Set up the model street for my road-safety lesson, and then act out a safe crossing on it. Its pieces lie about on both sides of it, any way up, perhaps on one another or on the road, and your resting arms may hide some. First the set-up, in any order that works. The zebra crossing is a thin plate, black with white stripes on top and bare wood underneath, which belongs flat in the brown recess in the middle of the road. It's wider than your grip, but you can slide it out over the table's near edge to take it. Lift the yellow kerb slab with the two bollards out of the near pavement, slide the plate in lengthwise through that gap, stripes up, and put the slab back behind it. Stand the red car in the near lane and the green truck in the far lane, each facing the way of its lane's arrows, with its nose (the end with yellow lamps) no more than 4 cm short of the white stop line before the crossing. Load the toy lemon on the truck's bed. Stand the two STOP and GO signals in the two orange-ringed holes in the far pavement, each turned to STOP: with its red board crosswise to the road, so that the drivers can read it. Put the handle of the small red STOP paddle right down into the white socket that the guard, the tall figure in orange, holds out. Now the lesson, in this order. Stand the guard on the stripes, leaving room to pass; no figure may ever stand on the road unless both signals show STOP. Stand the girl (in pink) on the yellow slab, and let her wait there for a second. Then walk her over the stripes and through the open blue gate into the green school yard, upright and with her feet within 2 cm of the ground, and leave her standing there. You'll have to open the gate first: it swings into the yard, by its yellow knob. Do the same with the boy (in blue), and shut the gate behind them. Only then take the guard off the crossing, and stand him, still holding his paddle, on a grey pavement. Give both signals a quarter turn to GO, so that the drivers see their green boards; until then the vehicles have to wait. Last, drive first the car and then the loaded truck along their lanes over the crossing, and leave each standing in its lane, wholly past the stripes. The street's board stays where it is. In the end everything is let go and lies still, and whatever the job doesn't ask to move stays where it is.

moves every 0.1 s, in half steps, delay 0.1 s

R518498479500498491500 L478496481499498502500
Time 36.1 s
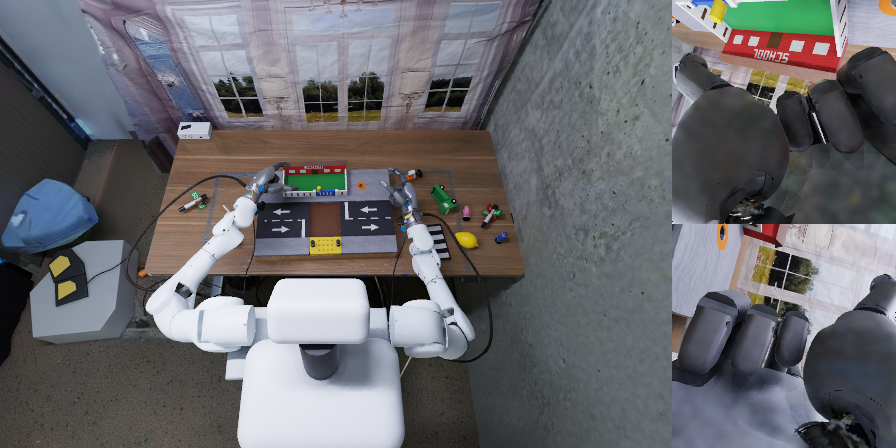C561 R546779451411489545463458417094e586764307 L459781452567571522466503594094e385747321

R535496461498498484500 L453490462497496503500
R545498457497498481500 L448490460496494505500
R542500453498498479500 L450486459498494505500
R544498449499498478500 L451486452498494505500
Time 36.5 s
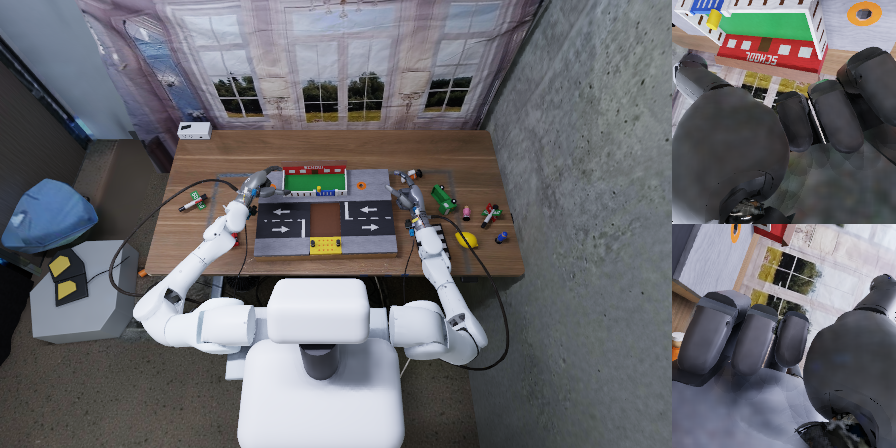C561 R553778443410500543460462417094e593759301 L450779445564573523462504592094e379742314

R547498447497496477500 L445488452498494505500
R533500464498498486500 L464492467
R533500464498498484500 L464492467497496503500
R537498455497496481500 L455488458496494505500
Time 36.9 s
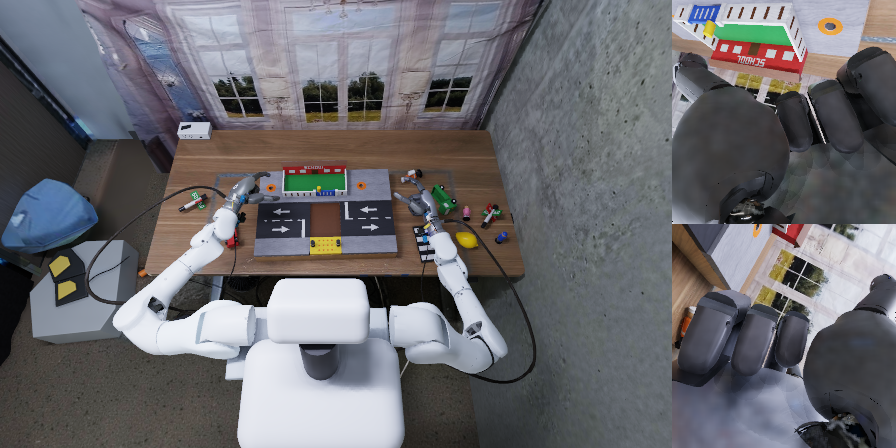C561 R560778435410511541457466416094e602752294 L441778437561575523459506591094e373733306

R548494451497496477500 L444486454497494507500
R531498465498498484500 L464490469498498505500e495492456
R529500465498498484500 L464490469498496505500e501510448
R535498456498498479500 L452486459497492503500
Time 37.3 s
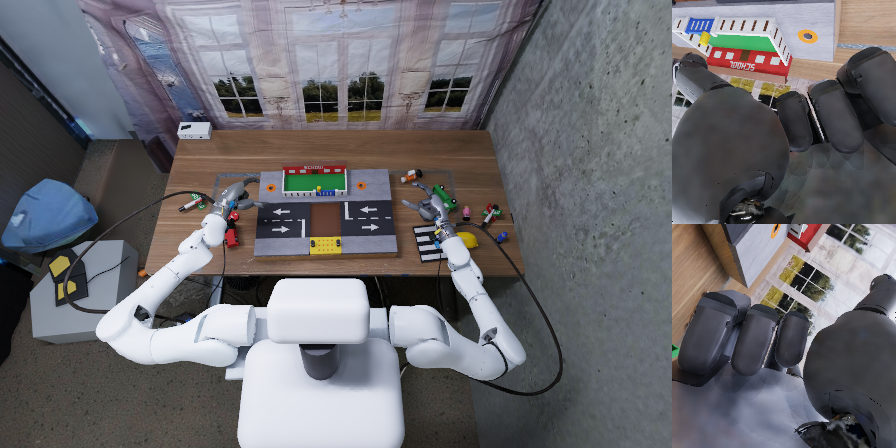C561 R567777428411523539455470416094e608743288 L432776429557579523456506589094e370727298

R546494450499498478500 L441484455498494505500
R529498465498498486500 L461488470
R529502463498496484500 L461488470497494503500
R535500456498496479500 L454486460496494505500e509506440
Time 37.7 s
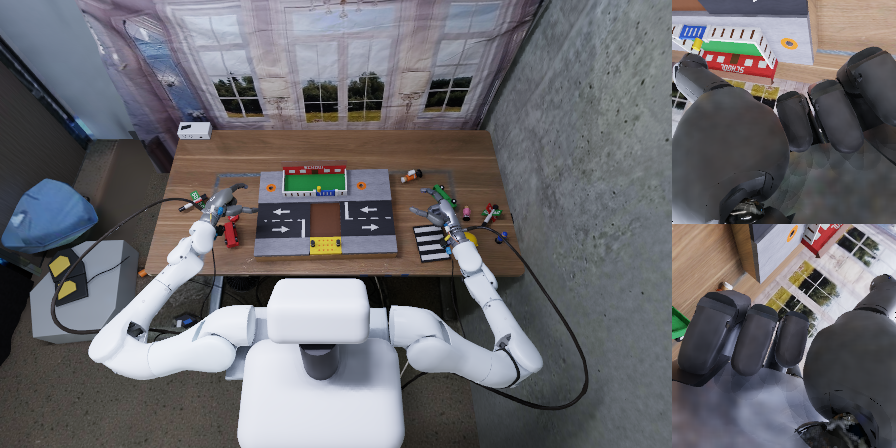C561 R574776420414534538453476415094e612735282 L423774422554581523452507588094e371727287

R545498452497496477500 L442486453496492505500e511506431
R529500465498498486500 L461488470498494504500
R529498465498498484500 L461488470498496504500
R535496456498496479500 L452488459498496505500
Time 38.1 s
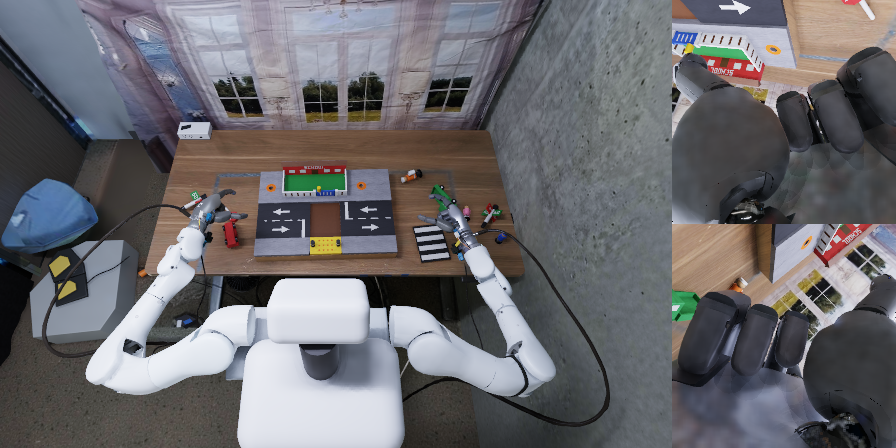C561 R581776413418546536452481414094e614728276 L415772415551583524449507586094e372727277

R546494450497498477500 L440488452495492507500
R533498464498498486500 L464488469498494504500
R533498464498498486500 L463488471498496504500
R538496458499498482500 L454488460496496505500
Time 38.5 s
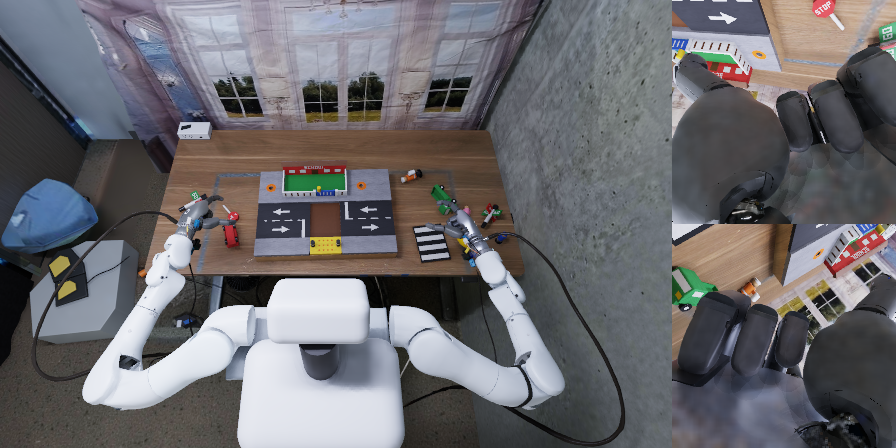C561 R587775405424556533452486414094e613723269 L406770407548585523445508583094e375726267

R548494451499498478500 L439486454495492507500
R531496465498498484500 L462488468498494505500
R532494466499498487500 L462490468498496505500
R537494455499496482500 L454488460496496505500
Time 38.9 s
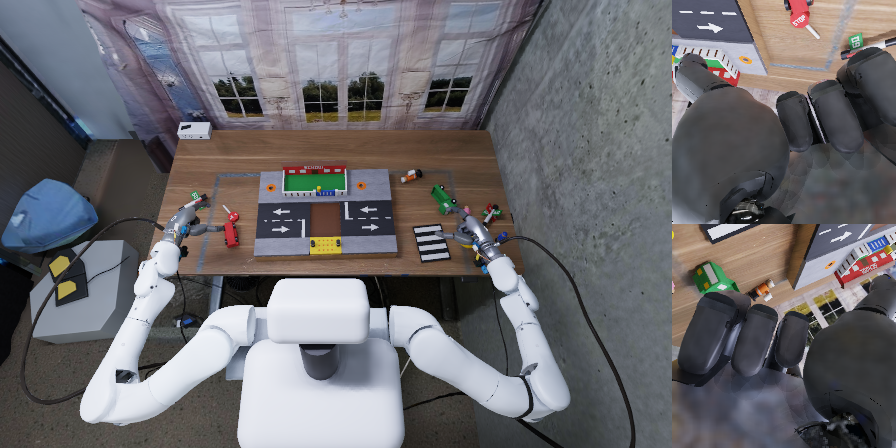C561 R594774397431565531452491413094e612720263 L397768400544587523442508581094e377724259

R550494450499498478500 L439486454496492505500
R537496466498500484500 L461490470498494504500
R529494469499500487500 L462490468498496505500
R529496463498498486500 L455488458498496505500
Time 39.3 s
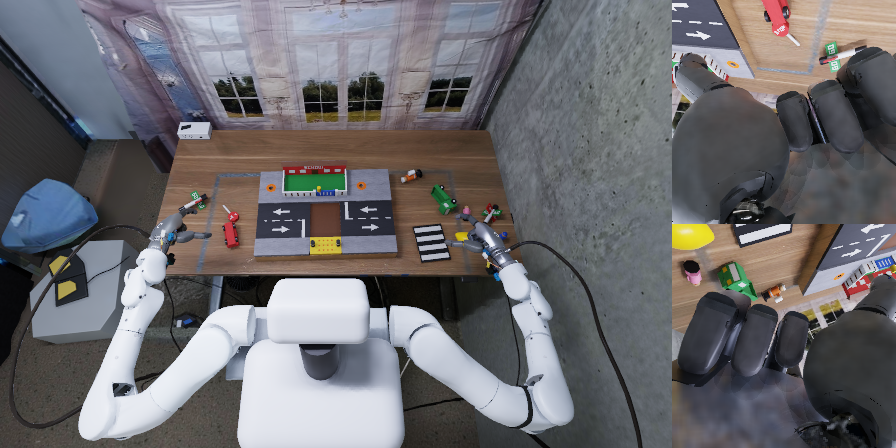C561 R602774389439573530452496412094e610718257 L388766393541589522439508579094e380722252

R538496458498498484500 L439486454497492507500e524494460
R527496473499498488500 L459492469496494505500
R516498489 L461490470497496503500
R503500497 L452488461496494505500
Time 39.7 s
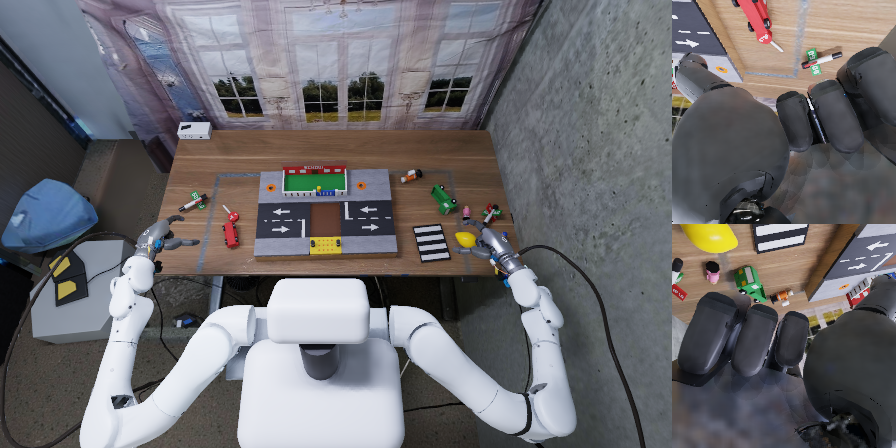C561 R607773384444578528453499412094e609716254 L379764385537590522436508577094e384721247

L434488451497492507500
L457492468498496505500
L455494467496494505500
L450490459496494505500
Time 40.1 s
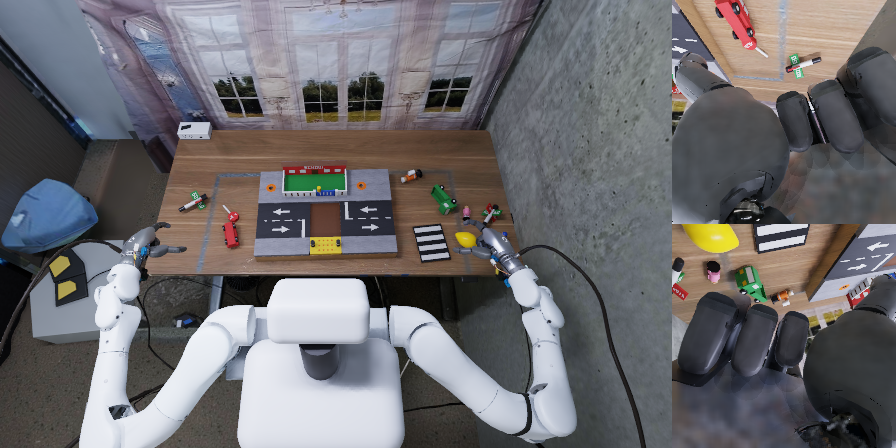C561 R607773384444578528453499412094e609716254 L370763378533592521433507574094e387718242

L437488450496492505500
L455492467498494504500
L457490468498494505500
L452490459496494505500
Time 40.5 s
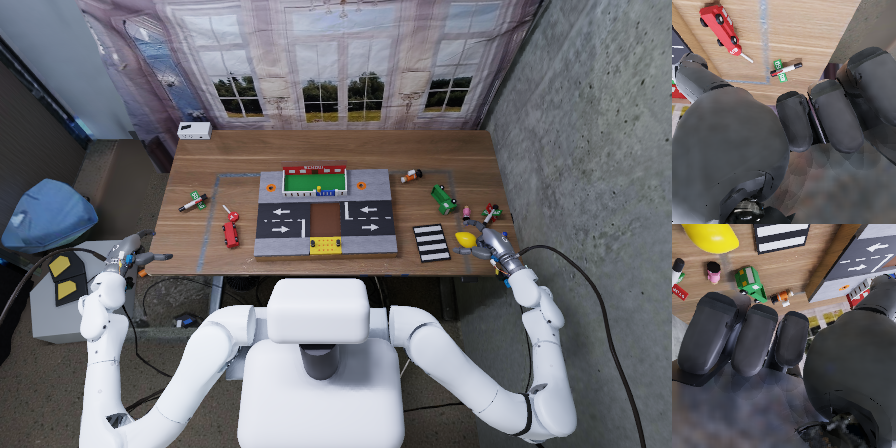C561 R607773384444578528453499412094e609716254 L361761371530593520430507571094e389716238

L443490455496494505500
L455492467496494505500
L466492474497496503500
L471494476498496504500e509504495
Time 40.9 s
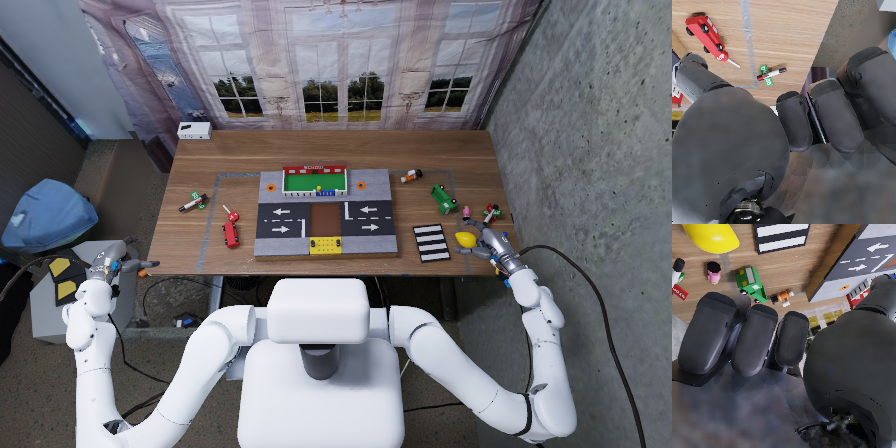C561 R607773384444578528453499412094e609716254 L353759364526595519428507569094e391715236

L471496476e509506495
L477494483
L481494487499498502500
L483496488
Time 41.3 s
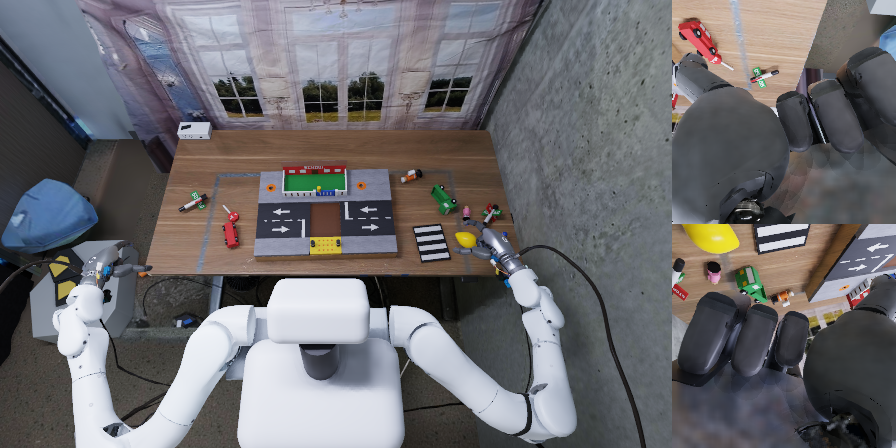C561 R607773384444578528453499412094e609716254 L348758361525595519426506567094e392715235

L486498487
L486498487
L486498487497498501500
L489498491
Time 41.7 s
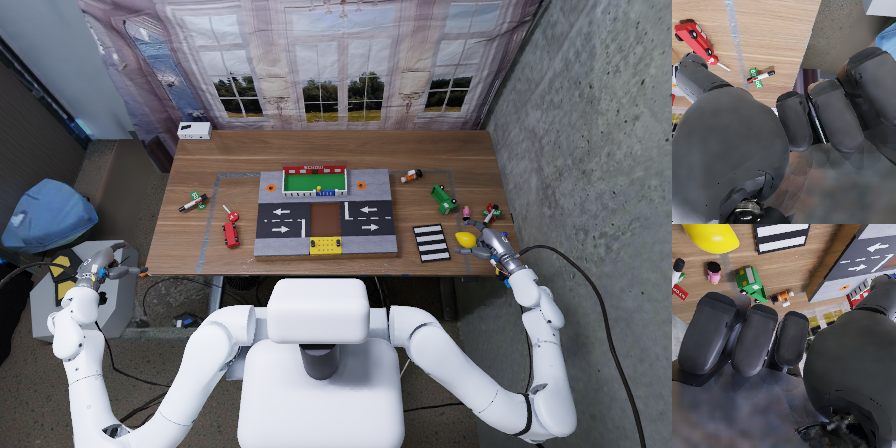C561 R607773384444578528453499412094e609716254 L346758359524595518426506567094e392714235

L492500494
L495500496
hold
hold
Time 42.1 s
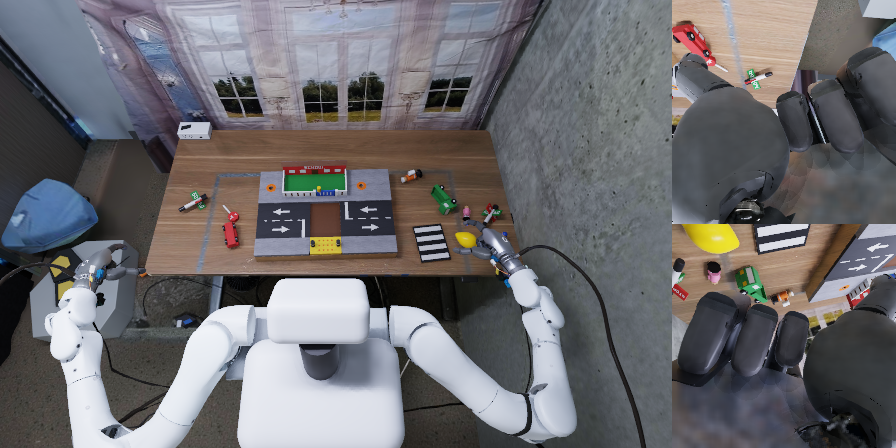C561 R607773384444578528453499412094e610716256 L345757358524596518426506567094e392714235

hold
R501514522501492487500
R502528545500482474500
R498530558502476470500
R497528557503478473500
R498528554501478472490
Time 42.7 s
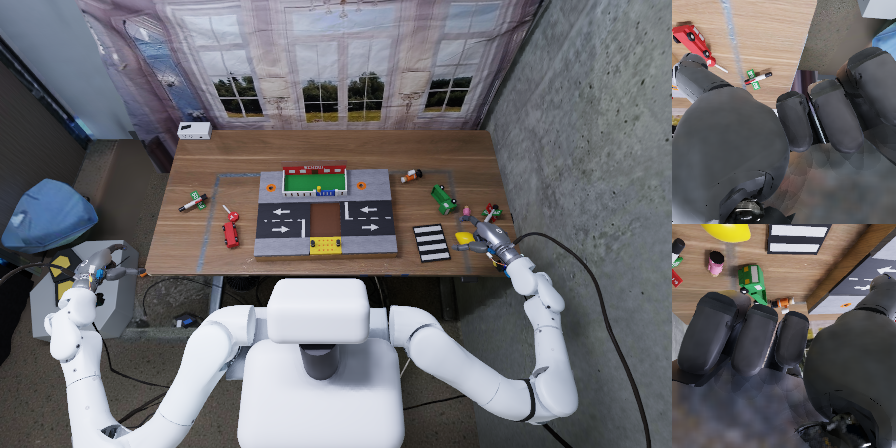C561 R608780392457588522466507406094e614716266 L345757358524596518426506567094e392714235

R497528551502478470490
R499524552503478469492
R498526549502480470495
R496524549502480470493
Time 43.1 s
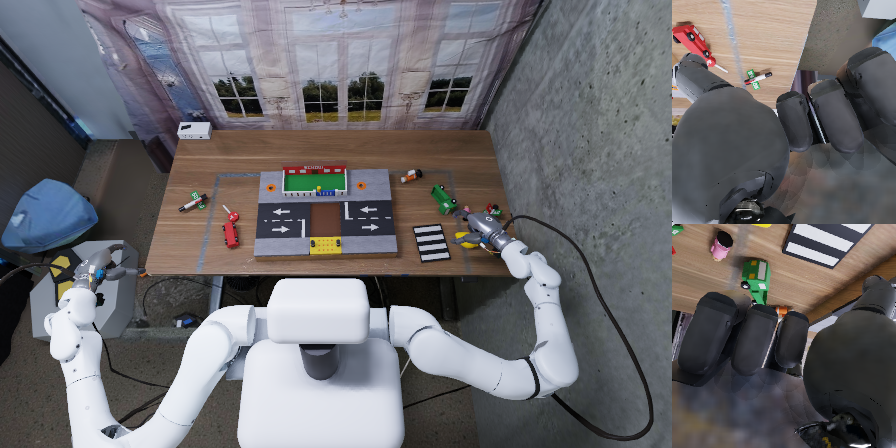C561 R608786402475595517483513402079e618715279 L345757358524596518426506567094e392714235

R496526544503480469500
R498526545503480469494e503500552
R498526545503480469500e502502551
R497520547505482469495
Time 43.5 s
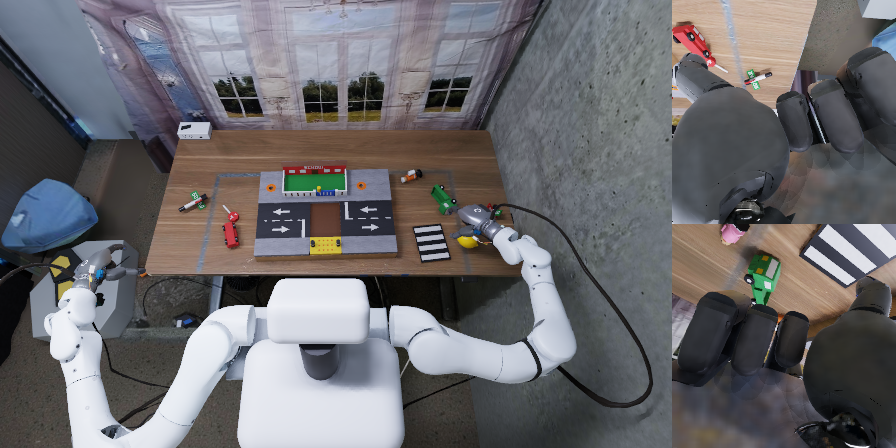C561 R608792409495599516501516401070e619713290 L345757358524596518426506567094e392714235

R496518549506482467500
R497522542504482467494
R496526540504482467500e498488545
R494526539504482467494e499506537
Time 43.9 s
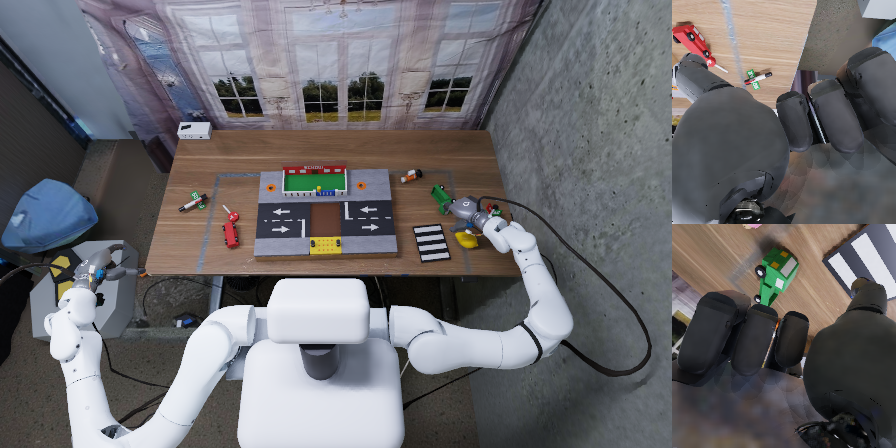C561 R609797418516597520516517403061e619710299 L345757358524596518426506567094e392714235

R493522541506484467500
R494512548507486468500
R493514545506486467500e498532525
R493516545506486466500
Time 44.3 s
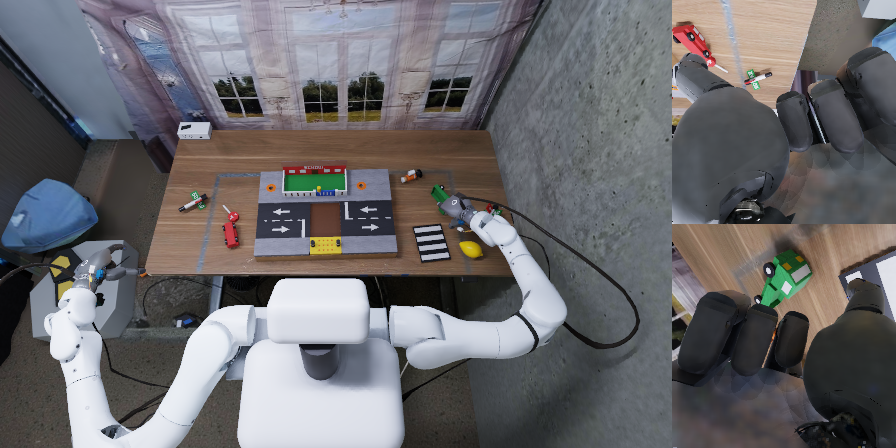C561 R610803424538589524530513406057e619713305 L345757358524596518426506567094e392714235

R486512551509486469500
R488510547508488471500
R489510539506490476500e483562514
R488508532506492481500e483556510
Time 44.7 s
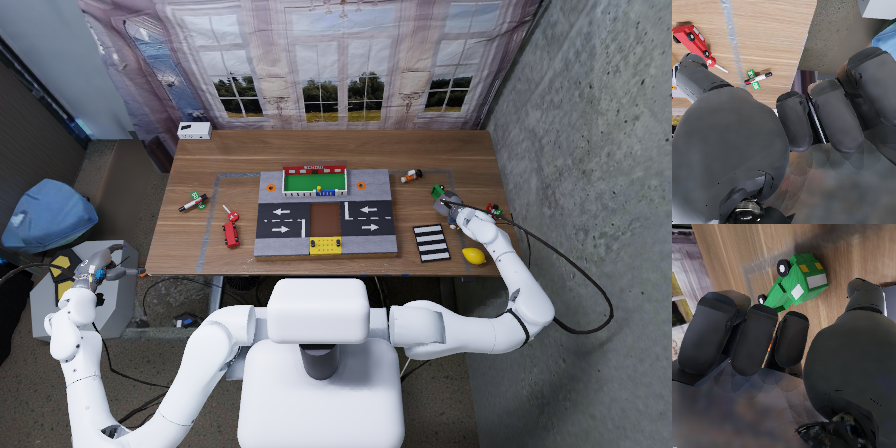C561 R609807432554578532541508409057e617723308 L345757358524596518426506567094e392714235

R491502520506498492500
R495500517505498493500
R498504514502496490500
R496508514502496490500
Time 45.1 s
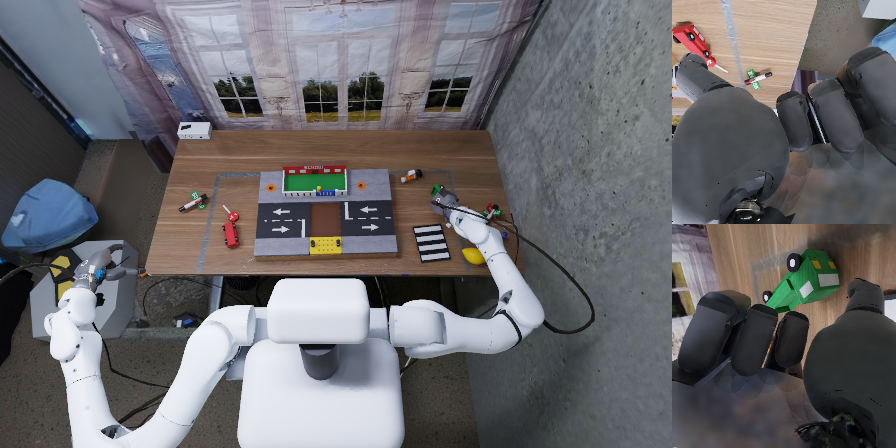C561 R609808435559573535544508410057e615729309 L345757358524596518426506567094e392714235

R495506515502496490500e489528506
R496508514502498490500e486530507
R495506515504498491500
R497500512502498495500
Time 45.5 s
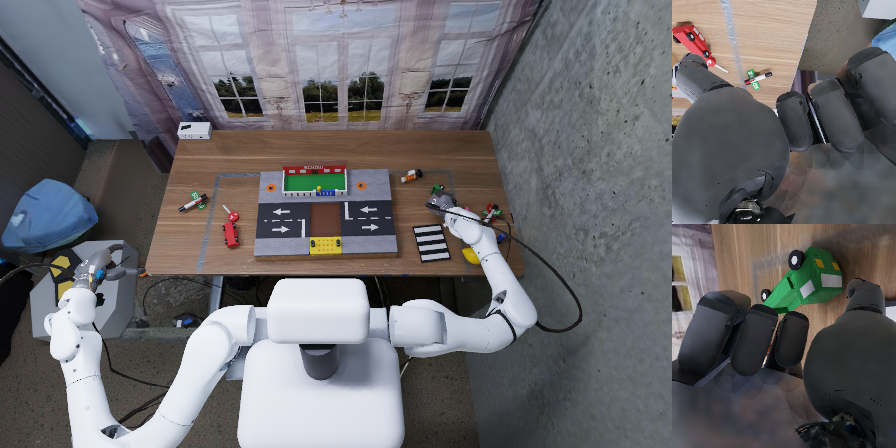C561 R609810438564567537546505411057e613733310 L345757358524596518426506567094e392714235

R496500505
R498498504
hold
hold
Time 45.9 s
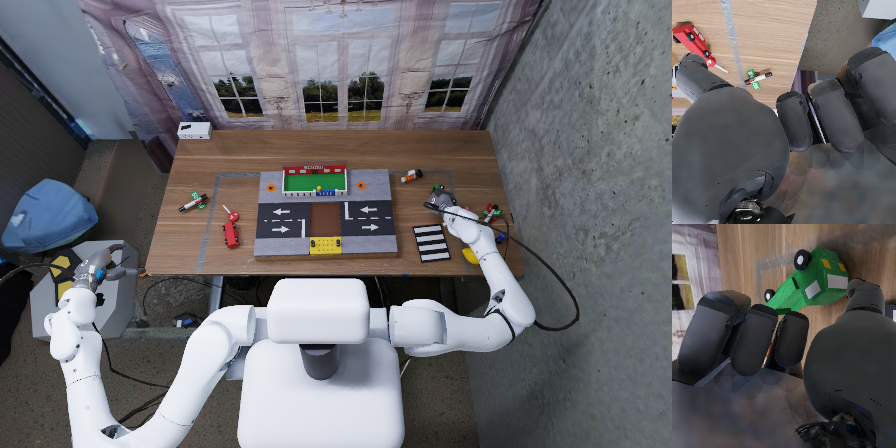C561 R609810438564567538546505412057e612734311 L345757358524596518426506567094e392714235

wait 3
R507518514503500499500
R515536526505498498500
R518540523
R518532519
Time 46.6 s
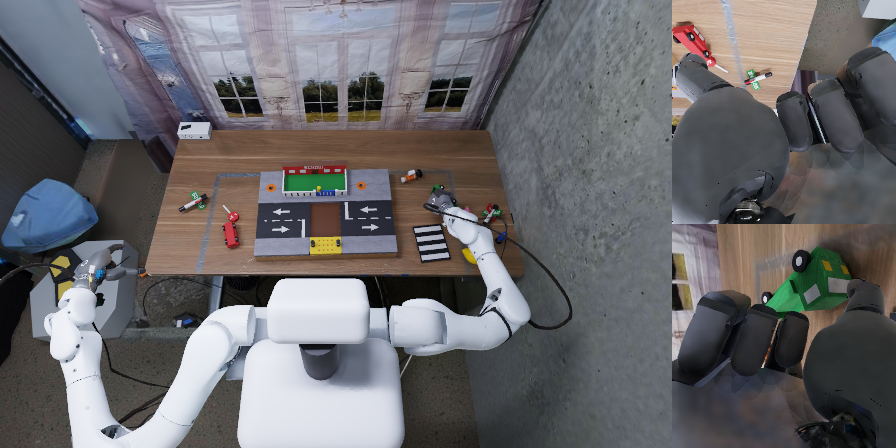C561 R611816441564565540548506412057e610737314 L345757358524596518426506567094e392714235

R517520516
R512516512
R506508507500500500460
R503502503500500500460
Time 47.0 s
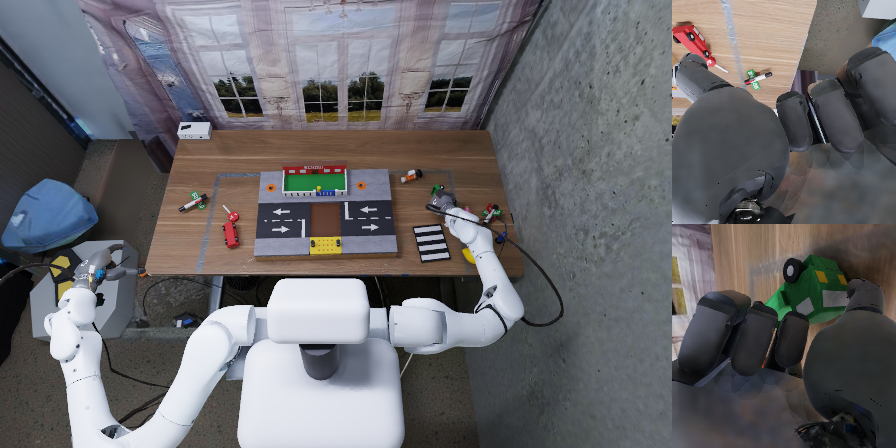C561 R614819444565565539547506412035e609739316 L345757358524596518426506567094e392714235

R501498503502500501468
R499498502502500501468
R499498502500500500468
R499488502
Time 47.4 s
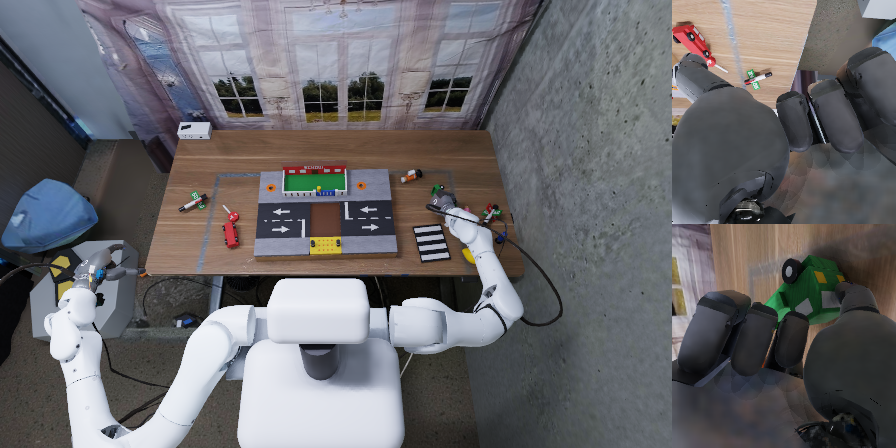C561 R614819444564566539547507412035e609739316 L345757358524596518426506567094e392714235

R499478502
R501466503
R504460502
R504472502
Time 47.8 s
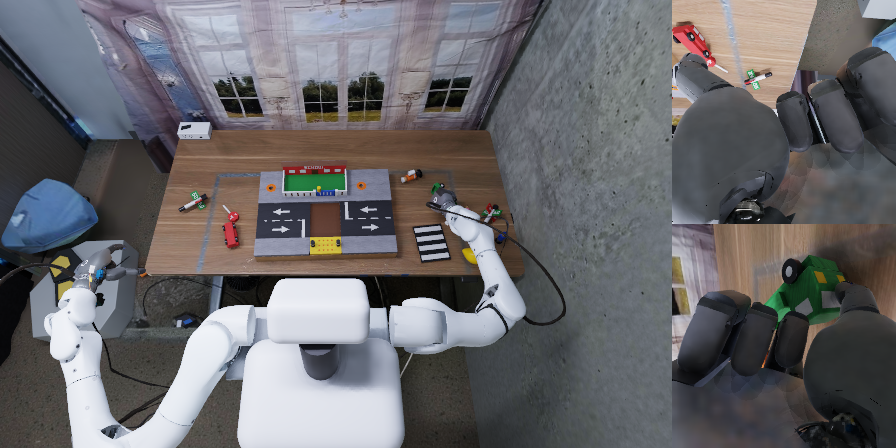C561 R613815444564566539547507412035e610737316 L345757358524596518426506567094e392714235

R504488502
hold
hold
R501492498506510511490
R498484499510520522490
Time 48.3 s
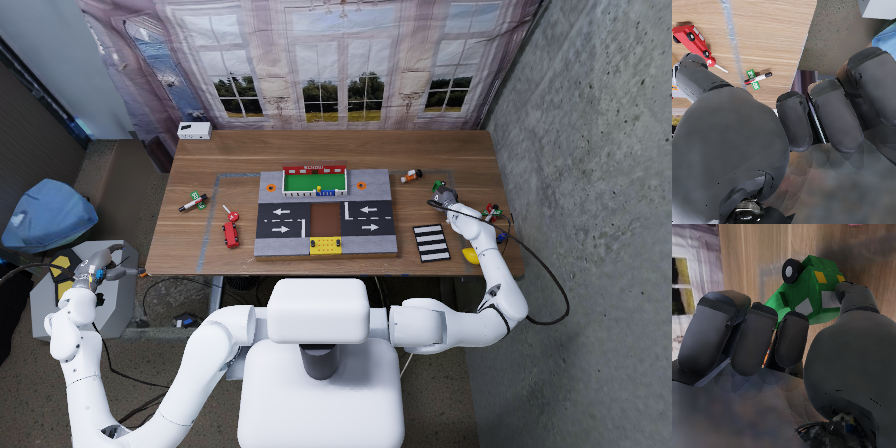C561 R613813444563567539545509411035e610737315 L345757358524596518426506567094e392714235

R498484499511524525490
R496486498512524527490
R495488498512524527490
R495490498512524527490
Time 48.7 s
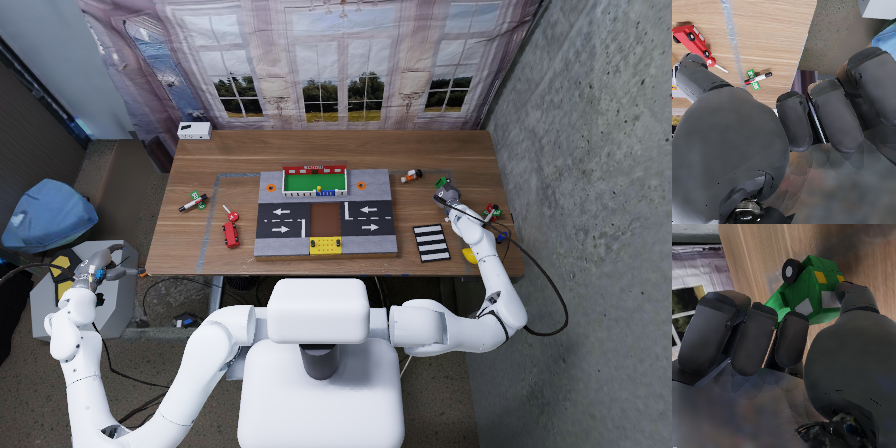C561 R613809444556575534526524406035e609740310 L345757358524596518426506567094e392714235

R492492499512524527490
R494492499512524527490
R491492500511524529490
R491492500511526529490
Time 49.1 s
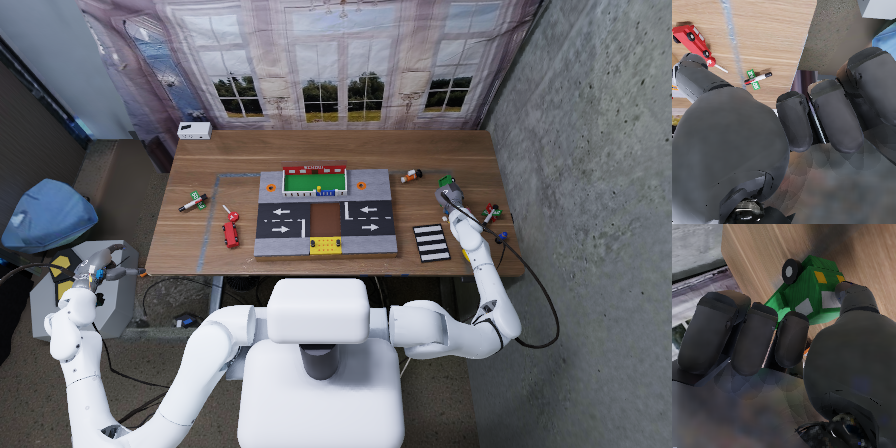C561 R611808445546583532504534406035e606746306 L345757358524596518426506567094e392714235

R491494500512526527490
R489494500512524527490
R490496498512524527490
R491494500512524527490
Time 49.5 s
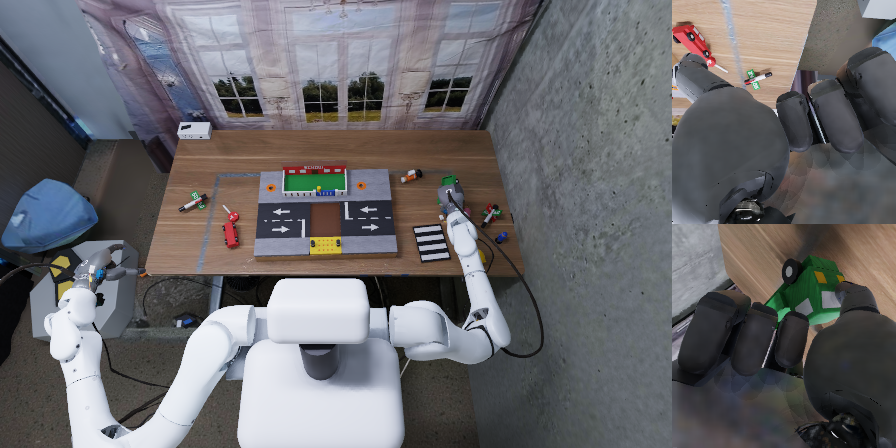C561 R610806445536588532480541411035e601752303 L345757358524596518426506567094e392714235

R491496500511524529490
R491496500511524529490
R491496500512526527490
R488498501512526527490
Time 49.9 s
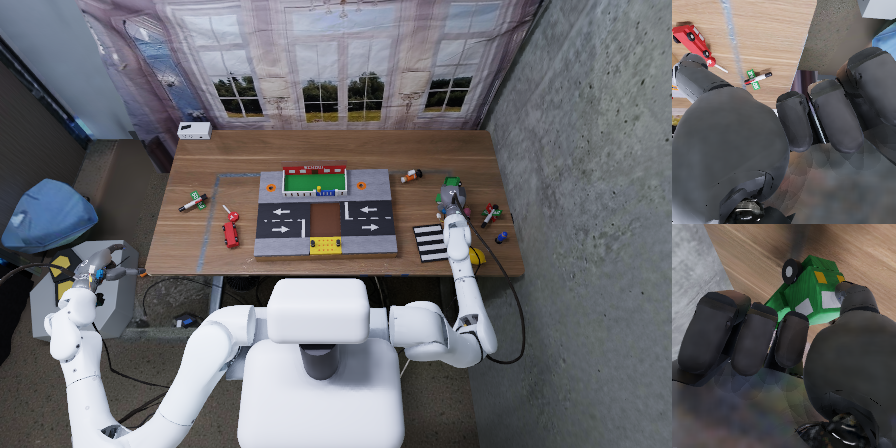C561 R608806445524591534457541420035e594759301 L345757358524596518426506567094e392714235

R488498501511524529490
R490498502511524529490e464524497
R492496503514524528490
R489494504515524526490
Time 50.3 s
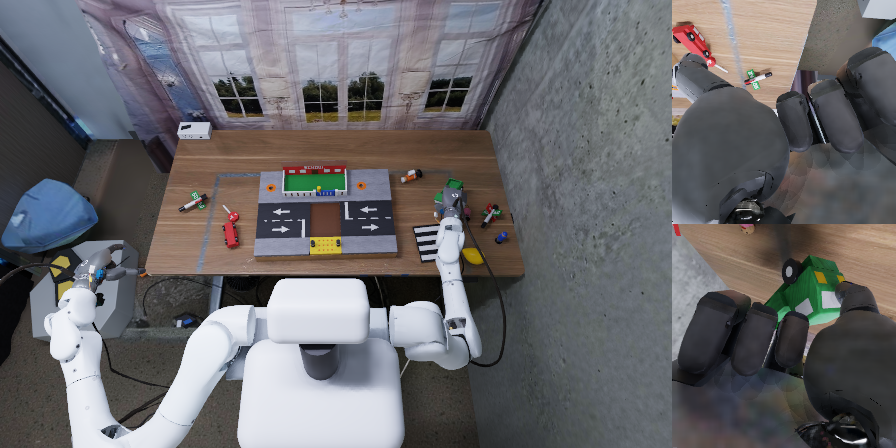C561 R606806445512592538437537432035e586765300 L345757358524596518426506567094e392714235

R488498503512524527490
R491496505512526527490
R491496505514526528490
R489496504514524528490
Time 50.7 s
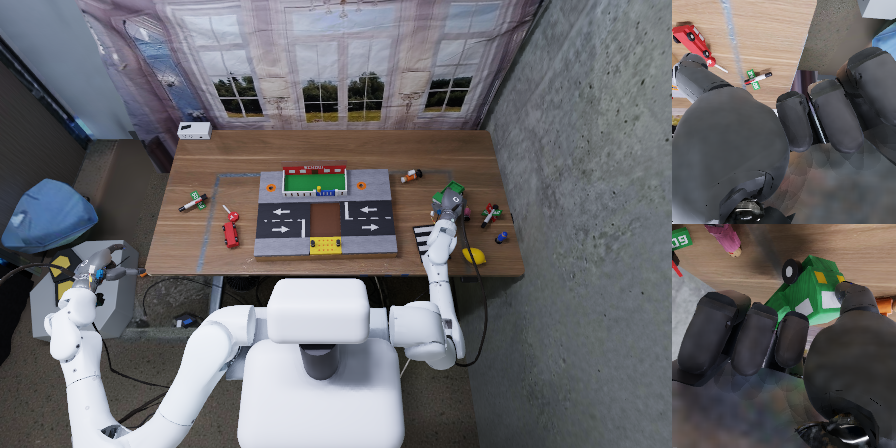C561 R604807445502590544420528447035e576770301 L345757358524596518426506567094e392714235

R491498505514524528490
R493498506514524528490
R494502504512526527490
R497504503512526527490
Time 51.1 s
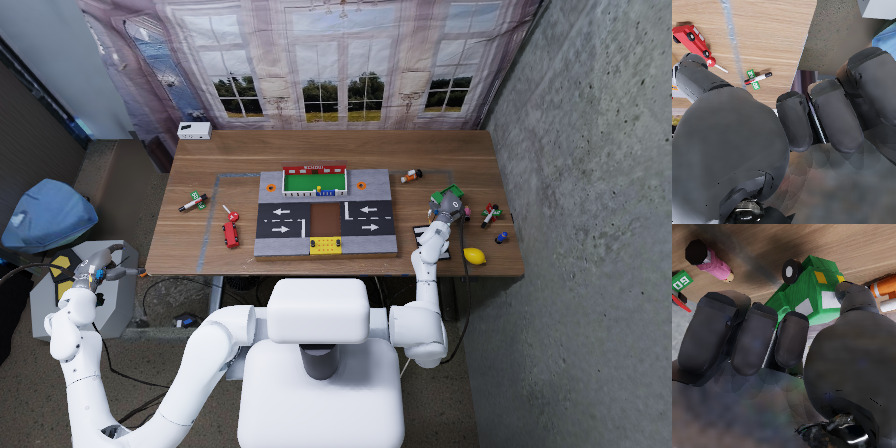C561 R603808445493585552408515464035e566773303 L345757358524596518426506567094e392714235

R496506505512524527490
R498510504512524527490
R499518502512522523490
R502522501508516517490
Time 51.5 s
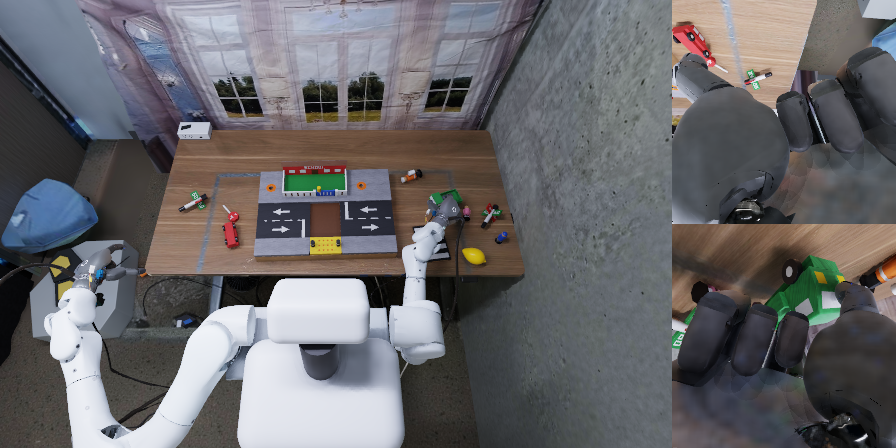C561 R602811446488579561402500480035e556774306 L345757358524596518426506567094e392714235

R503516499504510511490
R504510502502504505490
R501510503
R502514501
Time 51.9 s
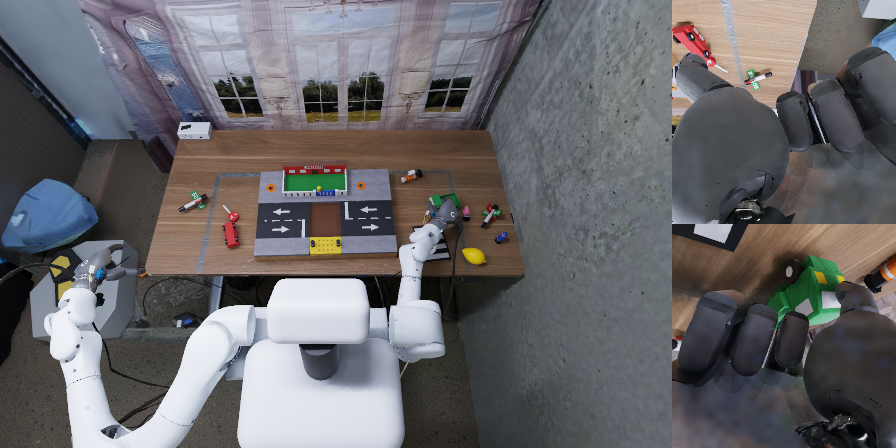C561 R602814446486577562401495484035e553774308 L345757358524596518426506567094e392714235

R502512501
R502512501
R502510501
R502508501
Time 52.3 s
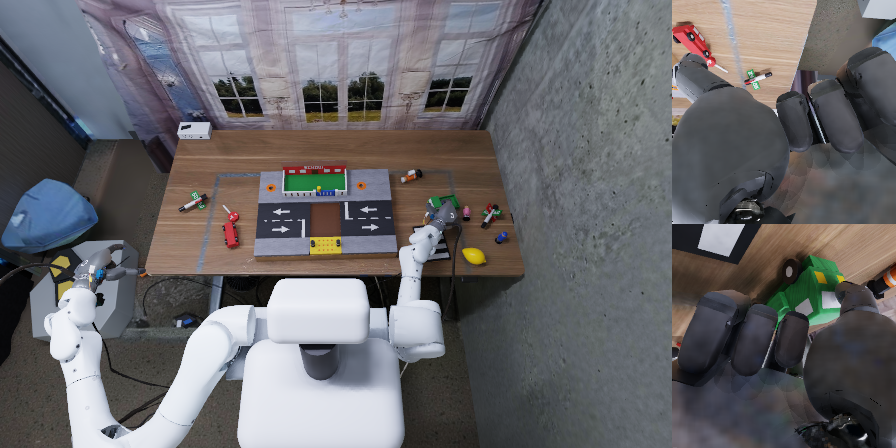C561 R602817445486577562401495484035e553774308 L345757358524596518426506567094e392714235

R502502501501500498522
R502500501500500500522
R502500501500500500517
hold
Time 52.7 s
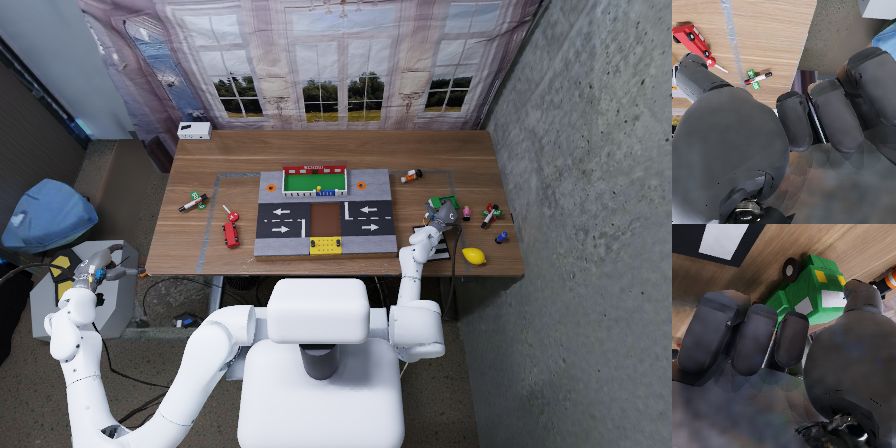C561 R602817446486577562401495484051e553774308 L345757358524596518426506567094e392714235

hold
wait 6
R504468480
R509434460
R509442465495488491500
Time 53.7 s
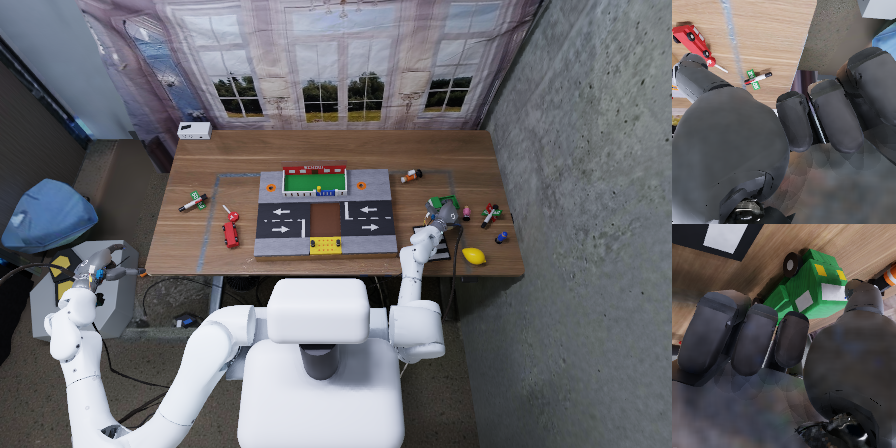C561 R603811442486577562401495484051e555774305 L345757358524596518426506567094e392714235

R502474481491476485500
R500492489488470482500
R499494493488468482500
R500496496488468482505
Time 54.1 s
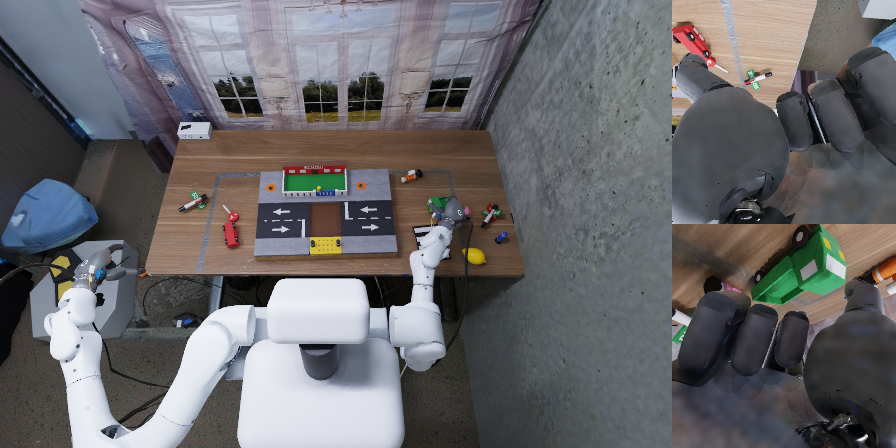C561 R603807440483582554406504465051e565773299 L345757358524596518426506567094e392714235

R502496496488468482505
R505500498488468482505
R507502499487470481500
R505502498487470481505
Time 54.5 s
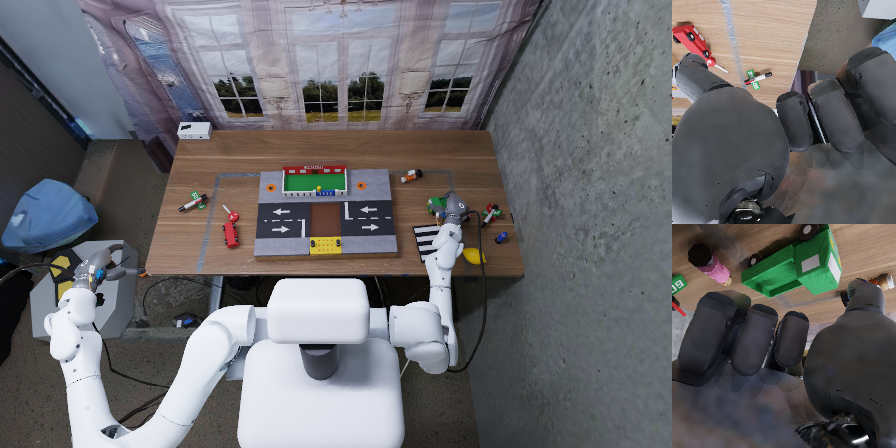C561 R603806441483589543418511444057e577769297 L345757358524596518426506567094e392714235

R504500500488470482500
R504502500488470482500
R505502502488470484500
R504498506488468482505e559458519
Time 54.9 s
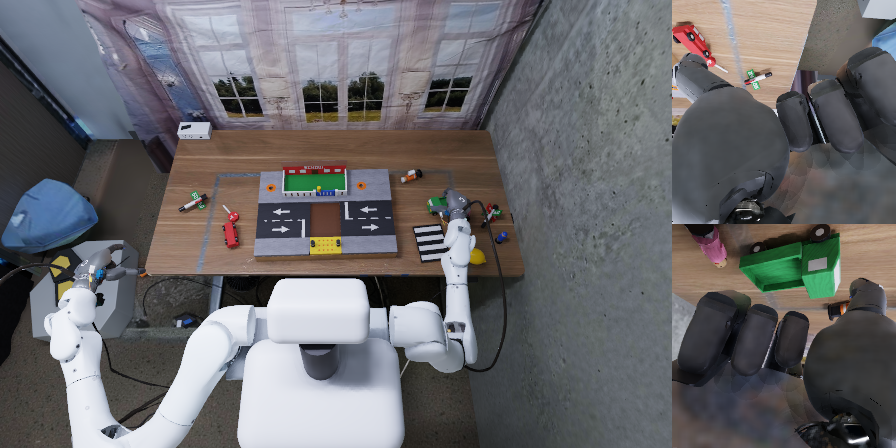C561 R603806441485593532434515427059e588763299 L345757358524596518426506567094e392714235

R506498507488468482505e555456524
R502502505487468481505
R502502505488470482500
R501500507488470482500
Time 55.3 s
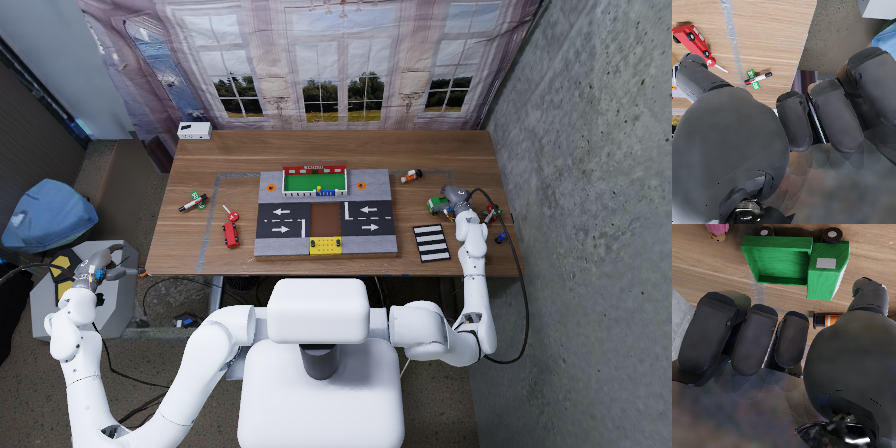C561 R604805442492597523454516413065e598755304 L345757358524596518426506567094e392714235

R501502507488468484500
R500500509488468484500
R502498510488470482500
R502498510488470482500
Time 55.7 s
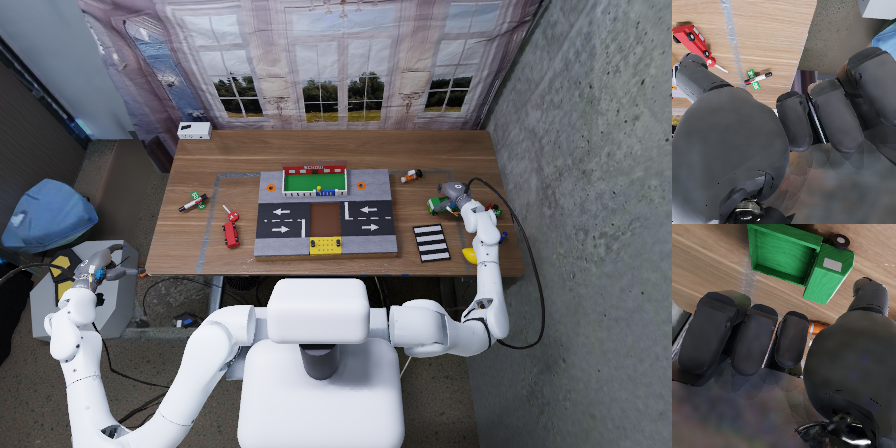C561 R604805443499599513476513404065e603747313 L345757358524596518426506567094e392714235

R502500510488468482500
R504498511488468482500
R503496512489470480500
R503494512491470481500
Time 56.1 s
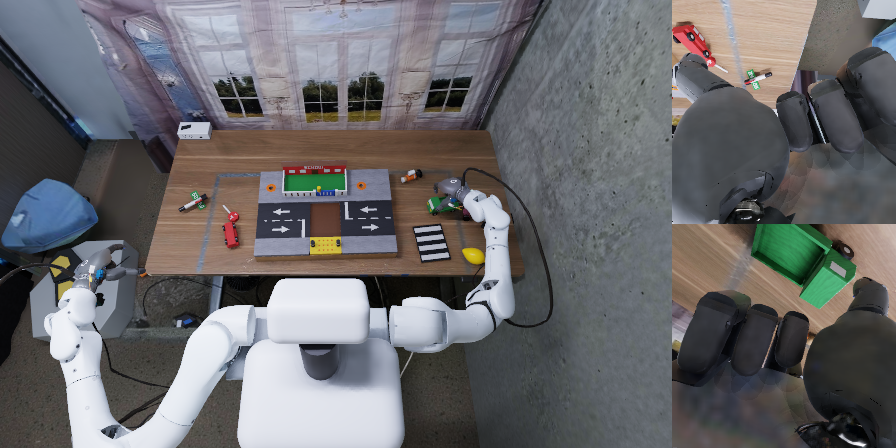C561 R604806444510599506500506400065e605740324 L345757358524596518426506567094e392714235

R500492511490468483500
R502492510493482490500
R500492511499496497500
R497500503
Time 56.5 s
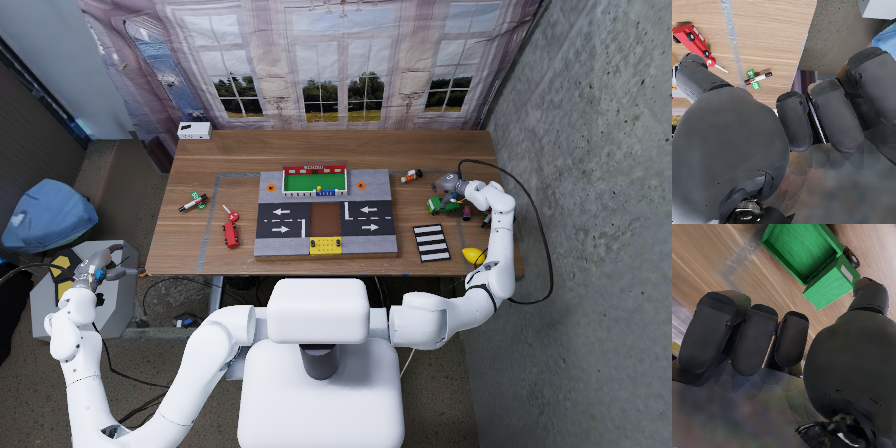C561 R605804446516599504513502401065e605735333 L345757358524596518426506567094e392714235

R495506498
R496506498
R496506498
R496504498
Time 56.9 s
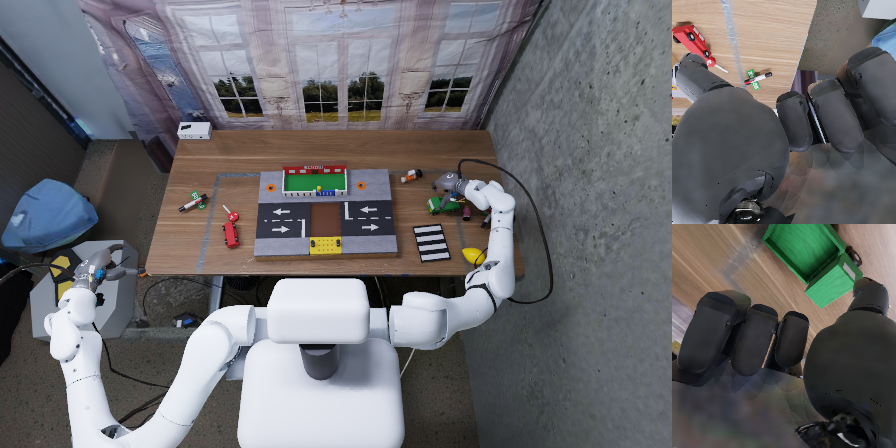C561 R604805446516599504513502401065e604735333 L345757358524596518426506567094e392714235

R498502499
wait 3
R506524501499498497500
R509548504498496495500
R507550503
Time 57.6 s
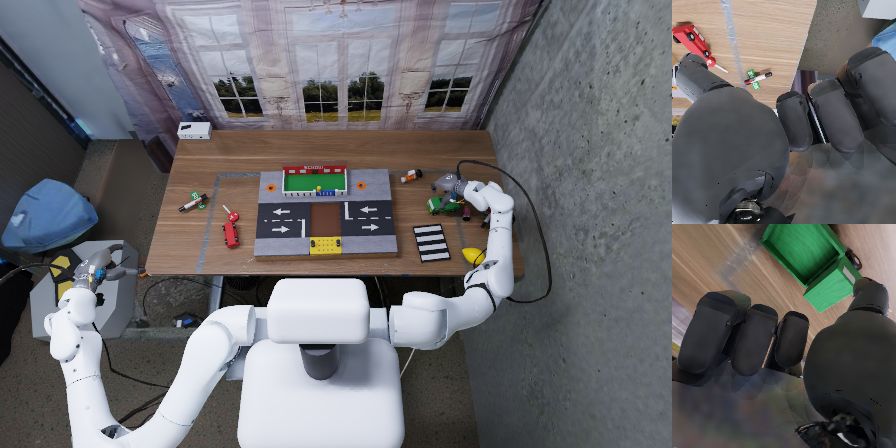C561 R605810446518598503515500401065e603735335 L345757358524596518426506567094e392714235

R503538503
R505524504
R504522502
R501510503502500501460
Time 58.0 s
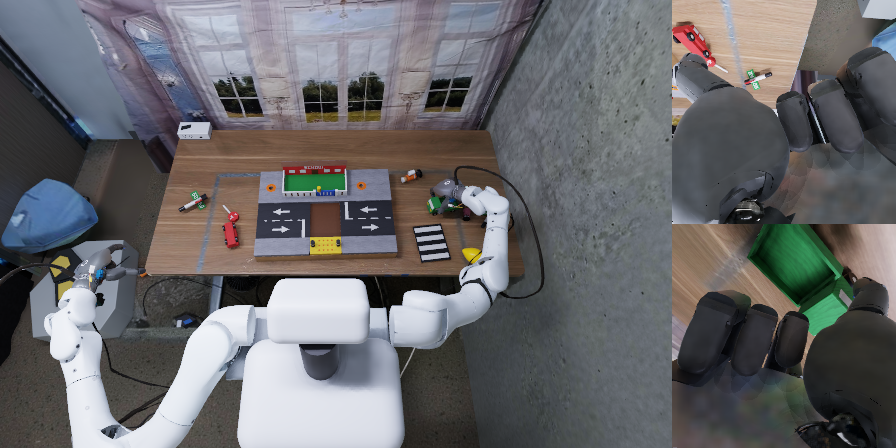C561 R606816446519598503515500401065e601735337 L345757358524596518426506567094e392714235

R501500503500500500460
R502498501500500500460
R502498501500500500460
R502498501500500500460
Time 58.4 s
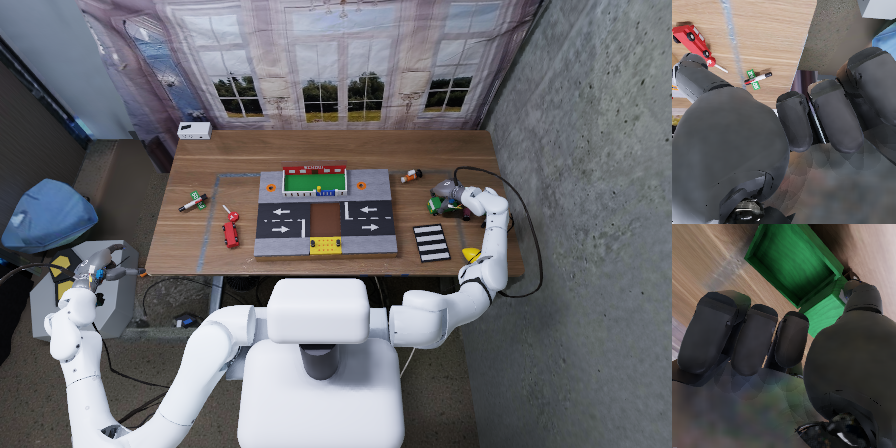C561 R606817446519598503515500401050e601735338 L345757358524596518426506567094e392714235

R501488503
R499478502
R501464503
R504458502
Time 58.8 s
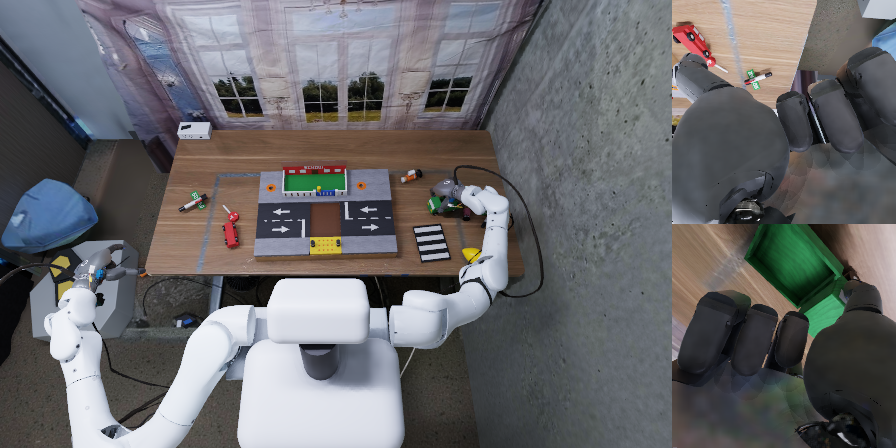C561 R606814446519598502515500401050e602735338 L345757358524596518426506567094e392714235

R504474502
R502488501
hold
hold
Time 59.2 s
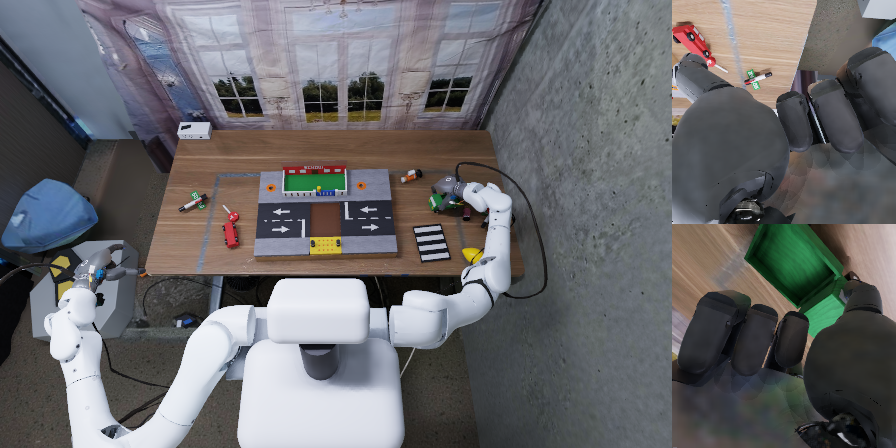C561 R606811446519598503515500401050e603734337 L345757358524596518426506567094e392714235

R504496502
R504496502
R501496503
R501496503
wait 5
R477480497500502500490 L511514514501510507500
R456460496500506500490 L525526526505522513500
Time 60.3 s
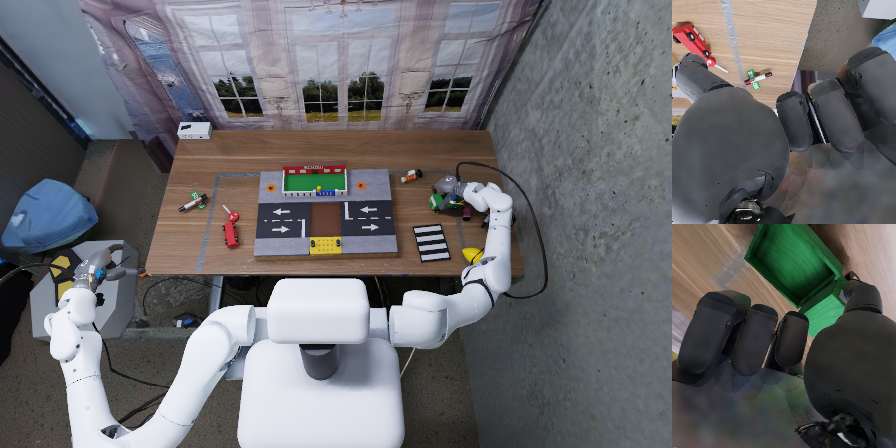C561 R605809446519598502514500401050e603735335 L345758358521596518427504568094e392714235

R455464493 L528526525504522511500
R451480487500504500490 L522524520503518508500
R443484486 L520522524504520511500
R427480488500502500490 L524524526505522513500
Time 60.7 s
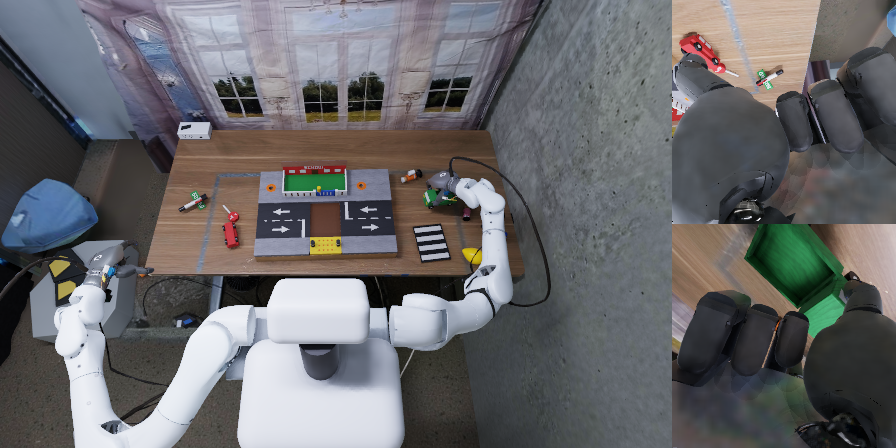C561 R595801446519598502510501401050e604739329 L350763363516597517439496579094e390716238

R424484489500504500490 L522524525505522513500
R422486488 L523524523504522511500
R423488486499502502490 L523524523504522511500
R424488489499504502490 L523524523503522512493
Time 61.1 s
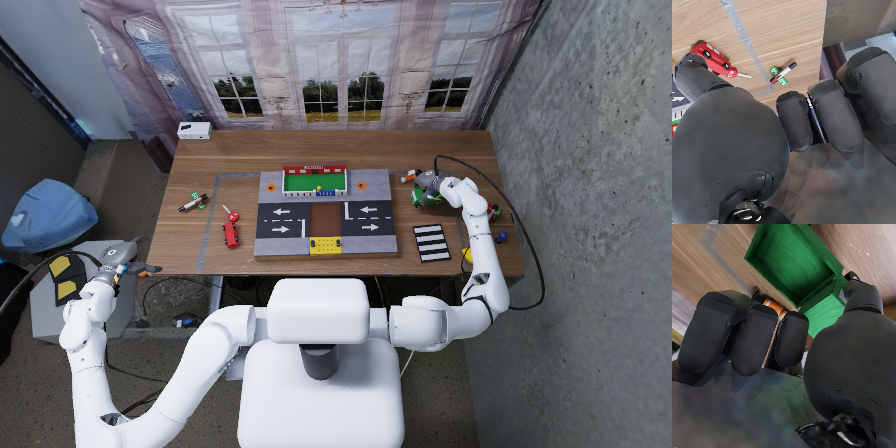C561 R581797444519598502507501400050e602743325 L355767368509598518453488587094e387718241

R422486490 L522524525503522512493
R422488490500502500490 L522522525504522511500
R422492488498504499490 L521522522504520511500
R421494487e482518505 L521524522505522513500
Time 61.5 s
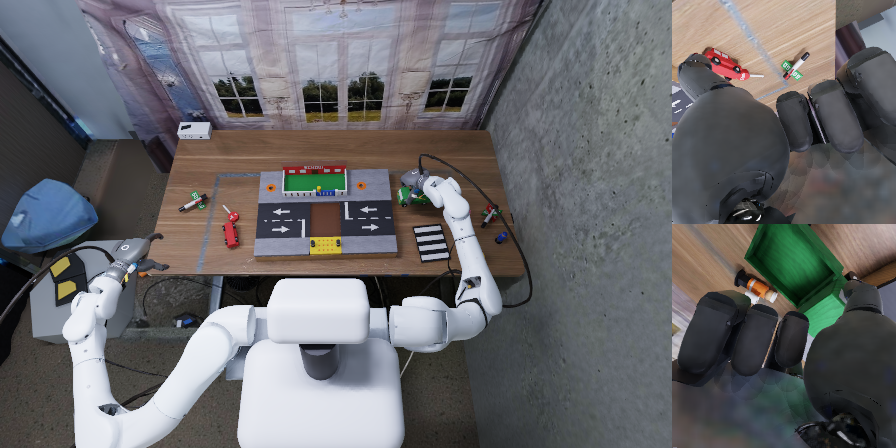C561 R567794443519598501503500400050e599747325 L359772372503598520468482593087e384720246

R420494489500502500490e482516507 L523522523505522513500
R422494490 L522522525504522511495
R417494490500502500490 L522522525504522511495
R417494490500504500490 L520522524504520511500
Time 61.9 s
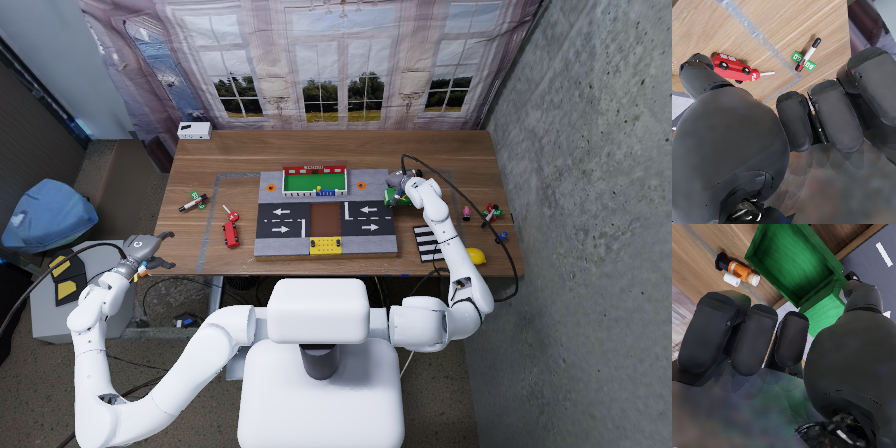C561 R553793441519598500501500400050e594751327 L363777377497597523486477596082e380721252

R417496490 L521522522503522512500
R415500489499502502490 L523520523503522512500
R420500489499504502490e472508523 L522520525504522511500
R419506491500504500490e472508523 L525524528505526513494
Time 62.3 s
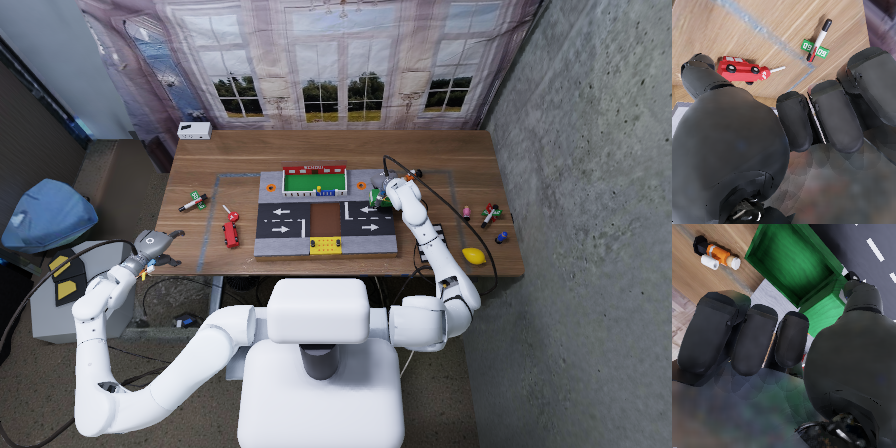C561 R538792439518598499497500400050e588755330 L368781381492596526503474597082e377723258

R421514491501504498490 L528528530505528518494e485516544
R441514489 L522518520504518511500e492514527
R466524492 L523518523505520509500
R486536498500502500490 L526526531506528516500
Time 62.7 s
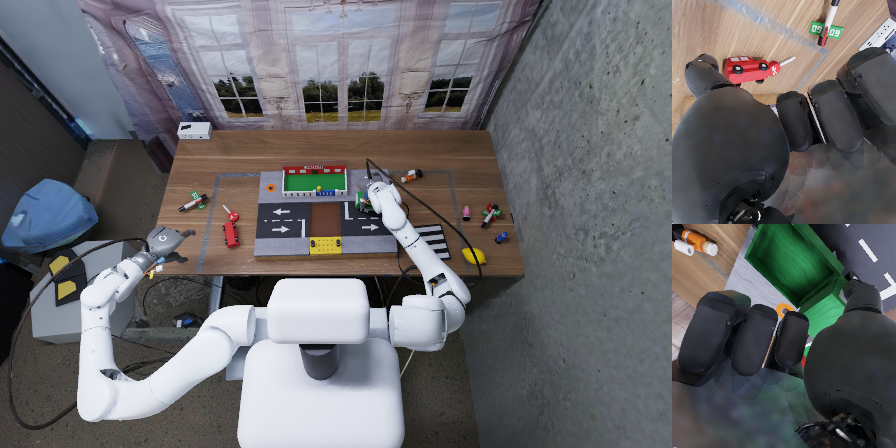C561 R528794438519598500495501400050e583757332 L372786386487594531521472594076e375724265

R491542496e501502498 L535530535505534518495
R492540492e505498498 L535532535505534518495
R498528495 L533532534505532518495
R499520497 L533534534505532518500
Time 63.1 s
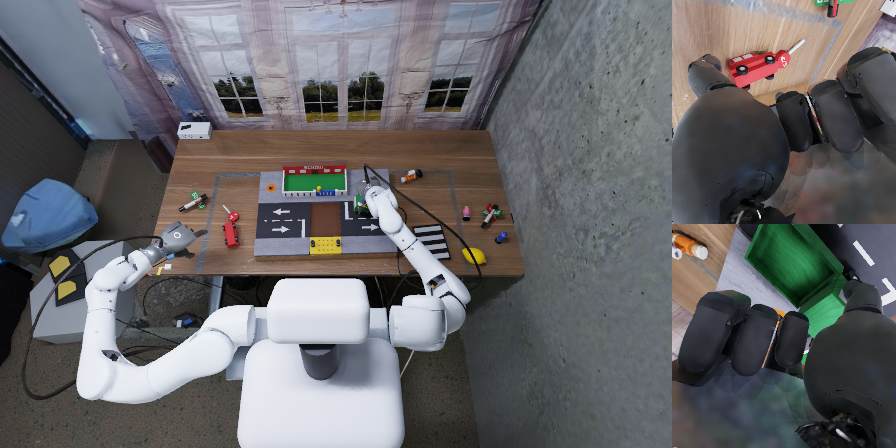C561 R527801438519598500494501400050e583757332 L378792392482591539547473584069e371723276

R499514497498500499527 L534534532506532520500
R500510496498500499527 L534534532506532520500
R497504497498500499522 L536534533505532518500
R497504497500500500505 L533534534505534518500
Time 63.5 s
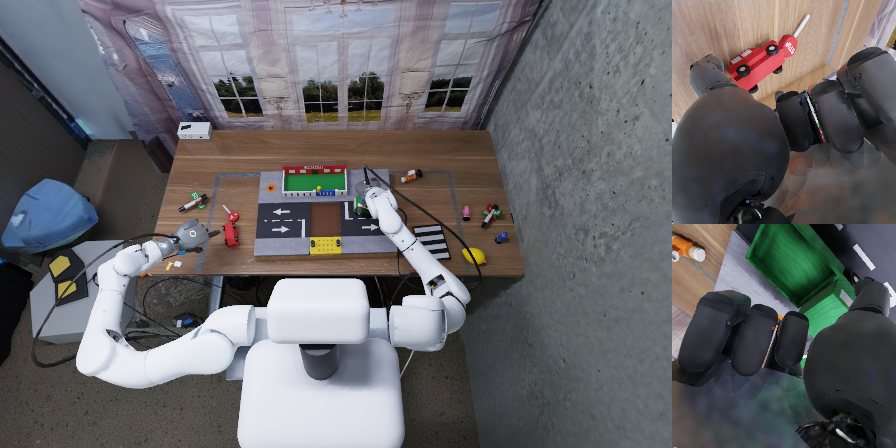C561 R527802438519598499494500400071e583758331 L385798399480586548569478569068e369720287

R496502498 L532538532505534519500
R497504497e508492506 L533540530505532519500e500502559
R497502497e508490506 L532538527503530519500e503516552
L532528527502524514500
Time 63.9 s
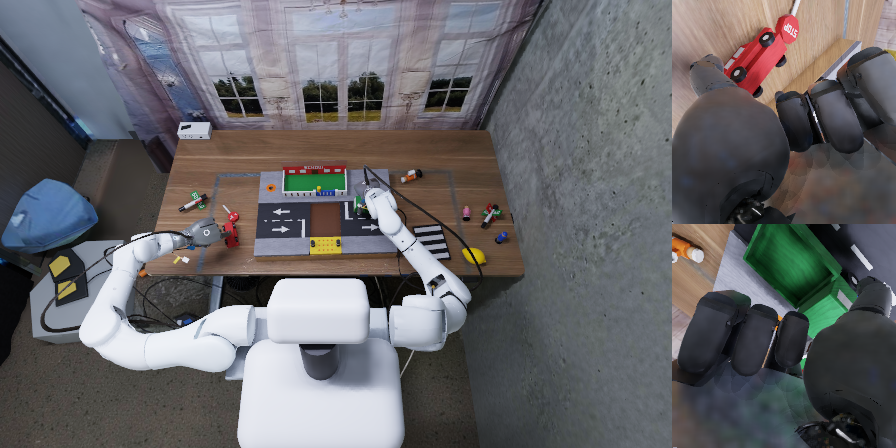C561 R527802438519598499494500400072e584757332 L391806405480581555585487551068e368718298

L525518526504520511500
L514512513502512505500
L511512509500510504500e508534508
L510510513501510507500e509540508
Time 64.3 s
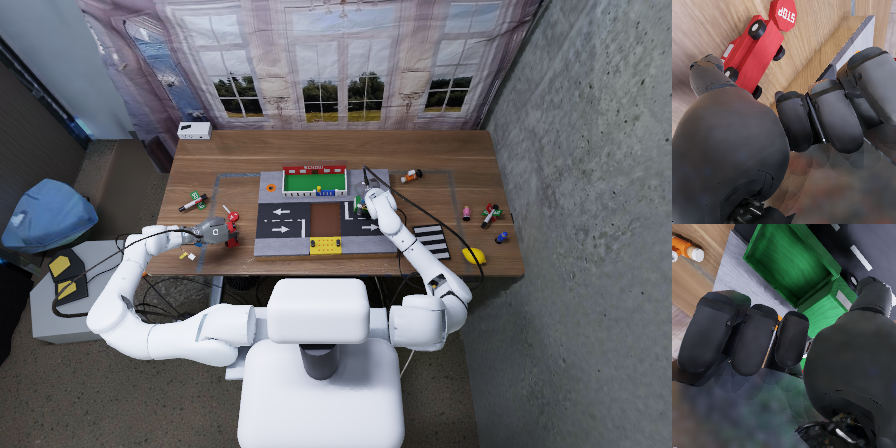C561 R527802438519598499494500400072e584757332 L393809408481579558591492541068e369721304

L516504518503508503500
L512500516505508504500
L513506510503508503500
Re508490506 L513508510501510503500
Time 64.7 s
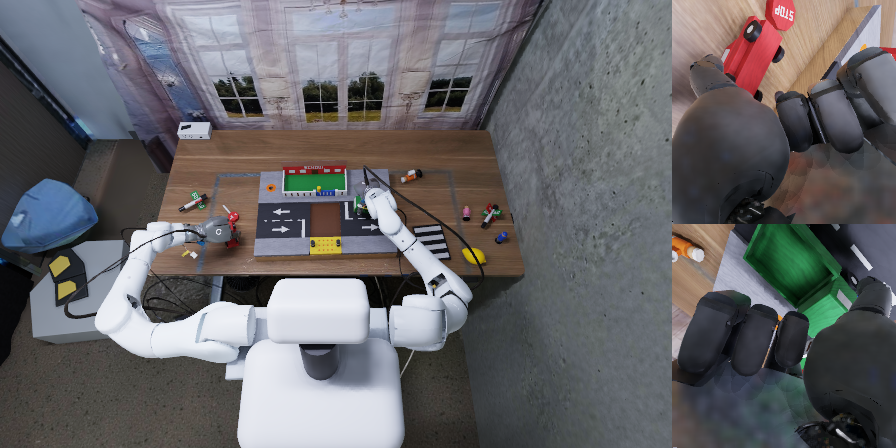C561 R527802438519598499494500400072e584756332 L395811411481577560593495536068e370726306

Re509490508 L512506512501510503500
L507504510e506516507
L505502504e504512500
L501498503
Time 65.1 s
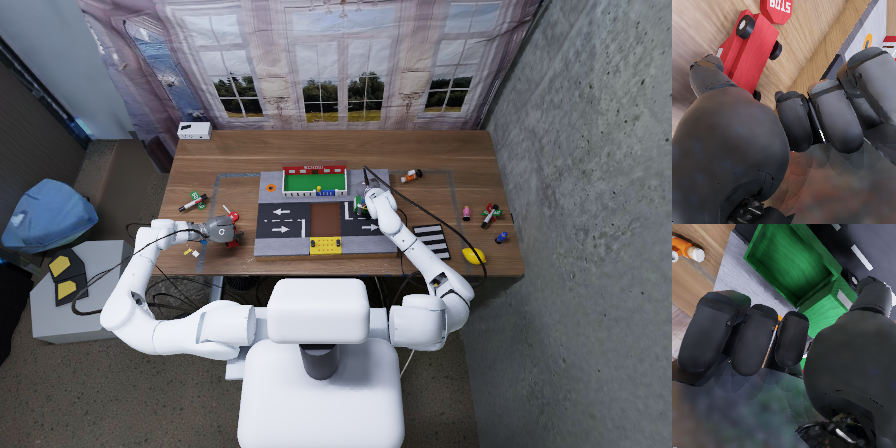C561 R527802438519598499494501400072e585755333 L397812412483577561595496532068e371727308

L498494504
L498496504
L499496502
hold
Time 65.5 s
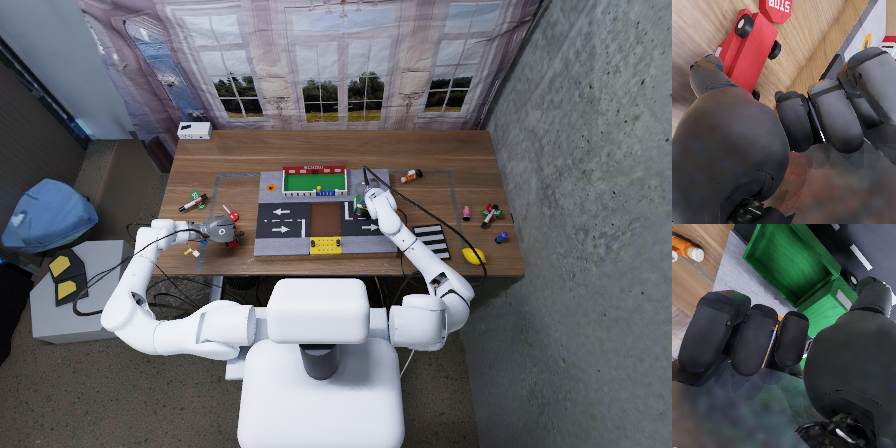C561 R527802438519598499494500400072e585755333 L397812412483577561595495532068e371728308

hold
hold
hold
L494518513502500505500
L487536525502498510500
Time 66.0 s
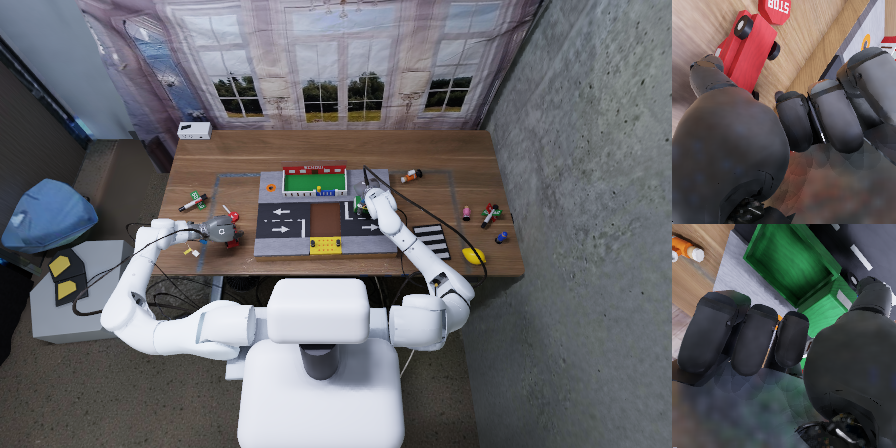C561 R527802438519598499494500400072e585755333 L397812413482576562595497532068e372729309

L489542526500498504500
L493534521499498502500
L495526517
L496520514
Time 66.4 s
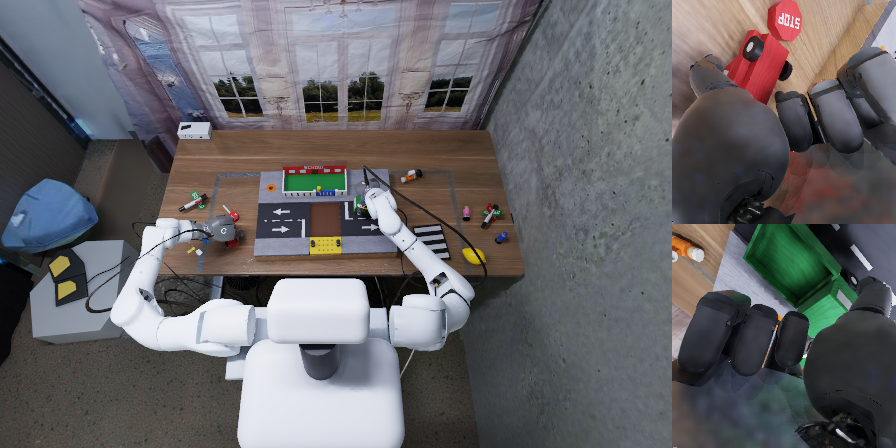C561 R527802438519598499494500400072e585755333 L395820417479575562594500533068e374733313

L499512508500500500460
L498504504500500500460e499494506
L499500502500500500460e497490503
L497502501500500500460
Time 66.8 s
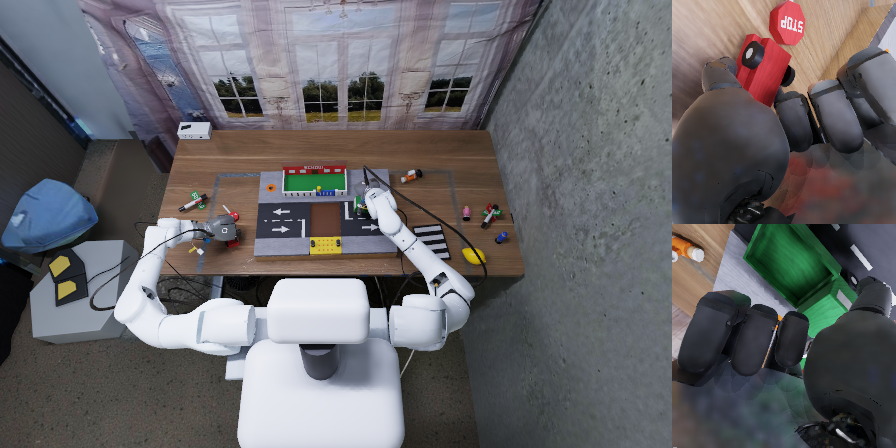C561 R527802438519598499494500400072e585755333 L395821418479576562595500533043e375734314

L499500502500500500460
L499490502
L500480500
L501466503
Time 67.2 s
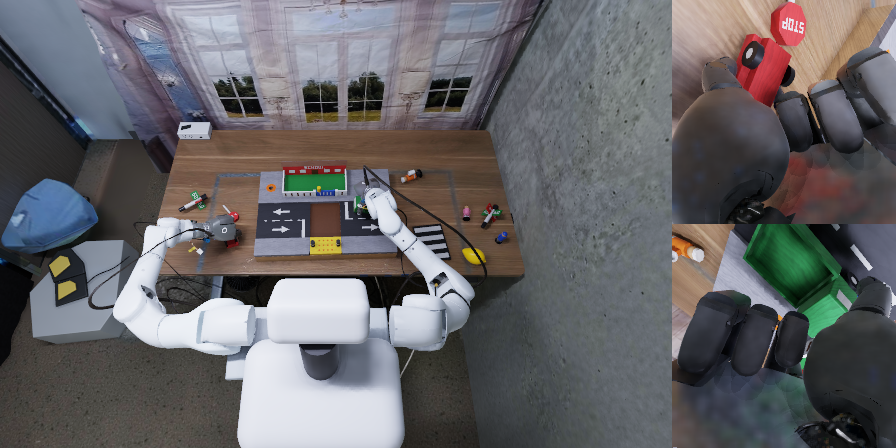C561 R527802438519598499494500400072e585755333 L394819418479576562594500533043e374732314

L501462503
L502476501
L500490500
hold
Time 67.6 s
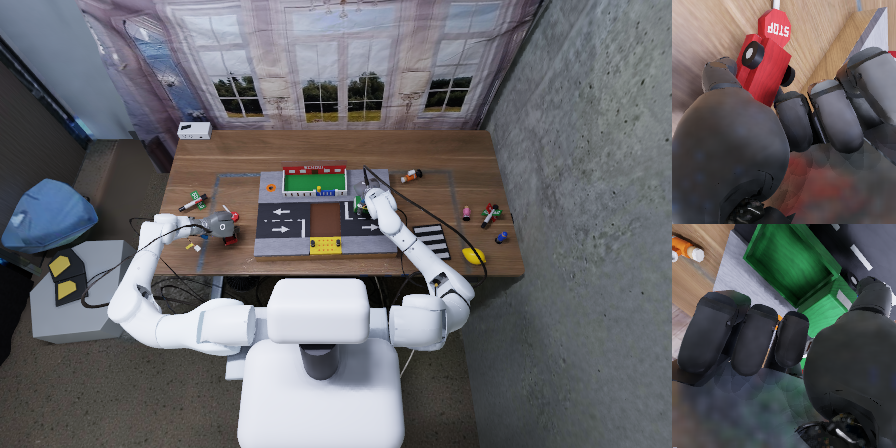C561 R527802438519598499494500400072e585755333 L394815419479575562594500533043e373730314

hold
hold
R496472500 L507488499499498488490
R491442500 L513478499499494478490
R489430506 L505478502499492478490
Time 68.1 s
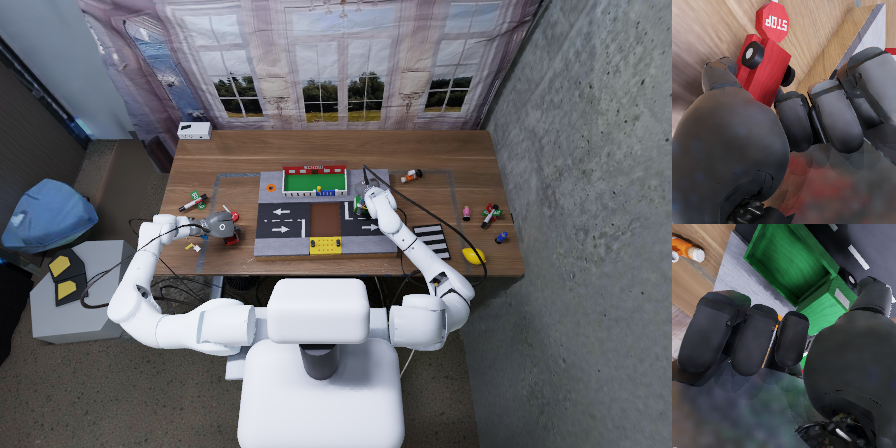C561 R526798437520598498494499400072e586755333 L396813418484577561594492534043e373730314

R490436502504498515500 L513474501496490474490
R490444493508496532500 L527468499495488467490
R499446482509496534500e549492449 L537462501494488464490
R501450472509496534500e546492444 L538464499493488466490
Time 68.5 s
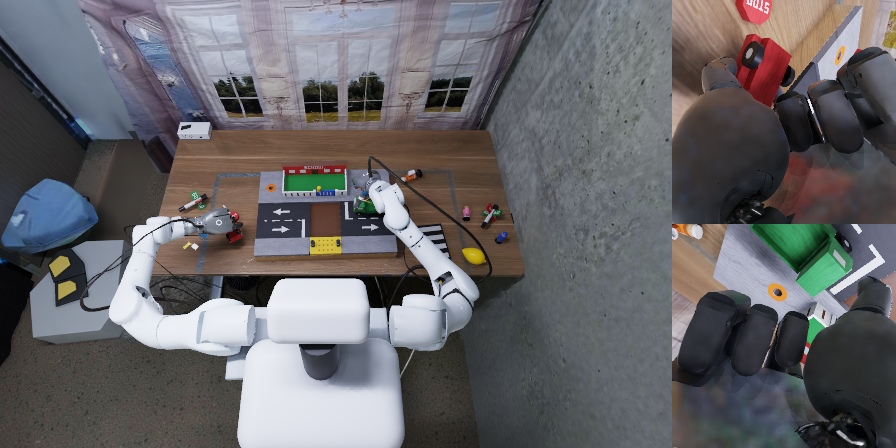C561 R523785436502600503497503400072e590753330 L402806418497582558587474541043e373732313

R498446469509496534500 L545466498491488466490
R497448466506496536500 L547464497491488466490e501504498
R498450464508494536496 L552466497488490467490e503504499
R499450462509496534500 L552472492486492468490
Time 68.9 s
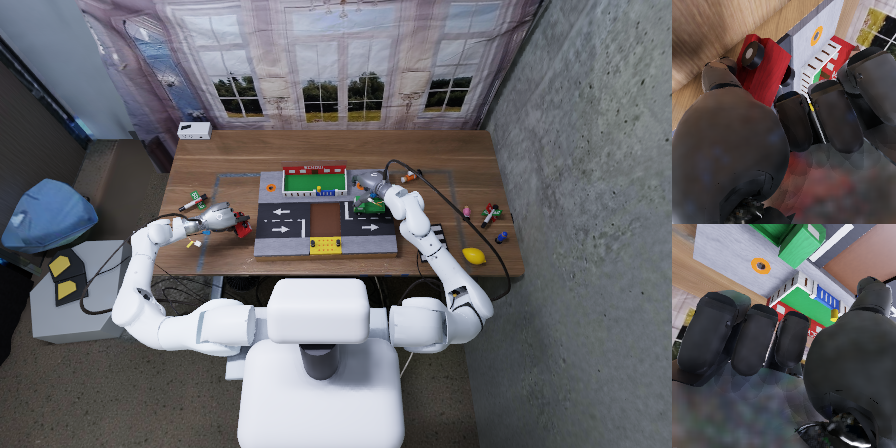C561 R520773430475596509500509400072e596753319 L412798417514584553575456550043e374734313

R498452460507496534500 L560470493486492468490
R494452460508496536500 L558466497486490468490
R493454462508496536500 L561464496486492468490
R492456459506496536500 L564466493486492468490
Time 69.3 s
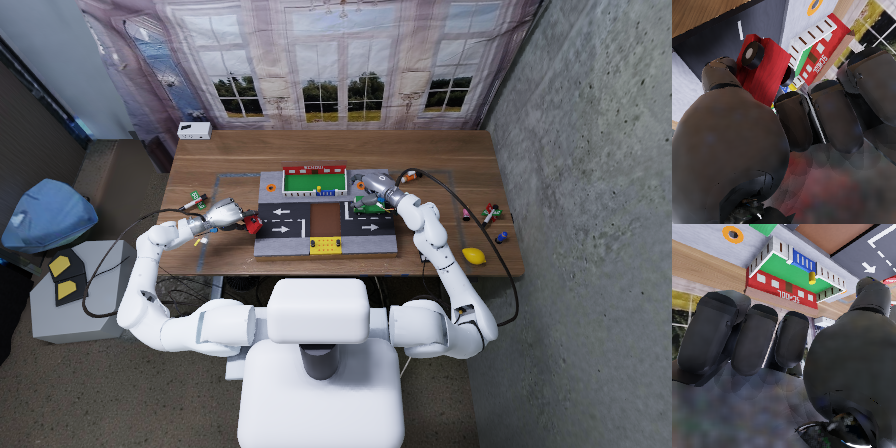C561 R517762422451586513501516401070e597756307 L424792416531584545559446560043e376738312

R498474475504498521500 L539478495491496481490
R497476477504498521500 L539480495491498481490
R490464469506496531500 L552470497488494473490
R494478478504498521500 L540478498491496481490
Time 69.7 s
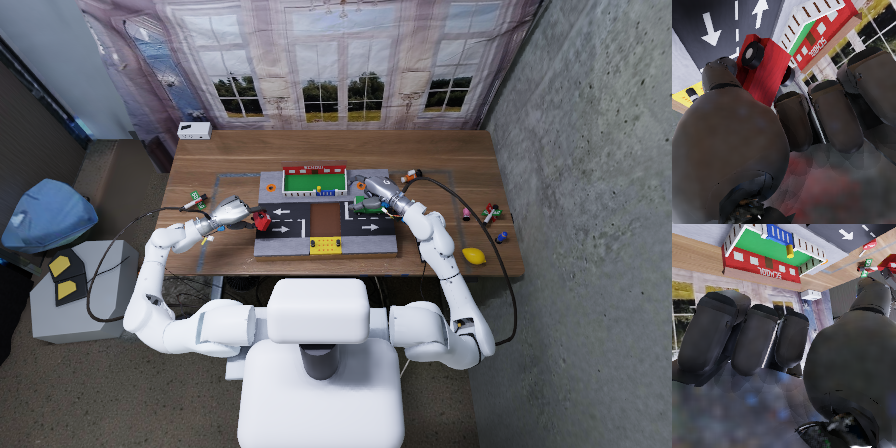C561 R515754416435574515501520402070e594759298 L434786416544580540546442567043e378742311

R496482479502498521495 L540482494488498482490
R490468474505496528495 L554470496485496474490
R494480480503498523500 L547480492491500481490
R493484482503498523500 L548486490489500480490
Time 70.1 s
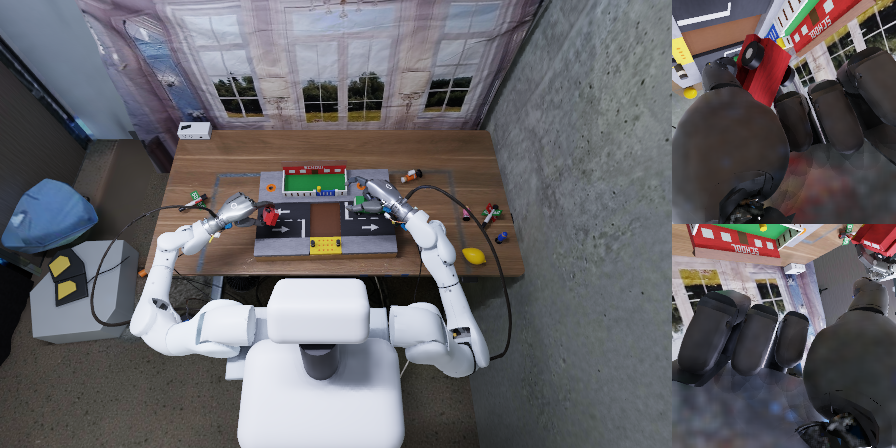C561 R512749411424563515500523403065e590762293 L443781415554577535537441572043e381746309

R486474477507496529500 L557474494485498474490
R490484483504498521500 L547482492489500480490
R486492483503498523500 L547484492488500482490
R478484480504496530500 L557474494483498473490
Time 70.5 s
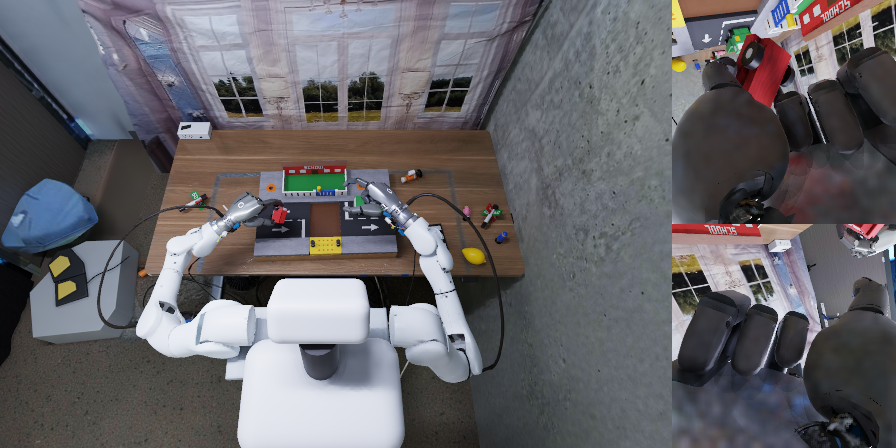C561 R510744408414548516498528404065e586765289 L451776415565570529526443578043e383749308

R483492484501496522500e481510489 L550482491489502480490
R479500493504496521500 L551486489488502482490e507508499
R470500493506496527500 L557470494484500476490e511512496
R473506497502496521500 L551480489488502482490
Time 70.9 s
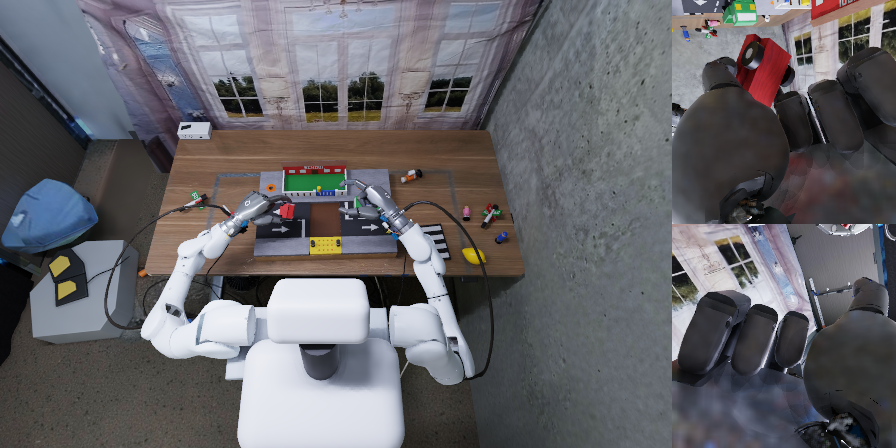C561 R505742405406531515495531405065e581767288 L461770414576560524516447583043e386752307

R473510501500498509500 L553484488487504479490
R468510508 L560472493483502473490
R472508503 L552478492489504480490
R487504501 L552478492489504480490
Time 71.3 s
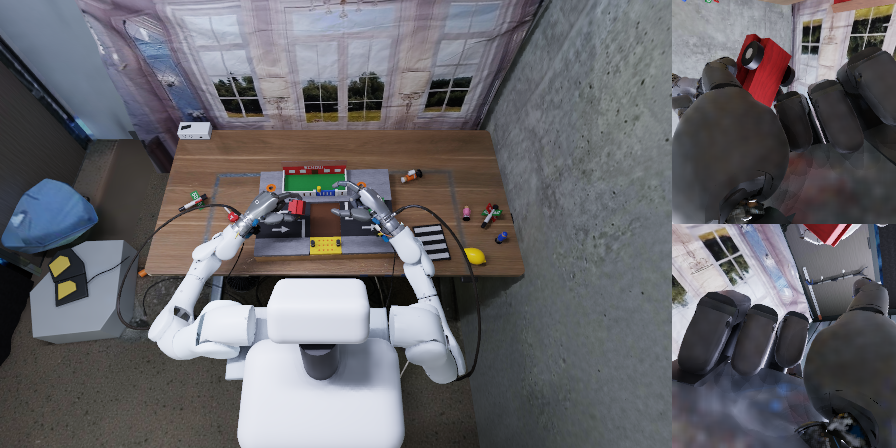C561 R500743405405528514495531405065e577769289 L471767412585550517511452587043e389756307

L554472496484502476490
L552476492489504480490
L543480491492504483490
L539480495489504484490
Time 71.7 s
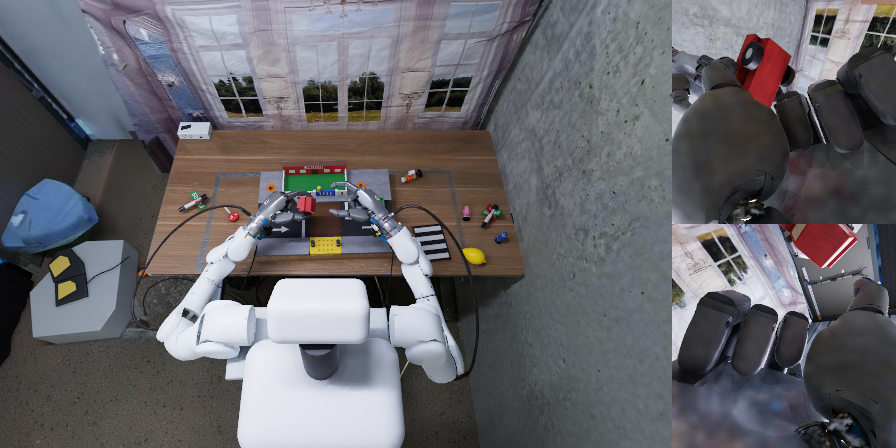C561 R499743405405527514495531405065e576770289 L480762412591539513505459591043e393759306

L537478495491504485490
L530482496495504487490
L521488496497502492490
L516492498496502494490
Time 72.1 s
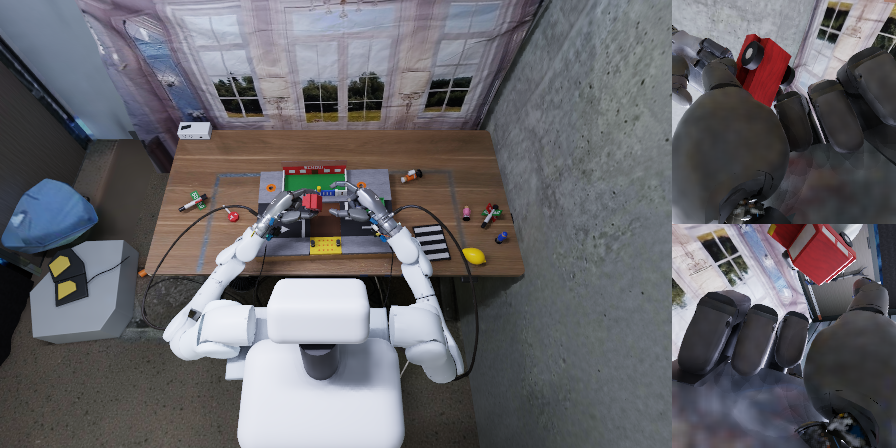C561 R499744406405527514495531405065e576770289 L485759412594532509504463593043e396762307

L516490498496502494490
L519492497497502492490
L517490496497502492490
L517490496497502492490
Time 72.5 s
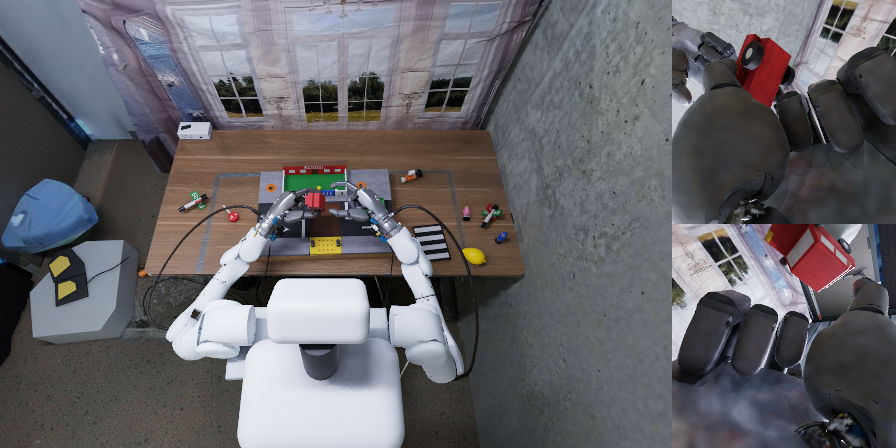C561 R499744406405528514495531405065e576770289 L488758411596528508503465594043e397763307

L516490498496502494490
L512492499
L505494498
L503496499
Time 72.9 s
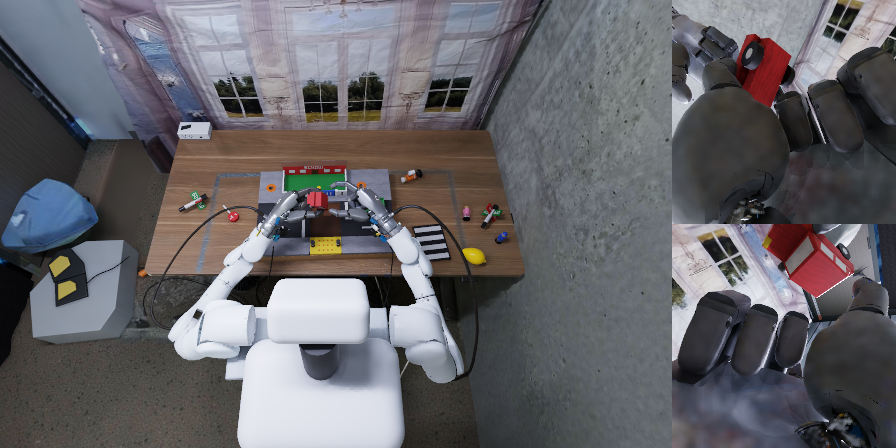C561 R499744406405528514495531405065e576770289 L490757411596526507502467594043e398763307

L503496499
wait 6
R483506504499500502500
R471512507497498503500
R467512505497496503500
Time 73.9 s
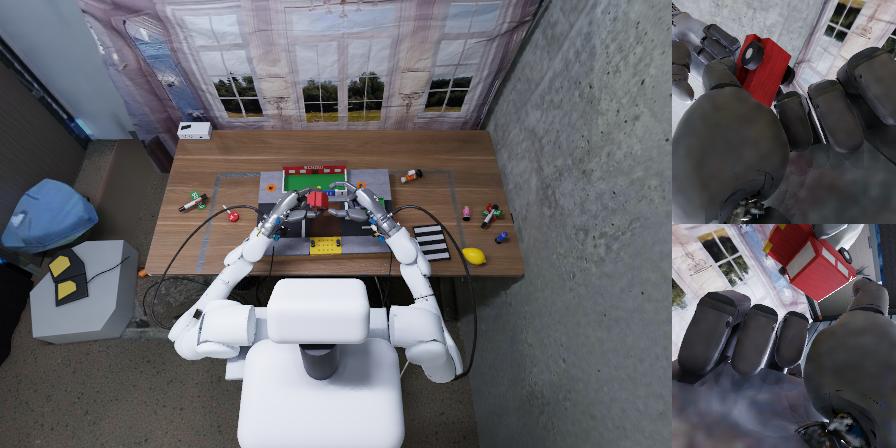C561 R497745406405527513495529405065e575770290 L490756411597525506503467594043e398763307

R481504505
R484502502
R484502502
R483504504499500502500
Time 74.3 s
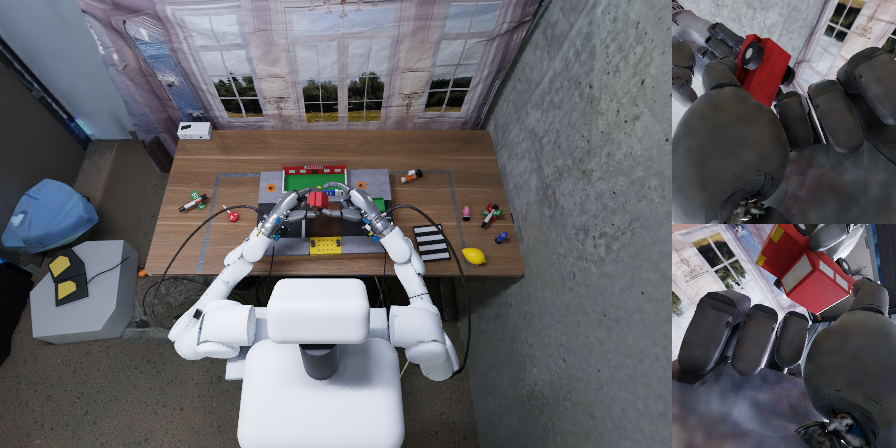C561 R493746407404526512496529404065e573771291 L490756411597525506503467594043e398763307

R485504504
R490502502
R491500500
R488502501
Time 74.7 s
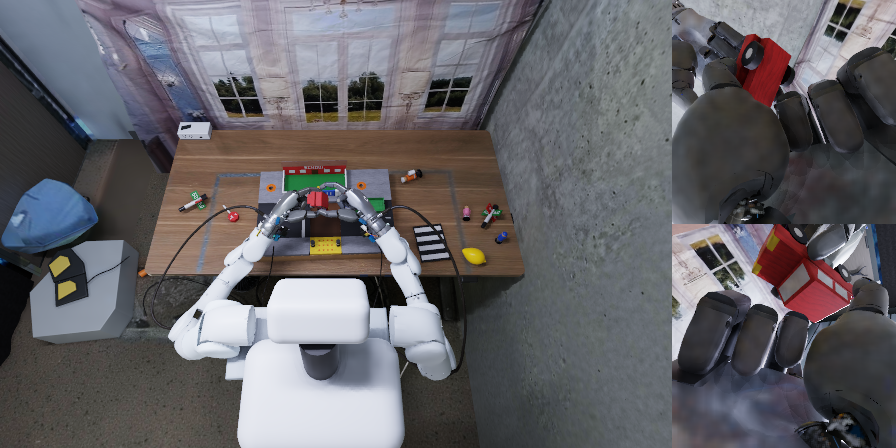C561 R491747407404526512496529404065e571772292 L490756411597525506503467594043e398763307

R487502501
R493500501499500502460
R499498502500500500460
R500500500500500500460
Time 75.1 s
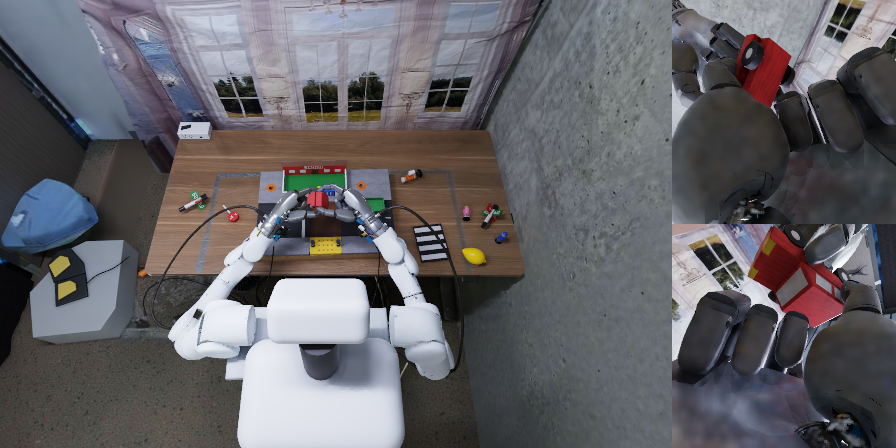C561 R489747407404525512495529404044e570772292 L490757411596526506503467594043e398763307

R500500500500500500460
R500500500500500500460
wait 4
L500500500500498500525
L500500500500498500525
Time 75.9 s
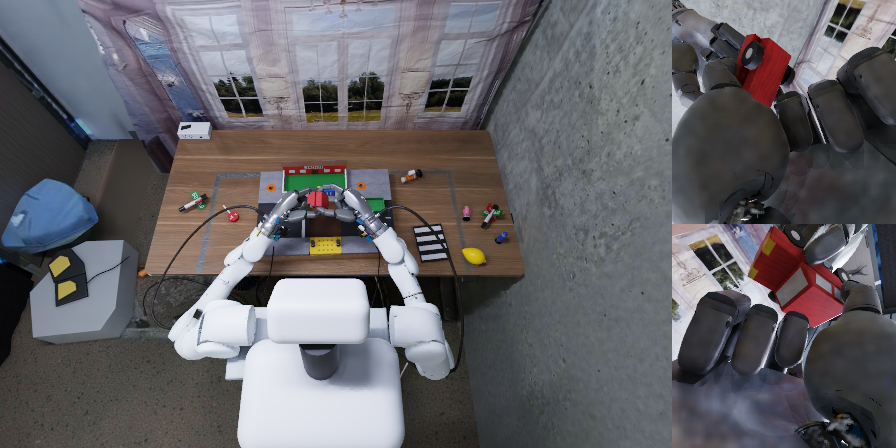C561 R489747407404525512495529404044e570772292 L490757411596525506502467594043e398763307

L500500500500500500521
L500506500
L500506500
hold
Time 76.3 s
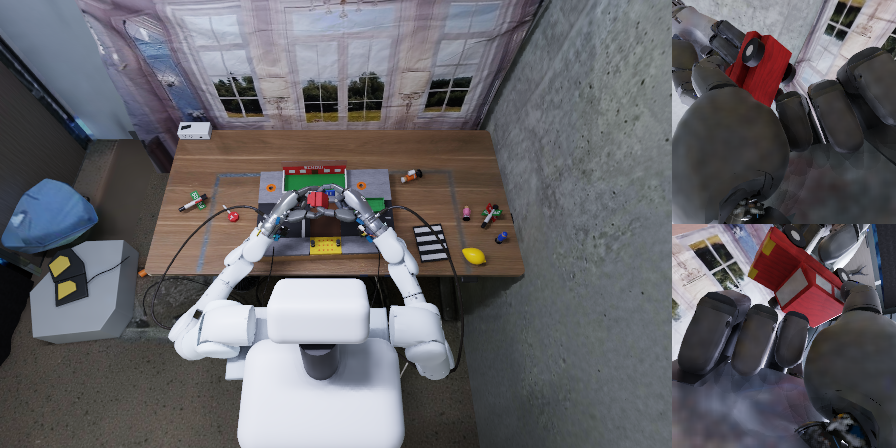C561 R489747407404525512495528404044e570772292 L490756411597525507502467594062e398763307

hold
L483498499
L469494497
L470494500
L477494498
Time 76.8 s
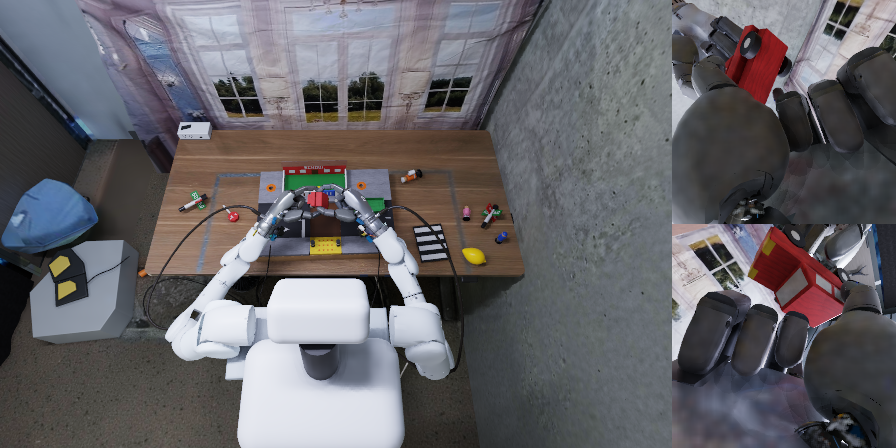C561 R489747407404525512495528404044e570772292 L486755411597525507502467594062e396762306

L479494497
L479496497
L484494497
L484496497
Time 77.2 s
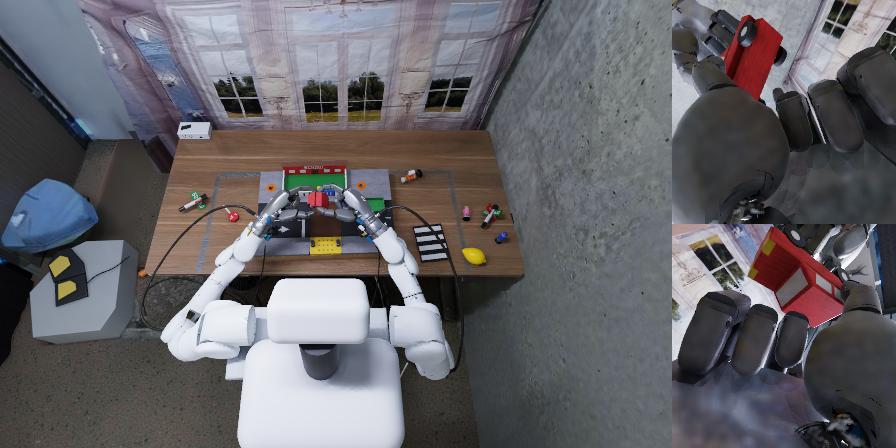C561 R489747407404525512495528404044e570772292 L482754411597525507502467594062e394760305

L484496497
L484496497
L487498499
L494500499
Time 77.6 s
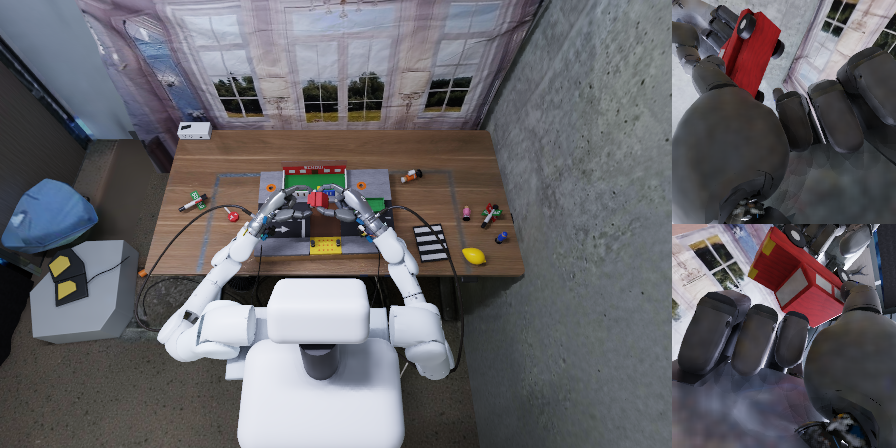C561 R489747407404525512495528404044e570772292 L479753410597525507502467594062e392759305

hold
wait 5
L472494499500498509500
L446490498499494517500
R479520504497502488490 L438490501500492526500
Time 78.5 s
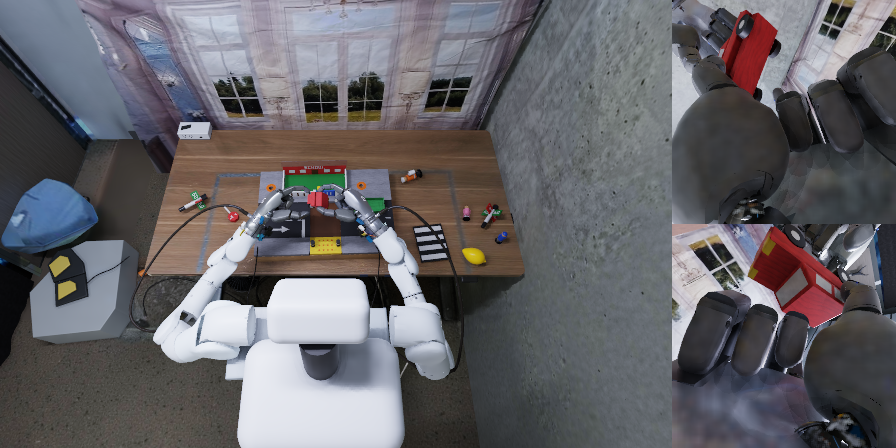C561 R489747407404525512495528404044e570772292 L474753410595531508502468595062e388755303

R459542508493504475490 L448500499500492530500
R462534503494502480490 L465500500500494524500
R462532503494502478490 L464504502500494524500
R453540508492504473490 L455512502499492528500
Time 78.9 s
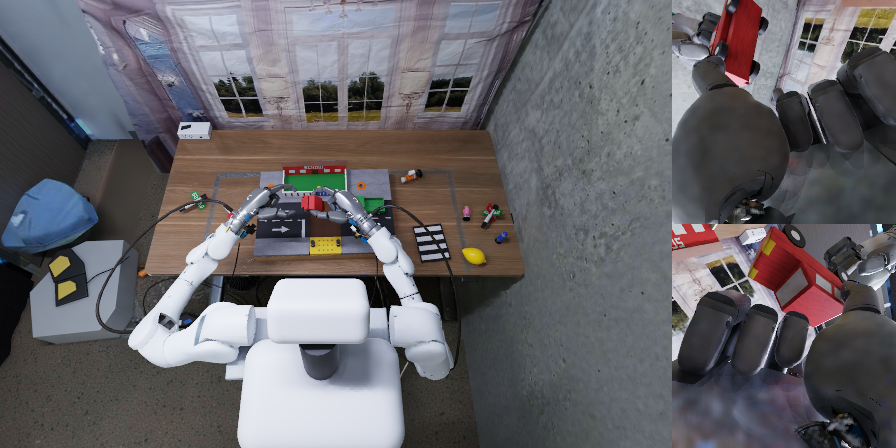C561 R482756409410542513497524403044e569772292 L465755411587548512504469595062e379745299

R459528504494502480490 L459508504499492522500
R457524503495502481490 L460510502500494524500
R453538508493504471490 L450516504500492530500
R459528504494502478490 L458510506500492524500
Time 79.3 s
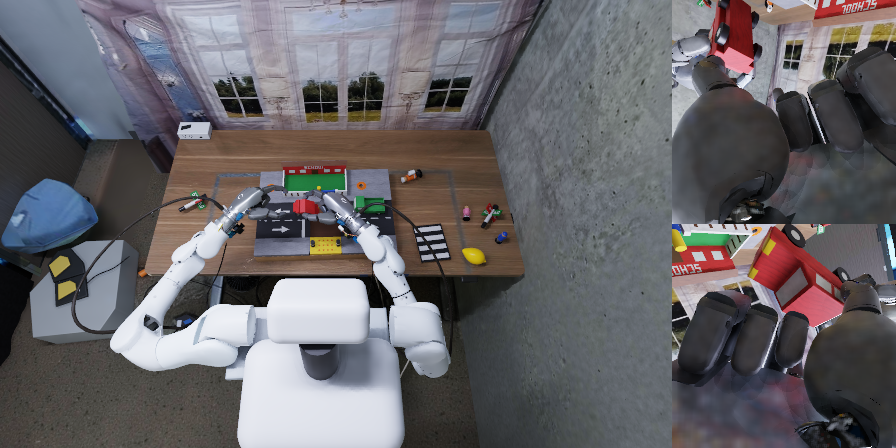C561 R474766410420559513498519402044e567773295 L455758412575564517504471596062e374736295

R456522505495500481490 L456512505498492523500
R452538510492504473490 L447520505498492530500
R459524504495502481490 L458510506501494522500
R455520502495500481490 L456512507501494522500
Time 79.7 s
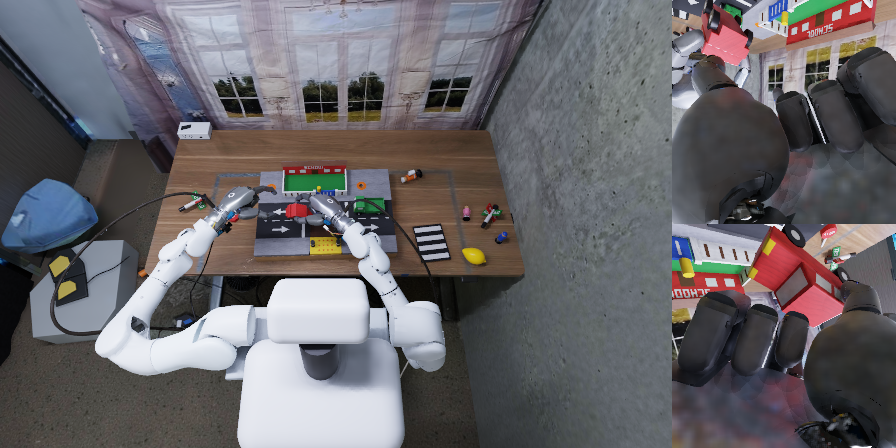C561 R466772411430571511499515401044e562774300 L445761413562576520504472596062e371729292

R455538509493504471490 L445524506498492530500
R458524506494502478490 L455514509498492523500e500498485
R455522502495500481490 L457510507499494522500e502502486
R458538510492504473490 L446518509499492528500
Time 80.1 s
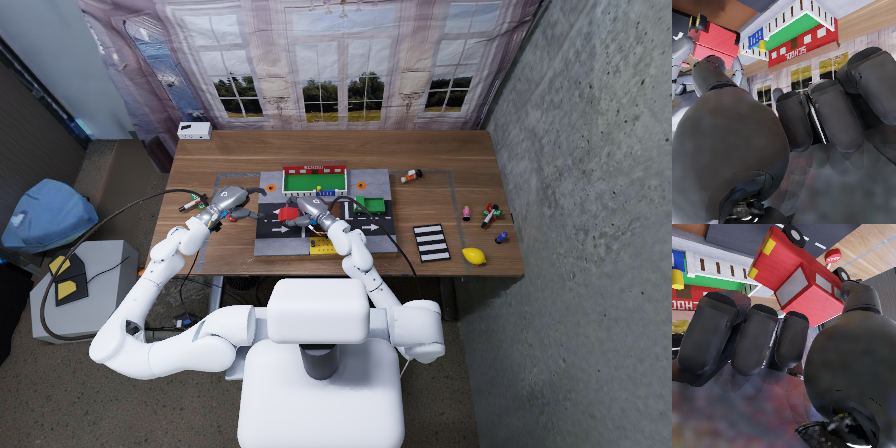C561 R459779413445583510499511401044e556774307 L436766414546586520504475597062e370727289

R461530505494502480490 L455512509501492522500
R461524505495502481490 L457514507499492522500
R466540509493504471490 L447522507499492528500
R465530504494502478490e466488548 L455516509499494522500
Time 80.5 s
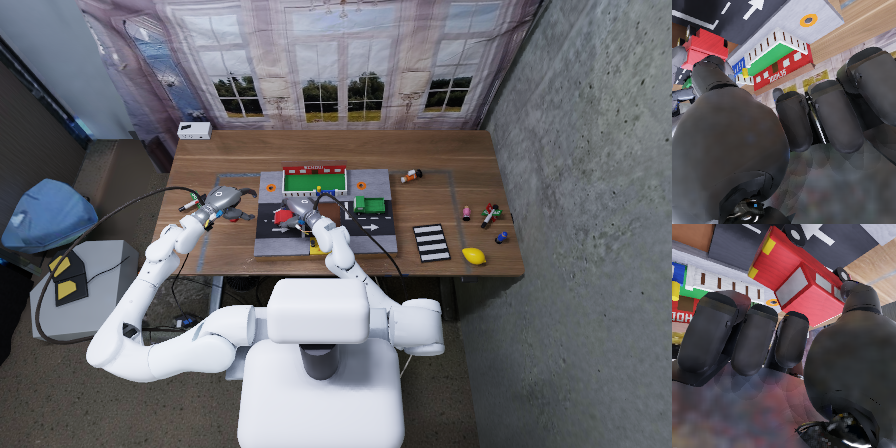C561 R453788413461592506497505400044e548773314 L424771416528594522503476597062e370725288

R465526504496502479490 L457516507499494522500
R473538508493504471490 L443524510498492530500
R472530503494502478490 L453518508498494523500
R482524505496500483490 L456516507499494522500e501506498
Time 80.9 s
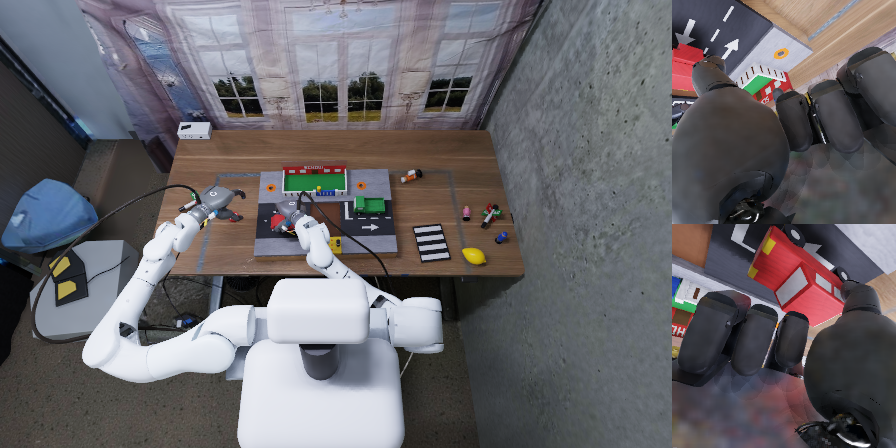C561 R447795414476597502496501400044e541770322 L415774418511597522502478597062e370723288

R493532506496502485490 L448522508500492526500e503508499
R496530505497502488490 L457516509499492522500
R497520503499502493490 L468512508499496517500
R498512504 L472512505500496515500
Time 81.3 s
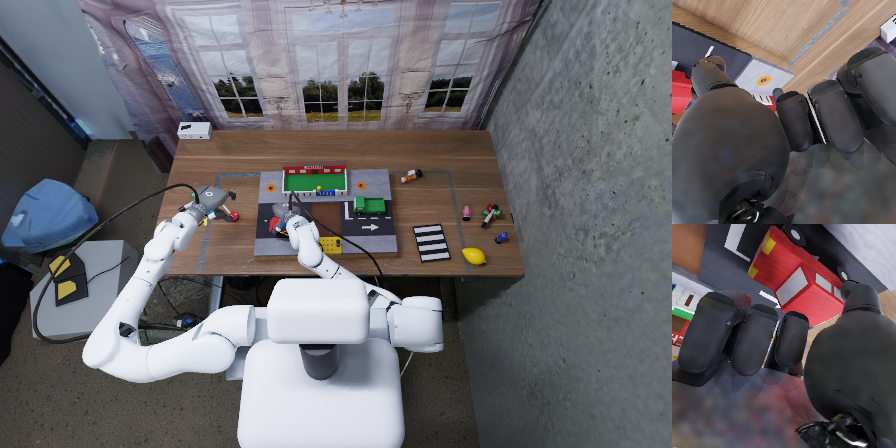C561 R446800414484599500495499400044e537769325 L405778419494598521501479598062e369723288

R498510504 L472514503499496513500
R500506504 L479512502500498511500
R500506500 L484508502500498509500e503512499
R500506500 L485510500499498506500e505516498
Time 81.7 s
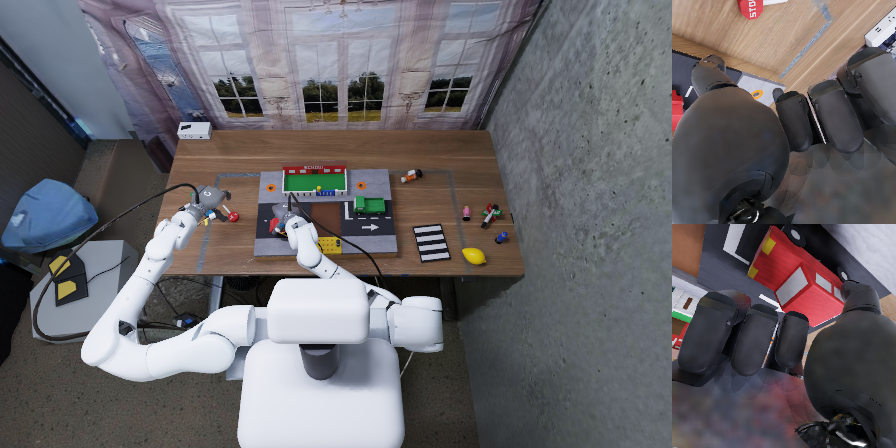C561 R446802414485599500495500400044e536769325 L400780420485597521500479598062e369723288

R500508500 L490506502500498504500
R502506501 L494502504
R502510501
R502514501
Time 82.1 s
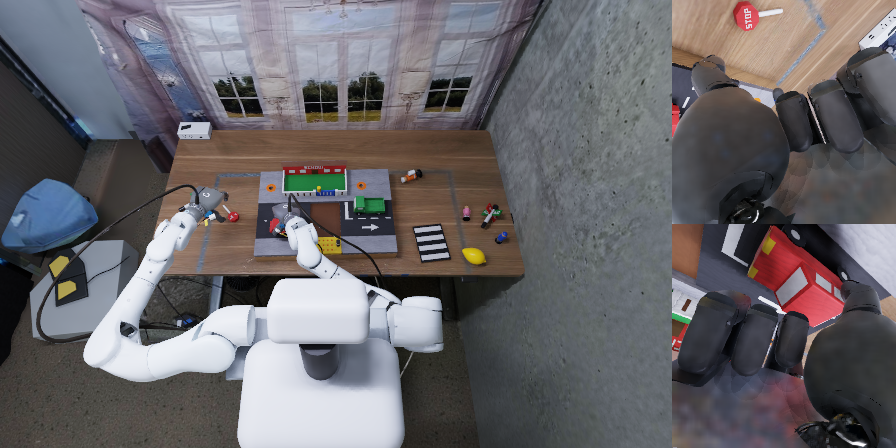C561 R446803414484599501495500400044e536769325 L398781420483596520500479598062e370724288

R502514501
R502510501500500500526
R502504501500500500526
R504504500500500500521
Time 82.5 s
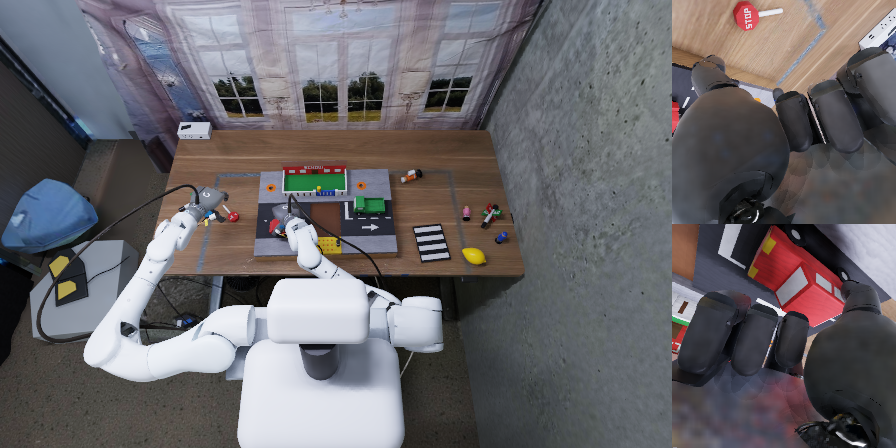C561 R445804414484599501495500400061e536769324 L398781420483596520500479598062e370724288

R504504500500500500505
R504504502
hold
hold
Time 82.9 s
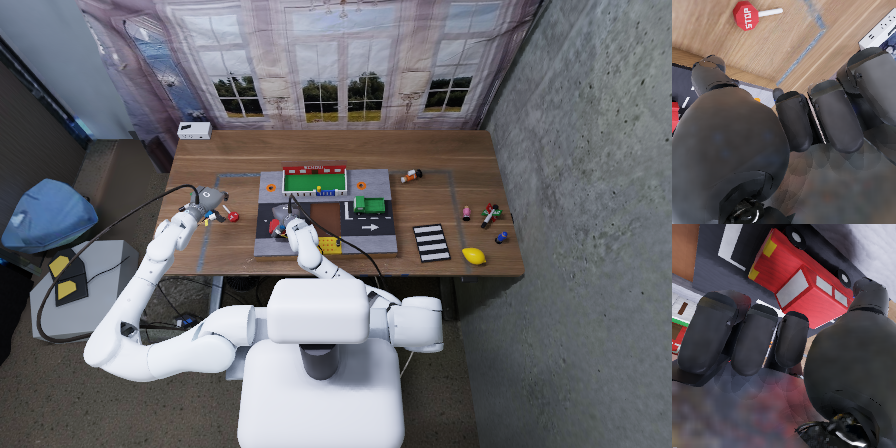C561 R446804414484599501495500400065e537769325 L398781420483596521500479598062e370724288

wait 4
R504460500
R509420500
R533420504502506501500
R559452500502510501500
R573478493498512499500
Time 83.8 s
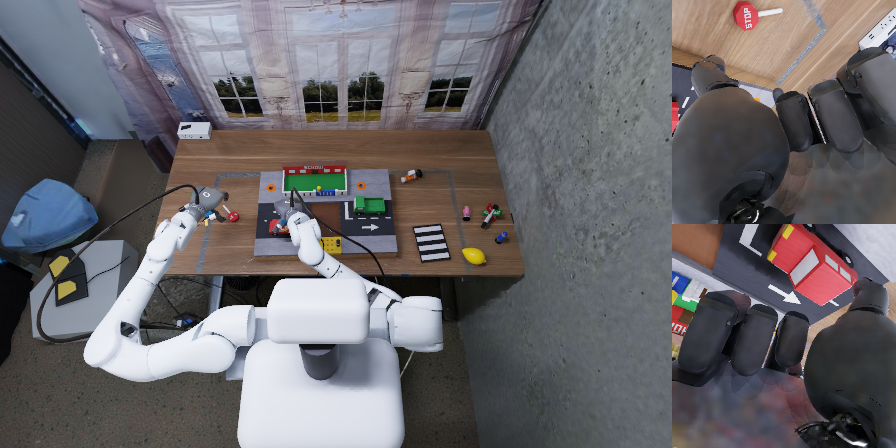C561 R452793414485599501492499400065e540769326 L398781420483596521500479598062e370724288

R573490488498510499500
R572494490500508500500
R575502487498506499500
R550502491
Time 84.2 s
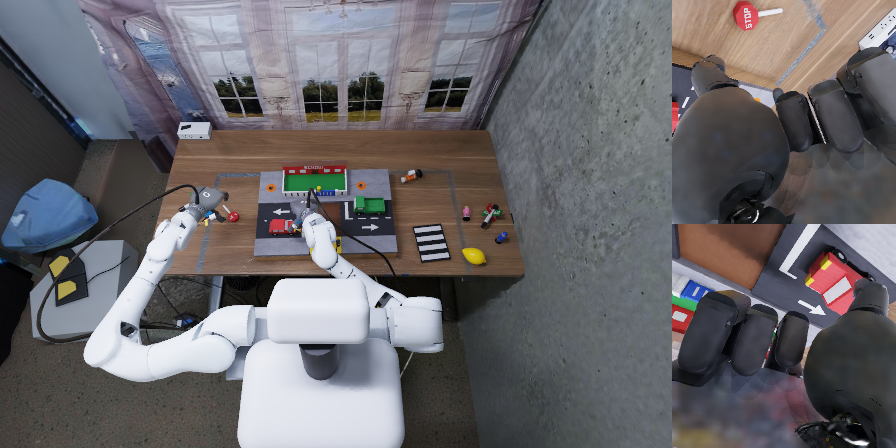C561 R467792412486599501486499401065e548771323 L398781420483596521500479598062e370724288

R549502493500504500500
R559502489500506500500
R575506487498508499500
R549504489
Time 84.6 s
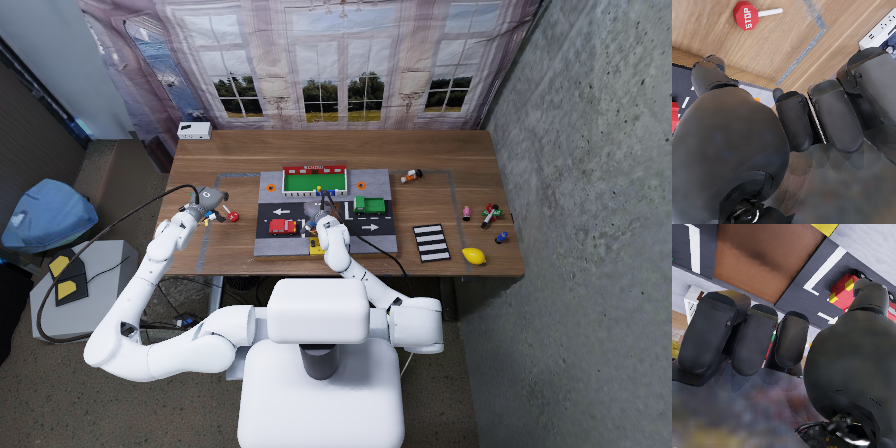C561 R478792411486599501483499401065e556772319 L398781420483596521500479598062e370724288

R550504491498504499505
R559504489498504499505
R577506490
R550504491
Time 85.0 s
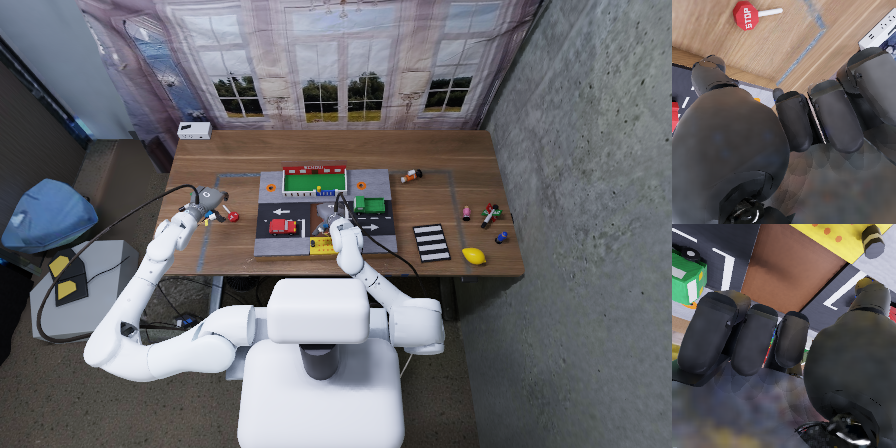C561 R490793409486599500481497402068e564771315 L398781420483596521500479598062e370724288

R552504492500506500500
R559506489
R575508489500506500500e563484471
R553504493e546486485
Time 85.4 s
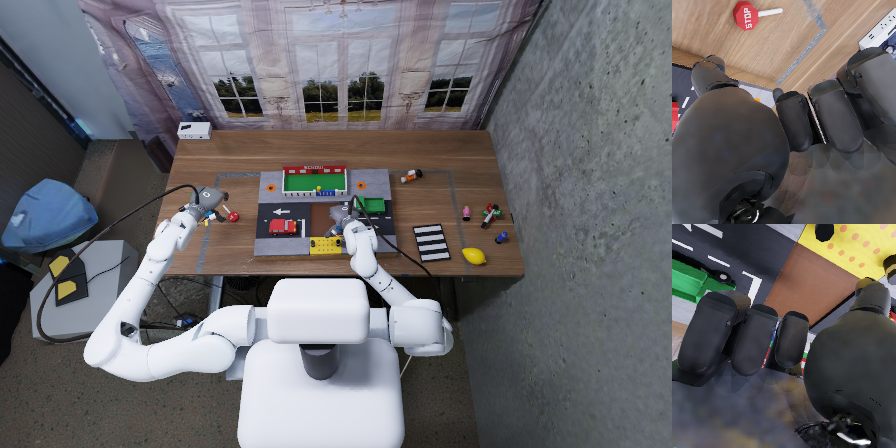C561 R501794407486599500478497403068e573770310 L398781420483596521500479598062e370724288

R552504492499504497500
R559506489498504499500
R577506490
R552504492500504500500
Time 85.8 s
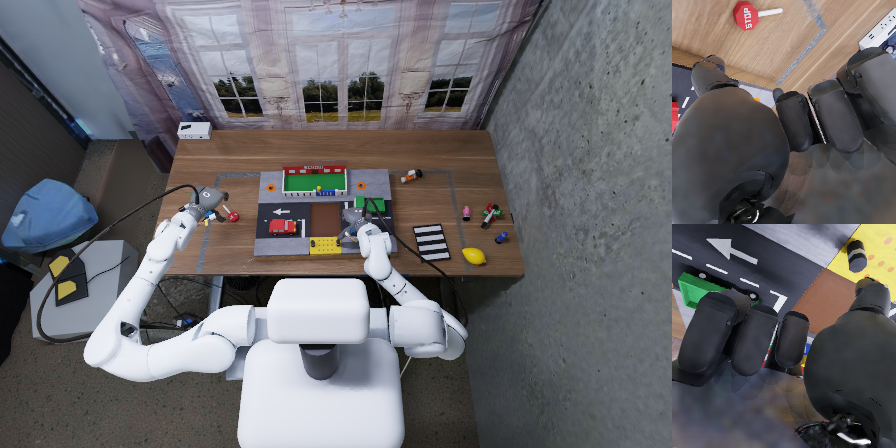C561 R512795406487599500476497403068e582767305 L398781420483596521500479598062e370724288

R552506492501506498500
R559508489
R577510488498506499500e553466460
R554506491
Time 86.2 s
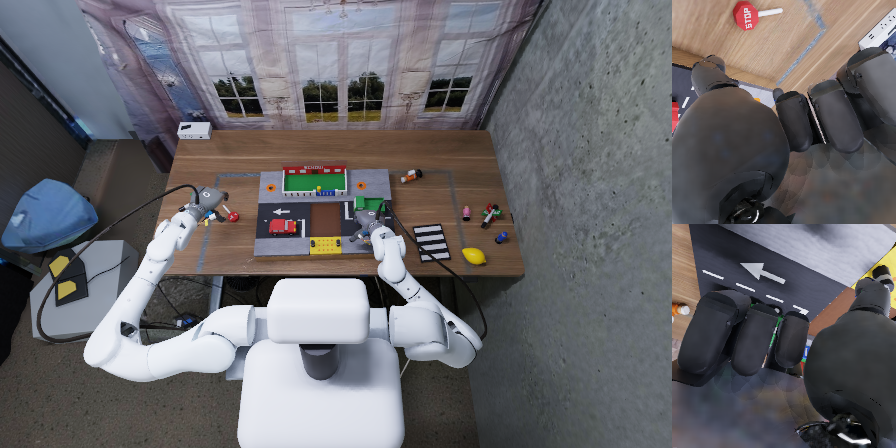C561 R524797404487599500473497404068e590763298 L398781420483596521500479598062e370724288

R552504492
R559506489500502500500
R581508490499506497500
R553508488
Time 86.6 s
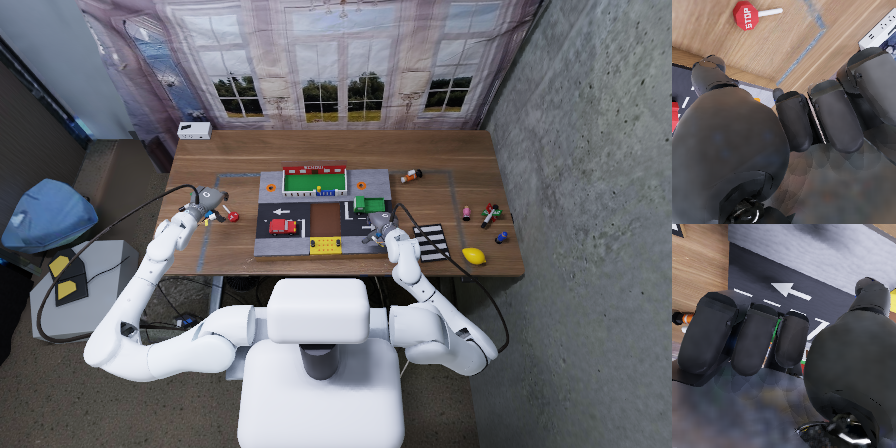C561 R535798403487599500471496404068e596757292 L398781420483596521500479598062e370724288

R552508490501504498505
R562510488500504500505
R580512487498506499500
R555508489
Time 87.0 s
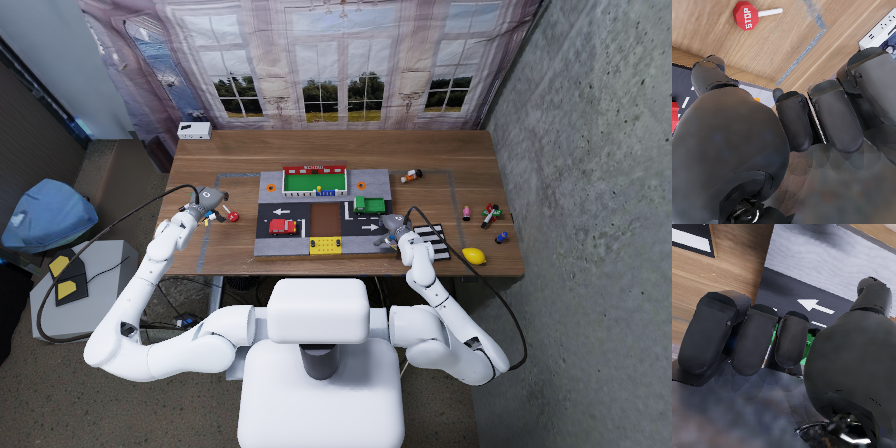C561 R547799401487599501468497405072e600753284 L398781420483596521500479598062e370724288

R554508491499504497500
R564510489498504499500
R580512487499506497500
R556510492
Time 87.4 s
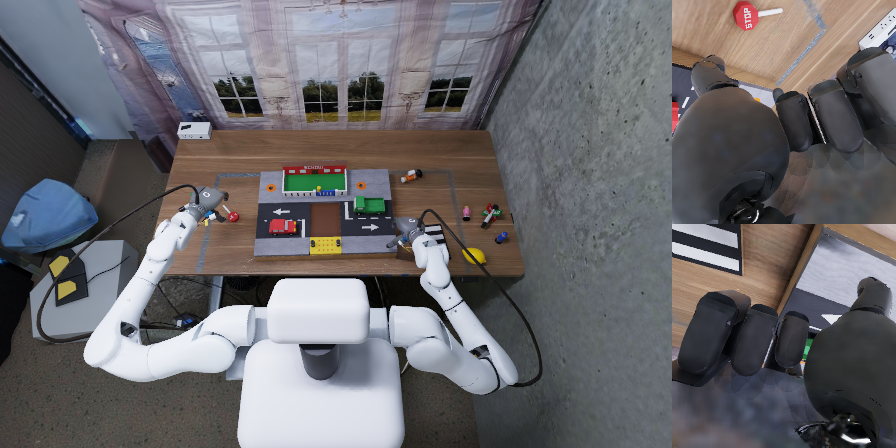C561 R558800400488599501466497406072e602749278 L398781420483596521500479598062e370724288

R552510490498506499500
R562510488
R579512489498506499500
R554508491
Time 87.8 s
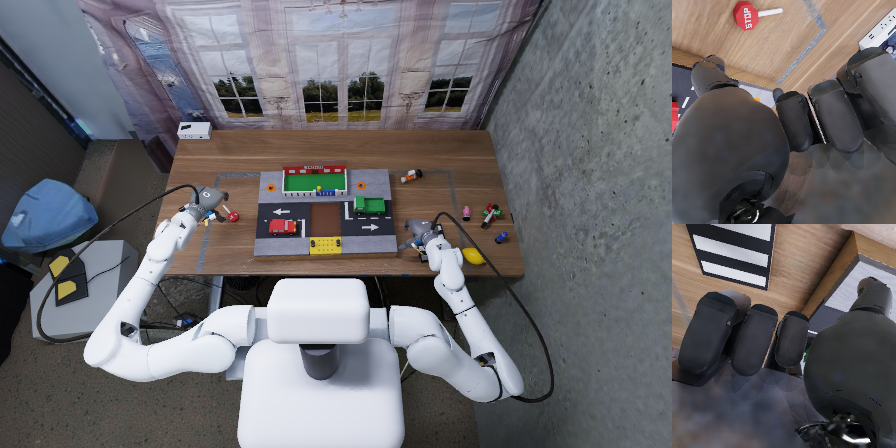C561 R570802398488599500464496407072e602746273 L398781420483596521500479598062e370724288

R552508490498506499500
R559508489
R580512487498506499500
R554508491
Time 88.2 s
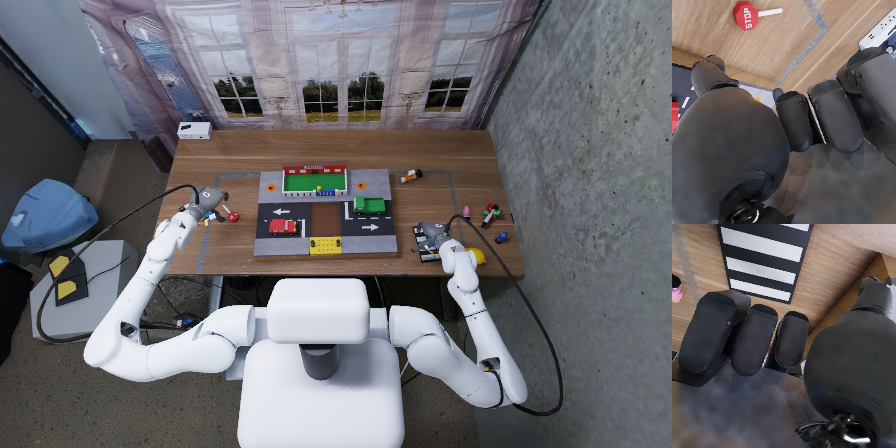C561 R581803396489599500462496408072e603744270 L398781420483596521500479598062e370724288

R554508491
R561510490500504500500
R582512488500508500500
R551508489e506486492
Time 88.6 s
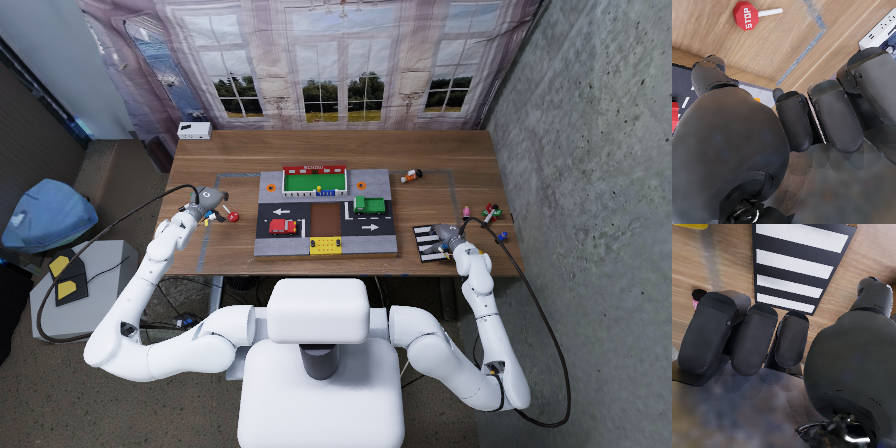C561 R593805395489599500460496409072e603742268 L398781420483596521500479598062e370724288

R552508490498504499500e509484495
R561510490499504497500
R579510489499506497500
R550506491
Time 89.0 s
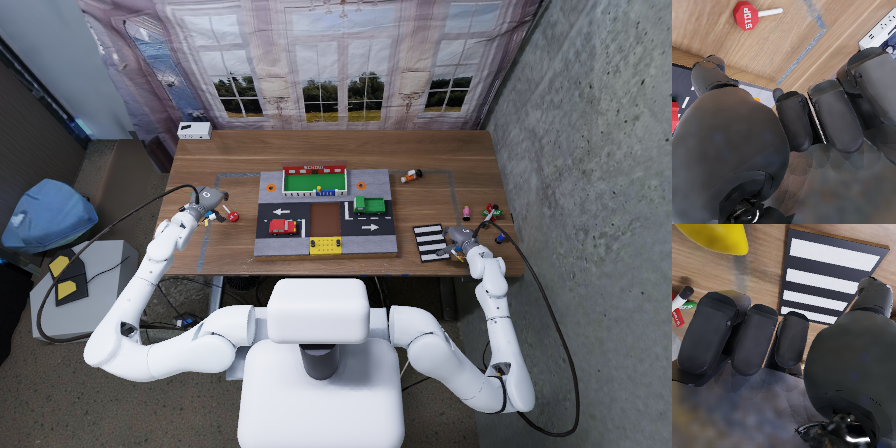C561 R604806393489599500457496410072e604740267 L398781420483596521500479598062e370724288

R552506492498504499500
R560508492
R579510489498506499500
R553506493
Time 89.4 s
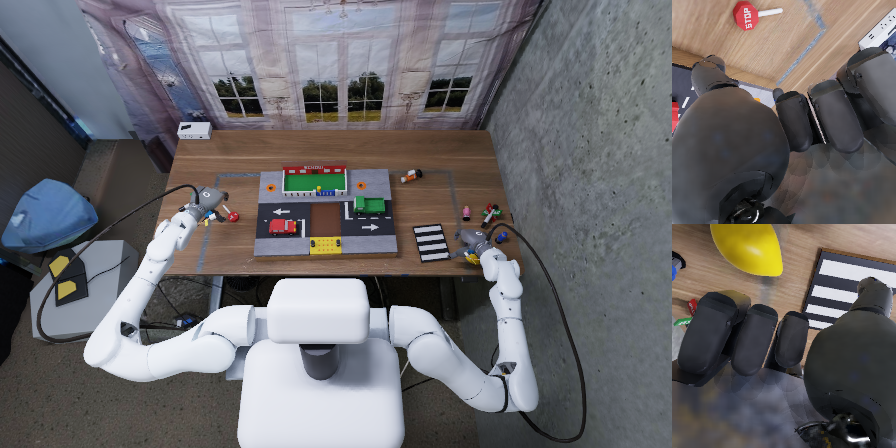C561 R616808391489599499455495411072e606739268 L398781420483596521500479598063e370724288

R550504496
R553504495500502500500
R562504492501506498500
R548502495
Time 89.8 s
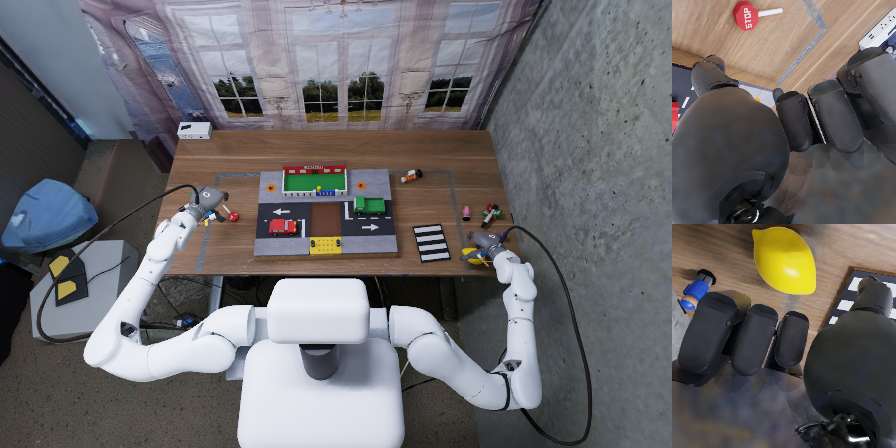C561 R626809390490599500453495412072e607737269 L398781420483596521500479598063e370724288

R528502497
R522500499
R522500499500502500500
R524500500
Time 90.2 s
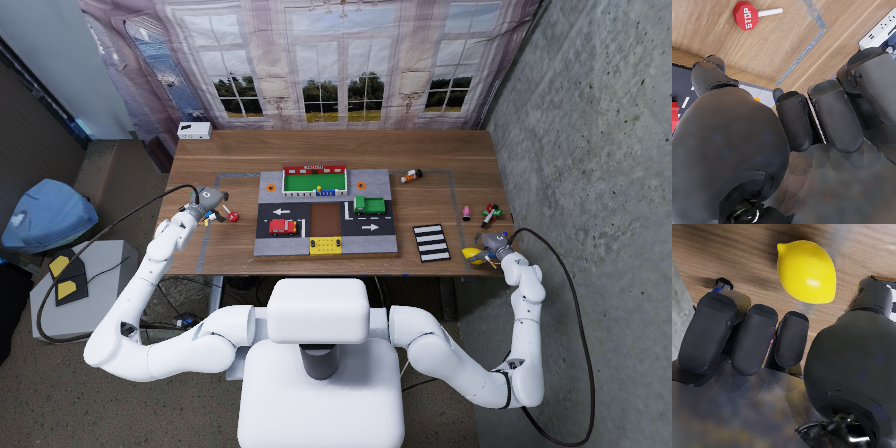C561 R632809389490600500452495412072e608737270 L398781420483596521500479598063e370724288

R518500499
R515500500
R515500500
R515500500
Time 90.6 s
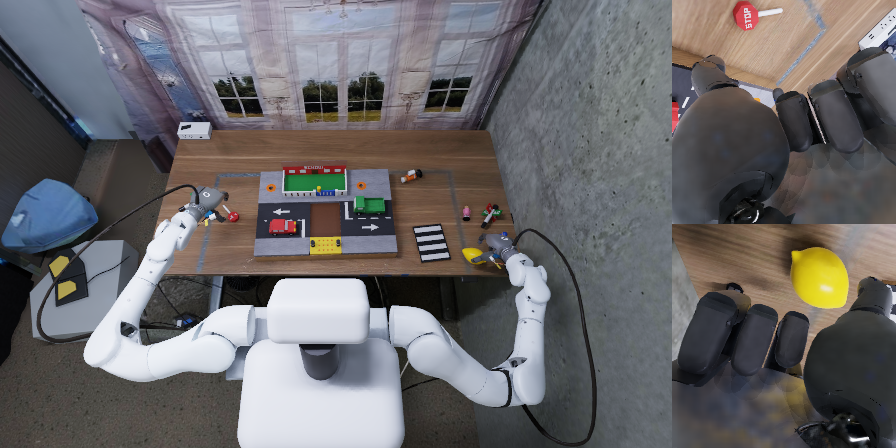C561 R635810389490600500452495412072e608736271 L398781420483596521500479598063e370724288

R515500500500502500500
R511500500
R504500502
hold
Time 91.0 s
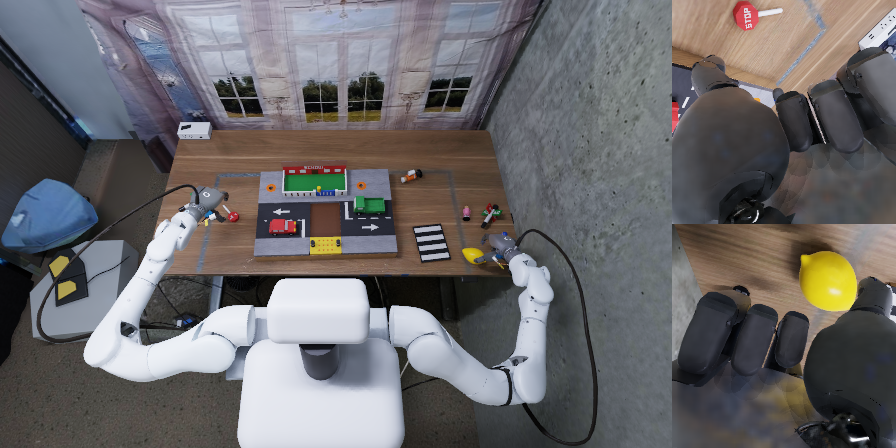C561 R637810388490600500451495413072e609736272 L398781420483596521500479598063e370724288

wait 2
R497522503498500504500
R492544503498500505500
R491552500
R491544500498498504500
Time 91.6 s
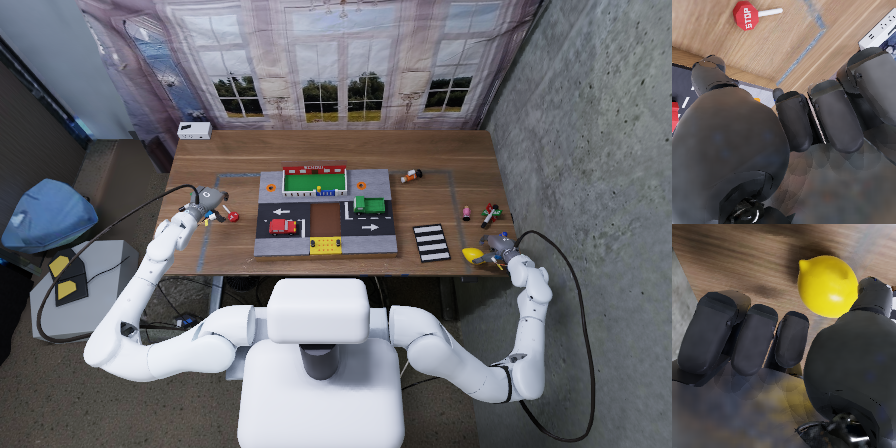C561 R636816389488599499451493413072e609738274 L398781420483596521500479598063e370724288

R494534499
R496526500
R496516498500500500460
R496508498500500500460
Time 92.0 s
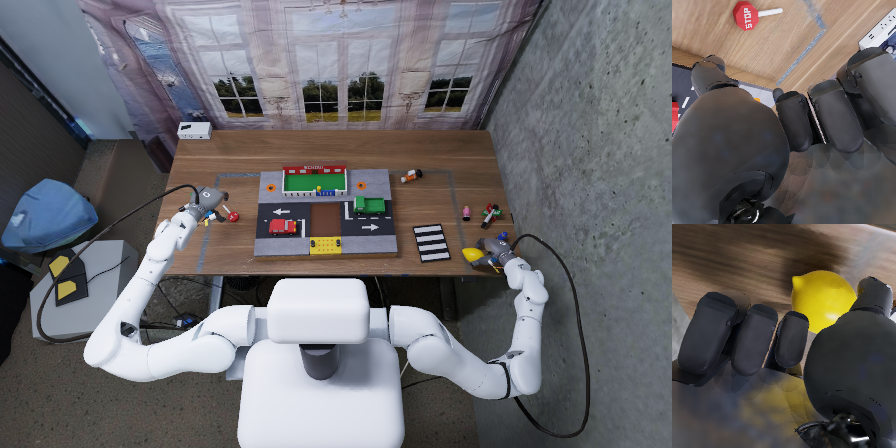C561 R636821389487599499452493413052e608739276 L398781420483596521500479598063e370724288

R498504499500500500460
R498504499500500500460
R499504497498500499460
R499494497
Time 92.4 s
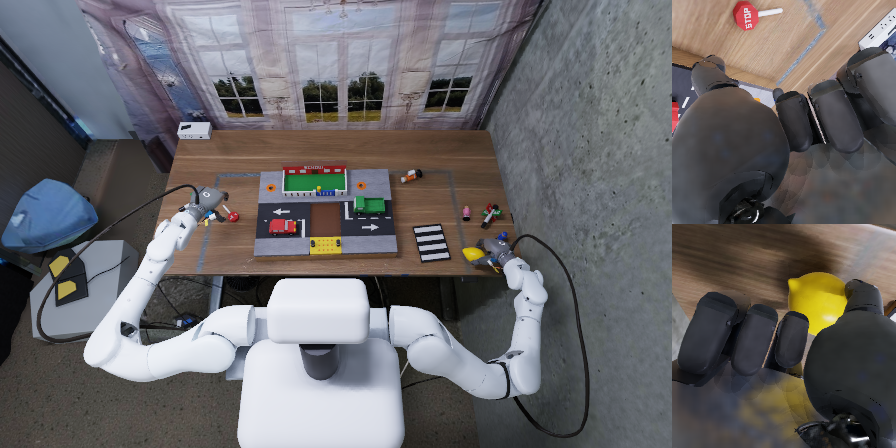C561 R636821389487599499451493413051e608739276 L398781420483596521500479598063e370724288

R497482497
R500470500
R502462501
R503476499
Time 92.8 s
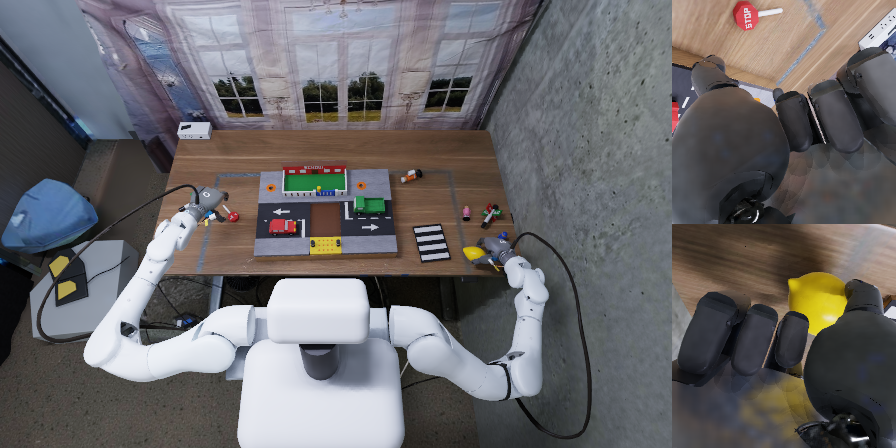C561 R635816389487599498452492413051e609738275 L398781420483596521500479598063e370724288

R503490499
hold
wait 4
R480480511504494502490 L485514520495490507500
R460460522507488503490 L470528539492480514500
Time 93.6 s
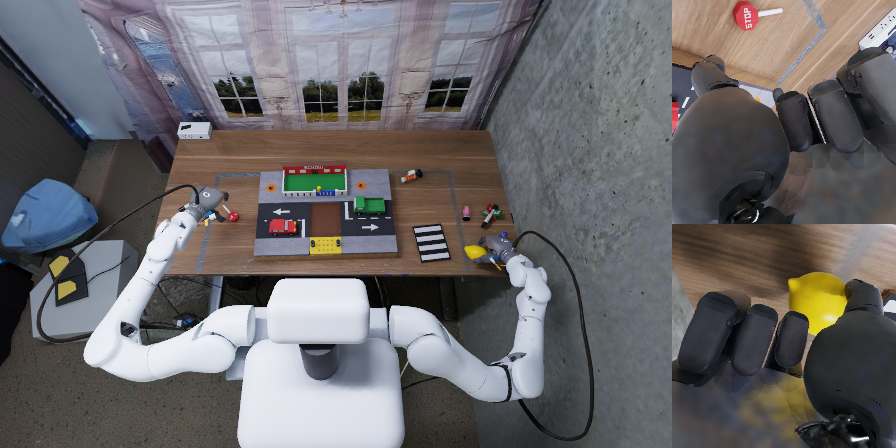C561 R634814389487599499452493412051e609737274 L397782422481596519498480598063e369723291

R459458524507486503490 L475528537493482512500
R456468525506488501490 L478532530491484511495e502510549
R449472528506490501490 L474534534491482511495e507526553
R438470532507490503490 L476532540491480511500
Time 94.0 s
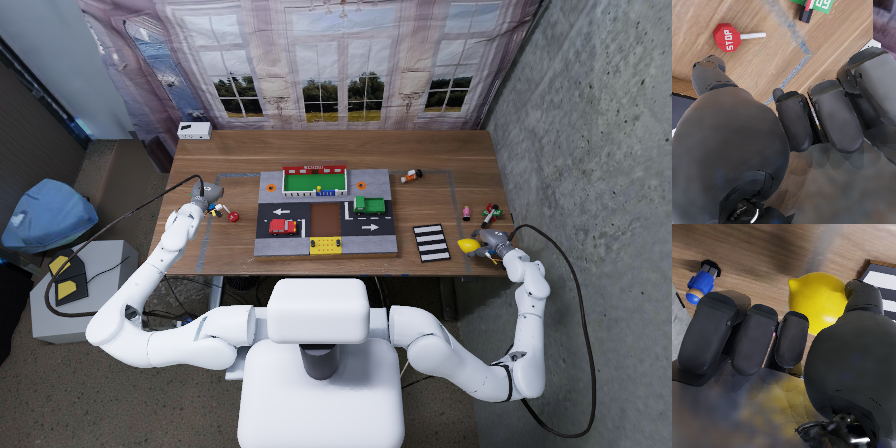C561 R625806395485599503460497408051e609737274 L391787429470595510486485598060e370723301

R435476533505490502490 L476532540491480511500
R435478535505490502490 L476532540491482511500e525556557
R435478535505490502490 L479534539491482511500e532564556
R435478535505490502490 L479532539491480511492
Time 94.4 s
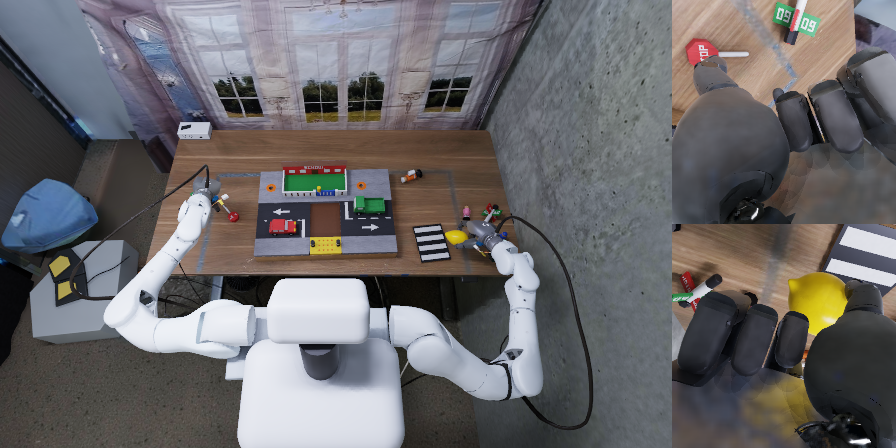C561 R613802401483598506466500406051e609738276 L385794437460592499473489596060e374731313

R434478536505490502490 L477528542493480512492
R434478536505490502490 L478528541491480511500
R434480536504490502490 L476530540491480511496
R432482536504490502490 L473530541493478512500
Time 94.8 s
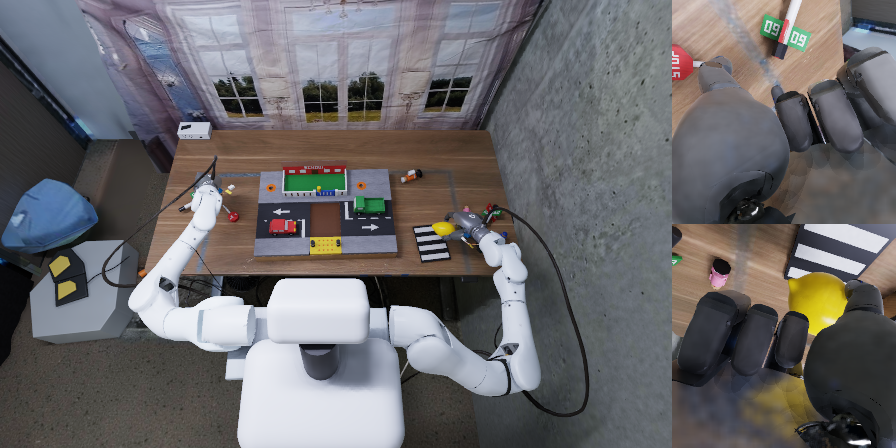C561 R600798408481598508472502404051e609739279 L380799445453587488461491592049e382739326

R432480536505490502490 L472530538491478511500
R432482536505490502490 L472532538491480511500
R431482537506490501490 L469530541490480513500
R431482537506490501490 L468532538490480513500
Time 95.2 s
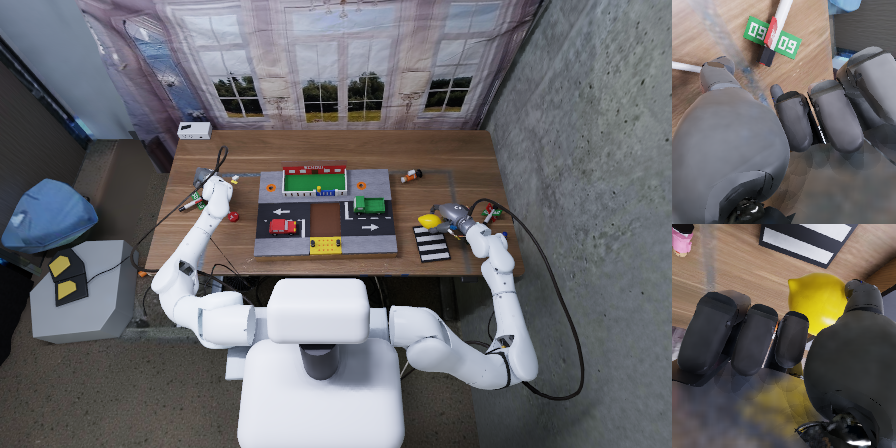C561 R588794414480597509478505403051e610740285 L374805453448582476449492585047e392743340

R431482537506490501490 L471528535491480511500
R433484538505490502490 L470524533493482510500
R433484538505490502490 L470522533493484510500
R433484538505490502490 L478514516495490507500
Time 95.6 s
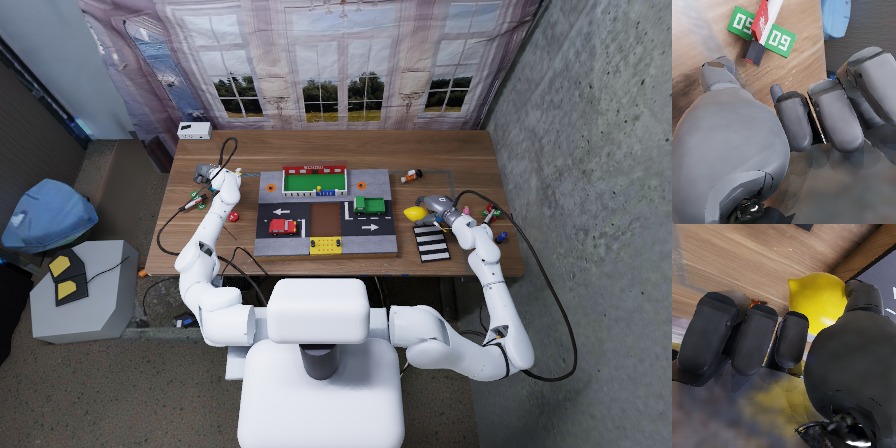C561 R575792421478597511484507402051e609741291 L370810461446577466439492579047e404742352

R430484539508490501490 L488504501497494503500
R432486540508490501490 L493502497
R431488537507488503490
R430490539507488503490e492508547
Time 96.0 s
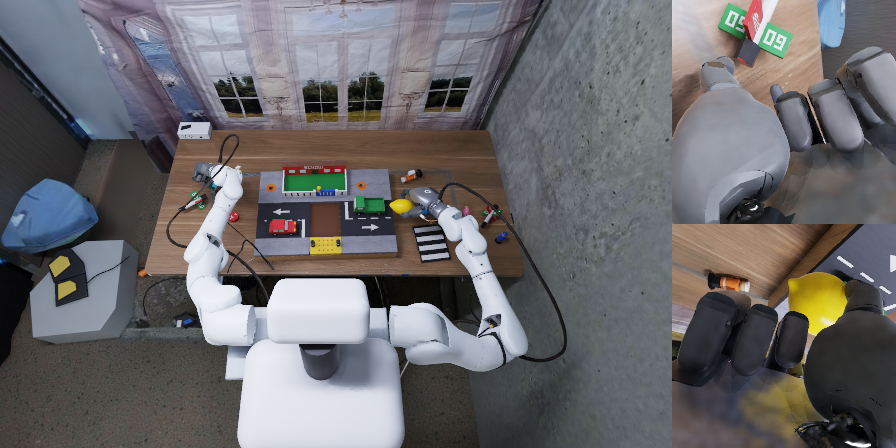C561 R562789428475596513491512401051e608744299 L368811461446576464437493578047e408740357

R433492538506490501490e490508548
R436500537506488501490
R442504533507488503490
R452506529507490503490
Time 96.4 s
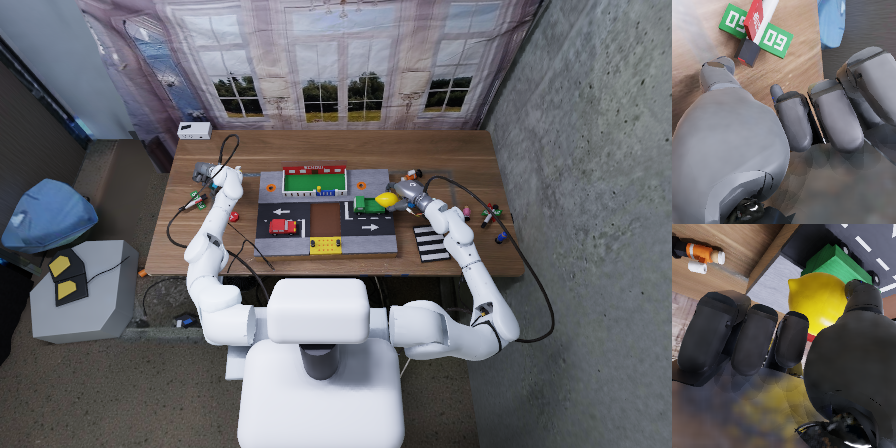C561 R549789434473595516498516401051e606746307 L368811461446576463437493578047e408740357

R470514519505492502490
R483522510504494502490
R491526505502494501490
R494516504
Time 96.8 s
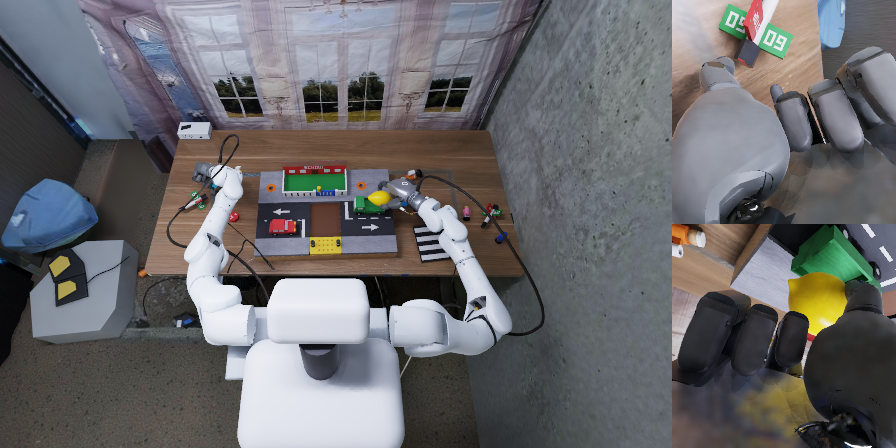C561 R545793437471594517503518402051e604748311 L368811461446576463437493578047e408740357

R498512504
R498514504
R497518501
R497514501
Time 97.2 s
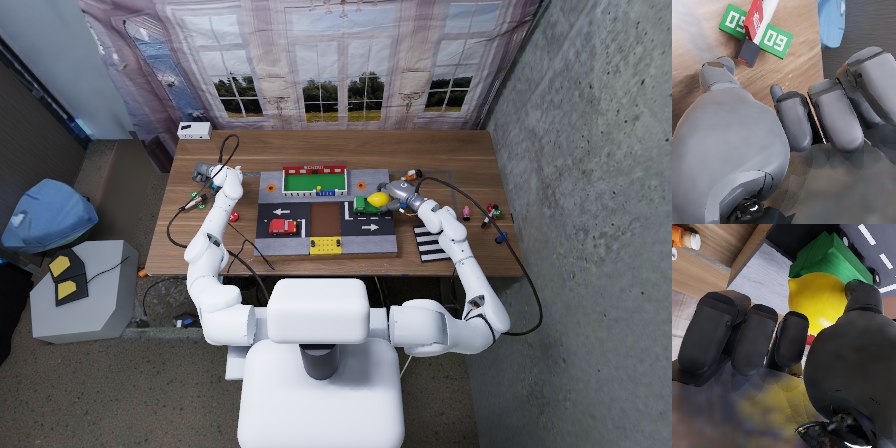C561 R545796437471594517504518402051e603749312 L368811461446576463437493578047e408740357

R499512502
R499514502
R499510502
R497504501500500500532
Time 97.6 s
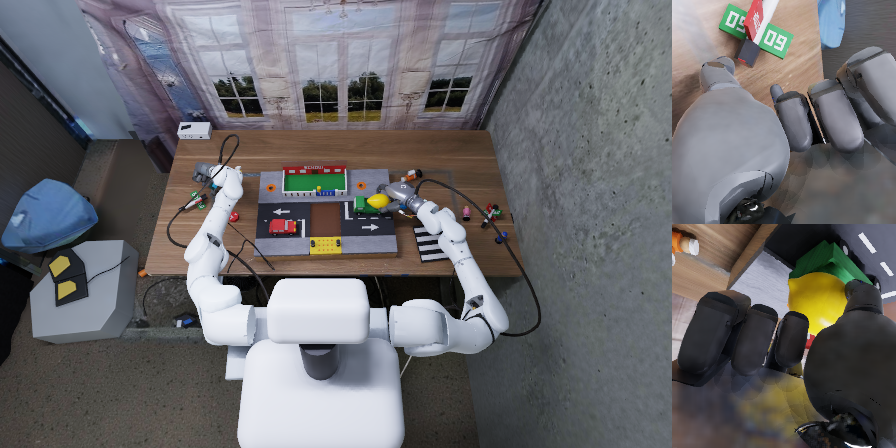C561 R545798437471594517504518402051e602749312 L368811461446576463437493578047e408740357

R497500501501500498532
R497500501501500498524
hold
hold
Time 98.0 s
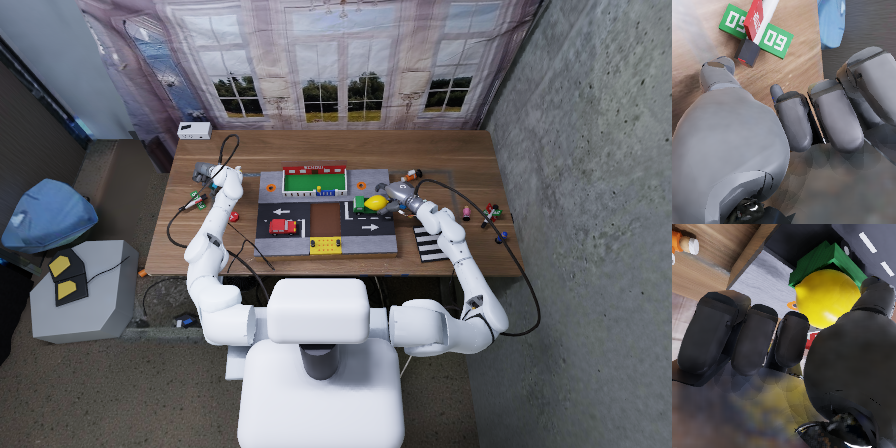C561 R545798437471594517504519402077e602749312 L368811461446576463437493578047e408740357

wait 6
L491518492501502498500
L480536485
L475544478
L480540480
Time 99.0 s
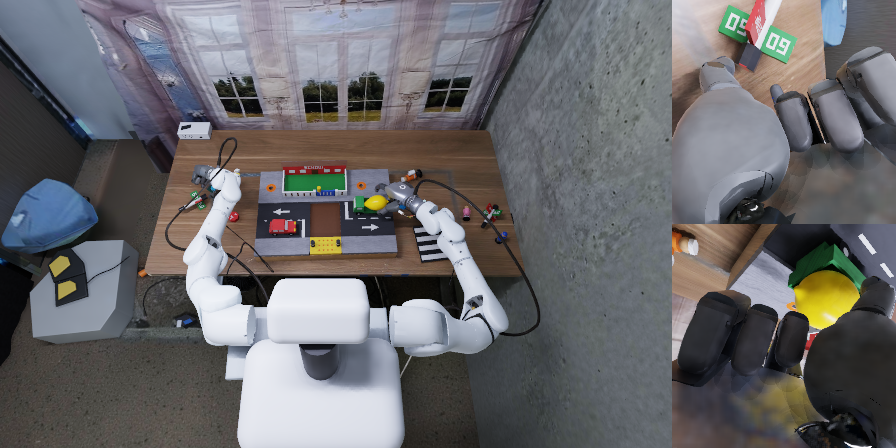C561 R545798437471594517504519402077e602749312 L365815460446576465438492578047e408741355

L487530485
L490524489
L492514492498500499460
L498508495498500499460
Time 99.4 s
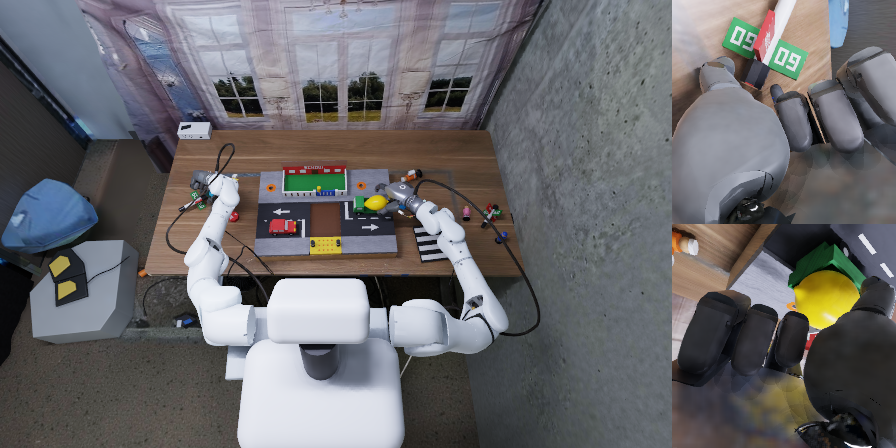C561 R545798437471594517504519402077e602749312 L363819458446576464438493578019e408742355

L500504496498500499484
L500504496498500499484
L499504497499500497484
L500494496
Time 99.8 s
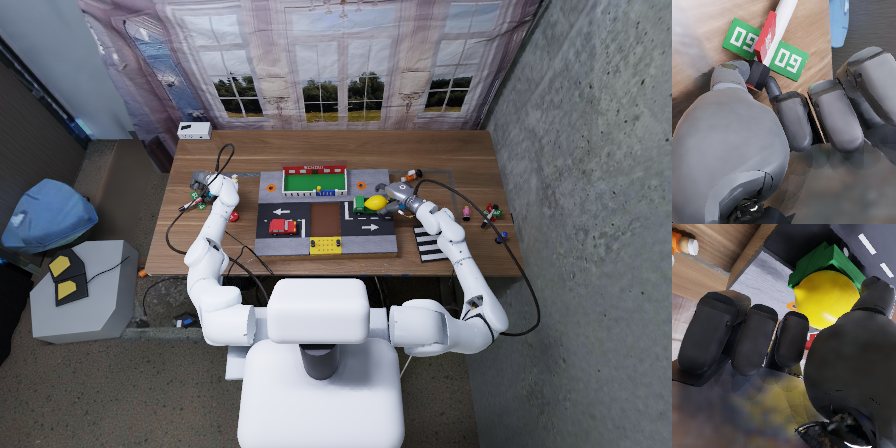C561 R545798437471594517504519402077e602749312 L363819458446576464439493579019e407742354

L500484496
L500470500
L503462503
L503476503
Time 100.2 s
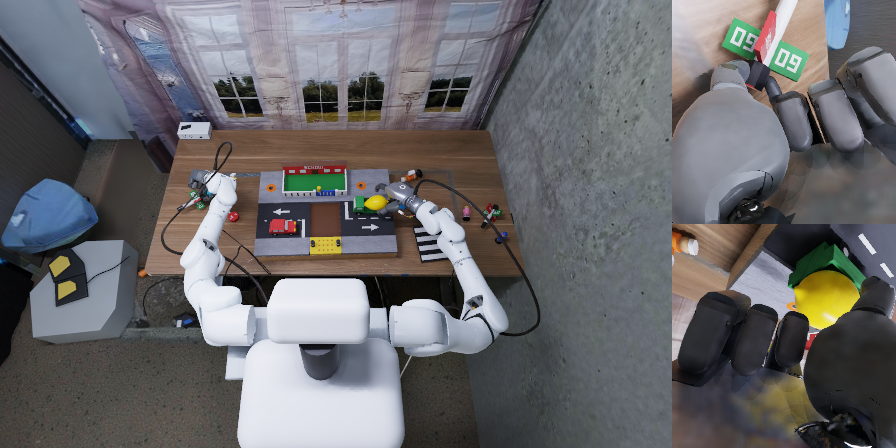C561 R545798437471594517504519402077e602749312 L363815457446576463438494578019e405742353

L503492503
hold
hold
R508472497 L509486500508500492490
R515442491 L515472500516498483490
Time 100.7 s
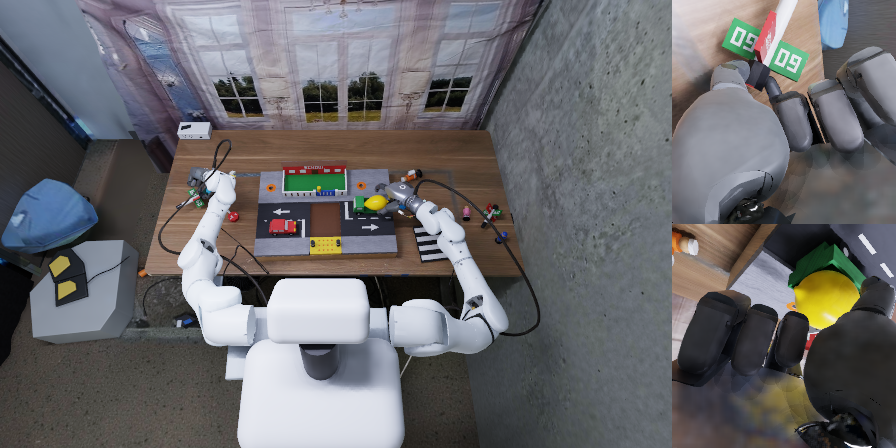C561 R544797437471594516504518402077e603749311 L364813457448578465438494578019e402742352

R520432494 L513466501516496483490
R522454494503518503500 L529460504518496479490
R522476494502532505500 L545454507523498473490
R523492486501536507500 L551448507525498472490
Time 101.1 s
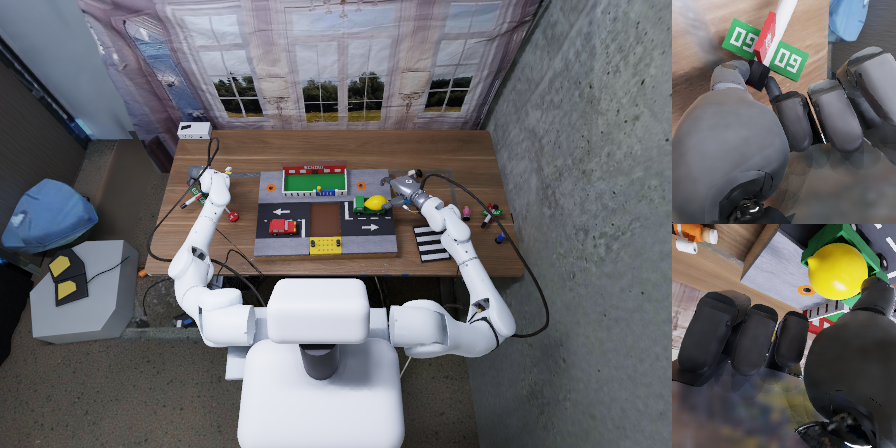C561 R549786437472594521492520402077e605747307 L370806458462589475435494576019e397743345

R528496486503536508500 L554448506525496474490
R519500491502522505500 L540466504516498483490
R521504492500520504496 L540468502515498485490
R535500496502530505500 L549462504520496478490
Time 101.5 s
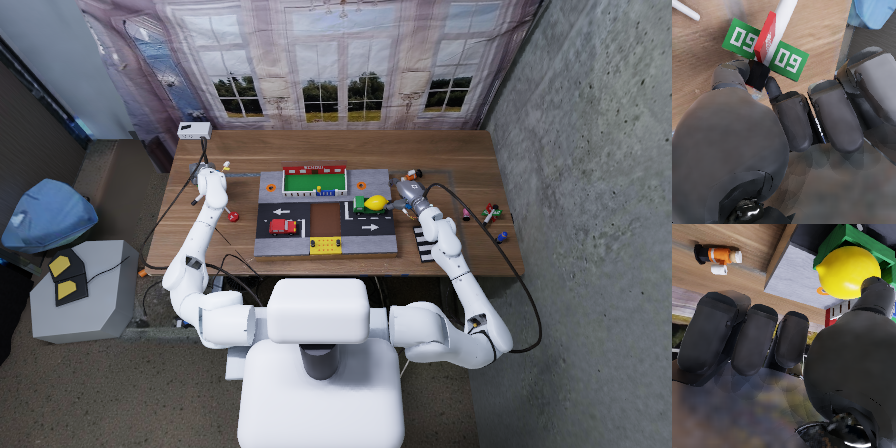C561 R554786435473592528472520406077e602751298 L379798459476596486432494573019e394746339

R527500494502524505500 L543468506517498481490
R526504492502522505495 L544468504516498483490
R541504496502530505495 L555464504518496479490
R533506495500524504500 L549468504516498483490
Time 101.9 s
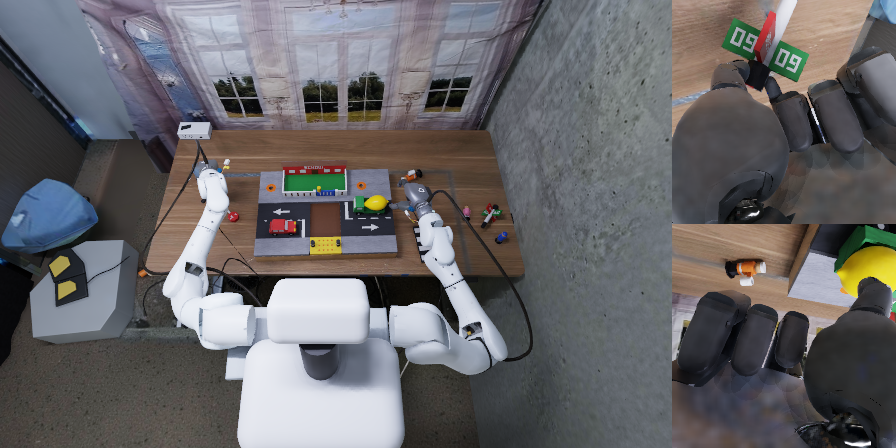C561 R562786435477591534453520414071e599755294 L389792460490599498430494571019e395749336

R529508493502522505500 L546468505517498481490
R538508493502528505500 L555466504519496478490
R532512492500524504500 L547470503516498483490
R531510494502524505491 L549470504517498481490
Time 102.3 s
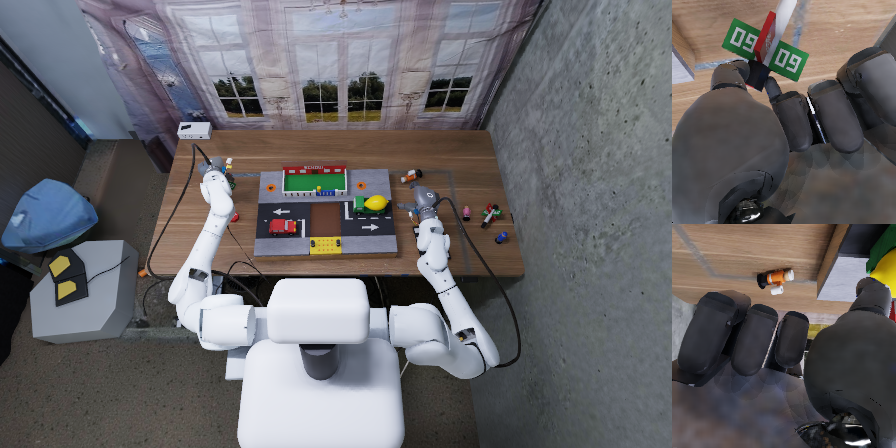C561 R569788434480590539439519424071e594759292 L399786461503600509428495570019e397753333

R542512494502528505491 L555466504519496478490
R533512495500522504500 L547474503514498482490
R535512496501524507500 L547474503517498481490
R549510498504530506500 L555470504521496477490
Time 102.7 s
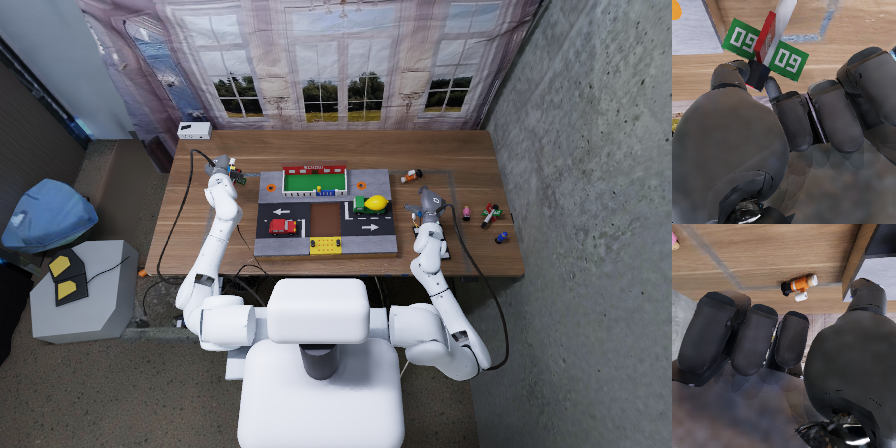C561 R577790433484589543425518436061e590762291 L409781462516596521426497568019e402758330

R534510497502522505500e484512506 L543478501514498482490
R538512499500524504492 L541480501515496480490e522520485
R554514497502532505492 L552472505522494475490
R564516498504538506493 L567476501523496473490
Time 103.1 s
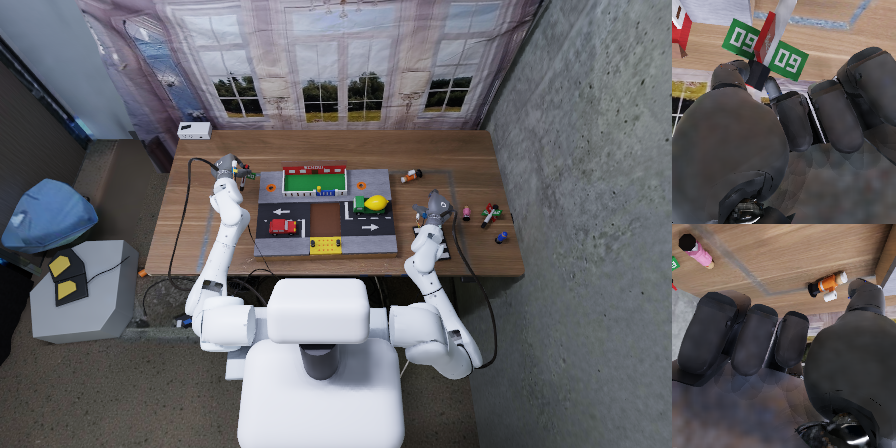C561 R587792432491588547413516453053e585766293 L419776463530589534424500565019e409763327

R564520498503538508500 L563480501523496473490
R564520498503538508494 L551488503525496472490
R566518499503538508500 L546496500524496471490
R568518499501538507495 L525516498520494474490
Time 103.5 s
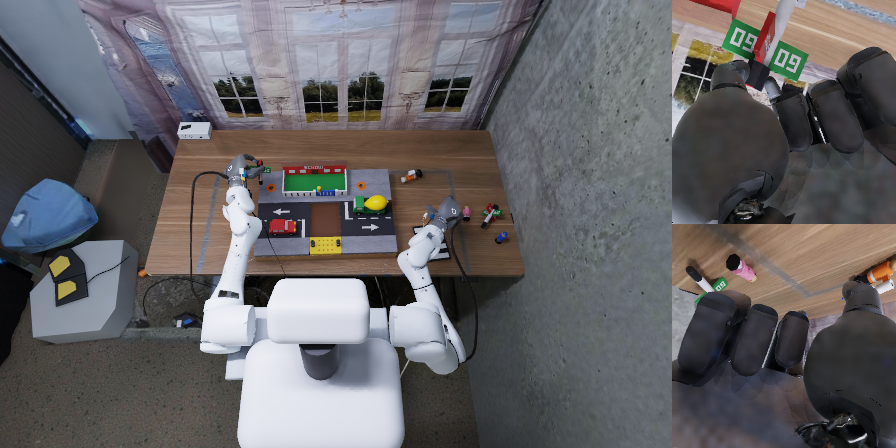C561 R600797431499587550403511479045e575770298 L432773464546574549423504564019e420770321

R572516499502540505500e433518549 L513526499519496478490
R548506501503524503500e443514530 L500526496510496487490
R541514501503524508495 L493532495
R563518497501532507495 L496530500
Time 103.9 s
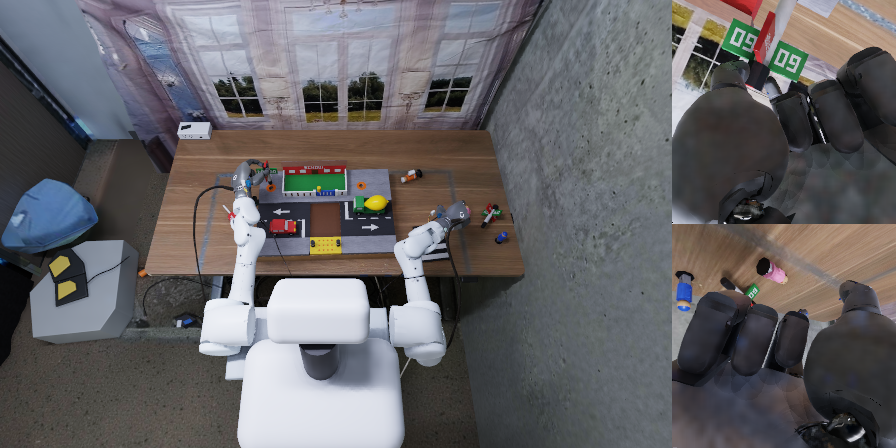C561 R611799431507586550400508499038e565773306 L434777464551564557423506563019e427773315

R546512499501524503500 L498528499
R548508501503524503500e453500543 L496514498
R561518496504532506500e439494559
R547514497502524505500
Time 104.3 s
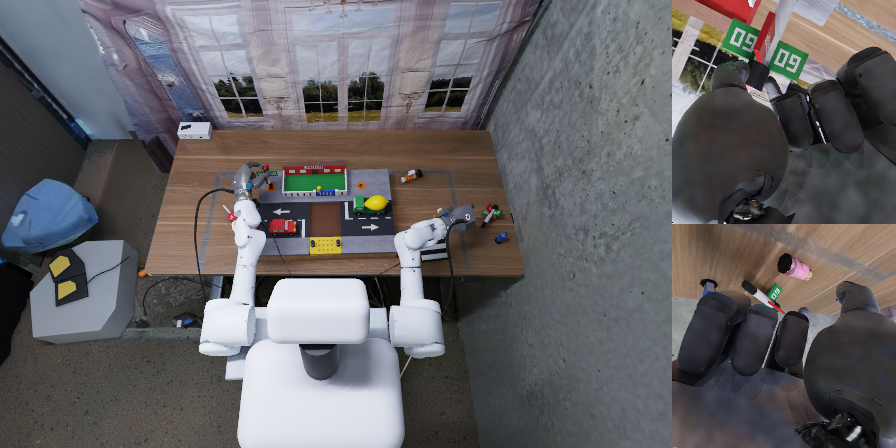C561 R621803430514586549402505519036e558772314 L434780464551565556423507563019e427773314

R549512498502524505500
R565514496502532505500
R547514497501524507500e463480558
R548510501502526505500e467474566
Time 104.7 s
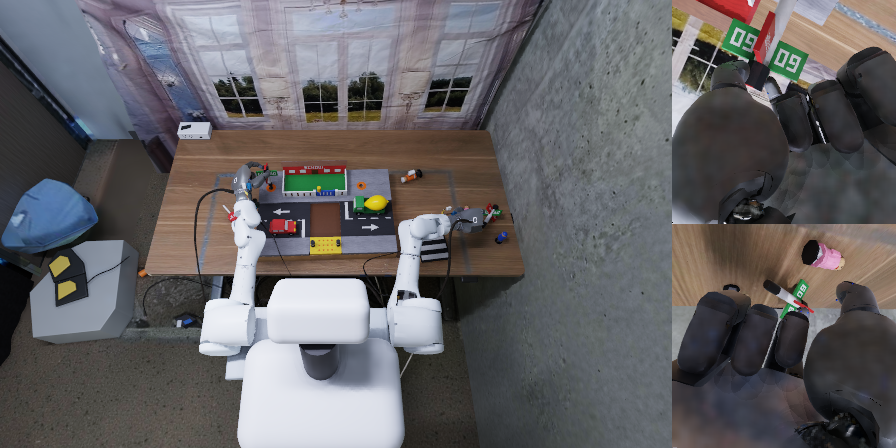C561 R631805429520586547406503535036e551769326 L434780464551564557422507563019e427773314

R560520498503534508500
R546514499503524508500
R543506501504520506500
R545512498503524503500
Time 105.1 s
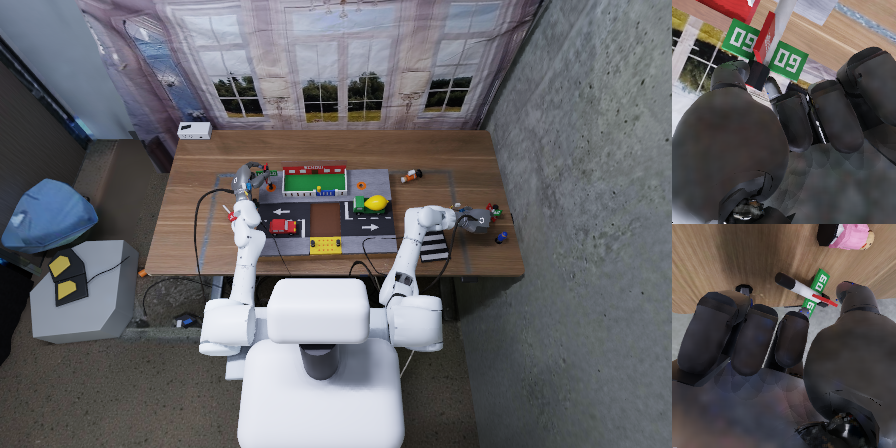C561 R640807429525586544414499551036e548764337 L434780464551564557422507563019e427773314

R545514498502524505500
R528508501502514505500
R524504500501512503500
R526506496501512503500
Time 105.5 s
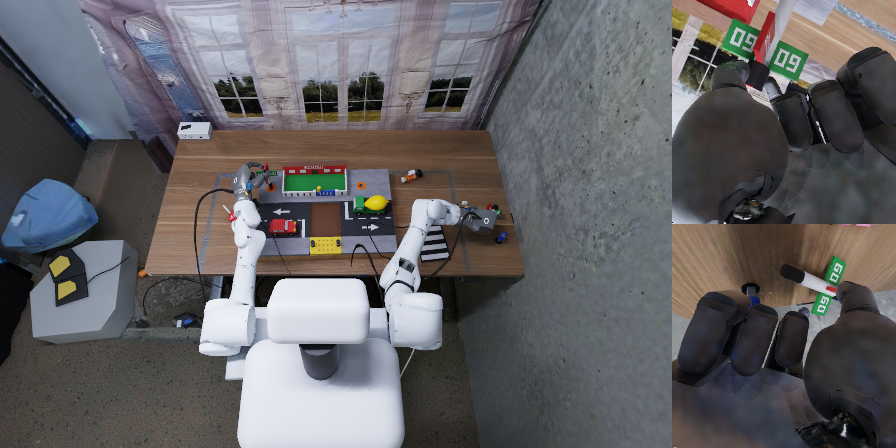C561 R647809428529586542421497561036e549758346 L434780464551564557422507563019e427773314

R525506498501512503500
R522502499501510503500
R518502499501510503500
R519502497502510501500
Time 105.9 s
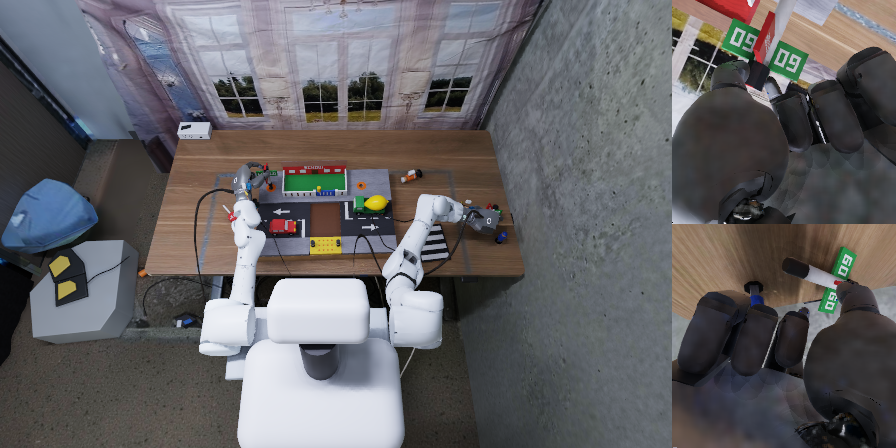C561 R650810428530587540425496566036e551754350 L434780464551564557422507563019e427773314

R519504497501508503500
R517506496501508503500
R512502497
R504502500
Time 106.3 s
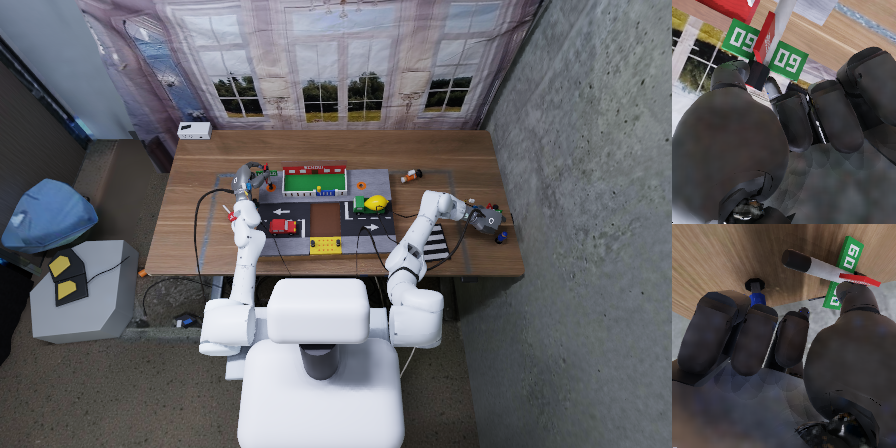C561 R653811428531587539429494570036e553751353 L434780464551564557422507563019e427773314

R503502497
R503500497
R503500497
R503502497
R503502497
hold
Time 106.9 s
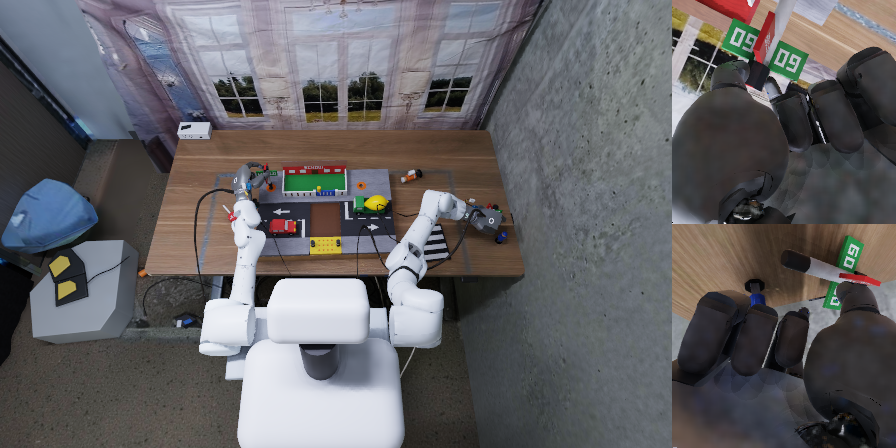C561 R653811428531587539429494570036e553751354 L434780464551564557422507563019e427773314

hold
hold
L501506498499502502490
L503510499
L501512498497500503490
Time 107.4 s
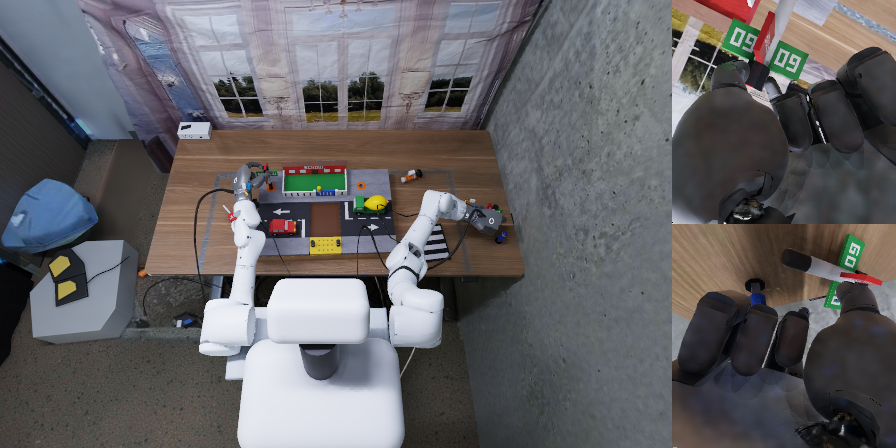C561 R653811428531587539429494570036e553751354 L434781463551565556423506563019e427773314

L503512499
L504512500
L504508500
L504512500
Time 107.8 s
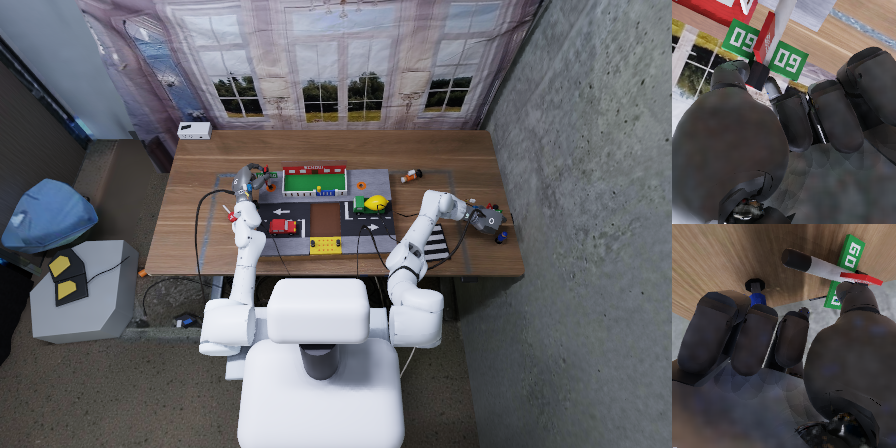C561 R653811428531587539429494570036e553751354 L433783463550566556422506563019e427773314

L504514500
L503512499
L503512499
L503514499
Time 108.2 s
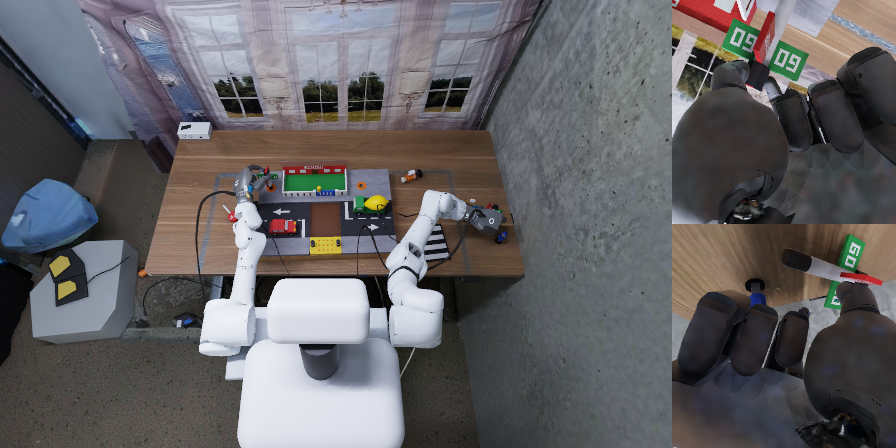C561 R653811428531587539429494570036e553751354 L434785463550566556423506563019e427773314

L501514498
L500514500
L500516500
L500512500
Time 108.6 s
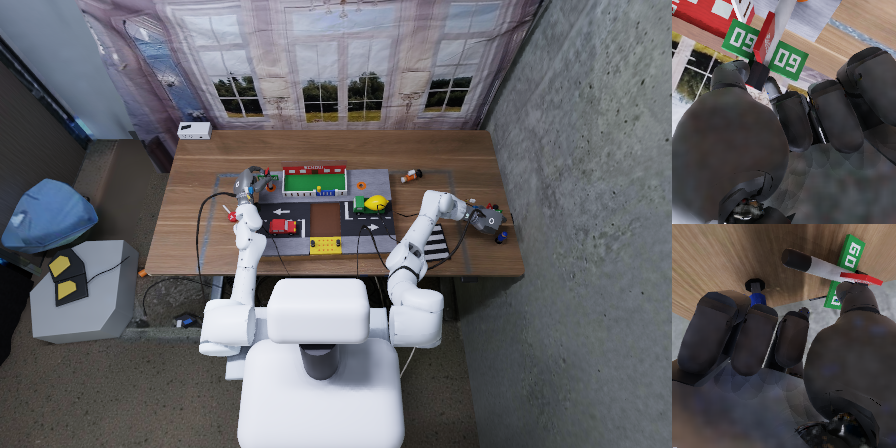C561 R653811428531587539429494570036e553751354 L434788463550566556423506563019e427774313

L501512498
L501514498
L500512500
L500508500
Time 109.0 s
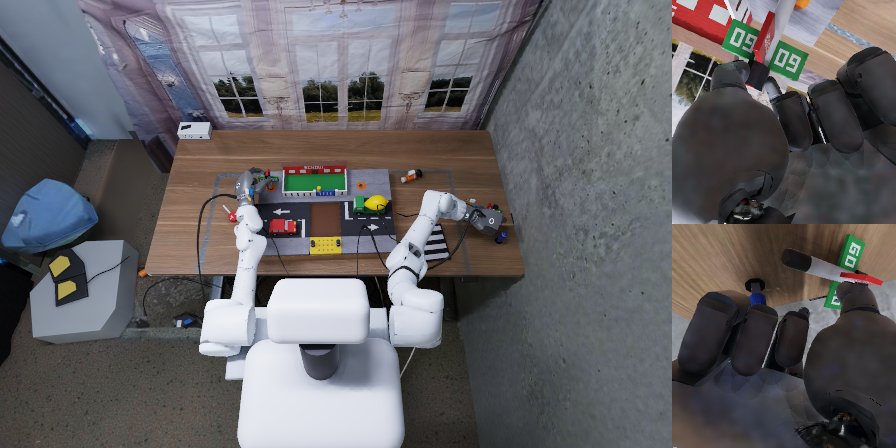C561 R653811428531587539429494570036e553751354 L434790463550566556423506563019e427774313

hold
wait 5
L500502500499500502533
L500502500499500502533
L503502499500502500524
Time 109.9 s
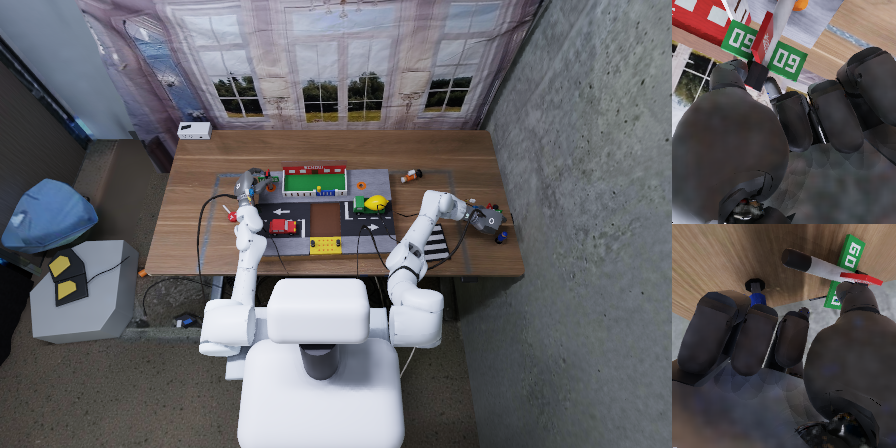C561 R653811428531587539429494570036e553751354 L433791463550567555422506563043e427774313

L504492502
L500496500
hold
hold
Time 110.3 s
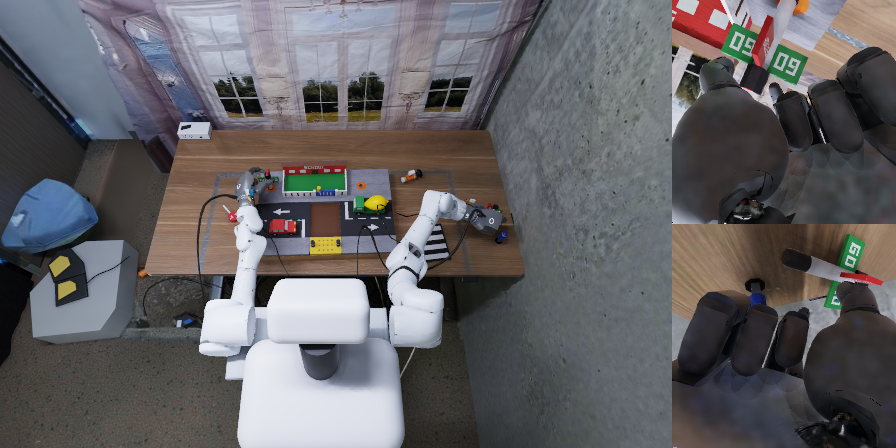C561 R653811428531587539429494570036e554750354 L434790463551566555423506564046e427774313

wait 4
R500520509
R503540519
R501546518497500501500
R504536515
R505524513
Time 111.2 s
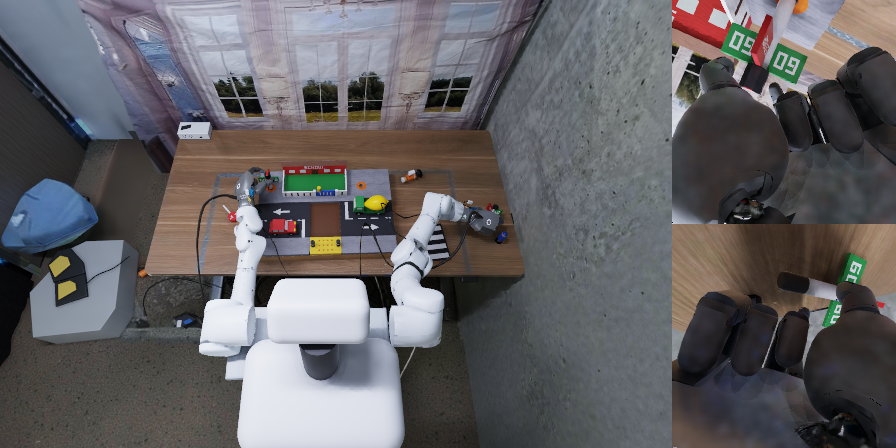C561 R654819431532587538429496570036e558747357 L434790463551566555423506564046e427774313

R505518509
R504508506500500500465
R501502503500500500465
R499498502502500501490
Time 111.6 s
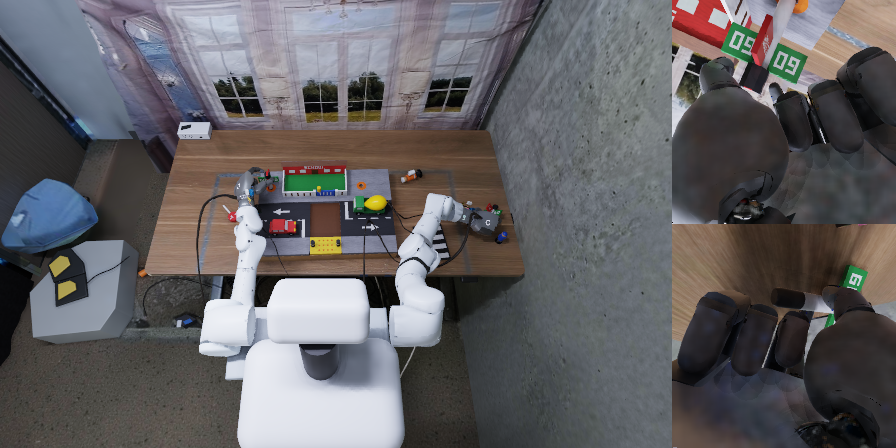C561 R655821432532587538429496570013e562744359 L434790463551566555423506564046e427774313

R499498502502500501490
R497500501500500500490
R497492501
R499480502
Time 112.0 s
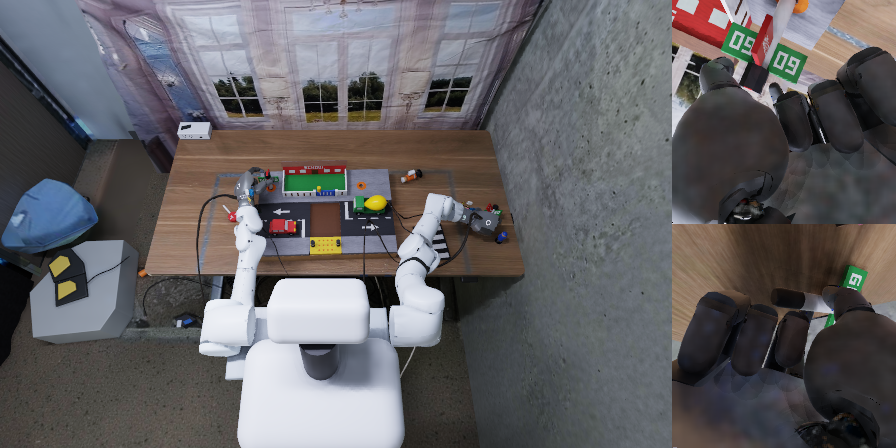C561 R655821431531587538429495570013e561744358 L434790463551566555423506564046e427774313

R501466503
R501462503
R501474503
R499488502
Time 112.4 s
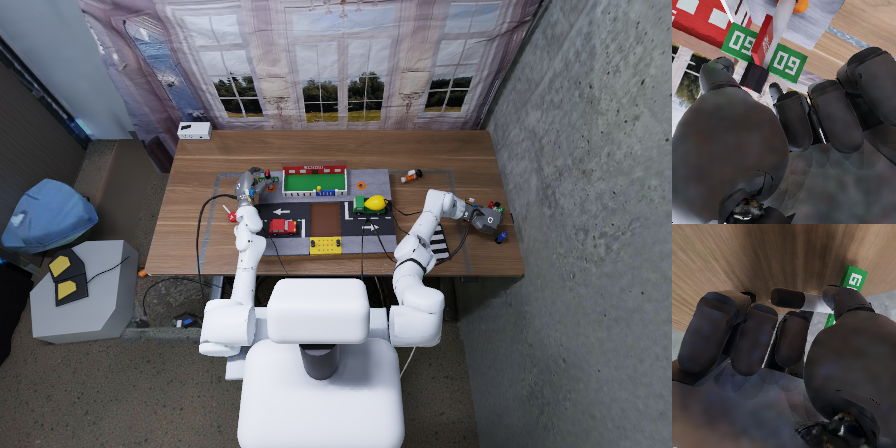C561 R655815432532587538429495571013e559745358 L434790463551566555423506564046e427774313

hold
hold
hold
hold
hold
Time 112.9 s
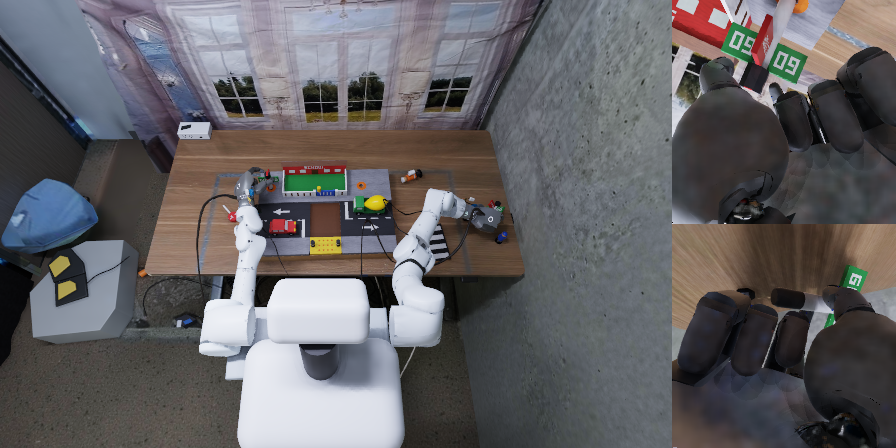C561 R655815432532587538429495570013e557747357 L434790463551566555423506564046e426774312

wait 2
R496460500503490499490 L484470482
R491420500508482497490 L468440464
R483408499510480491490 L471438467502504495500
R473426497508478492490 L487456475504510486500
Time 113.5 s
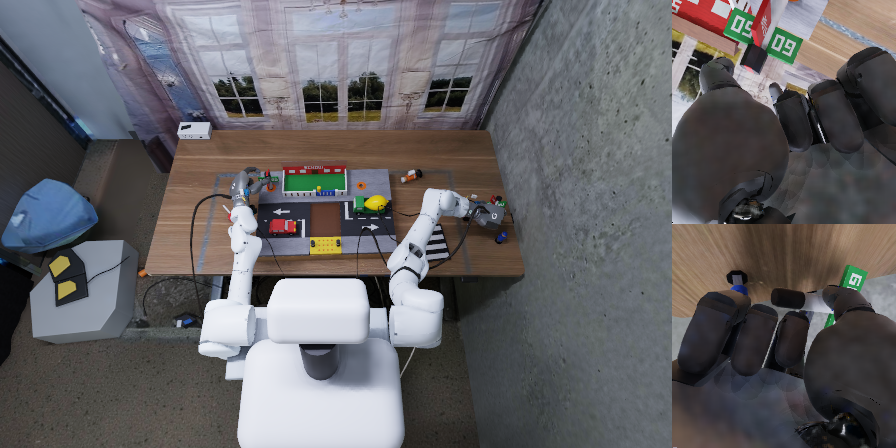C561 R653802432529584545423493563013e554753351 L430782458553565555424507565046e424774309

R467438496507478494490 L495470476503514484500
R482458496505486493490 L491480485501508492500
R476460496505486493490 L498480484502508490500
R460456498506480496490 L516476479503514484500
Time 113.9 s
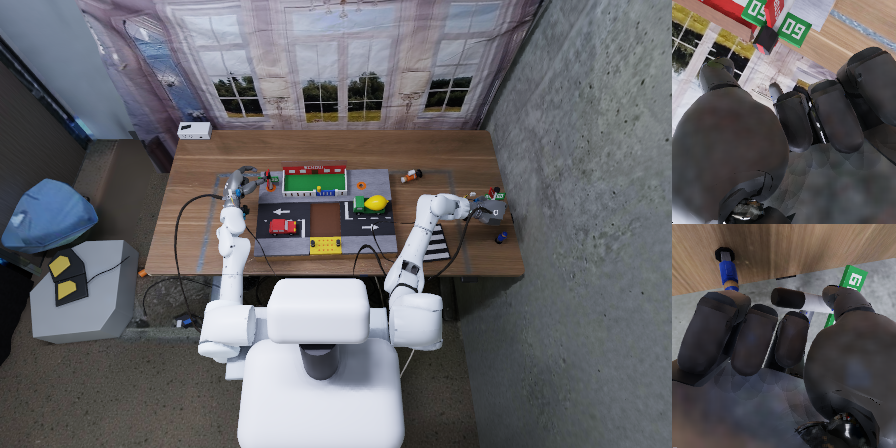C561 R647793432524582552415492552013e551762340 L431777455563559551431513571046e421774306

R455442498510476493490e484534443 L513474475501516483500
R473466497507486494490e477518468 L504484486501508492500
R465478495506486496490 L508484486502508490500
R451470496508480497490 L522480479503514484500
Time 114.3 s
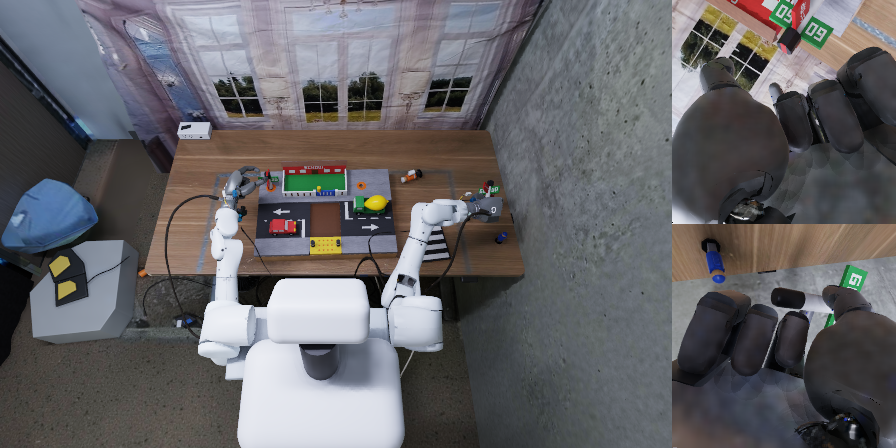C561 R639785432520578559409492541013e549767331 L434773451573551545439518577046e420774304

R444456497509478495490 L524476476503516484500
R442462498509478495490e479520447 L524476476503514484495
R437466499510476493490e476518446 L528476477502514481495
R434472497509476495490 L530478476502516481500
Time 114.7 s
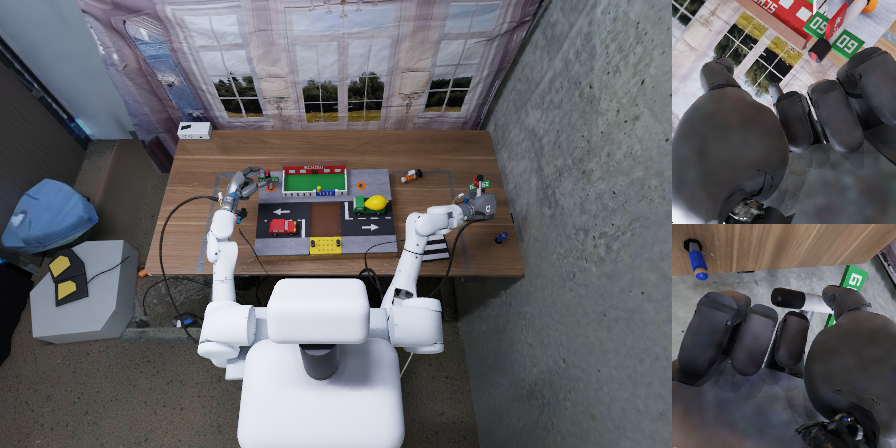C561 R627776433512573567403493525013e547771321 L440768446584540537451524584044e420774302

R433476494509476495490 L529480478503516484500
R430476500509476495490 L531482479503514484500
R428480499508476497490 L533486480501514483500
R454490500505486498490 L521494487500510489500e496500498
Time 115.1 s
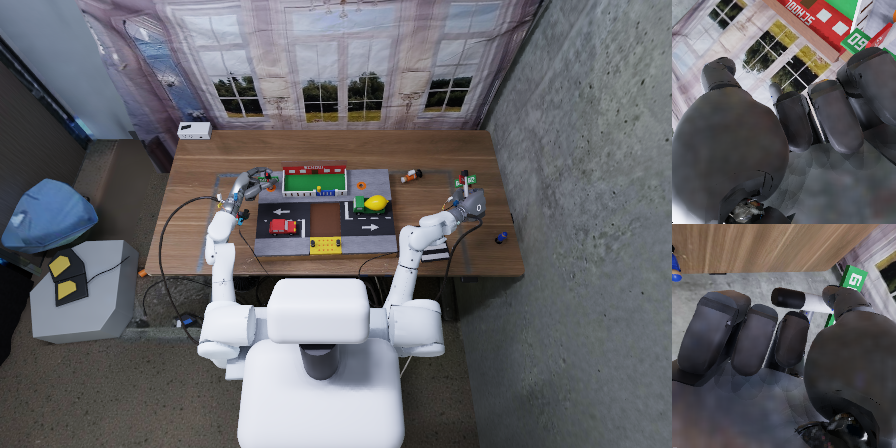C561 R614770433503568573400495508013e545774311 L447762441592529528464527589043e421774302

R455492498505486498490 L520494489500510489500e496498498
R439486499508480497490e513506451 L531490485502514486500
R426482498509478495490e517506442 L539488480501516483500
R455490498504486495490 L526494490500510489500
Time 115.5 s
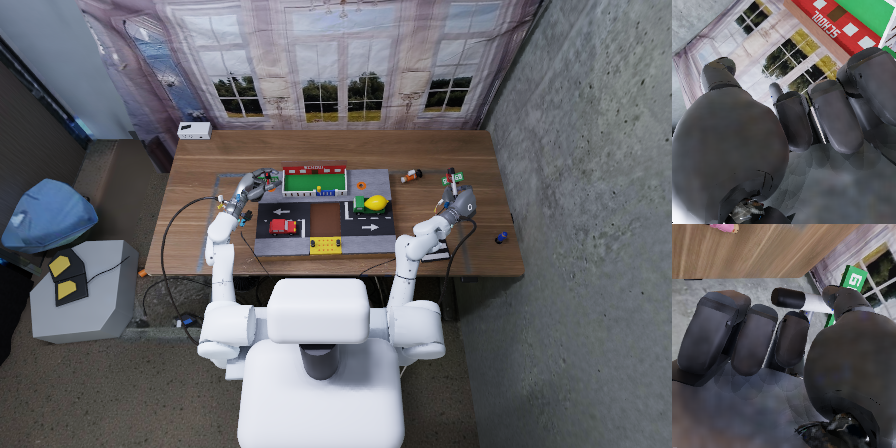C561 R603767433495564576400497496013e545775303 L452760438596519520475529592043e422774302

R452492499506484496490 L528492491501510487500
R439486499509480495490 L536488487503514484500
R428488499509478495490 L543488486503516484500
R452496499505486498490 L528494495500510489500
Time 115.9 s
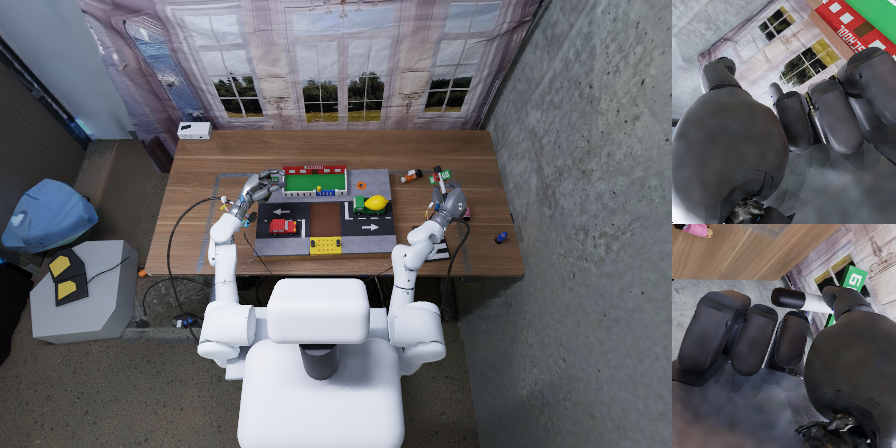C561 R591765433487560579401501483013e546775295 L458758435599510512486529595043e424775303

R453496497505486498490 L529496498500510489500
R441490500508482497490e513498464 L537496496502512486500
R426490500509478495490e517498462 L545496496503514484500
R452496499504486495490 L531500498500510489500
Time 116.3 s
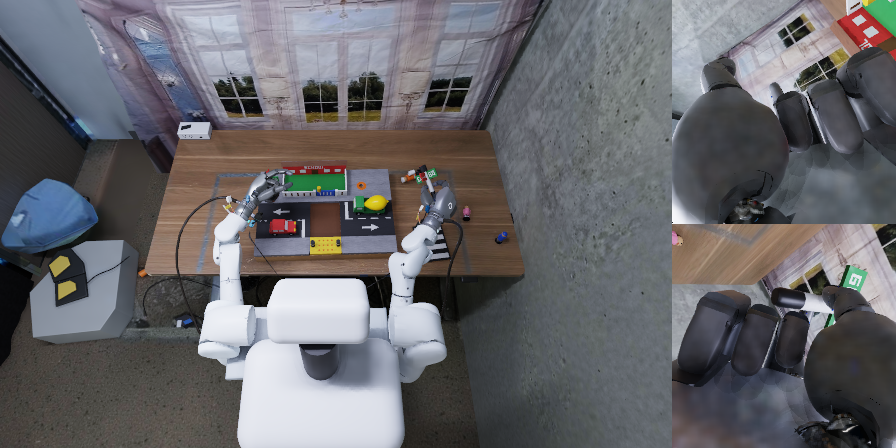C561 R580763433479557580404504472013e546775289 L464756434600500504496529596043e426775304

R451498498503486497490 L526500500
R438492501508482497490 L528500501
R426492500511478496490 L535498500
R452500499506486496490 L524498500
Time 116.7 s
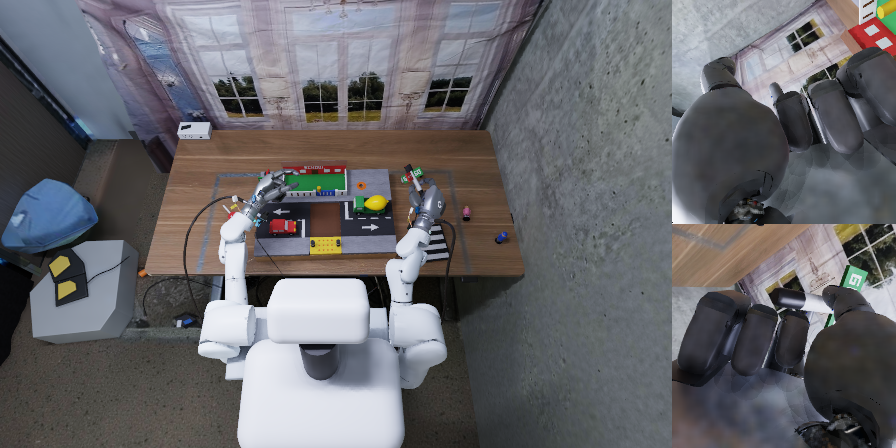C561 R568761433471553580408508461013e548774284 L469756434600499503498529596043e428775305

R452504499503488497490 L512500499
R438500501506482496490 L504502500
R423498501508478497490 L504502500
R454504500503486497490
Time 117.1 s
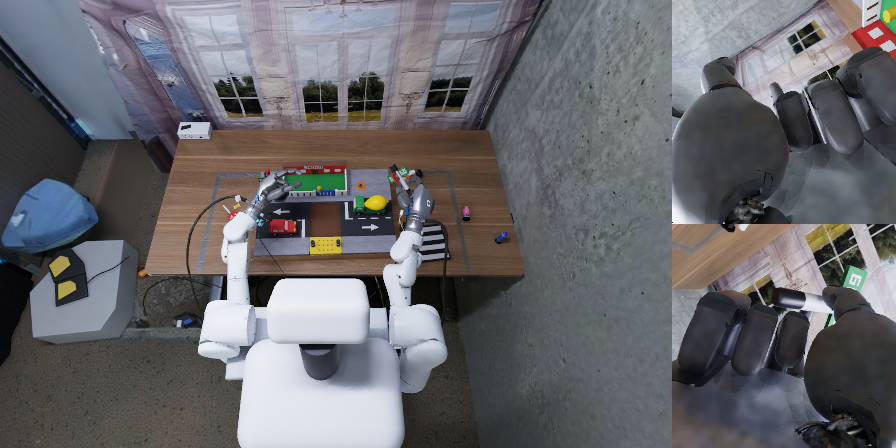C561 R556760433463551578414512451013e549774281 L470756434600499502498529596043e429775305

R452502501505486498490
R438500501508482497490
R426502500509480495490
R452504499503488497490
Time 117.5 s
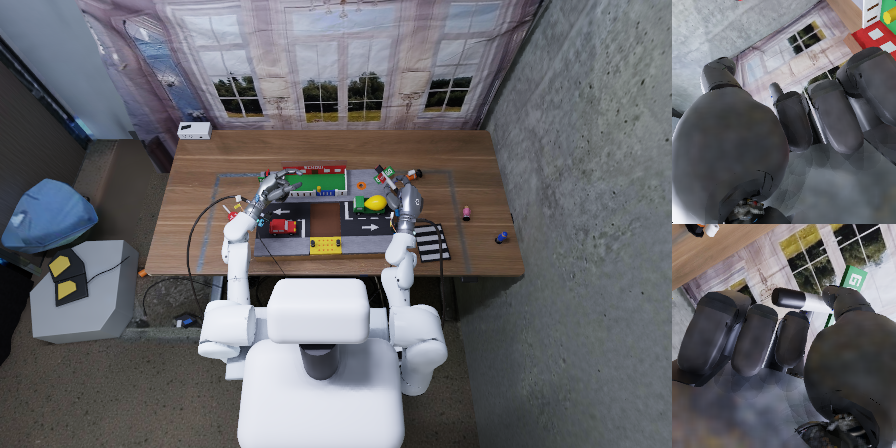C561 R545760434455548576420517443013e551773279 L471756434600499502498529596043e429775305

R452504501503486497490
R438504501506482496490e525500507
R425504502508480497490
R449500502505486498490
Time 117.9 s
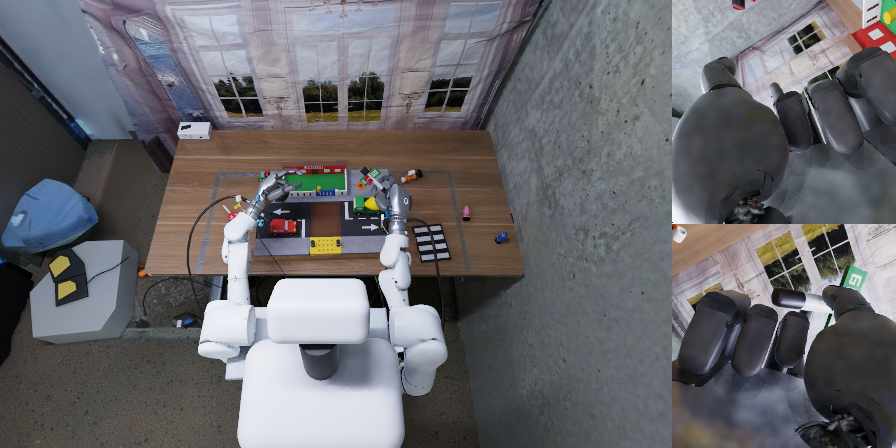C561 R533761433448546572427520435013e554773280 L471756434600499502498529596043e429775305

R451500502505486498490
R439500504508482497490
R424504504511480496490
R451502502508486497490
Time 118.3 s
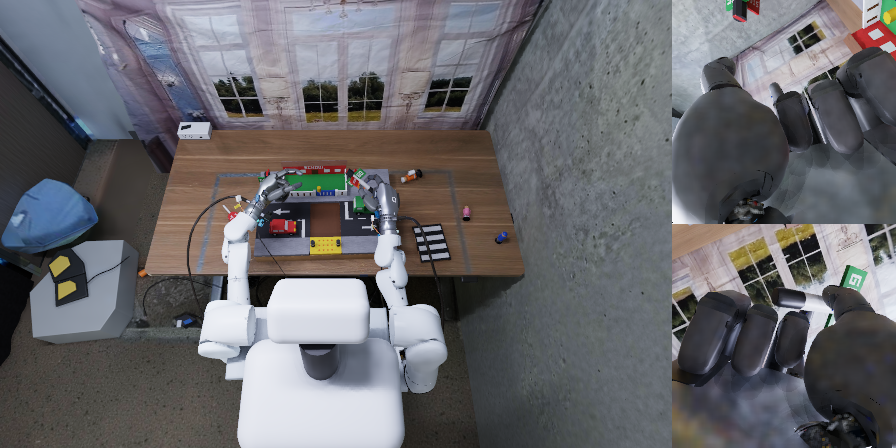C561 R521761434441544568435525428013e556774282 L471756434600499502498529596043e429775305

R451504502505486498490
R441504505508484497490
R429504504508480497490
R453502503505486498490
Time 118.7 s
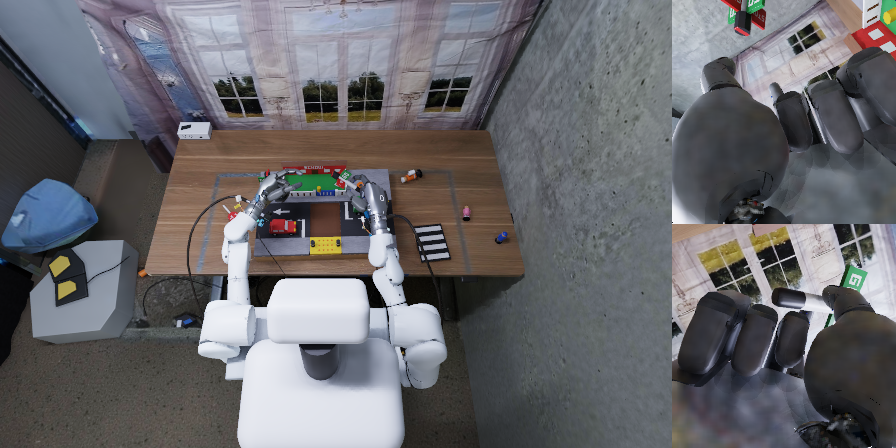C561 R509763434435542563444530422013e558774286 L471756434600499502498529596043e429775305

R462500503505488498490
R462502503505490498490
R462504503505490498490
R468502503505490498490e512500523
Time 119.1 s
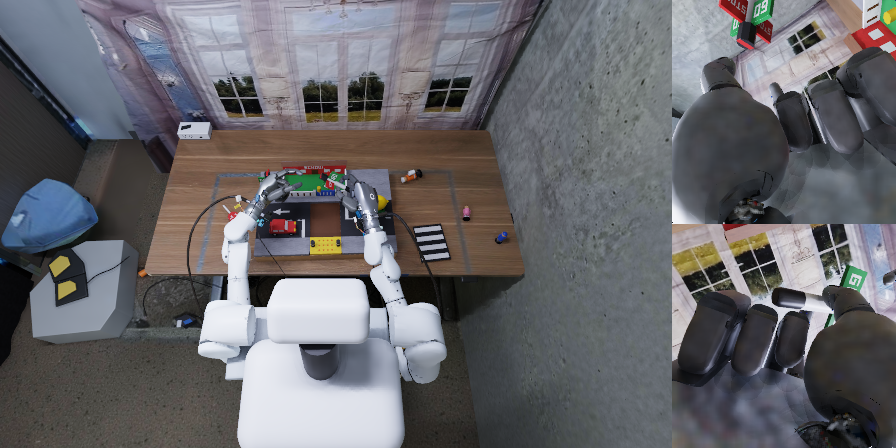C561 R502763434431541559451533419013e559774290 L471756434600499502498529596043e429775305

R479502504503494497490
R483500504503496499490
R484500502503496499490
R486502502503494499490
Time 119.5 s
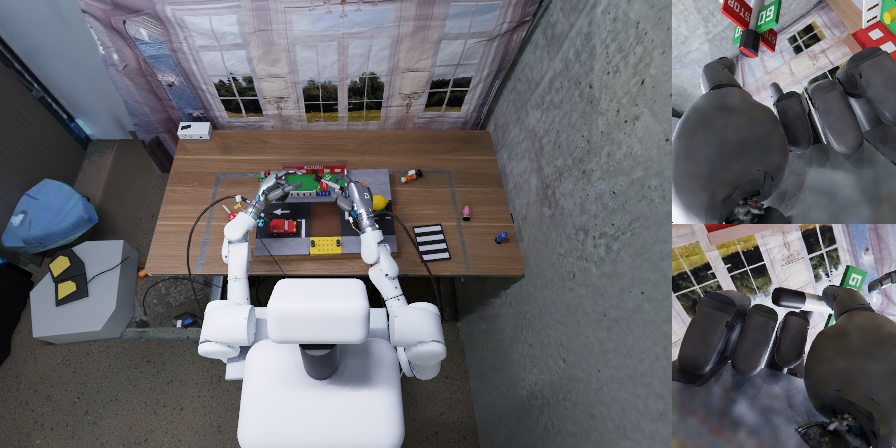C561 R497764434429541557454535418013e560774292 L471756434600499502498529596043e429775305

R486500502
R488500503503496499490
R487500501
R495500502
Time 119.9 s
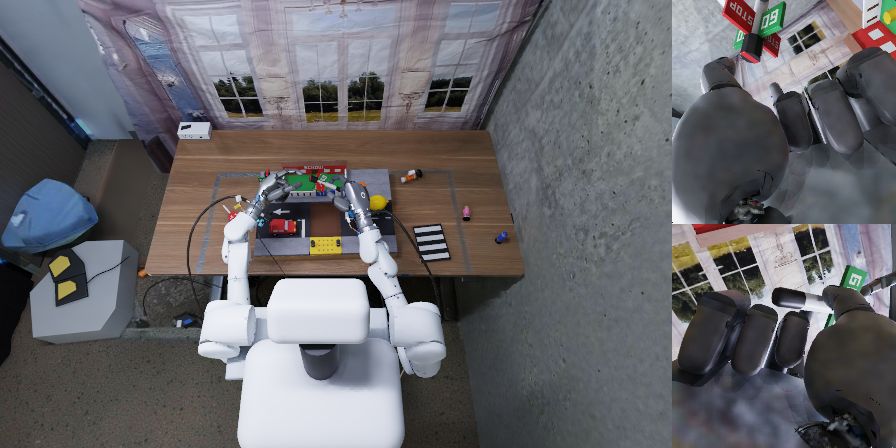C561 R495764434427541555457536417013e560774294 L471756434600499502498529596043e429775305

hold
hold
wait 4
L516500503
L531500505
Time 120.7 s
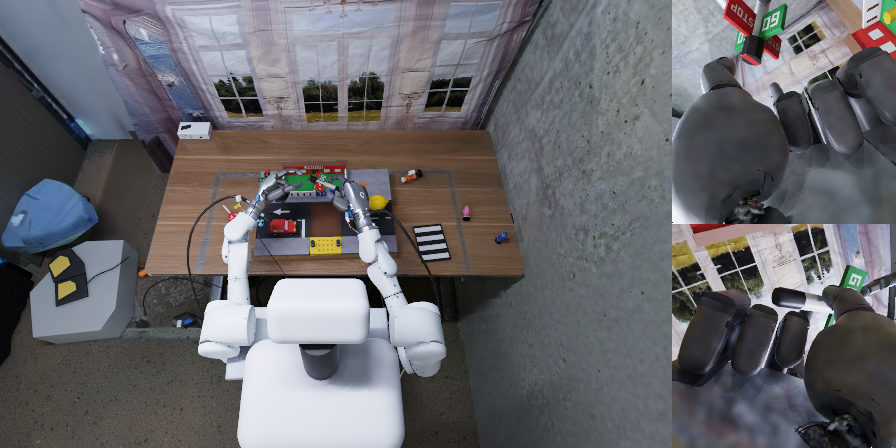C561 R494764434427540556457536417013e560774294 L471757435600499503498529596043e430775306

L538496503
L523494502
L517494501
L515494500500500500500
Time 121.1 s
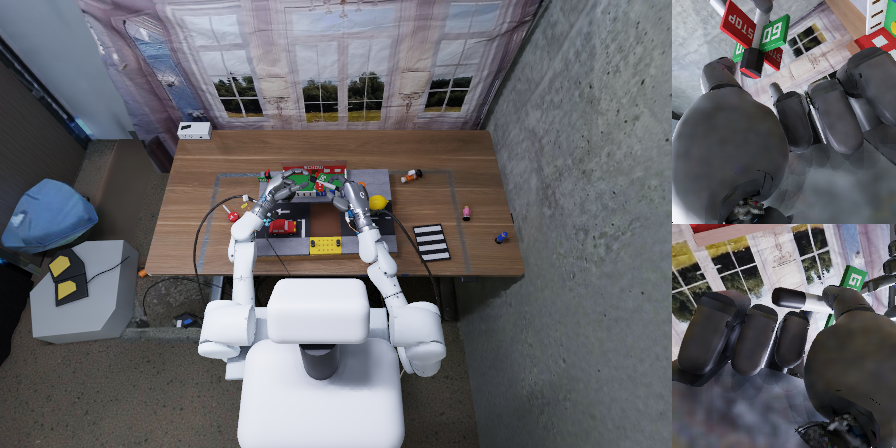C561 R494764434427541556457536417013e560774294 L476757435600499503498530596043e432775306

L518494499
L518494499
L511496500
L511494500
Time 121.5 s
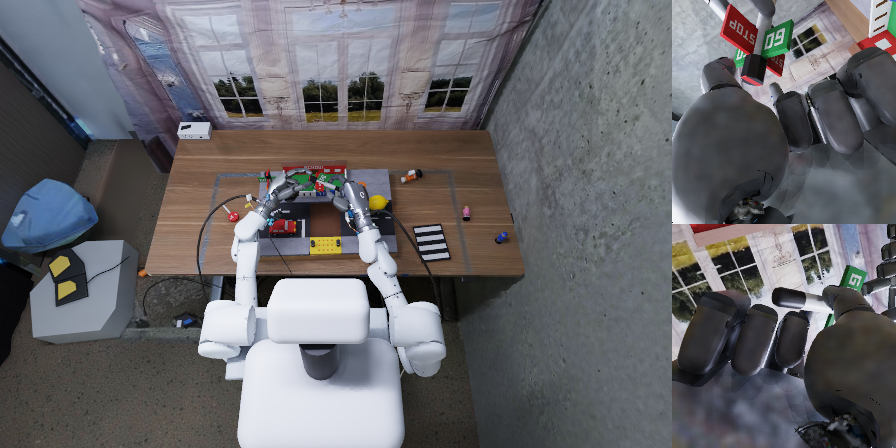C561 R494764434427540555457536417013e560774294 L480757435600498502498530595043e433775306

L511496500
L514494498
L509494500500502500460
L504494500500502500460
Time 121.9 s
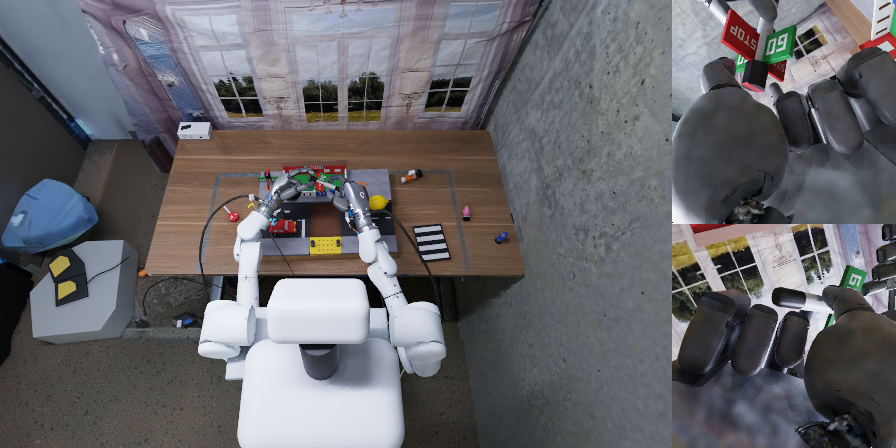C561 R494764434427540555457536417013e560774295 L482757435600498502498530595019e434775306

L500496500502500501484
L501496498502500501484
L501496498500500500484
hold
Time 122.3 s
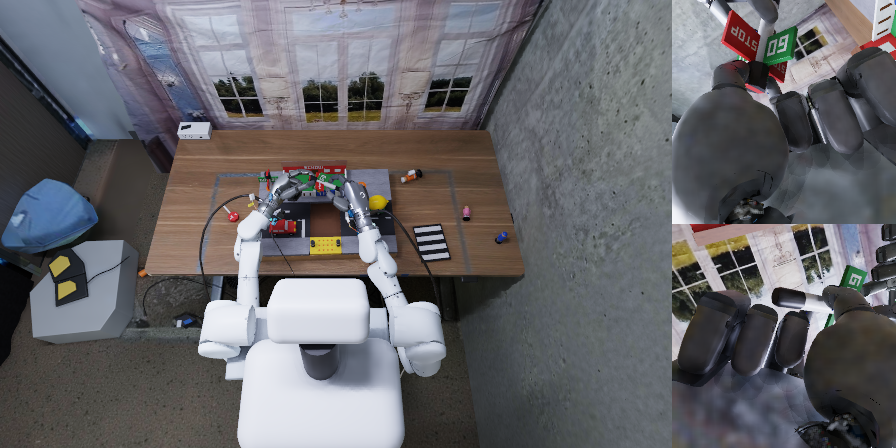C561 R494764434427540556457536417013e560774295 L482756435600499502498530595019e434775306

hold
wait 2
R500502500500498500524
R500502500500498500524
R500502500500500500517
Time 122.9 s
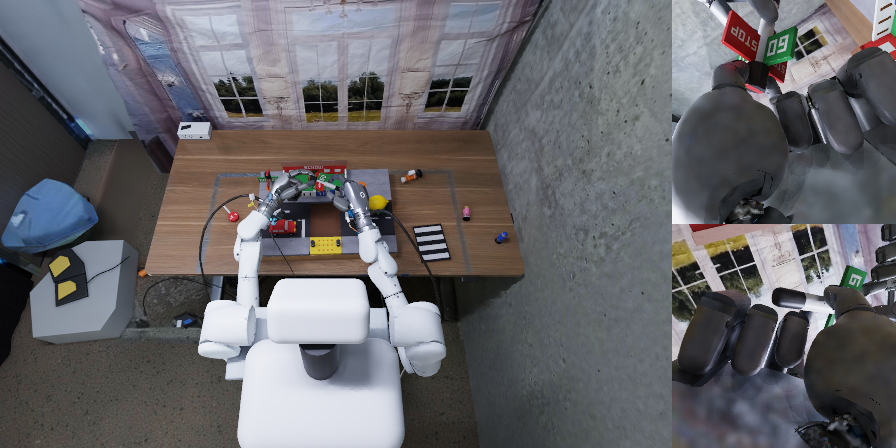C561 R494764434427540555458536417030e560774295 L482756435600499502498530595019e434775306

hold
hold
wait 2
R511492490
R521486481
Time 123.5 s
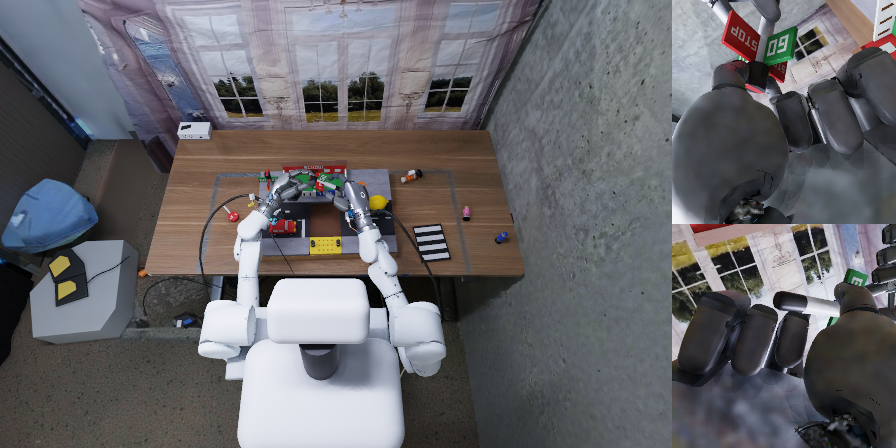C561 R495763434427540555457537417031e561774294 L482756435600499502499530595019e434775306

R522490484
R521494487
R518494488
R516494488
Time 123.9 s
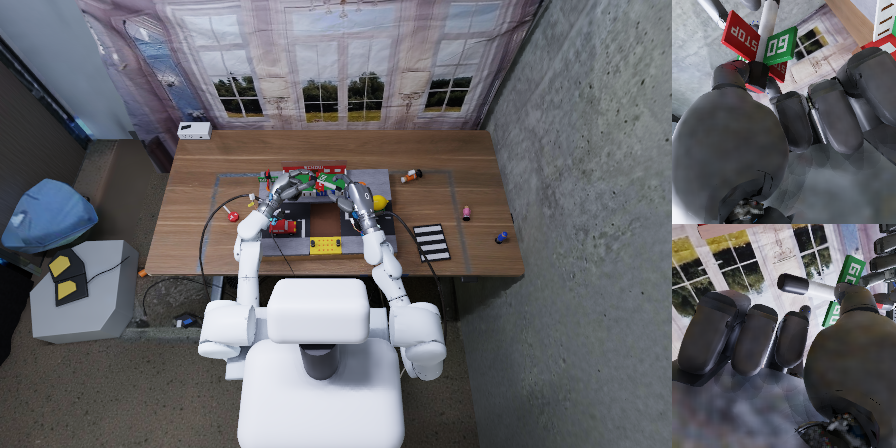C561 R499761431427540556457537417031e563774291 L482756435600499502499530595019e434775306

R514496489
R513498490
R513498490
R513496490
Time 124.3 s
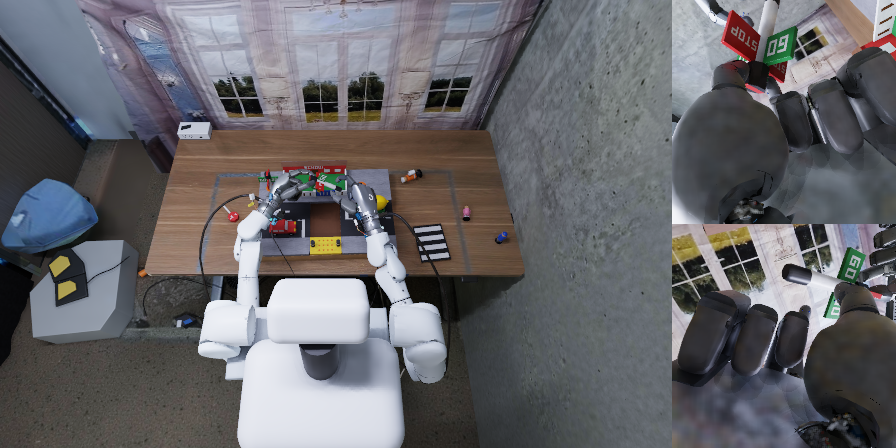C561 R501760429427540556457537417031e564773289 L482756435600499502499530595019e434775306

R510498493
R506500496
hold
hold
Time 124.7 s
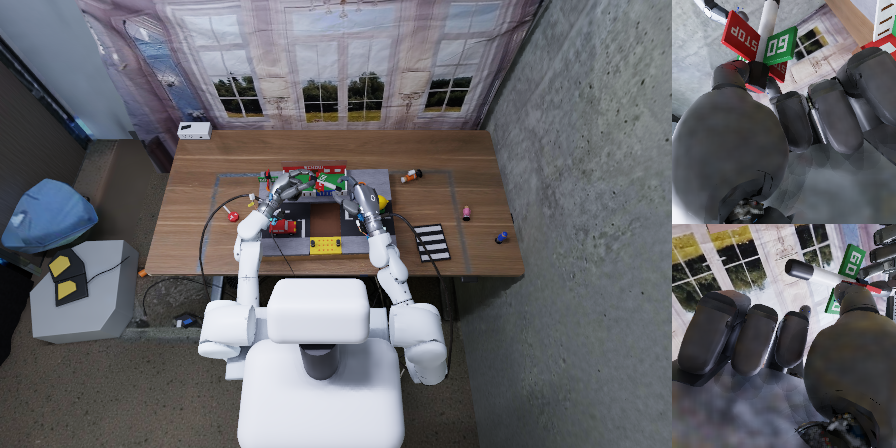C561 R502759428427540556457537417031e566773287 L482756435600499502499530595019e433775307

hold
R518496488496498494500 L523508517503502512490
R536488477493496486500 L546516534506502527490
R539488482494498489500 L546504529506502522490
R544498489492496483500 L551500529506504522490
R553512488486494477500 L558508537505504528490
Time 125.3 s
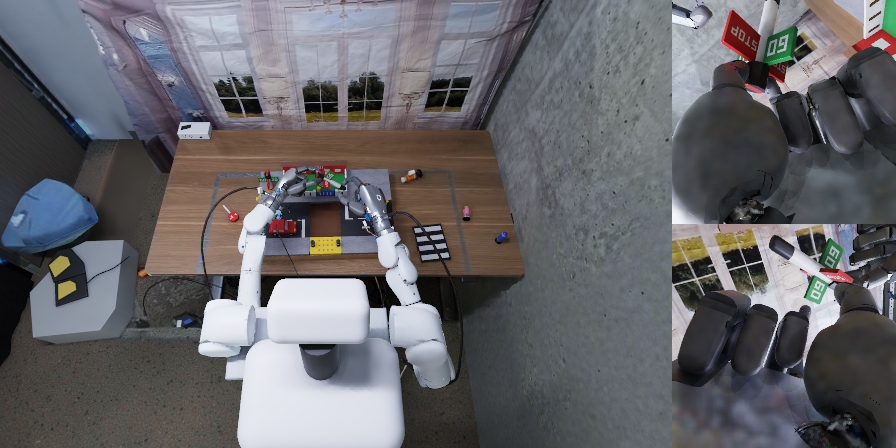C561 R508759424429550550464535414031e572771285 L489760441599516502494527596019e433774313

R551506494492498479500 L553500530506504522490
R554510496492498479507 L553500528506504522490
R562520492487494475507 L555510535505502528490
R560514498490496478500 L551502529506504522490
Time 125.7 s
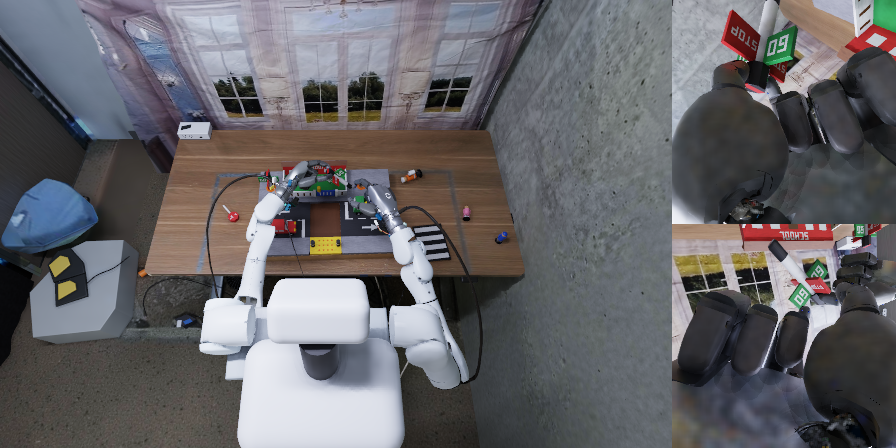C561 R519762422437565543473533410037e580767285 L499762448594534501490523597019e432772321

R559514500491496481507 L550500526504504521490
R564522498490496478507 L550510531504502526490
R568522499490496478500 L551502529505504524490
R566524499489496480506 L550502526506504522490e500476550
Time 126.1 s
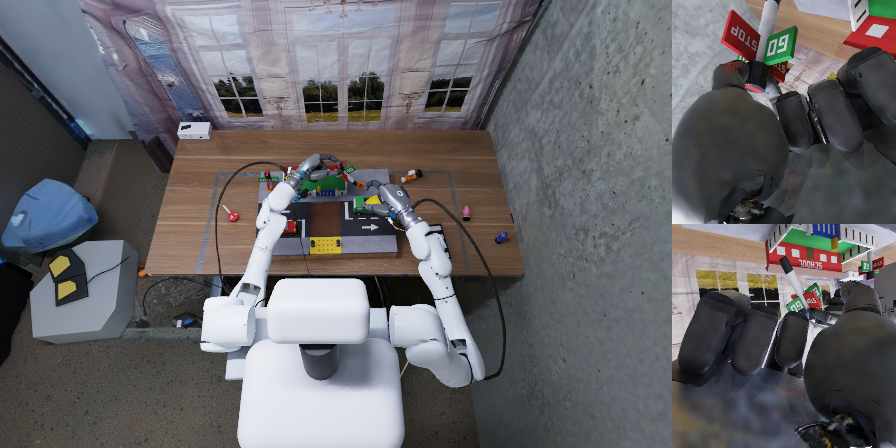C561 R530765422445576536481530407043e589762286 L508764453587549500489519598019e433768331

R570528500488496477506 L546508529506504527490
R569526502490496478500 L548510525506504527490
R569526502490496478506 L549508524505504524490
R571528503488496477505 L546510525505504524490
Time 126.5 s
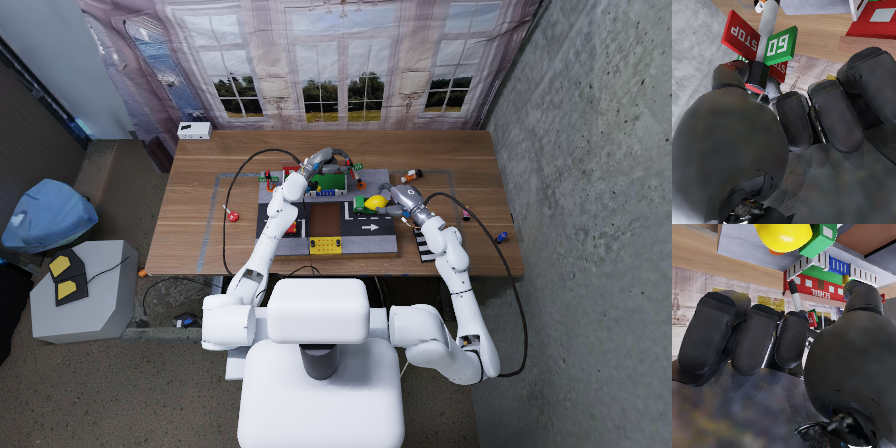C561 R543771421456586527489525404050e597756288 L516767459577563501487514598019e434763340

R571526503490496478500e540460518 L544510524504504526490
R570526505490496478506e538460517 L541512522504502526490
R572530501488496477506 L539516520504502526490
R569530502490496478500 L538518519505504524490
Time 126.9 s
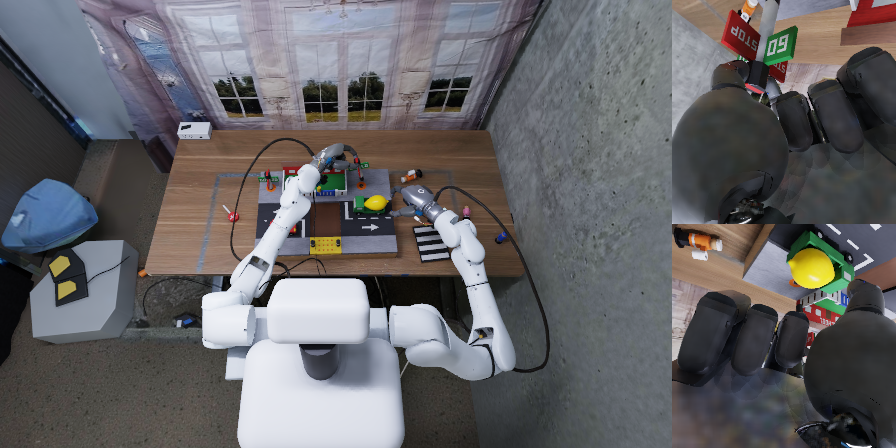C561 R556778420469593518495517402056e604749292 L523770464565576502486509599019e438758348

R568528504490494478506 L529524513505504524490
R569532502488494477506 L520530509506504522490
R568530504490496478500 L515532505504502521490
R565534502488496477506 L509528504501502512490
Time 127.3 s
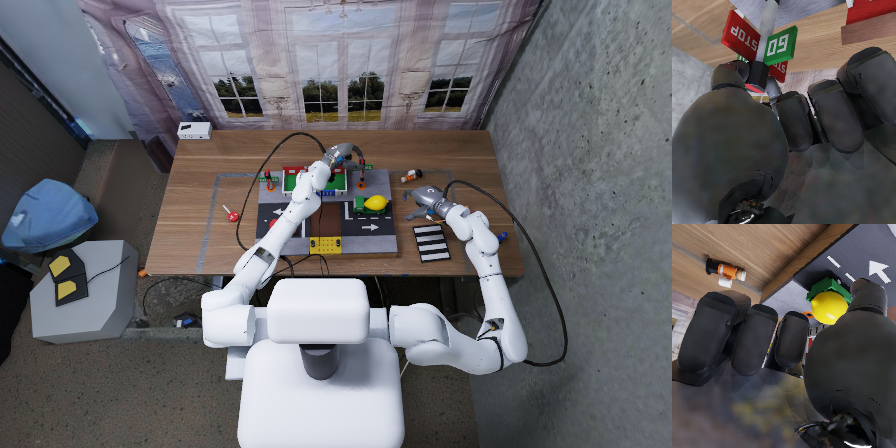C561 R569784420483598510502511401061e609742296 L526776466552585503487504599019e440754352

R565536502488496477506 L508524501
R562534503488494477500 L502526501
R562536503488494477500 L503516499
R564536504488494477500 L503506497
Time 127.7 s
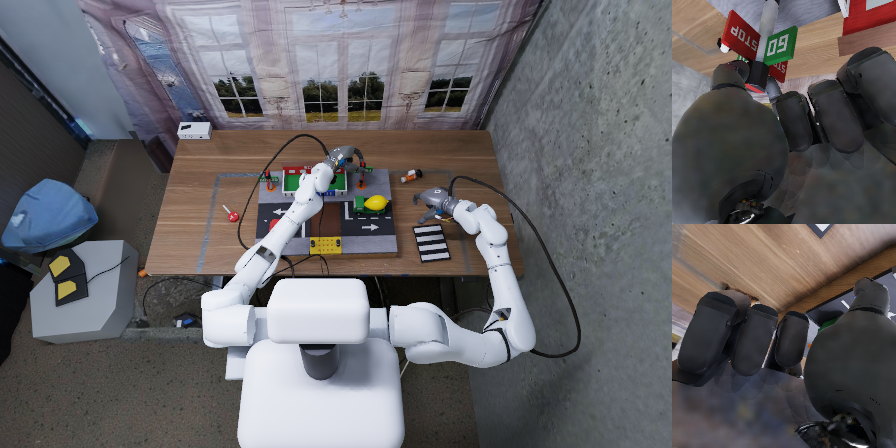C561 R582791420499600501507502400066e612737301 L527780466551586503487504599019e441754353

R556534503489496480500 L504498500
R556534503488496477500 L504498500
R556538503487494475500 L503498499
R547530503490494478500 L503498499
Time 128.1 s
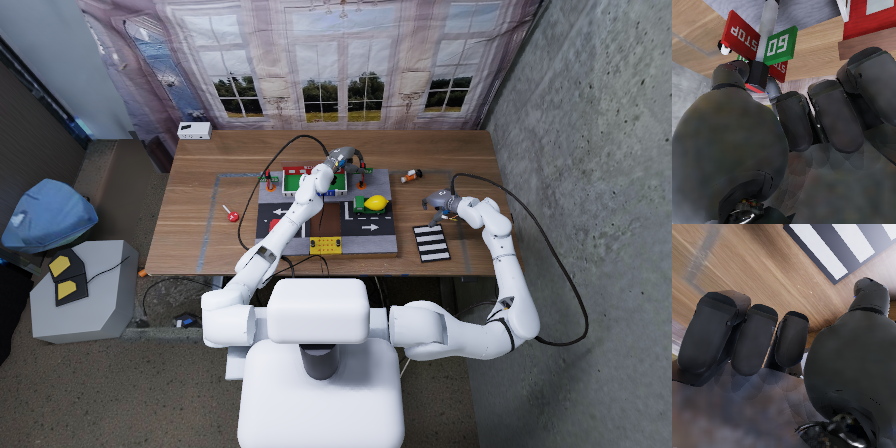C561 R593799420515599493510491401066e613733307 L527780466551586503487504599019e441754352

R537528505489496480500
R533528504489496480500
R527524503492496483500
R520518504494496489500
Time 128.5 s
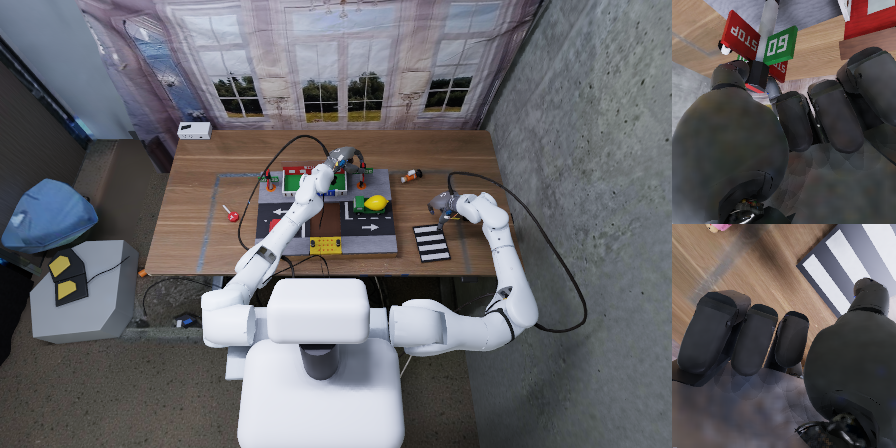C561 R600804420528595487511483402066e613732313 L527780466551586503488504599019e441754352

R512518503495498491500
R505518502495498491500
R501516503496498494500
R501516503498498495500
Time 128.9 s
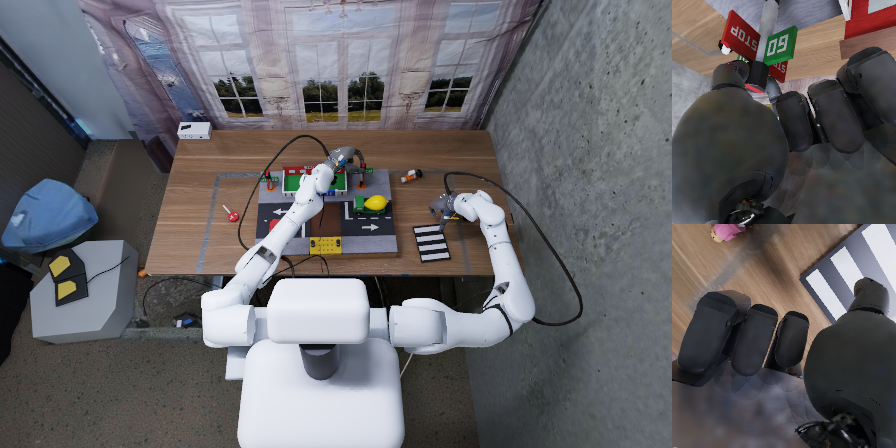C561 R602807420534593484512479403066e612732316 L527780466551586503488504599019e441754352

R504516502498498495500
R502516501496500494500
R502512501
R499506502
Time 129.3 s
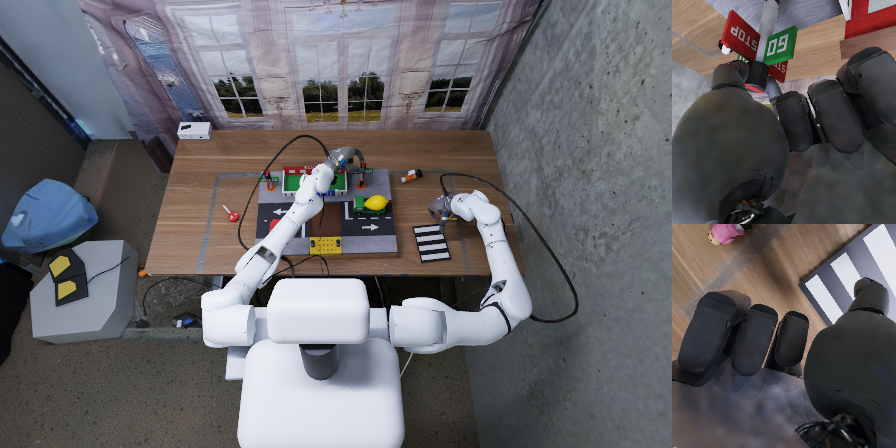C561 R602810420537591483512477403066e611733317 L527780466551586503488504599019e441754352

hold
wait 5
L500506500
L500512500500502500490
L498514499
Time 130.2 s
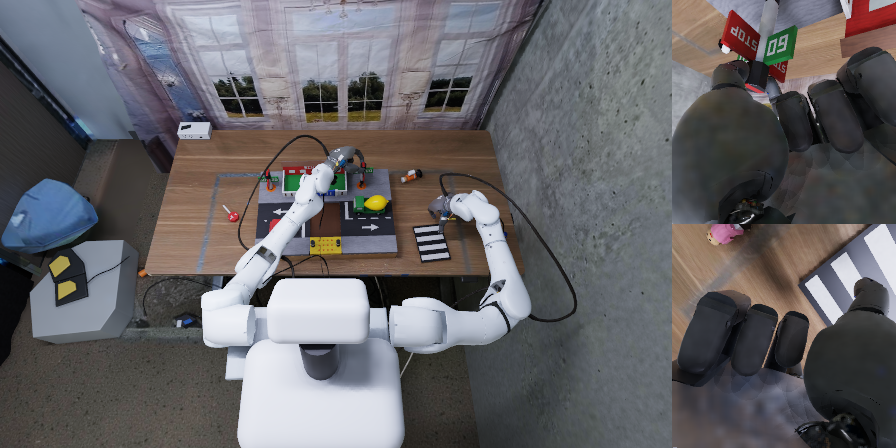C561 R602810421537591483512477403066e611733317 L528780466551586503489503599019e441754352

L496518500497502501490
L497518501
L497514503
L497512503
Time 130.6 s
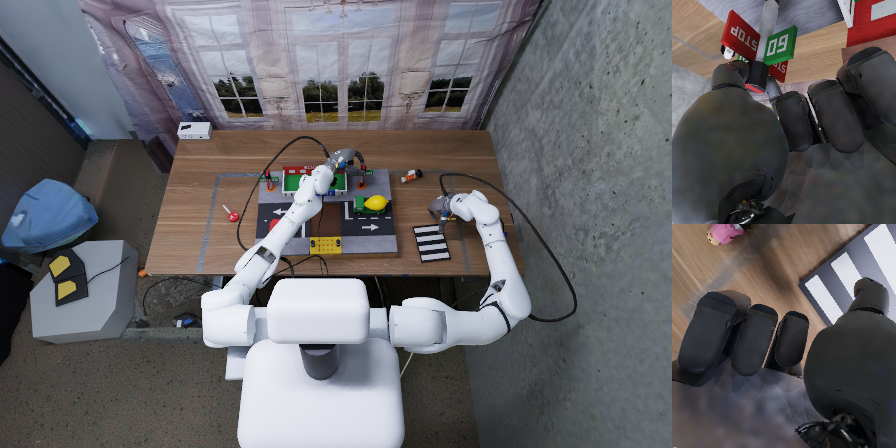C561 R602810421537591483512477403066e611733317 L528783466551586502490504599019e441754352

L497514501
L497514501
L498518499
L500520500
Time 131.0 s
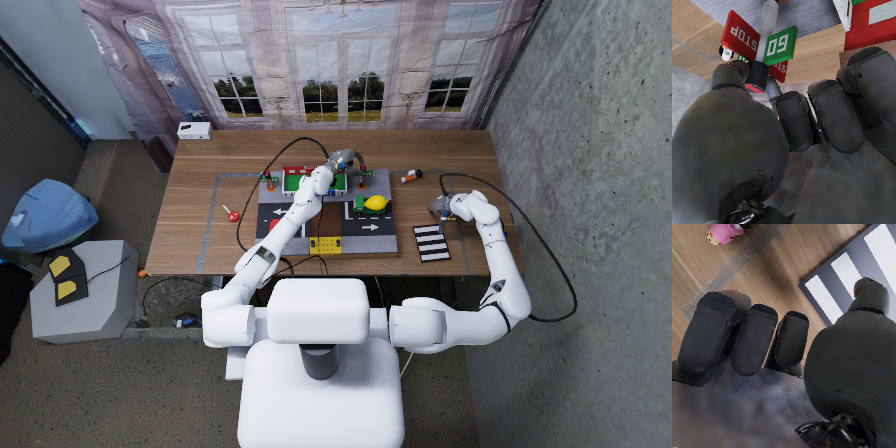C561 R602810421537591483512477403066e611733317 L528784466551586502490504599019e441754352

L498520499
L494526499
L492532499
L490532498
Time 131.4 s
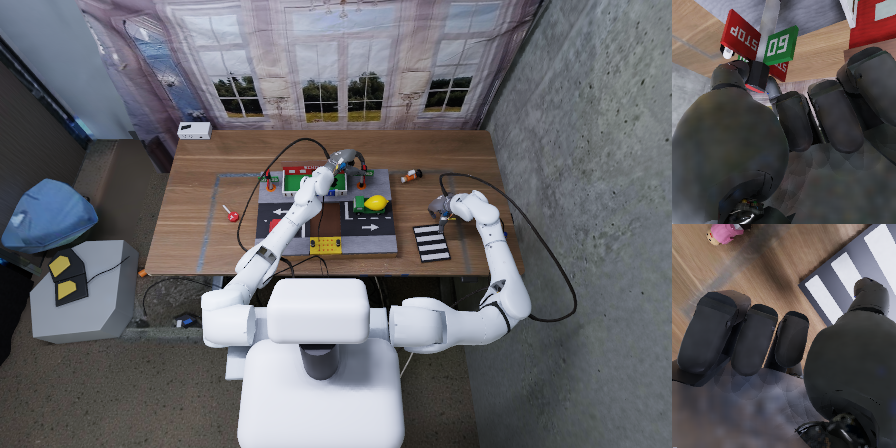C561 R602810421537591483512477403066e611733317 L528786467552585502490503599019e441754352

L492528499
L496522500
L498520499
L498512499
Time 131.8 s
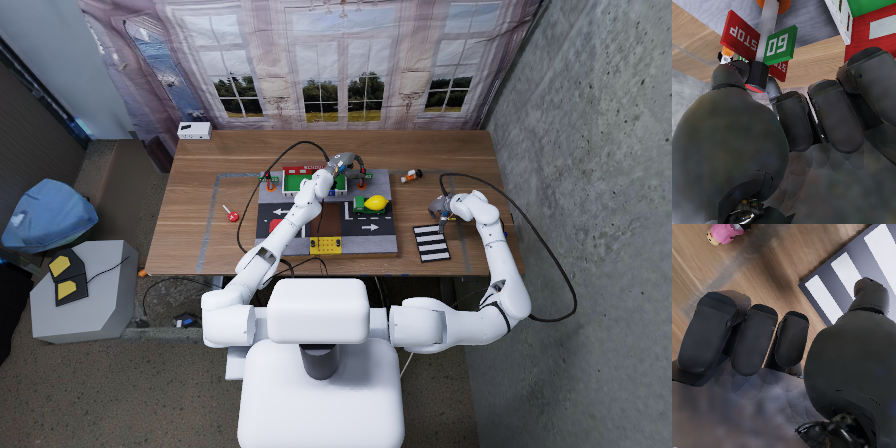C561 R602810421537591483512477403066e611733317 L528790466551586502490504599019e441755352

L498506499
L498506499
L498506499
L497506501
L497504501
L498504499
L498504499
L498504499
L498504499
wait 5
L498502499500502500539
L498502499500502500539
L499502502500500500529
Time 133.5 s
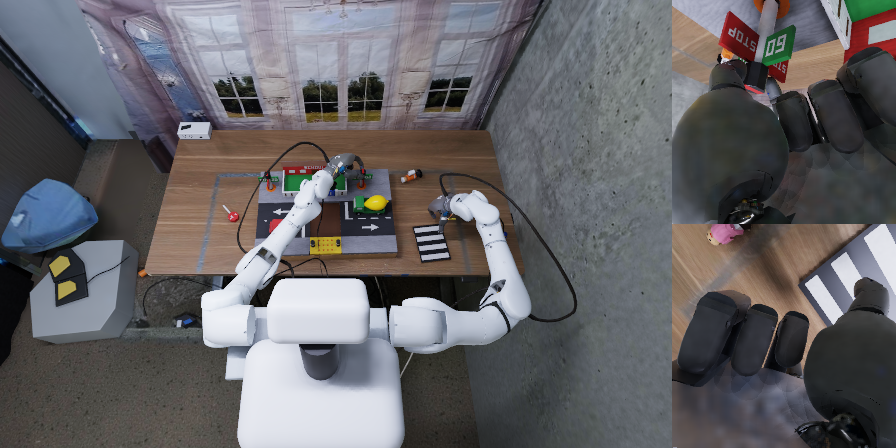C561 R602810421537591483512477403066e611733317 L527791466551586501490505599049e442755352

L504494502501500498505
L504494500
L504494502
L502494501
L502494501
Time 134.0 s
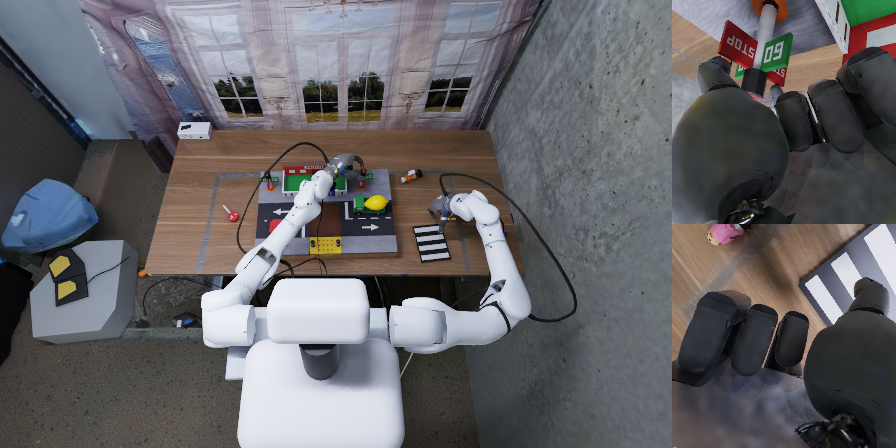C561 R602810421537591483512477403066e611733317 L527791466551586501490505599052e441755352

L502494501
L499496502
hold
hold
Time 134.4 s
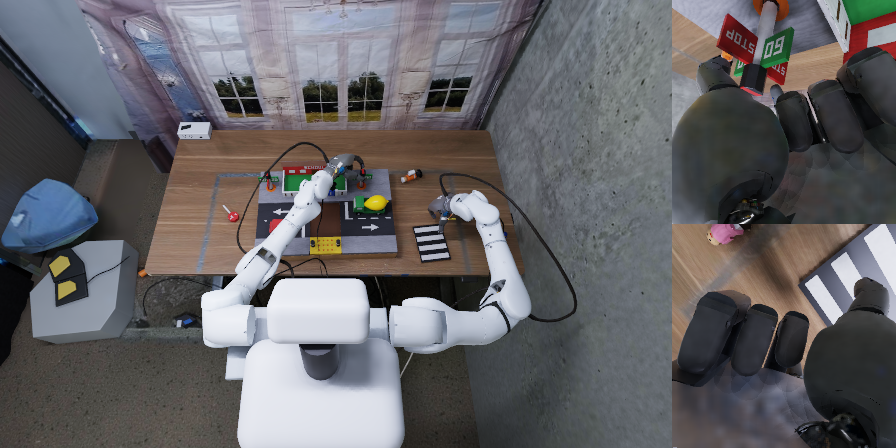C561 R602810421537591483512477403066e611734318 L527791466551586501490505599052e441755352

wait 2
R498524504
R496546505
R491550500
R491542500
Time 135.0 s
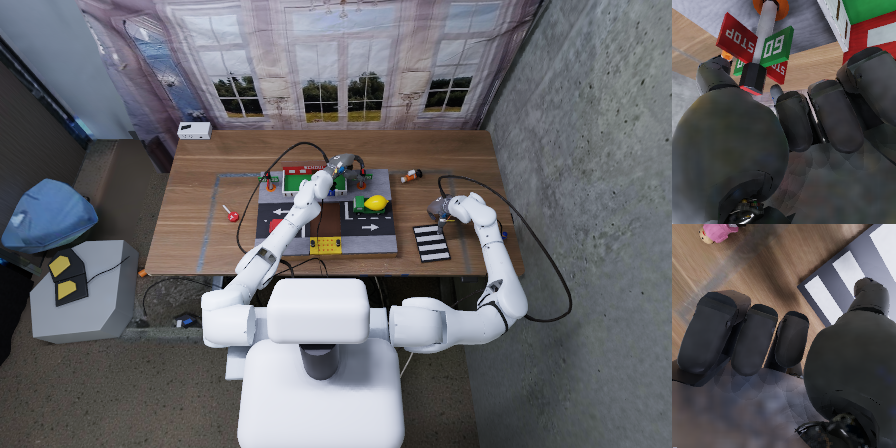C561 R602817421538591483512477403066e610736318 L527791466551586501490505599052e441755352

R497528503
R497524501
R500512491
R499504478
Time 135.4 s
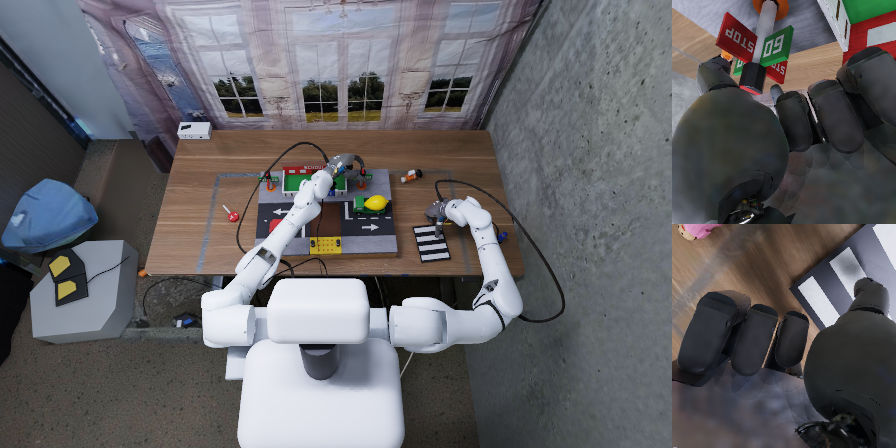C561 R601822421537591483512477403066e609737318 L527791466551586501490504599052e441755352

R500500461
R500500450
R499504438
R497506431
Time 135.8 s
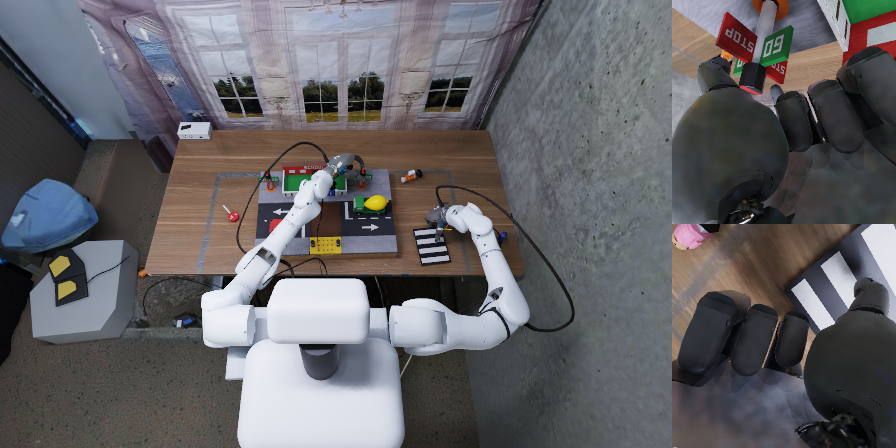C561 R601821414537592484511478403066e612735311 L527791466551586501490504599052e441755352

R496508429
R497510433
R498510449
R498510455
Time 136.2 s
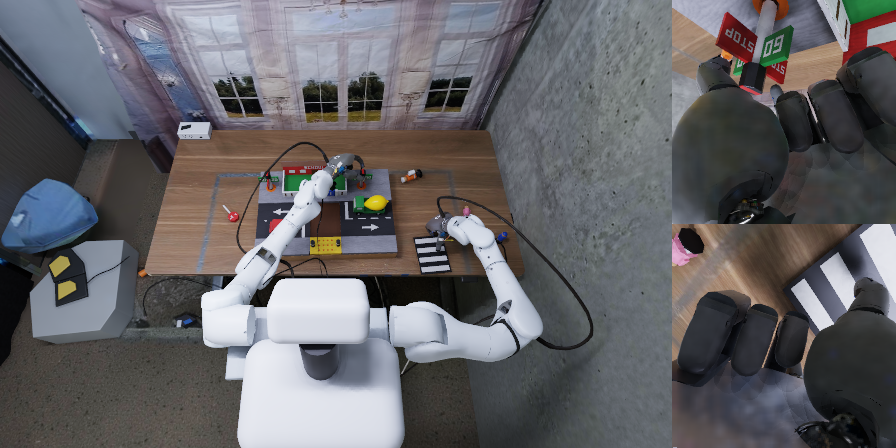C561 R600820405537592485511479403066e614731302 L527791466551586501490504599052e441755352

R497510457
R499512458e496512470
R499512462e493518471
R498510471
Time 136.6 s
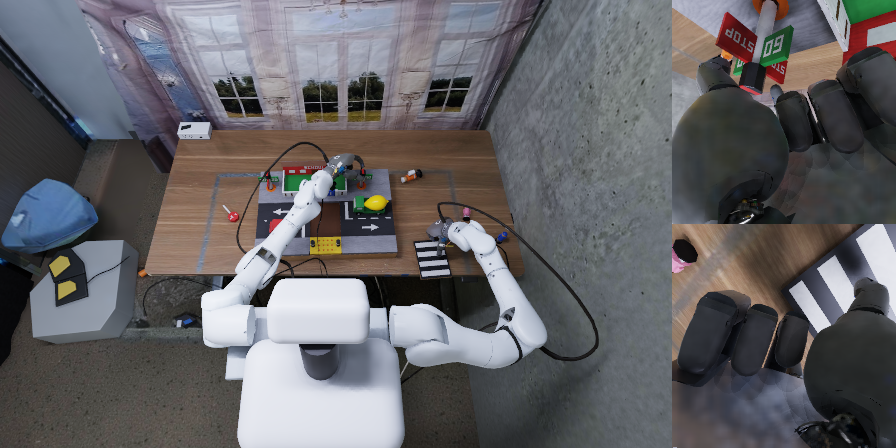C561 R600820400537592485511479403066e615731297 L527791466551586501490504599052e441755352

R498510471
R498512471
R498512471
R498512471
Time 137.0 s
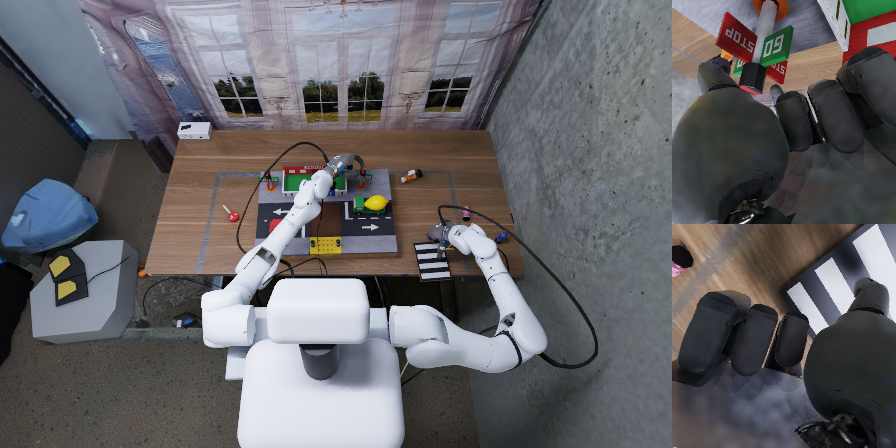C561 R600820397537592485511479403066e615732295 L527791466551586501490504599052e441755352

R498512475
R497510481
R498510484
R498510484e495510496
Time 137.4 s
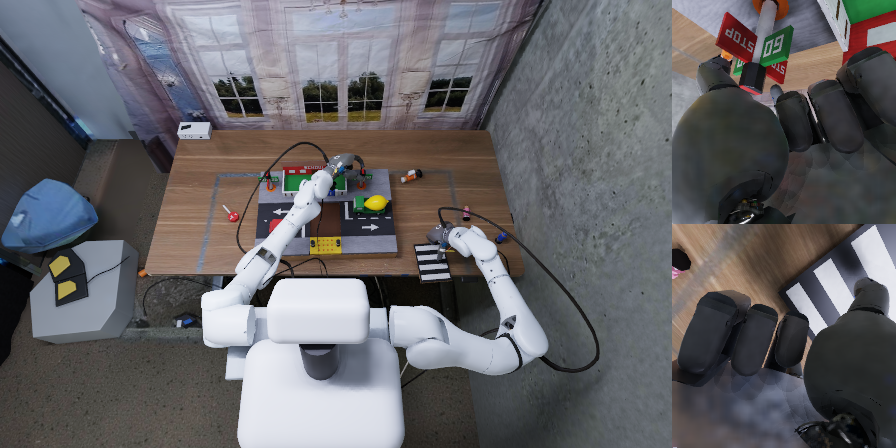C561 R600820396537592485511479403066e614732293 L527791466551586501490504599052e441755352

R498512484e495510496
R498510486
R498510486
R498510486
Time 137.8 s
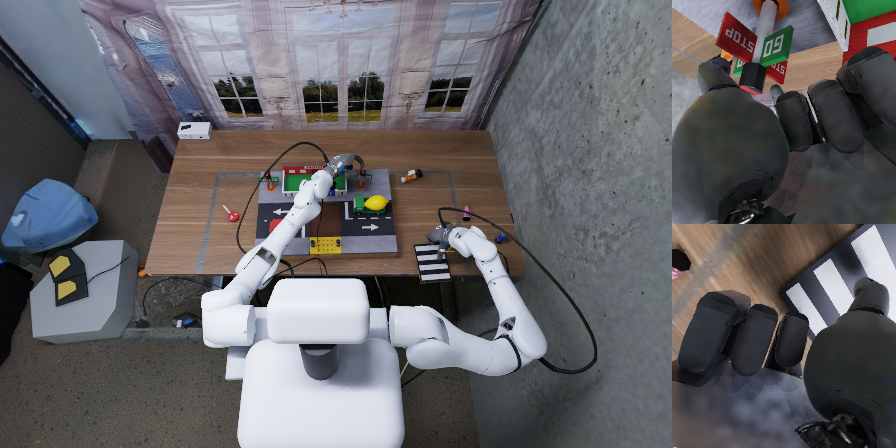C561 R600820396537592485511479403066e614732292 L527791466551586501490504599052e441755352

R498510486
R498512479
R497512472
R498514471
R498514469
R498514469
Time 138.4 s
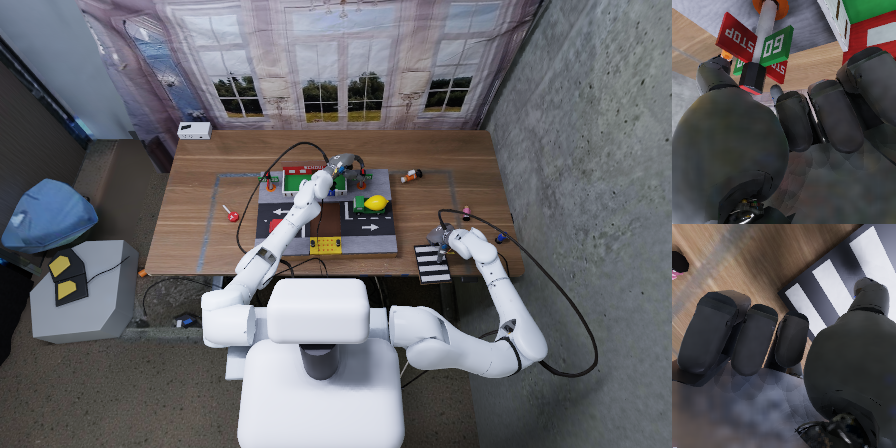C561 R600820394537592485511479403066e614732291 L527791466551586501490504599052e441755352

R497516466
R497516472
R497514477
R498514479
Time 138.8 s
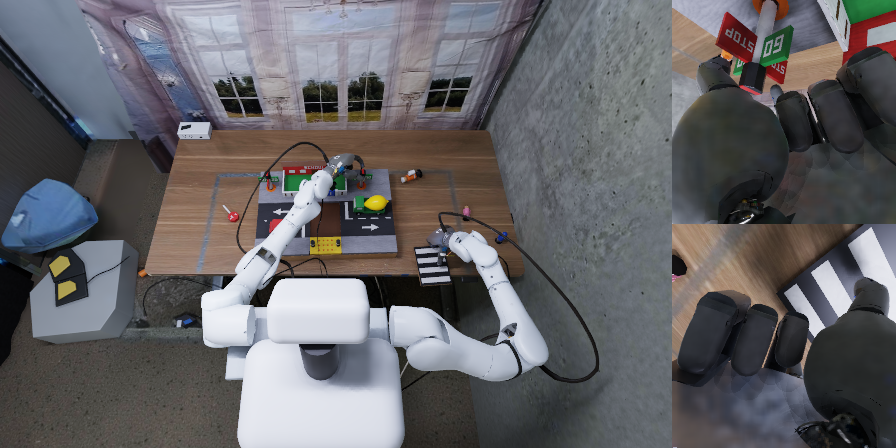C561 R600820392537592485511480403066e614732288 L527791466551586501490504599052e441755352

R498514479
R498514479
R497514481
R497514481
R497514481
R499474482 L485464500
R499432482 L468430499
R500418496500496511500 L450430495505500509500
R503428503500496520500 L441454485508500517500
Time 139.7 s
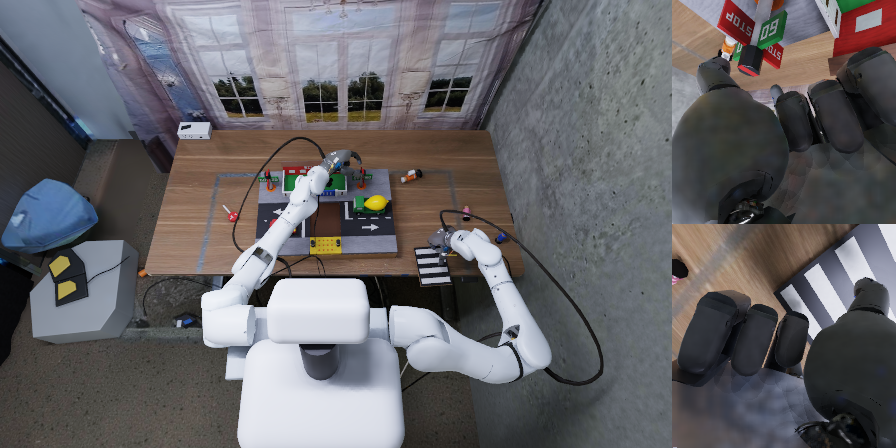C561 R598811389534593483514477404066e615730287 L521781466549587502490504599052e436755352

R509444500499498522500 L443472480505502518500
R508450501499500522500 L445486471504502515500
R505456498498500523500 L438492473505502513500
R507456499498500523500 L435500469502502514500
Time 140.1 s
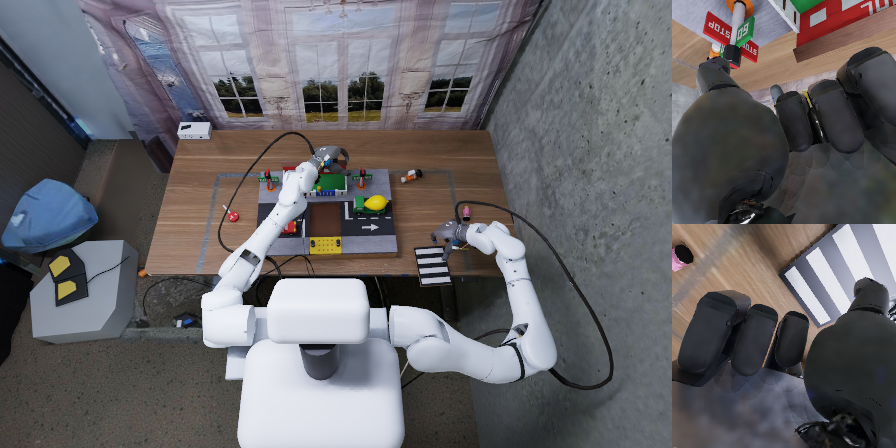C561 R598801388518597482518479404066e616727288 L508777462539592505491498600052e427756350

R508472501501500513500 L460500482501500507500
R506474501501500513500 L462498483502500505500
R499470497499500522500 L446502474502500510500
R504464500500500524500 L427504472503500512500
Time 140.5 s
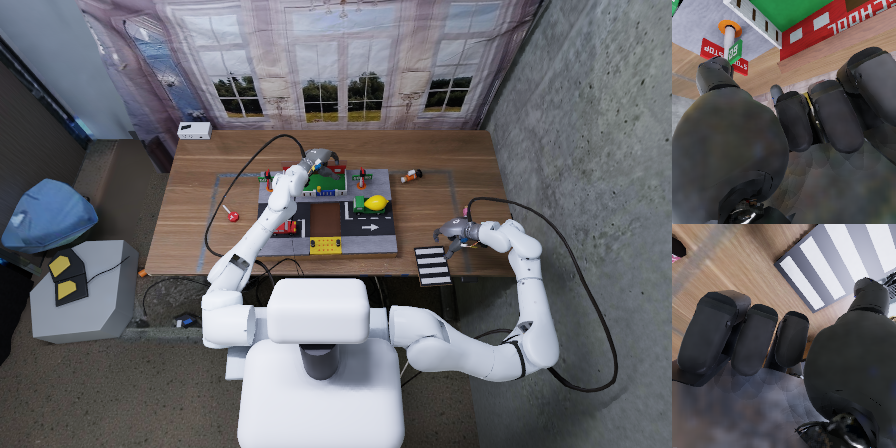C561 R598795388504598482521481404066e616726289 L497777458532594507491496600052e419756346

R504478500501500513500 L460500482501500507500e463496486
R503484499499502513500 L460502482501500507500e463494486
R497476497499500522500e498508514 L450502476502502510500
R502474495498502525500e498510519 L431506472501500512500
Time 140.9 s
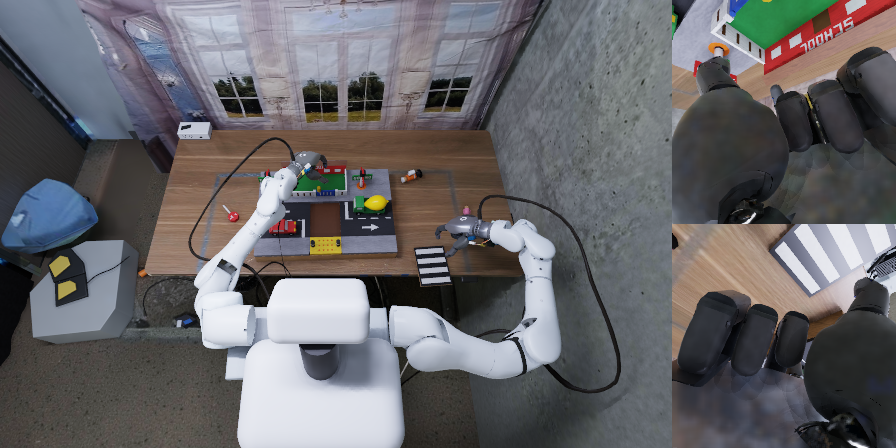C561 R598790387491598481523484404066e617725291 L487776454526596508492494599052e410756342

R502484501500502515500 L458504481501500507500
R501486498500502515500 L461504480502500505500
R496480494499502522500 L448506475503502508500
R501480494498502523500 L429508473502500510500
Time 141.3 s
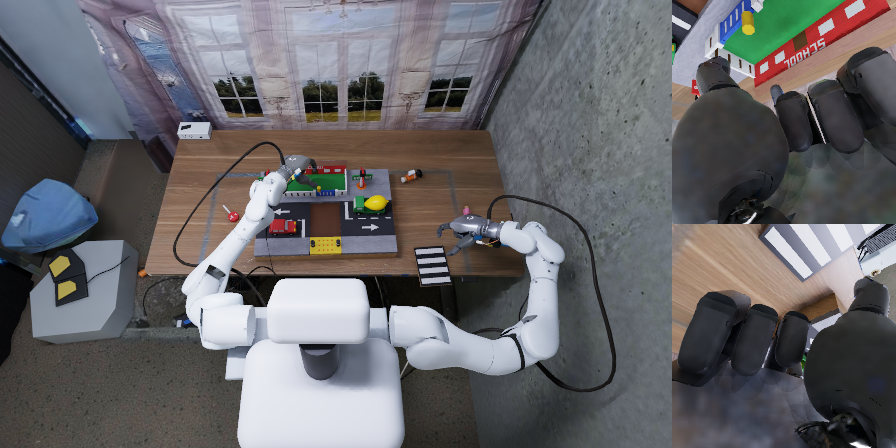C561 R598786387476595482523487404066e616726294 L477777450521597510492492599052e403754337

R502490495499502513500 L457502483501500507500
R502490495498502514495e494518508 L458502481501500507500
R499484493499502522495e493524512 L446506474501502507500
R499482497500504524500 L427508472502500510500
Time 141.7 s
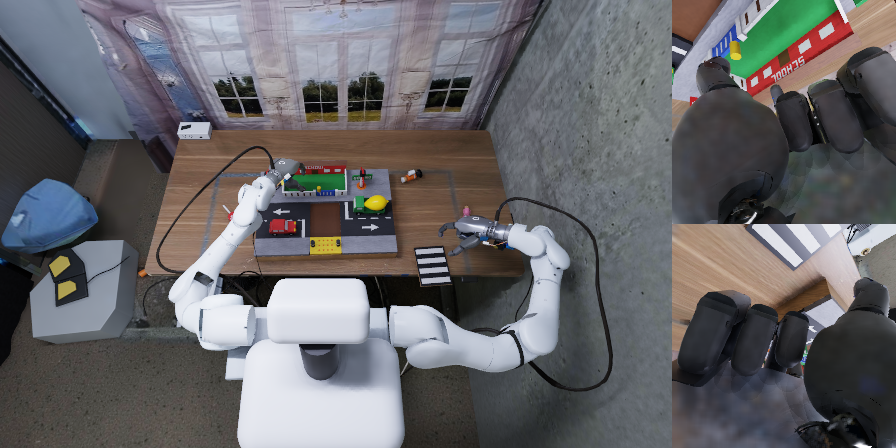C561 R598783385464591481524490403064e616727296 L466777446515598511494490599052e395752331

R500488500500504515500 L455504483501498507500
R500492496498504514500 L460504482501500507500
R497488492499504522500 L448506475501502507500
R498488490498504523500 L427508472502500510500
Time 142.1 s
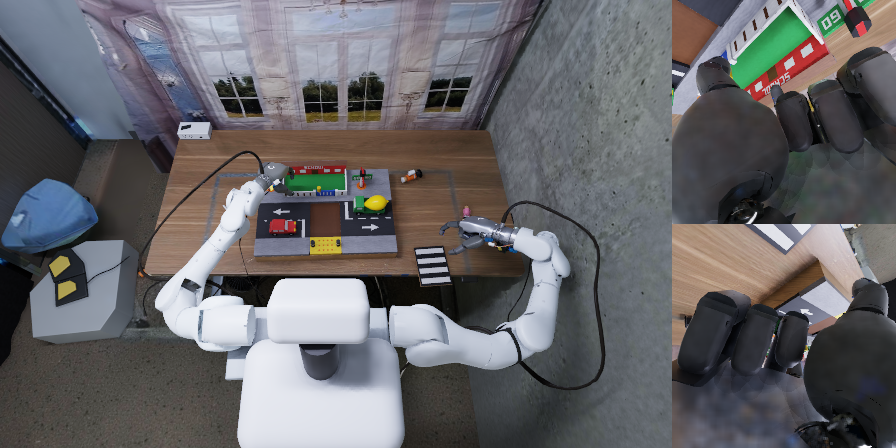C561 R598780385451585483522493403064e615730298 L456778442510599512495488599052e388749325

R498496495498504514500 L455506483501498507500
R500496496500504515495 L456506481501500507500
R499490493499506522495 L445506476501500507500e462466462
R497492492498506523500 L426508474502498510500
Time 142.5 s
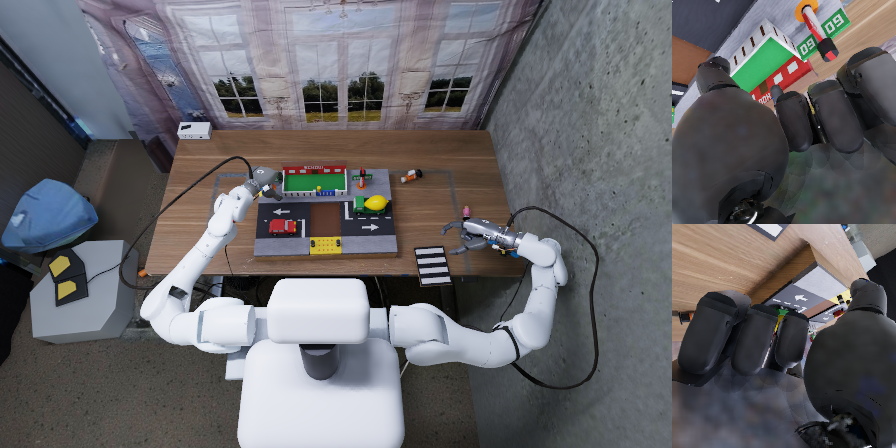C561 R597778384439578484519495402058e614732299 L445779438505599514495486599052e382745318

R498496495499504513500 L455506483501500507500
R498496495498504514500 L457508479501500507500
R497492492497506521500 L443506475501500507500
R496494489498508525500e496510494 L427508472502500510500
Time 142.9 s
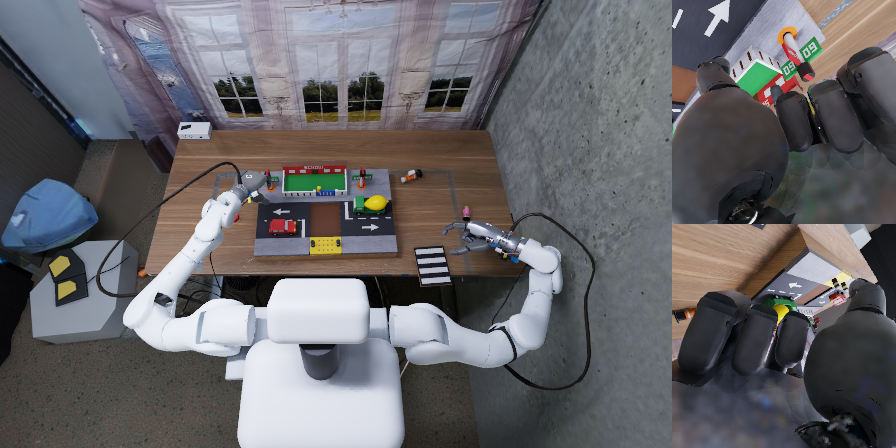C561 R597776383429569486516496401058e613735299 L435779434500599516496484599052e376738311

R499498493498506514500e502498496 L453506484501500507500
R498504490497504512500 L451508483499498506500
R498498490498506519500 L441508476501500507500
R496498489496510524500 L424508473502498510500
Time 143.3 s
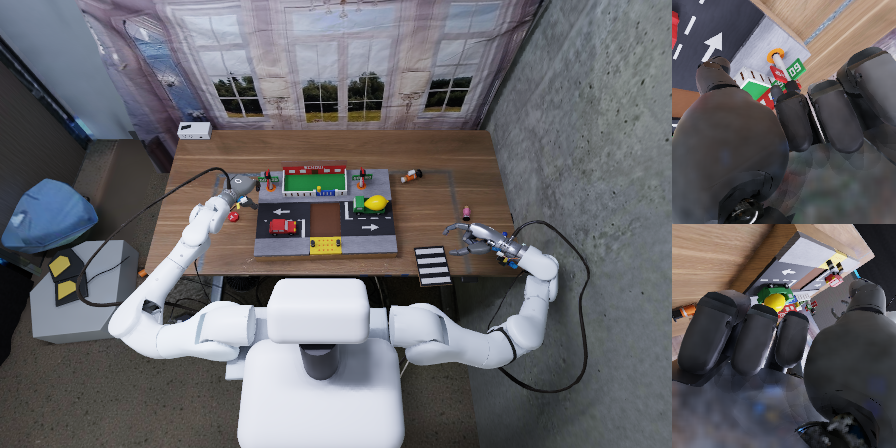C561 R597775382420559490511498401058e612737298 L425779430495598518498482598052e373733304

R497500492496506514500 L449508482499498506500
R498498490498506514493 L449506482501498507500
R497492492500508520493 L438506477502500510500
R495498487497510523500 L424508473500498509500
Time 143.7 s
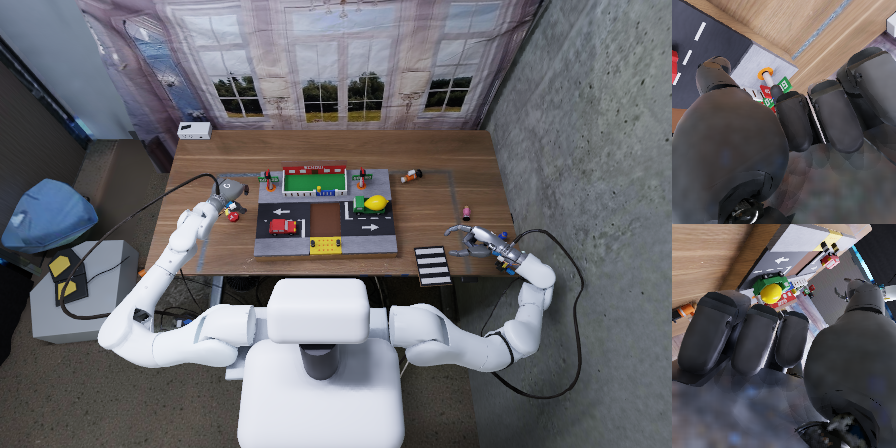C561 R596774381413548494506497400051e611739295 L414780426489598519499481598052e371730297

R497500492498506514500 L448506484499498506500
R499498493498506514500 L454504486502498505500
R499496493497508516500 L457504483502500505500e503508473
R498498490498508514500 L453506482499498506500
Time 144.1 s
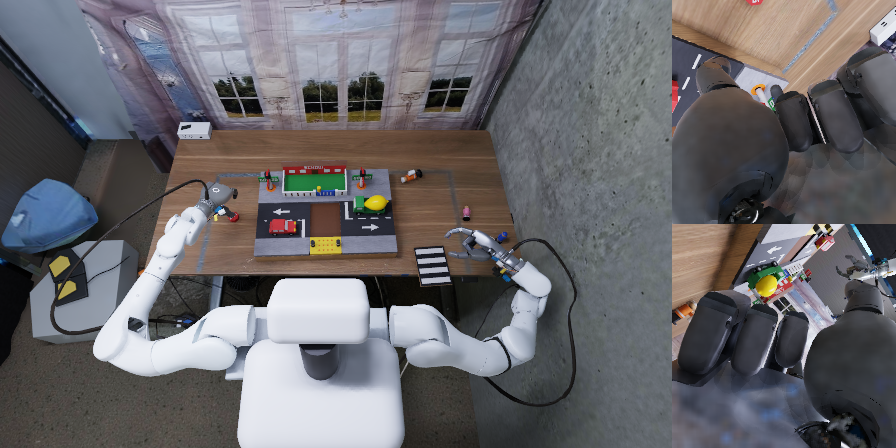C561 R596774379407537498501496400051e609742292 L405780422485597520500479598052e371729291

R497500492499506513500 L462504488
R498498495500504511500 L467504490500498504500
R499498497499502506500e502496495 L477506492
R497498492497508516500e499498478 L489504495
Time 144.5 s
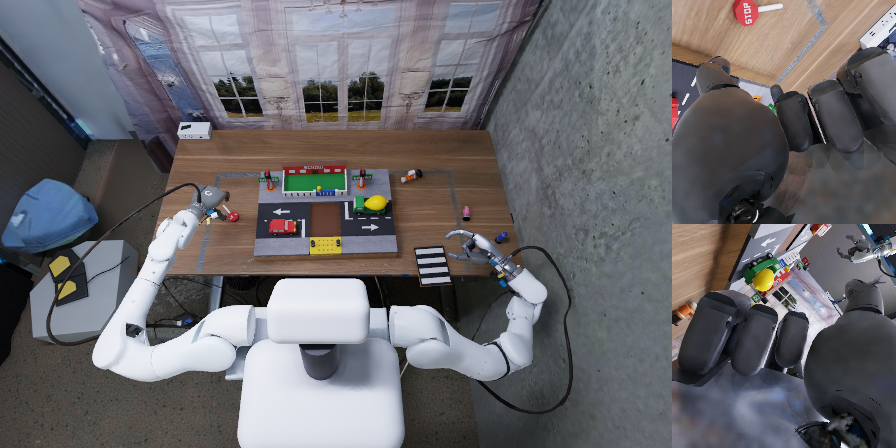C561 R596773378405531501498495400051e608743288 L399781421482596521500479598052e371730288

R495500487494514528500 L495504498
R490508478492518534494 L496504498
R492506479492520534494 L496506498
R494506480490518533495 L496506498
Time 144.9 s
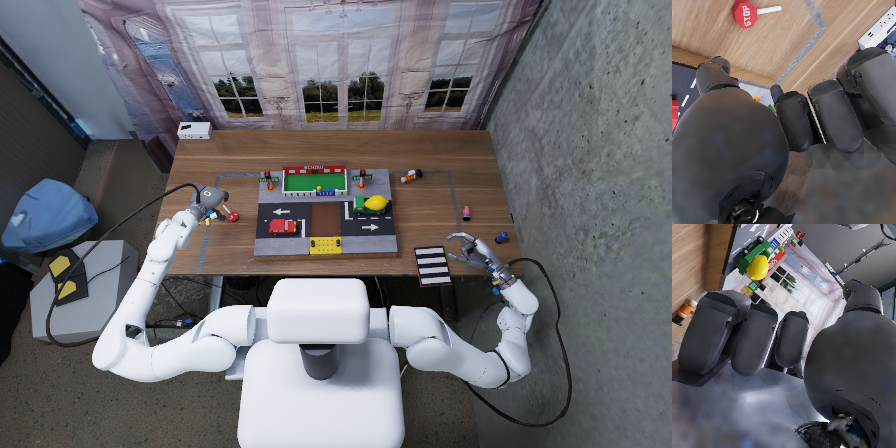C561 R595773377401510512487490401045e606744281 L399780421482596521500479598052e372730288

R494506480490518533500 L497504497
R496504485494512519500 L499504497
R496502489497504507500
hold
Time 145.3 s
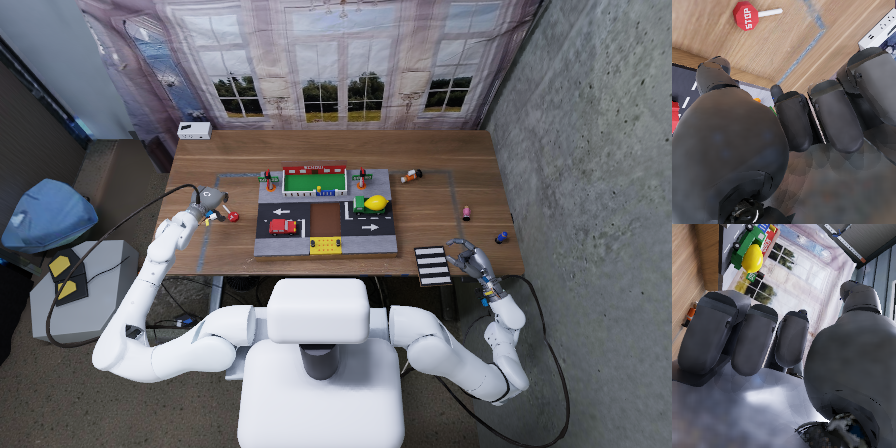C561 R594774374402497520480483403043e604745274 L399781420482596520500479598052e372730288

hold
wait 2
R500492504497508512500
R500488509493518525500
R493498495491520531500
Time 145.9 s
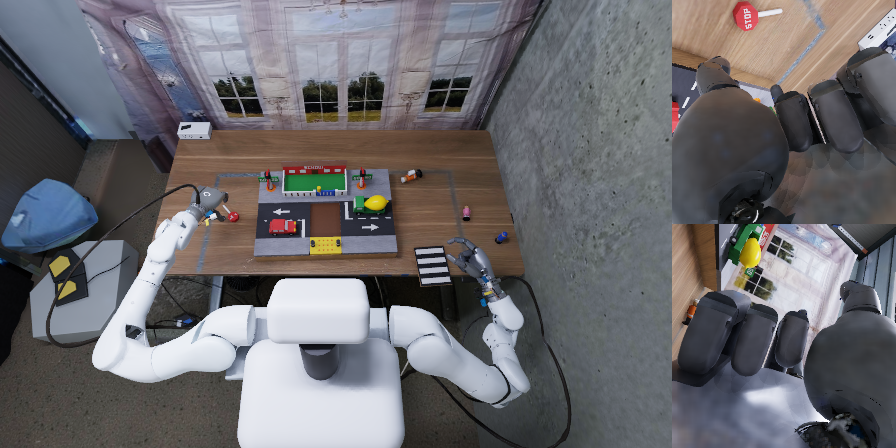C561 R594772376404489527476480405043e603744271 L399781420482596520500479598053e372730288

R490510483488520532500
R492518479488520532494
R490520478486522531494
R489520480486522531500
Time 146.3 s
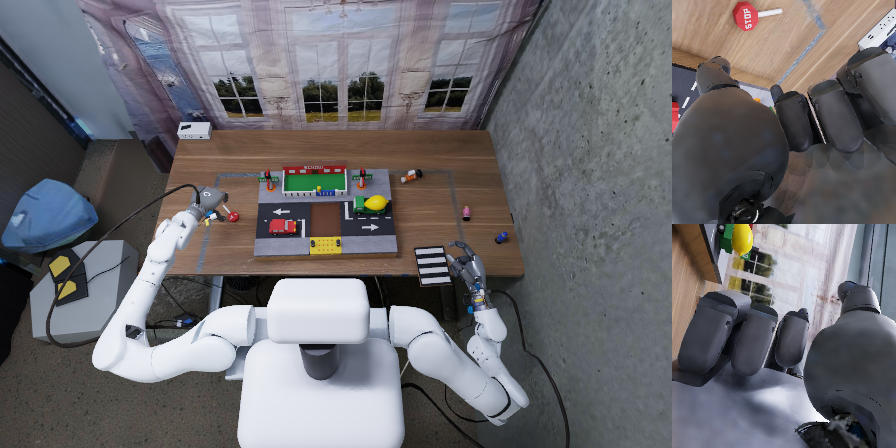C561 R594774374414471543467466412036e600743262 L399781420482596520500479598053e372730288

R485520478486520531500
R487522479486522531500
R489522480484522530500
R487526479484520530493
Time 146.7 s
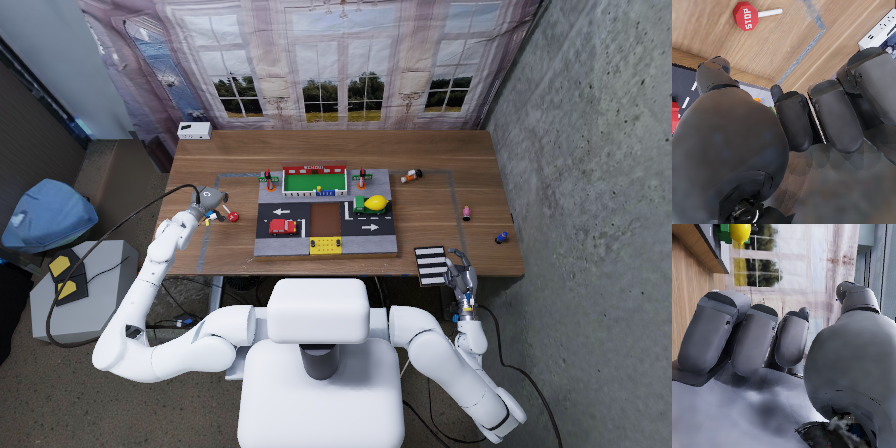C561 R593778371430460559462451422036e596741253 L399781420482596520500479598053e372730288

R487526481485520528493e469492456
R488528482483522528500
R488526482483522528500
R487528481483522530500
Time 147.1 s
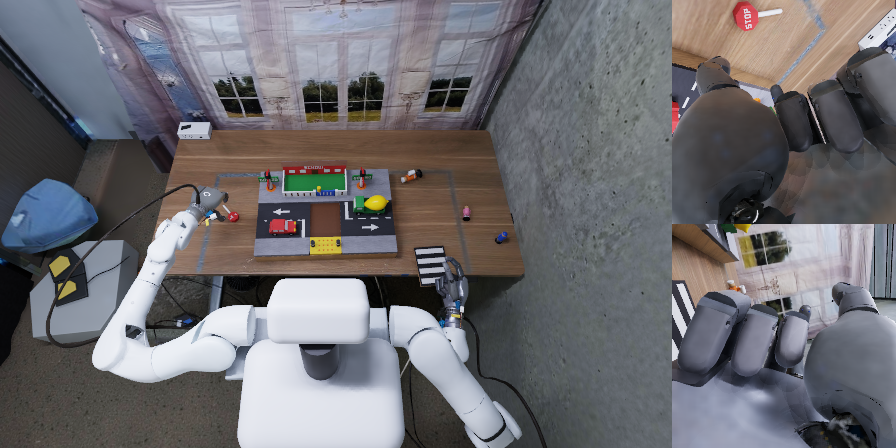C561 R592783368449455574461435434029e590740246 L399781420482596520500479598053e372730288

R487532481483522530500
R487534481482520527500
R488534484482520527500
R488536484482520527500
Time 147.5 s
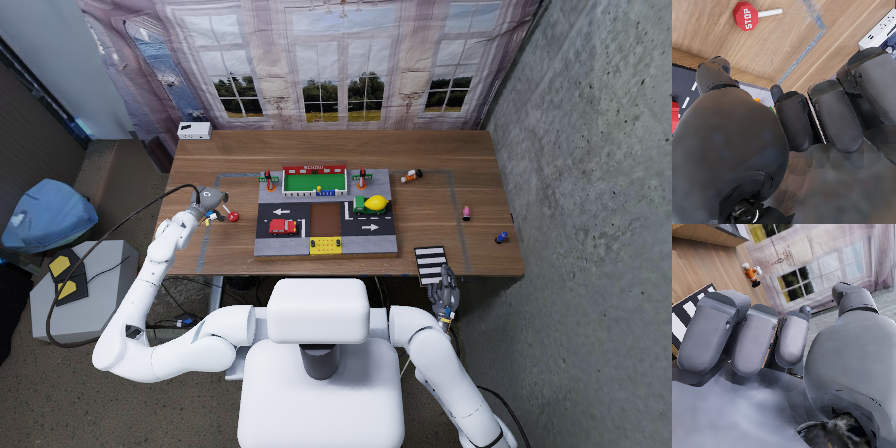C561 R591790365471458586466421450029e586738241 L399781420482596520500479598053e372730288

R488538484482522527500
R488542484482522527500
R487544485482520527500
R489548486479520528500
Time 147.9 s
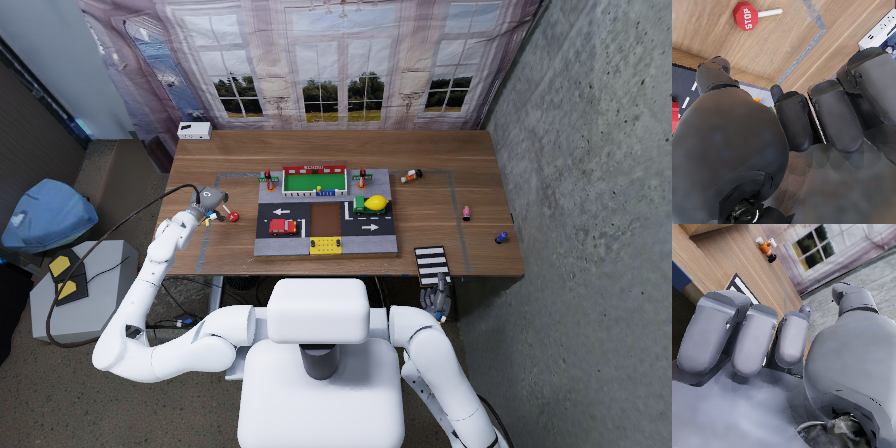C561 R590799362492467594475409466029e581738238 L399781420482596520500479598053e372730288

R490550487479520528500
R489554486480520526500
R490560489480520526500
R491558492482518525500
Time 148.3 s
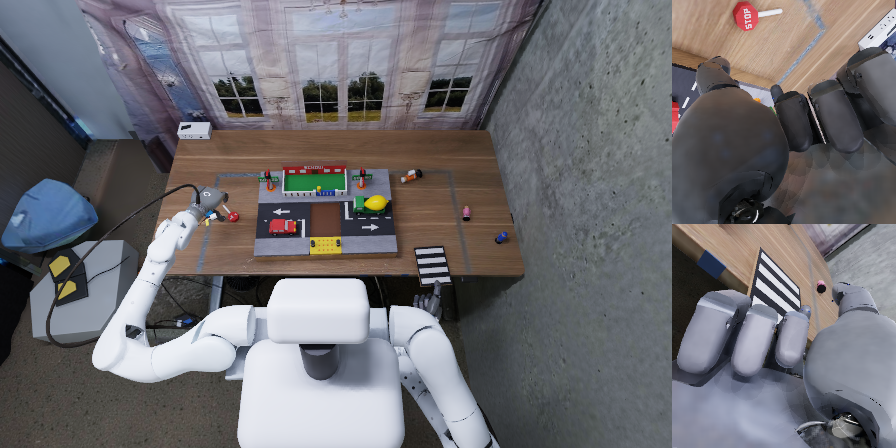C561 R589811358511483598489402484029e577740237 L399781420482596520500479598053e372730288

R493550497487514520500
R495540498489512515500
R496524500493506510500
R493520501494504508500
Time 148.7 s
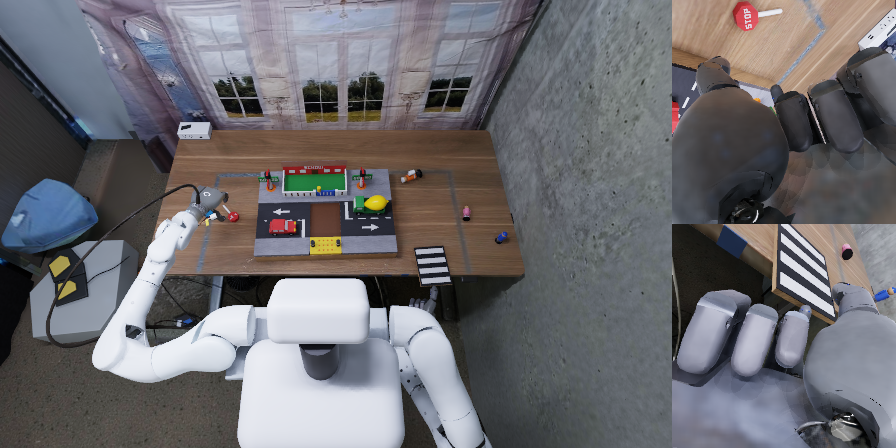C561 R588819357521493598500400493029e575744238 L399781420482596520500479598053e372730288

R496520500495504507500
R497520501498506505500
R498518499496504505500
R498518499496504505500
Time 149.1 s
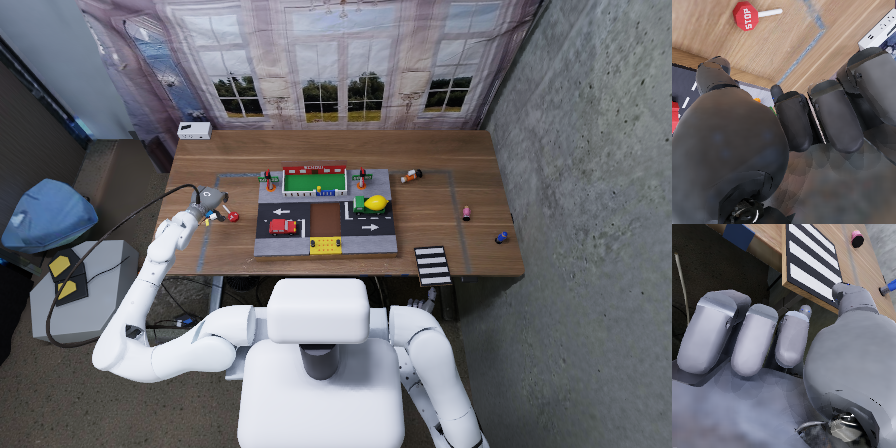C561 R588823356524498597503400497029e574745239 L399781420482596520500479598053e372730288

R498514499496502505500
R498514499498502505500
R498514499498504505500
R501506503
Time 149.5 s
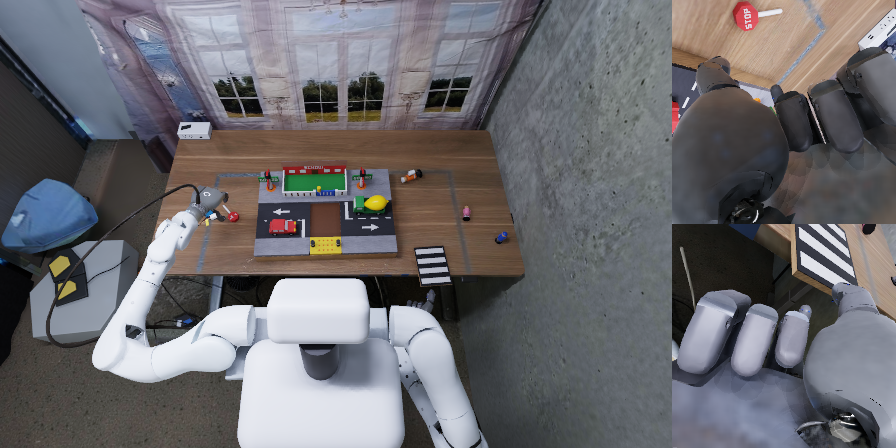C561 R587826356526501597507400499029e573746239 L399781420482596520500479598053e372730288

R501502503
hold
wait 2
R503504523
R507506544
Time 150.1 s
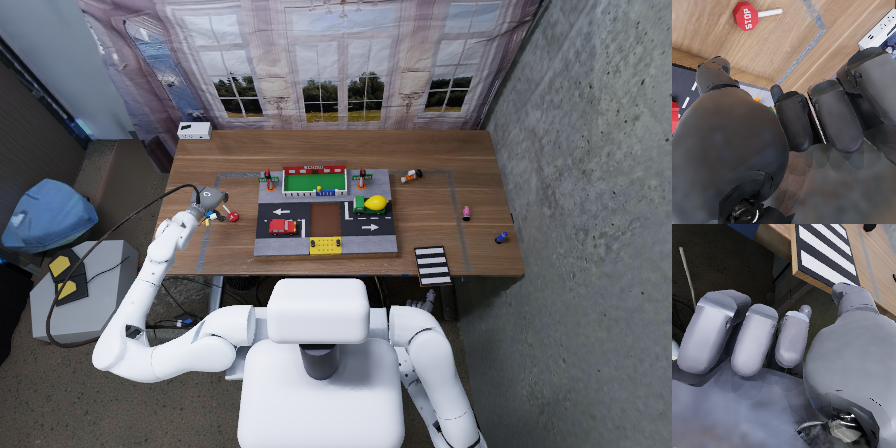C561 R588827357526502596508400500029e573748241 L399781420482596520500479598053e372730288

R510500552
R510498546
R509498534
R508498527
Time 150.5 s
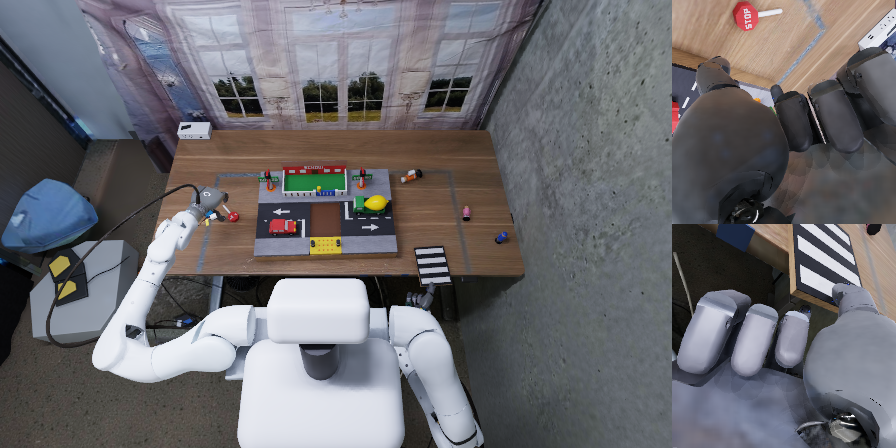C561 R589828365527502596508400500029e574752245 L399781420482596520500479598053e372730288

R504498515501500498472
R501498507501500498472
hold
hold
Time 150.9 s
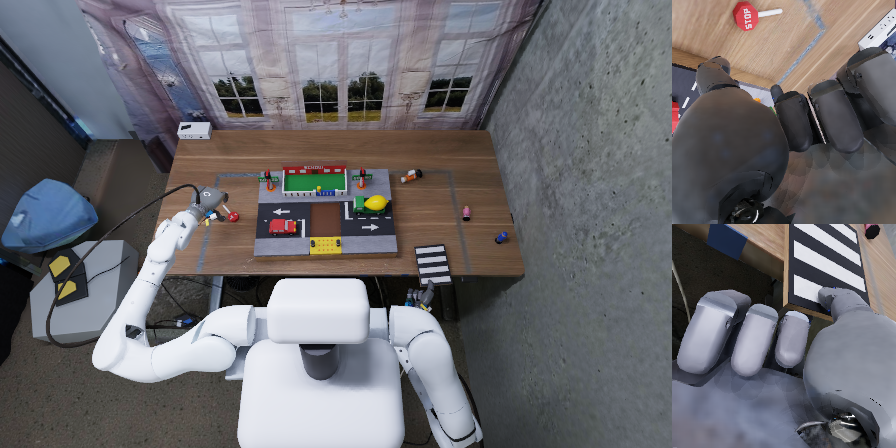C561 R590827367527501596507400499006e574753247 L399781420482596520500479598053e372730288

hold
R500490500
R500480500
R500466500
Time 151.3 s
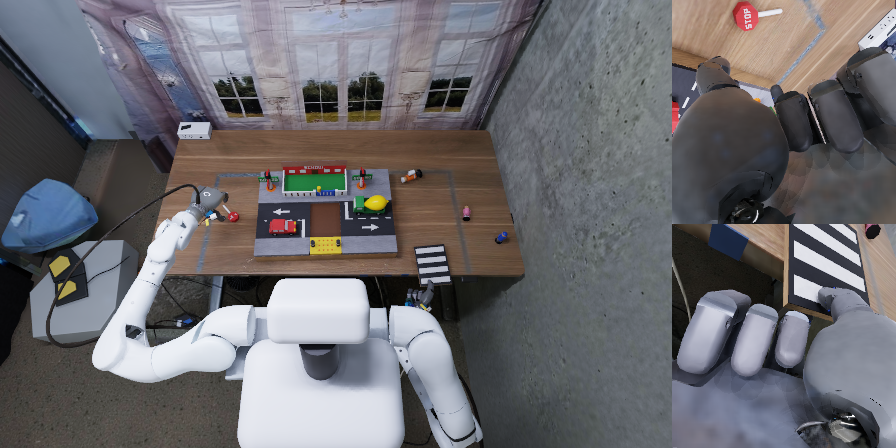C561 R589826367527502596507400500006e574753247 L399781420482596520500479598053e372730288

R504460502
R504472502
R504486502
R503496499
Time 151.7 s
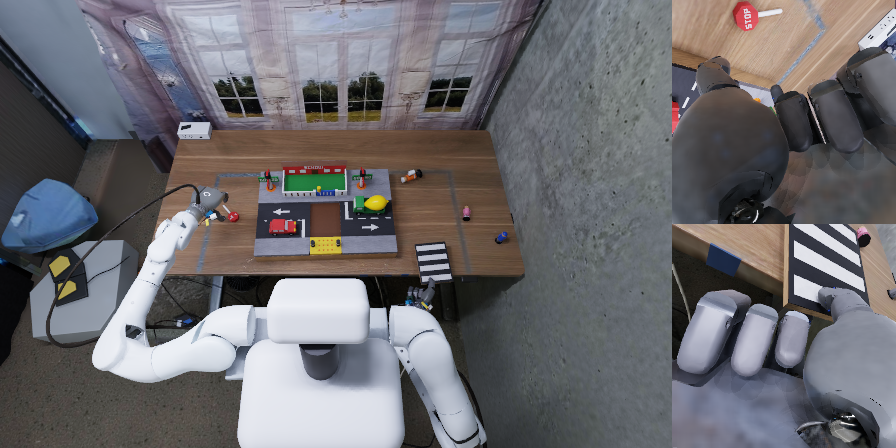C561 R589822367527501596507400499006e575751246 L399781420482596520500479598053e372730288

R504496502
R504496502
R502496501
hold
hold
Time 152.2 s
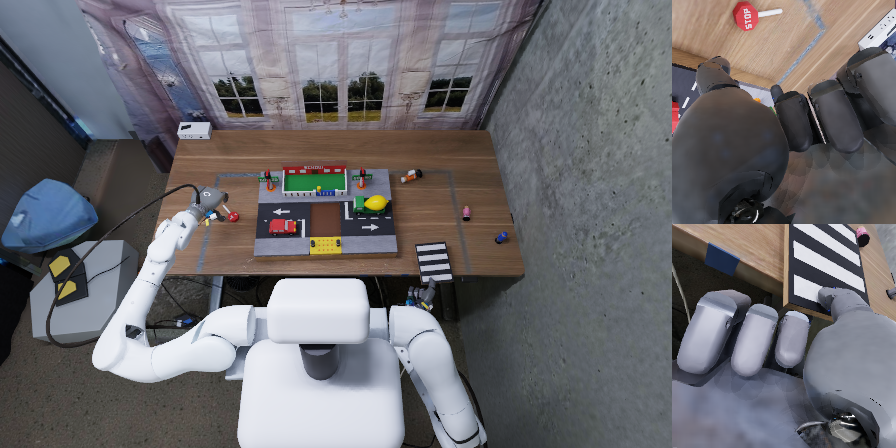C561 R590821367527501596507400499006e577750245 L399781420482596520500479598053e372730288

hold
R499470502508492497496
R497440503514484493496
R499444497512484492496
R495446496514482493496
R492438499517480490496
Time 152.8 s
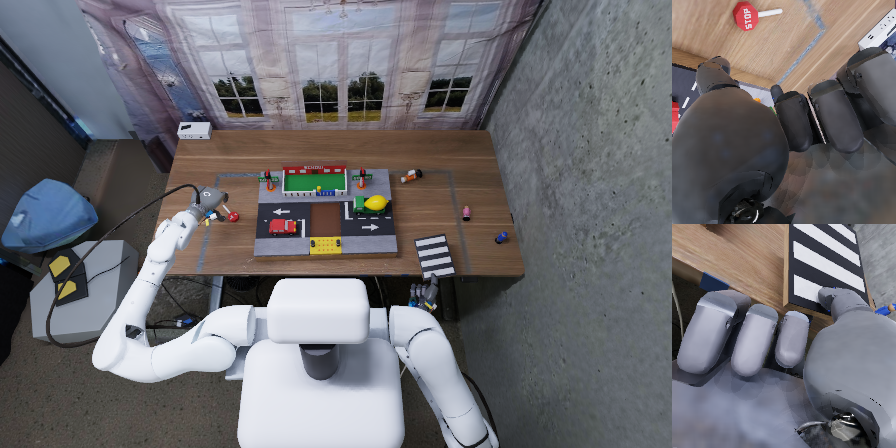C561 R589809368515489598503401488006e581743242 L399781420482596520500479598053e372730288

R495452498515484491496
R490456498515482491496
R485444504520476489496
R483440508522474485496
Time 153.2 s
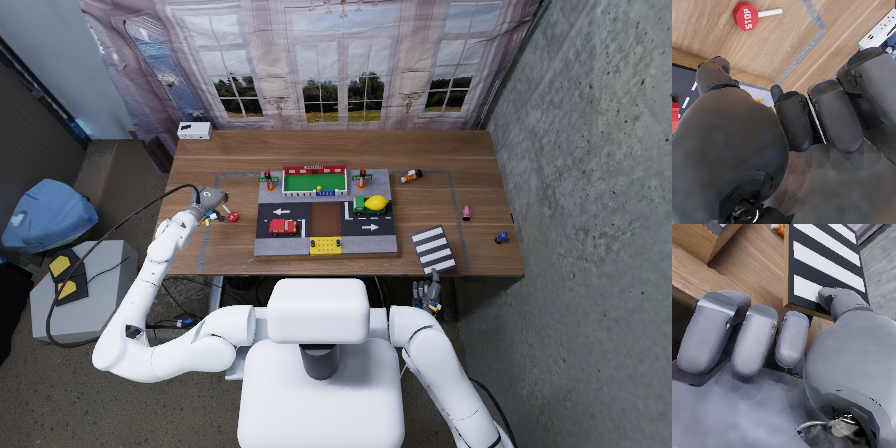C561 R586796370499474597498403474006e586736239 L399781420482596520500479598053e372730288

R484446506522474485496
R482452507522474485496
R481456509522474484496
R477460512522474484496
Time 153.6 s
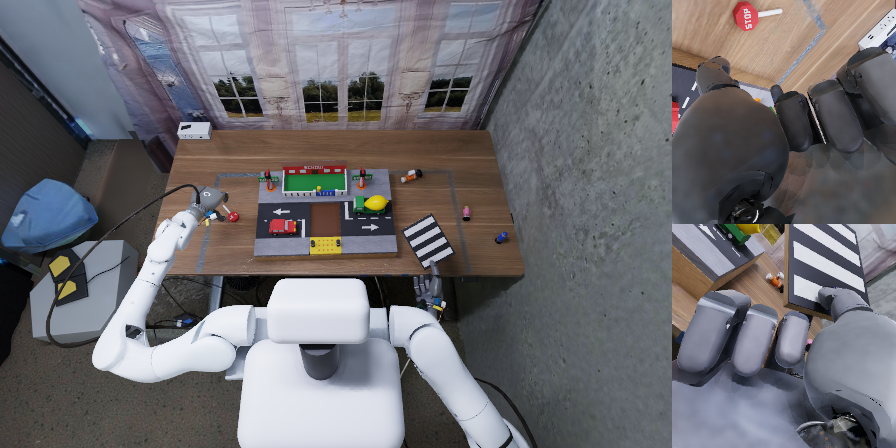C561 R582785372478459588495410457006e591730239 L399781420482596520500479598053e372730288

R477460514522474484496
R476462516521474483496
R476464520521474481496
R475464522523474482496
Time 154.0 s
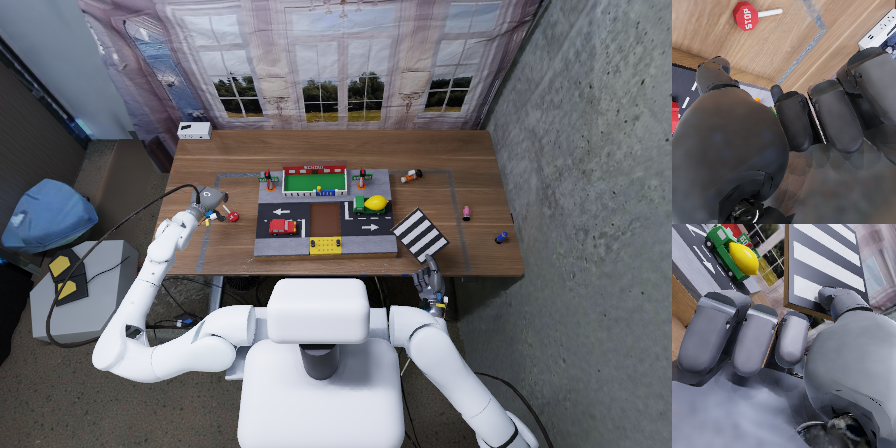C561 R576776375457449575494419442006e595730243 L399781420482596520500479598053e372730288

R472466523523474482496
R472468523521474481496
R472470525521474481496
R471470527522474479496e515520535
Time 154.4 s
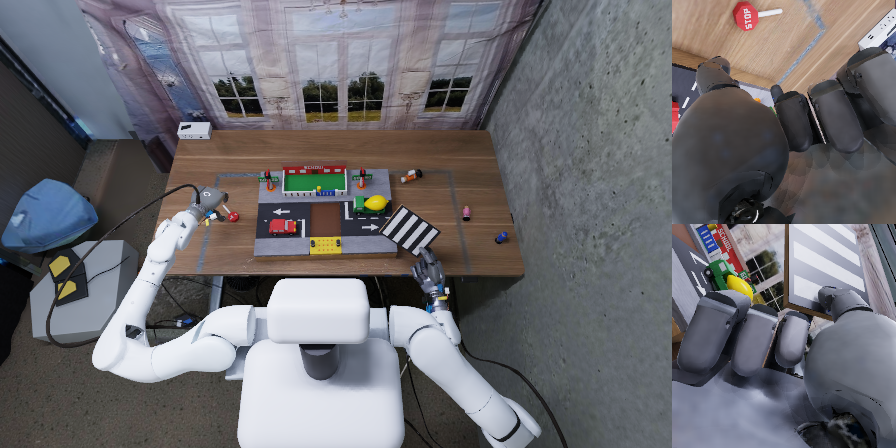C561 R570769379438446556497430429006e599732249 L399781420482596520500479598053e372730288

R468472528520474478496
R470472528520476478496 L524496495496496483500
R467472529520476478496 L548494490494494469500
R467474531521476477496 L559492489494494464500
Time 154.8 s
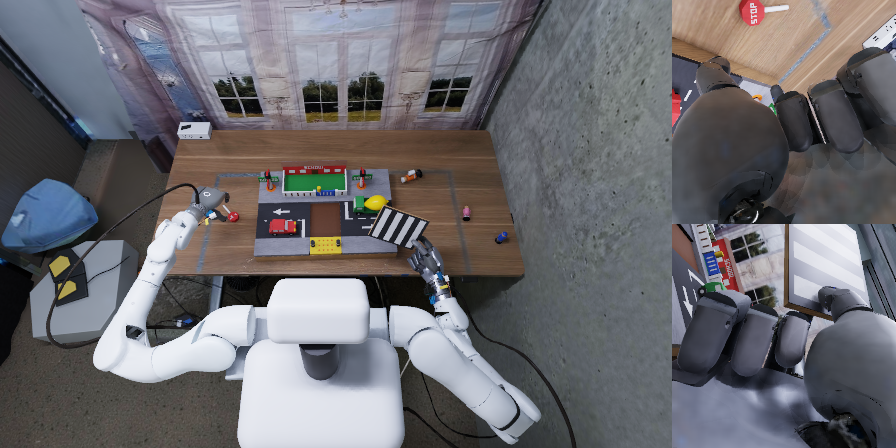C561 R562764383421450535501441419006e603735258 L403780419492598518495482598053e372732287

R465476530519474476496 L559492489492492464500
R462478531519476476496 L558492488491492466494
R462480531518476475496 L558492488491494466494
R460480532518476475496 L558492488492494464494
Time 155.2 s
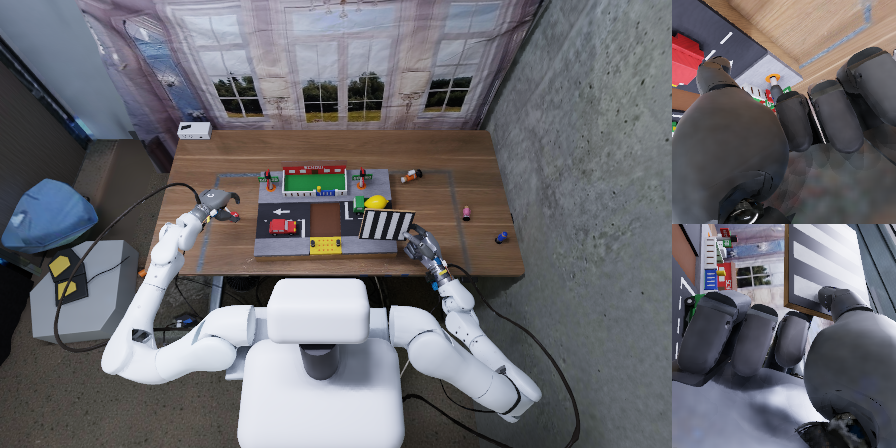C561 R554759388409461514507452413006e607737269 L415779417517598512486491599049e375737286

R460480532518476473496 L558492488492492464500
R459482534517478472496 L558492488492492464500
R458482536515478472496 L558492488494494464500
R453482536515478472496 L556492487494494464493
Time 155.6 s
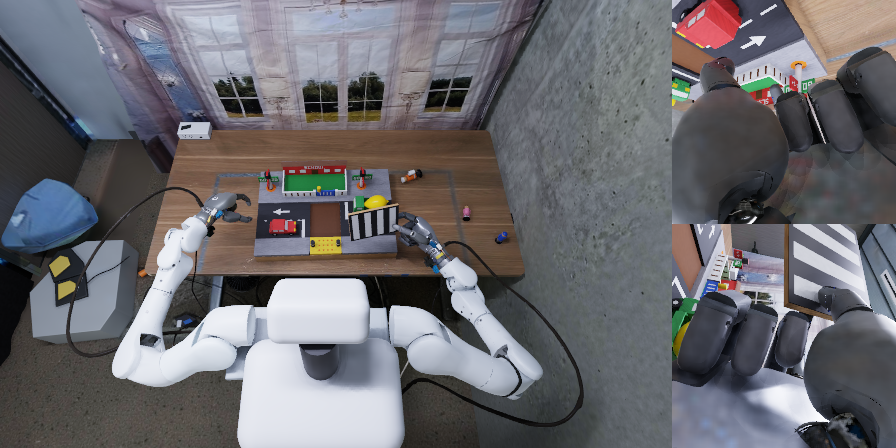C561 R545756394402480494514460410006e611736281 L426777414541591508480501598046e379743284

R453484536516480470496 L556492487492492464493
R453484538514482469496 L555492489491492466495
R452484540512482468496 L557494490492492464500
R447484540512482468496 L557494490492494464500
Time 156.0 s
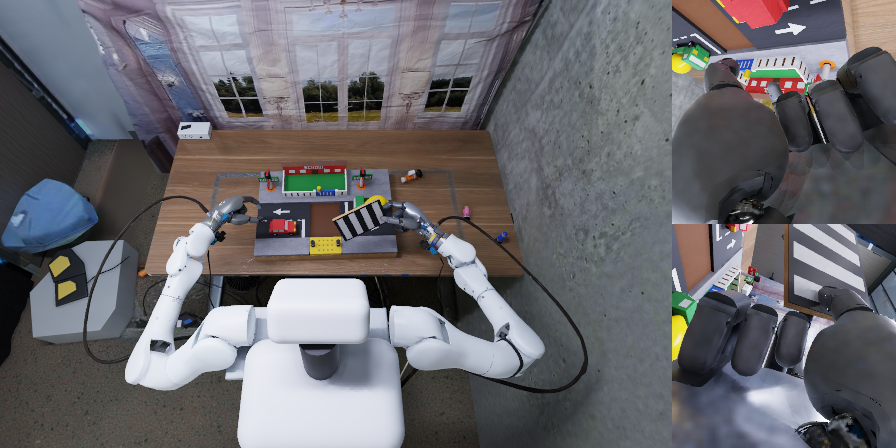C561 R535755400402503479518464409006e614733293 L437776412563577506475512596035e384750282

R446484539513484466496e501496557 L556496487492494464500
R443484540511486465496e499498556 L554494491492492464494
R441480544511488465496 L555494489492492464494
R437484544509490465496 L554496491492492464500
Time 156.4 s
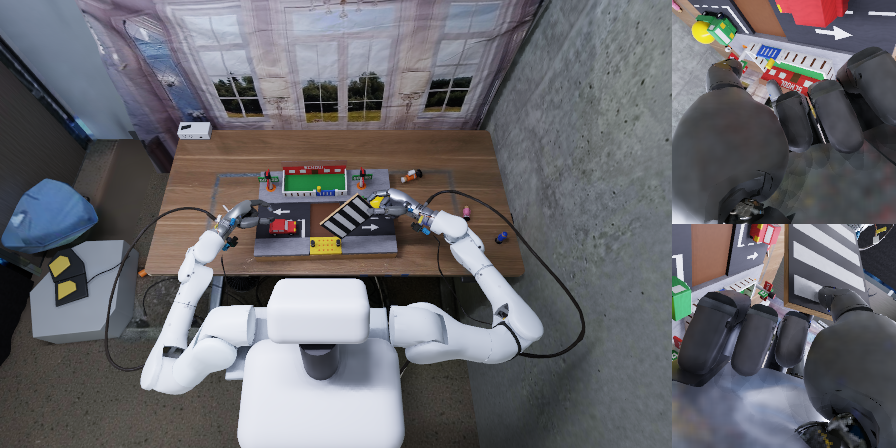C561 R524754407409529470519464409006e614732305 L447775410581559506475525594029e392756279

R437486544509492465496 L554496491492492464500
R433488543509494465496e483506573 L552500492491494466500
R433486543508496466496e478512575 L547500492493494466500
R450482528504496480496 L530504496494496478500
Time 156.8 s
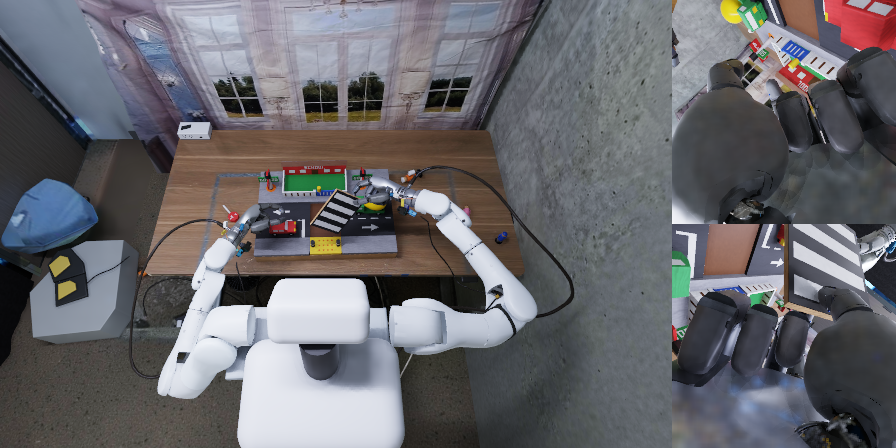C561 R512756415421553468513463408006e612731317 L457774409592538508478535591029e399762276

R458486525505498485496 L525506498495496482500
R463500525502500481496 L522506499495496482500
R459496519503500484496 L525508498495496482500
R465492515503500488496 L520506500498498486500
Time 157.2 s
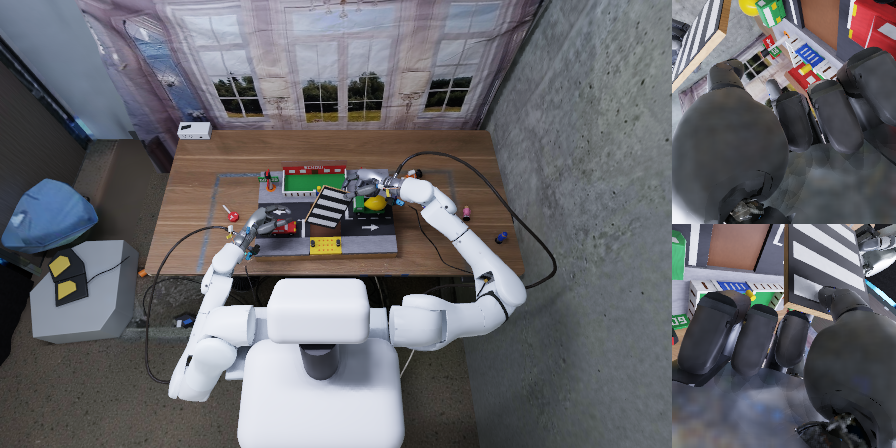C561 R506755420429563469508463407006e609732327 L462775409596526510480541589029e405764275

R475494511501500492496 L513504499498498490500
R481498509501500494496 L511504500
R483500508501502494496 L513504501
R482502507501502494496 L517504501
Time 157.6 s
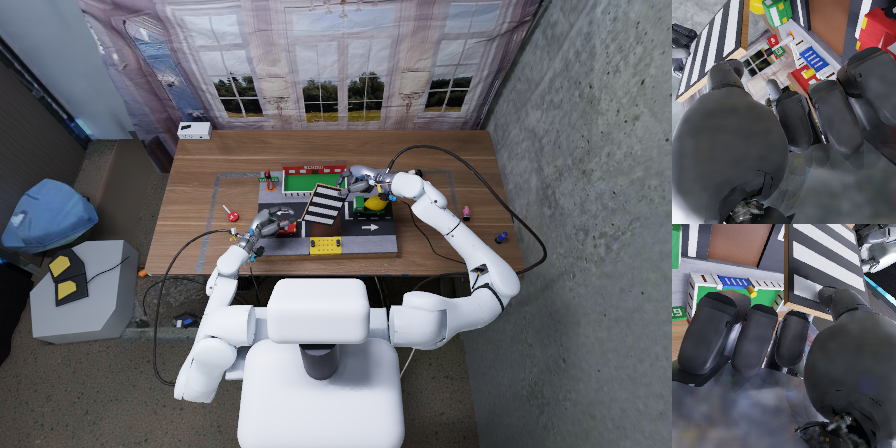C561 R502755422432567470505463407006e607732332 L465776409597523510481543588029e407766274

R482500507501500494496 L516502503
R483500508500500496496 L514502502
R483500508500502496496 L514502502
R489500506 L511502500
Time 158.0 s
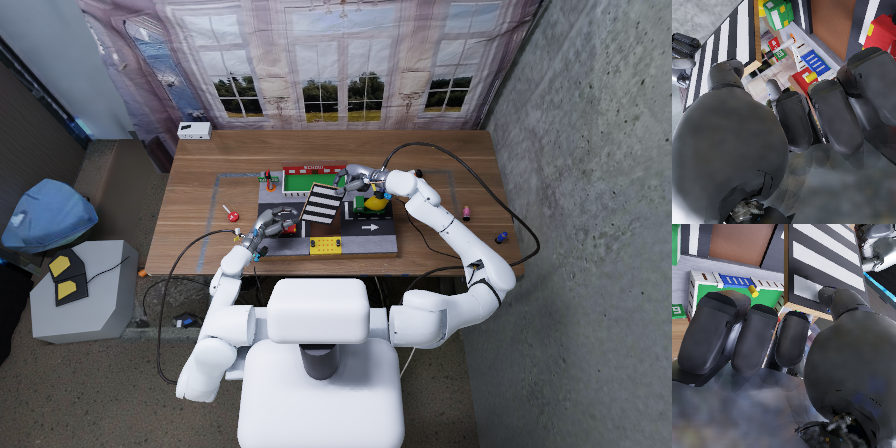C561 R500756423435570471502463407006e605732335 L467776409597523510481543588029e408766275

R491498500 L506500501
R497498501
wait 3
L516502503502500501500
L531504505
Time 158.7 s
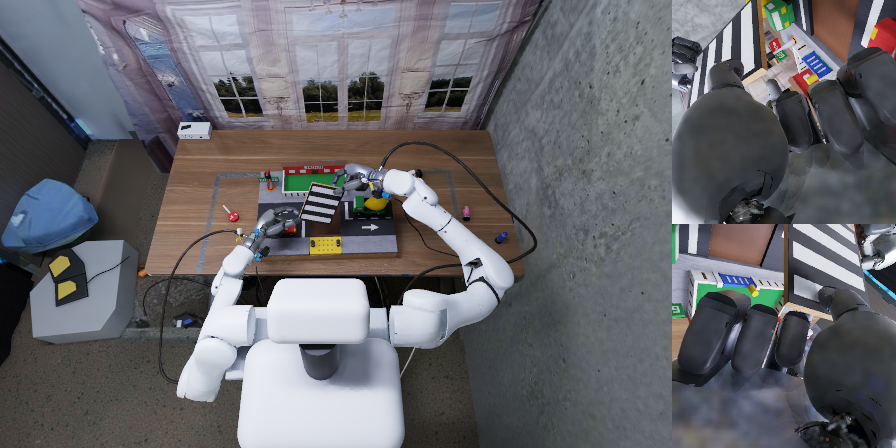C561 R499756423435570471502463407006e604732336 L469776409597523511480542589029e409767275

L538504503503502499500
L523504502
L517506501
L514506502
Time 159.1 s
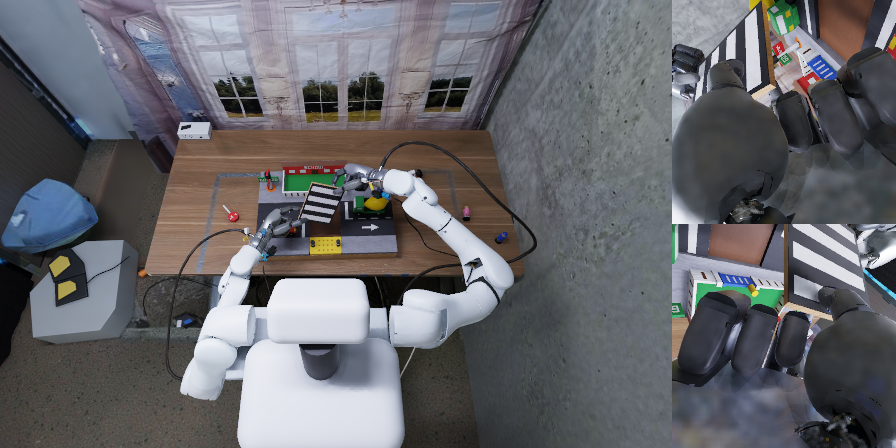C561 R499756423435570471502463407006e604732336 L474777410597523510481541589029e411768277

L517504501
L514506502
L509504500
L509506500
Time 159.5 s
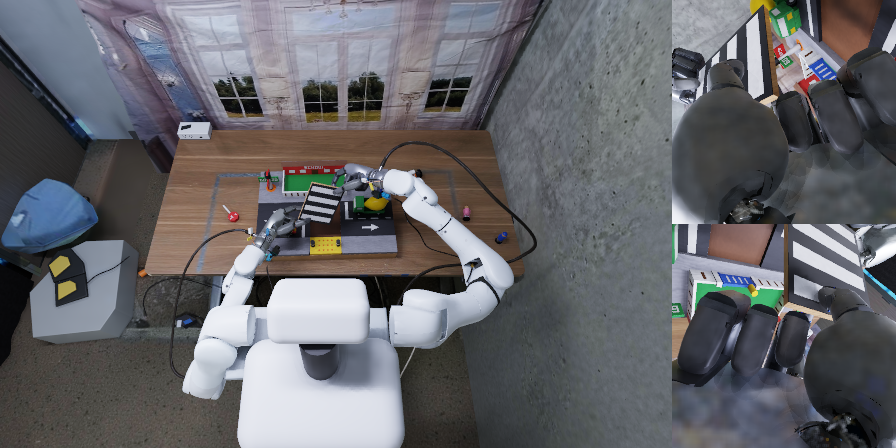C561 R499756423435570471502463407006e604732336 L477777410597522510481541589029e412769277

L513506501
L514506502
L506504501500500500472
L500504500500500500472
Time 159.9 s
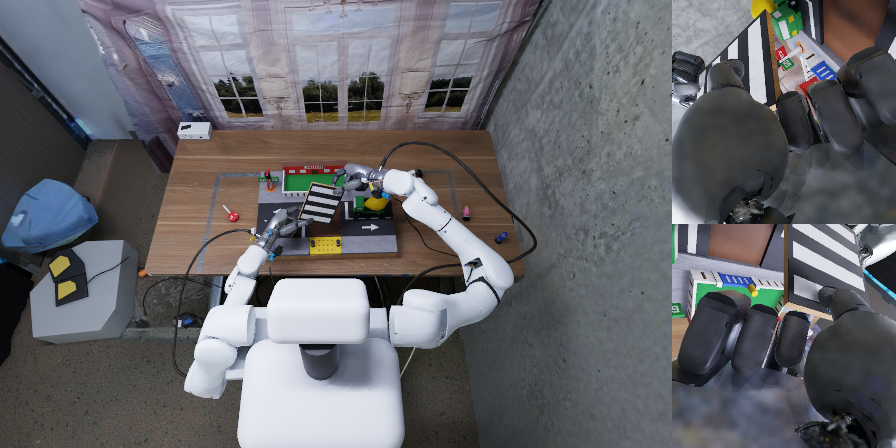C561 R499756423435570470502463407006e604732336 L479778410597523510481541589007e412769278

hold
hold
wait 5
R501500503501500498524
R499500502501500498524
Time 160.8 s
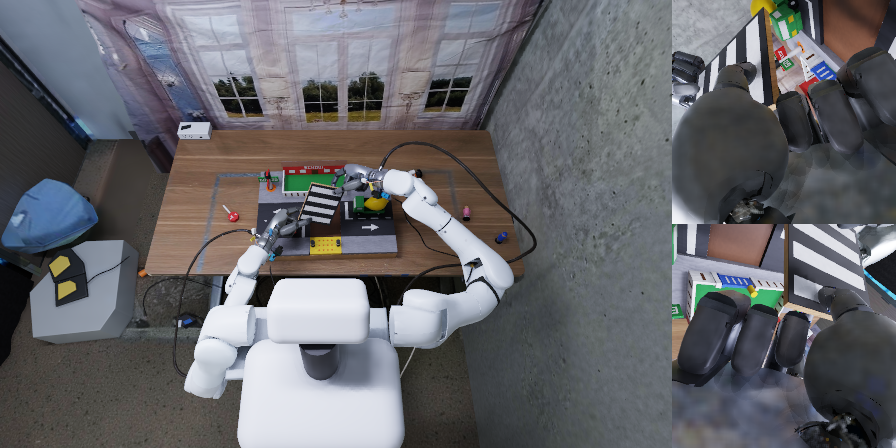C561 R499756423435570471502463407010e604732336 L479778410597522510481541589006e412769278

R500498500500500500517
R496502494
R498502495
hold
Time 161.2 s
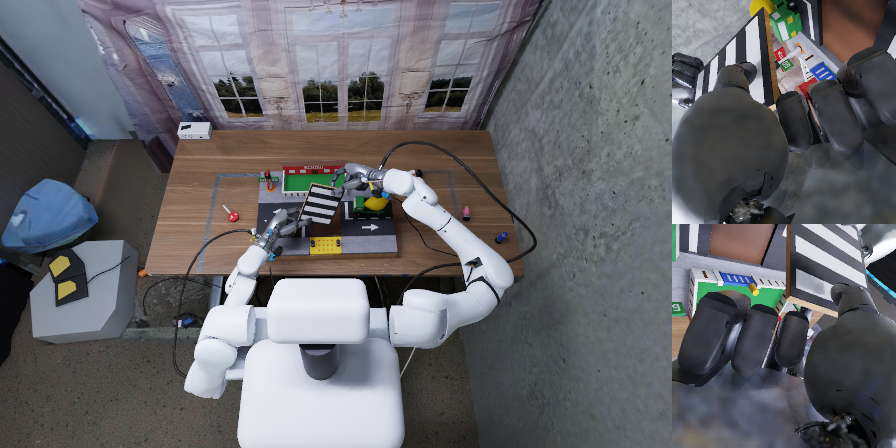C561 R499756424435571471502464407026e604732337 L479778410597523510481541589006e412769278

hold
R512488503
R524474510
R539458521
R543450526
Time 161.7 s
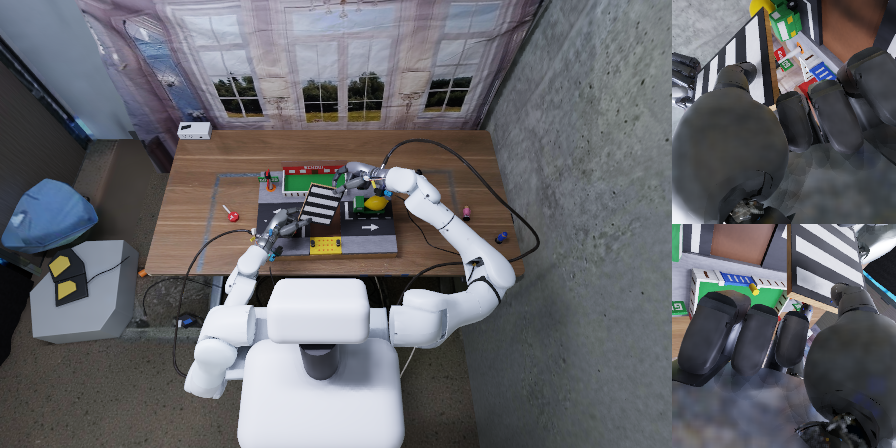C561 R502752424435570470503463407026e605730337 L479778410597523510481541589006e412769278

R530466517
R513486510
hold
hold
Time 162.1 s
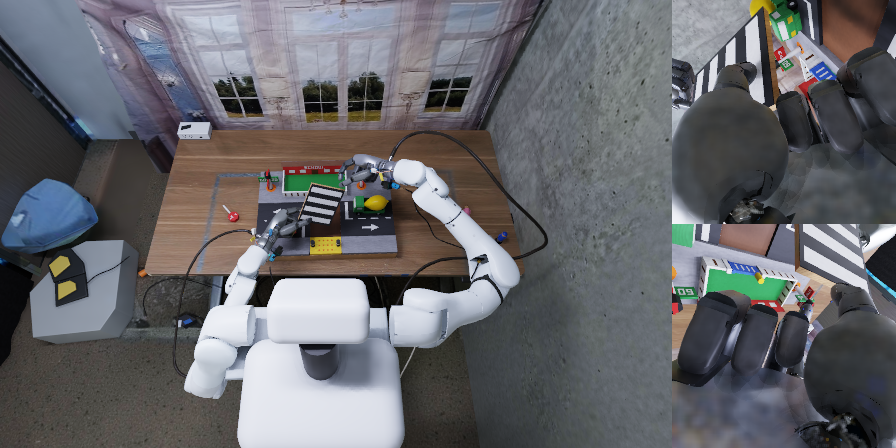C561 R506748427435570471502464407026e606727337 L479778410597523510481541589006e413768276

hold
R513490506503494497500 L505512474490498498496
R522478510509490495500 L508526447479496493496
R527476514510492493500 L509528439477496492496
R519488506512490492500 L507528440477496492496
R511498500516486489500 L508526438477494492496
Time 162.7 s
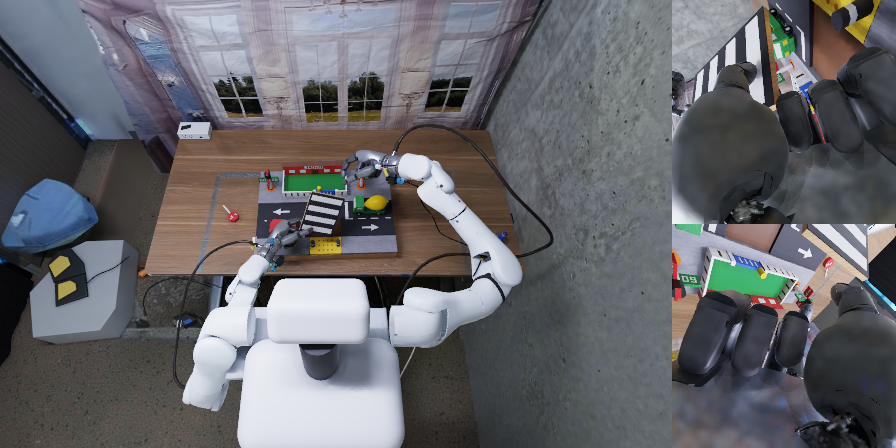C561 R509744428440575471508470405026e607725337 L480783400598519510481554582006e414766268

R508506497516484489500 L510532432475494493496
R504504500510490493500 L509518456485498495496
R505510498510490493500 L509516456485498495496
R505512493513486490500 L507522444481496494496
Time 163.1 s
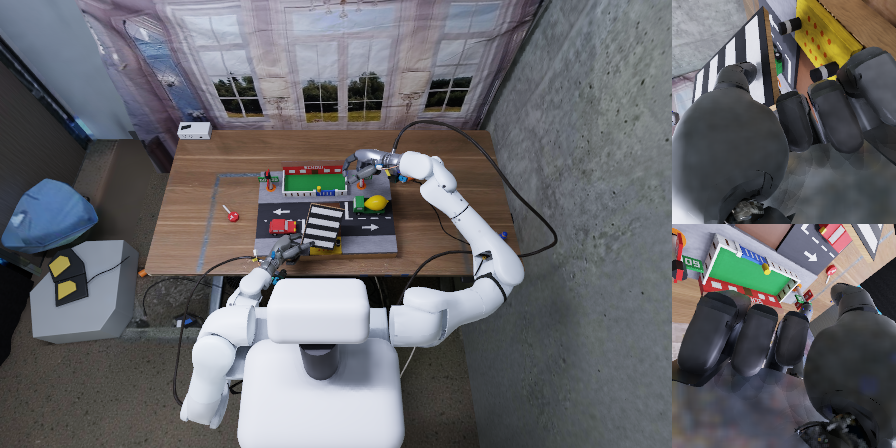C561 R510745427447581473516478404026e608724337 L481788390598517511480565573006e416762258

R504516491514484489500 L508532432475496491496
R504512495508490492500 L506520457485498494496
R502514495510490493500 L505518459485496495496
R501518492515486491500 L506524446479496493496
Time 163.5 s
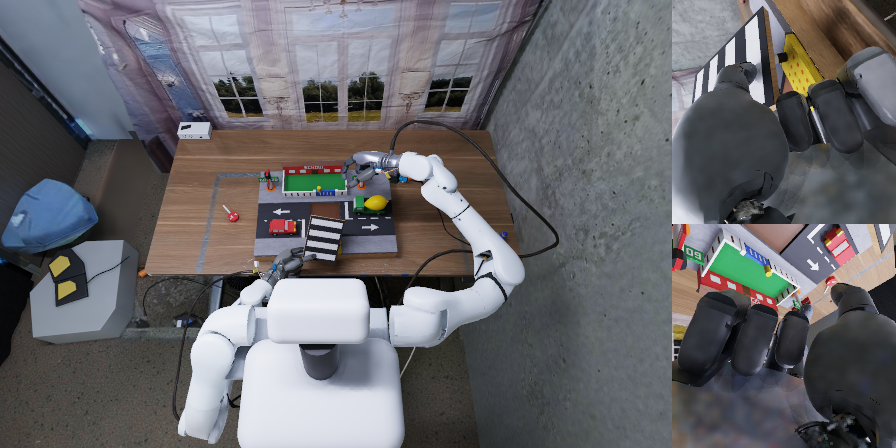C561 R511747425455586475524484404026e608724337 L482793380598515511482575564006e418758250

R499522487516484489500 L510532432475496491496
R500528485514484489500 L509530434475496493496
R500528485516482488500 L510530432473494492496
R499528487516484489500 L509526439475494491496
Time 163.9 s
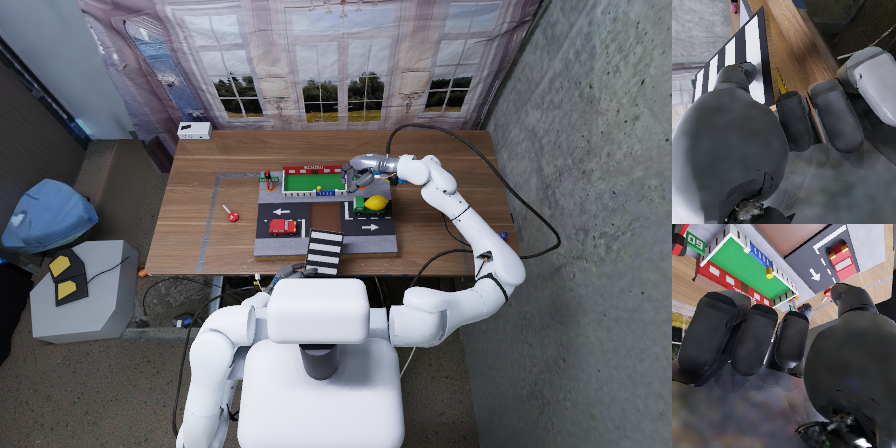C561 R510751422465592481535494407026e608724336 L484799366599511512484586548006e420753243

R498530484516482489500 L509528439474496491496e507472470
R498534479516480488500 L510530437472496490496e508474473
R496530483513484490500 L507526449476496494496
R495534481516482489505 L507528449473494492496
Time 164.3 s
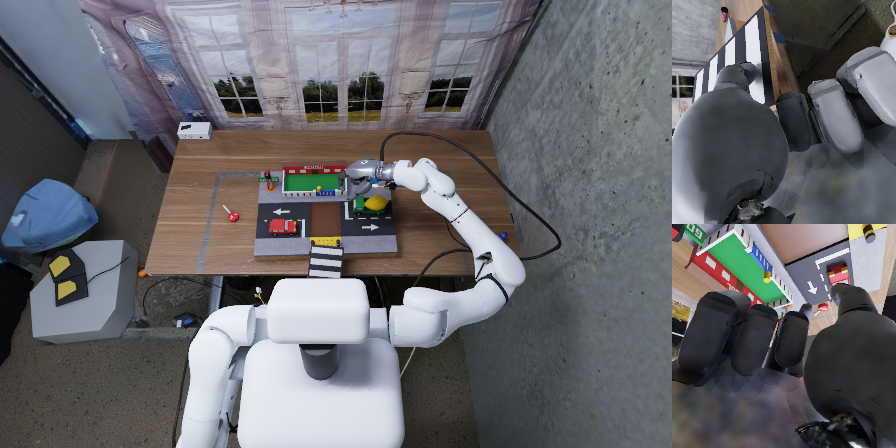C561 R510757419474596487546501411026e608724336 L486805355599508514488594531006e423748237

R495542476522478485505 L508528442468492488496
R495530481513486490500 L504520460479496493496
R494530478513484490500 L503518473478496495496
R493540475519478487500 L506522472469494491497
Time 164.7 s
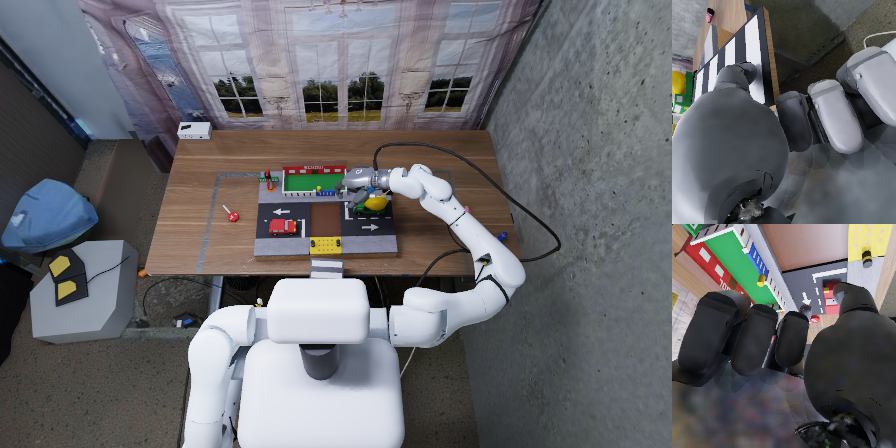C561 R509762416483598497557507418030e608725335 L487810346599505516493599512006e428747236

R488550467522474484500 L505518493468492488497
R487552464522474484500 L498510523472494490497
R487550464522472485500 L496502549486496496497e524560561
R489552465522474485500 L493500556e503548554
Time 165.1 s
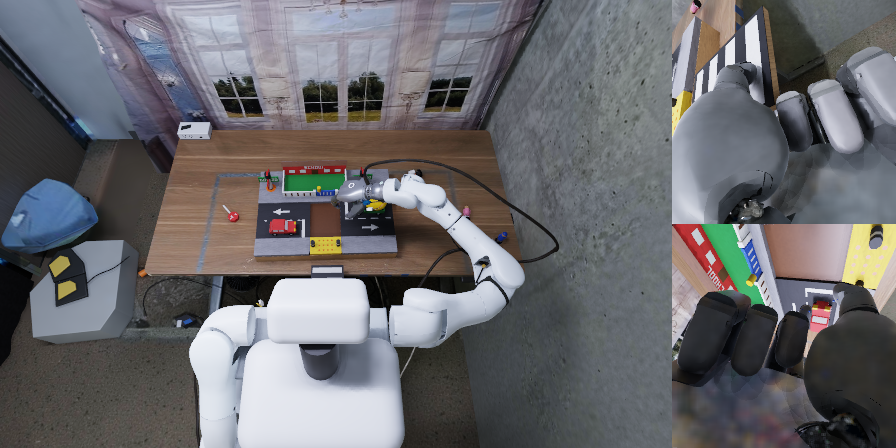C561 R507772410494599511573512432030e608727334 L488812347598502520500600493006e434754241

R489552465522474484500 L494502533
R487552459522472484500 L499502513
R486552461522472485500
R485552460522474485500
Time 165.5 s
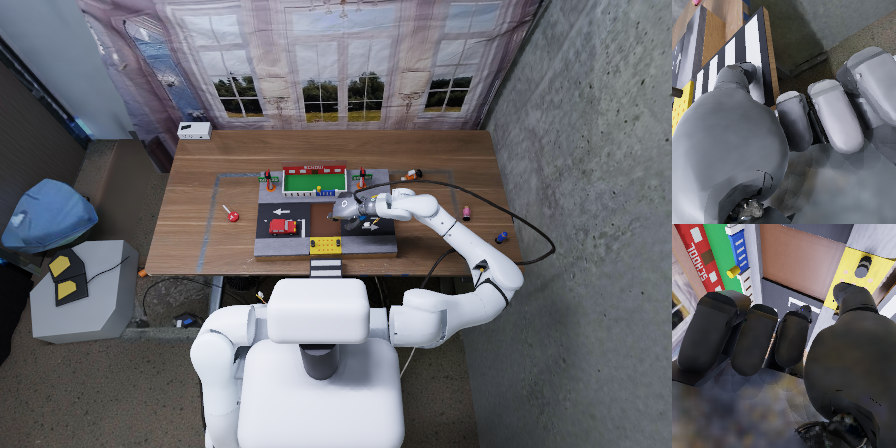C561 R506782404502596528585513449030e608729332 L487813351598503520499600493006e434758246

R488532473512484492500 Le475500502
R488528473510486493500 Le471498502
R493528482513484490500 L496504500
R488532473512482492500
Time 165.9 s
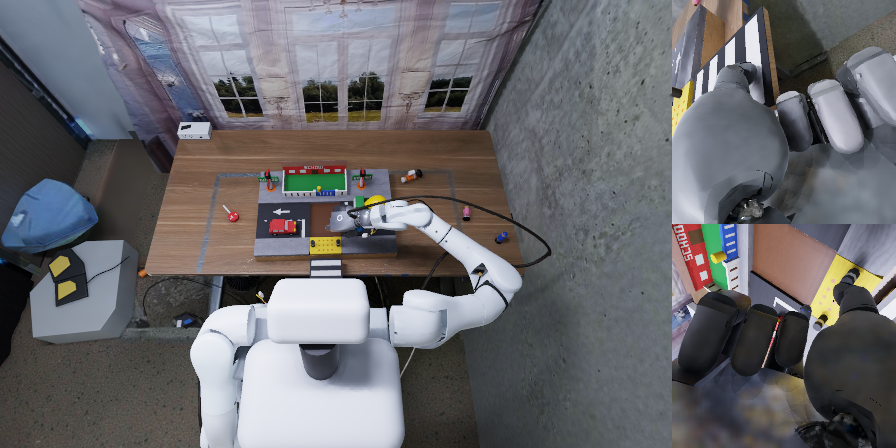C561 R505789399505592538591511461030e608730331 L487813351598503520499600493006e431758246

R490520483506490496500
R494516484506492496500 Le466496503
R495514487509492495500 Le460496502
R495516482506490496500 L496506498
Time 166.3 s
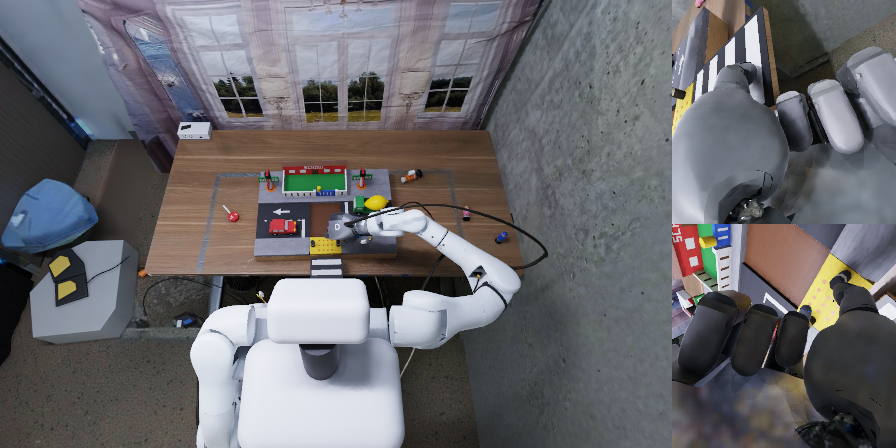C561 R504792397505589544594510468030e608732331 L487813351598503520499600494006e429758246

R496516485504492495500
R499516488506492496500
R495514487506492496500 Le462494503
R495514487504492495500 Le457492503
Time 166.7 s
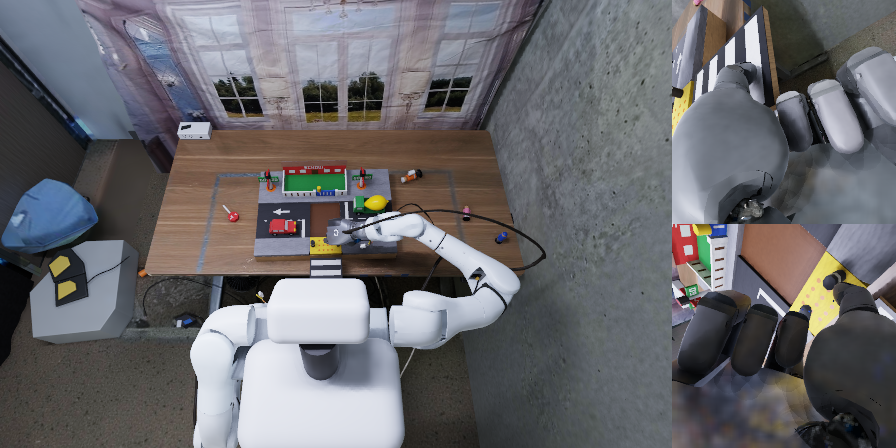C561 R503795395505587548596509473030e607732330 L488812351598502520500600493006e427758247

R497508492 L499504497
R497502497
hold
hold
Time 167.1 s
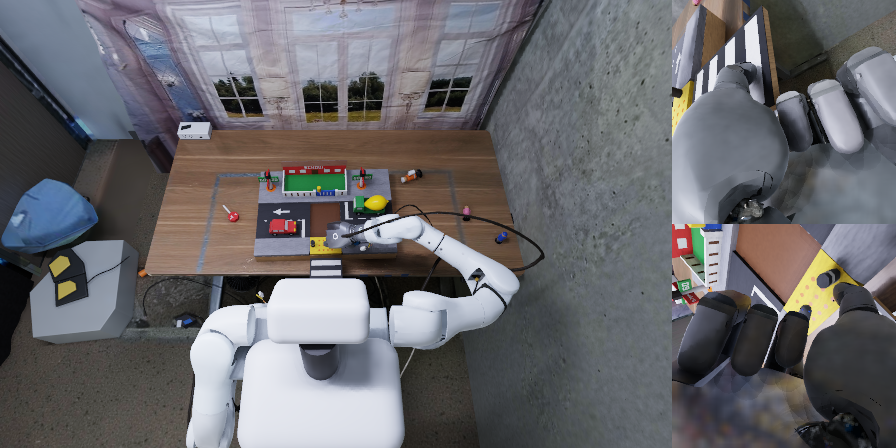C561 R503796394506587549597507475030e607733330 L488813351598502520499600493006e423757247

hold
hold
hold
hold
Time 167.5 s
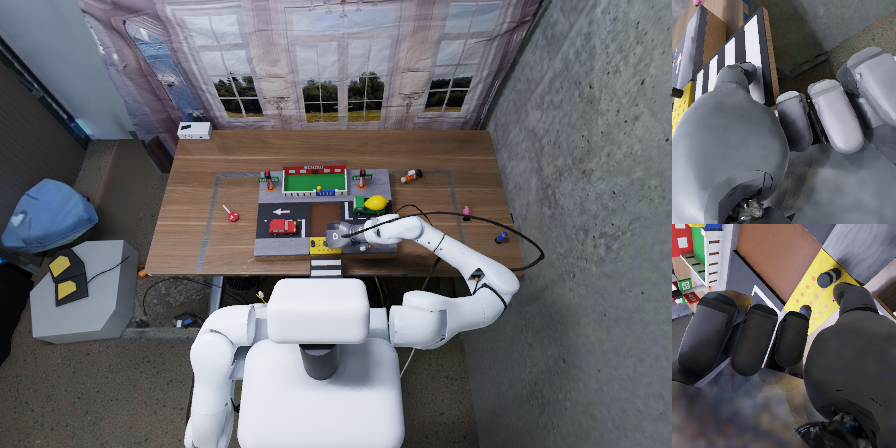C561 R503796394506587549597508475030e607733330 L488813351598502520499600493006e423757247

hold
R499520508
R497542516
R502548516
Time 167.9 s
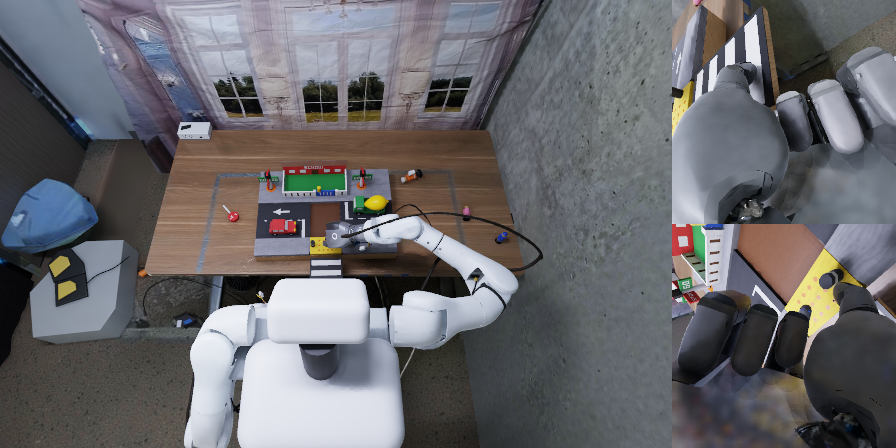C561 R503799396505586550597508476030e606734330 L488813351598502520499600493006e422757247

R501542512
R502532510
R501526507
R501516503500502500469
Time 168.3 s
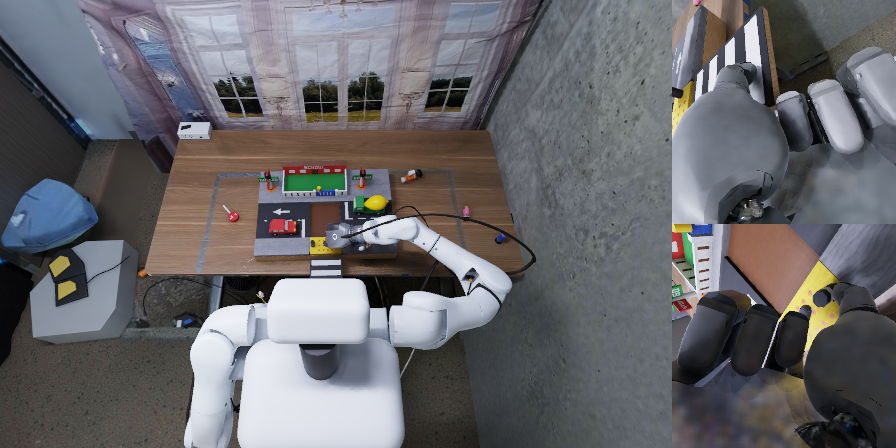C561 R503805399505587550597508476030e604737331 L488813351598502520499600493006e422757247

R503508499500502500469
R501502498499500502488
R501502498497500501487
R501502498498500499487
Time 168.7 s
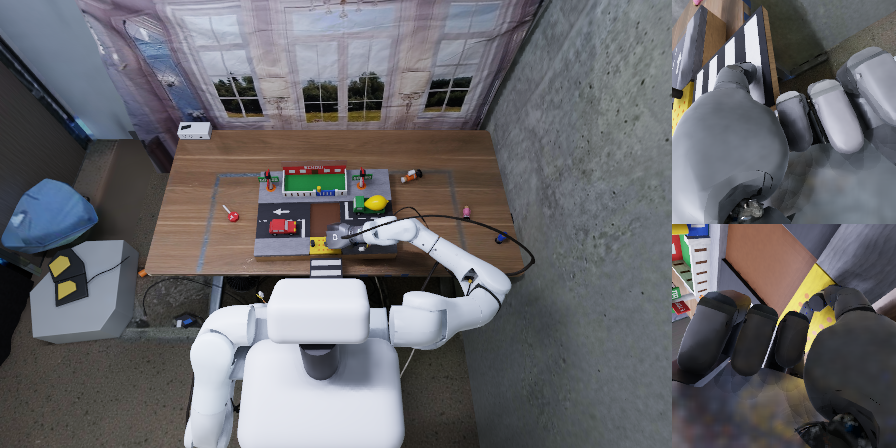C561 R503806399505587550597508475015e604737331 L488813351598502520499600493006e422757247

R501490498
R501478498
R501462503
R501450507
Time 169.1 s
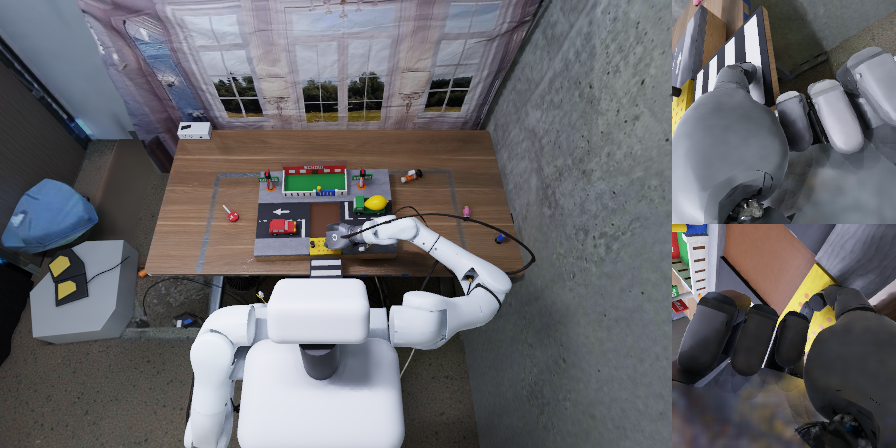C561 R503803398506587548597507475015e604736331 L488813351598502520499600493006e422757247

R500464509
R503484508
R503496503
R503498503
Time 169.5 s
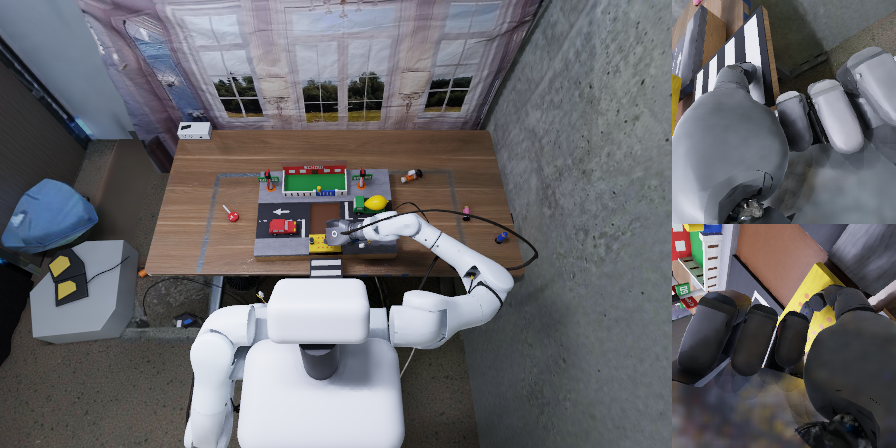C561 R503799398506587549597507475015e606734332 L488813351598502520499600493006e422757247

R503498503
R503498503
R503498503
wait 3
R528474501
R556448503
R572452510
R575472509
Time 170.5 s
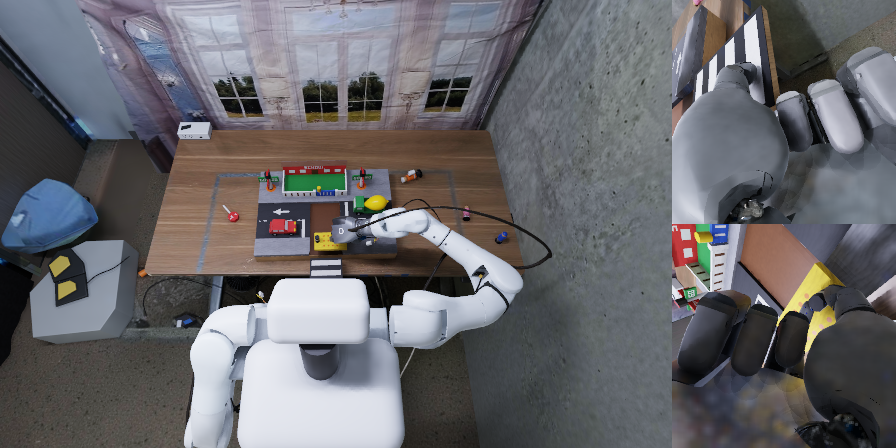C561 R511792399505587549597508476015e610728329 L488813351598502520499600493006e422757247

R576486501
R550496500
R552502501
R564504500
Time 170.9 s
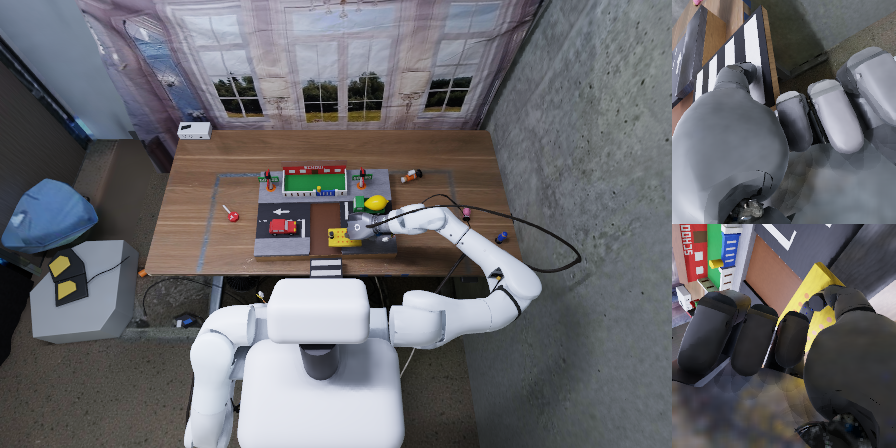C561 R522789399504587549597509476015e615719323 L488813351598502520499600493006e422757247

R583506504e516472459
R556506503e508492471
R551514498
R554520496
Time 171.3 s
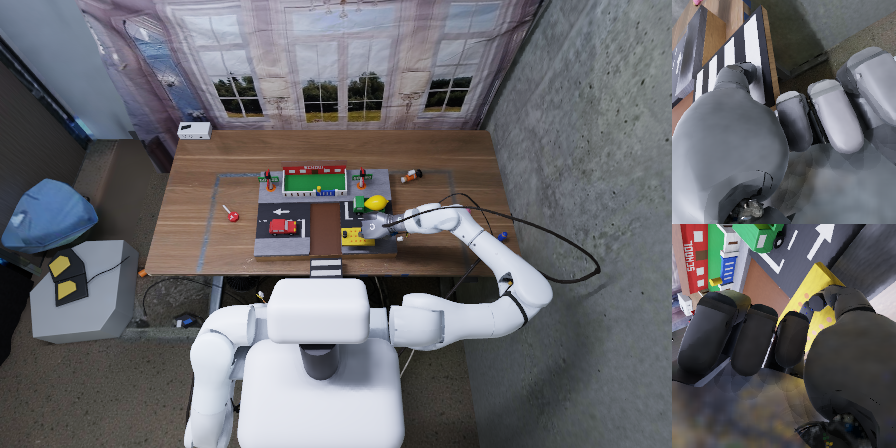C561 R534790399504587550597509476015e617715318 L488813351598502520499600493006e422757247

R565522502
R544516500
R530520500e500512485
R522524499e498522486
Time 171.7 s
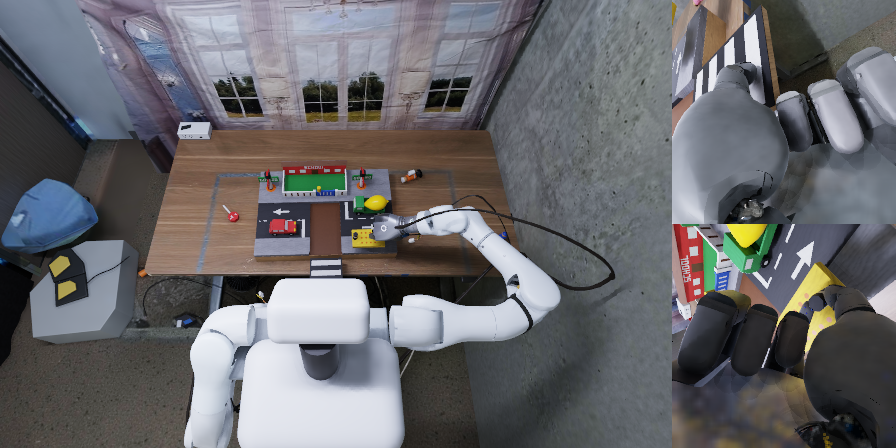C561 R544793400506586550597507476015e618712315 L488813351598502520499600493006e422757247

R519526497
R513522495
R510516498
R505516498e496530489
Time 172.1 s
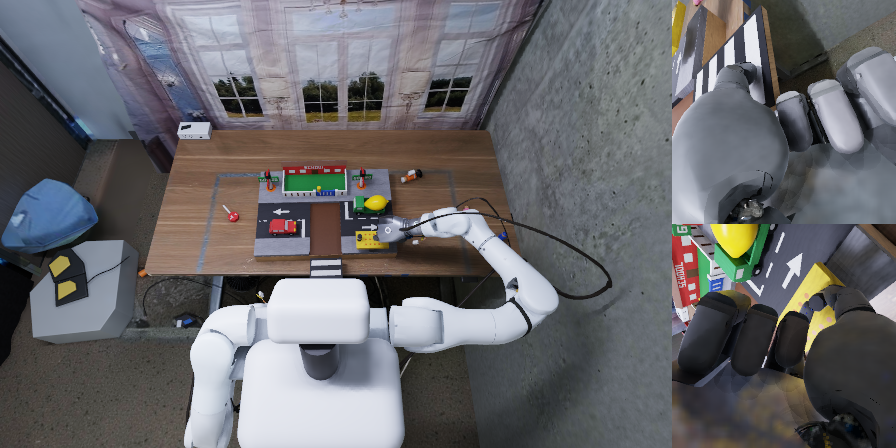C561 R547796400506587550597508476015e618715313 L488813351598502520499600493006e422757247

R503518497e494542489
R499518497
R498518499
R498516499
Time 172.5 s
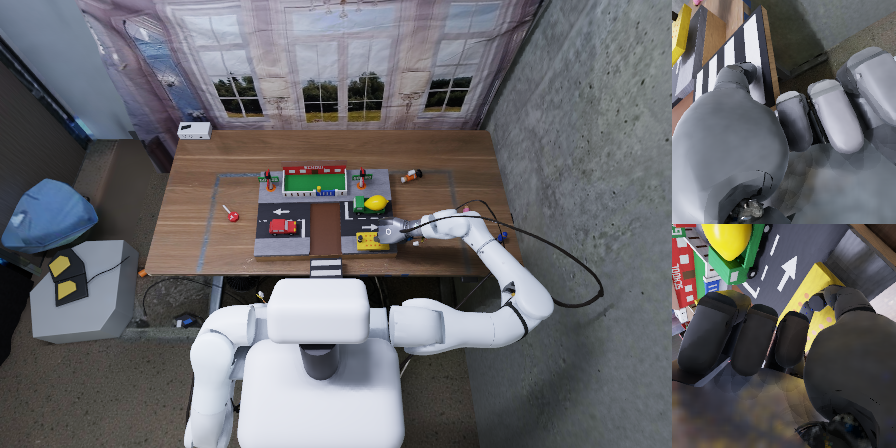C561 R547799400506587550597508475015e617720312 L488813351598502520499600493006e422757247

R499510497e492530492
R499506497e494526493
hold
hold
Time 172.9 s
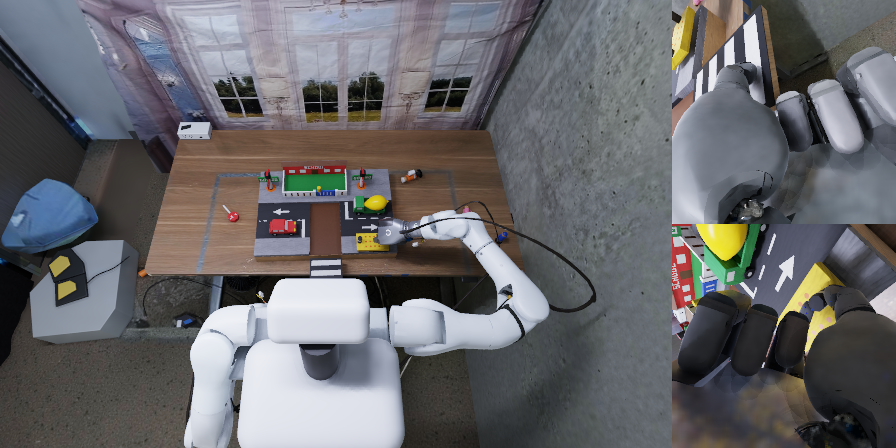C561 R547800400505587549597508476015e616723312 L488813351598502520499600493006e422757247

hold
hold
R500506500
R500508500
R501510498
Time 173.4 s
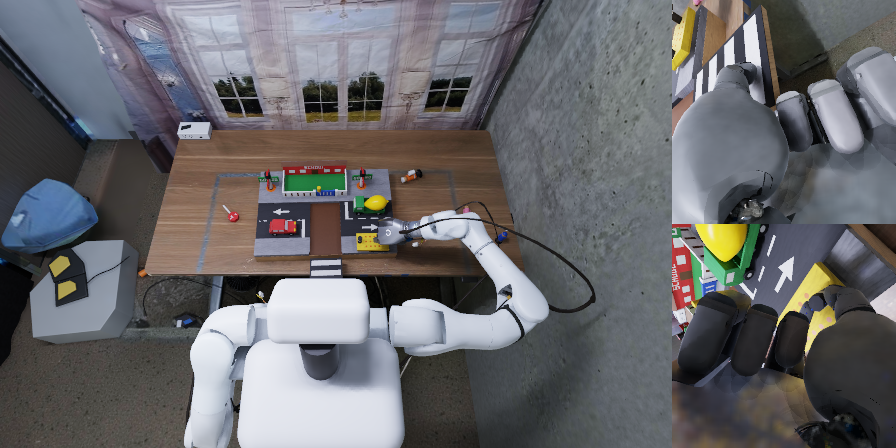C561 R547801400506587550597507475015e616724311 L488813351598502520499600493006e422757247

R499510497e491532492
R497512497e489540491
R496508500
R500508500
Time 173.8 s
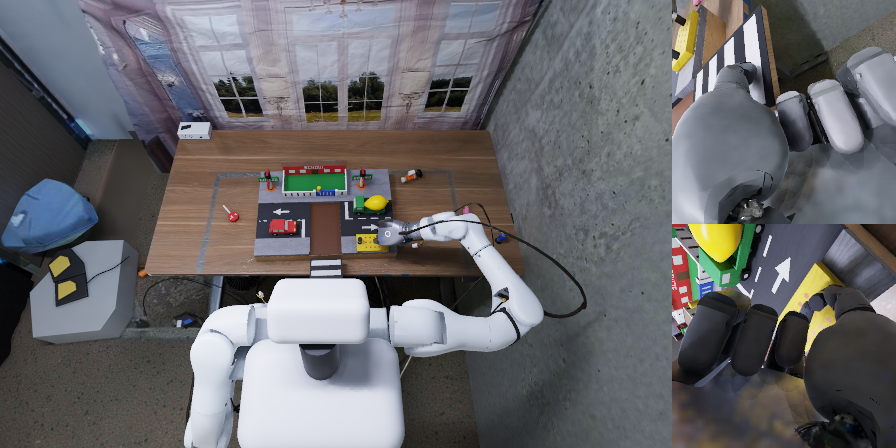C561 R547802400506587550597508476015e615728311 L488813351598502520499600493006e422757247

R500500500
hold
hold
hold
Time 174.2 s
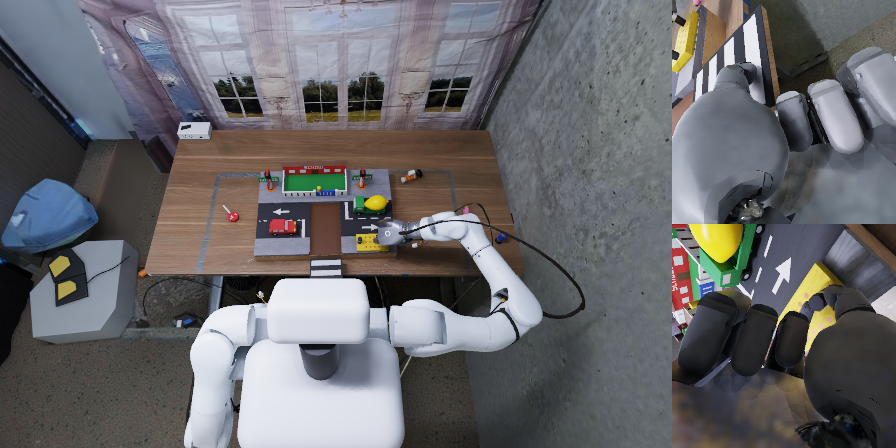C561 R547802400506587550597508475015e615729311 L488813351598502520499600493006e423757247

hold
L502500505501498503497
L504500511503496503497
L506496516505496504497e492500503
L505496513503498503497e485500504
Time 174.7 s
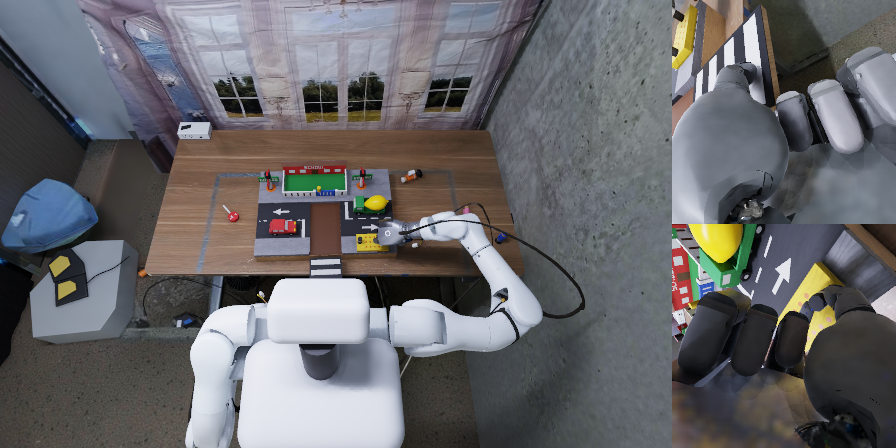C561 R547802400506587550597508475015e615729311 L488813353597504522497600494006e423757247

L503498512
L504498517
L501500518
L500500515e480504515
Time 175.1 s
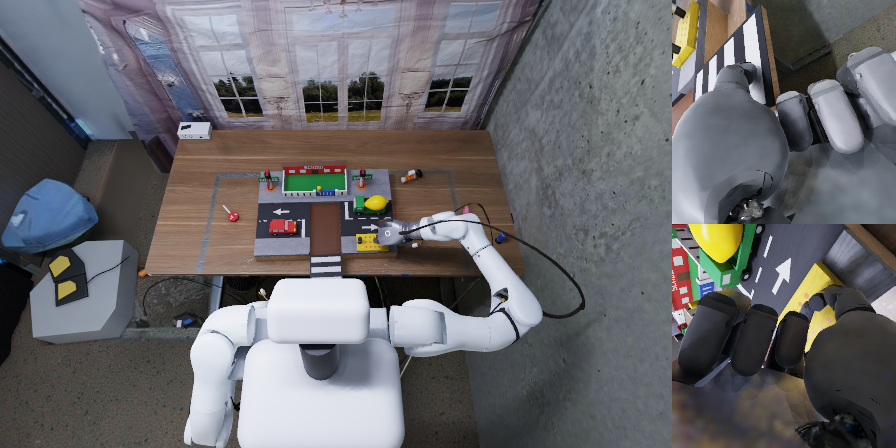C561 R547802400506587550597508475015e615729311 L488813355597505522496600495006e421758249

L500500515e473504517
L497502516
L501500518
L500500515
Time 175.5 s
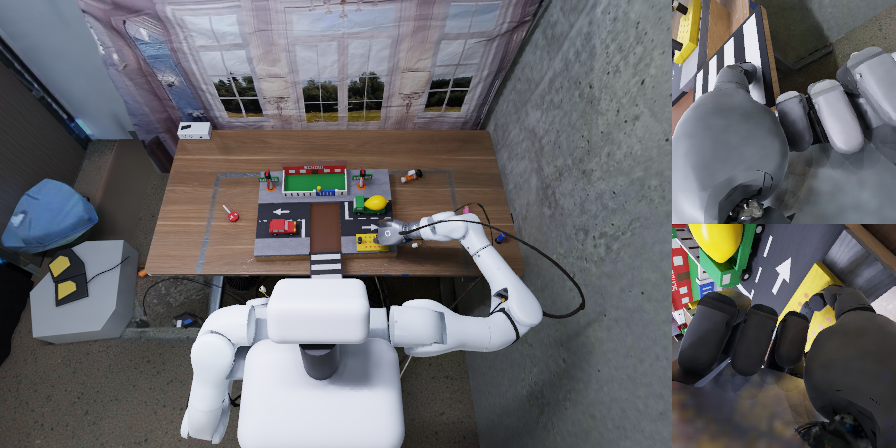C561 R547802400506587549597508475015e615729311 L488813358597505522496600495006e418760253

L499500517e483506519
L499500517e478506521
L498502519
L502502516
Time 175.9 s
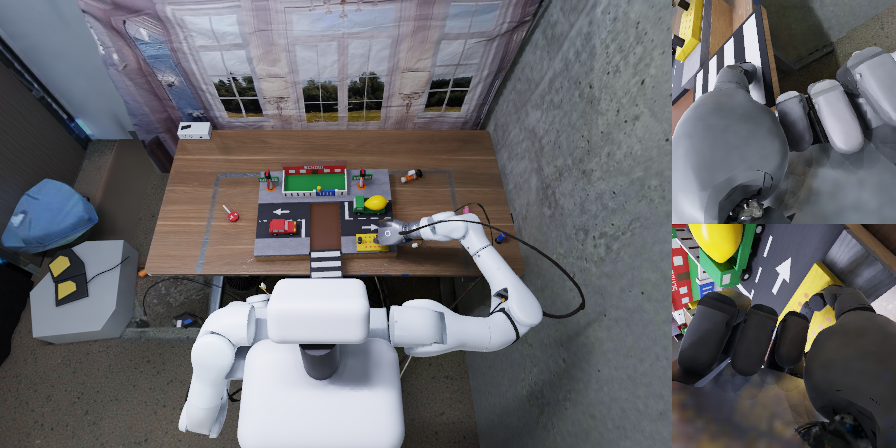C561 R547802400506587549597508475015e615729311 L488813360597505522496600495006e416761256

L502500516
L502500516e482504521
L501500518e477504523
L498502514
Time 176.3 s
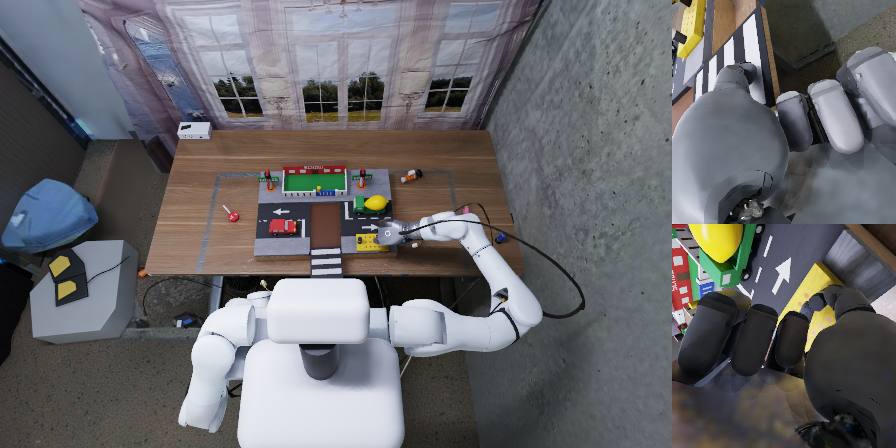C561 R547802400506587549597508475015e615729311 L488814363597505522496600495006e415762259

L500500515
L500500515
L501500518500500500497
L502500516e484504521
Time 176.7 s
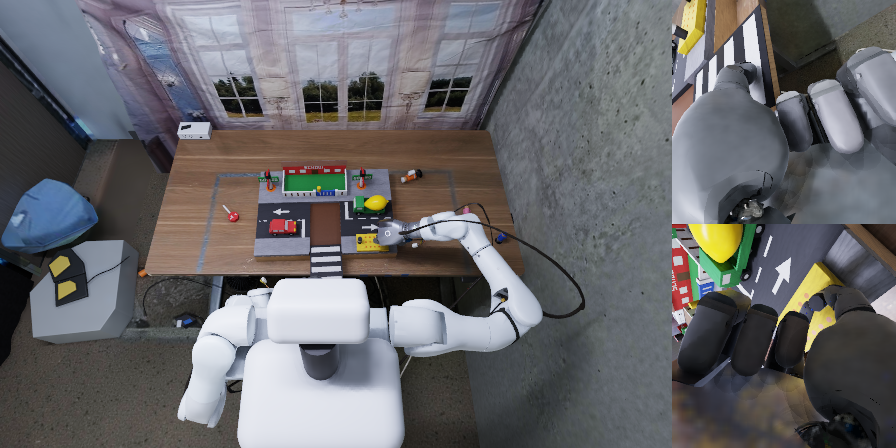C561 R547802400506587549597508475015e615729311 L488814366597505522496600494006e413763262

L499500517e480502522
L500500515
L501500518
L500500515
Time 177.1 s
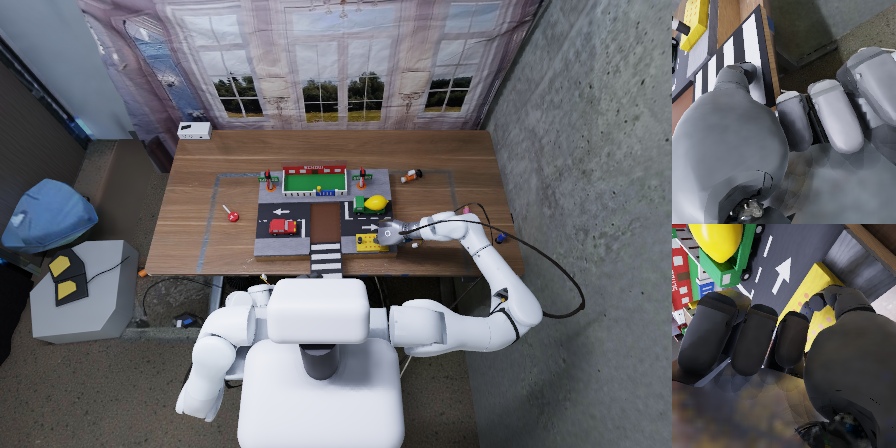C561 R547802400506587549597508475015e615729311 L488814369597505522496600494006e411764265

L500500515
L500498515e489504519
L501498518e486502522
L499500517
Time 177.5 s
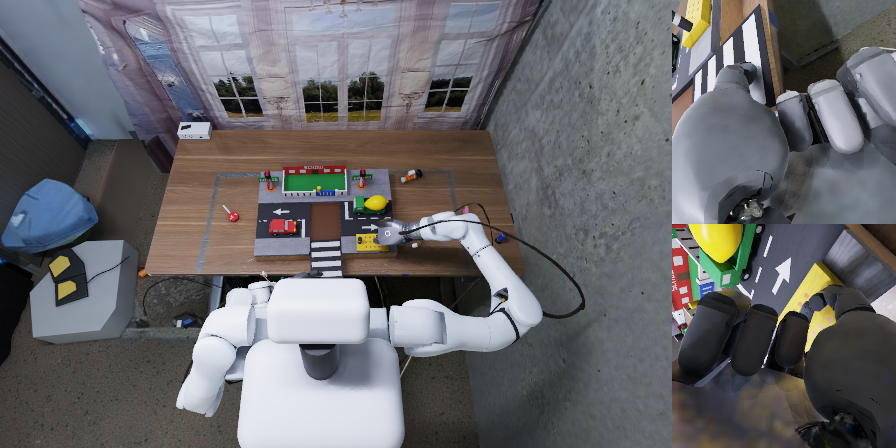C561 R547802400506587549597508475015e615729311 L488814371597505522496600494006e411765268

L501498518
L501498518
L500498520
L501496518
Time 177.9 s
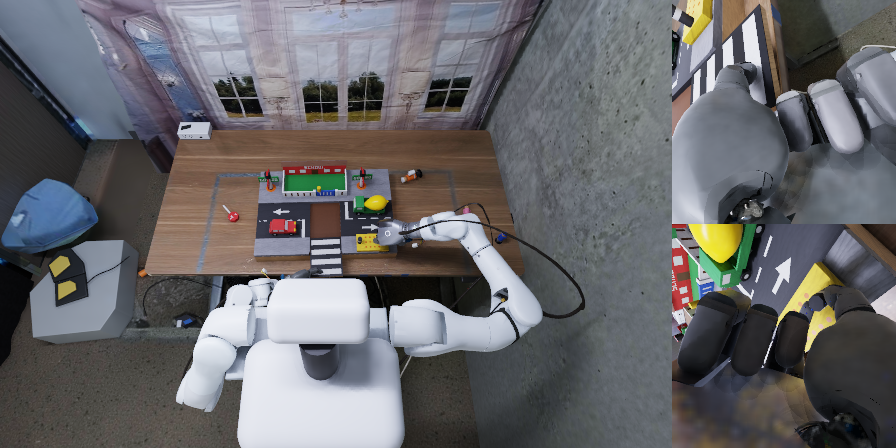C561 R547802400506587549597508475015e615729311 L488815373597506522496600494006e410766271

L500496520
L502496521e491502520
L502496521e490502522
L501496518
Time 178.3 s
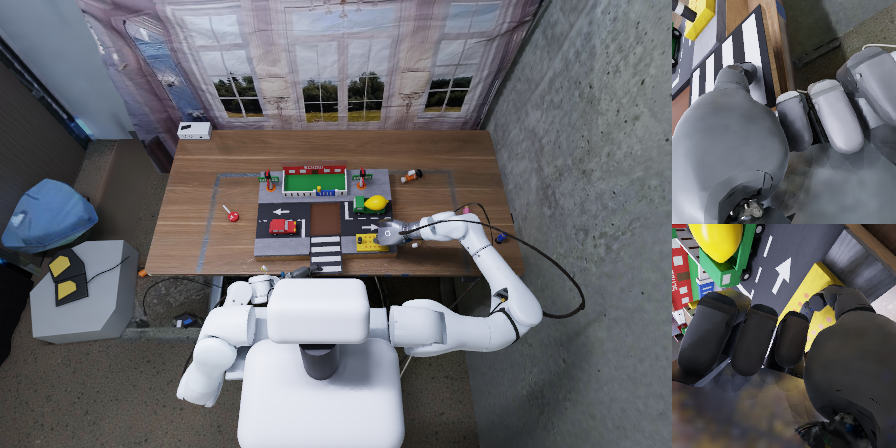C561 R547802400506587549597508475015e615729311 L487815376597506522496600494006e409766274

L501496518
L502496521
L501496522
L502496516
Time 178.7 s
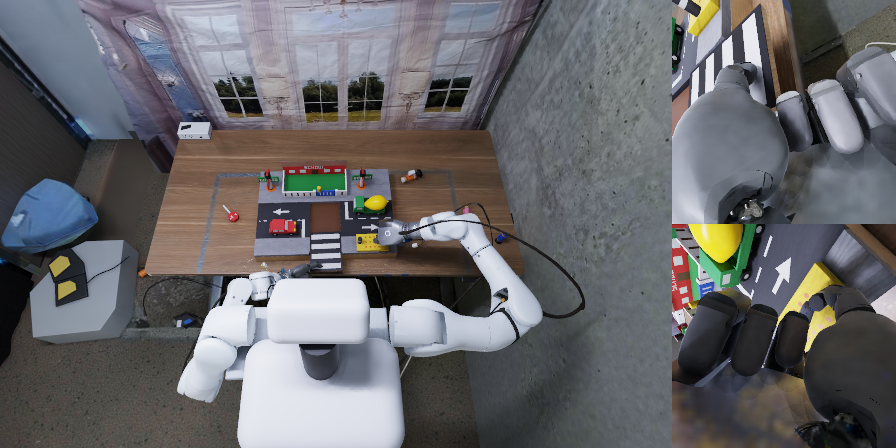C561 R547802400506587549597508475015e615729311 L487815379597506522496600494006e409767276

L502496516
L502498516
L503496519
L502496516e492500518
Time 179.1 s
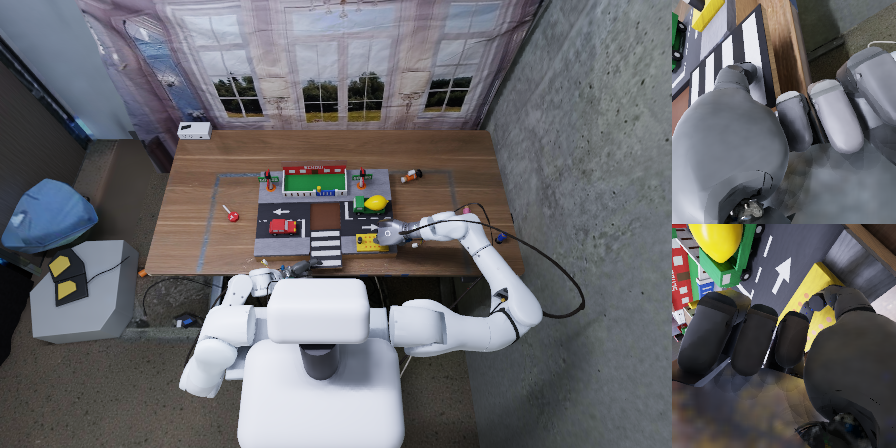C561 R547802400506587549597508475015e615729311 L487815382597506522496600494006e409768279

L502496516e490500518
L504498517
L503498519
L502498514
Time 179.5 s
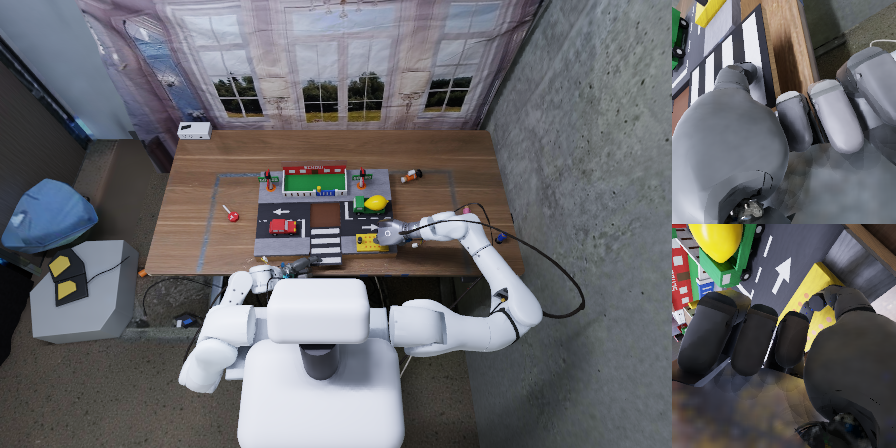C561 R547802400506587549597508475015e615729311 L487815385597506522496600494006e408768282

L503498508
L503498503
L503498503
L503498503
L504498502
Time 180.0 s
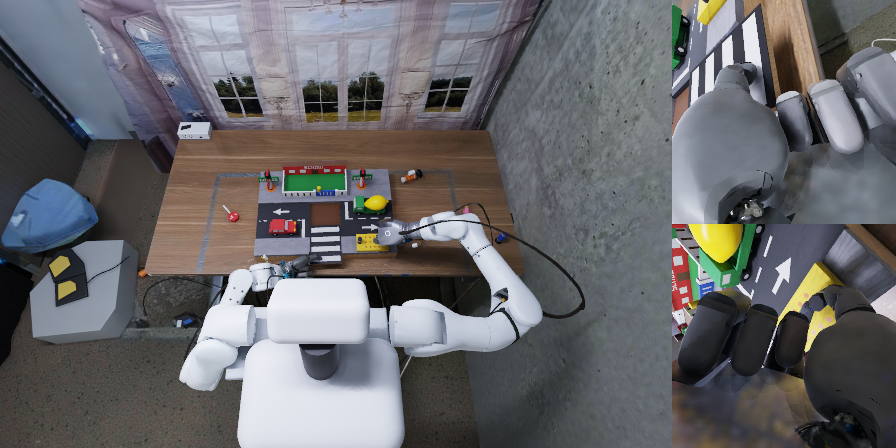C561 R547802400506587549597508475015e615729311 L487814386597505522496600494006e408768283

hold
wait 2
L502498501500500500529
L502498501500500500529
L504498502500500500519
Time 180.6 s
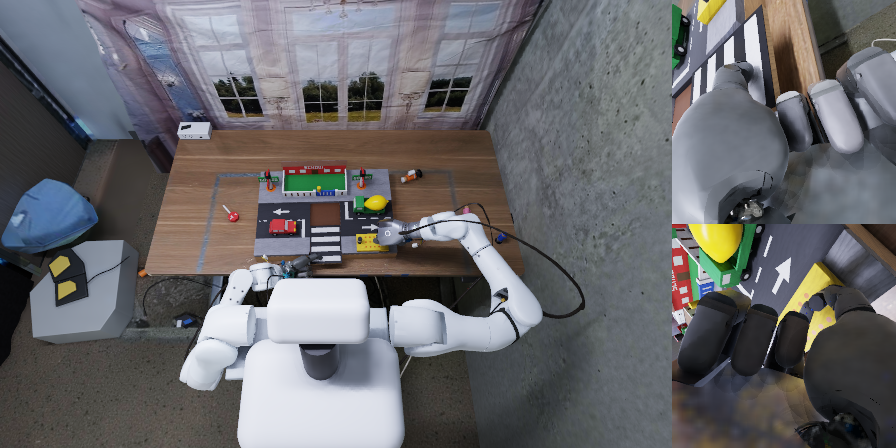C561 R547802400506587549597508475015e615729311 L487814386597505522496600494027e409769283

hold
hold
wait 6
R492478492 L500500470
R486456487 L501500439
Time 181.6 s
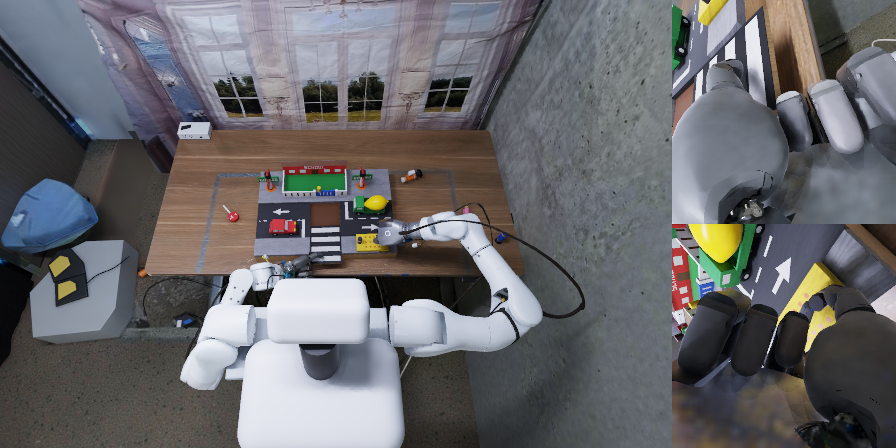C561 R546802399506587549597508475015e615728311 L488814385597505522496600495029e408768281

R487448490 L501502428
R480462480e501504483 L497476442504504506500
R466476463e496518474 L495452452508510512500
R451480452 L495438456511514514500
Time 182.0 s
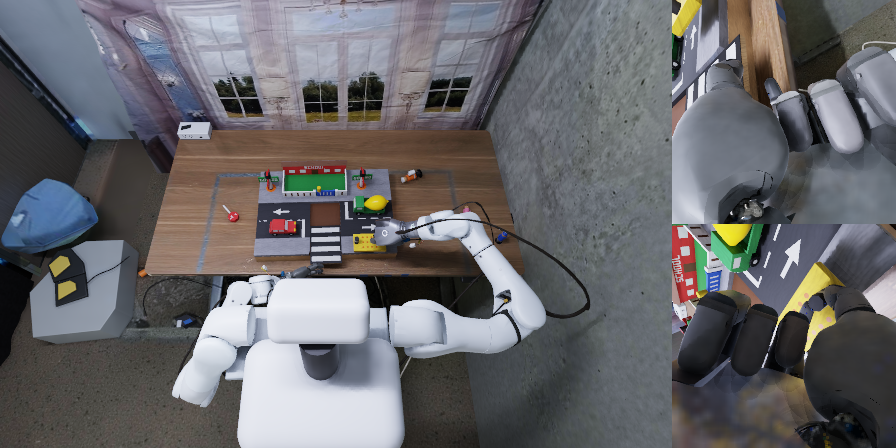C561 R541794394506587549597507475015e615727309 L488810372598509519491600497029e406764272

R471486472 L496460474508508508500
R469492471 L491462476509508510500
R459494464 L484454471511514516500
R447494451e492526474 L485448469512516516500e442466512
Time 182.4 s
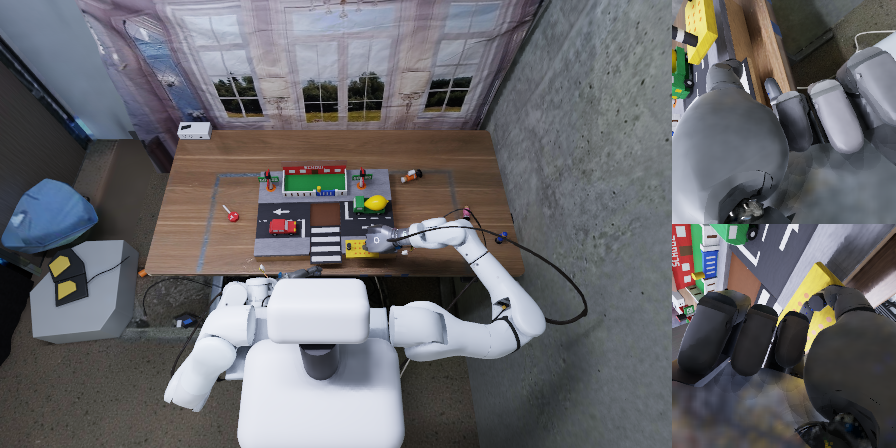C561 R533793387506587549597507475015e615730305 L486801366598516512483599504029e401761271

R448498453e489530475 L479454478512514518500e433460523
R446500454 L478458481513516519500
R448502455 L477458488514514517500
R445508452 L475460491514514517500e437448534
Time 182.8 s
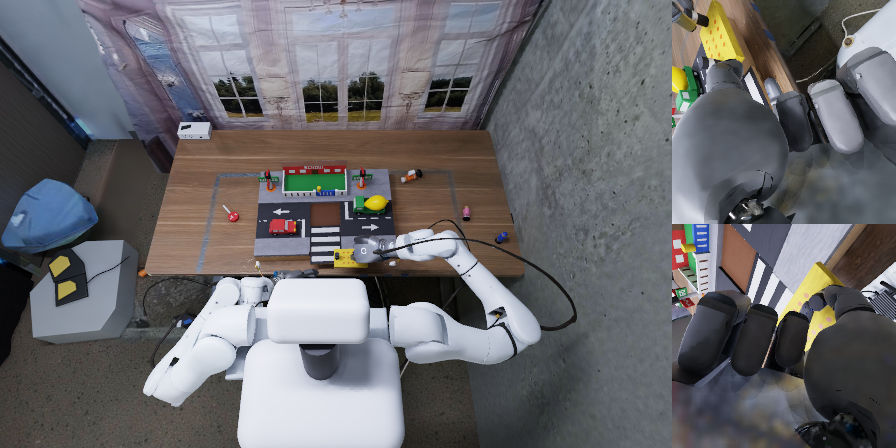C561 R523793378506587549597507475015e613735301 L482792362596527503472595514029e390753275

R443512451 L472464494513516519500e427434542
R444512454 L472468494512516518500
R445520461 L470468500514516517500
R443528466 L465468504515516520500e451430533
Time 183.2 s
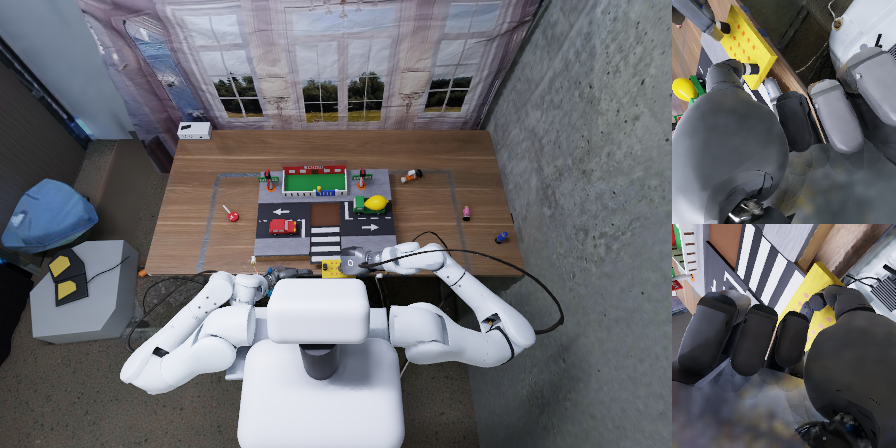C561 R513796369506587549597507475015e610740299 L477786361592539495464589526029e379743281

R449524471 L470474504512514516500e451422533
R459528489 L464474506513516519500
R471536507 L457472509516520524500
R484528521 L449470517521522527500e475438517
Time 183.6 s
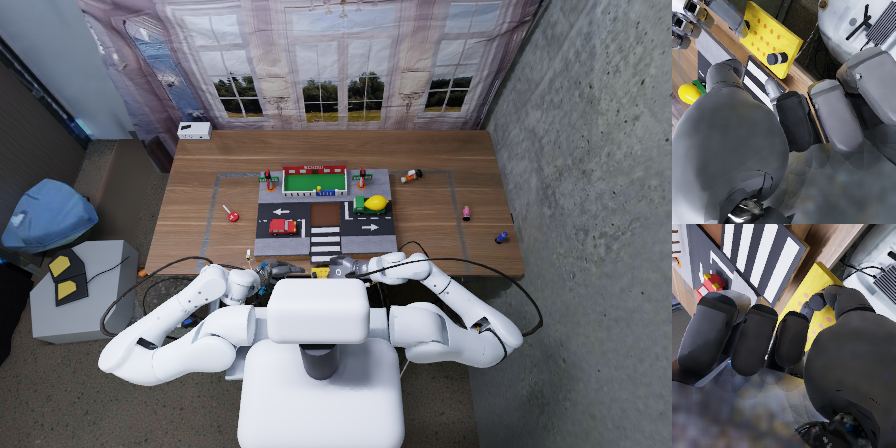C561 R505803366506587549597507475015e606746300 L470781361584552488455581538029e373731286

R492514529 L449470521521522527500e478440510
R500502526 L448476519518522528500
R502498516 L446476524519522526500
R502496505 L445478530519522526500e493470490
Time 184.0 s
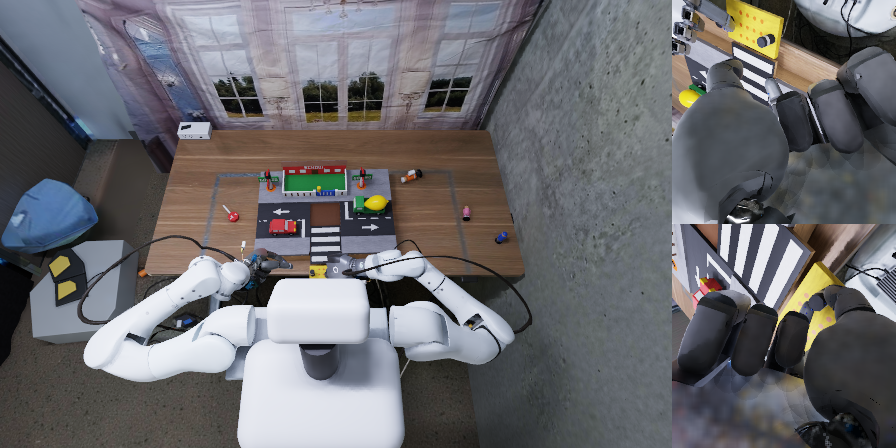C561 R503805369506587549597507475015e604749302 L459777365571569484449565557029e369723287

R502498505 L448480529517522525500e489456484
R502498505 L447486527517522525500
R502498505 L446490524516522524500
R503498503 L448496523514522523500e492440468
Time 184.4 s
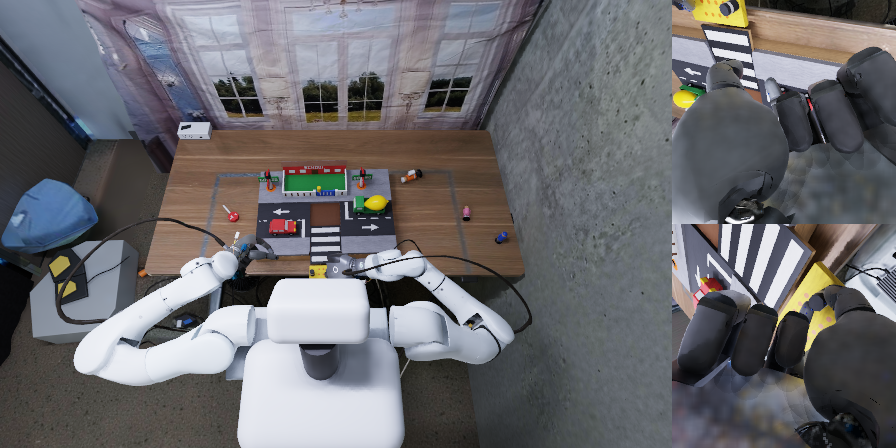C561 R503805369506587549597508476015e604749302 L447773373554583485449546573029e368716284

L448500525513524525500e494440473
L441504531513522525500
L442506533513522525500
L440508537513520525500
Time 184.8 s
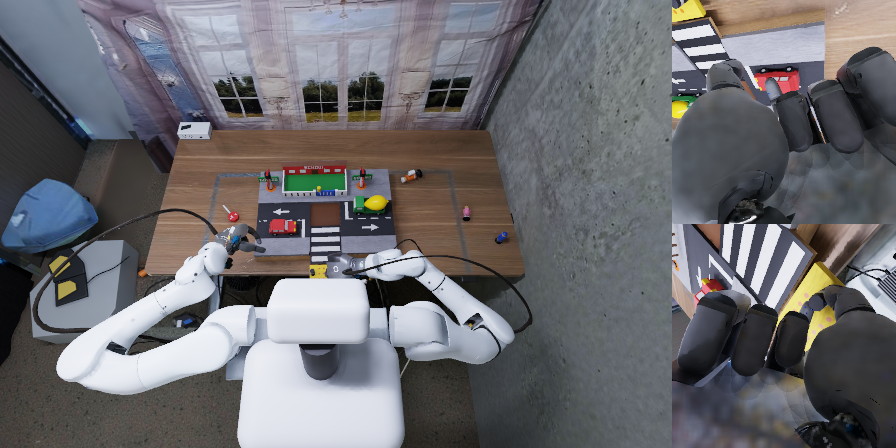C561 R504805370506587549597508475015e604749302 L436771381535593489456527585029e368708279

L441510540512520523500
L461510524507512514500
L460510526507510514500
L453508536511516520500
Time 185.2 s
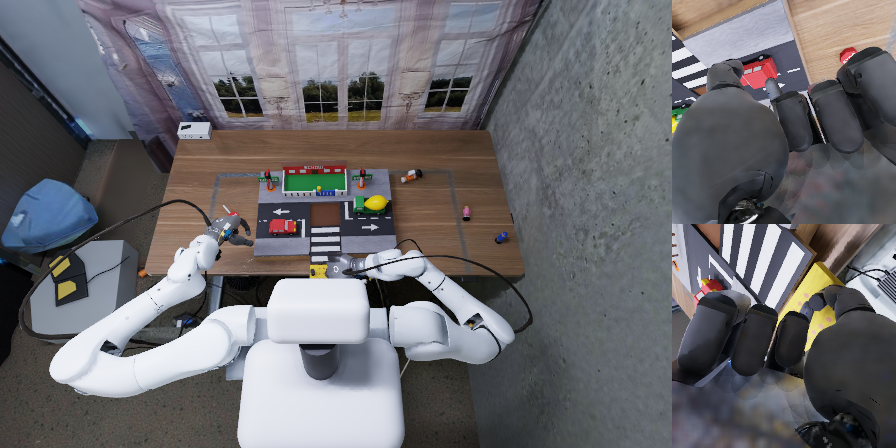C561 R504805370506587549597507475015e604749302 L428772388522597493463515592029e367704277

L458508530509512515500
L460512532509512515500
L453512543511516520500
L458512536508512517500e500508509
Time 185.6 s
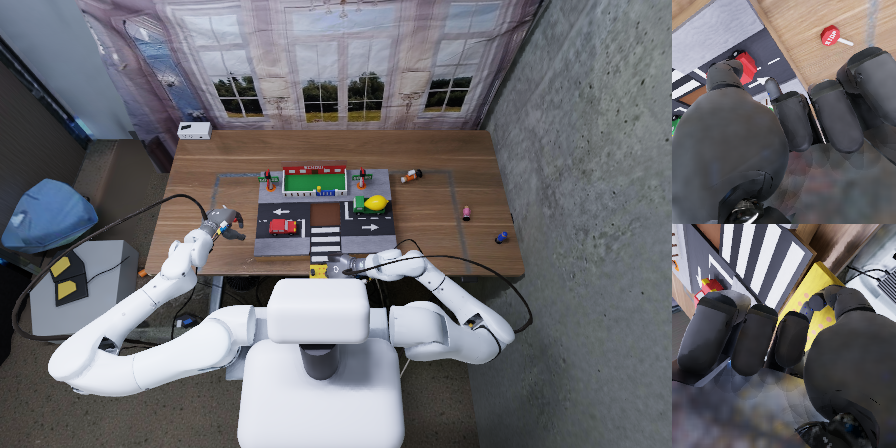C561 R504805370506587549597508475015e604749302 L419773396509600500472502596029e367703278

L457514538509512515500e500512511
L456516546512516516500
L457516542511514516500
L457518542508512517500
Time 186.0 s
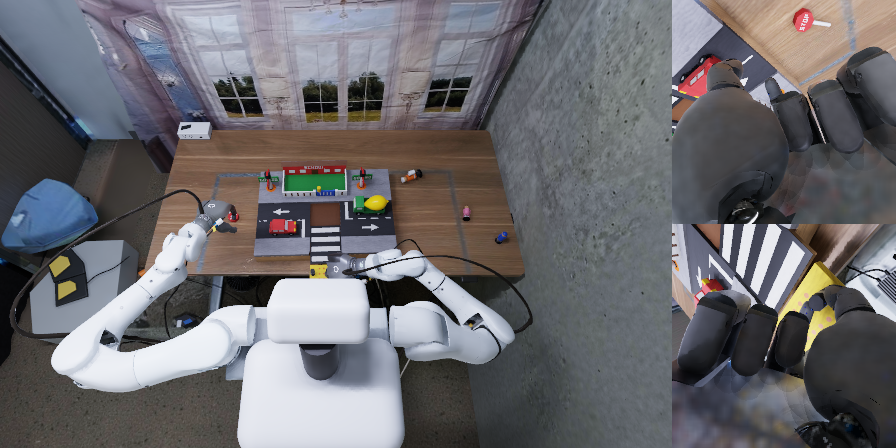C561 R504805370506587549597508475015e604749302 L411775404498600508482492598029e367704282

L458518545508514517500
L459518543509512515500
L470514528507506510500
L479514523503506508500e501514513
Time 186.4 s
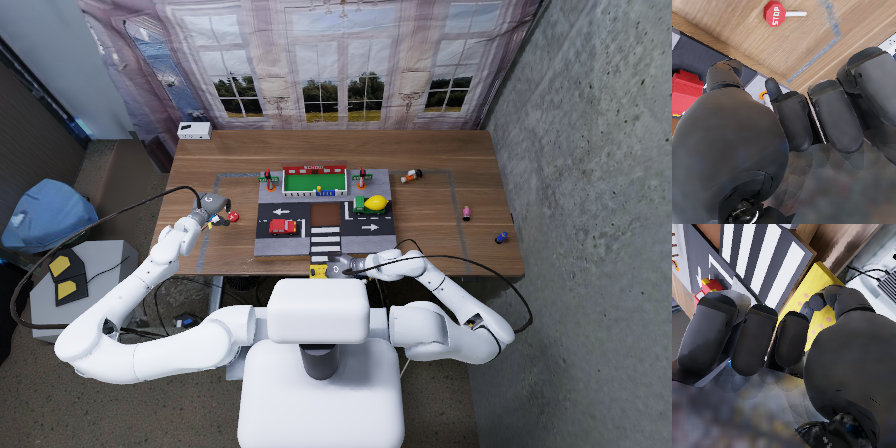C561 R504805370506587549597508475015e604749302 L404778412489598515491484598029e367704287

L483514523503508508500e502514516
L481512522504506506500
L484510517502504505500
L487508514502502505500
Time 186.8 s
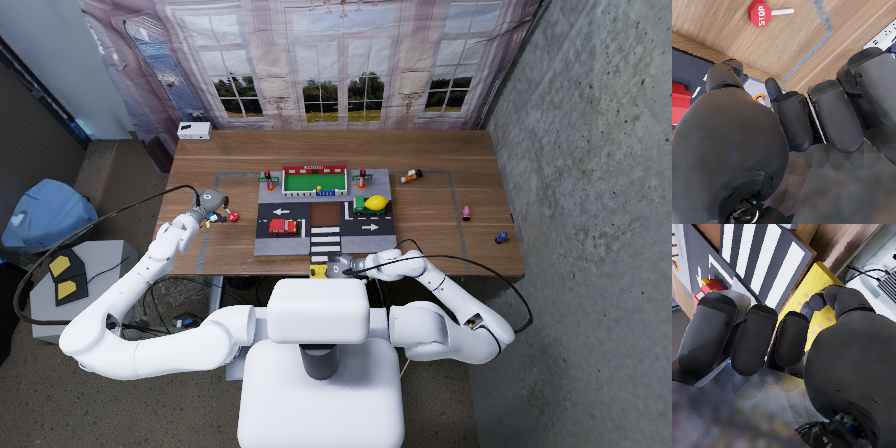C561 R504805370506587549597508475015e604749302 L401780417485597518496482598029e367705290

L492506514503504503500
L491508511501504503500
L489508510500502504500
L491506511502502505500e502514505
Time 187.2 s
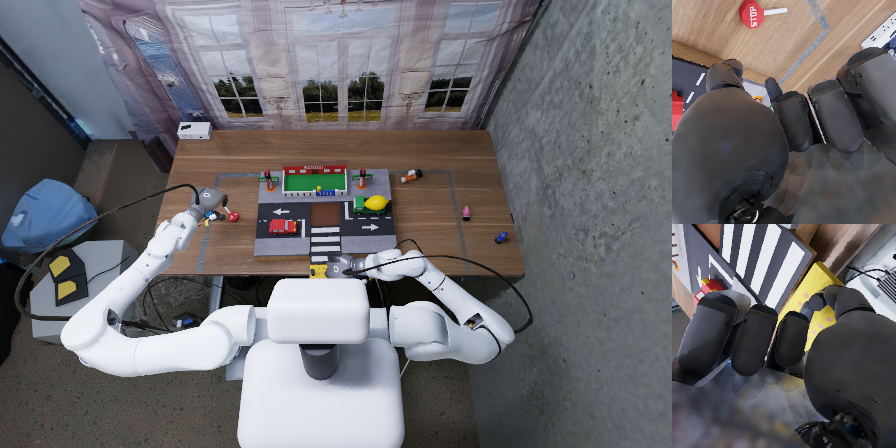C561 R504805370506587549597508475015e604749302 L399781419484597519499480598029e367705292

L494504508e502516501
L497506503
L498504499
hold
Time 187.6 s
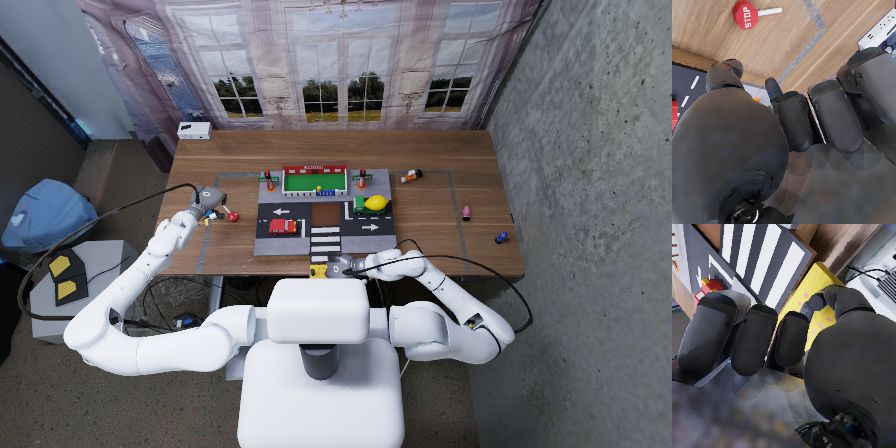C561 R504805370506587549597508475015e604749302 L399781420483596520500479598029e367707292

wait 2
R499500506
R499500513
R499500517
R498500514
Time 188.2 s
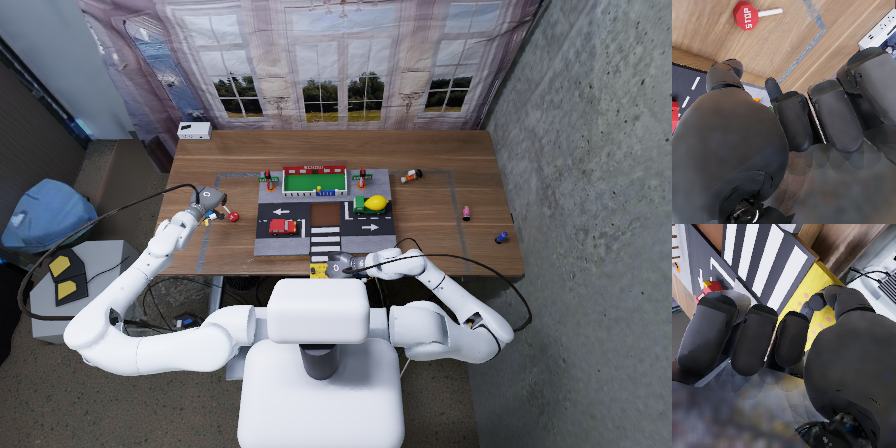C561 R504805372506587550597507475015e604749303 L399781420482596520500479598029e367707292

R498500514
R498500510
R498500510
R497500512
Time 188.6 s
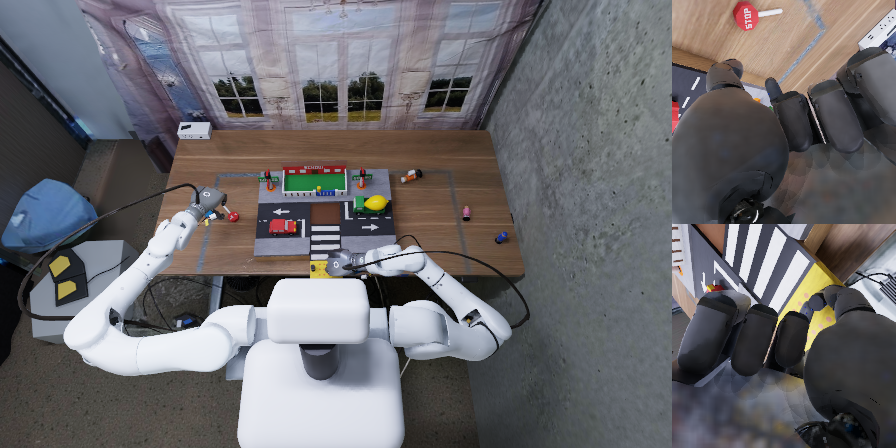C561 R504805374506587550597507475015e603750305 L399781420482596520500479598029e367707292

R498500514
R497500516
R498500514
R498500510
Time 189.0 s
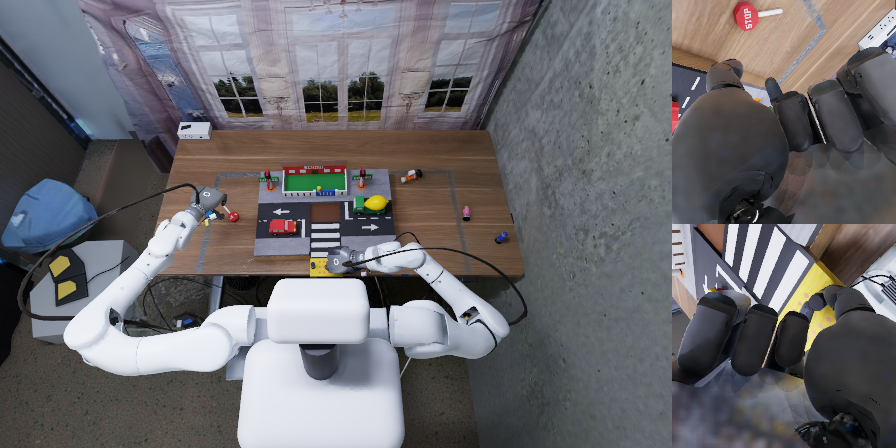C561 R504805377506587550597507475015e602751307 L399781420482596520500479598029e367707292

R498500510
R497500512
R496500514
R495500515
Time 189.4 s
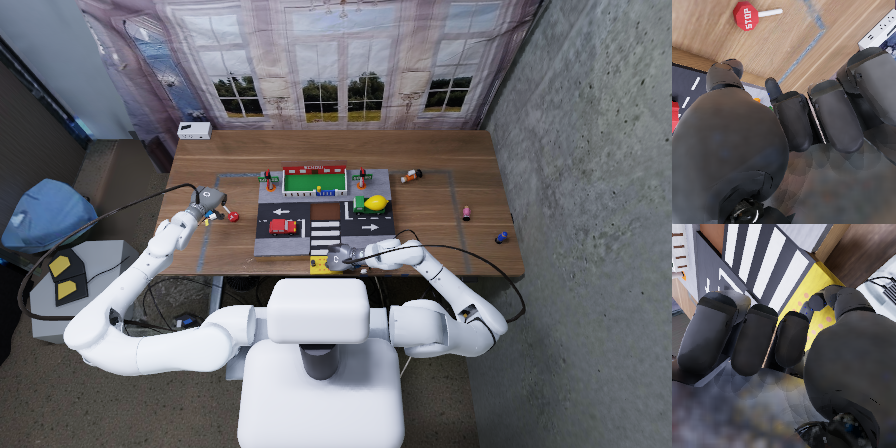C561 R504805379506587550597507475015e601751309 L399781420482596520500479598029e367707292

R495500515
R498498510
R498498510
R498500510
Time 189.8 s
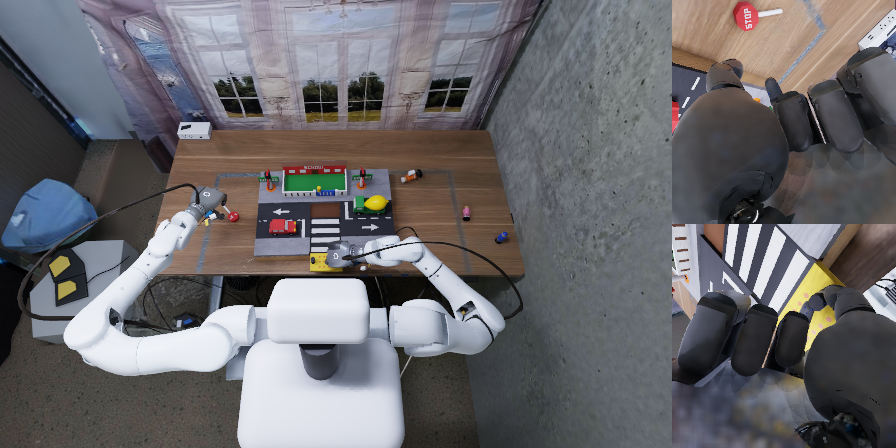C561 R504805381506587550597507475015e601751311 L399781420482596520500479598029e367707292

R498500514
R498500514
R497500516
R498500510
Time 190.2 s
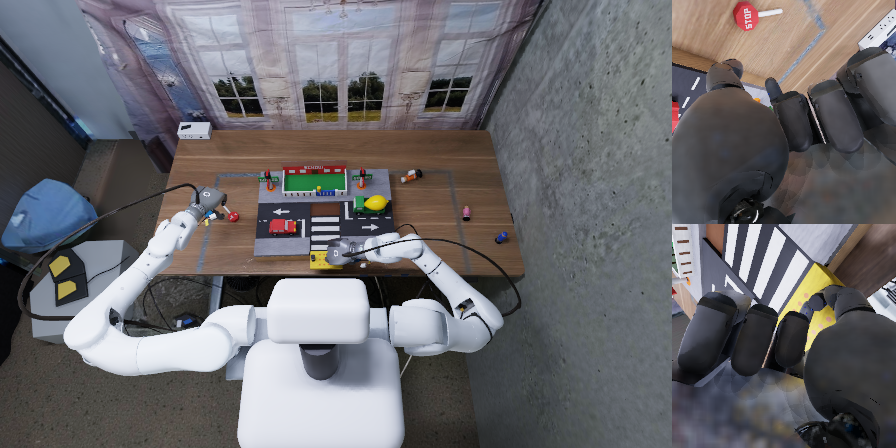C561 R504805384506587549597507475015e600752313 L399781420482596520500479598029e367707292

R497500512
R498500514
R499500517
R499500517
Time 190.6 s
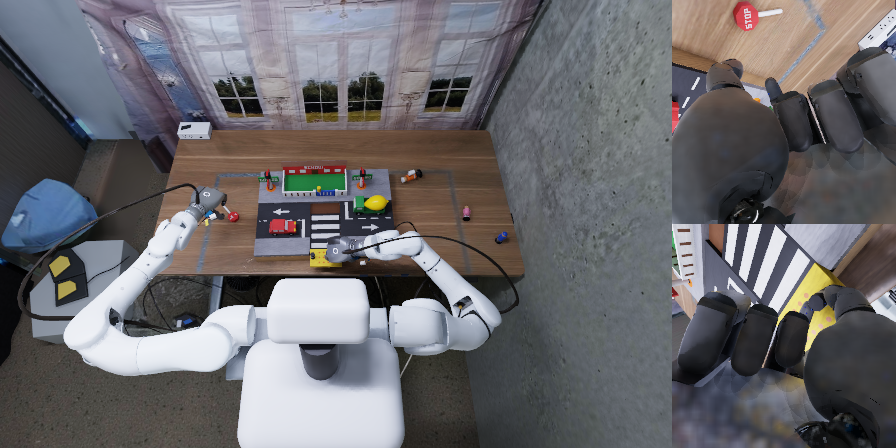C561 R503805386506587549597508475015e599752315 L399781420482596520500479598029e367707292

R499500517
R500500511
R500500511
R500500515
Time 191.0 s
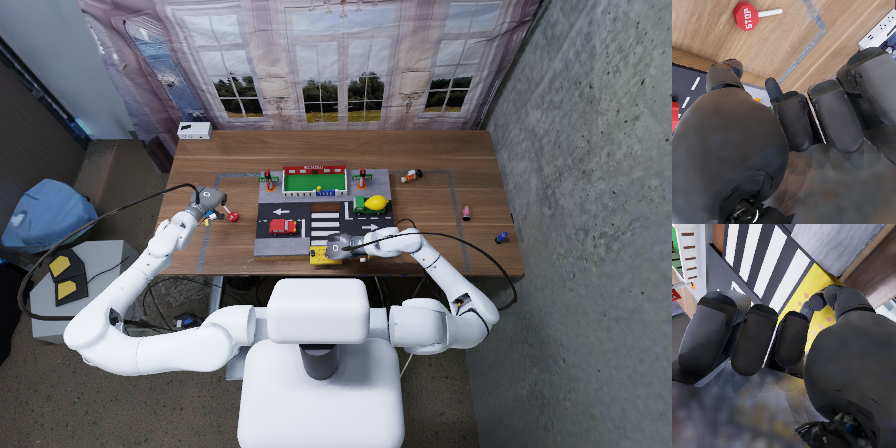C561 R503805388506587549597508475015e598752317 L399781420482596520500479598029e367707292

R499500517
R499500517
R499500517
R499500513
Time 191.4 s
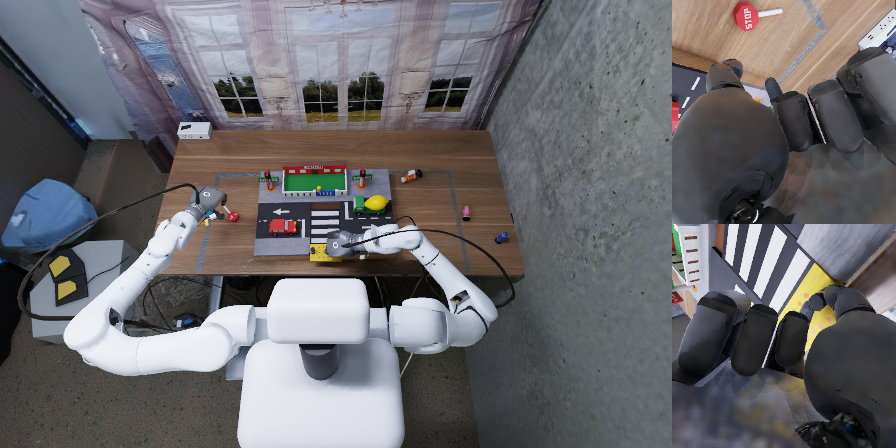C561 R503805391506587549597508475015e597752319 L399781420482596520500479598029e367707292

R499500513
R501502513
R499502517
R499500517
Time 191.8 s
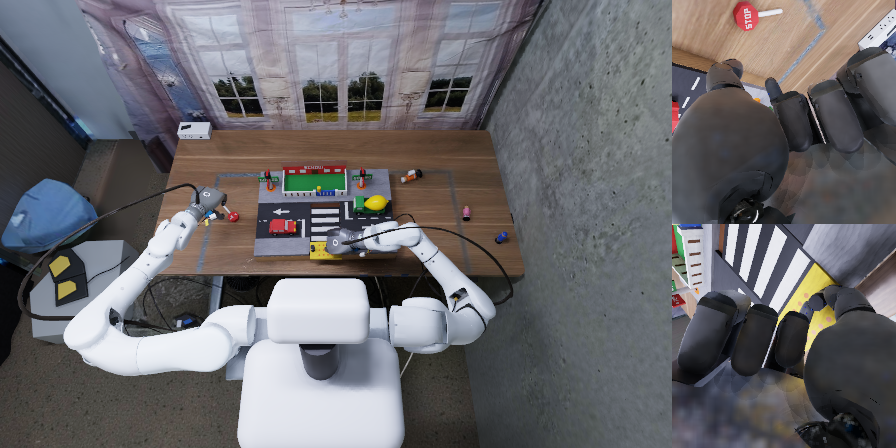C561 R503805394506587549597508475015e596752321 L399781420482596520500479598029e367707292

R499500517
R500500511
R499500513
R500500515
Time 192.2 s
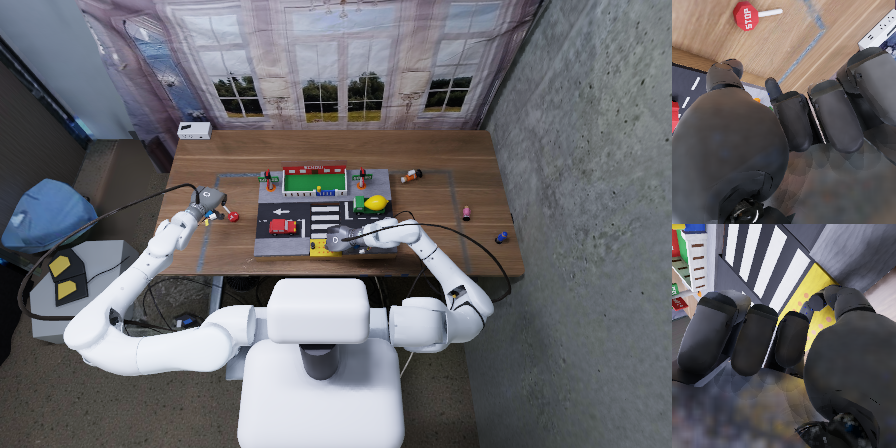C561 R503805396506587549597508475015e596752323 L399781420482596520500479598029e367707292

R499500517
R499500517
R499500517
R499500513
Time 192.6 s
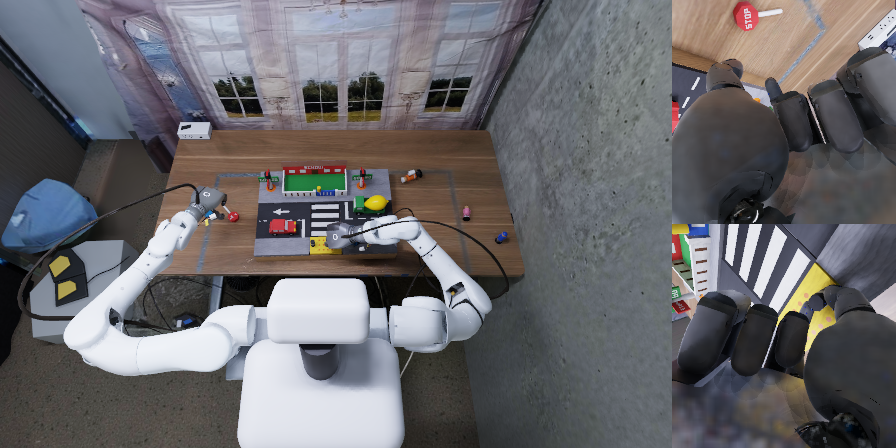C561 R503805399506587549597508476015e595752324 L399781420482596520500479598029e367707292

R499500506
R499500506e506494501
R502500505
R502498505
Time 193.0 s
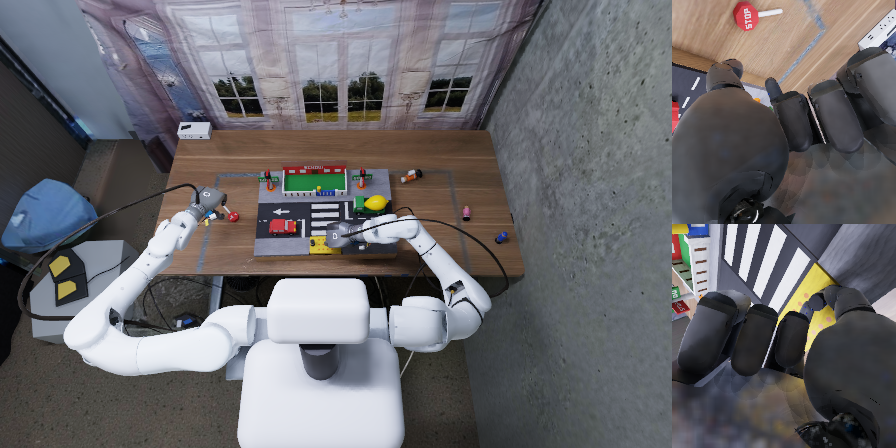C561 R503805399505587549597508476015e595752325 L399781420482596520500479598029e367707292

R502498505
R502498505
R500498504
R500498504
R500502504
R500506504
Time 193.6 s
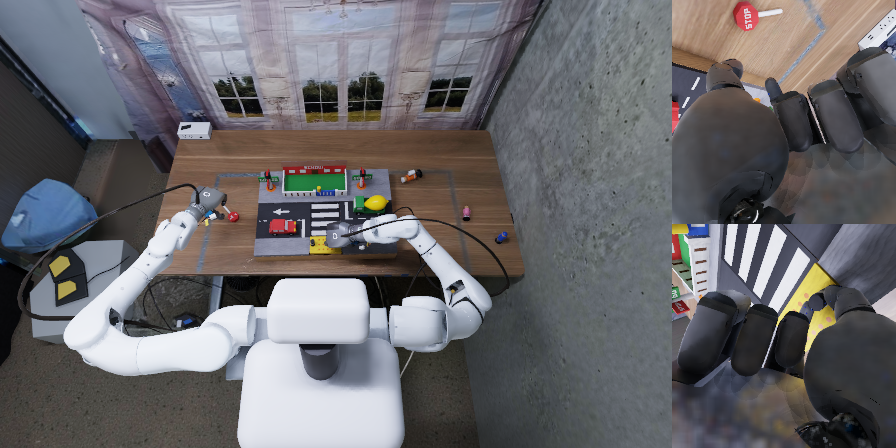C561 R503805399506587549597507476015e595752325 L399781420482596520500479598029e367707292

R500506504501502503525
R502504505501502503525
R501504503500502500519
R500506491
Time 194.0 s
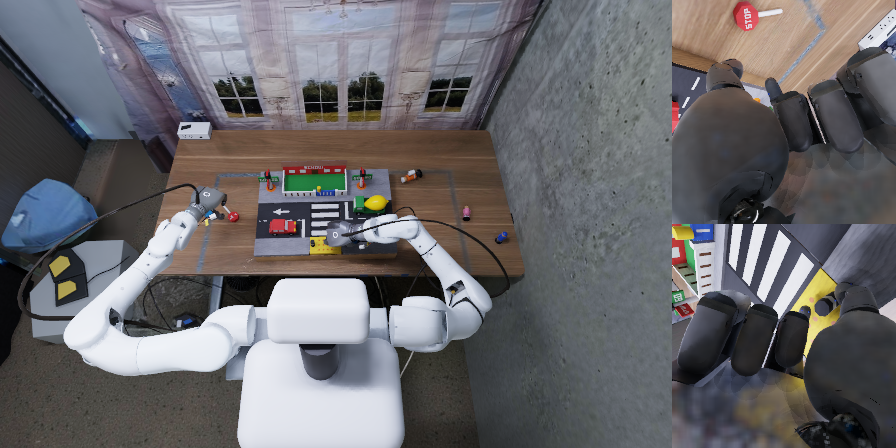C561 R503805401506586550596508475035e595752325 L399781420482596520500479598029e367707292

R498504490
R495504491
R497504492
R500502496
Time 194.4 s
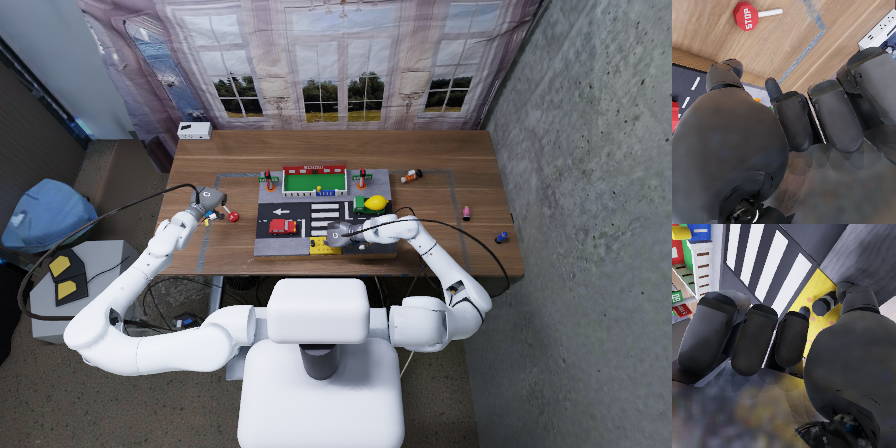C561 R503806400506587550596508475035e595752325 L399781420482596520500479598029e367707292

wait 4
R498466484
R497430468
R510406491505512498500
R529402519508528492500
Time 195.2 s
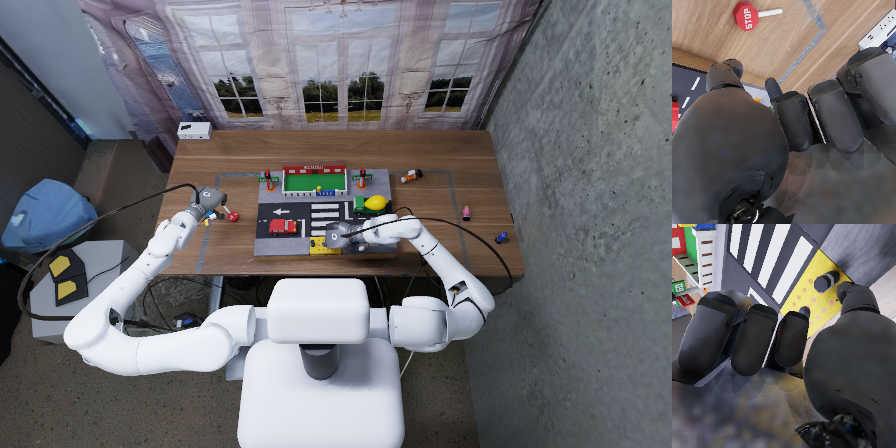C561 R503795395507587549596507472035e597750325 L399781420482596520500479598029e367707292

R539424541507530490500
R539448550506522492500
R545460557506522492500
R549468558505522493500
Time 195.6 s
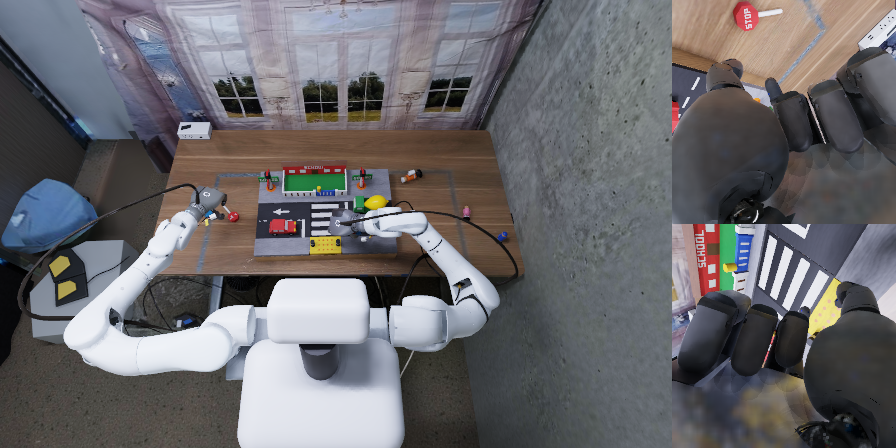C561 R511784403522585549590502456035e599746328 L399781420482596520500479598029e367707292

R550476561505520493500
R551482562505520493500
R532488540503514497500
R534492541503514497500
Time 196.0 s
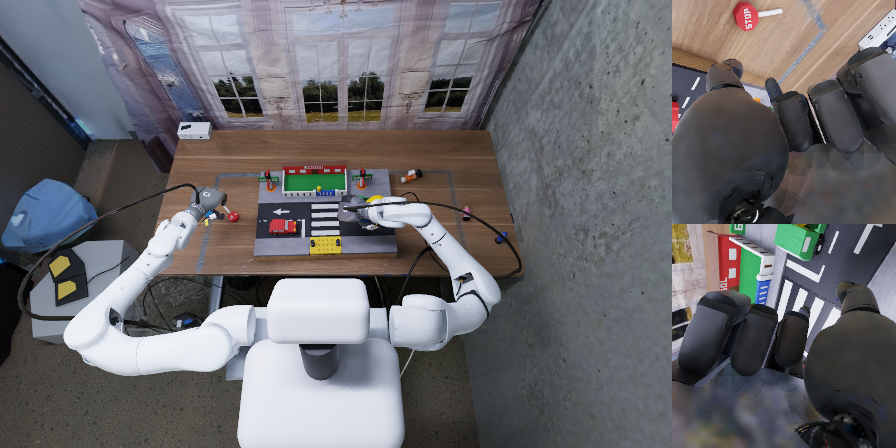C561 R519781413530583547584501445035e599744330 L399781420482596520500479598029e367707292

R543494552502516495500
R552492565503520493500
R528492541503512497500
R527498538503510497505
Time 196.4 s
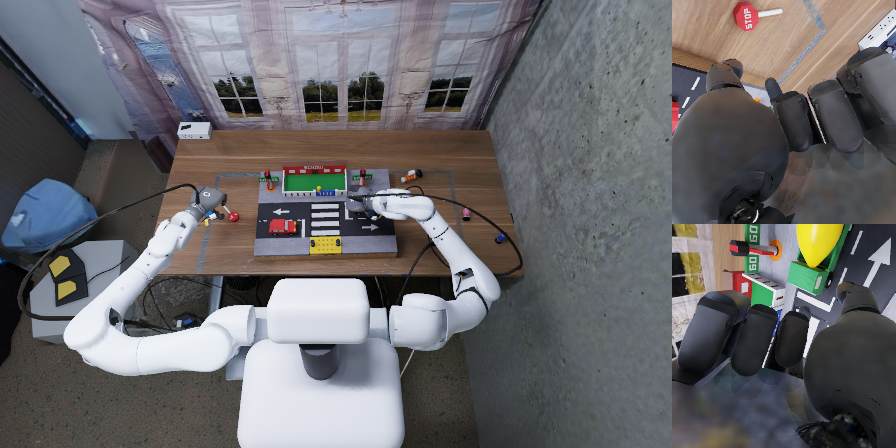C561 R527780422538581545578499437035e599743333 L399781420482596520500479598029e367707292

R537502549502514495505
R550502561502518495500
R529500539503510497500
R527504538503510497500
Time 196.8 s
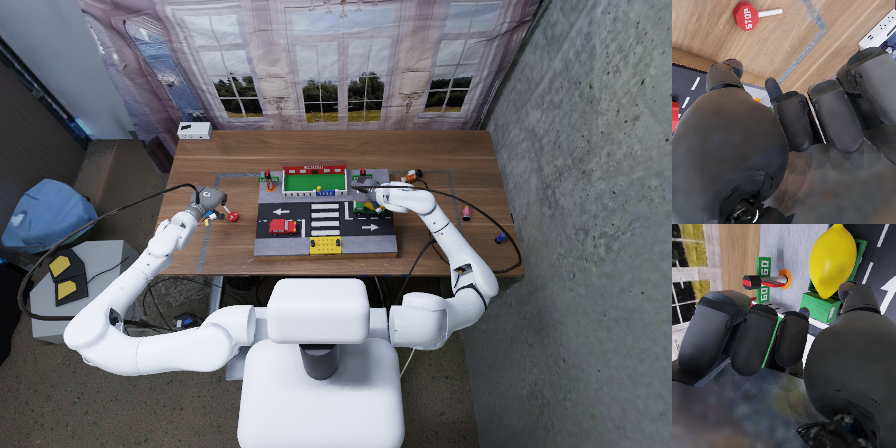C561 R534781431544579543572497430039e597742335 L399781420482596520500479598029e367707292

R536508548502514496500
R546510560502518496500
R527502538501510498500
R526506535502508496500
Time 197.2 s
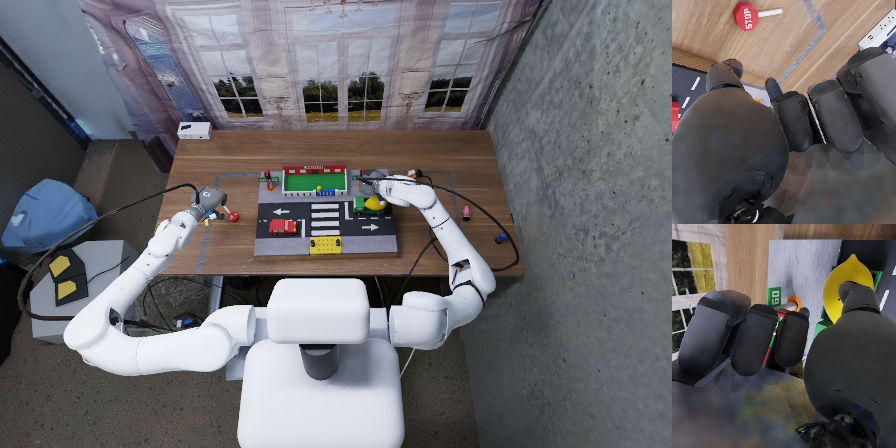C561 R541783440550577539565496424039e596742338 L399781420482596520500479598029e367707292

R534512548502512496500
R545518557502516495500
R525508537503510499500
R524512535503508499500
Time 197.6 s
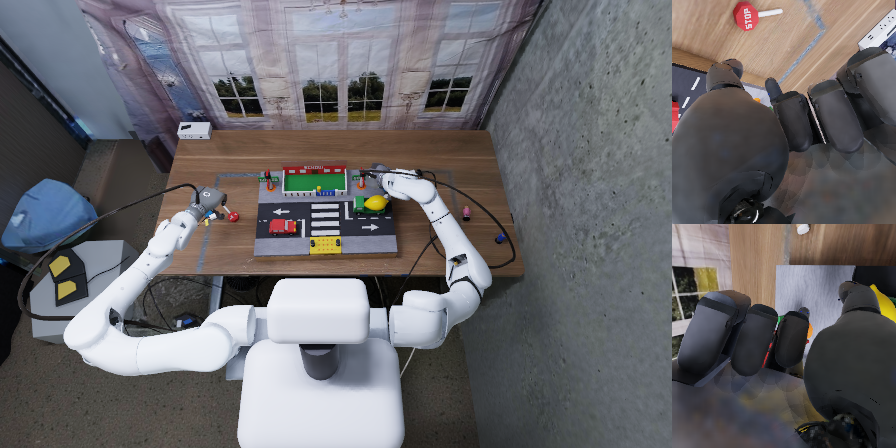C561 R548786448555575536559495419039e594742341 L399781420482596520500479598029e367707292

R534520548502512496500
R546526555502516495500
R524512535501508498500
R523516532501508498500
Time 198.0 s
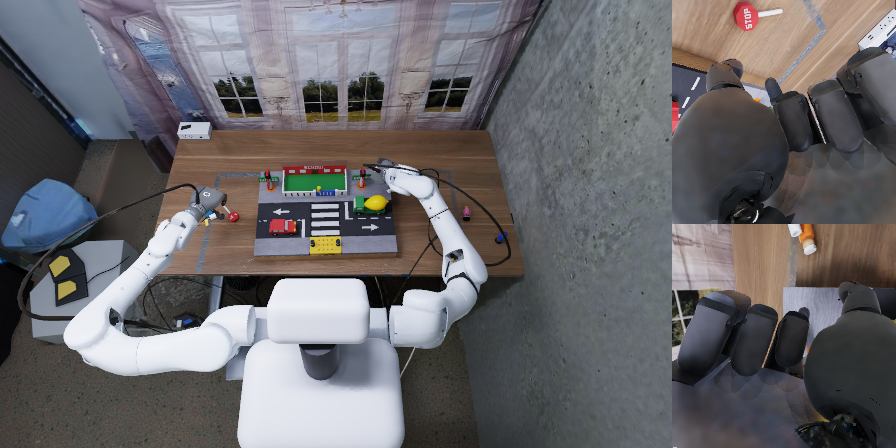C561 R555790456559574533553495415039e591741345 L399781420482596520500479598029e367707292

R530524546503512497500
R540532553502514495500
R523518532501508498500
R521520531501508498500
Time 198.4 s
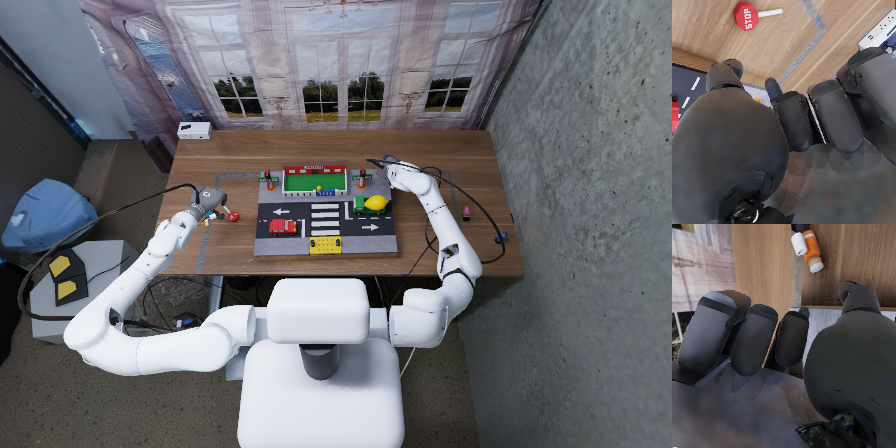C561 R561795464563572529547495412039e588741348 L399781420482596520500479598029e367707292

R529530543502510496500
R538542547502512496500
R522524529501508498500
R519526526501508498500
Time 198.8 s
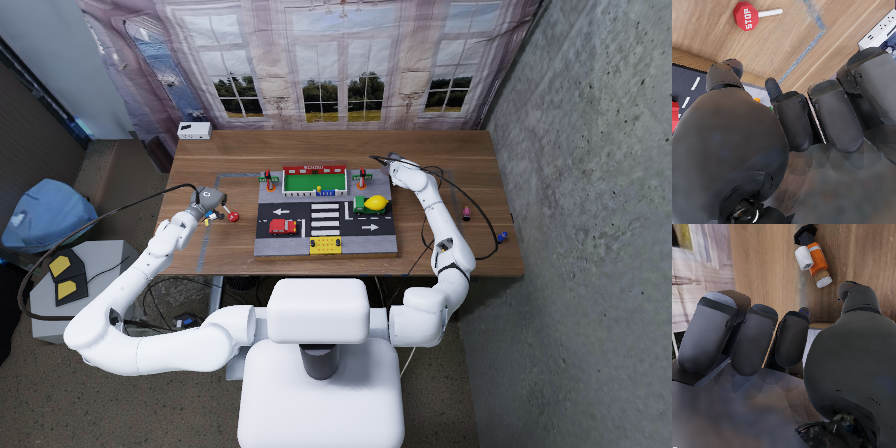C561 R567802471566571525541495409039e583740352 L399781420482596520500479598029e367707292

R520532533502508496500
R524536530502508496500
R517528527501506498500
R510514517
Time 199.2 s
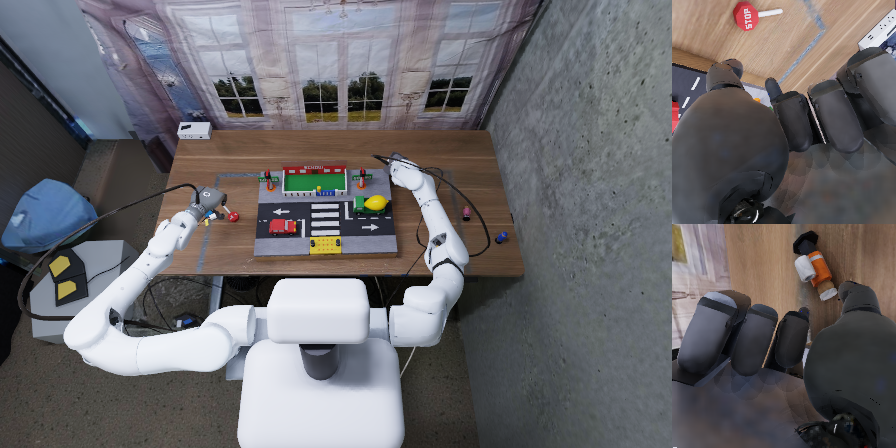C561 R571808476568569523536495407039e579739356 L399781420482596520500479598029e367707292

R507510514501504498500
R509512515
R508516512501504498500
R507512510
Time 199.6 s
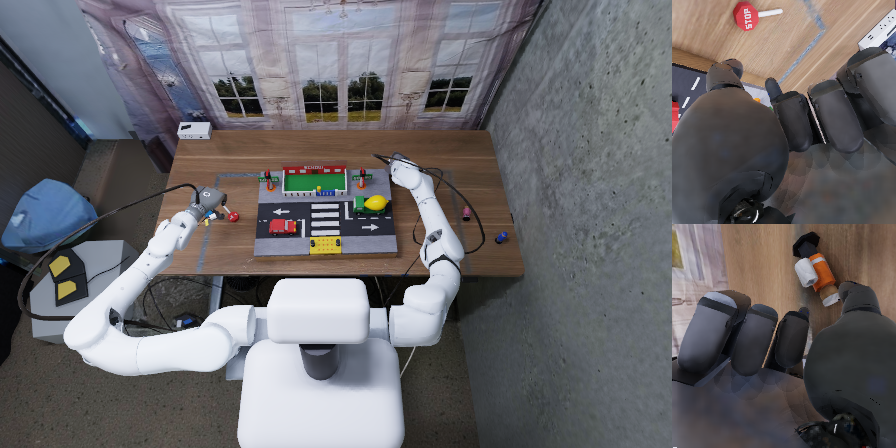C561 R573811479570569521534495406039e576738358 L399781420482596520500479598029e367707292

R502508510
R504508511
R507508510501502498500
R505508509
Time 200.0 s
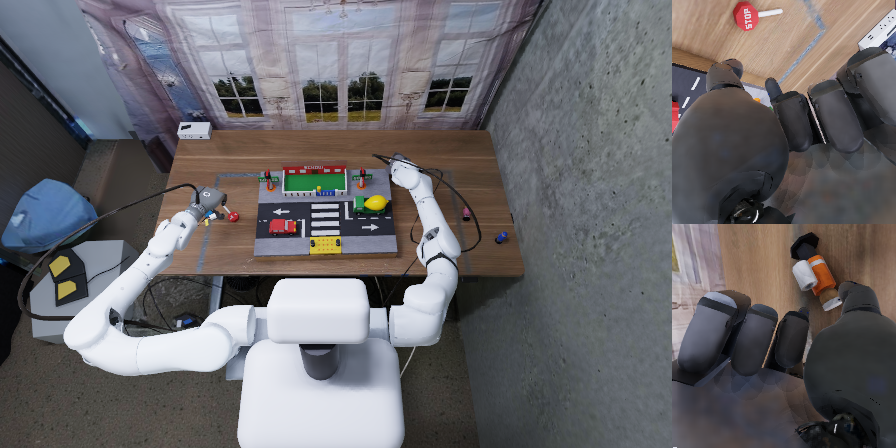C561 R574814480570568520533495406039e574737360 L399781420482596520500479598029e367707292

R501504507
R500500504
R498496504
R499496502
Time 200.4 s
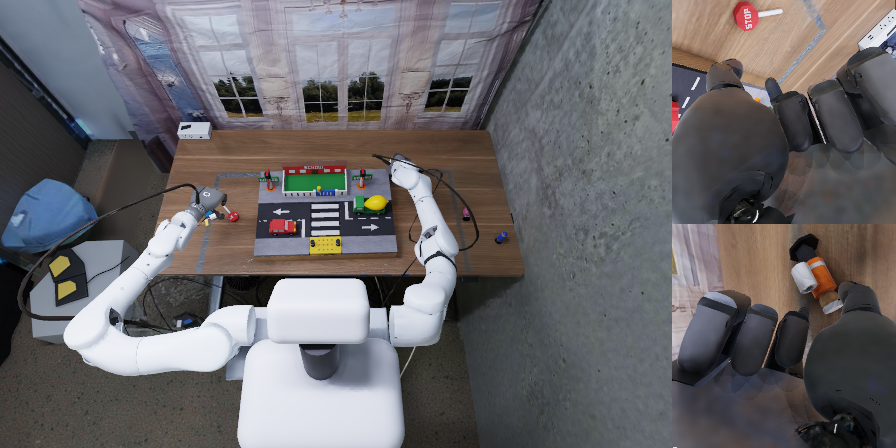C561 R574814481570568520533495406039e573737360 L399781420482596520500479598029e367707292

R499496502
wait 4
R509518508510496502500
R521536516518492504500
R531550505511494500500
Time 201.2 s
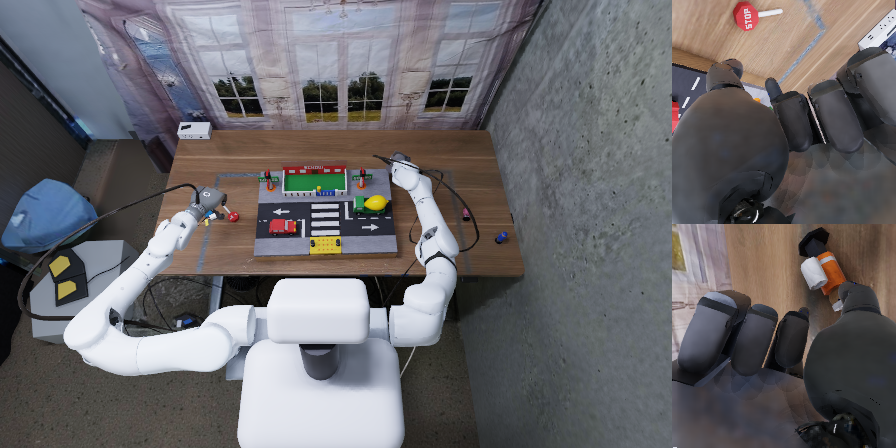C561 R575815484568567528536503407039e573737360 L399781420482596520500479598029e367707292

R530548496503496499500
R516530503
R511518505
R505508504500500500460
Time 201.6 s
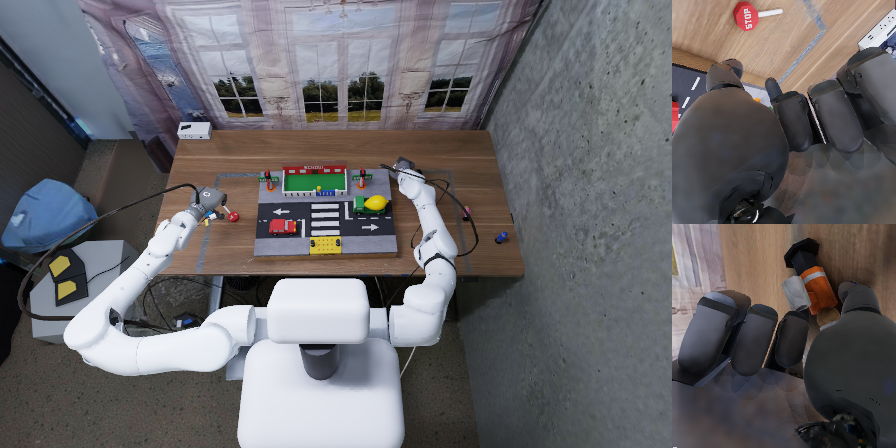C561 R580823484568567530537504407039e572738359 L399781420482596520500479598029e367707292

R502502501500500500460
R499500502500500500478
R499500502500500500478
R499500502500500500478
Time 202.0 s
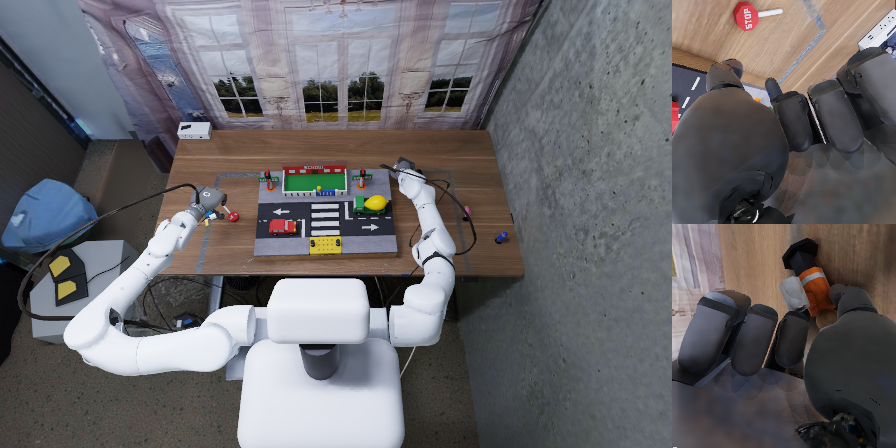C561 R580823484568567530537504407024e572738360 L399781420482596520500479598029e367707292

R498490499
R498480499
R502470501
R504466500
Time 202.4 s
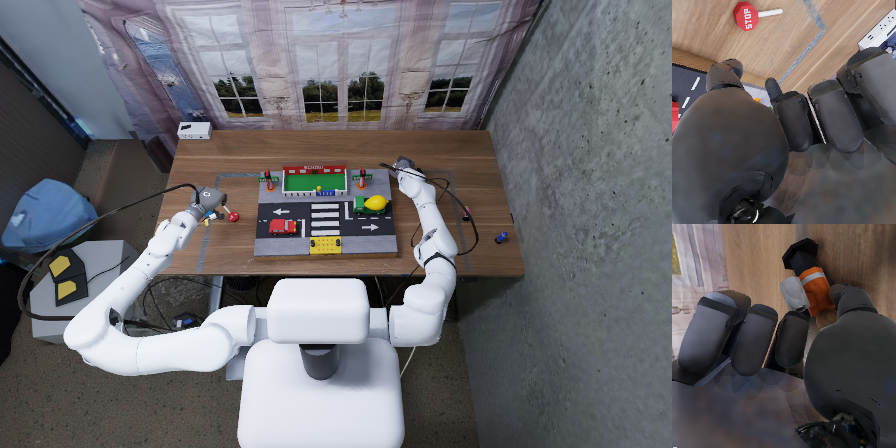C561 R580820484568566530537504407024e573738359 L399781420482596520500479598029e367707292

R503476499
R503492499
R502504496
R503504497
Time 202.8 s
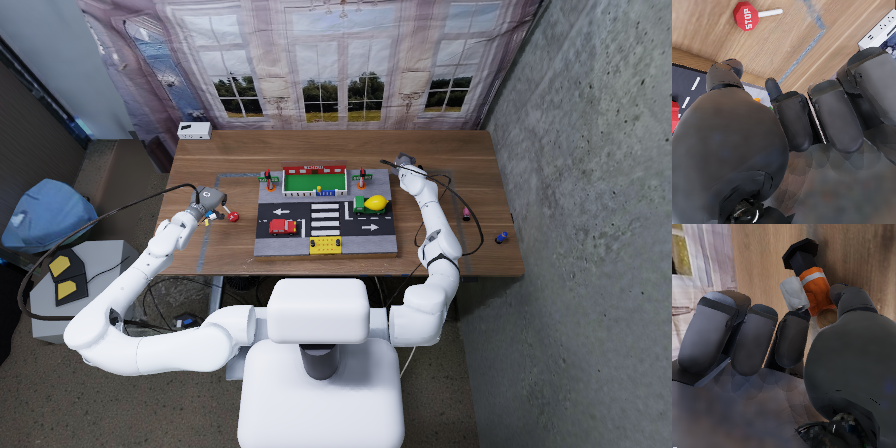C561 R580816485568566531537504407024e575738358 L399781420482596520500479598029e367707292

R503502499
R503502499
hold
hold
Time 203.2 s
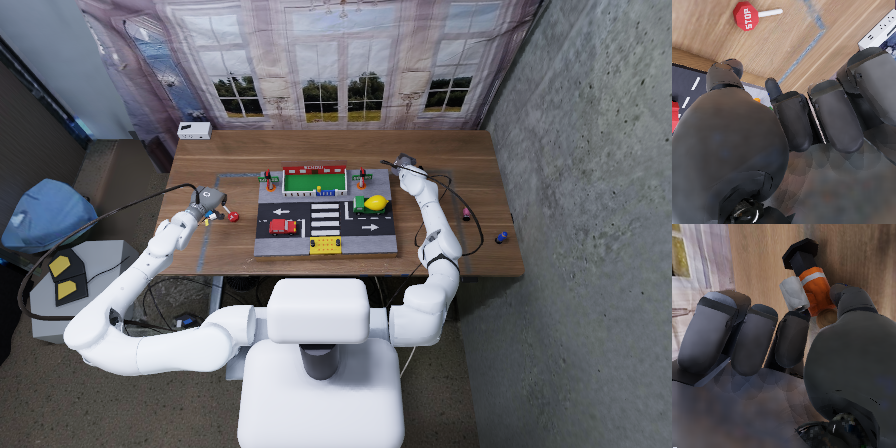C561 R580817484568567530537504407024e576738358 L399781420482596520500479598029e367707292

hold
R502486496501506513490
R505474493503514528490
R520468489503518532490
R525474483502518531490
R527480479501516533490
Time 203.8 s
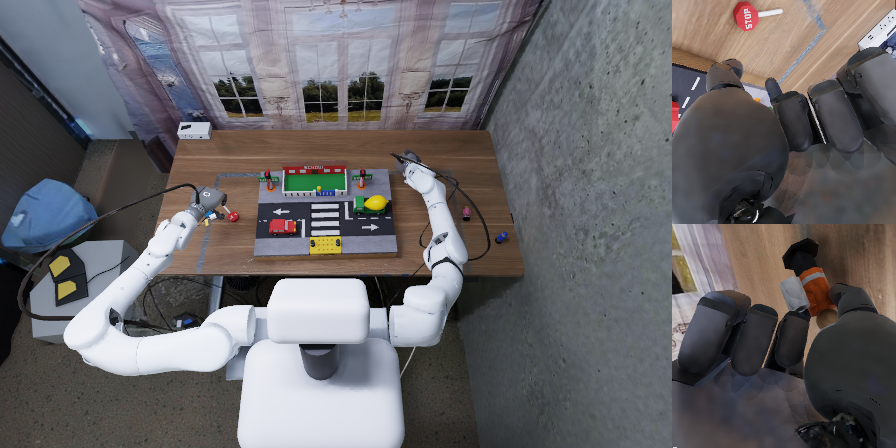C561 R581811483555580525525512404024e581739355 L399781420482596520500479598029e367707292

R528482477503516534490
R531484474503518532490
R530488472502518531490
R531490470502516531490
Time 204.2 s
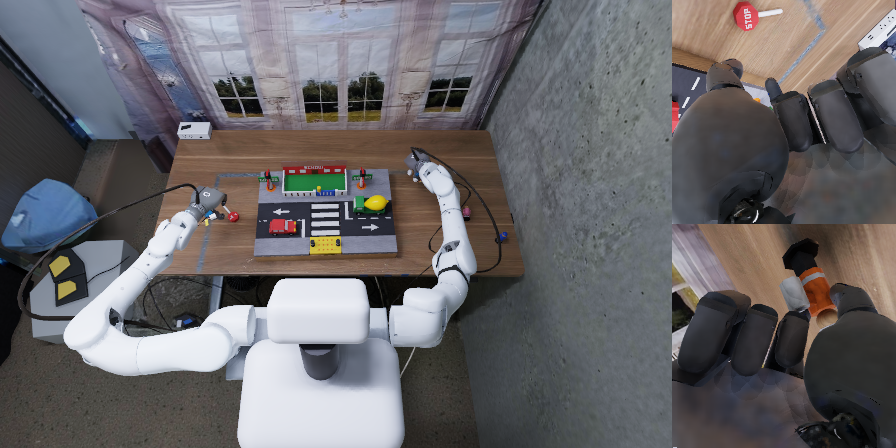C561 R585807478537590521511519402024e587741349 L399781420482596520500479598029e367707292

R533490469502516531490
R535492470501518533490
R533494469501518533490
R533496469502516531490
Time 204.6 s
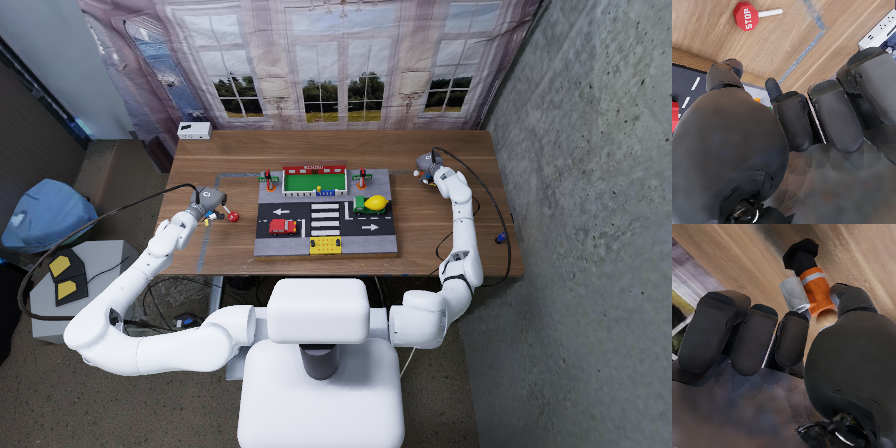C561 R590804473517597520494521402024e591744342 L399781420482596520500479598029e367707292

R534496467502516531490
R534498467501518533490
R534500467501518533490
R532502468502516531490
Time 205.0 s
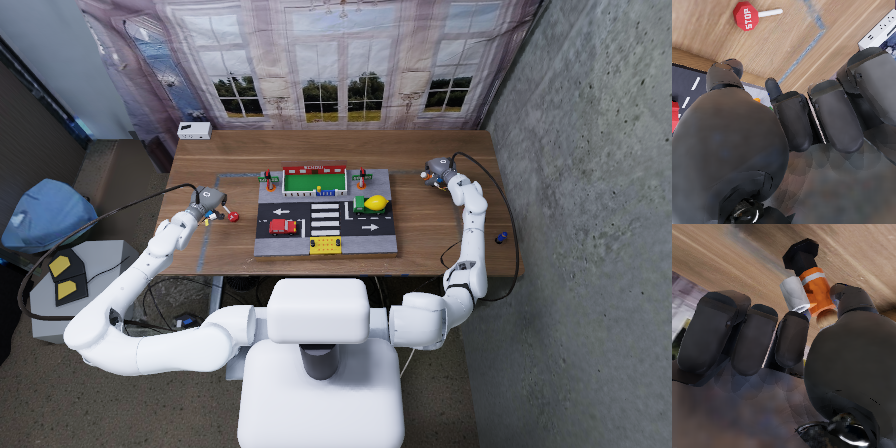C561 R596802468495598521478519404024e593746337 L399781420482596520500479598029e367707292

R532506468501516533490
R532508468501518533490
R529508469501518533490
R526512470501516533490e507508475
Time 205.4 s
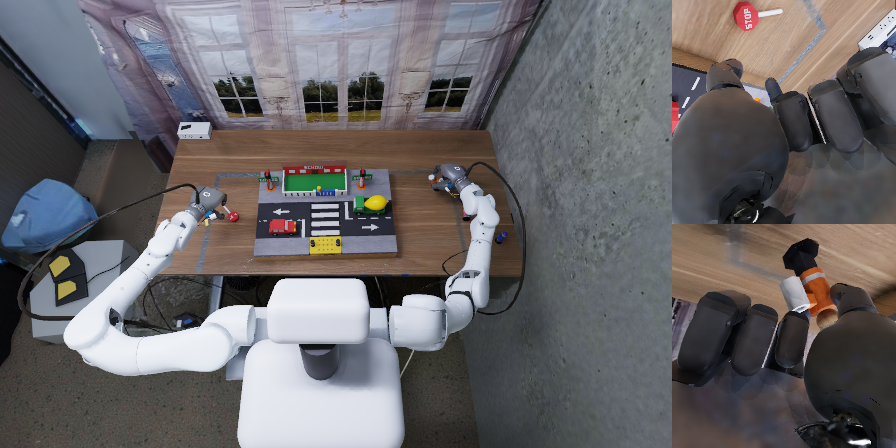C561 R601801463475594525463514408024e594749332 L399781420482596520500479598029e367707292

R526514470501516533490e508508477
R527518473500516530490
R523520473501516533490
R517522477501516533490
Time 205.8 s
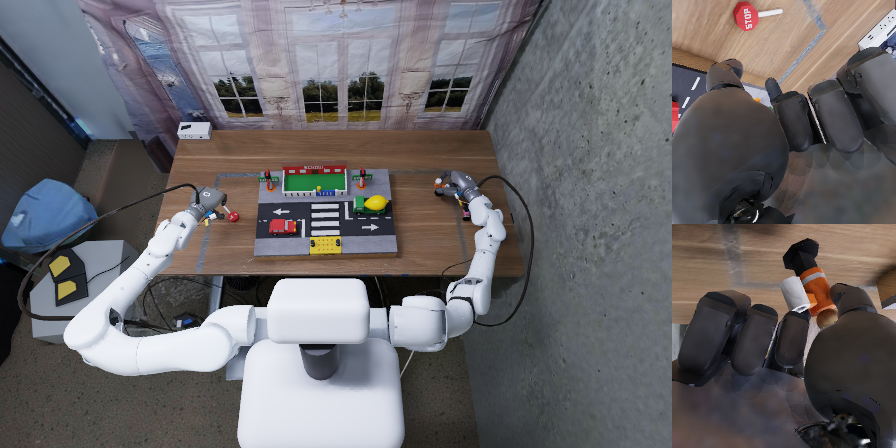C561 R605803459457585530451506413024e594751328 L399781420482596520500479598029e367707292

R515526480501516533490
R510532487500512526490
R505534493499510517490
R502522501501506512490
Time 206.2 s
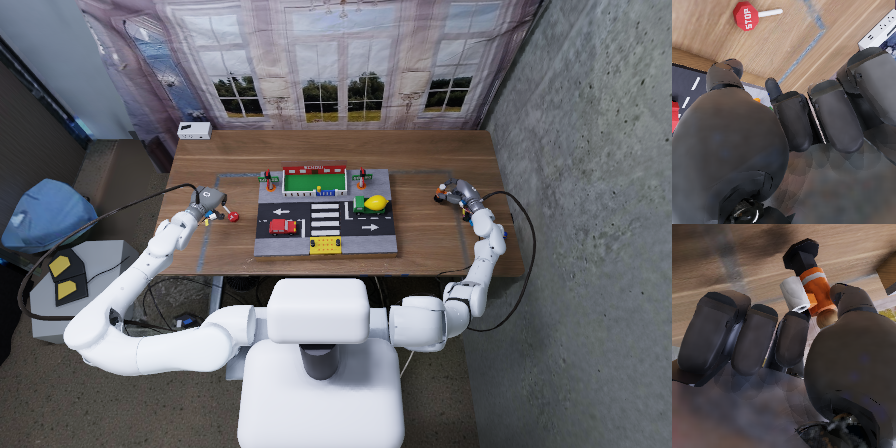C561 R608809456445576534443496418024e592752329 L399781420482596520500479598029e367707292

R499514502501502507490
R499514502
R497514503
R496514500
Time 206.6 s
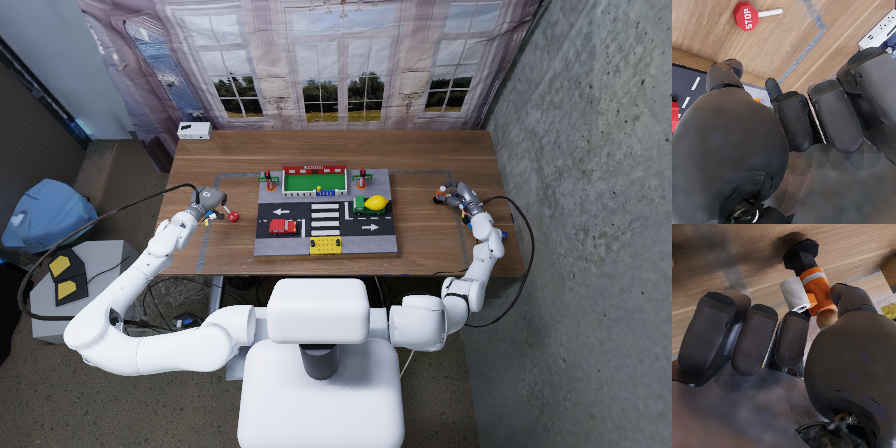C561 R608811456443574536442495419024e592751332 L399781420482596520500479598029e367707292

R496514500
R497514501
R497512501
R497504501500500500520
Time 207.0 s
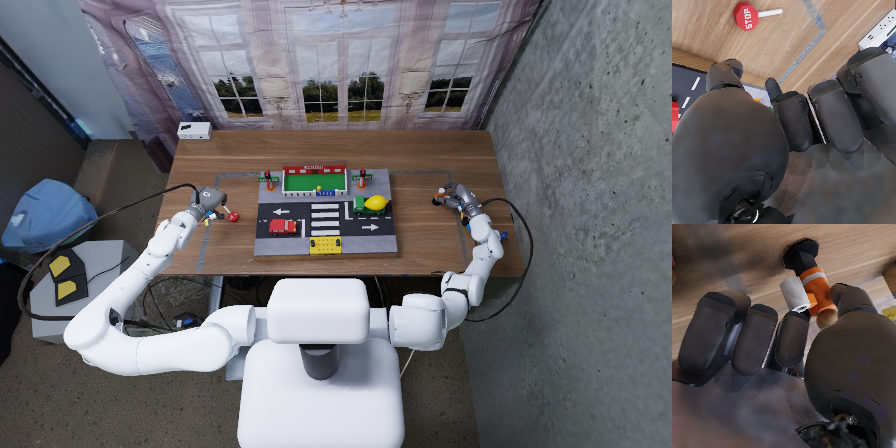C561 R608814456443574536442494419024e591749335 L399781420482596520500479598029e367707292

R498500499501500498520
R498502499499500497517
R499506497e501498503
R497506497e501494507
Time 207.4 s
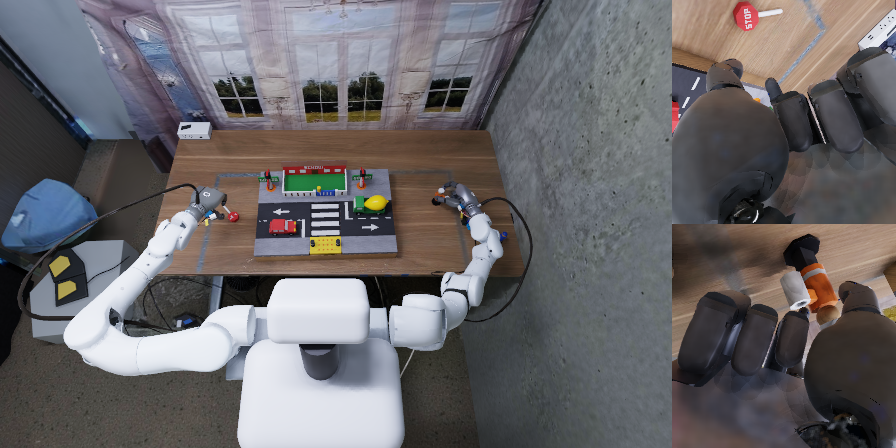C561 R608813456444574536442495419039e591749335 L399781420482596520500479598029e367707292

R499504497e501494507
Re501494507
Re501494507
Re500492509
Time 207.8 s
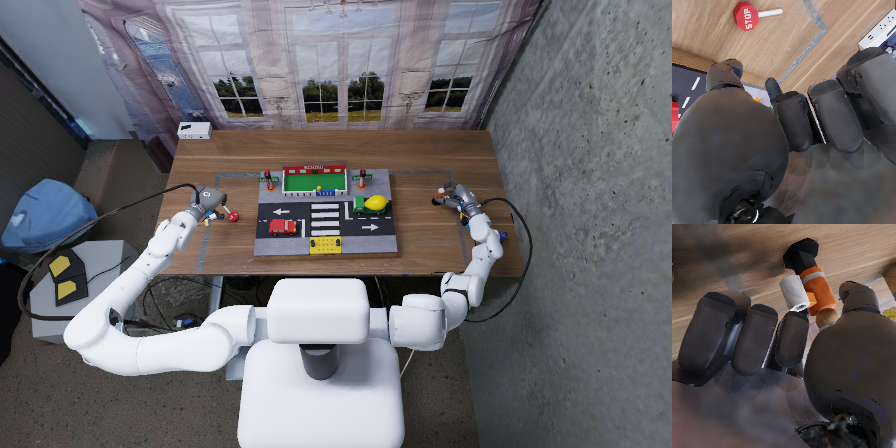C561 R608814456444575536442495419039e591749335 L399781420482596520500479598029e367707292

Re500492509
Re500492509
R518468488e511510470
R536434477e521516442
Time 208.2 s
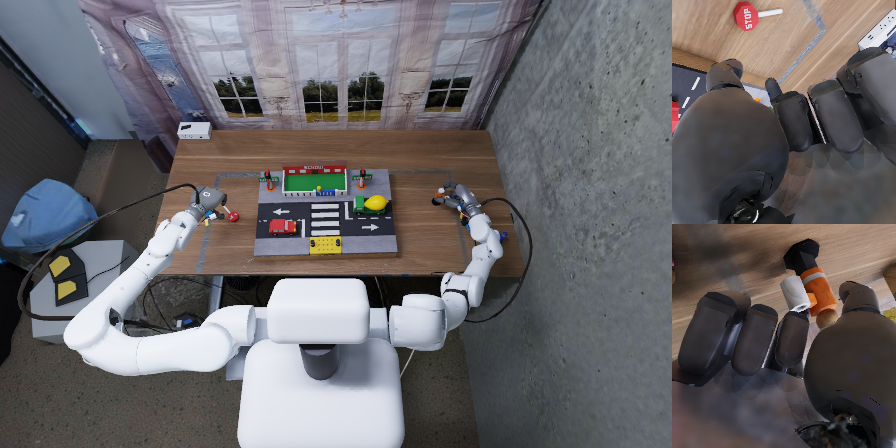C561 R608812455443575534443494418039e592750332 L399781420482596520500479598029e367707292

R537432479500496485500
R522454484496492470500
R504470491494490464500
R501472494495492463500
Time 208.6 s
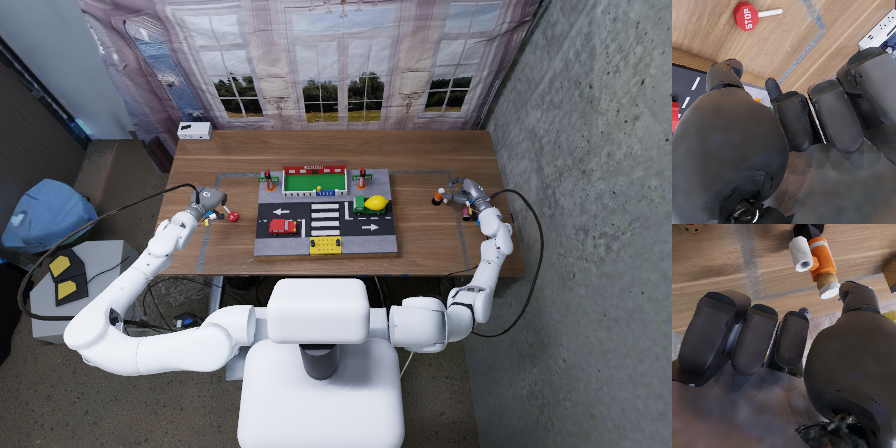C561 R613801453455583531445501416039e596752322 L399781420482596520500479598029e367707292

R498478495495492463500
R493482495493490462500
R493486497492490464500
R489486500494490464500
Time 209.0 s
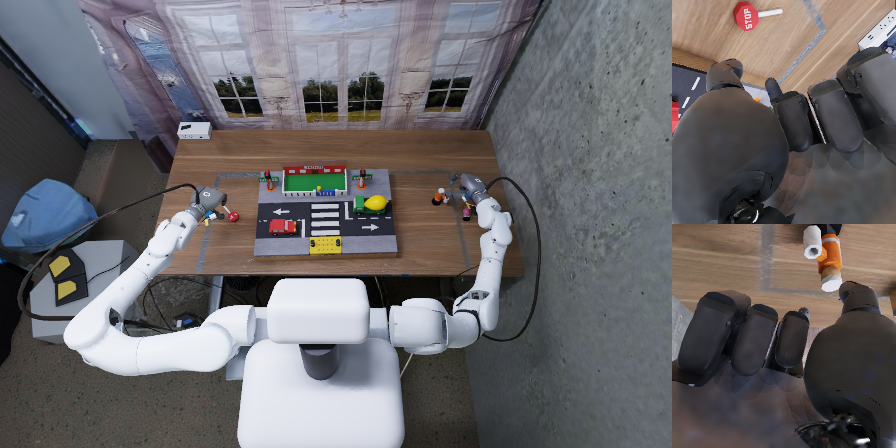C561 R613797452476594525452511413039e599751318 L399781420482596520500479598029e367707292

R489490500495490463500
R487492499493490462500
R487494499492490464500e519480497
R485494500492488464500e517480501
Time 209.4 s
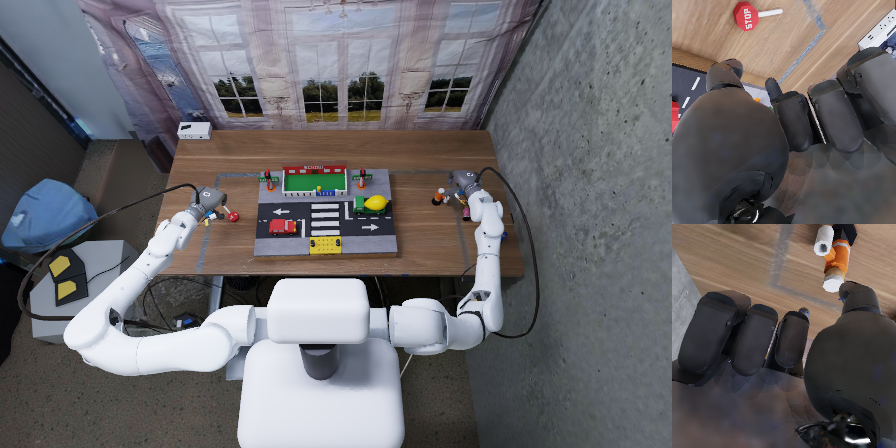C561 R611795452500598520461518410039e601749316 L399781420482596520500479598029e367707292

R487498501493488462500
R483496504495490463500
R483496504494490464500
R483498504494490464500
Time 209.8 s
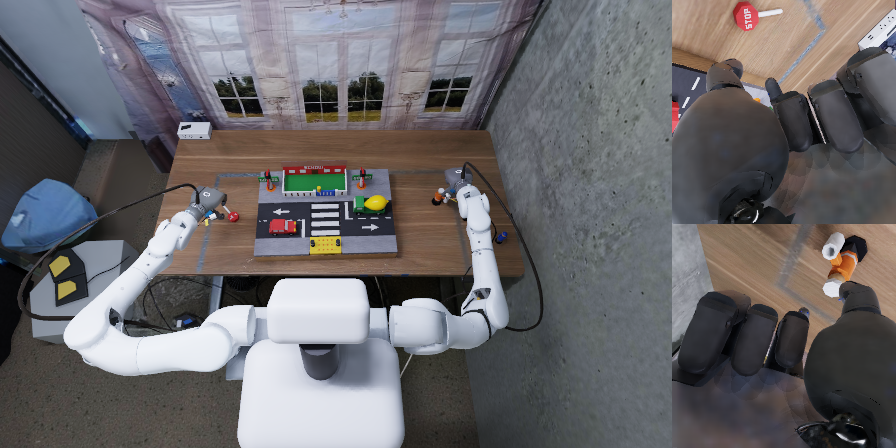C561 R609795452524596515473522406039e603747317 L399781420482596520500479598029e367707292

R485500504495490463500
R482500505495490463500
R481504505492490464500
R480504506494490464500
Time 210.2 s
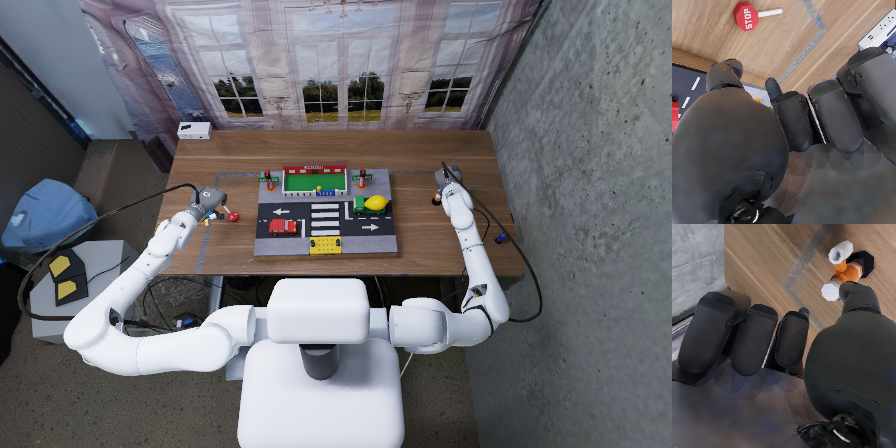C561 R607796452548587513484523404039e603746320 L399781420482596520500479598029e367707292

R482506507494490464500
R481508505494490464500
R481512505494490464500
R478516506494490464500
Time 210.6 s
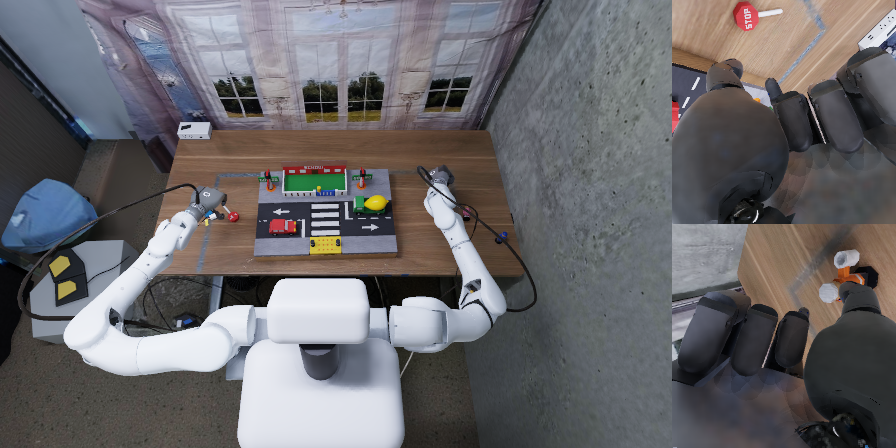C561 R604798453568572513496521402040e601746323 L399781420482596520500479598029e367707292

R478520506492490464500
R481522505492490464500
R481526505494490464500
R483528504494490469500
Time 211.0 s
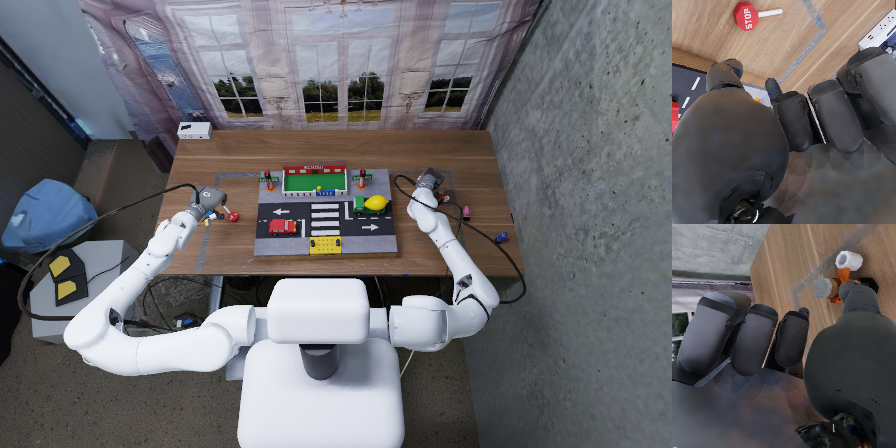C561 R601802453583553515507516402040e598748327 L399781420482596520500479598029e367707292

R486524502494494480500
R493518501496496485500
R496512505499496487500
R496516500499498488500
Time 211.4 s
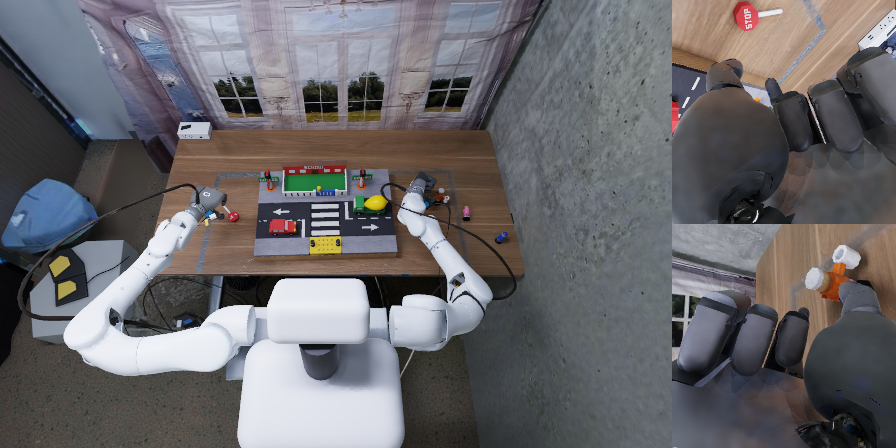C561 R599806454589543517513512402040e595750330 L399781420482596520500479598029e367707292

R495516502497498488500
R497514503497496488500
R497514503499496488500
R497508501499498493500
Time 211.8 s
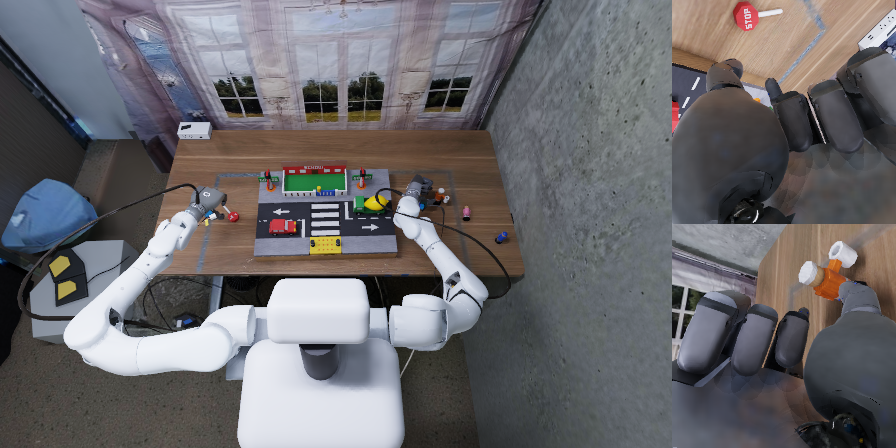C561 R599809454592535518516510402040e593751331 L399781420482596520500479598029e367707292

R497504501
R501498503
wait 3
R521510507500504500500
R538522512498508499500
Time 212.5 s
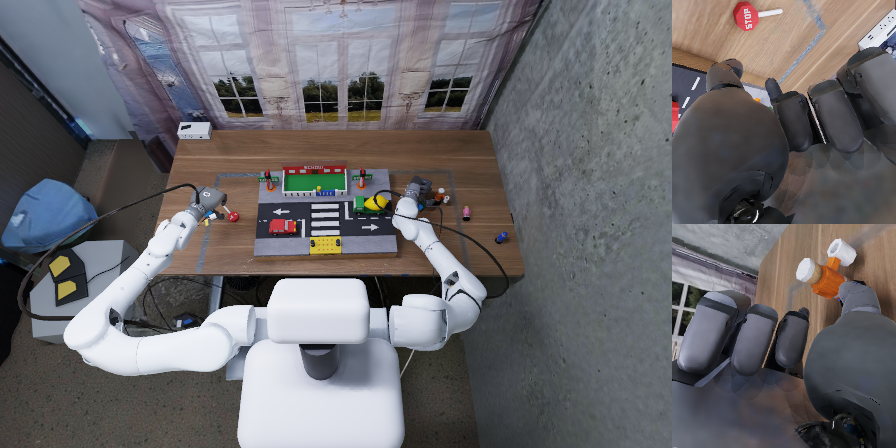C561 R599810454592535517515509402040e592751332 L399781420482596520500479598029e367707292

R541524511498508499500
R533518510
R524514506
R521512503
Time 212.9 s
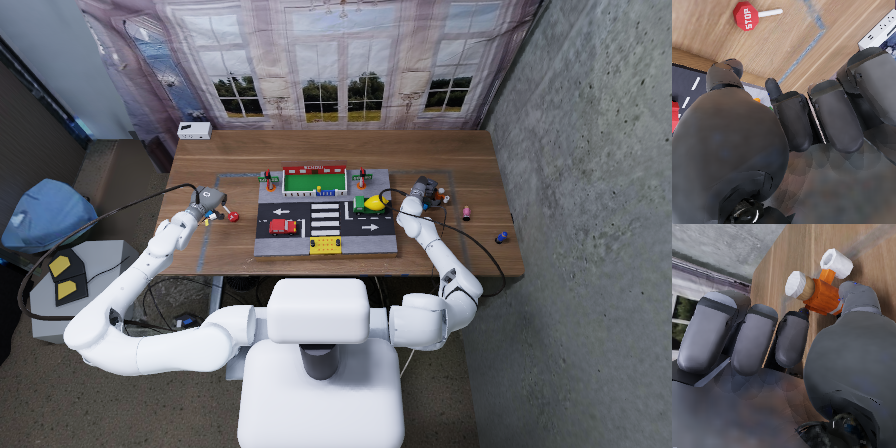C561 R606815456593535514512508401040e590751333 L399781420482596520500479598029e367707292

R510506502502500501460
R504502502502500501460
R499500502500500500479
R500500500500500500479
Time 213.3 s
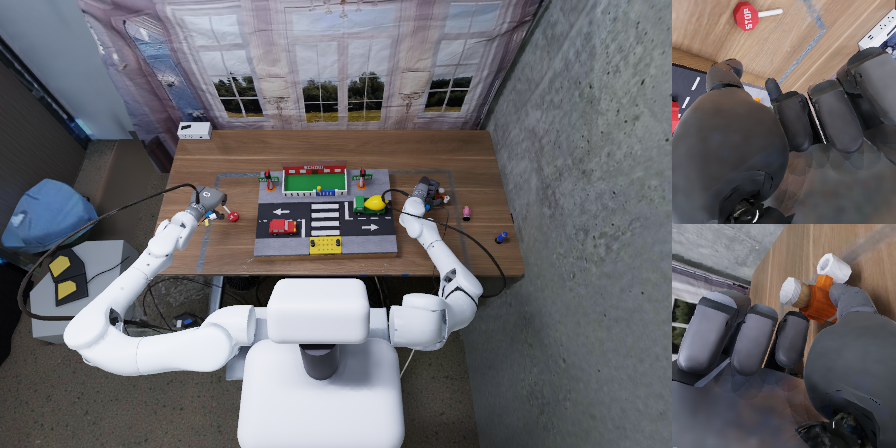C561 R608816456593535514512508401024e590751333 L399781420482596520500479598029e367707292

R500500500500500500479
R502490501
R502478501
R502466501
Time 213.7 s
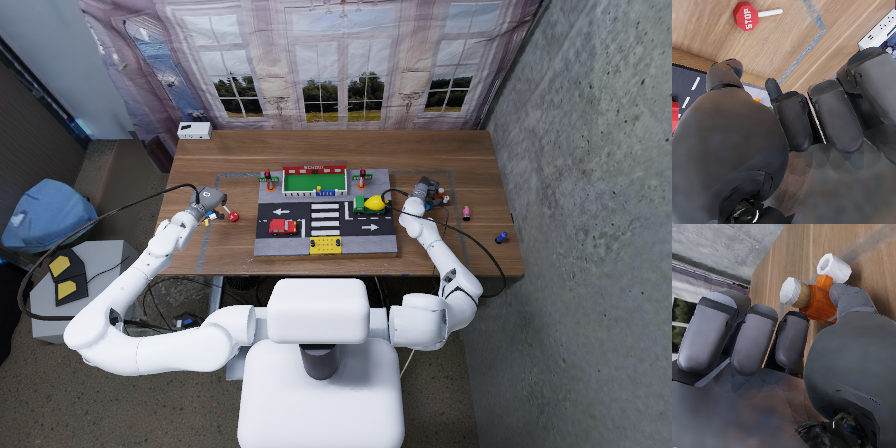C561 R607814456593535514512508401024e591751333 L399781420482596520500479598029e367707292

R504460502
R504474502
R504488502
hold
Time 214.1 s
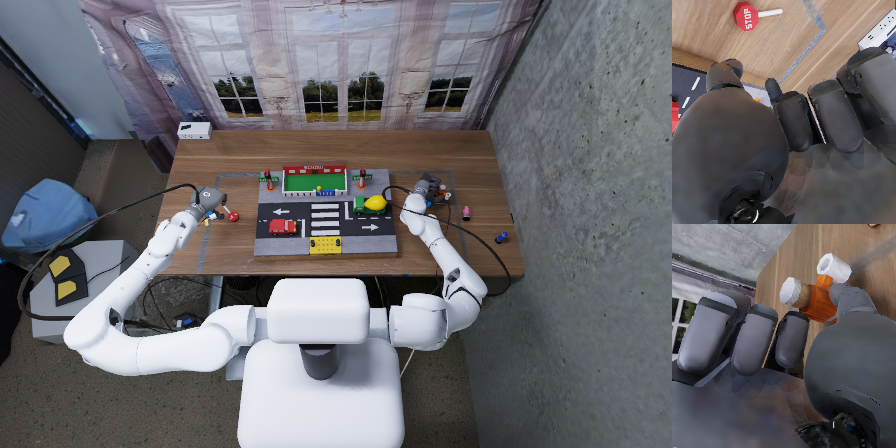C561 R607810456593535514512508401024e594749332 L399781420482596520500479598029e367707292

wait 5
R495470498500492500490 L478508501504504511500
R488440497500482500490 L456516500510506522500
R490432498503480499490 L451524498508504521500
R480440491503478499490 L457530494506504522507
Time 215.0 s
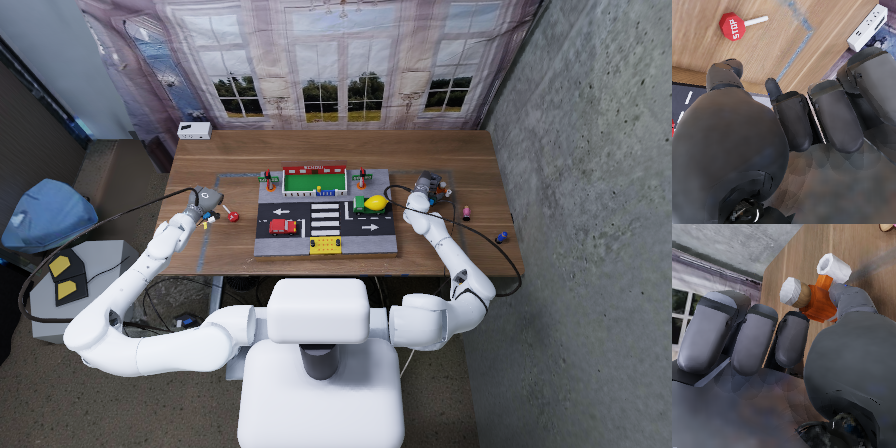C561 R606800456591535522521509403024e599745329 L392783421472592526506474596029e367708291

R465446485500474500490 L456528496507506525507e500518489
R465448485500474500490 L463528495506506522500e501522487
R459450484501474498490 L469530495506508520507
R452456479501472498490 L473532497507510525507
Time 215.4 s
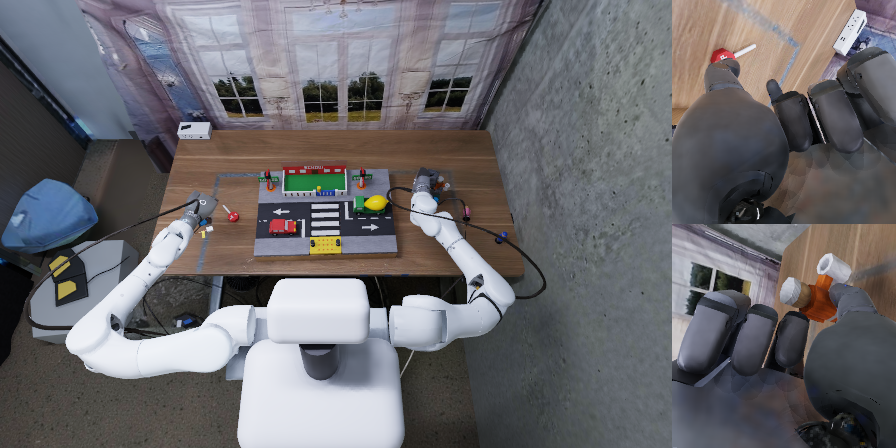C561 R599789453586534538537509408024e607738323 L385787420459585533516471594037e367710290

R452466481500474500490 L474534495504508521500
R451470478500476500490 L483538495502508521507
R442470477500474500490 L485540495503510523507e502518505
R442472477500474500490 L489540495503512523500e503524503
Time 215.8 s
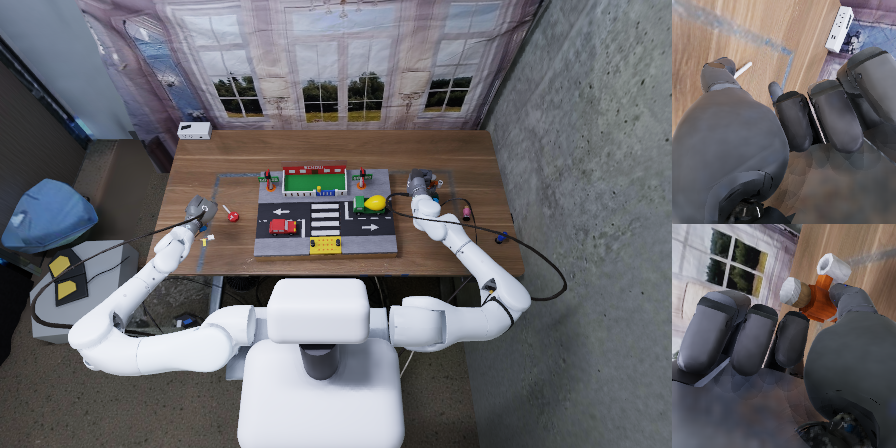C561 R588782449577535554554510416024e612730318 L380793420447575540528471592045e367710292

R445476476500476500490 L496540498502510521507
R440480473500474500490 L503538503504512521506
R437482474500474500490 L508538501502514521500
R439484475500476500490e506494481 L509542500499514522507e502510525
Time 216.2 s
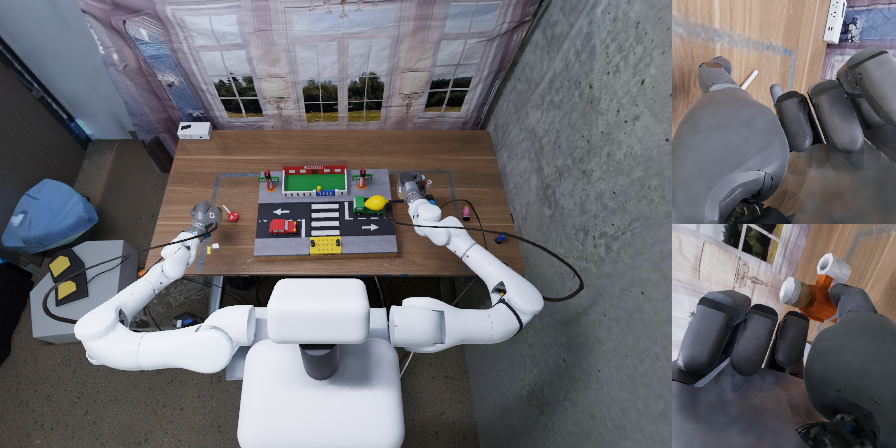C561 R576778444566534567568510427024e616724315 L381800421440566546539473588050e368712296

R434484476500474500490e502500481 L514540504501514522507e502518525
R433486473500474500490 L520540504503514519500
R433488473500476500490 L528540506502516521500
R435490474501476498490 L532540507500516520500
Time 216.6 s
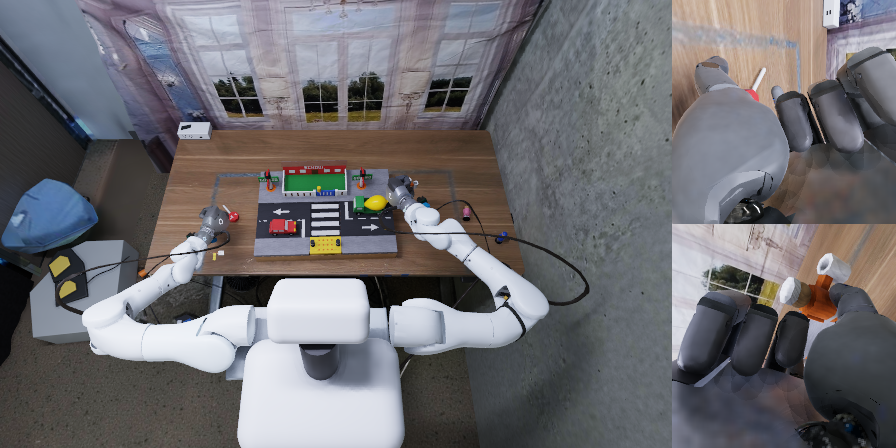C561 R563774440554535577580510440024e616723312 L384807423436554555553479582056e368717300

R431490474501474498490e499514488 L536536512501514518500e514576482
R459494484500484500490e495528487 L519518511502508510500e513558481
R457494483501486503490 L519516511500508509500
R443494480502480501490 L527512523504512517500
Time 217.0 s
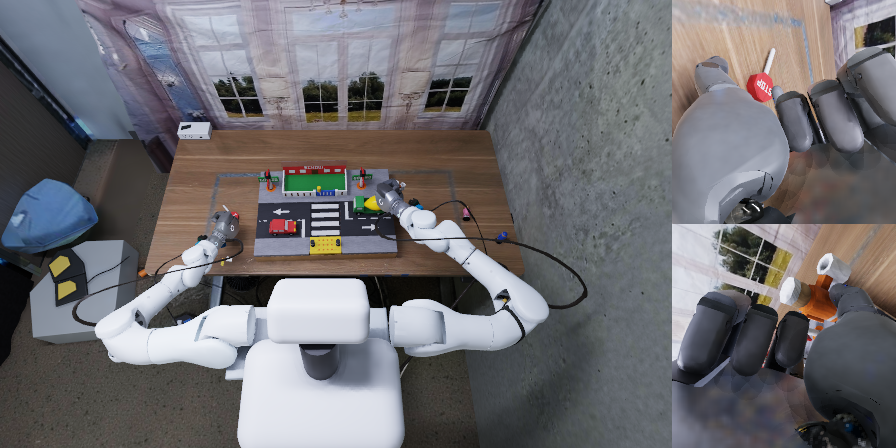C561 R552772436543534584587509452024e616724311 L389812424436547561562485577056e371728298

R427496472500474500490 L539524520504516517500
R457498483500484500490e492530494 L526520509500510509500e513536499
R457498483500486500490e489538495 L524514510500508509500e513532499
R443496480499482502490 L530510517502510514500
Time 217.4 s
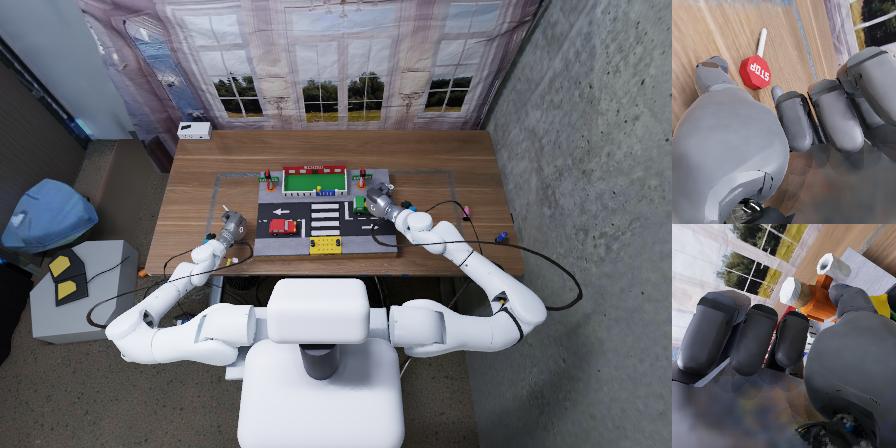C561 R542772432532533589593509464024e615726310 L396816427437540567570490571056e373734300

R426496474499476502490 L539514520504514515500
R454494486502484501490 L526512511502510510500
R453498484502484501490e489524504 L508508501
R439500480502480501490e486530507
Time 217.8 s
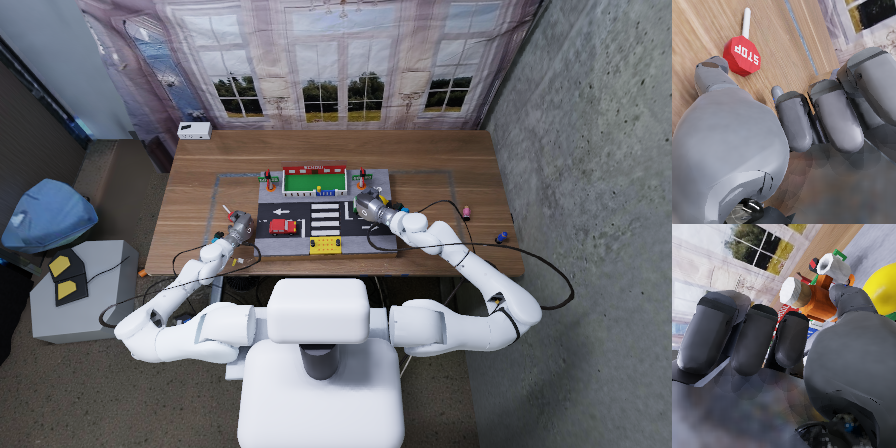C561 R531772428520533592597509476024e614730312 L401818429439534572575494566056e375738301

R426498474499476502490
R453498484499484502490
R452498485502484501490
R441502481502480501490
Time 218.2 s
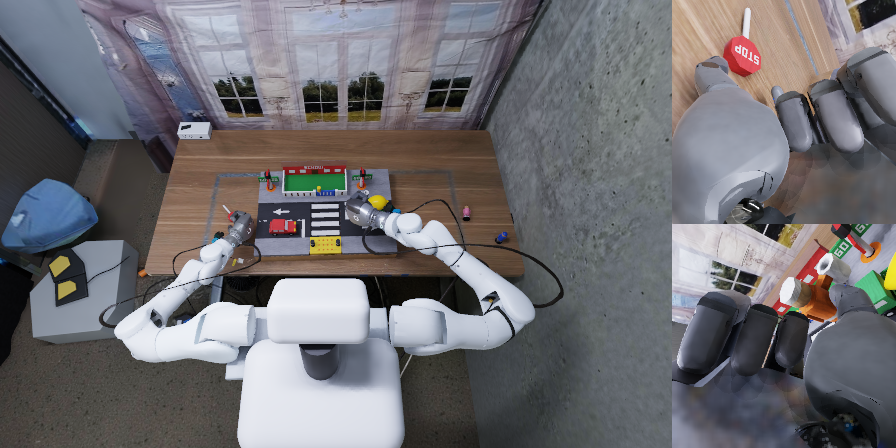C561 R520771424507533594599509489024e612733314 L401818429439534572575494566056e375738301

R425504471499476502490
R451502483499486502490
R450500485500486500490
R439504480500480500490
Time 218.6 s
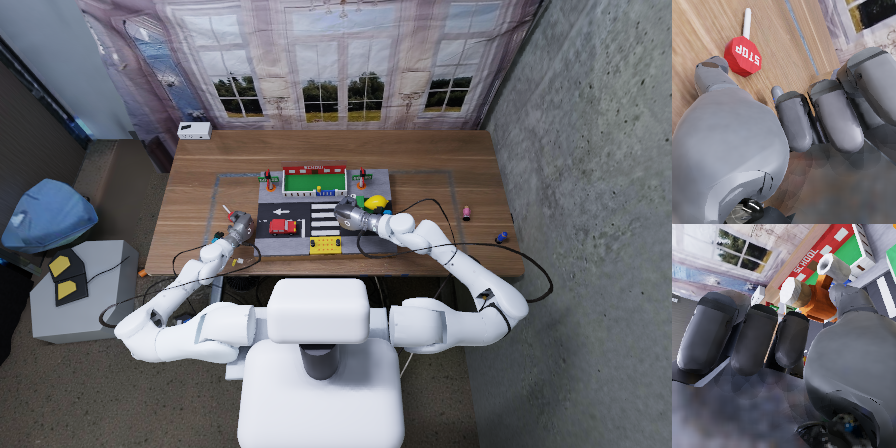C561 R510772420496533594600509501024e610736317 L401818429439534572575494566056e375738301

R428504475501476503490
R453504484502484501490
R462506488500488500490
R460506487500486500490
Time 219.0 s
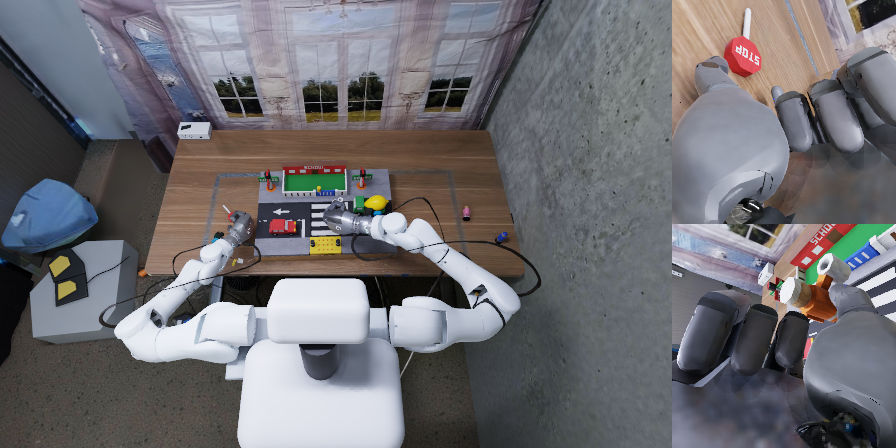C561 R499773416484533593599509514024e607739321 L401818429439534572575494566056e375738301

R460506487499486502490
R469506491499490502490
R479504493500494500490
R481504494500494500490
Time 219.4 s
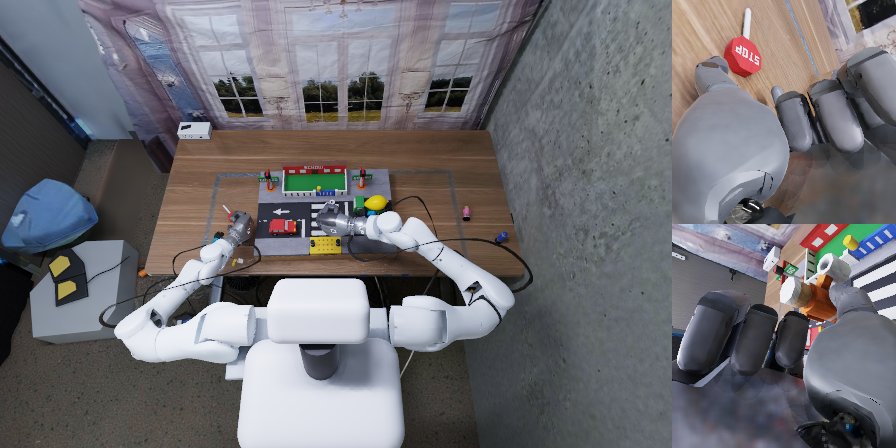C561 R493774414477533592597510521024e605741324 L401818429439534572575494566056e375738301

R481504494500494500490
R481504494
R483504495500494500490
R483504495500494500490
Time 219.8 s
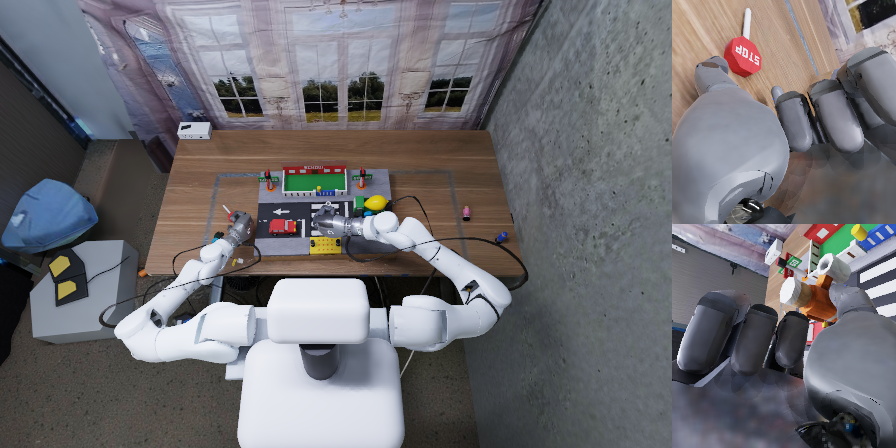C561 R490775412474533591597510524024e604742325 L401818429439534572575494566056e375738301

R485504495500494500490
R491502496
R496502498
hold
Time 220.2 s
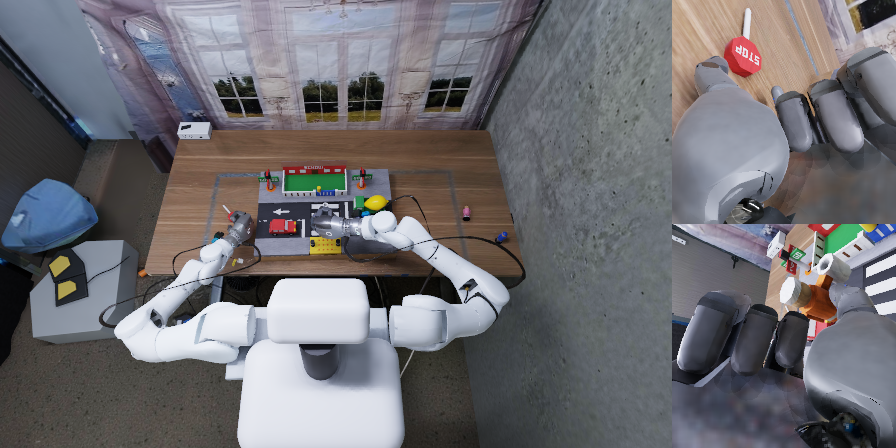C561 R488775412472533590596509526024e603742326 L401818429439534572575494566056e375739301

hold
L488510517501498498500
L475522533
L472524534501498498500
L475522528
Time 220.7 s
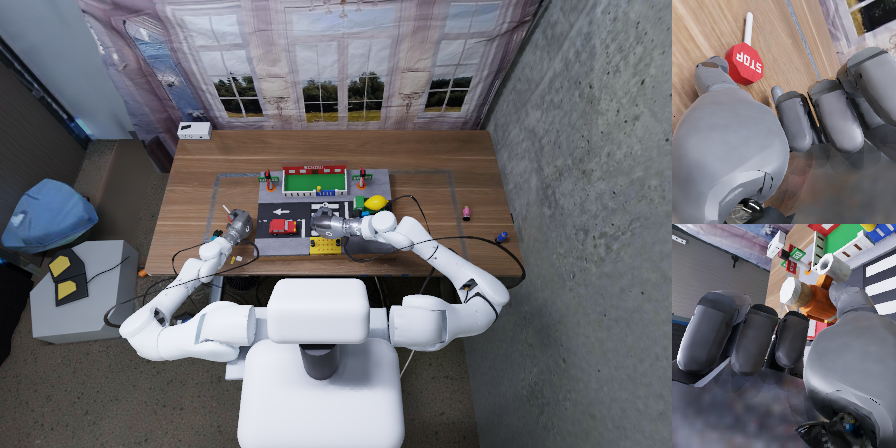C561 R488775412472533590596509527024e603742326 L397821434439534571574493567056e377742303

L482518521
L486514516
L492508508500498500460
L499504502500498500460
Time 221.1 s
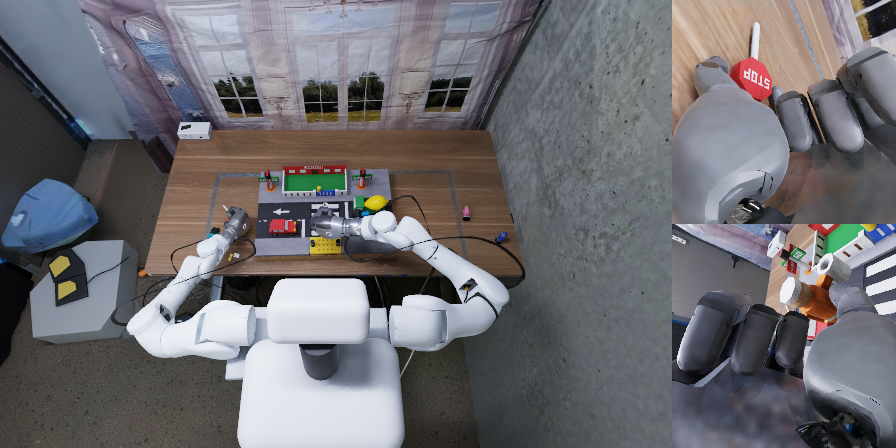C561 R488775412472533590596510527024e603742326 L394823437438534571573493567039e379744306

L503502499500500500464
L503502499501502498464
L503500499501500498464
L501492498
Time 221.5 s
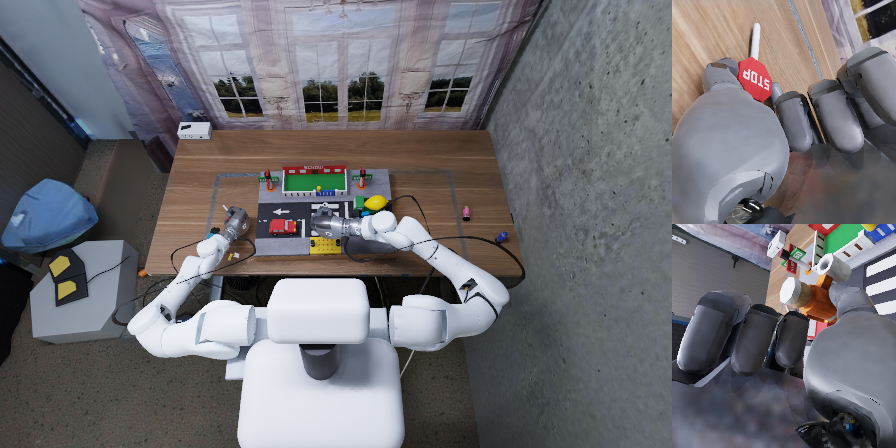C561 R488775412472533590596510527024e603742326 L394823438438533571573493568039e379744306

L505482498
L502468501
L501460503
L502474501
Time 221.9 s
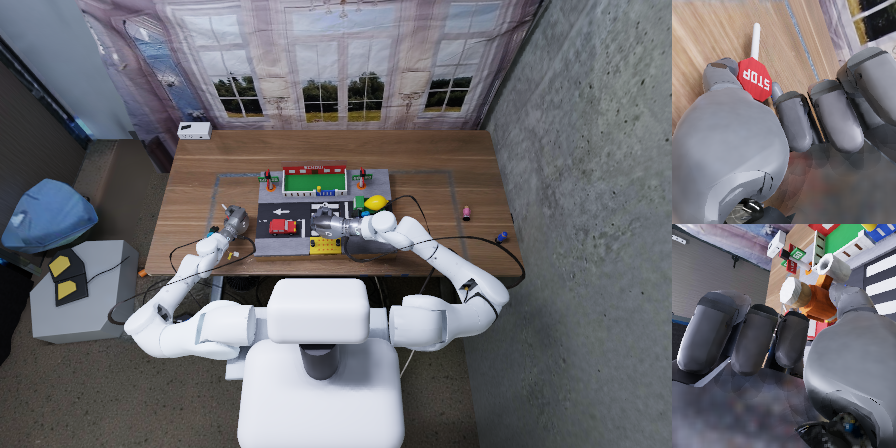C561 R488775412472533590596510527024e603742326 L394819437438534570573493568039e378742305

L504488502
hold
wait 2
R497502501 L517474496487502490490
R495504502 L530448496477502479490
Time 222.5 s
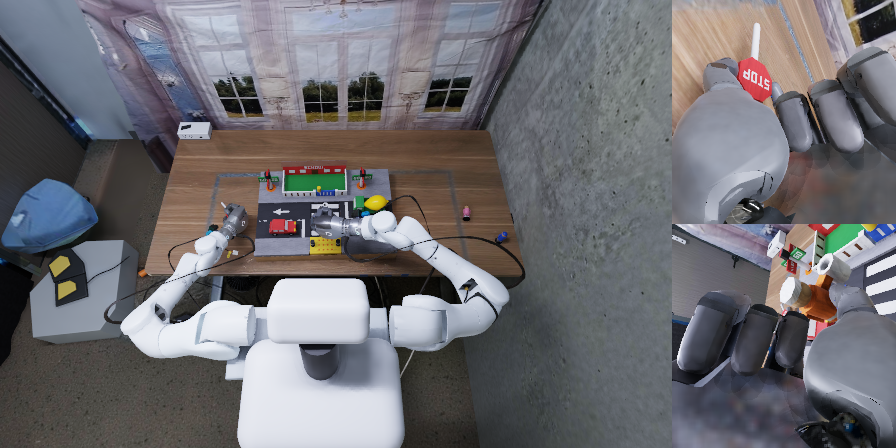C561 R488775412472533590596510527024e603742326 L395818436439540568573494569039e376739306

R496502500 L541424505480502480490
L549426504484502482490
L551438498483502484490
L550440500484500486490
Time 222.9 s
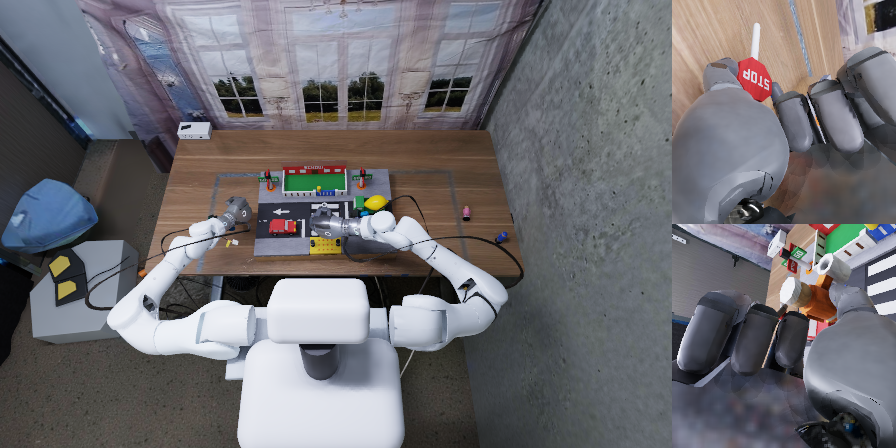C561 R487775412471533590596510527024e603743326 L404806434446558561572494569039e373731309

L552438501486500487490e504500517
L555436500487502485490e505506518
L536454503493500490490
L534454506495500491490
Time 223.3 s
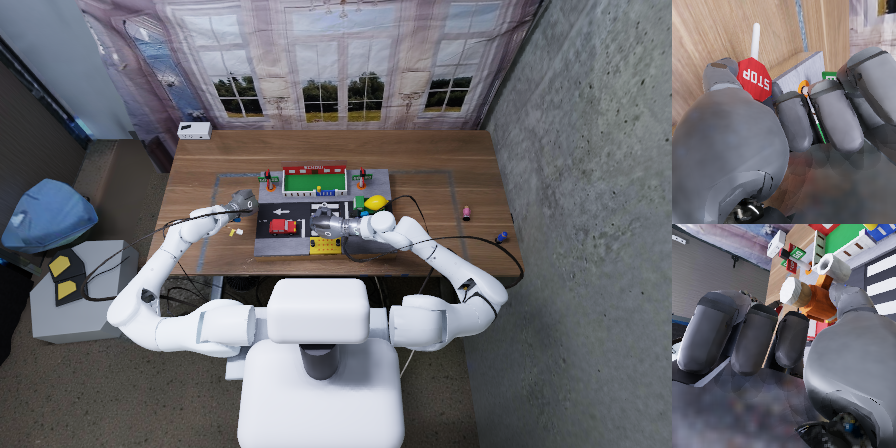C561 R487776412472533590596509527024e603743326 L414796434452568555571495570039e373730313

L548456495486500487490
L558444497487502485490
L536458503493502490490
L537464501492500492490
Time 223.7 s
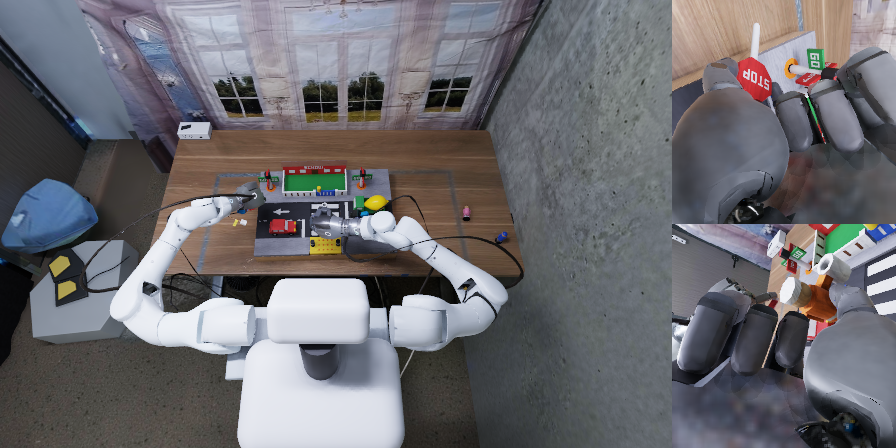C561 R487775412472533590596510527024e603743326 L423788432458577548571495570039e374730317

L548460495487500490490
L558450497487500485490
L536464503491500490490
L535468500491500492490
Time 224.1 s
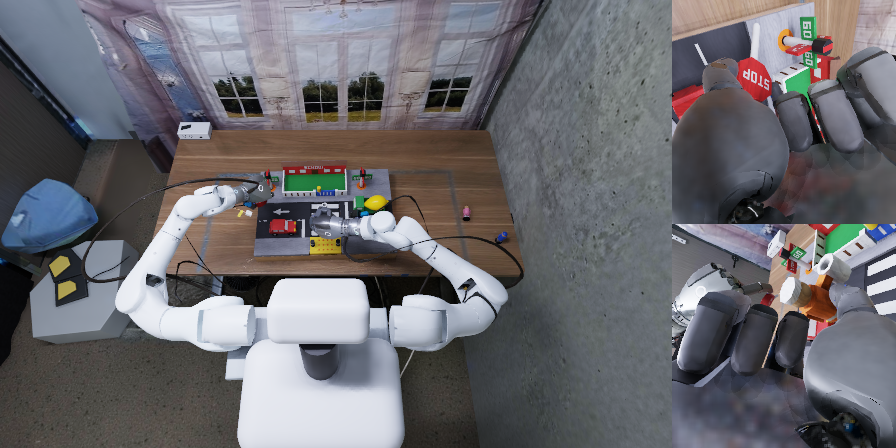C561 R487775412472533590596510527024e603743326 L432781431465584541571495571039e376730323

L546462494487500490490
L557452494487500485490
L535468500491500492490
L535470500491500492490
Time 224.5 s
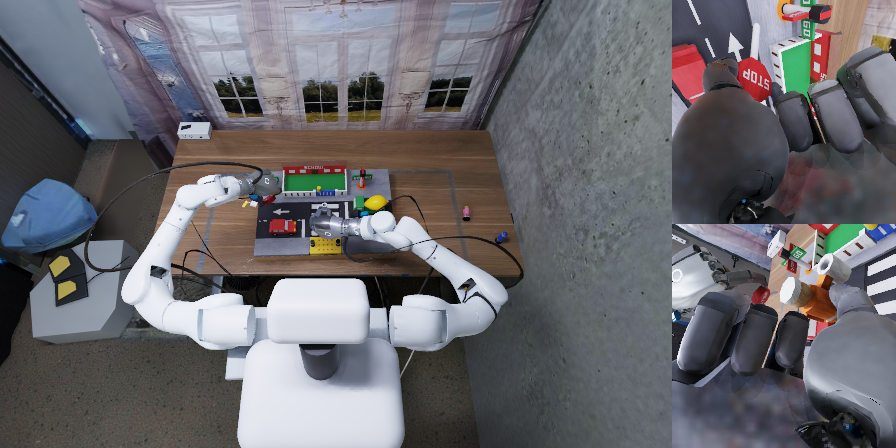C561 R487775412472533590596510527024e603743326 L441773429471590533570497571039e378730329

L548462495488500488490
L558454497487500485490
L537470501491498492490
L538470499491498492490
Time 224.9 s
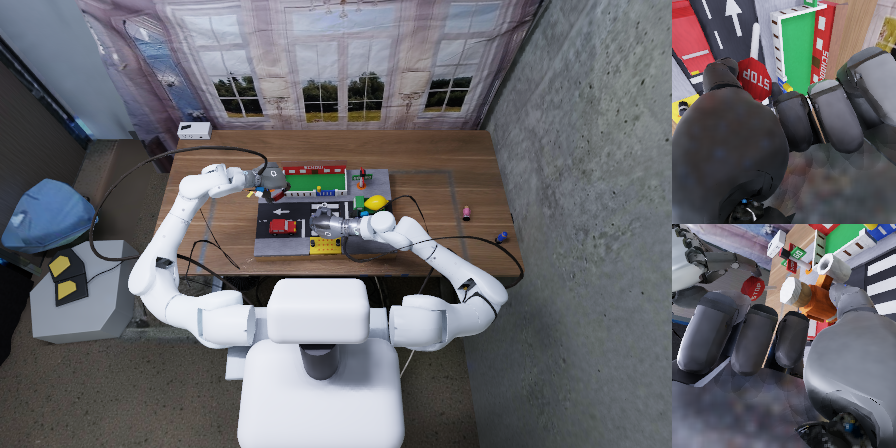C561 R487775412472533590596510527024e603743326 L451766427478594525570497571039e381730336

L548464495486500487490
L561454496485500485490
L537472501491498492490
L540472498489500491490
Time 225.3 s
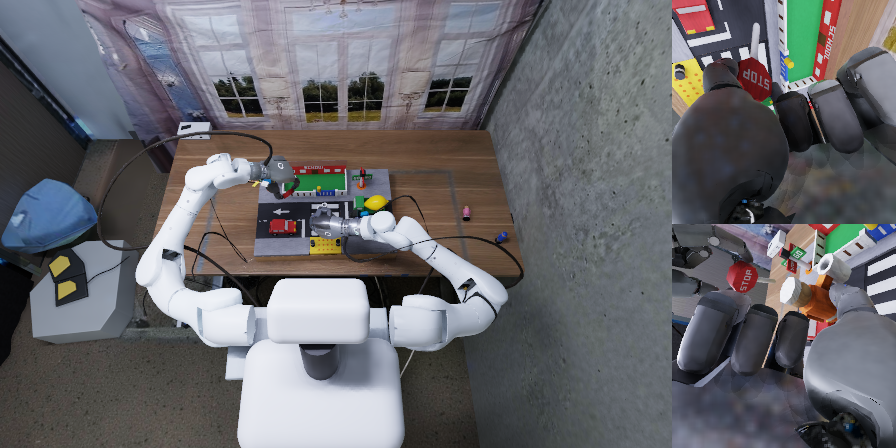C561 R487775412472533590596510527024e603743326 L460759426486598516570498572039e384730342

L551466494484500486490
L562456494483500484490
L538472499489500491490
L540474498488500488490
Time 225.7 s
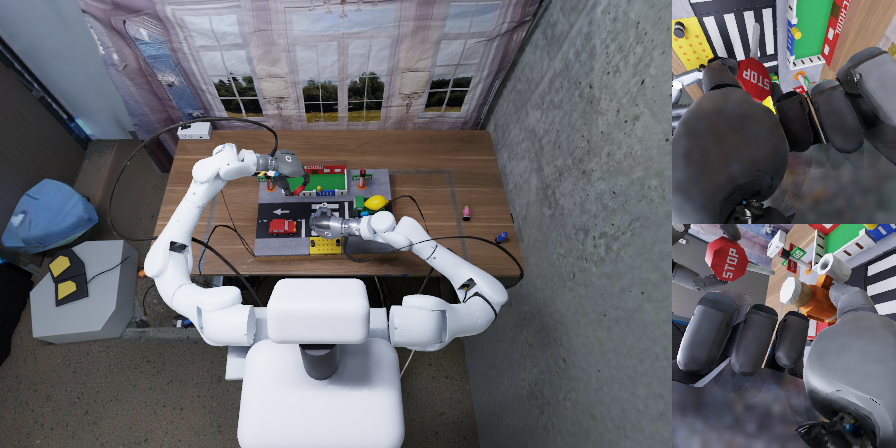C561 R487775412472533590596510527024e603743326 L470753424495600506570500571039e388730347

L551470494483498484490
L560464493481498483490
L557468494479500482490e517486527
L553474495479500482490e514484523
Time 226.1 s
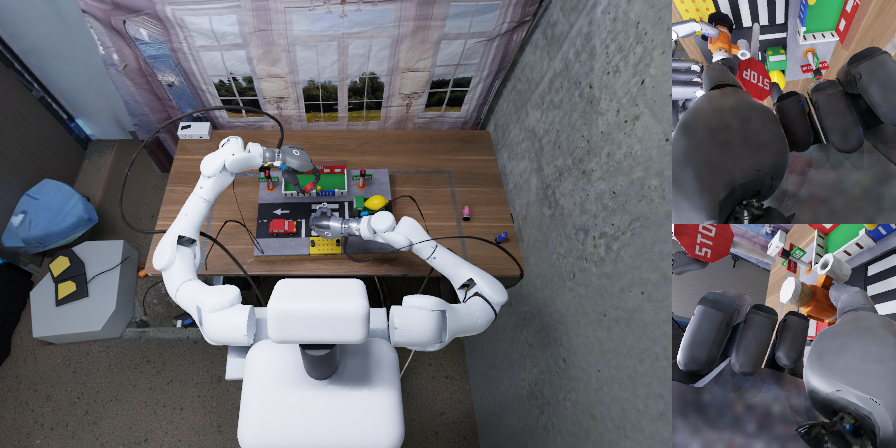C561 R487775412472533590596510527024e603743326 L481746422508599492570500571039e392730352

L540484498481498487490
L524492500490498493490
L520500500488500488490
L522506499481500483490
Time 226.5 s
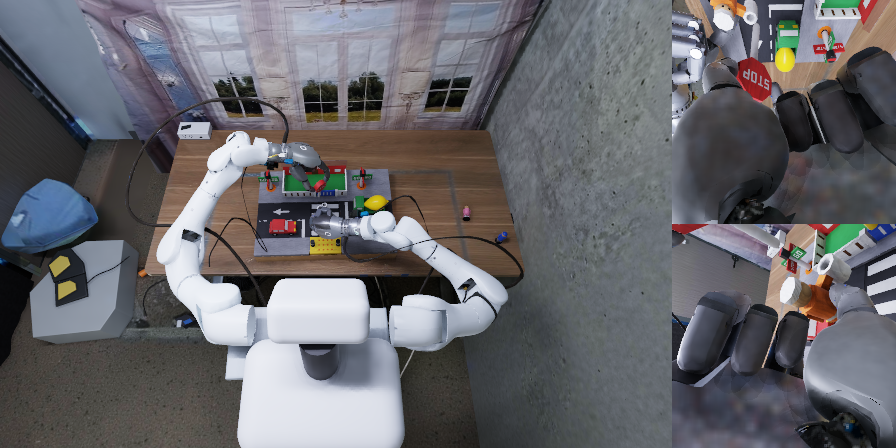C561 R487775412472533590596510527024e603743326 L488744421516597482570502572039e395729354

L520512500482498486490
L508518501490498493490
L502518501e495496498
L500518500e493496497
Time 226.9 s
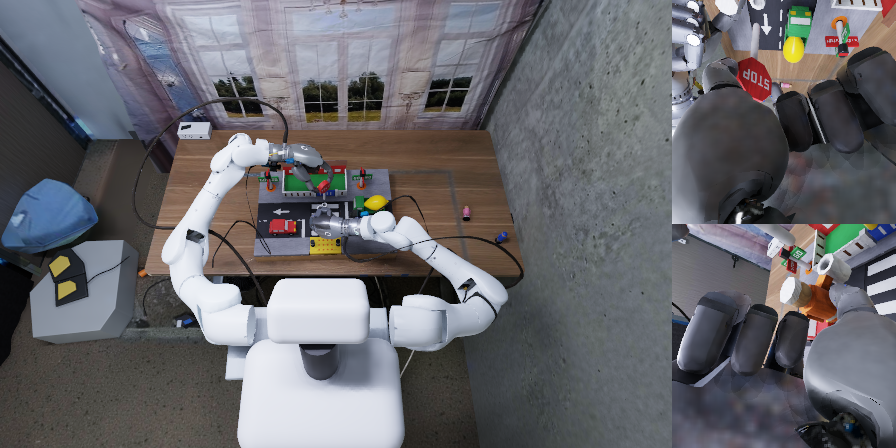C561 R487775412472533590596510527024e603743326 L490746421522594475570503572039e396731355

L499518502
L501516503
L501518503
L500512500
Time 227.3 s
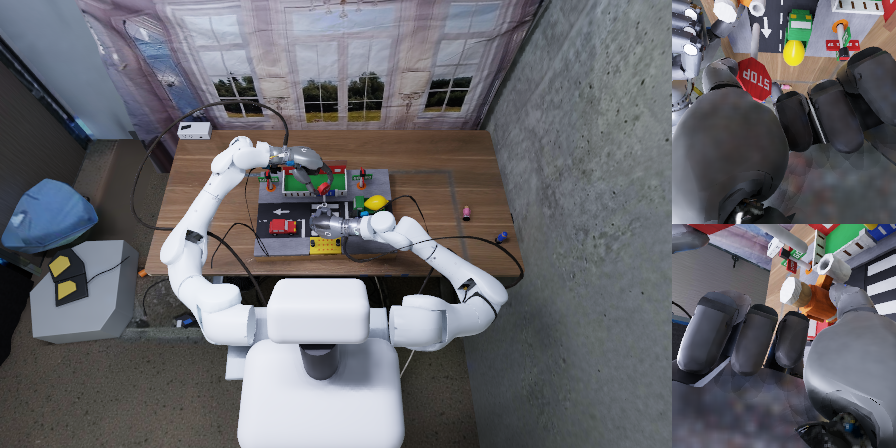C561 R487775412472533590596510527024e603743326 L490749421522594475570503572039e396731354

L500506500
hold
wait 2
L500506500
L498512499
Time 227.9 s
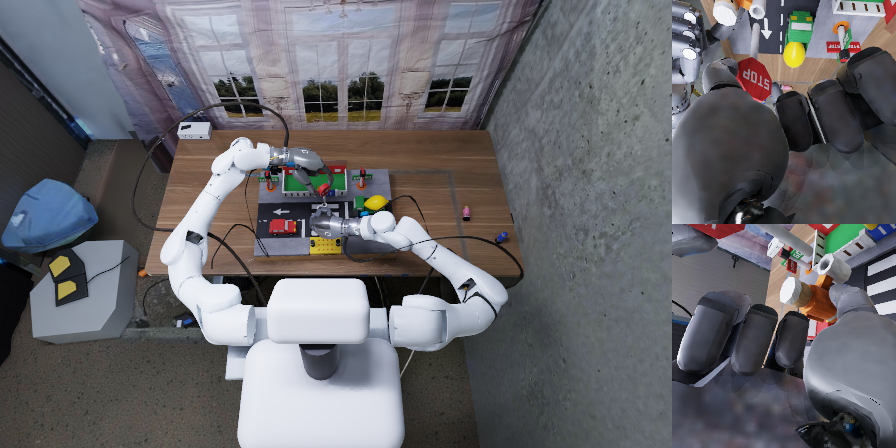C561 R487775412472533590596510527024e603743326 L490750421522594475570503572039e396731354

L498514499
L498514499
L498514499
L497514501
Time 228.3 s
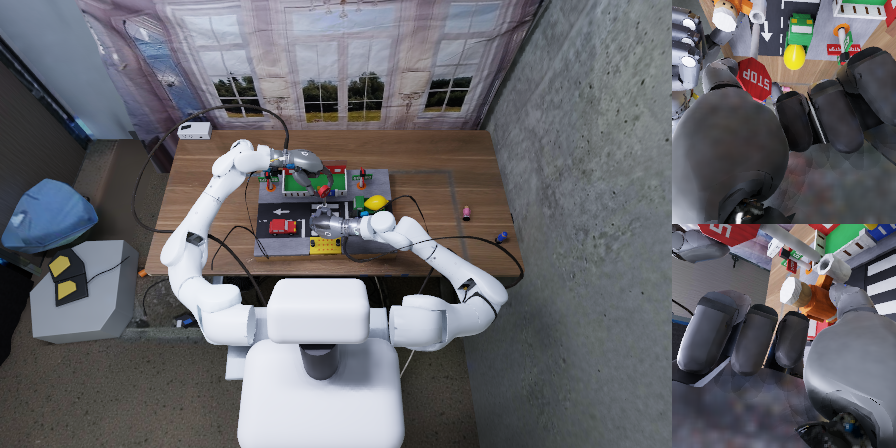C561 R487775412472533590596510527024e603743326 L490752421522594475570503572039e396732353

L497514501
L499514502
L500512500
L500514500
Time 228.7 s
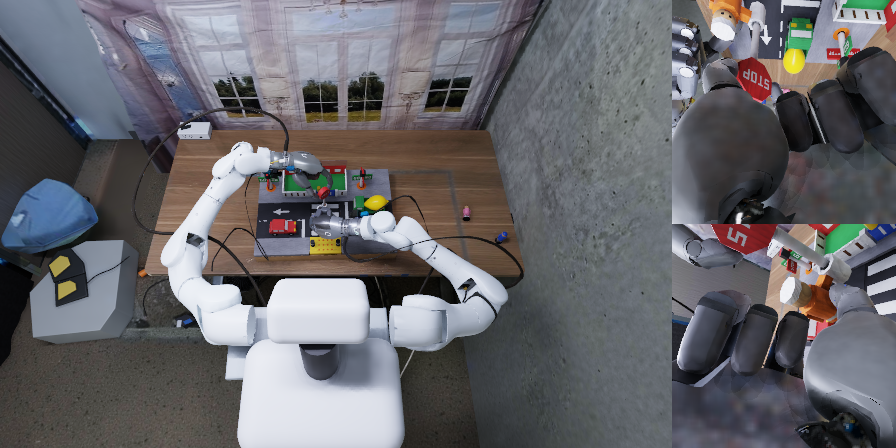C561 R487775412472533590596510527024e603743326 L489755421522594475569503572039e396733353

L500514500
L500514500
L500514500
L499514502
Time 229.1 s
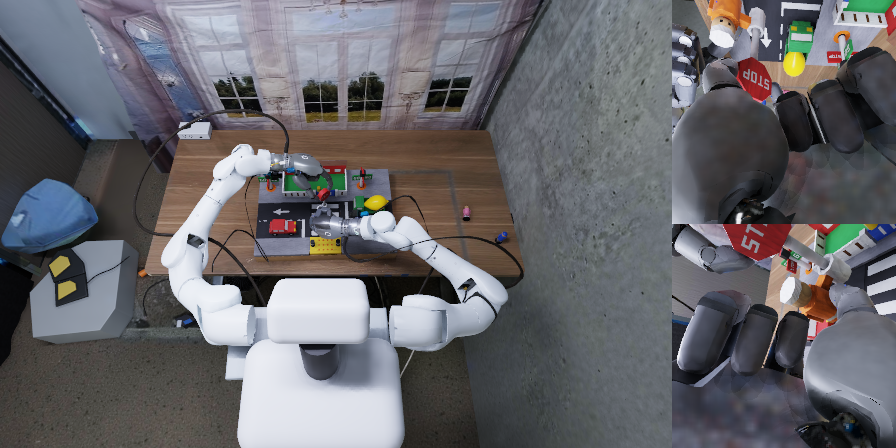C561 R487775412472533590596510527024e603743326 L489757421522594475570503572039e396734352

L499514502
L497514501
L497516501
L499514502
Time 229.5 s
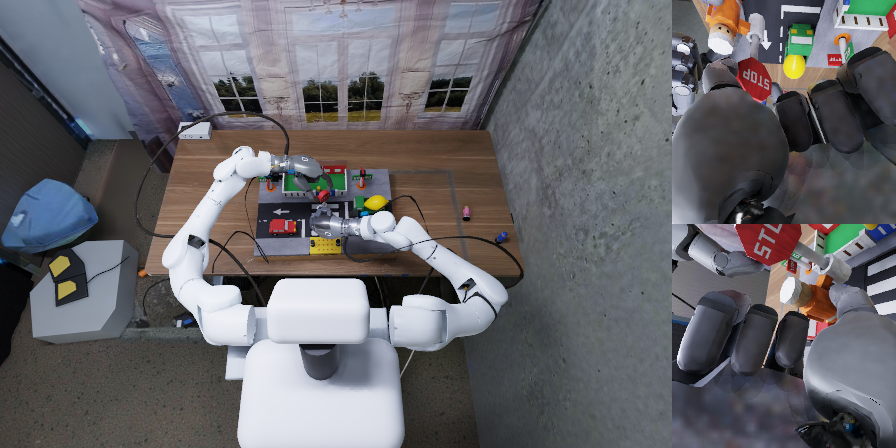C561 R487775412472533590596510527024e603743326 L489759421522594475570503572039e396734352

L499510502
L497506501
L497504501
L497504501
L497504501
L497504501
L497504501
hold
L500502500500500500528
L500502500500500500528
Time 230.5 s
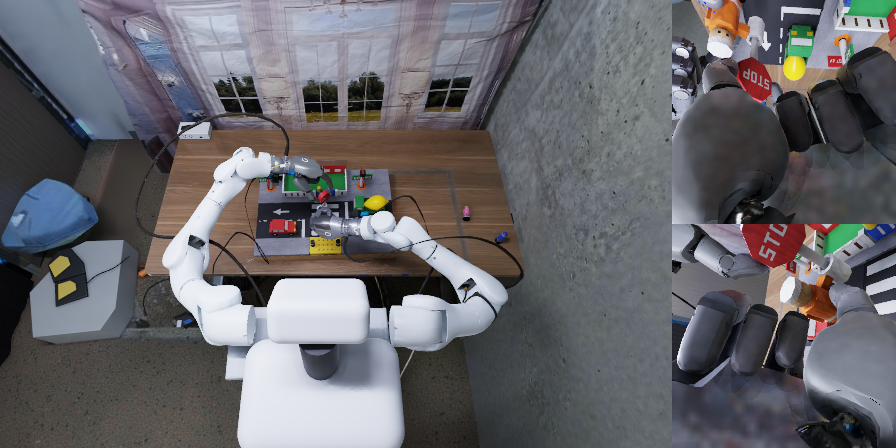C561 R488776412472533590596509527024e603743326 L489760421523594475570503572040e396735352

L498502499500500500523
R503504499 L503496499
R503504499 L503494499
L503494499
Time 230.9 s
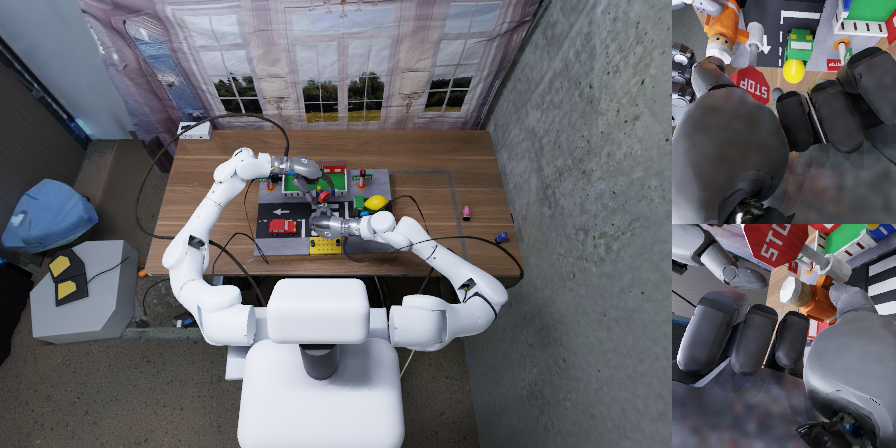C561 R487776412472533590596510527024e603743326 L489761421522594474570503572062e396735352

L503496499
L502496501
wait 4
R511512516498512499490 L495470507
R522524529498522499490 L490442513
R519526526496522498490 L488438517
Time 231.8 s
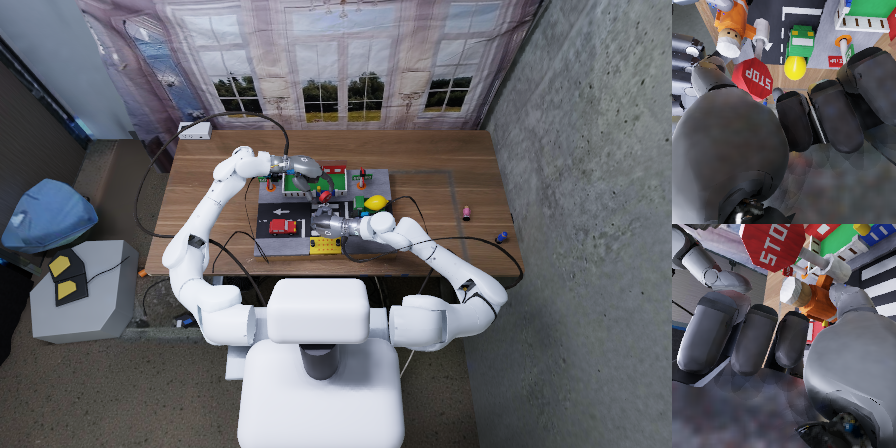C561 R490778415479533592598509519024e602744326 L488756421522594474570503571062e395733351

R522532529496526498490 L465458515506484501500
R527532538497532497490 L441476509510470498500
R527536534495530498490 L428498501509470500500
R517532525496526498490 L432516492506476501500
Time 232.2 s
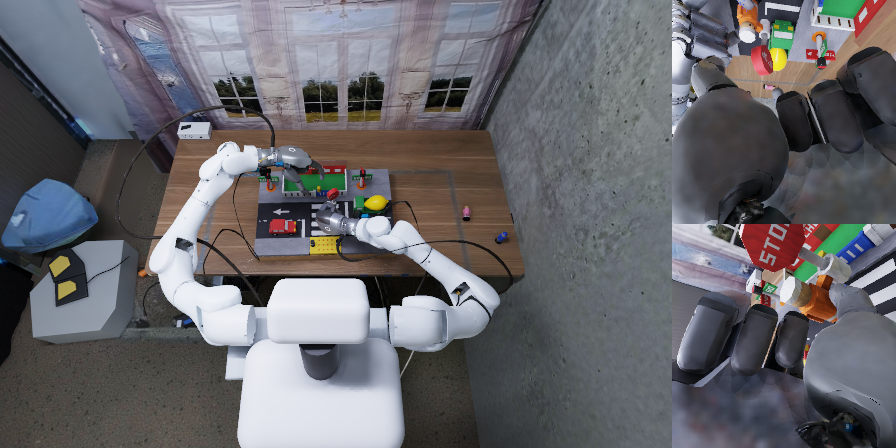C561 R496784422499535594600506499024e598749325 L478749424527595483558498582062e387730345

R516530524496524498490 L433522493505478502500
R512534518496522498490 L431526494507478505500
R509538515496522498490 L431528494507480505500
R508542512496520498490 L430530491505480504500
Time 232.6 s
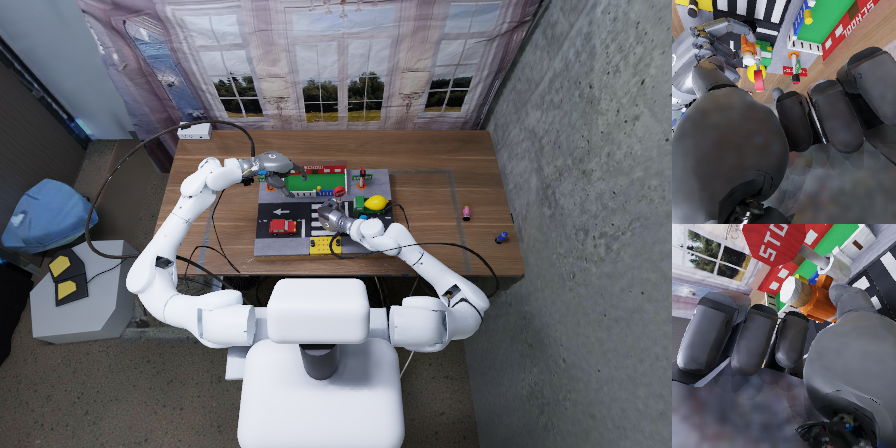C561 R499789427515536592598505482024e593754324 L465753424527596492545495589062e378728332

R502530505496512498490 L457522494503488503500
R498526499498506499490 L459522493502490505500
R496526498500504500490 L446526494506486507500
R499534497497506501490 L428534495505480509500
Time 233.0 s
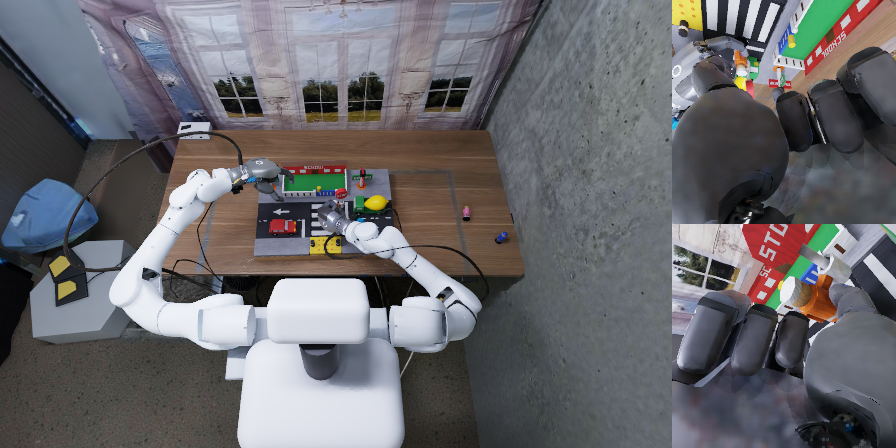C561 R500795428521537591597504476024e589757323 L454757424525597499535492593062e373724322

R497524497 L459524493501488507500e494504464
R496516498 L460524491501490507500e499520467
R497516501 L448524495506486507500
R498520499 L427530496506482511500
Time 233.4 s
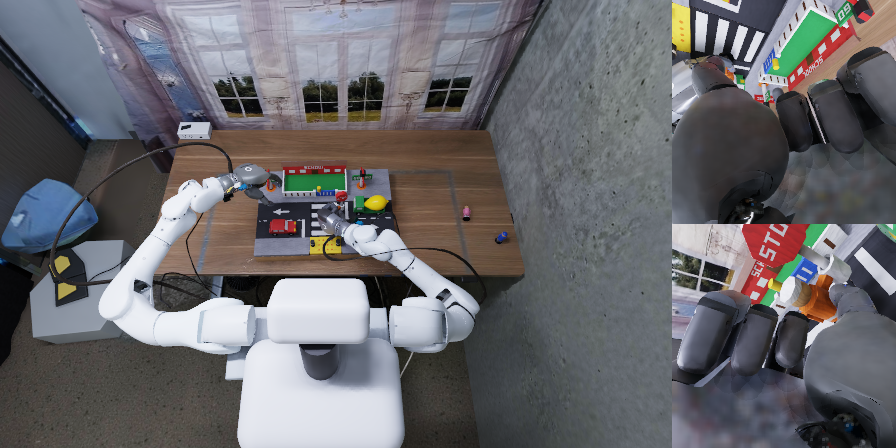C561 R500798428523537590596504474024e588759322 L444762423520598504526491596062e371723313

R497516497 L458520492503490508500e502526466
R495512496 L459522493503490508500e508548466
R496510498 L450522495506488507500
R496512498 L432528496506484511500
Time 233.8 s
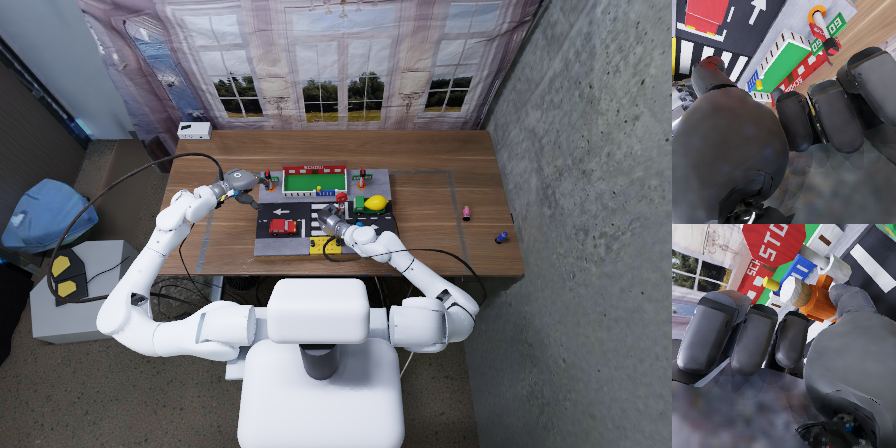C561 R500800428523538590596504474024e588759322 L434766422513599508519489598062e371726306

R496510498 L458520497504490506500
R497506497500498500539 L459520493503490508500e506522472
R497506497498498499539 L443524495506488511500e508524466
R499506497498500499530 L435530493505486513500
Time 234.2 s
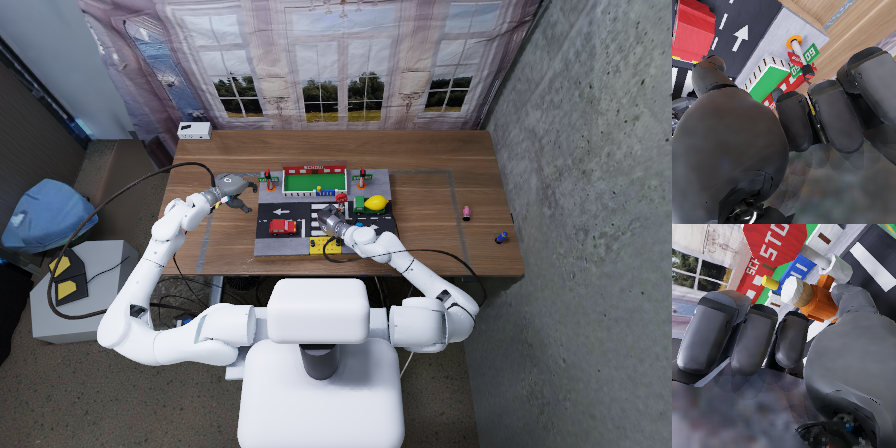C561 R500801428522537590597504474054e588759322 L423771422505599513512486598062e371729299

R498504499500500500505 L460518496503492508500
R496502498 L461520494503492508500
R499504497 L447524496505490513500
L444528493503488512500
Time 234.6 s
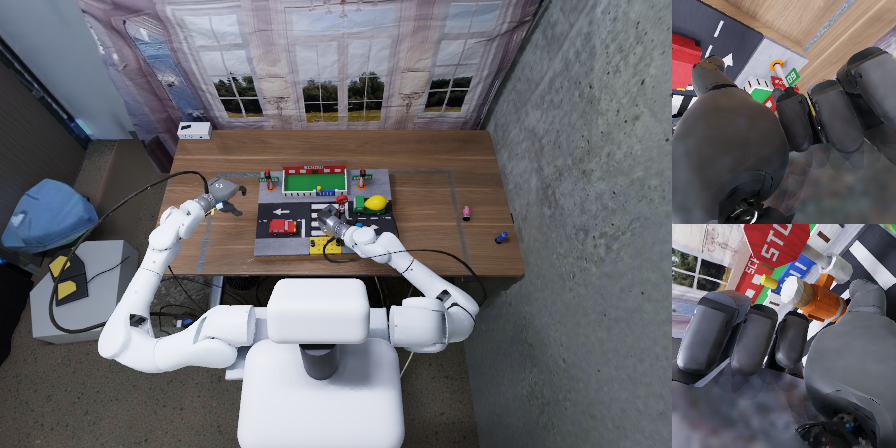C561 R500801428522537590597504474057e588759322 L413775421496599517506484598062e372732294

L459520495503492508500
L467516496503494508500
L469514497502494510500
L471514496501496507500
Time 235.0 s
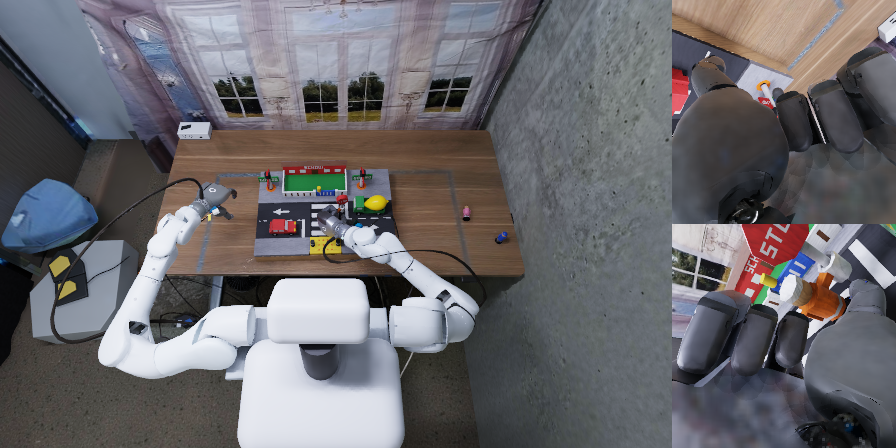C561 R500801428522537590597504474057e588759322 L405778421488598519502482598062e373733290

L480510496502498505500
L479510497
L484510497500496504500
L483510499500496504500
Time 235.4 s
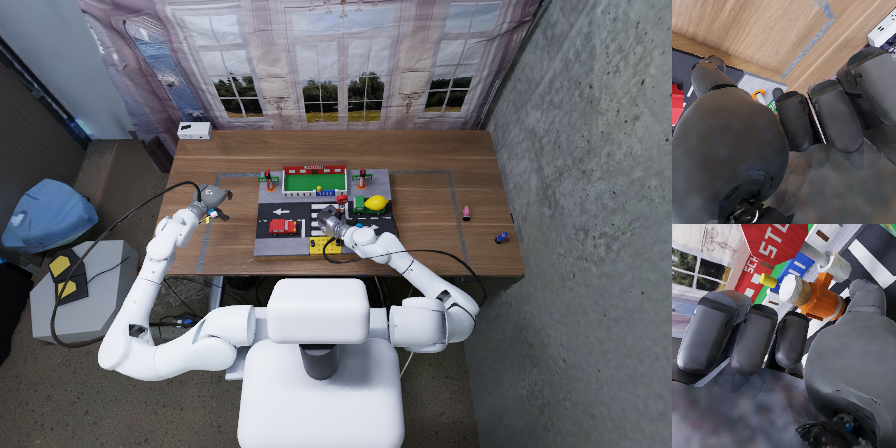C561 R500802428522537590597504474057e588759322 L401780421485597520501480598062e373733289

L486510496501498503500
L486508496501498503500
L488508497
L494504499
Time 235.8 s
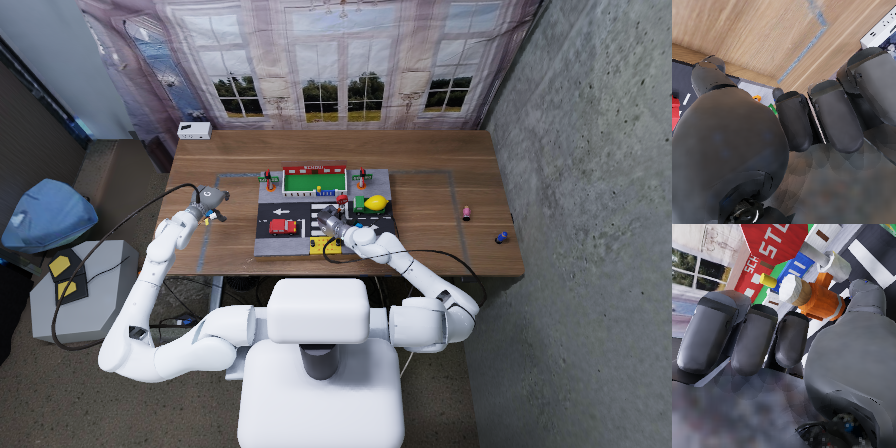C561 R500802428522537590597504474057e588759322 L399781420483596520500479598062e373733288

L496504498
L496504498
L496504498
hold
hold
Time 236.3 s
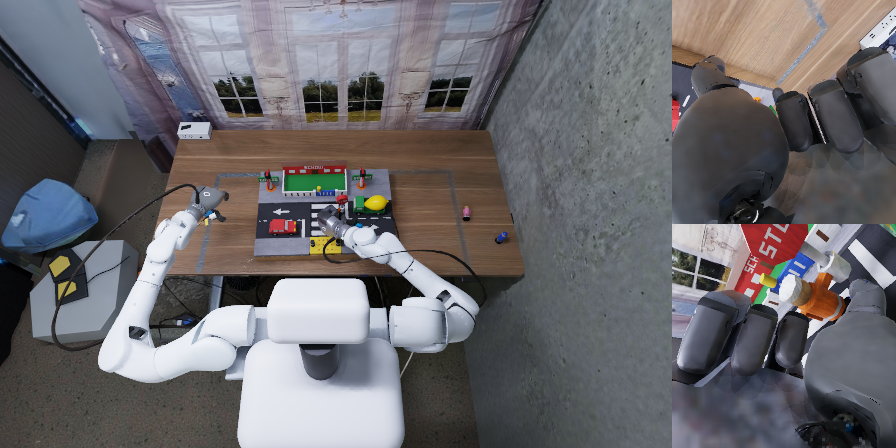C561 R500802428522537590597504474057e588759321 L399781420483596520500480598062e373733288

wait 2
R492478468
R484454436
R473422447492510508500
R476404474485520513500
R470404518486524518491
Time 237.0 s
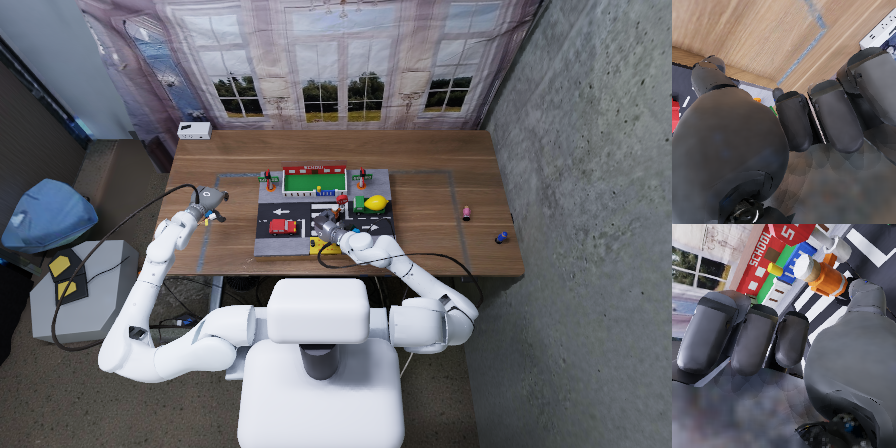C561 R496791417528545585594504467057e583762321 L399781420483596520500480598062e373733288

R470418544486526518491
R470446563484530517488
R466462572483528519493
R477480547491516511500e452490544
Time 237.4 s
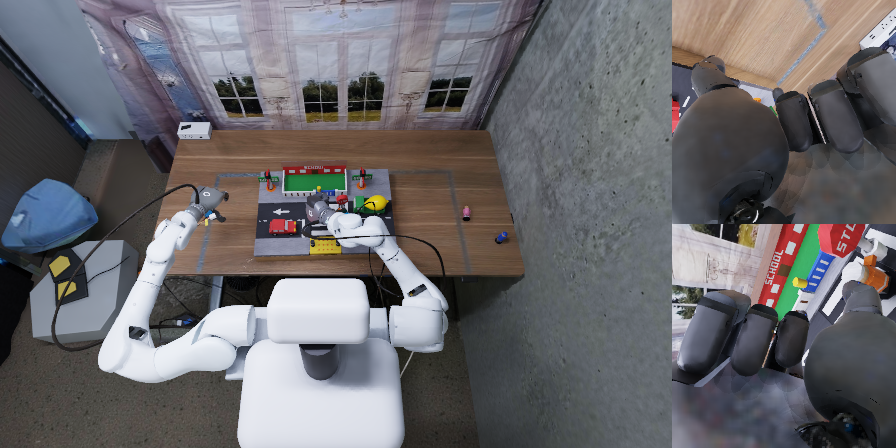C561 R490781427537558572585509449043e566765330 L399781420483596520500480598062e373733288

R479488548491516511493e463486540
R475502557486520511493
R476498549489516510500
R476506544490514509500
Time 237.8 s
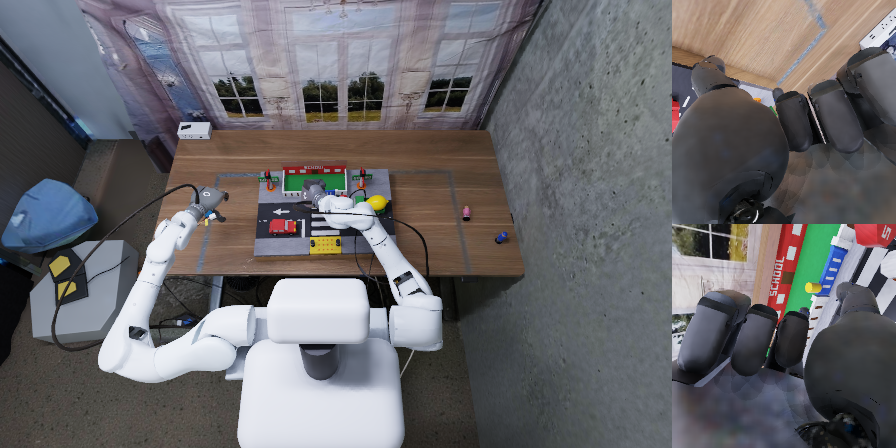C561 R487781437541566563578511438035e556763338 L399781420483596520500480598062e373733288

R477516547489516510500
R480516546490514509500
R483510534492510508500
R487510525495508507500
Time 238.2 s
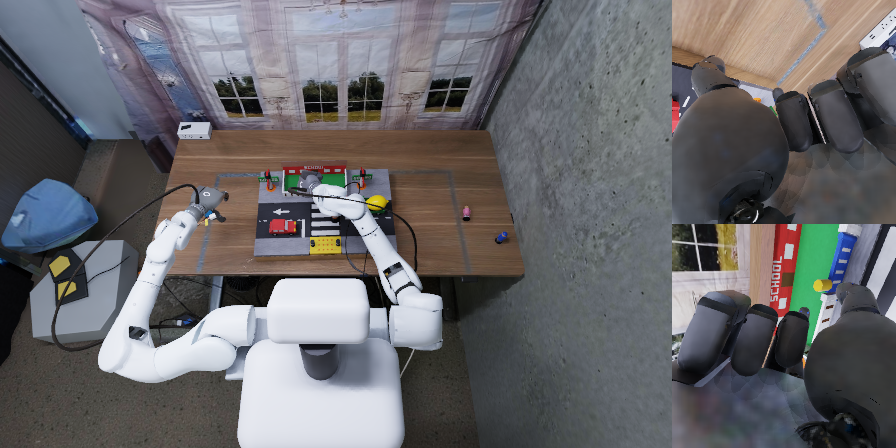C561 R483785444542573554571510430035e550761342 L399781420483596520500480598062e373733288

R489512519496506505500
R491512516497506503500
R492506514
R492506509498502504500
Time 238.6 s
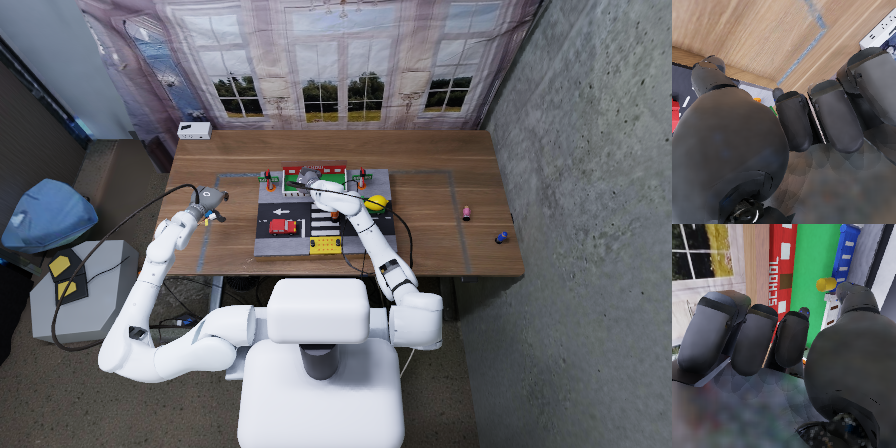C561 R482788447543575550568510427035e547759344 L399781420483596520500480598062e373733288

R493506510497504503500
R493506510
R494504513499504502500
R495500507
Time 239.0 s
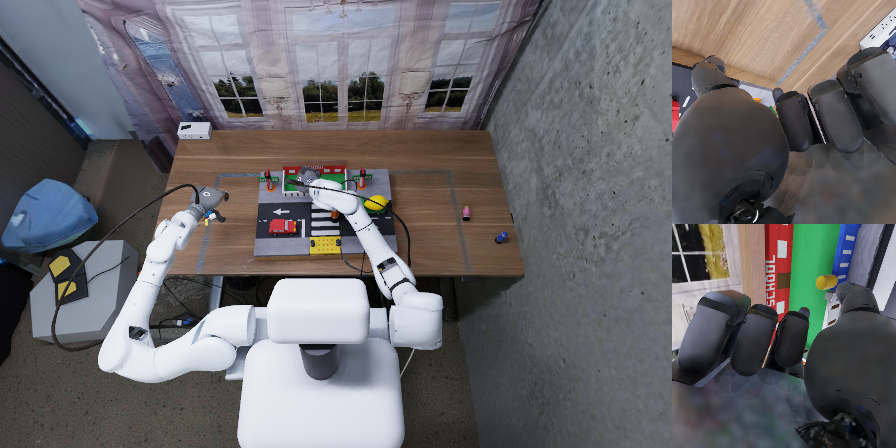C561 R481790449543577548566510425035e546759345 L399781420483596520500480598062e373733288

R495496502
R496494500
R497496501
R497496501
R497496501
R497496501
hold
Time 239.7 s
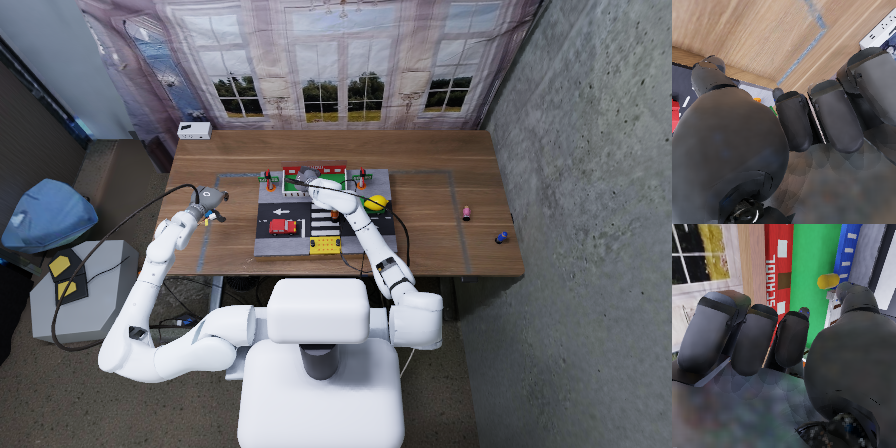C561 R481790450543577548566510425035e545759345 L399781420483596520500480598062e373733288

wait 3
R504514506
R509526515
R513534515
R511522509
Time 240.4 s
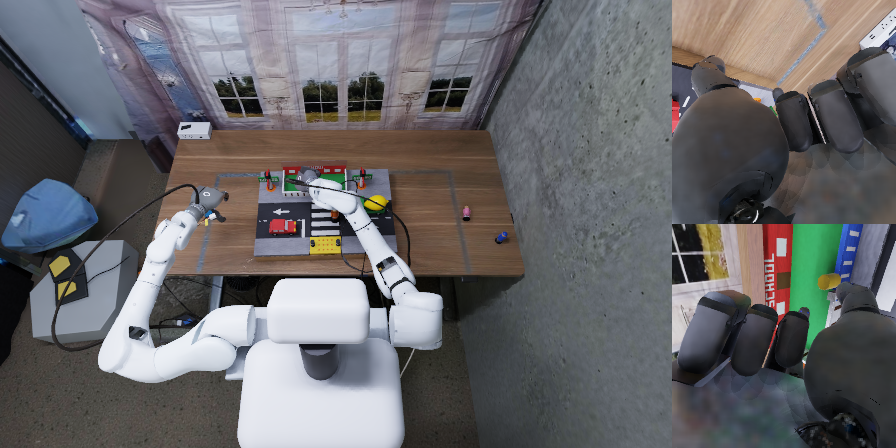C561 R481793452542577548566510425035e546758345 L399781420483596520500480598062e373733288

R508516506
R508516508
R511518509
R510516507
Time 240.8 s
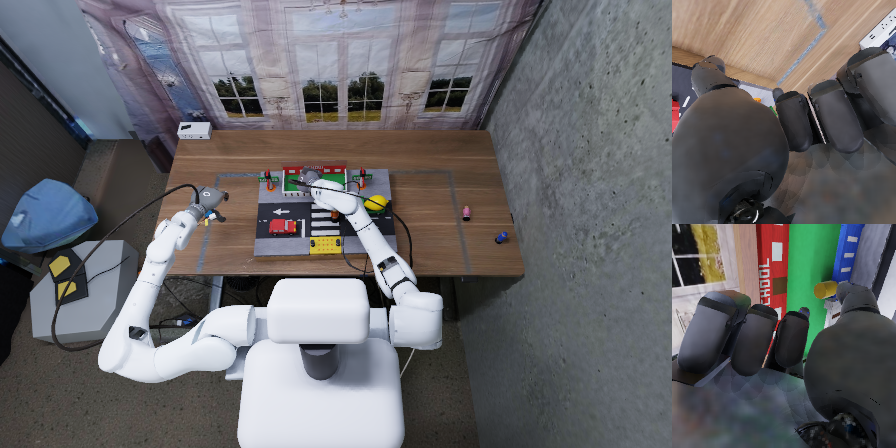C561 R482796453542577548566510425035e547758345 L399781420483596520500480598062e373733288

R510514507
R510514507
R508514506
R507508505500500500465
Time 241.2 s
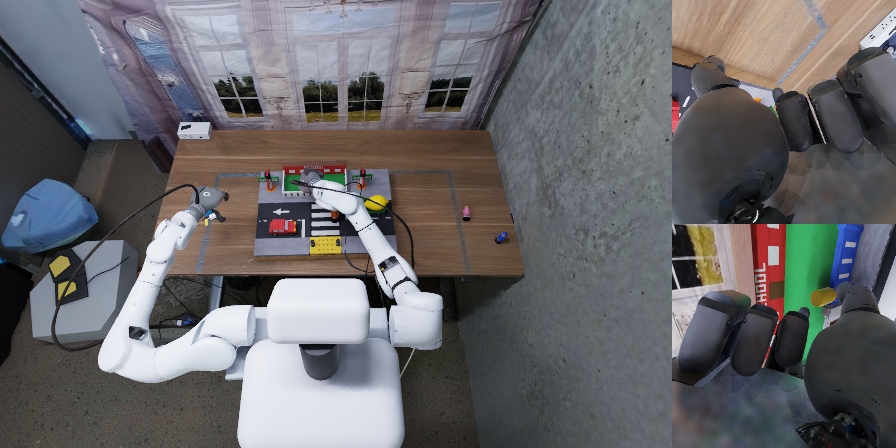C561 R483799454542577548566510425035e547758345 L399781420483596520500480598062e373733288

R504504502500500500465
R504502502500500500490
R504502502500500500490
R504502502500500500490
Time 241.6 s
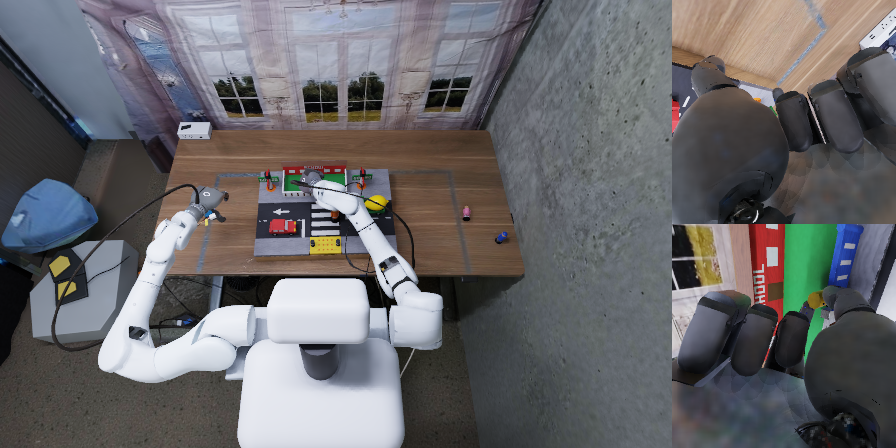C561 R483799454542577548566510425013e547758346 L399781420483596520500480598062e373733288

R504502502
R504502502
hold
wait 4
R506502511
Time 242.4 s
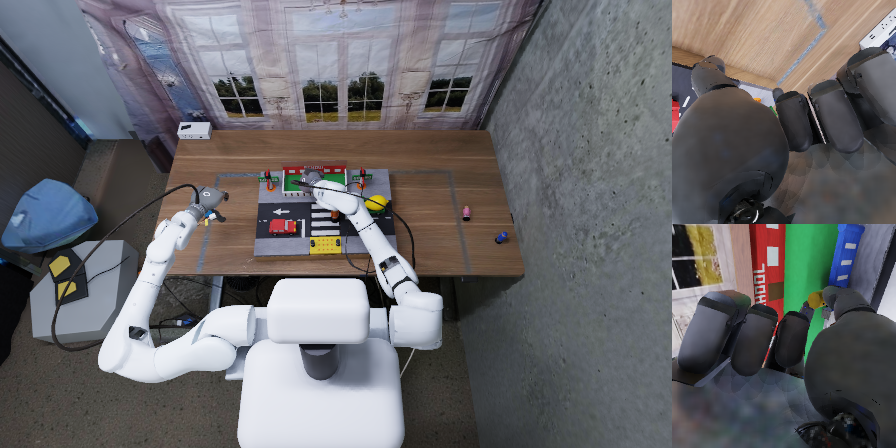C561 R483799454542577548566511426013e548758346 L399781420483596520500480598062e373733288

R507502523
R514502537
R520502544
R530502546
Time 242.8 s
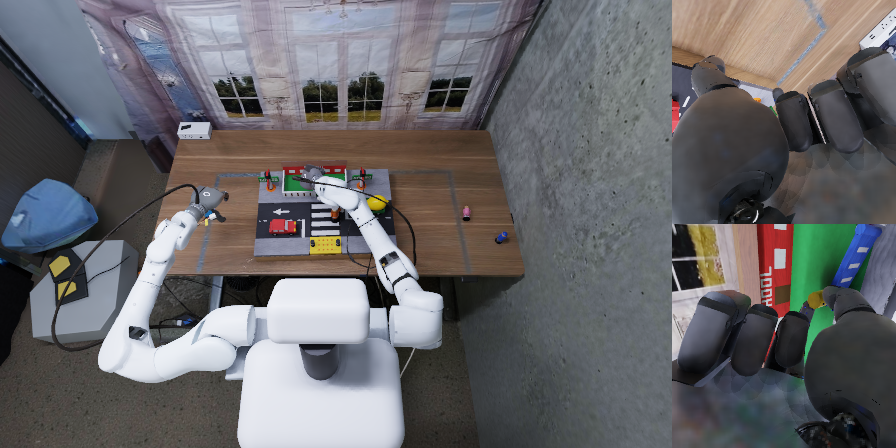C561 R485799460541577549566511426013e548755349 L399781420483596520500480598062e373733288

R538502543
R528502525
R528502517
R527502514
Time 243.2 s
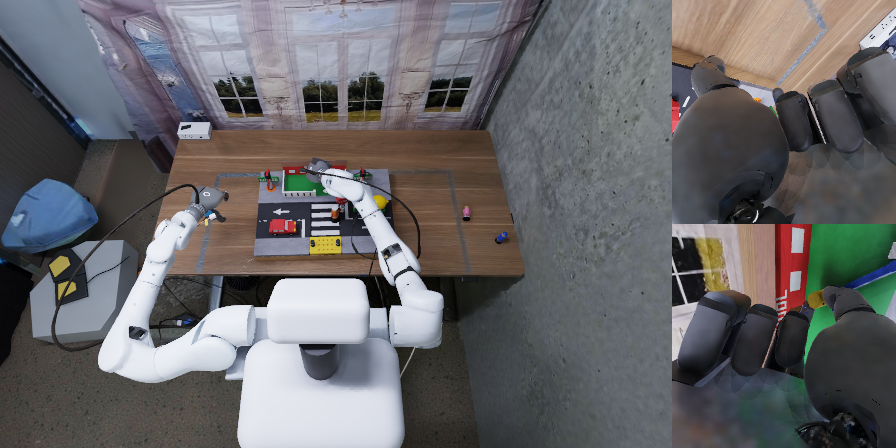C561 R490799466542577548566511426013e549752353 L399781420483596520500480598062e373733288

R531502514
R515502506
R510502502
R512502503
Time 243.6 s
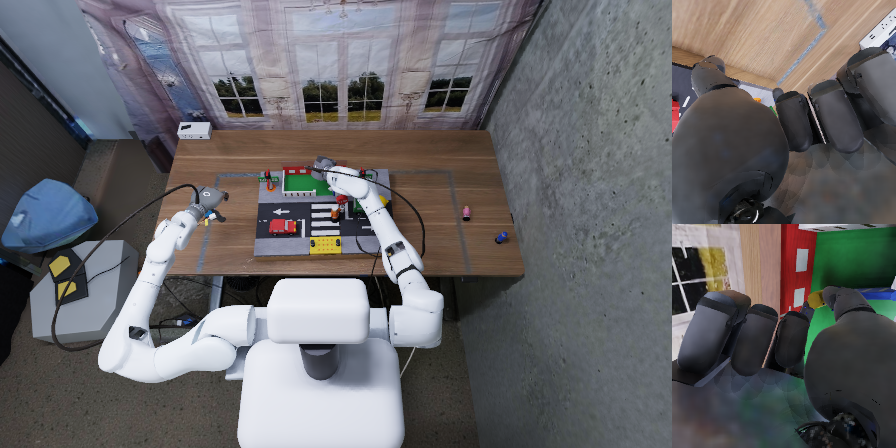C561 R495799468542577548566510425013e551751354 L399781420483596520500480598062e373733288

R515502505
R515502505
R518502504
R521502503
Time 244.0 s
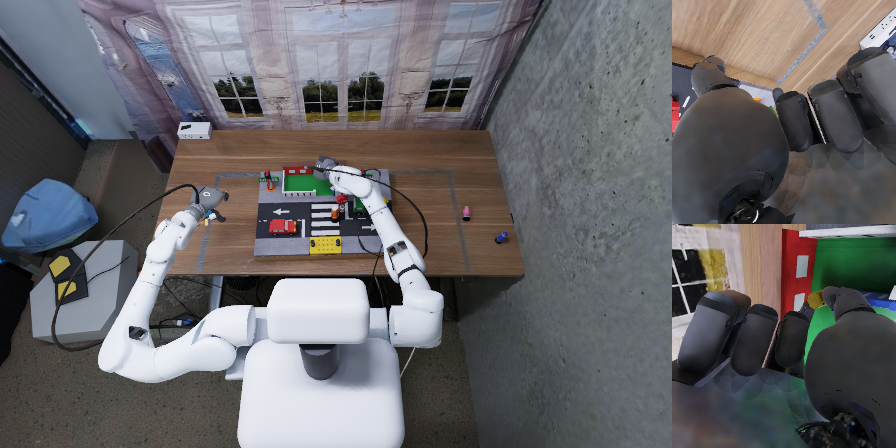C561 R497799469542577548566510426013e553750354 L399781420483596520500480598062e373733288

R518502504
R512502503501502498527
R508502501501502498527
R508504501500502500519
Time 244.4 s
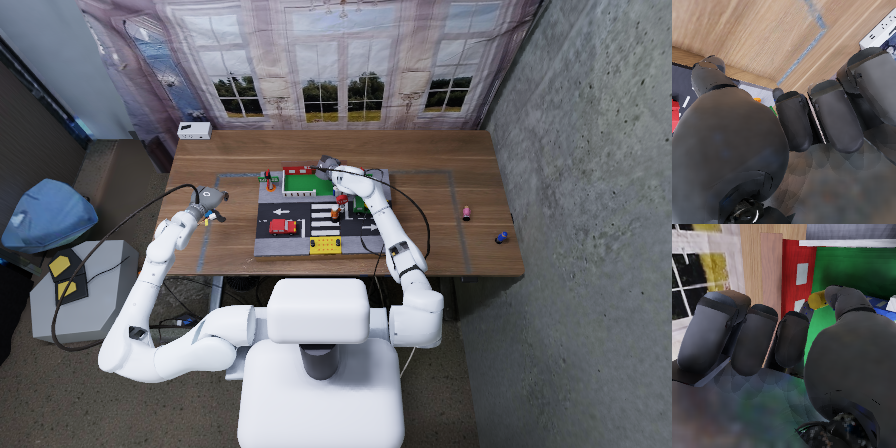C561 R500799469543576548566510425032e554751354 L399781420483596520500480598062e373733288

R496502498
R494498499
R494498499
R494498499
R495498498
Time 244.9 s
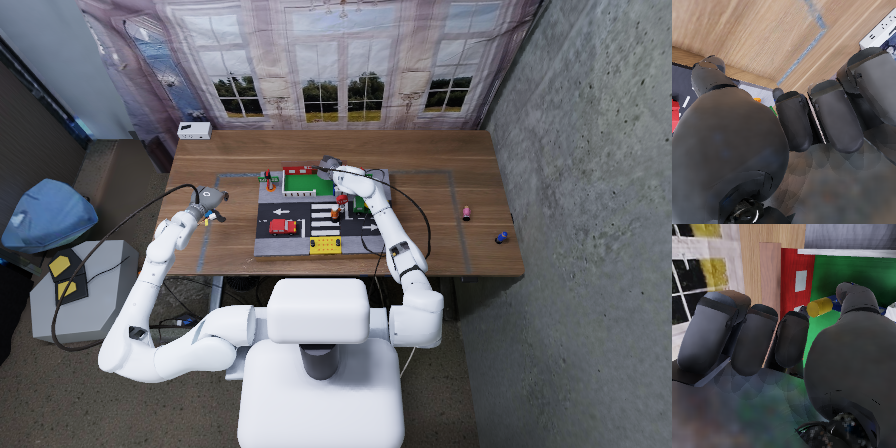C561 R500799469543577548565510425034e554751354 L399781420483596520500480598062e373733288

R496500498
hold
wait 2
R485466485
R472430468
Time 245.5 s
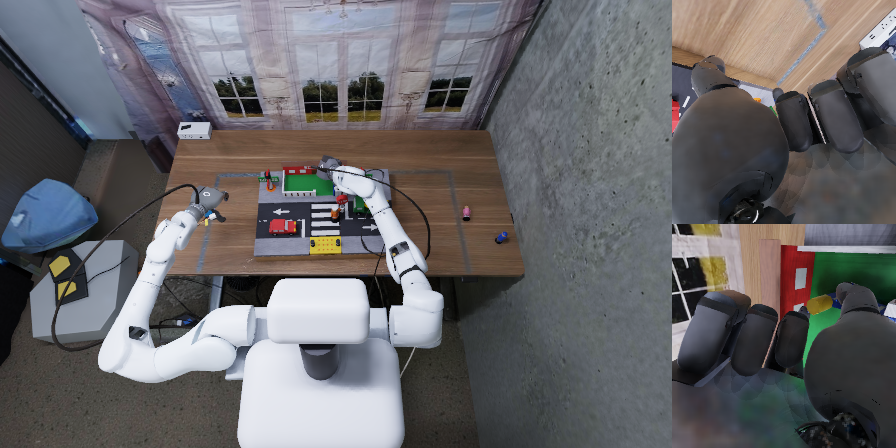C561 R500798468543577547565509425034e553752353 L399781420483596520500480598062e373733288

R476430474507512510500
R498454484510526517500
R521484481509532519500
R530488481509532519500
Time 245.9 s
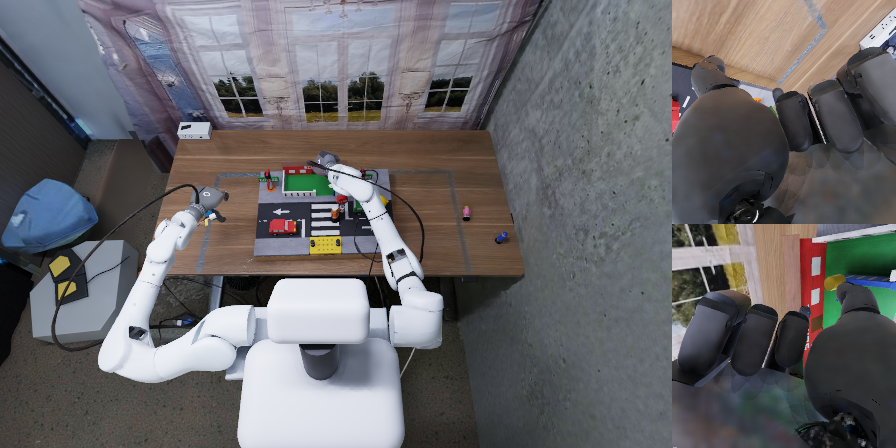C561 R498786464542578546552520417034e551757347 L399781420483596520500480598062e373733288

R542490479509532519500
R546490479508532521500
R553494479508534521500
R557496479509534519500
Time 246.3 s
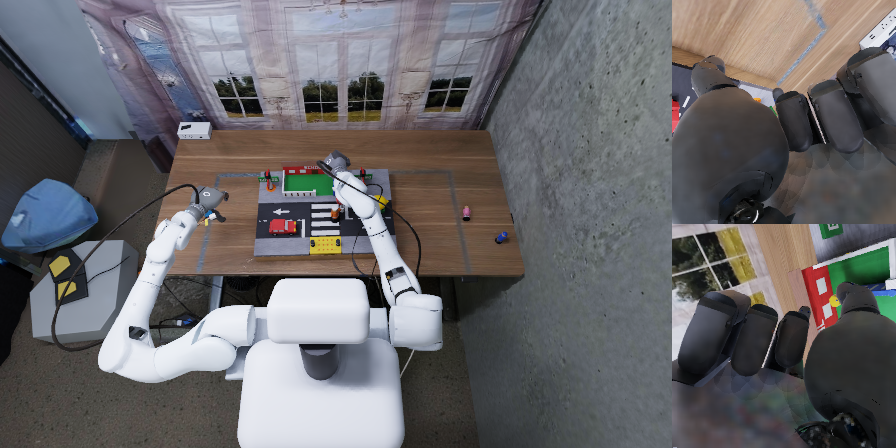C561 R507782461541581542528532410034e551764336 L399781420483596520500480598062e373733288

R562500477509532519500e506528446
R564502478508532521500e507524449
R571504479507532518500
R572502479509532519500
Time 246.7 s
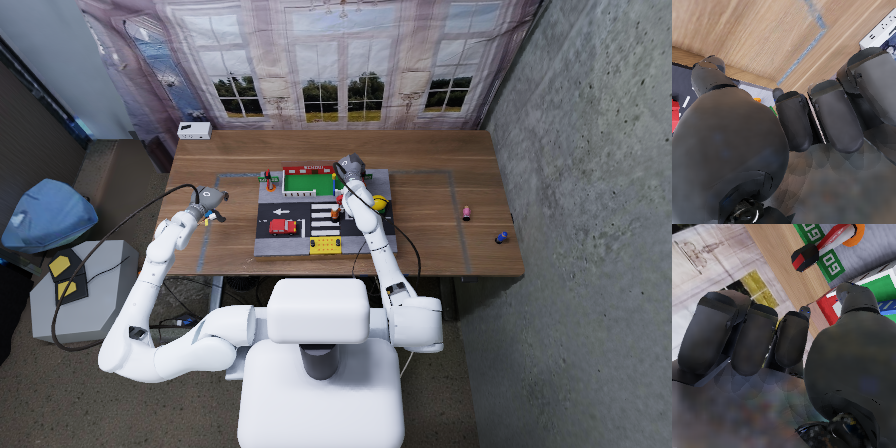C561 R520781458538584538502541409034e550769326 L399781420483596520500480598062e373733288

R572502481509532519500
R574506480509532519500
R548506486505520513500
R548508486504520511500
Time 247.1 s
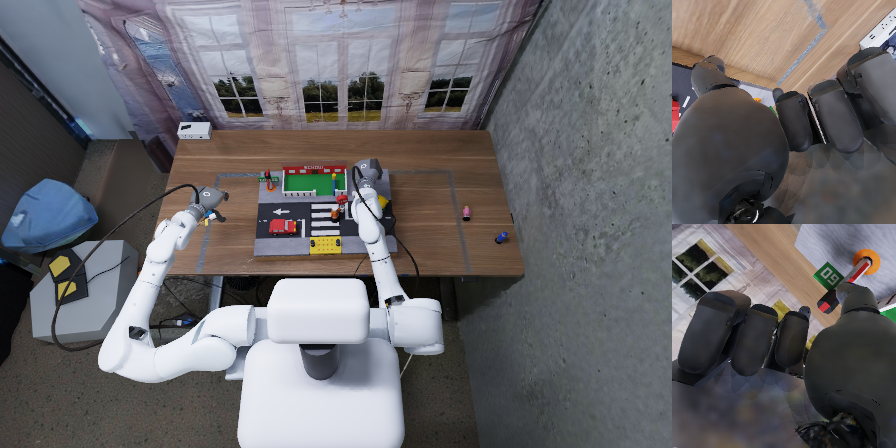C561 R533782455535586536479545413034e548772318 L399781420483596520500480598062e373733288

R558502486507526514500
R549504489506520511500
R549506487505518513500
R563506486508524517500
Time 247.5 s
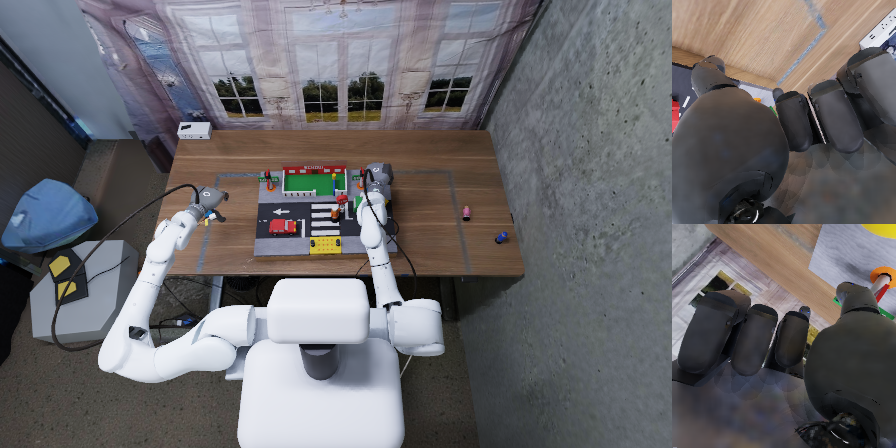C561 R542782453532588535462546420034e545773314 L399781420483596520500480598062e373733288

R554506487505522513500
R552510486504520511500
R563508486507524514500e498502490
R558508488506522511500e501502492
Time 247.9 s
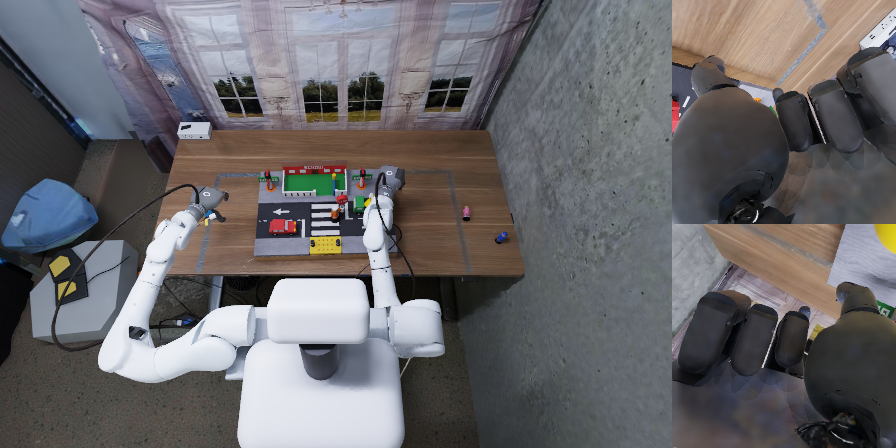C561 R554782450529589535445545430034e543774311 L399781420483596520500480598062e373733288

R553512488506520511500
R560512487507522514500
R557514486505520513500
R558514488505522513500
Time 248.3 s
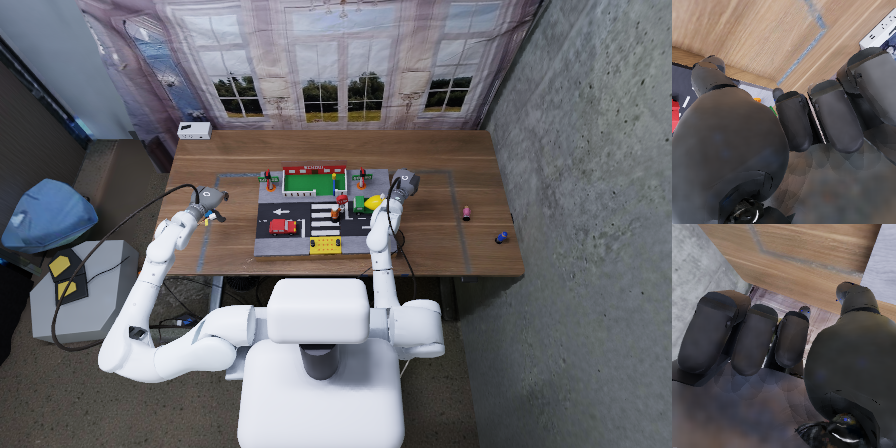C561 R566784448526590535432543441034e542774310 L399781420483596520500480598062e373733288

R565514487506524516500
R558512488505520513500e512500507
R559510489506522511500e518500510
R563512491508524512500
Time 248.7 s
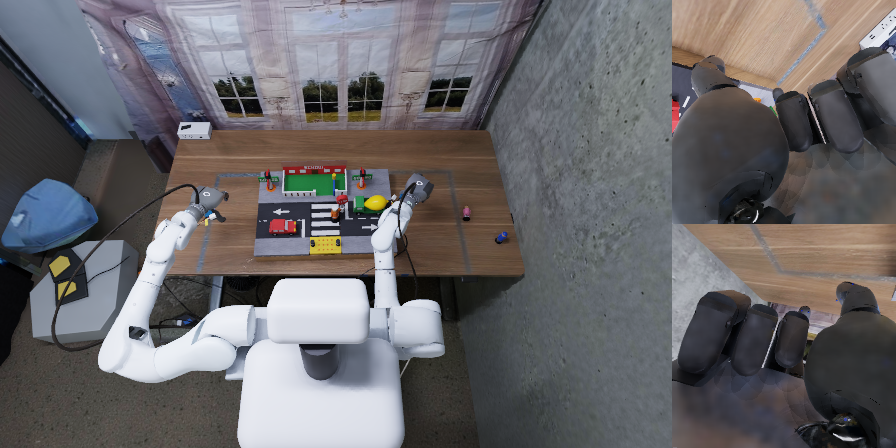C561 R577787445523591535419538455034e541773311 L399781420483596520500480598062e373733288

R555512494506520511500
R559514491505520513500
R566516490507522514500
R563514491508522512500e516498514
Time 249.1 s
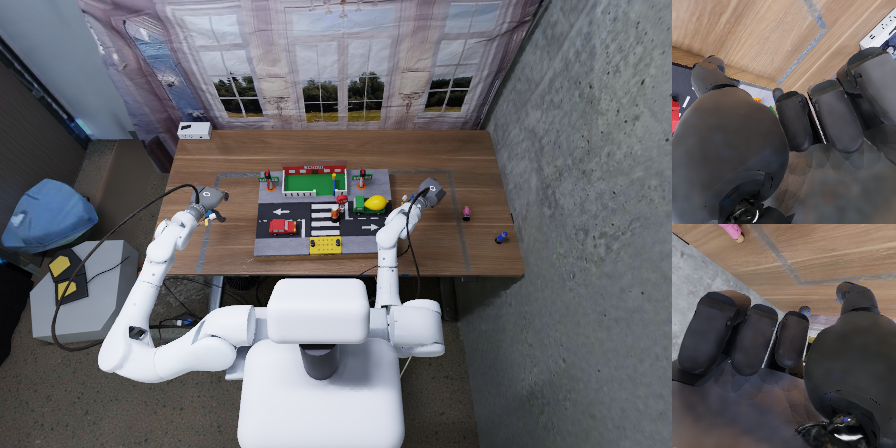C561 R589790443520591536410531469034e542773313 L399781420483596520500480598062e373733288

R561518490507522514500e521498518
R565516491508522512500
R560514492506520511500
R561520490505522513500
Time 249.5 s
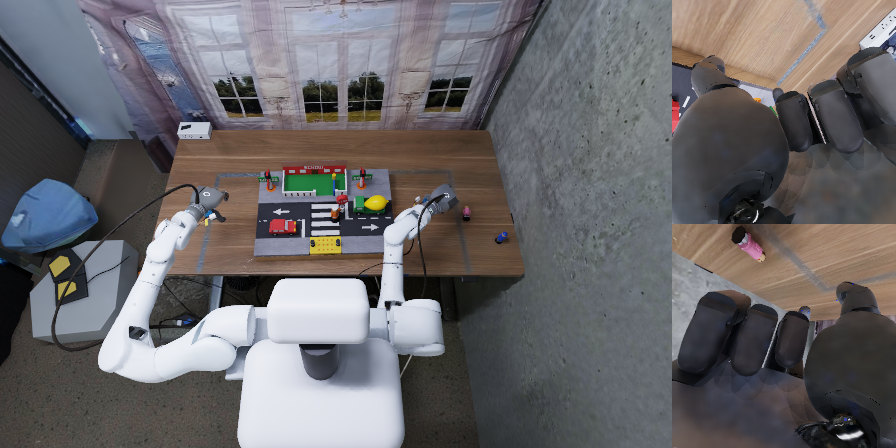C561 R602794441517591538404524485034e544772316 L399781420483596520500480598062e373733288

R566524490507524514500
R563524491508522512500e519494521
R561526490508522512500e523494521
R566526490506522511500
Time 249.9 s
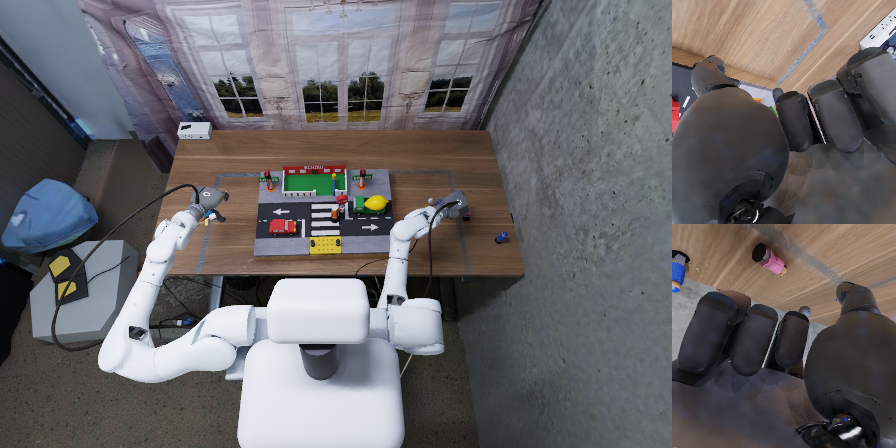C561 R613800438514591540401515501034e545771321 L399781420483596520500480598062e373733288

R563526491506520511500
R563532491507522514500
R557536490507520514500
R548530490506518511500
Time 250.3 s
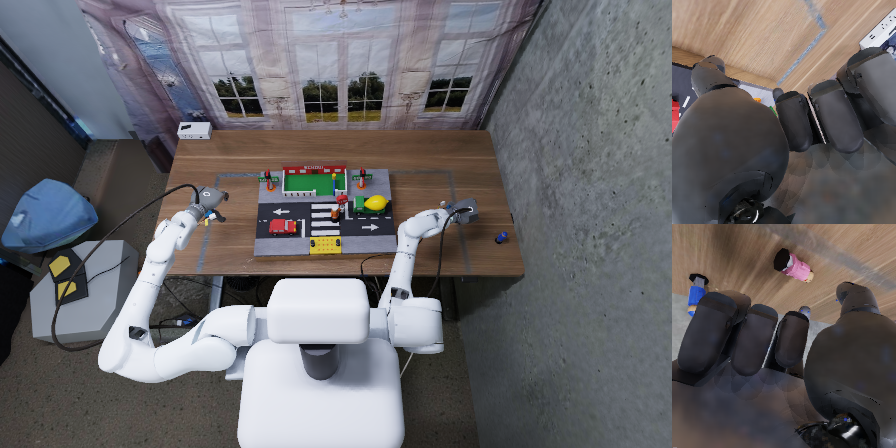C561 R625807436511590542401505516034e547770325 L399781420483596520500480598062e373733288

R540522494503514508500e518492519
R520512500502508505500e519496511
R520506500502506501500
R516510503504504502500
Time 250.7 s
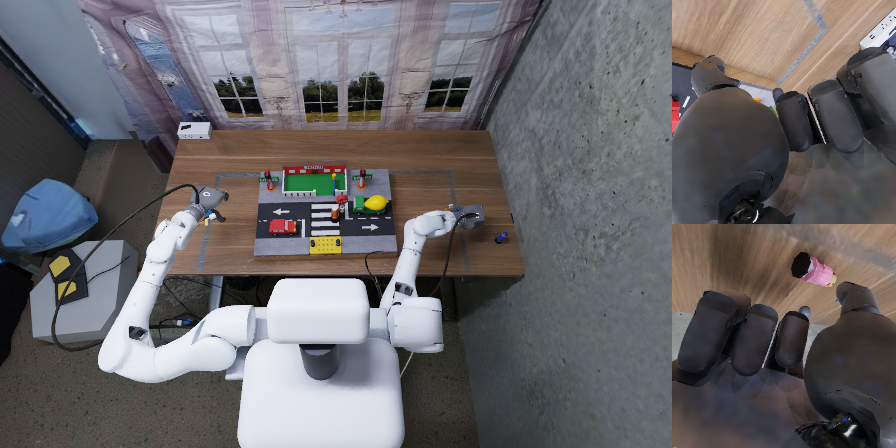C561 R631811435511590543403501523034e548768328 L399781420483596520500480598062e373733288

R518514499503506503500
R514512498501506503500
R510508502501504503500
R510508502501502503500
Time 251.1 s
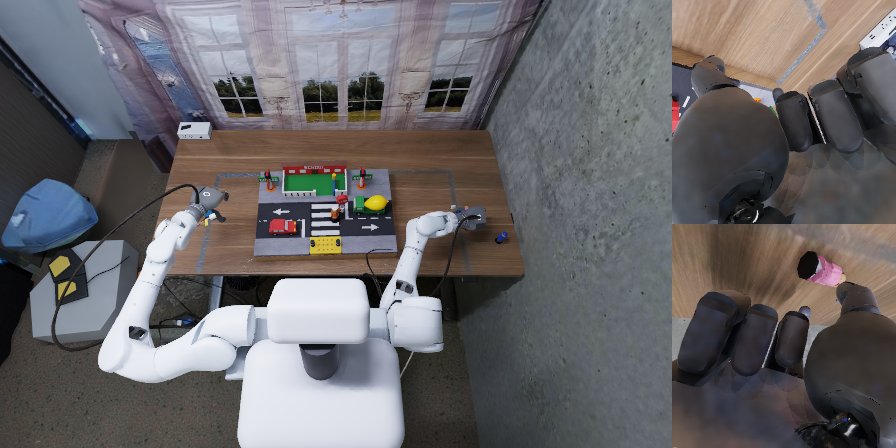C561 R634814434511589543404499527034e549768330 L399781420483596520500480598062e373733288

R511508500503504503500
R513508499
R508504501e513498501
hold
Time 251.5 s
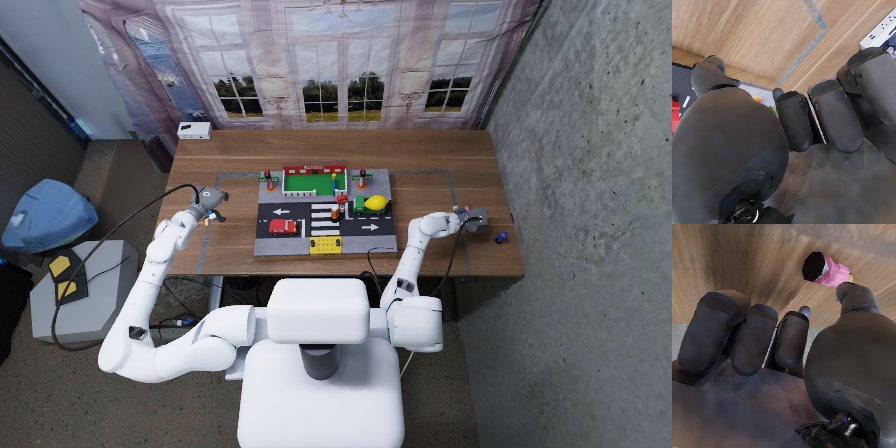C561 R635816434510589545404496529034e549767331 L399781420483596520500480598062e373733288

R504496502
hold
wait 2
R495520511500504500500
R491540520500508500500
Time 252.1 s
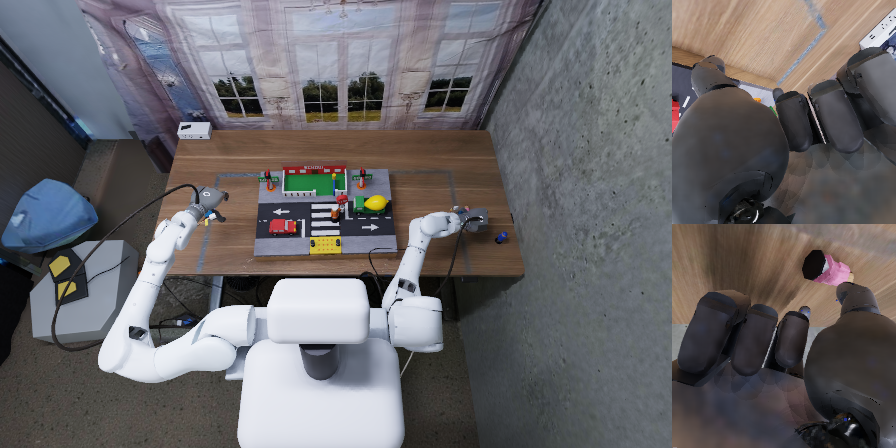C561 R636816434512589544405498530034e550767332 L399781420483596520500480598062e373733288

R488544523498506504500
R496534520
R502522514
R503520508
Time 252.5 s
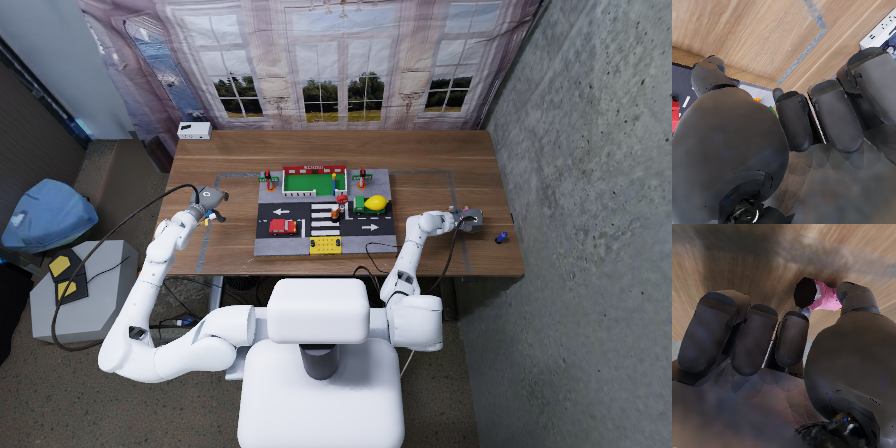C561 R635824438512590543405497532034e549764337 L399781420483596520500480598062e373733288

R505510504502502501464
R504502502502502501464
R503496503500502500483
R501496503500502500483
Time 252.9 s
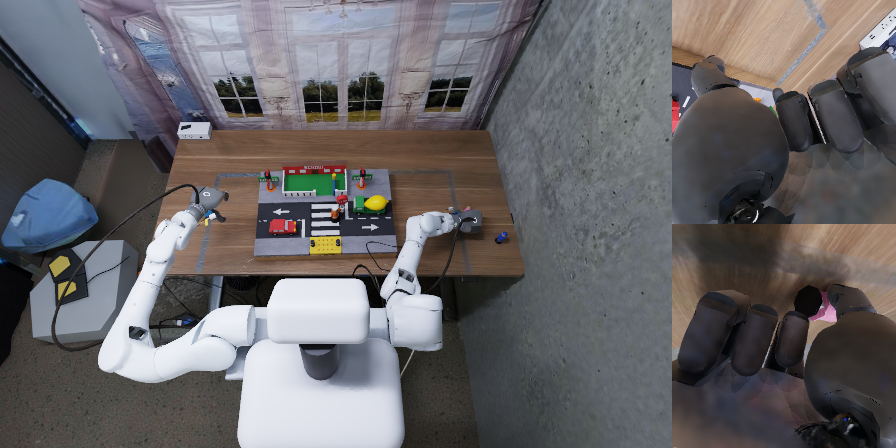C561 R635826438512590543406497533020e550763338 L399781420483596520500480598062e373733288

R501496503502500501483e508502497
R502488501e510504493
R503478499
R499468502
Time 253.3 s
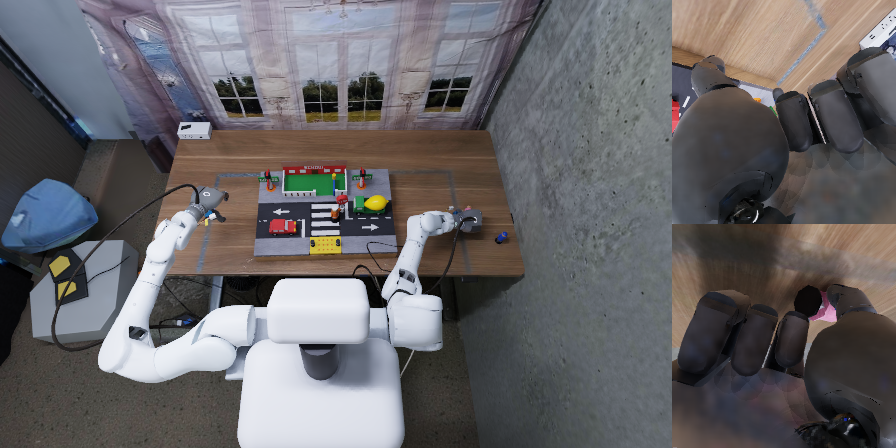C561 R635824438512589543406496533020e550764338 L399781420483596520500480598062e373733288

R499462502
R501474503
R501490503
hold
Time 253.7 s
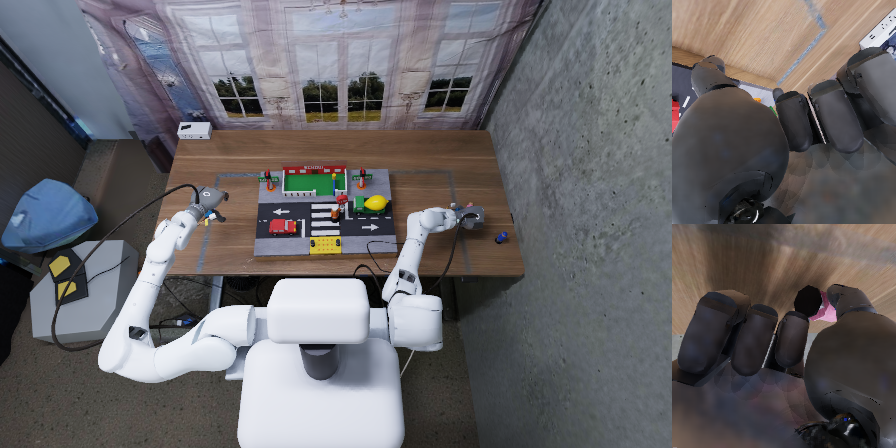C561 R635819439512589544406497533020e551764336 L399781420483596520500480598062e373733288

hold
R492490499501492507490 L527484499498506495500
R486480498502484516490 L551468498495512487500
R492474494502484514490 L556458501497514488500
R486474492505484513490 L553456504497514488500
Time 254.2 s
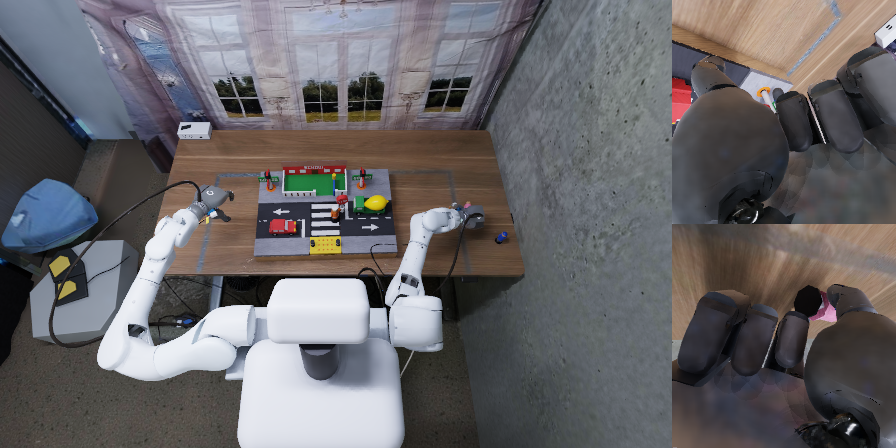C561 R633816439500589545404487525020e554766332 L406777420491598518504483598062e372732290

R475476491504482515490 L558456502496516485500
R472476490502482514490 L558454502494516484500
R484484493502488510490 L537472501496510489500
R477484492502488510490 L537472501498510490492
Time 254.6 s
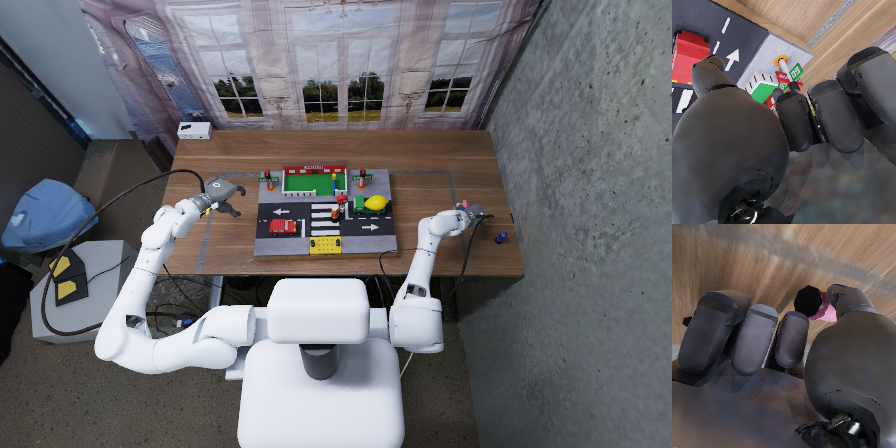C561 R628812437486587547403478513020e559769326 L417769419503599515513485598062e371729295

R465480491502486514490 L551468498495514487492
R463474490504484515490 L558458502494516484500
R475482493504488511490 L536472503496510489500
R473484492502488510490 L537474501495510491500
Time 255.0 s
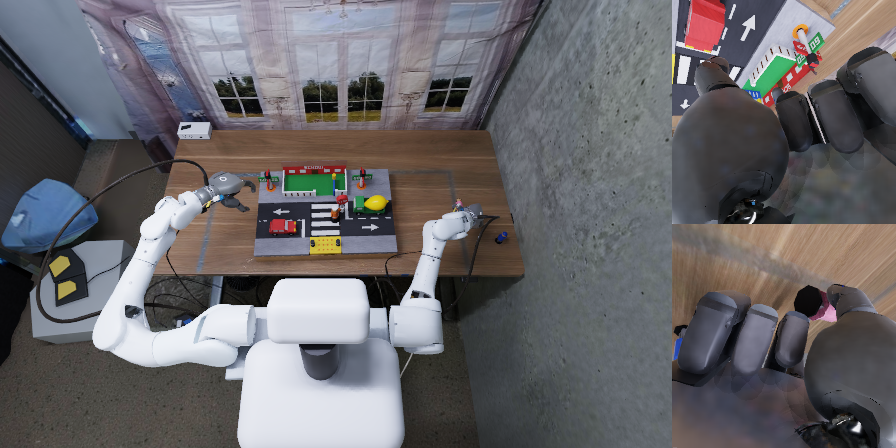C561 R621808436473584546405468503020e562770321 L427762419514598511520487597056e370726301

R463480490502486514490 L551466498493514486500e504506535
R457474488504484517490 L559458500494516484500e506512540
R474482491504488511490 L540472502497510488500
R474482491502488510490 L540472502498510490492
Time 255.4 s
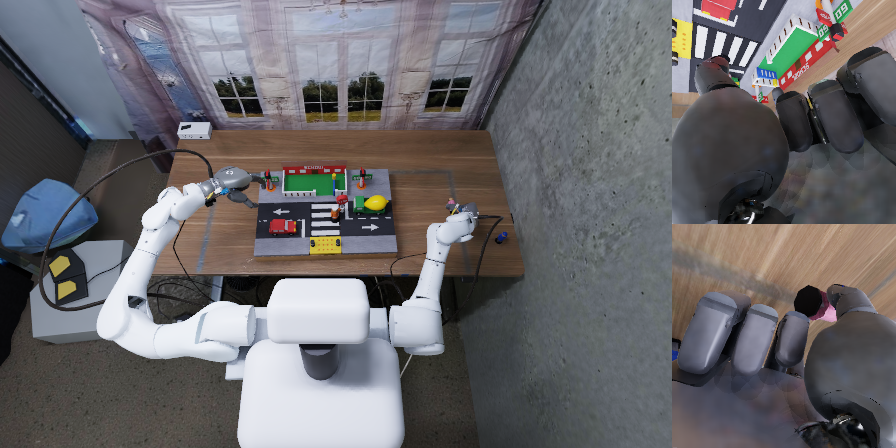C561 R613804434461580545409459493020e564771317 L437756419524597505527488596056e371727307

R457478488502486514490 L551468498494514484492
R451472487504484517490e505502485 L560460498495518482500e512516547
R472482490503490512490 L536478503495510491500e513522534
R469482491503488512490 L540474502496510489496
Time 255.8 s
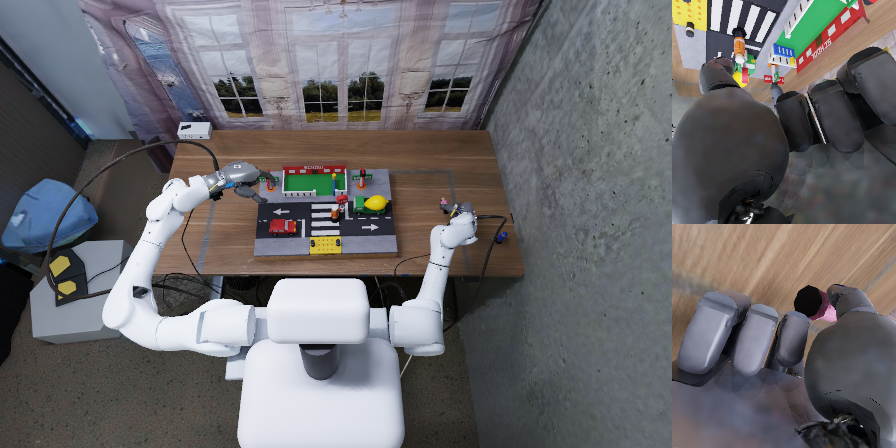C561 R605800432449575541415451484020e566771314 L447750418534594498535489593048e372728314

R450478489504484517490 L553464499495514482500
R445472487504482517490 L560462498495518482500
R446470485504482515490 L557468499493518482500
R441470485505482518490 L559466500493518482500
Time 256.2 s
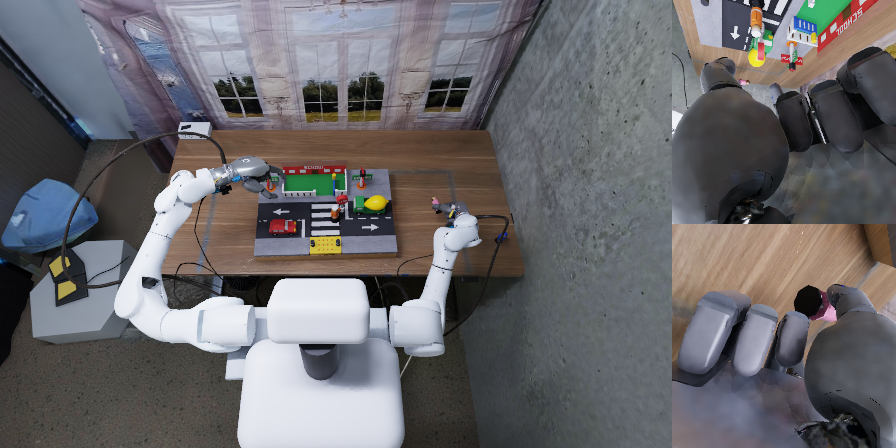C561 R594795430435567536424441472020e567771312 L457743417545589490544489589044e376732322

R443472486505482518490 L557472499493516482500
R443472486504482517490e529496480 L554474497495516482500
R438472486503482519490e533494480 L552480497493518482500
R441474485502482514490 L549482498493518482500
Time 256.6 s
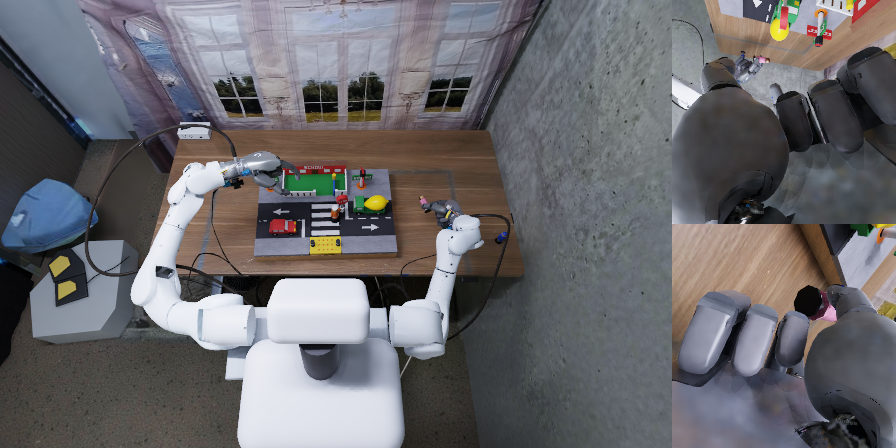C561 R581790427423557528437433461020e569771309 L469737416554581479553486584044e382737331

R437476485504482517490 L543492497493516482500
R435472484505482518490 L537502495494516484500
R435472484505482519490e525494483 L536508494492516483500
R435472484505482519490e534490482 L529514493496510489500
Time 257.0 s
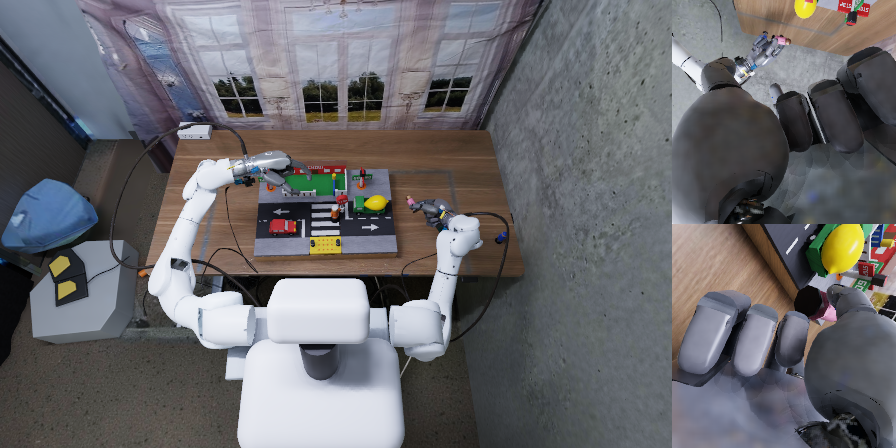C561 R567784424413545519452427451020e571771307 L477736415561573469560483578044e388741337

R440478482502482514490 L521522492
R435476484502482516490 L517522490
R456482491502488510490 L513516490
R455480493504488511490e518494493 L507506494
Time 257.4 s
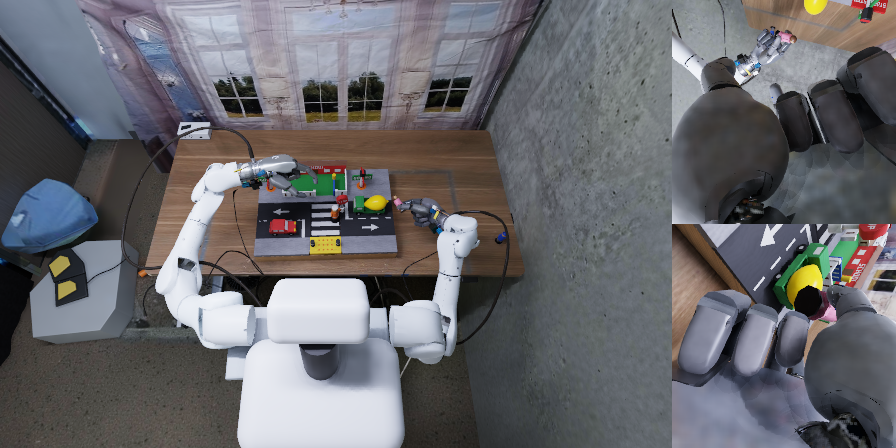C561 R557780421407536510465424446020e575770305 L480740414562572467561483577044e391743338

R441474489504484515490e523492493
R435476484502482516490
R458486490502488510490
R454480491503488512490
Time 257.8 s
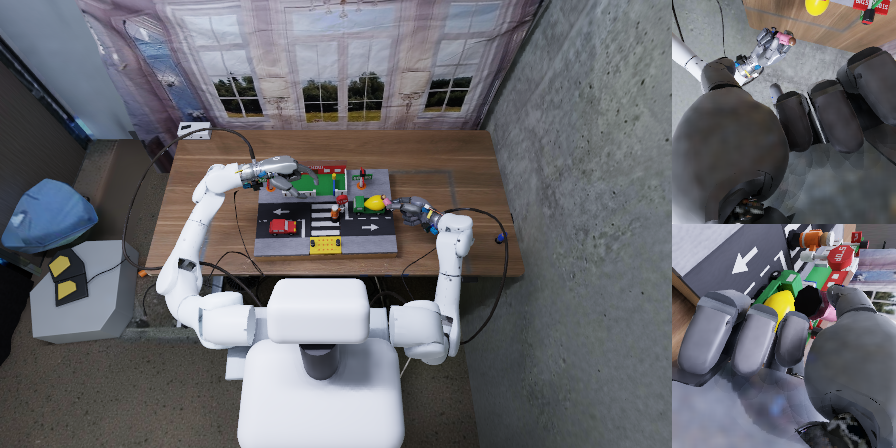C561 R546775419404527501478422441020e577769305 L480740414562572467561483577044e391744338

R441474489502486516490e509496500
R428470486503482519490e512494503
R458486490502488510490
R456486491502488510490
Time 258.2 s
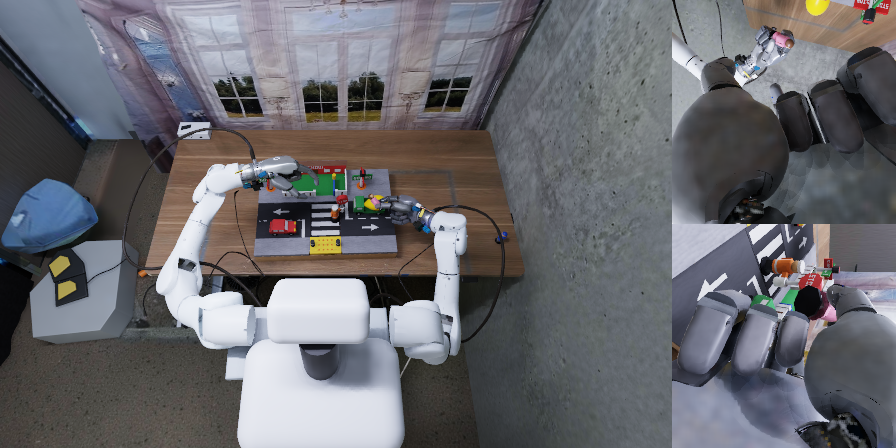C561 R535771417402517492492422438020e577769305 L481740413562572467561483577044e391744338

R443478490502484514490
R426468485505480519490e498500510
R451478492503488512490e507496503
R456484491502490510490
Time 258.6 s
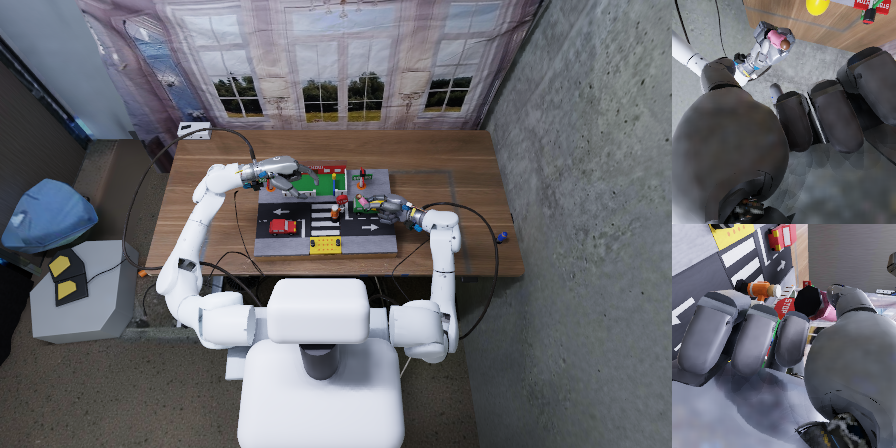C561 R524766414402508482506423436020e575770307 L481740413562572467561483577044e391744338

R446478489502486514490
R429470486503482519490
R451478492503488512490e501498512
R449478491503486512490e503496512
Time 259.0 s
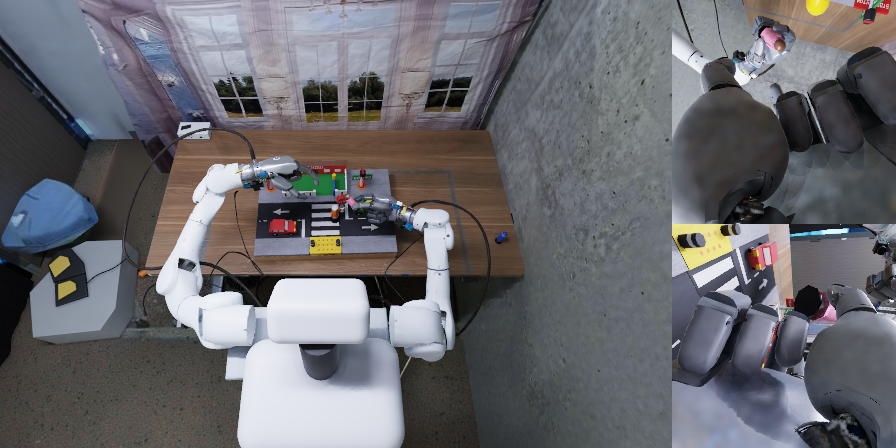C561 R513762412404499473519425436020e573770309 L481740413562572467561483577044e391744338

R444480488502484514490
R432472485504482517490
R451478492503488512490
R459480493502490510490
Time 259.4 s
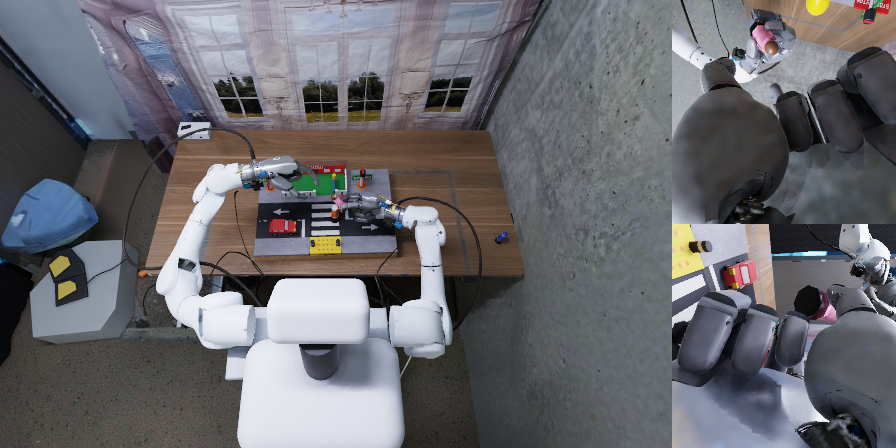C561 R503758409407491463532429437020e572770312 L481740413562572467561483577044e391744338

R459480493501490512490e502496516
R458478490501488512490e504496515
R469488495501492507490
R478490499502494505490
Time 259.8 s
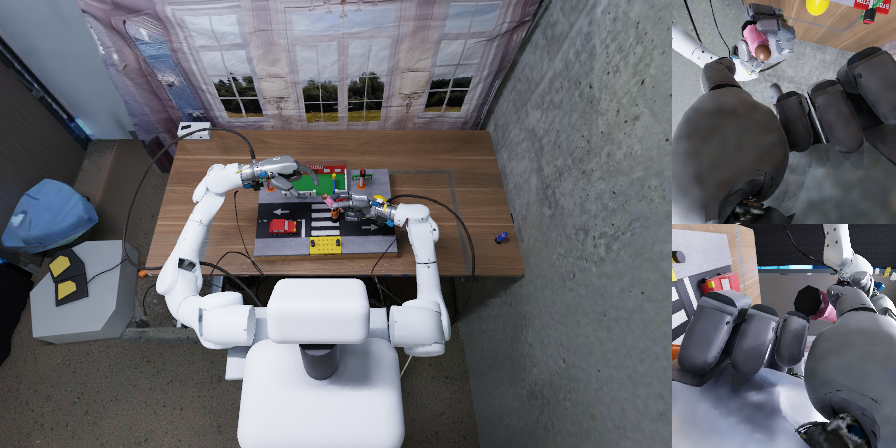C561 R496755408411486457540432439020e571770314 L481740413562572467561483577044e391744338

R481490498502494505490
R482490496500496504490
R482488496500496504490
R484488497502496505490e506496507
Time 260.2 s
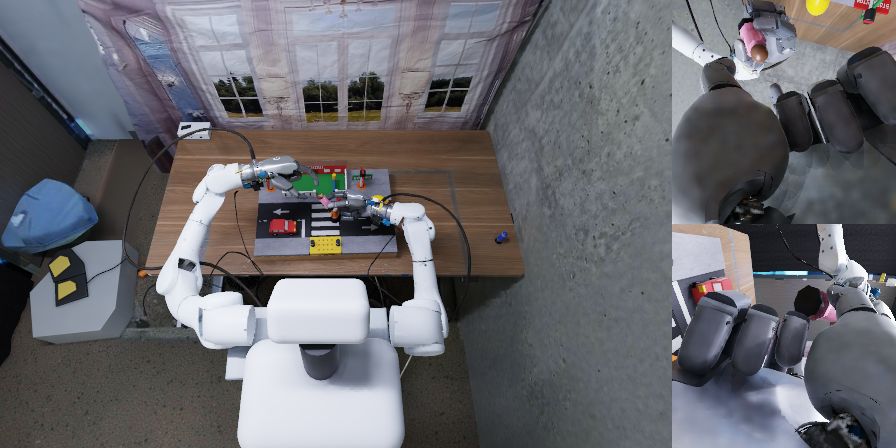C561 R493754407412484455543433440020e570770315 L481740413562572467561483577044e391744338

R486488498502496505490e508496508
R487496499501496503490
R489496500
R496496500
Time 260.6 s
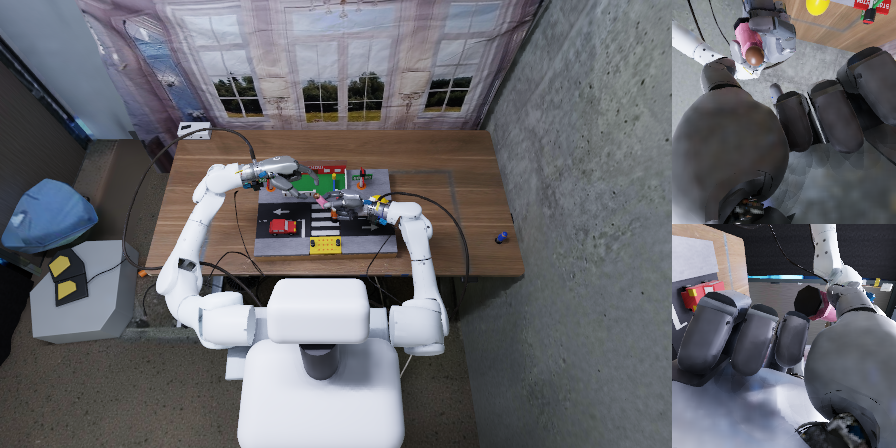C561 R490753407414482453546435440020e570769316 L481740413562572467561483577044e391744338

R498496499
R498496499
R498496499
R498496499
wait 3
L511514494498498495500
L521526487496498489500
L521534483495498491500
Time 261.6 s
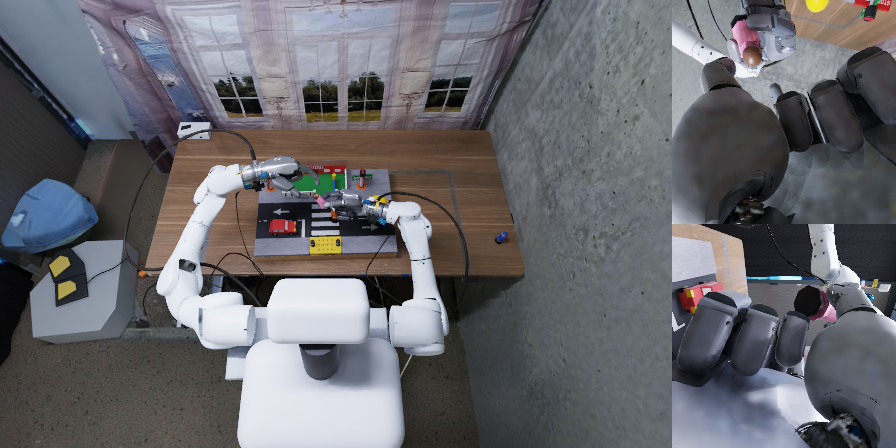C561 R490752407414482452547435440020e570769316 L483742412564569468560481578044e392745337

L510522491496498494500
L508516492
L510514493
L510516493
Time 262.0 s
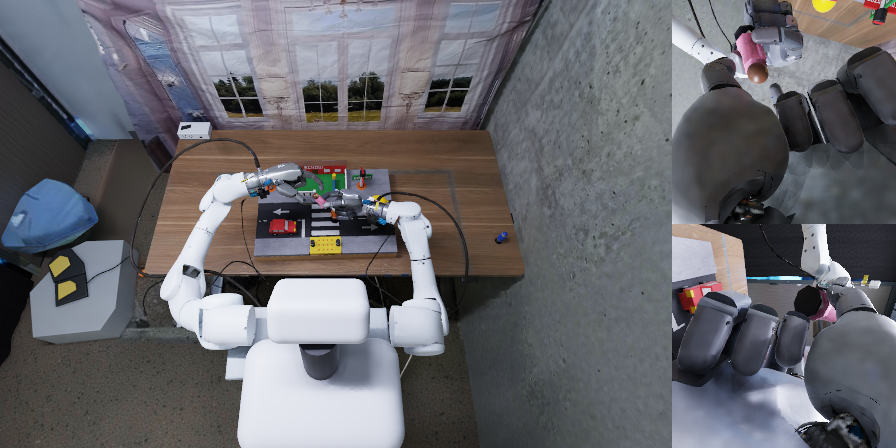C561 R490752407414482452547435440020e570769316 L485746411566567467559480579044e393748334

L510514493499500497500
L507510494
L506512496
L506512496
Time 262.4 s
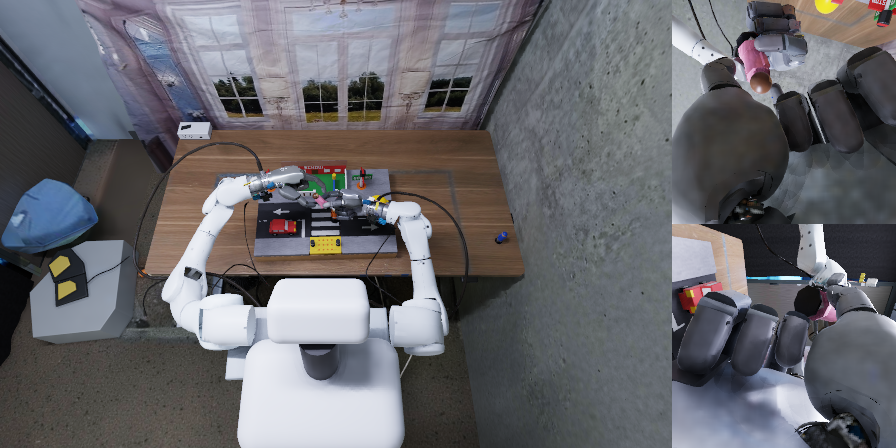C561 R490752407414482452547435440020e570769316 L487747410567567467558480579044e394750333

L509514495
L506510496498500499460
L502504496498500499460
L499502497498500499484
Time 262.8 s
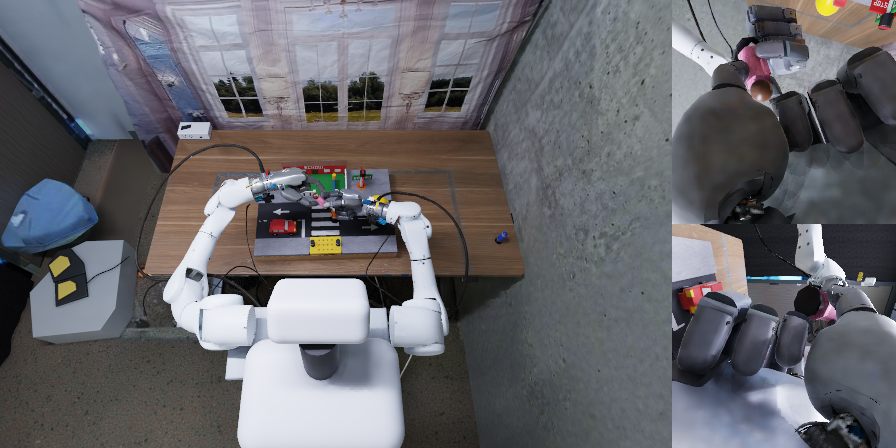C561 R490752407414482452547435440020e570769316 L488749410567566467558480579019e394750333

L501504498498500499484
L501504498499500502484
hold
hold
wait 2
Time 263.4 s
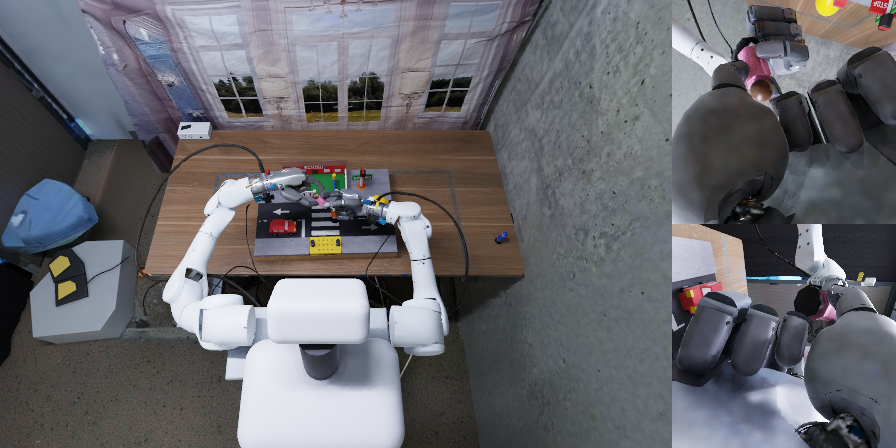C561 R490752407414482452547435440020e570769316 L488749410567566467558480579019e394750333

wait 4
R500500500500500500523
R500500500500500500523
R500500500500500500517
hold
hold
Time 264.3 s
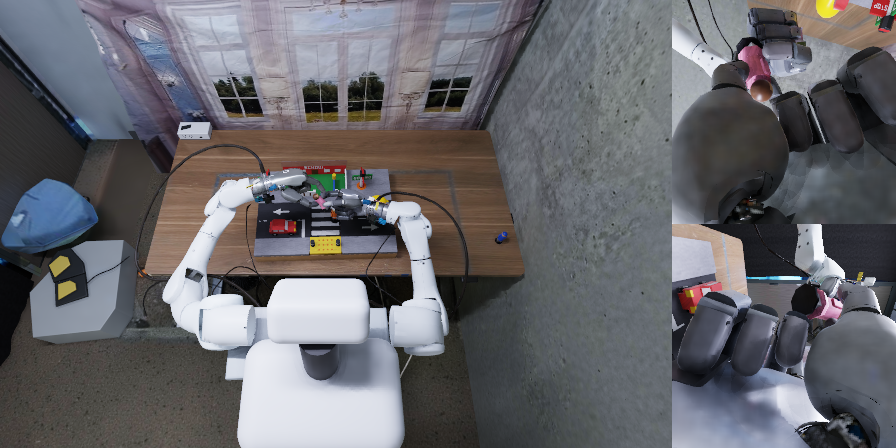C561 R490752407414482452547435440037e570769317 L488749409567567467558481579019e394750333

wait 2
R516504509
R528506517
R530506517
R526504516
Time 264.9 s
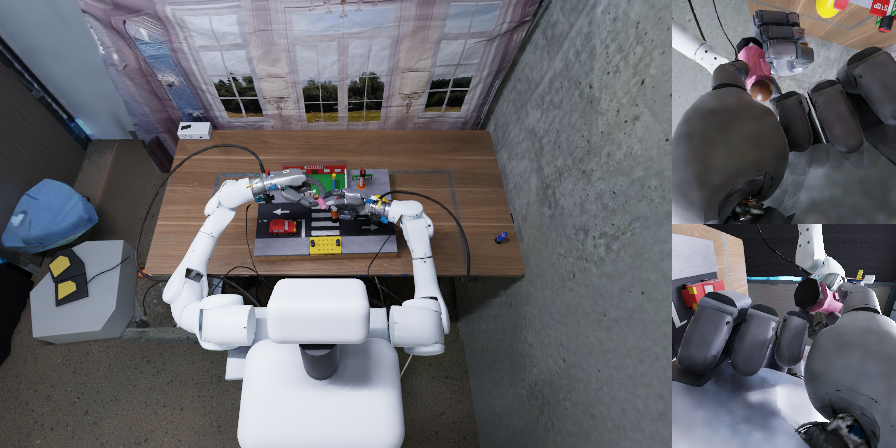C561 R493753409414482452547435440037e571769318 L488749409567567467558481579019e394750333

R523504512
R523506512e525488507
R519504511e528488506
R516508509
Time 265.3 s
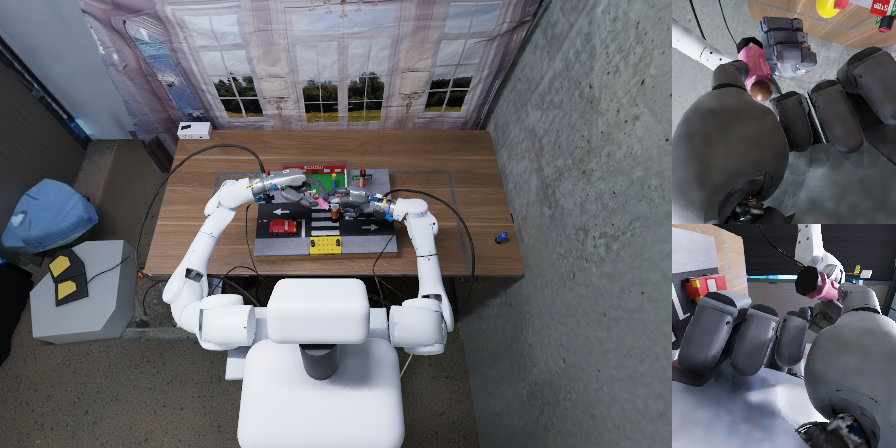C561 R497753411414482452547435440037e574767319 L488749409567567467558481579019e394750333

R514506508
R514506508
R513504506
R507502503
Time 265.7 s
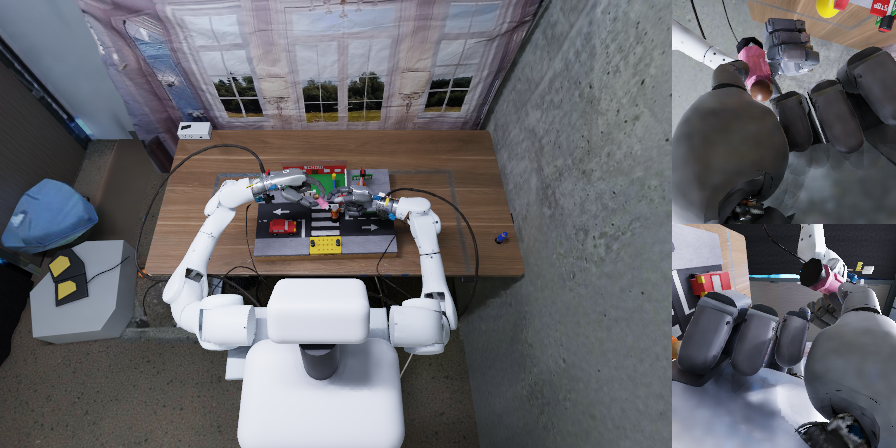C561 R499754412414482452547435440037e576766320 L488749409567567467558481579019e394750333

R505502502e513494501
R504500502e513494501
R504504502
hold
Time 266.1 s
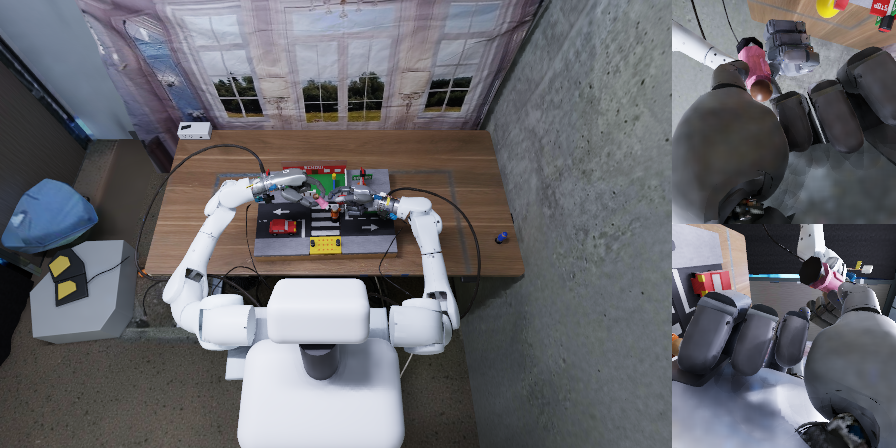C561 R500754412414482452547435440037e578765321 L488749409567567467558481579019e393750332

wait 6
R519504511505500493500 L499528493504494511490
R539510520510498487500 L500558485507490523490
R531506518509500489500 L504542482505494518490
R528506515512500483500 L504538480507494518490
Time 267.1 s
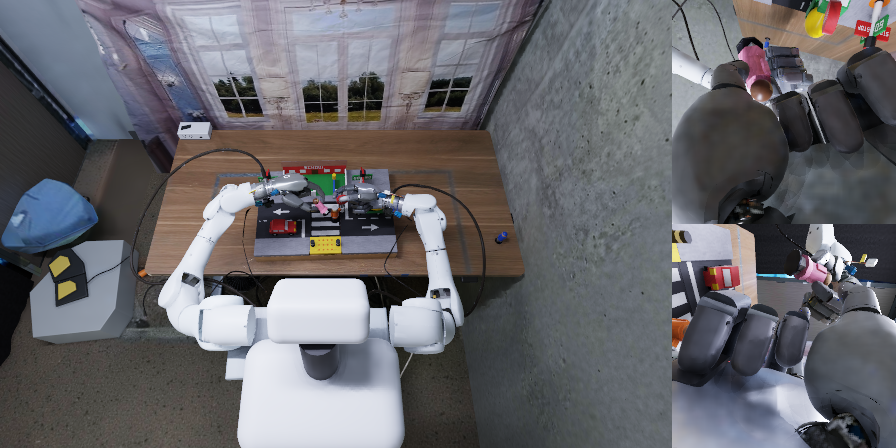C561 R505755415413489451543435438037e582762323 L488757407561574472557484581019e391750328

R535510511520498474500e549466513 L502554481510488526490
R526504509515498480500e544468510 L504538482505492518490
R527506508515498480500 L507536479506494516490
R534514506520496474500 L504552482510490526490
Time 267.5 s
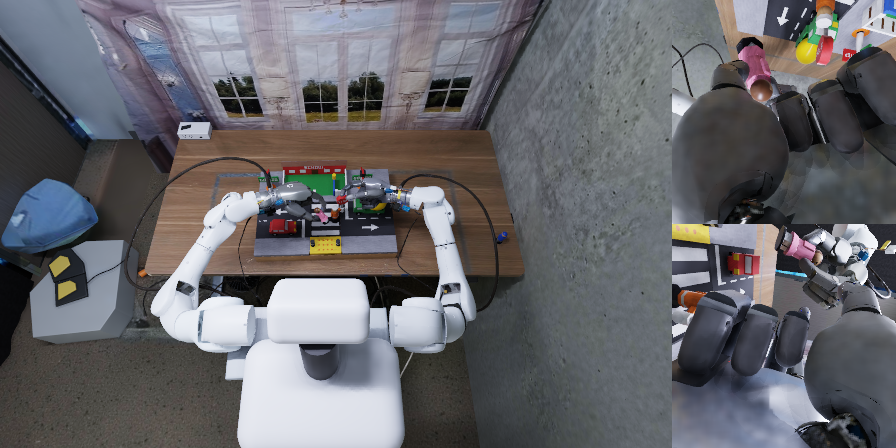C561 R510757416414506450535437431037e589757325 L488766406551584480552488584019e387750322

R547514512524498469500 L506566472510488531490
R548512510524498469500 L508562471511488529490
R549514508524496469500e549454498 L510562472509488528490
R551514507524496469500e552450497 L510564472509488530490
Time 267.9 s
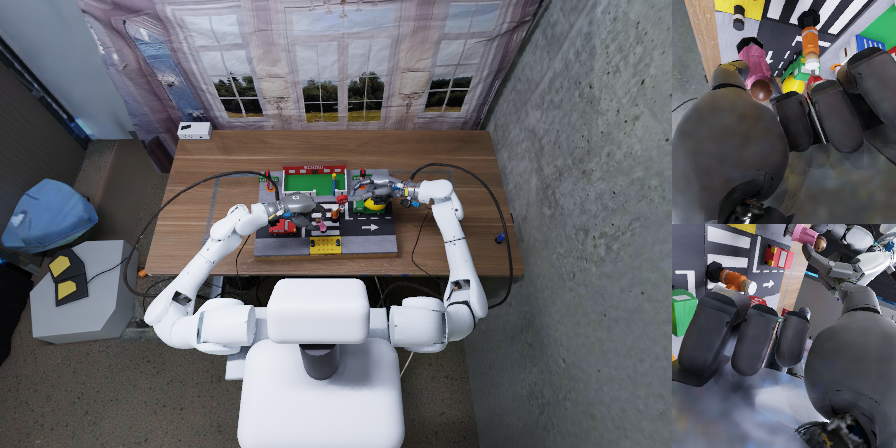C561 R520760419419533452523443421037e595751325 L487780403531595492545493589019e386750316

R553518508523498468500 L512566473509490530490e502506486
R553520508523498468500 L513566475508490527490e508512491
R553518508524496469500 L513560480505494519490
R556518507524498469500 L514550482502498510490
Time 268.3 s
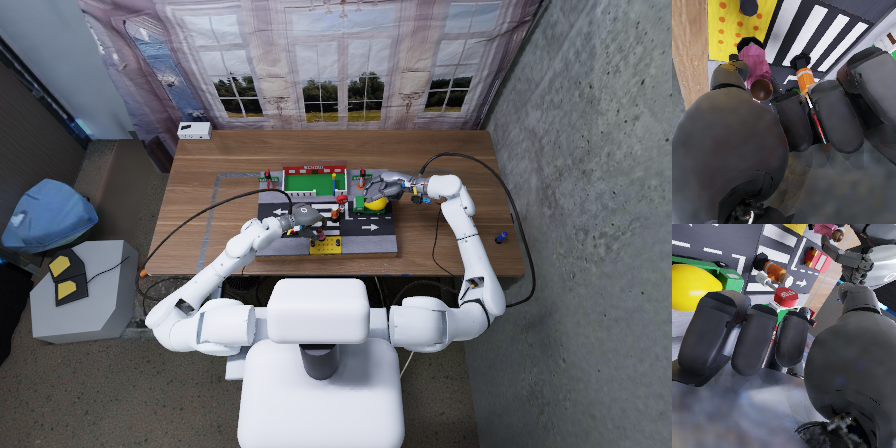C561 R531764421430558458514453413037e603743323 L488794400512599500539495592019e386752313

R556518507524498469500e533462480 L507538490
R557520505524498469500e534462478 L505532493
R557524505523496467500 L502524496
R556524503523496468500 L502520496
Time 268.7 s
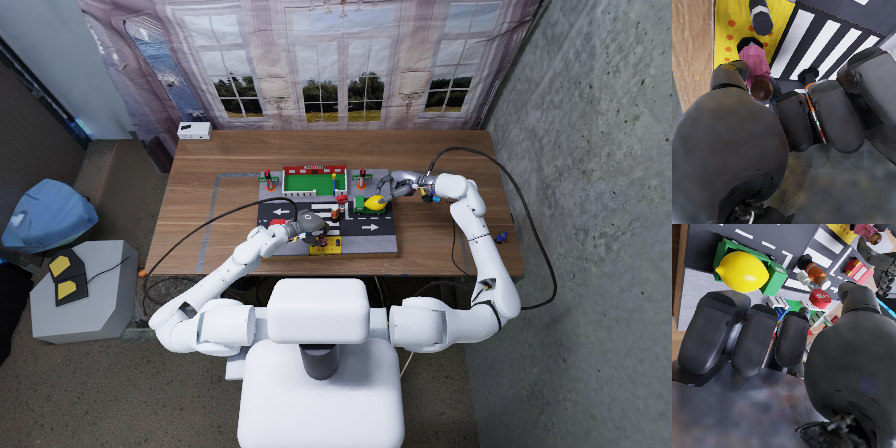C561 R543768422446578469506467406037e609737319 L489800399511599500538496592019e388754311

R557520505524498469500 L501512498500500500527
R559522504523498468500 L503506499500500500527
R558522502523496468500 L503502497500500500520
R557522503523496468500
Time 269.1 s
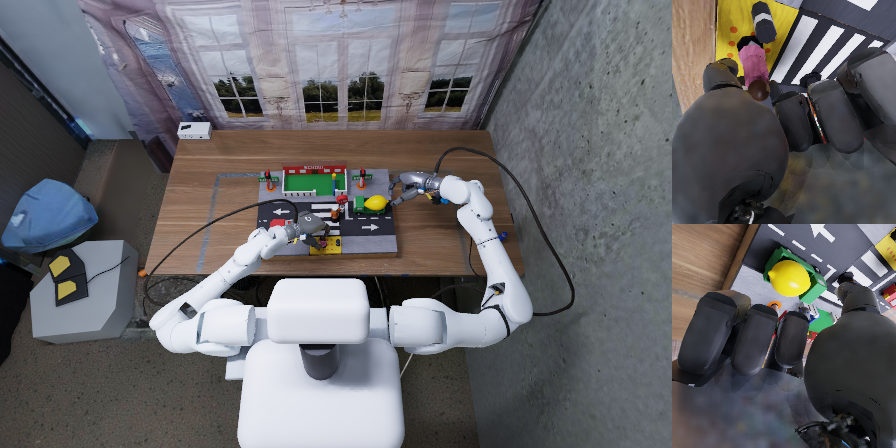C561 R554772424465592483502482402037e612732314 L488801399510599500538496592040e388754311

R558524502522498470500
R558524502522498470500
R559526500523496468500
R558526502523496468500e502506461
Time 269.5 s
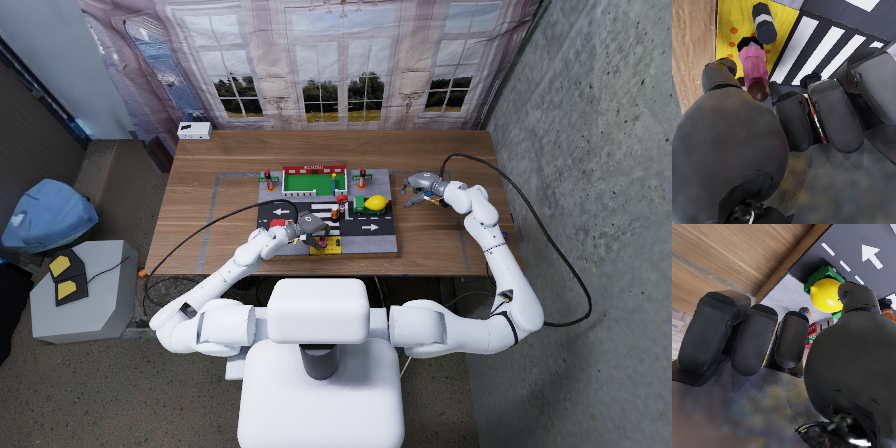C561 R567775426487599499502499400037e615729308 L489801399510599500538496592040e388754311

R553524499521498472500e498516464
R541520501518498479500
R533516499514498484500
R519510497507498490500
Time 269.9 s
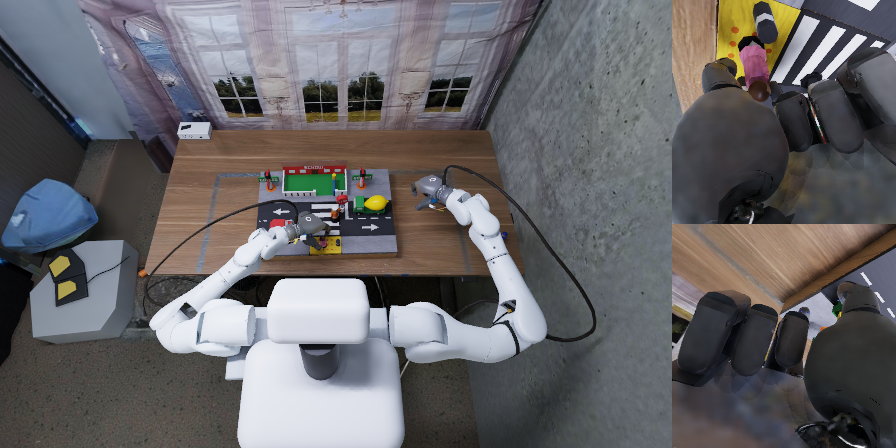C561 R577779427504599512504512401037e615730302 L489801399510599500538496592040e388754311

R514508498506498492500
R517506501508498491500e495516487
R518508499506500492500e495516487
R513506499505500493500
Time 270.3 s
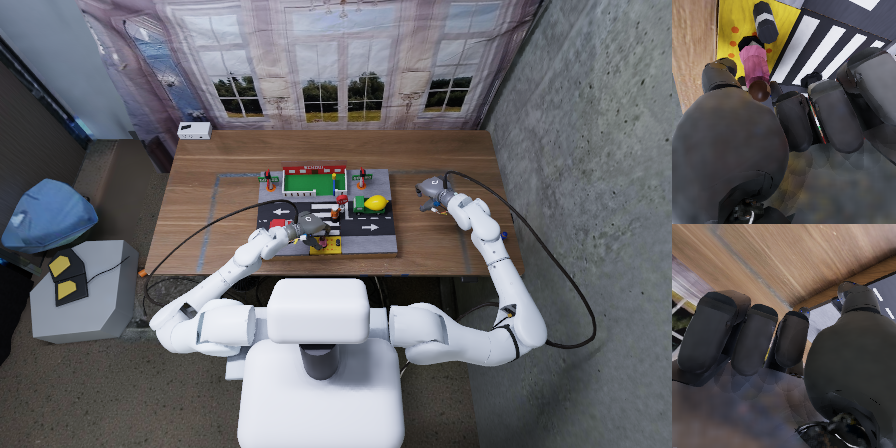C561 R580781427510598516505516401037e615730300 L489801398510599500538496592040e388754311

R513504501505500493500
R511504500505498493500
R511506500505498493500
R511504500505500493500
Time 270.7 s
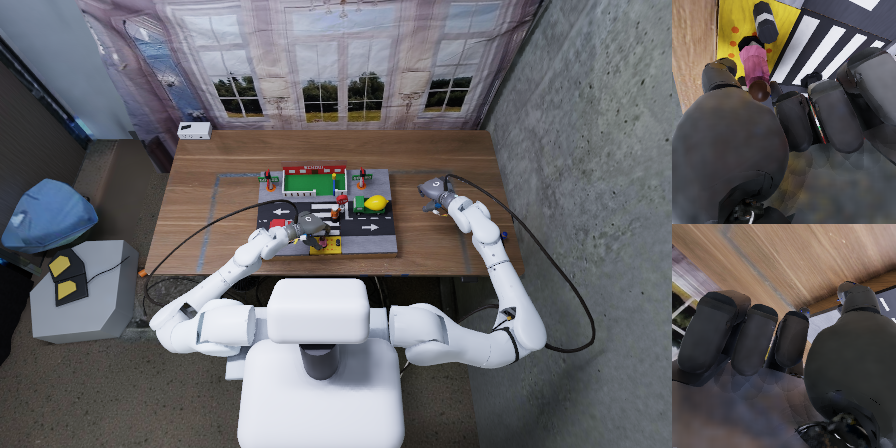C561 R583781428514597520507519402037e615731299 L489801398510599500538496592040e388754311

R504504500
hold
hold
hold
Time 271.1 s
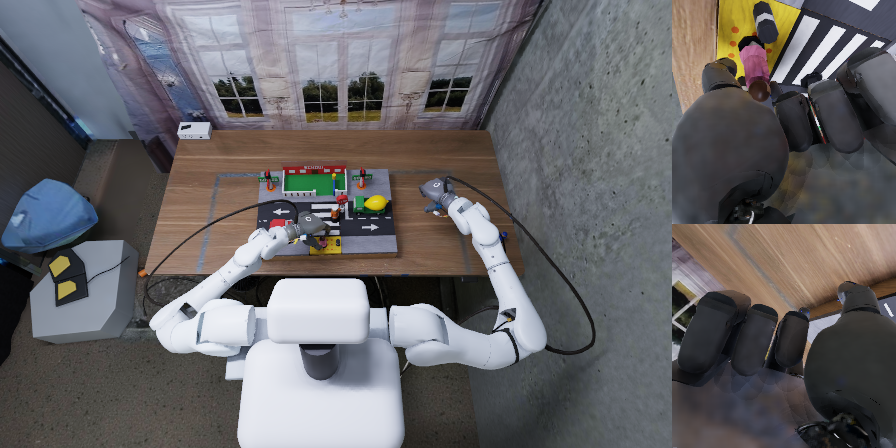C561 R583782428516596521507520402037e615731298 L489801398510599500538496592040e388754311

hold
hold
hold
hold
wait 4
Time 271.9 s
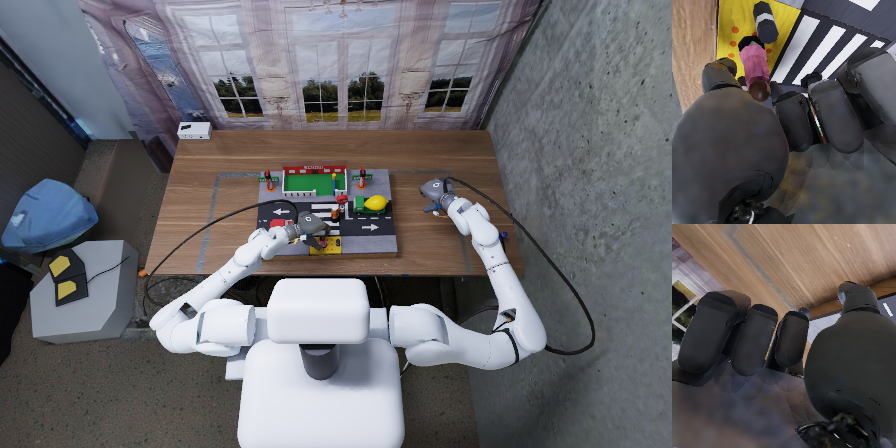C561 R583782428516596521507520402037e615731298 L489801398510599500538496592040e388754311

hold
hold
hold
hold
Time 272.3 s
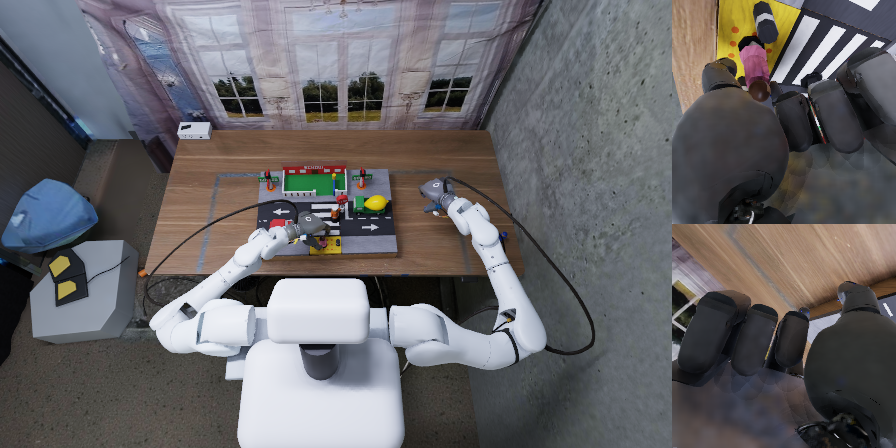C561 R583782428516596521507520402037e615731298 L489801398510599500538496592040e388754311

hold
hold
hold
L500500500500500500460
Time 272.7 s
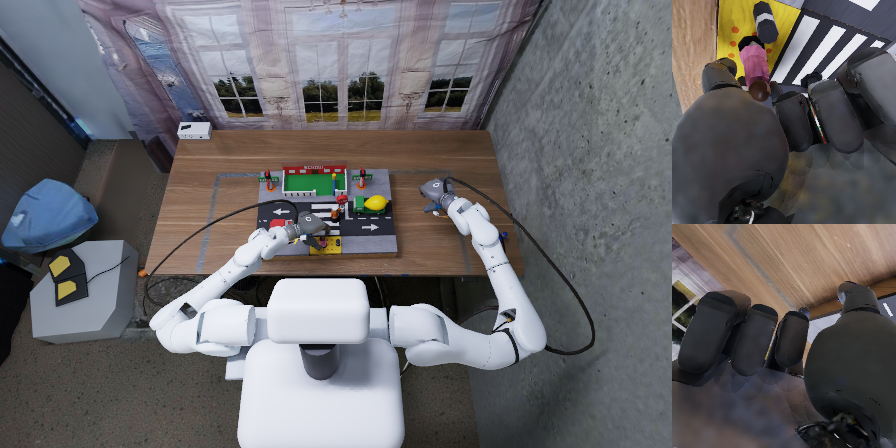C561 R583782428516596521507520402037e615731298 L489801398510599500538496592040e388754311

L500500500500500500460
L500500500500500500484
L500500500500500500484
L500500500500500500484
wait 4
R527508492505512509500 L499490513
R553516484509526515500 L500482526
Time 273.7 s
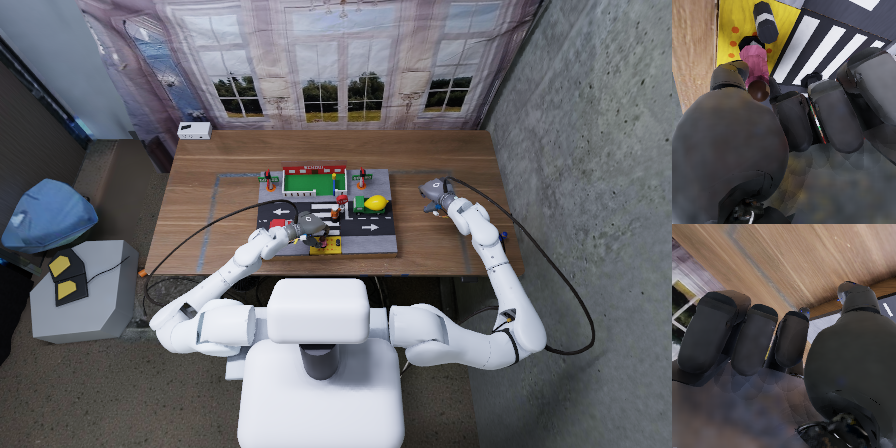C561 R585782428514596523504522403037e614733295 L489801398510599500539496592019e389754312

R565526476508534517500 L496484553
R559526476510532517500 L493494571
R556522477510530517500 L491500581
R556524477508530517500 L491500581
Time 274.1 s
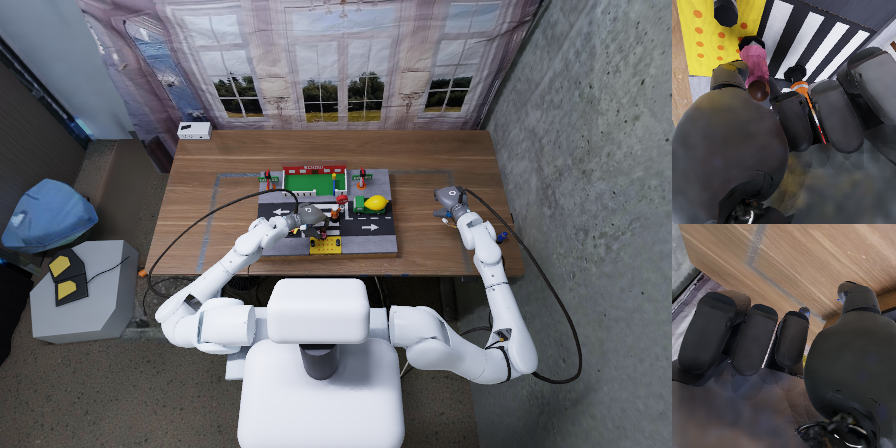C561 R597786424508596527479528406037e609741285 L488799410511599500539496592019e391755319

R537514486506520511500 L494500554
R534514487506520511500 L494500554
R543512486510526513500 L496500564
R534514487506520511500 L495496557
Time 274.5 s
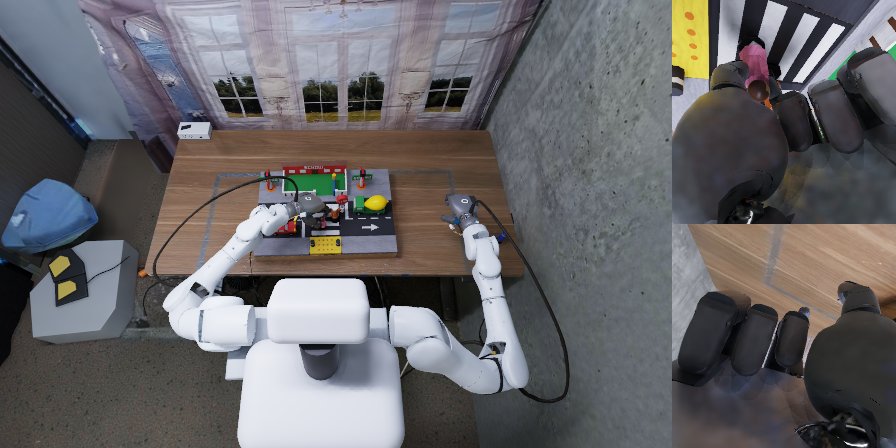C561 R606789421505595532461531413037e604746279 L488800421510599500539496592019e395754327

R532514486506518511500 L494496559
R544512489509524515500 L498500565
R536516487506520511500 L496496553
R534516487506520511505 L499496556
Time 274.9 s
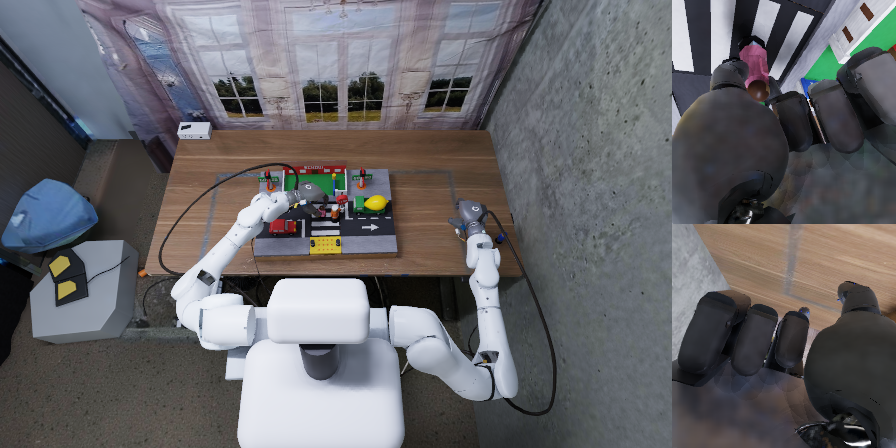C561 R613791419502593535447531421037e599750274 L487799432510599500538496592019e399753336

R543514486507526514505 L506500566
R533514488504520511500 L503496554
R532510492506520511500 L500496555
R542512490511526514500 L507500564
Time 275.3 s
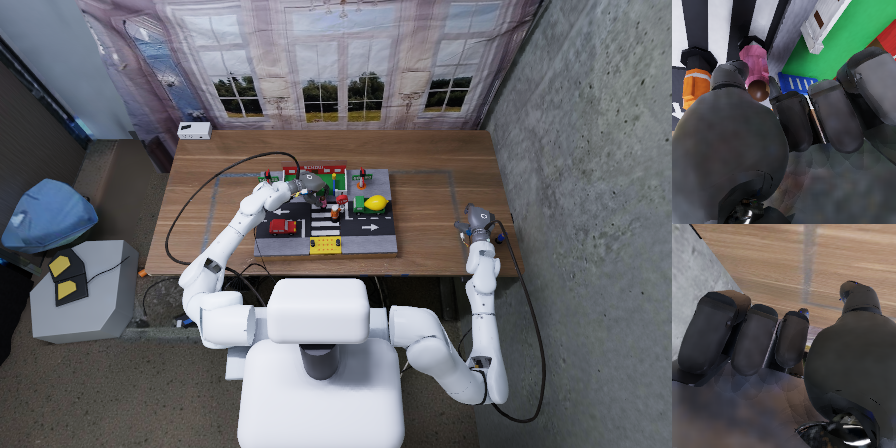C561 R620793417501592539434530432041e594754272 L489799442510599500539496592019e404751344

R530512491508518512500 L505496553
R529516489505518513500 L497498556
R542512490509526515500 L497500566
R534512491506520511500 L498496554
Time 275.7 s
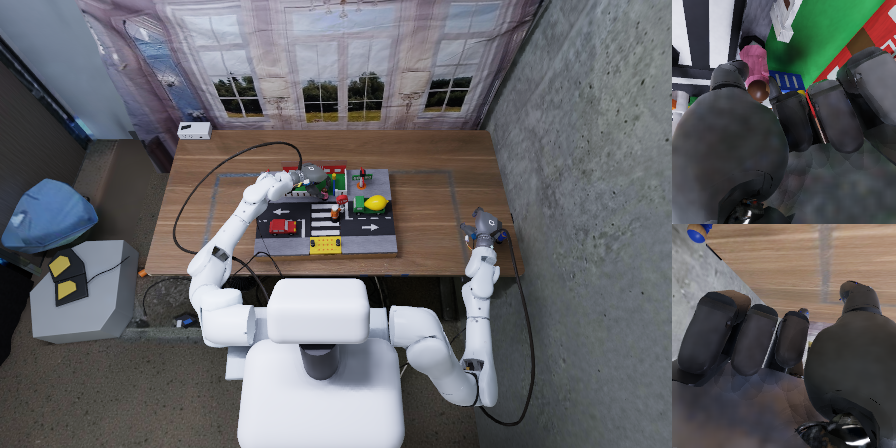C561 R628796414500589545421527445041e589758272 L490799454511599500539496592019e411747352

R532512492508520512500 L488496556
R543512491509526515500 L486502566
R534512491506520511500 L486498553
R536508494509520510500 L460496537
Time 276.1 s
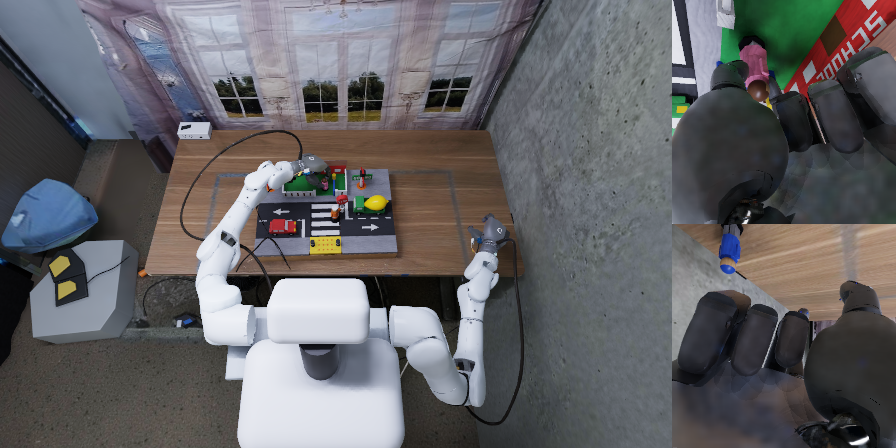C561 R635799412499587549412522458041e584762273 L489799464511599500539495592019e416741360

R546512490511526516500 L440500528
R534514491506520511500 L450498524
R534510493508520512500 L446496513
R545510491511526514500 L437498505
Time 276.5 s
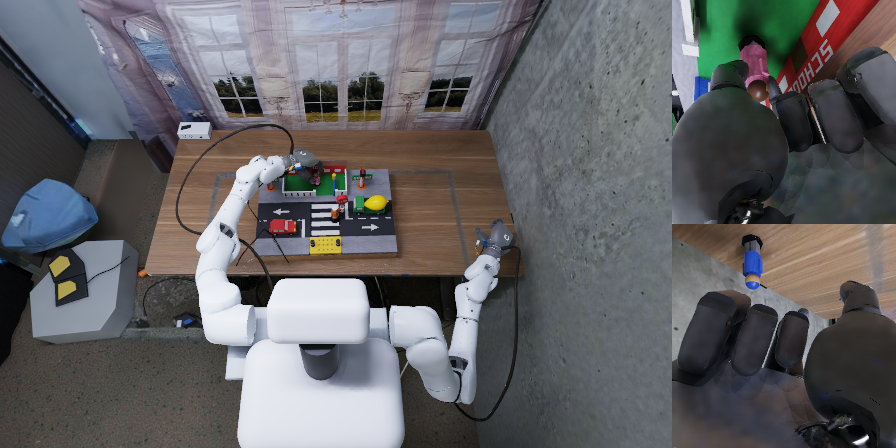C561 R642801410500584554405517473041e579766275 L480799467511599500539496592019e416736363

R534512491506520511500 L445498506
R536510492508520512500 L455494509
R546512490511526516500 L461492505
R555518485510530517500 L457498507
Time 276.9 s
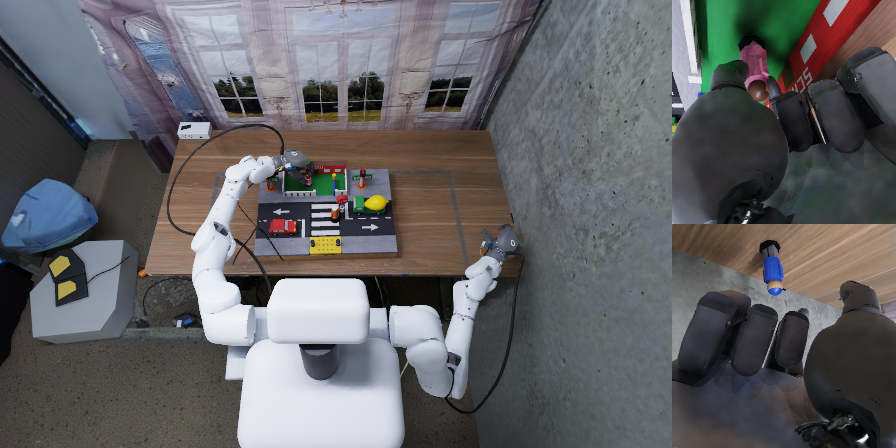C561 R651804407502581558401509491041e575768279 L471800467510599500539496592019e414734363

R545512491510524513500 L469502506
R537506495509520510500 L483500504
R521504498506512507500 L488500501
R518504499504508506500e503500512 L492500503
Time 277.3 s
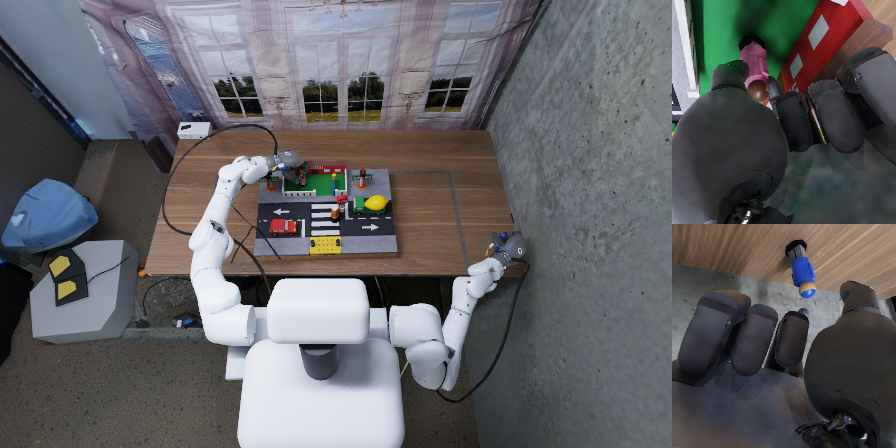C561 R658806405505579561400502505041e572771284 L467800468510599500539496592019e413733364

R519506497504508506500e504500511 L497502503
R521504496504510506500 L497502501
R518502499505508504500 L499500502
R513504499503508503500 L499500502e502490505
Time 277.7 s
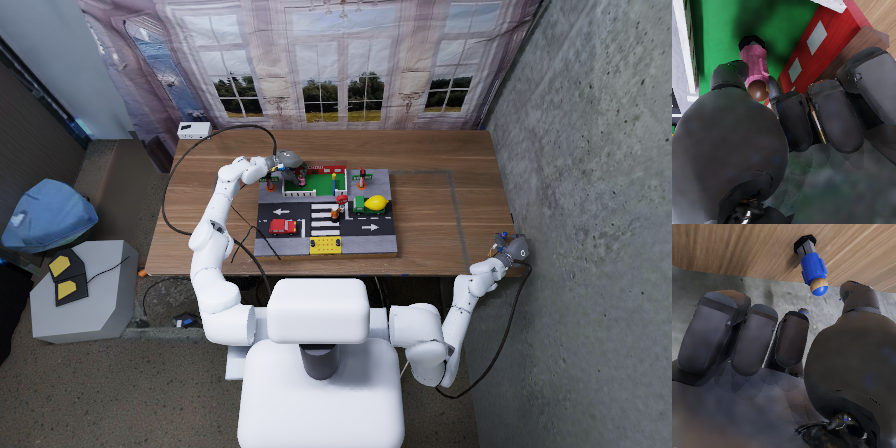C561 R661807404506577563401499510041e572771287 L466801468510599500538496592019e413733364

R514504498502508505500 L499502502
R513504499504506506500 L495504502
R512502499503504503500 L495504502
R506502501 L496504500499500502527
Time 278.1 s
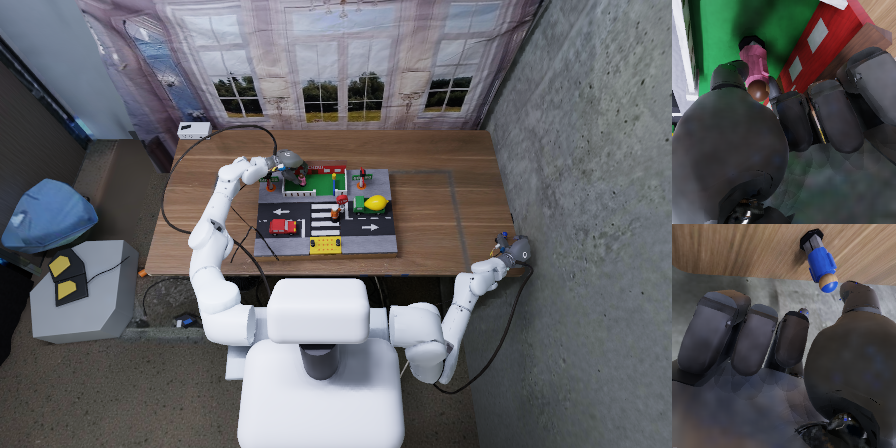C561 R664808403506577564401496515041e571771288 L467801468511599500539495592019e413732364

L496504500499500502527
L496504500499500502520
hold
L499496502
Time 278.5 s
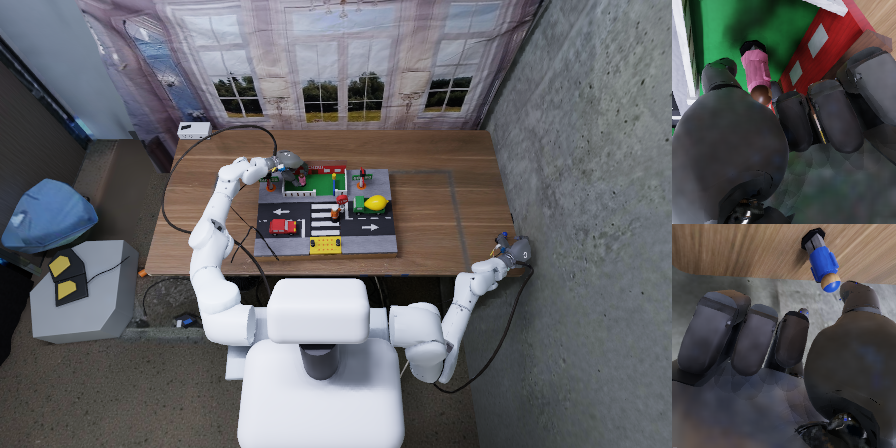C561 R664808403506577564401496515041e571771289 L466802468510600500539496592040e413732364

hold
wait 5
R494518508499500502500
R490538518498500505500
R488542523
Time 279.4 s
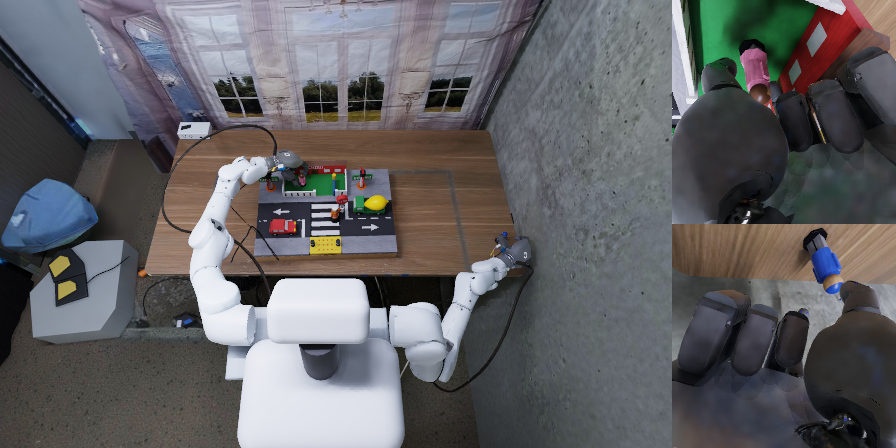C561 R664812404506577563401494516041e571772291 L466802468510600500539496592040e413732364

R491532525
R496524520
R495520517
R495510511500500500460
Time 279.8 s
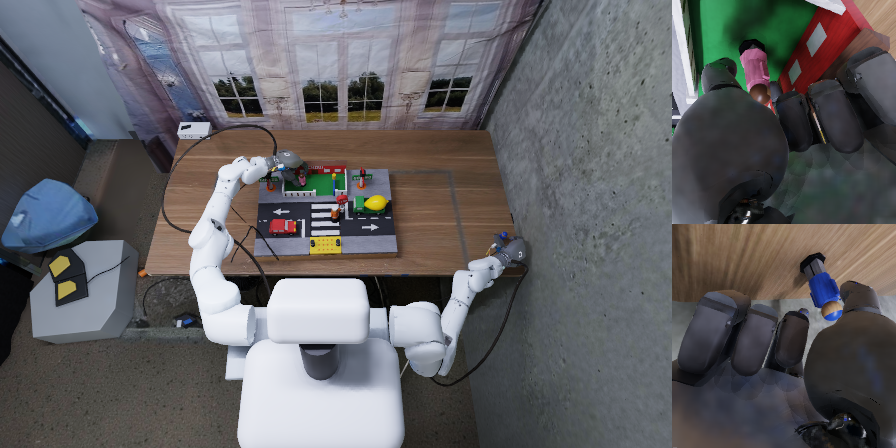C561 R663817407505577563401494516041e571772294 L466802468510600500539496592040e413732364

R495502507500500500460
R497500503500500500484
R497502503500498500486
R497500503500498500486
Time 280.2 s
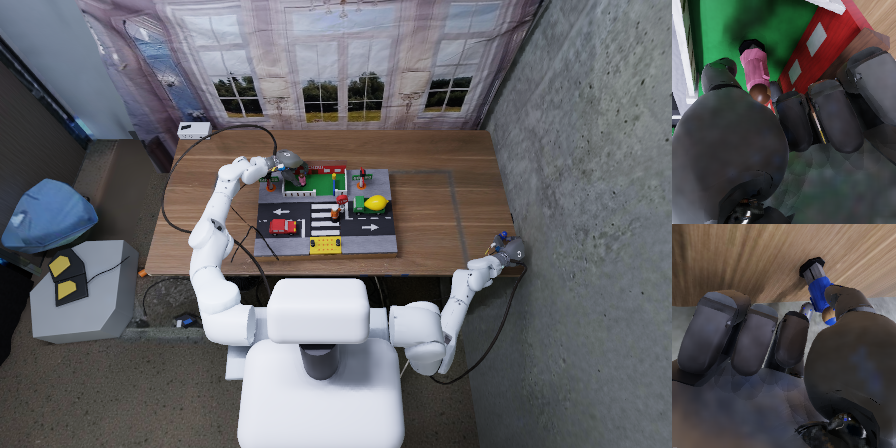C561 R663817408505577563401494516017e571772295 L466802468510600500539496592040e413732364

R497500503500500500486
R497490501
R497480501
R497468501
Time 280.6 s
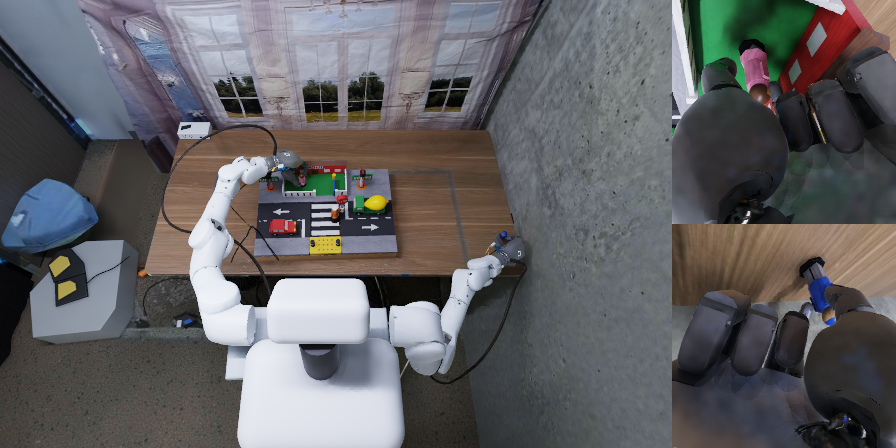C561 R663816408505577563402493516017e571772295 L466802468510600500539496592040e413732364

R500466500
R502476501
R501490498
hold
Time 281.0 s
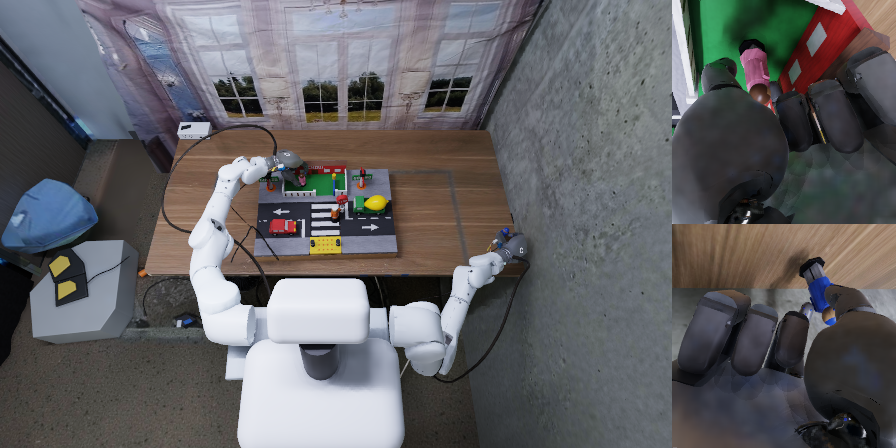C561 R663811409505577563401493516017e572772294 L466802468510600500539496592040e413732364

hold
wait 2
R489466500500486500490 L497464501
R478430499500472500490 L494426499
R463412495501464498490 L471416487507490503500
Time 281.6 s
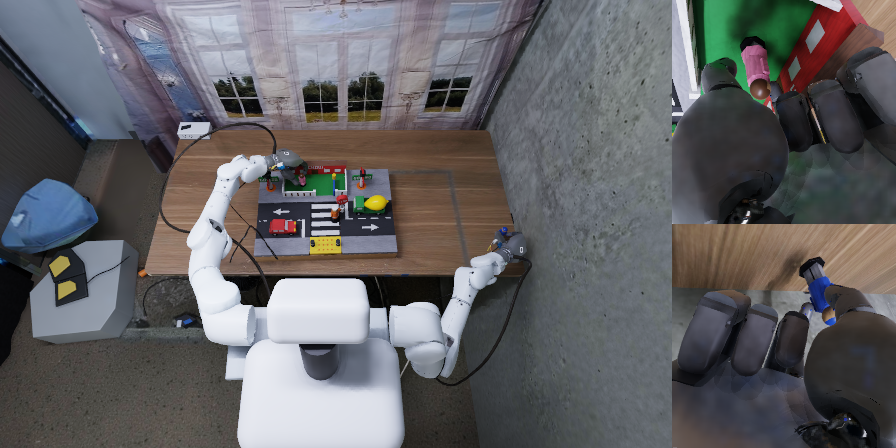C561 R660805409498577563400492506017e574770289 L465795468510600499538497592040e408733361

R444422488501464498490 L450432465511482509500
R436446487501468498490 L445466447509486508500
R438460488501472498490 L460480447507492505500
R439468491500474500490 L453490453507490505500
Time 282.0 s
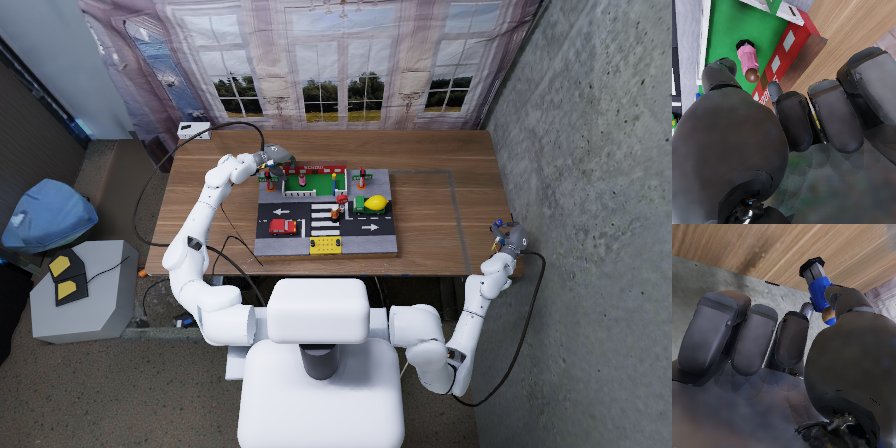C561 R647793408483577562402493483017e579767278 L454785461504600506528493596040e393736348

R438470492500476500490 L448494455507490505500
R435472493501476498490 L450496454505490504500
R433474494501476498490 L450498454504490506500
R459484495498486499490 L469500471503496503500
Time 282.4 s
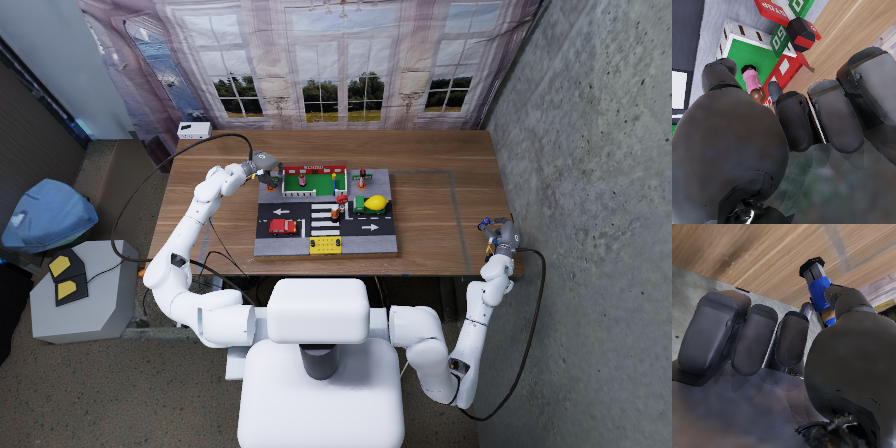C561 R634787407473576558406493466017e580764271 L442783453499599510521490597040e384736336

R459486495500486500490e510486476 L469500471503496503500
R441484494500482500490 L457500464503492503500
R431482494501478498490 L442502457505490504500
R453488497500484500490 L467502470503494503500
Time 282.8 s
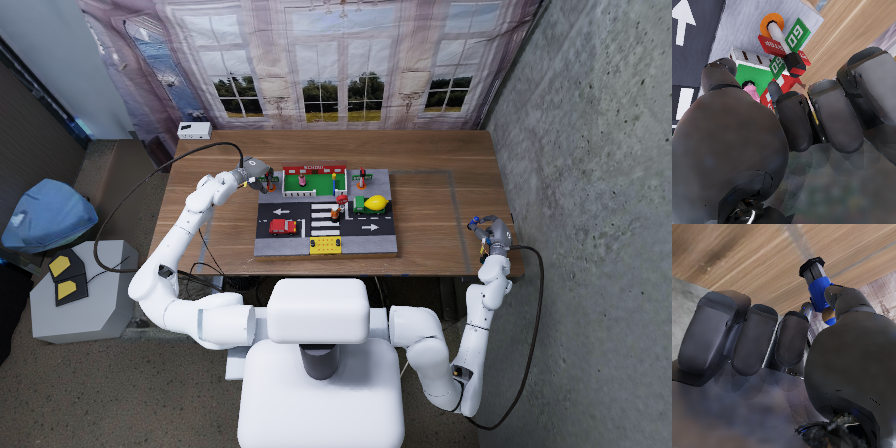C561 R623784406467577555411493455017e581762267 L434782446496599513517488598040e378732327

R456490496500486500490 L467504470503494503500
R443486497500482500490 L457502464503494503500
R425484496500478500490 L441504456502492505500
R453492497500486500490 L465502471503494503500
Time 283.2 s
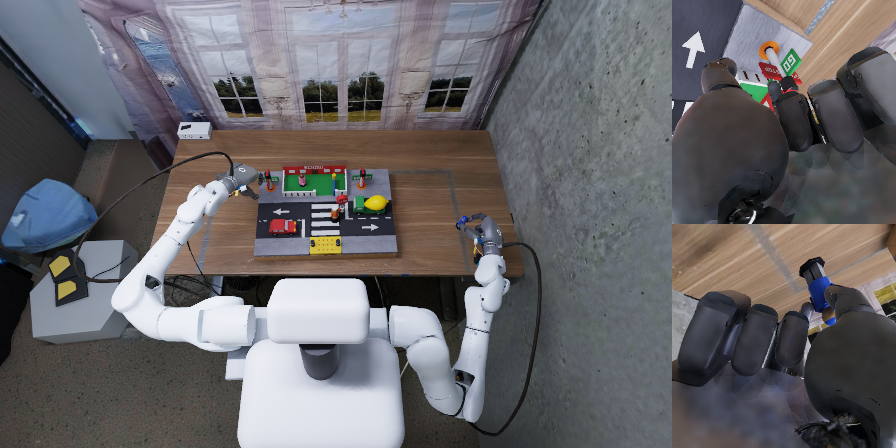C561 R612781406460577551417493445017e581760264 L425782440493599515513486598040e373727318

R451496496500486500490 L467504470503494503500
R436494496500482500490 L458504462503494503500e485474450
R421490496502476501490 L441504456504492506500e486472442
R449494497500484500490 L463502471503494503500
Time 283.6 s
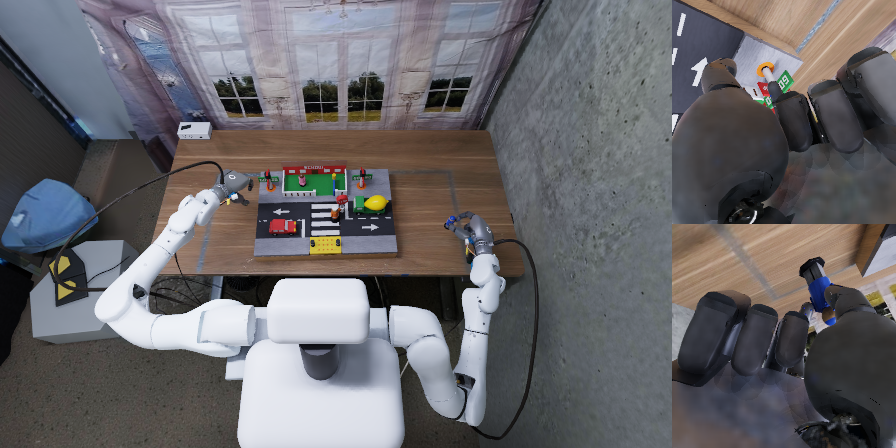C561 R600780405455576546424494435017e582759262 L417782433489598517509484598040e370721309

R451496496500486500490 L462500472503494503500
R438494497500482500490 L454498465503492503500e502524442
R421494496499478502490 L441500456502490505500e508550427
R449496497499486502490 L463498471502494501500
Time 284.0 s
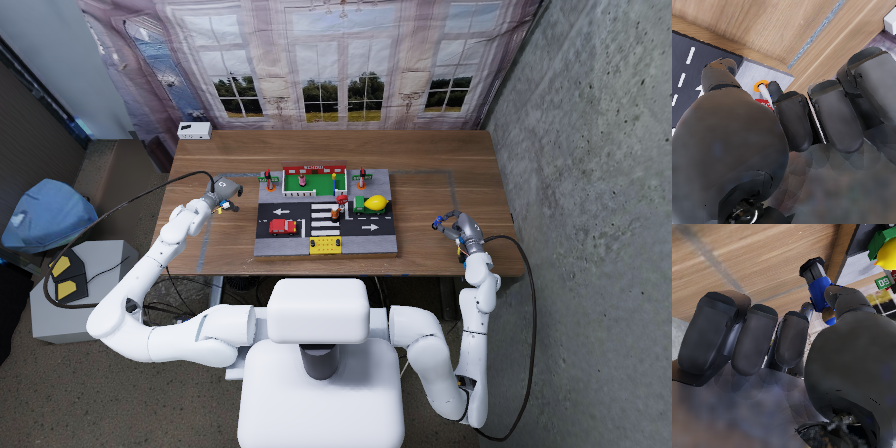C561 R589779404450577540432494427017e583758261 L408783427485597518504482598040e369722300

R448496499500486500490 L464494478504494502500
R435496498500482500490 L457494473505494504500
R421496496502478501490e517490501 L451500463503492503500
R449498497502486501490e513490499 L468498477
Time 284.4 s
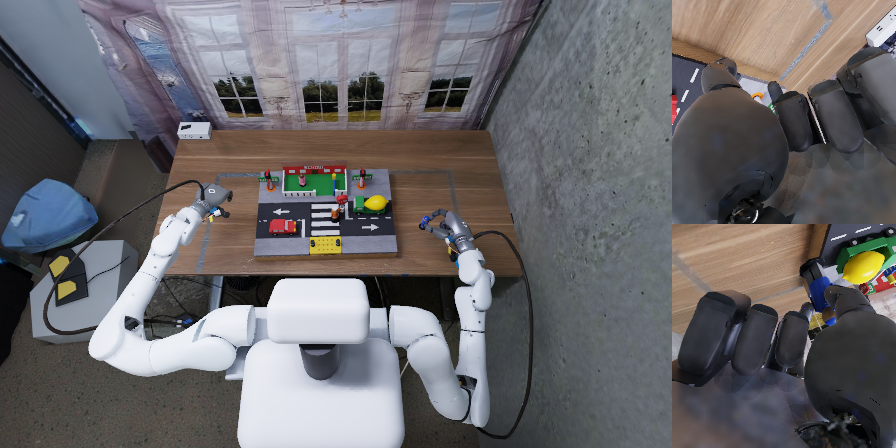C561 R578778404445576535441494420017e584757261 L400781422483596520501480598040e370726291

R450500495500486500490 L487500490
R436498496500482500490
R421498496500476500490
R448498499499484502490
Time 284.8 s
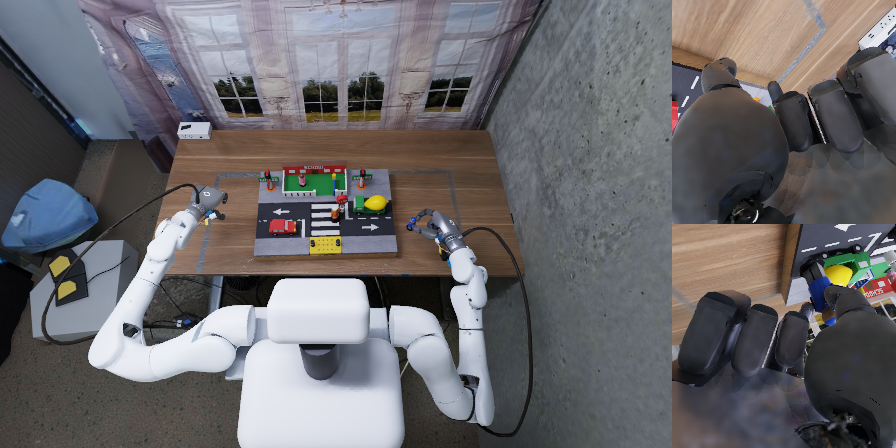C561 R566778403442577528451494413016e586756262 L399781421483596520500479598040e371727288

R450498500501486503490
R437498499502482501490
R423500497500478500490
R450498500500486500500
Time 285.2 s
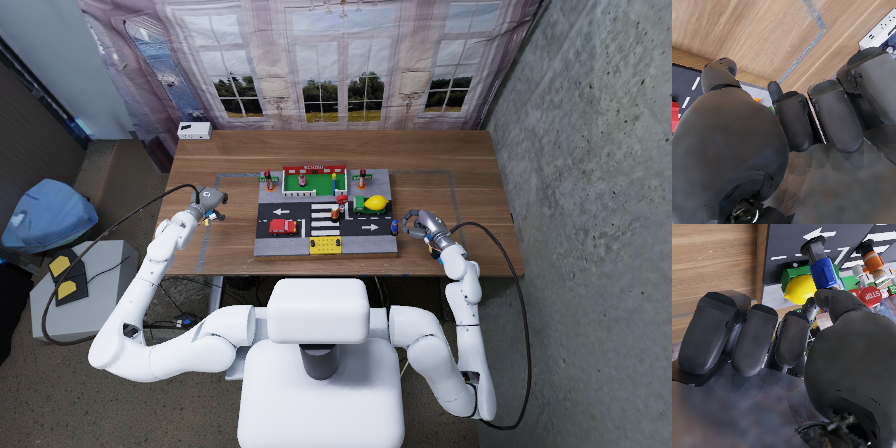C561 R555778402439576521461494408000e588756264 L399781420482596520500479598040e371727288

R448498499502486501500
R435502498502482501500
R500500500500500500500
R500500500500500500500
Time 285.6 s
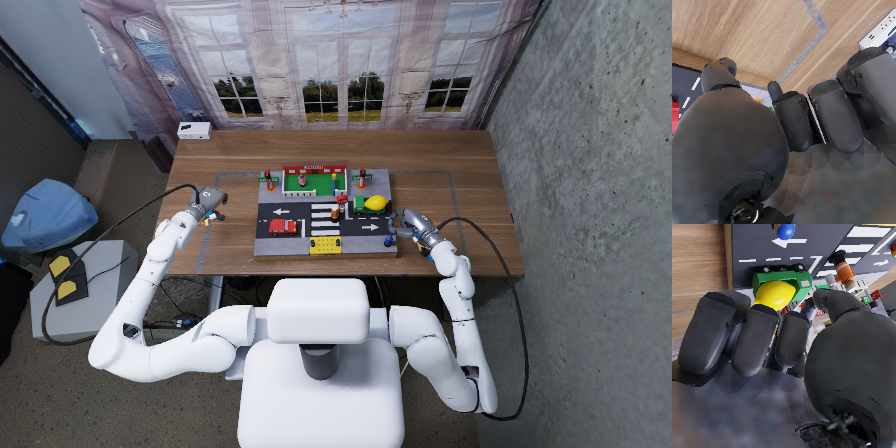C561 R547778402437576517468494405000e589757267 L399781420482596520500480598040e371727288

R496500500
R486500498
hold
hold
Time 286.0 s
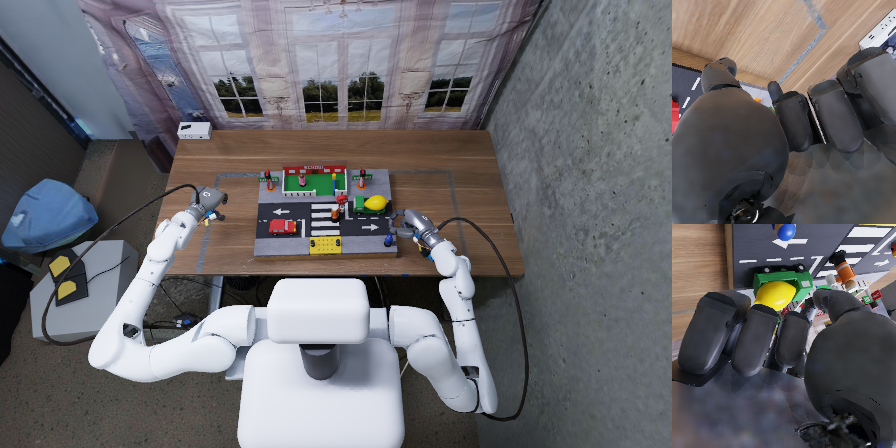C561 R547778402437576517468494405000e590756268 L399781420482596520500480598040e371727288

hold
R507488505503496488500 L530502496498504499500
R513476510503492477500 L559504491498508499500
R516470514504492476500 L568504490498510499500
R522478519505492478500 L568504490496512498500
R528488521505492478500 L571504492496512498500
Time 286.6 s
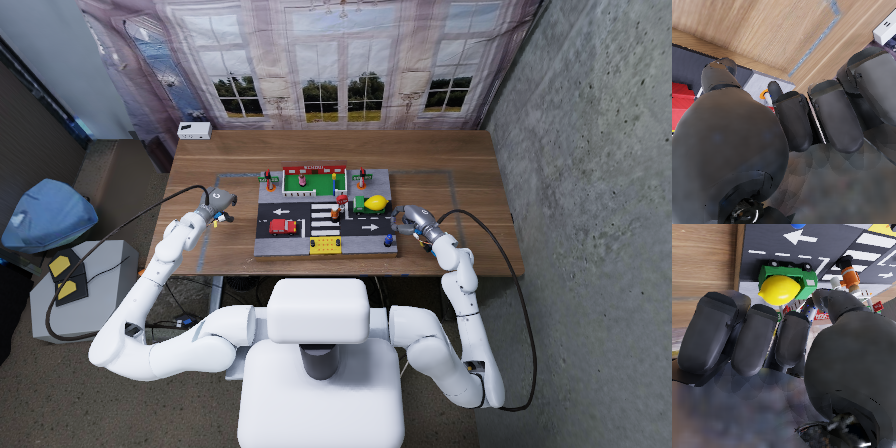C561 R549774404448584515474500404000e595754271 L410782418484597520506481598040e370727290

R533492525504494476500 L574504491496512498500
R521496516503496484500 L549504493498508499500
R522498519505496485500 L549504493498508499500e505514513
R532504523504494480500 L560504492496510500500e505518519
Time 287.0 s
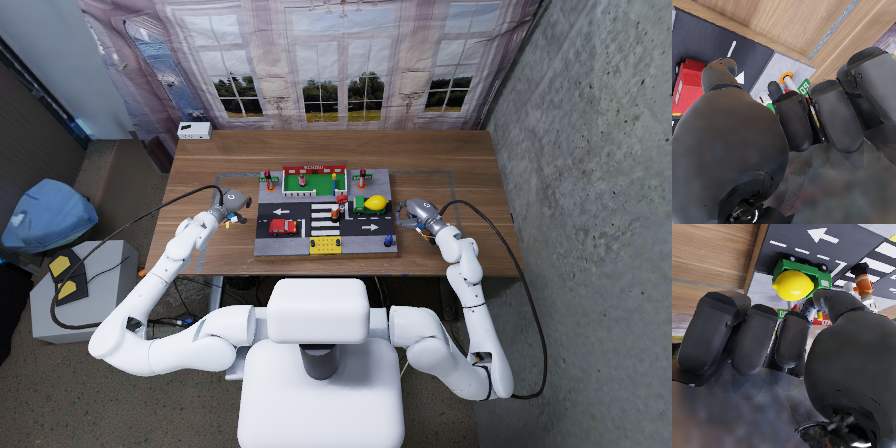C561 R554774407459590515478506403000e600751276 L421783417486597519512483598040e370726293

R536502527503492477500 L579504489496512498500
R523500517502496486500 L551502494498508499500
R525502518503496484500 L549504493498508499500
R533508523503494479500 L560504492496510498500e507518525
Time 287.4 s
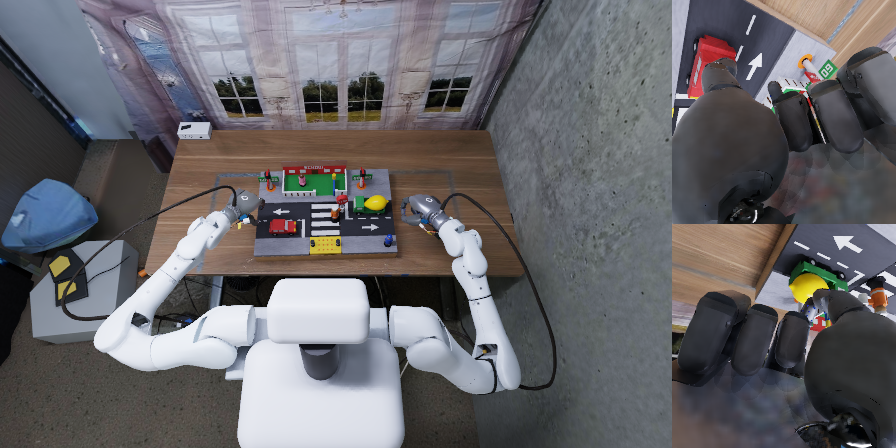C561 R559775411471594515483511402000e604748281 L432783416488598518518484597040e371729297

R539510530503492477500 L577504488496514498500e510526531
R524506519502496486500 L551502494498508499500
R524506519502496486500 L551502494498508499500
R532510523504492480500 L562504492496510498500
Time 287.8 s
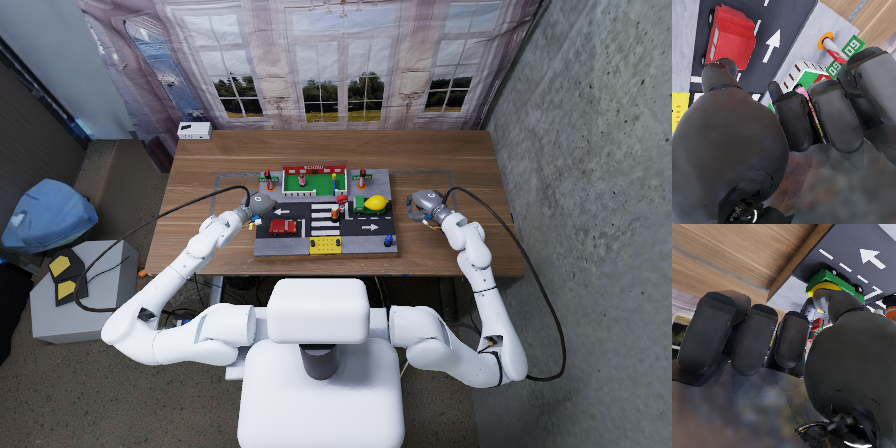C561 R565776415482597516489514402000e607744286 L444784414489598517524486596040e372732302

R541510531504492476500 L577504488495514498500
R526506520502496486500 L549504493496508498500
R526506520502496486500 L549502493498508499500e515526522
R533512525504492480500 L560504492498510499500
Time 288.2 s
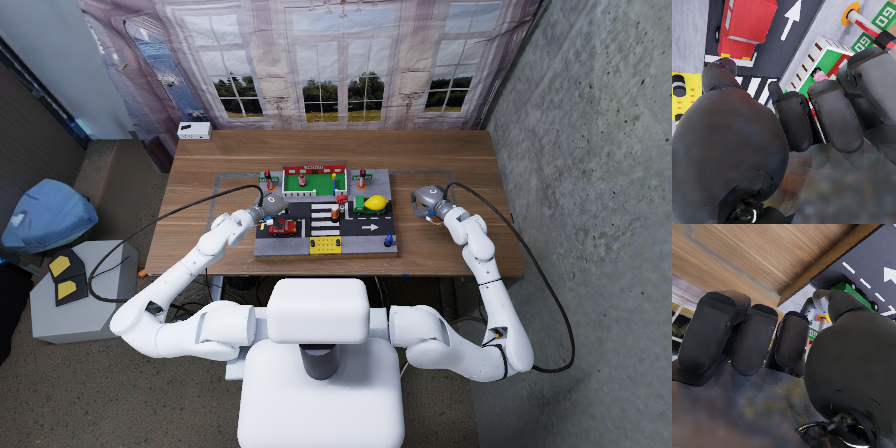C561 R572778419495598517495517402000e610740290 L455785412491598515530488595040e375736308

R541512531503492477500 L579504489497514497500
R526506520502496486500 L552502492496510498500
R526504520502496486500 L550502491496510498500
R533508525504492480500 L560504493498510499500
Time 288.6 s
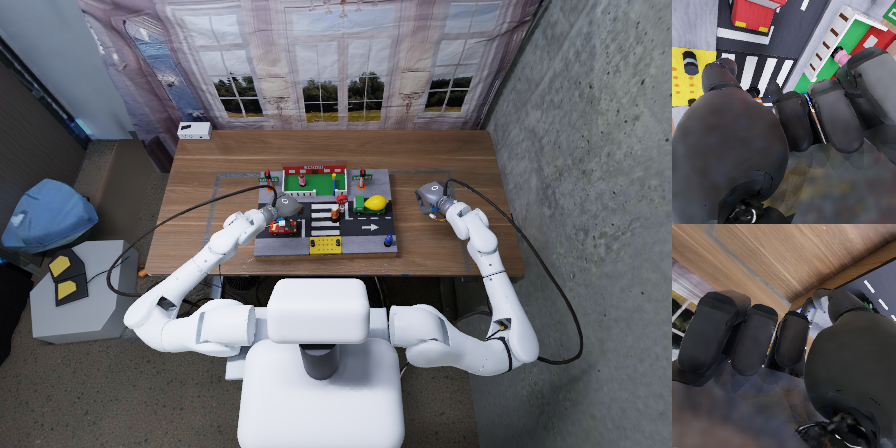C561 R578780424506598519502519402000e612736294 L467785411493599514537489592040e379742313

R541508531504492476500 L575506489496512498500
R526504520502496486500 L547506492496508500500
R508500508 L546504494497508501500
L557506494497510501500
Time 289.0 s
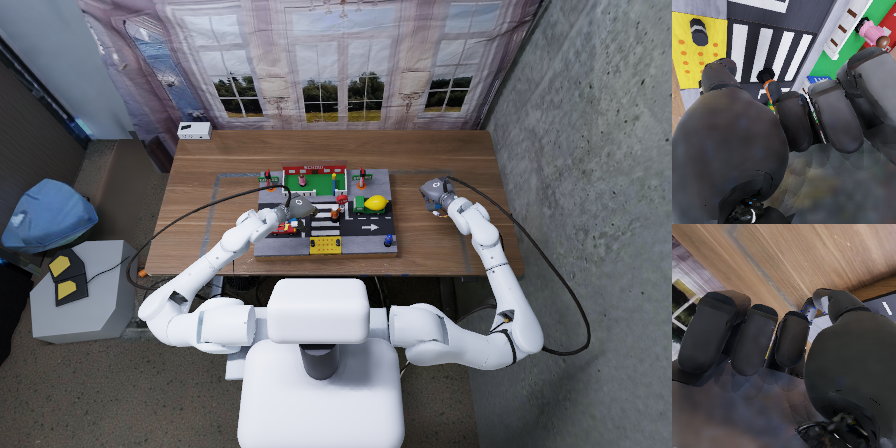C561 R583781428516596521507520402000e614733298 L478786409494599513543491590040e384747319

L575506487495514498500
L546506494496508498500
L544506495498508499500
L557506494497510501500
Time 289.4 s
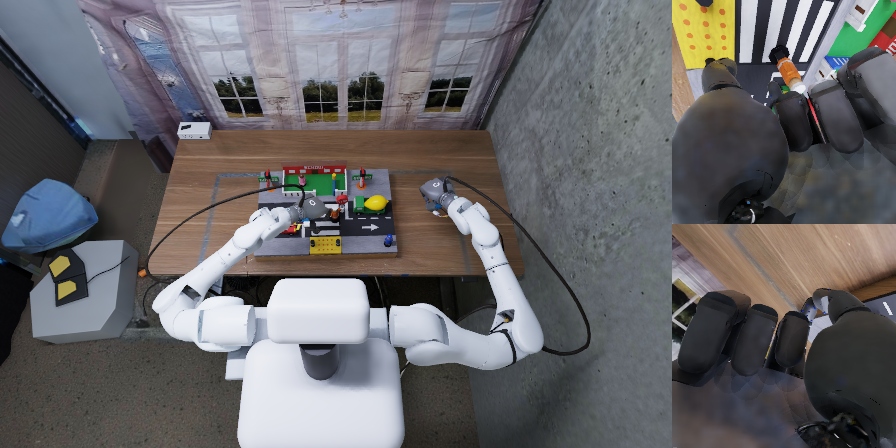C561 R583781428516596521508520402000e614733298 L489786407496599511549492587040e391752325

L575506489496512500500
L546504494496508498500
L544506493496508498500
L557508494497510501500
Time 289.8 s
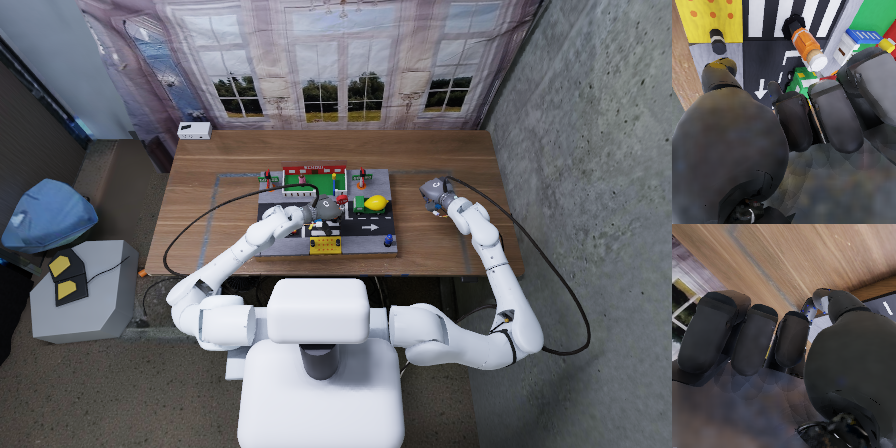C561 R583781428516596521508520402000e614733298 L500787406498600509555493584040e398755330

L575506487496514500500
L544506493497508501500
L544506495497508501500
L557508494496510500500
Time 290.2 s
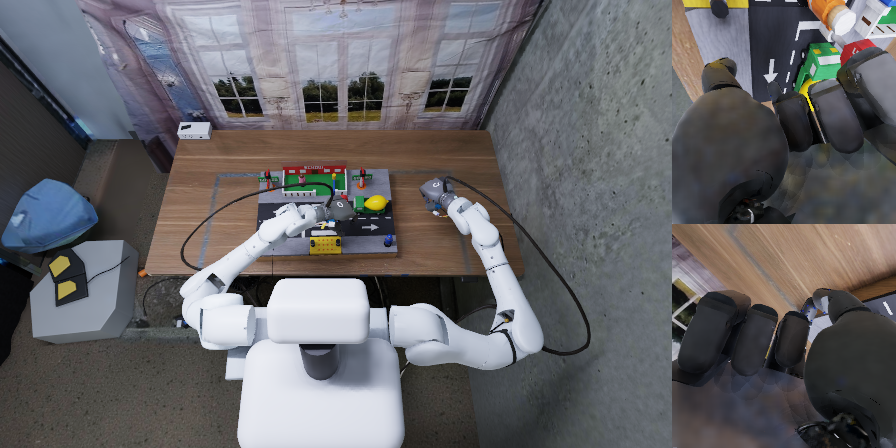C561 R583781428516596521508520402000e614733298 L512787404499600508560495580040e405757336

L575508489496512498500
L542508494497506501500
L543508493497508501500e524494526
L557508494497510501500e536492533
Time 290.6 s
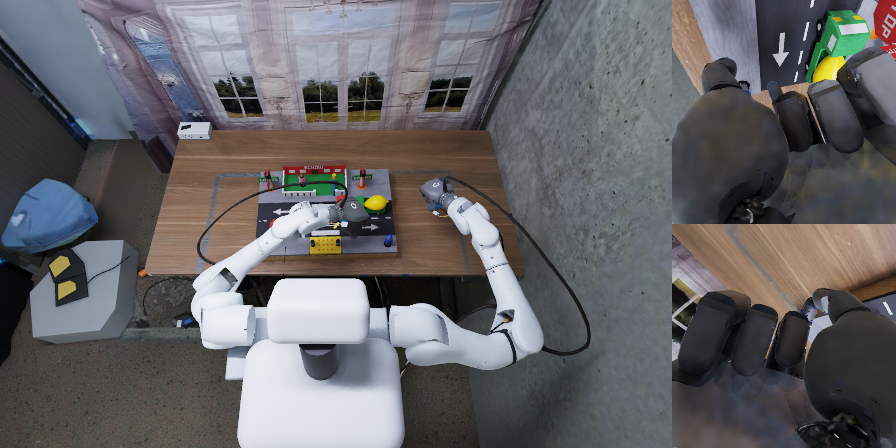C561 R583781428516596521508520402000e614733298 L523788403500600506565496576040e413758341

L573506488496512500500
L544508493497508501500
L542508494497508501500
L550508496497508501500
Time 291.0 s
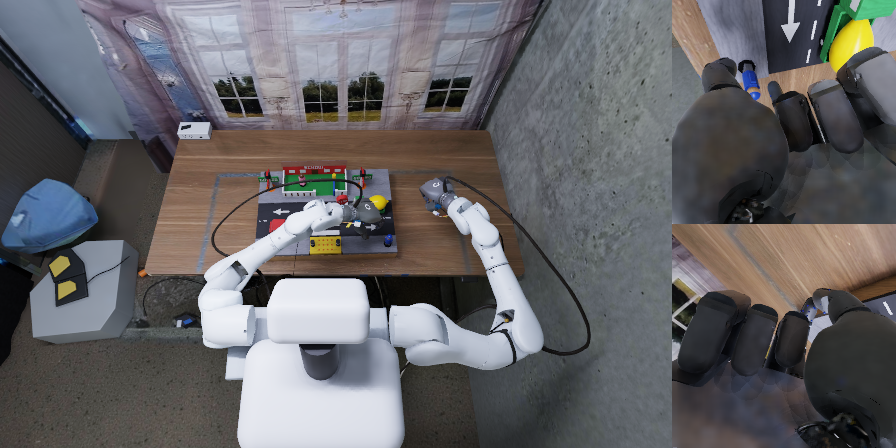C561 R583781428516596521508520402000e614733298 L534789401501600504570497571040e420757346

L556504492498508499500
L541508496497506501500
L522508499
L518504499498504499500
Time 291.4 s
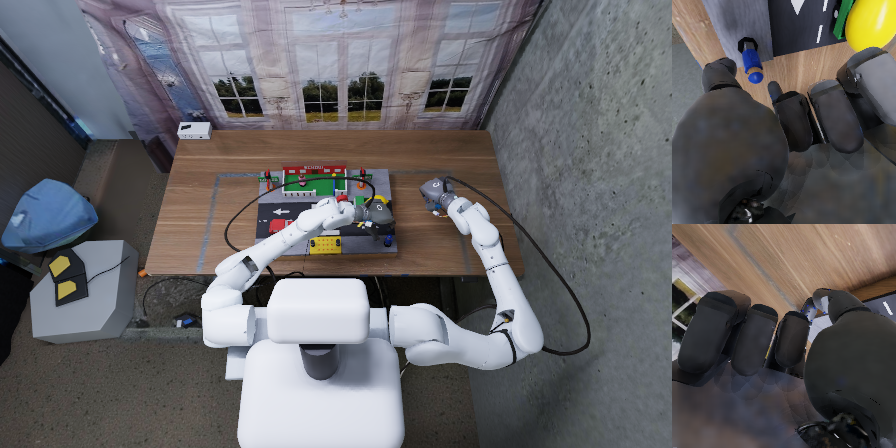C561 R583781428516596521508520402000e614733298 L544789400501600502573497568040e427756349

L519504497
L521504498499504502500
L516504498
L513504499
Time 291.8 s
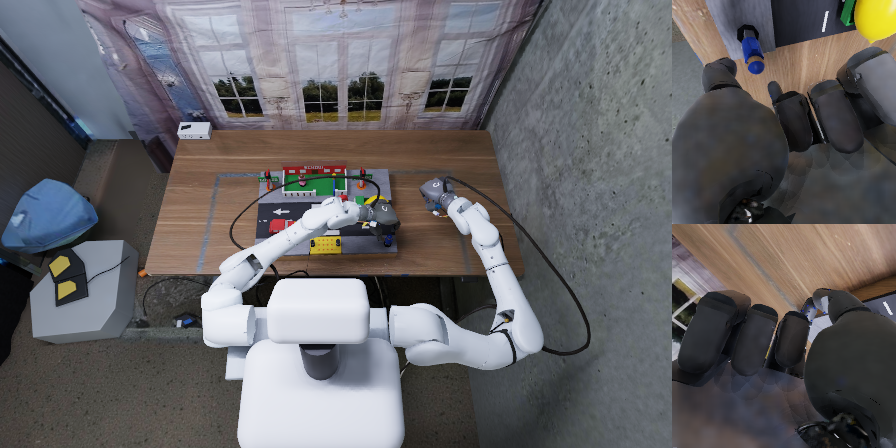C561 R583781428516596521508520402000e614733298 L547789399502600502575497566040e430755350

L513506499499502502500
L513506499
L511504500
L507504499
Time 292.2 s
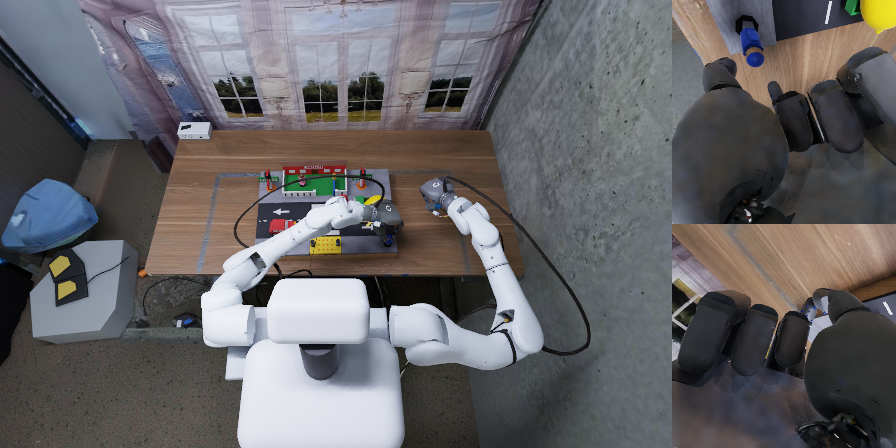C561 R583781428516596521508520402000e614733298 L550790399501600502576498565040e432755351

hold
hold
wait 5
L497522503501502498500
L493544506
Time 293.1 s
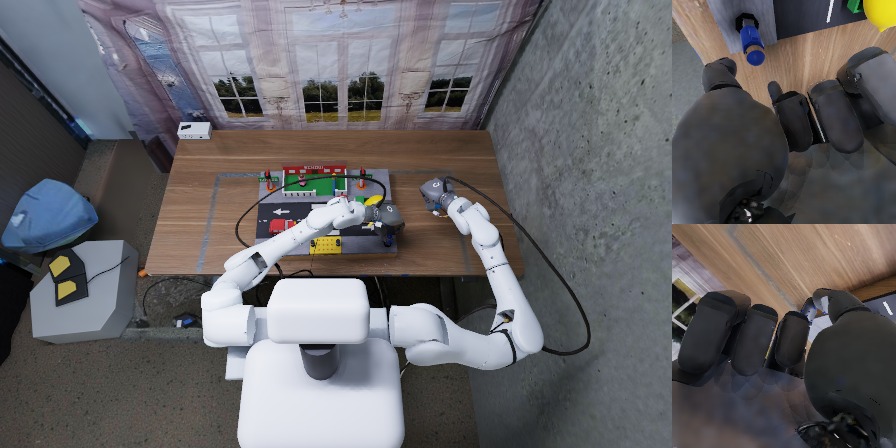C561 R583781428516596521508520402000e614733298 L551790399503600502576497565040e432755351

L488554501
L493548497
L497534497
L497530497
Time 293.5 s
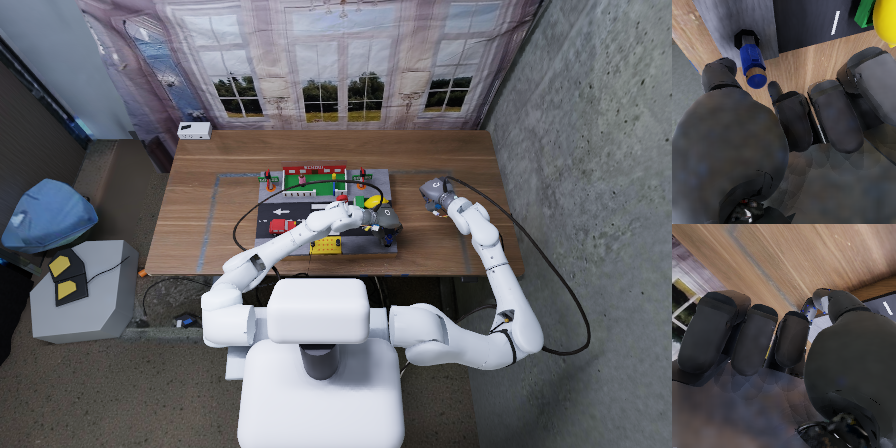C561 R583781428516596521508520402000e614733298 L550799400502600502576497565040e431756350

L499518497497500501460
L500510496497500501460
L499502497500500500484
L499502497500500500484
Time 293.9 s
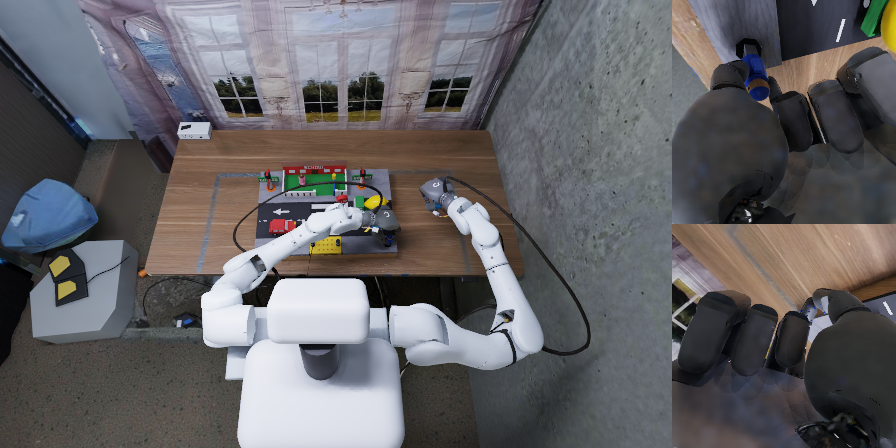C561 R583781428516596521508520402000e614733298 L550801400502600502576497565019e431756350

L499502497500500500484
L500492496
L500482496
L501468498
L500460504
L501468507
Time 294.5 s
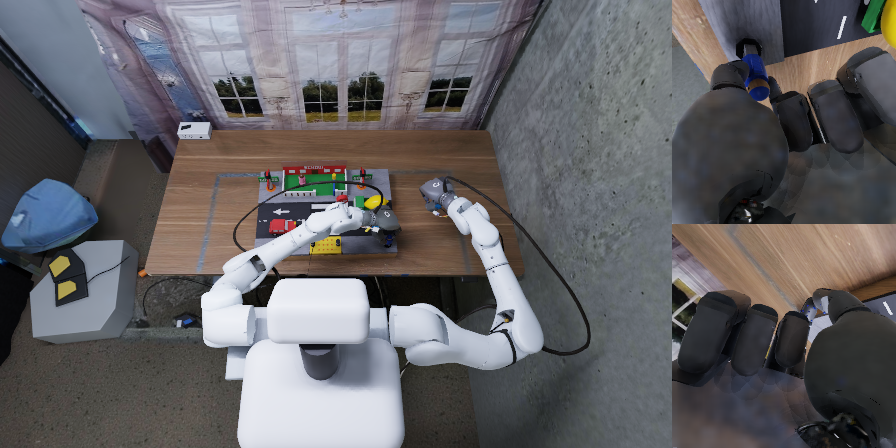C561 R583781428516596521508520402000e614733298 L549797399501600501576498565019e431756350

L502484505
L502494501
L502494501
L502494501
L502496501
L501496503
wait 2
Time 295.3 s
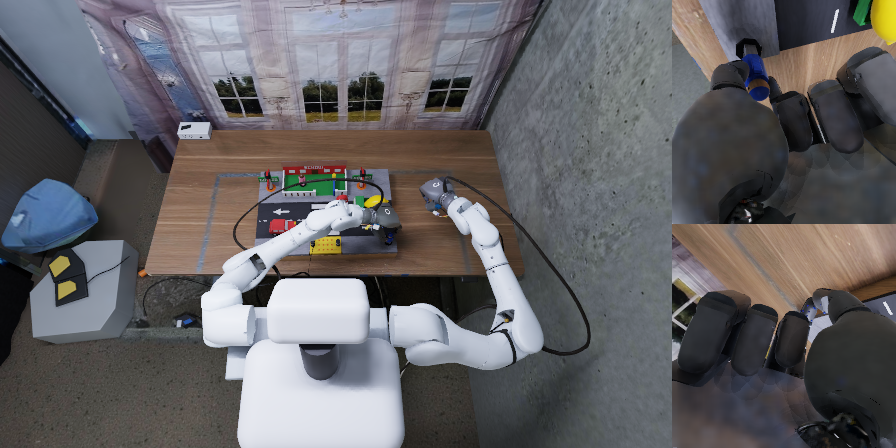C561 R583781428516596521508520402000e614733298 L550795399502600502576498565019e431756350

hold
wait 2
L472476499500486500490
L444454499500470500490
L430460495500470500490
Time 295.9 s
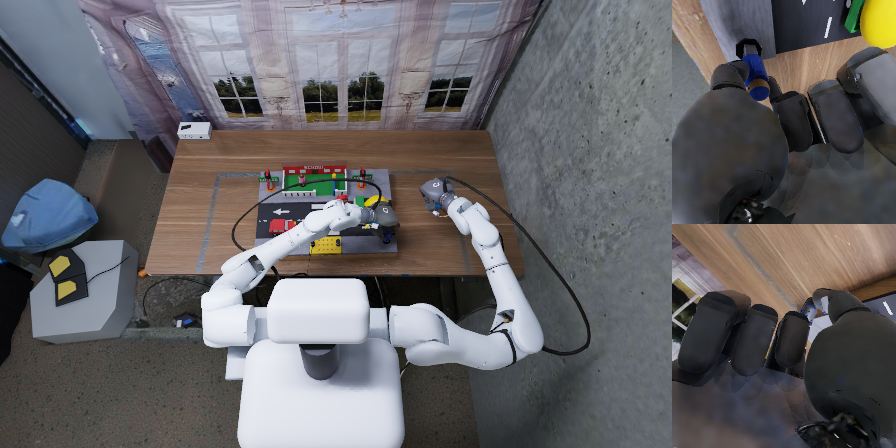C561 R583781428516596521508520402000e614733298 L544791400500600502569498573019e428757348

L432474490499478497490
L429484493498480499490
L456492496500486500490
L458494497500488500490
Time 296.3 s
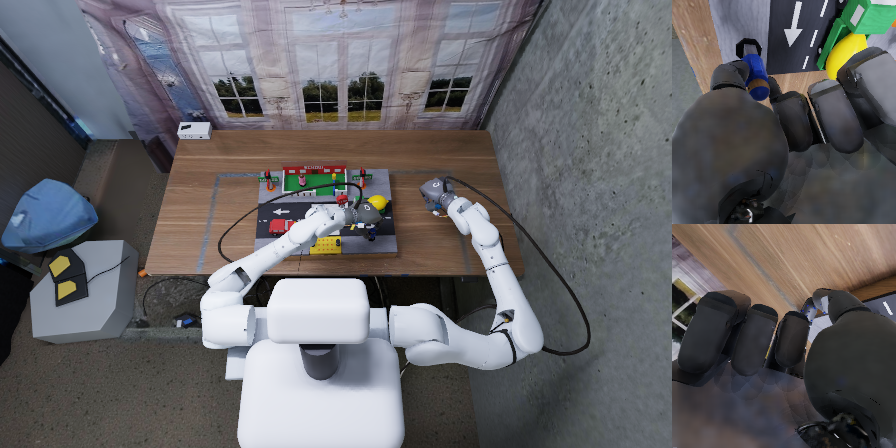C561 R583781428516596521508520402000e614733298 L531787400501600502558498582019e419760340

L441498494500484500490
L424498499500480500490
L455498493500488500490
L453500497500488500490
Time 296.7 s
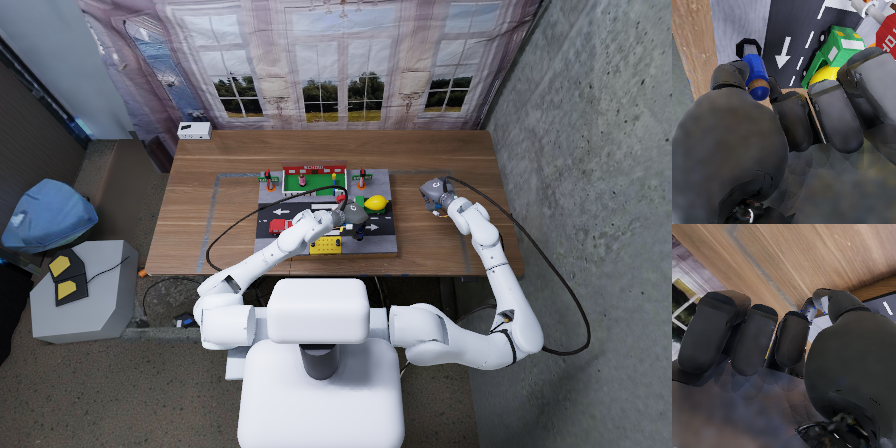C561 R583781428516596521508520402000e614733298 L520786400500600502549498587019e412761334

L441502496500484500490
L424506499499480502490
L456504496498488499490
L454506495500488500490
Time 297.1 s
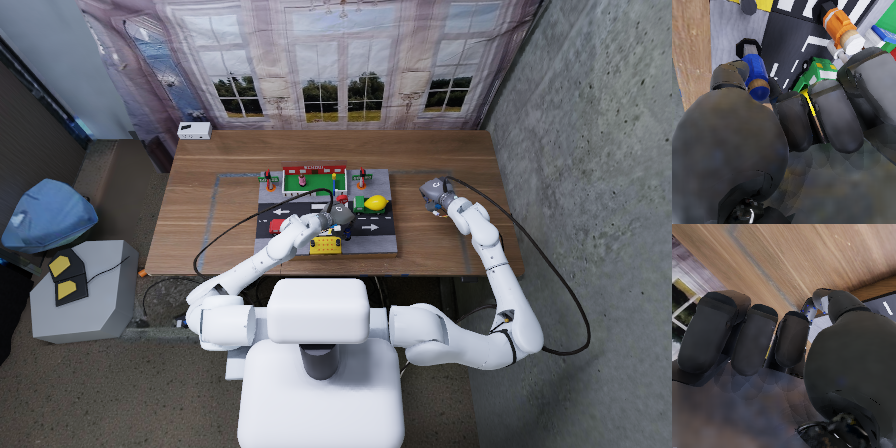C561 R583781428516596521508520402000e614733298 L509787399500600502539498592019e405761327

L439510495500482500490
L425514496499478502490
L456508496500488500490e469490476
L460516496500486500490e474490475
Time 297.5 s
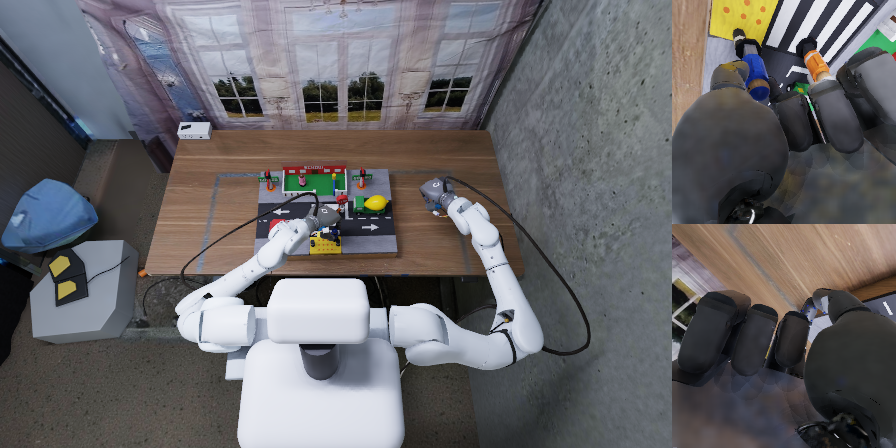C561 R583781428516596521508520402000e614733298 L498788399499600502529498596019e399761321

L453522497500482500490
L454528491497482501490
L469530495497486501490
L485532495498490499490
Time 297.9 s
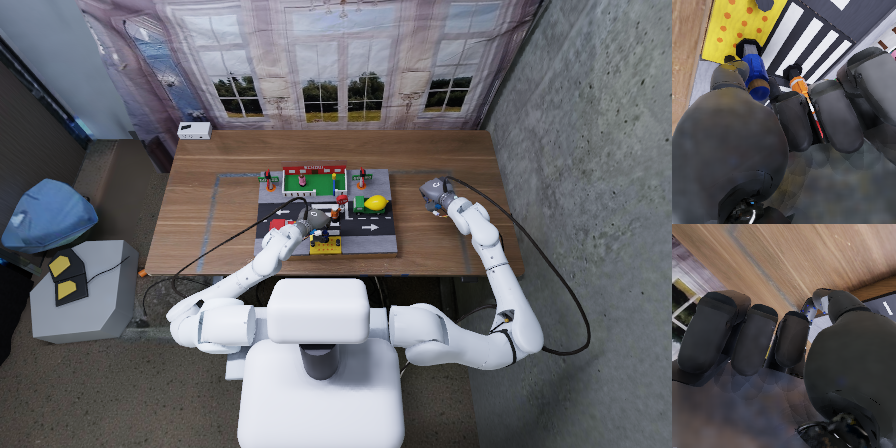C561 R583781428516596521508520402000e614733298 L490792399499600503517498598019e396760316

L491534496498492499490
L494526493
L498522495
L500520496
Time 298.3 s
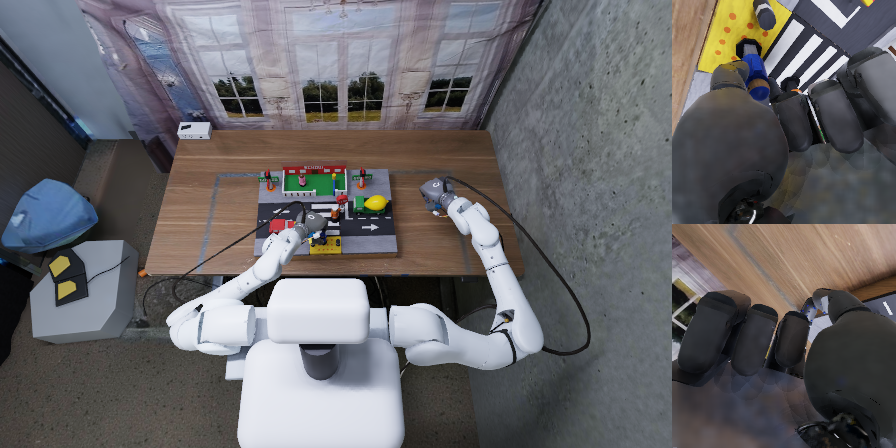C561 R583781428516596521508520402000e614733298 L489796399500600502514498599019e396761313

L498524495
L500520496
L500520496
L500522496
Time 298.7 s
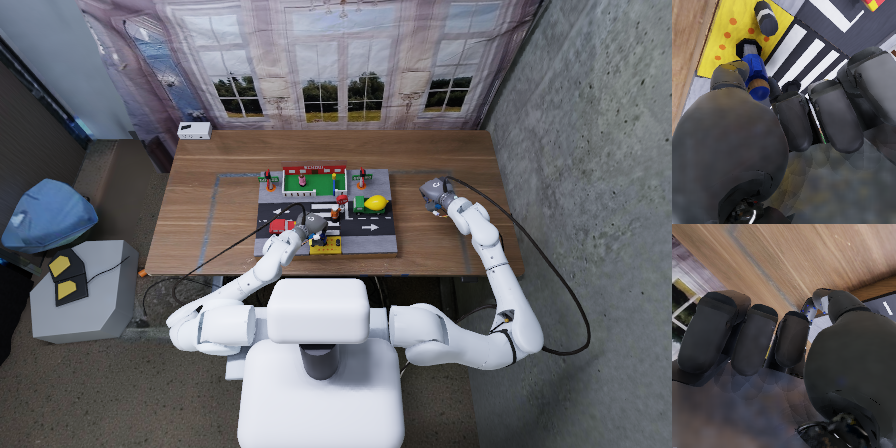C561 R583781428516596521508520402000e614733298 L489799399500600502514498599019e396761312

L500518496
L498512495499500502527
L500506496499500502527
L500506496499500502520
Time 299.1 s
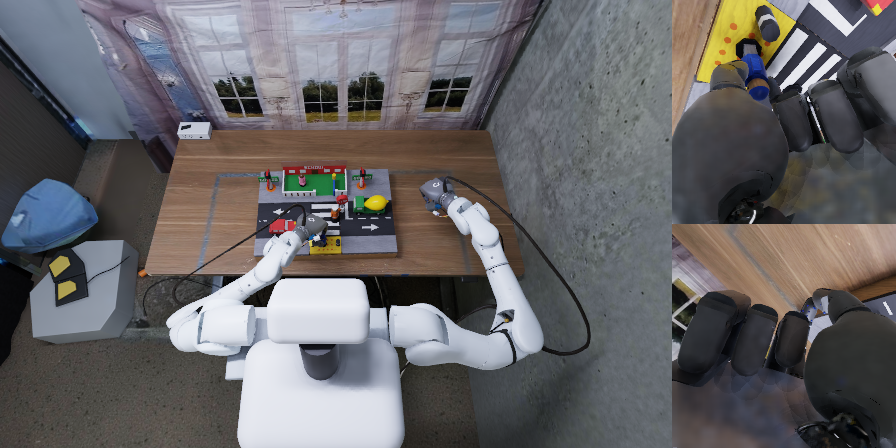C561 R583781428516596521508520402000e614733298 L488800399499600502514498599038e396761312

L500506496
L502504496
L501504498
hold
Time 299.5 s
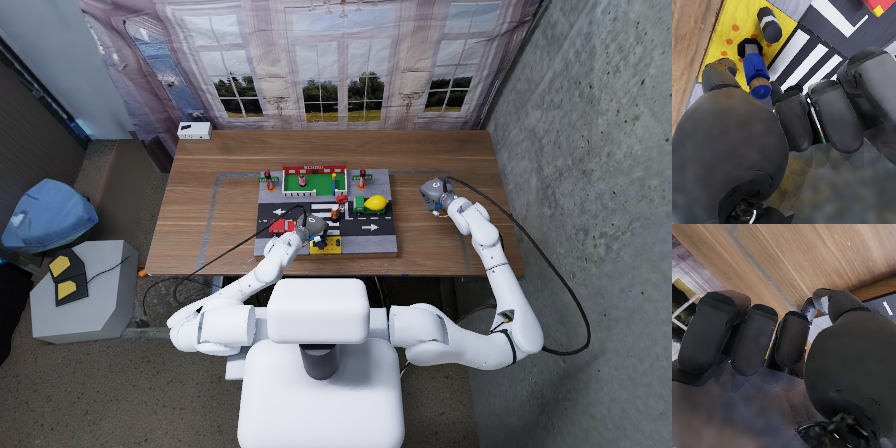C561 R583781428516596521508520402000e614733298 L489801399499600502514498599040e396761312

hold
hold
hold
hold
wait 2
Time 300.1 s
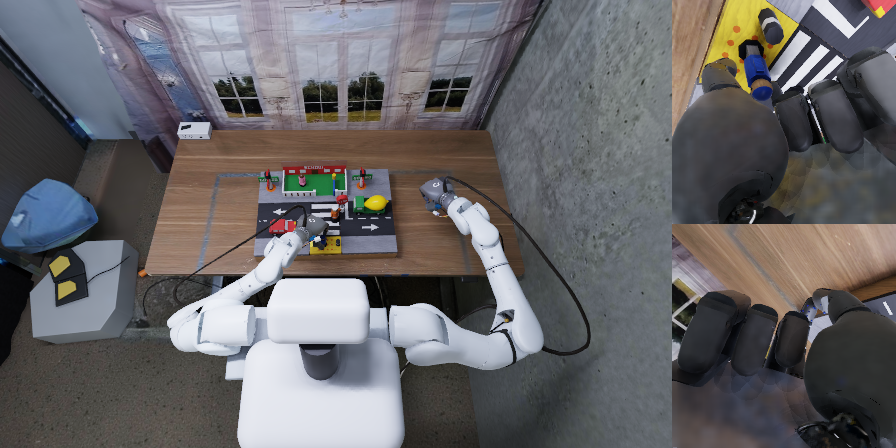C561 R583781428516596521508520402000e614733298 L489801399499600502514498599040e396761311

hold
hold
hold
hold
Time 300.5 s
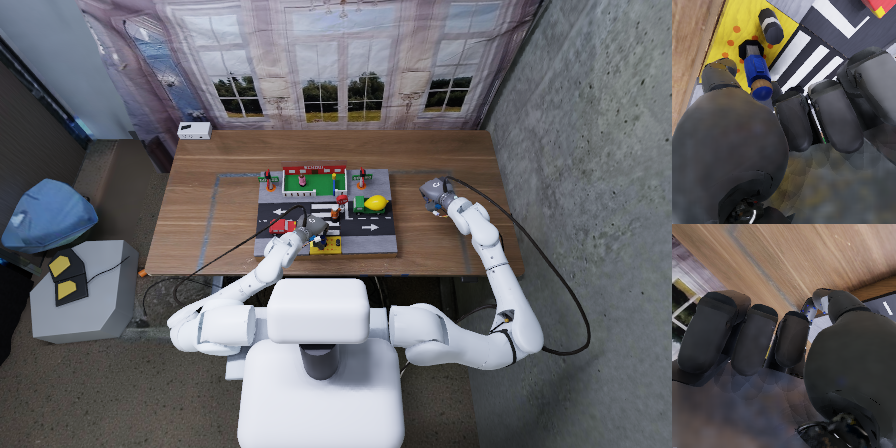C561 R583781428516596521508520402000e614733298 L489801399499600502514498599040e396761311

hold
hold
hold
hold
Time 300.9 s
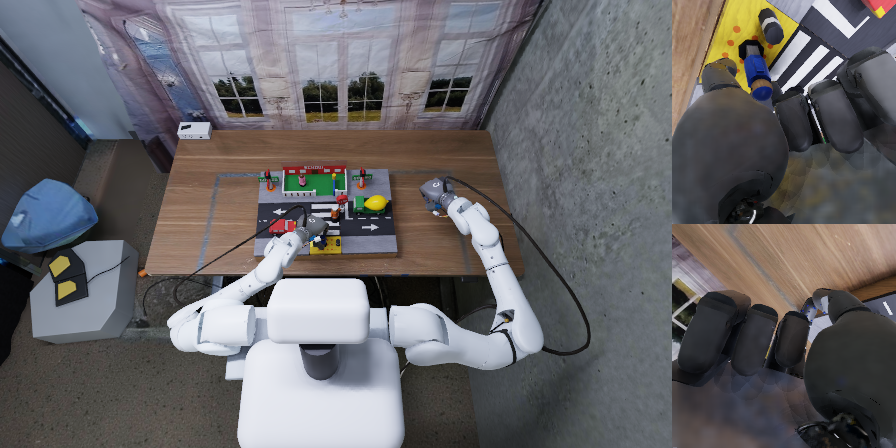C561 R583781428516596521508520402000e614733298 L489801399499600502514498599040e396761312

hold
L500500500500500500460
L500500500500500500460
L500500500500500500484
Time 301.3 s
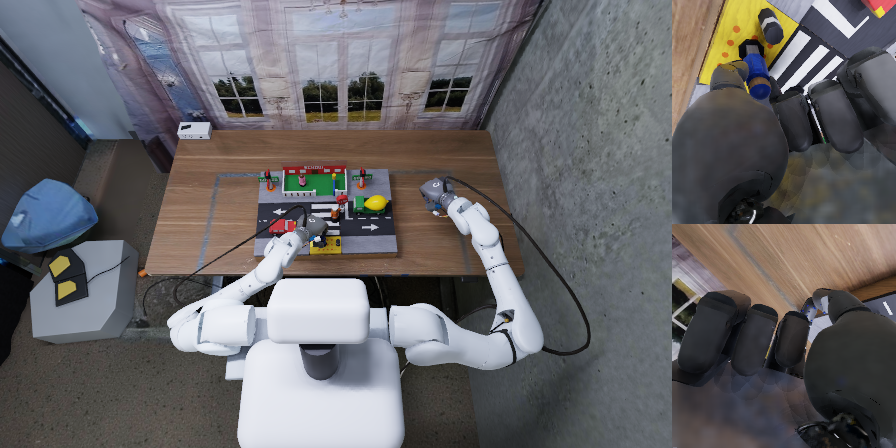C561 R583781428516596521508520402000e614733298 L489801399499600502514498599019e397761312

L500500500500500500484
L500500500500500500484
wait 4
L499490513
L498482525
L494484554
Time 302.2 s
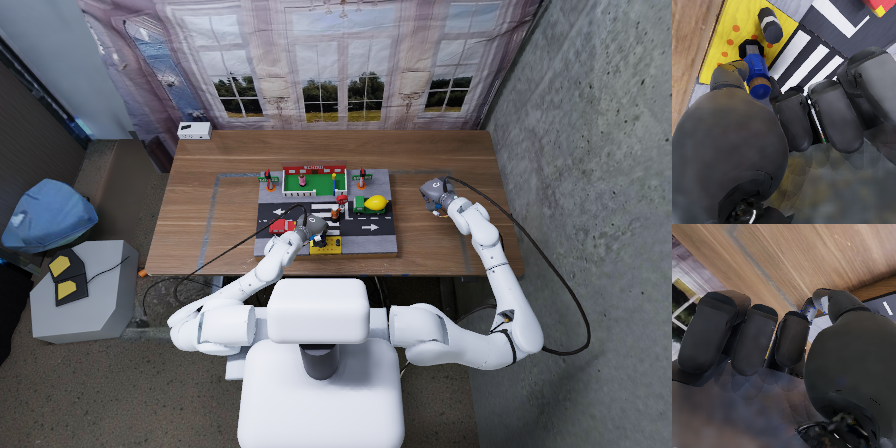C561 R583781428516596521508520402000e614733298 L489800400499600501514499599019e397761314

L492492573
L491496555
L491496555
L494498563
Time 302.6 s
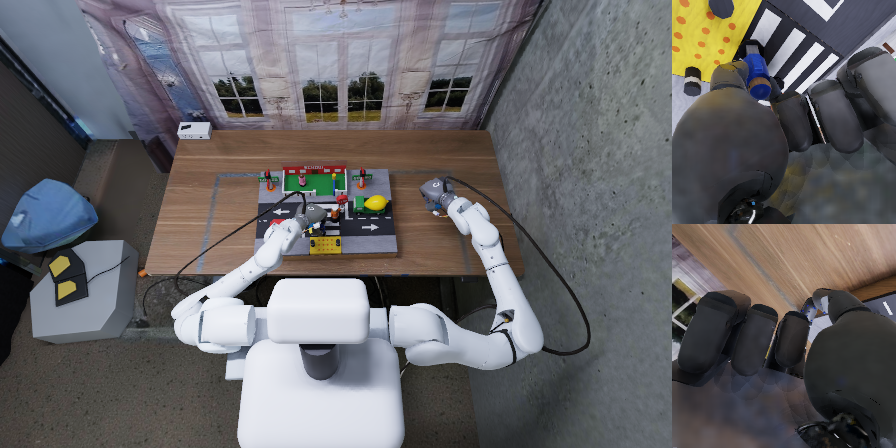C561 R583781428516596521508520402000e614733298 L488800411499600501514499599019e399760320

L491496560
L493494560
L497498566
L494496559
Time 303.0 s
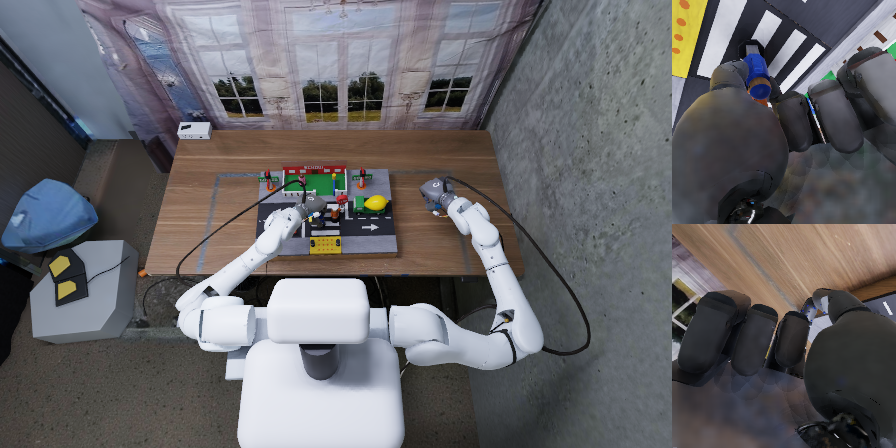C561 R583781428516596521508520402000e614733298 L487799423499600502514499599019e402759327

L494496559
L499498567
L499496556
L502498555
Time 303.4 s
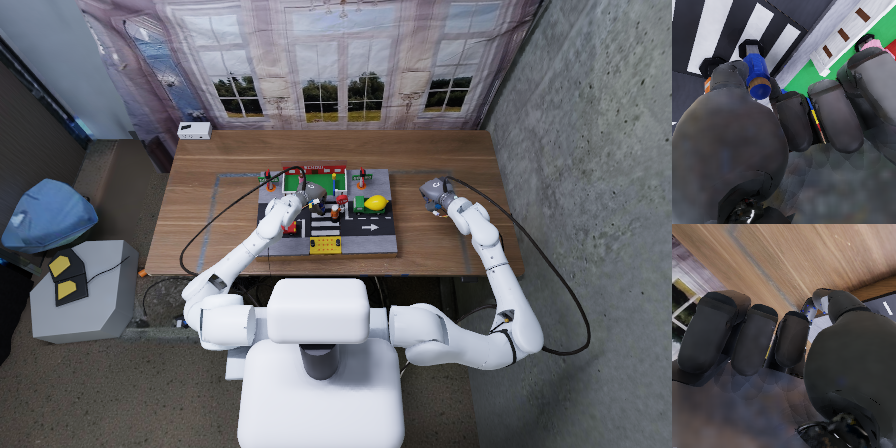C561 R583781428516596521508520402000e614733298 L487799435498600502513498599019e405757335

L509500563
L507496553
L504498554
L507502564
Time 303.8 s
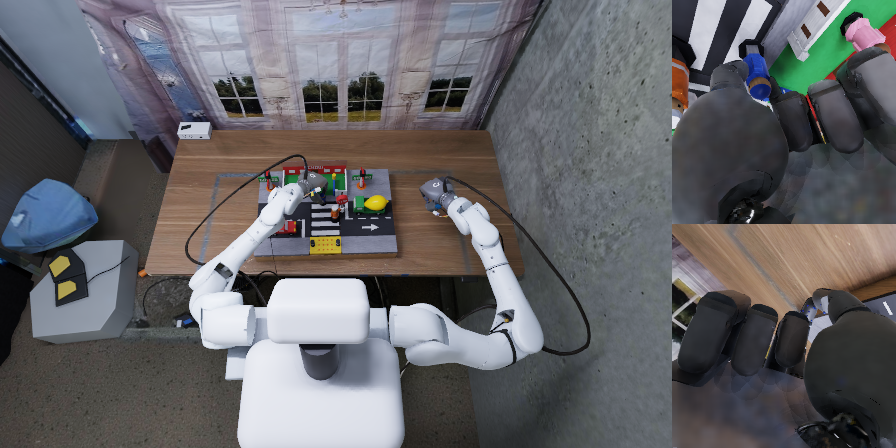C561 R583781428516596521508520402000e614733298 L489799445499600502514498599019e410755343

L504498554
L497498556
L499502563
L496498553
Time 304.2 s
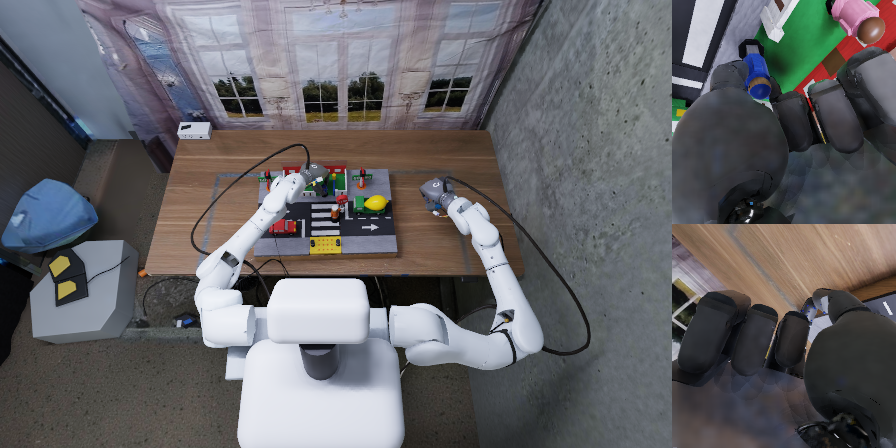C561 R583781428516596521508520402000e614733298 L490799457499600502514498599019e415751350

L482498551
L474502550
L472500544
L470498524
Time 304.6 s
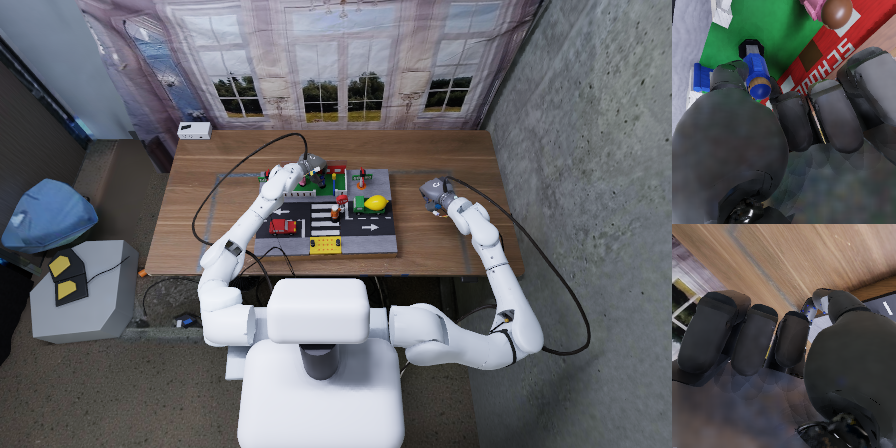C561 R583781428516596521508520402000e614733298 L485799466498600502514498599019e417747355

L469498510
L464498506
L473496506
L481498503
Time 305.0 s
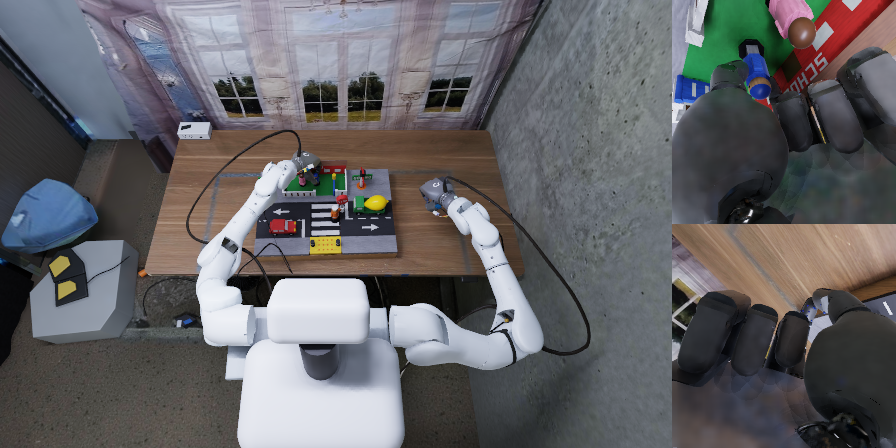C561 R583781428516596521508520402000e614733298 L480799468498600502514498599019e415746356

L484502502
L481504503
L487506501
L492510499
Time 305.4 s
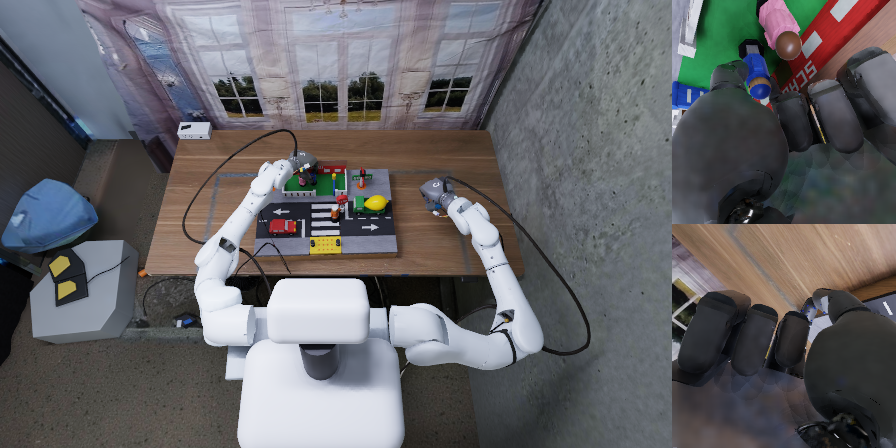C561 R583781428516596521508520402000e614733298 L477799468498600502514498599019e414745355

L496514498e496496500
L496512498e495496502
L496508500500500500527
L498504499500500500527
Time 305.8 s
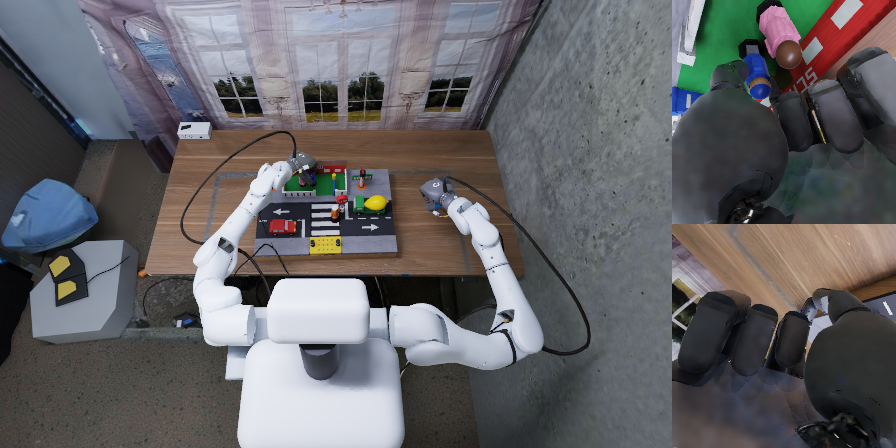C561 R583781428516596521508520402000e614733298 L477801468499600502514498599020e413745355

L498504499498500499520
hold
hold
hold
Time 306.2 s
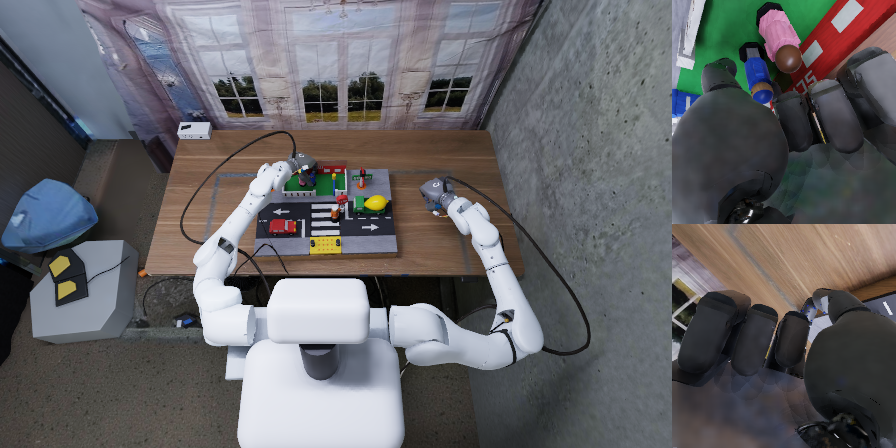C561 R583781428516596521508520402000e614733298 L477801468499600502514498599040e413745356

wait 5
L500466500
L500432500
L511418505507506510500
L520430504512510518500
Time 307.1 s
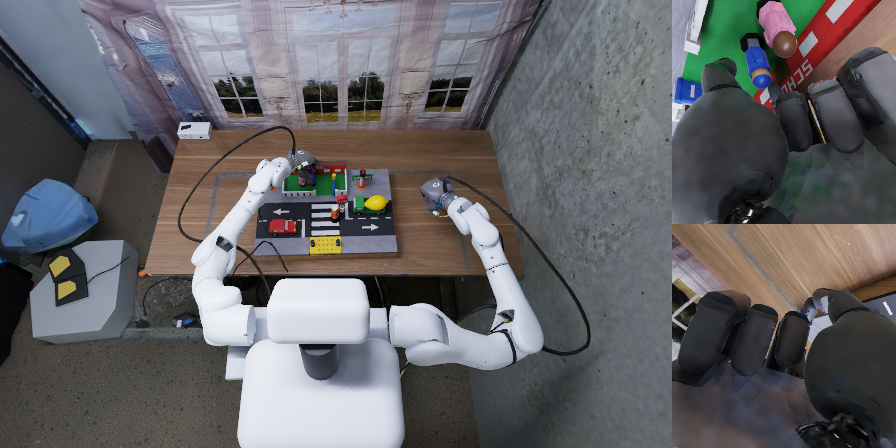C561 R583781428516596521508520402000e614733298 L477792468496600502515499599040e413743357

L540460498513514525500
L553482495512516527500
L567498492512518527494
L566504494512518527494
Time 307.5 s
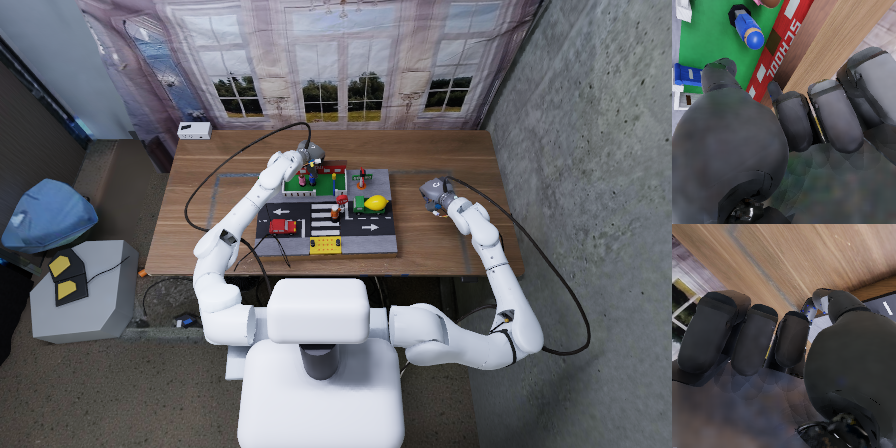C561 R583781428516596521508520402000e614733298 L485786468479597512525493597040e416740361

L562510492509514524500
L548512495508510521500
L537512496505508518500
L523508497503506512500
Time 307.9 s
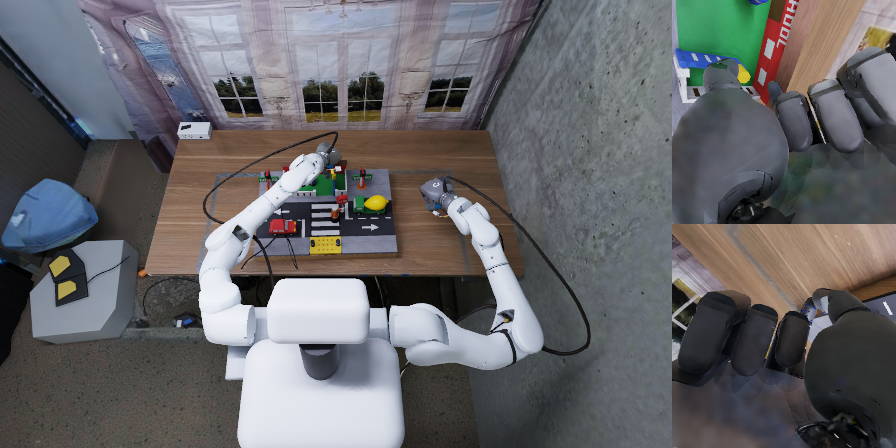C561 R583781428516596521508520402000e614733298 L496788467466592520534492594037e423738364

L519506497504506511500
L518506499505504509500
L519506497503504508500
L516504498501504507500
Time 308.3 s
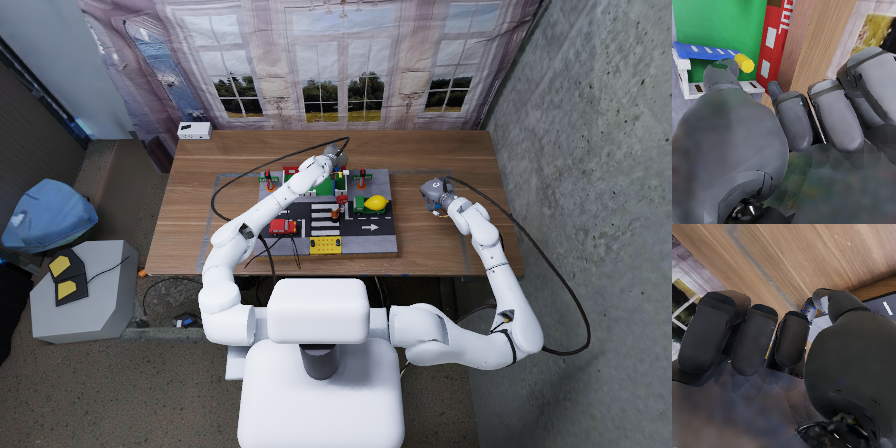C561 R583781428516596521508520402000e614733298 L500788467462589524538491592037e427737365

L513502499501504507500
L513502499503504508500
L513504499503504508500
L510504498
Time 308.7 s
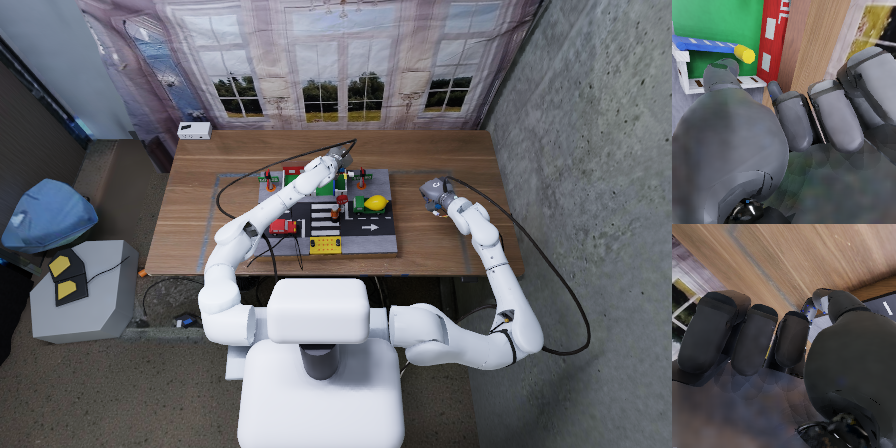C561 R583781428516596521508520402000e614733298 L503788467458587526540492591037e429736366

L503504499
hold
hold
hold
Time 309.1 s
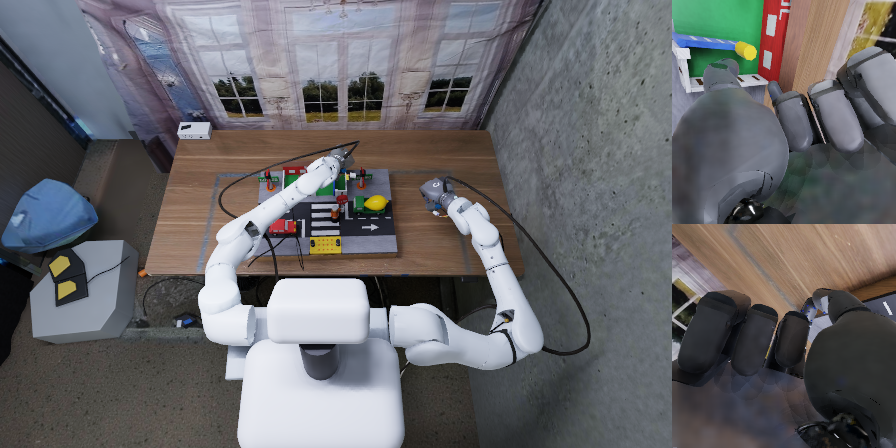C561 R583781428516596521508520402000e614733298 L503789467457586527541492591037e430736366

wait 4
L495518502
L489532504
L486540502
L489528500
L492522499
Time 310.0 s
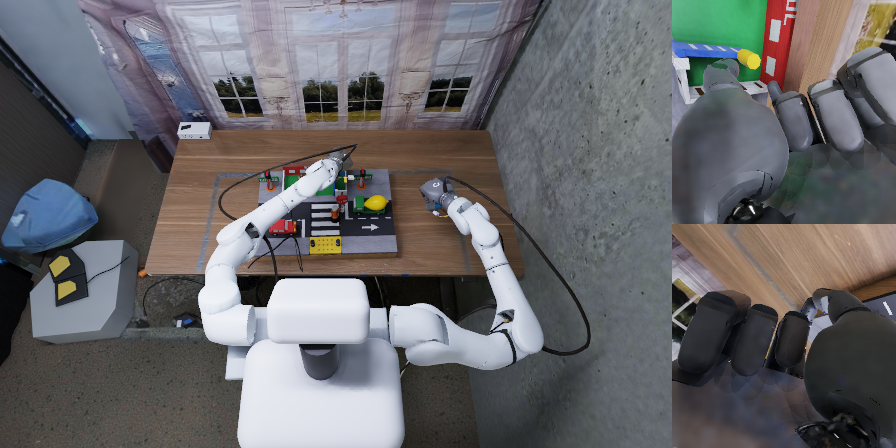C561 R583781428516596521508520402000e614733298 L501794468457586527541492591037e430737366

L493520501
L491522500
L493520501
L496514498
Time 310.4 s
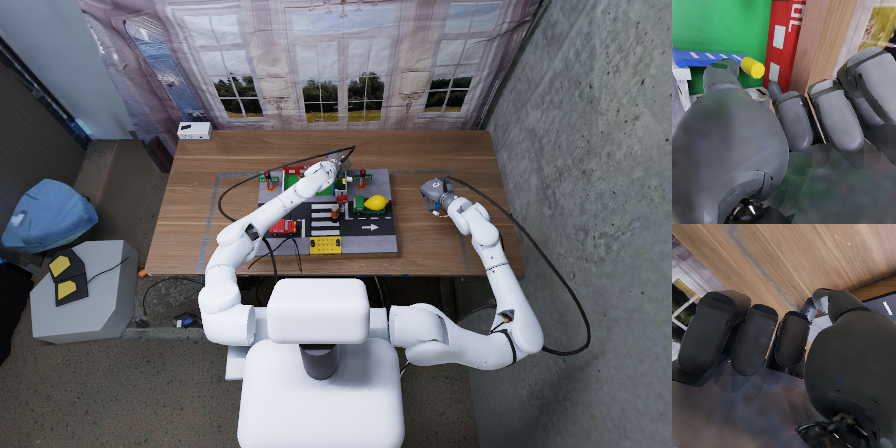C561 R583781428516596521508520402000e614733298 L500797469457586527541491591037e430738365

L496514498
L498516499
L496518500
L499514497498500499464
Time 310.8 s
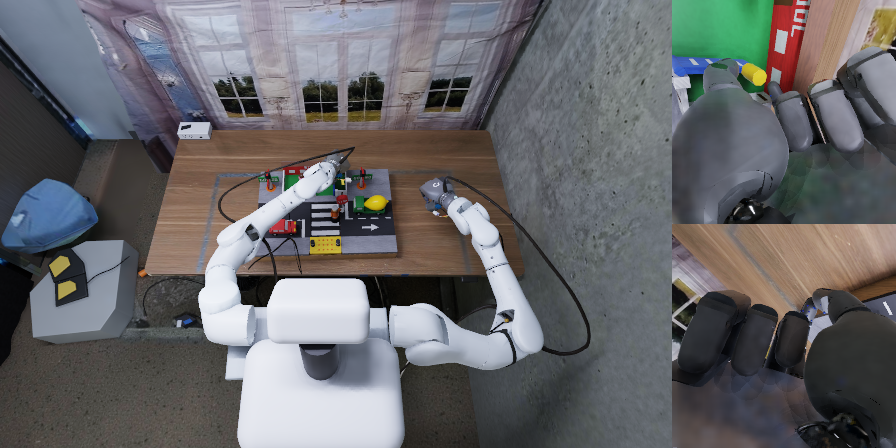C561 R583781428516596521508520402000e614733298 L499799469457586527541492591037e430738365

L499508497500500500464
L501504498500500500491
L501504498500500500490
L499504497500500500490
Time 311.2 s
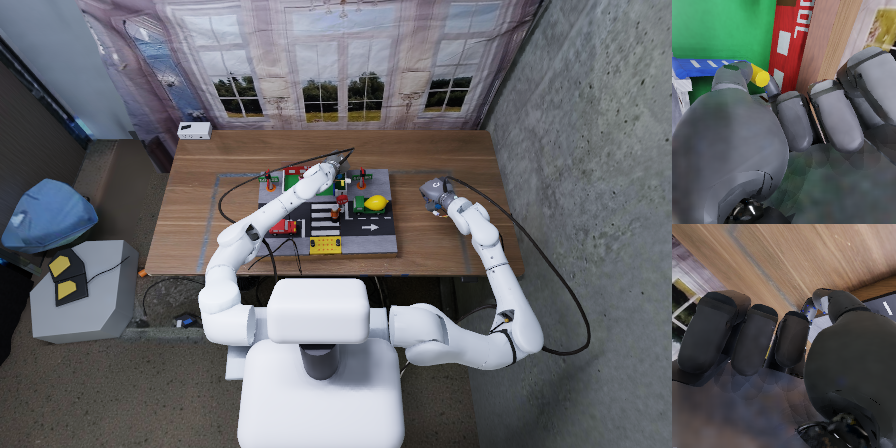C561 R583781428516596521508520402000e614733298 L499799469458586527541491591012e430739365

L499504497
L499504497
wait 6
L486504496
L476506494
L464506487
L456504481
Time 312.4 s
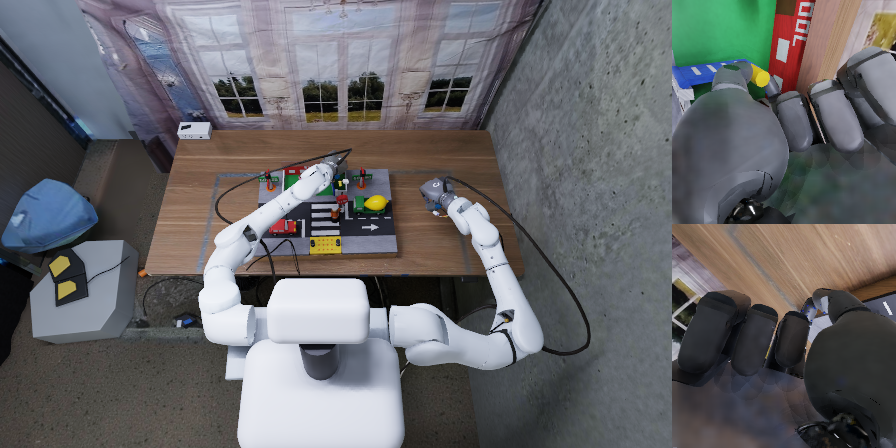C561 R583781428516596521508520402000e614733298 L495799468458586528541491591012e426740363

L454504471
L457504464
L475504474
L483504473
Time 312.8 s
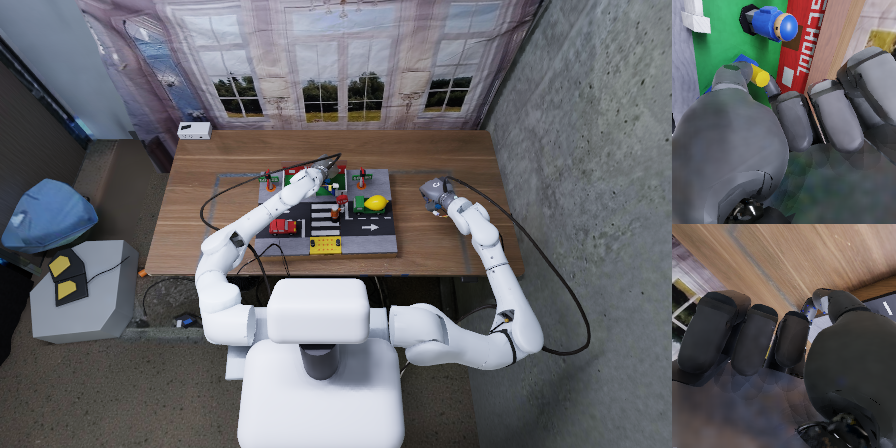C561 R583781428516596521508520402000e614733298 L488799463458586528541491591012e417742360

L483504469
L483504469
L491504481
L495504482
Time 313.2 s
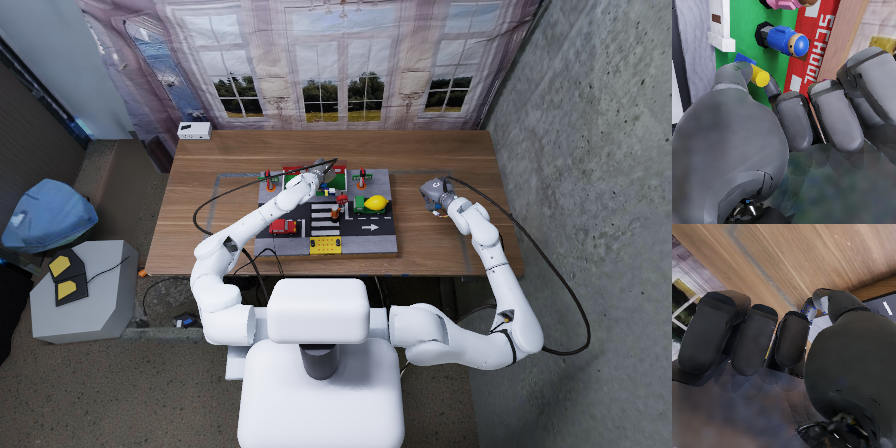C561 R583781428516596521508520402000e614733298 L486799459458586528541491591012e413743357

L494504480
L494504480
L495504482
L496504483
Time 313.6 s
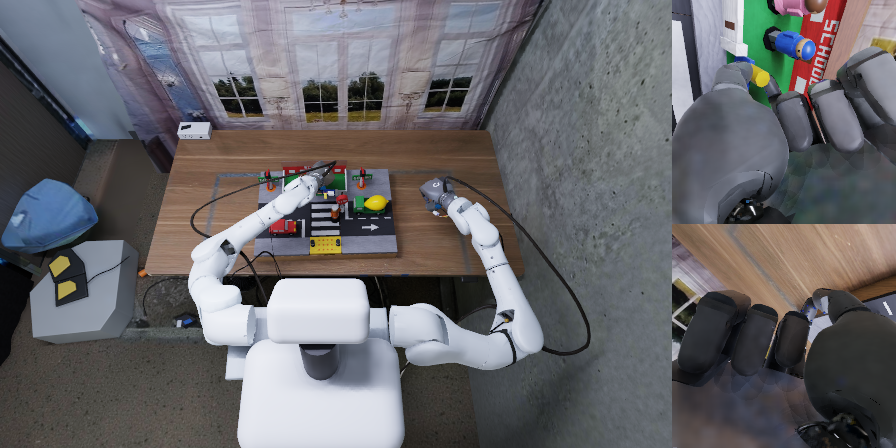C561 R583781428516596521508520402000e614733298 L485799456458586528541491591012e411744355

L497504481
L496504483
L498504490498500499527
L498504495498500499527
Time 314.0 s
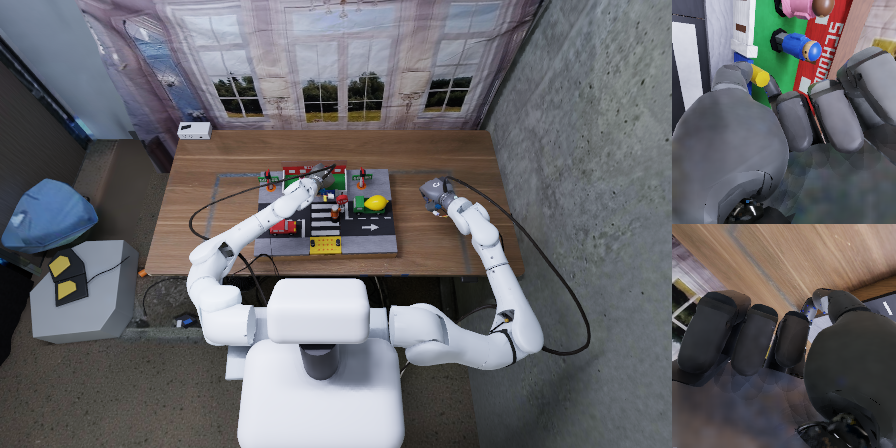C561 R583781428516596521508520402000e614733298 L485799454458586528541491591015e410744354

L498504495497500501520
hold
hold
L502496501
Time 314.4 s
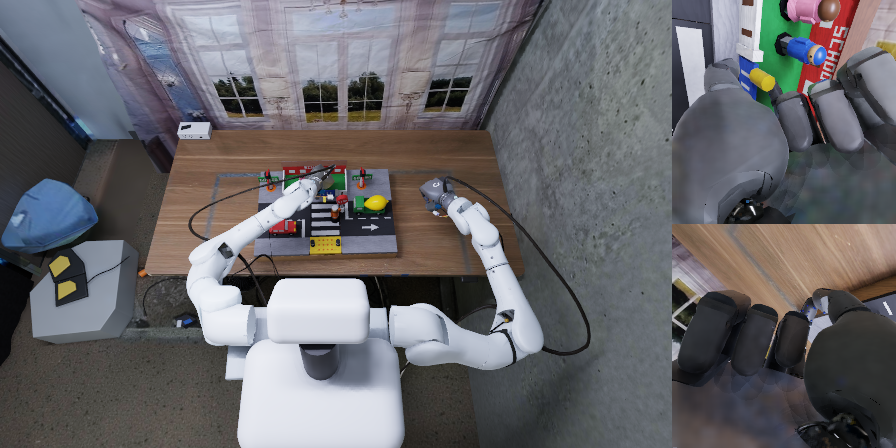C561 R583781428516596521508520402000e614733298 L484800453457586527541492591035e410744354

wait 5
L514466493
L526432485
L491416485499498488500
L444426484494494478500
L418444483492488474500
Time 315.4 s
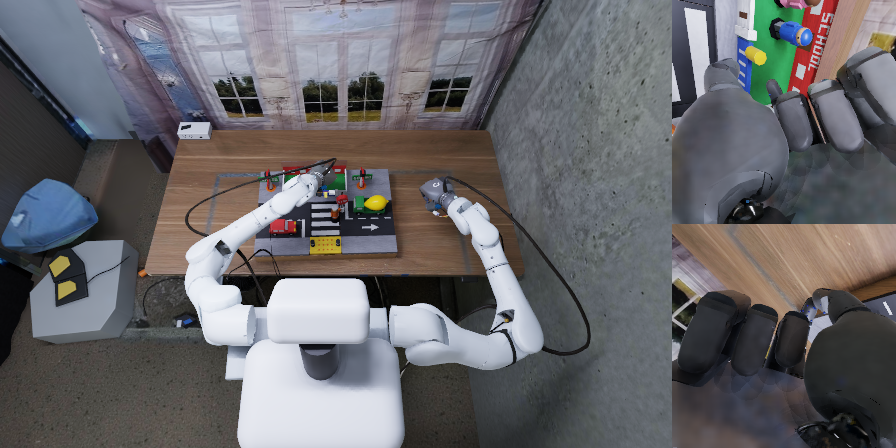C561 R583781428516596521508520402000e614733298 L482787449463590523539493592035e405742353

L437454474490490469500
L458468471488492467500
L466478472490490469500
L486488468488490468506
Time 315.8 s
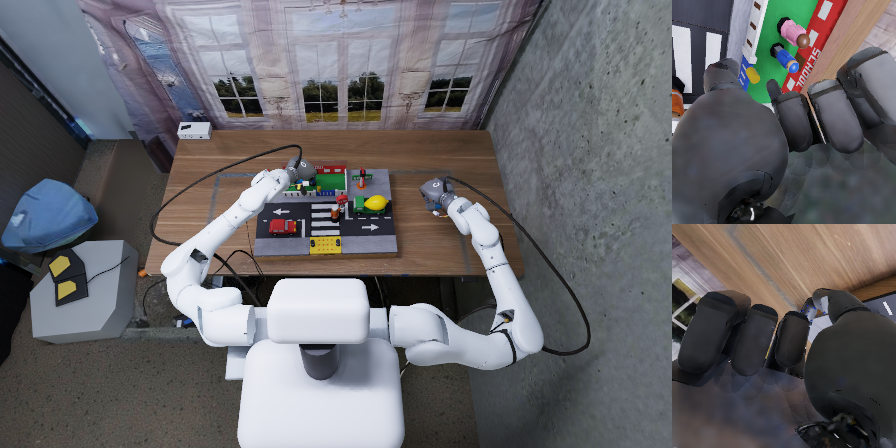C561 R583781428516596521508520402000e614733298 L473780443484598513531493595035e393740344

L497496466488490468506
L510504467488490468505
L521512468488490468500
L537522466488490468500
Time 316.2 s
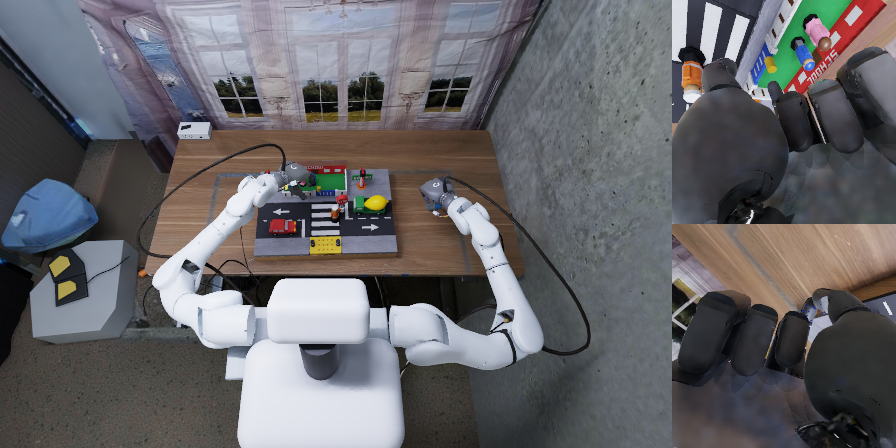C561 R583781428516596521508520402000e614733298 L475780437506600504524495597041e390743337

L550530465485490469500
L535524474491496481500
L534524482493496486500
L541522487495496487500
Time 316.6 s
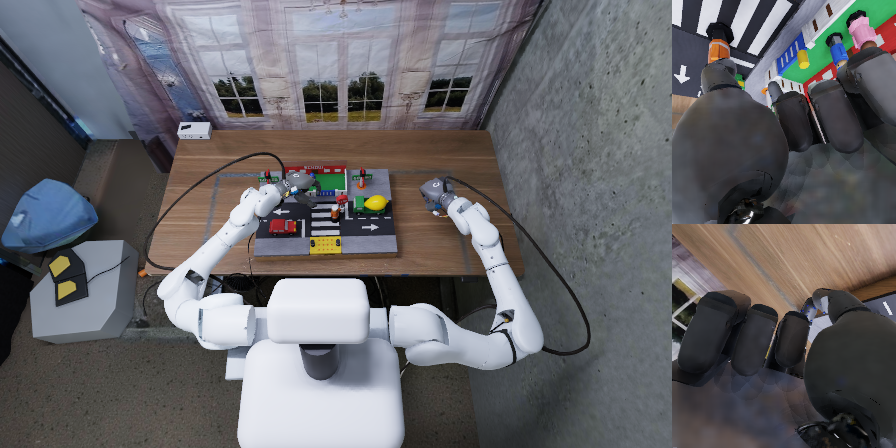C561 R583781428516596521508520402000e614733298 L483783432522598498518498598041e392749332

L545528483493496486500
L533530484493496490500
L517522490495498496500
L516518494497500497500
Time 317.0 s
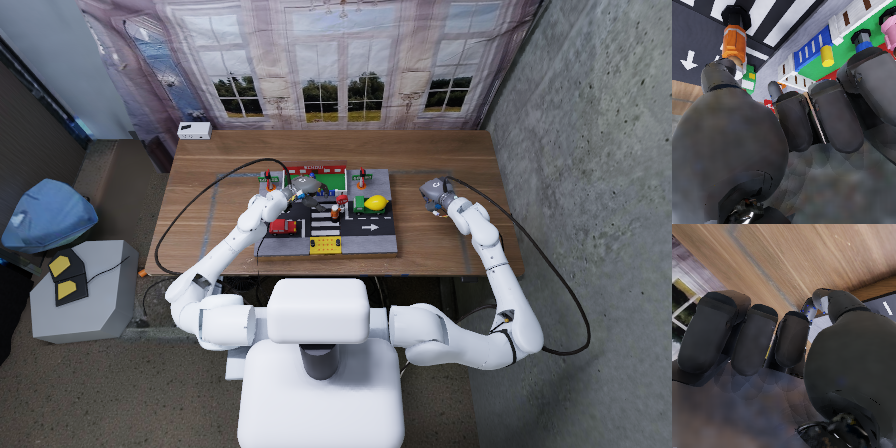C561 R583781428516596521508520402000e614733298 L491787429529595495517499599041e396753331

L515516496497498497500
L516518494
L513518495497498497500
L512516497
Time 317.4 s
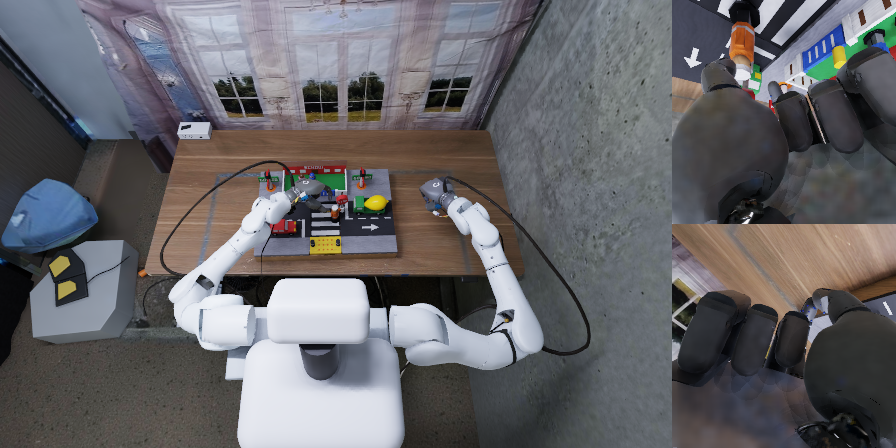C561 R583781428516596521508520402000e614733298 L494788429532595495516500599041e397754331

L511516494
L511514494496500498500
L511514496
L503512497
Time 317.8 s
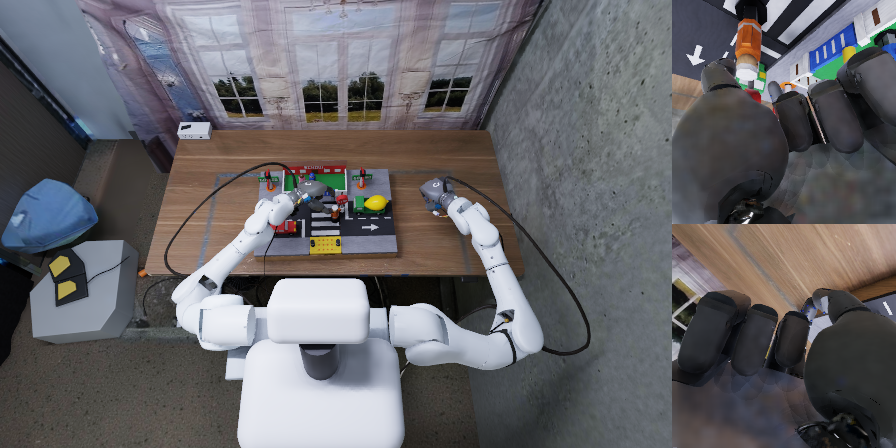C561 R583781428516596521508520402000e614733298 L497790428533594494516501599041e399755331

L500508500
L497506501
L497506501
L498504499
L498504499
L498504499
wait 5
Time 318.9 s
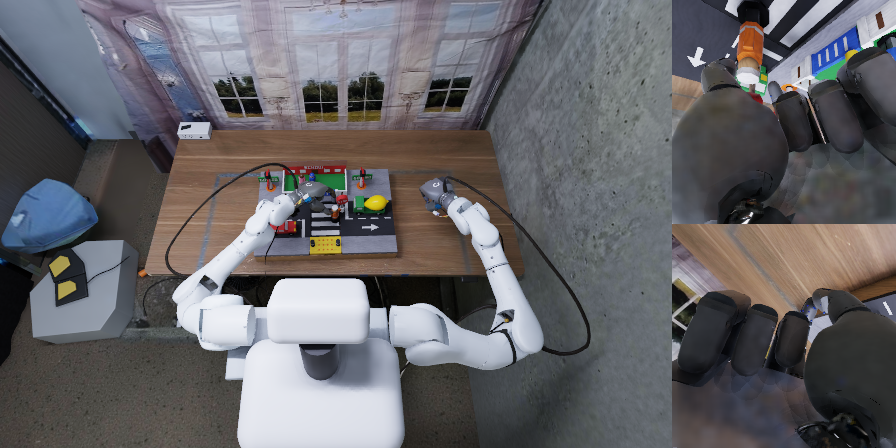C561 R583781428516596521508520402000e614733298 L497791428533594493516501599041e400756330

hold
L506524496501494498500
L514546493501490498500
L520554485498494499500
L516542489498496499500
L510528498
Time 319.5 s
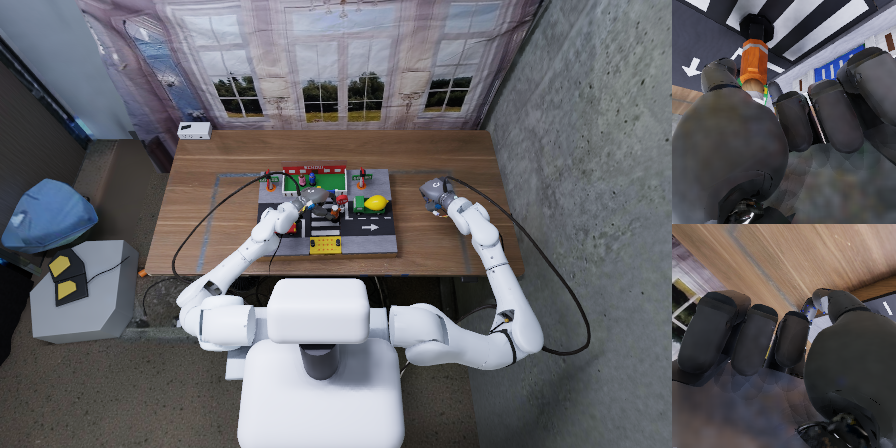C561 R583781428516596521508520402000e614733298 L499799427534594496511500599041e402759328

L508524497
L505514498500500500460
L503504497500502500460
L503500499498502499480
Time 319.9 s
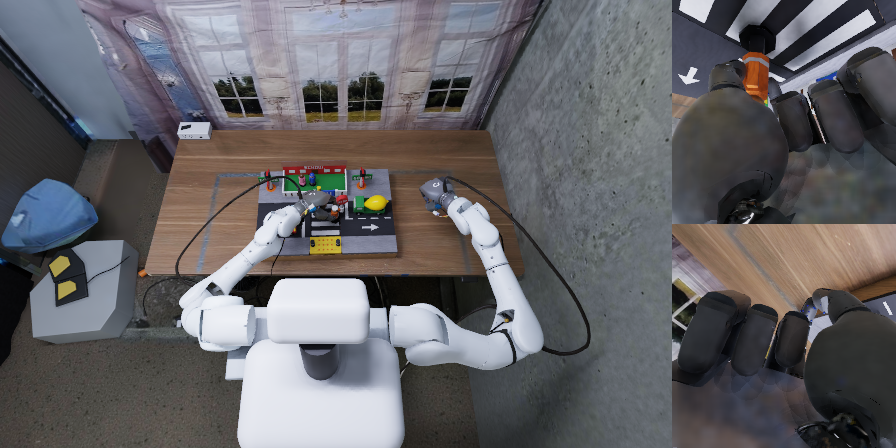C561 R583781428516596521508520402000e614733298 L500802427534594496510500599023e403760327

L503500499498500499480
L500500500500500500480
L500490500
L501480498
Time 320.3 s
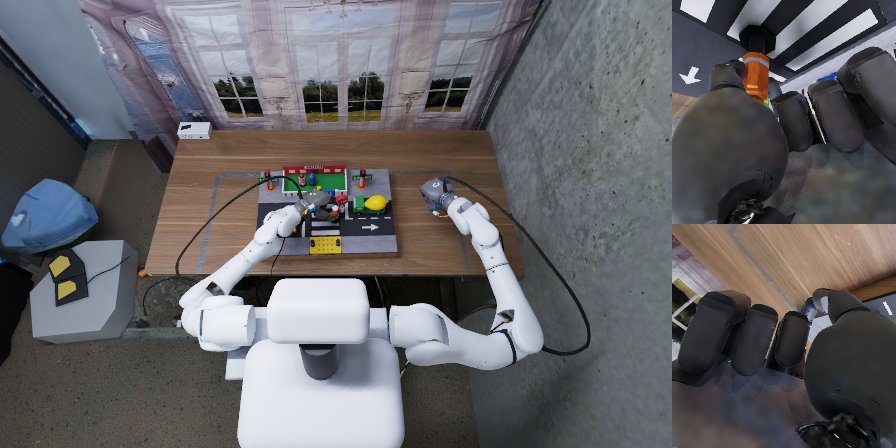C561 R583781428516596521508520402000e614733298 L500802427534594495510501599023e403760328

L502466501
L502454505
L501464507
L502478505
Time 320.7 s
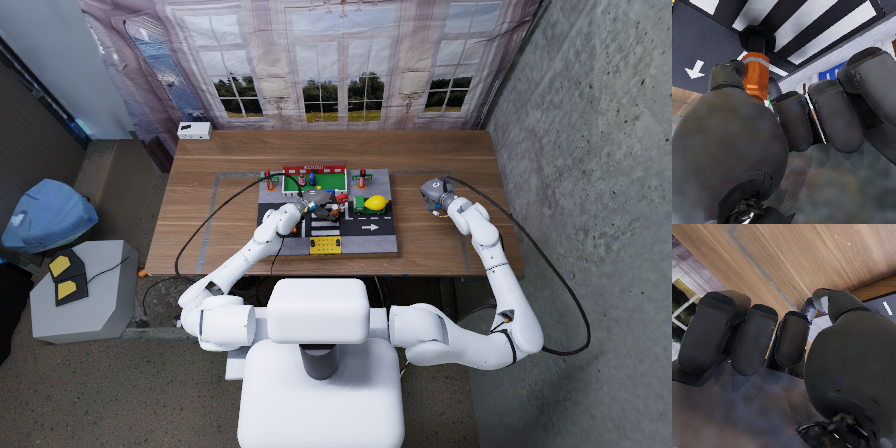C561 R583781428516596521508520402000e614733298 L500797427534594495511501599023e402759328

L501490503
L501492503
L501492503
L501492503
L501492503
L501494503
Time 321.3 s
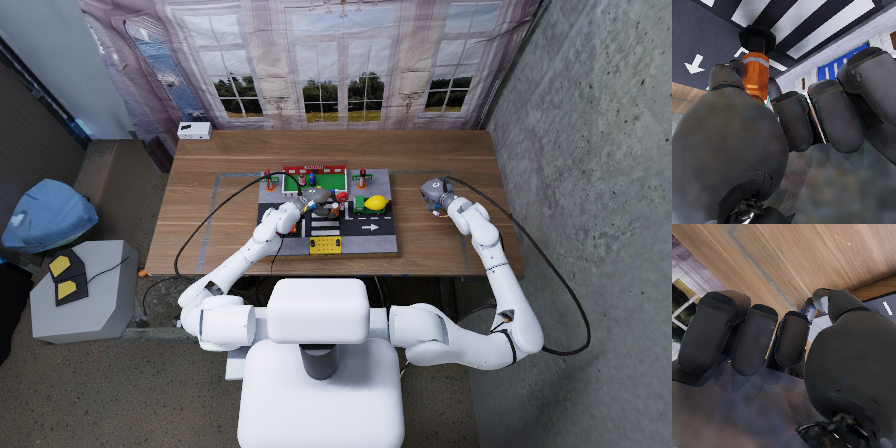C561 R583781428516596521508520402000e614733298 L500796427534594495510501599023e402759328

hold
hold
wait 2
R475498517499504497500 L519482491
R451498533496508494500 L537464479501502498490
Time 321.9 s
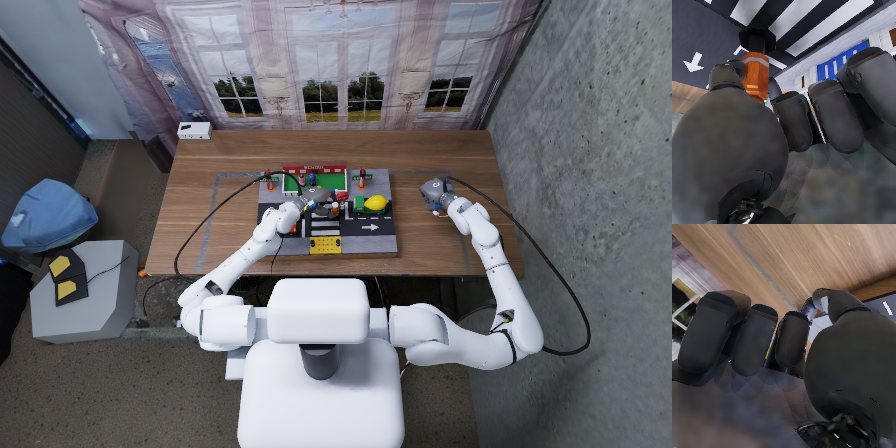C561 R583782429517596520505520402000e613734300 L500795427534594495510501600023e403759329

R442494533497504492500 L543460477502504496490
R440490537498504490514 L549474473501504498490
R437490540498508490511 L558484468501504498490
R426488544497506492508 L569484458501506498490
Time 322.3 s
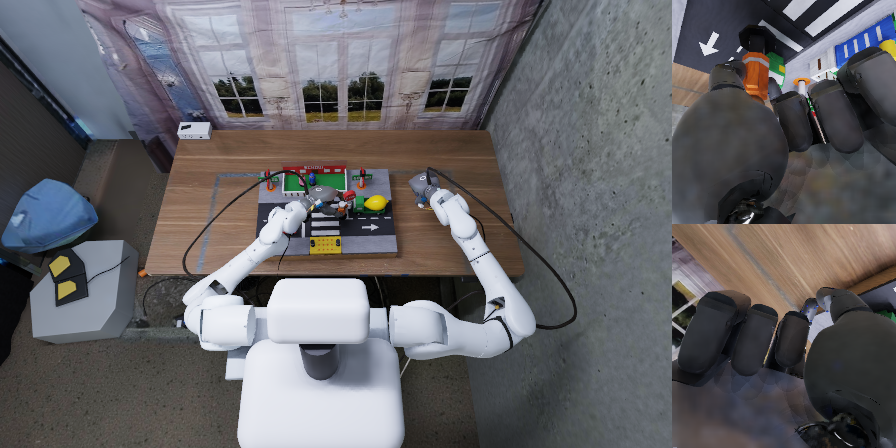C561 R572782435525596516501516401009e611737311 L510788422535593496512500599023e406761330

R425488546497506492511 L566490459
R426486548500508491511 L568492460501504498490
R427486547499508493506 L569496458
R426488544497508492511 L568502460499504497490
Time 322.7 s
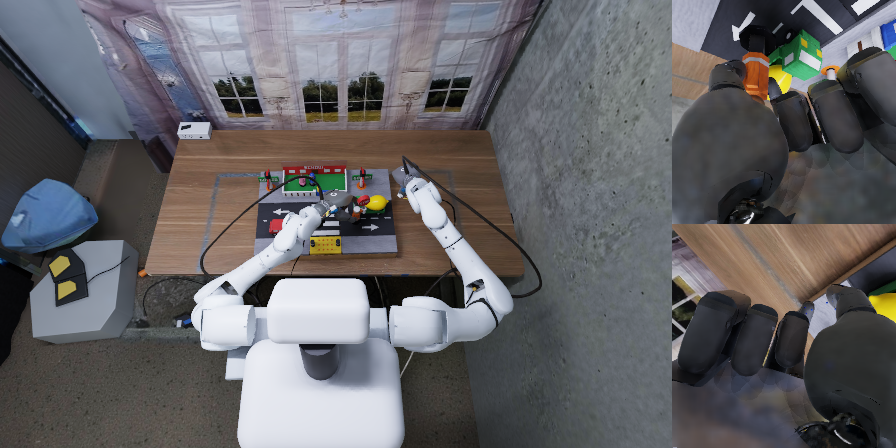C561 R559781443532594511495513401019e602743326 L522786415536593496514499599023e413764331

R428488545496508489511 L568504460
R426490544495508491506 L565506461501504498490
R429490543497508492509e440490583 L565512461
R432490545498508490509e439480580 L565518461500504500490
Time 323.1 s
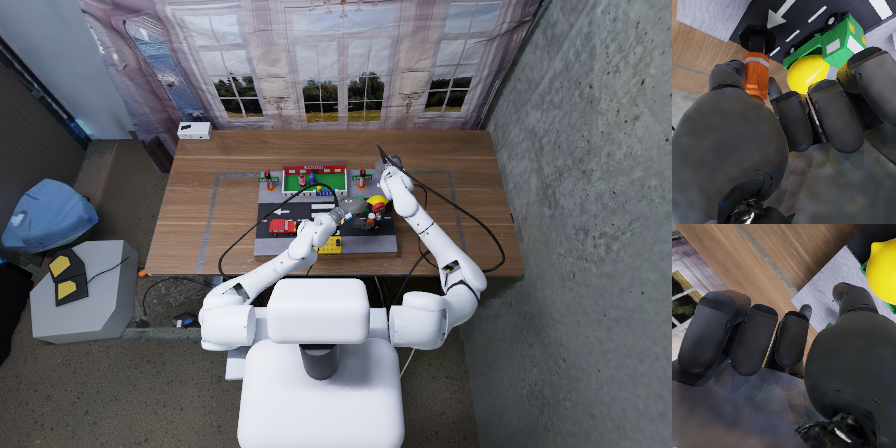C561 R546780451538592505489510401032e588745342 L535786408538593496516498599023e421766331

R434490545496508489505 L565520461
R431490544496508489500 L554526467498504499490
R433490543498508490500 L545528472
R439492539497508492500 L535532476500502500490
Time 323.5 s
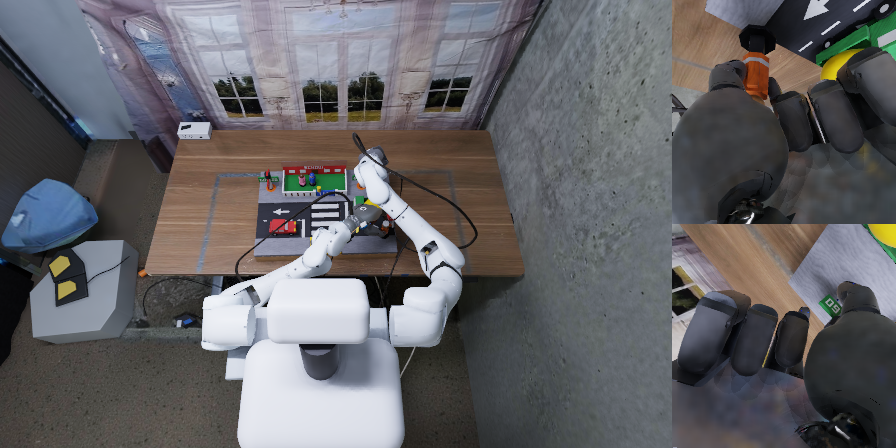C561 R534779459545589500483509402036e575742355 L546789403538592495518497598023e428768330

R464494523498504495500 L523524482
R471494520498504495500e469472530 L509528489
R474496519498506495500e467470529 L504528495
R470494519498504495500 L503530493
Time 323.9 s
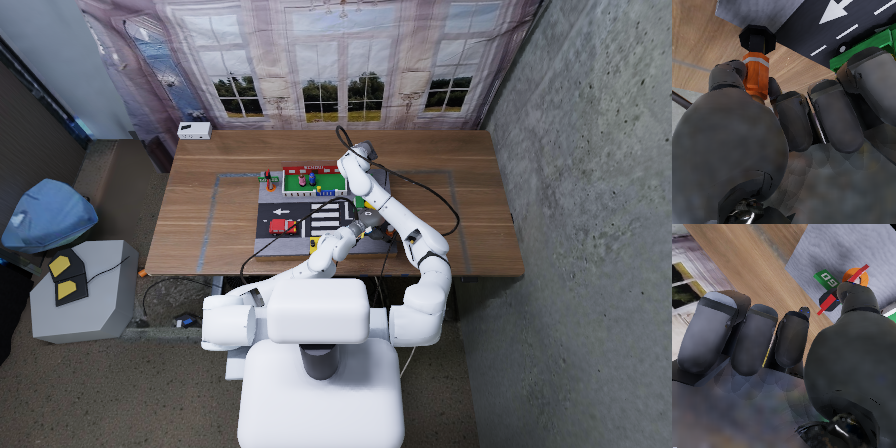C561 R527779464548588496480507402036e566738362 L549793401539592496518497598023e430769329

R475494517 L505524493e496500500
R486496511 L502518495e495498502
R495496507 L501518498
R501498503 L501520498
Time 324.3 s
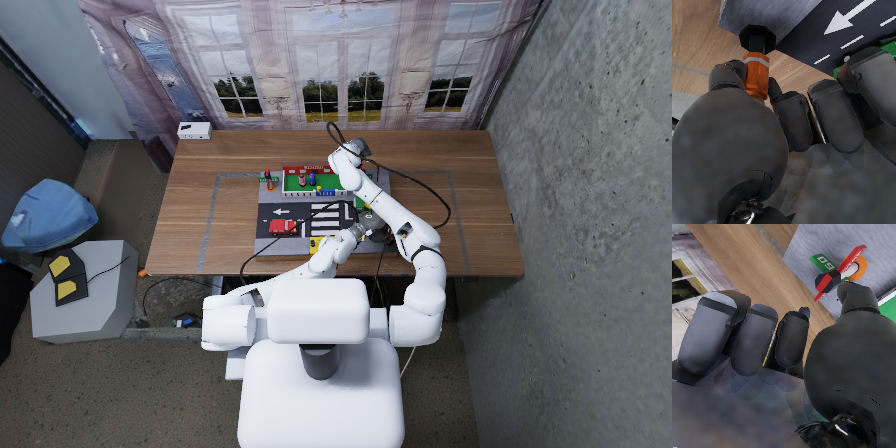C561 R523779466549587495479507402036e561736365 L550796400539592495518497598023e430769328

L500522496
Re508486508 L501518494
Re508484508 L500520496
R503496503 L500520496
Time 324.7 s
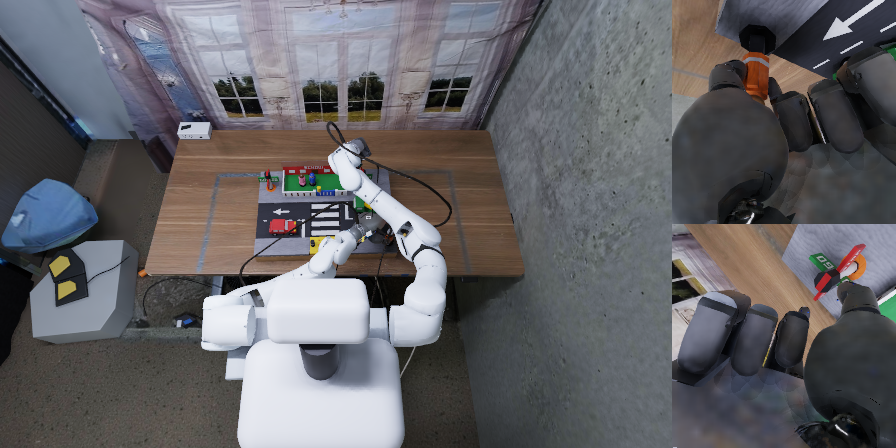C561 R524779466549587496479507403036e561735365 L550798400539592496518497598023e430769328

L500518496
L500512496500502500539
L500508496500502500539
L499506497498500499531
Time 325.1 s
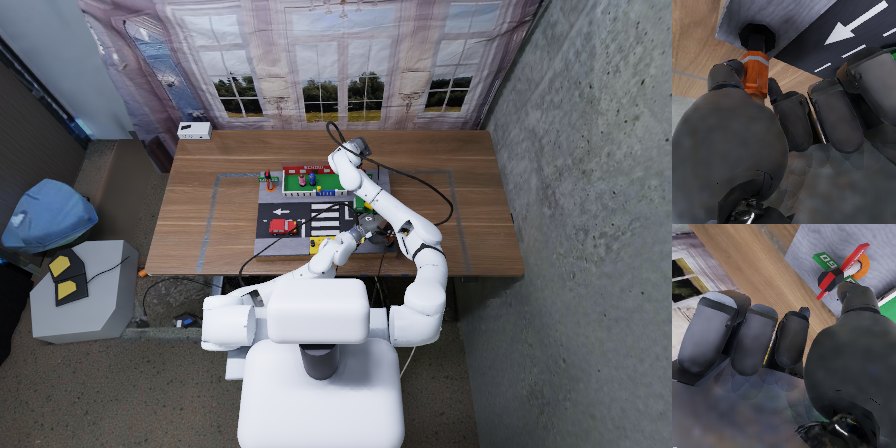C561 R523778466549587496479507402036e562734365 L550800400539592496519497598053e430769328

L498506499498500499506
L498506499
L498506499
L498504499
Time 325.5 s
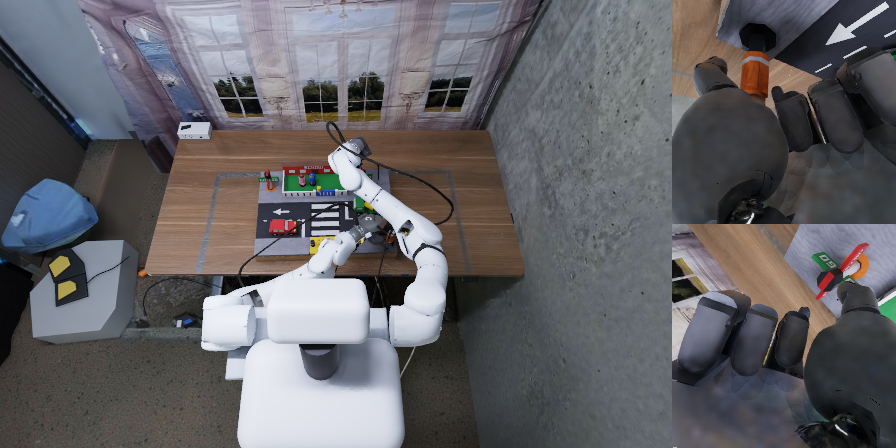C561 R524778466549587496479507402036e562734365 L550800400539592495519497598057e429770327

hold
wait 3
R507516499
R512530499
R513538495
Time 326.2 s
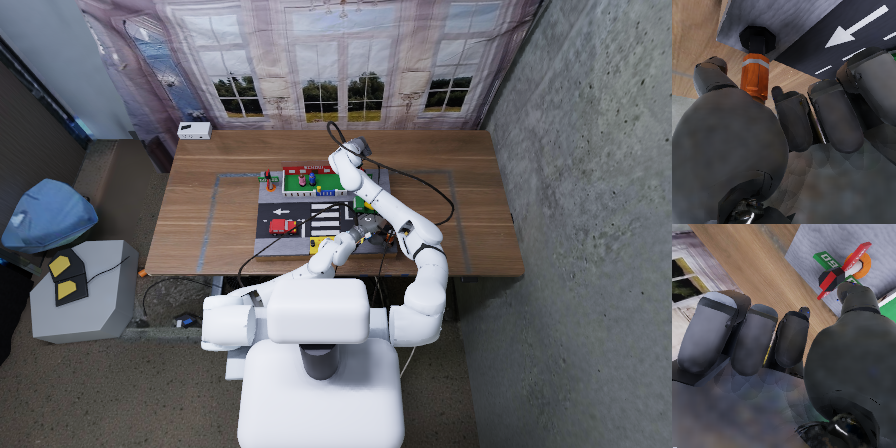C561 R525780467549587496479508403036e562734365 L550800400539592495519497598057e429770327

R507526494
R506520496
R505518498
R508522497e513496499
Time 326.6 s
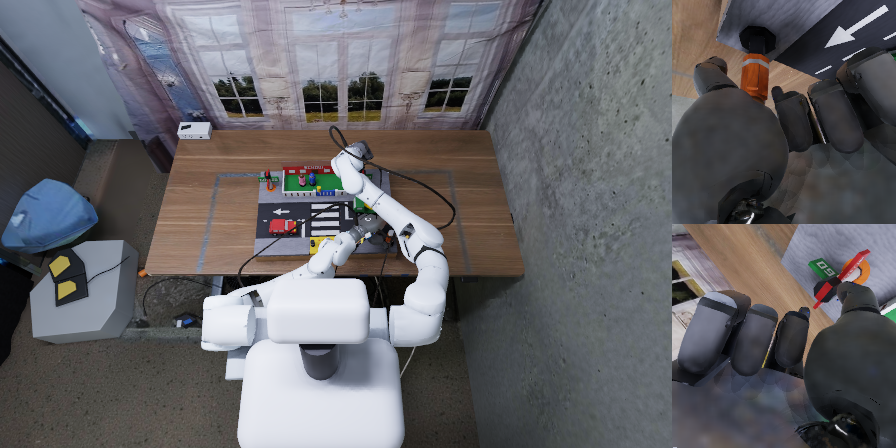C561 R526784466549587496479508403036e563736364 L550800400539592495519497598057e429770327

R506520496e513492501
R506508501
R504506502
R504510500
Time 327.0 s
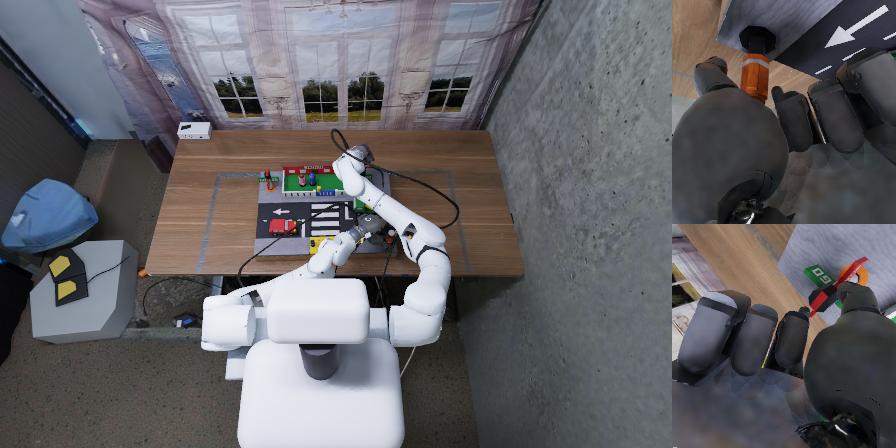C561 R527787466549587496479507402036e565735364 L550800400539592495519497598057e429770327

R505514498
R503512497500500500462
R502506496500500500462
R500504496500500500481e505494502
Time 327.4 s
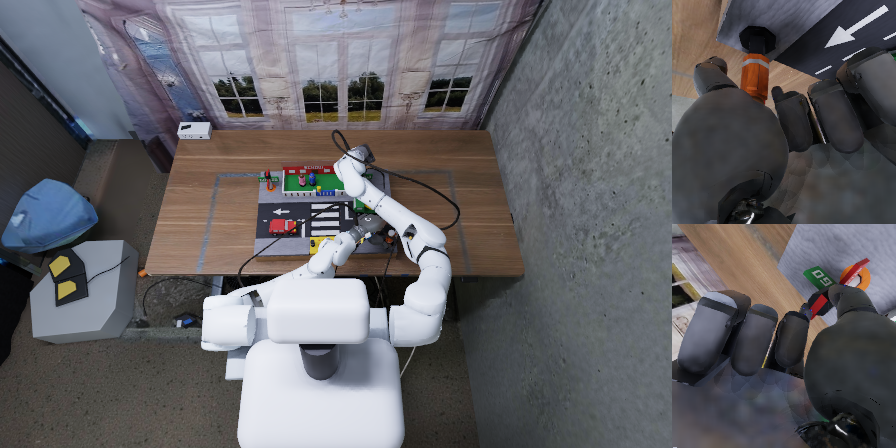C561 R528788466549587496479508403022e565736364 L550800400539592495519497598057e429770327

R499504497500500500481
R499504497498498499481
R499504497
R499504497
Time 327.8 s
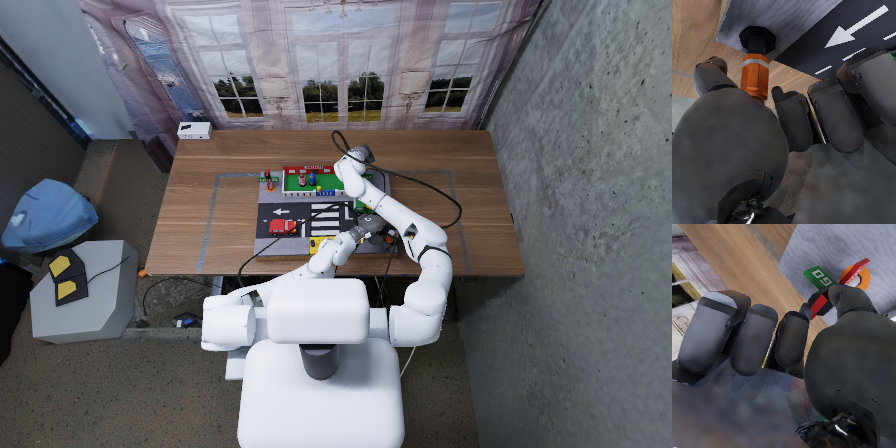C561 R528788466549587497480508402022e566735364 L550800400539592495519497598057e429770327

R499504497
R499504497
R499502497
hold
hold
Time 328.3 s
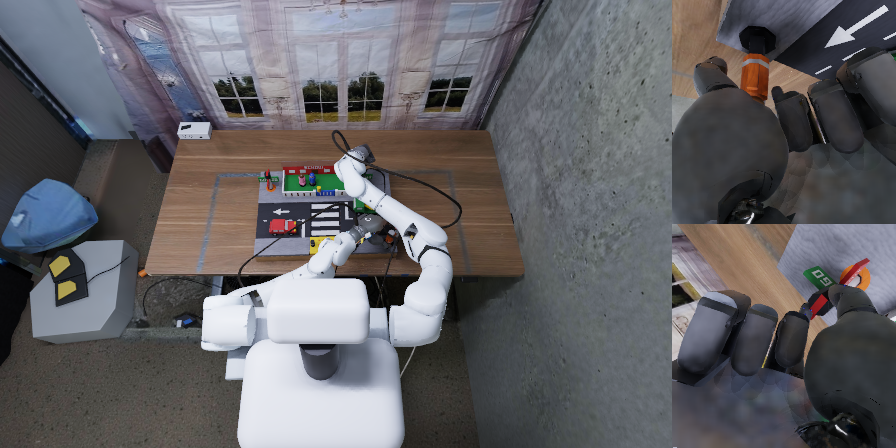C561 R528788466549587496479508402022e567735364 L550800400539592495519497598057e429769328

hold
R499502497500488500490 L491472500
R499502497500476500490 L481444503
R501502498500476500490 L482428507
R501502498500472500490 L474438515512508507500
R501502498500466500490 L463454519519520517500
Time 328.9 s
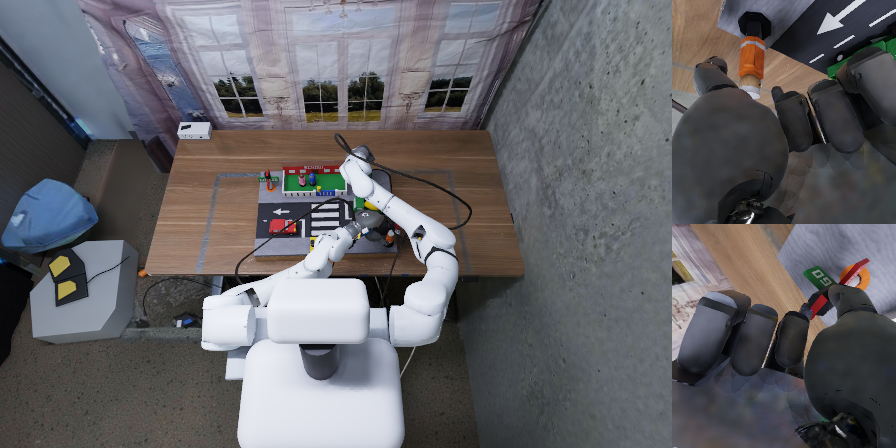C561 R527788466549587505497508400022e574734361 L545791400537593495522497598057e424767331

R503502497500466500490 L450464530522522520500
R505502498500468500490 L441468535521520518500
R505502498500476500490 L452476529516514514500
R505502498498478499490 L451480531514514513495
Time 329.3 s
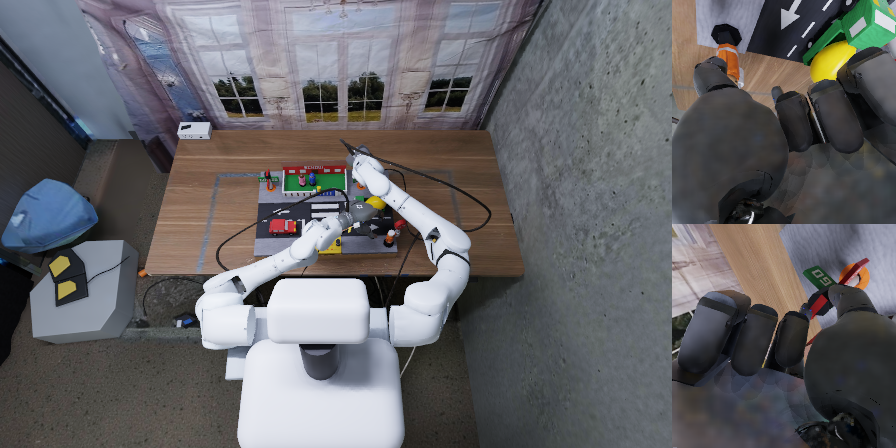C561 R528788466547587516519508402022e582732359 L534787406524597503535488593057e414760338

R503502499499476497490 L445482530514516513495
R504502500501476498490 L435482539516514514500
R504502500500476500490 L437480538517514512500
R504502500498476499490 L440482537516516514500
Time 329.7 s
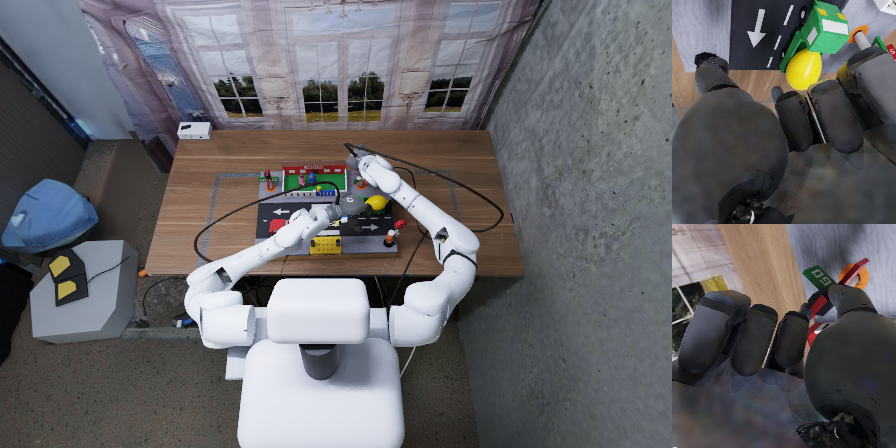C561 R527788466543587524536508407022e586729357 L523785411516598510547484587055e405753341

R506502501498476499490 L436486542516514514500
R504502500501484498490 L456488531511508509500
R504502500501484498490 L455492528509508508494
R504502500501478498490 L448492529510512511494
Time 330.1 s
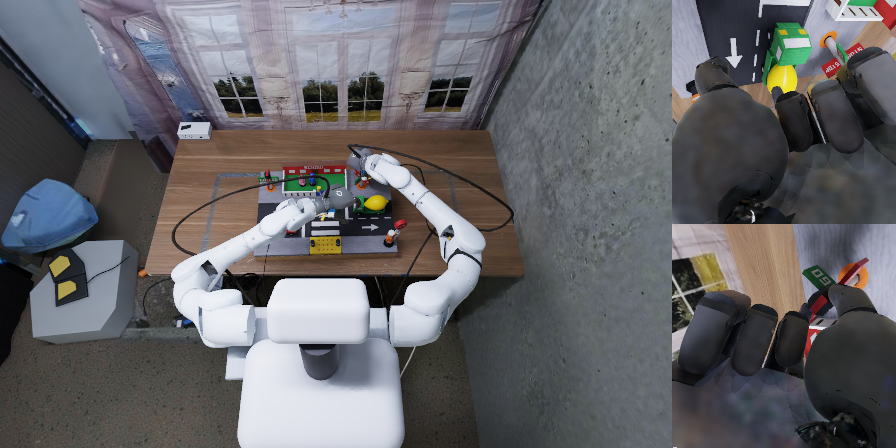C561 R527788466539587530548508413022e589726357 L513784416510598516556481581051e397746342

R506502501501476498490 L431492544513512515500
R506502501501486498490 L456490531509508508500
R506502501499486497490 L457492529509508508500
R505502502499478497490 L448494529511512509500
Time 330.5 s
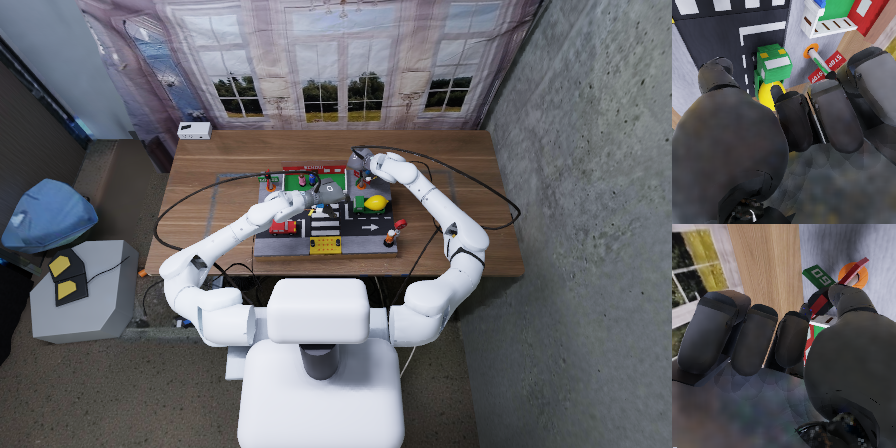C561 R527788466535587535559508420022e590724358 L503783422504597523563480575049e392739343

R505502502501474498490 L431494542514512513500
R507502503501484498490 L454494530509506508500
R507502503501486498490 L457494529508506508495
R505502502502480496490 L447494531510512511495
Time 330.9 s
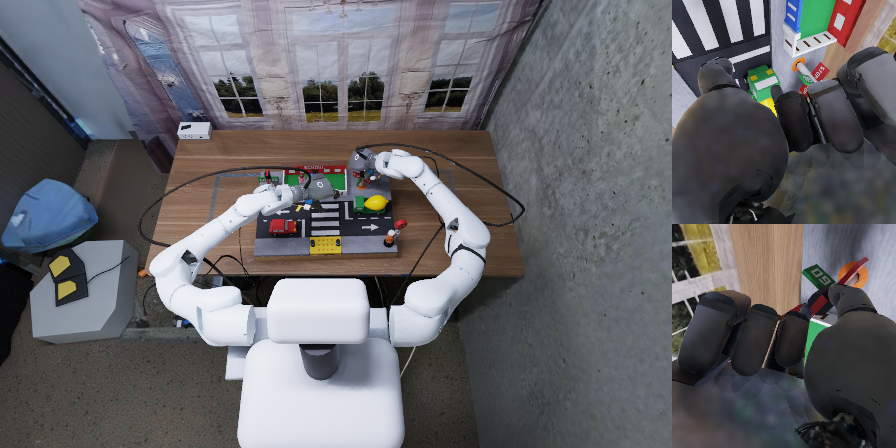C561 R527788466529587539570509429022e590721359 L493782427500596529570479568046e388734344

R505502502502476496490 L429494543513512515500
R505502502502484496490 L455494528508508508500
R507502503499484497490 L456496526508506508500
R505502502499478497490 L445496530510510511500
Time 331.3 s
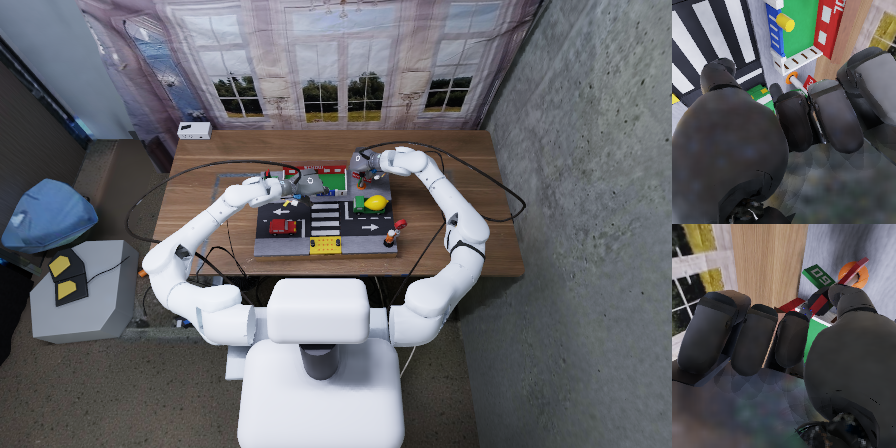C561 R527788466523587543579509439022e588718362 L482782433496593536576480562044e386729345

R505502502501476498490 L430496539512512512500
R505502502502486496490 L455496528508508508500
R505502502502486496490 L456498526508506508500
R505502502502478496490 L448498529509510510500
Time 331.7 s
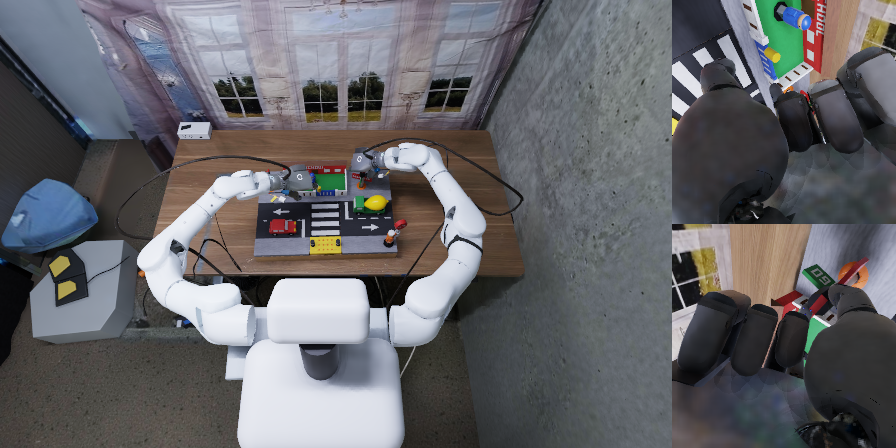C561 R527788466518587546586509450022e585714365 L472781439493590543582481554044e385725346

R505502504501476498490 L431498537510510513500
R505502504499484497490 L455496528508506508500
R503502503500484496490 L456496525508508508500
R504502502502478496490 L446498529509512510500
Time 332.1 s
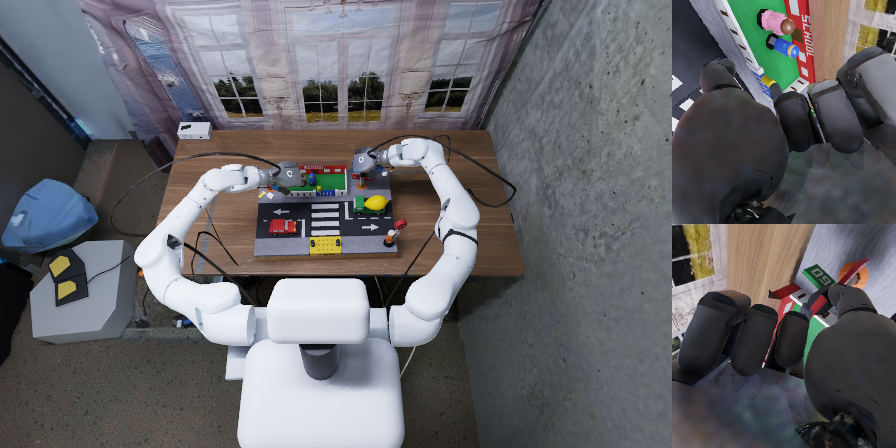C561 R527788466511587548593509463022e580710368 L461781445490587549586483547044e384722347

R504502502502476496490 L433494538510510511500
R503502503501486498490 L458494525508506508500
R503502503500494496518 L459496524508508508500
R504504502502498496518 L454498526508510508500
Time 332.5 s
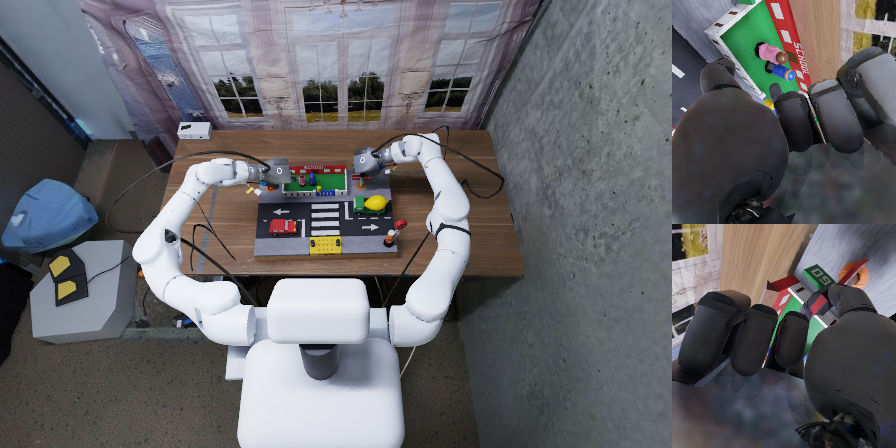C561 R527788466506587549596509473022e574708371 L451780450488583555591486540044e384718349

R504502502501500498514 L450496530508508508500
L461494524508506508500
R498494504 L479496513505504504500
R497494503 L483498510503504503500
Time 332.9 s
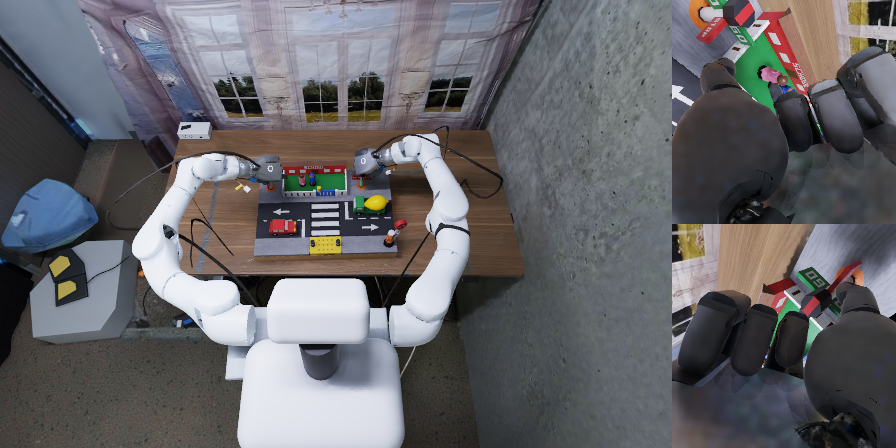C561 R528789466507587549596508473034e574708371 L443780455487579559593489535043e385716351

R497496501 L480498511503504503500
L482498512503502503500
L487498510503502503500
R504500502 L489498510503504503500
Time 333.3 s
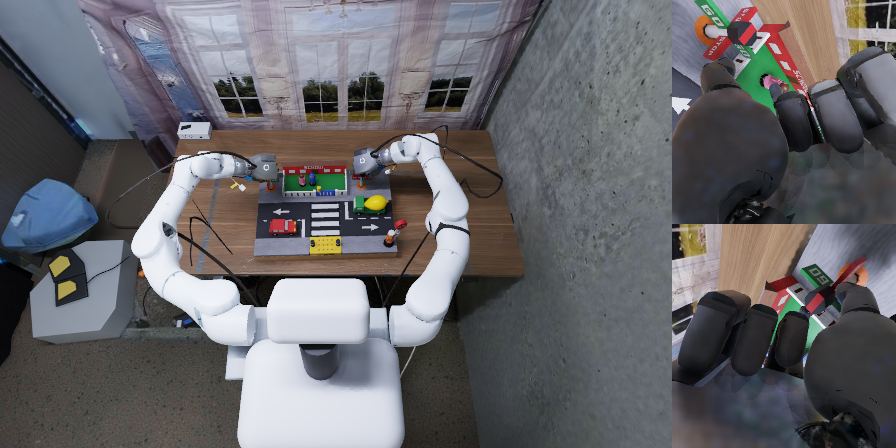C561 R527789466506587549596508473034e574708371 L439780456486578561594490533043e385715352

L489496510
L487496510503502503500
L488498508
L493498506
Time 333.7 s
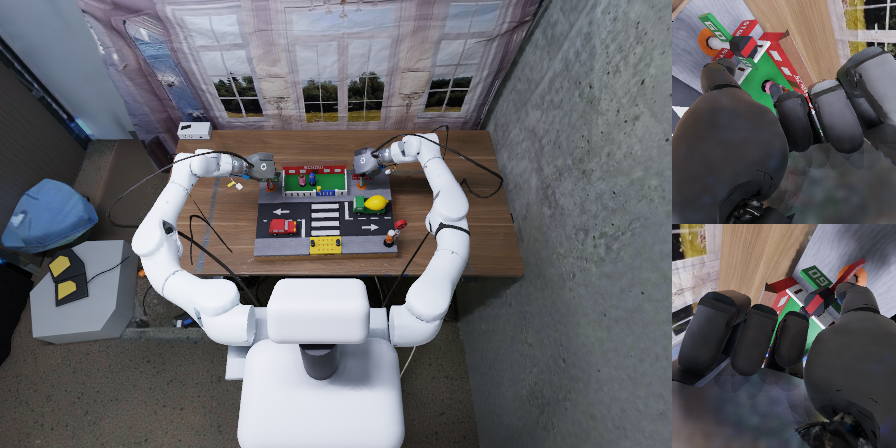C561 R528789466507587549596508473034e574708371 L436779458486577562595492532043e385714352

L497498503
L501500503
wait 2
L500514511
L496526518
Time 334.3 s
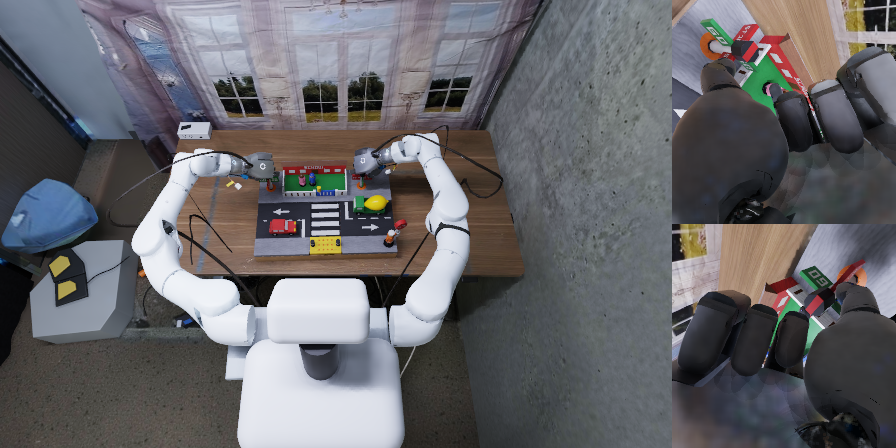C561 R528789466507587549596508473034e574708371 L436780459486577563595492531043e386714353

L493532516501498503500
L493518510
L497516507
L499518508
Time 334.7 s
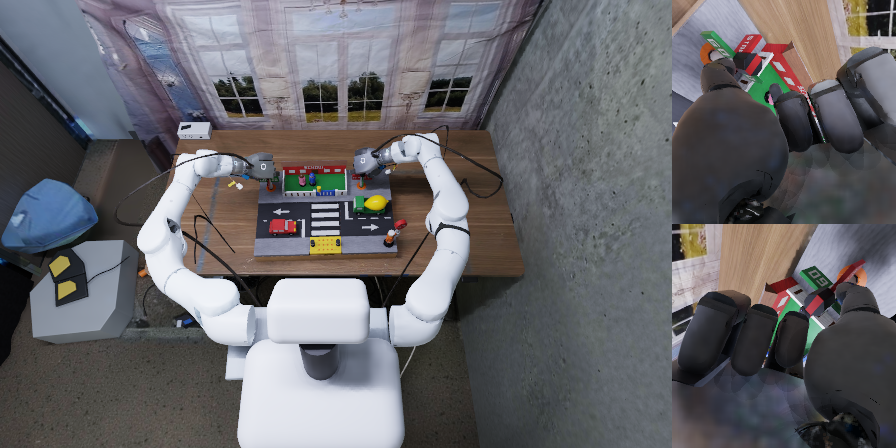C561 R528789466507587549596508473034e574708371 L435784462485576563594492532043e388715355

L497520507
L497516507
L498510504
L500508504
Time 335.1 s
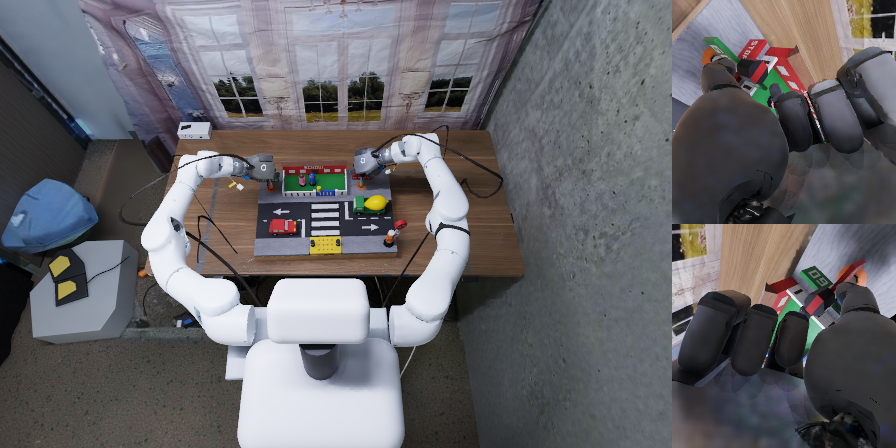C561 R528789466507587549596508473034e574708371 L434787463485576563594493532043e390716356

L499510508
L499512508
L498506505500500500460
L499502502500500500460
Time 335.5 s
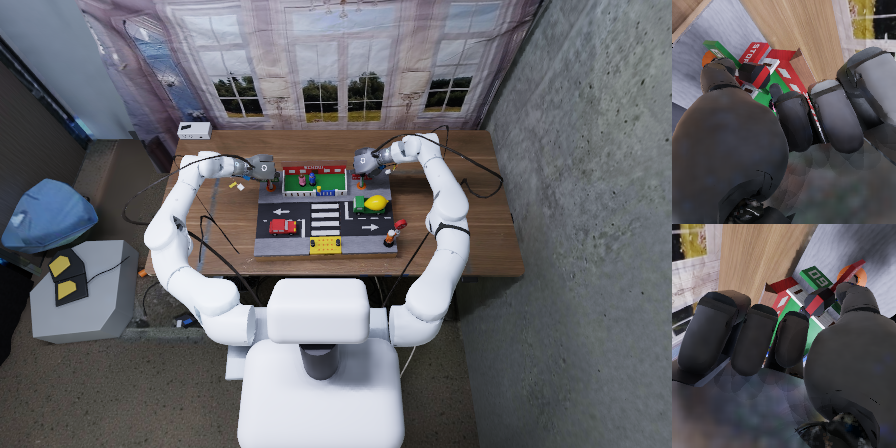C561 R528789466507587549596508473034e574708371 L434789464485576563594492532020e391717357

L499500502500500500483
L500500500500500500483
L500500500500500500483
hold
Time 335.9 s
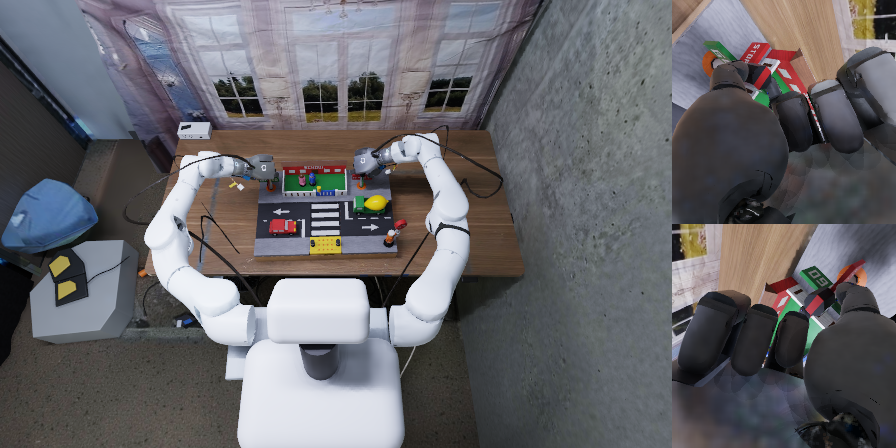C561 R528789466507587549596508473034e574707371 L434789464485576563594492532020e390717356

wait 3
R500470500 L500500500500488500490
R500440500 L500500500500476500490
R498428504 L500500500500476500490
R509442500500514504500 L500500500500472500490
R520458489498528510500 L500500500502466501490
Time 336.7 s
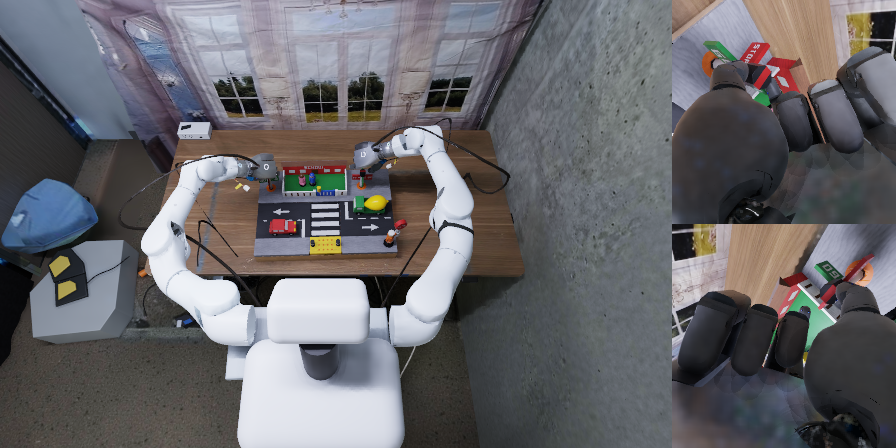C561 R528778466508587549595508470034e580705369 L434789464474577558587492549020e388720352

R537476475497534512500 L499500497502464501490
R546490465495536511500 L501500498500462500490
R552502457494536513500 L501500498500462500490
R558506453494536513500 L502500496502464501490
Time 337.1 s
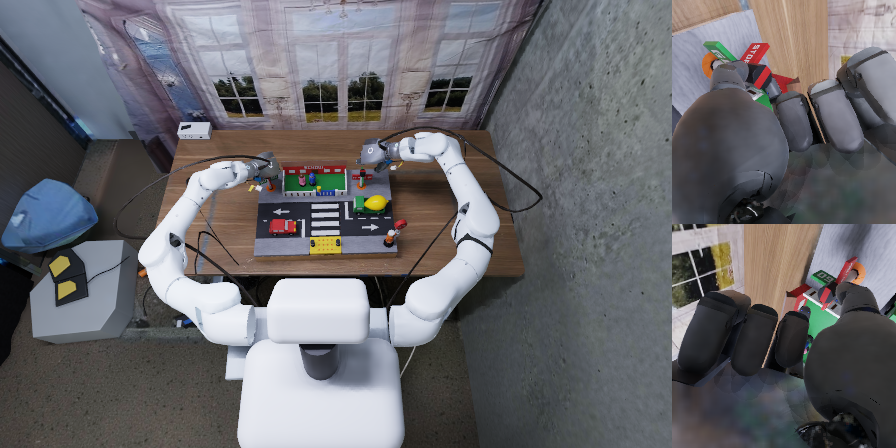C561 R536773461512589544583515446034e595709358 L434789464458577549570493571020e386725348

R564514449495534511500 L502500496502464501490
R564516449496534509500 L503500497500464500490
R542514464496520505500 L505500498501478498490
R541516461495520507500 L505500498501480498490
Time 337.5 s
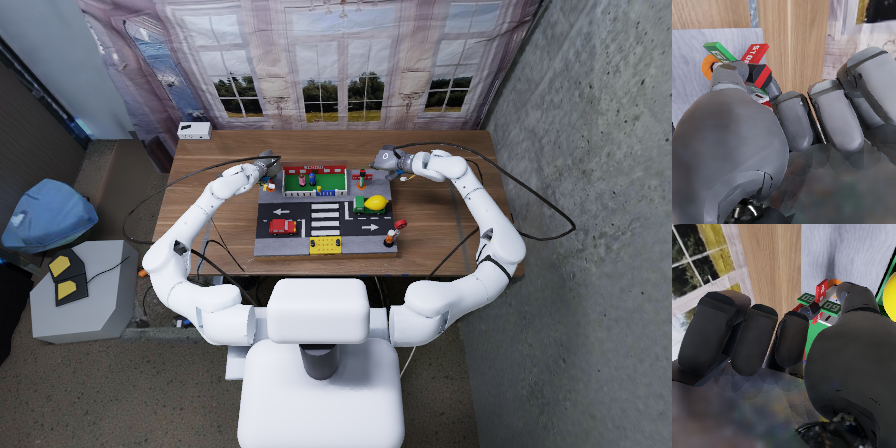C561 R547775454516591539568518429034e608713343 L433789464448576538552493585019e387730346

R548512460496526509500 L503500499500472500490
R548516464496522505500 L505500498500478500490
R546518461496522505500 L505500498501478498490
R550514456496526509500 L504500500501472498490
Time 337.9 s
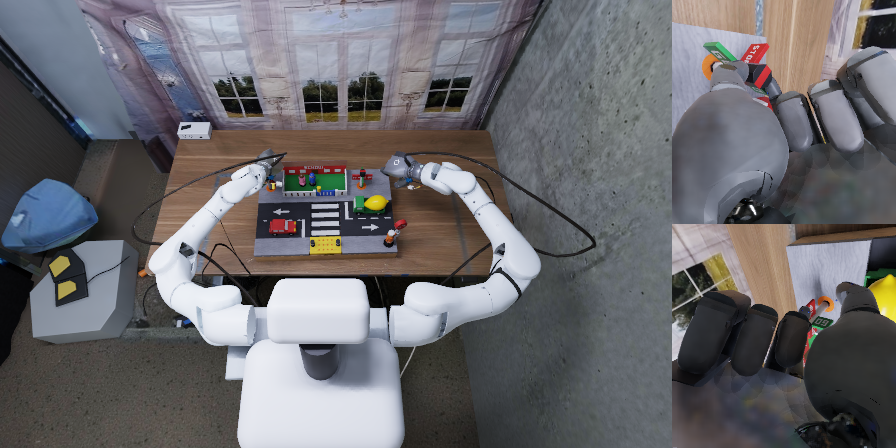C561 R555776448516592535555521419034e614711332 L433789464442576528536493593019e390734347

R550516461495522507500 L504500500501476498490
R548518460495522507500 L504500500500476500490
R552514457497526507500 L504500500500472500490
R548516460498522505500 L506502501501478498490
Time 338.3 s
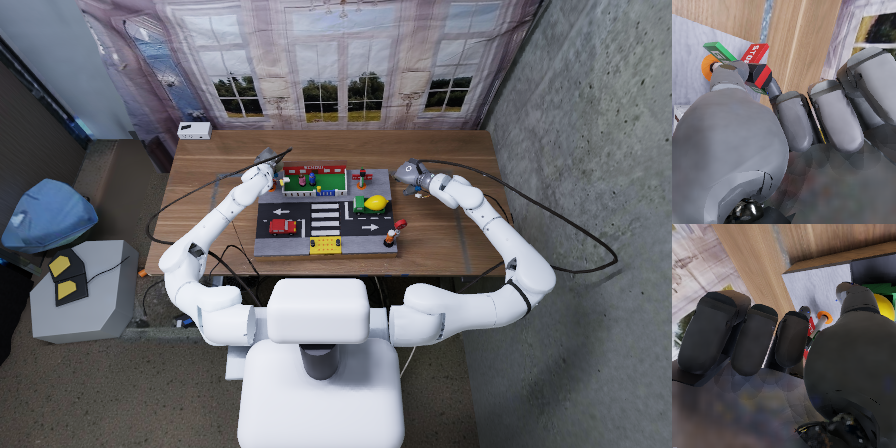C561 R566777441517594530537522410034e618709322 L433789464437576516516493598019e395737349

R545518457495520507500 L504502502501478498490
R545516457495522507500 L502500501500476500490
R553520453494526508500e499532432 L502500501500478500490
R547520457495522507500e500528441 L501500503501486498490
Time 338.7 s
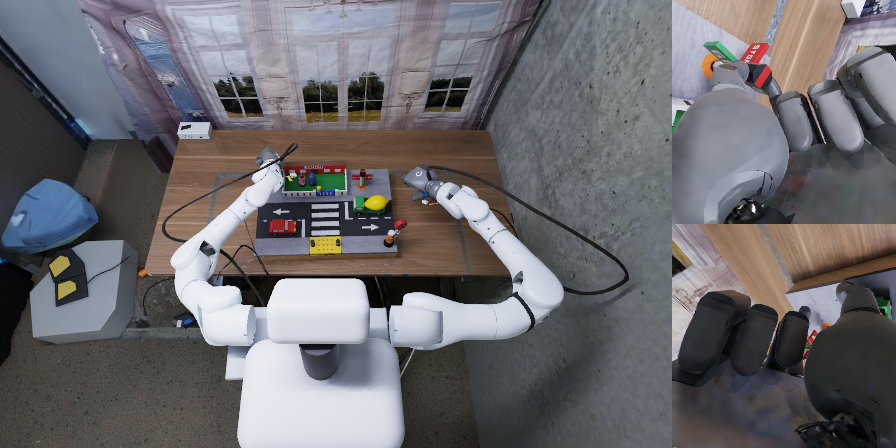C561 R572779437517594528528523407034e619709313 L434789464435576506501492600019e401740352

R547518457495522507500e499518443 L501500503500488500490
R544516460495520507500e500524445 L501500503500488500490
R538516464493518506500 L501500503500488500490
R527516473496512505500 L499500502500490500490
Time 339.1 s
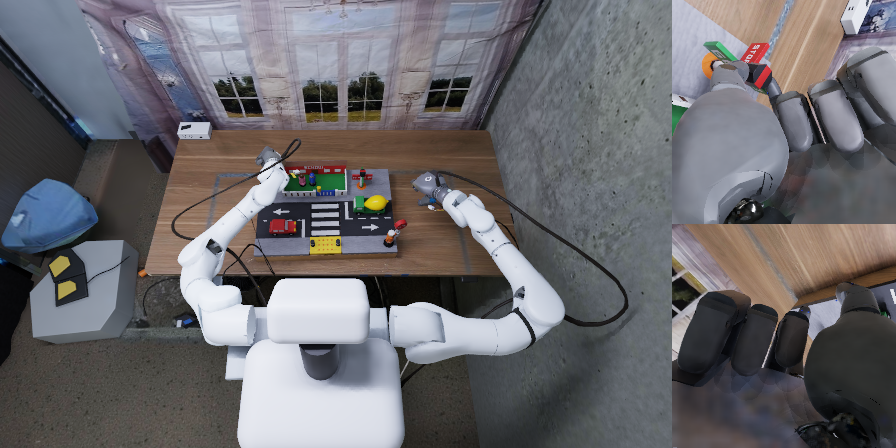C561 R579780431517596524515522404034e619714305 L434789464435576501492493599019e405741354

R516508483498508504500e494550473 L500500500500492500490
R510506487497506501500e491558476 L499500502500494500490
R504500491498506504500 L501500503500494500490
R506492496501506503500 L499500502500492500490
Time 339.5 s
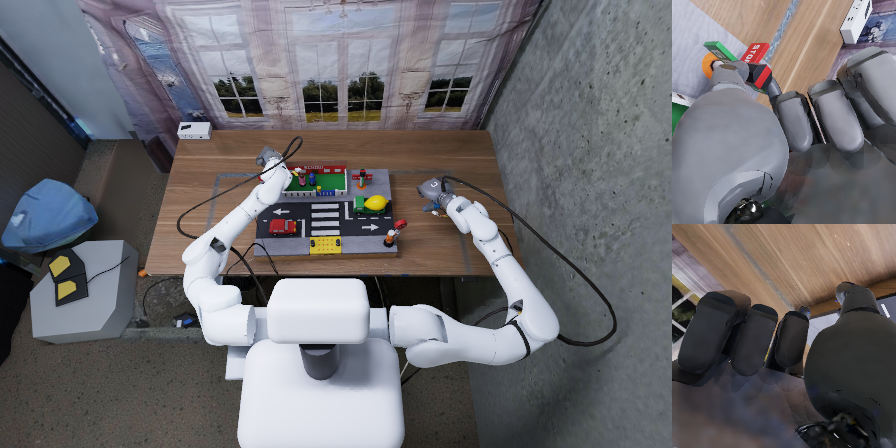C561 R582782428516596521510520403034e617722300 L434789464435576497487493599019e407741355

R510496493e490536483 L500500500500494500490
R506502492e490538489 L499500502500480500490
L499500502500466500490
R498492504 L501500503500478500521
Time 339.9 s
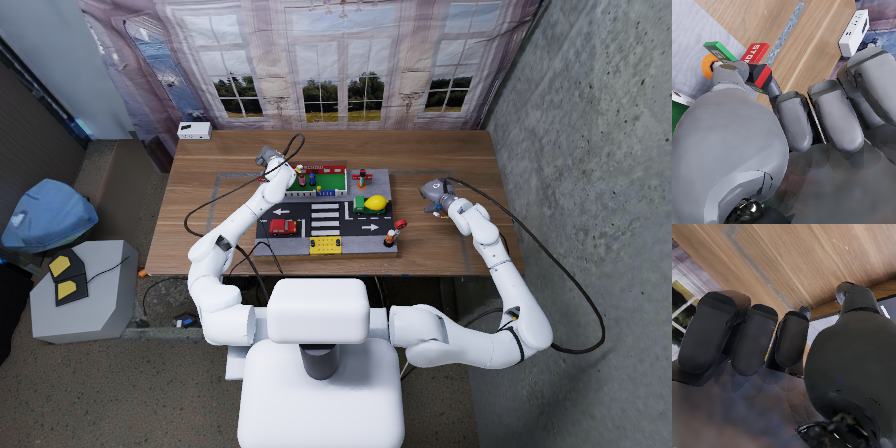C561 R584782427516596521508520402034e616727298 L434789464436576488473493596019e411742357

L501500503500494500521
L497500501500500500516
hold
hold
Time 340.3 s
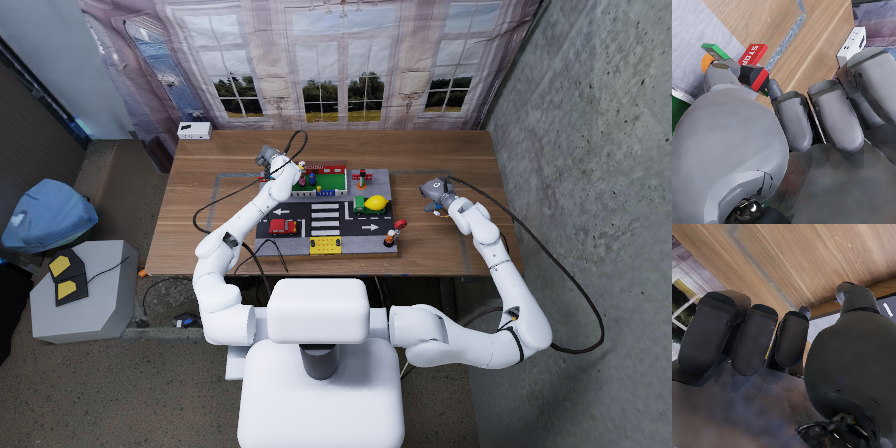C561 R584781428516596521508520402034e616727298 L434789464437576486471493595034e415741359

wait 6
L500460500
L500422500
L504418495505504485500
L506444481507508470500
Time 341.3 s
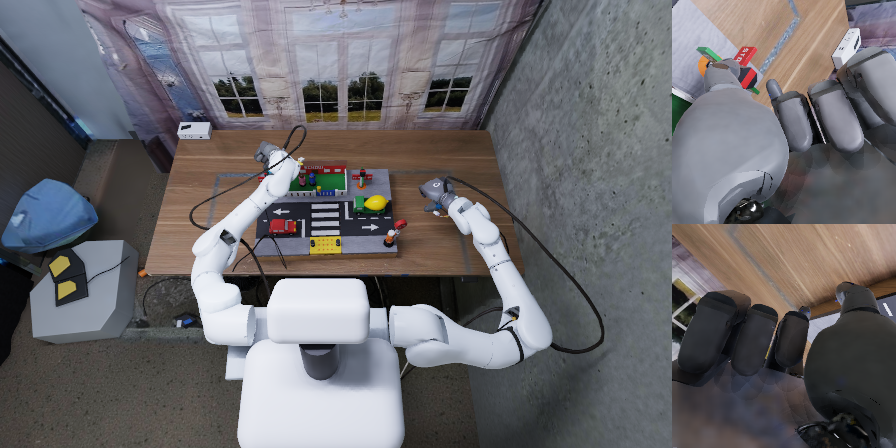C561 R583781428516596521508520402034e616727298 L435778463440579487472494596034e411740358

L504480456505508465510
L512498442505510463510
L516512435505510465512e429516427
L513518431504508467508e431510424
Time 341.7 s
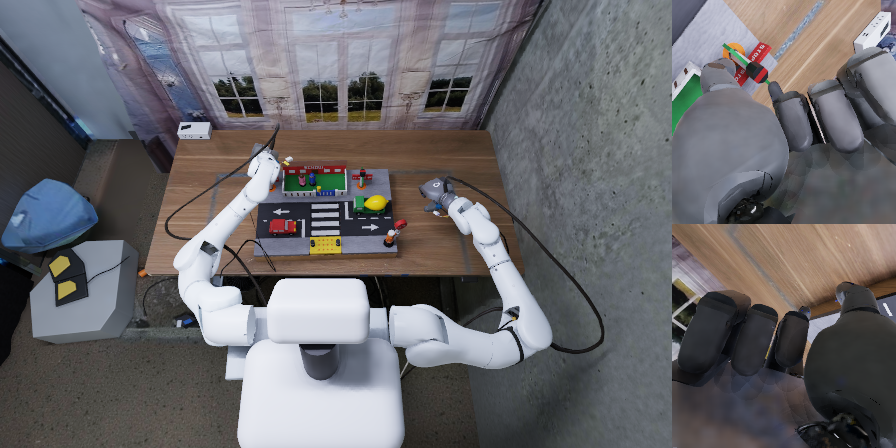C561 R583781428516596521508520402034e616727298 L437777453461592493478498597046e399741348

L508514453503506479500
L510518452504506480508
L512522442505506474508
L507524444501504478500
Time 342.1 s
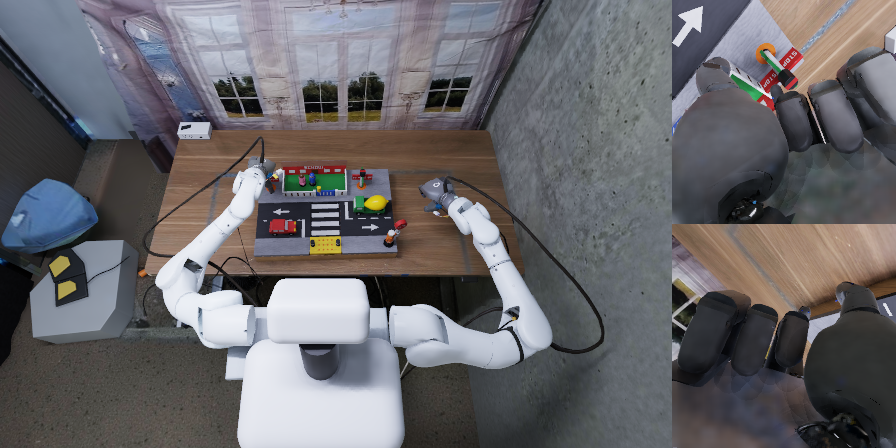C561 R583781428516596521508520402034e616727298 L439781442478598497482499598055e389743335

L507524444501506478507
L511524439502506475507e460496421
L504528441503504479500e465492426
L505526443503506479500
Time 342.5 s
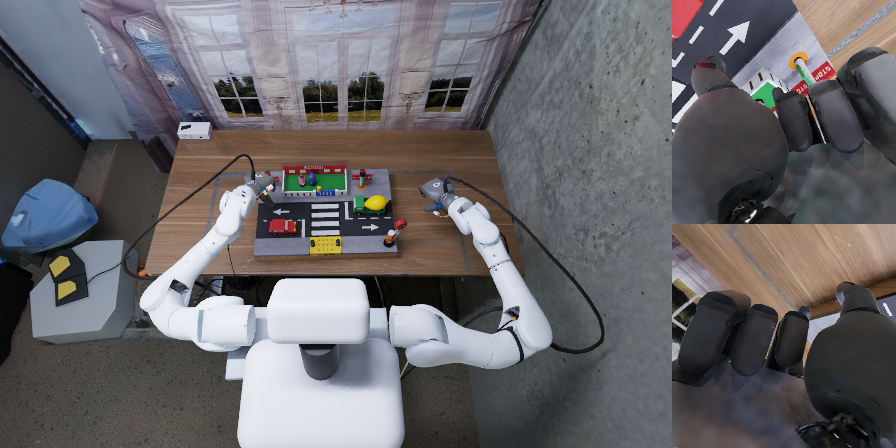C561 R583781428516596521508520402034e616727298 L442786431494600499486500599061e382743321

L507526444501506478500
L501524452501504483500
L501518463501502487500
L501514468500502489500
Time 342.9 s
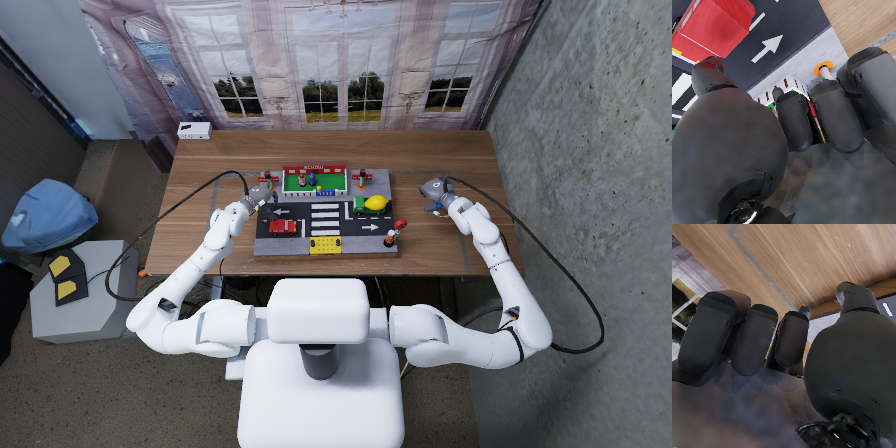C561 R583781428516596521508520402034e616727298 L444790422507600500490500600061e378742309

L503512473500502491500
L501510478501502494500
L501508483501502494500
L500506485
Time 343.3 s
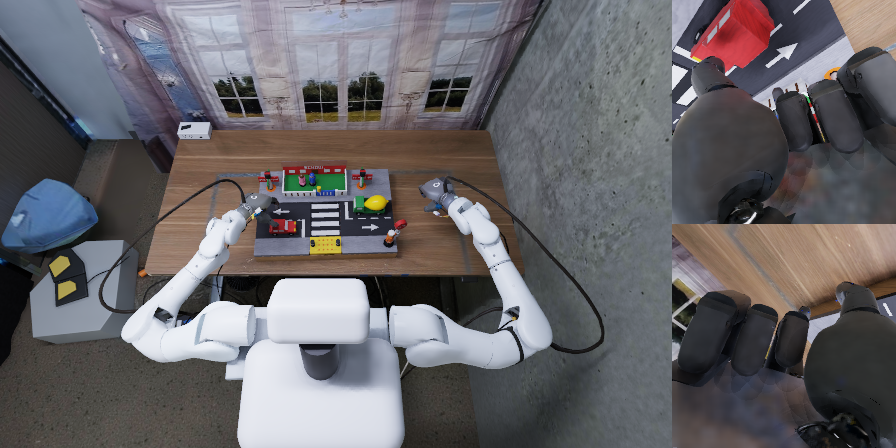C561 R583781428516596521508520402034e616727298 L445791417513599501492500600061e377742303

L499506487500500496500
L502506486501502494500
L502508486501502494500
L497506492
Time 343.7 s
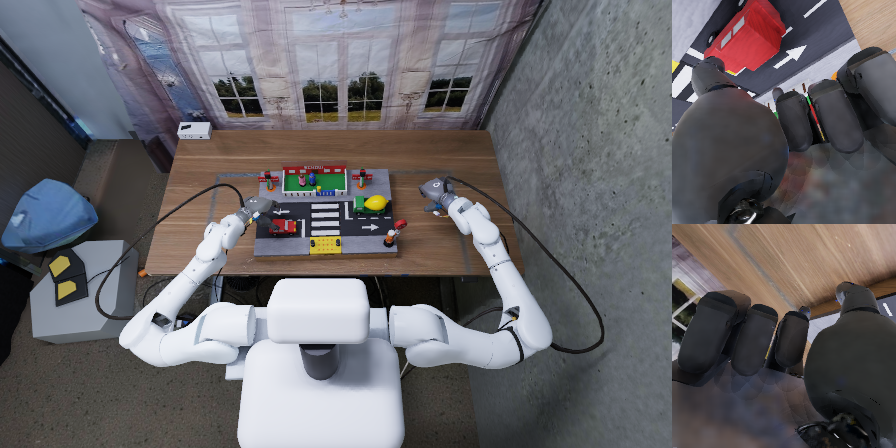C561 R583781428516596521508520402034e616727298 L446792415517599501494500600061e377742299

L495504498
L496502500
L497504501
L497504501
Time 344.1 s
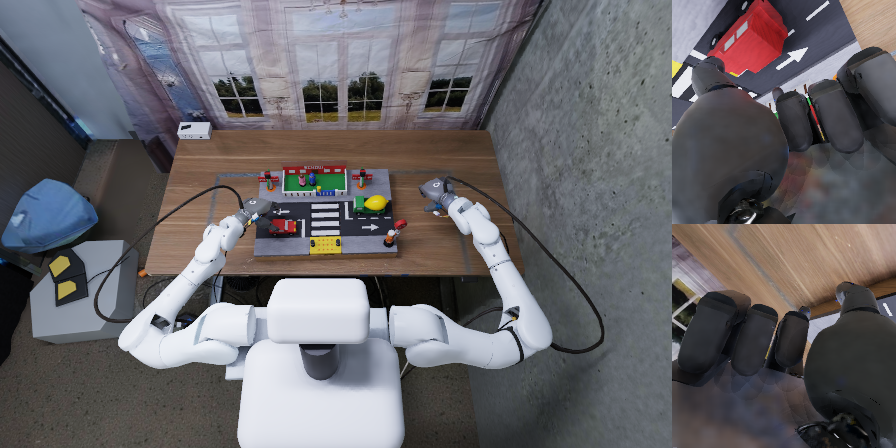C561 R583781428516596521508520402034e616727298 L445792414517598501494500600061e377742298

L497504501
hold
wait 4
L503518499
L505532498
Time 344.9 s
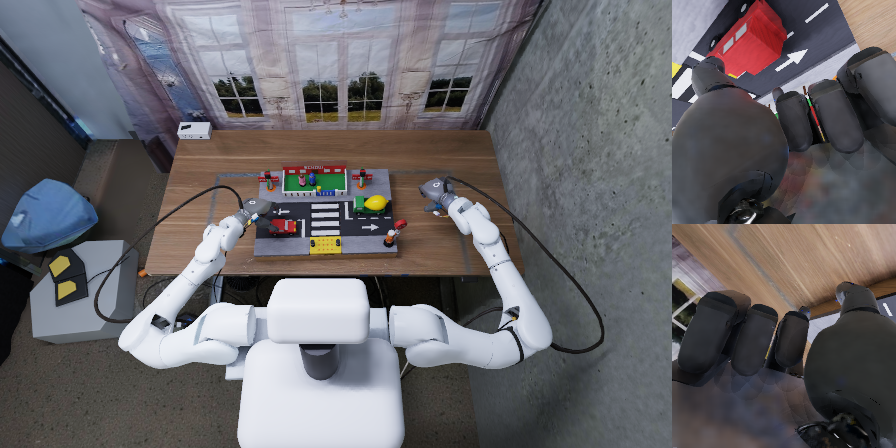C561 R583781428516596521508520402034e616727298 L445793415517598502493499600061e377743298

L506538496500502500500
L505522498
L503518499
L502516501
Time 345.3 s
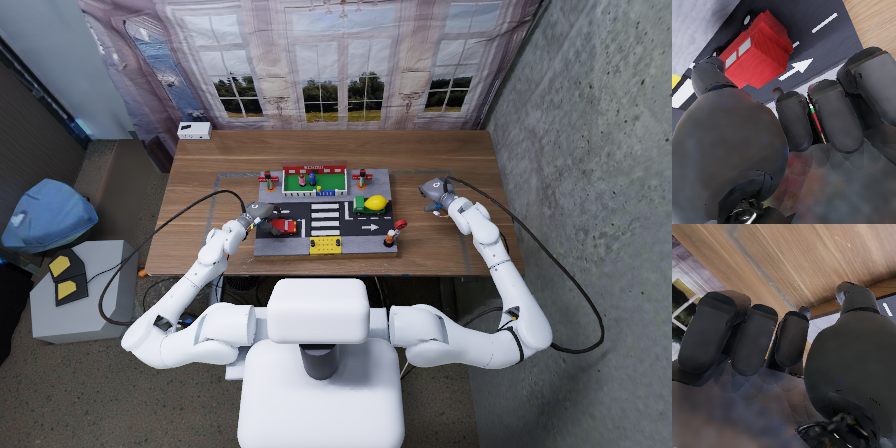C561 R583781428516596521508520402034e616727298 L446799414517598502494499600061e378744298

L503518499
L503516499
L503510499
L500510500
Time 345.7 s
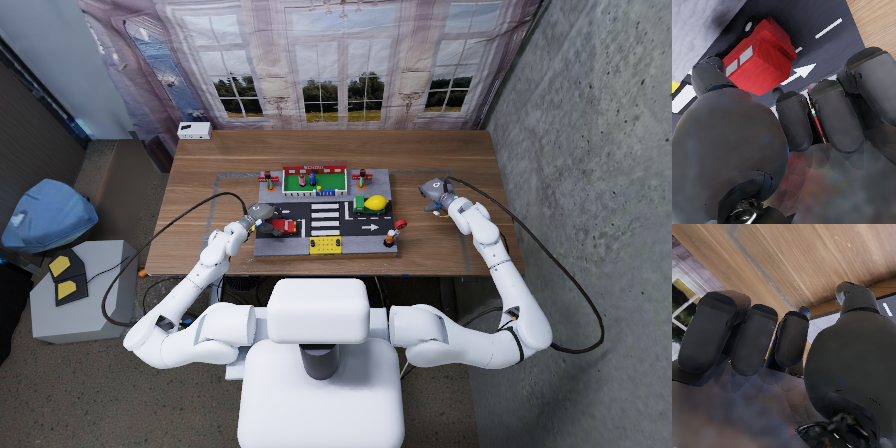C561 R583781428516596521508520402034e616727298 L446802414517598501494500600061e379745298

L502512501
L502514501
L503510499501500498460
L500504500503500499460
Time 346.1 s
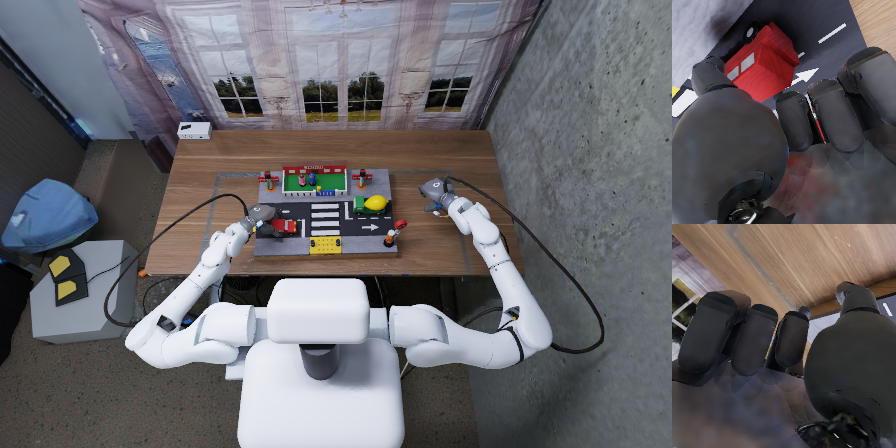C561 R583781428516596521508520402034e616727298 L447803415518598502494499600043e380746298

L499502497500500500460
L496502498499498502460
L496502498499498502460
hold
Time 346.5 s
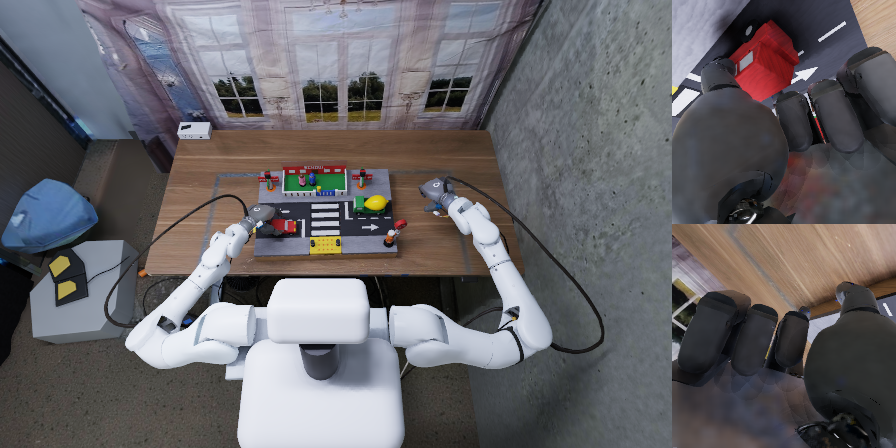C561 R583781428516596521508520402034e616727298 L447803415518598503494498600043e380746298

L500502496
L500502496
L501502498
hold
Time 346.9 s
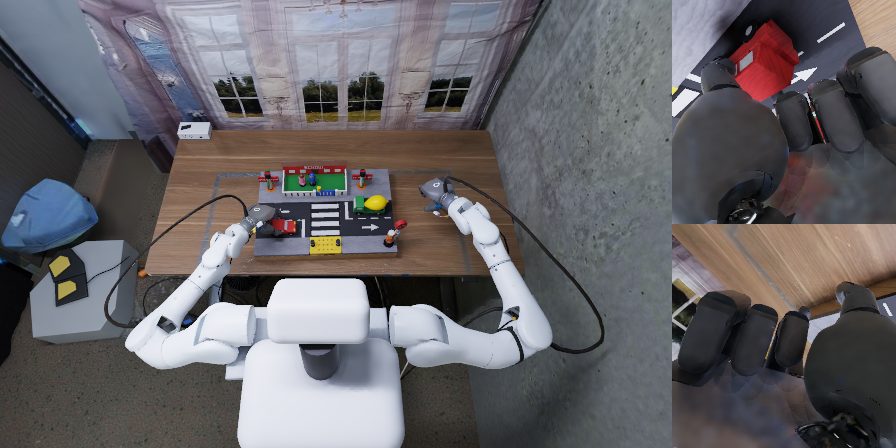C561 R583781428516596521508520402034e616727298 L447803415517598503494498600043e380746298

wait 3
L513502499
L527504499
L546504499498500499490
L559504500
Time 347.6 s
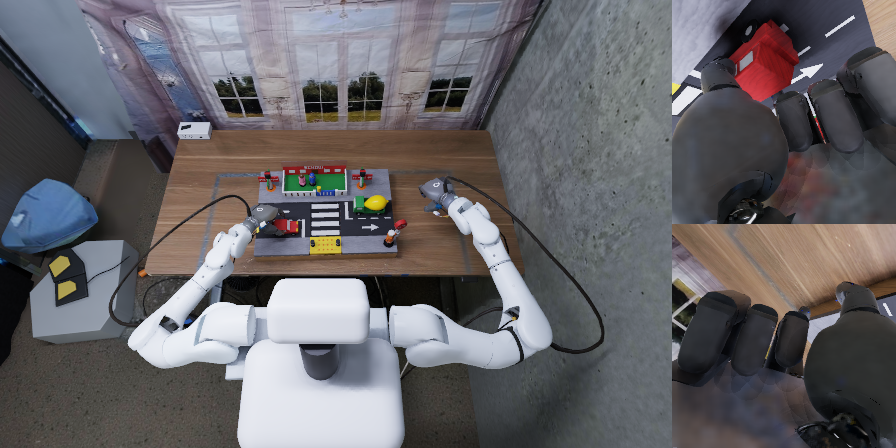C561 R583781428516596521508520402034e616727298 L451803415517598503493498600043e382749300

L572504501496498498490
L577504499
L558504497
L556504496
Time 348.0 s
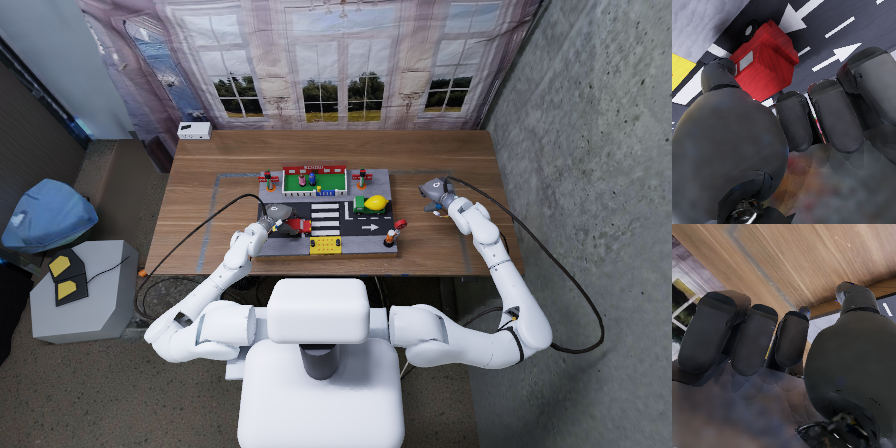C561 R583781428516596521508520402034e616727298 L464804415517598502492499600043e388755304

L566504499
L558504497
L558504497
L564504498
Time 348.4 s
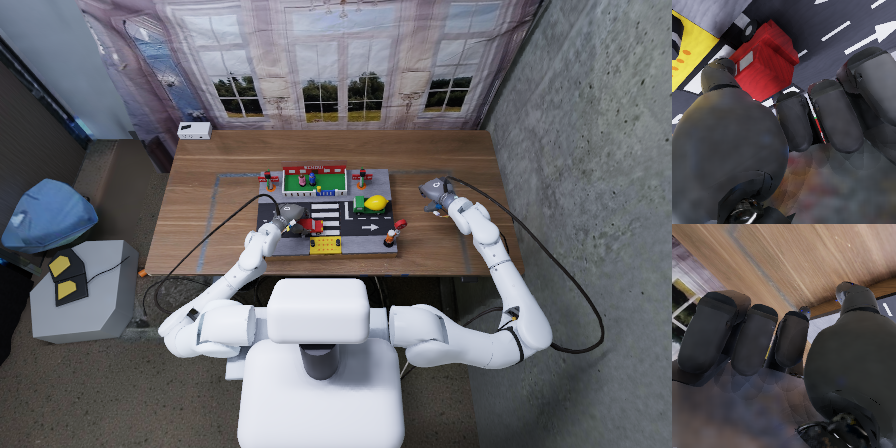C561 R583781428516596521508520402034e616727298 L475804415517598502492499600043e395760309

L555504498
L557504499
L563504501
L552504501
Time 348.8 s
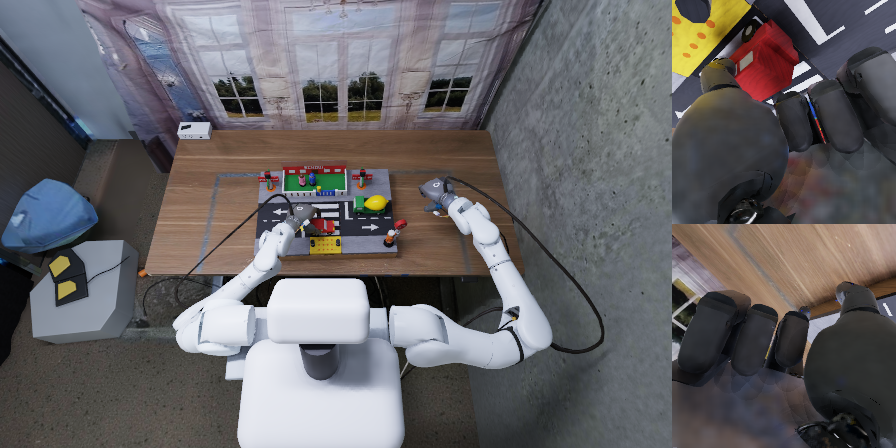C561 R583781428516596521508520402034e616727298 L488804415518598502492499600043e402764313

L552504501
L563504501
L555504500
L555504500e537506529
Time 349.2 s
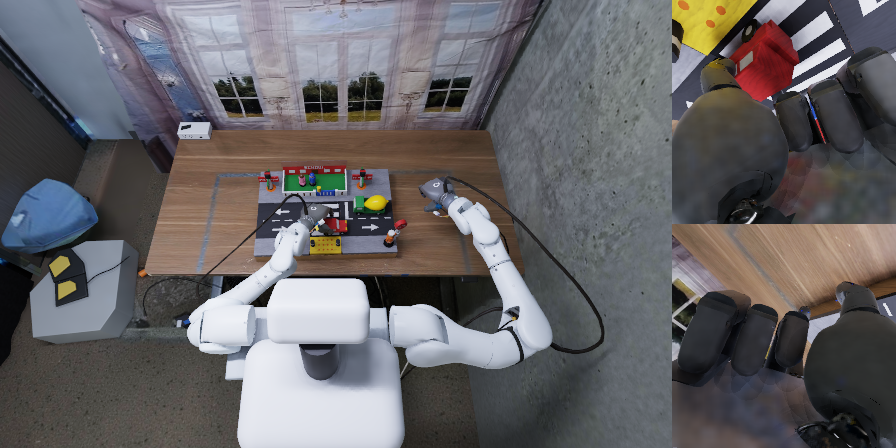C561 R583781428516596521508520402034e616727298 L499804415518598502493500600043e411768318

L560504502e546508534
L551504503
L545504502
L540504502
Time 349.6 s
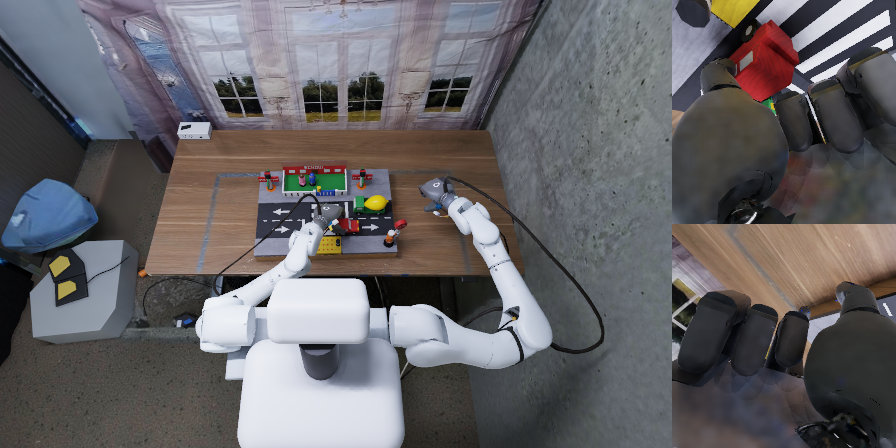C561 R583781428516596521508520402034e616727298 L509804415518598502493500600043e418769322

L539504502
L523504502
L519504502
L516504503
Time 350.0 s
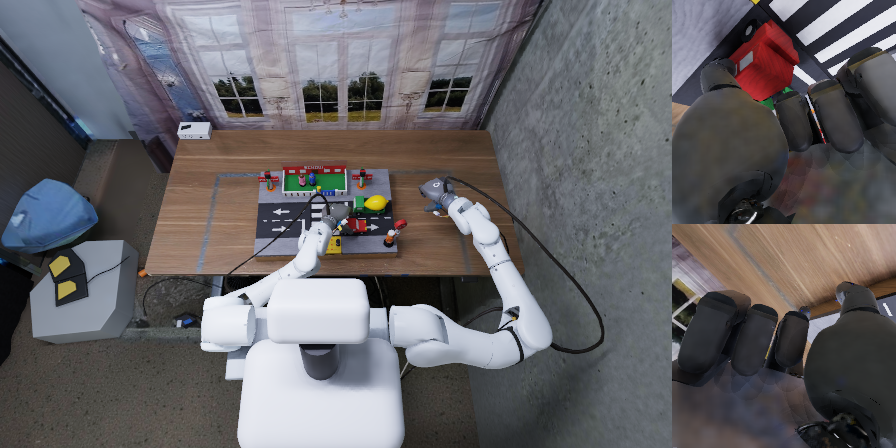C561 R583781428516596521508520402034e616727298 L515804415518598502493500600043e423770324

L516504503
L514504502
L508504501
L508504501
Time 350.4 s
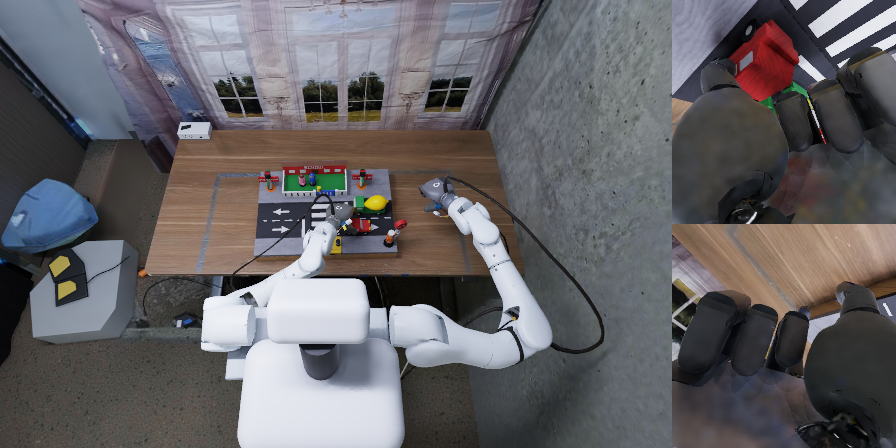C561 R583781428516596521508520402034e616727298 L519804416518598502493500600043e426770325

L510504502
L512504503
L505504502
L499504502499498502527
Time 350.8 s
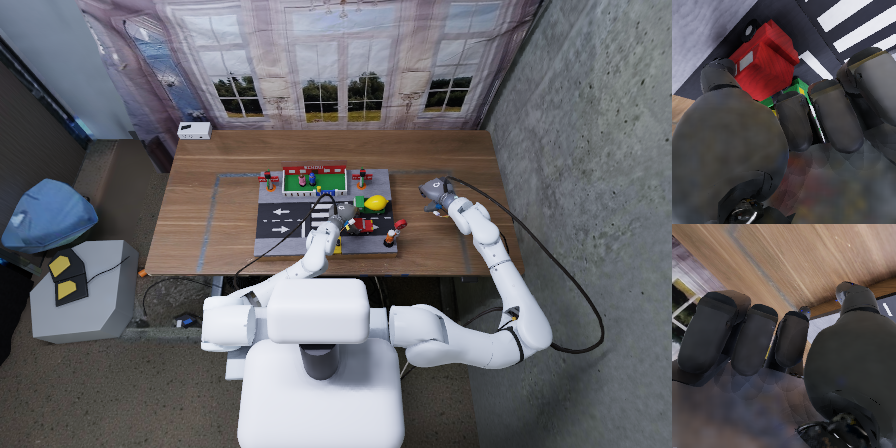C561 R583781428516596521508520402034e616727298 L521804416518598502493500600043e428770326

L497504501499498502527
L497504501499500502522
L499496506500500500505
L499494508
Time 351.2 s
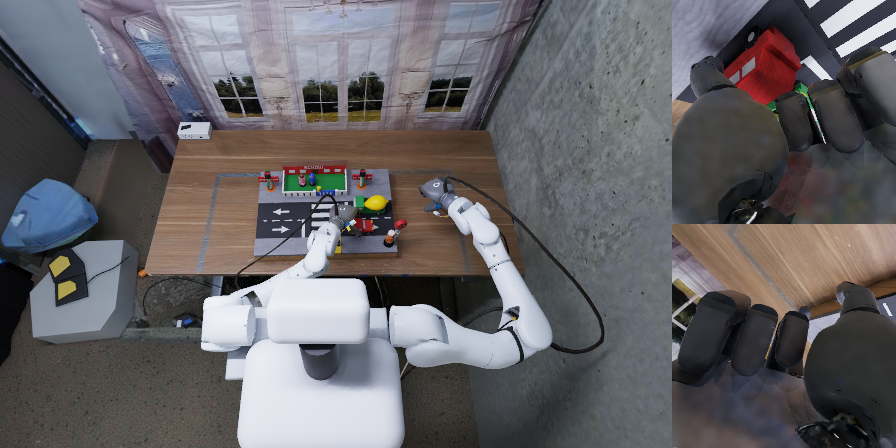C561 R583781428516596521508520402034e616727298 L521805415517599500493501600064e428770326

L498496505
L498498504
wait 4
L496466500
L491430500
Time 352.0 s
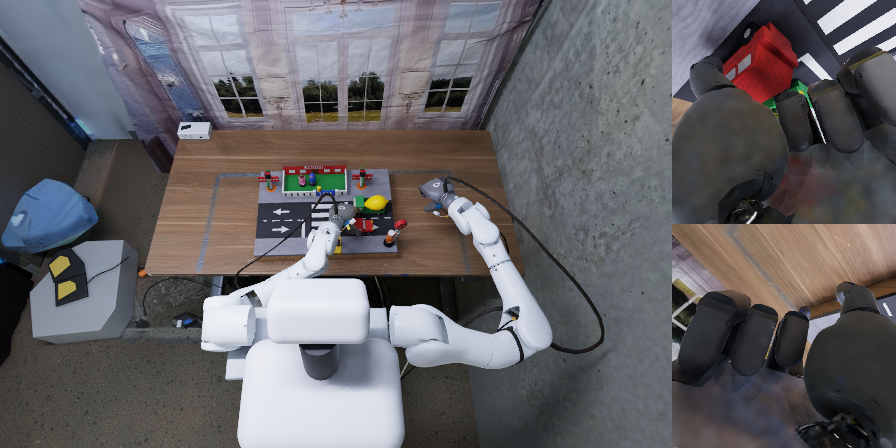C561 R583781428516596521508520402034e616727298 L520803415516599499492502600064e429769328

L497418531
L503432558
L504464570503502499505
L504490565503502499505
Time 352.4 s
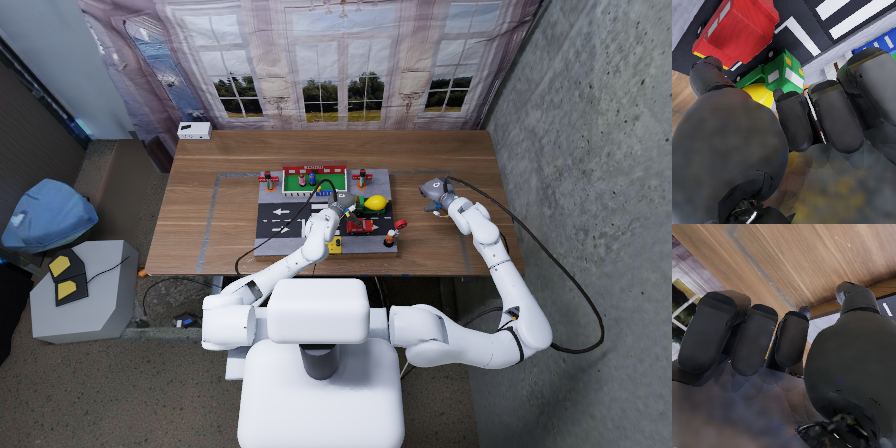C561 R583781428516596521508520402034e616727298 L521790424518598501494500600066e430766335

L503504552
L504504541
L502502525
L500502520
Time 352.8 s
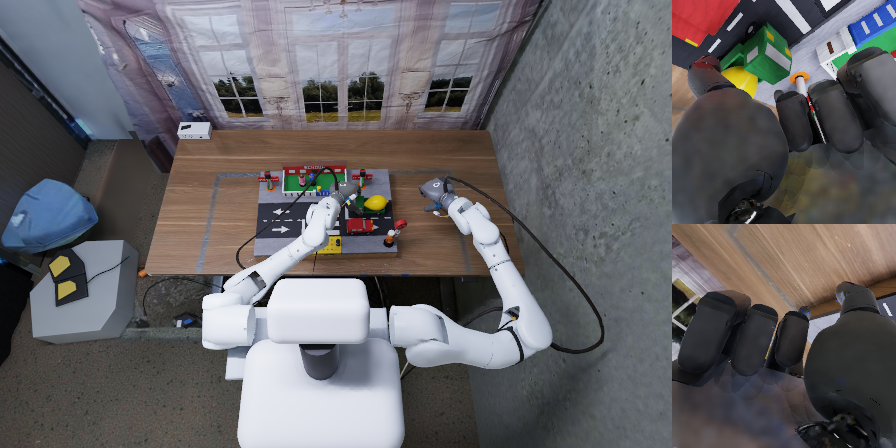C561 R583781428516596521508520402034e616727298 L521791432518598501494500600068e432764339

L503500519
L502498521
L501500518
L502500516
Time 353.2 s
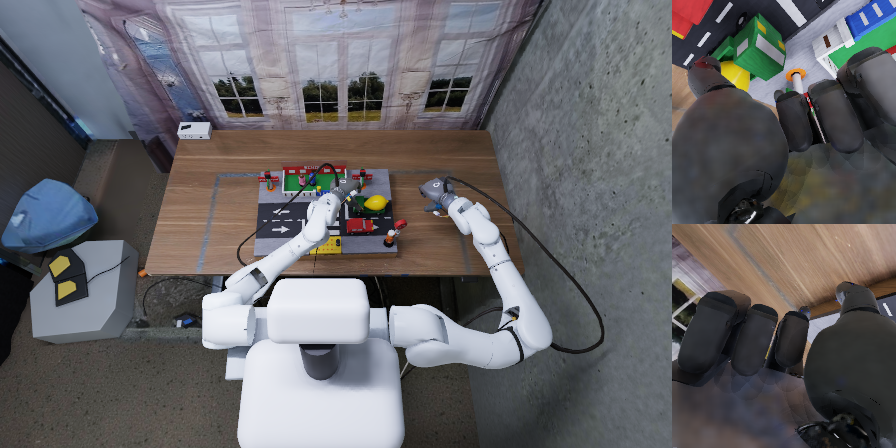C561 R583781428516596521508520402034e616727298 L522791435518598501494500600068e433763341

L502500514
L502500516
L501500512
L500500504
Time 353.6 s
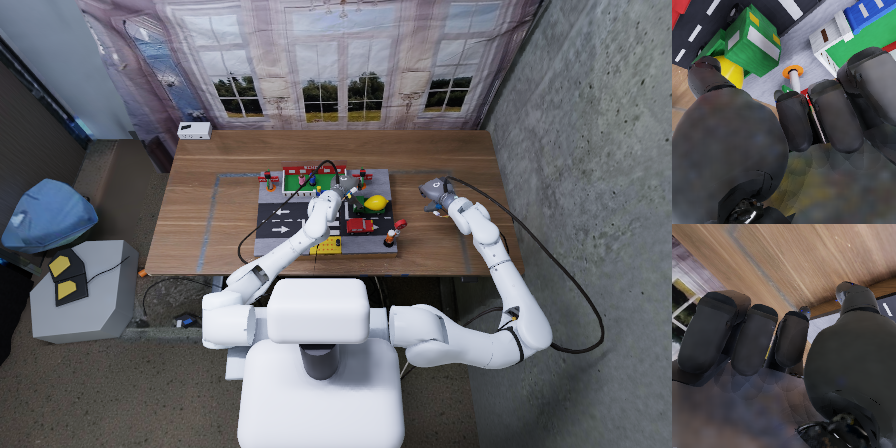C561 R583781428516596521508520402034e616727298 L522792438517598501494500600068e434762342

hold
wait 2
L503518499
L505532498
L505542493
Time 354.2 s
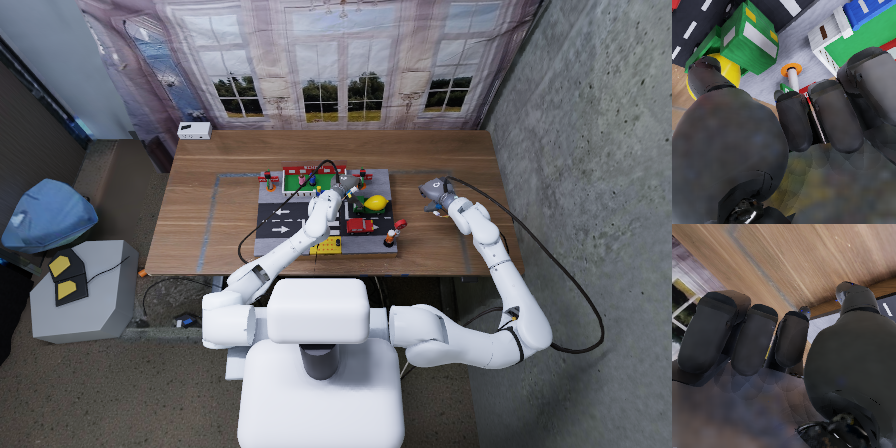C561 R583781428516596521508520402034e616727298 L523793439518598502493499600068e434762342

L503528493
L503522493
L504520495
L504524495
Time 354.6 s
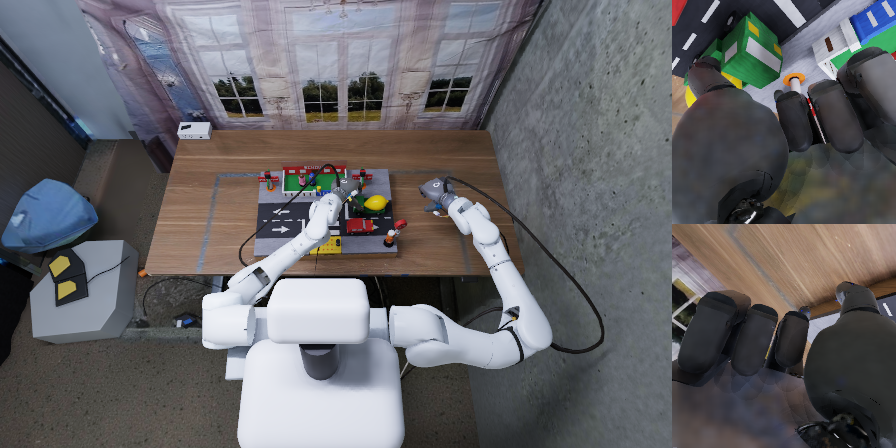C561 R583781428516596521508520402034e616727298 L523798438518598502493499600068e435763341

L504522495
L502514495
L504514495
L504516495
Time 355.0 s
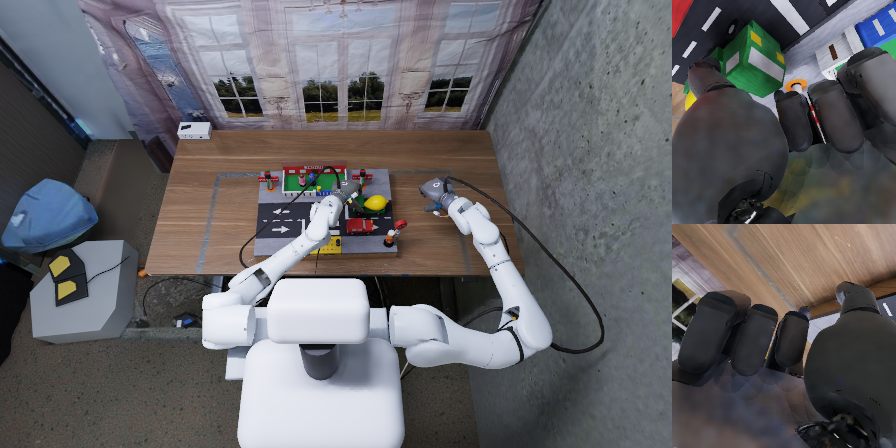C561 R583781428516596521508520402034e616727298 L523800439518598502493499600068e435764340

L504520495
L502514495497502501460
L502508495497502501460
L502504496500502500460
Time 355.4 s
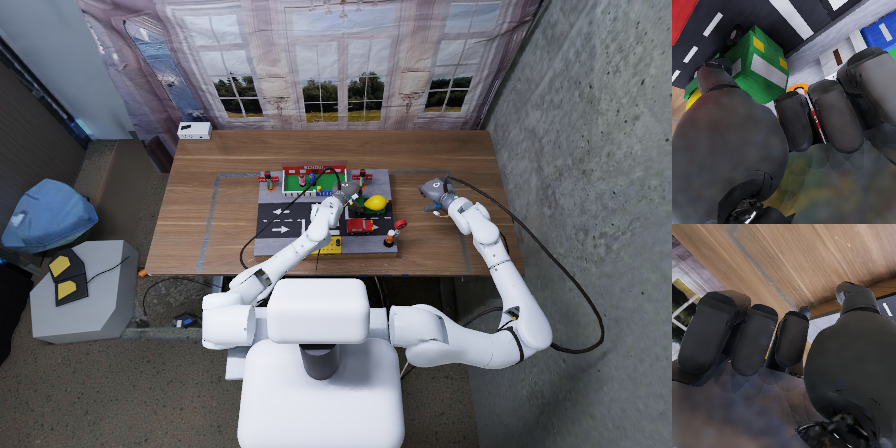C561 R583781428516596521508520402034e616727298 L524802438518598501494500600049e436764340

L499504497500500500460
L498502499499500502460
hold
hold
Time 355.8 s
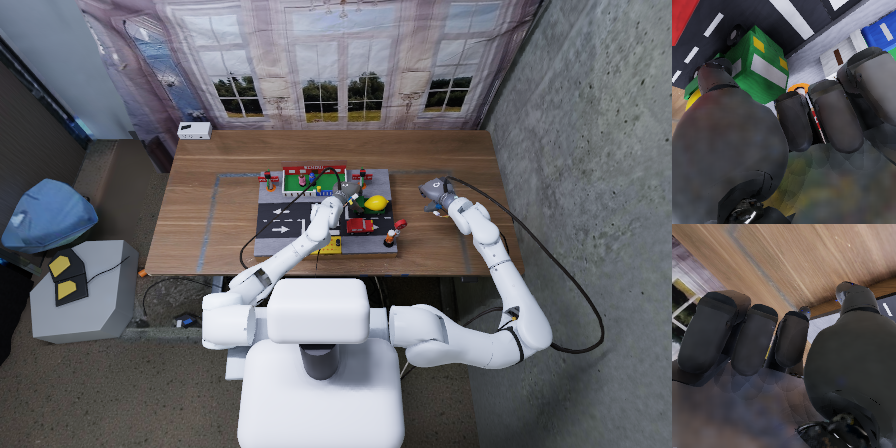C561 R583781428516596521508520402034e616727298 L524802438517598501494500600049e436764340

L501504498
hold
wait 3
L486502498
L473504497
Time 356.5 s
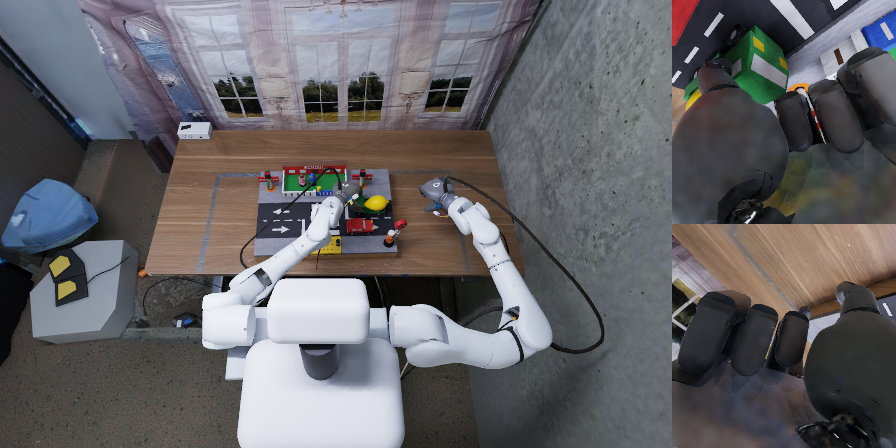C561 R583781428516596521508520402034e616727298 L523802438517599501495500600049e434764340

L453504497
L443504497498498499490
L429504497
L425504496498496499490
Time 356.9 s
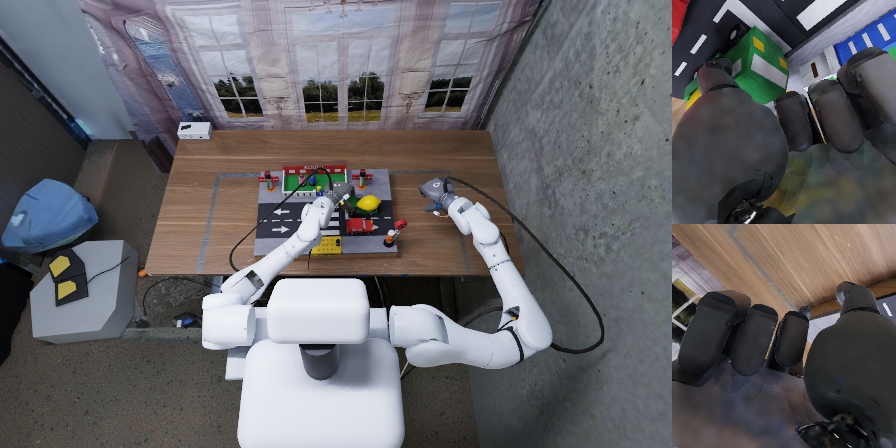C561 R583781428516596521508520402034e616727298 L513802438517599501494500600049e428764338

L445504496
L447504496
L434504495
L445504496
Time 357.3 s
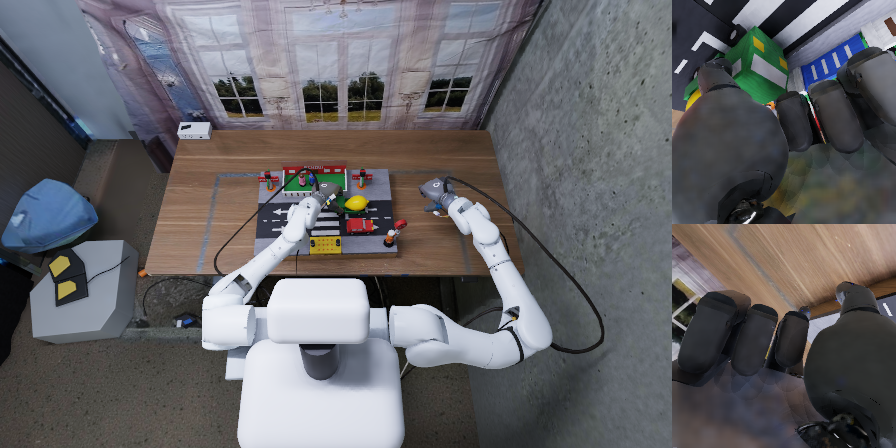C561 R583781428516596521508520402034e616727298 L501802438517598501493500600049e419764334

L445504496
L434504495
L445504496
L445504496
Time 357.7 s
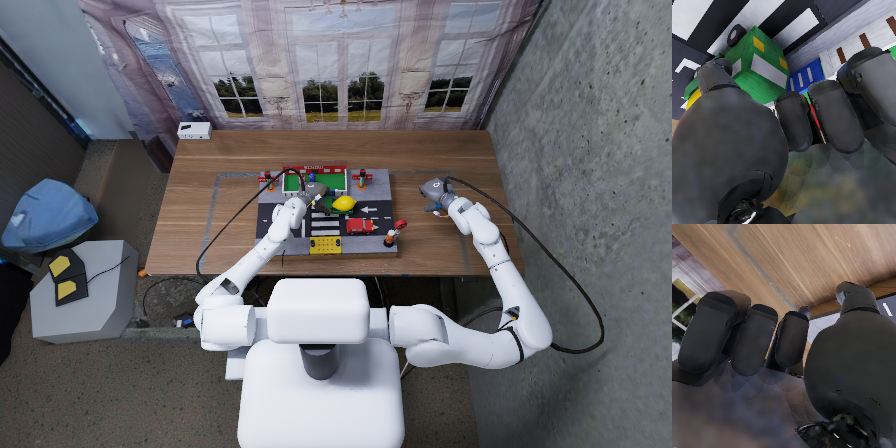C561 R583781428516596521508520402034e616727298 L490802438517599501493500600049e411763330

L434504495
L445504496
L445504496
L434504495
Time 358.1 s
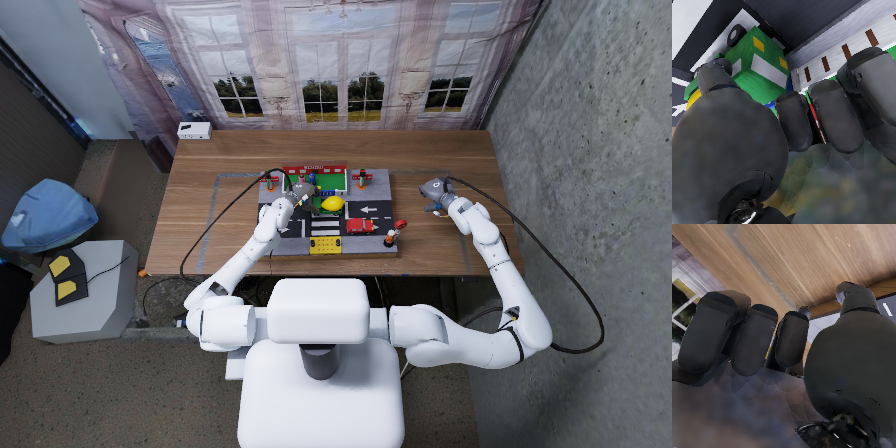C561 R583781428516596521508520402034e616727298 L480802437518598501493500600049e404761327

L444504497
L445504496
L437504494
L445504496e463478484
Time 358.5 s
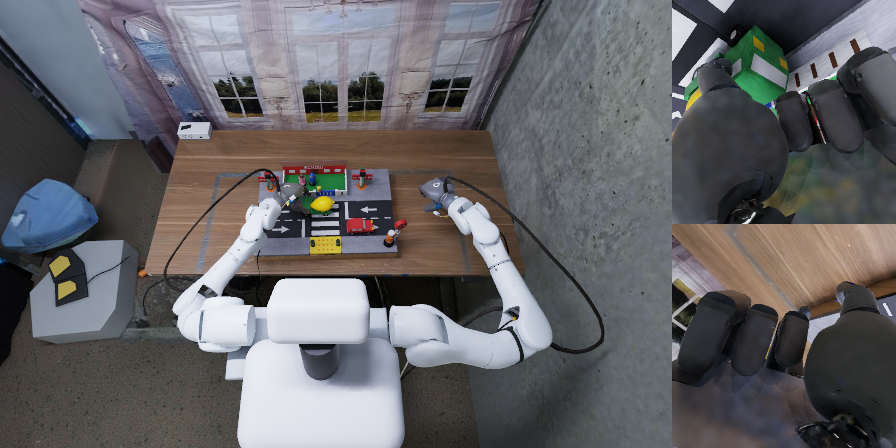C561 R583781428516596521508520402034e616727298 L468802437517598501493500600049e397758323

L445504496e463478484
L439504495
L444504497
L452504499
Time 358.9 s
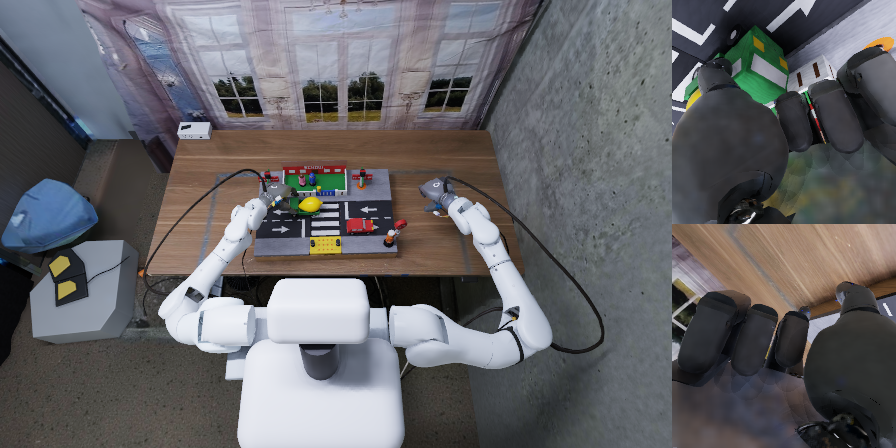C561 R583781428516596521508520402034e616727298 L458802437517598501493500600049e391754320

L455504498
L457504499
L470506498
L477506497
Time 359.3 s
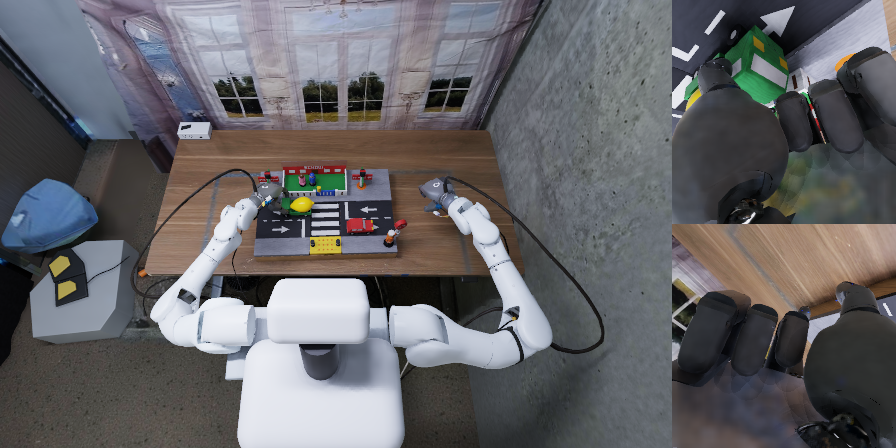C561 R583781428516596521508520402034e616727298 L451802437518598501493500600049e388752318

L477504497
L477504497
L479504497
L487504499
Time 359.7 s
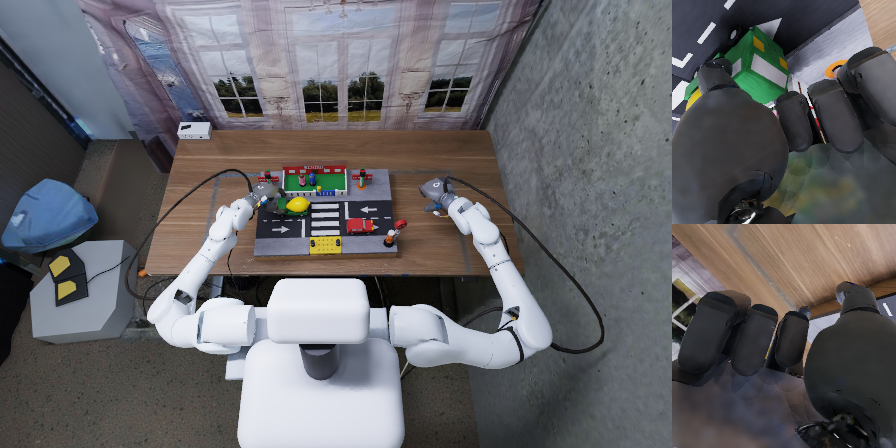C561 R583781428516596521508520402034e616727298 L447802436517598501493500600049e386750317

L488504497
L486504498
L482506496
L488506497500500500528
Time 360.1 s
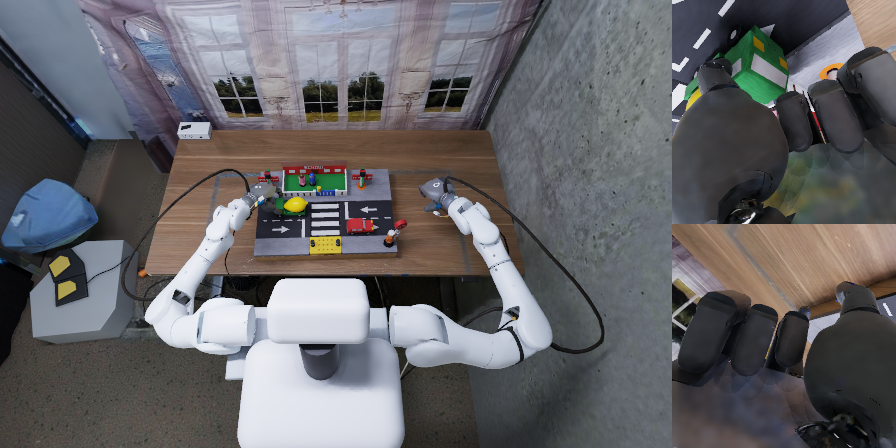C561 R583781428516596521508520402034e616727298 L445802436517598501493500600049e386750317

L493504497500500500528
L496504498500500500523
hold
L501494503
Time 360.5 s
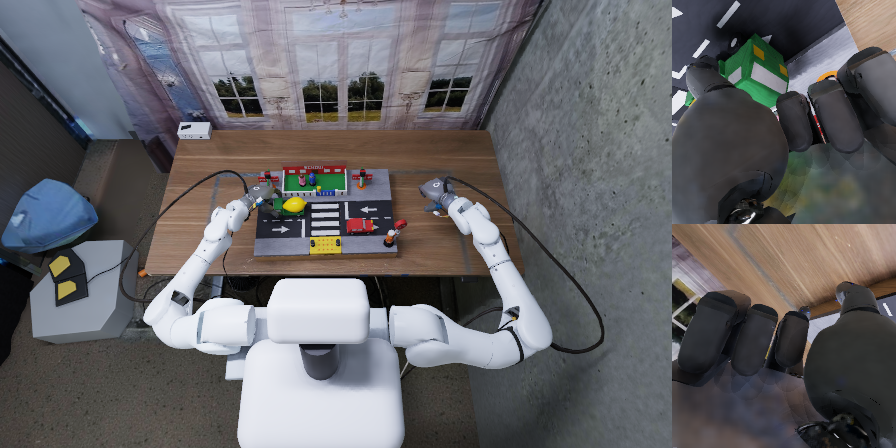C561 R583781428516596521508520402034e616727298 L444804436517599500493501600072e385750316

L503494503
L502494501
L502496501
hold
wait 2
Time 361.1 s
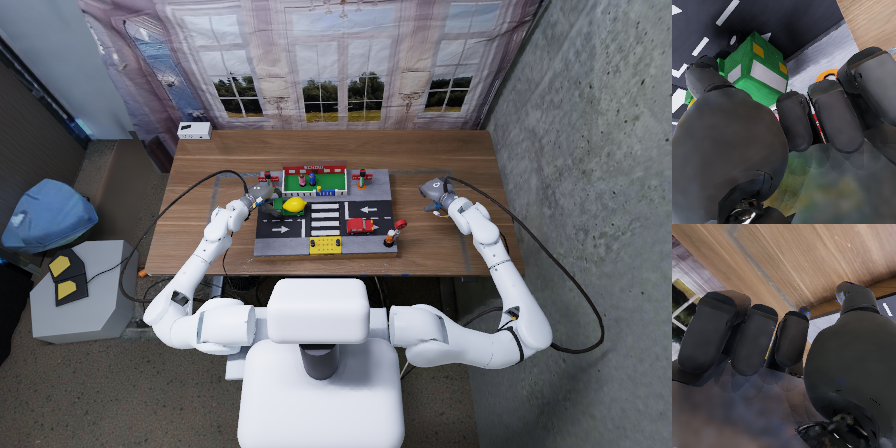C561 R583781428516596521508520402034e616727298 L444803436517598501493500600072e384749316

L496462500
L489424500
L464402502507502494500
L445404496511504490500
L428436490509504489500
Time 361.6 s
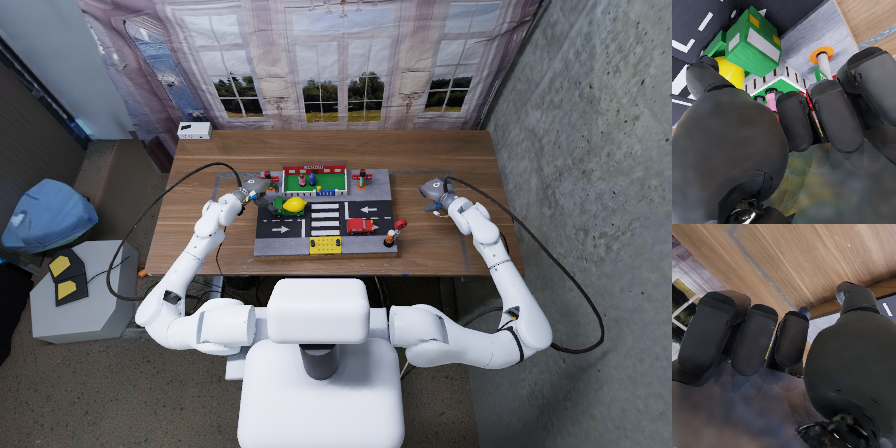C561 R583781428516596521508520402035e616727298 L439787435522597503495498600072e380744313

L427460488508504491500
L422474488506502492500
L421478487506502492500
L422480488508502492500
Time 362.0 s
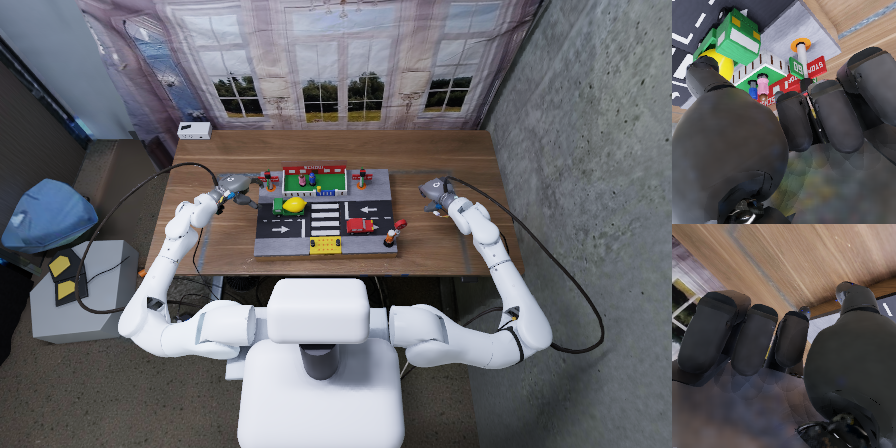C561 R583781428516596521508520402035e616727298 L427779432530595507500492600072e376738307

L431486489505500493500
L447490492502500495500
L457490494502500495500
L463490495
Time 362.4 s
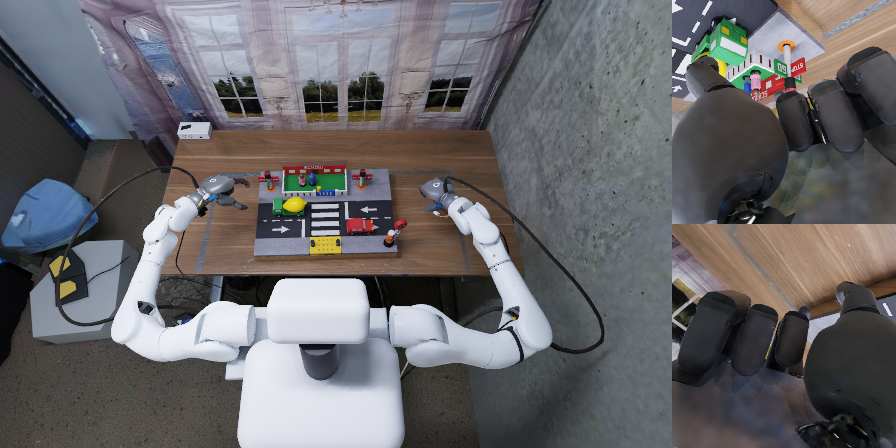C561 R583781428516596521508520402035e616727298 L417776429534593510501489599072e374736304

L467492496503500497500e493486497
L473494497
L477500497
L482498496499500497500
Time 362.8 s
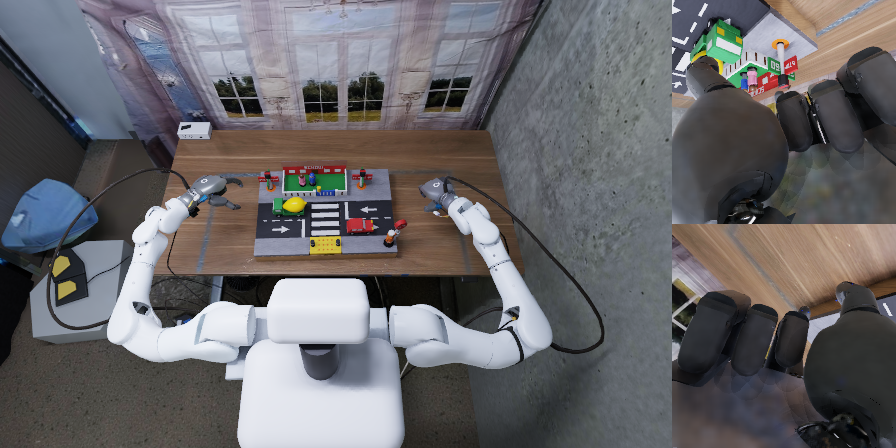C561 R583781428516596521508520402035e616727298 L412774429536593511501487599072e373734304

L482496496
L480496500501500498500
L482494501
L487496501
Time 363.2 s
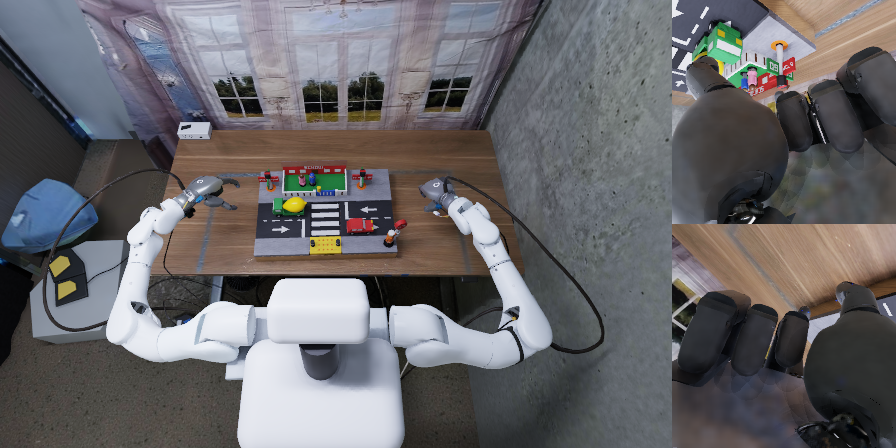C561 R583781428516596521508520402035e616727298 L409774428537592511502487599072e373734304

L493498501
hold
hold
hold
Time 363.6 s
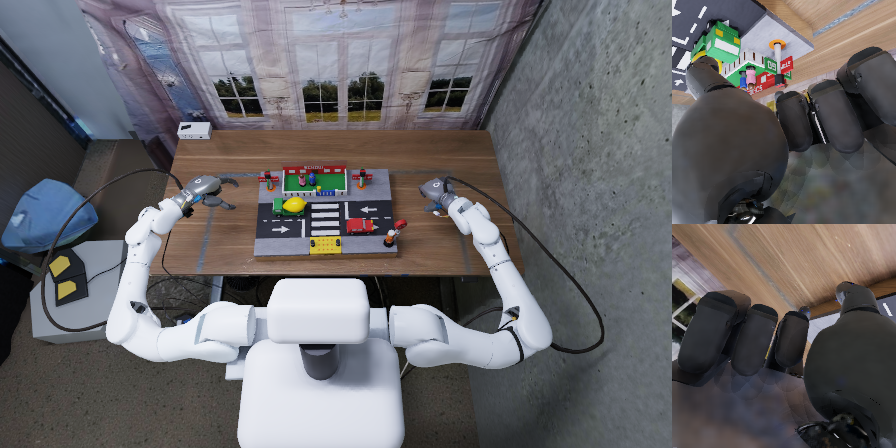C561 R583781428516596521508520402035e616727298 L409773428537592512501487599072e373733304

hold
hold
hold
hold
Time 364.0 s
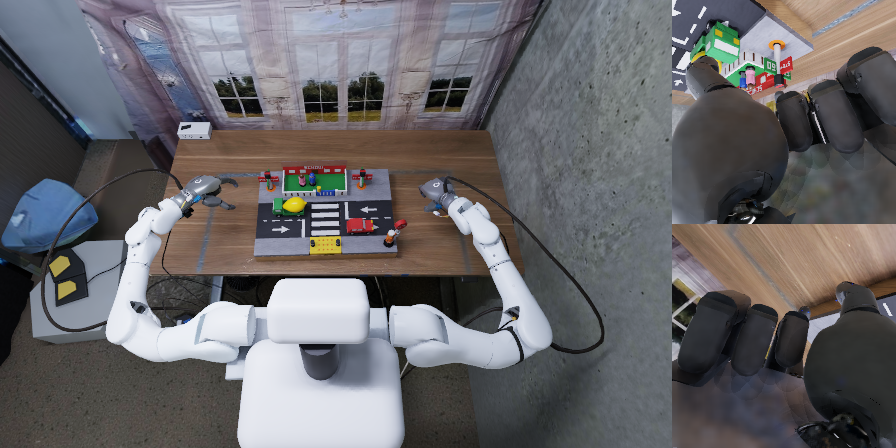C561 R583781428516596521508520402035e616727298 L408773428537592512501487599072e373733304

hold
hold
hold
hold
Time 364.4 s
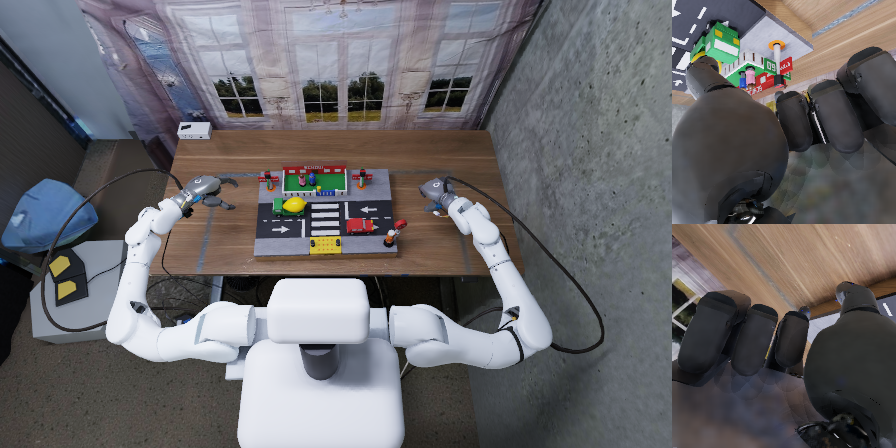C561 R583781428516596521508520402035e616727298 L408773428537592512501487599072e373733304

hold
hold
hold
hold
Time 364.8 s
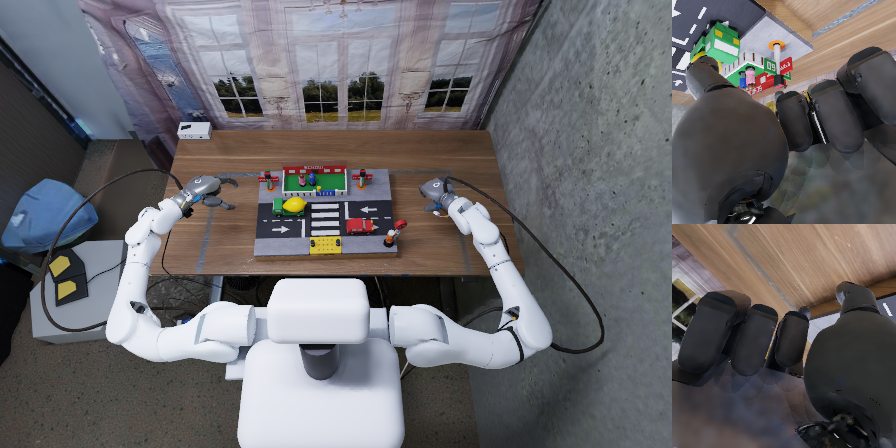C561 R583781428516596521508520402035e616727298 L408773428537592512501487599072e373733304

done
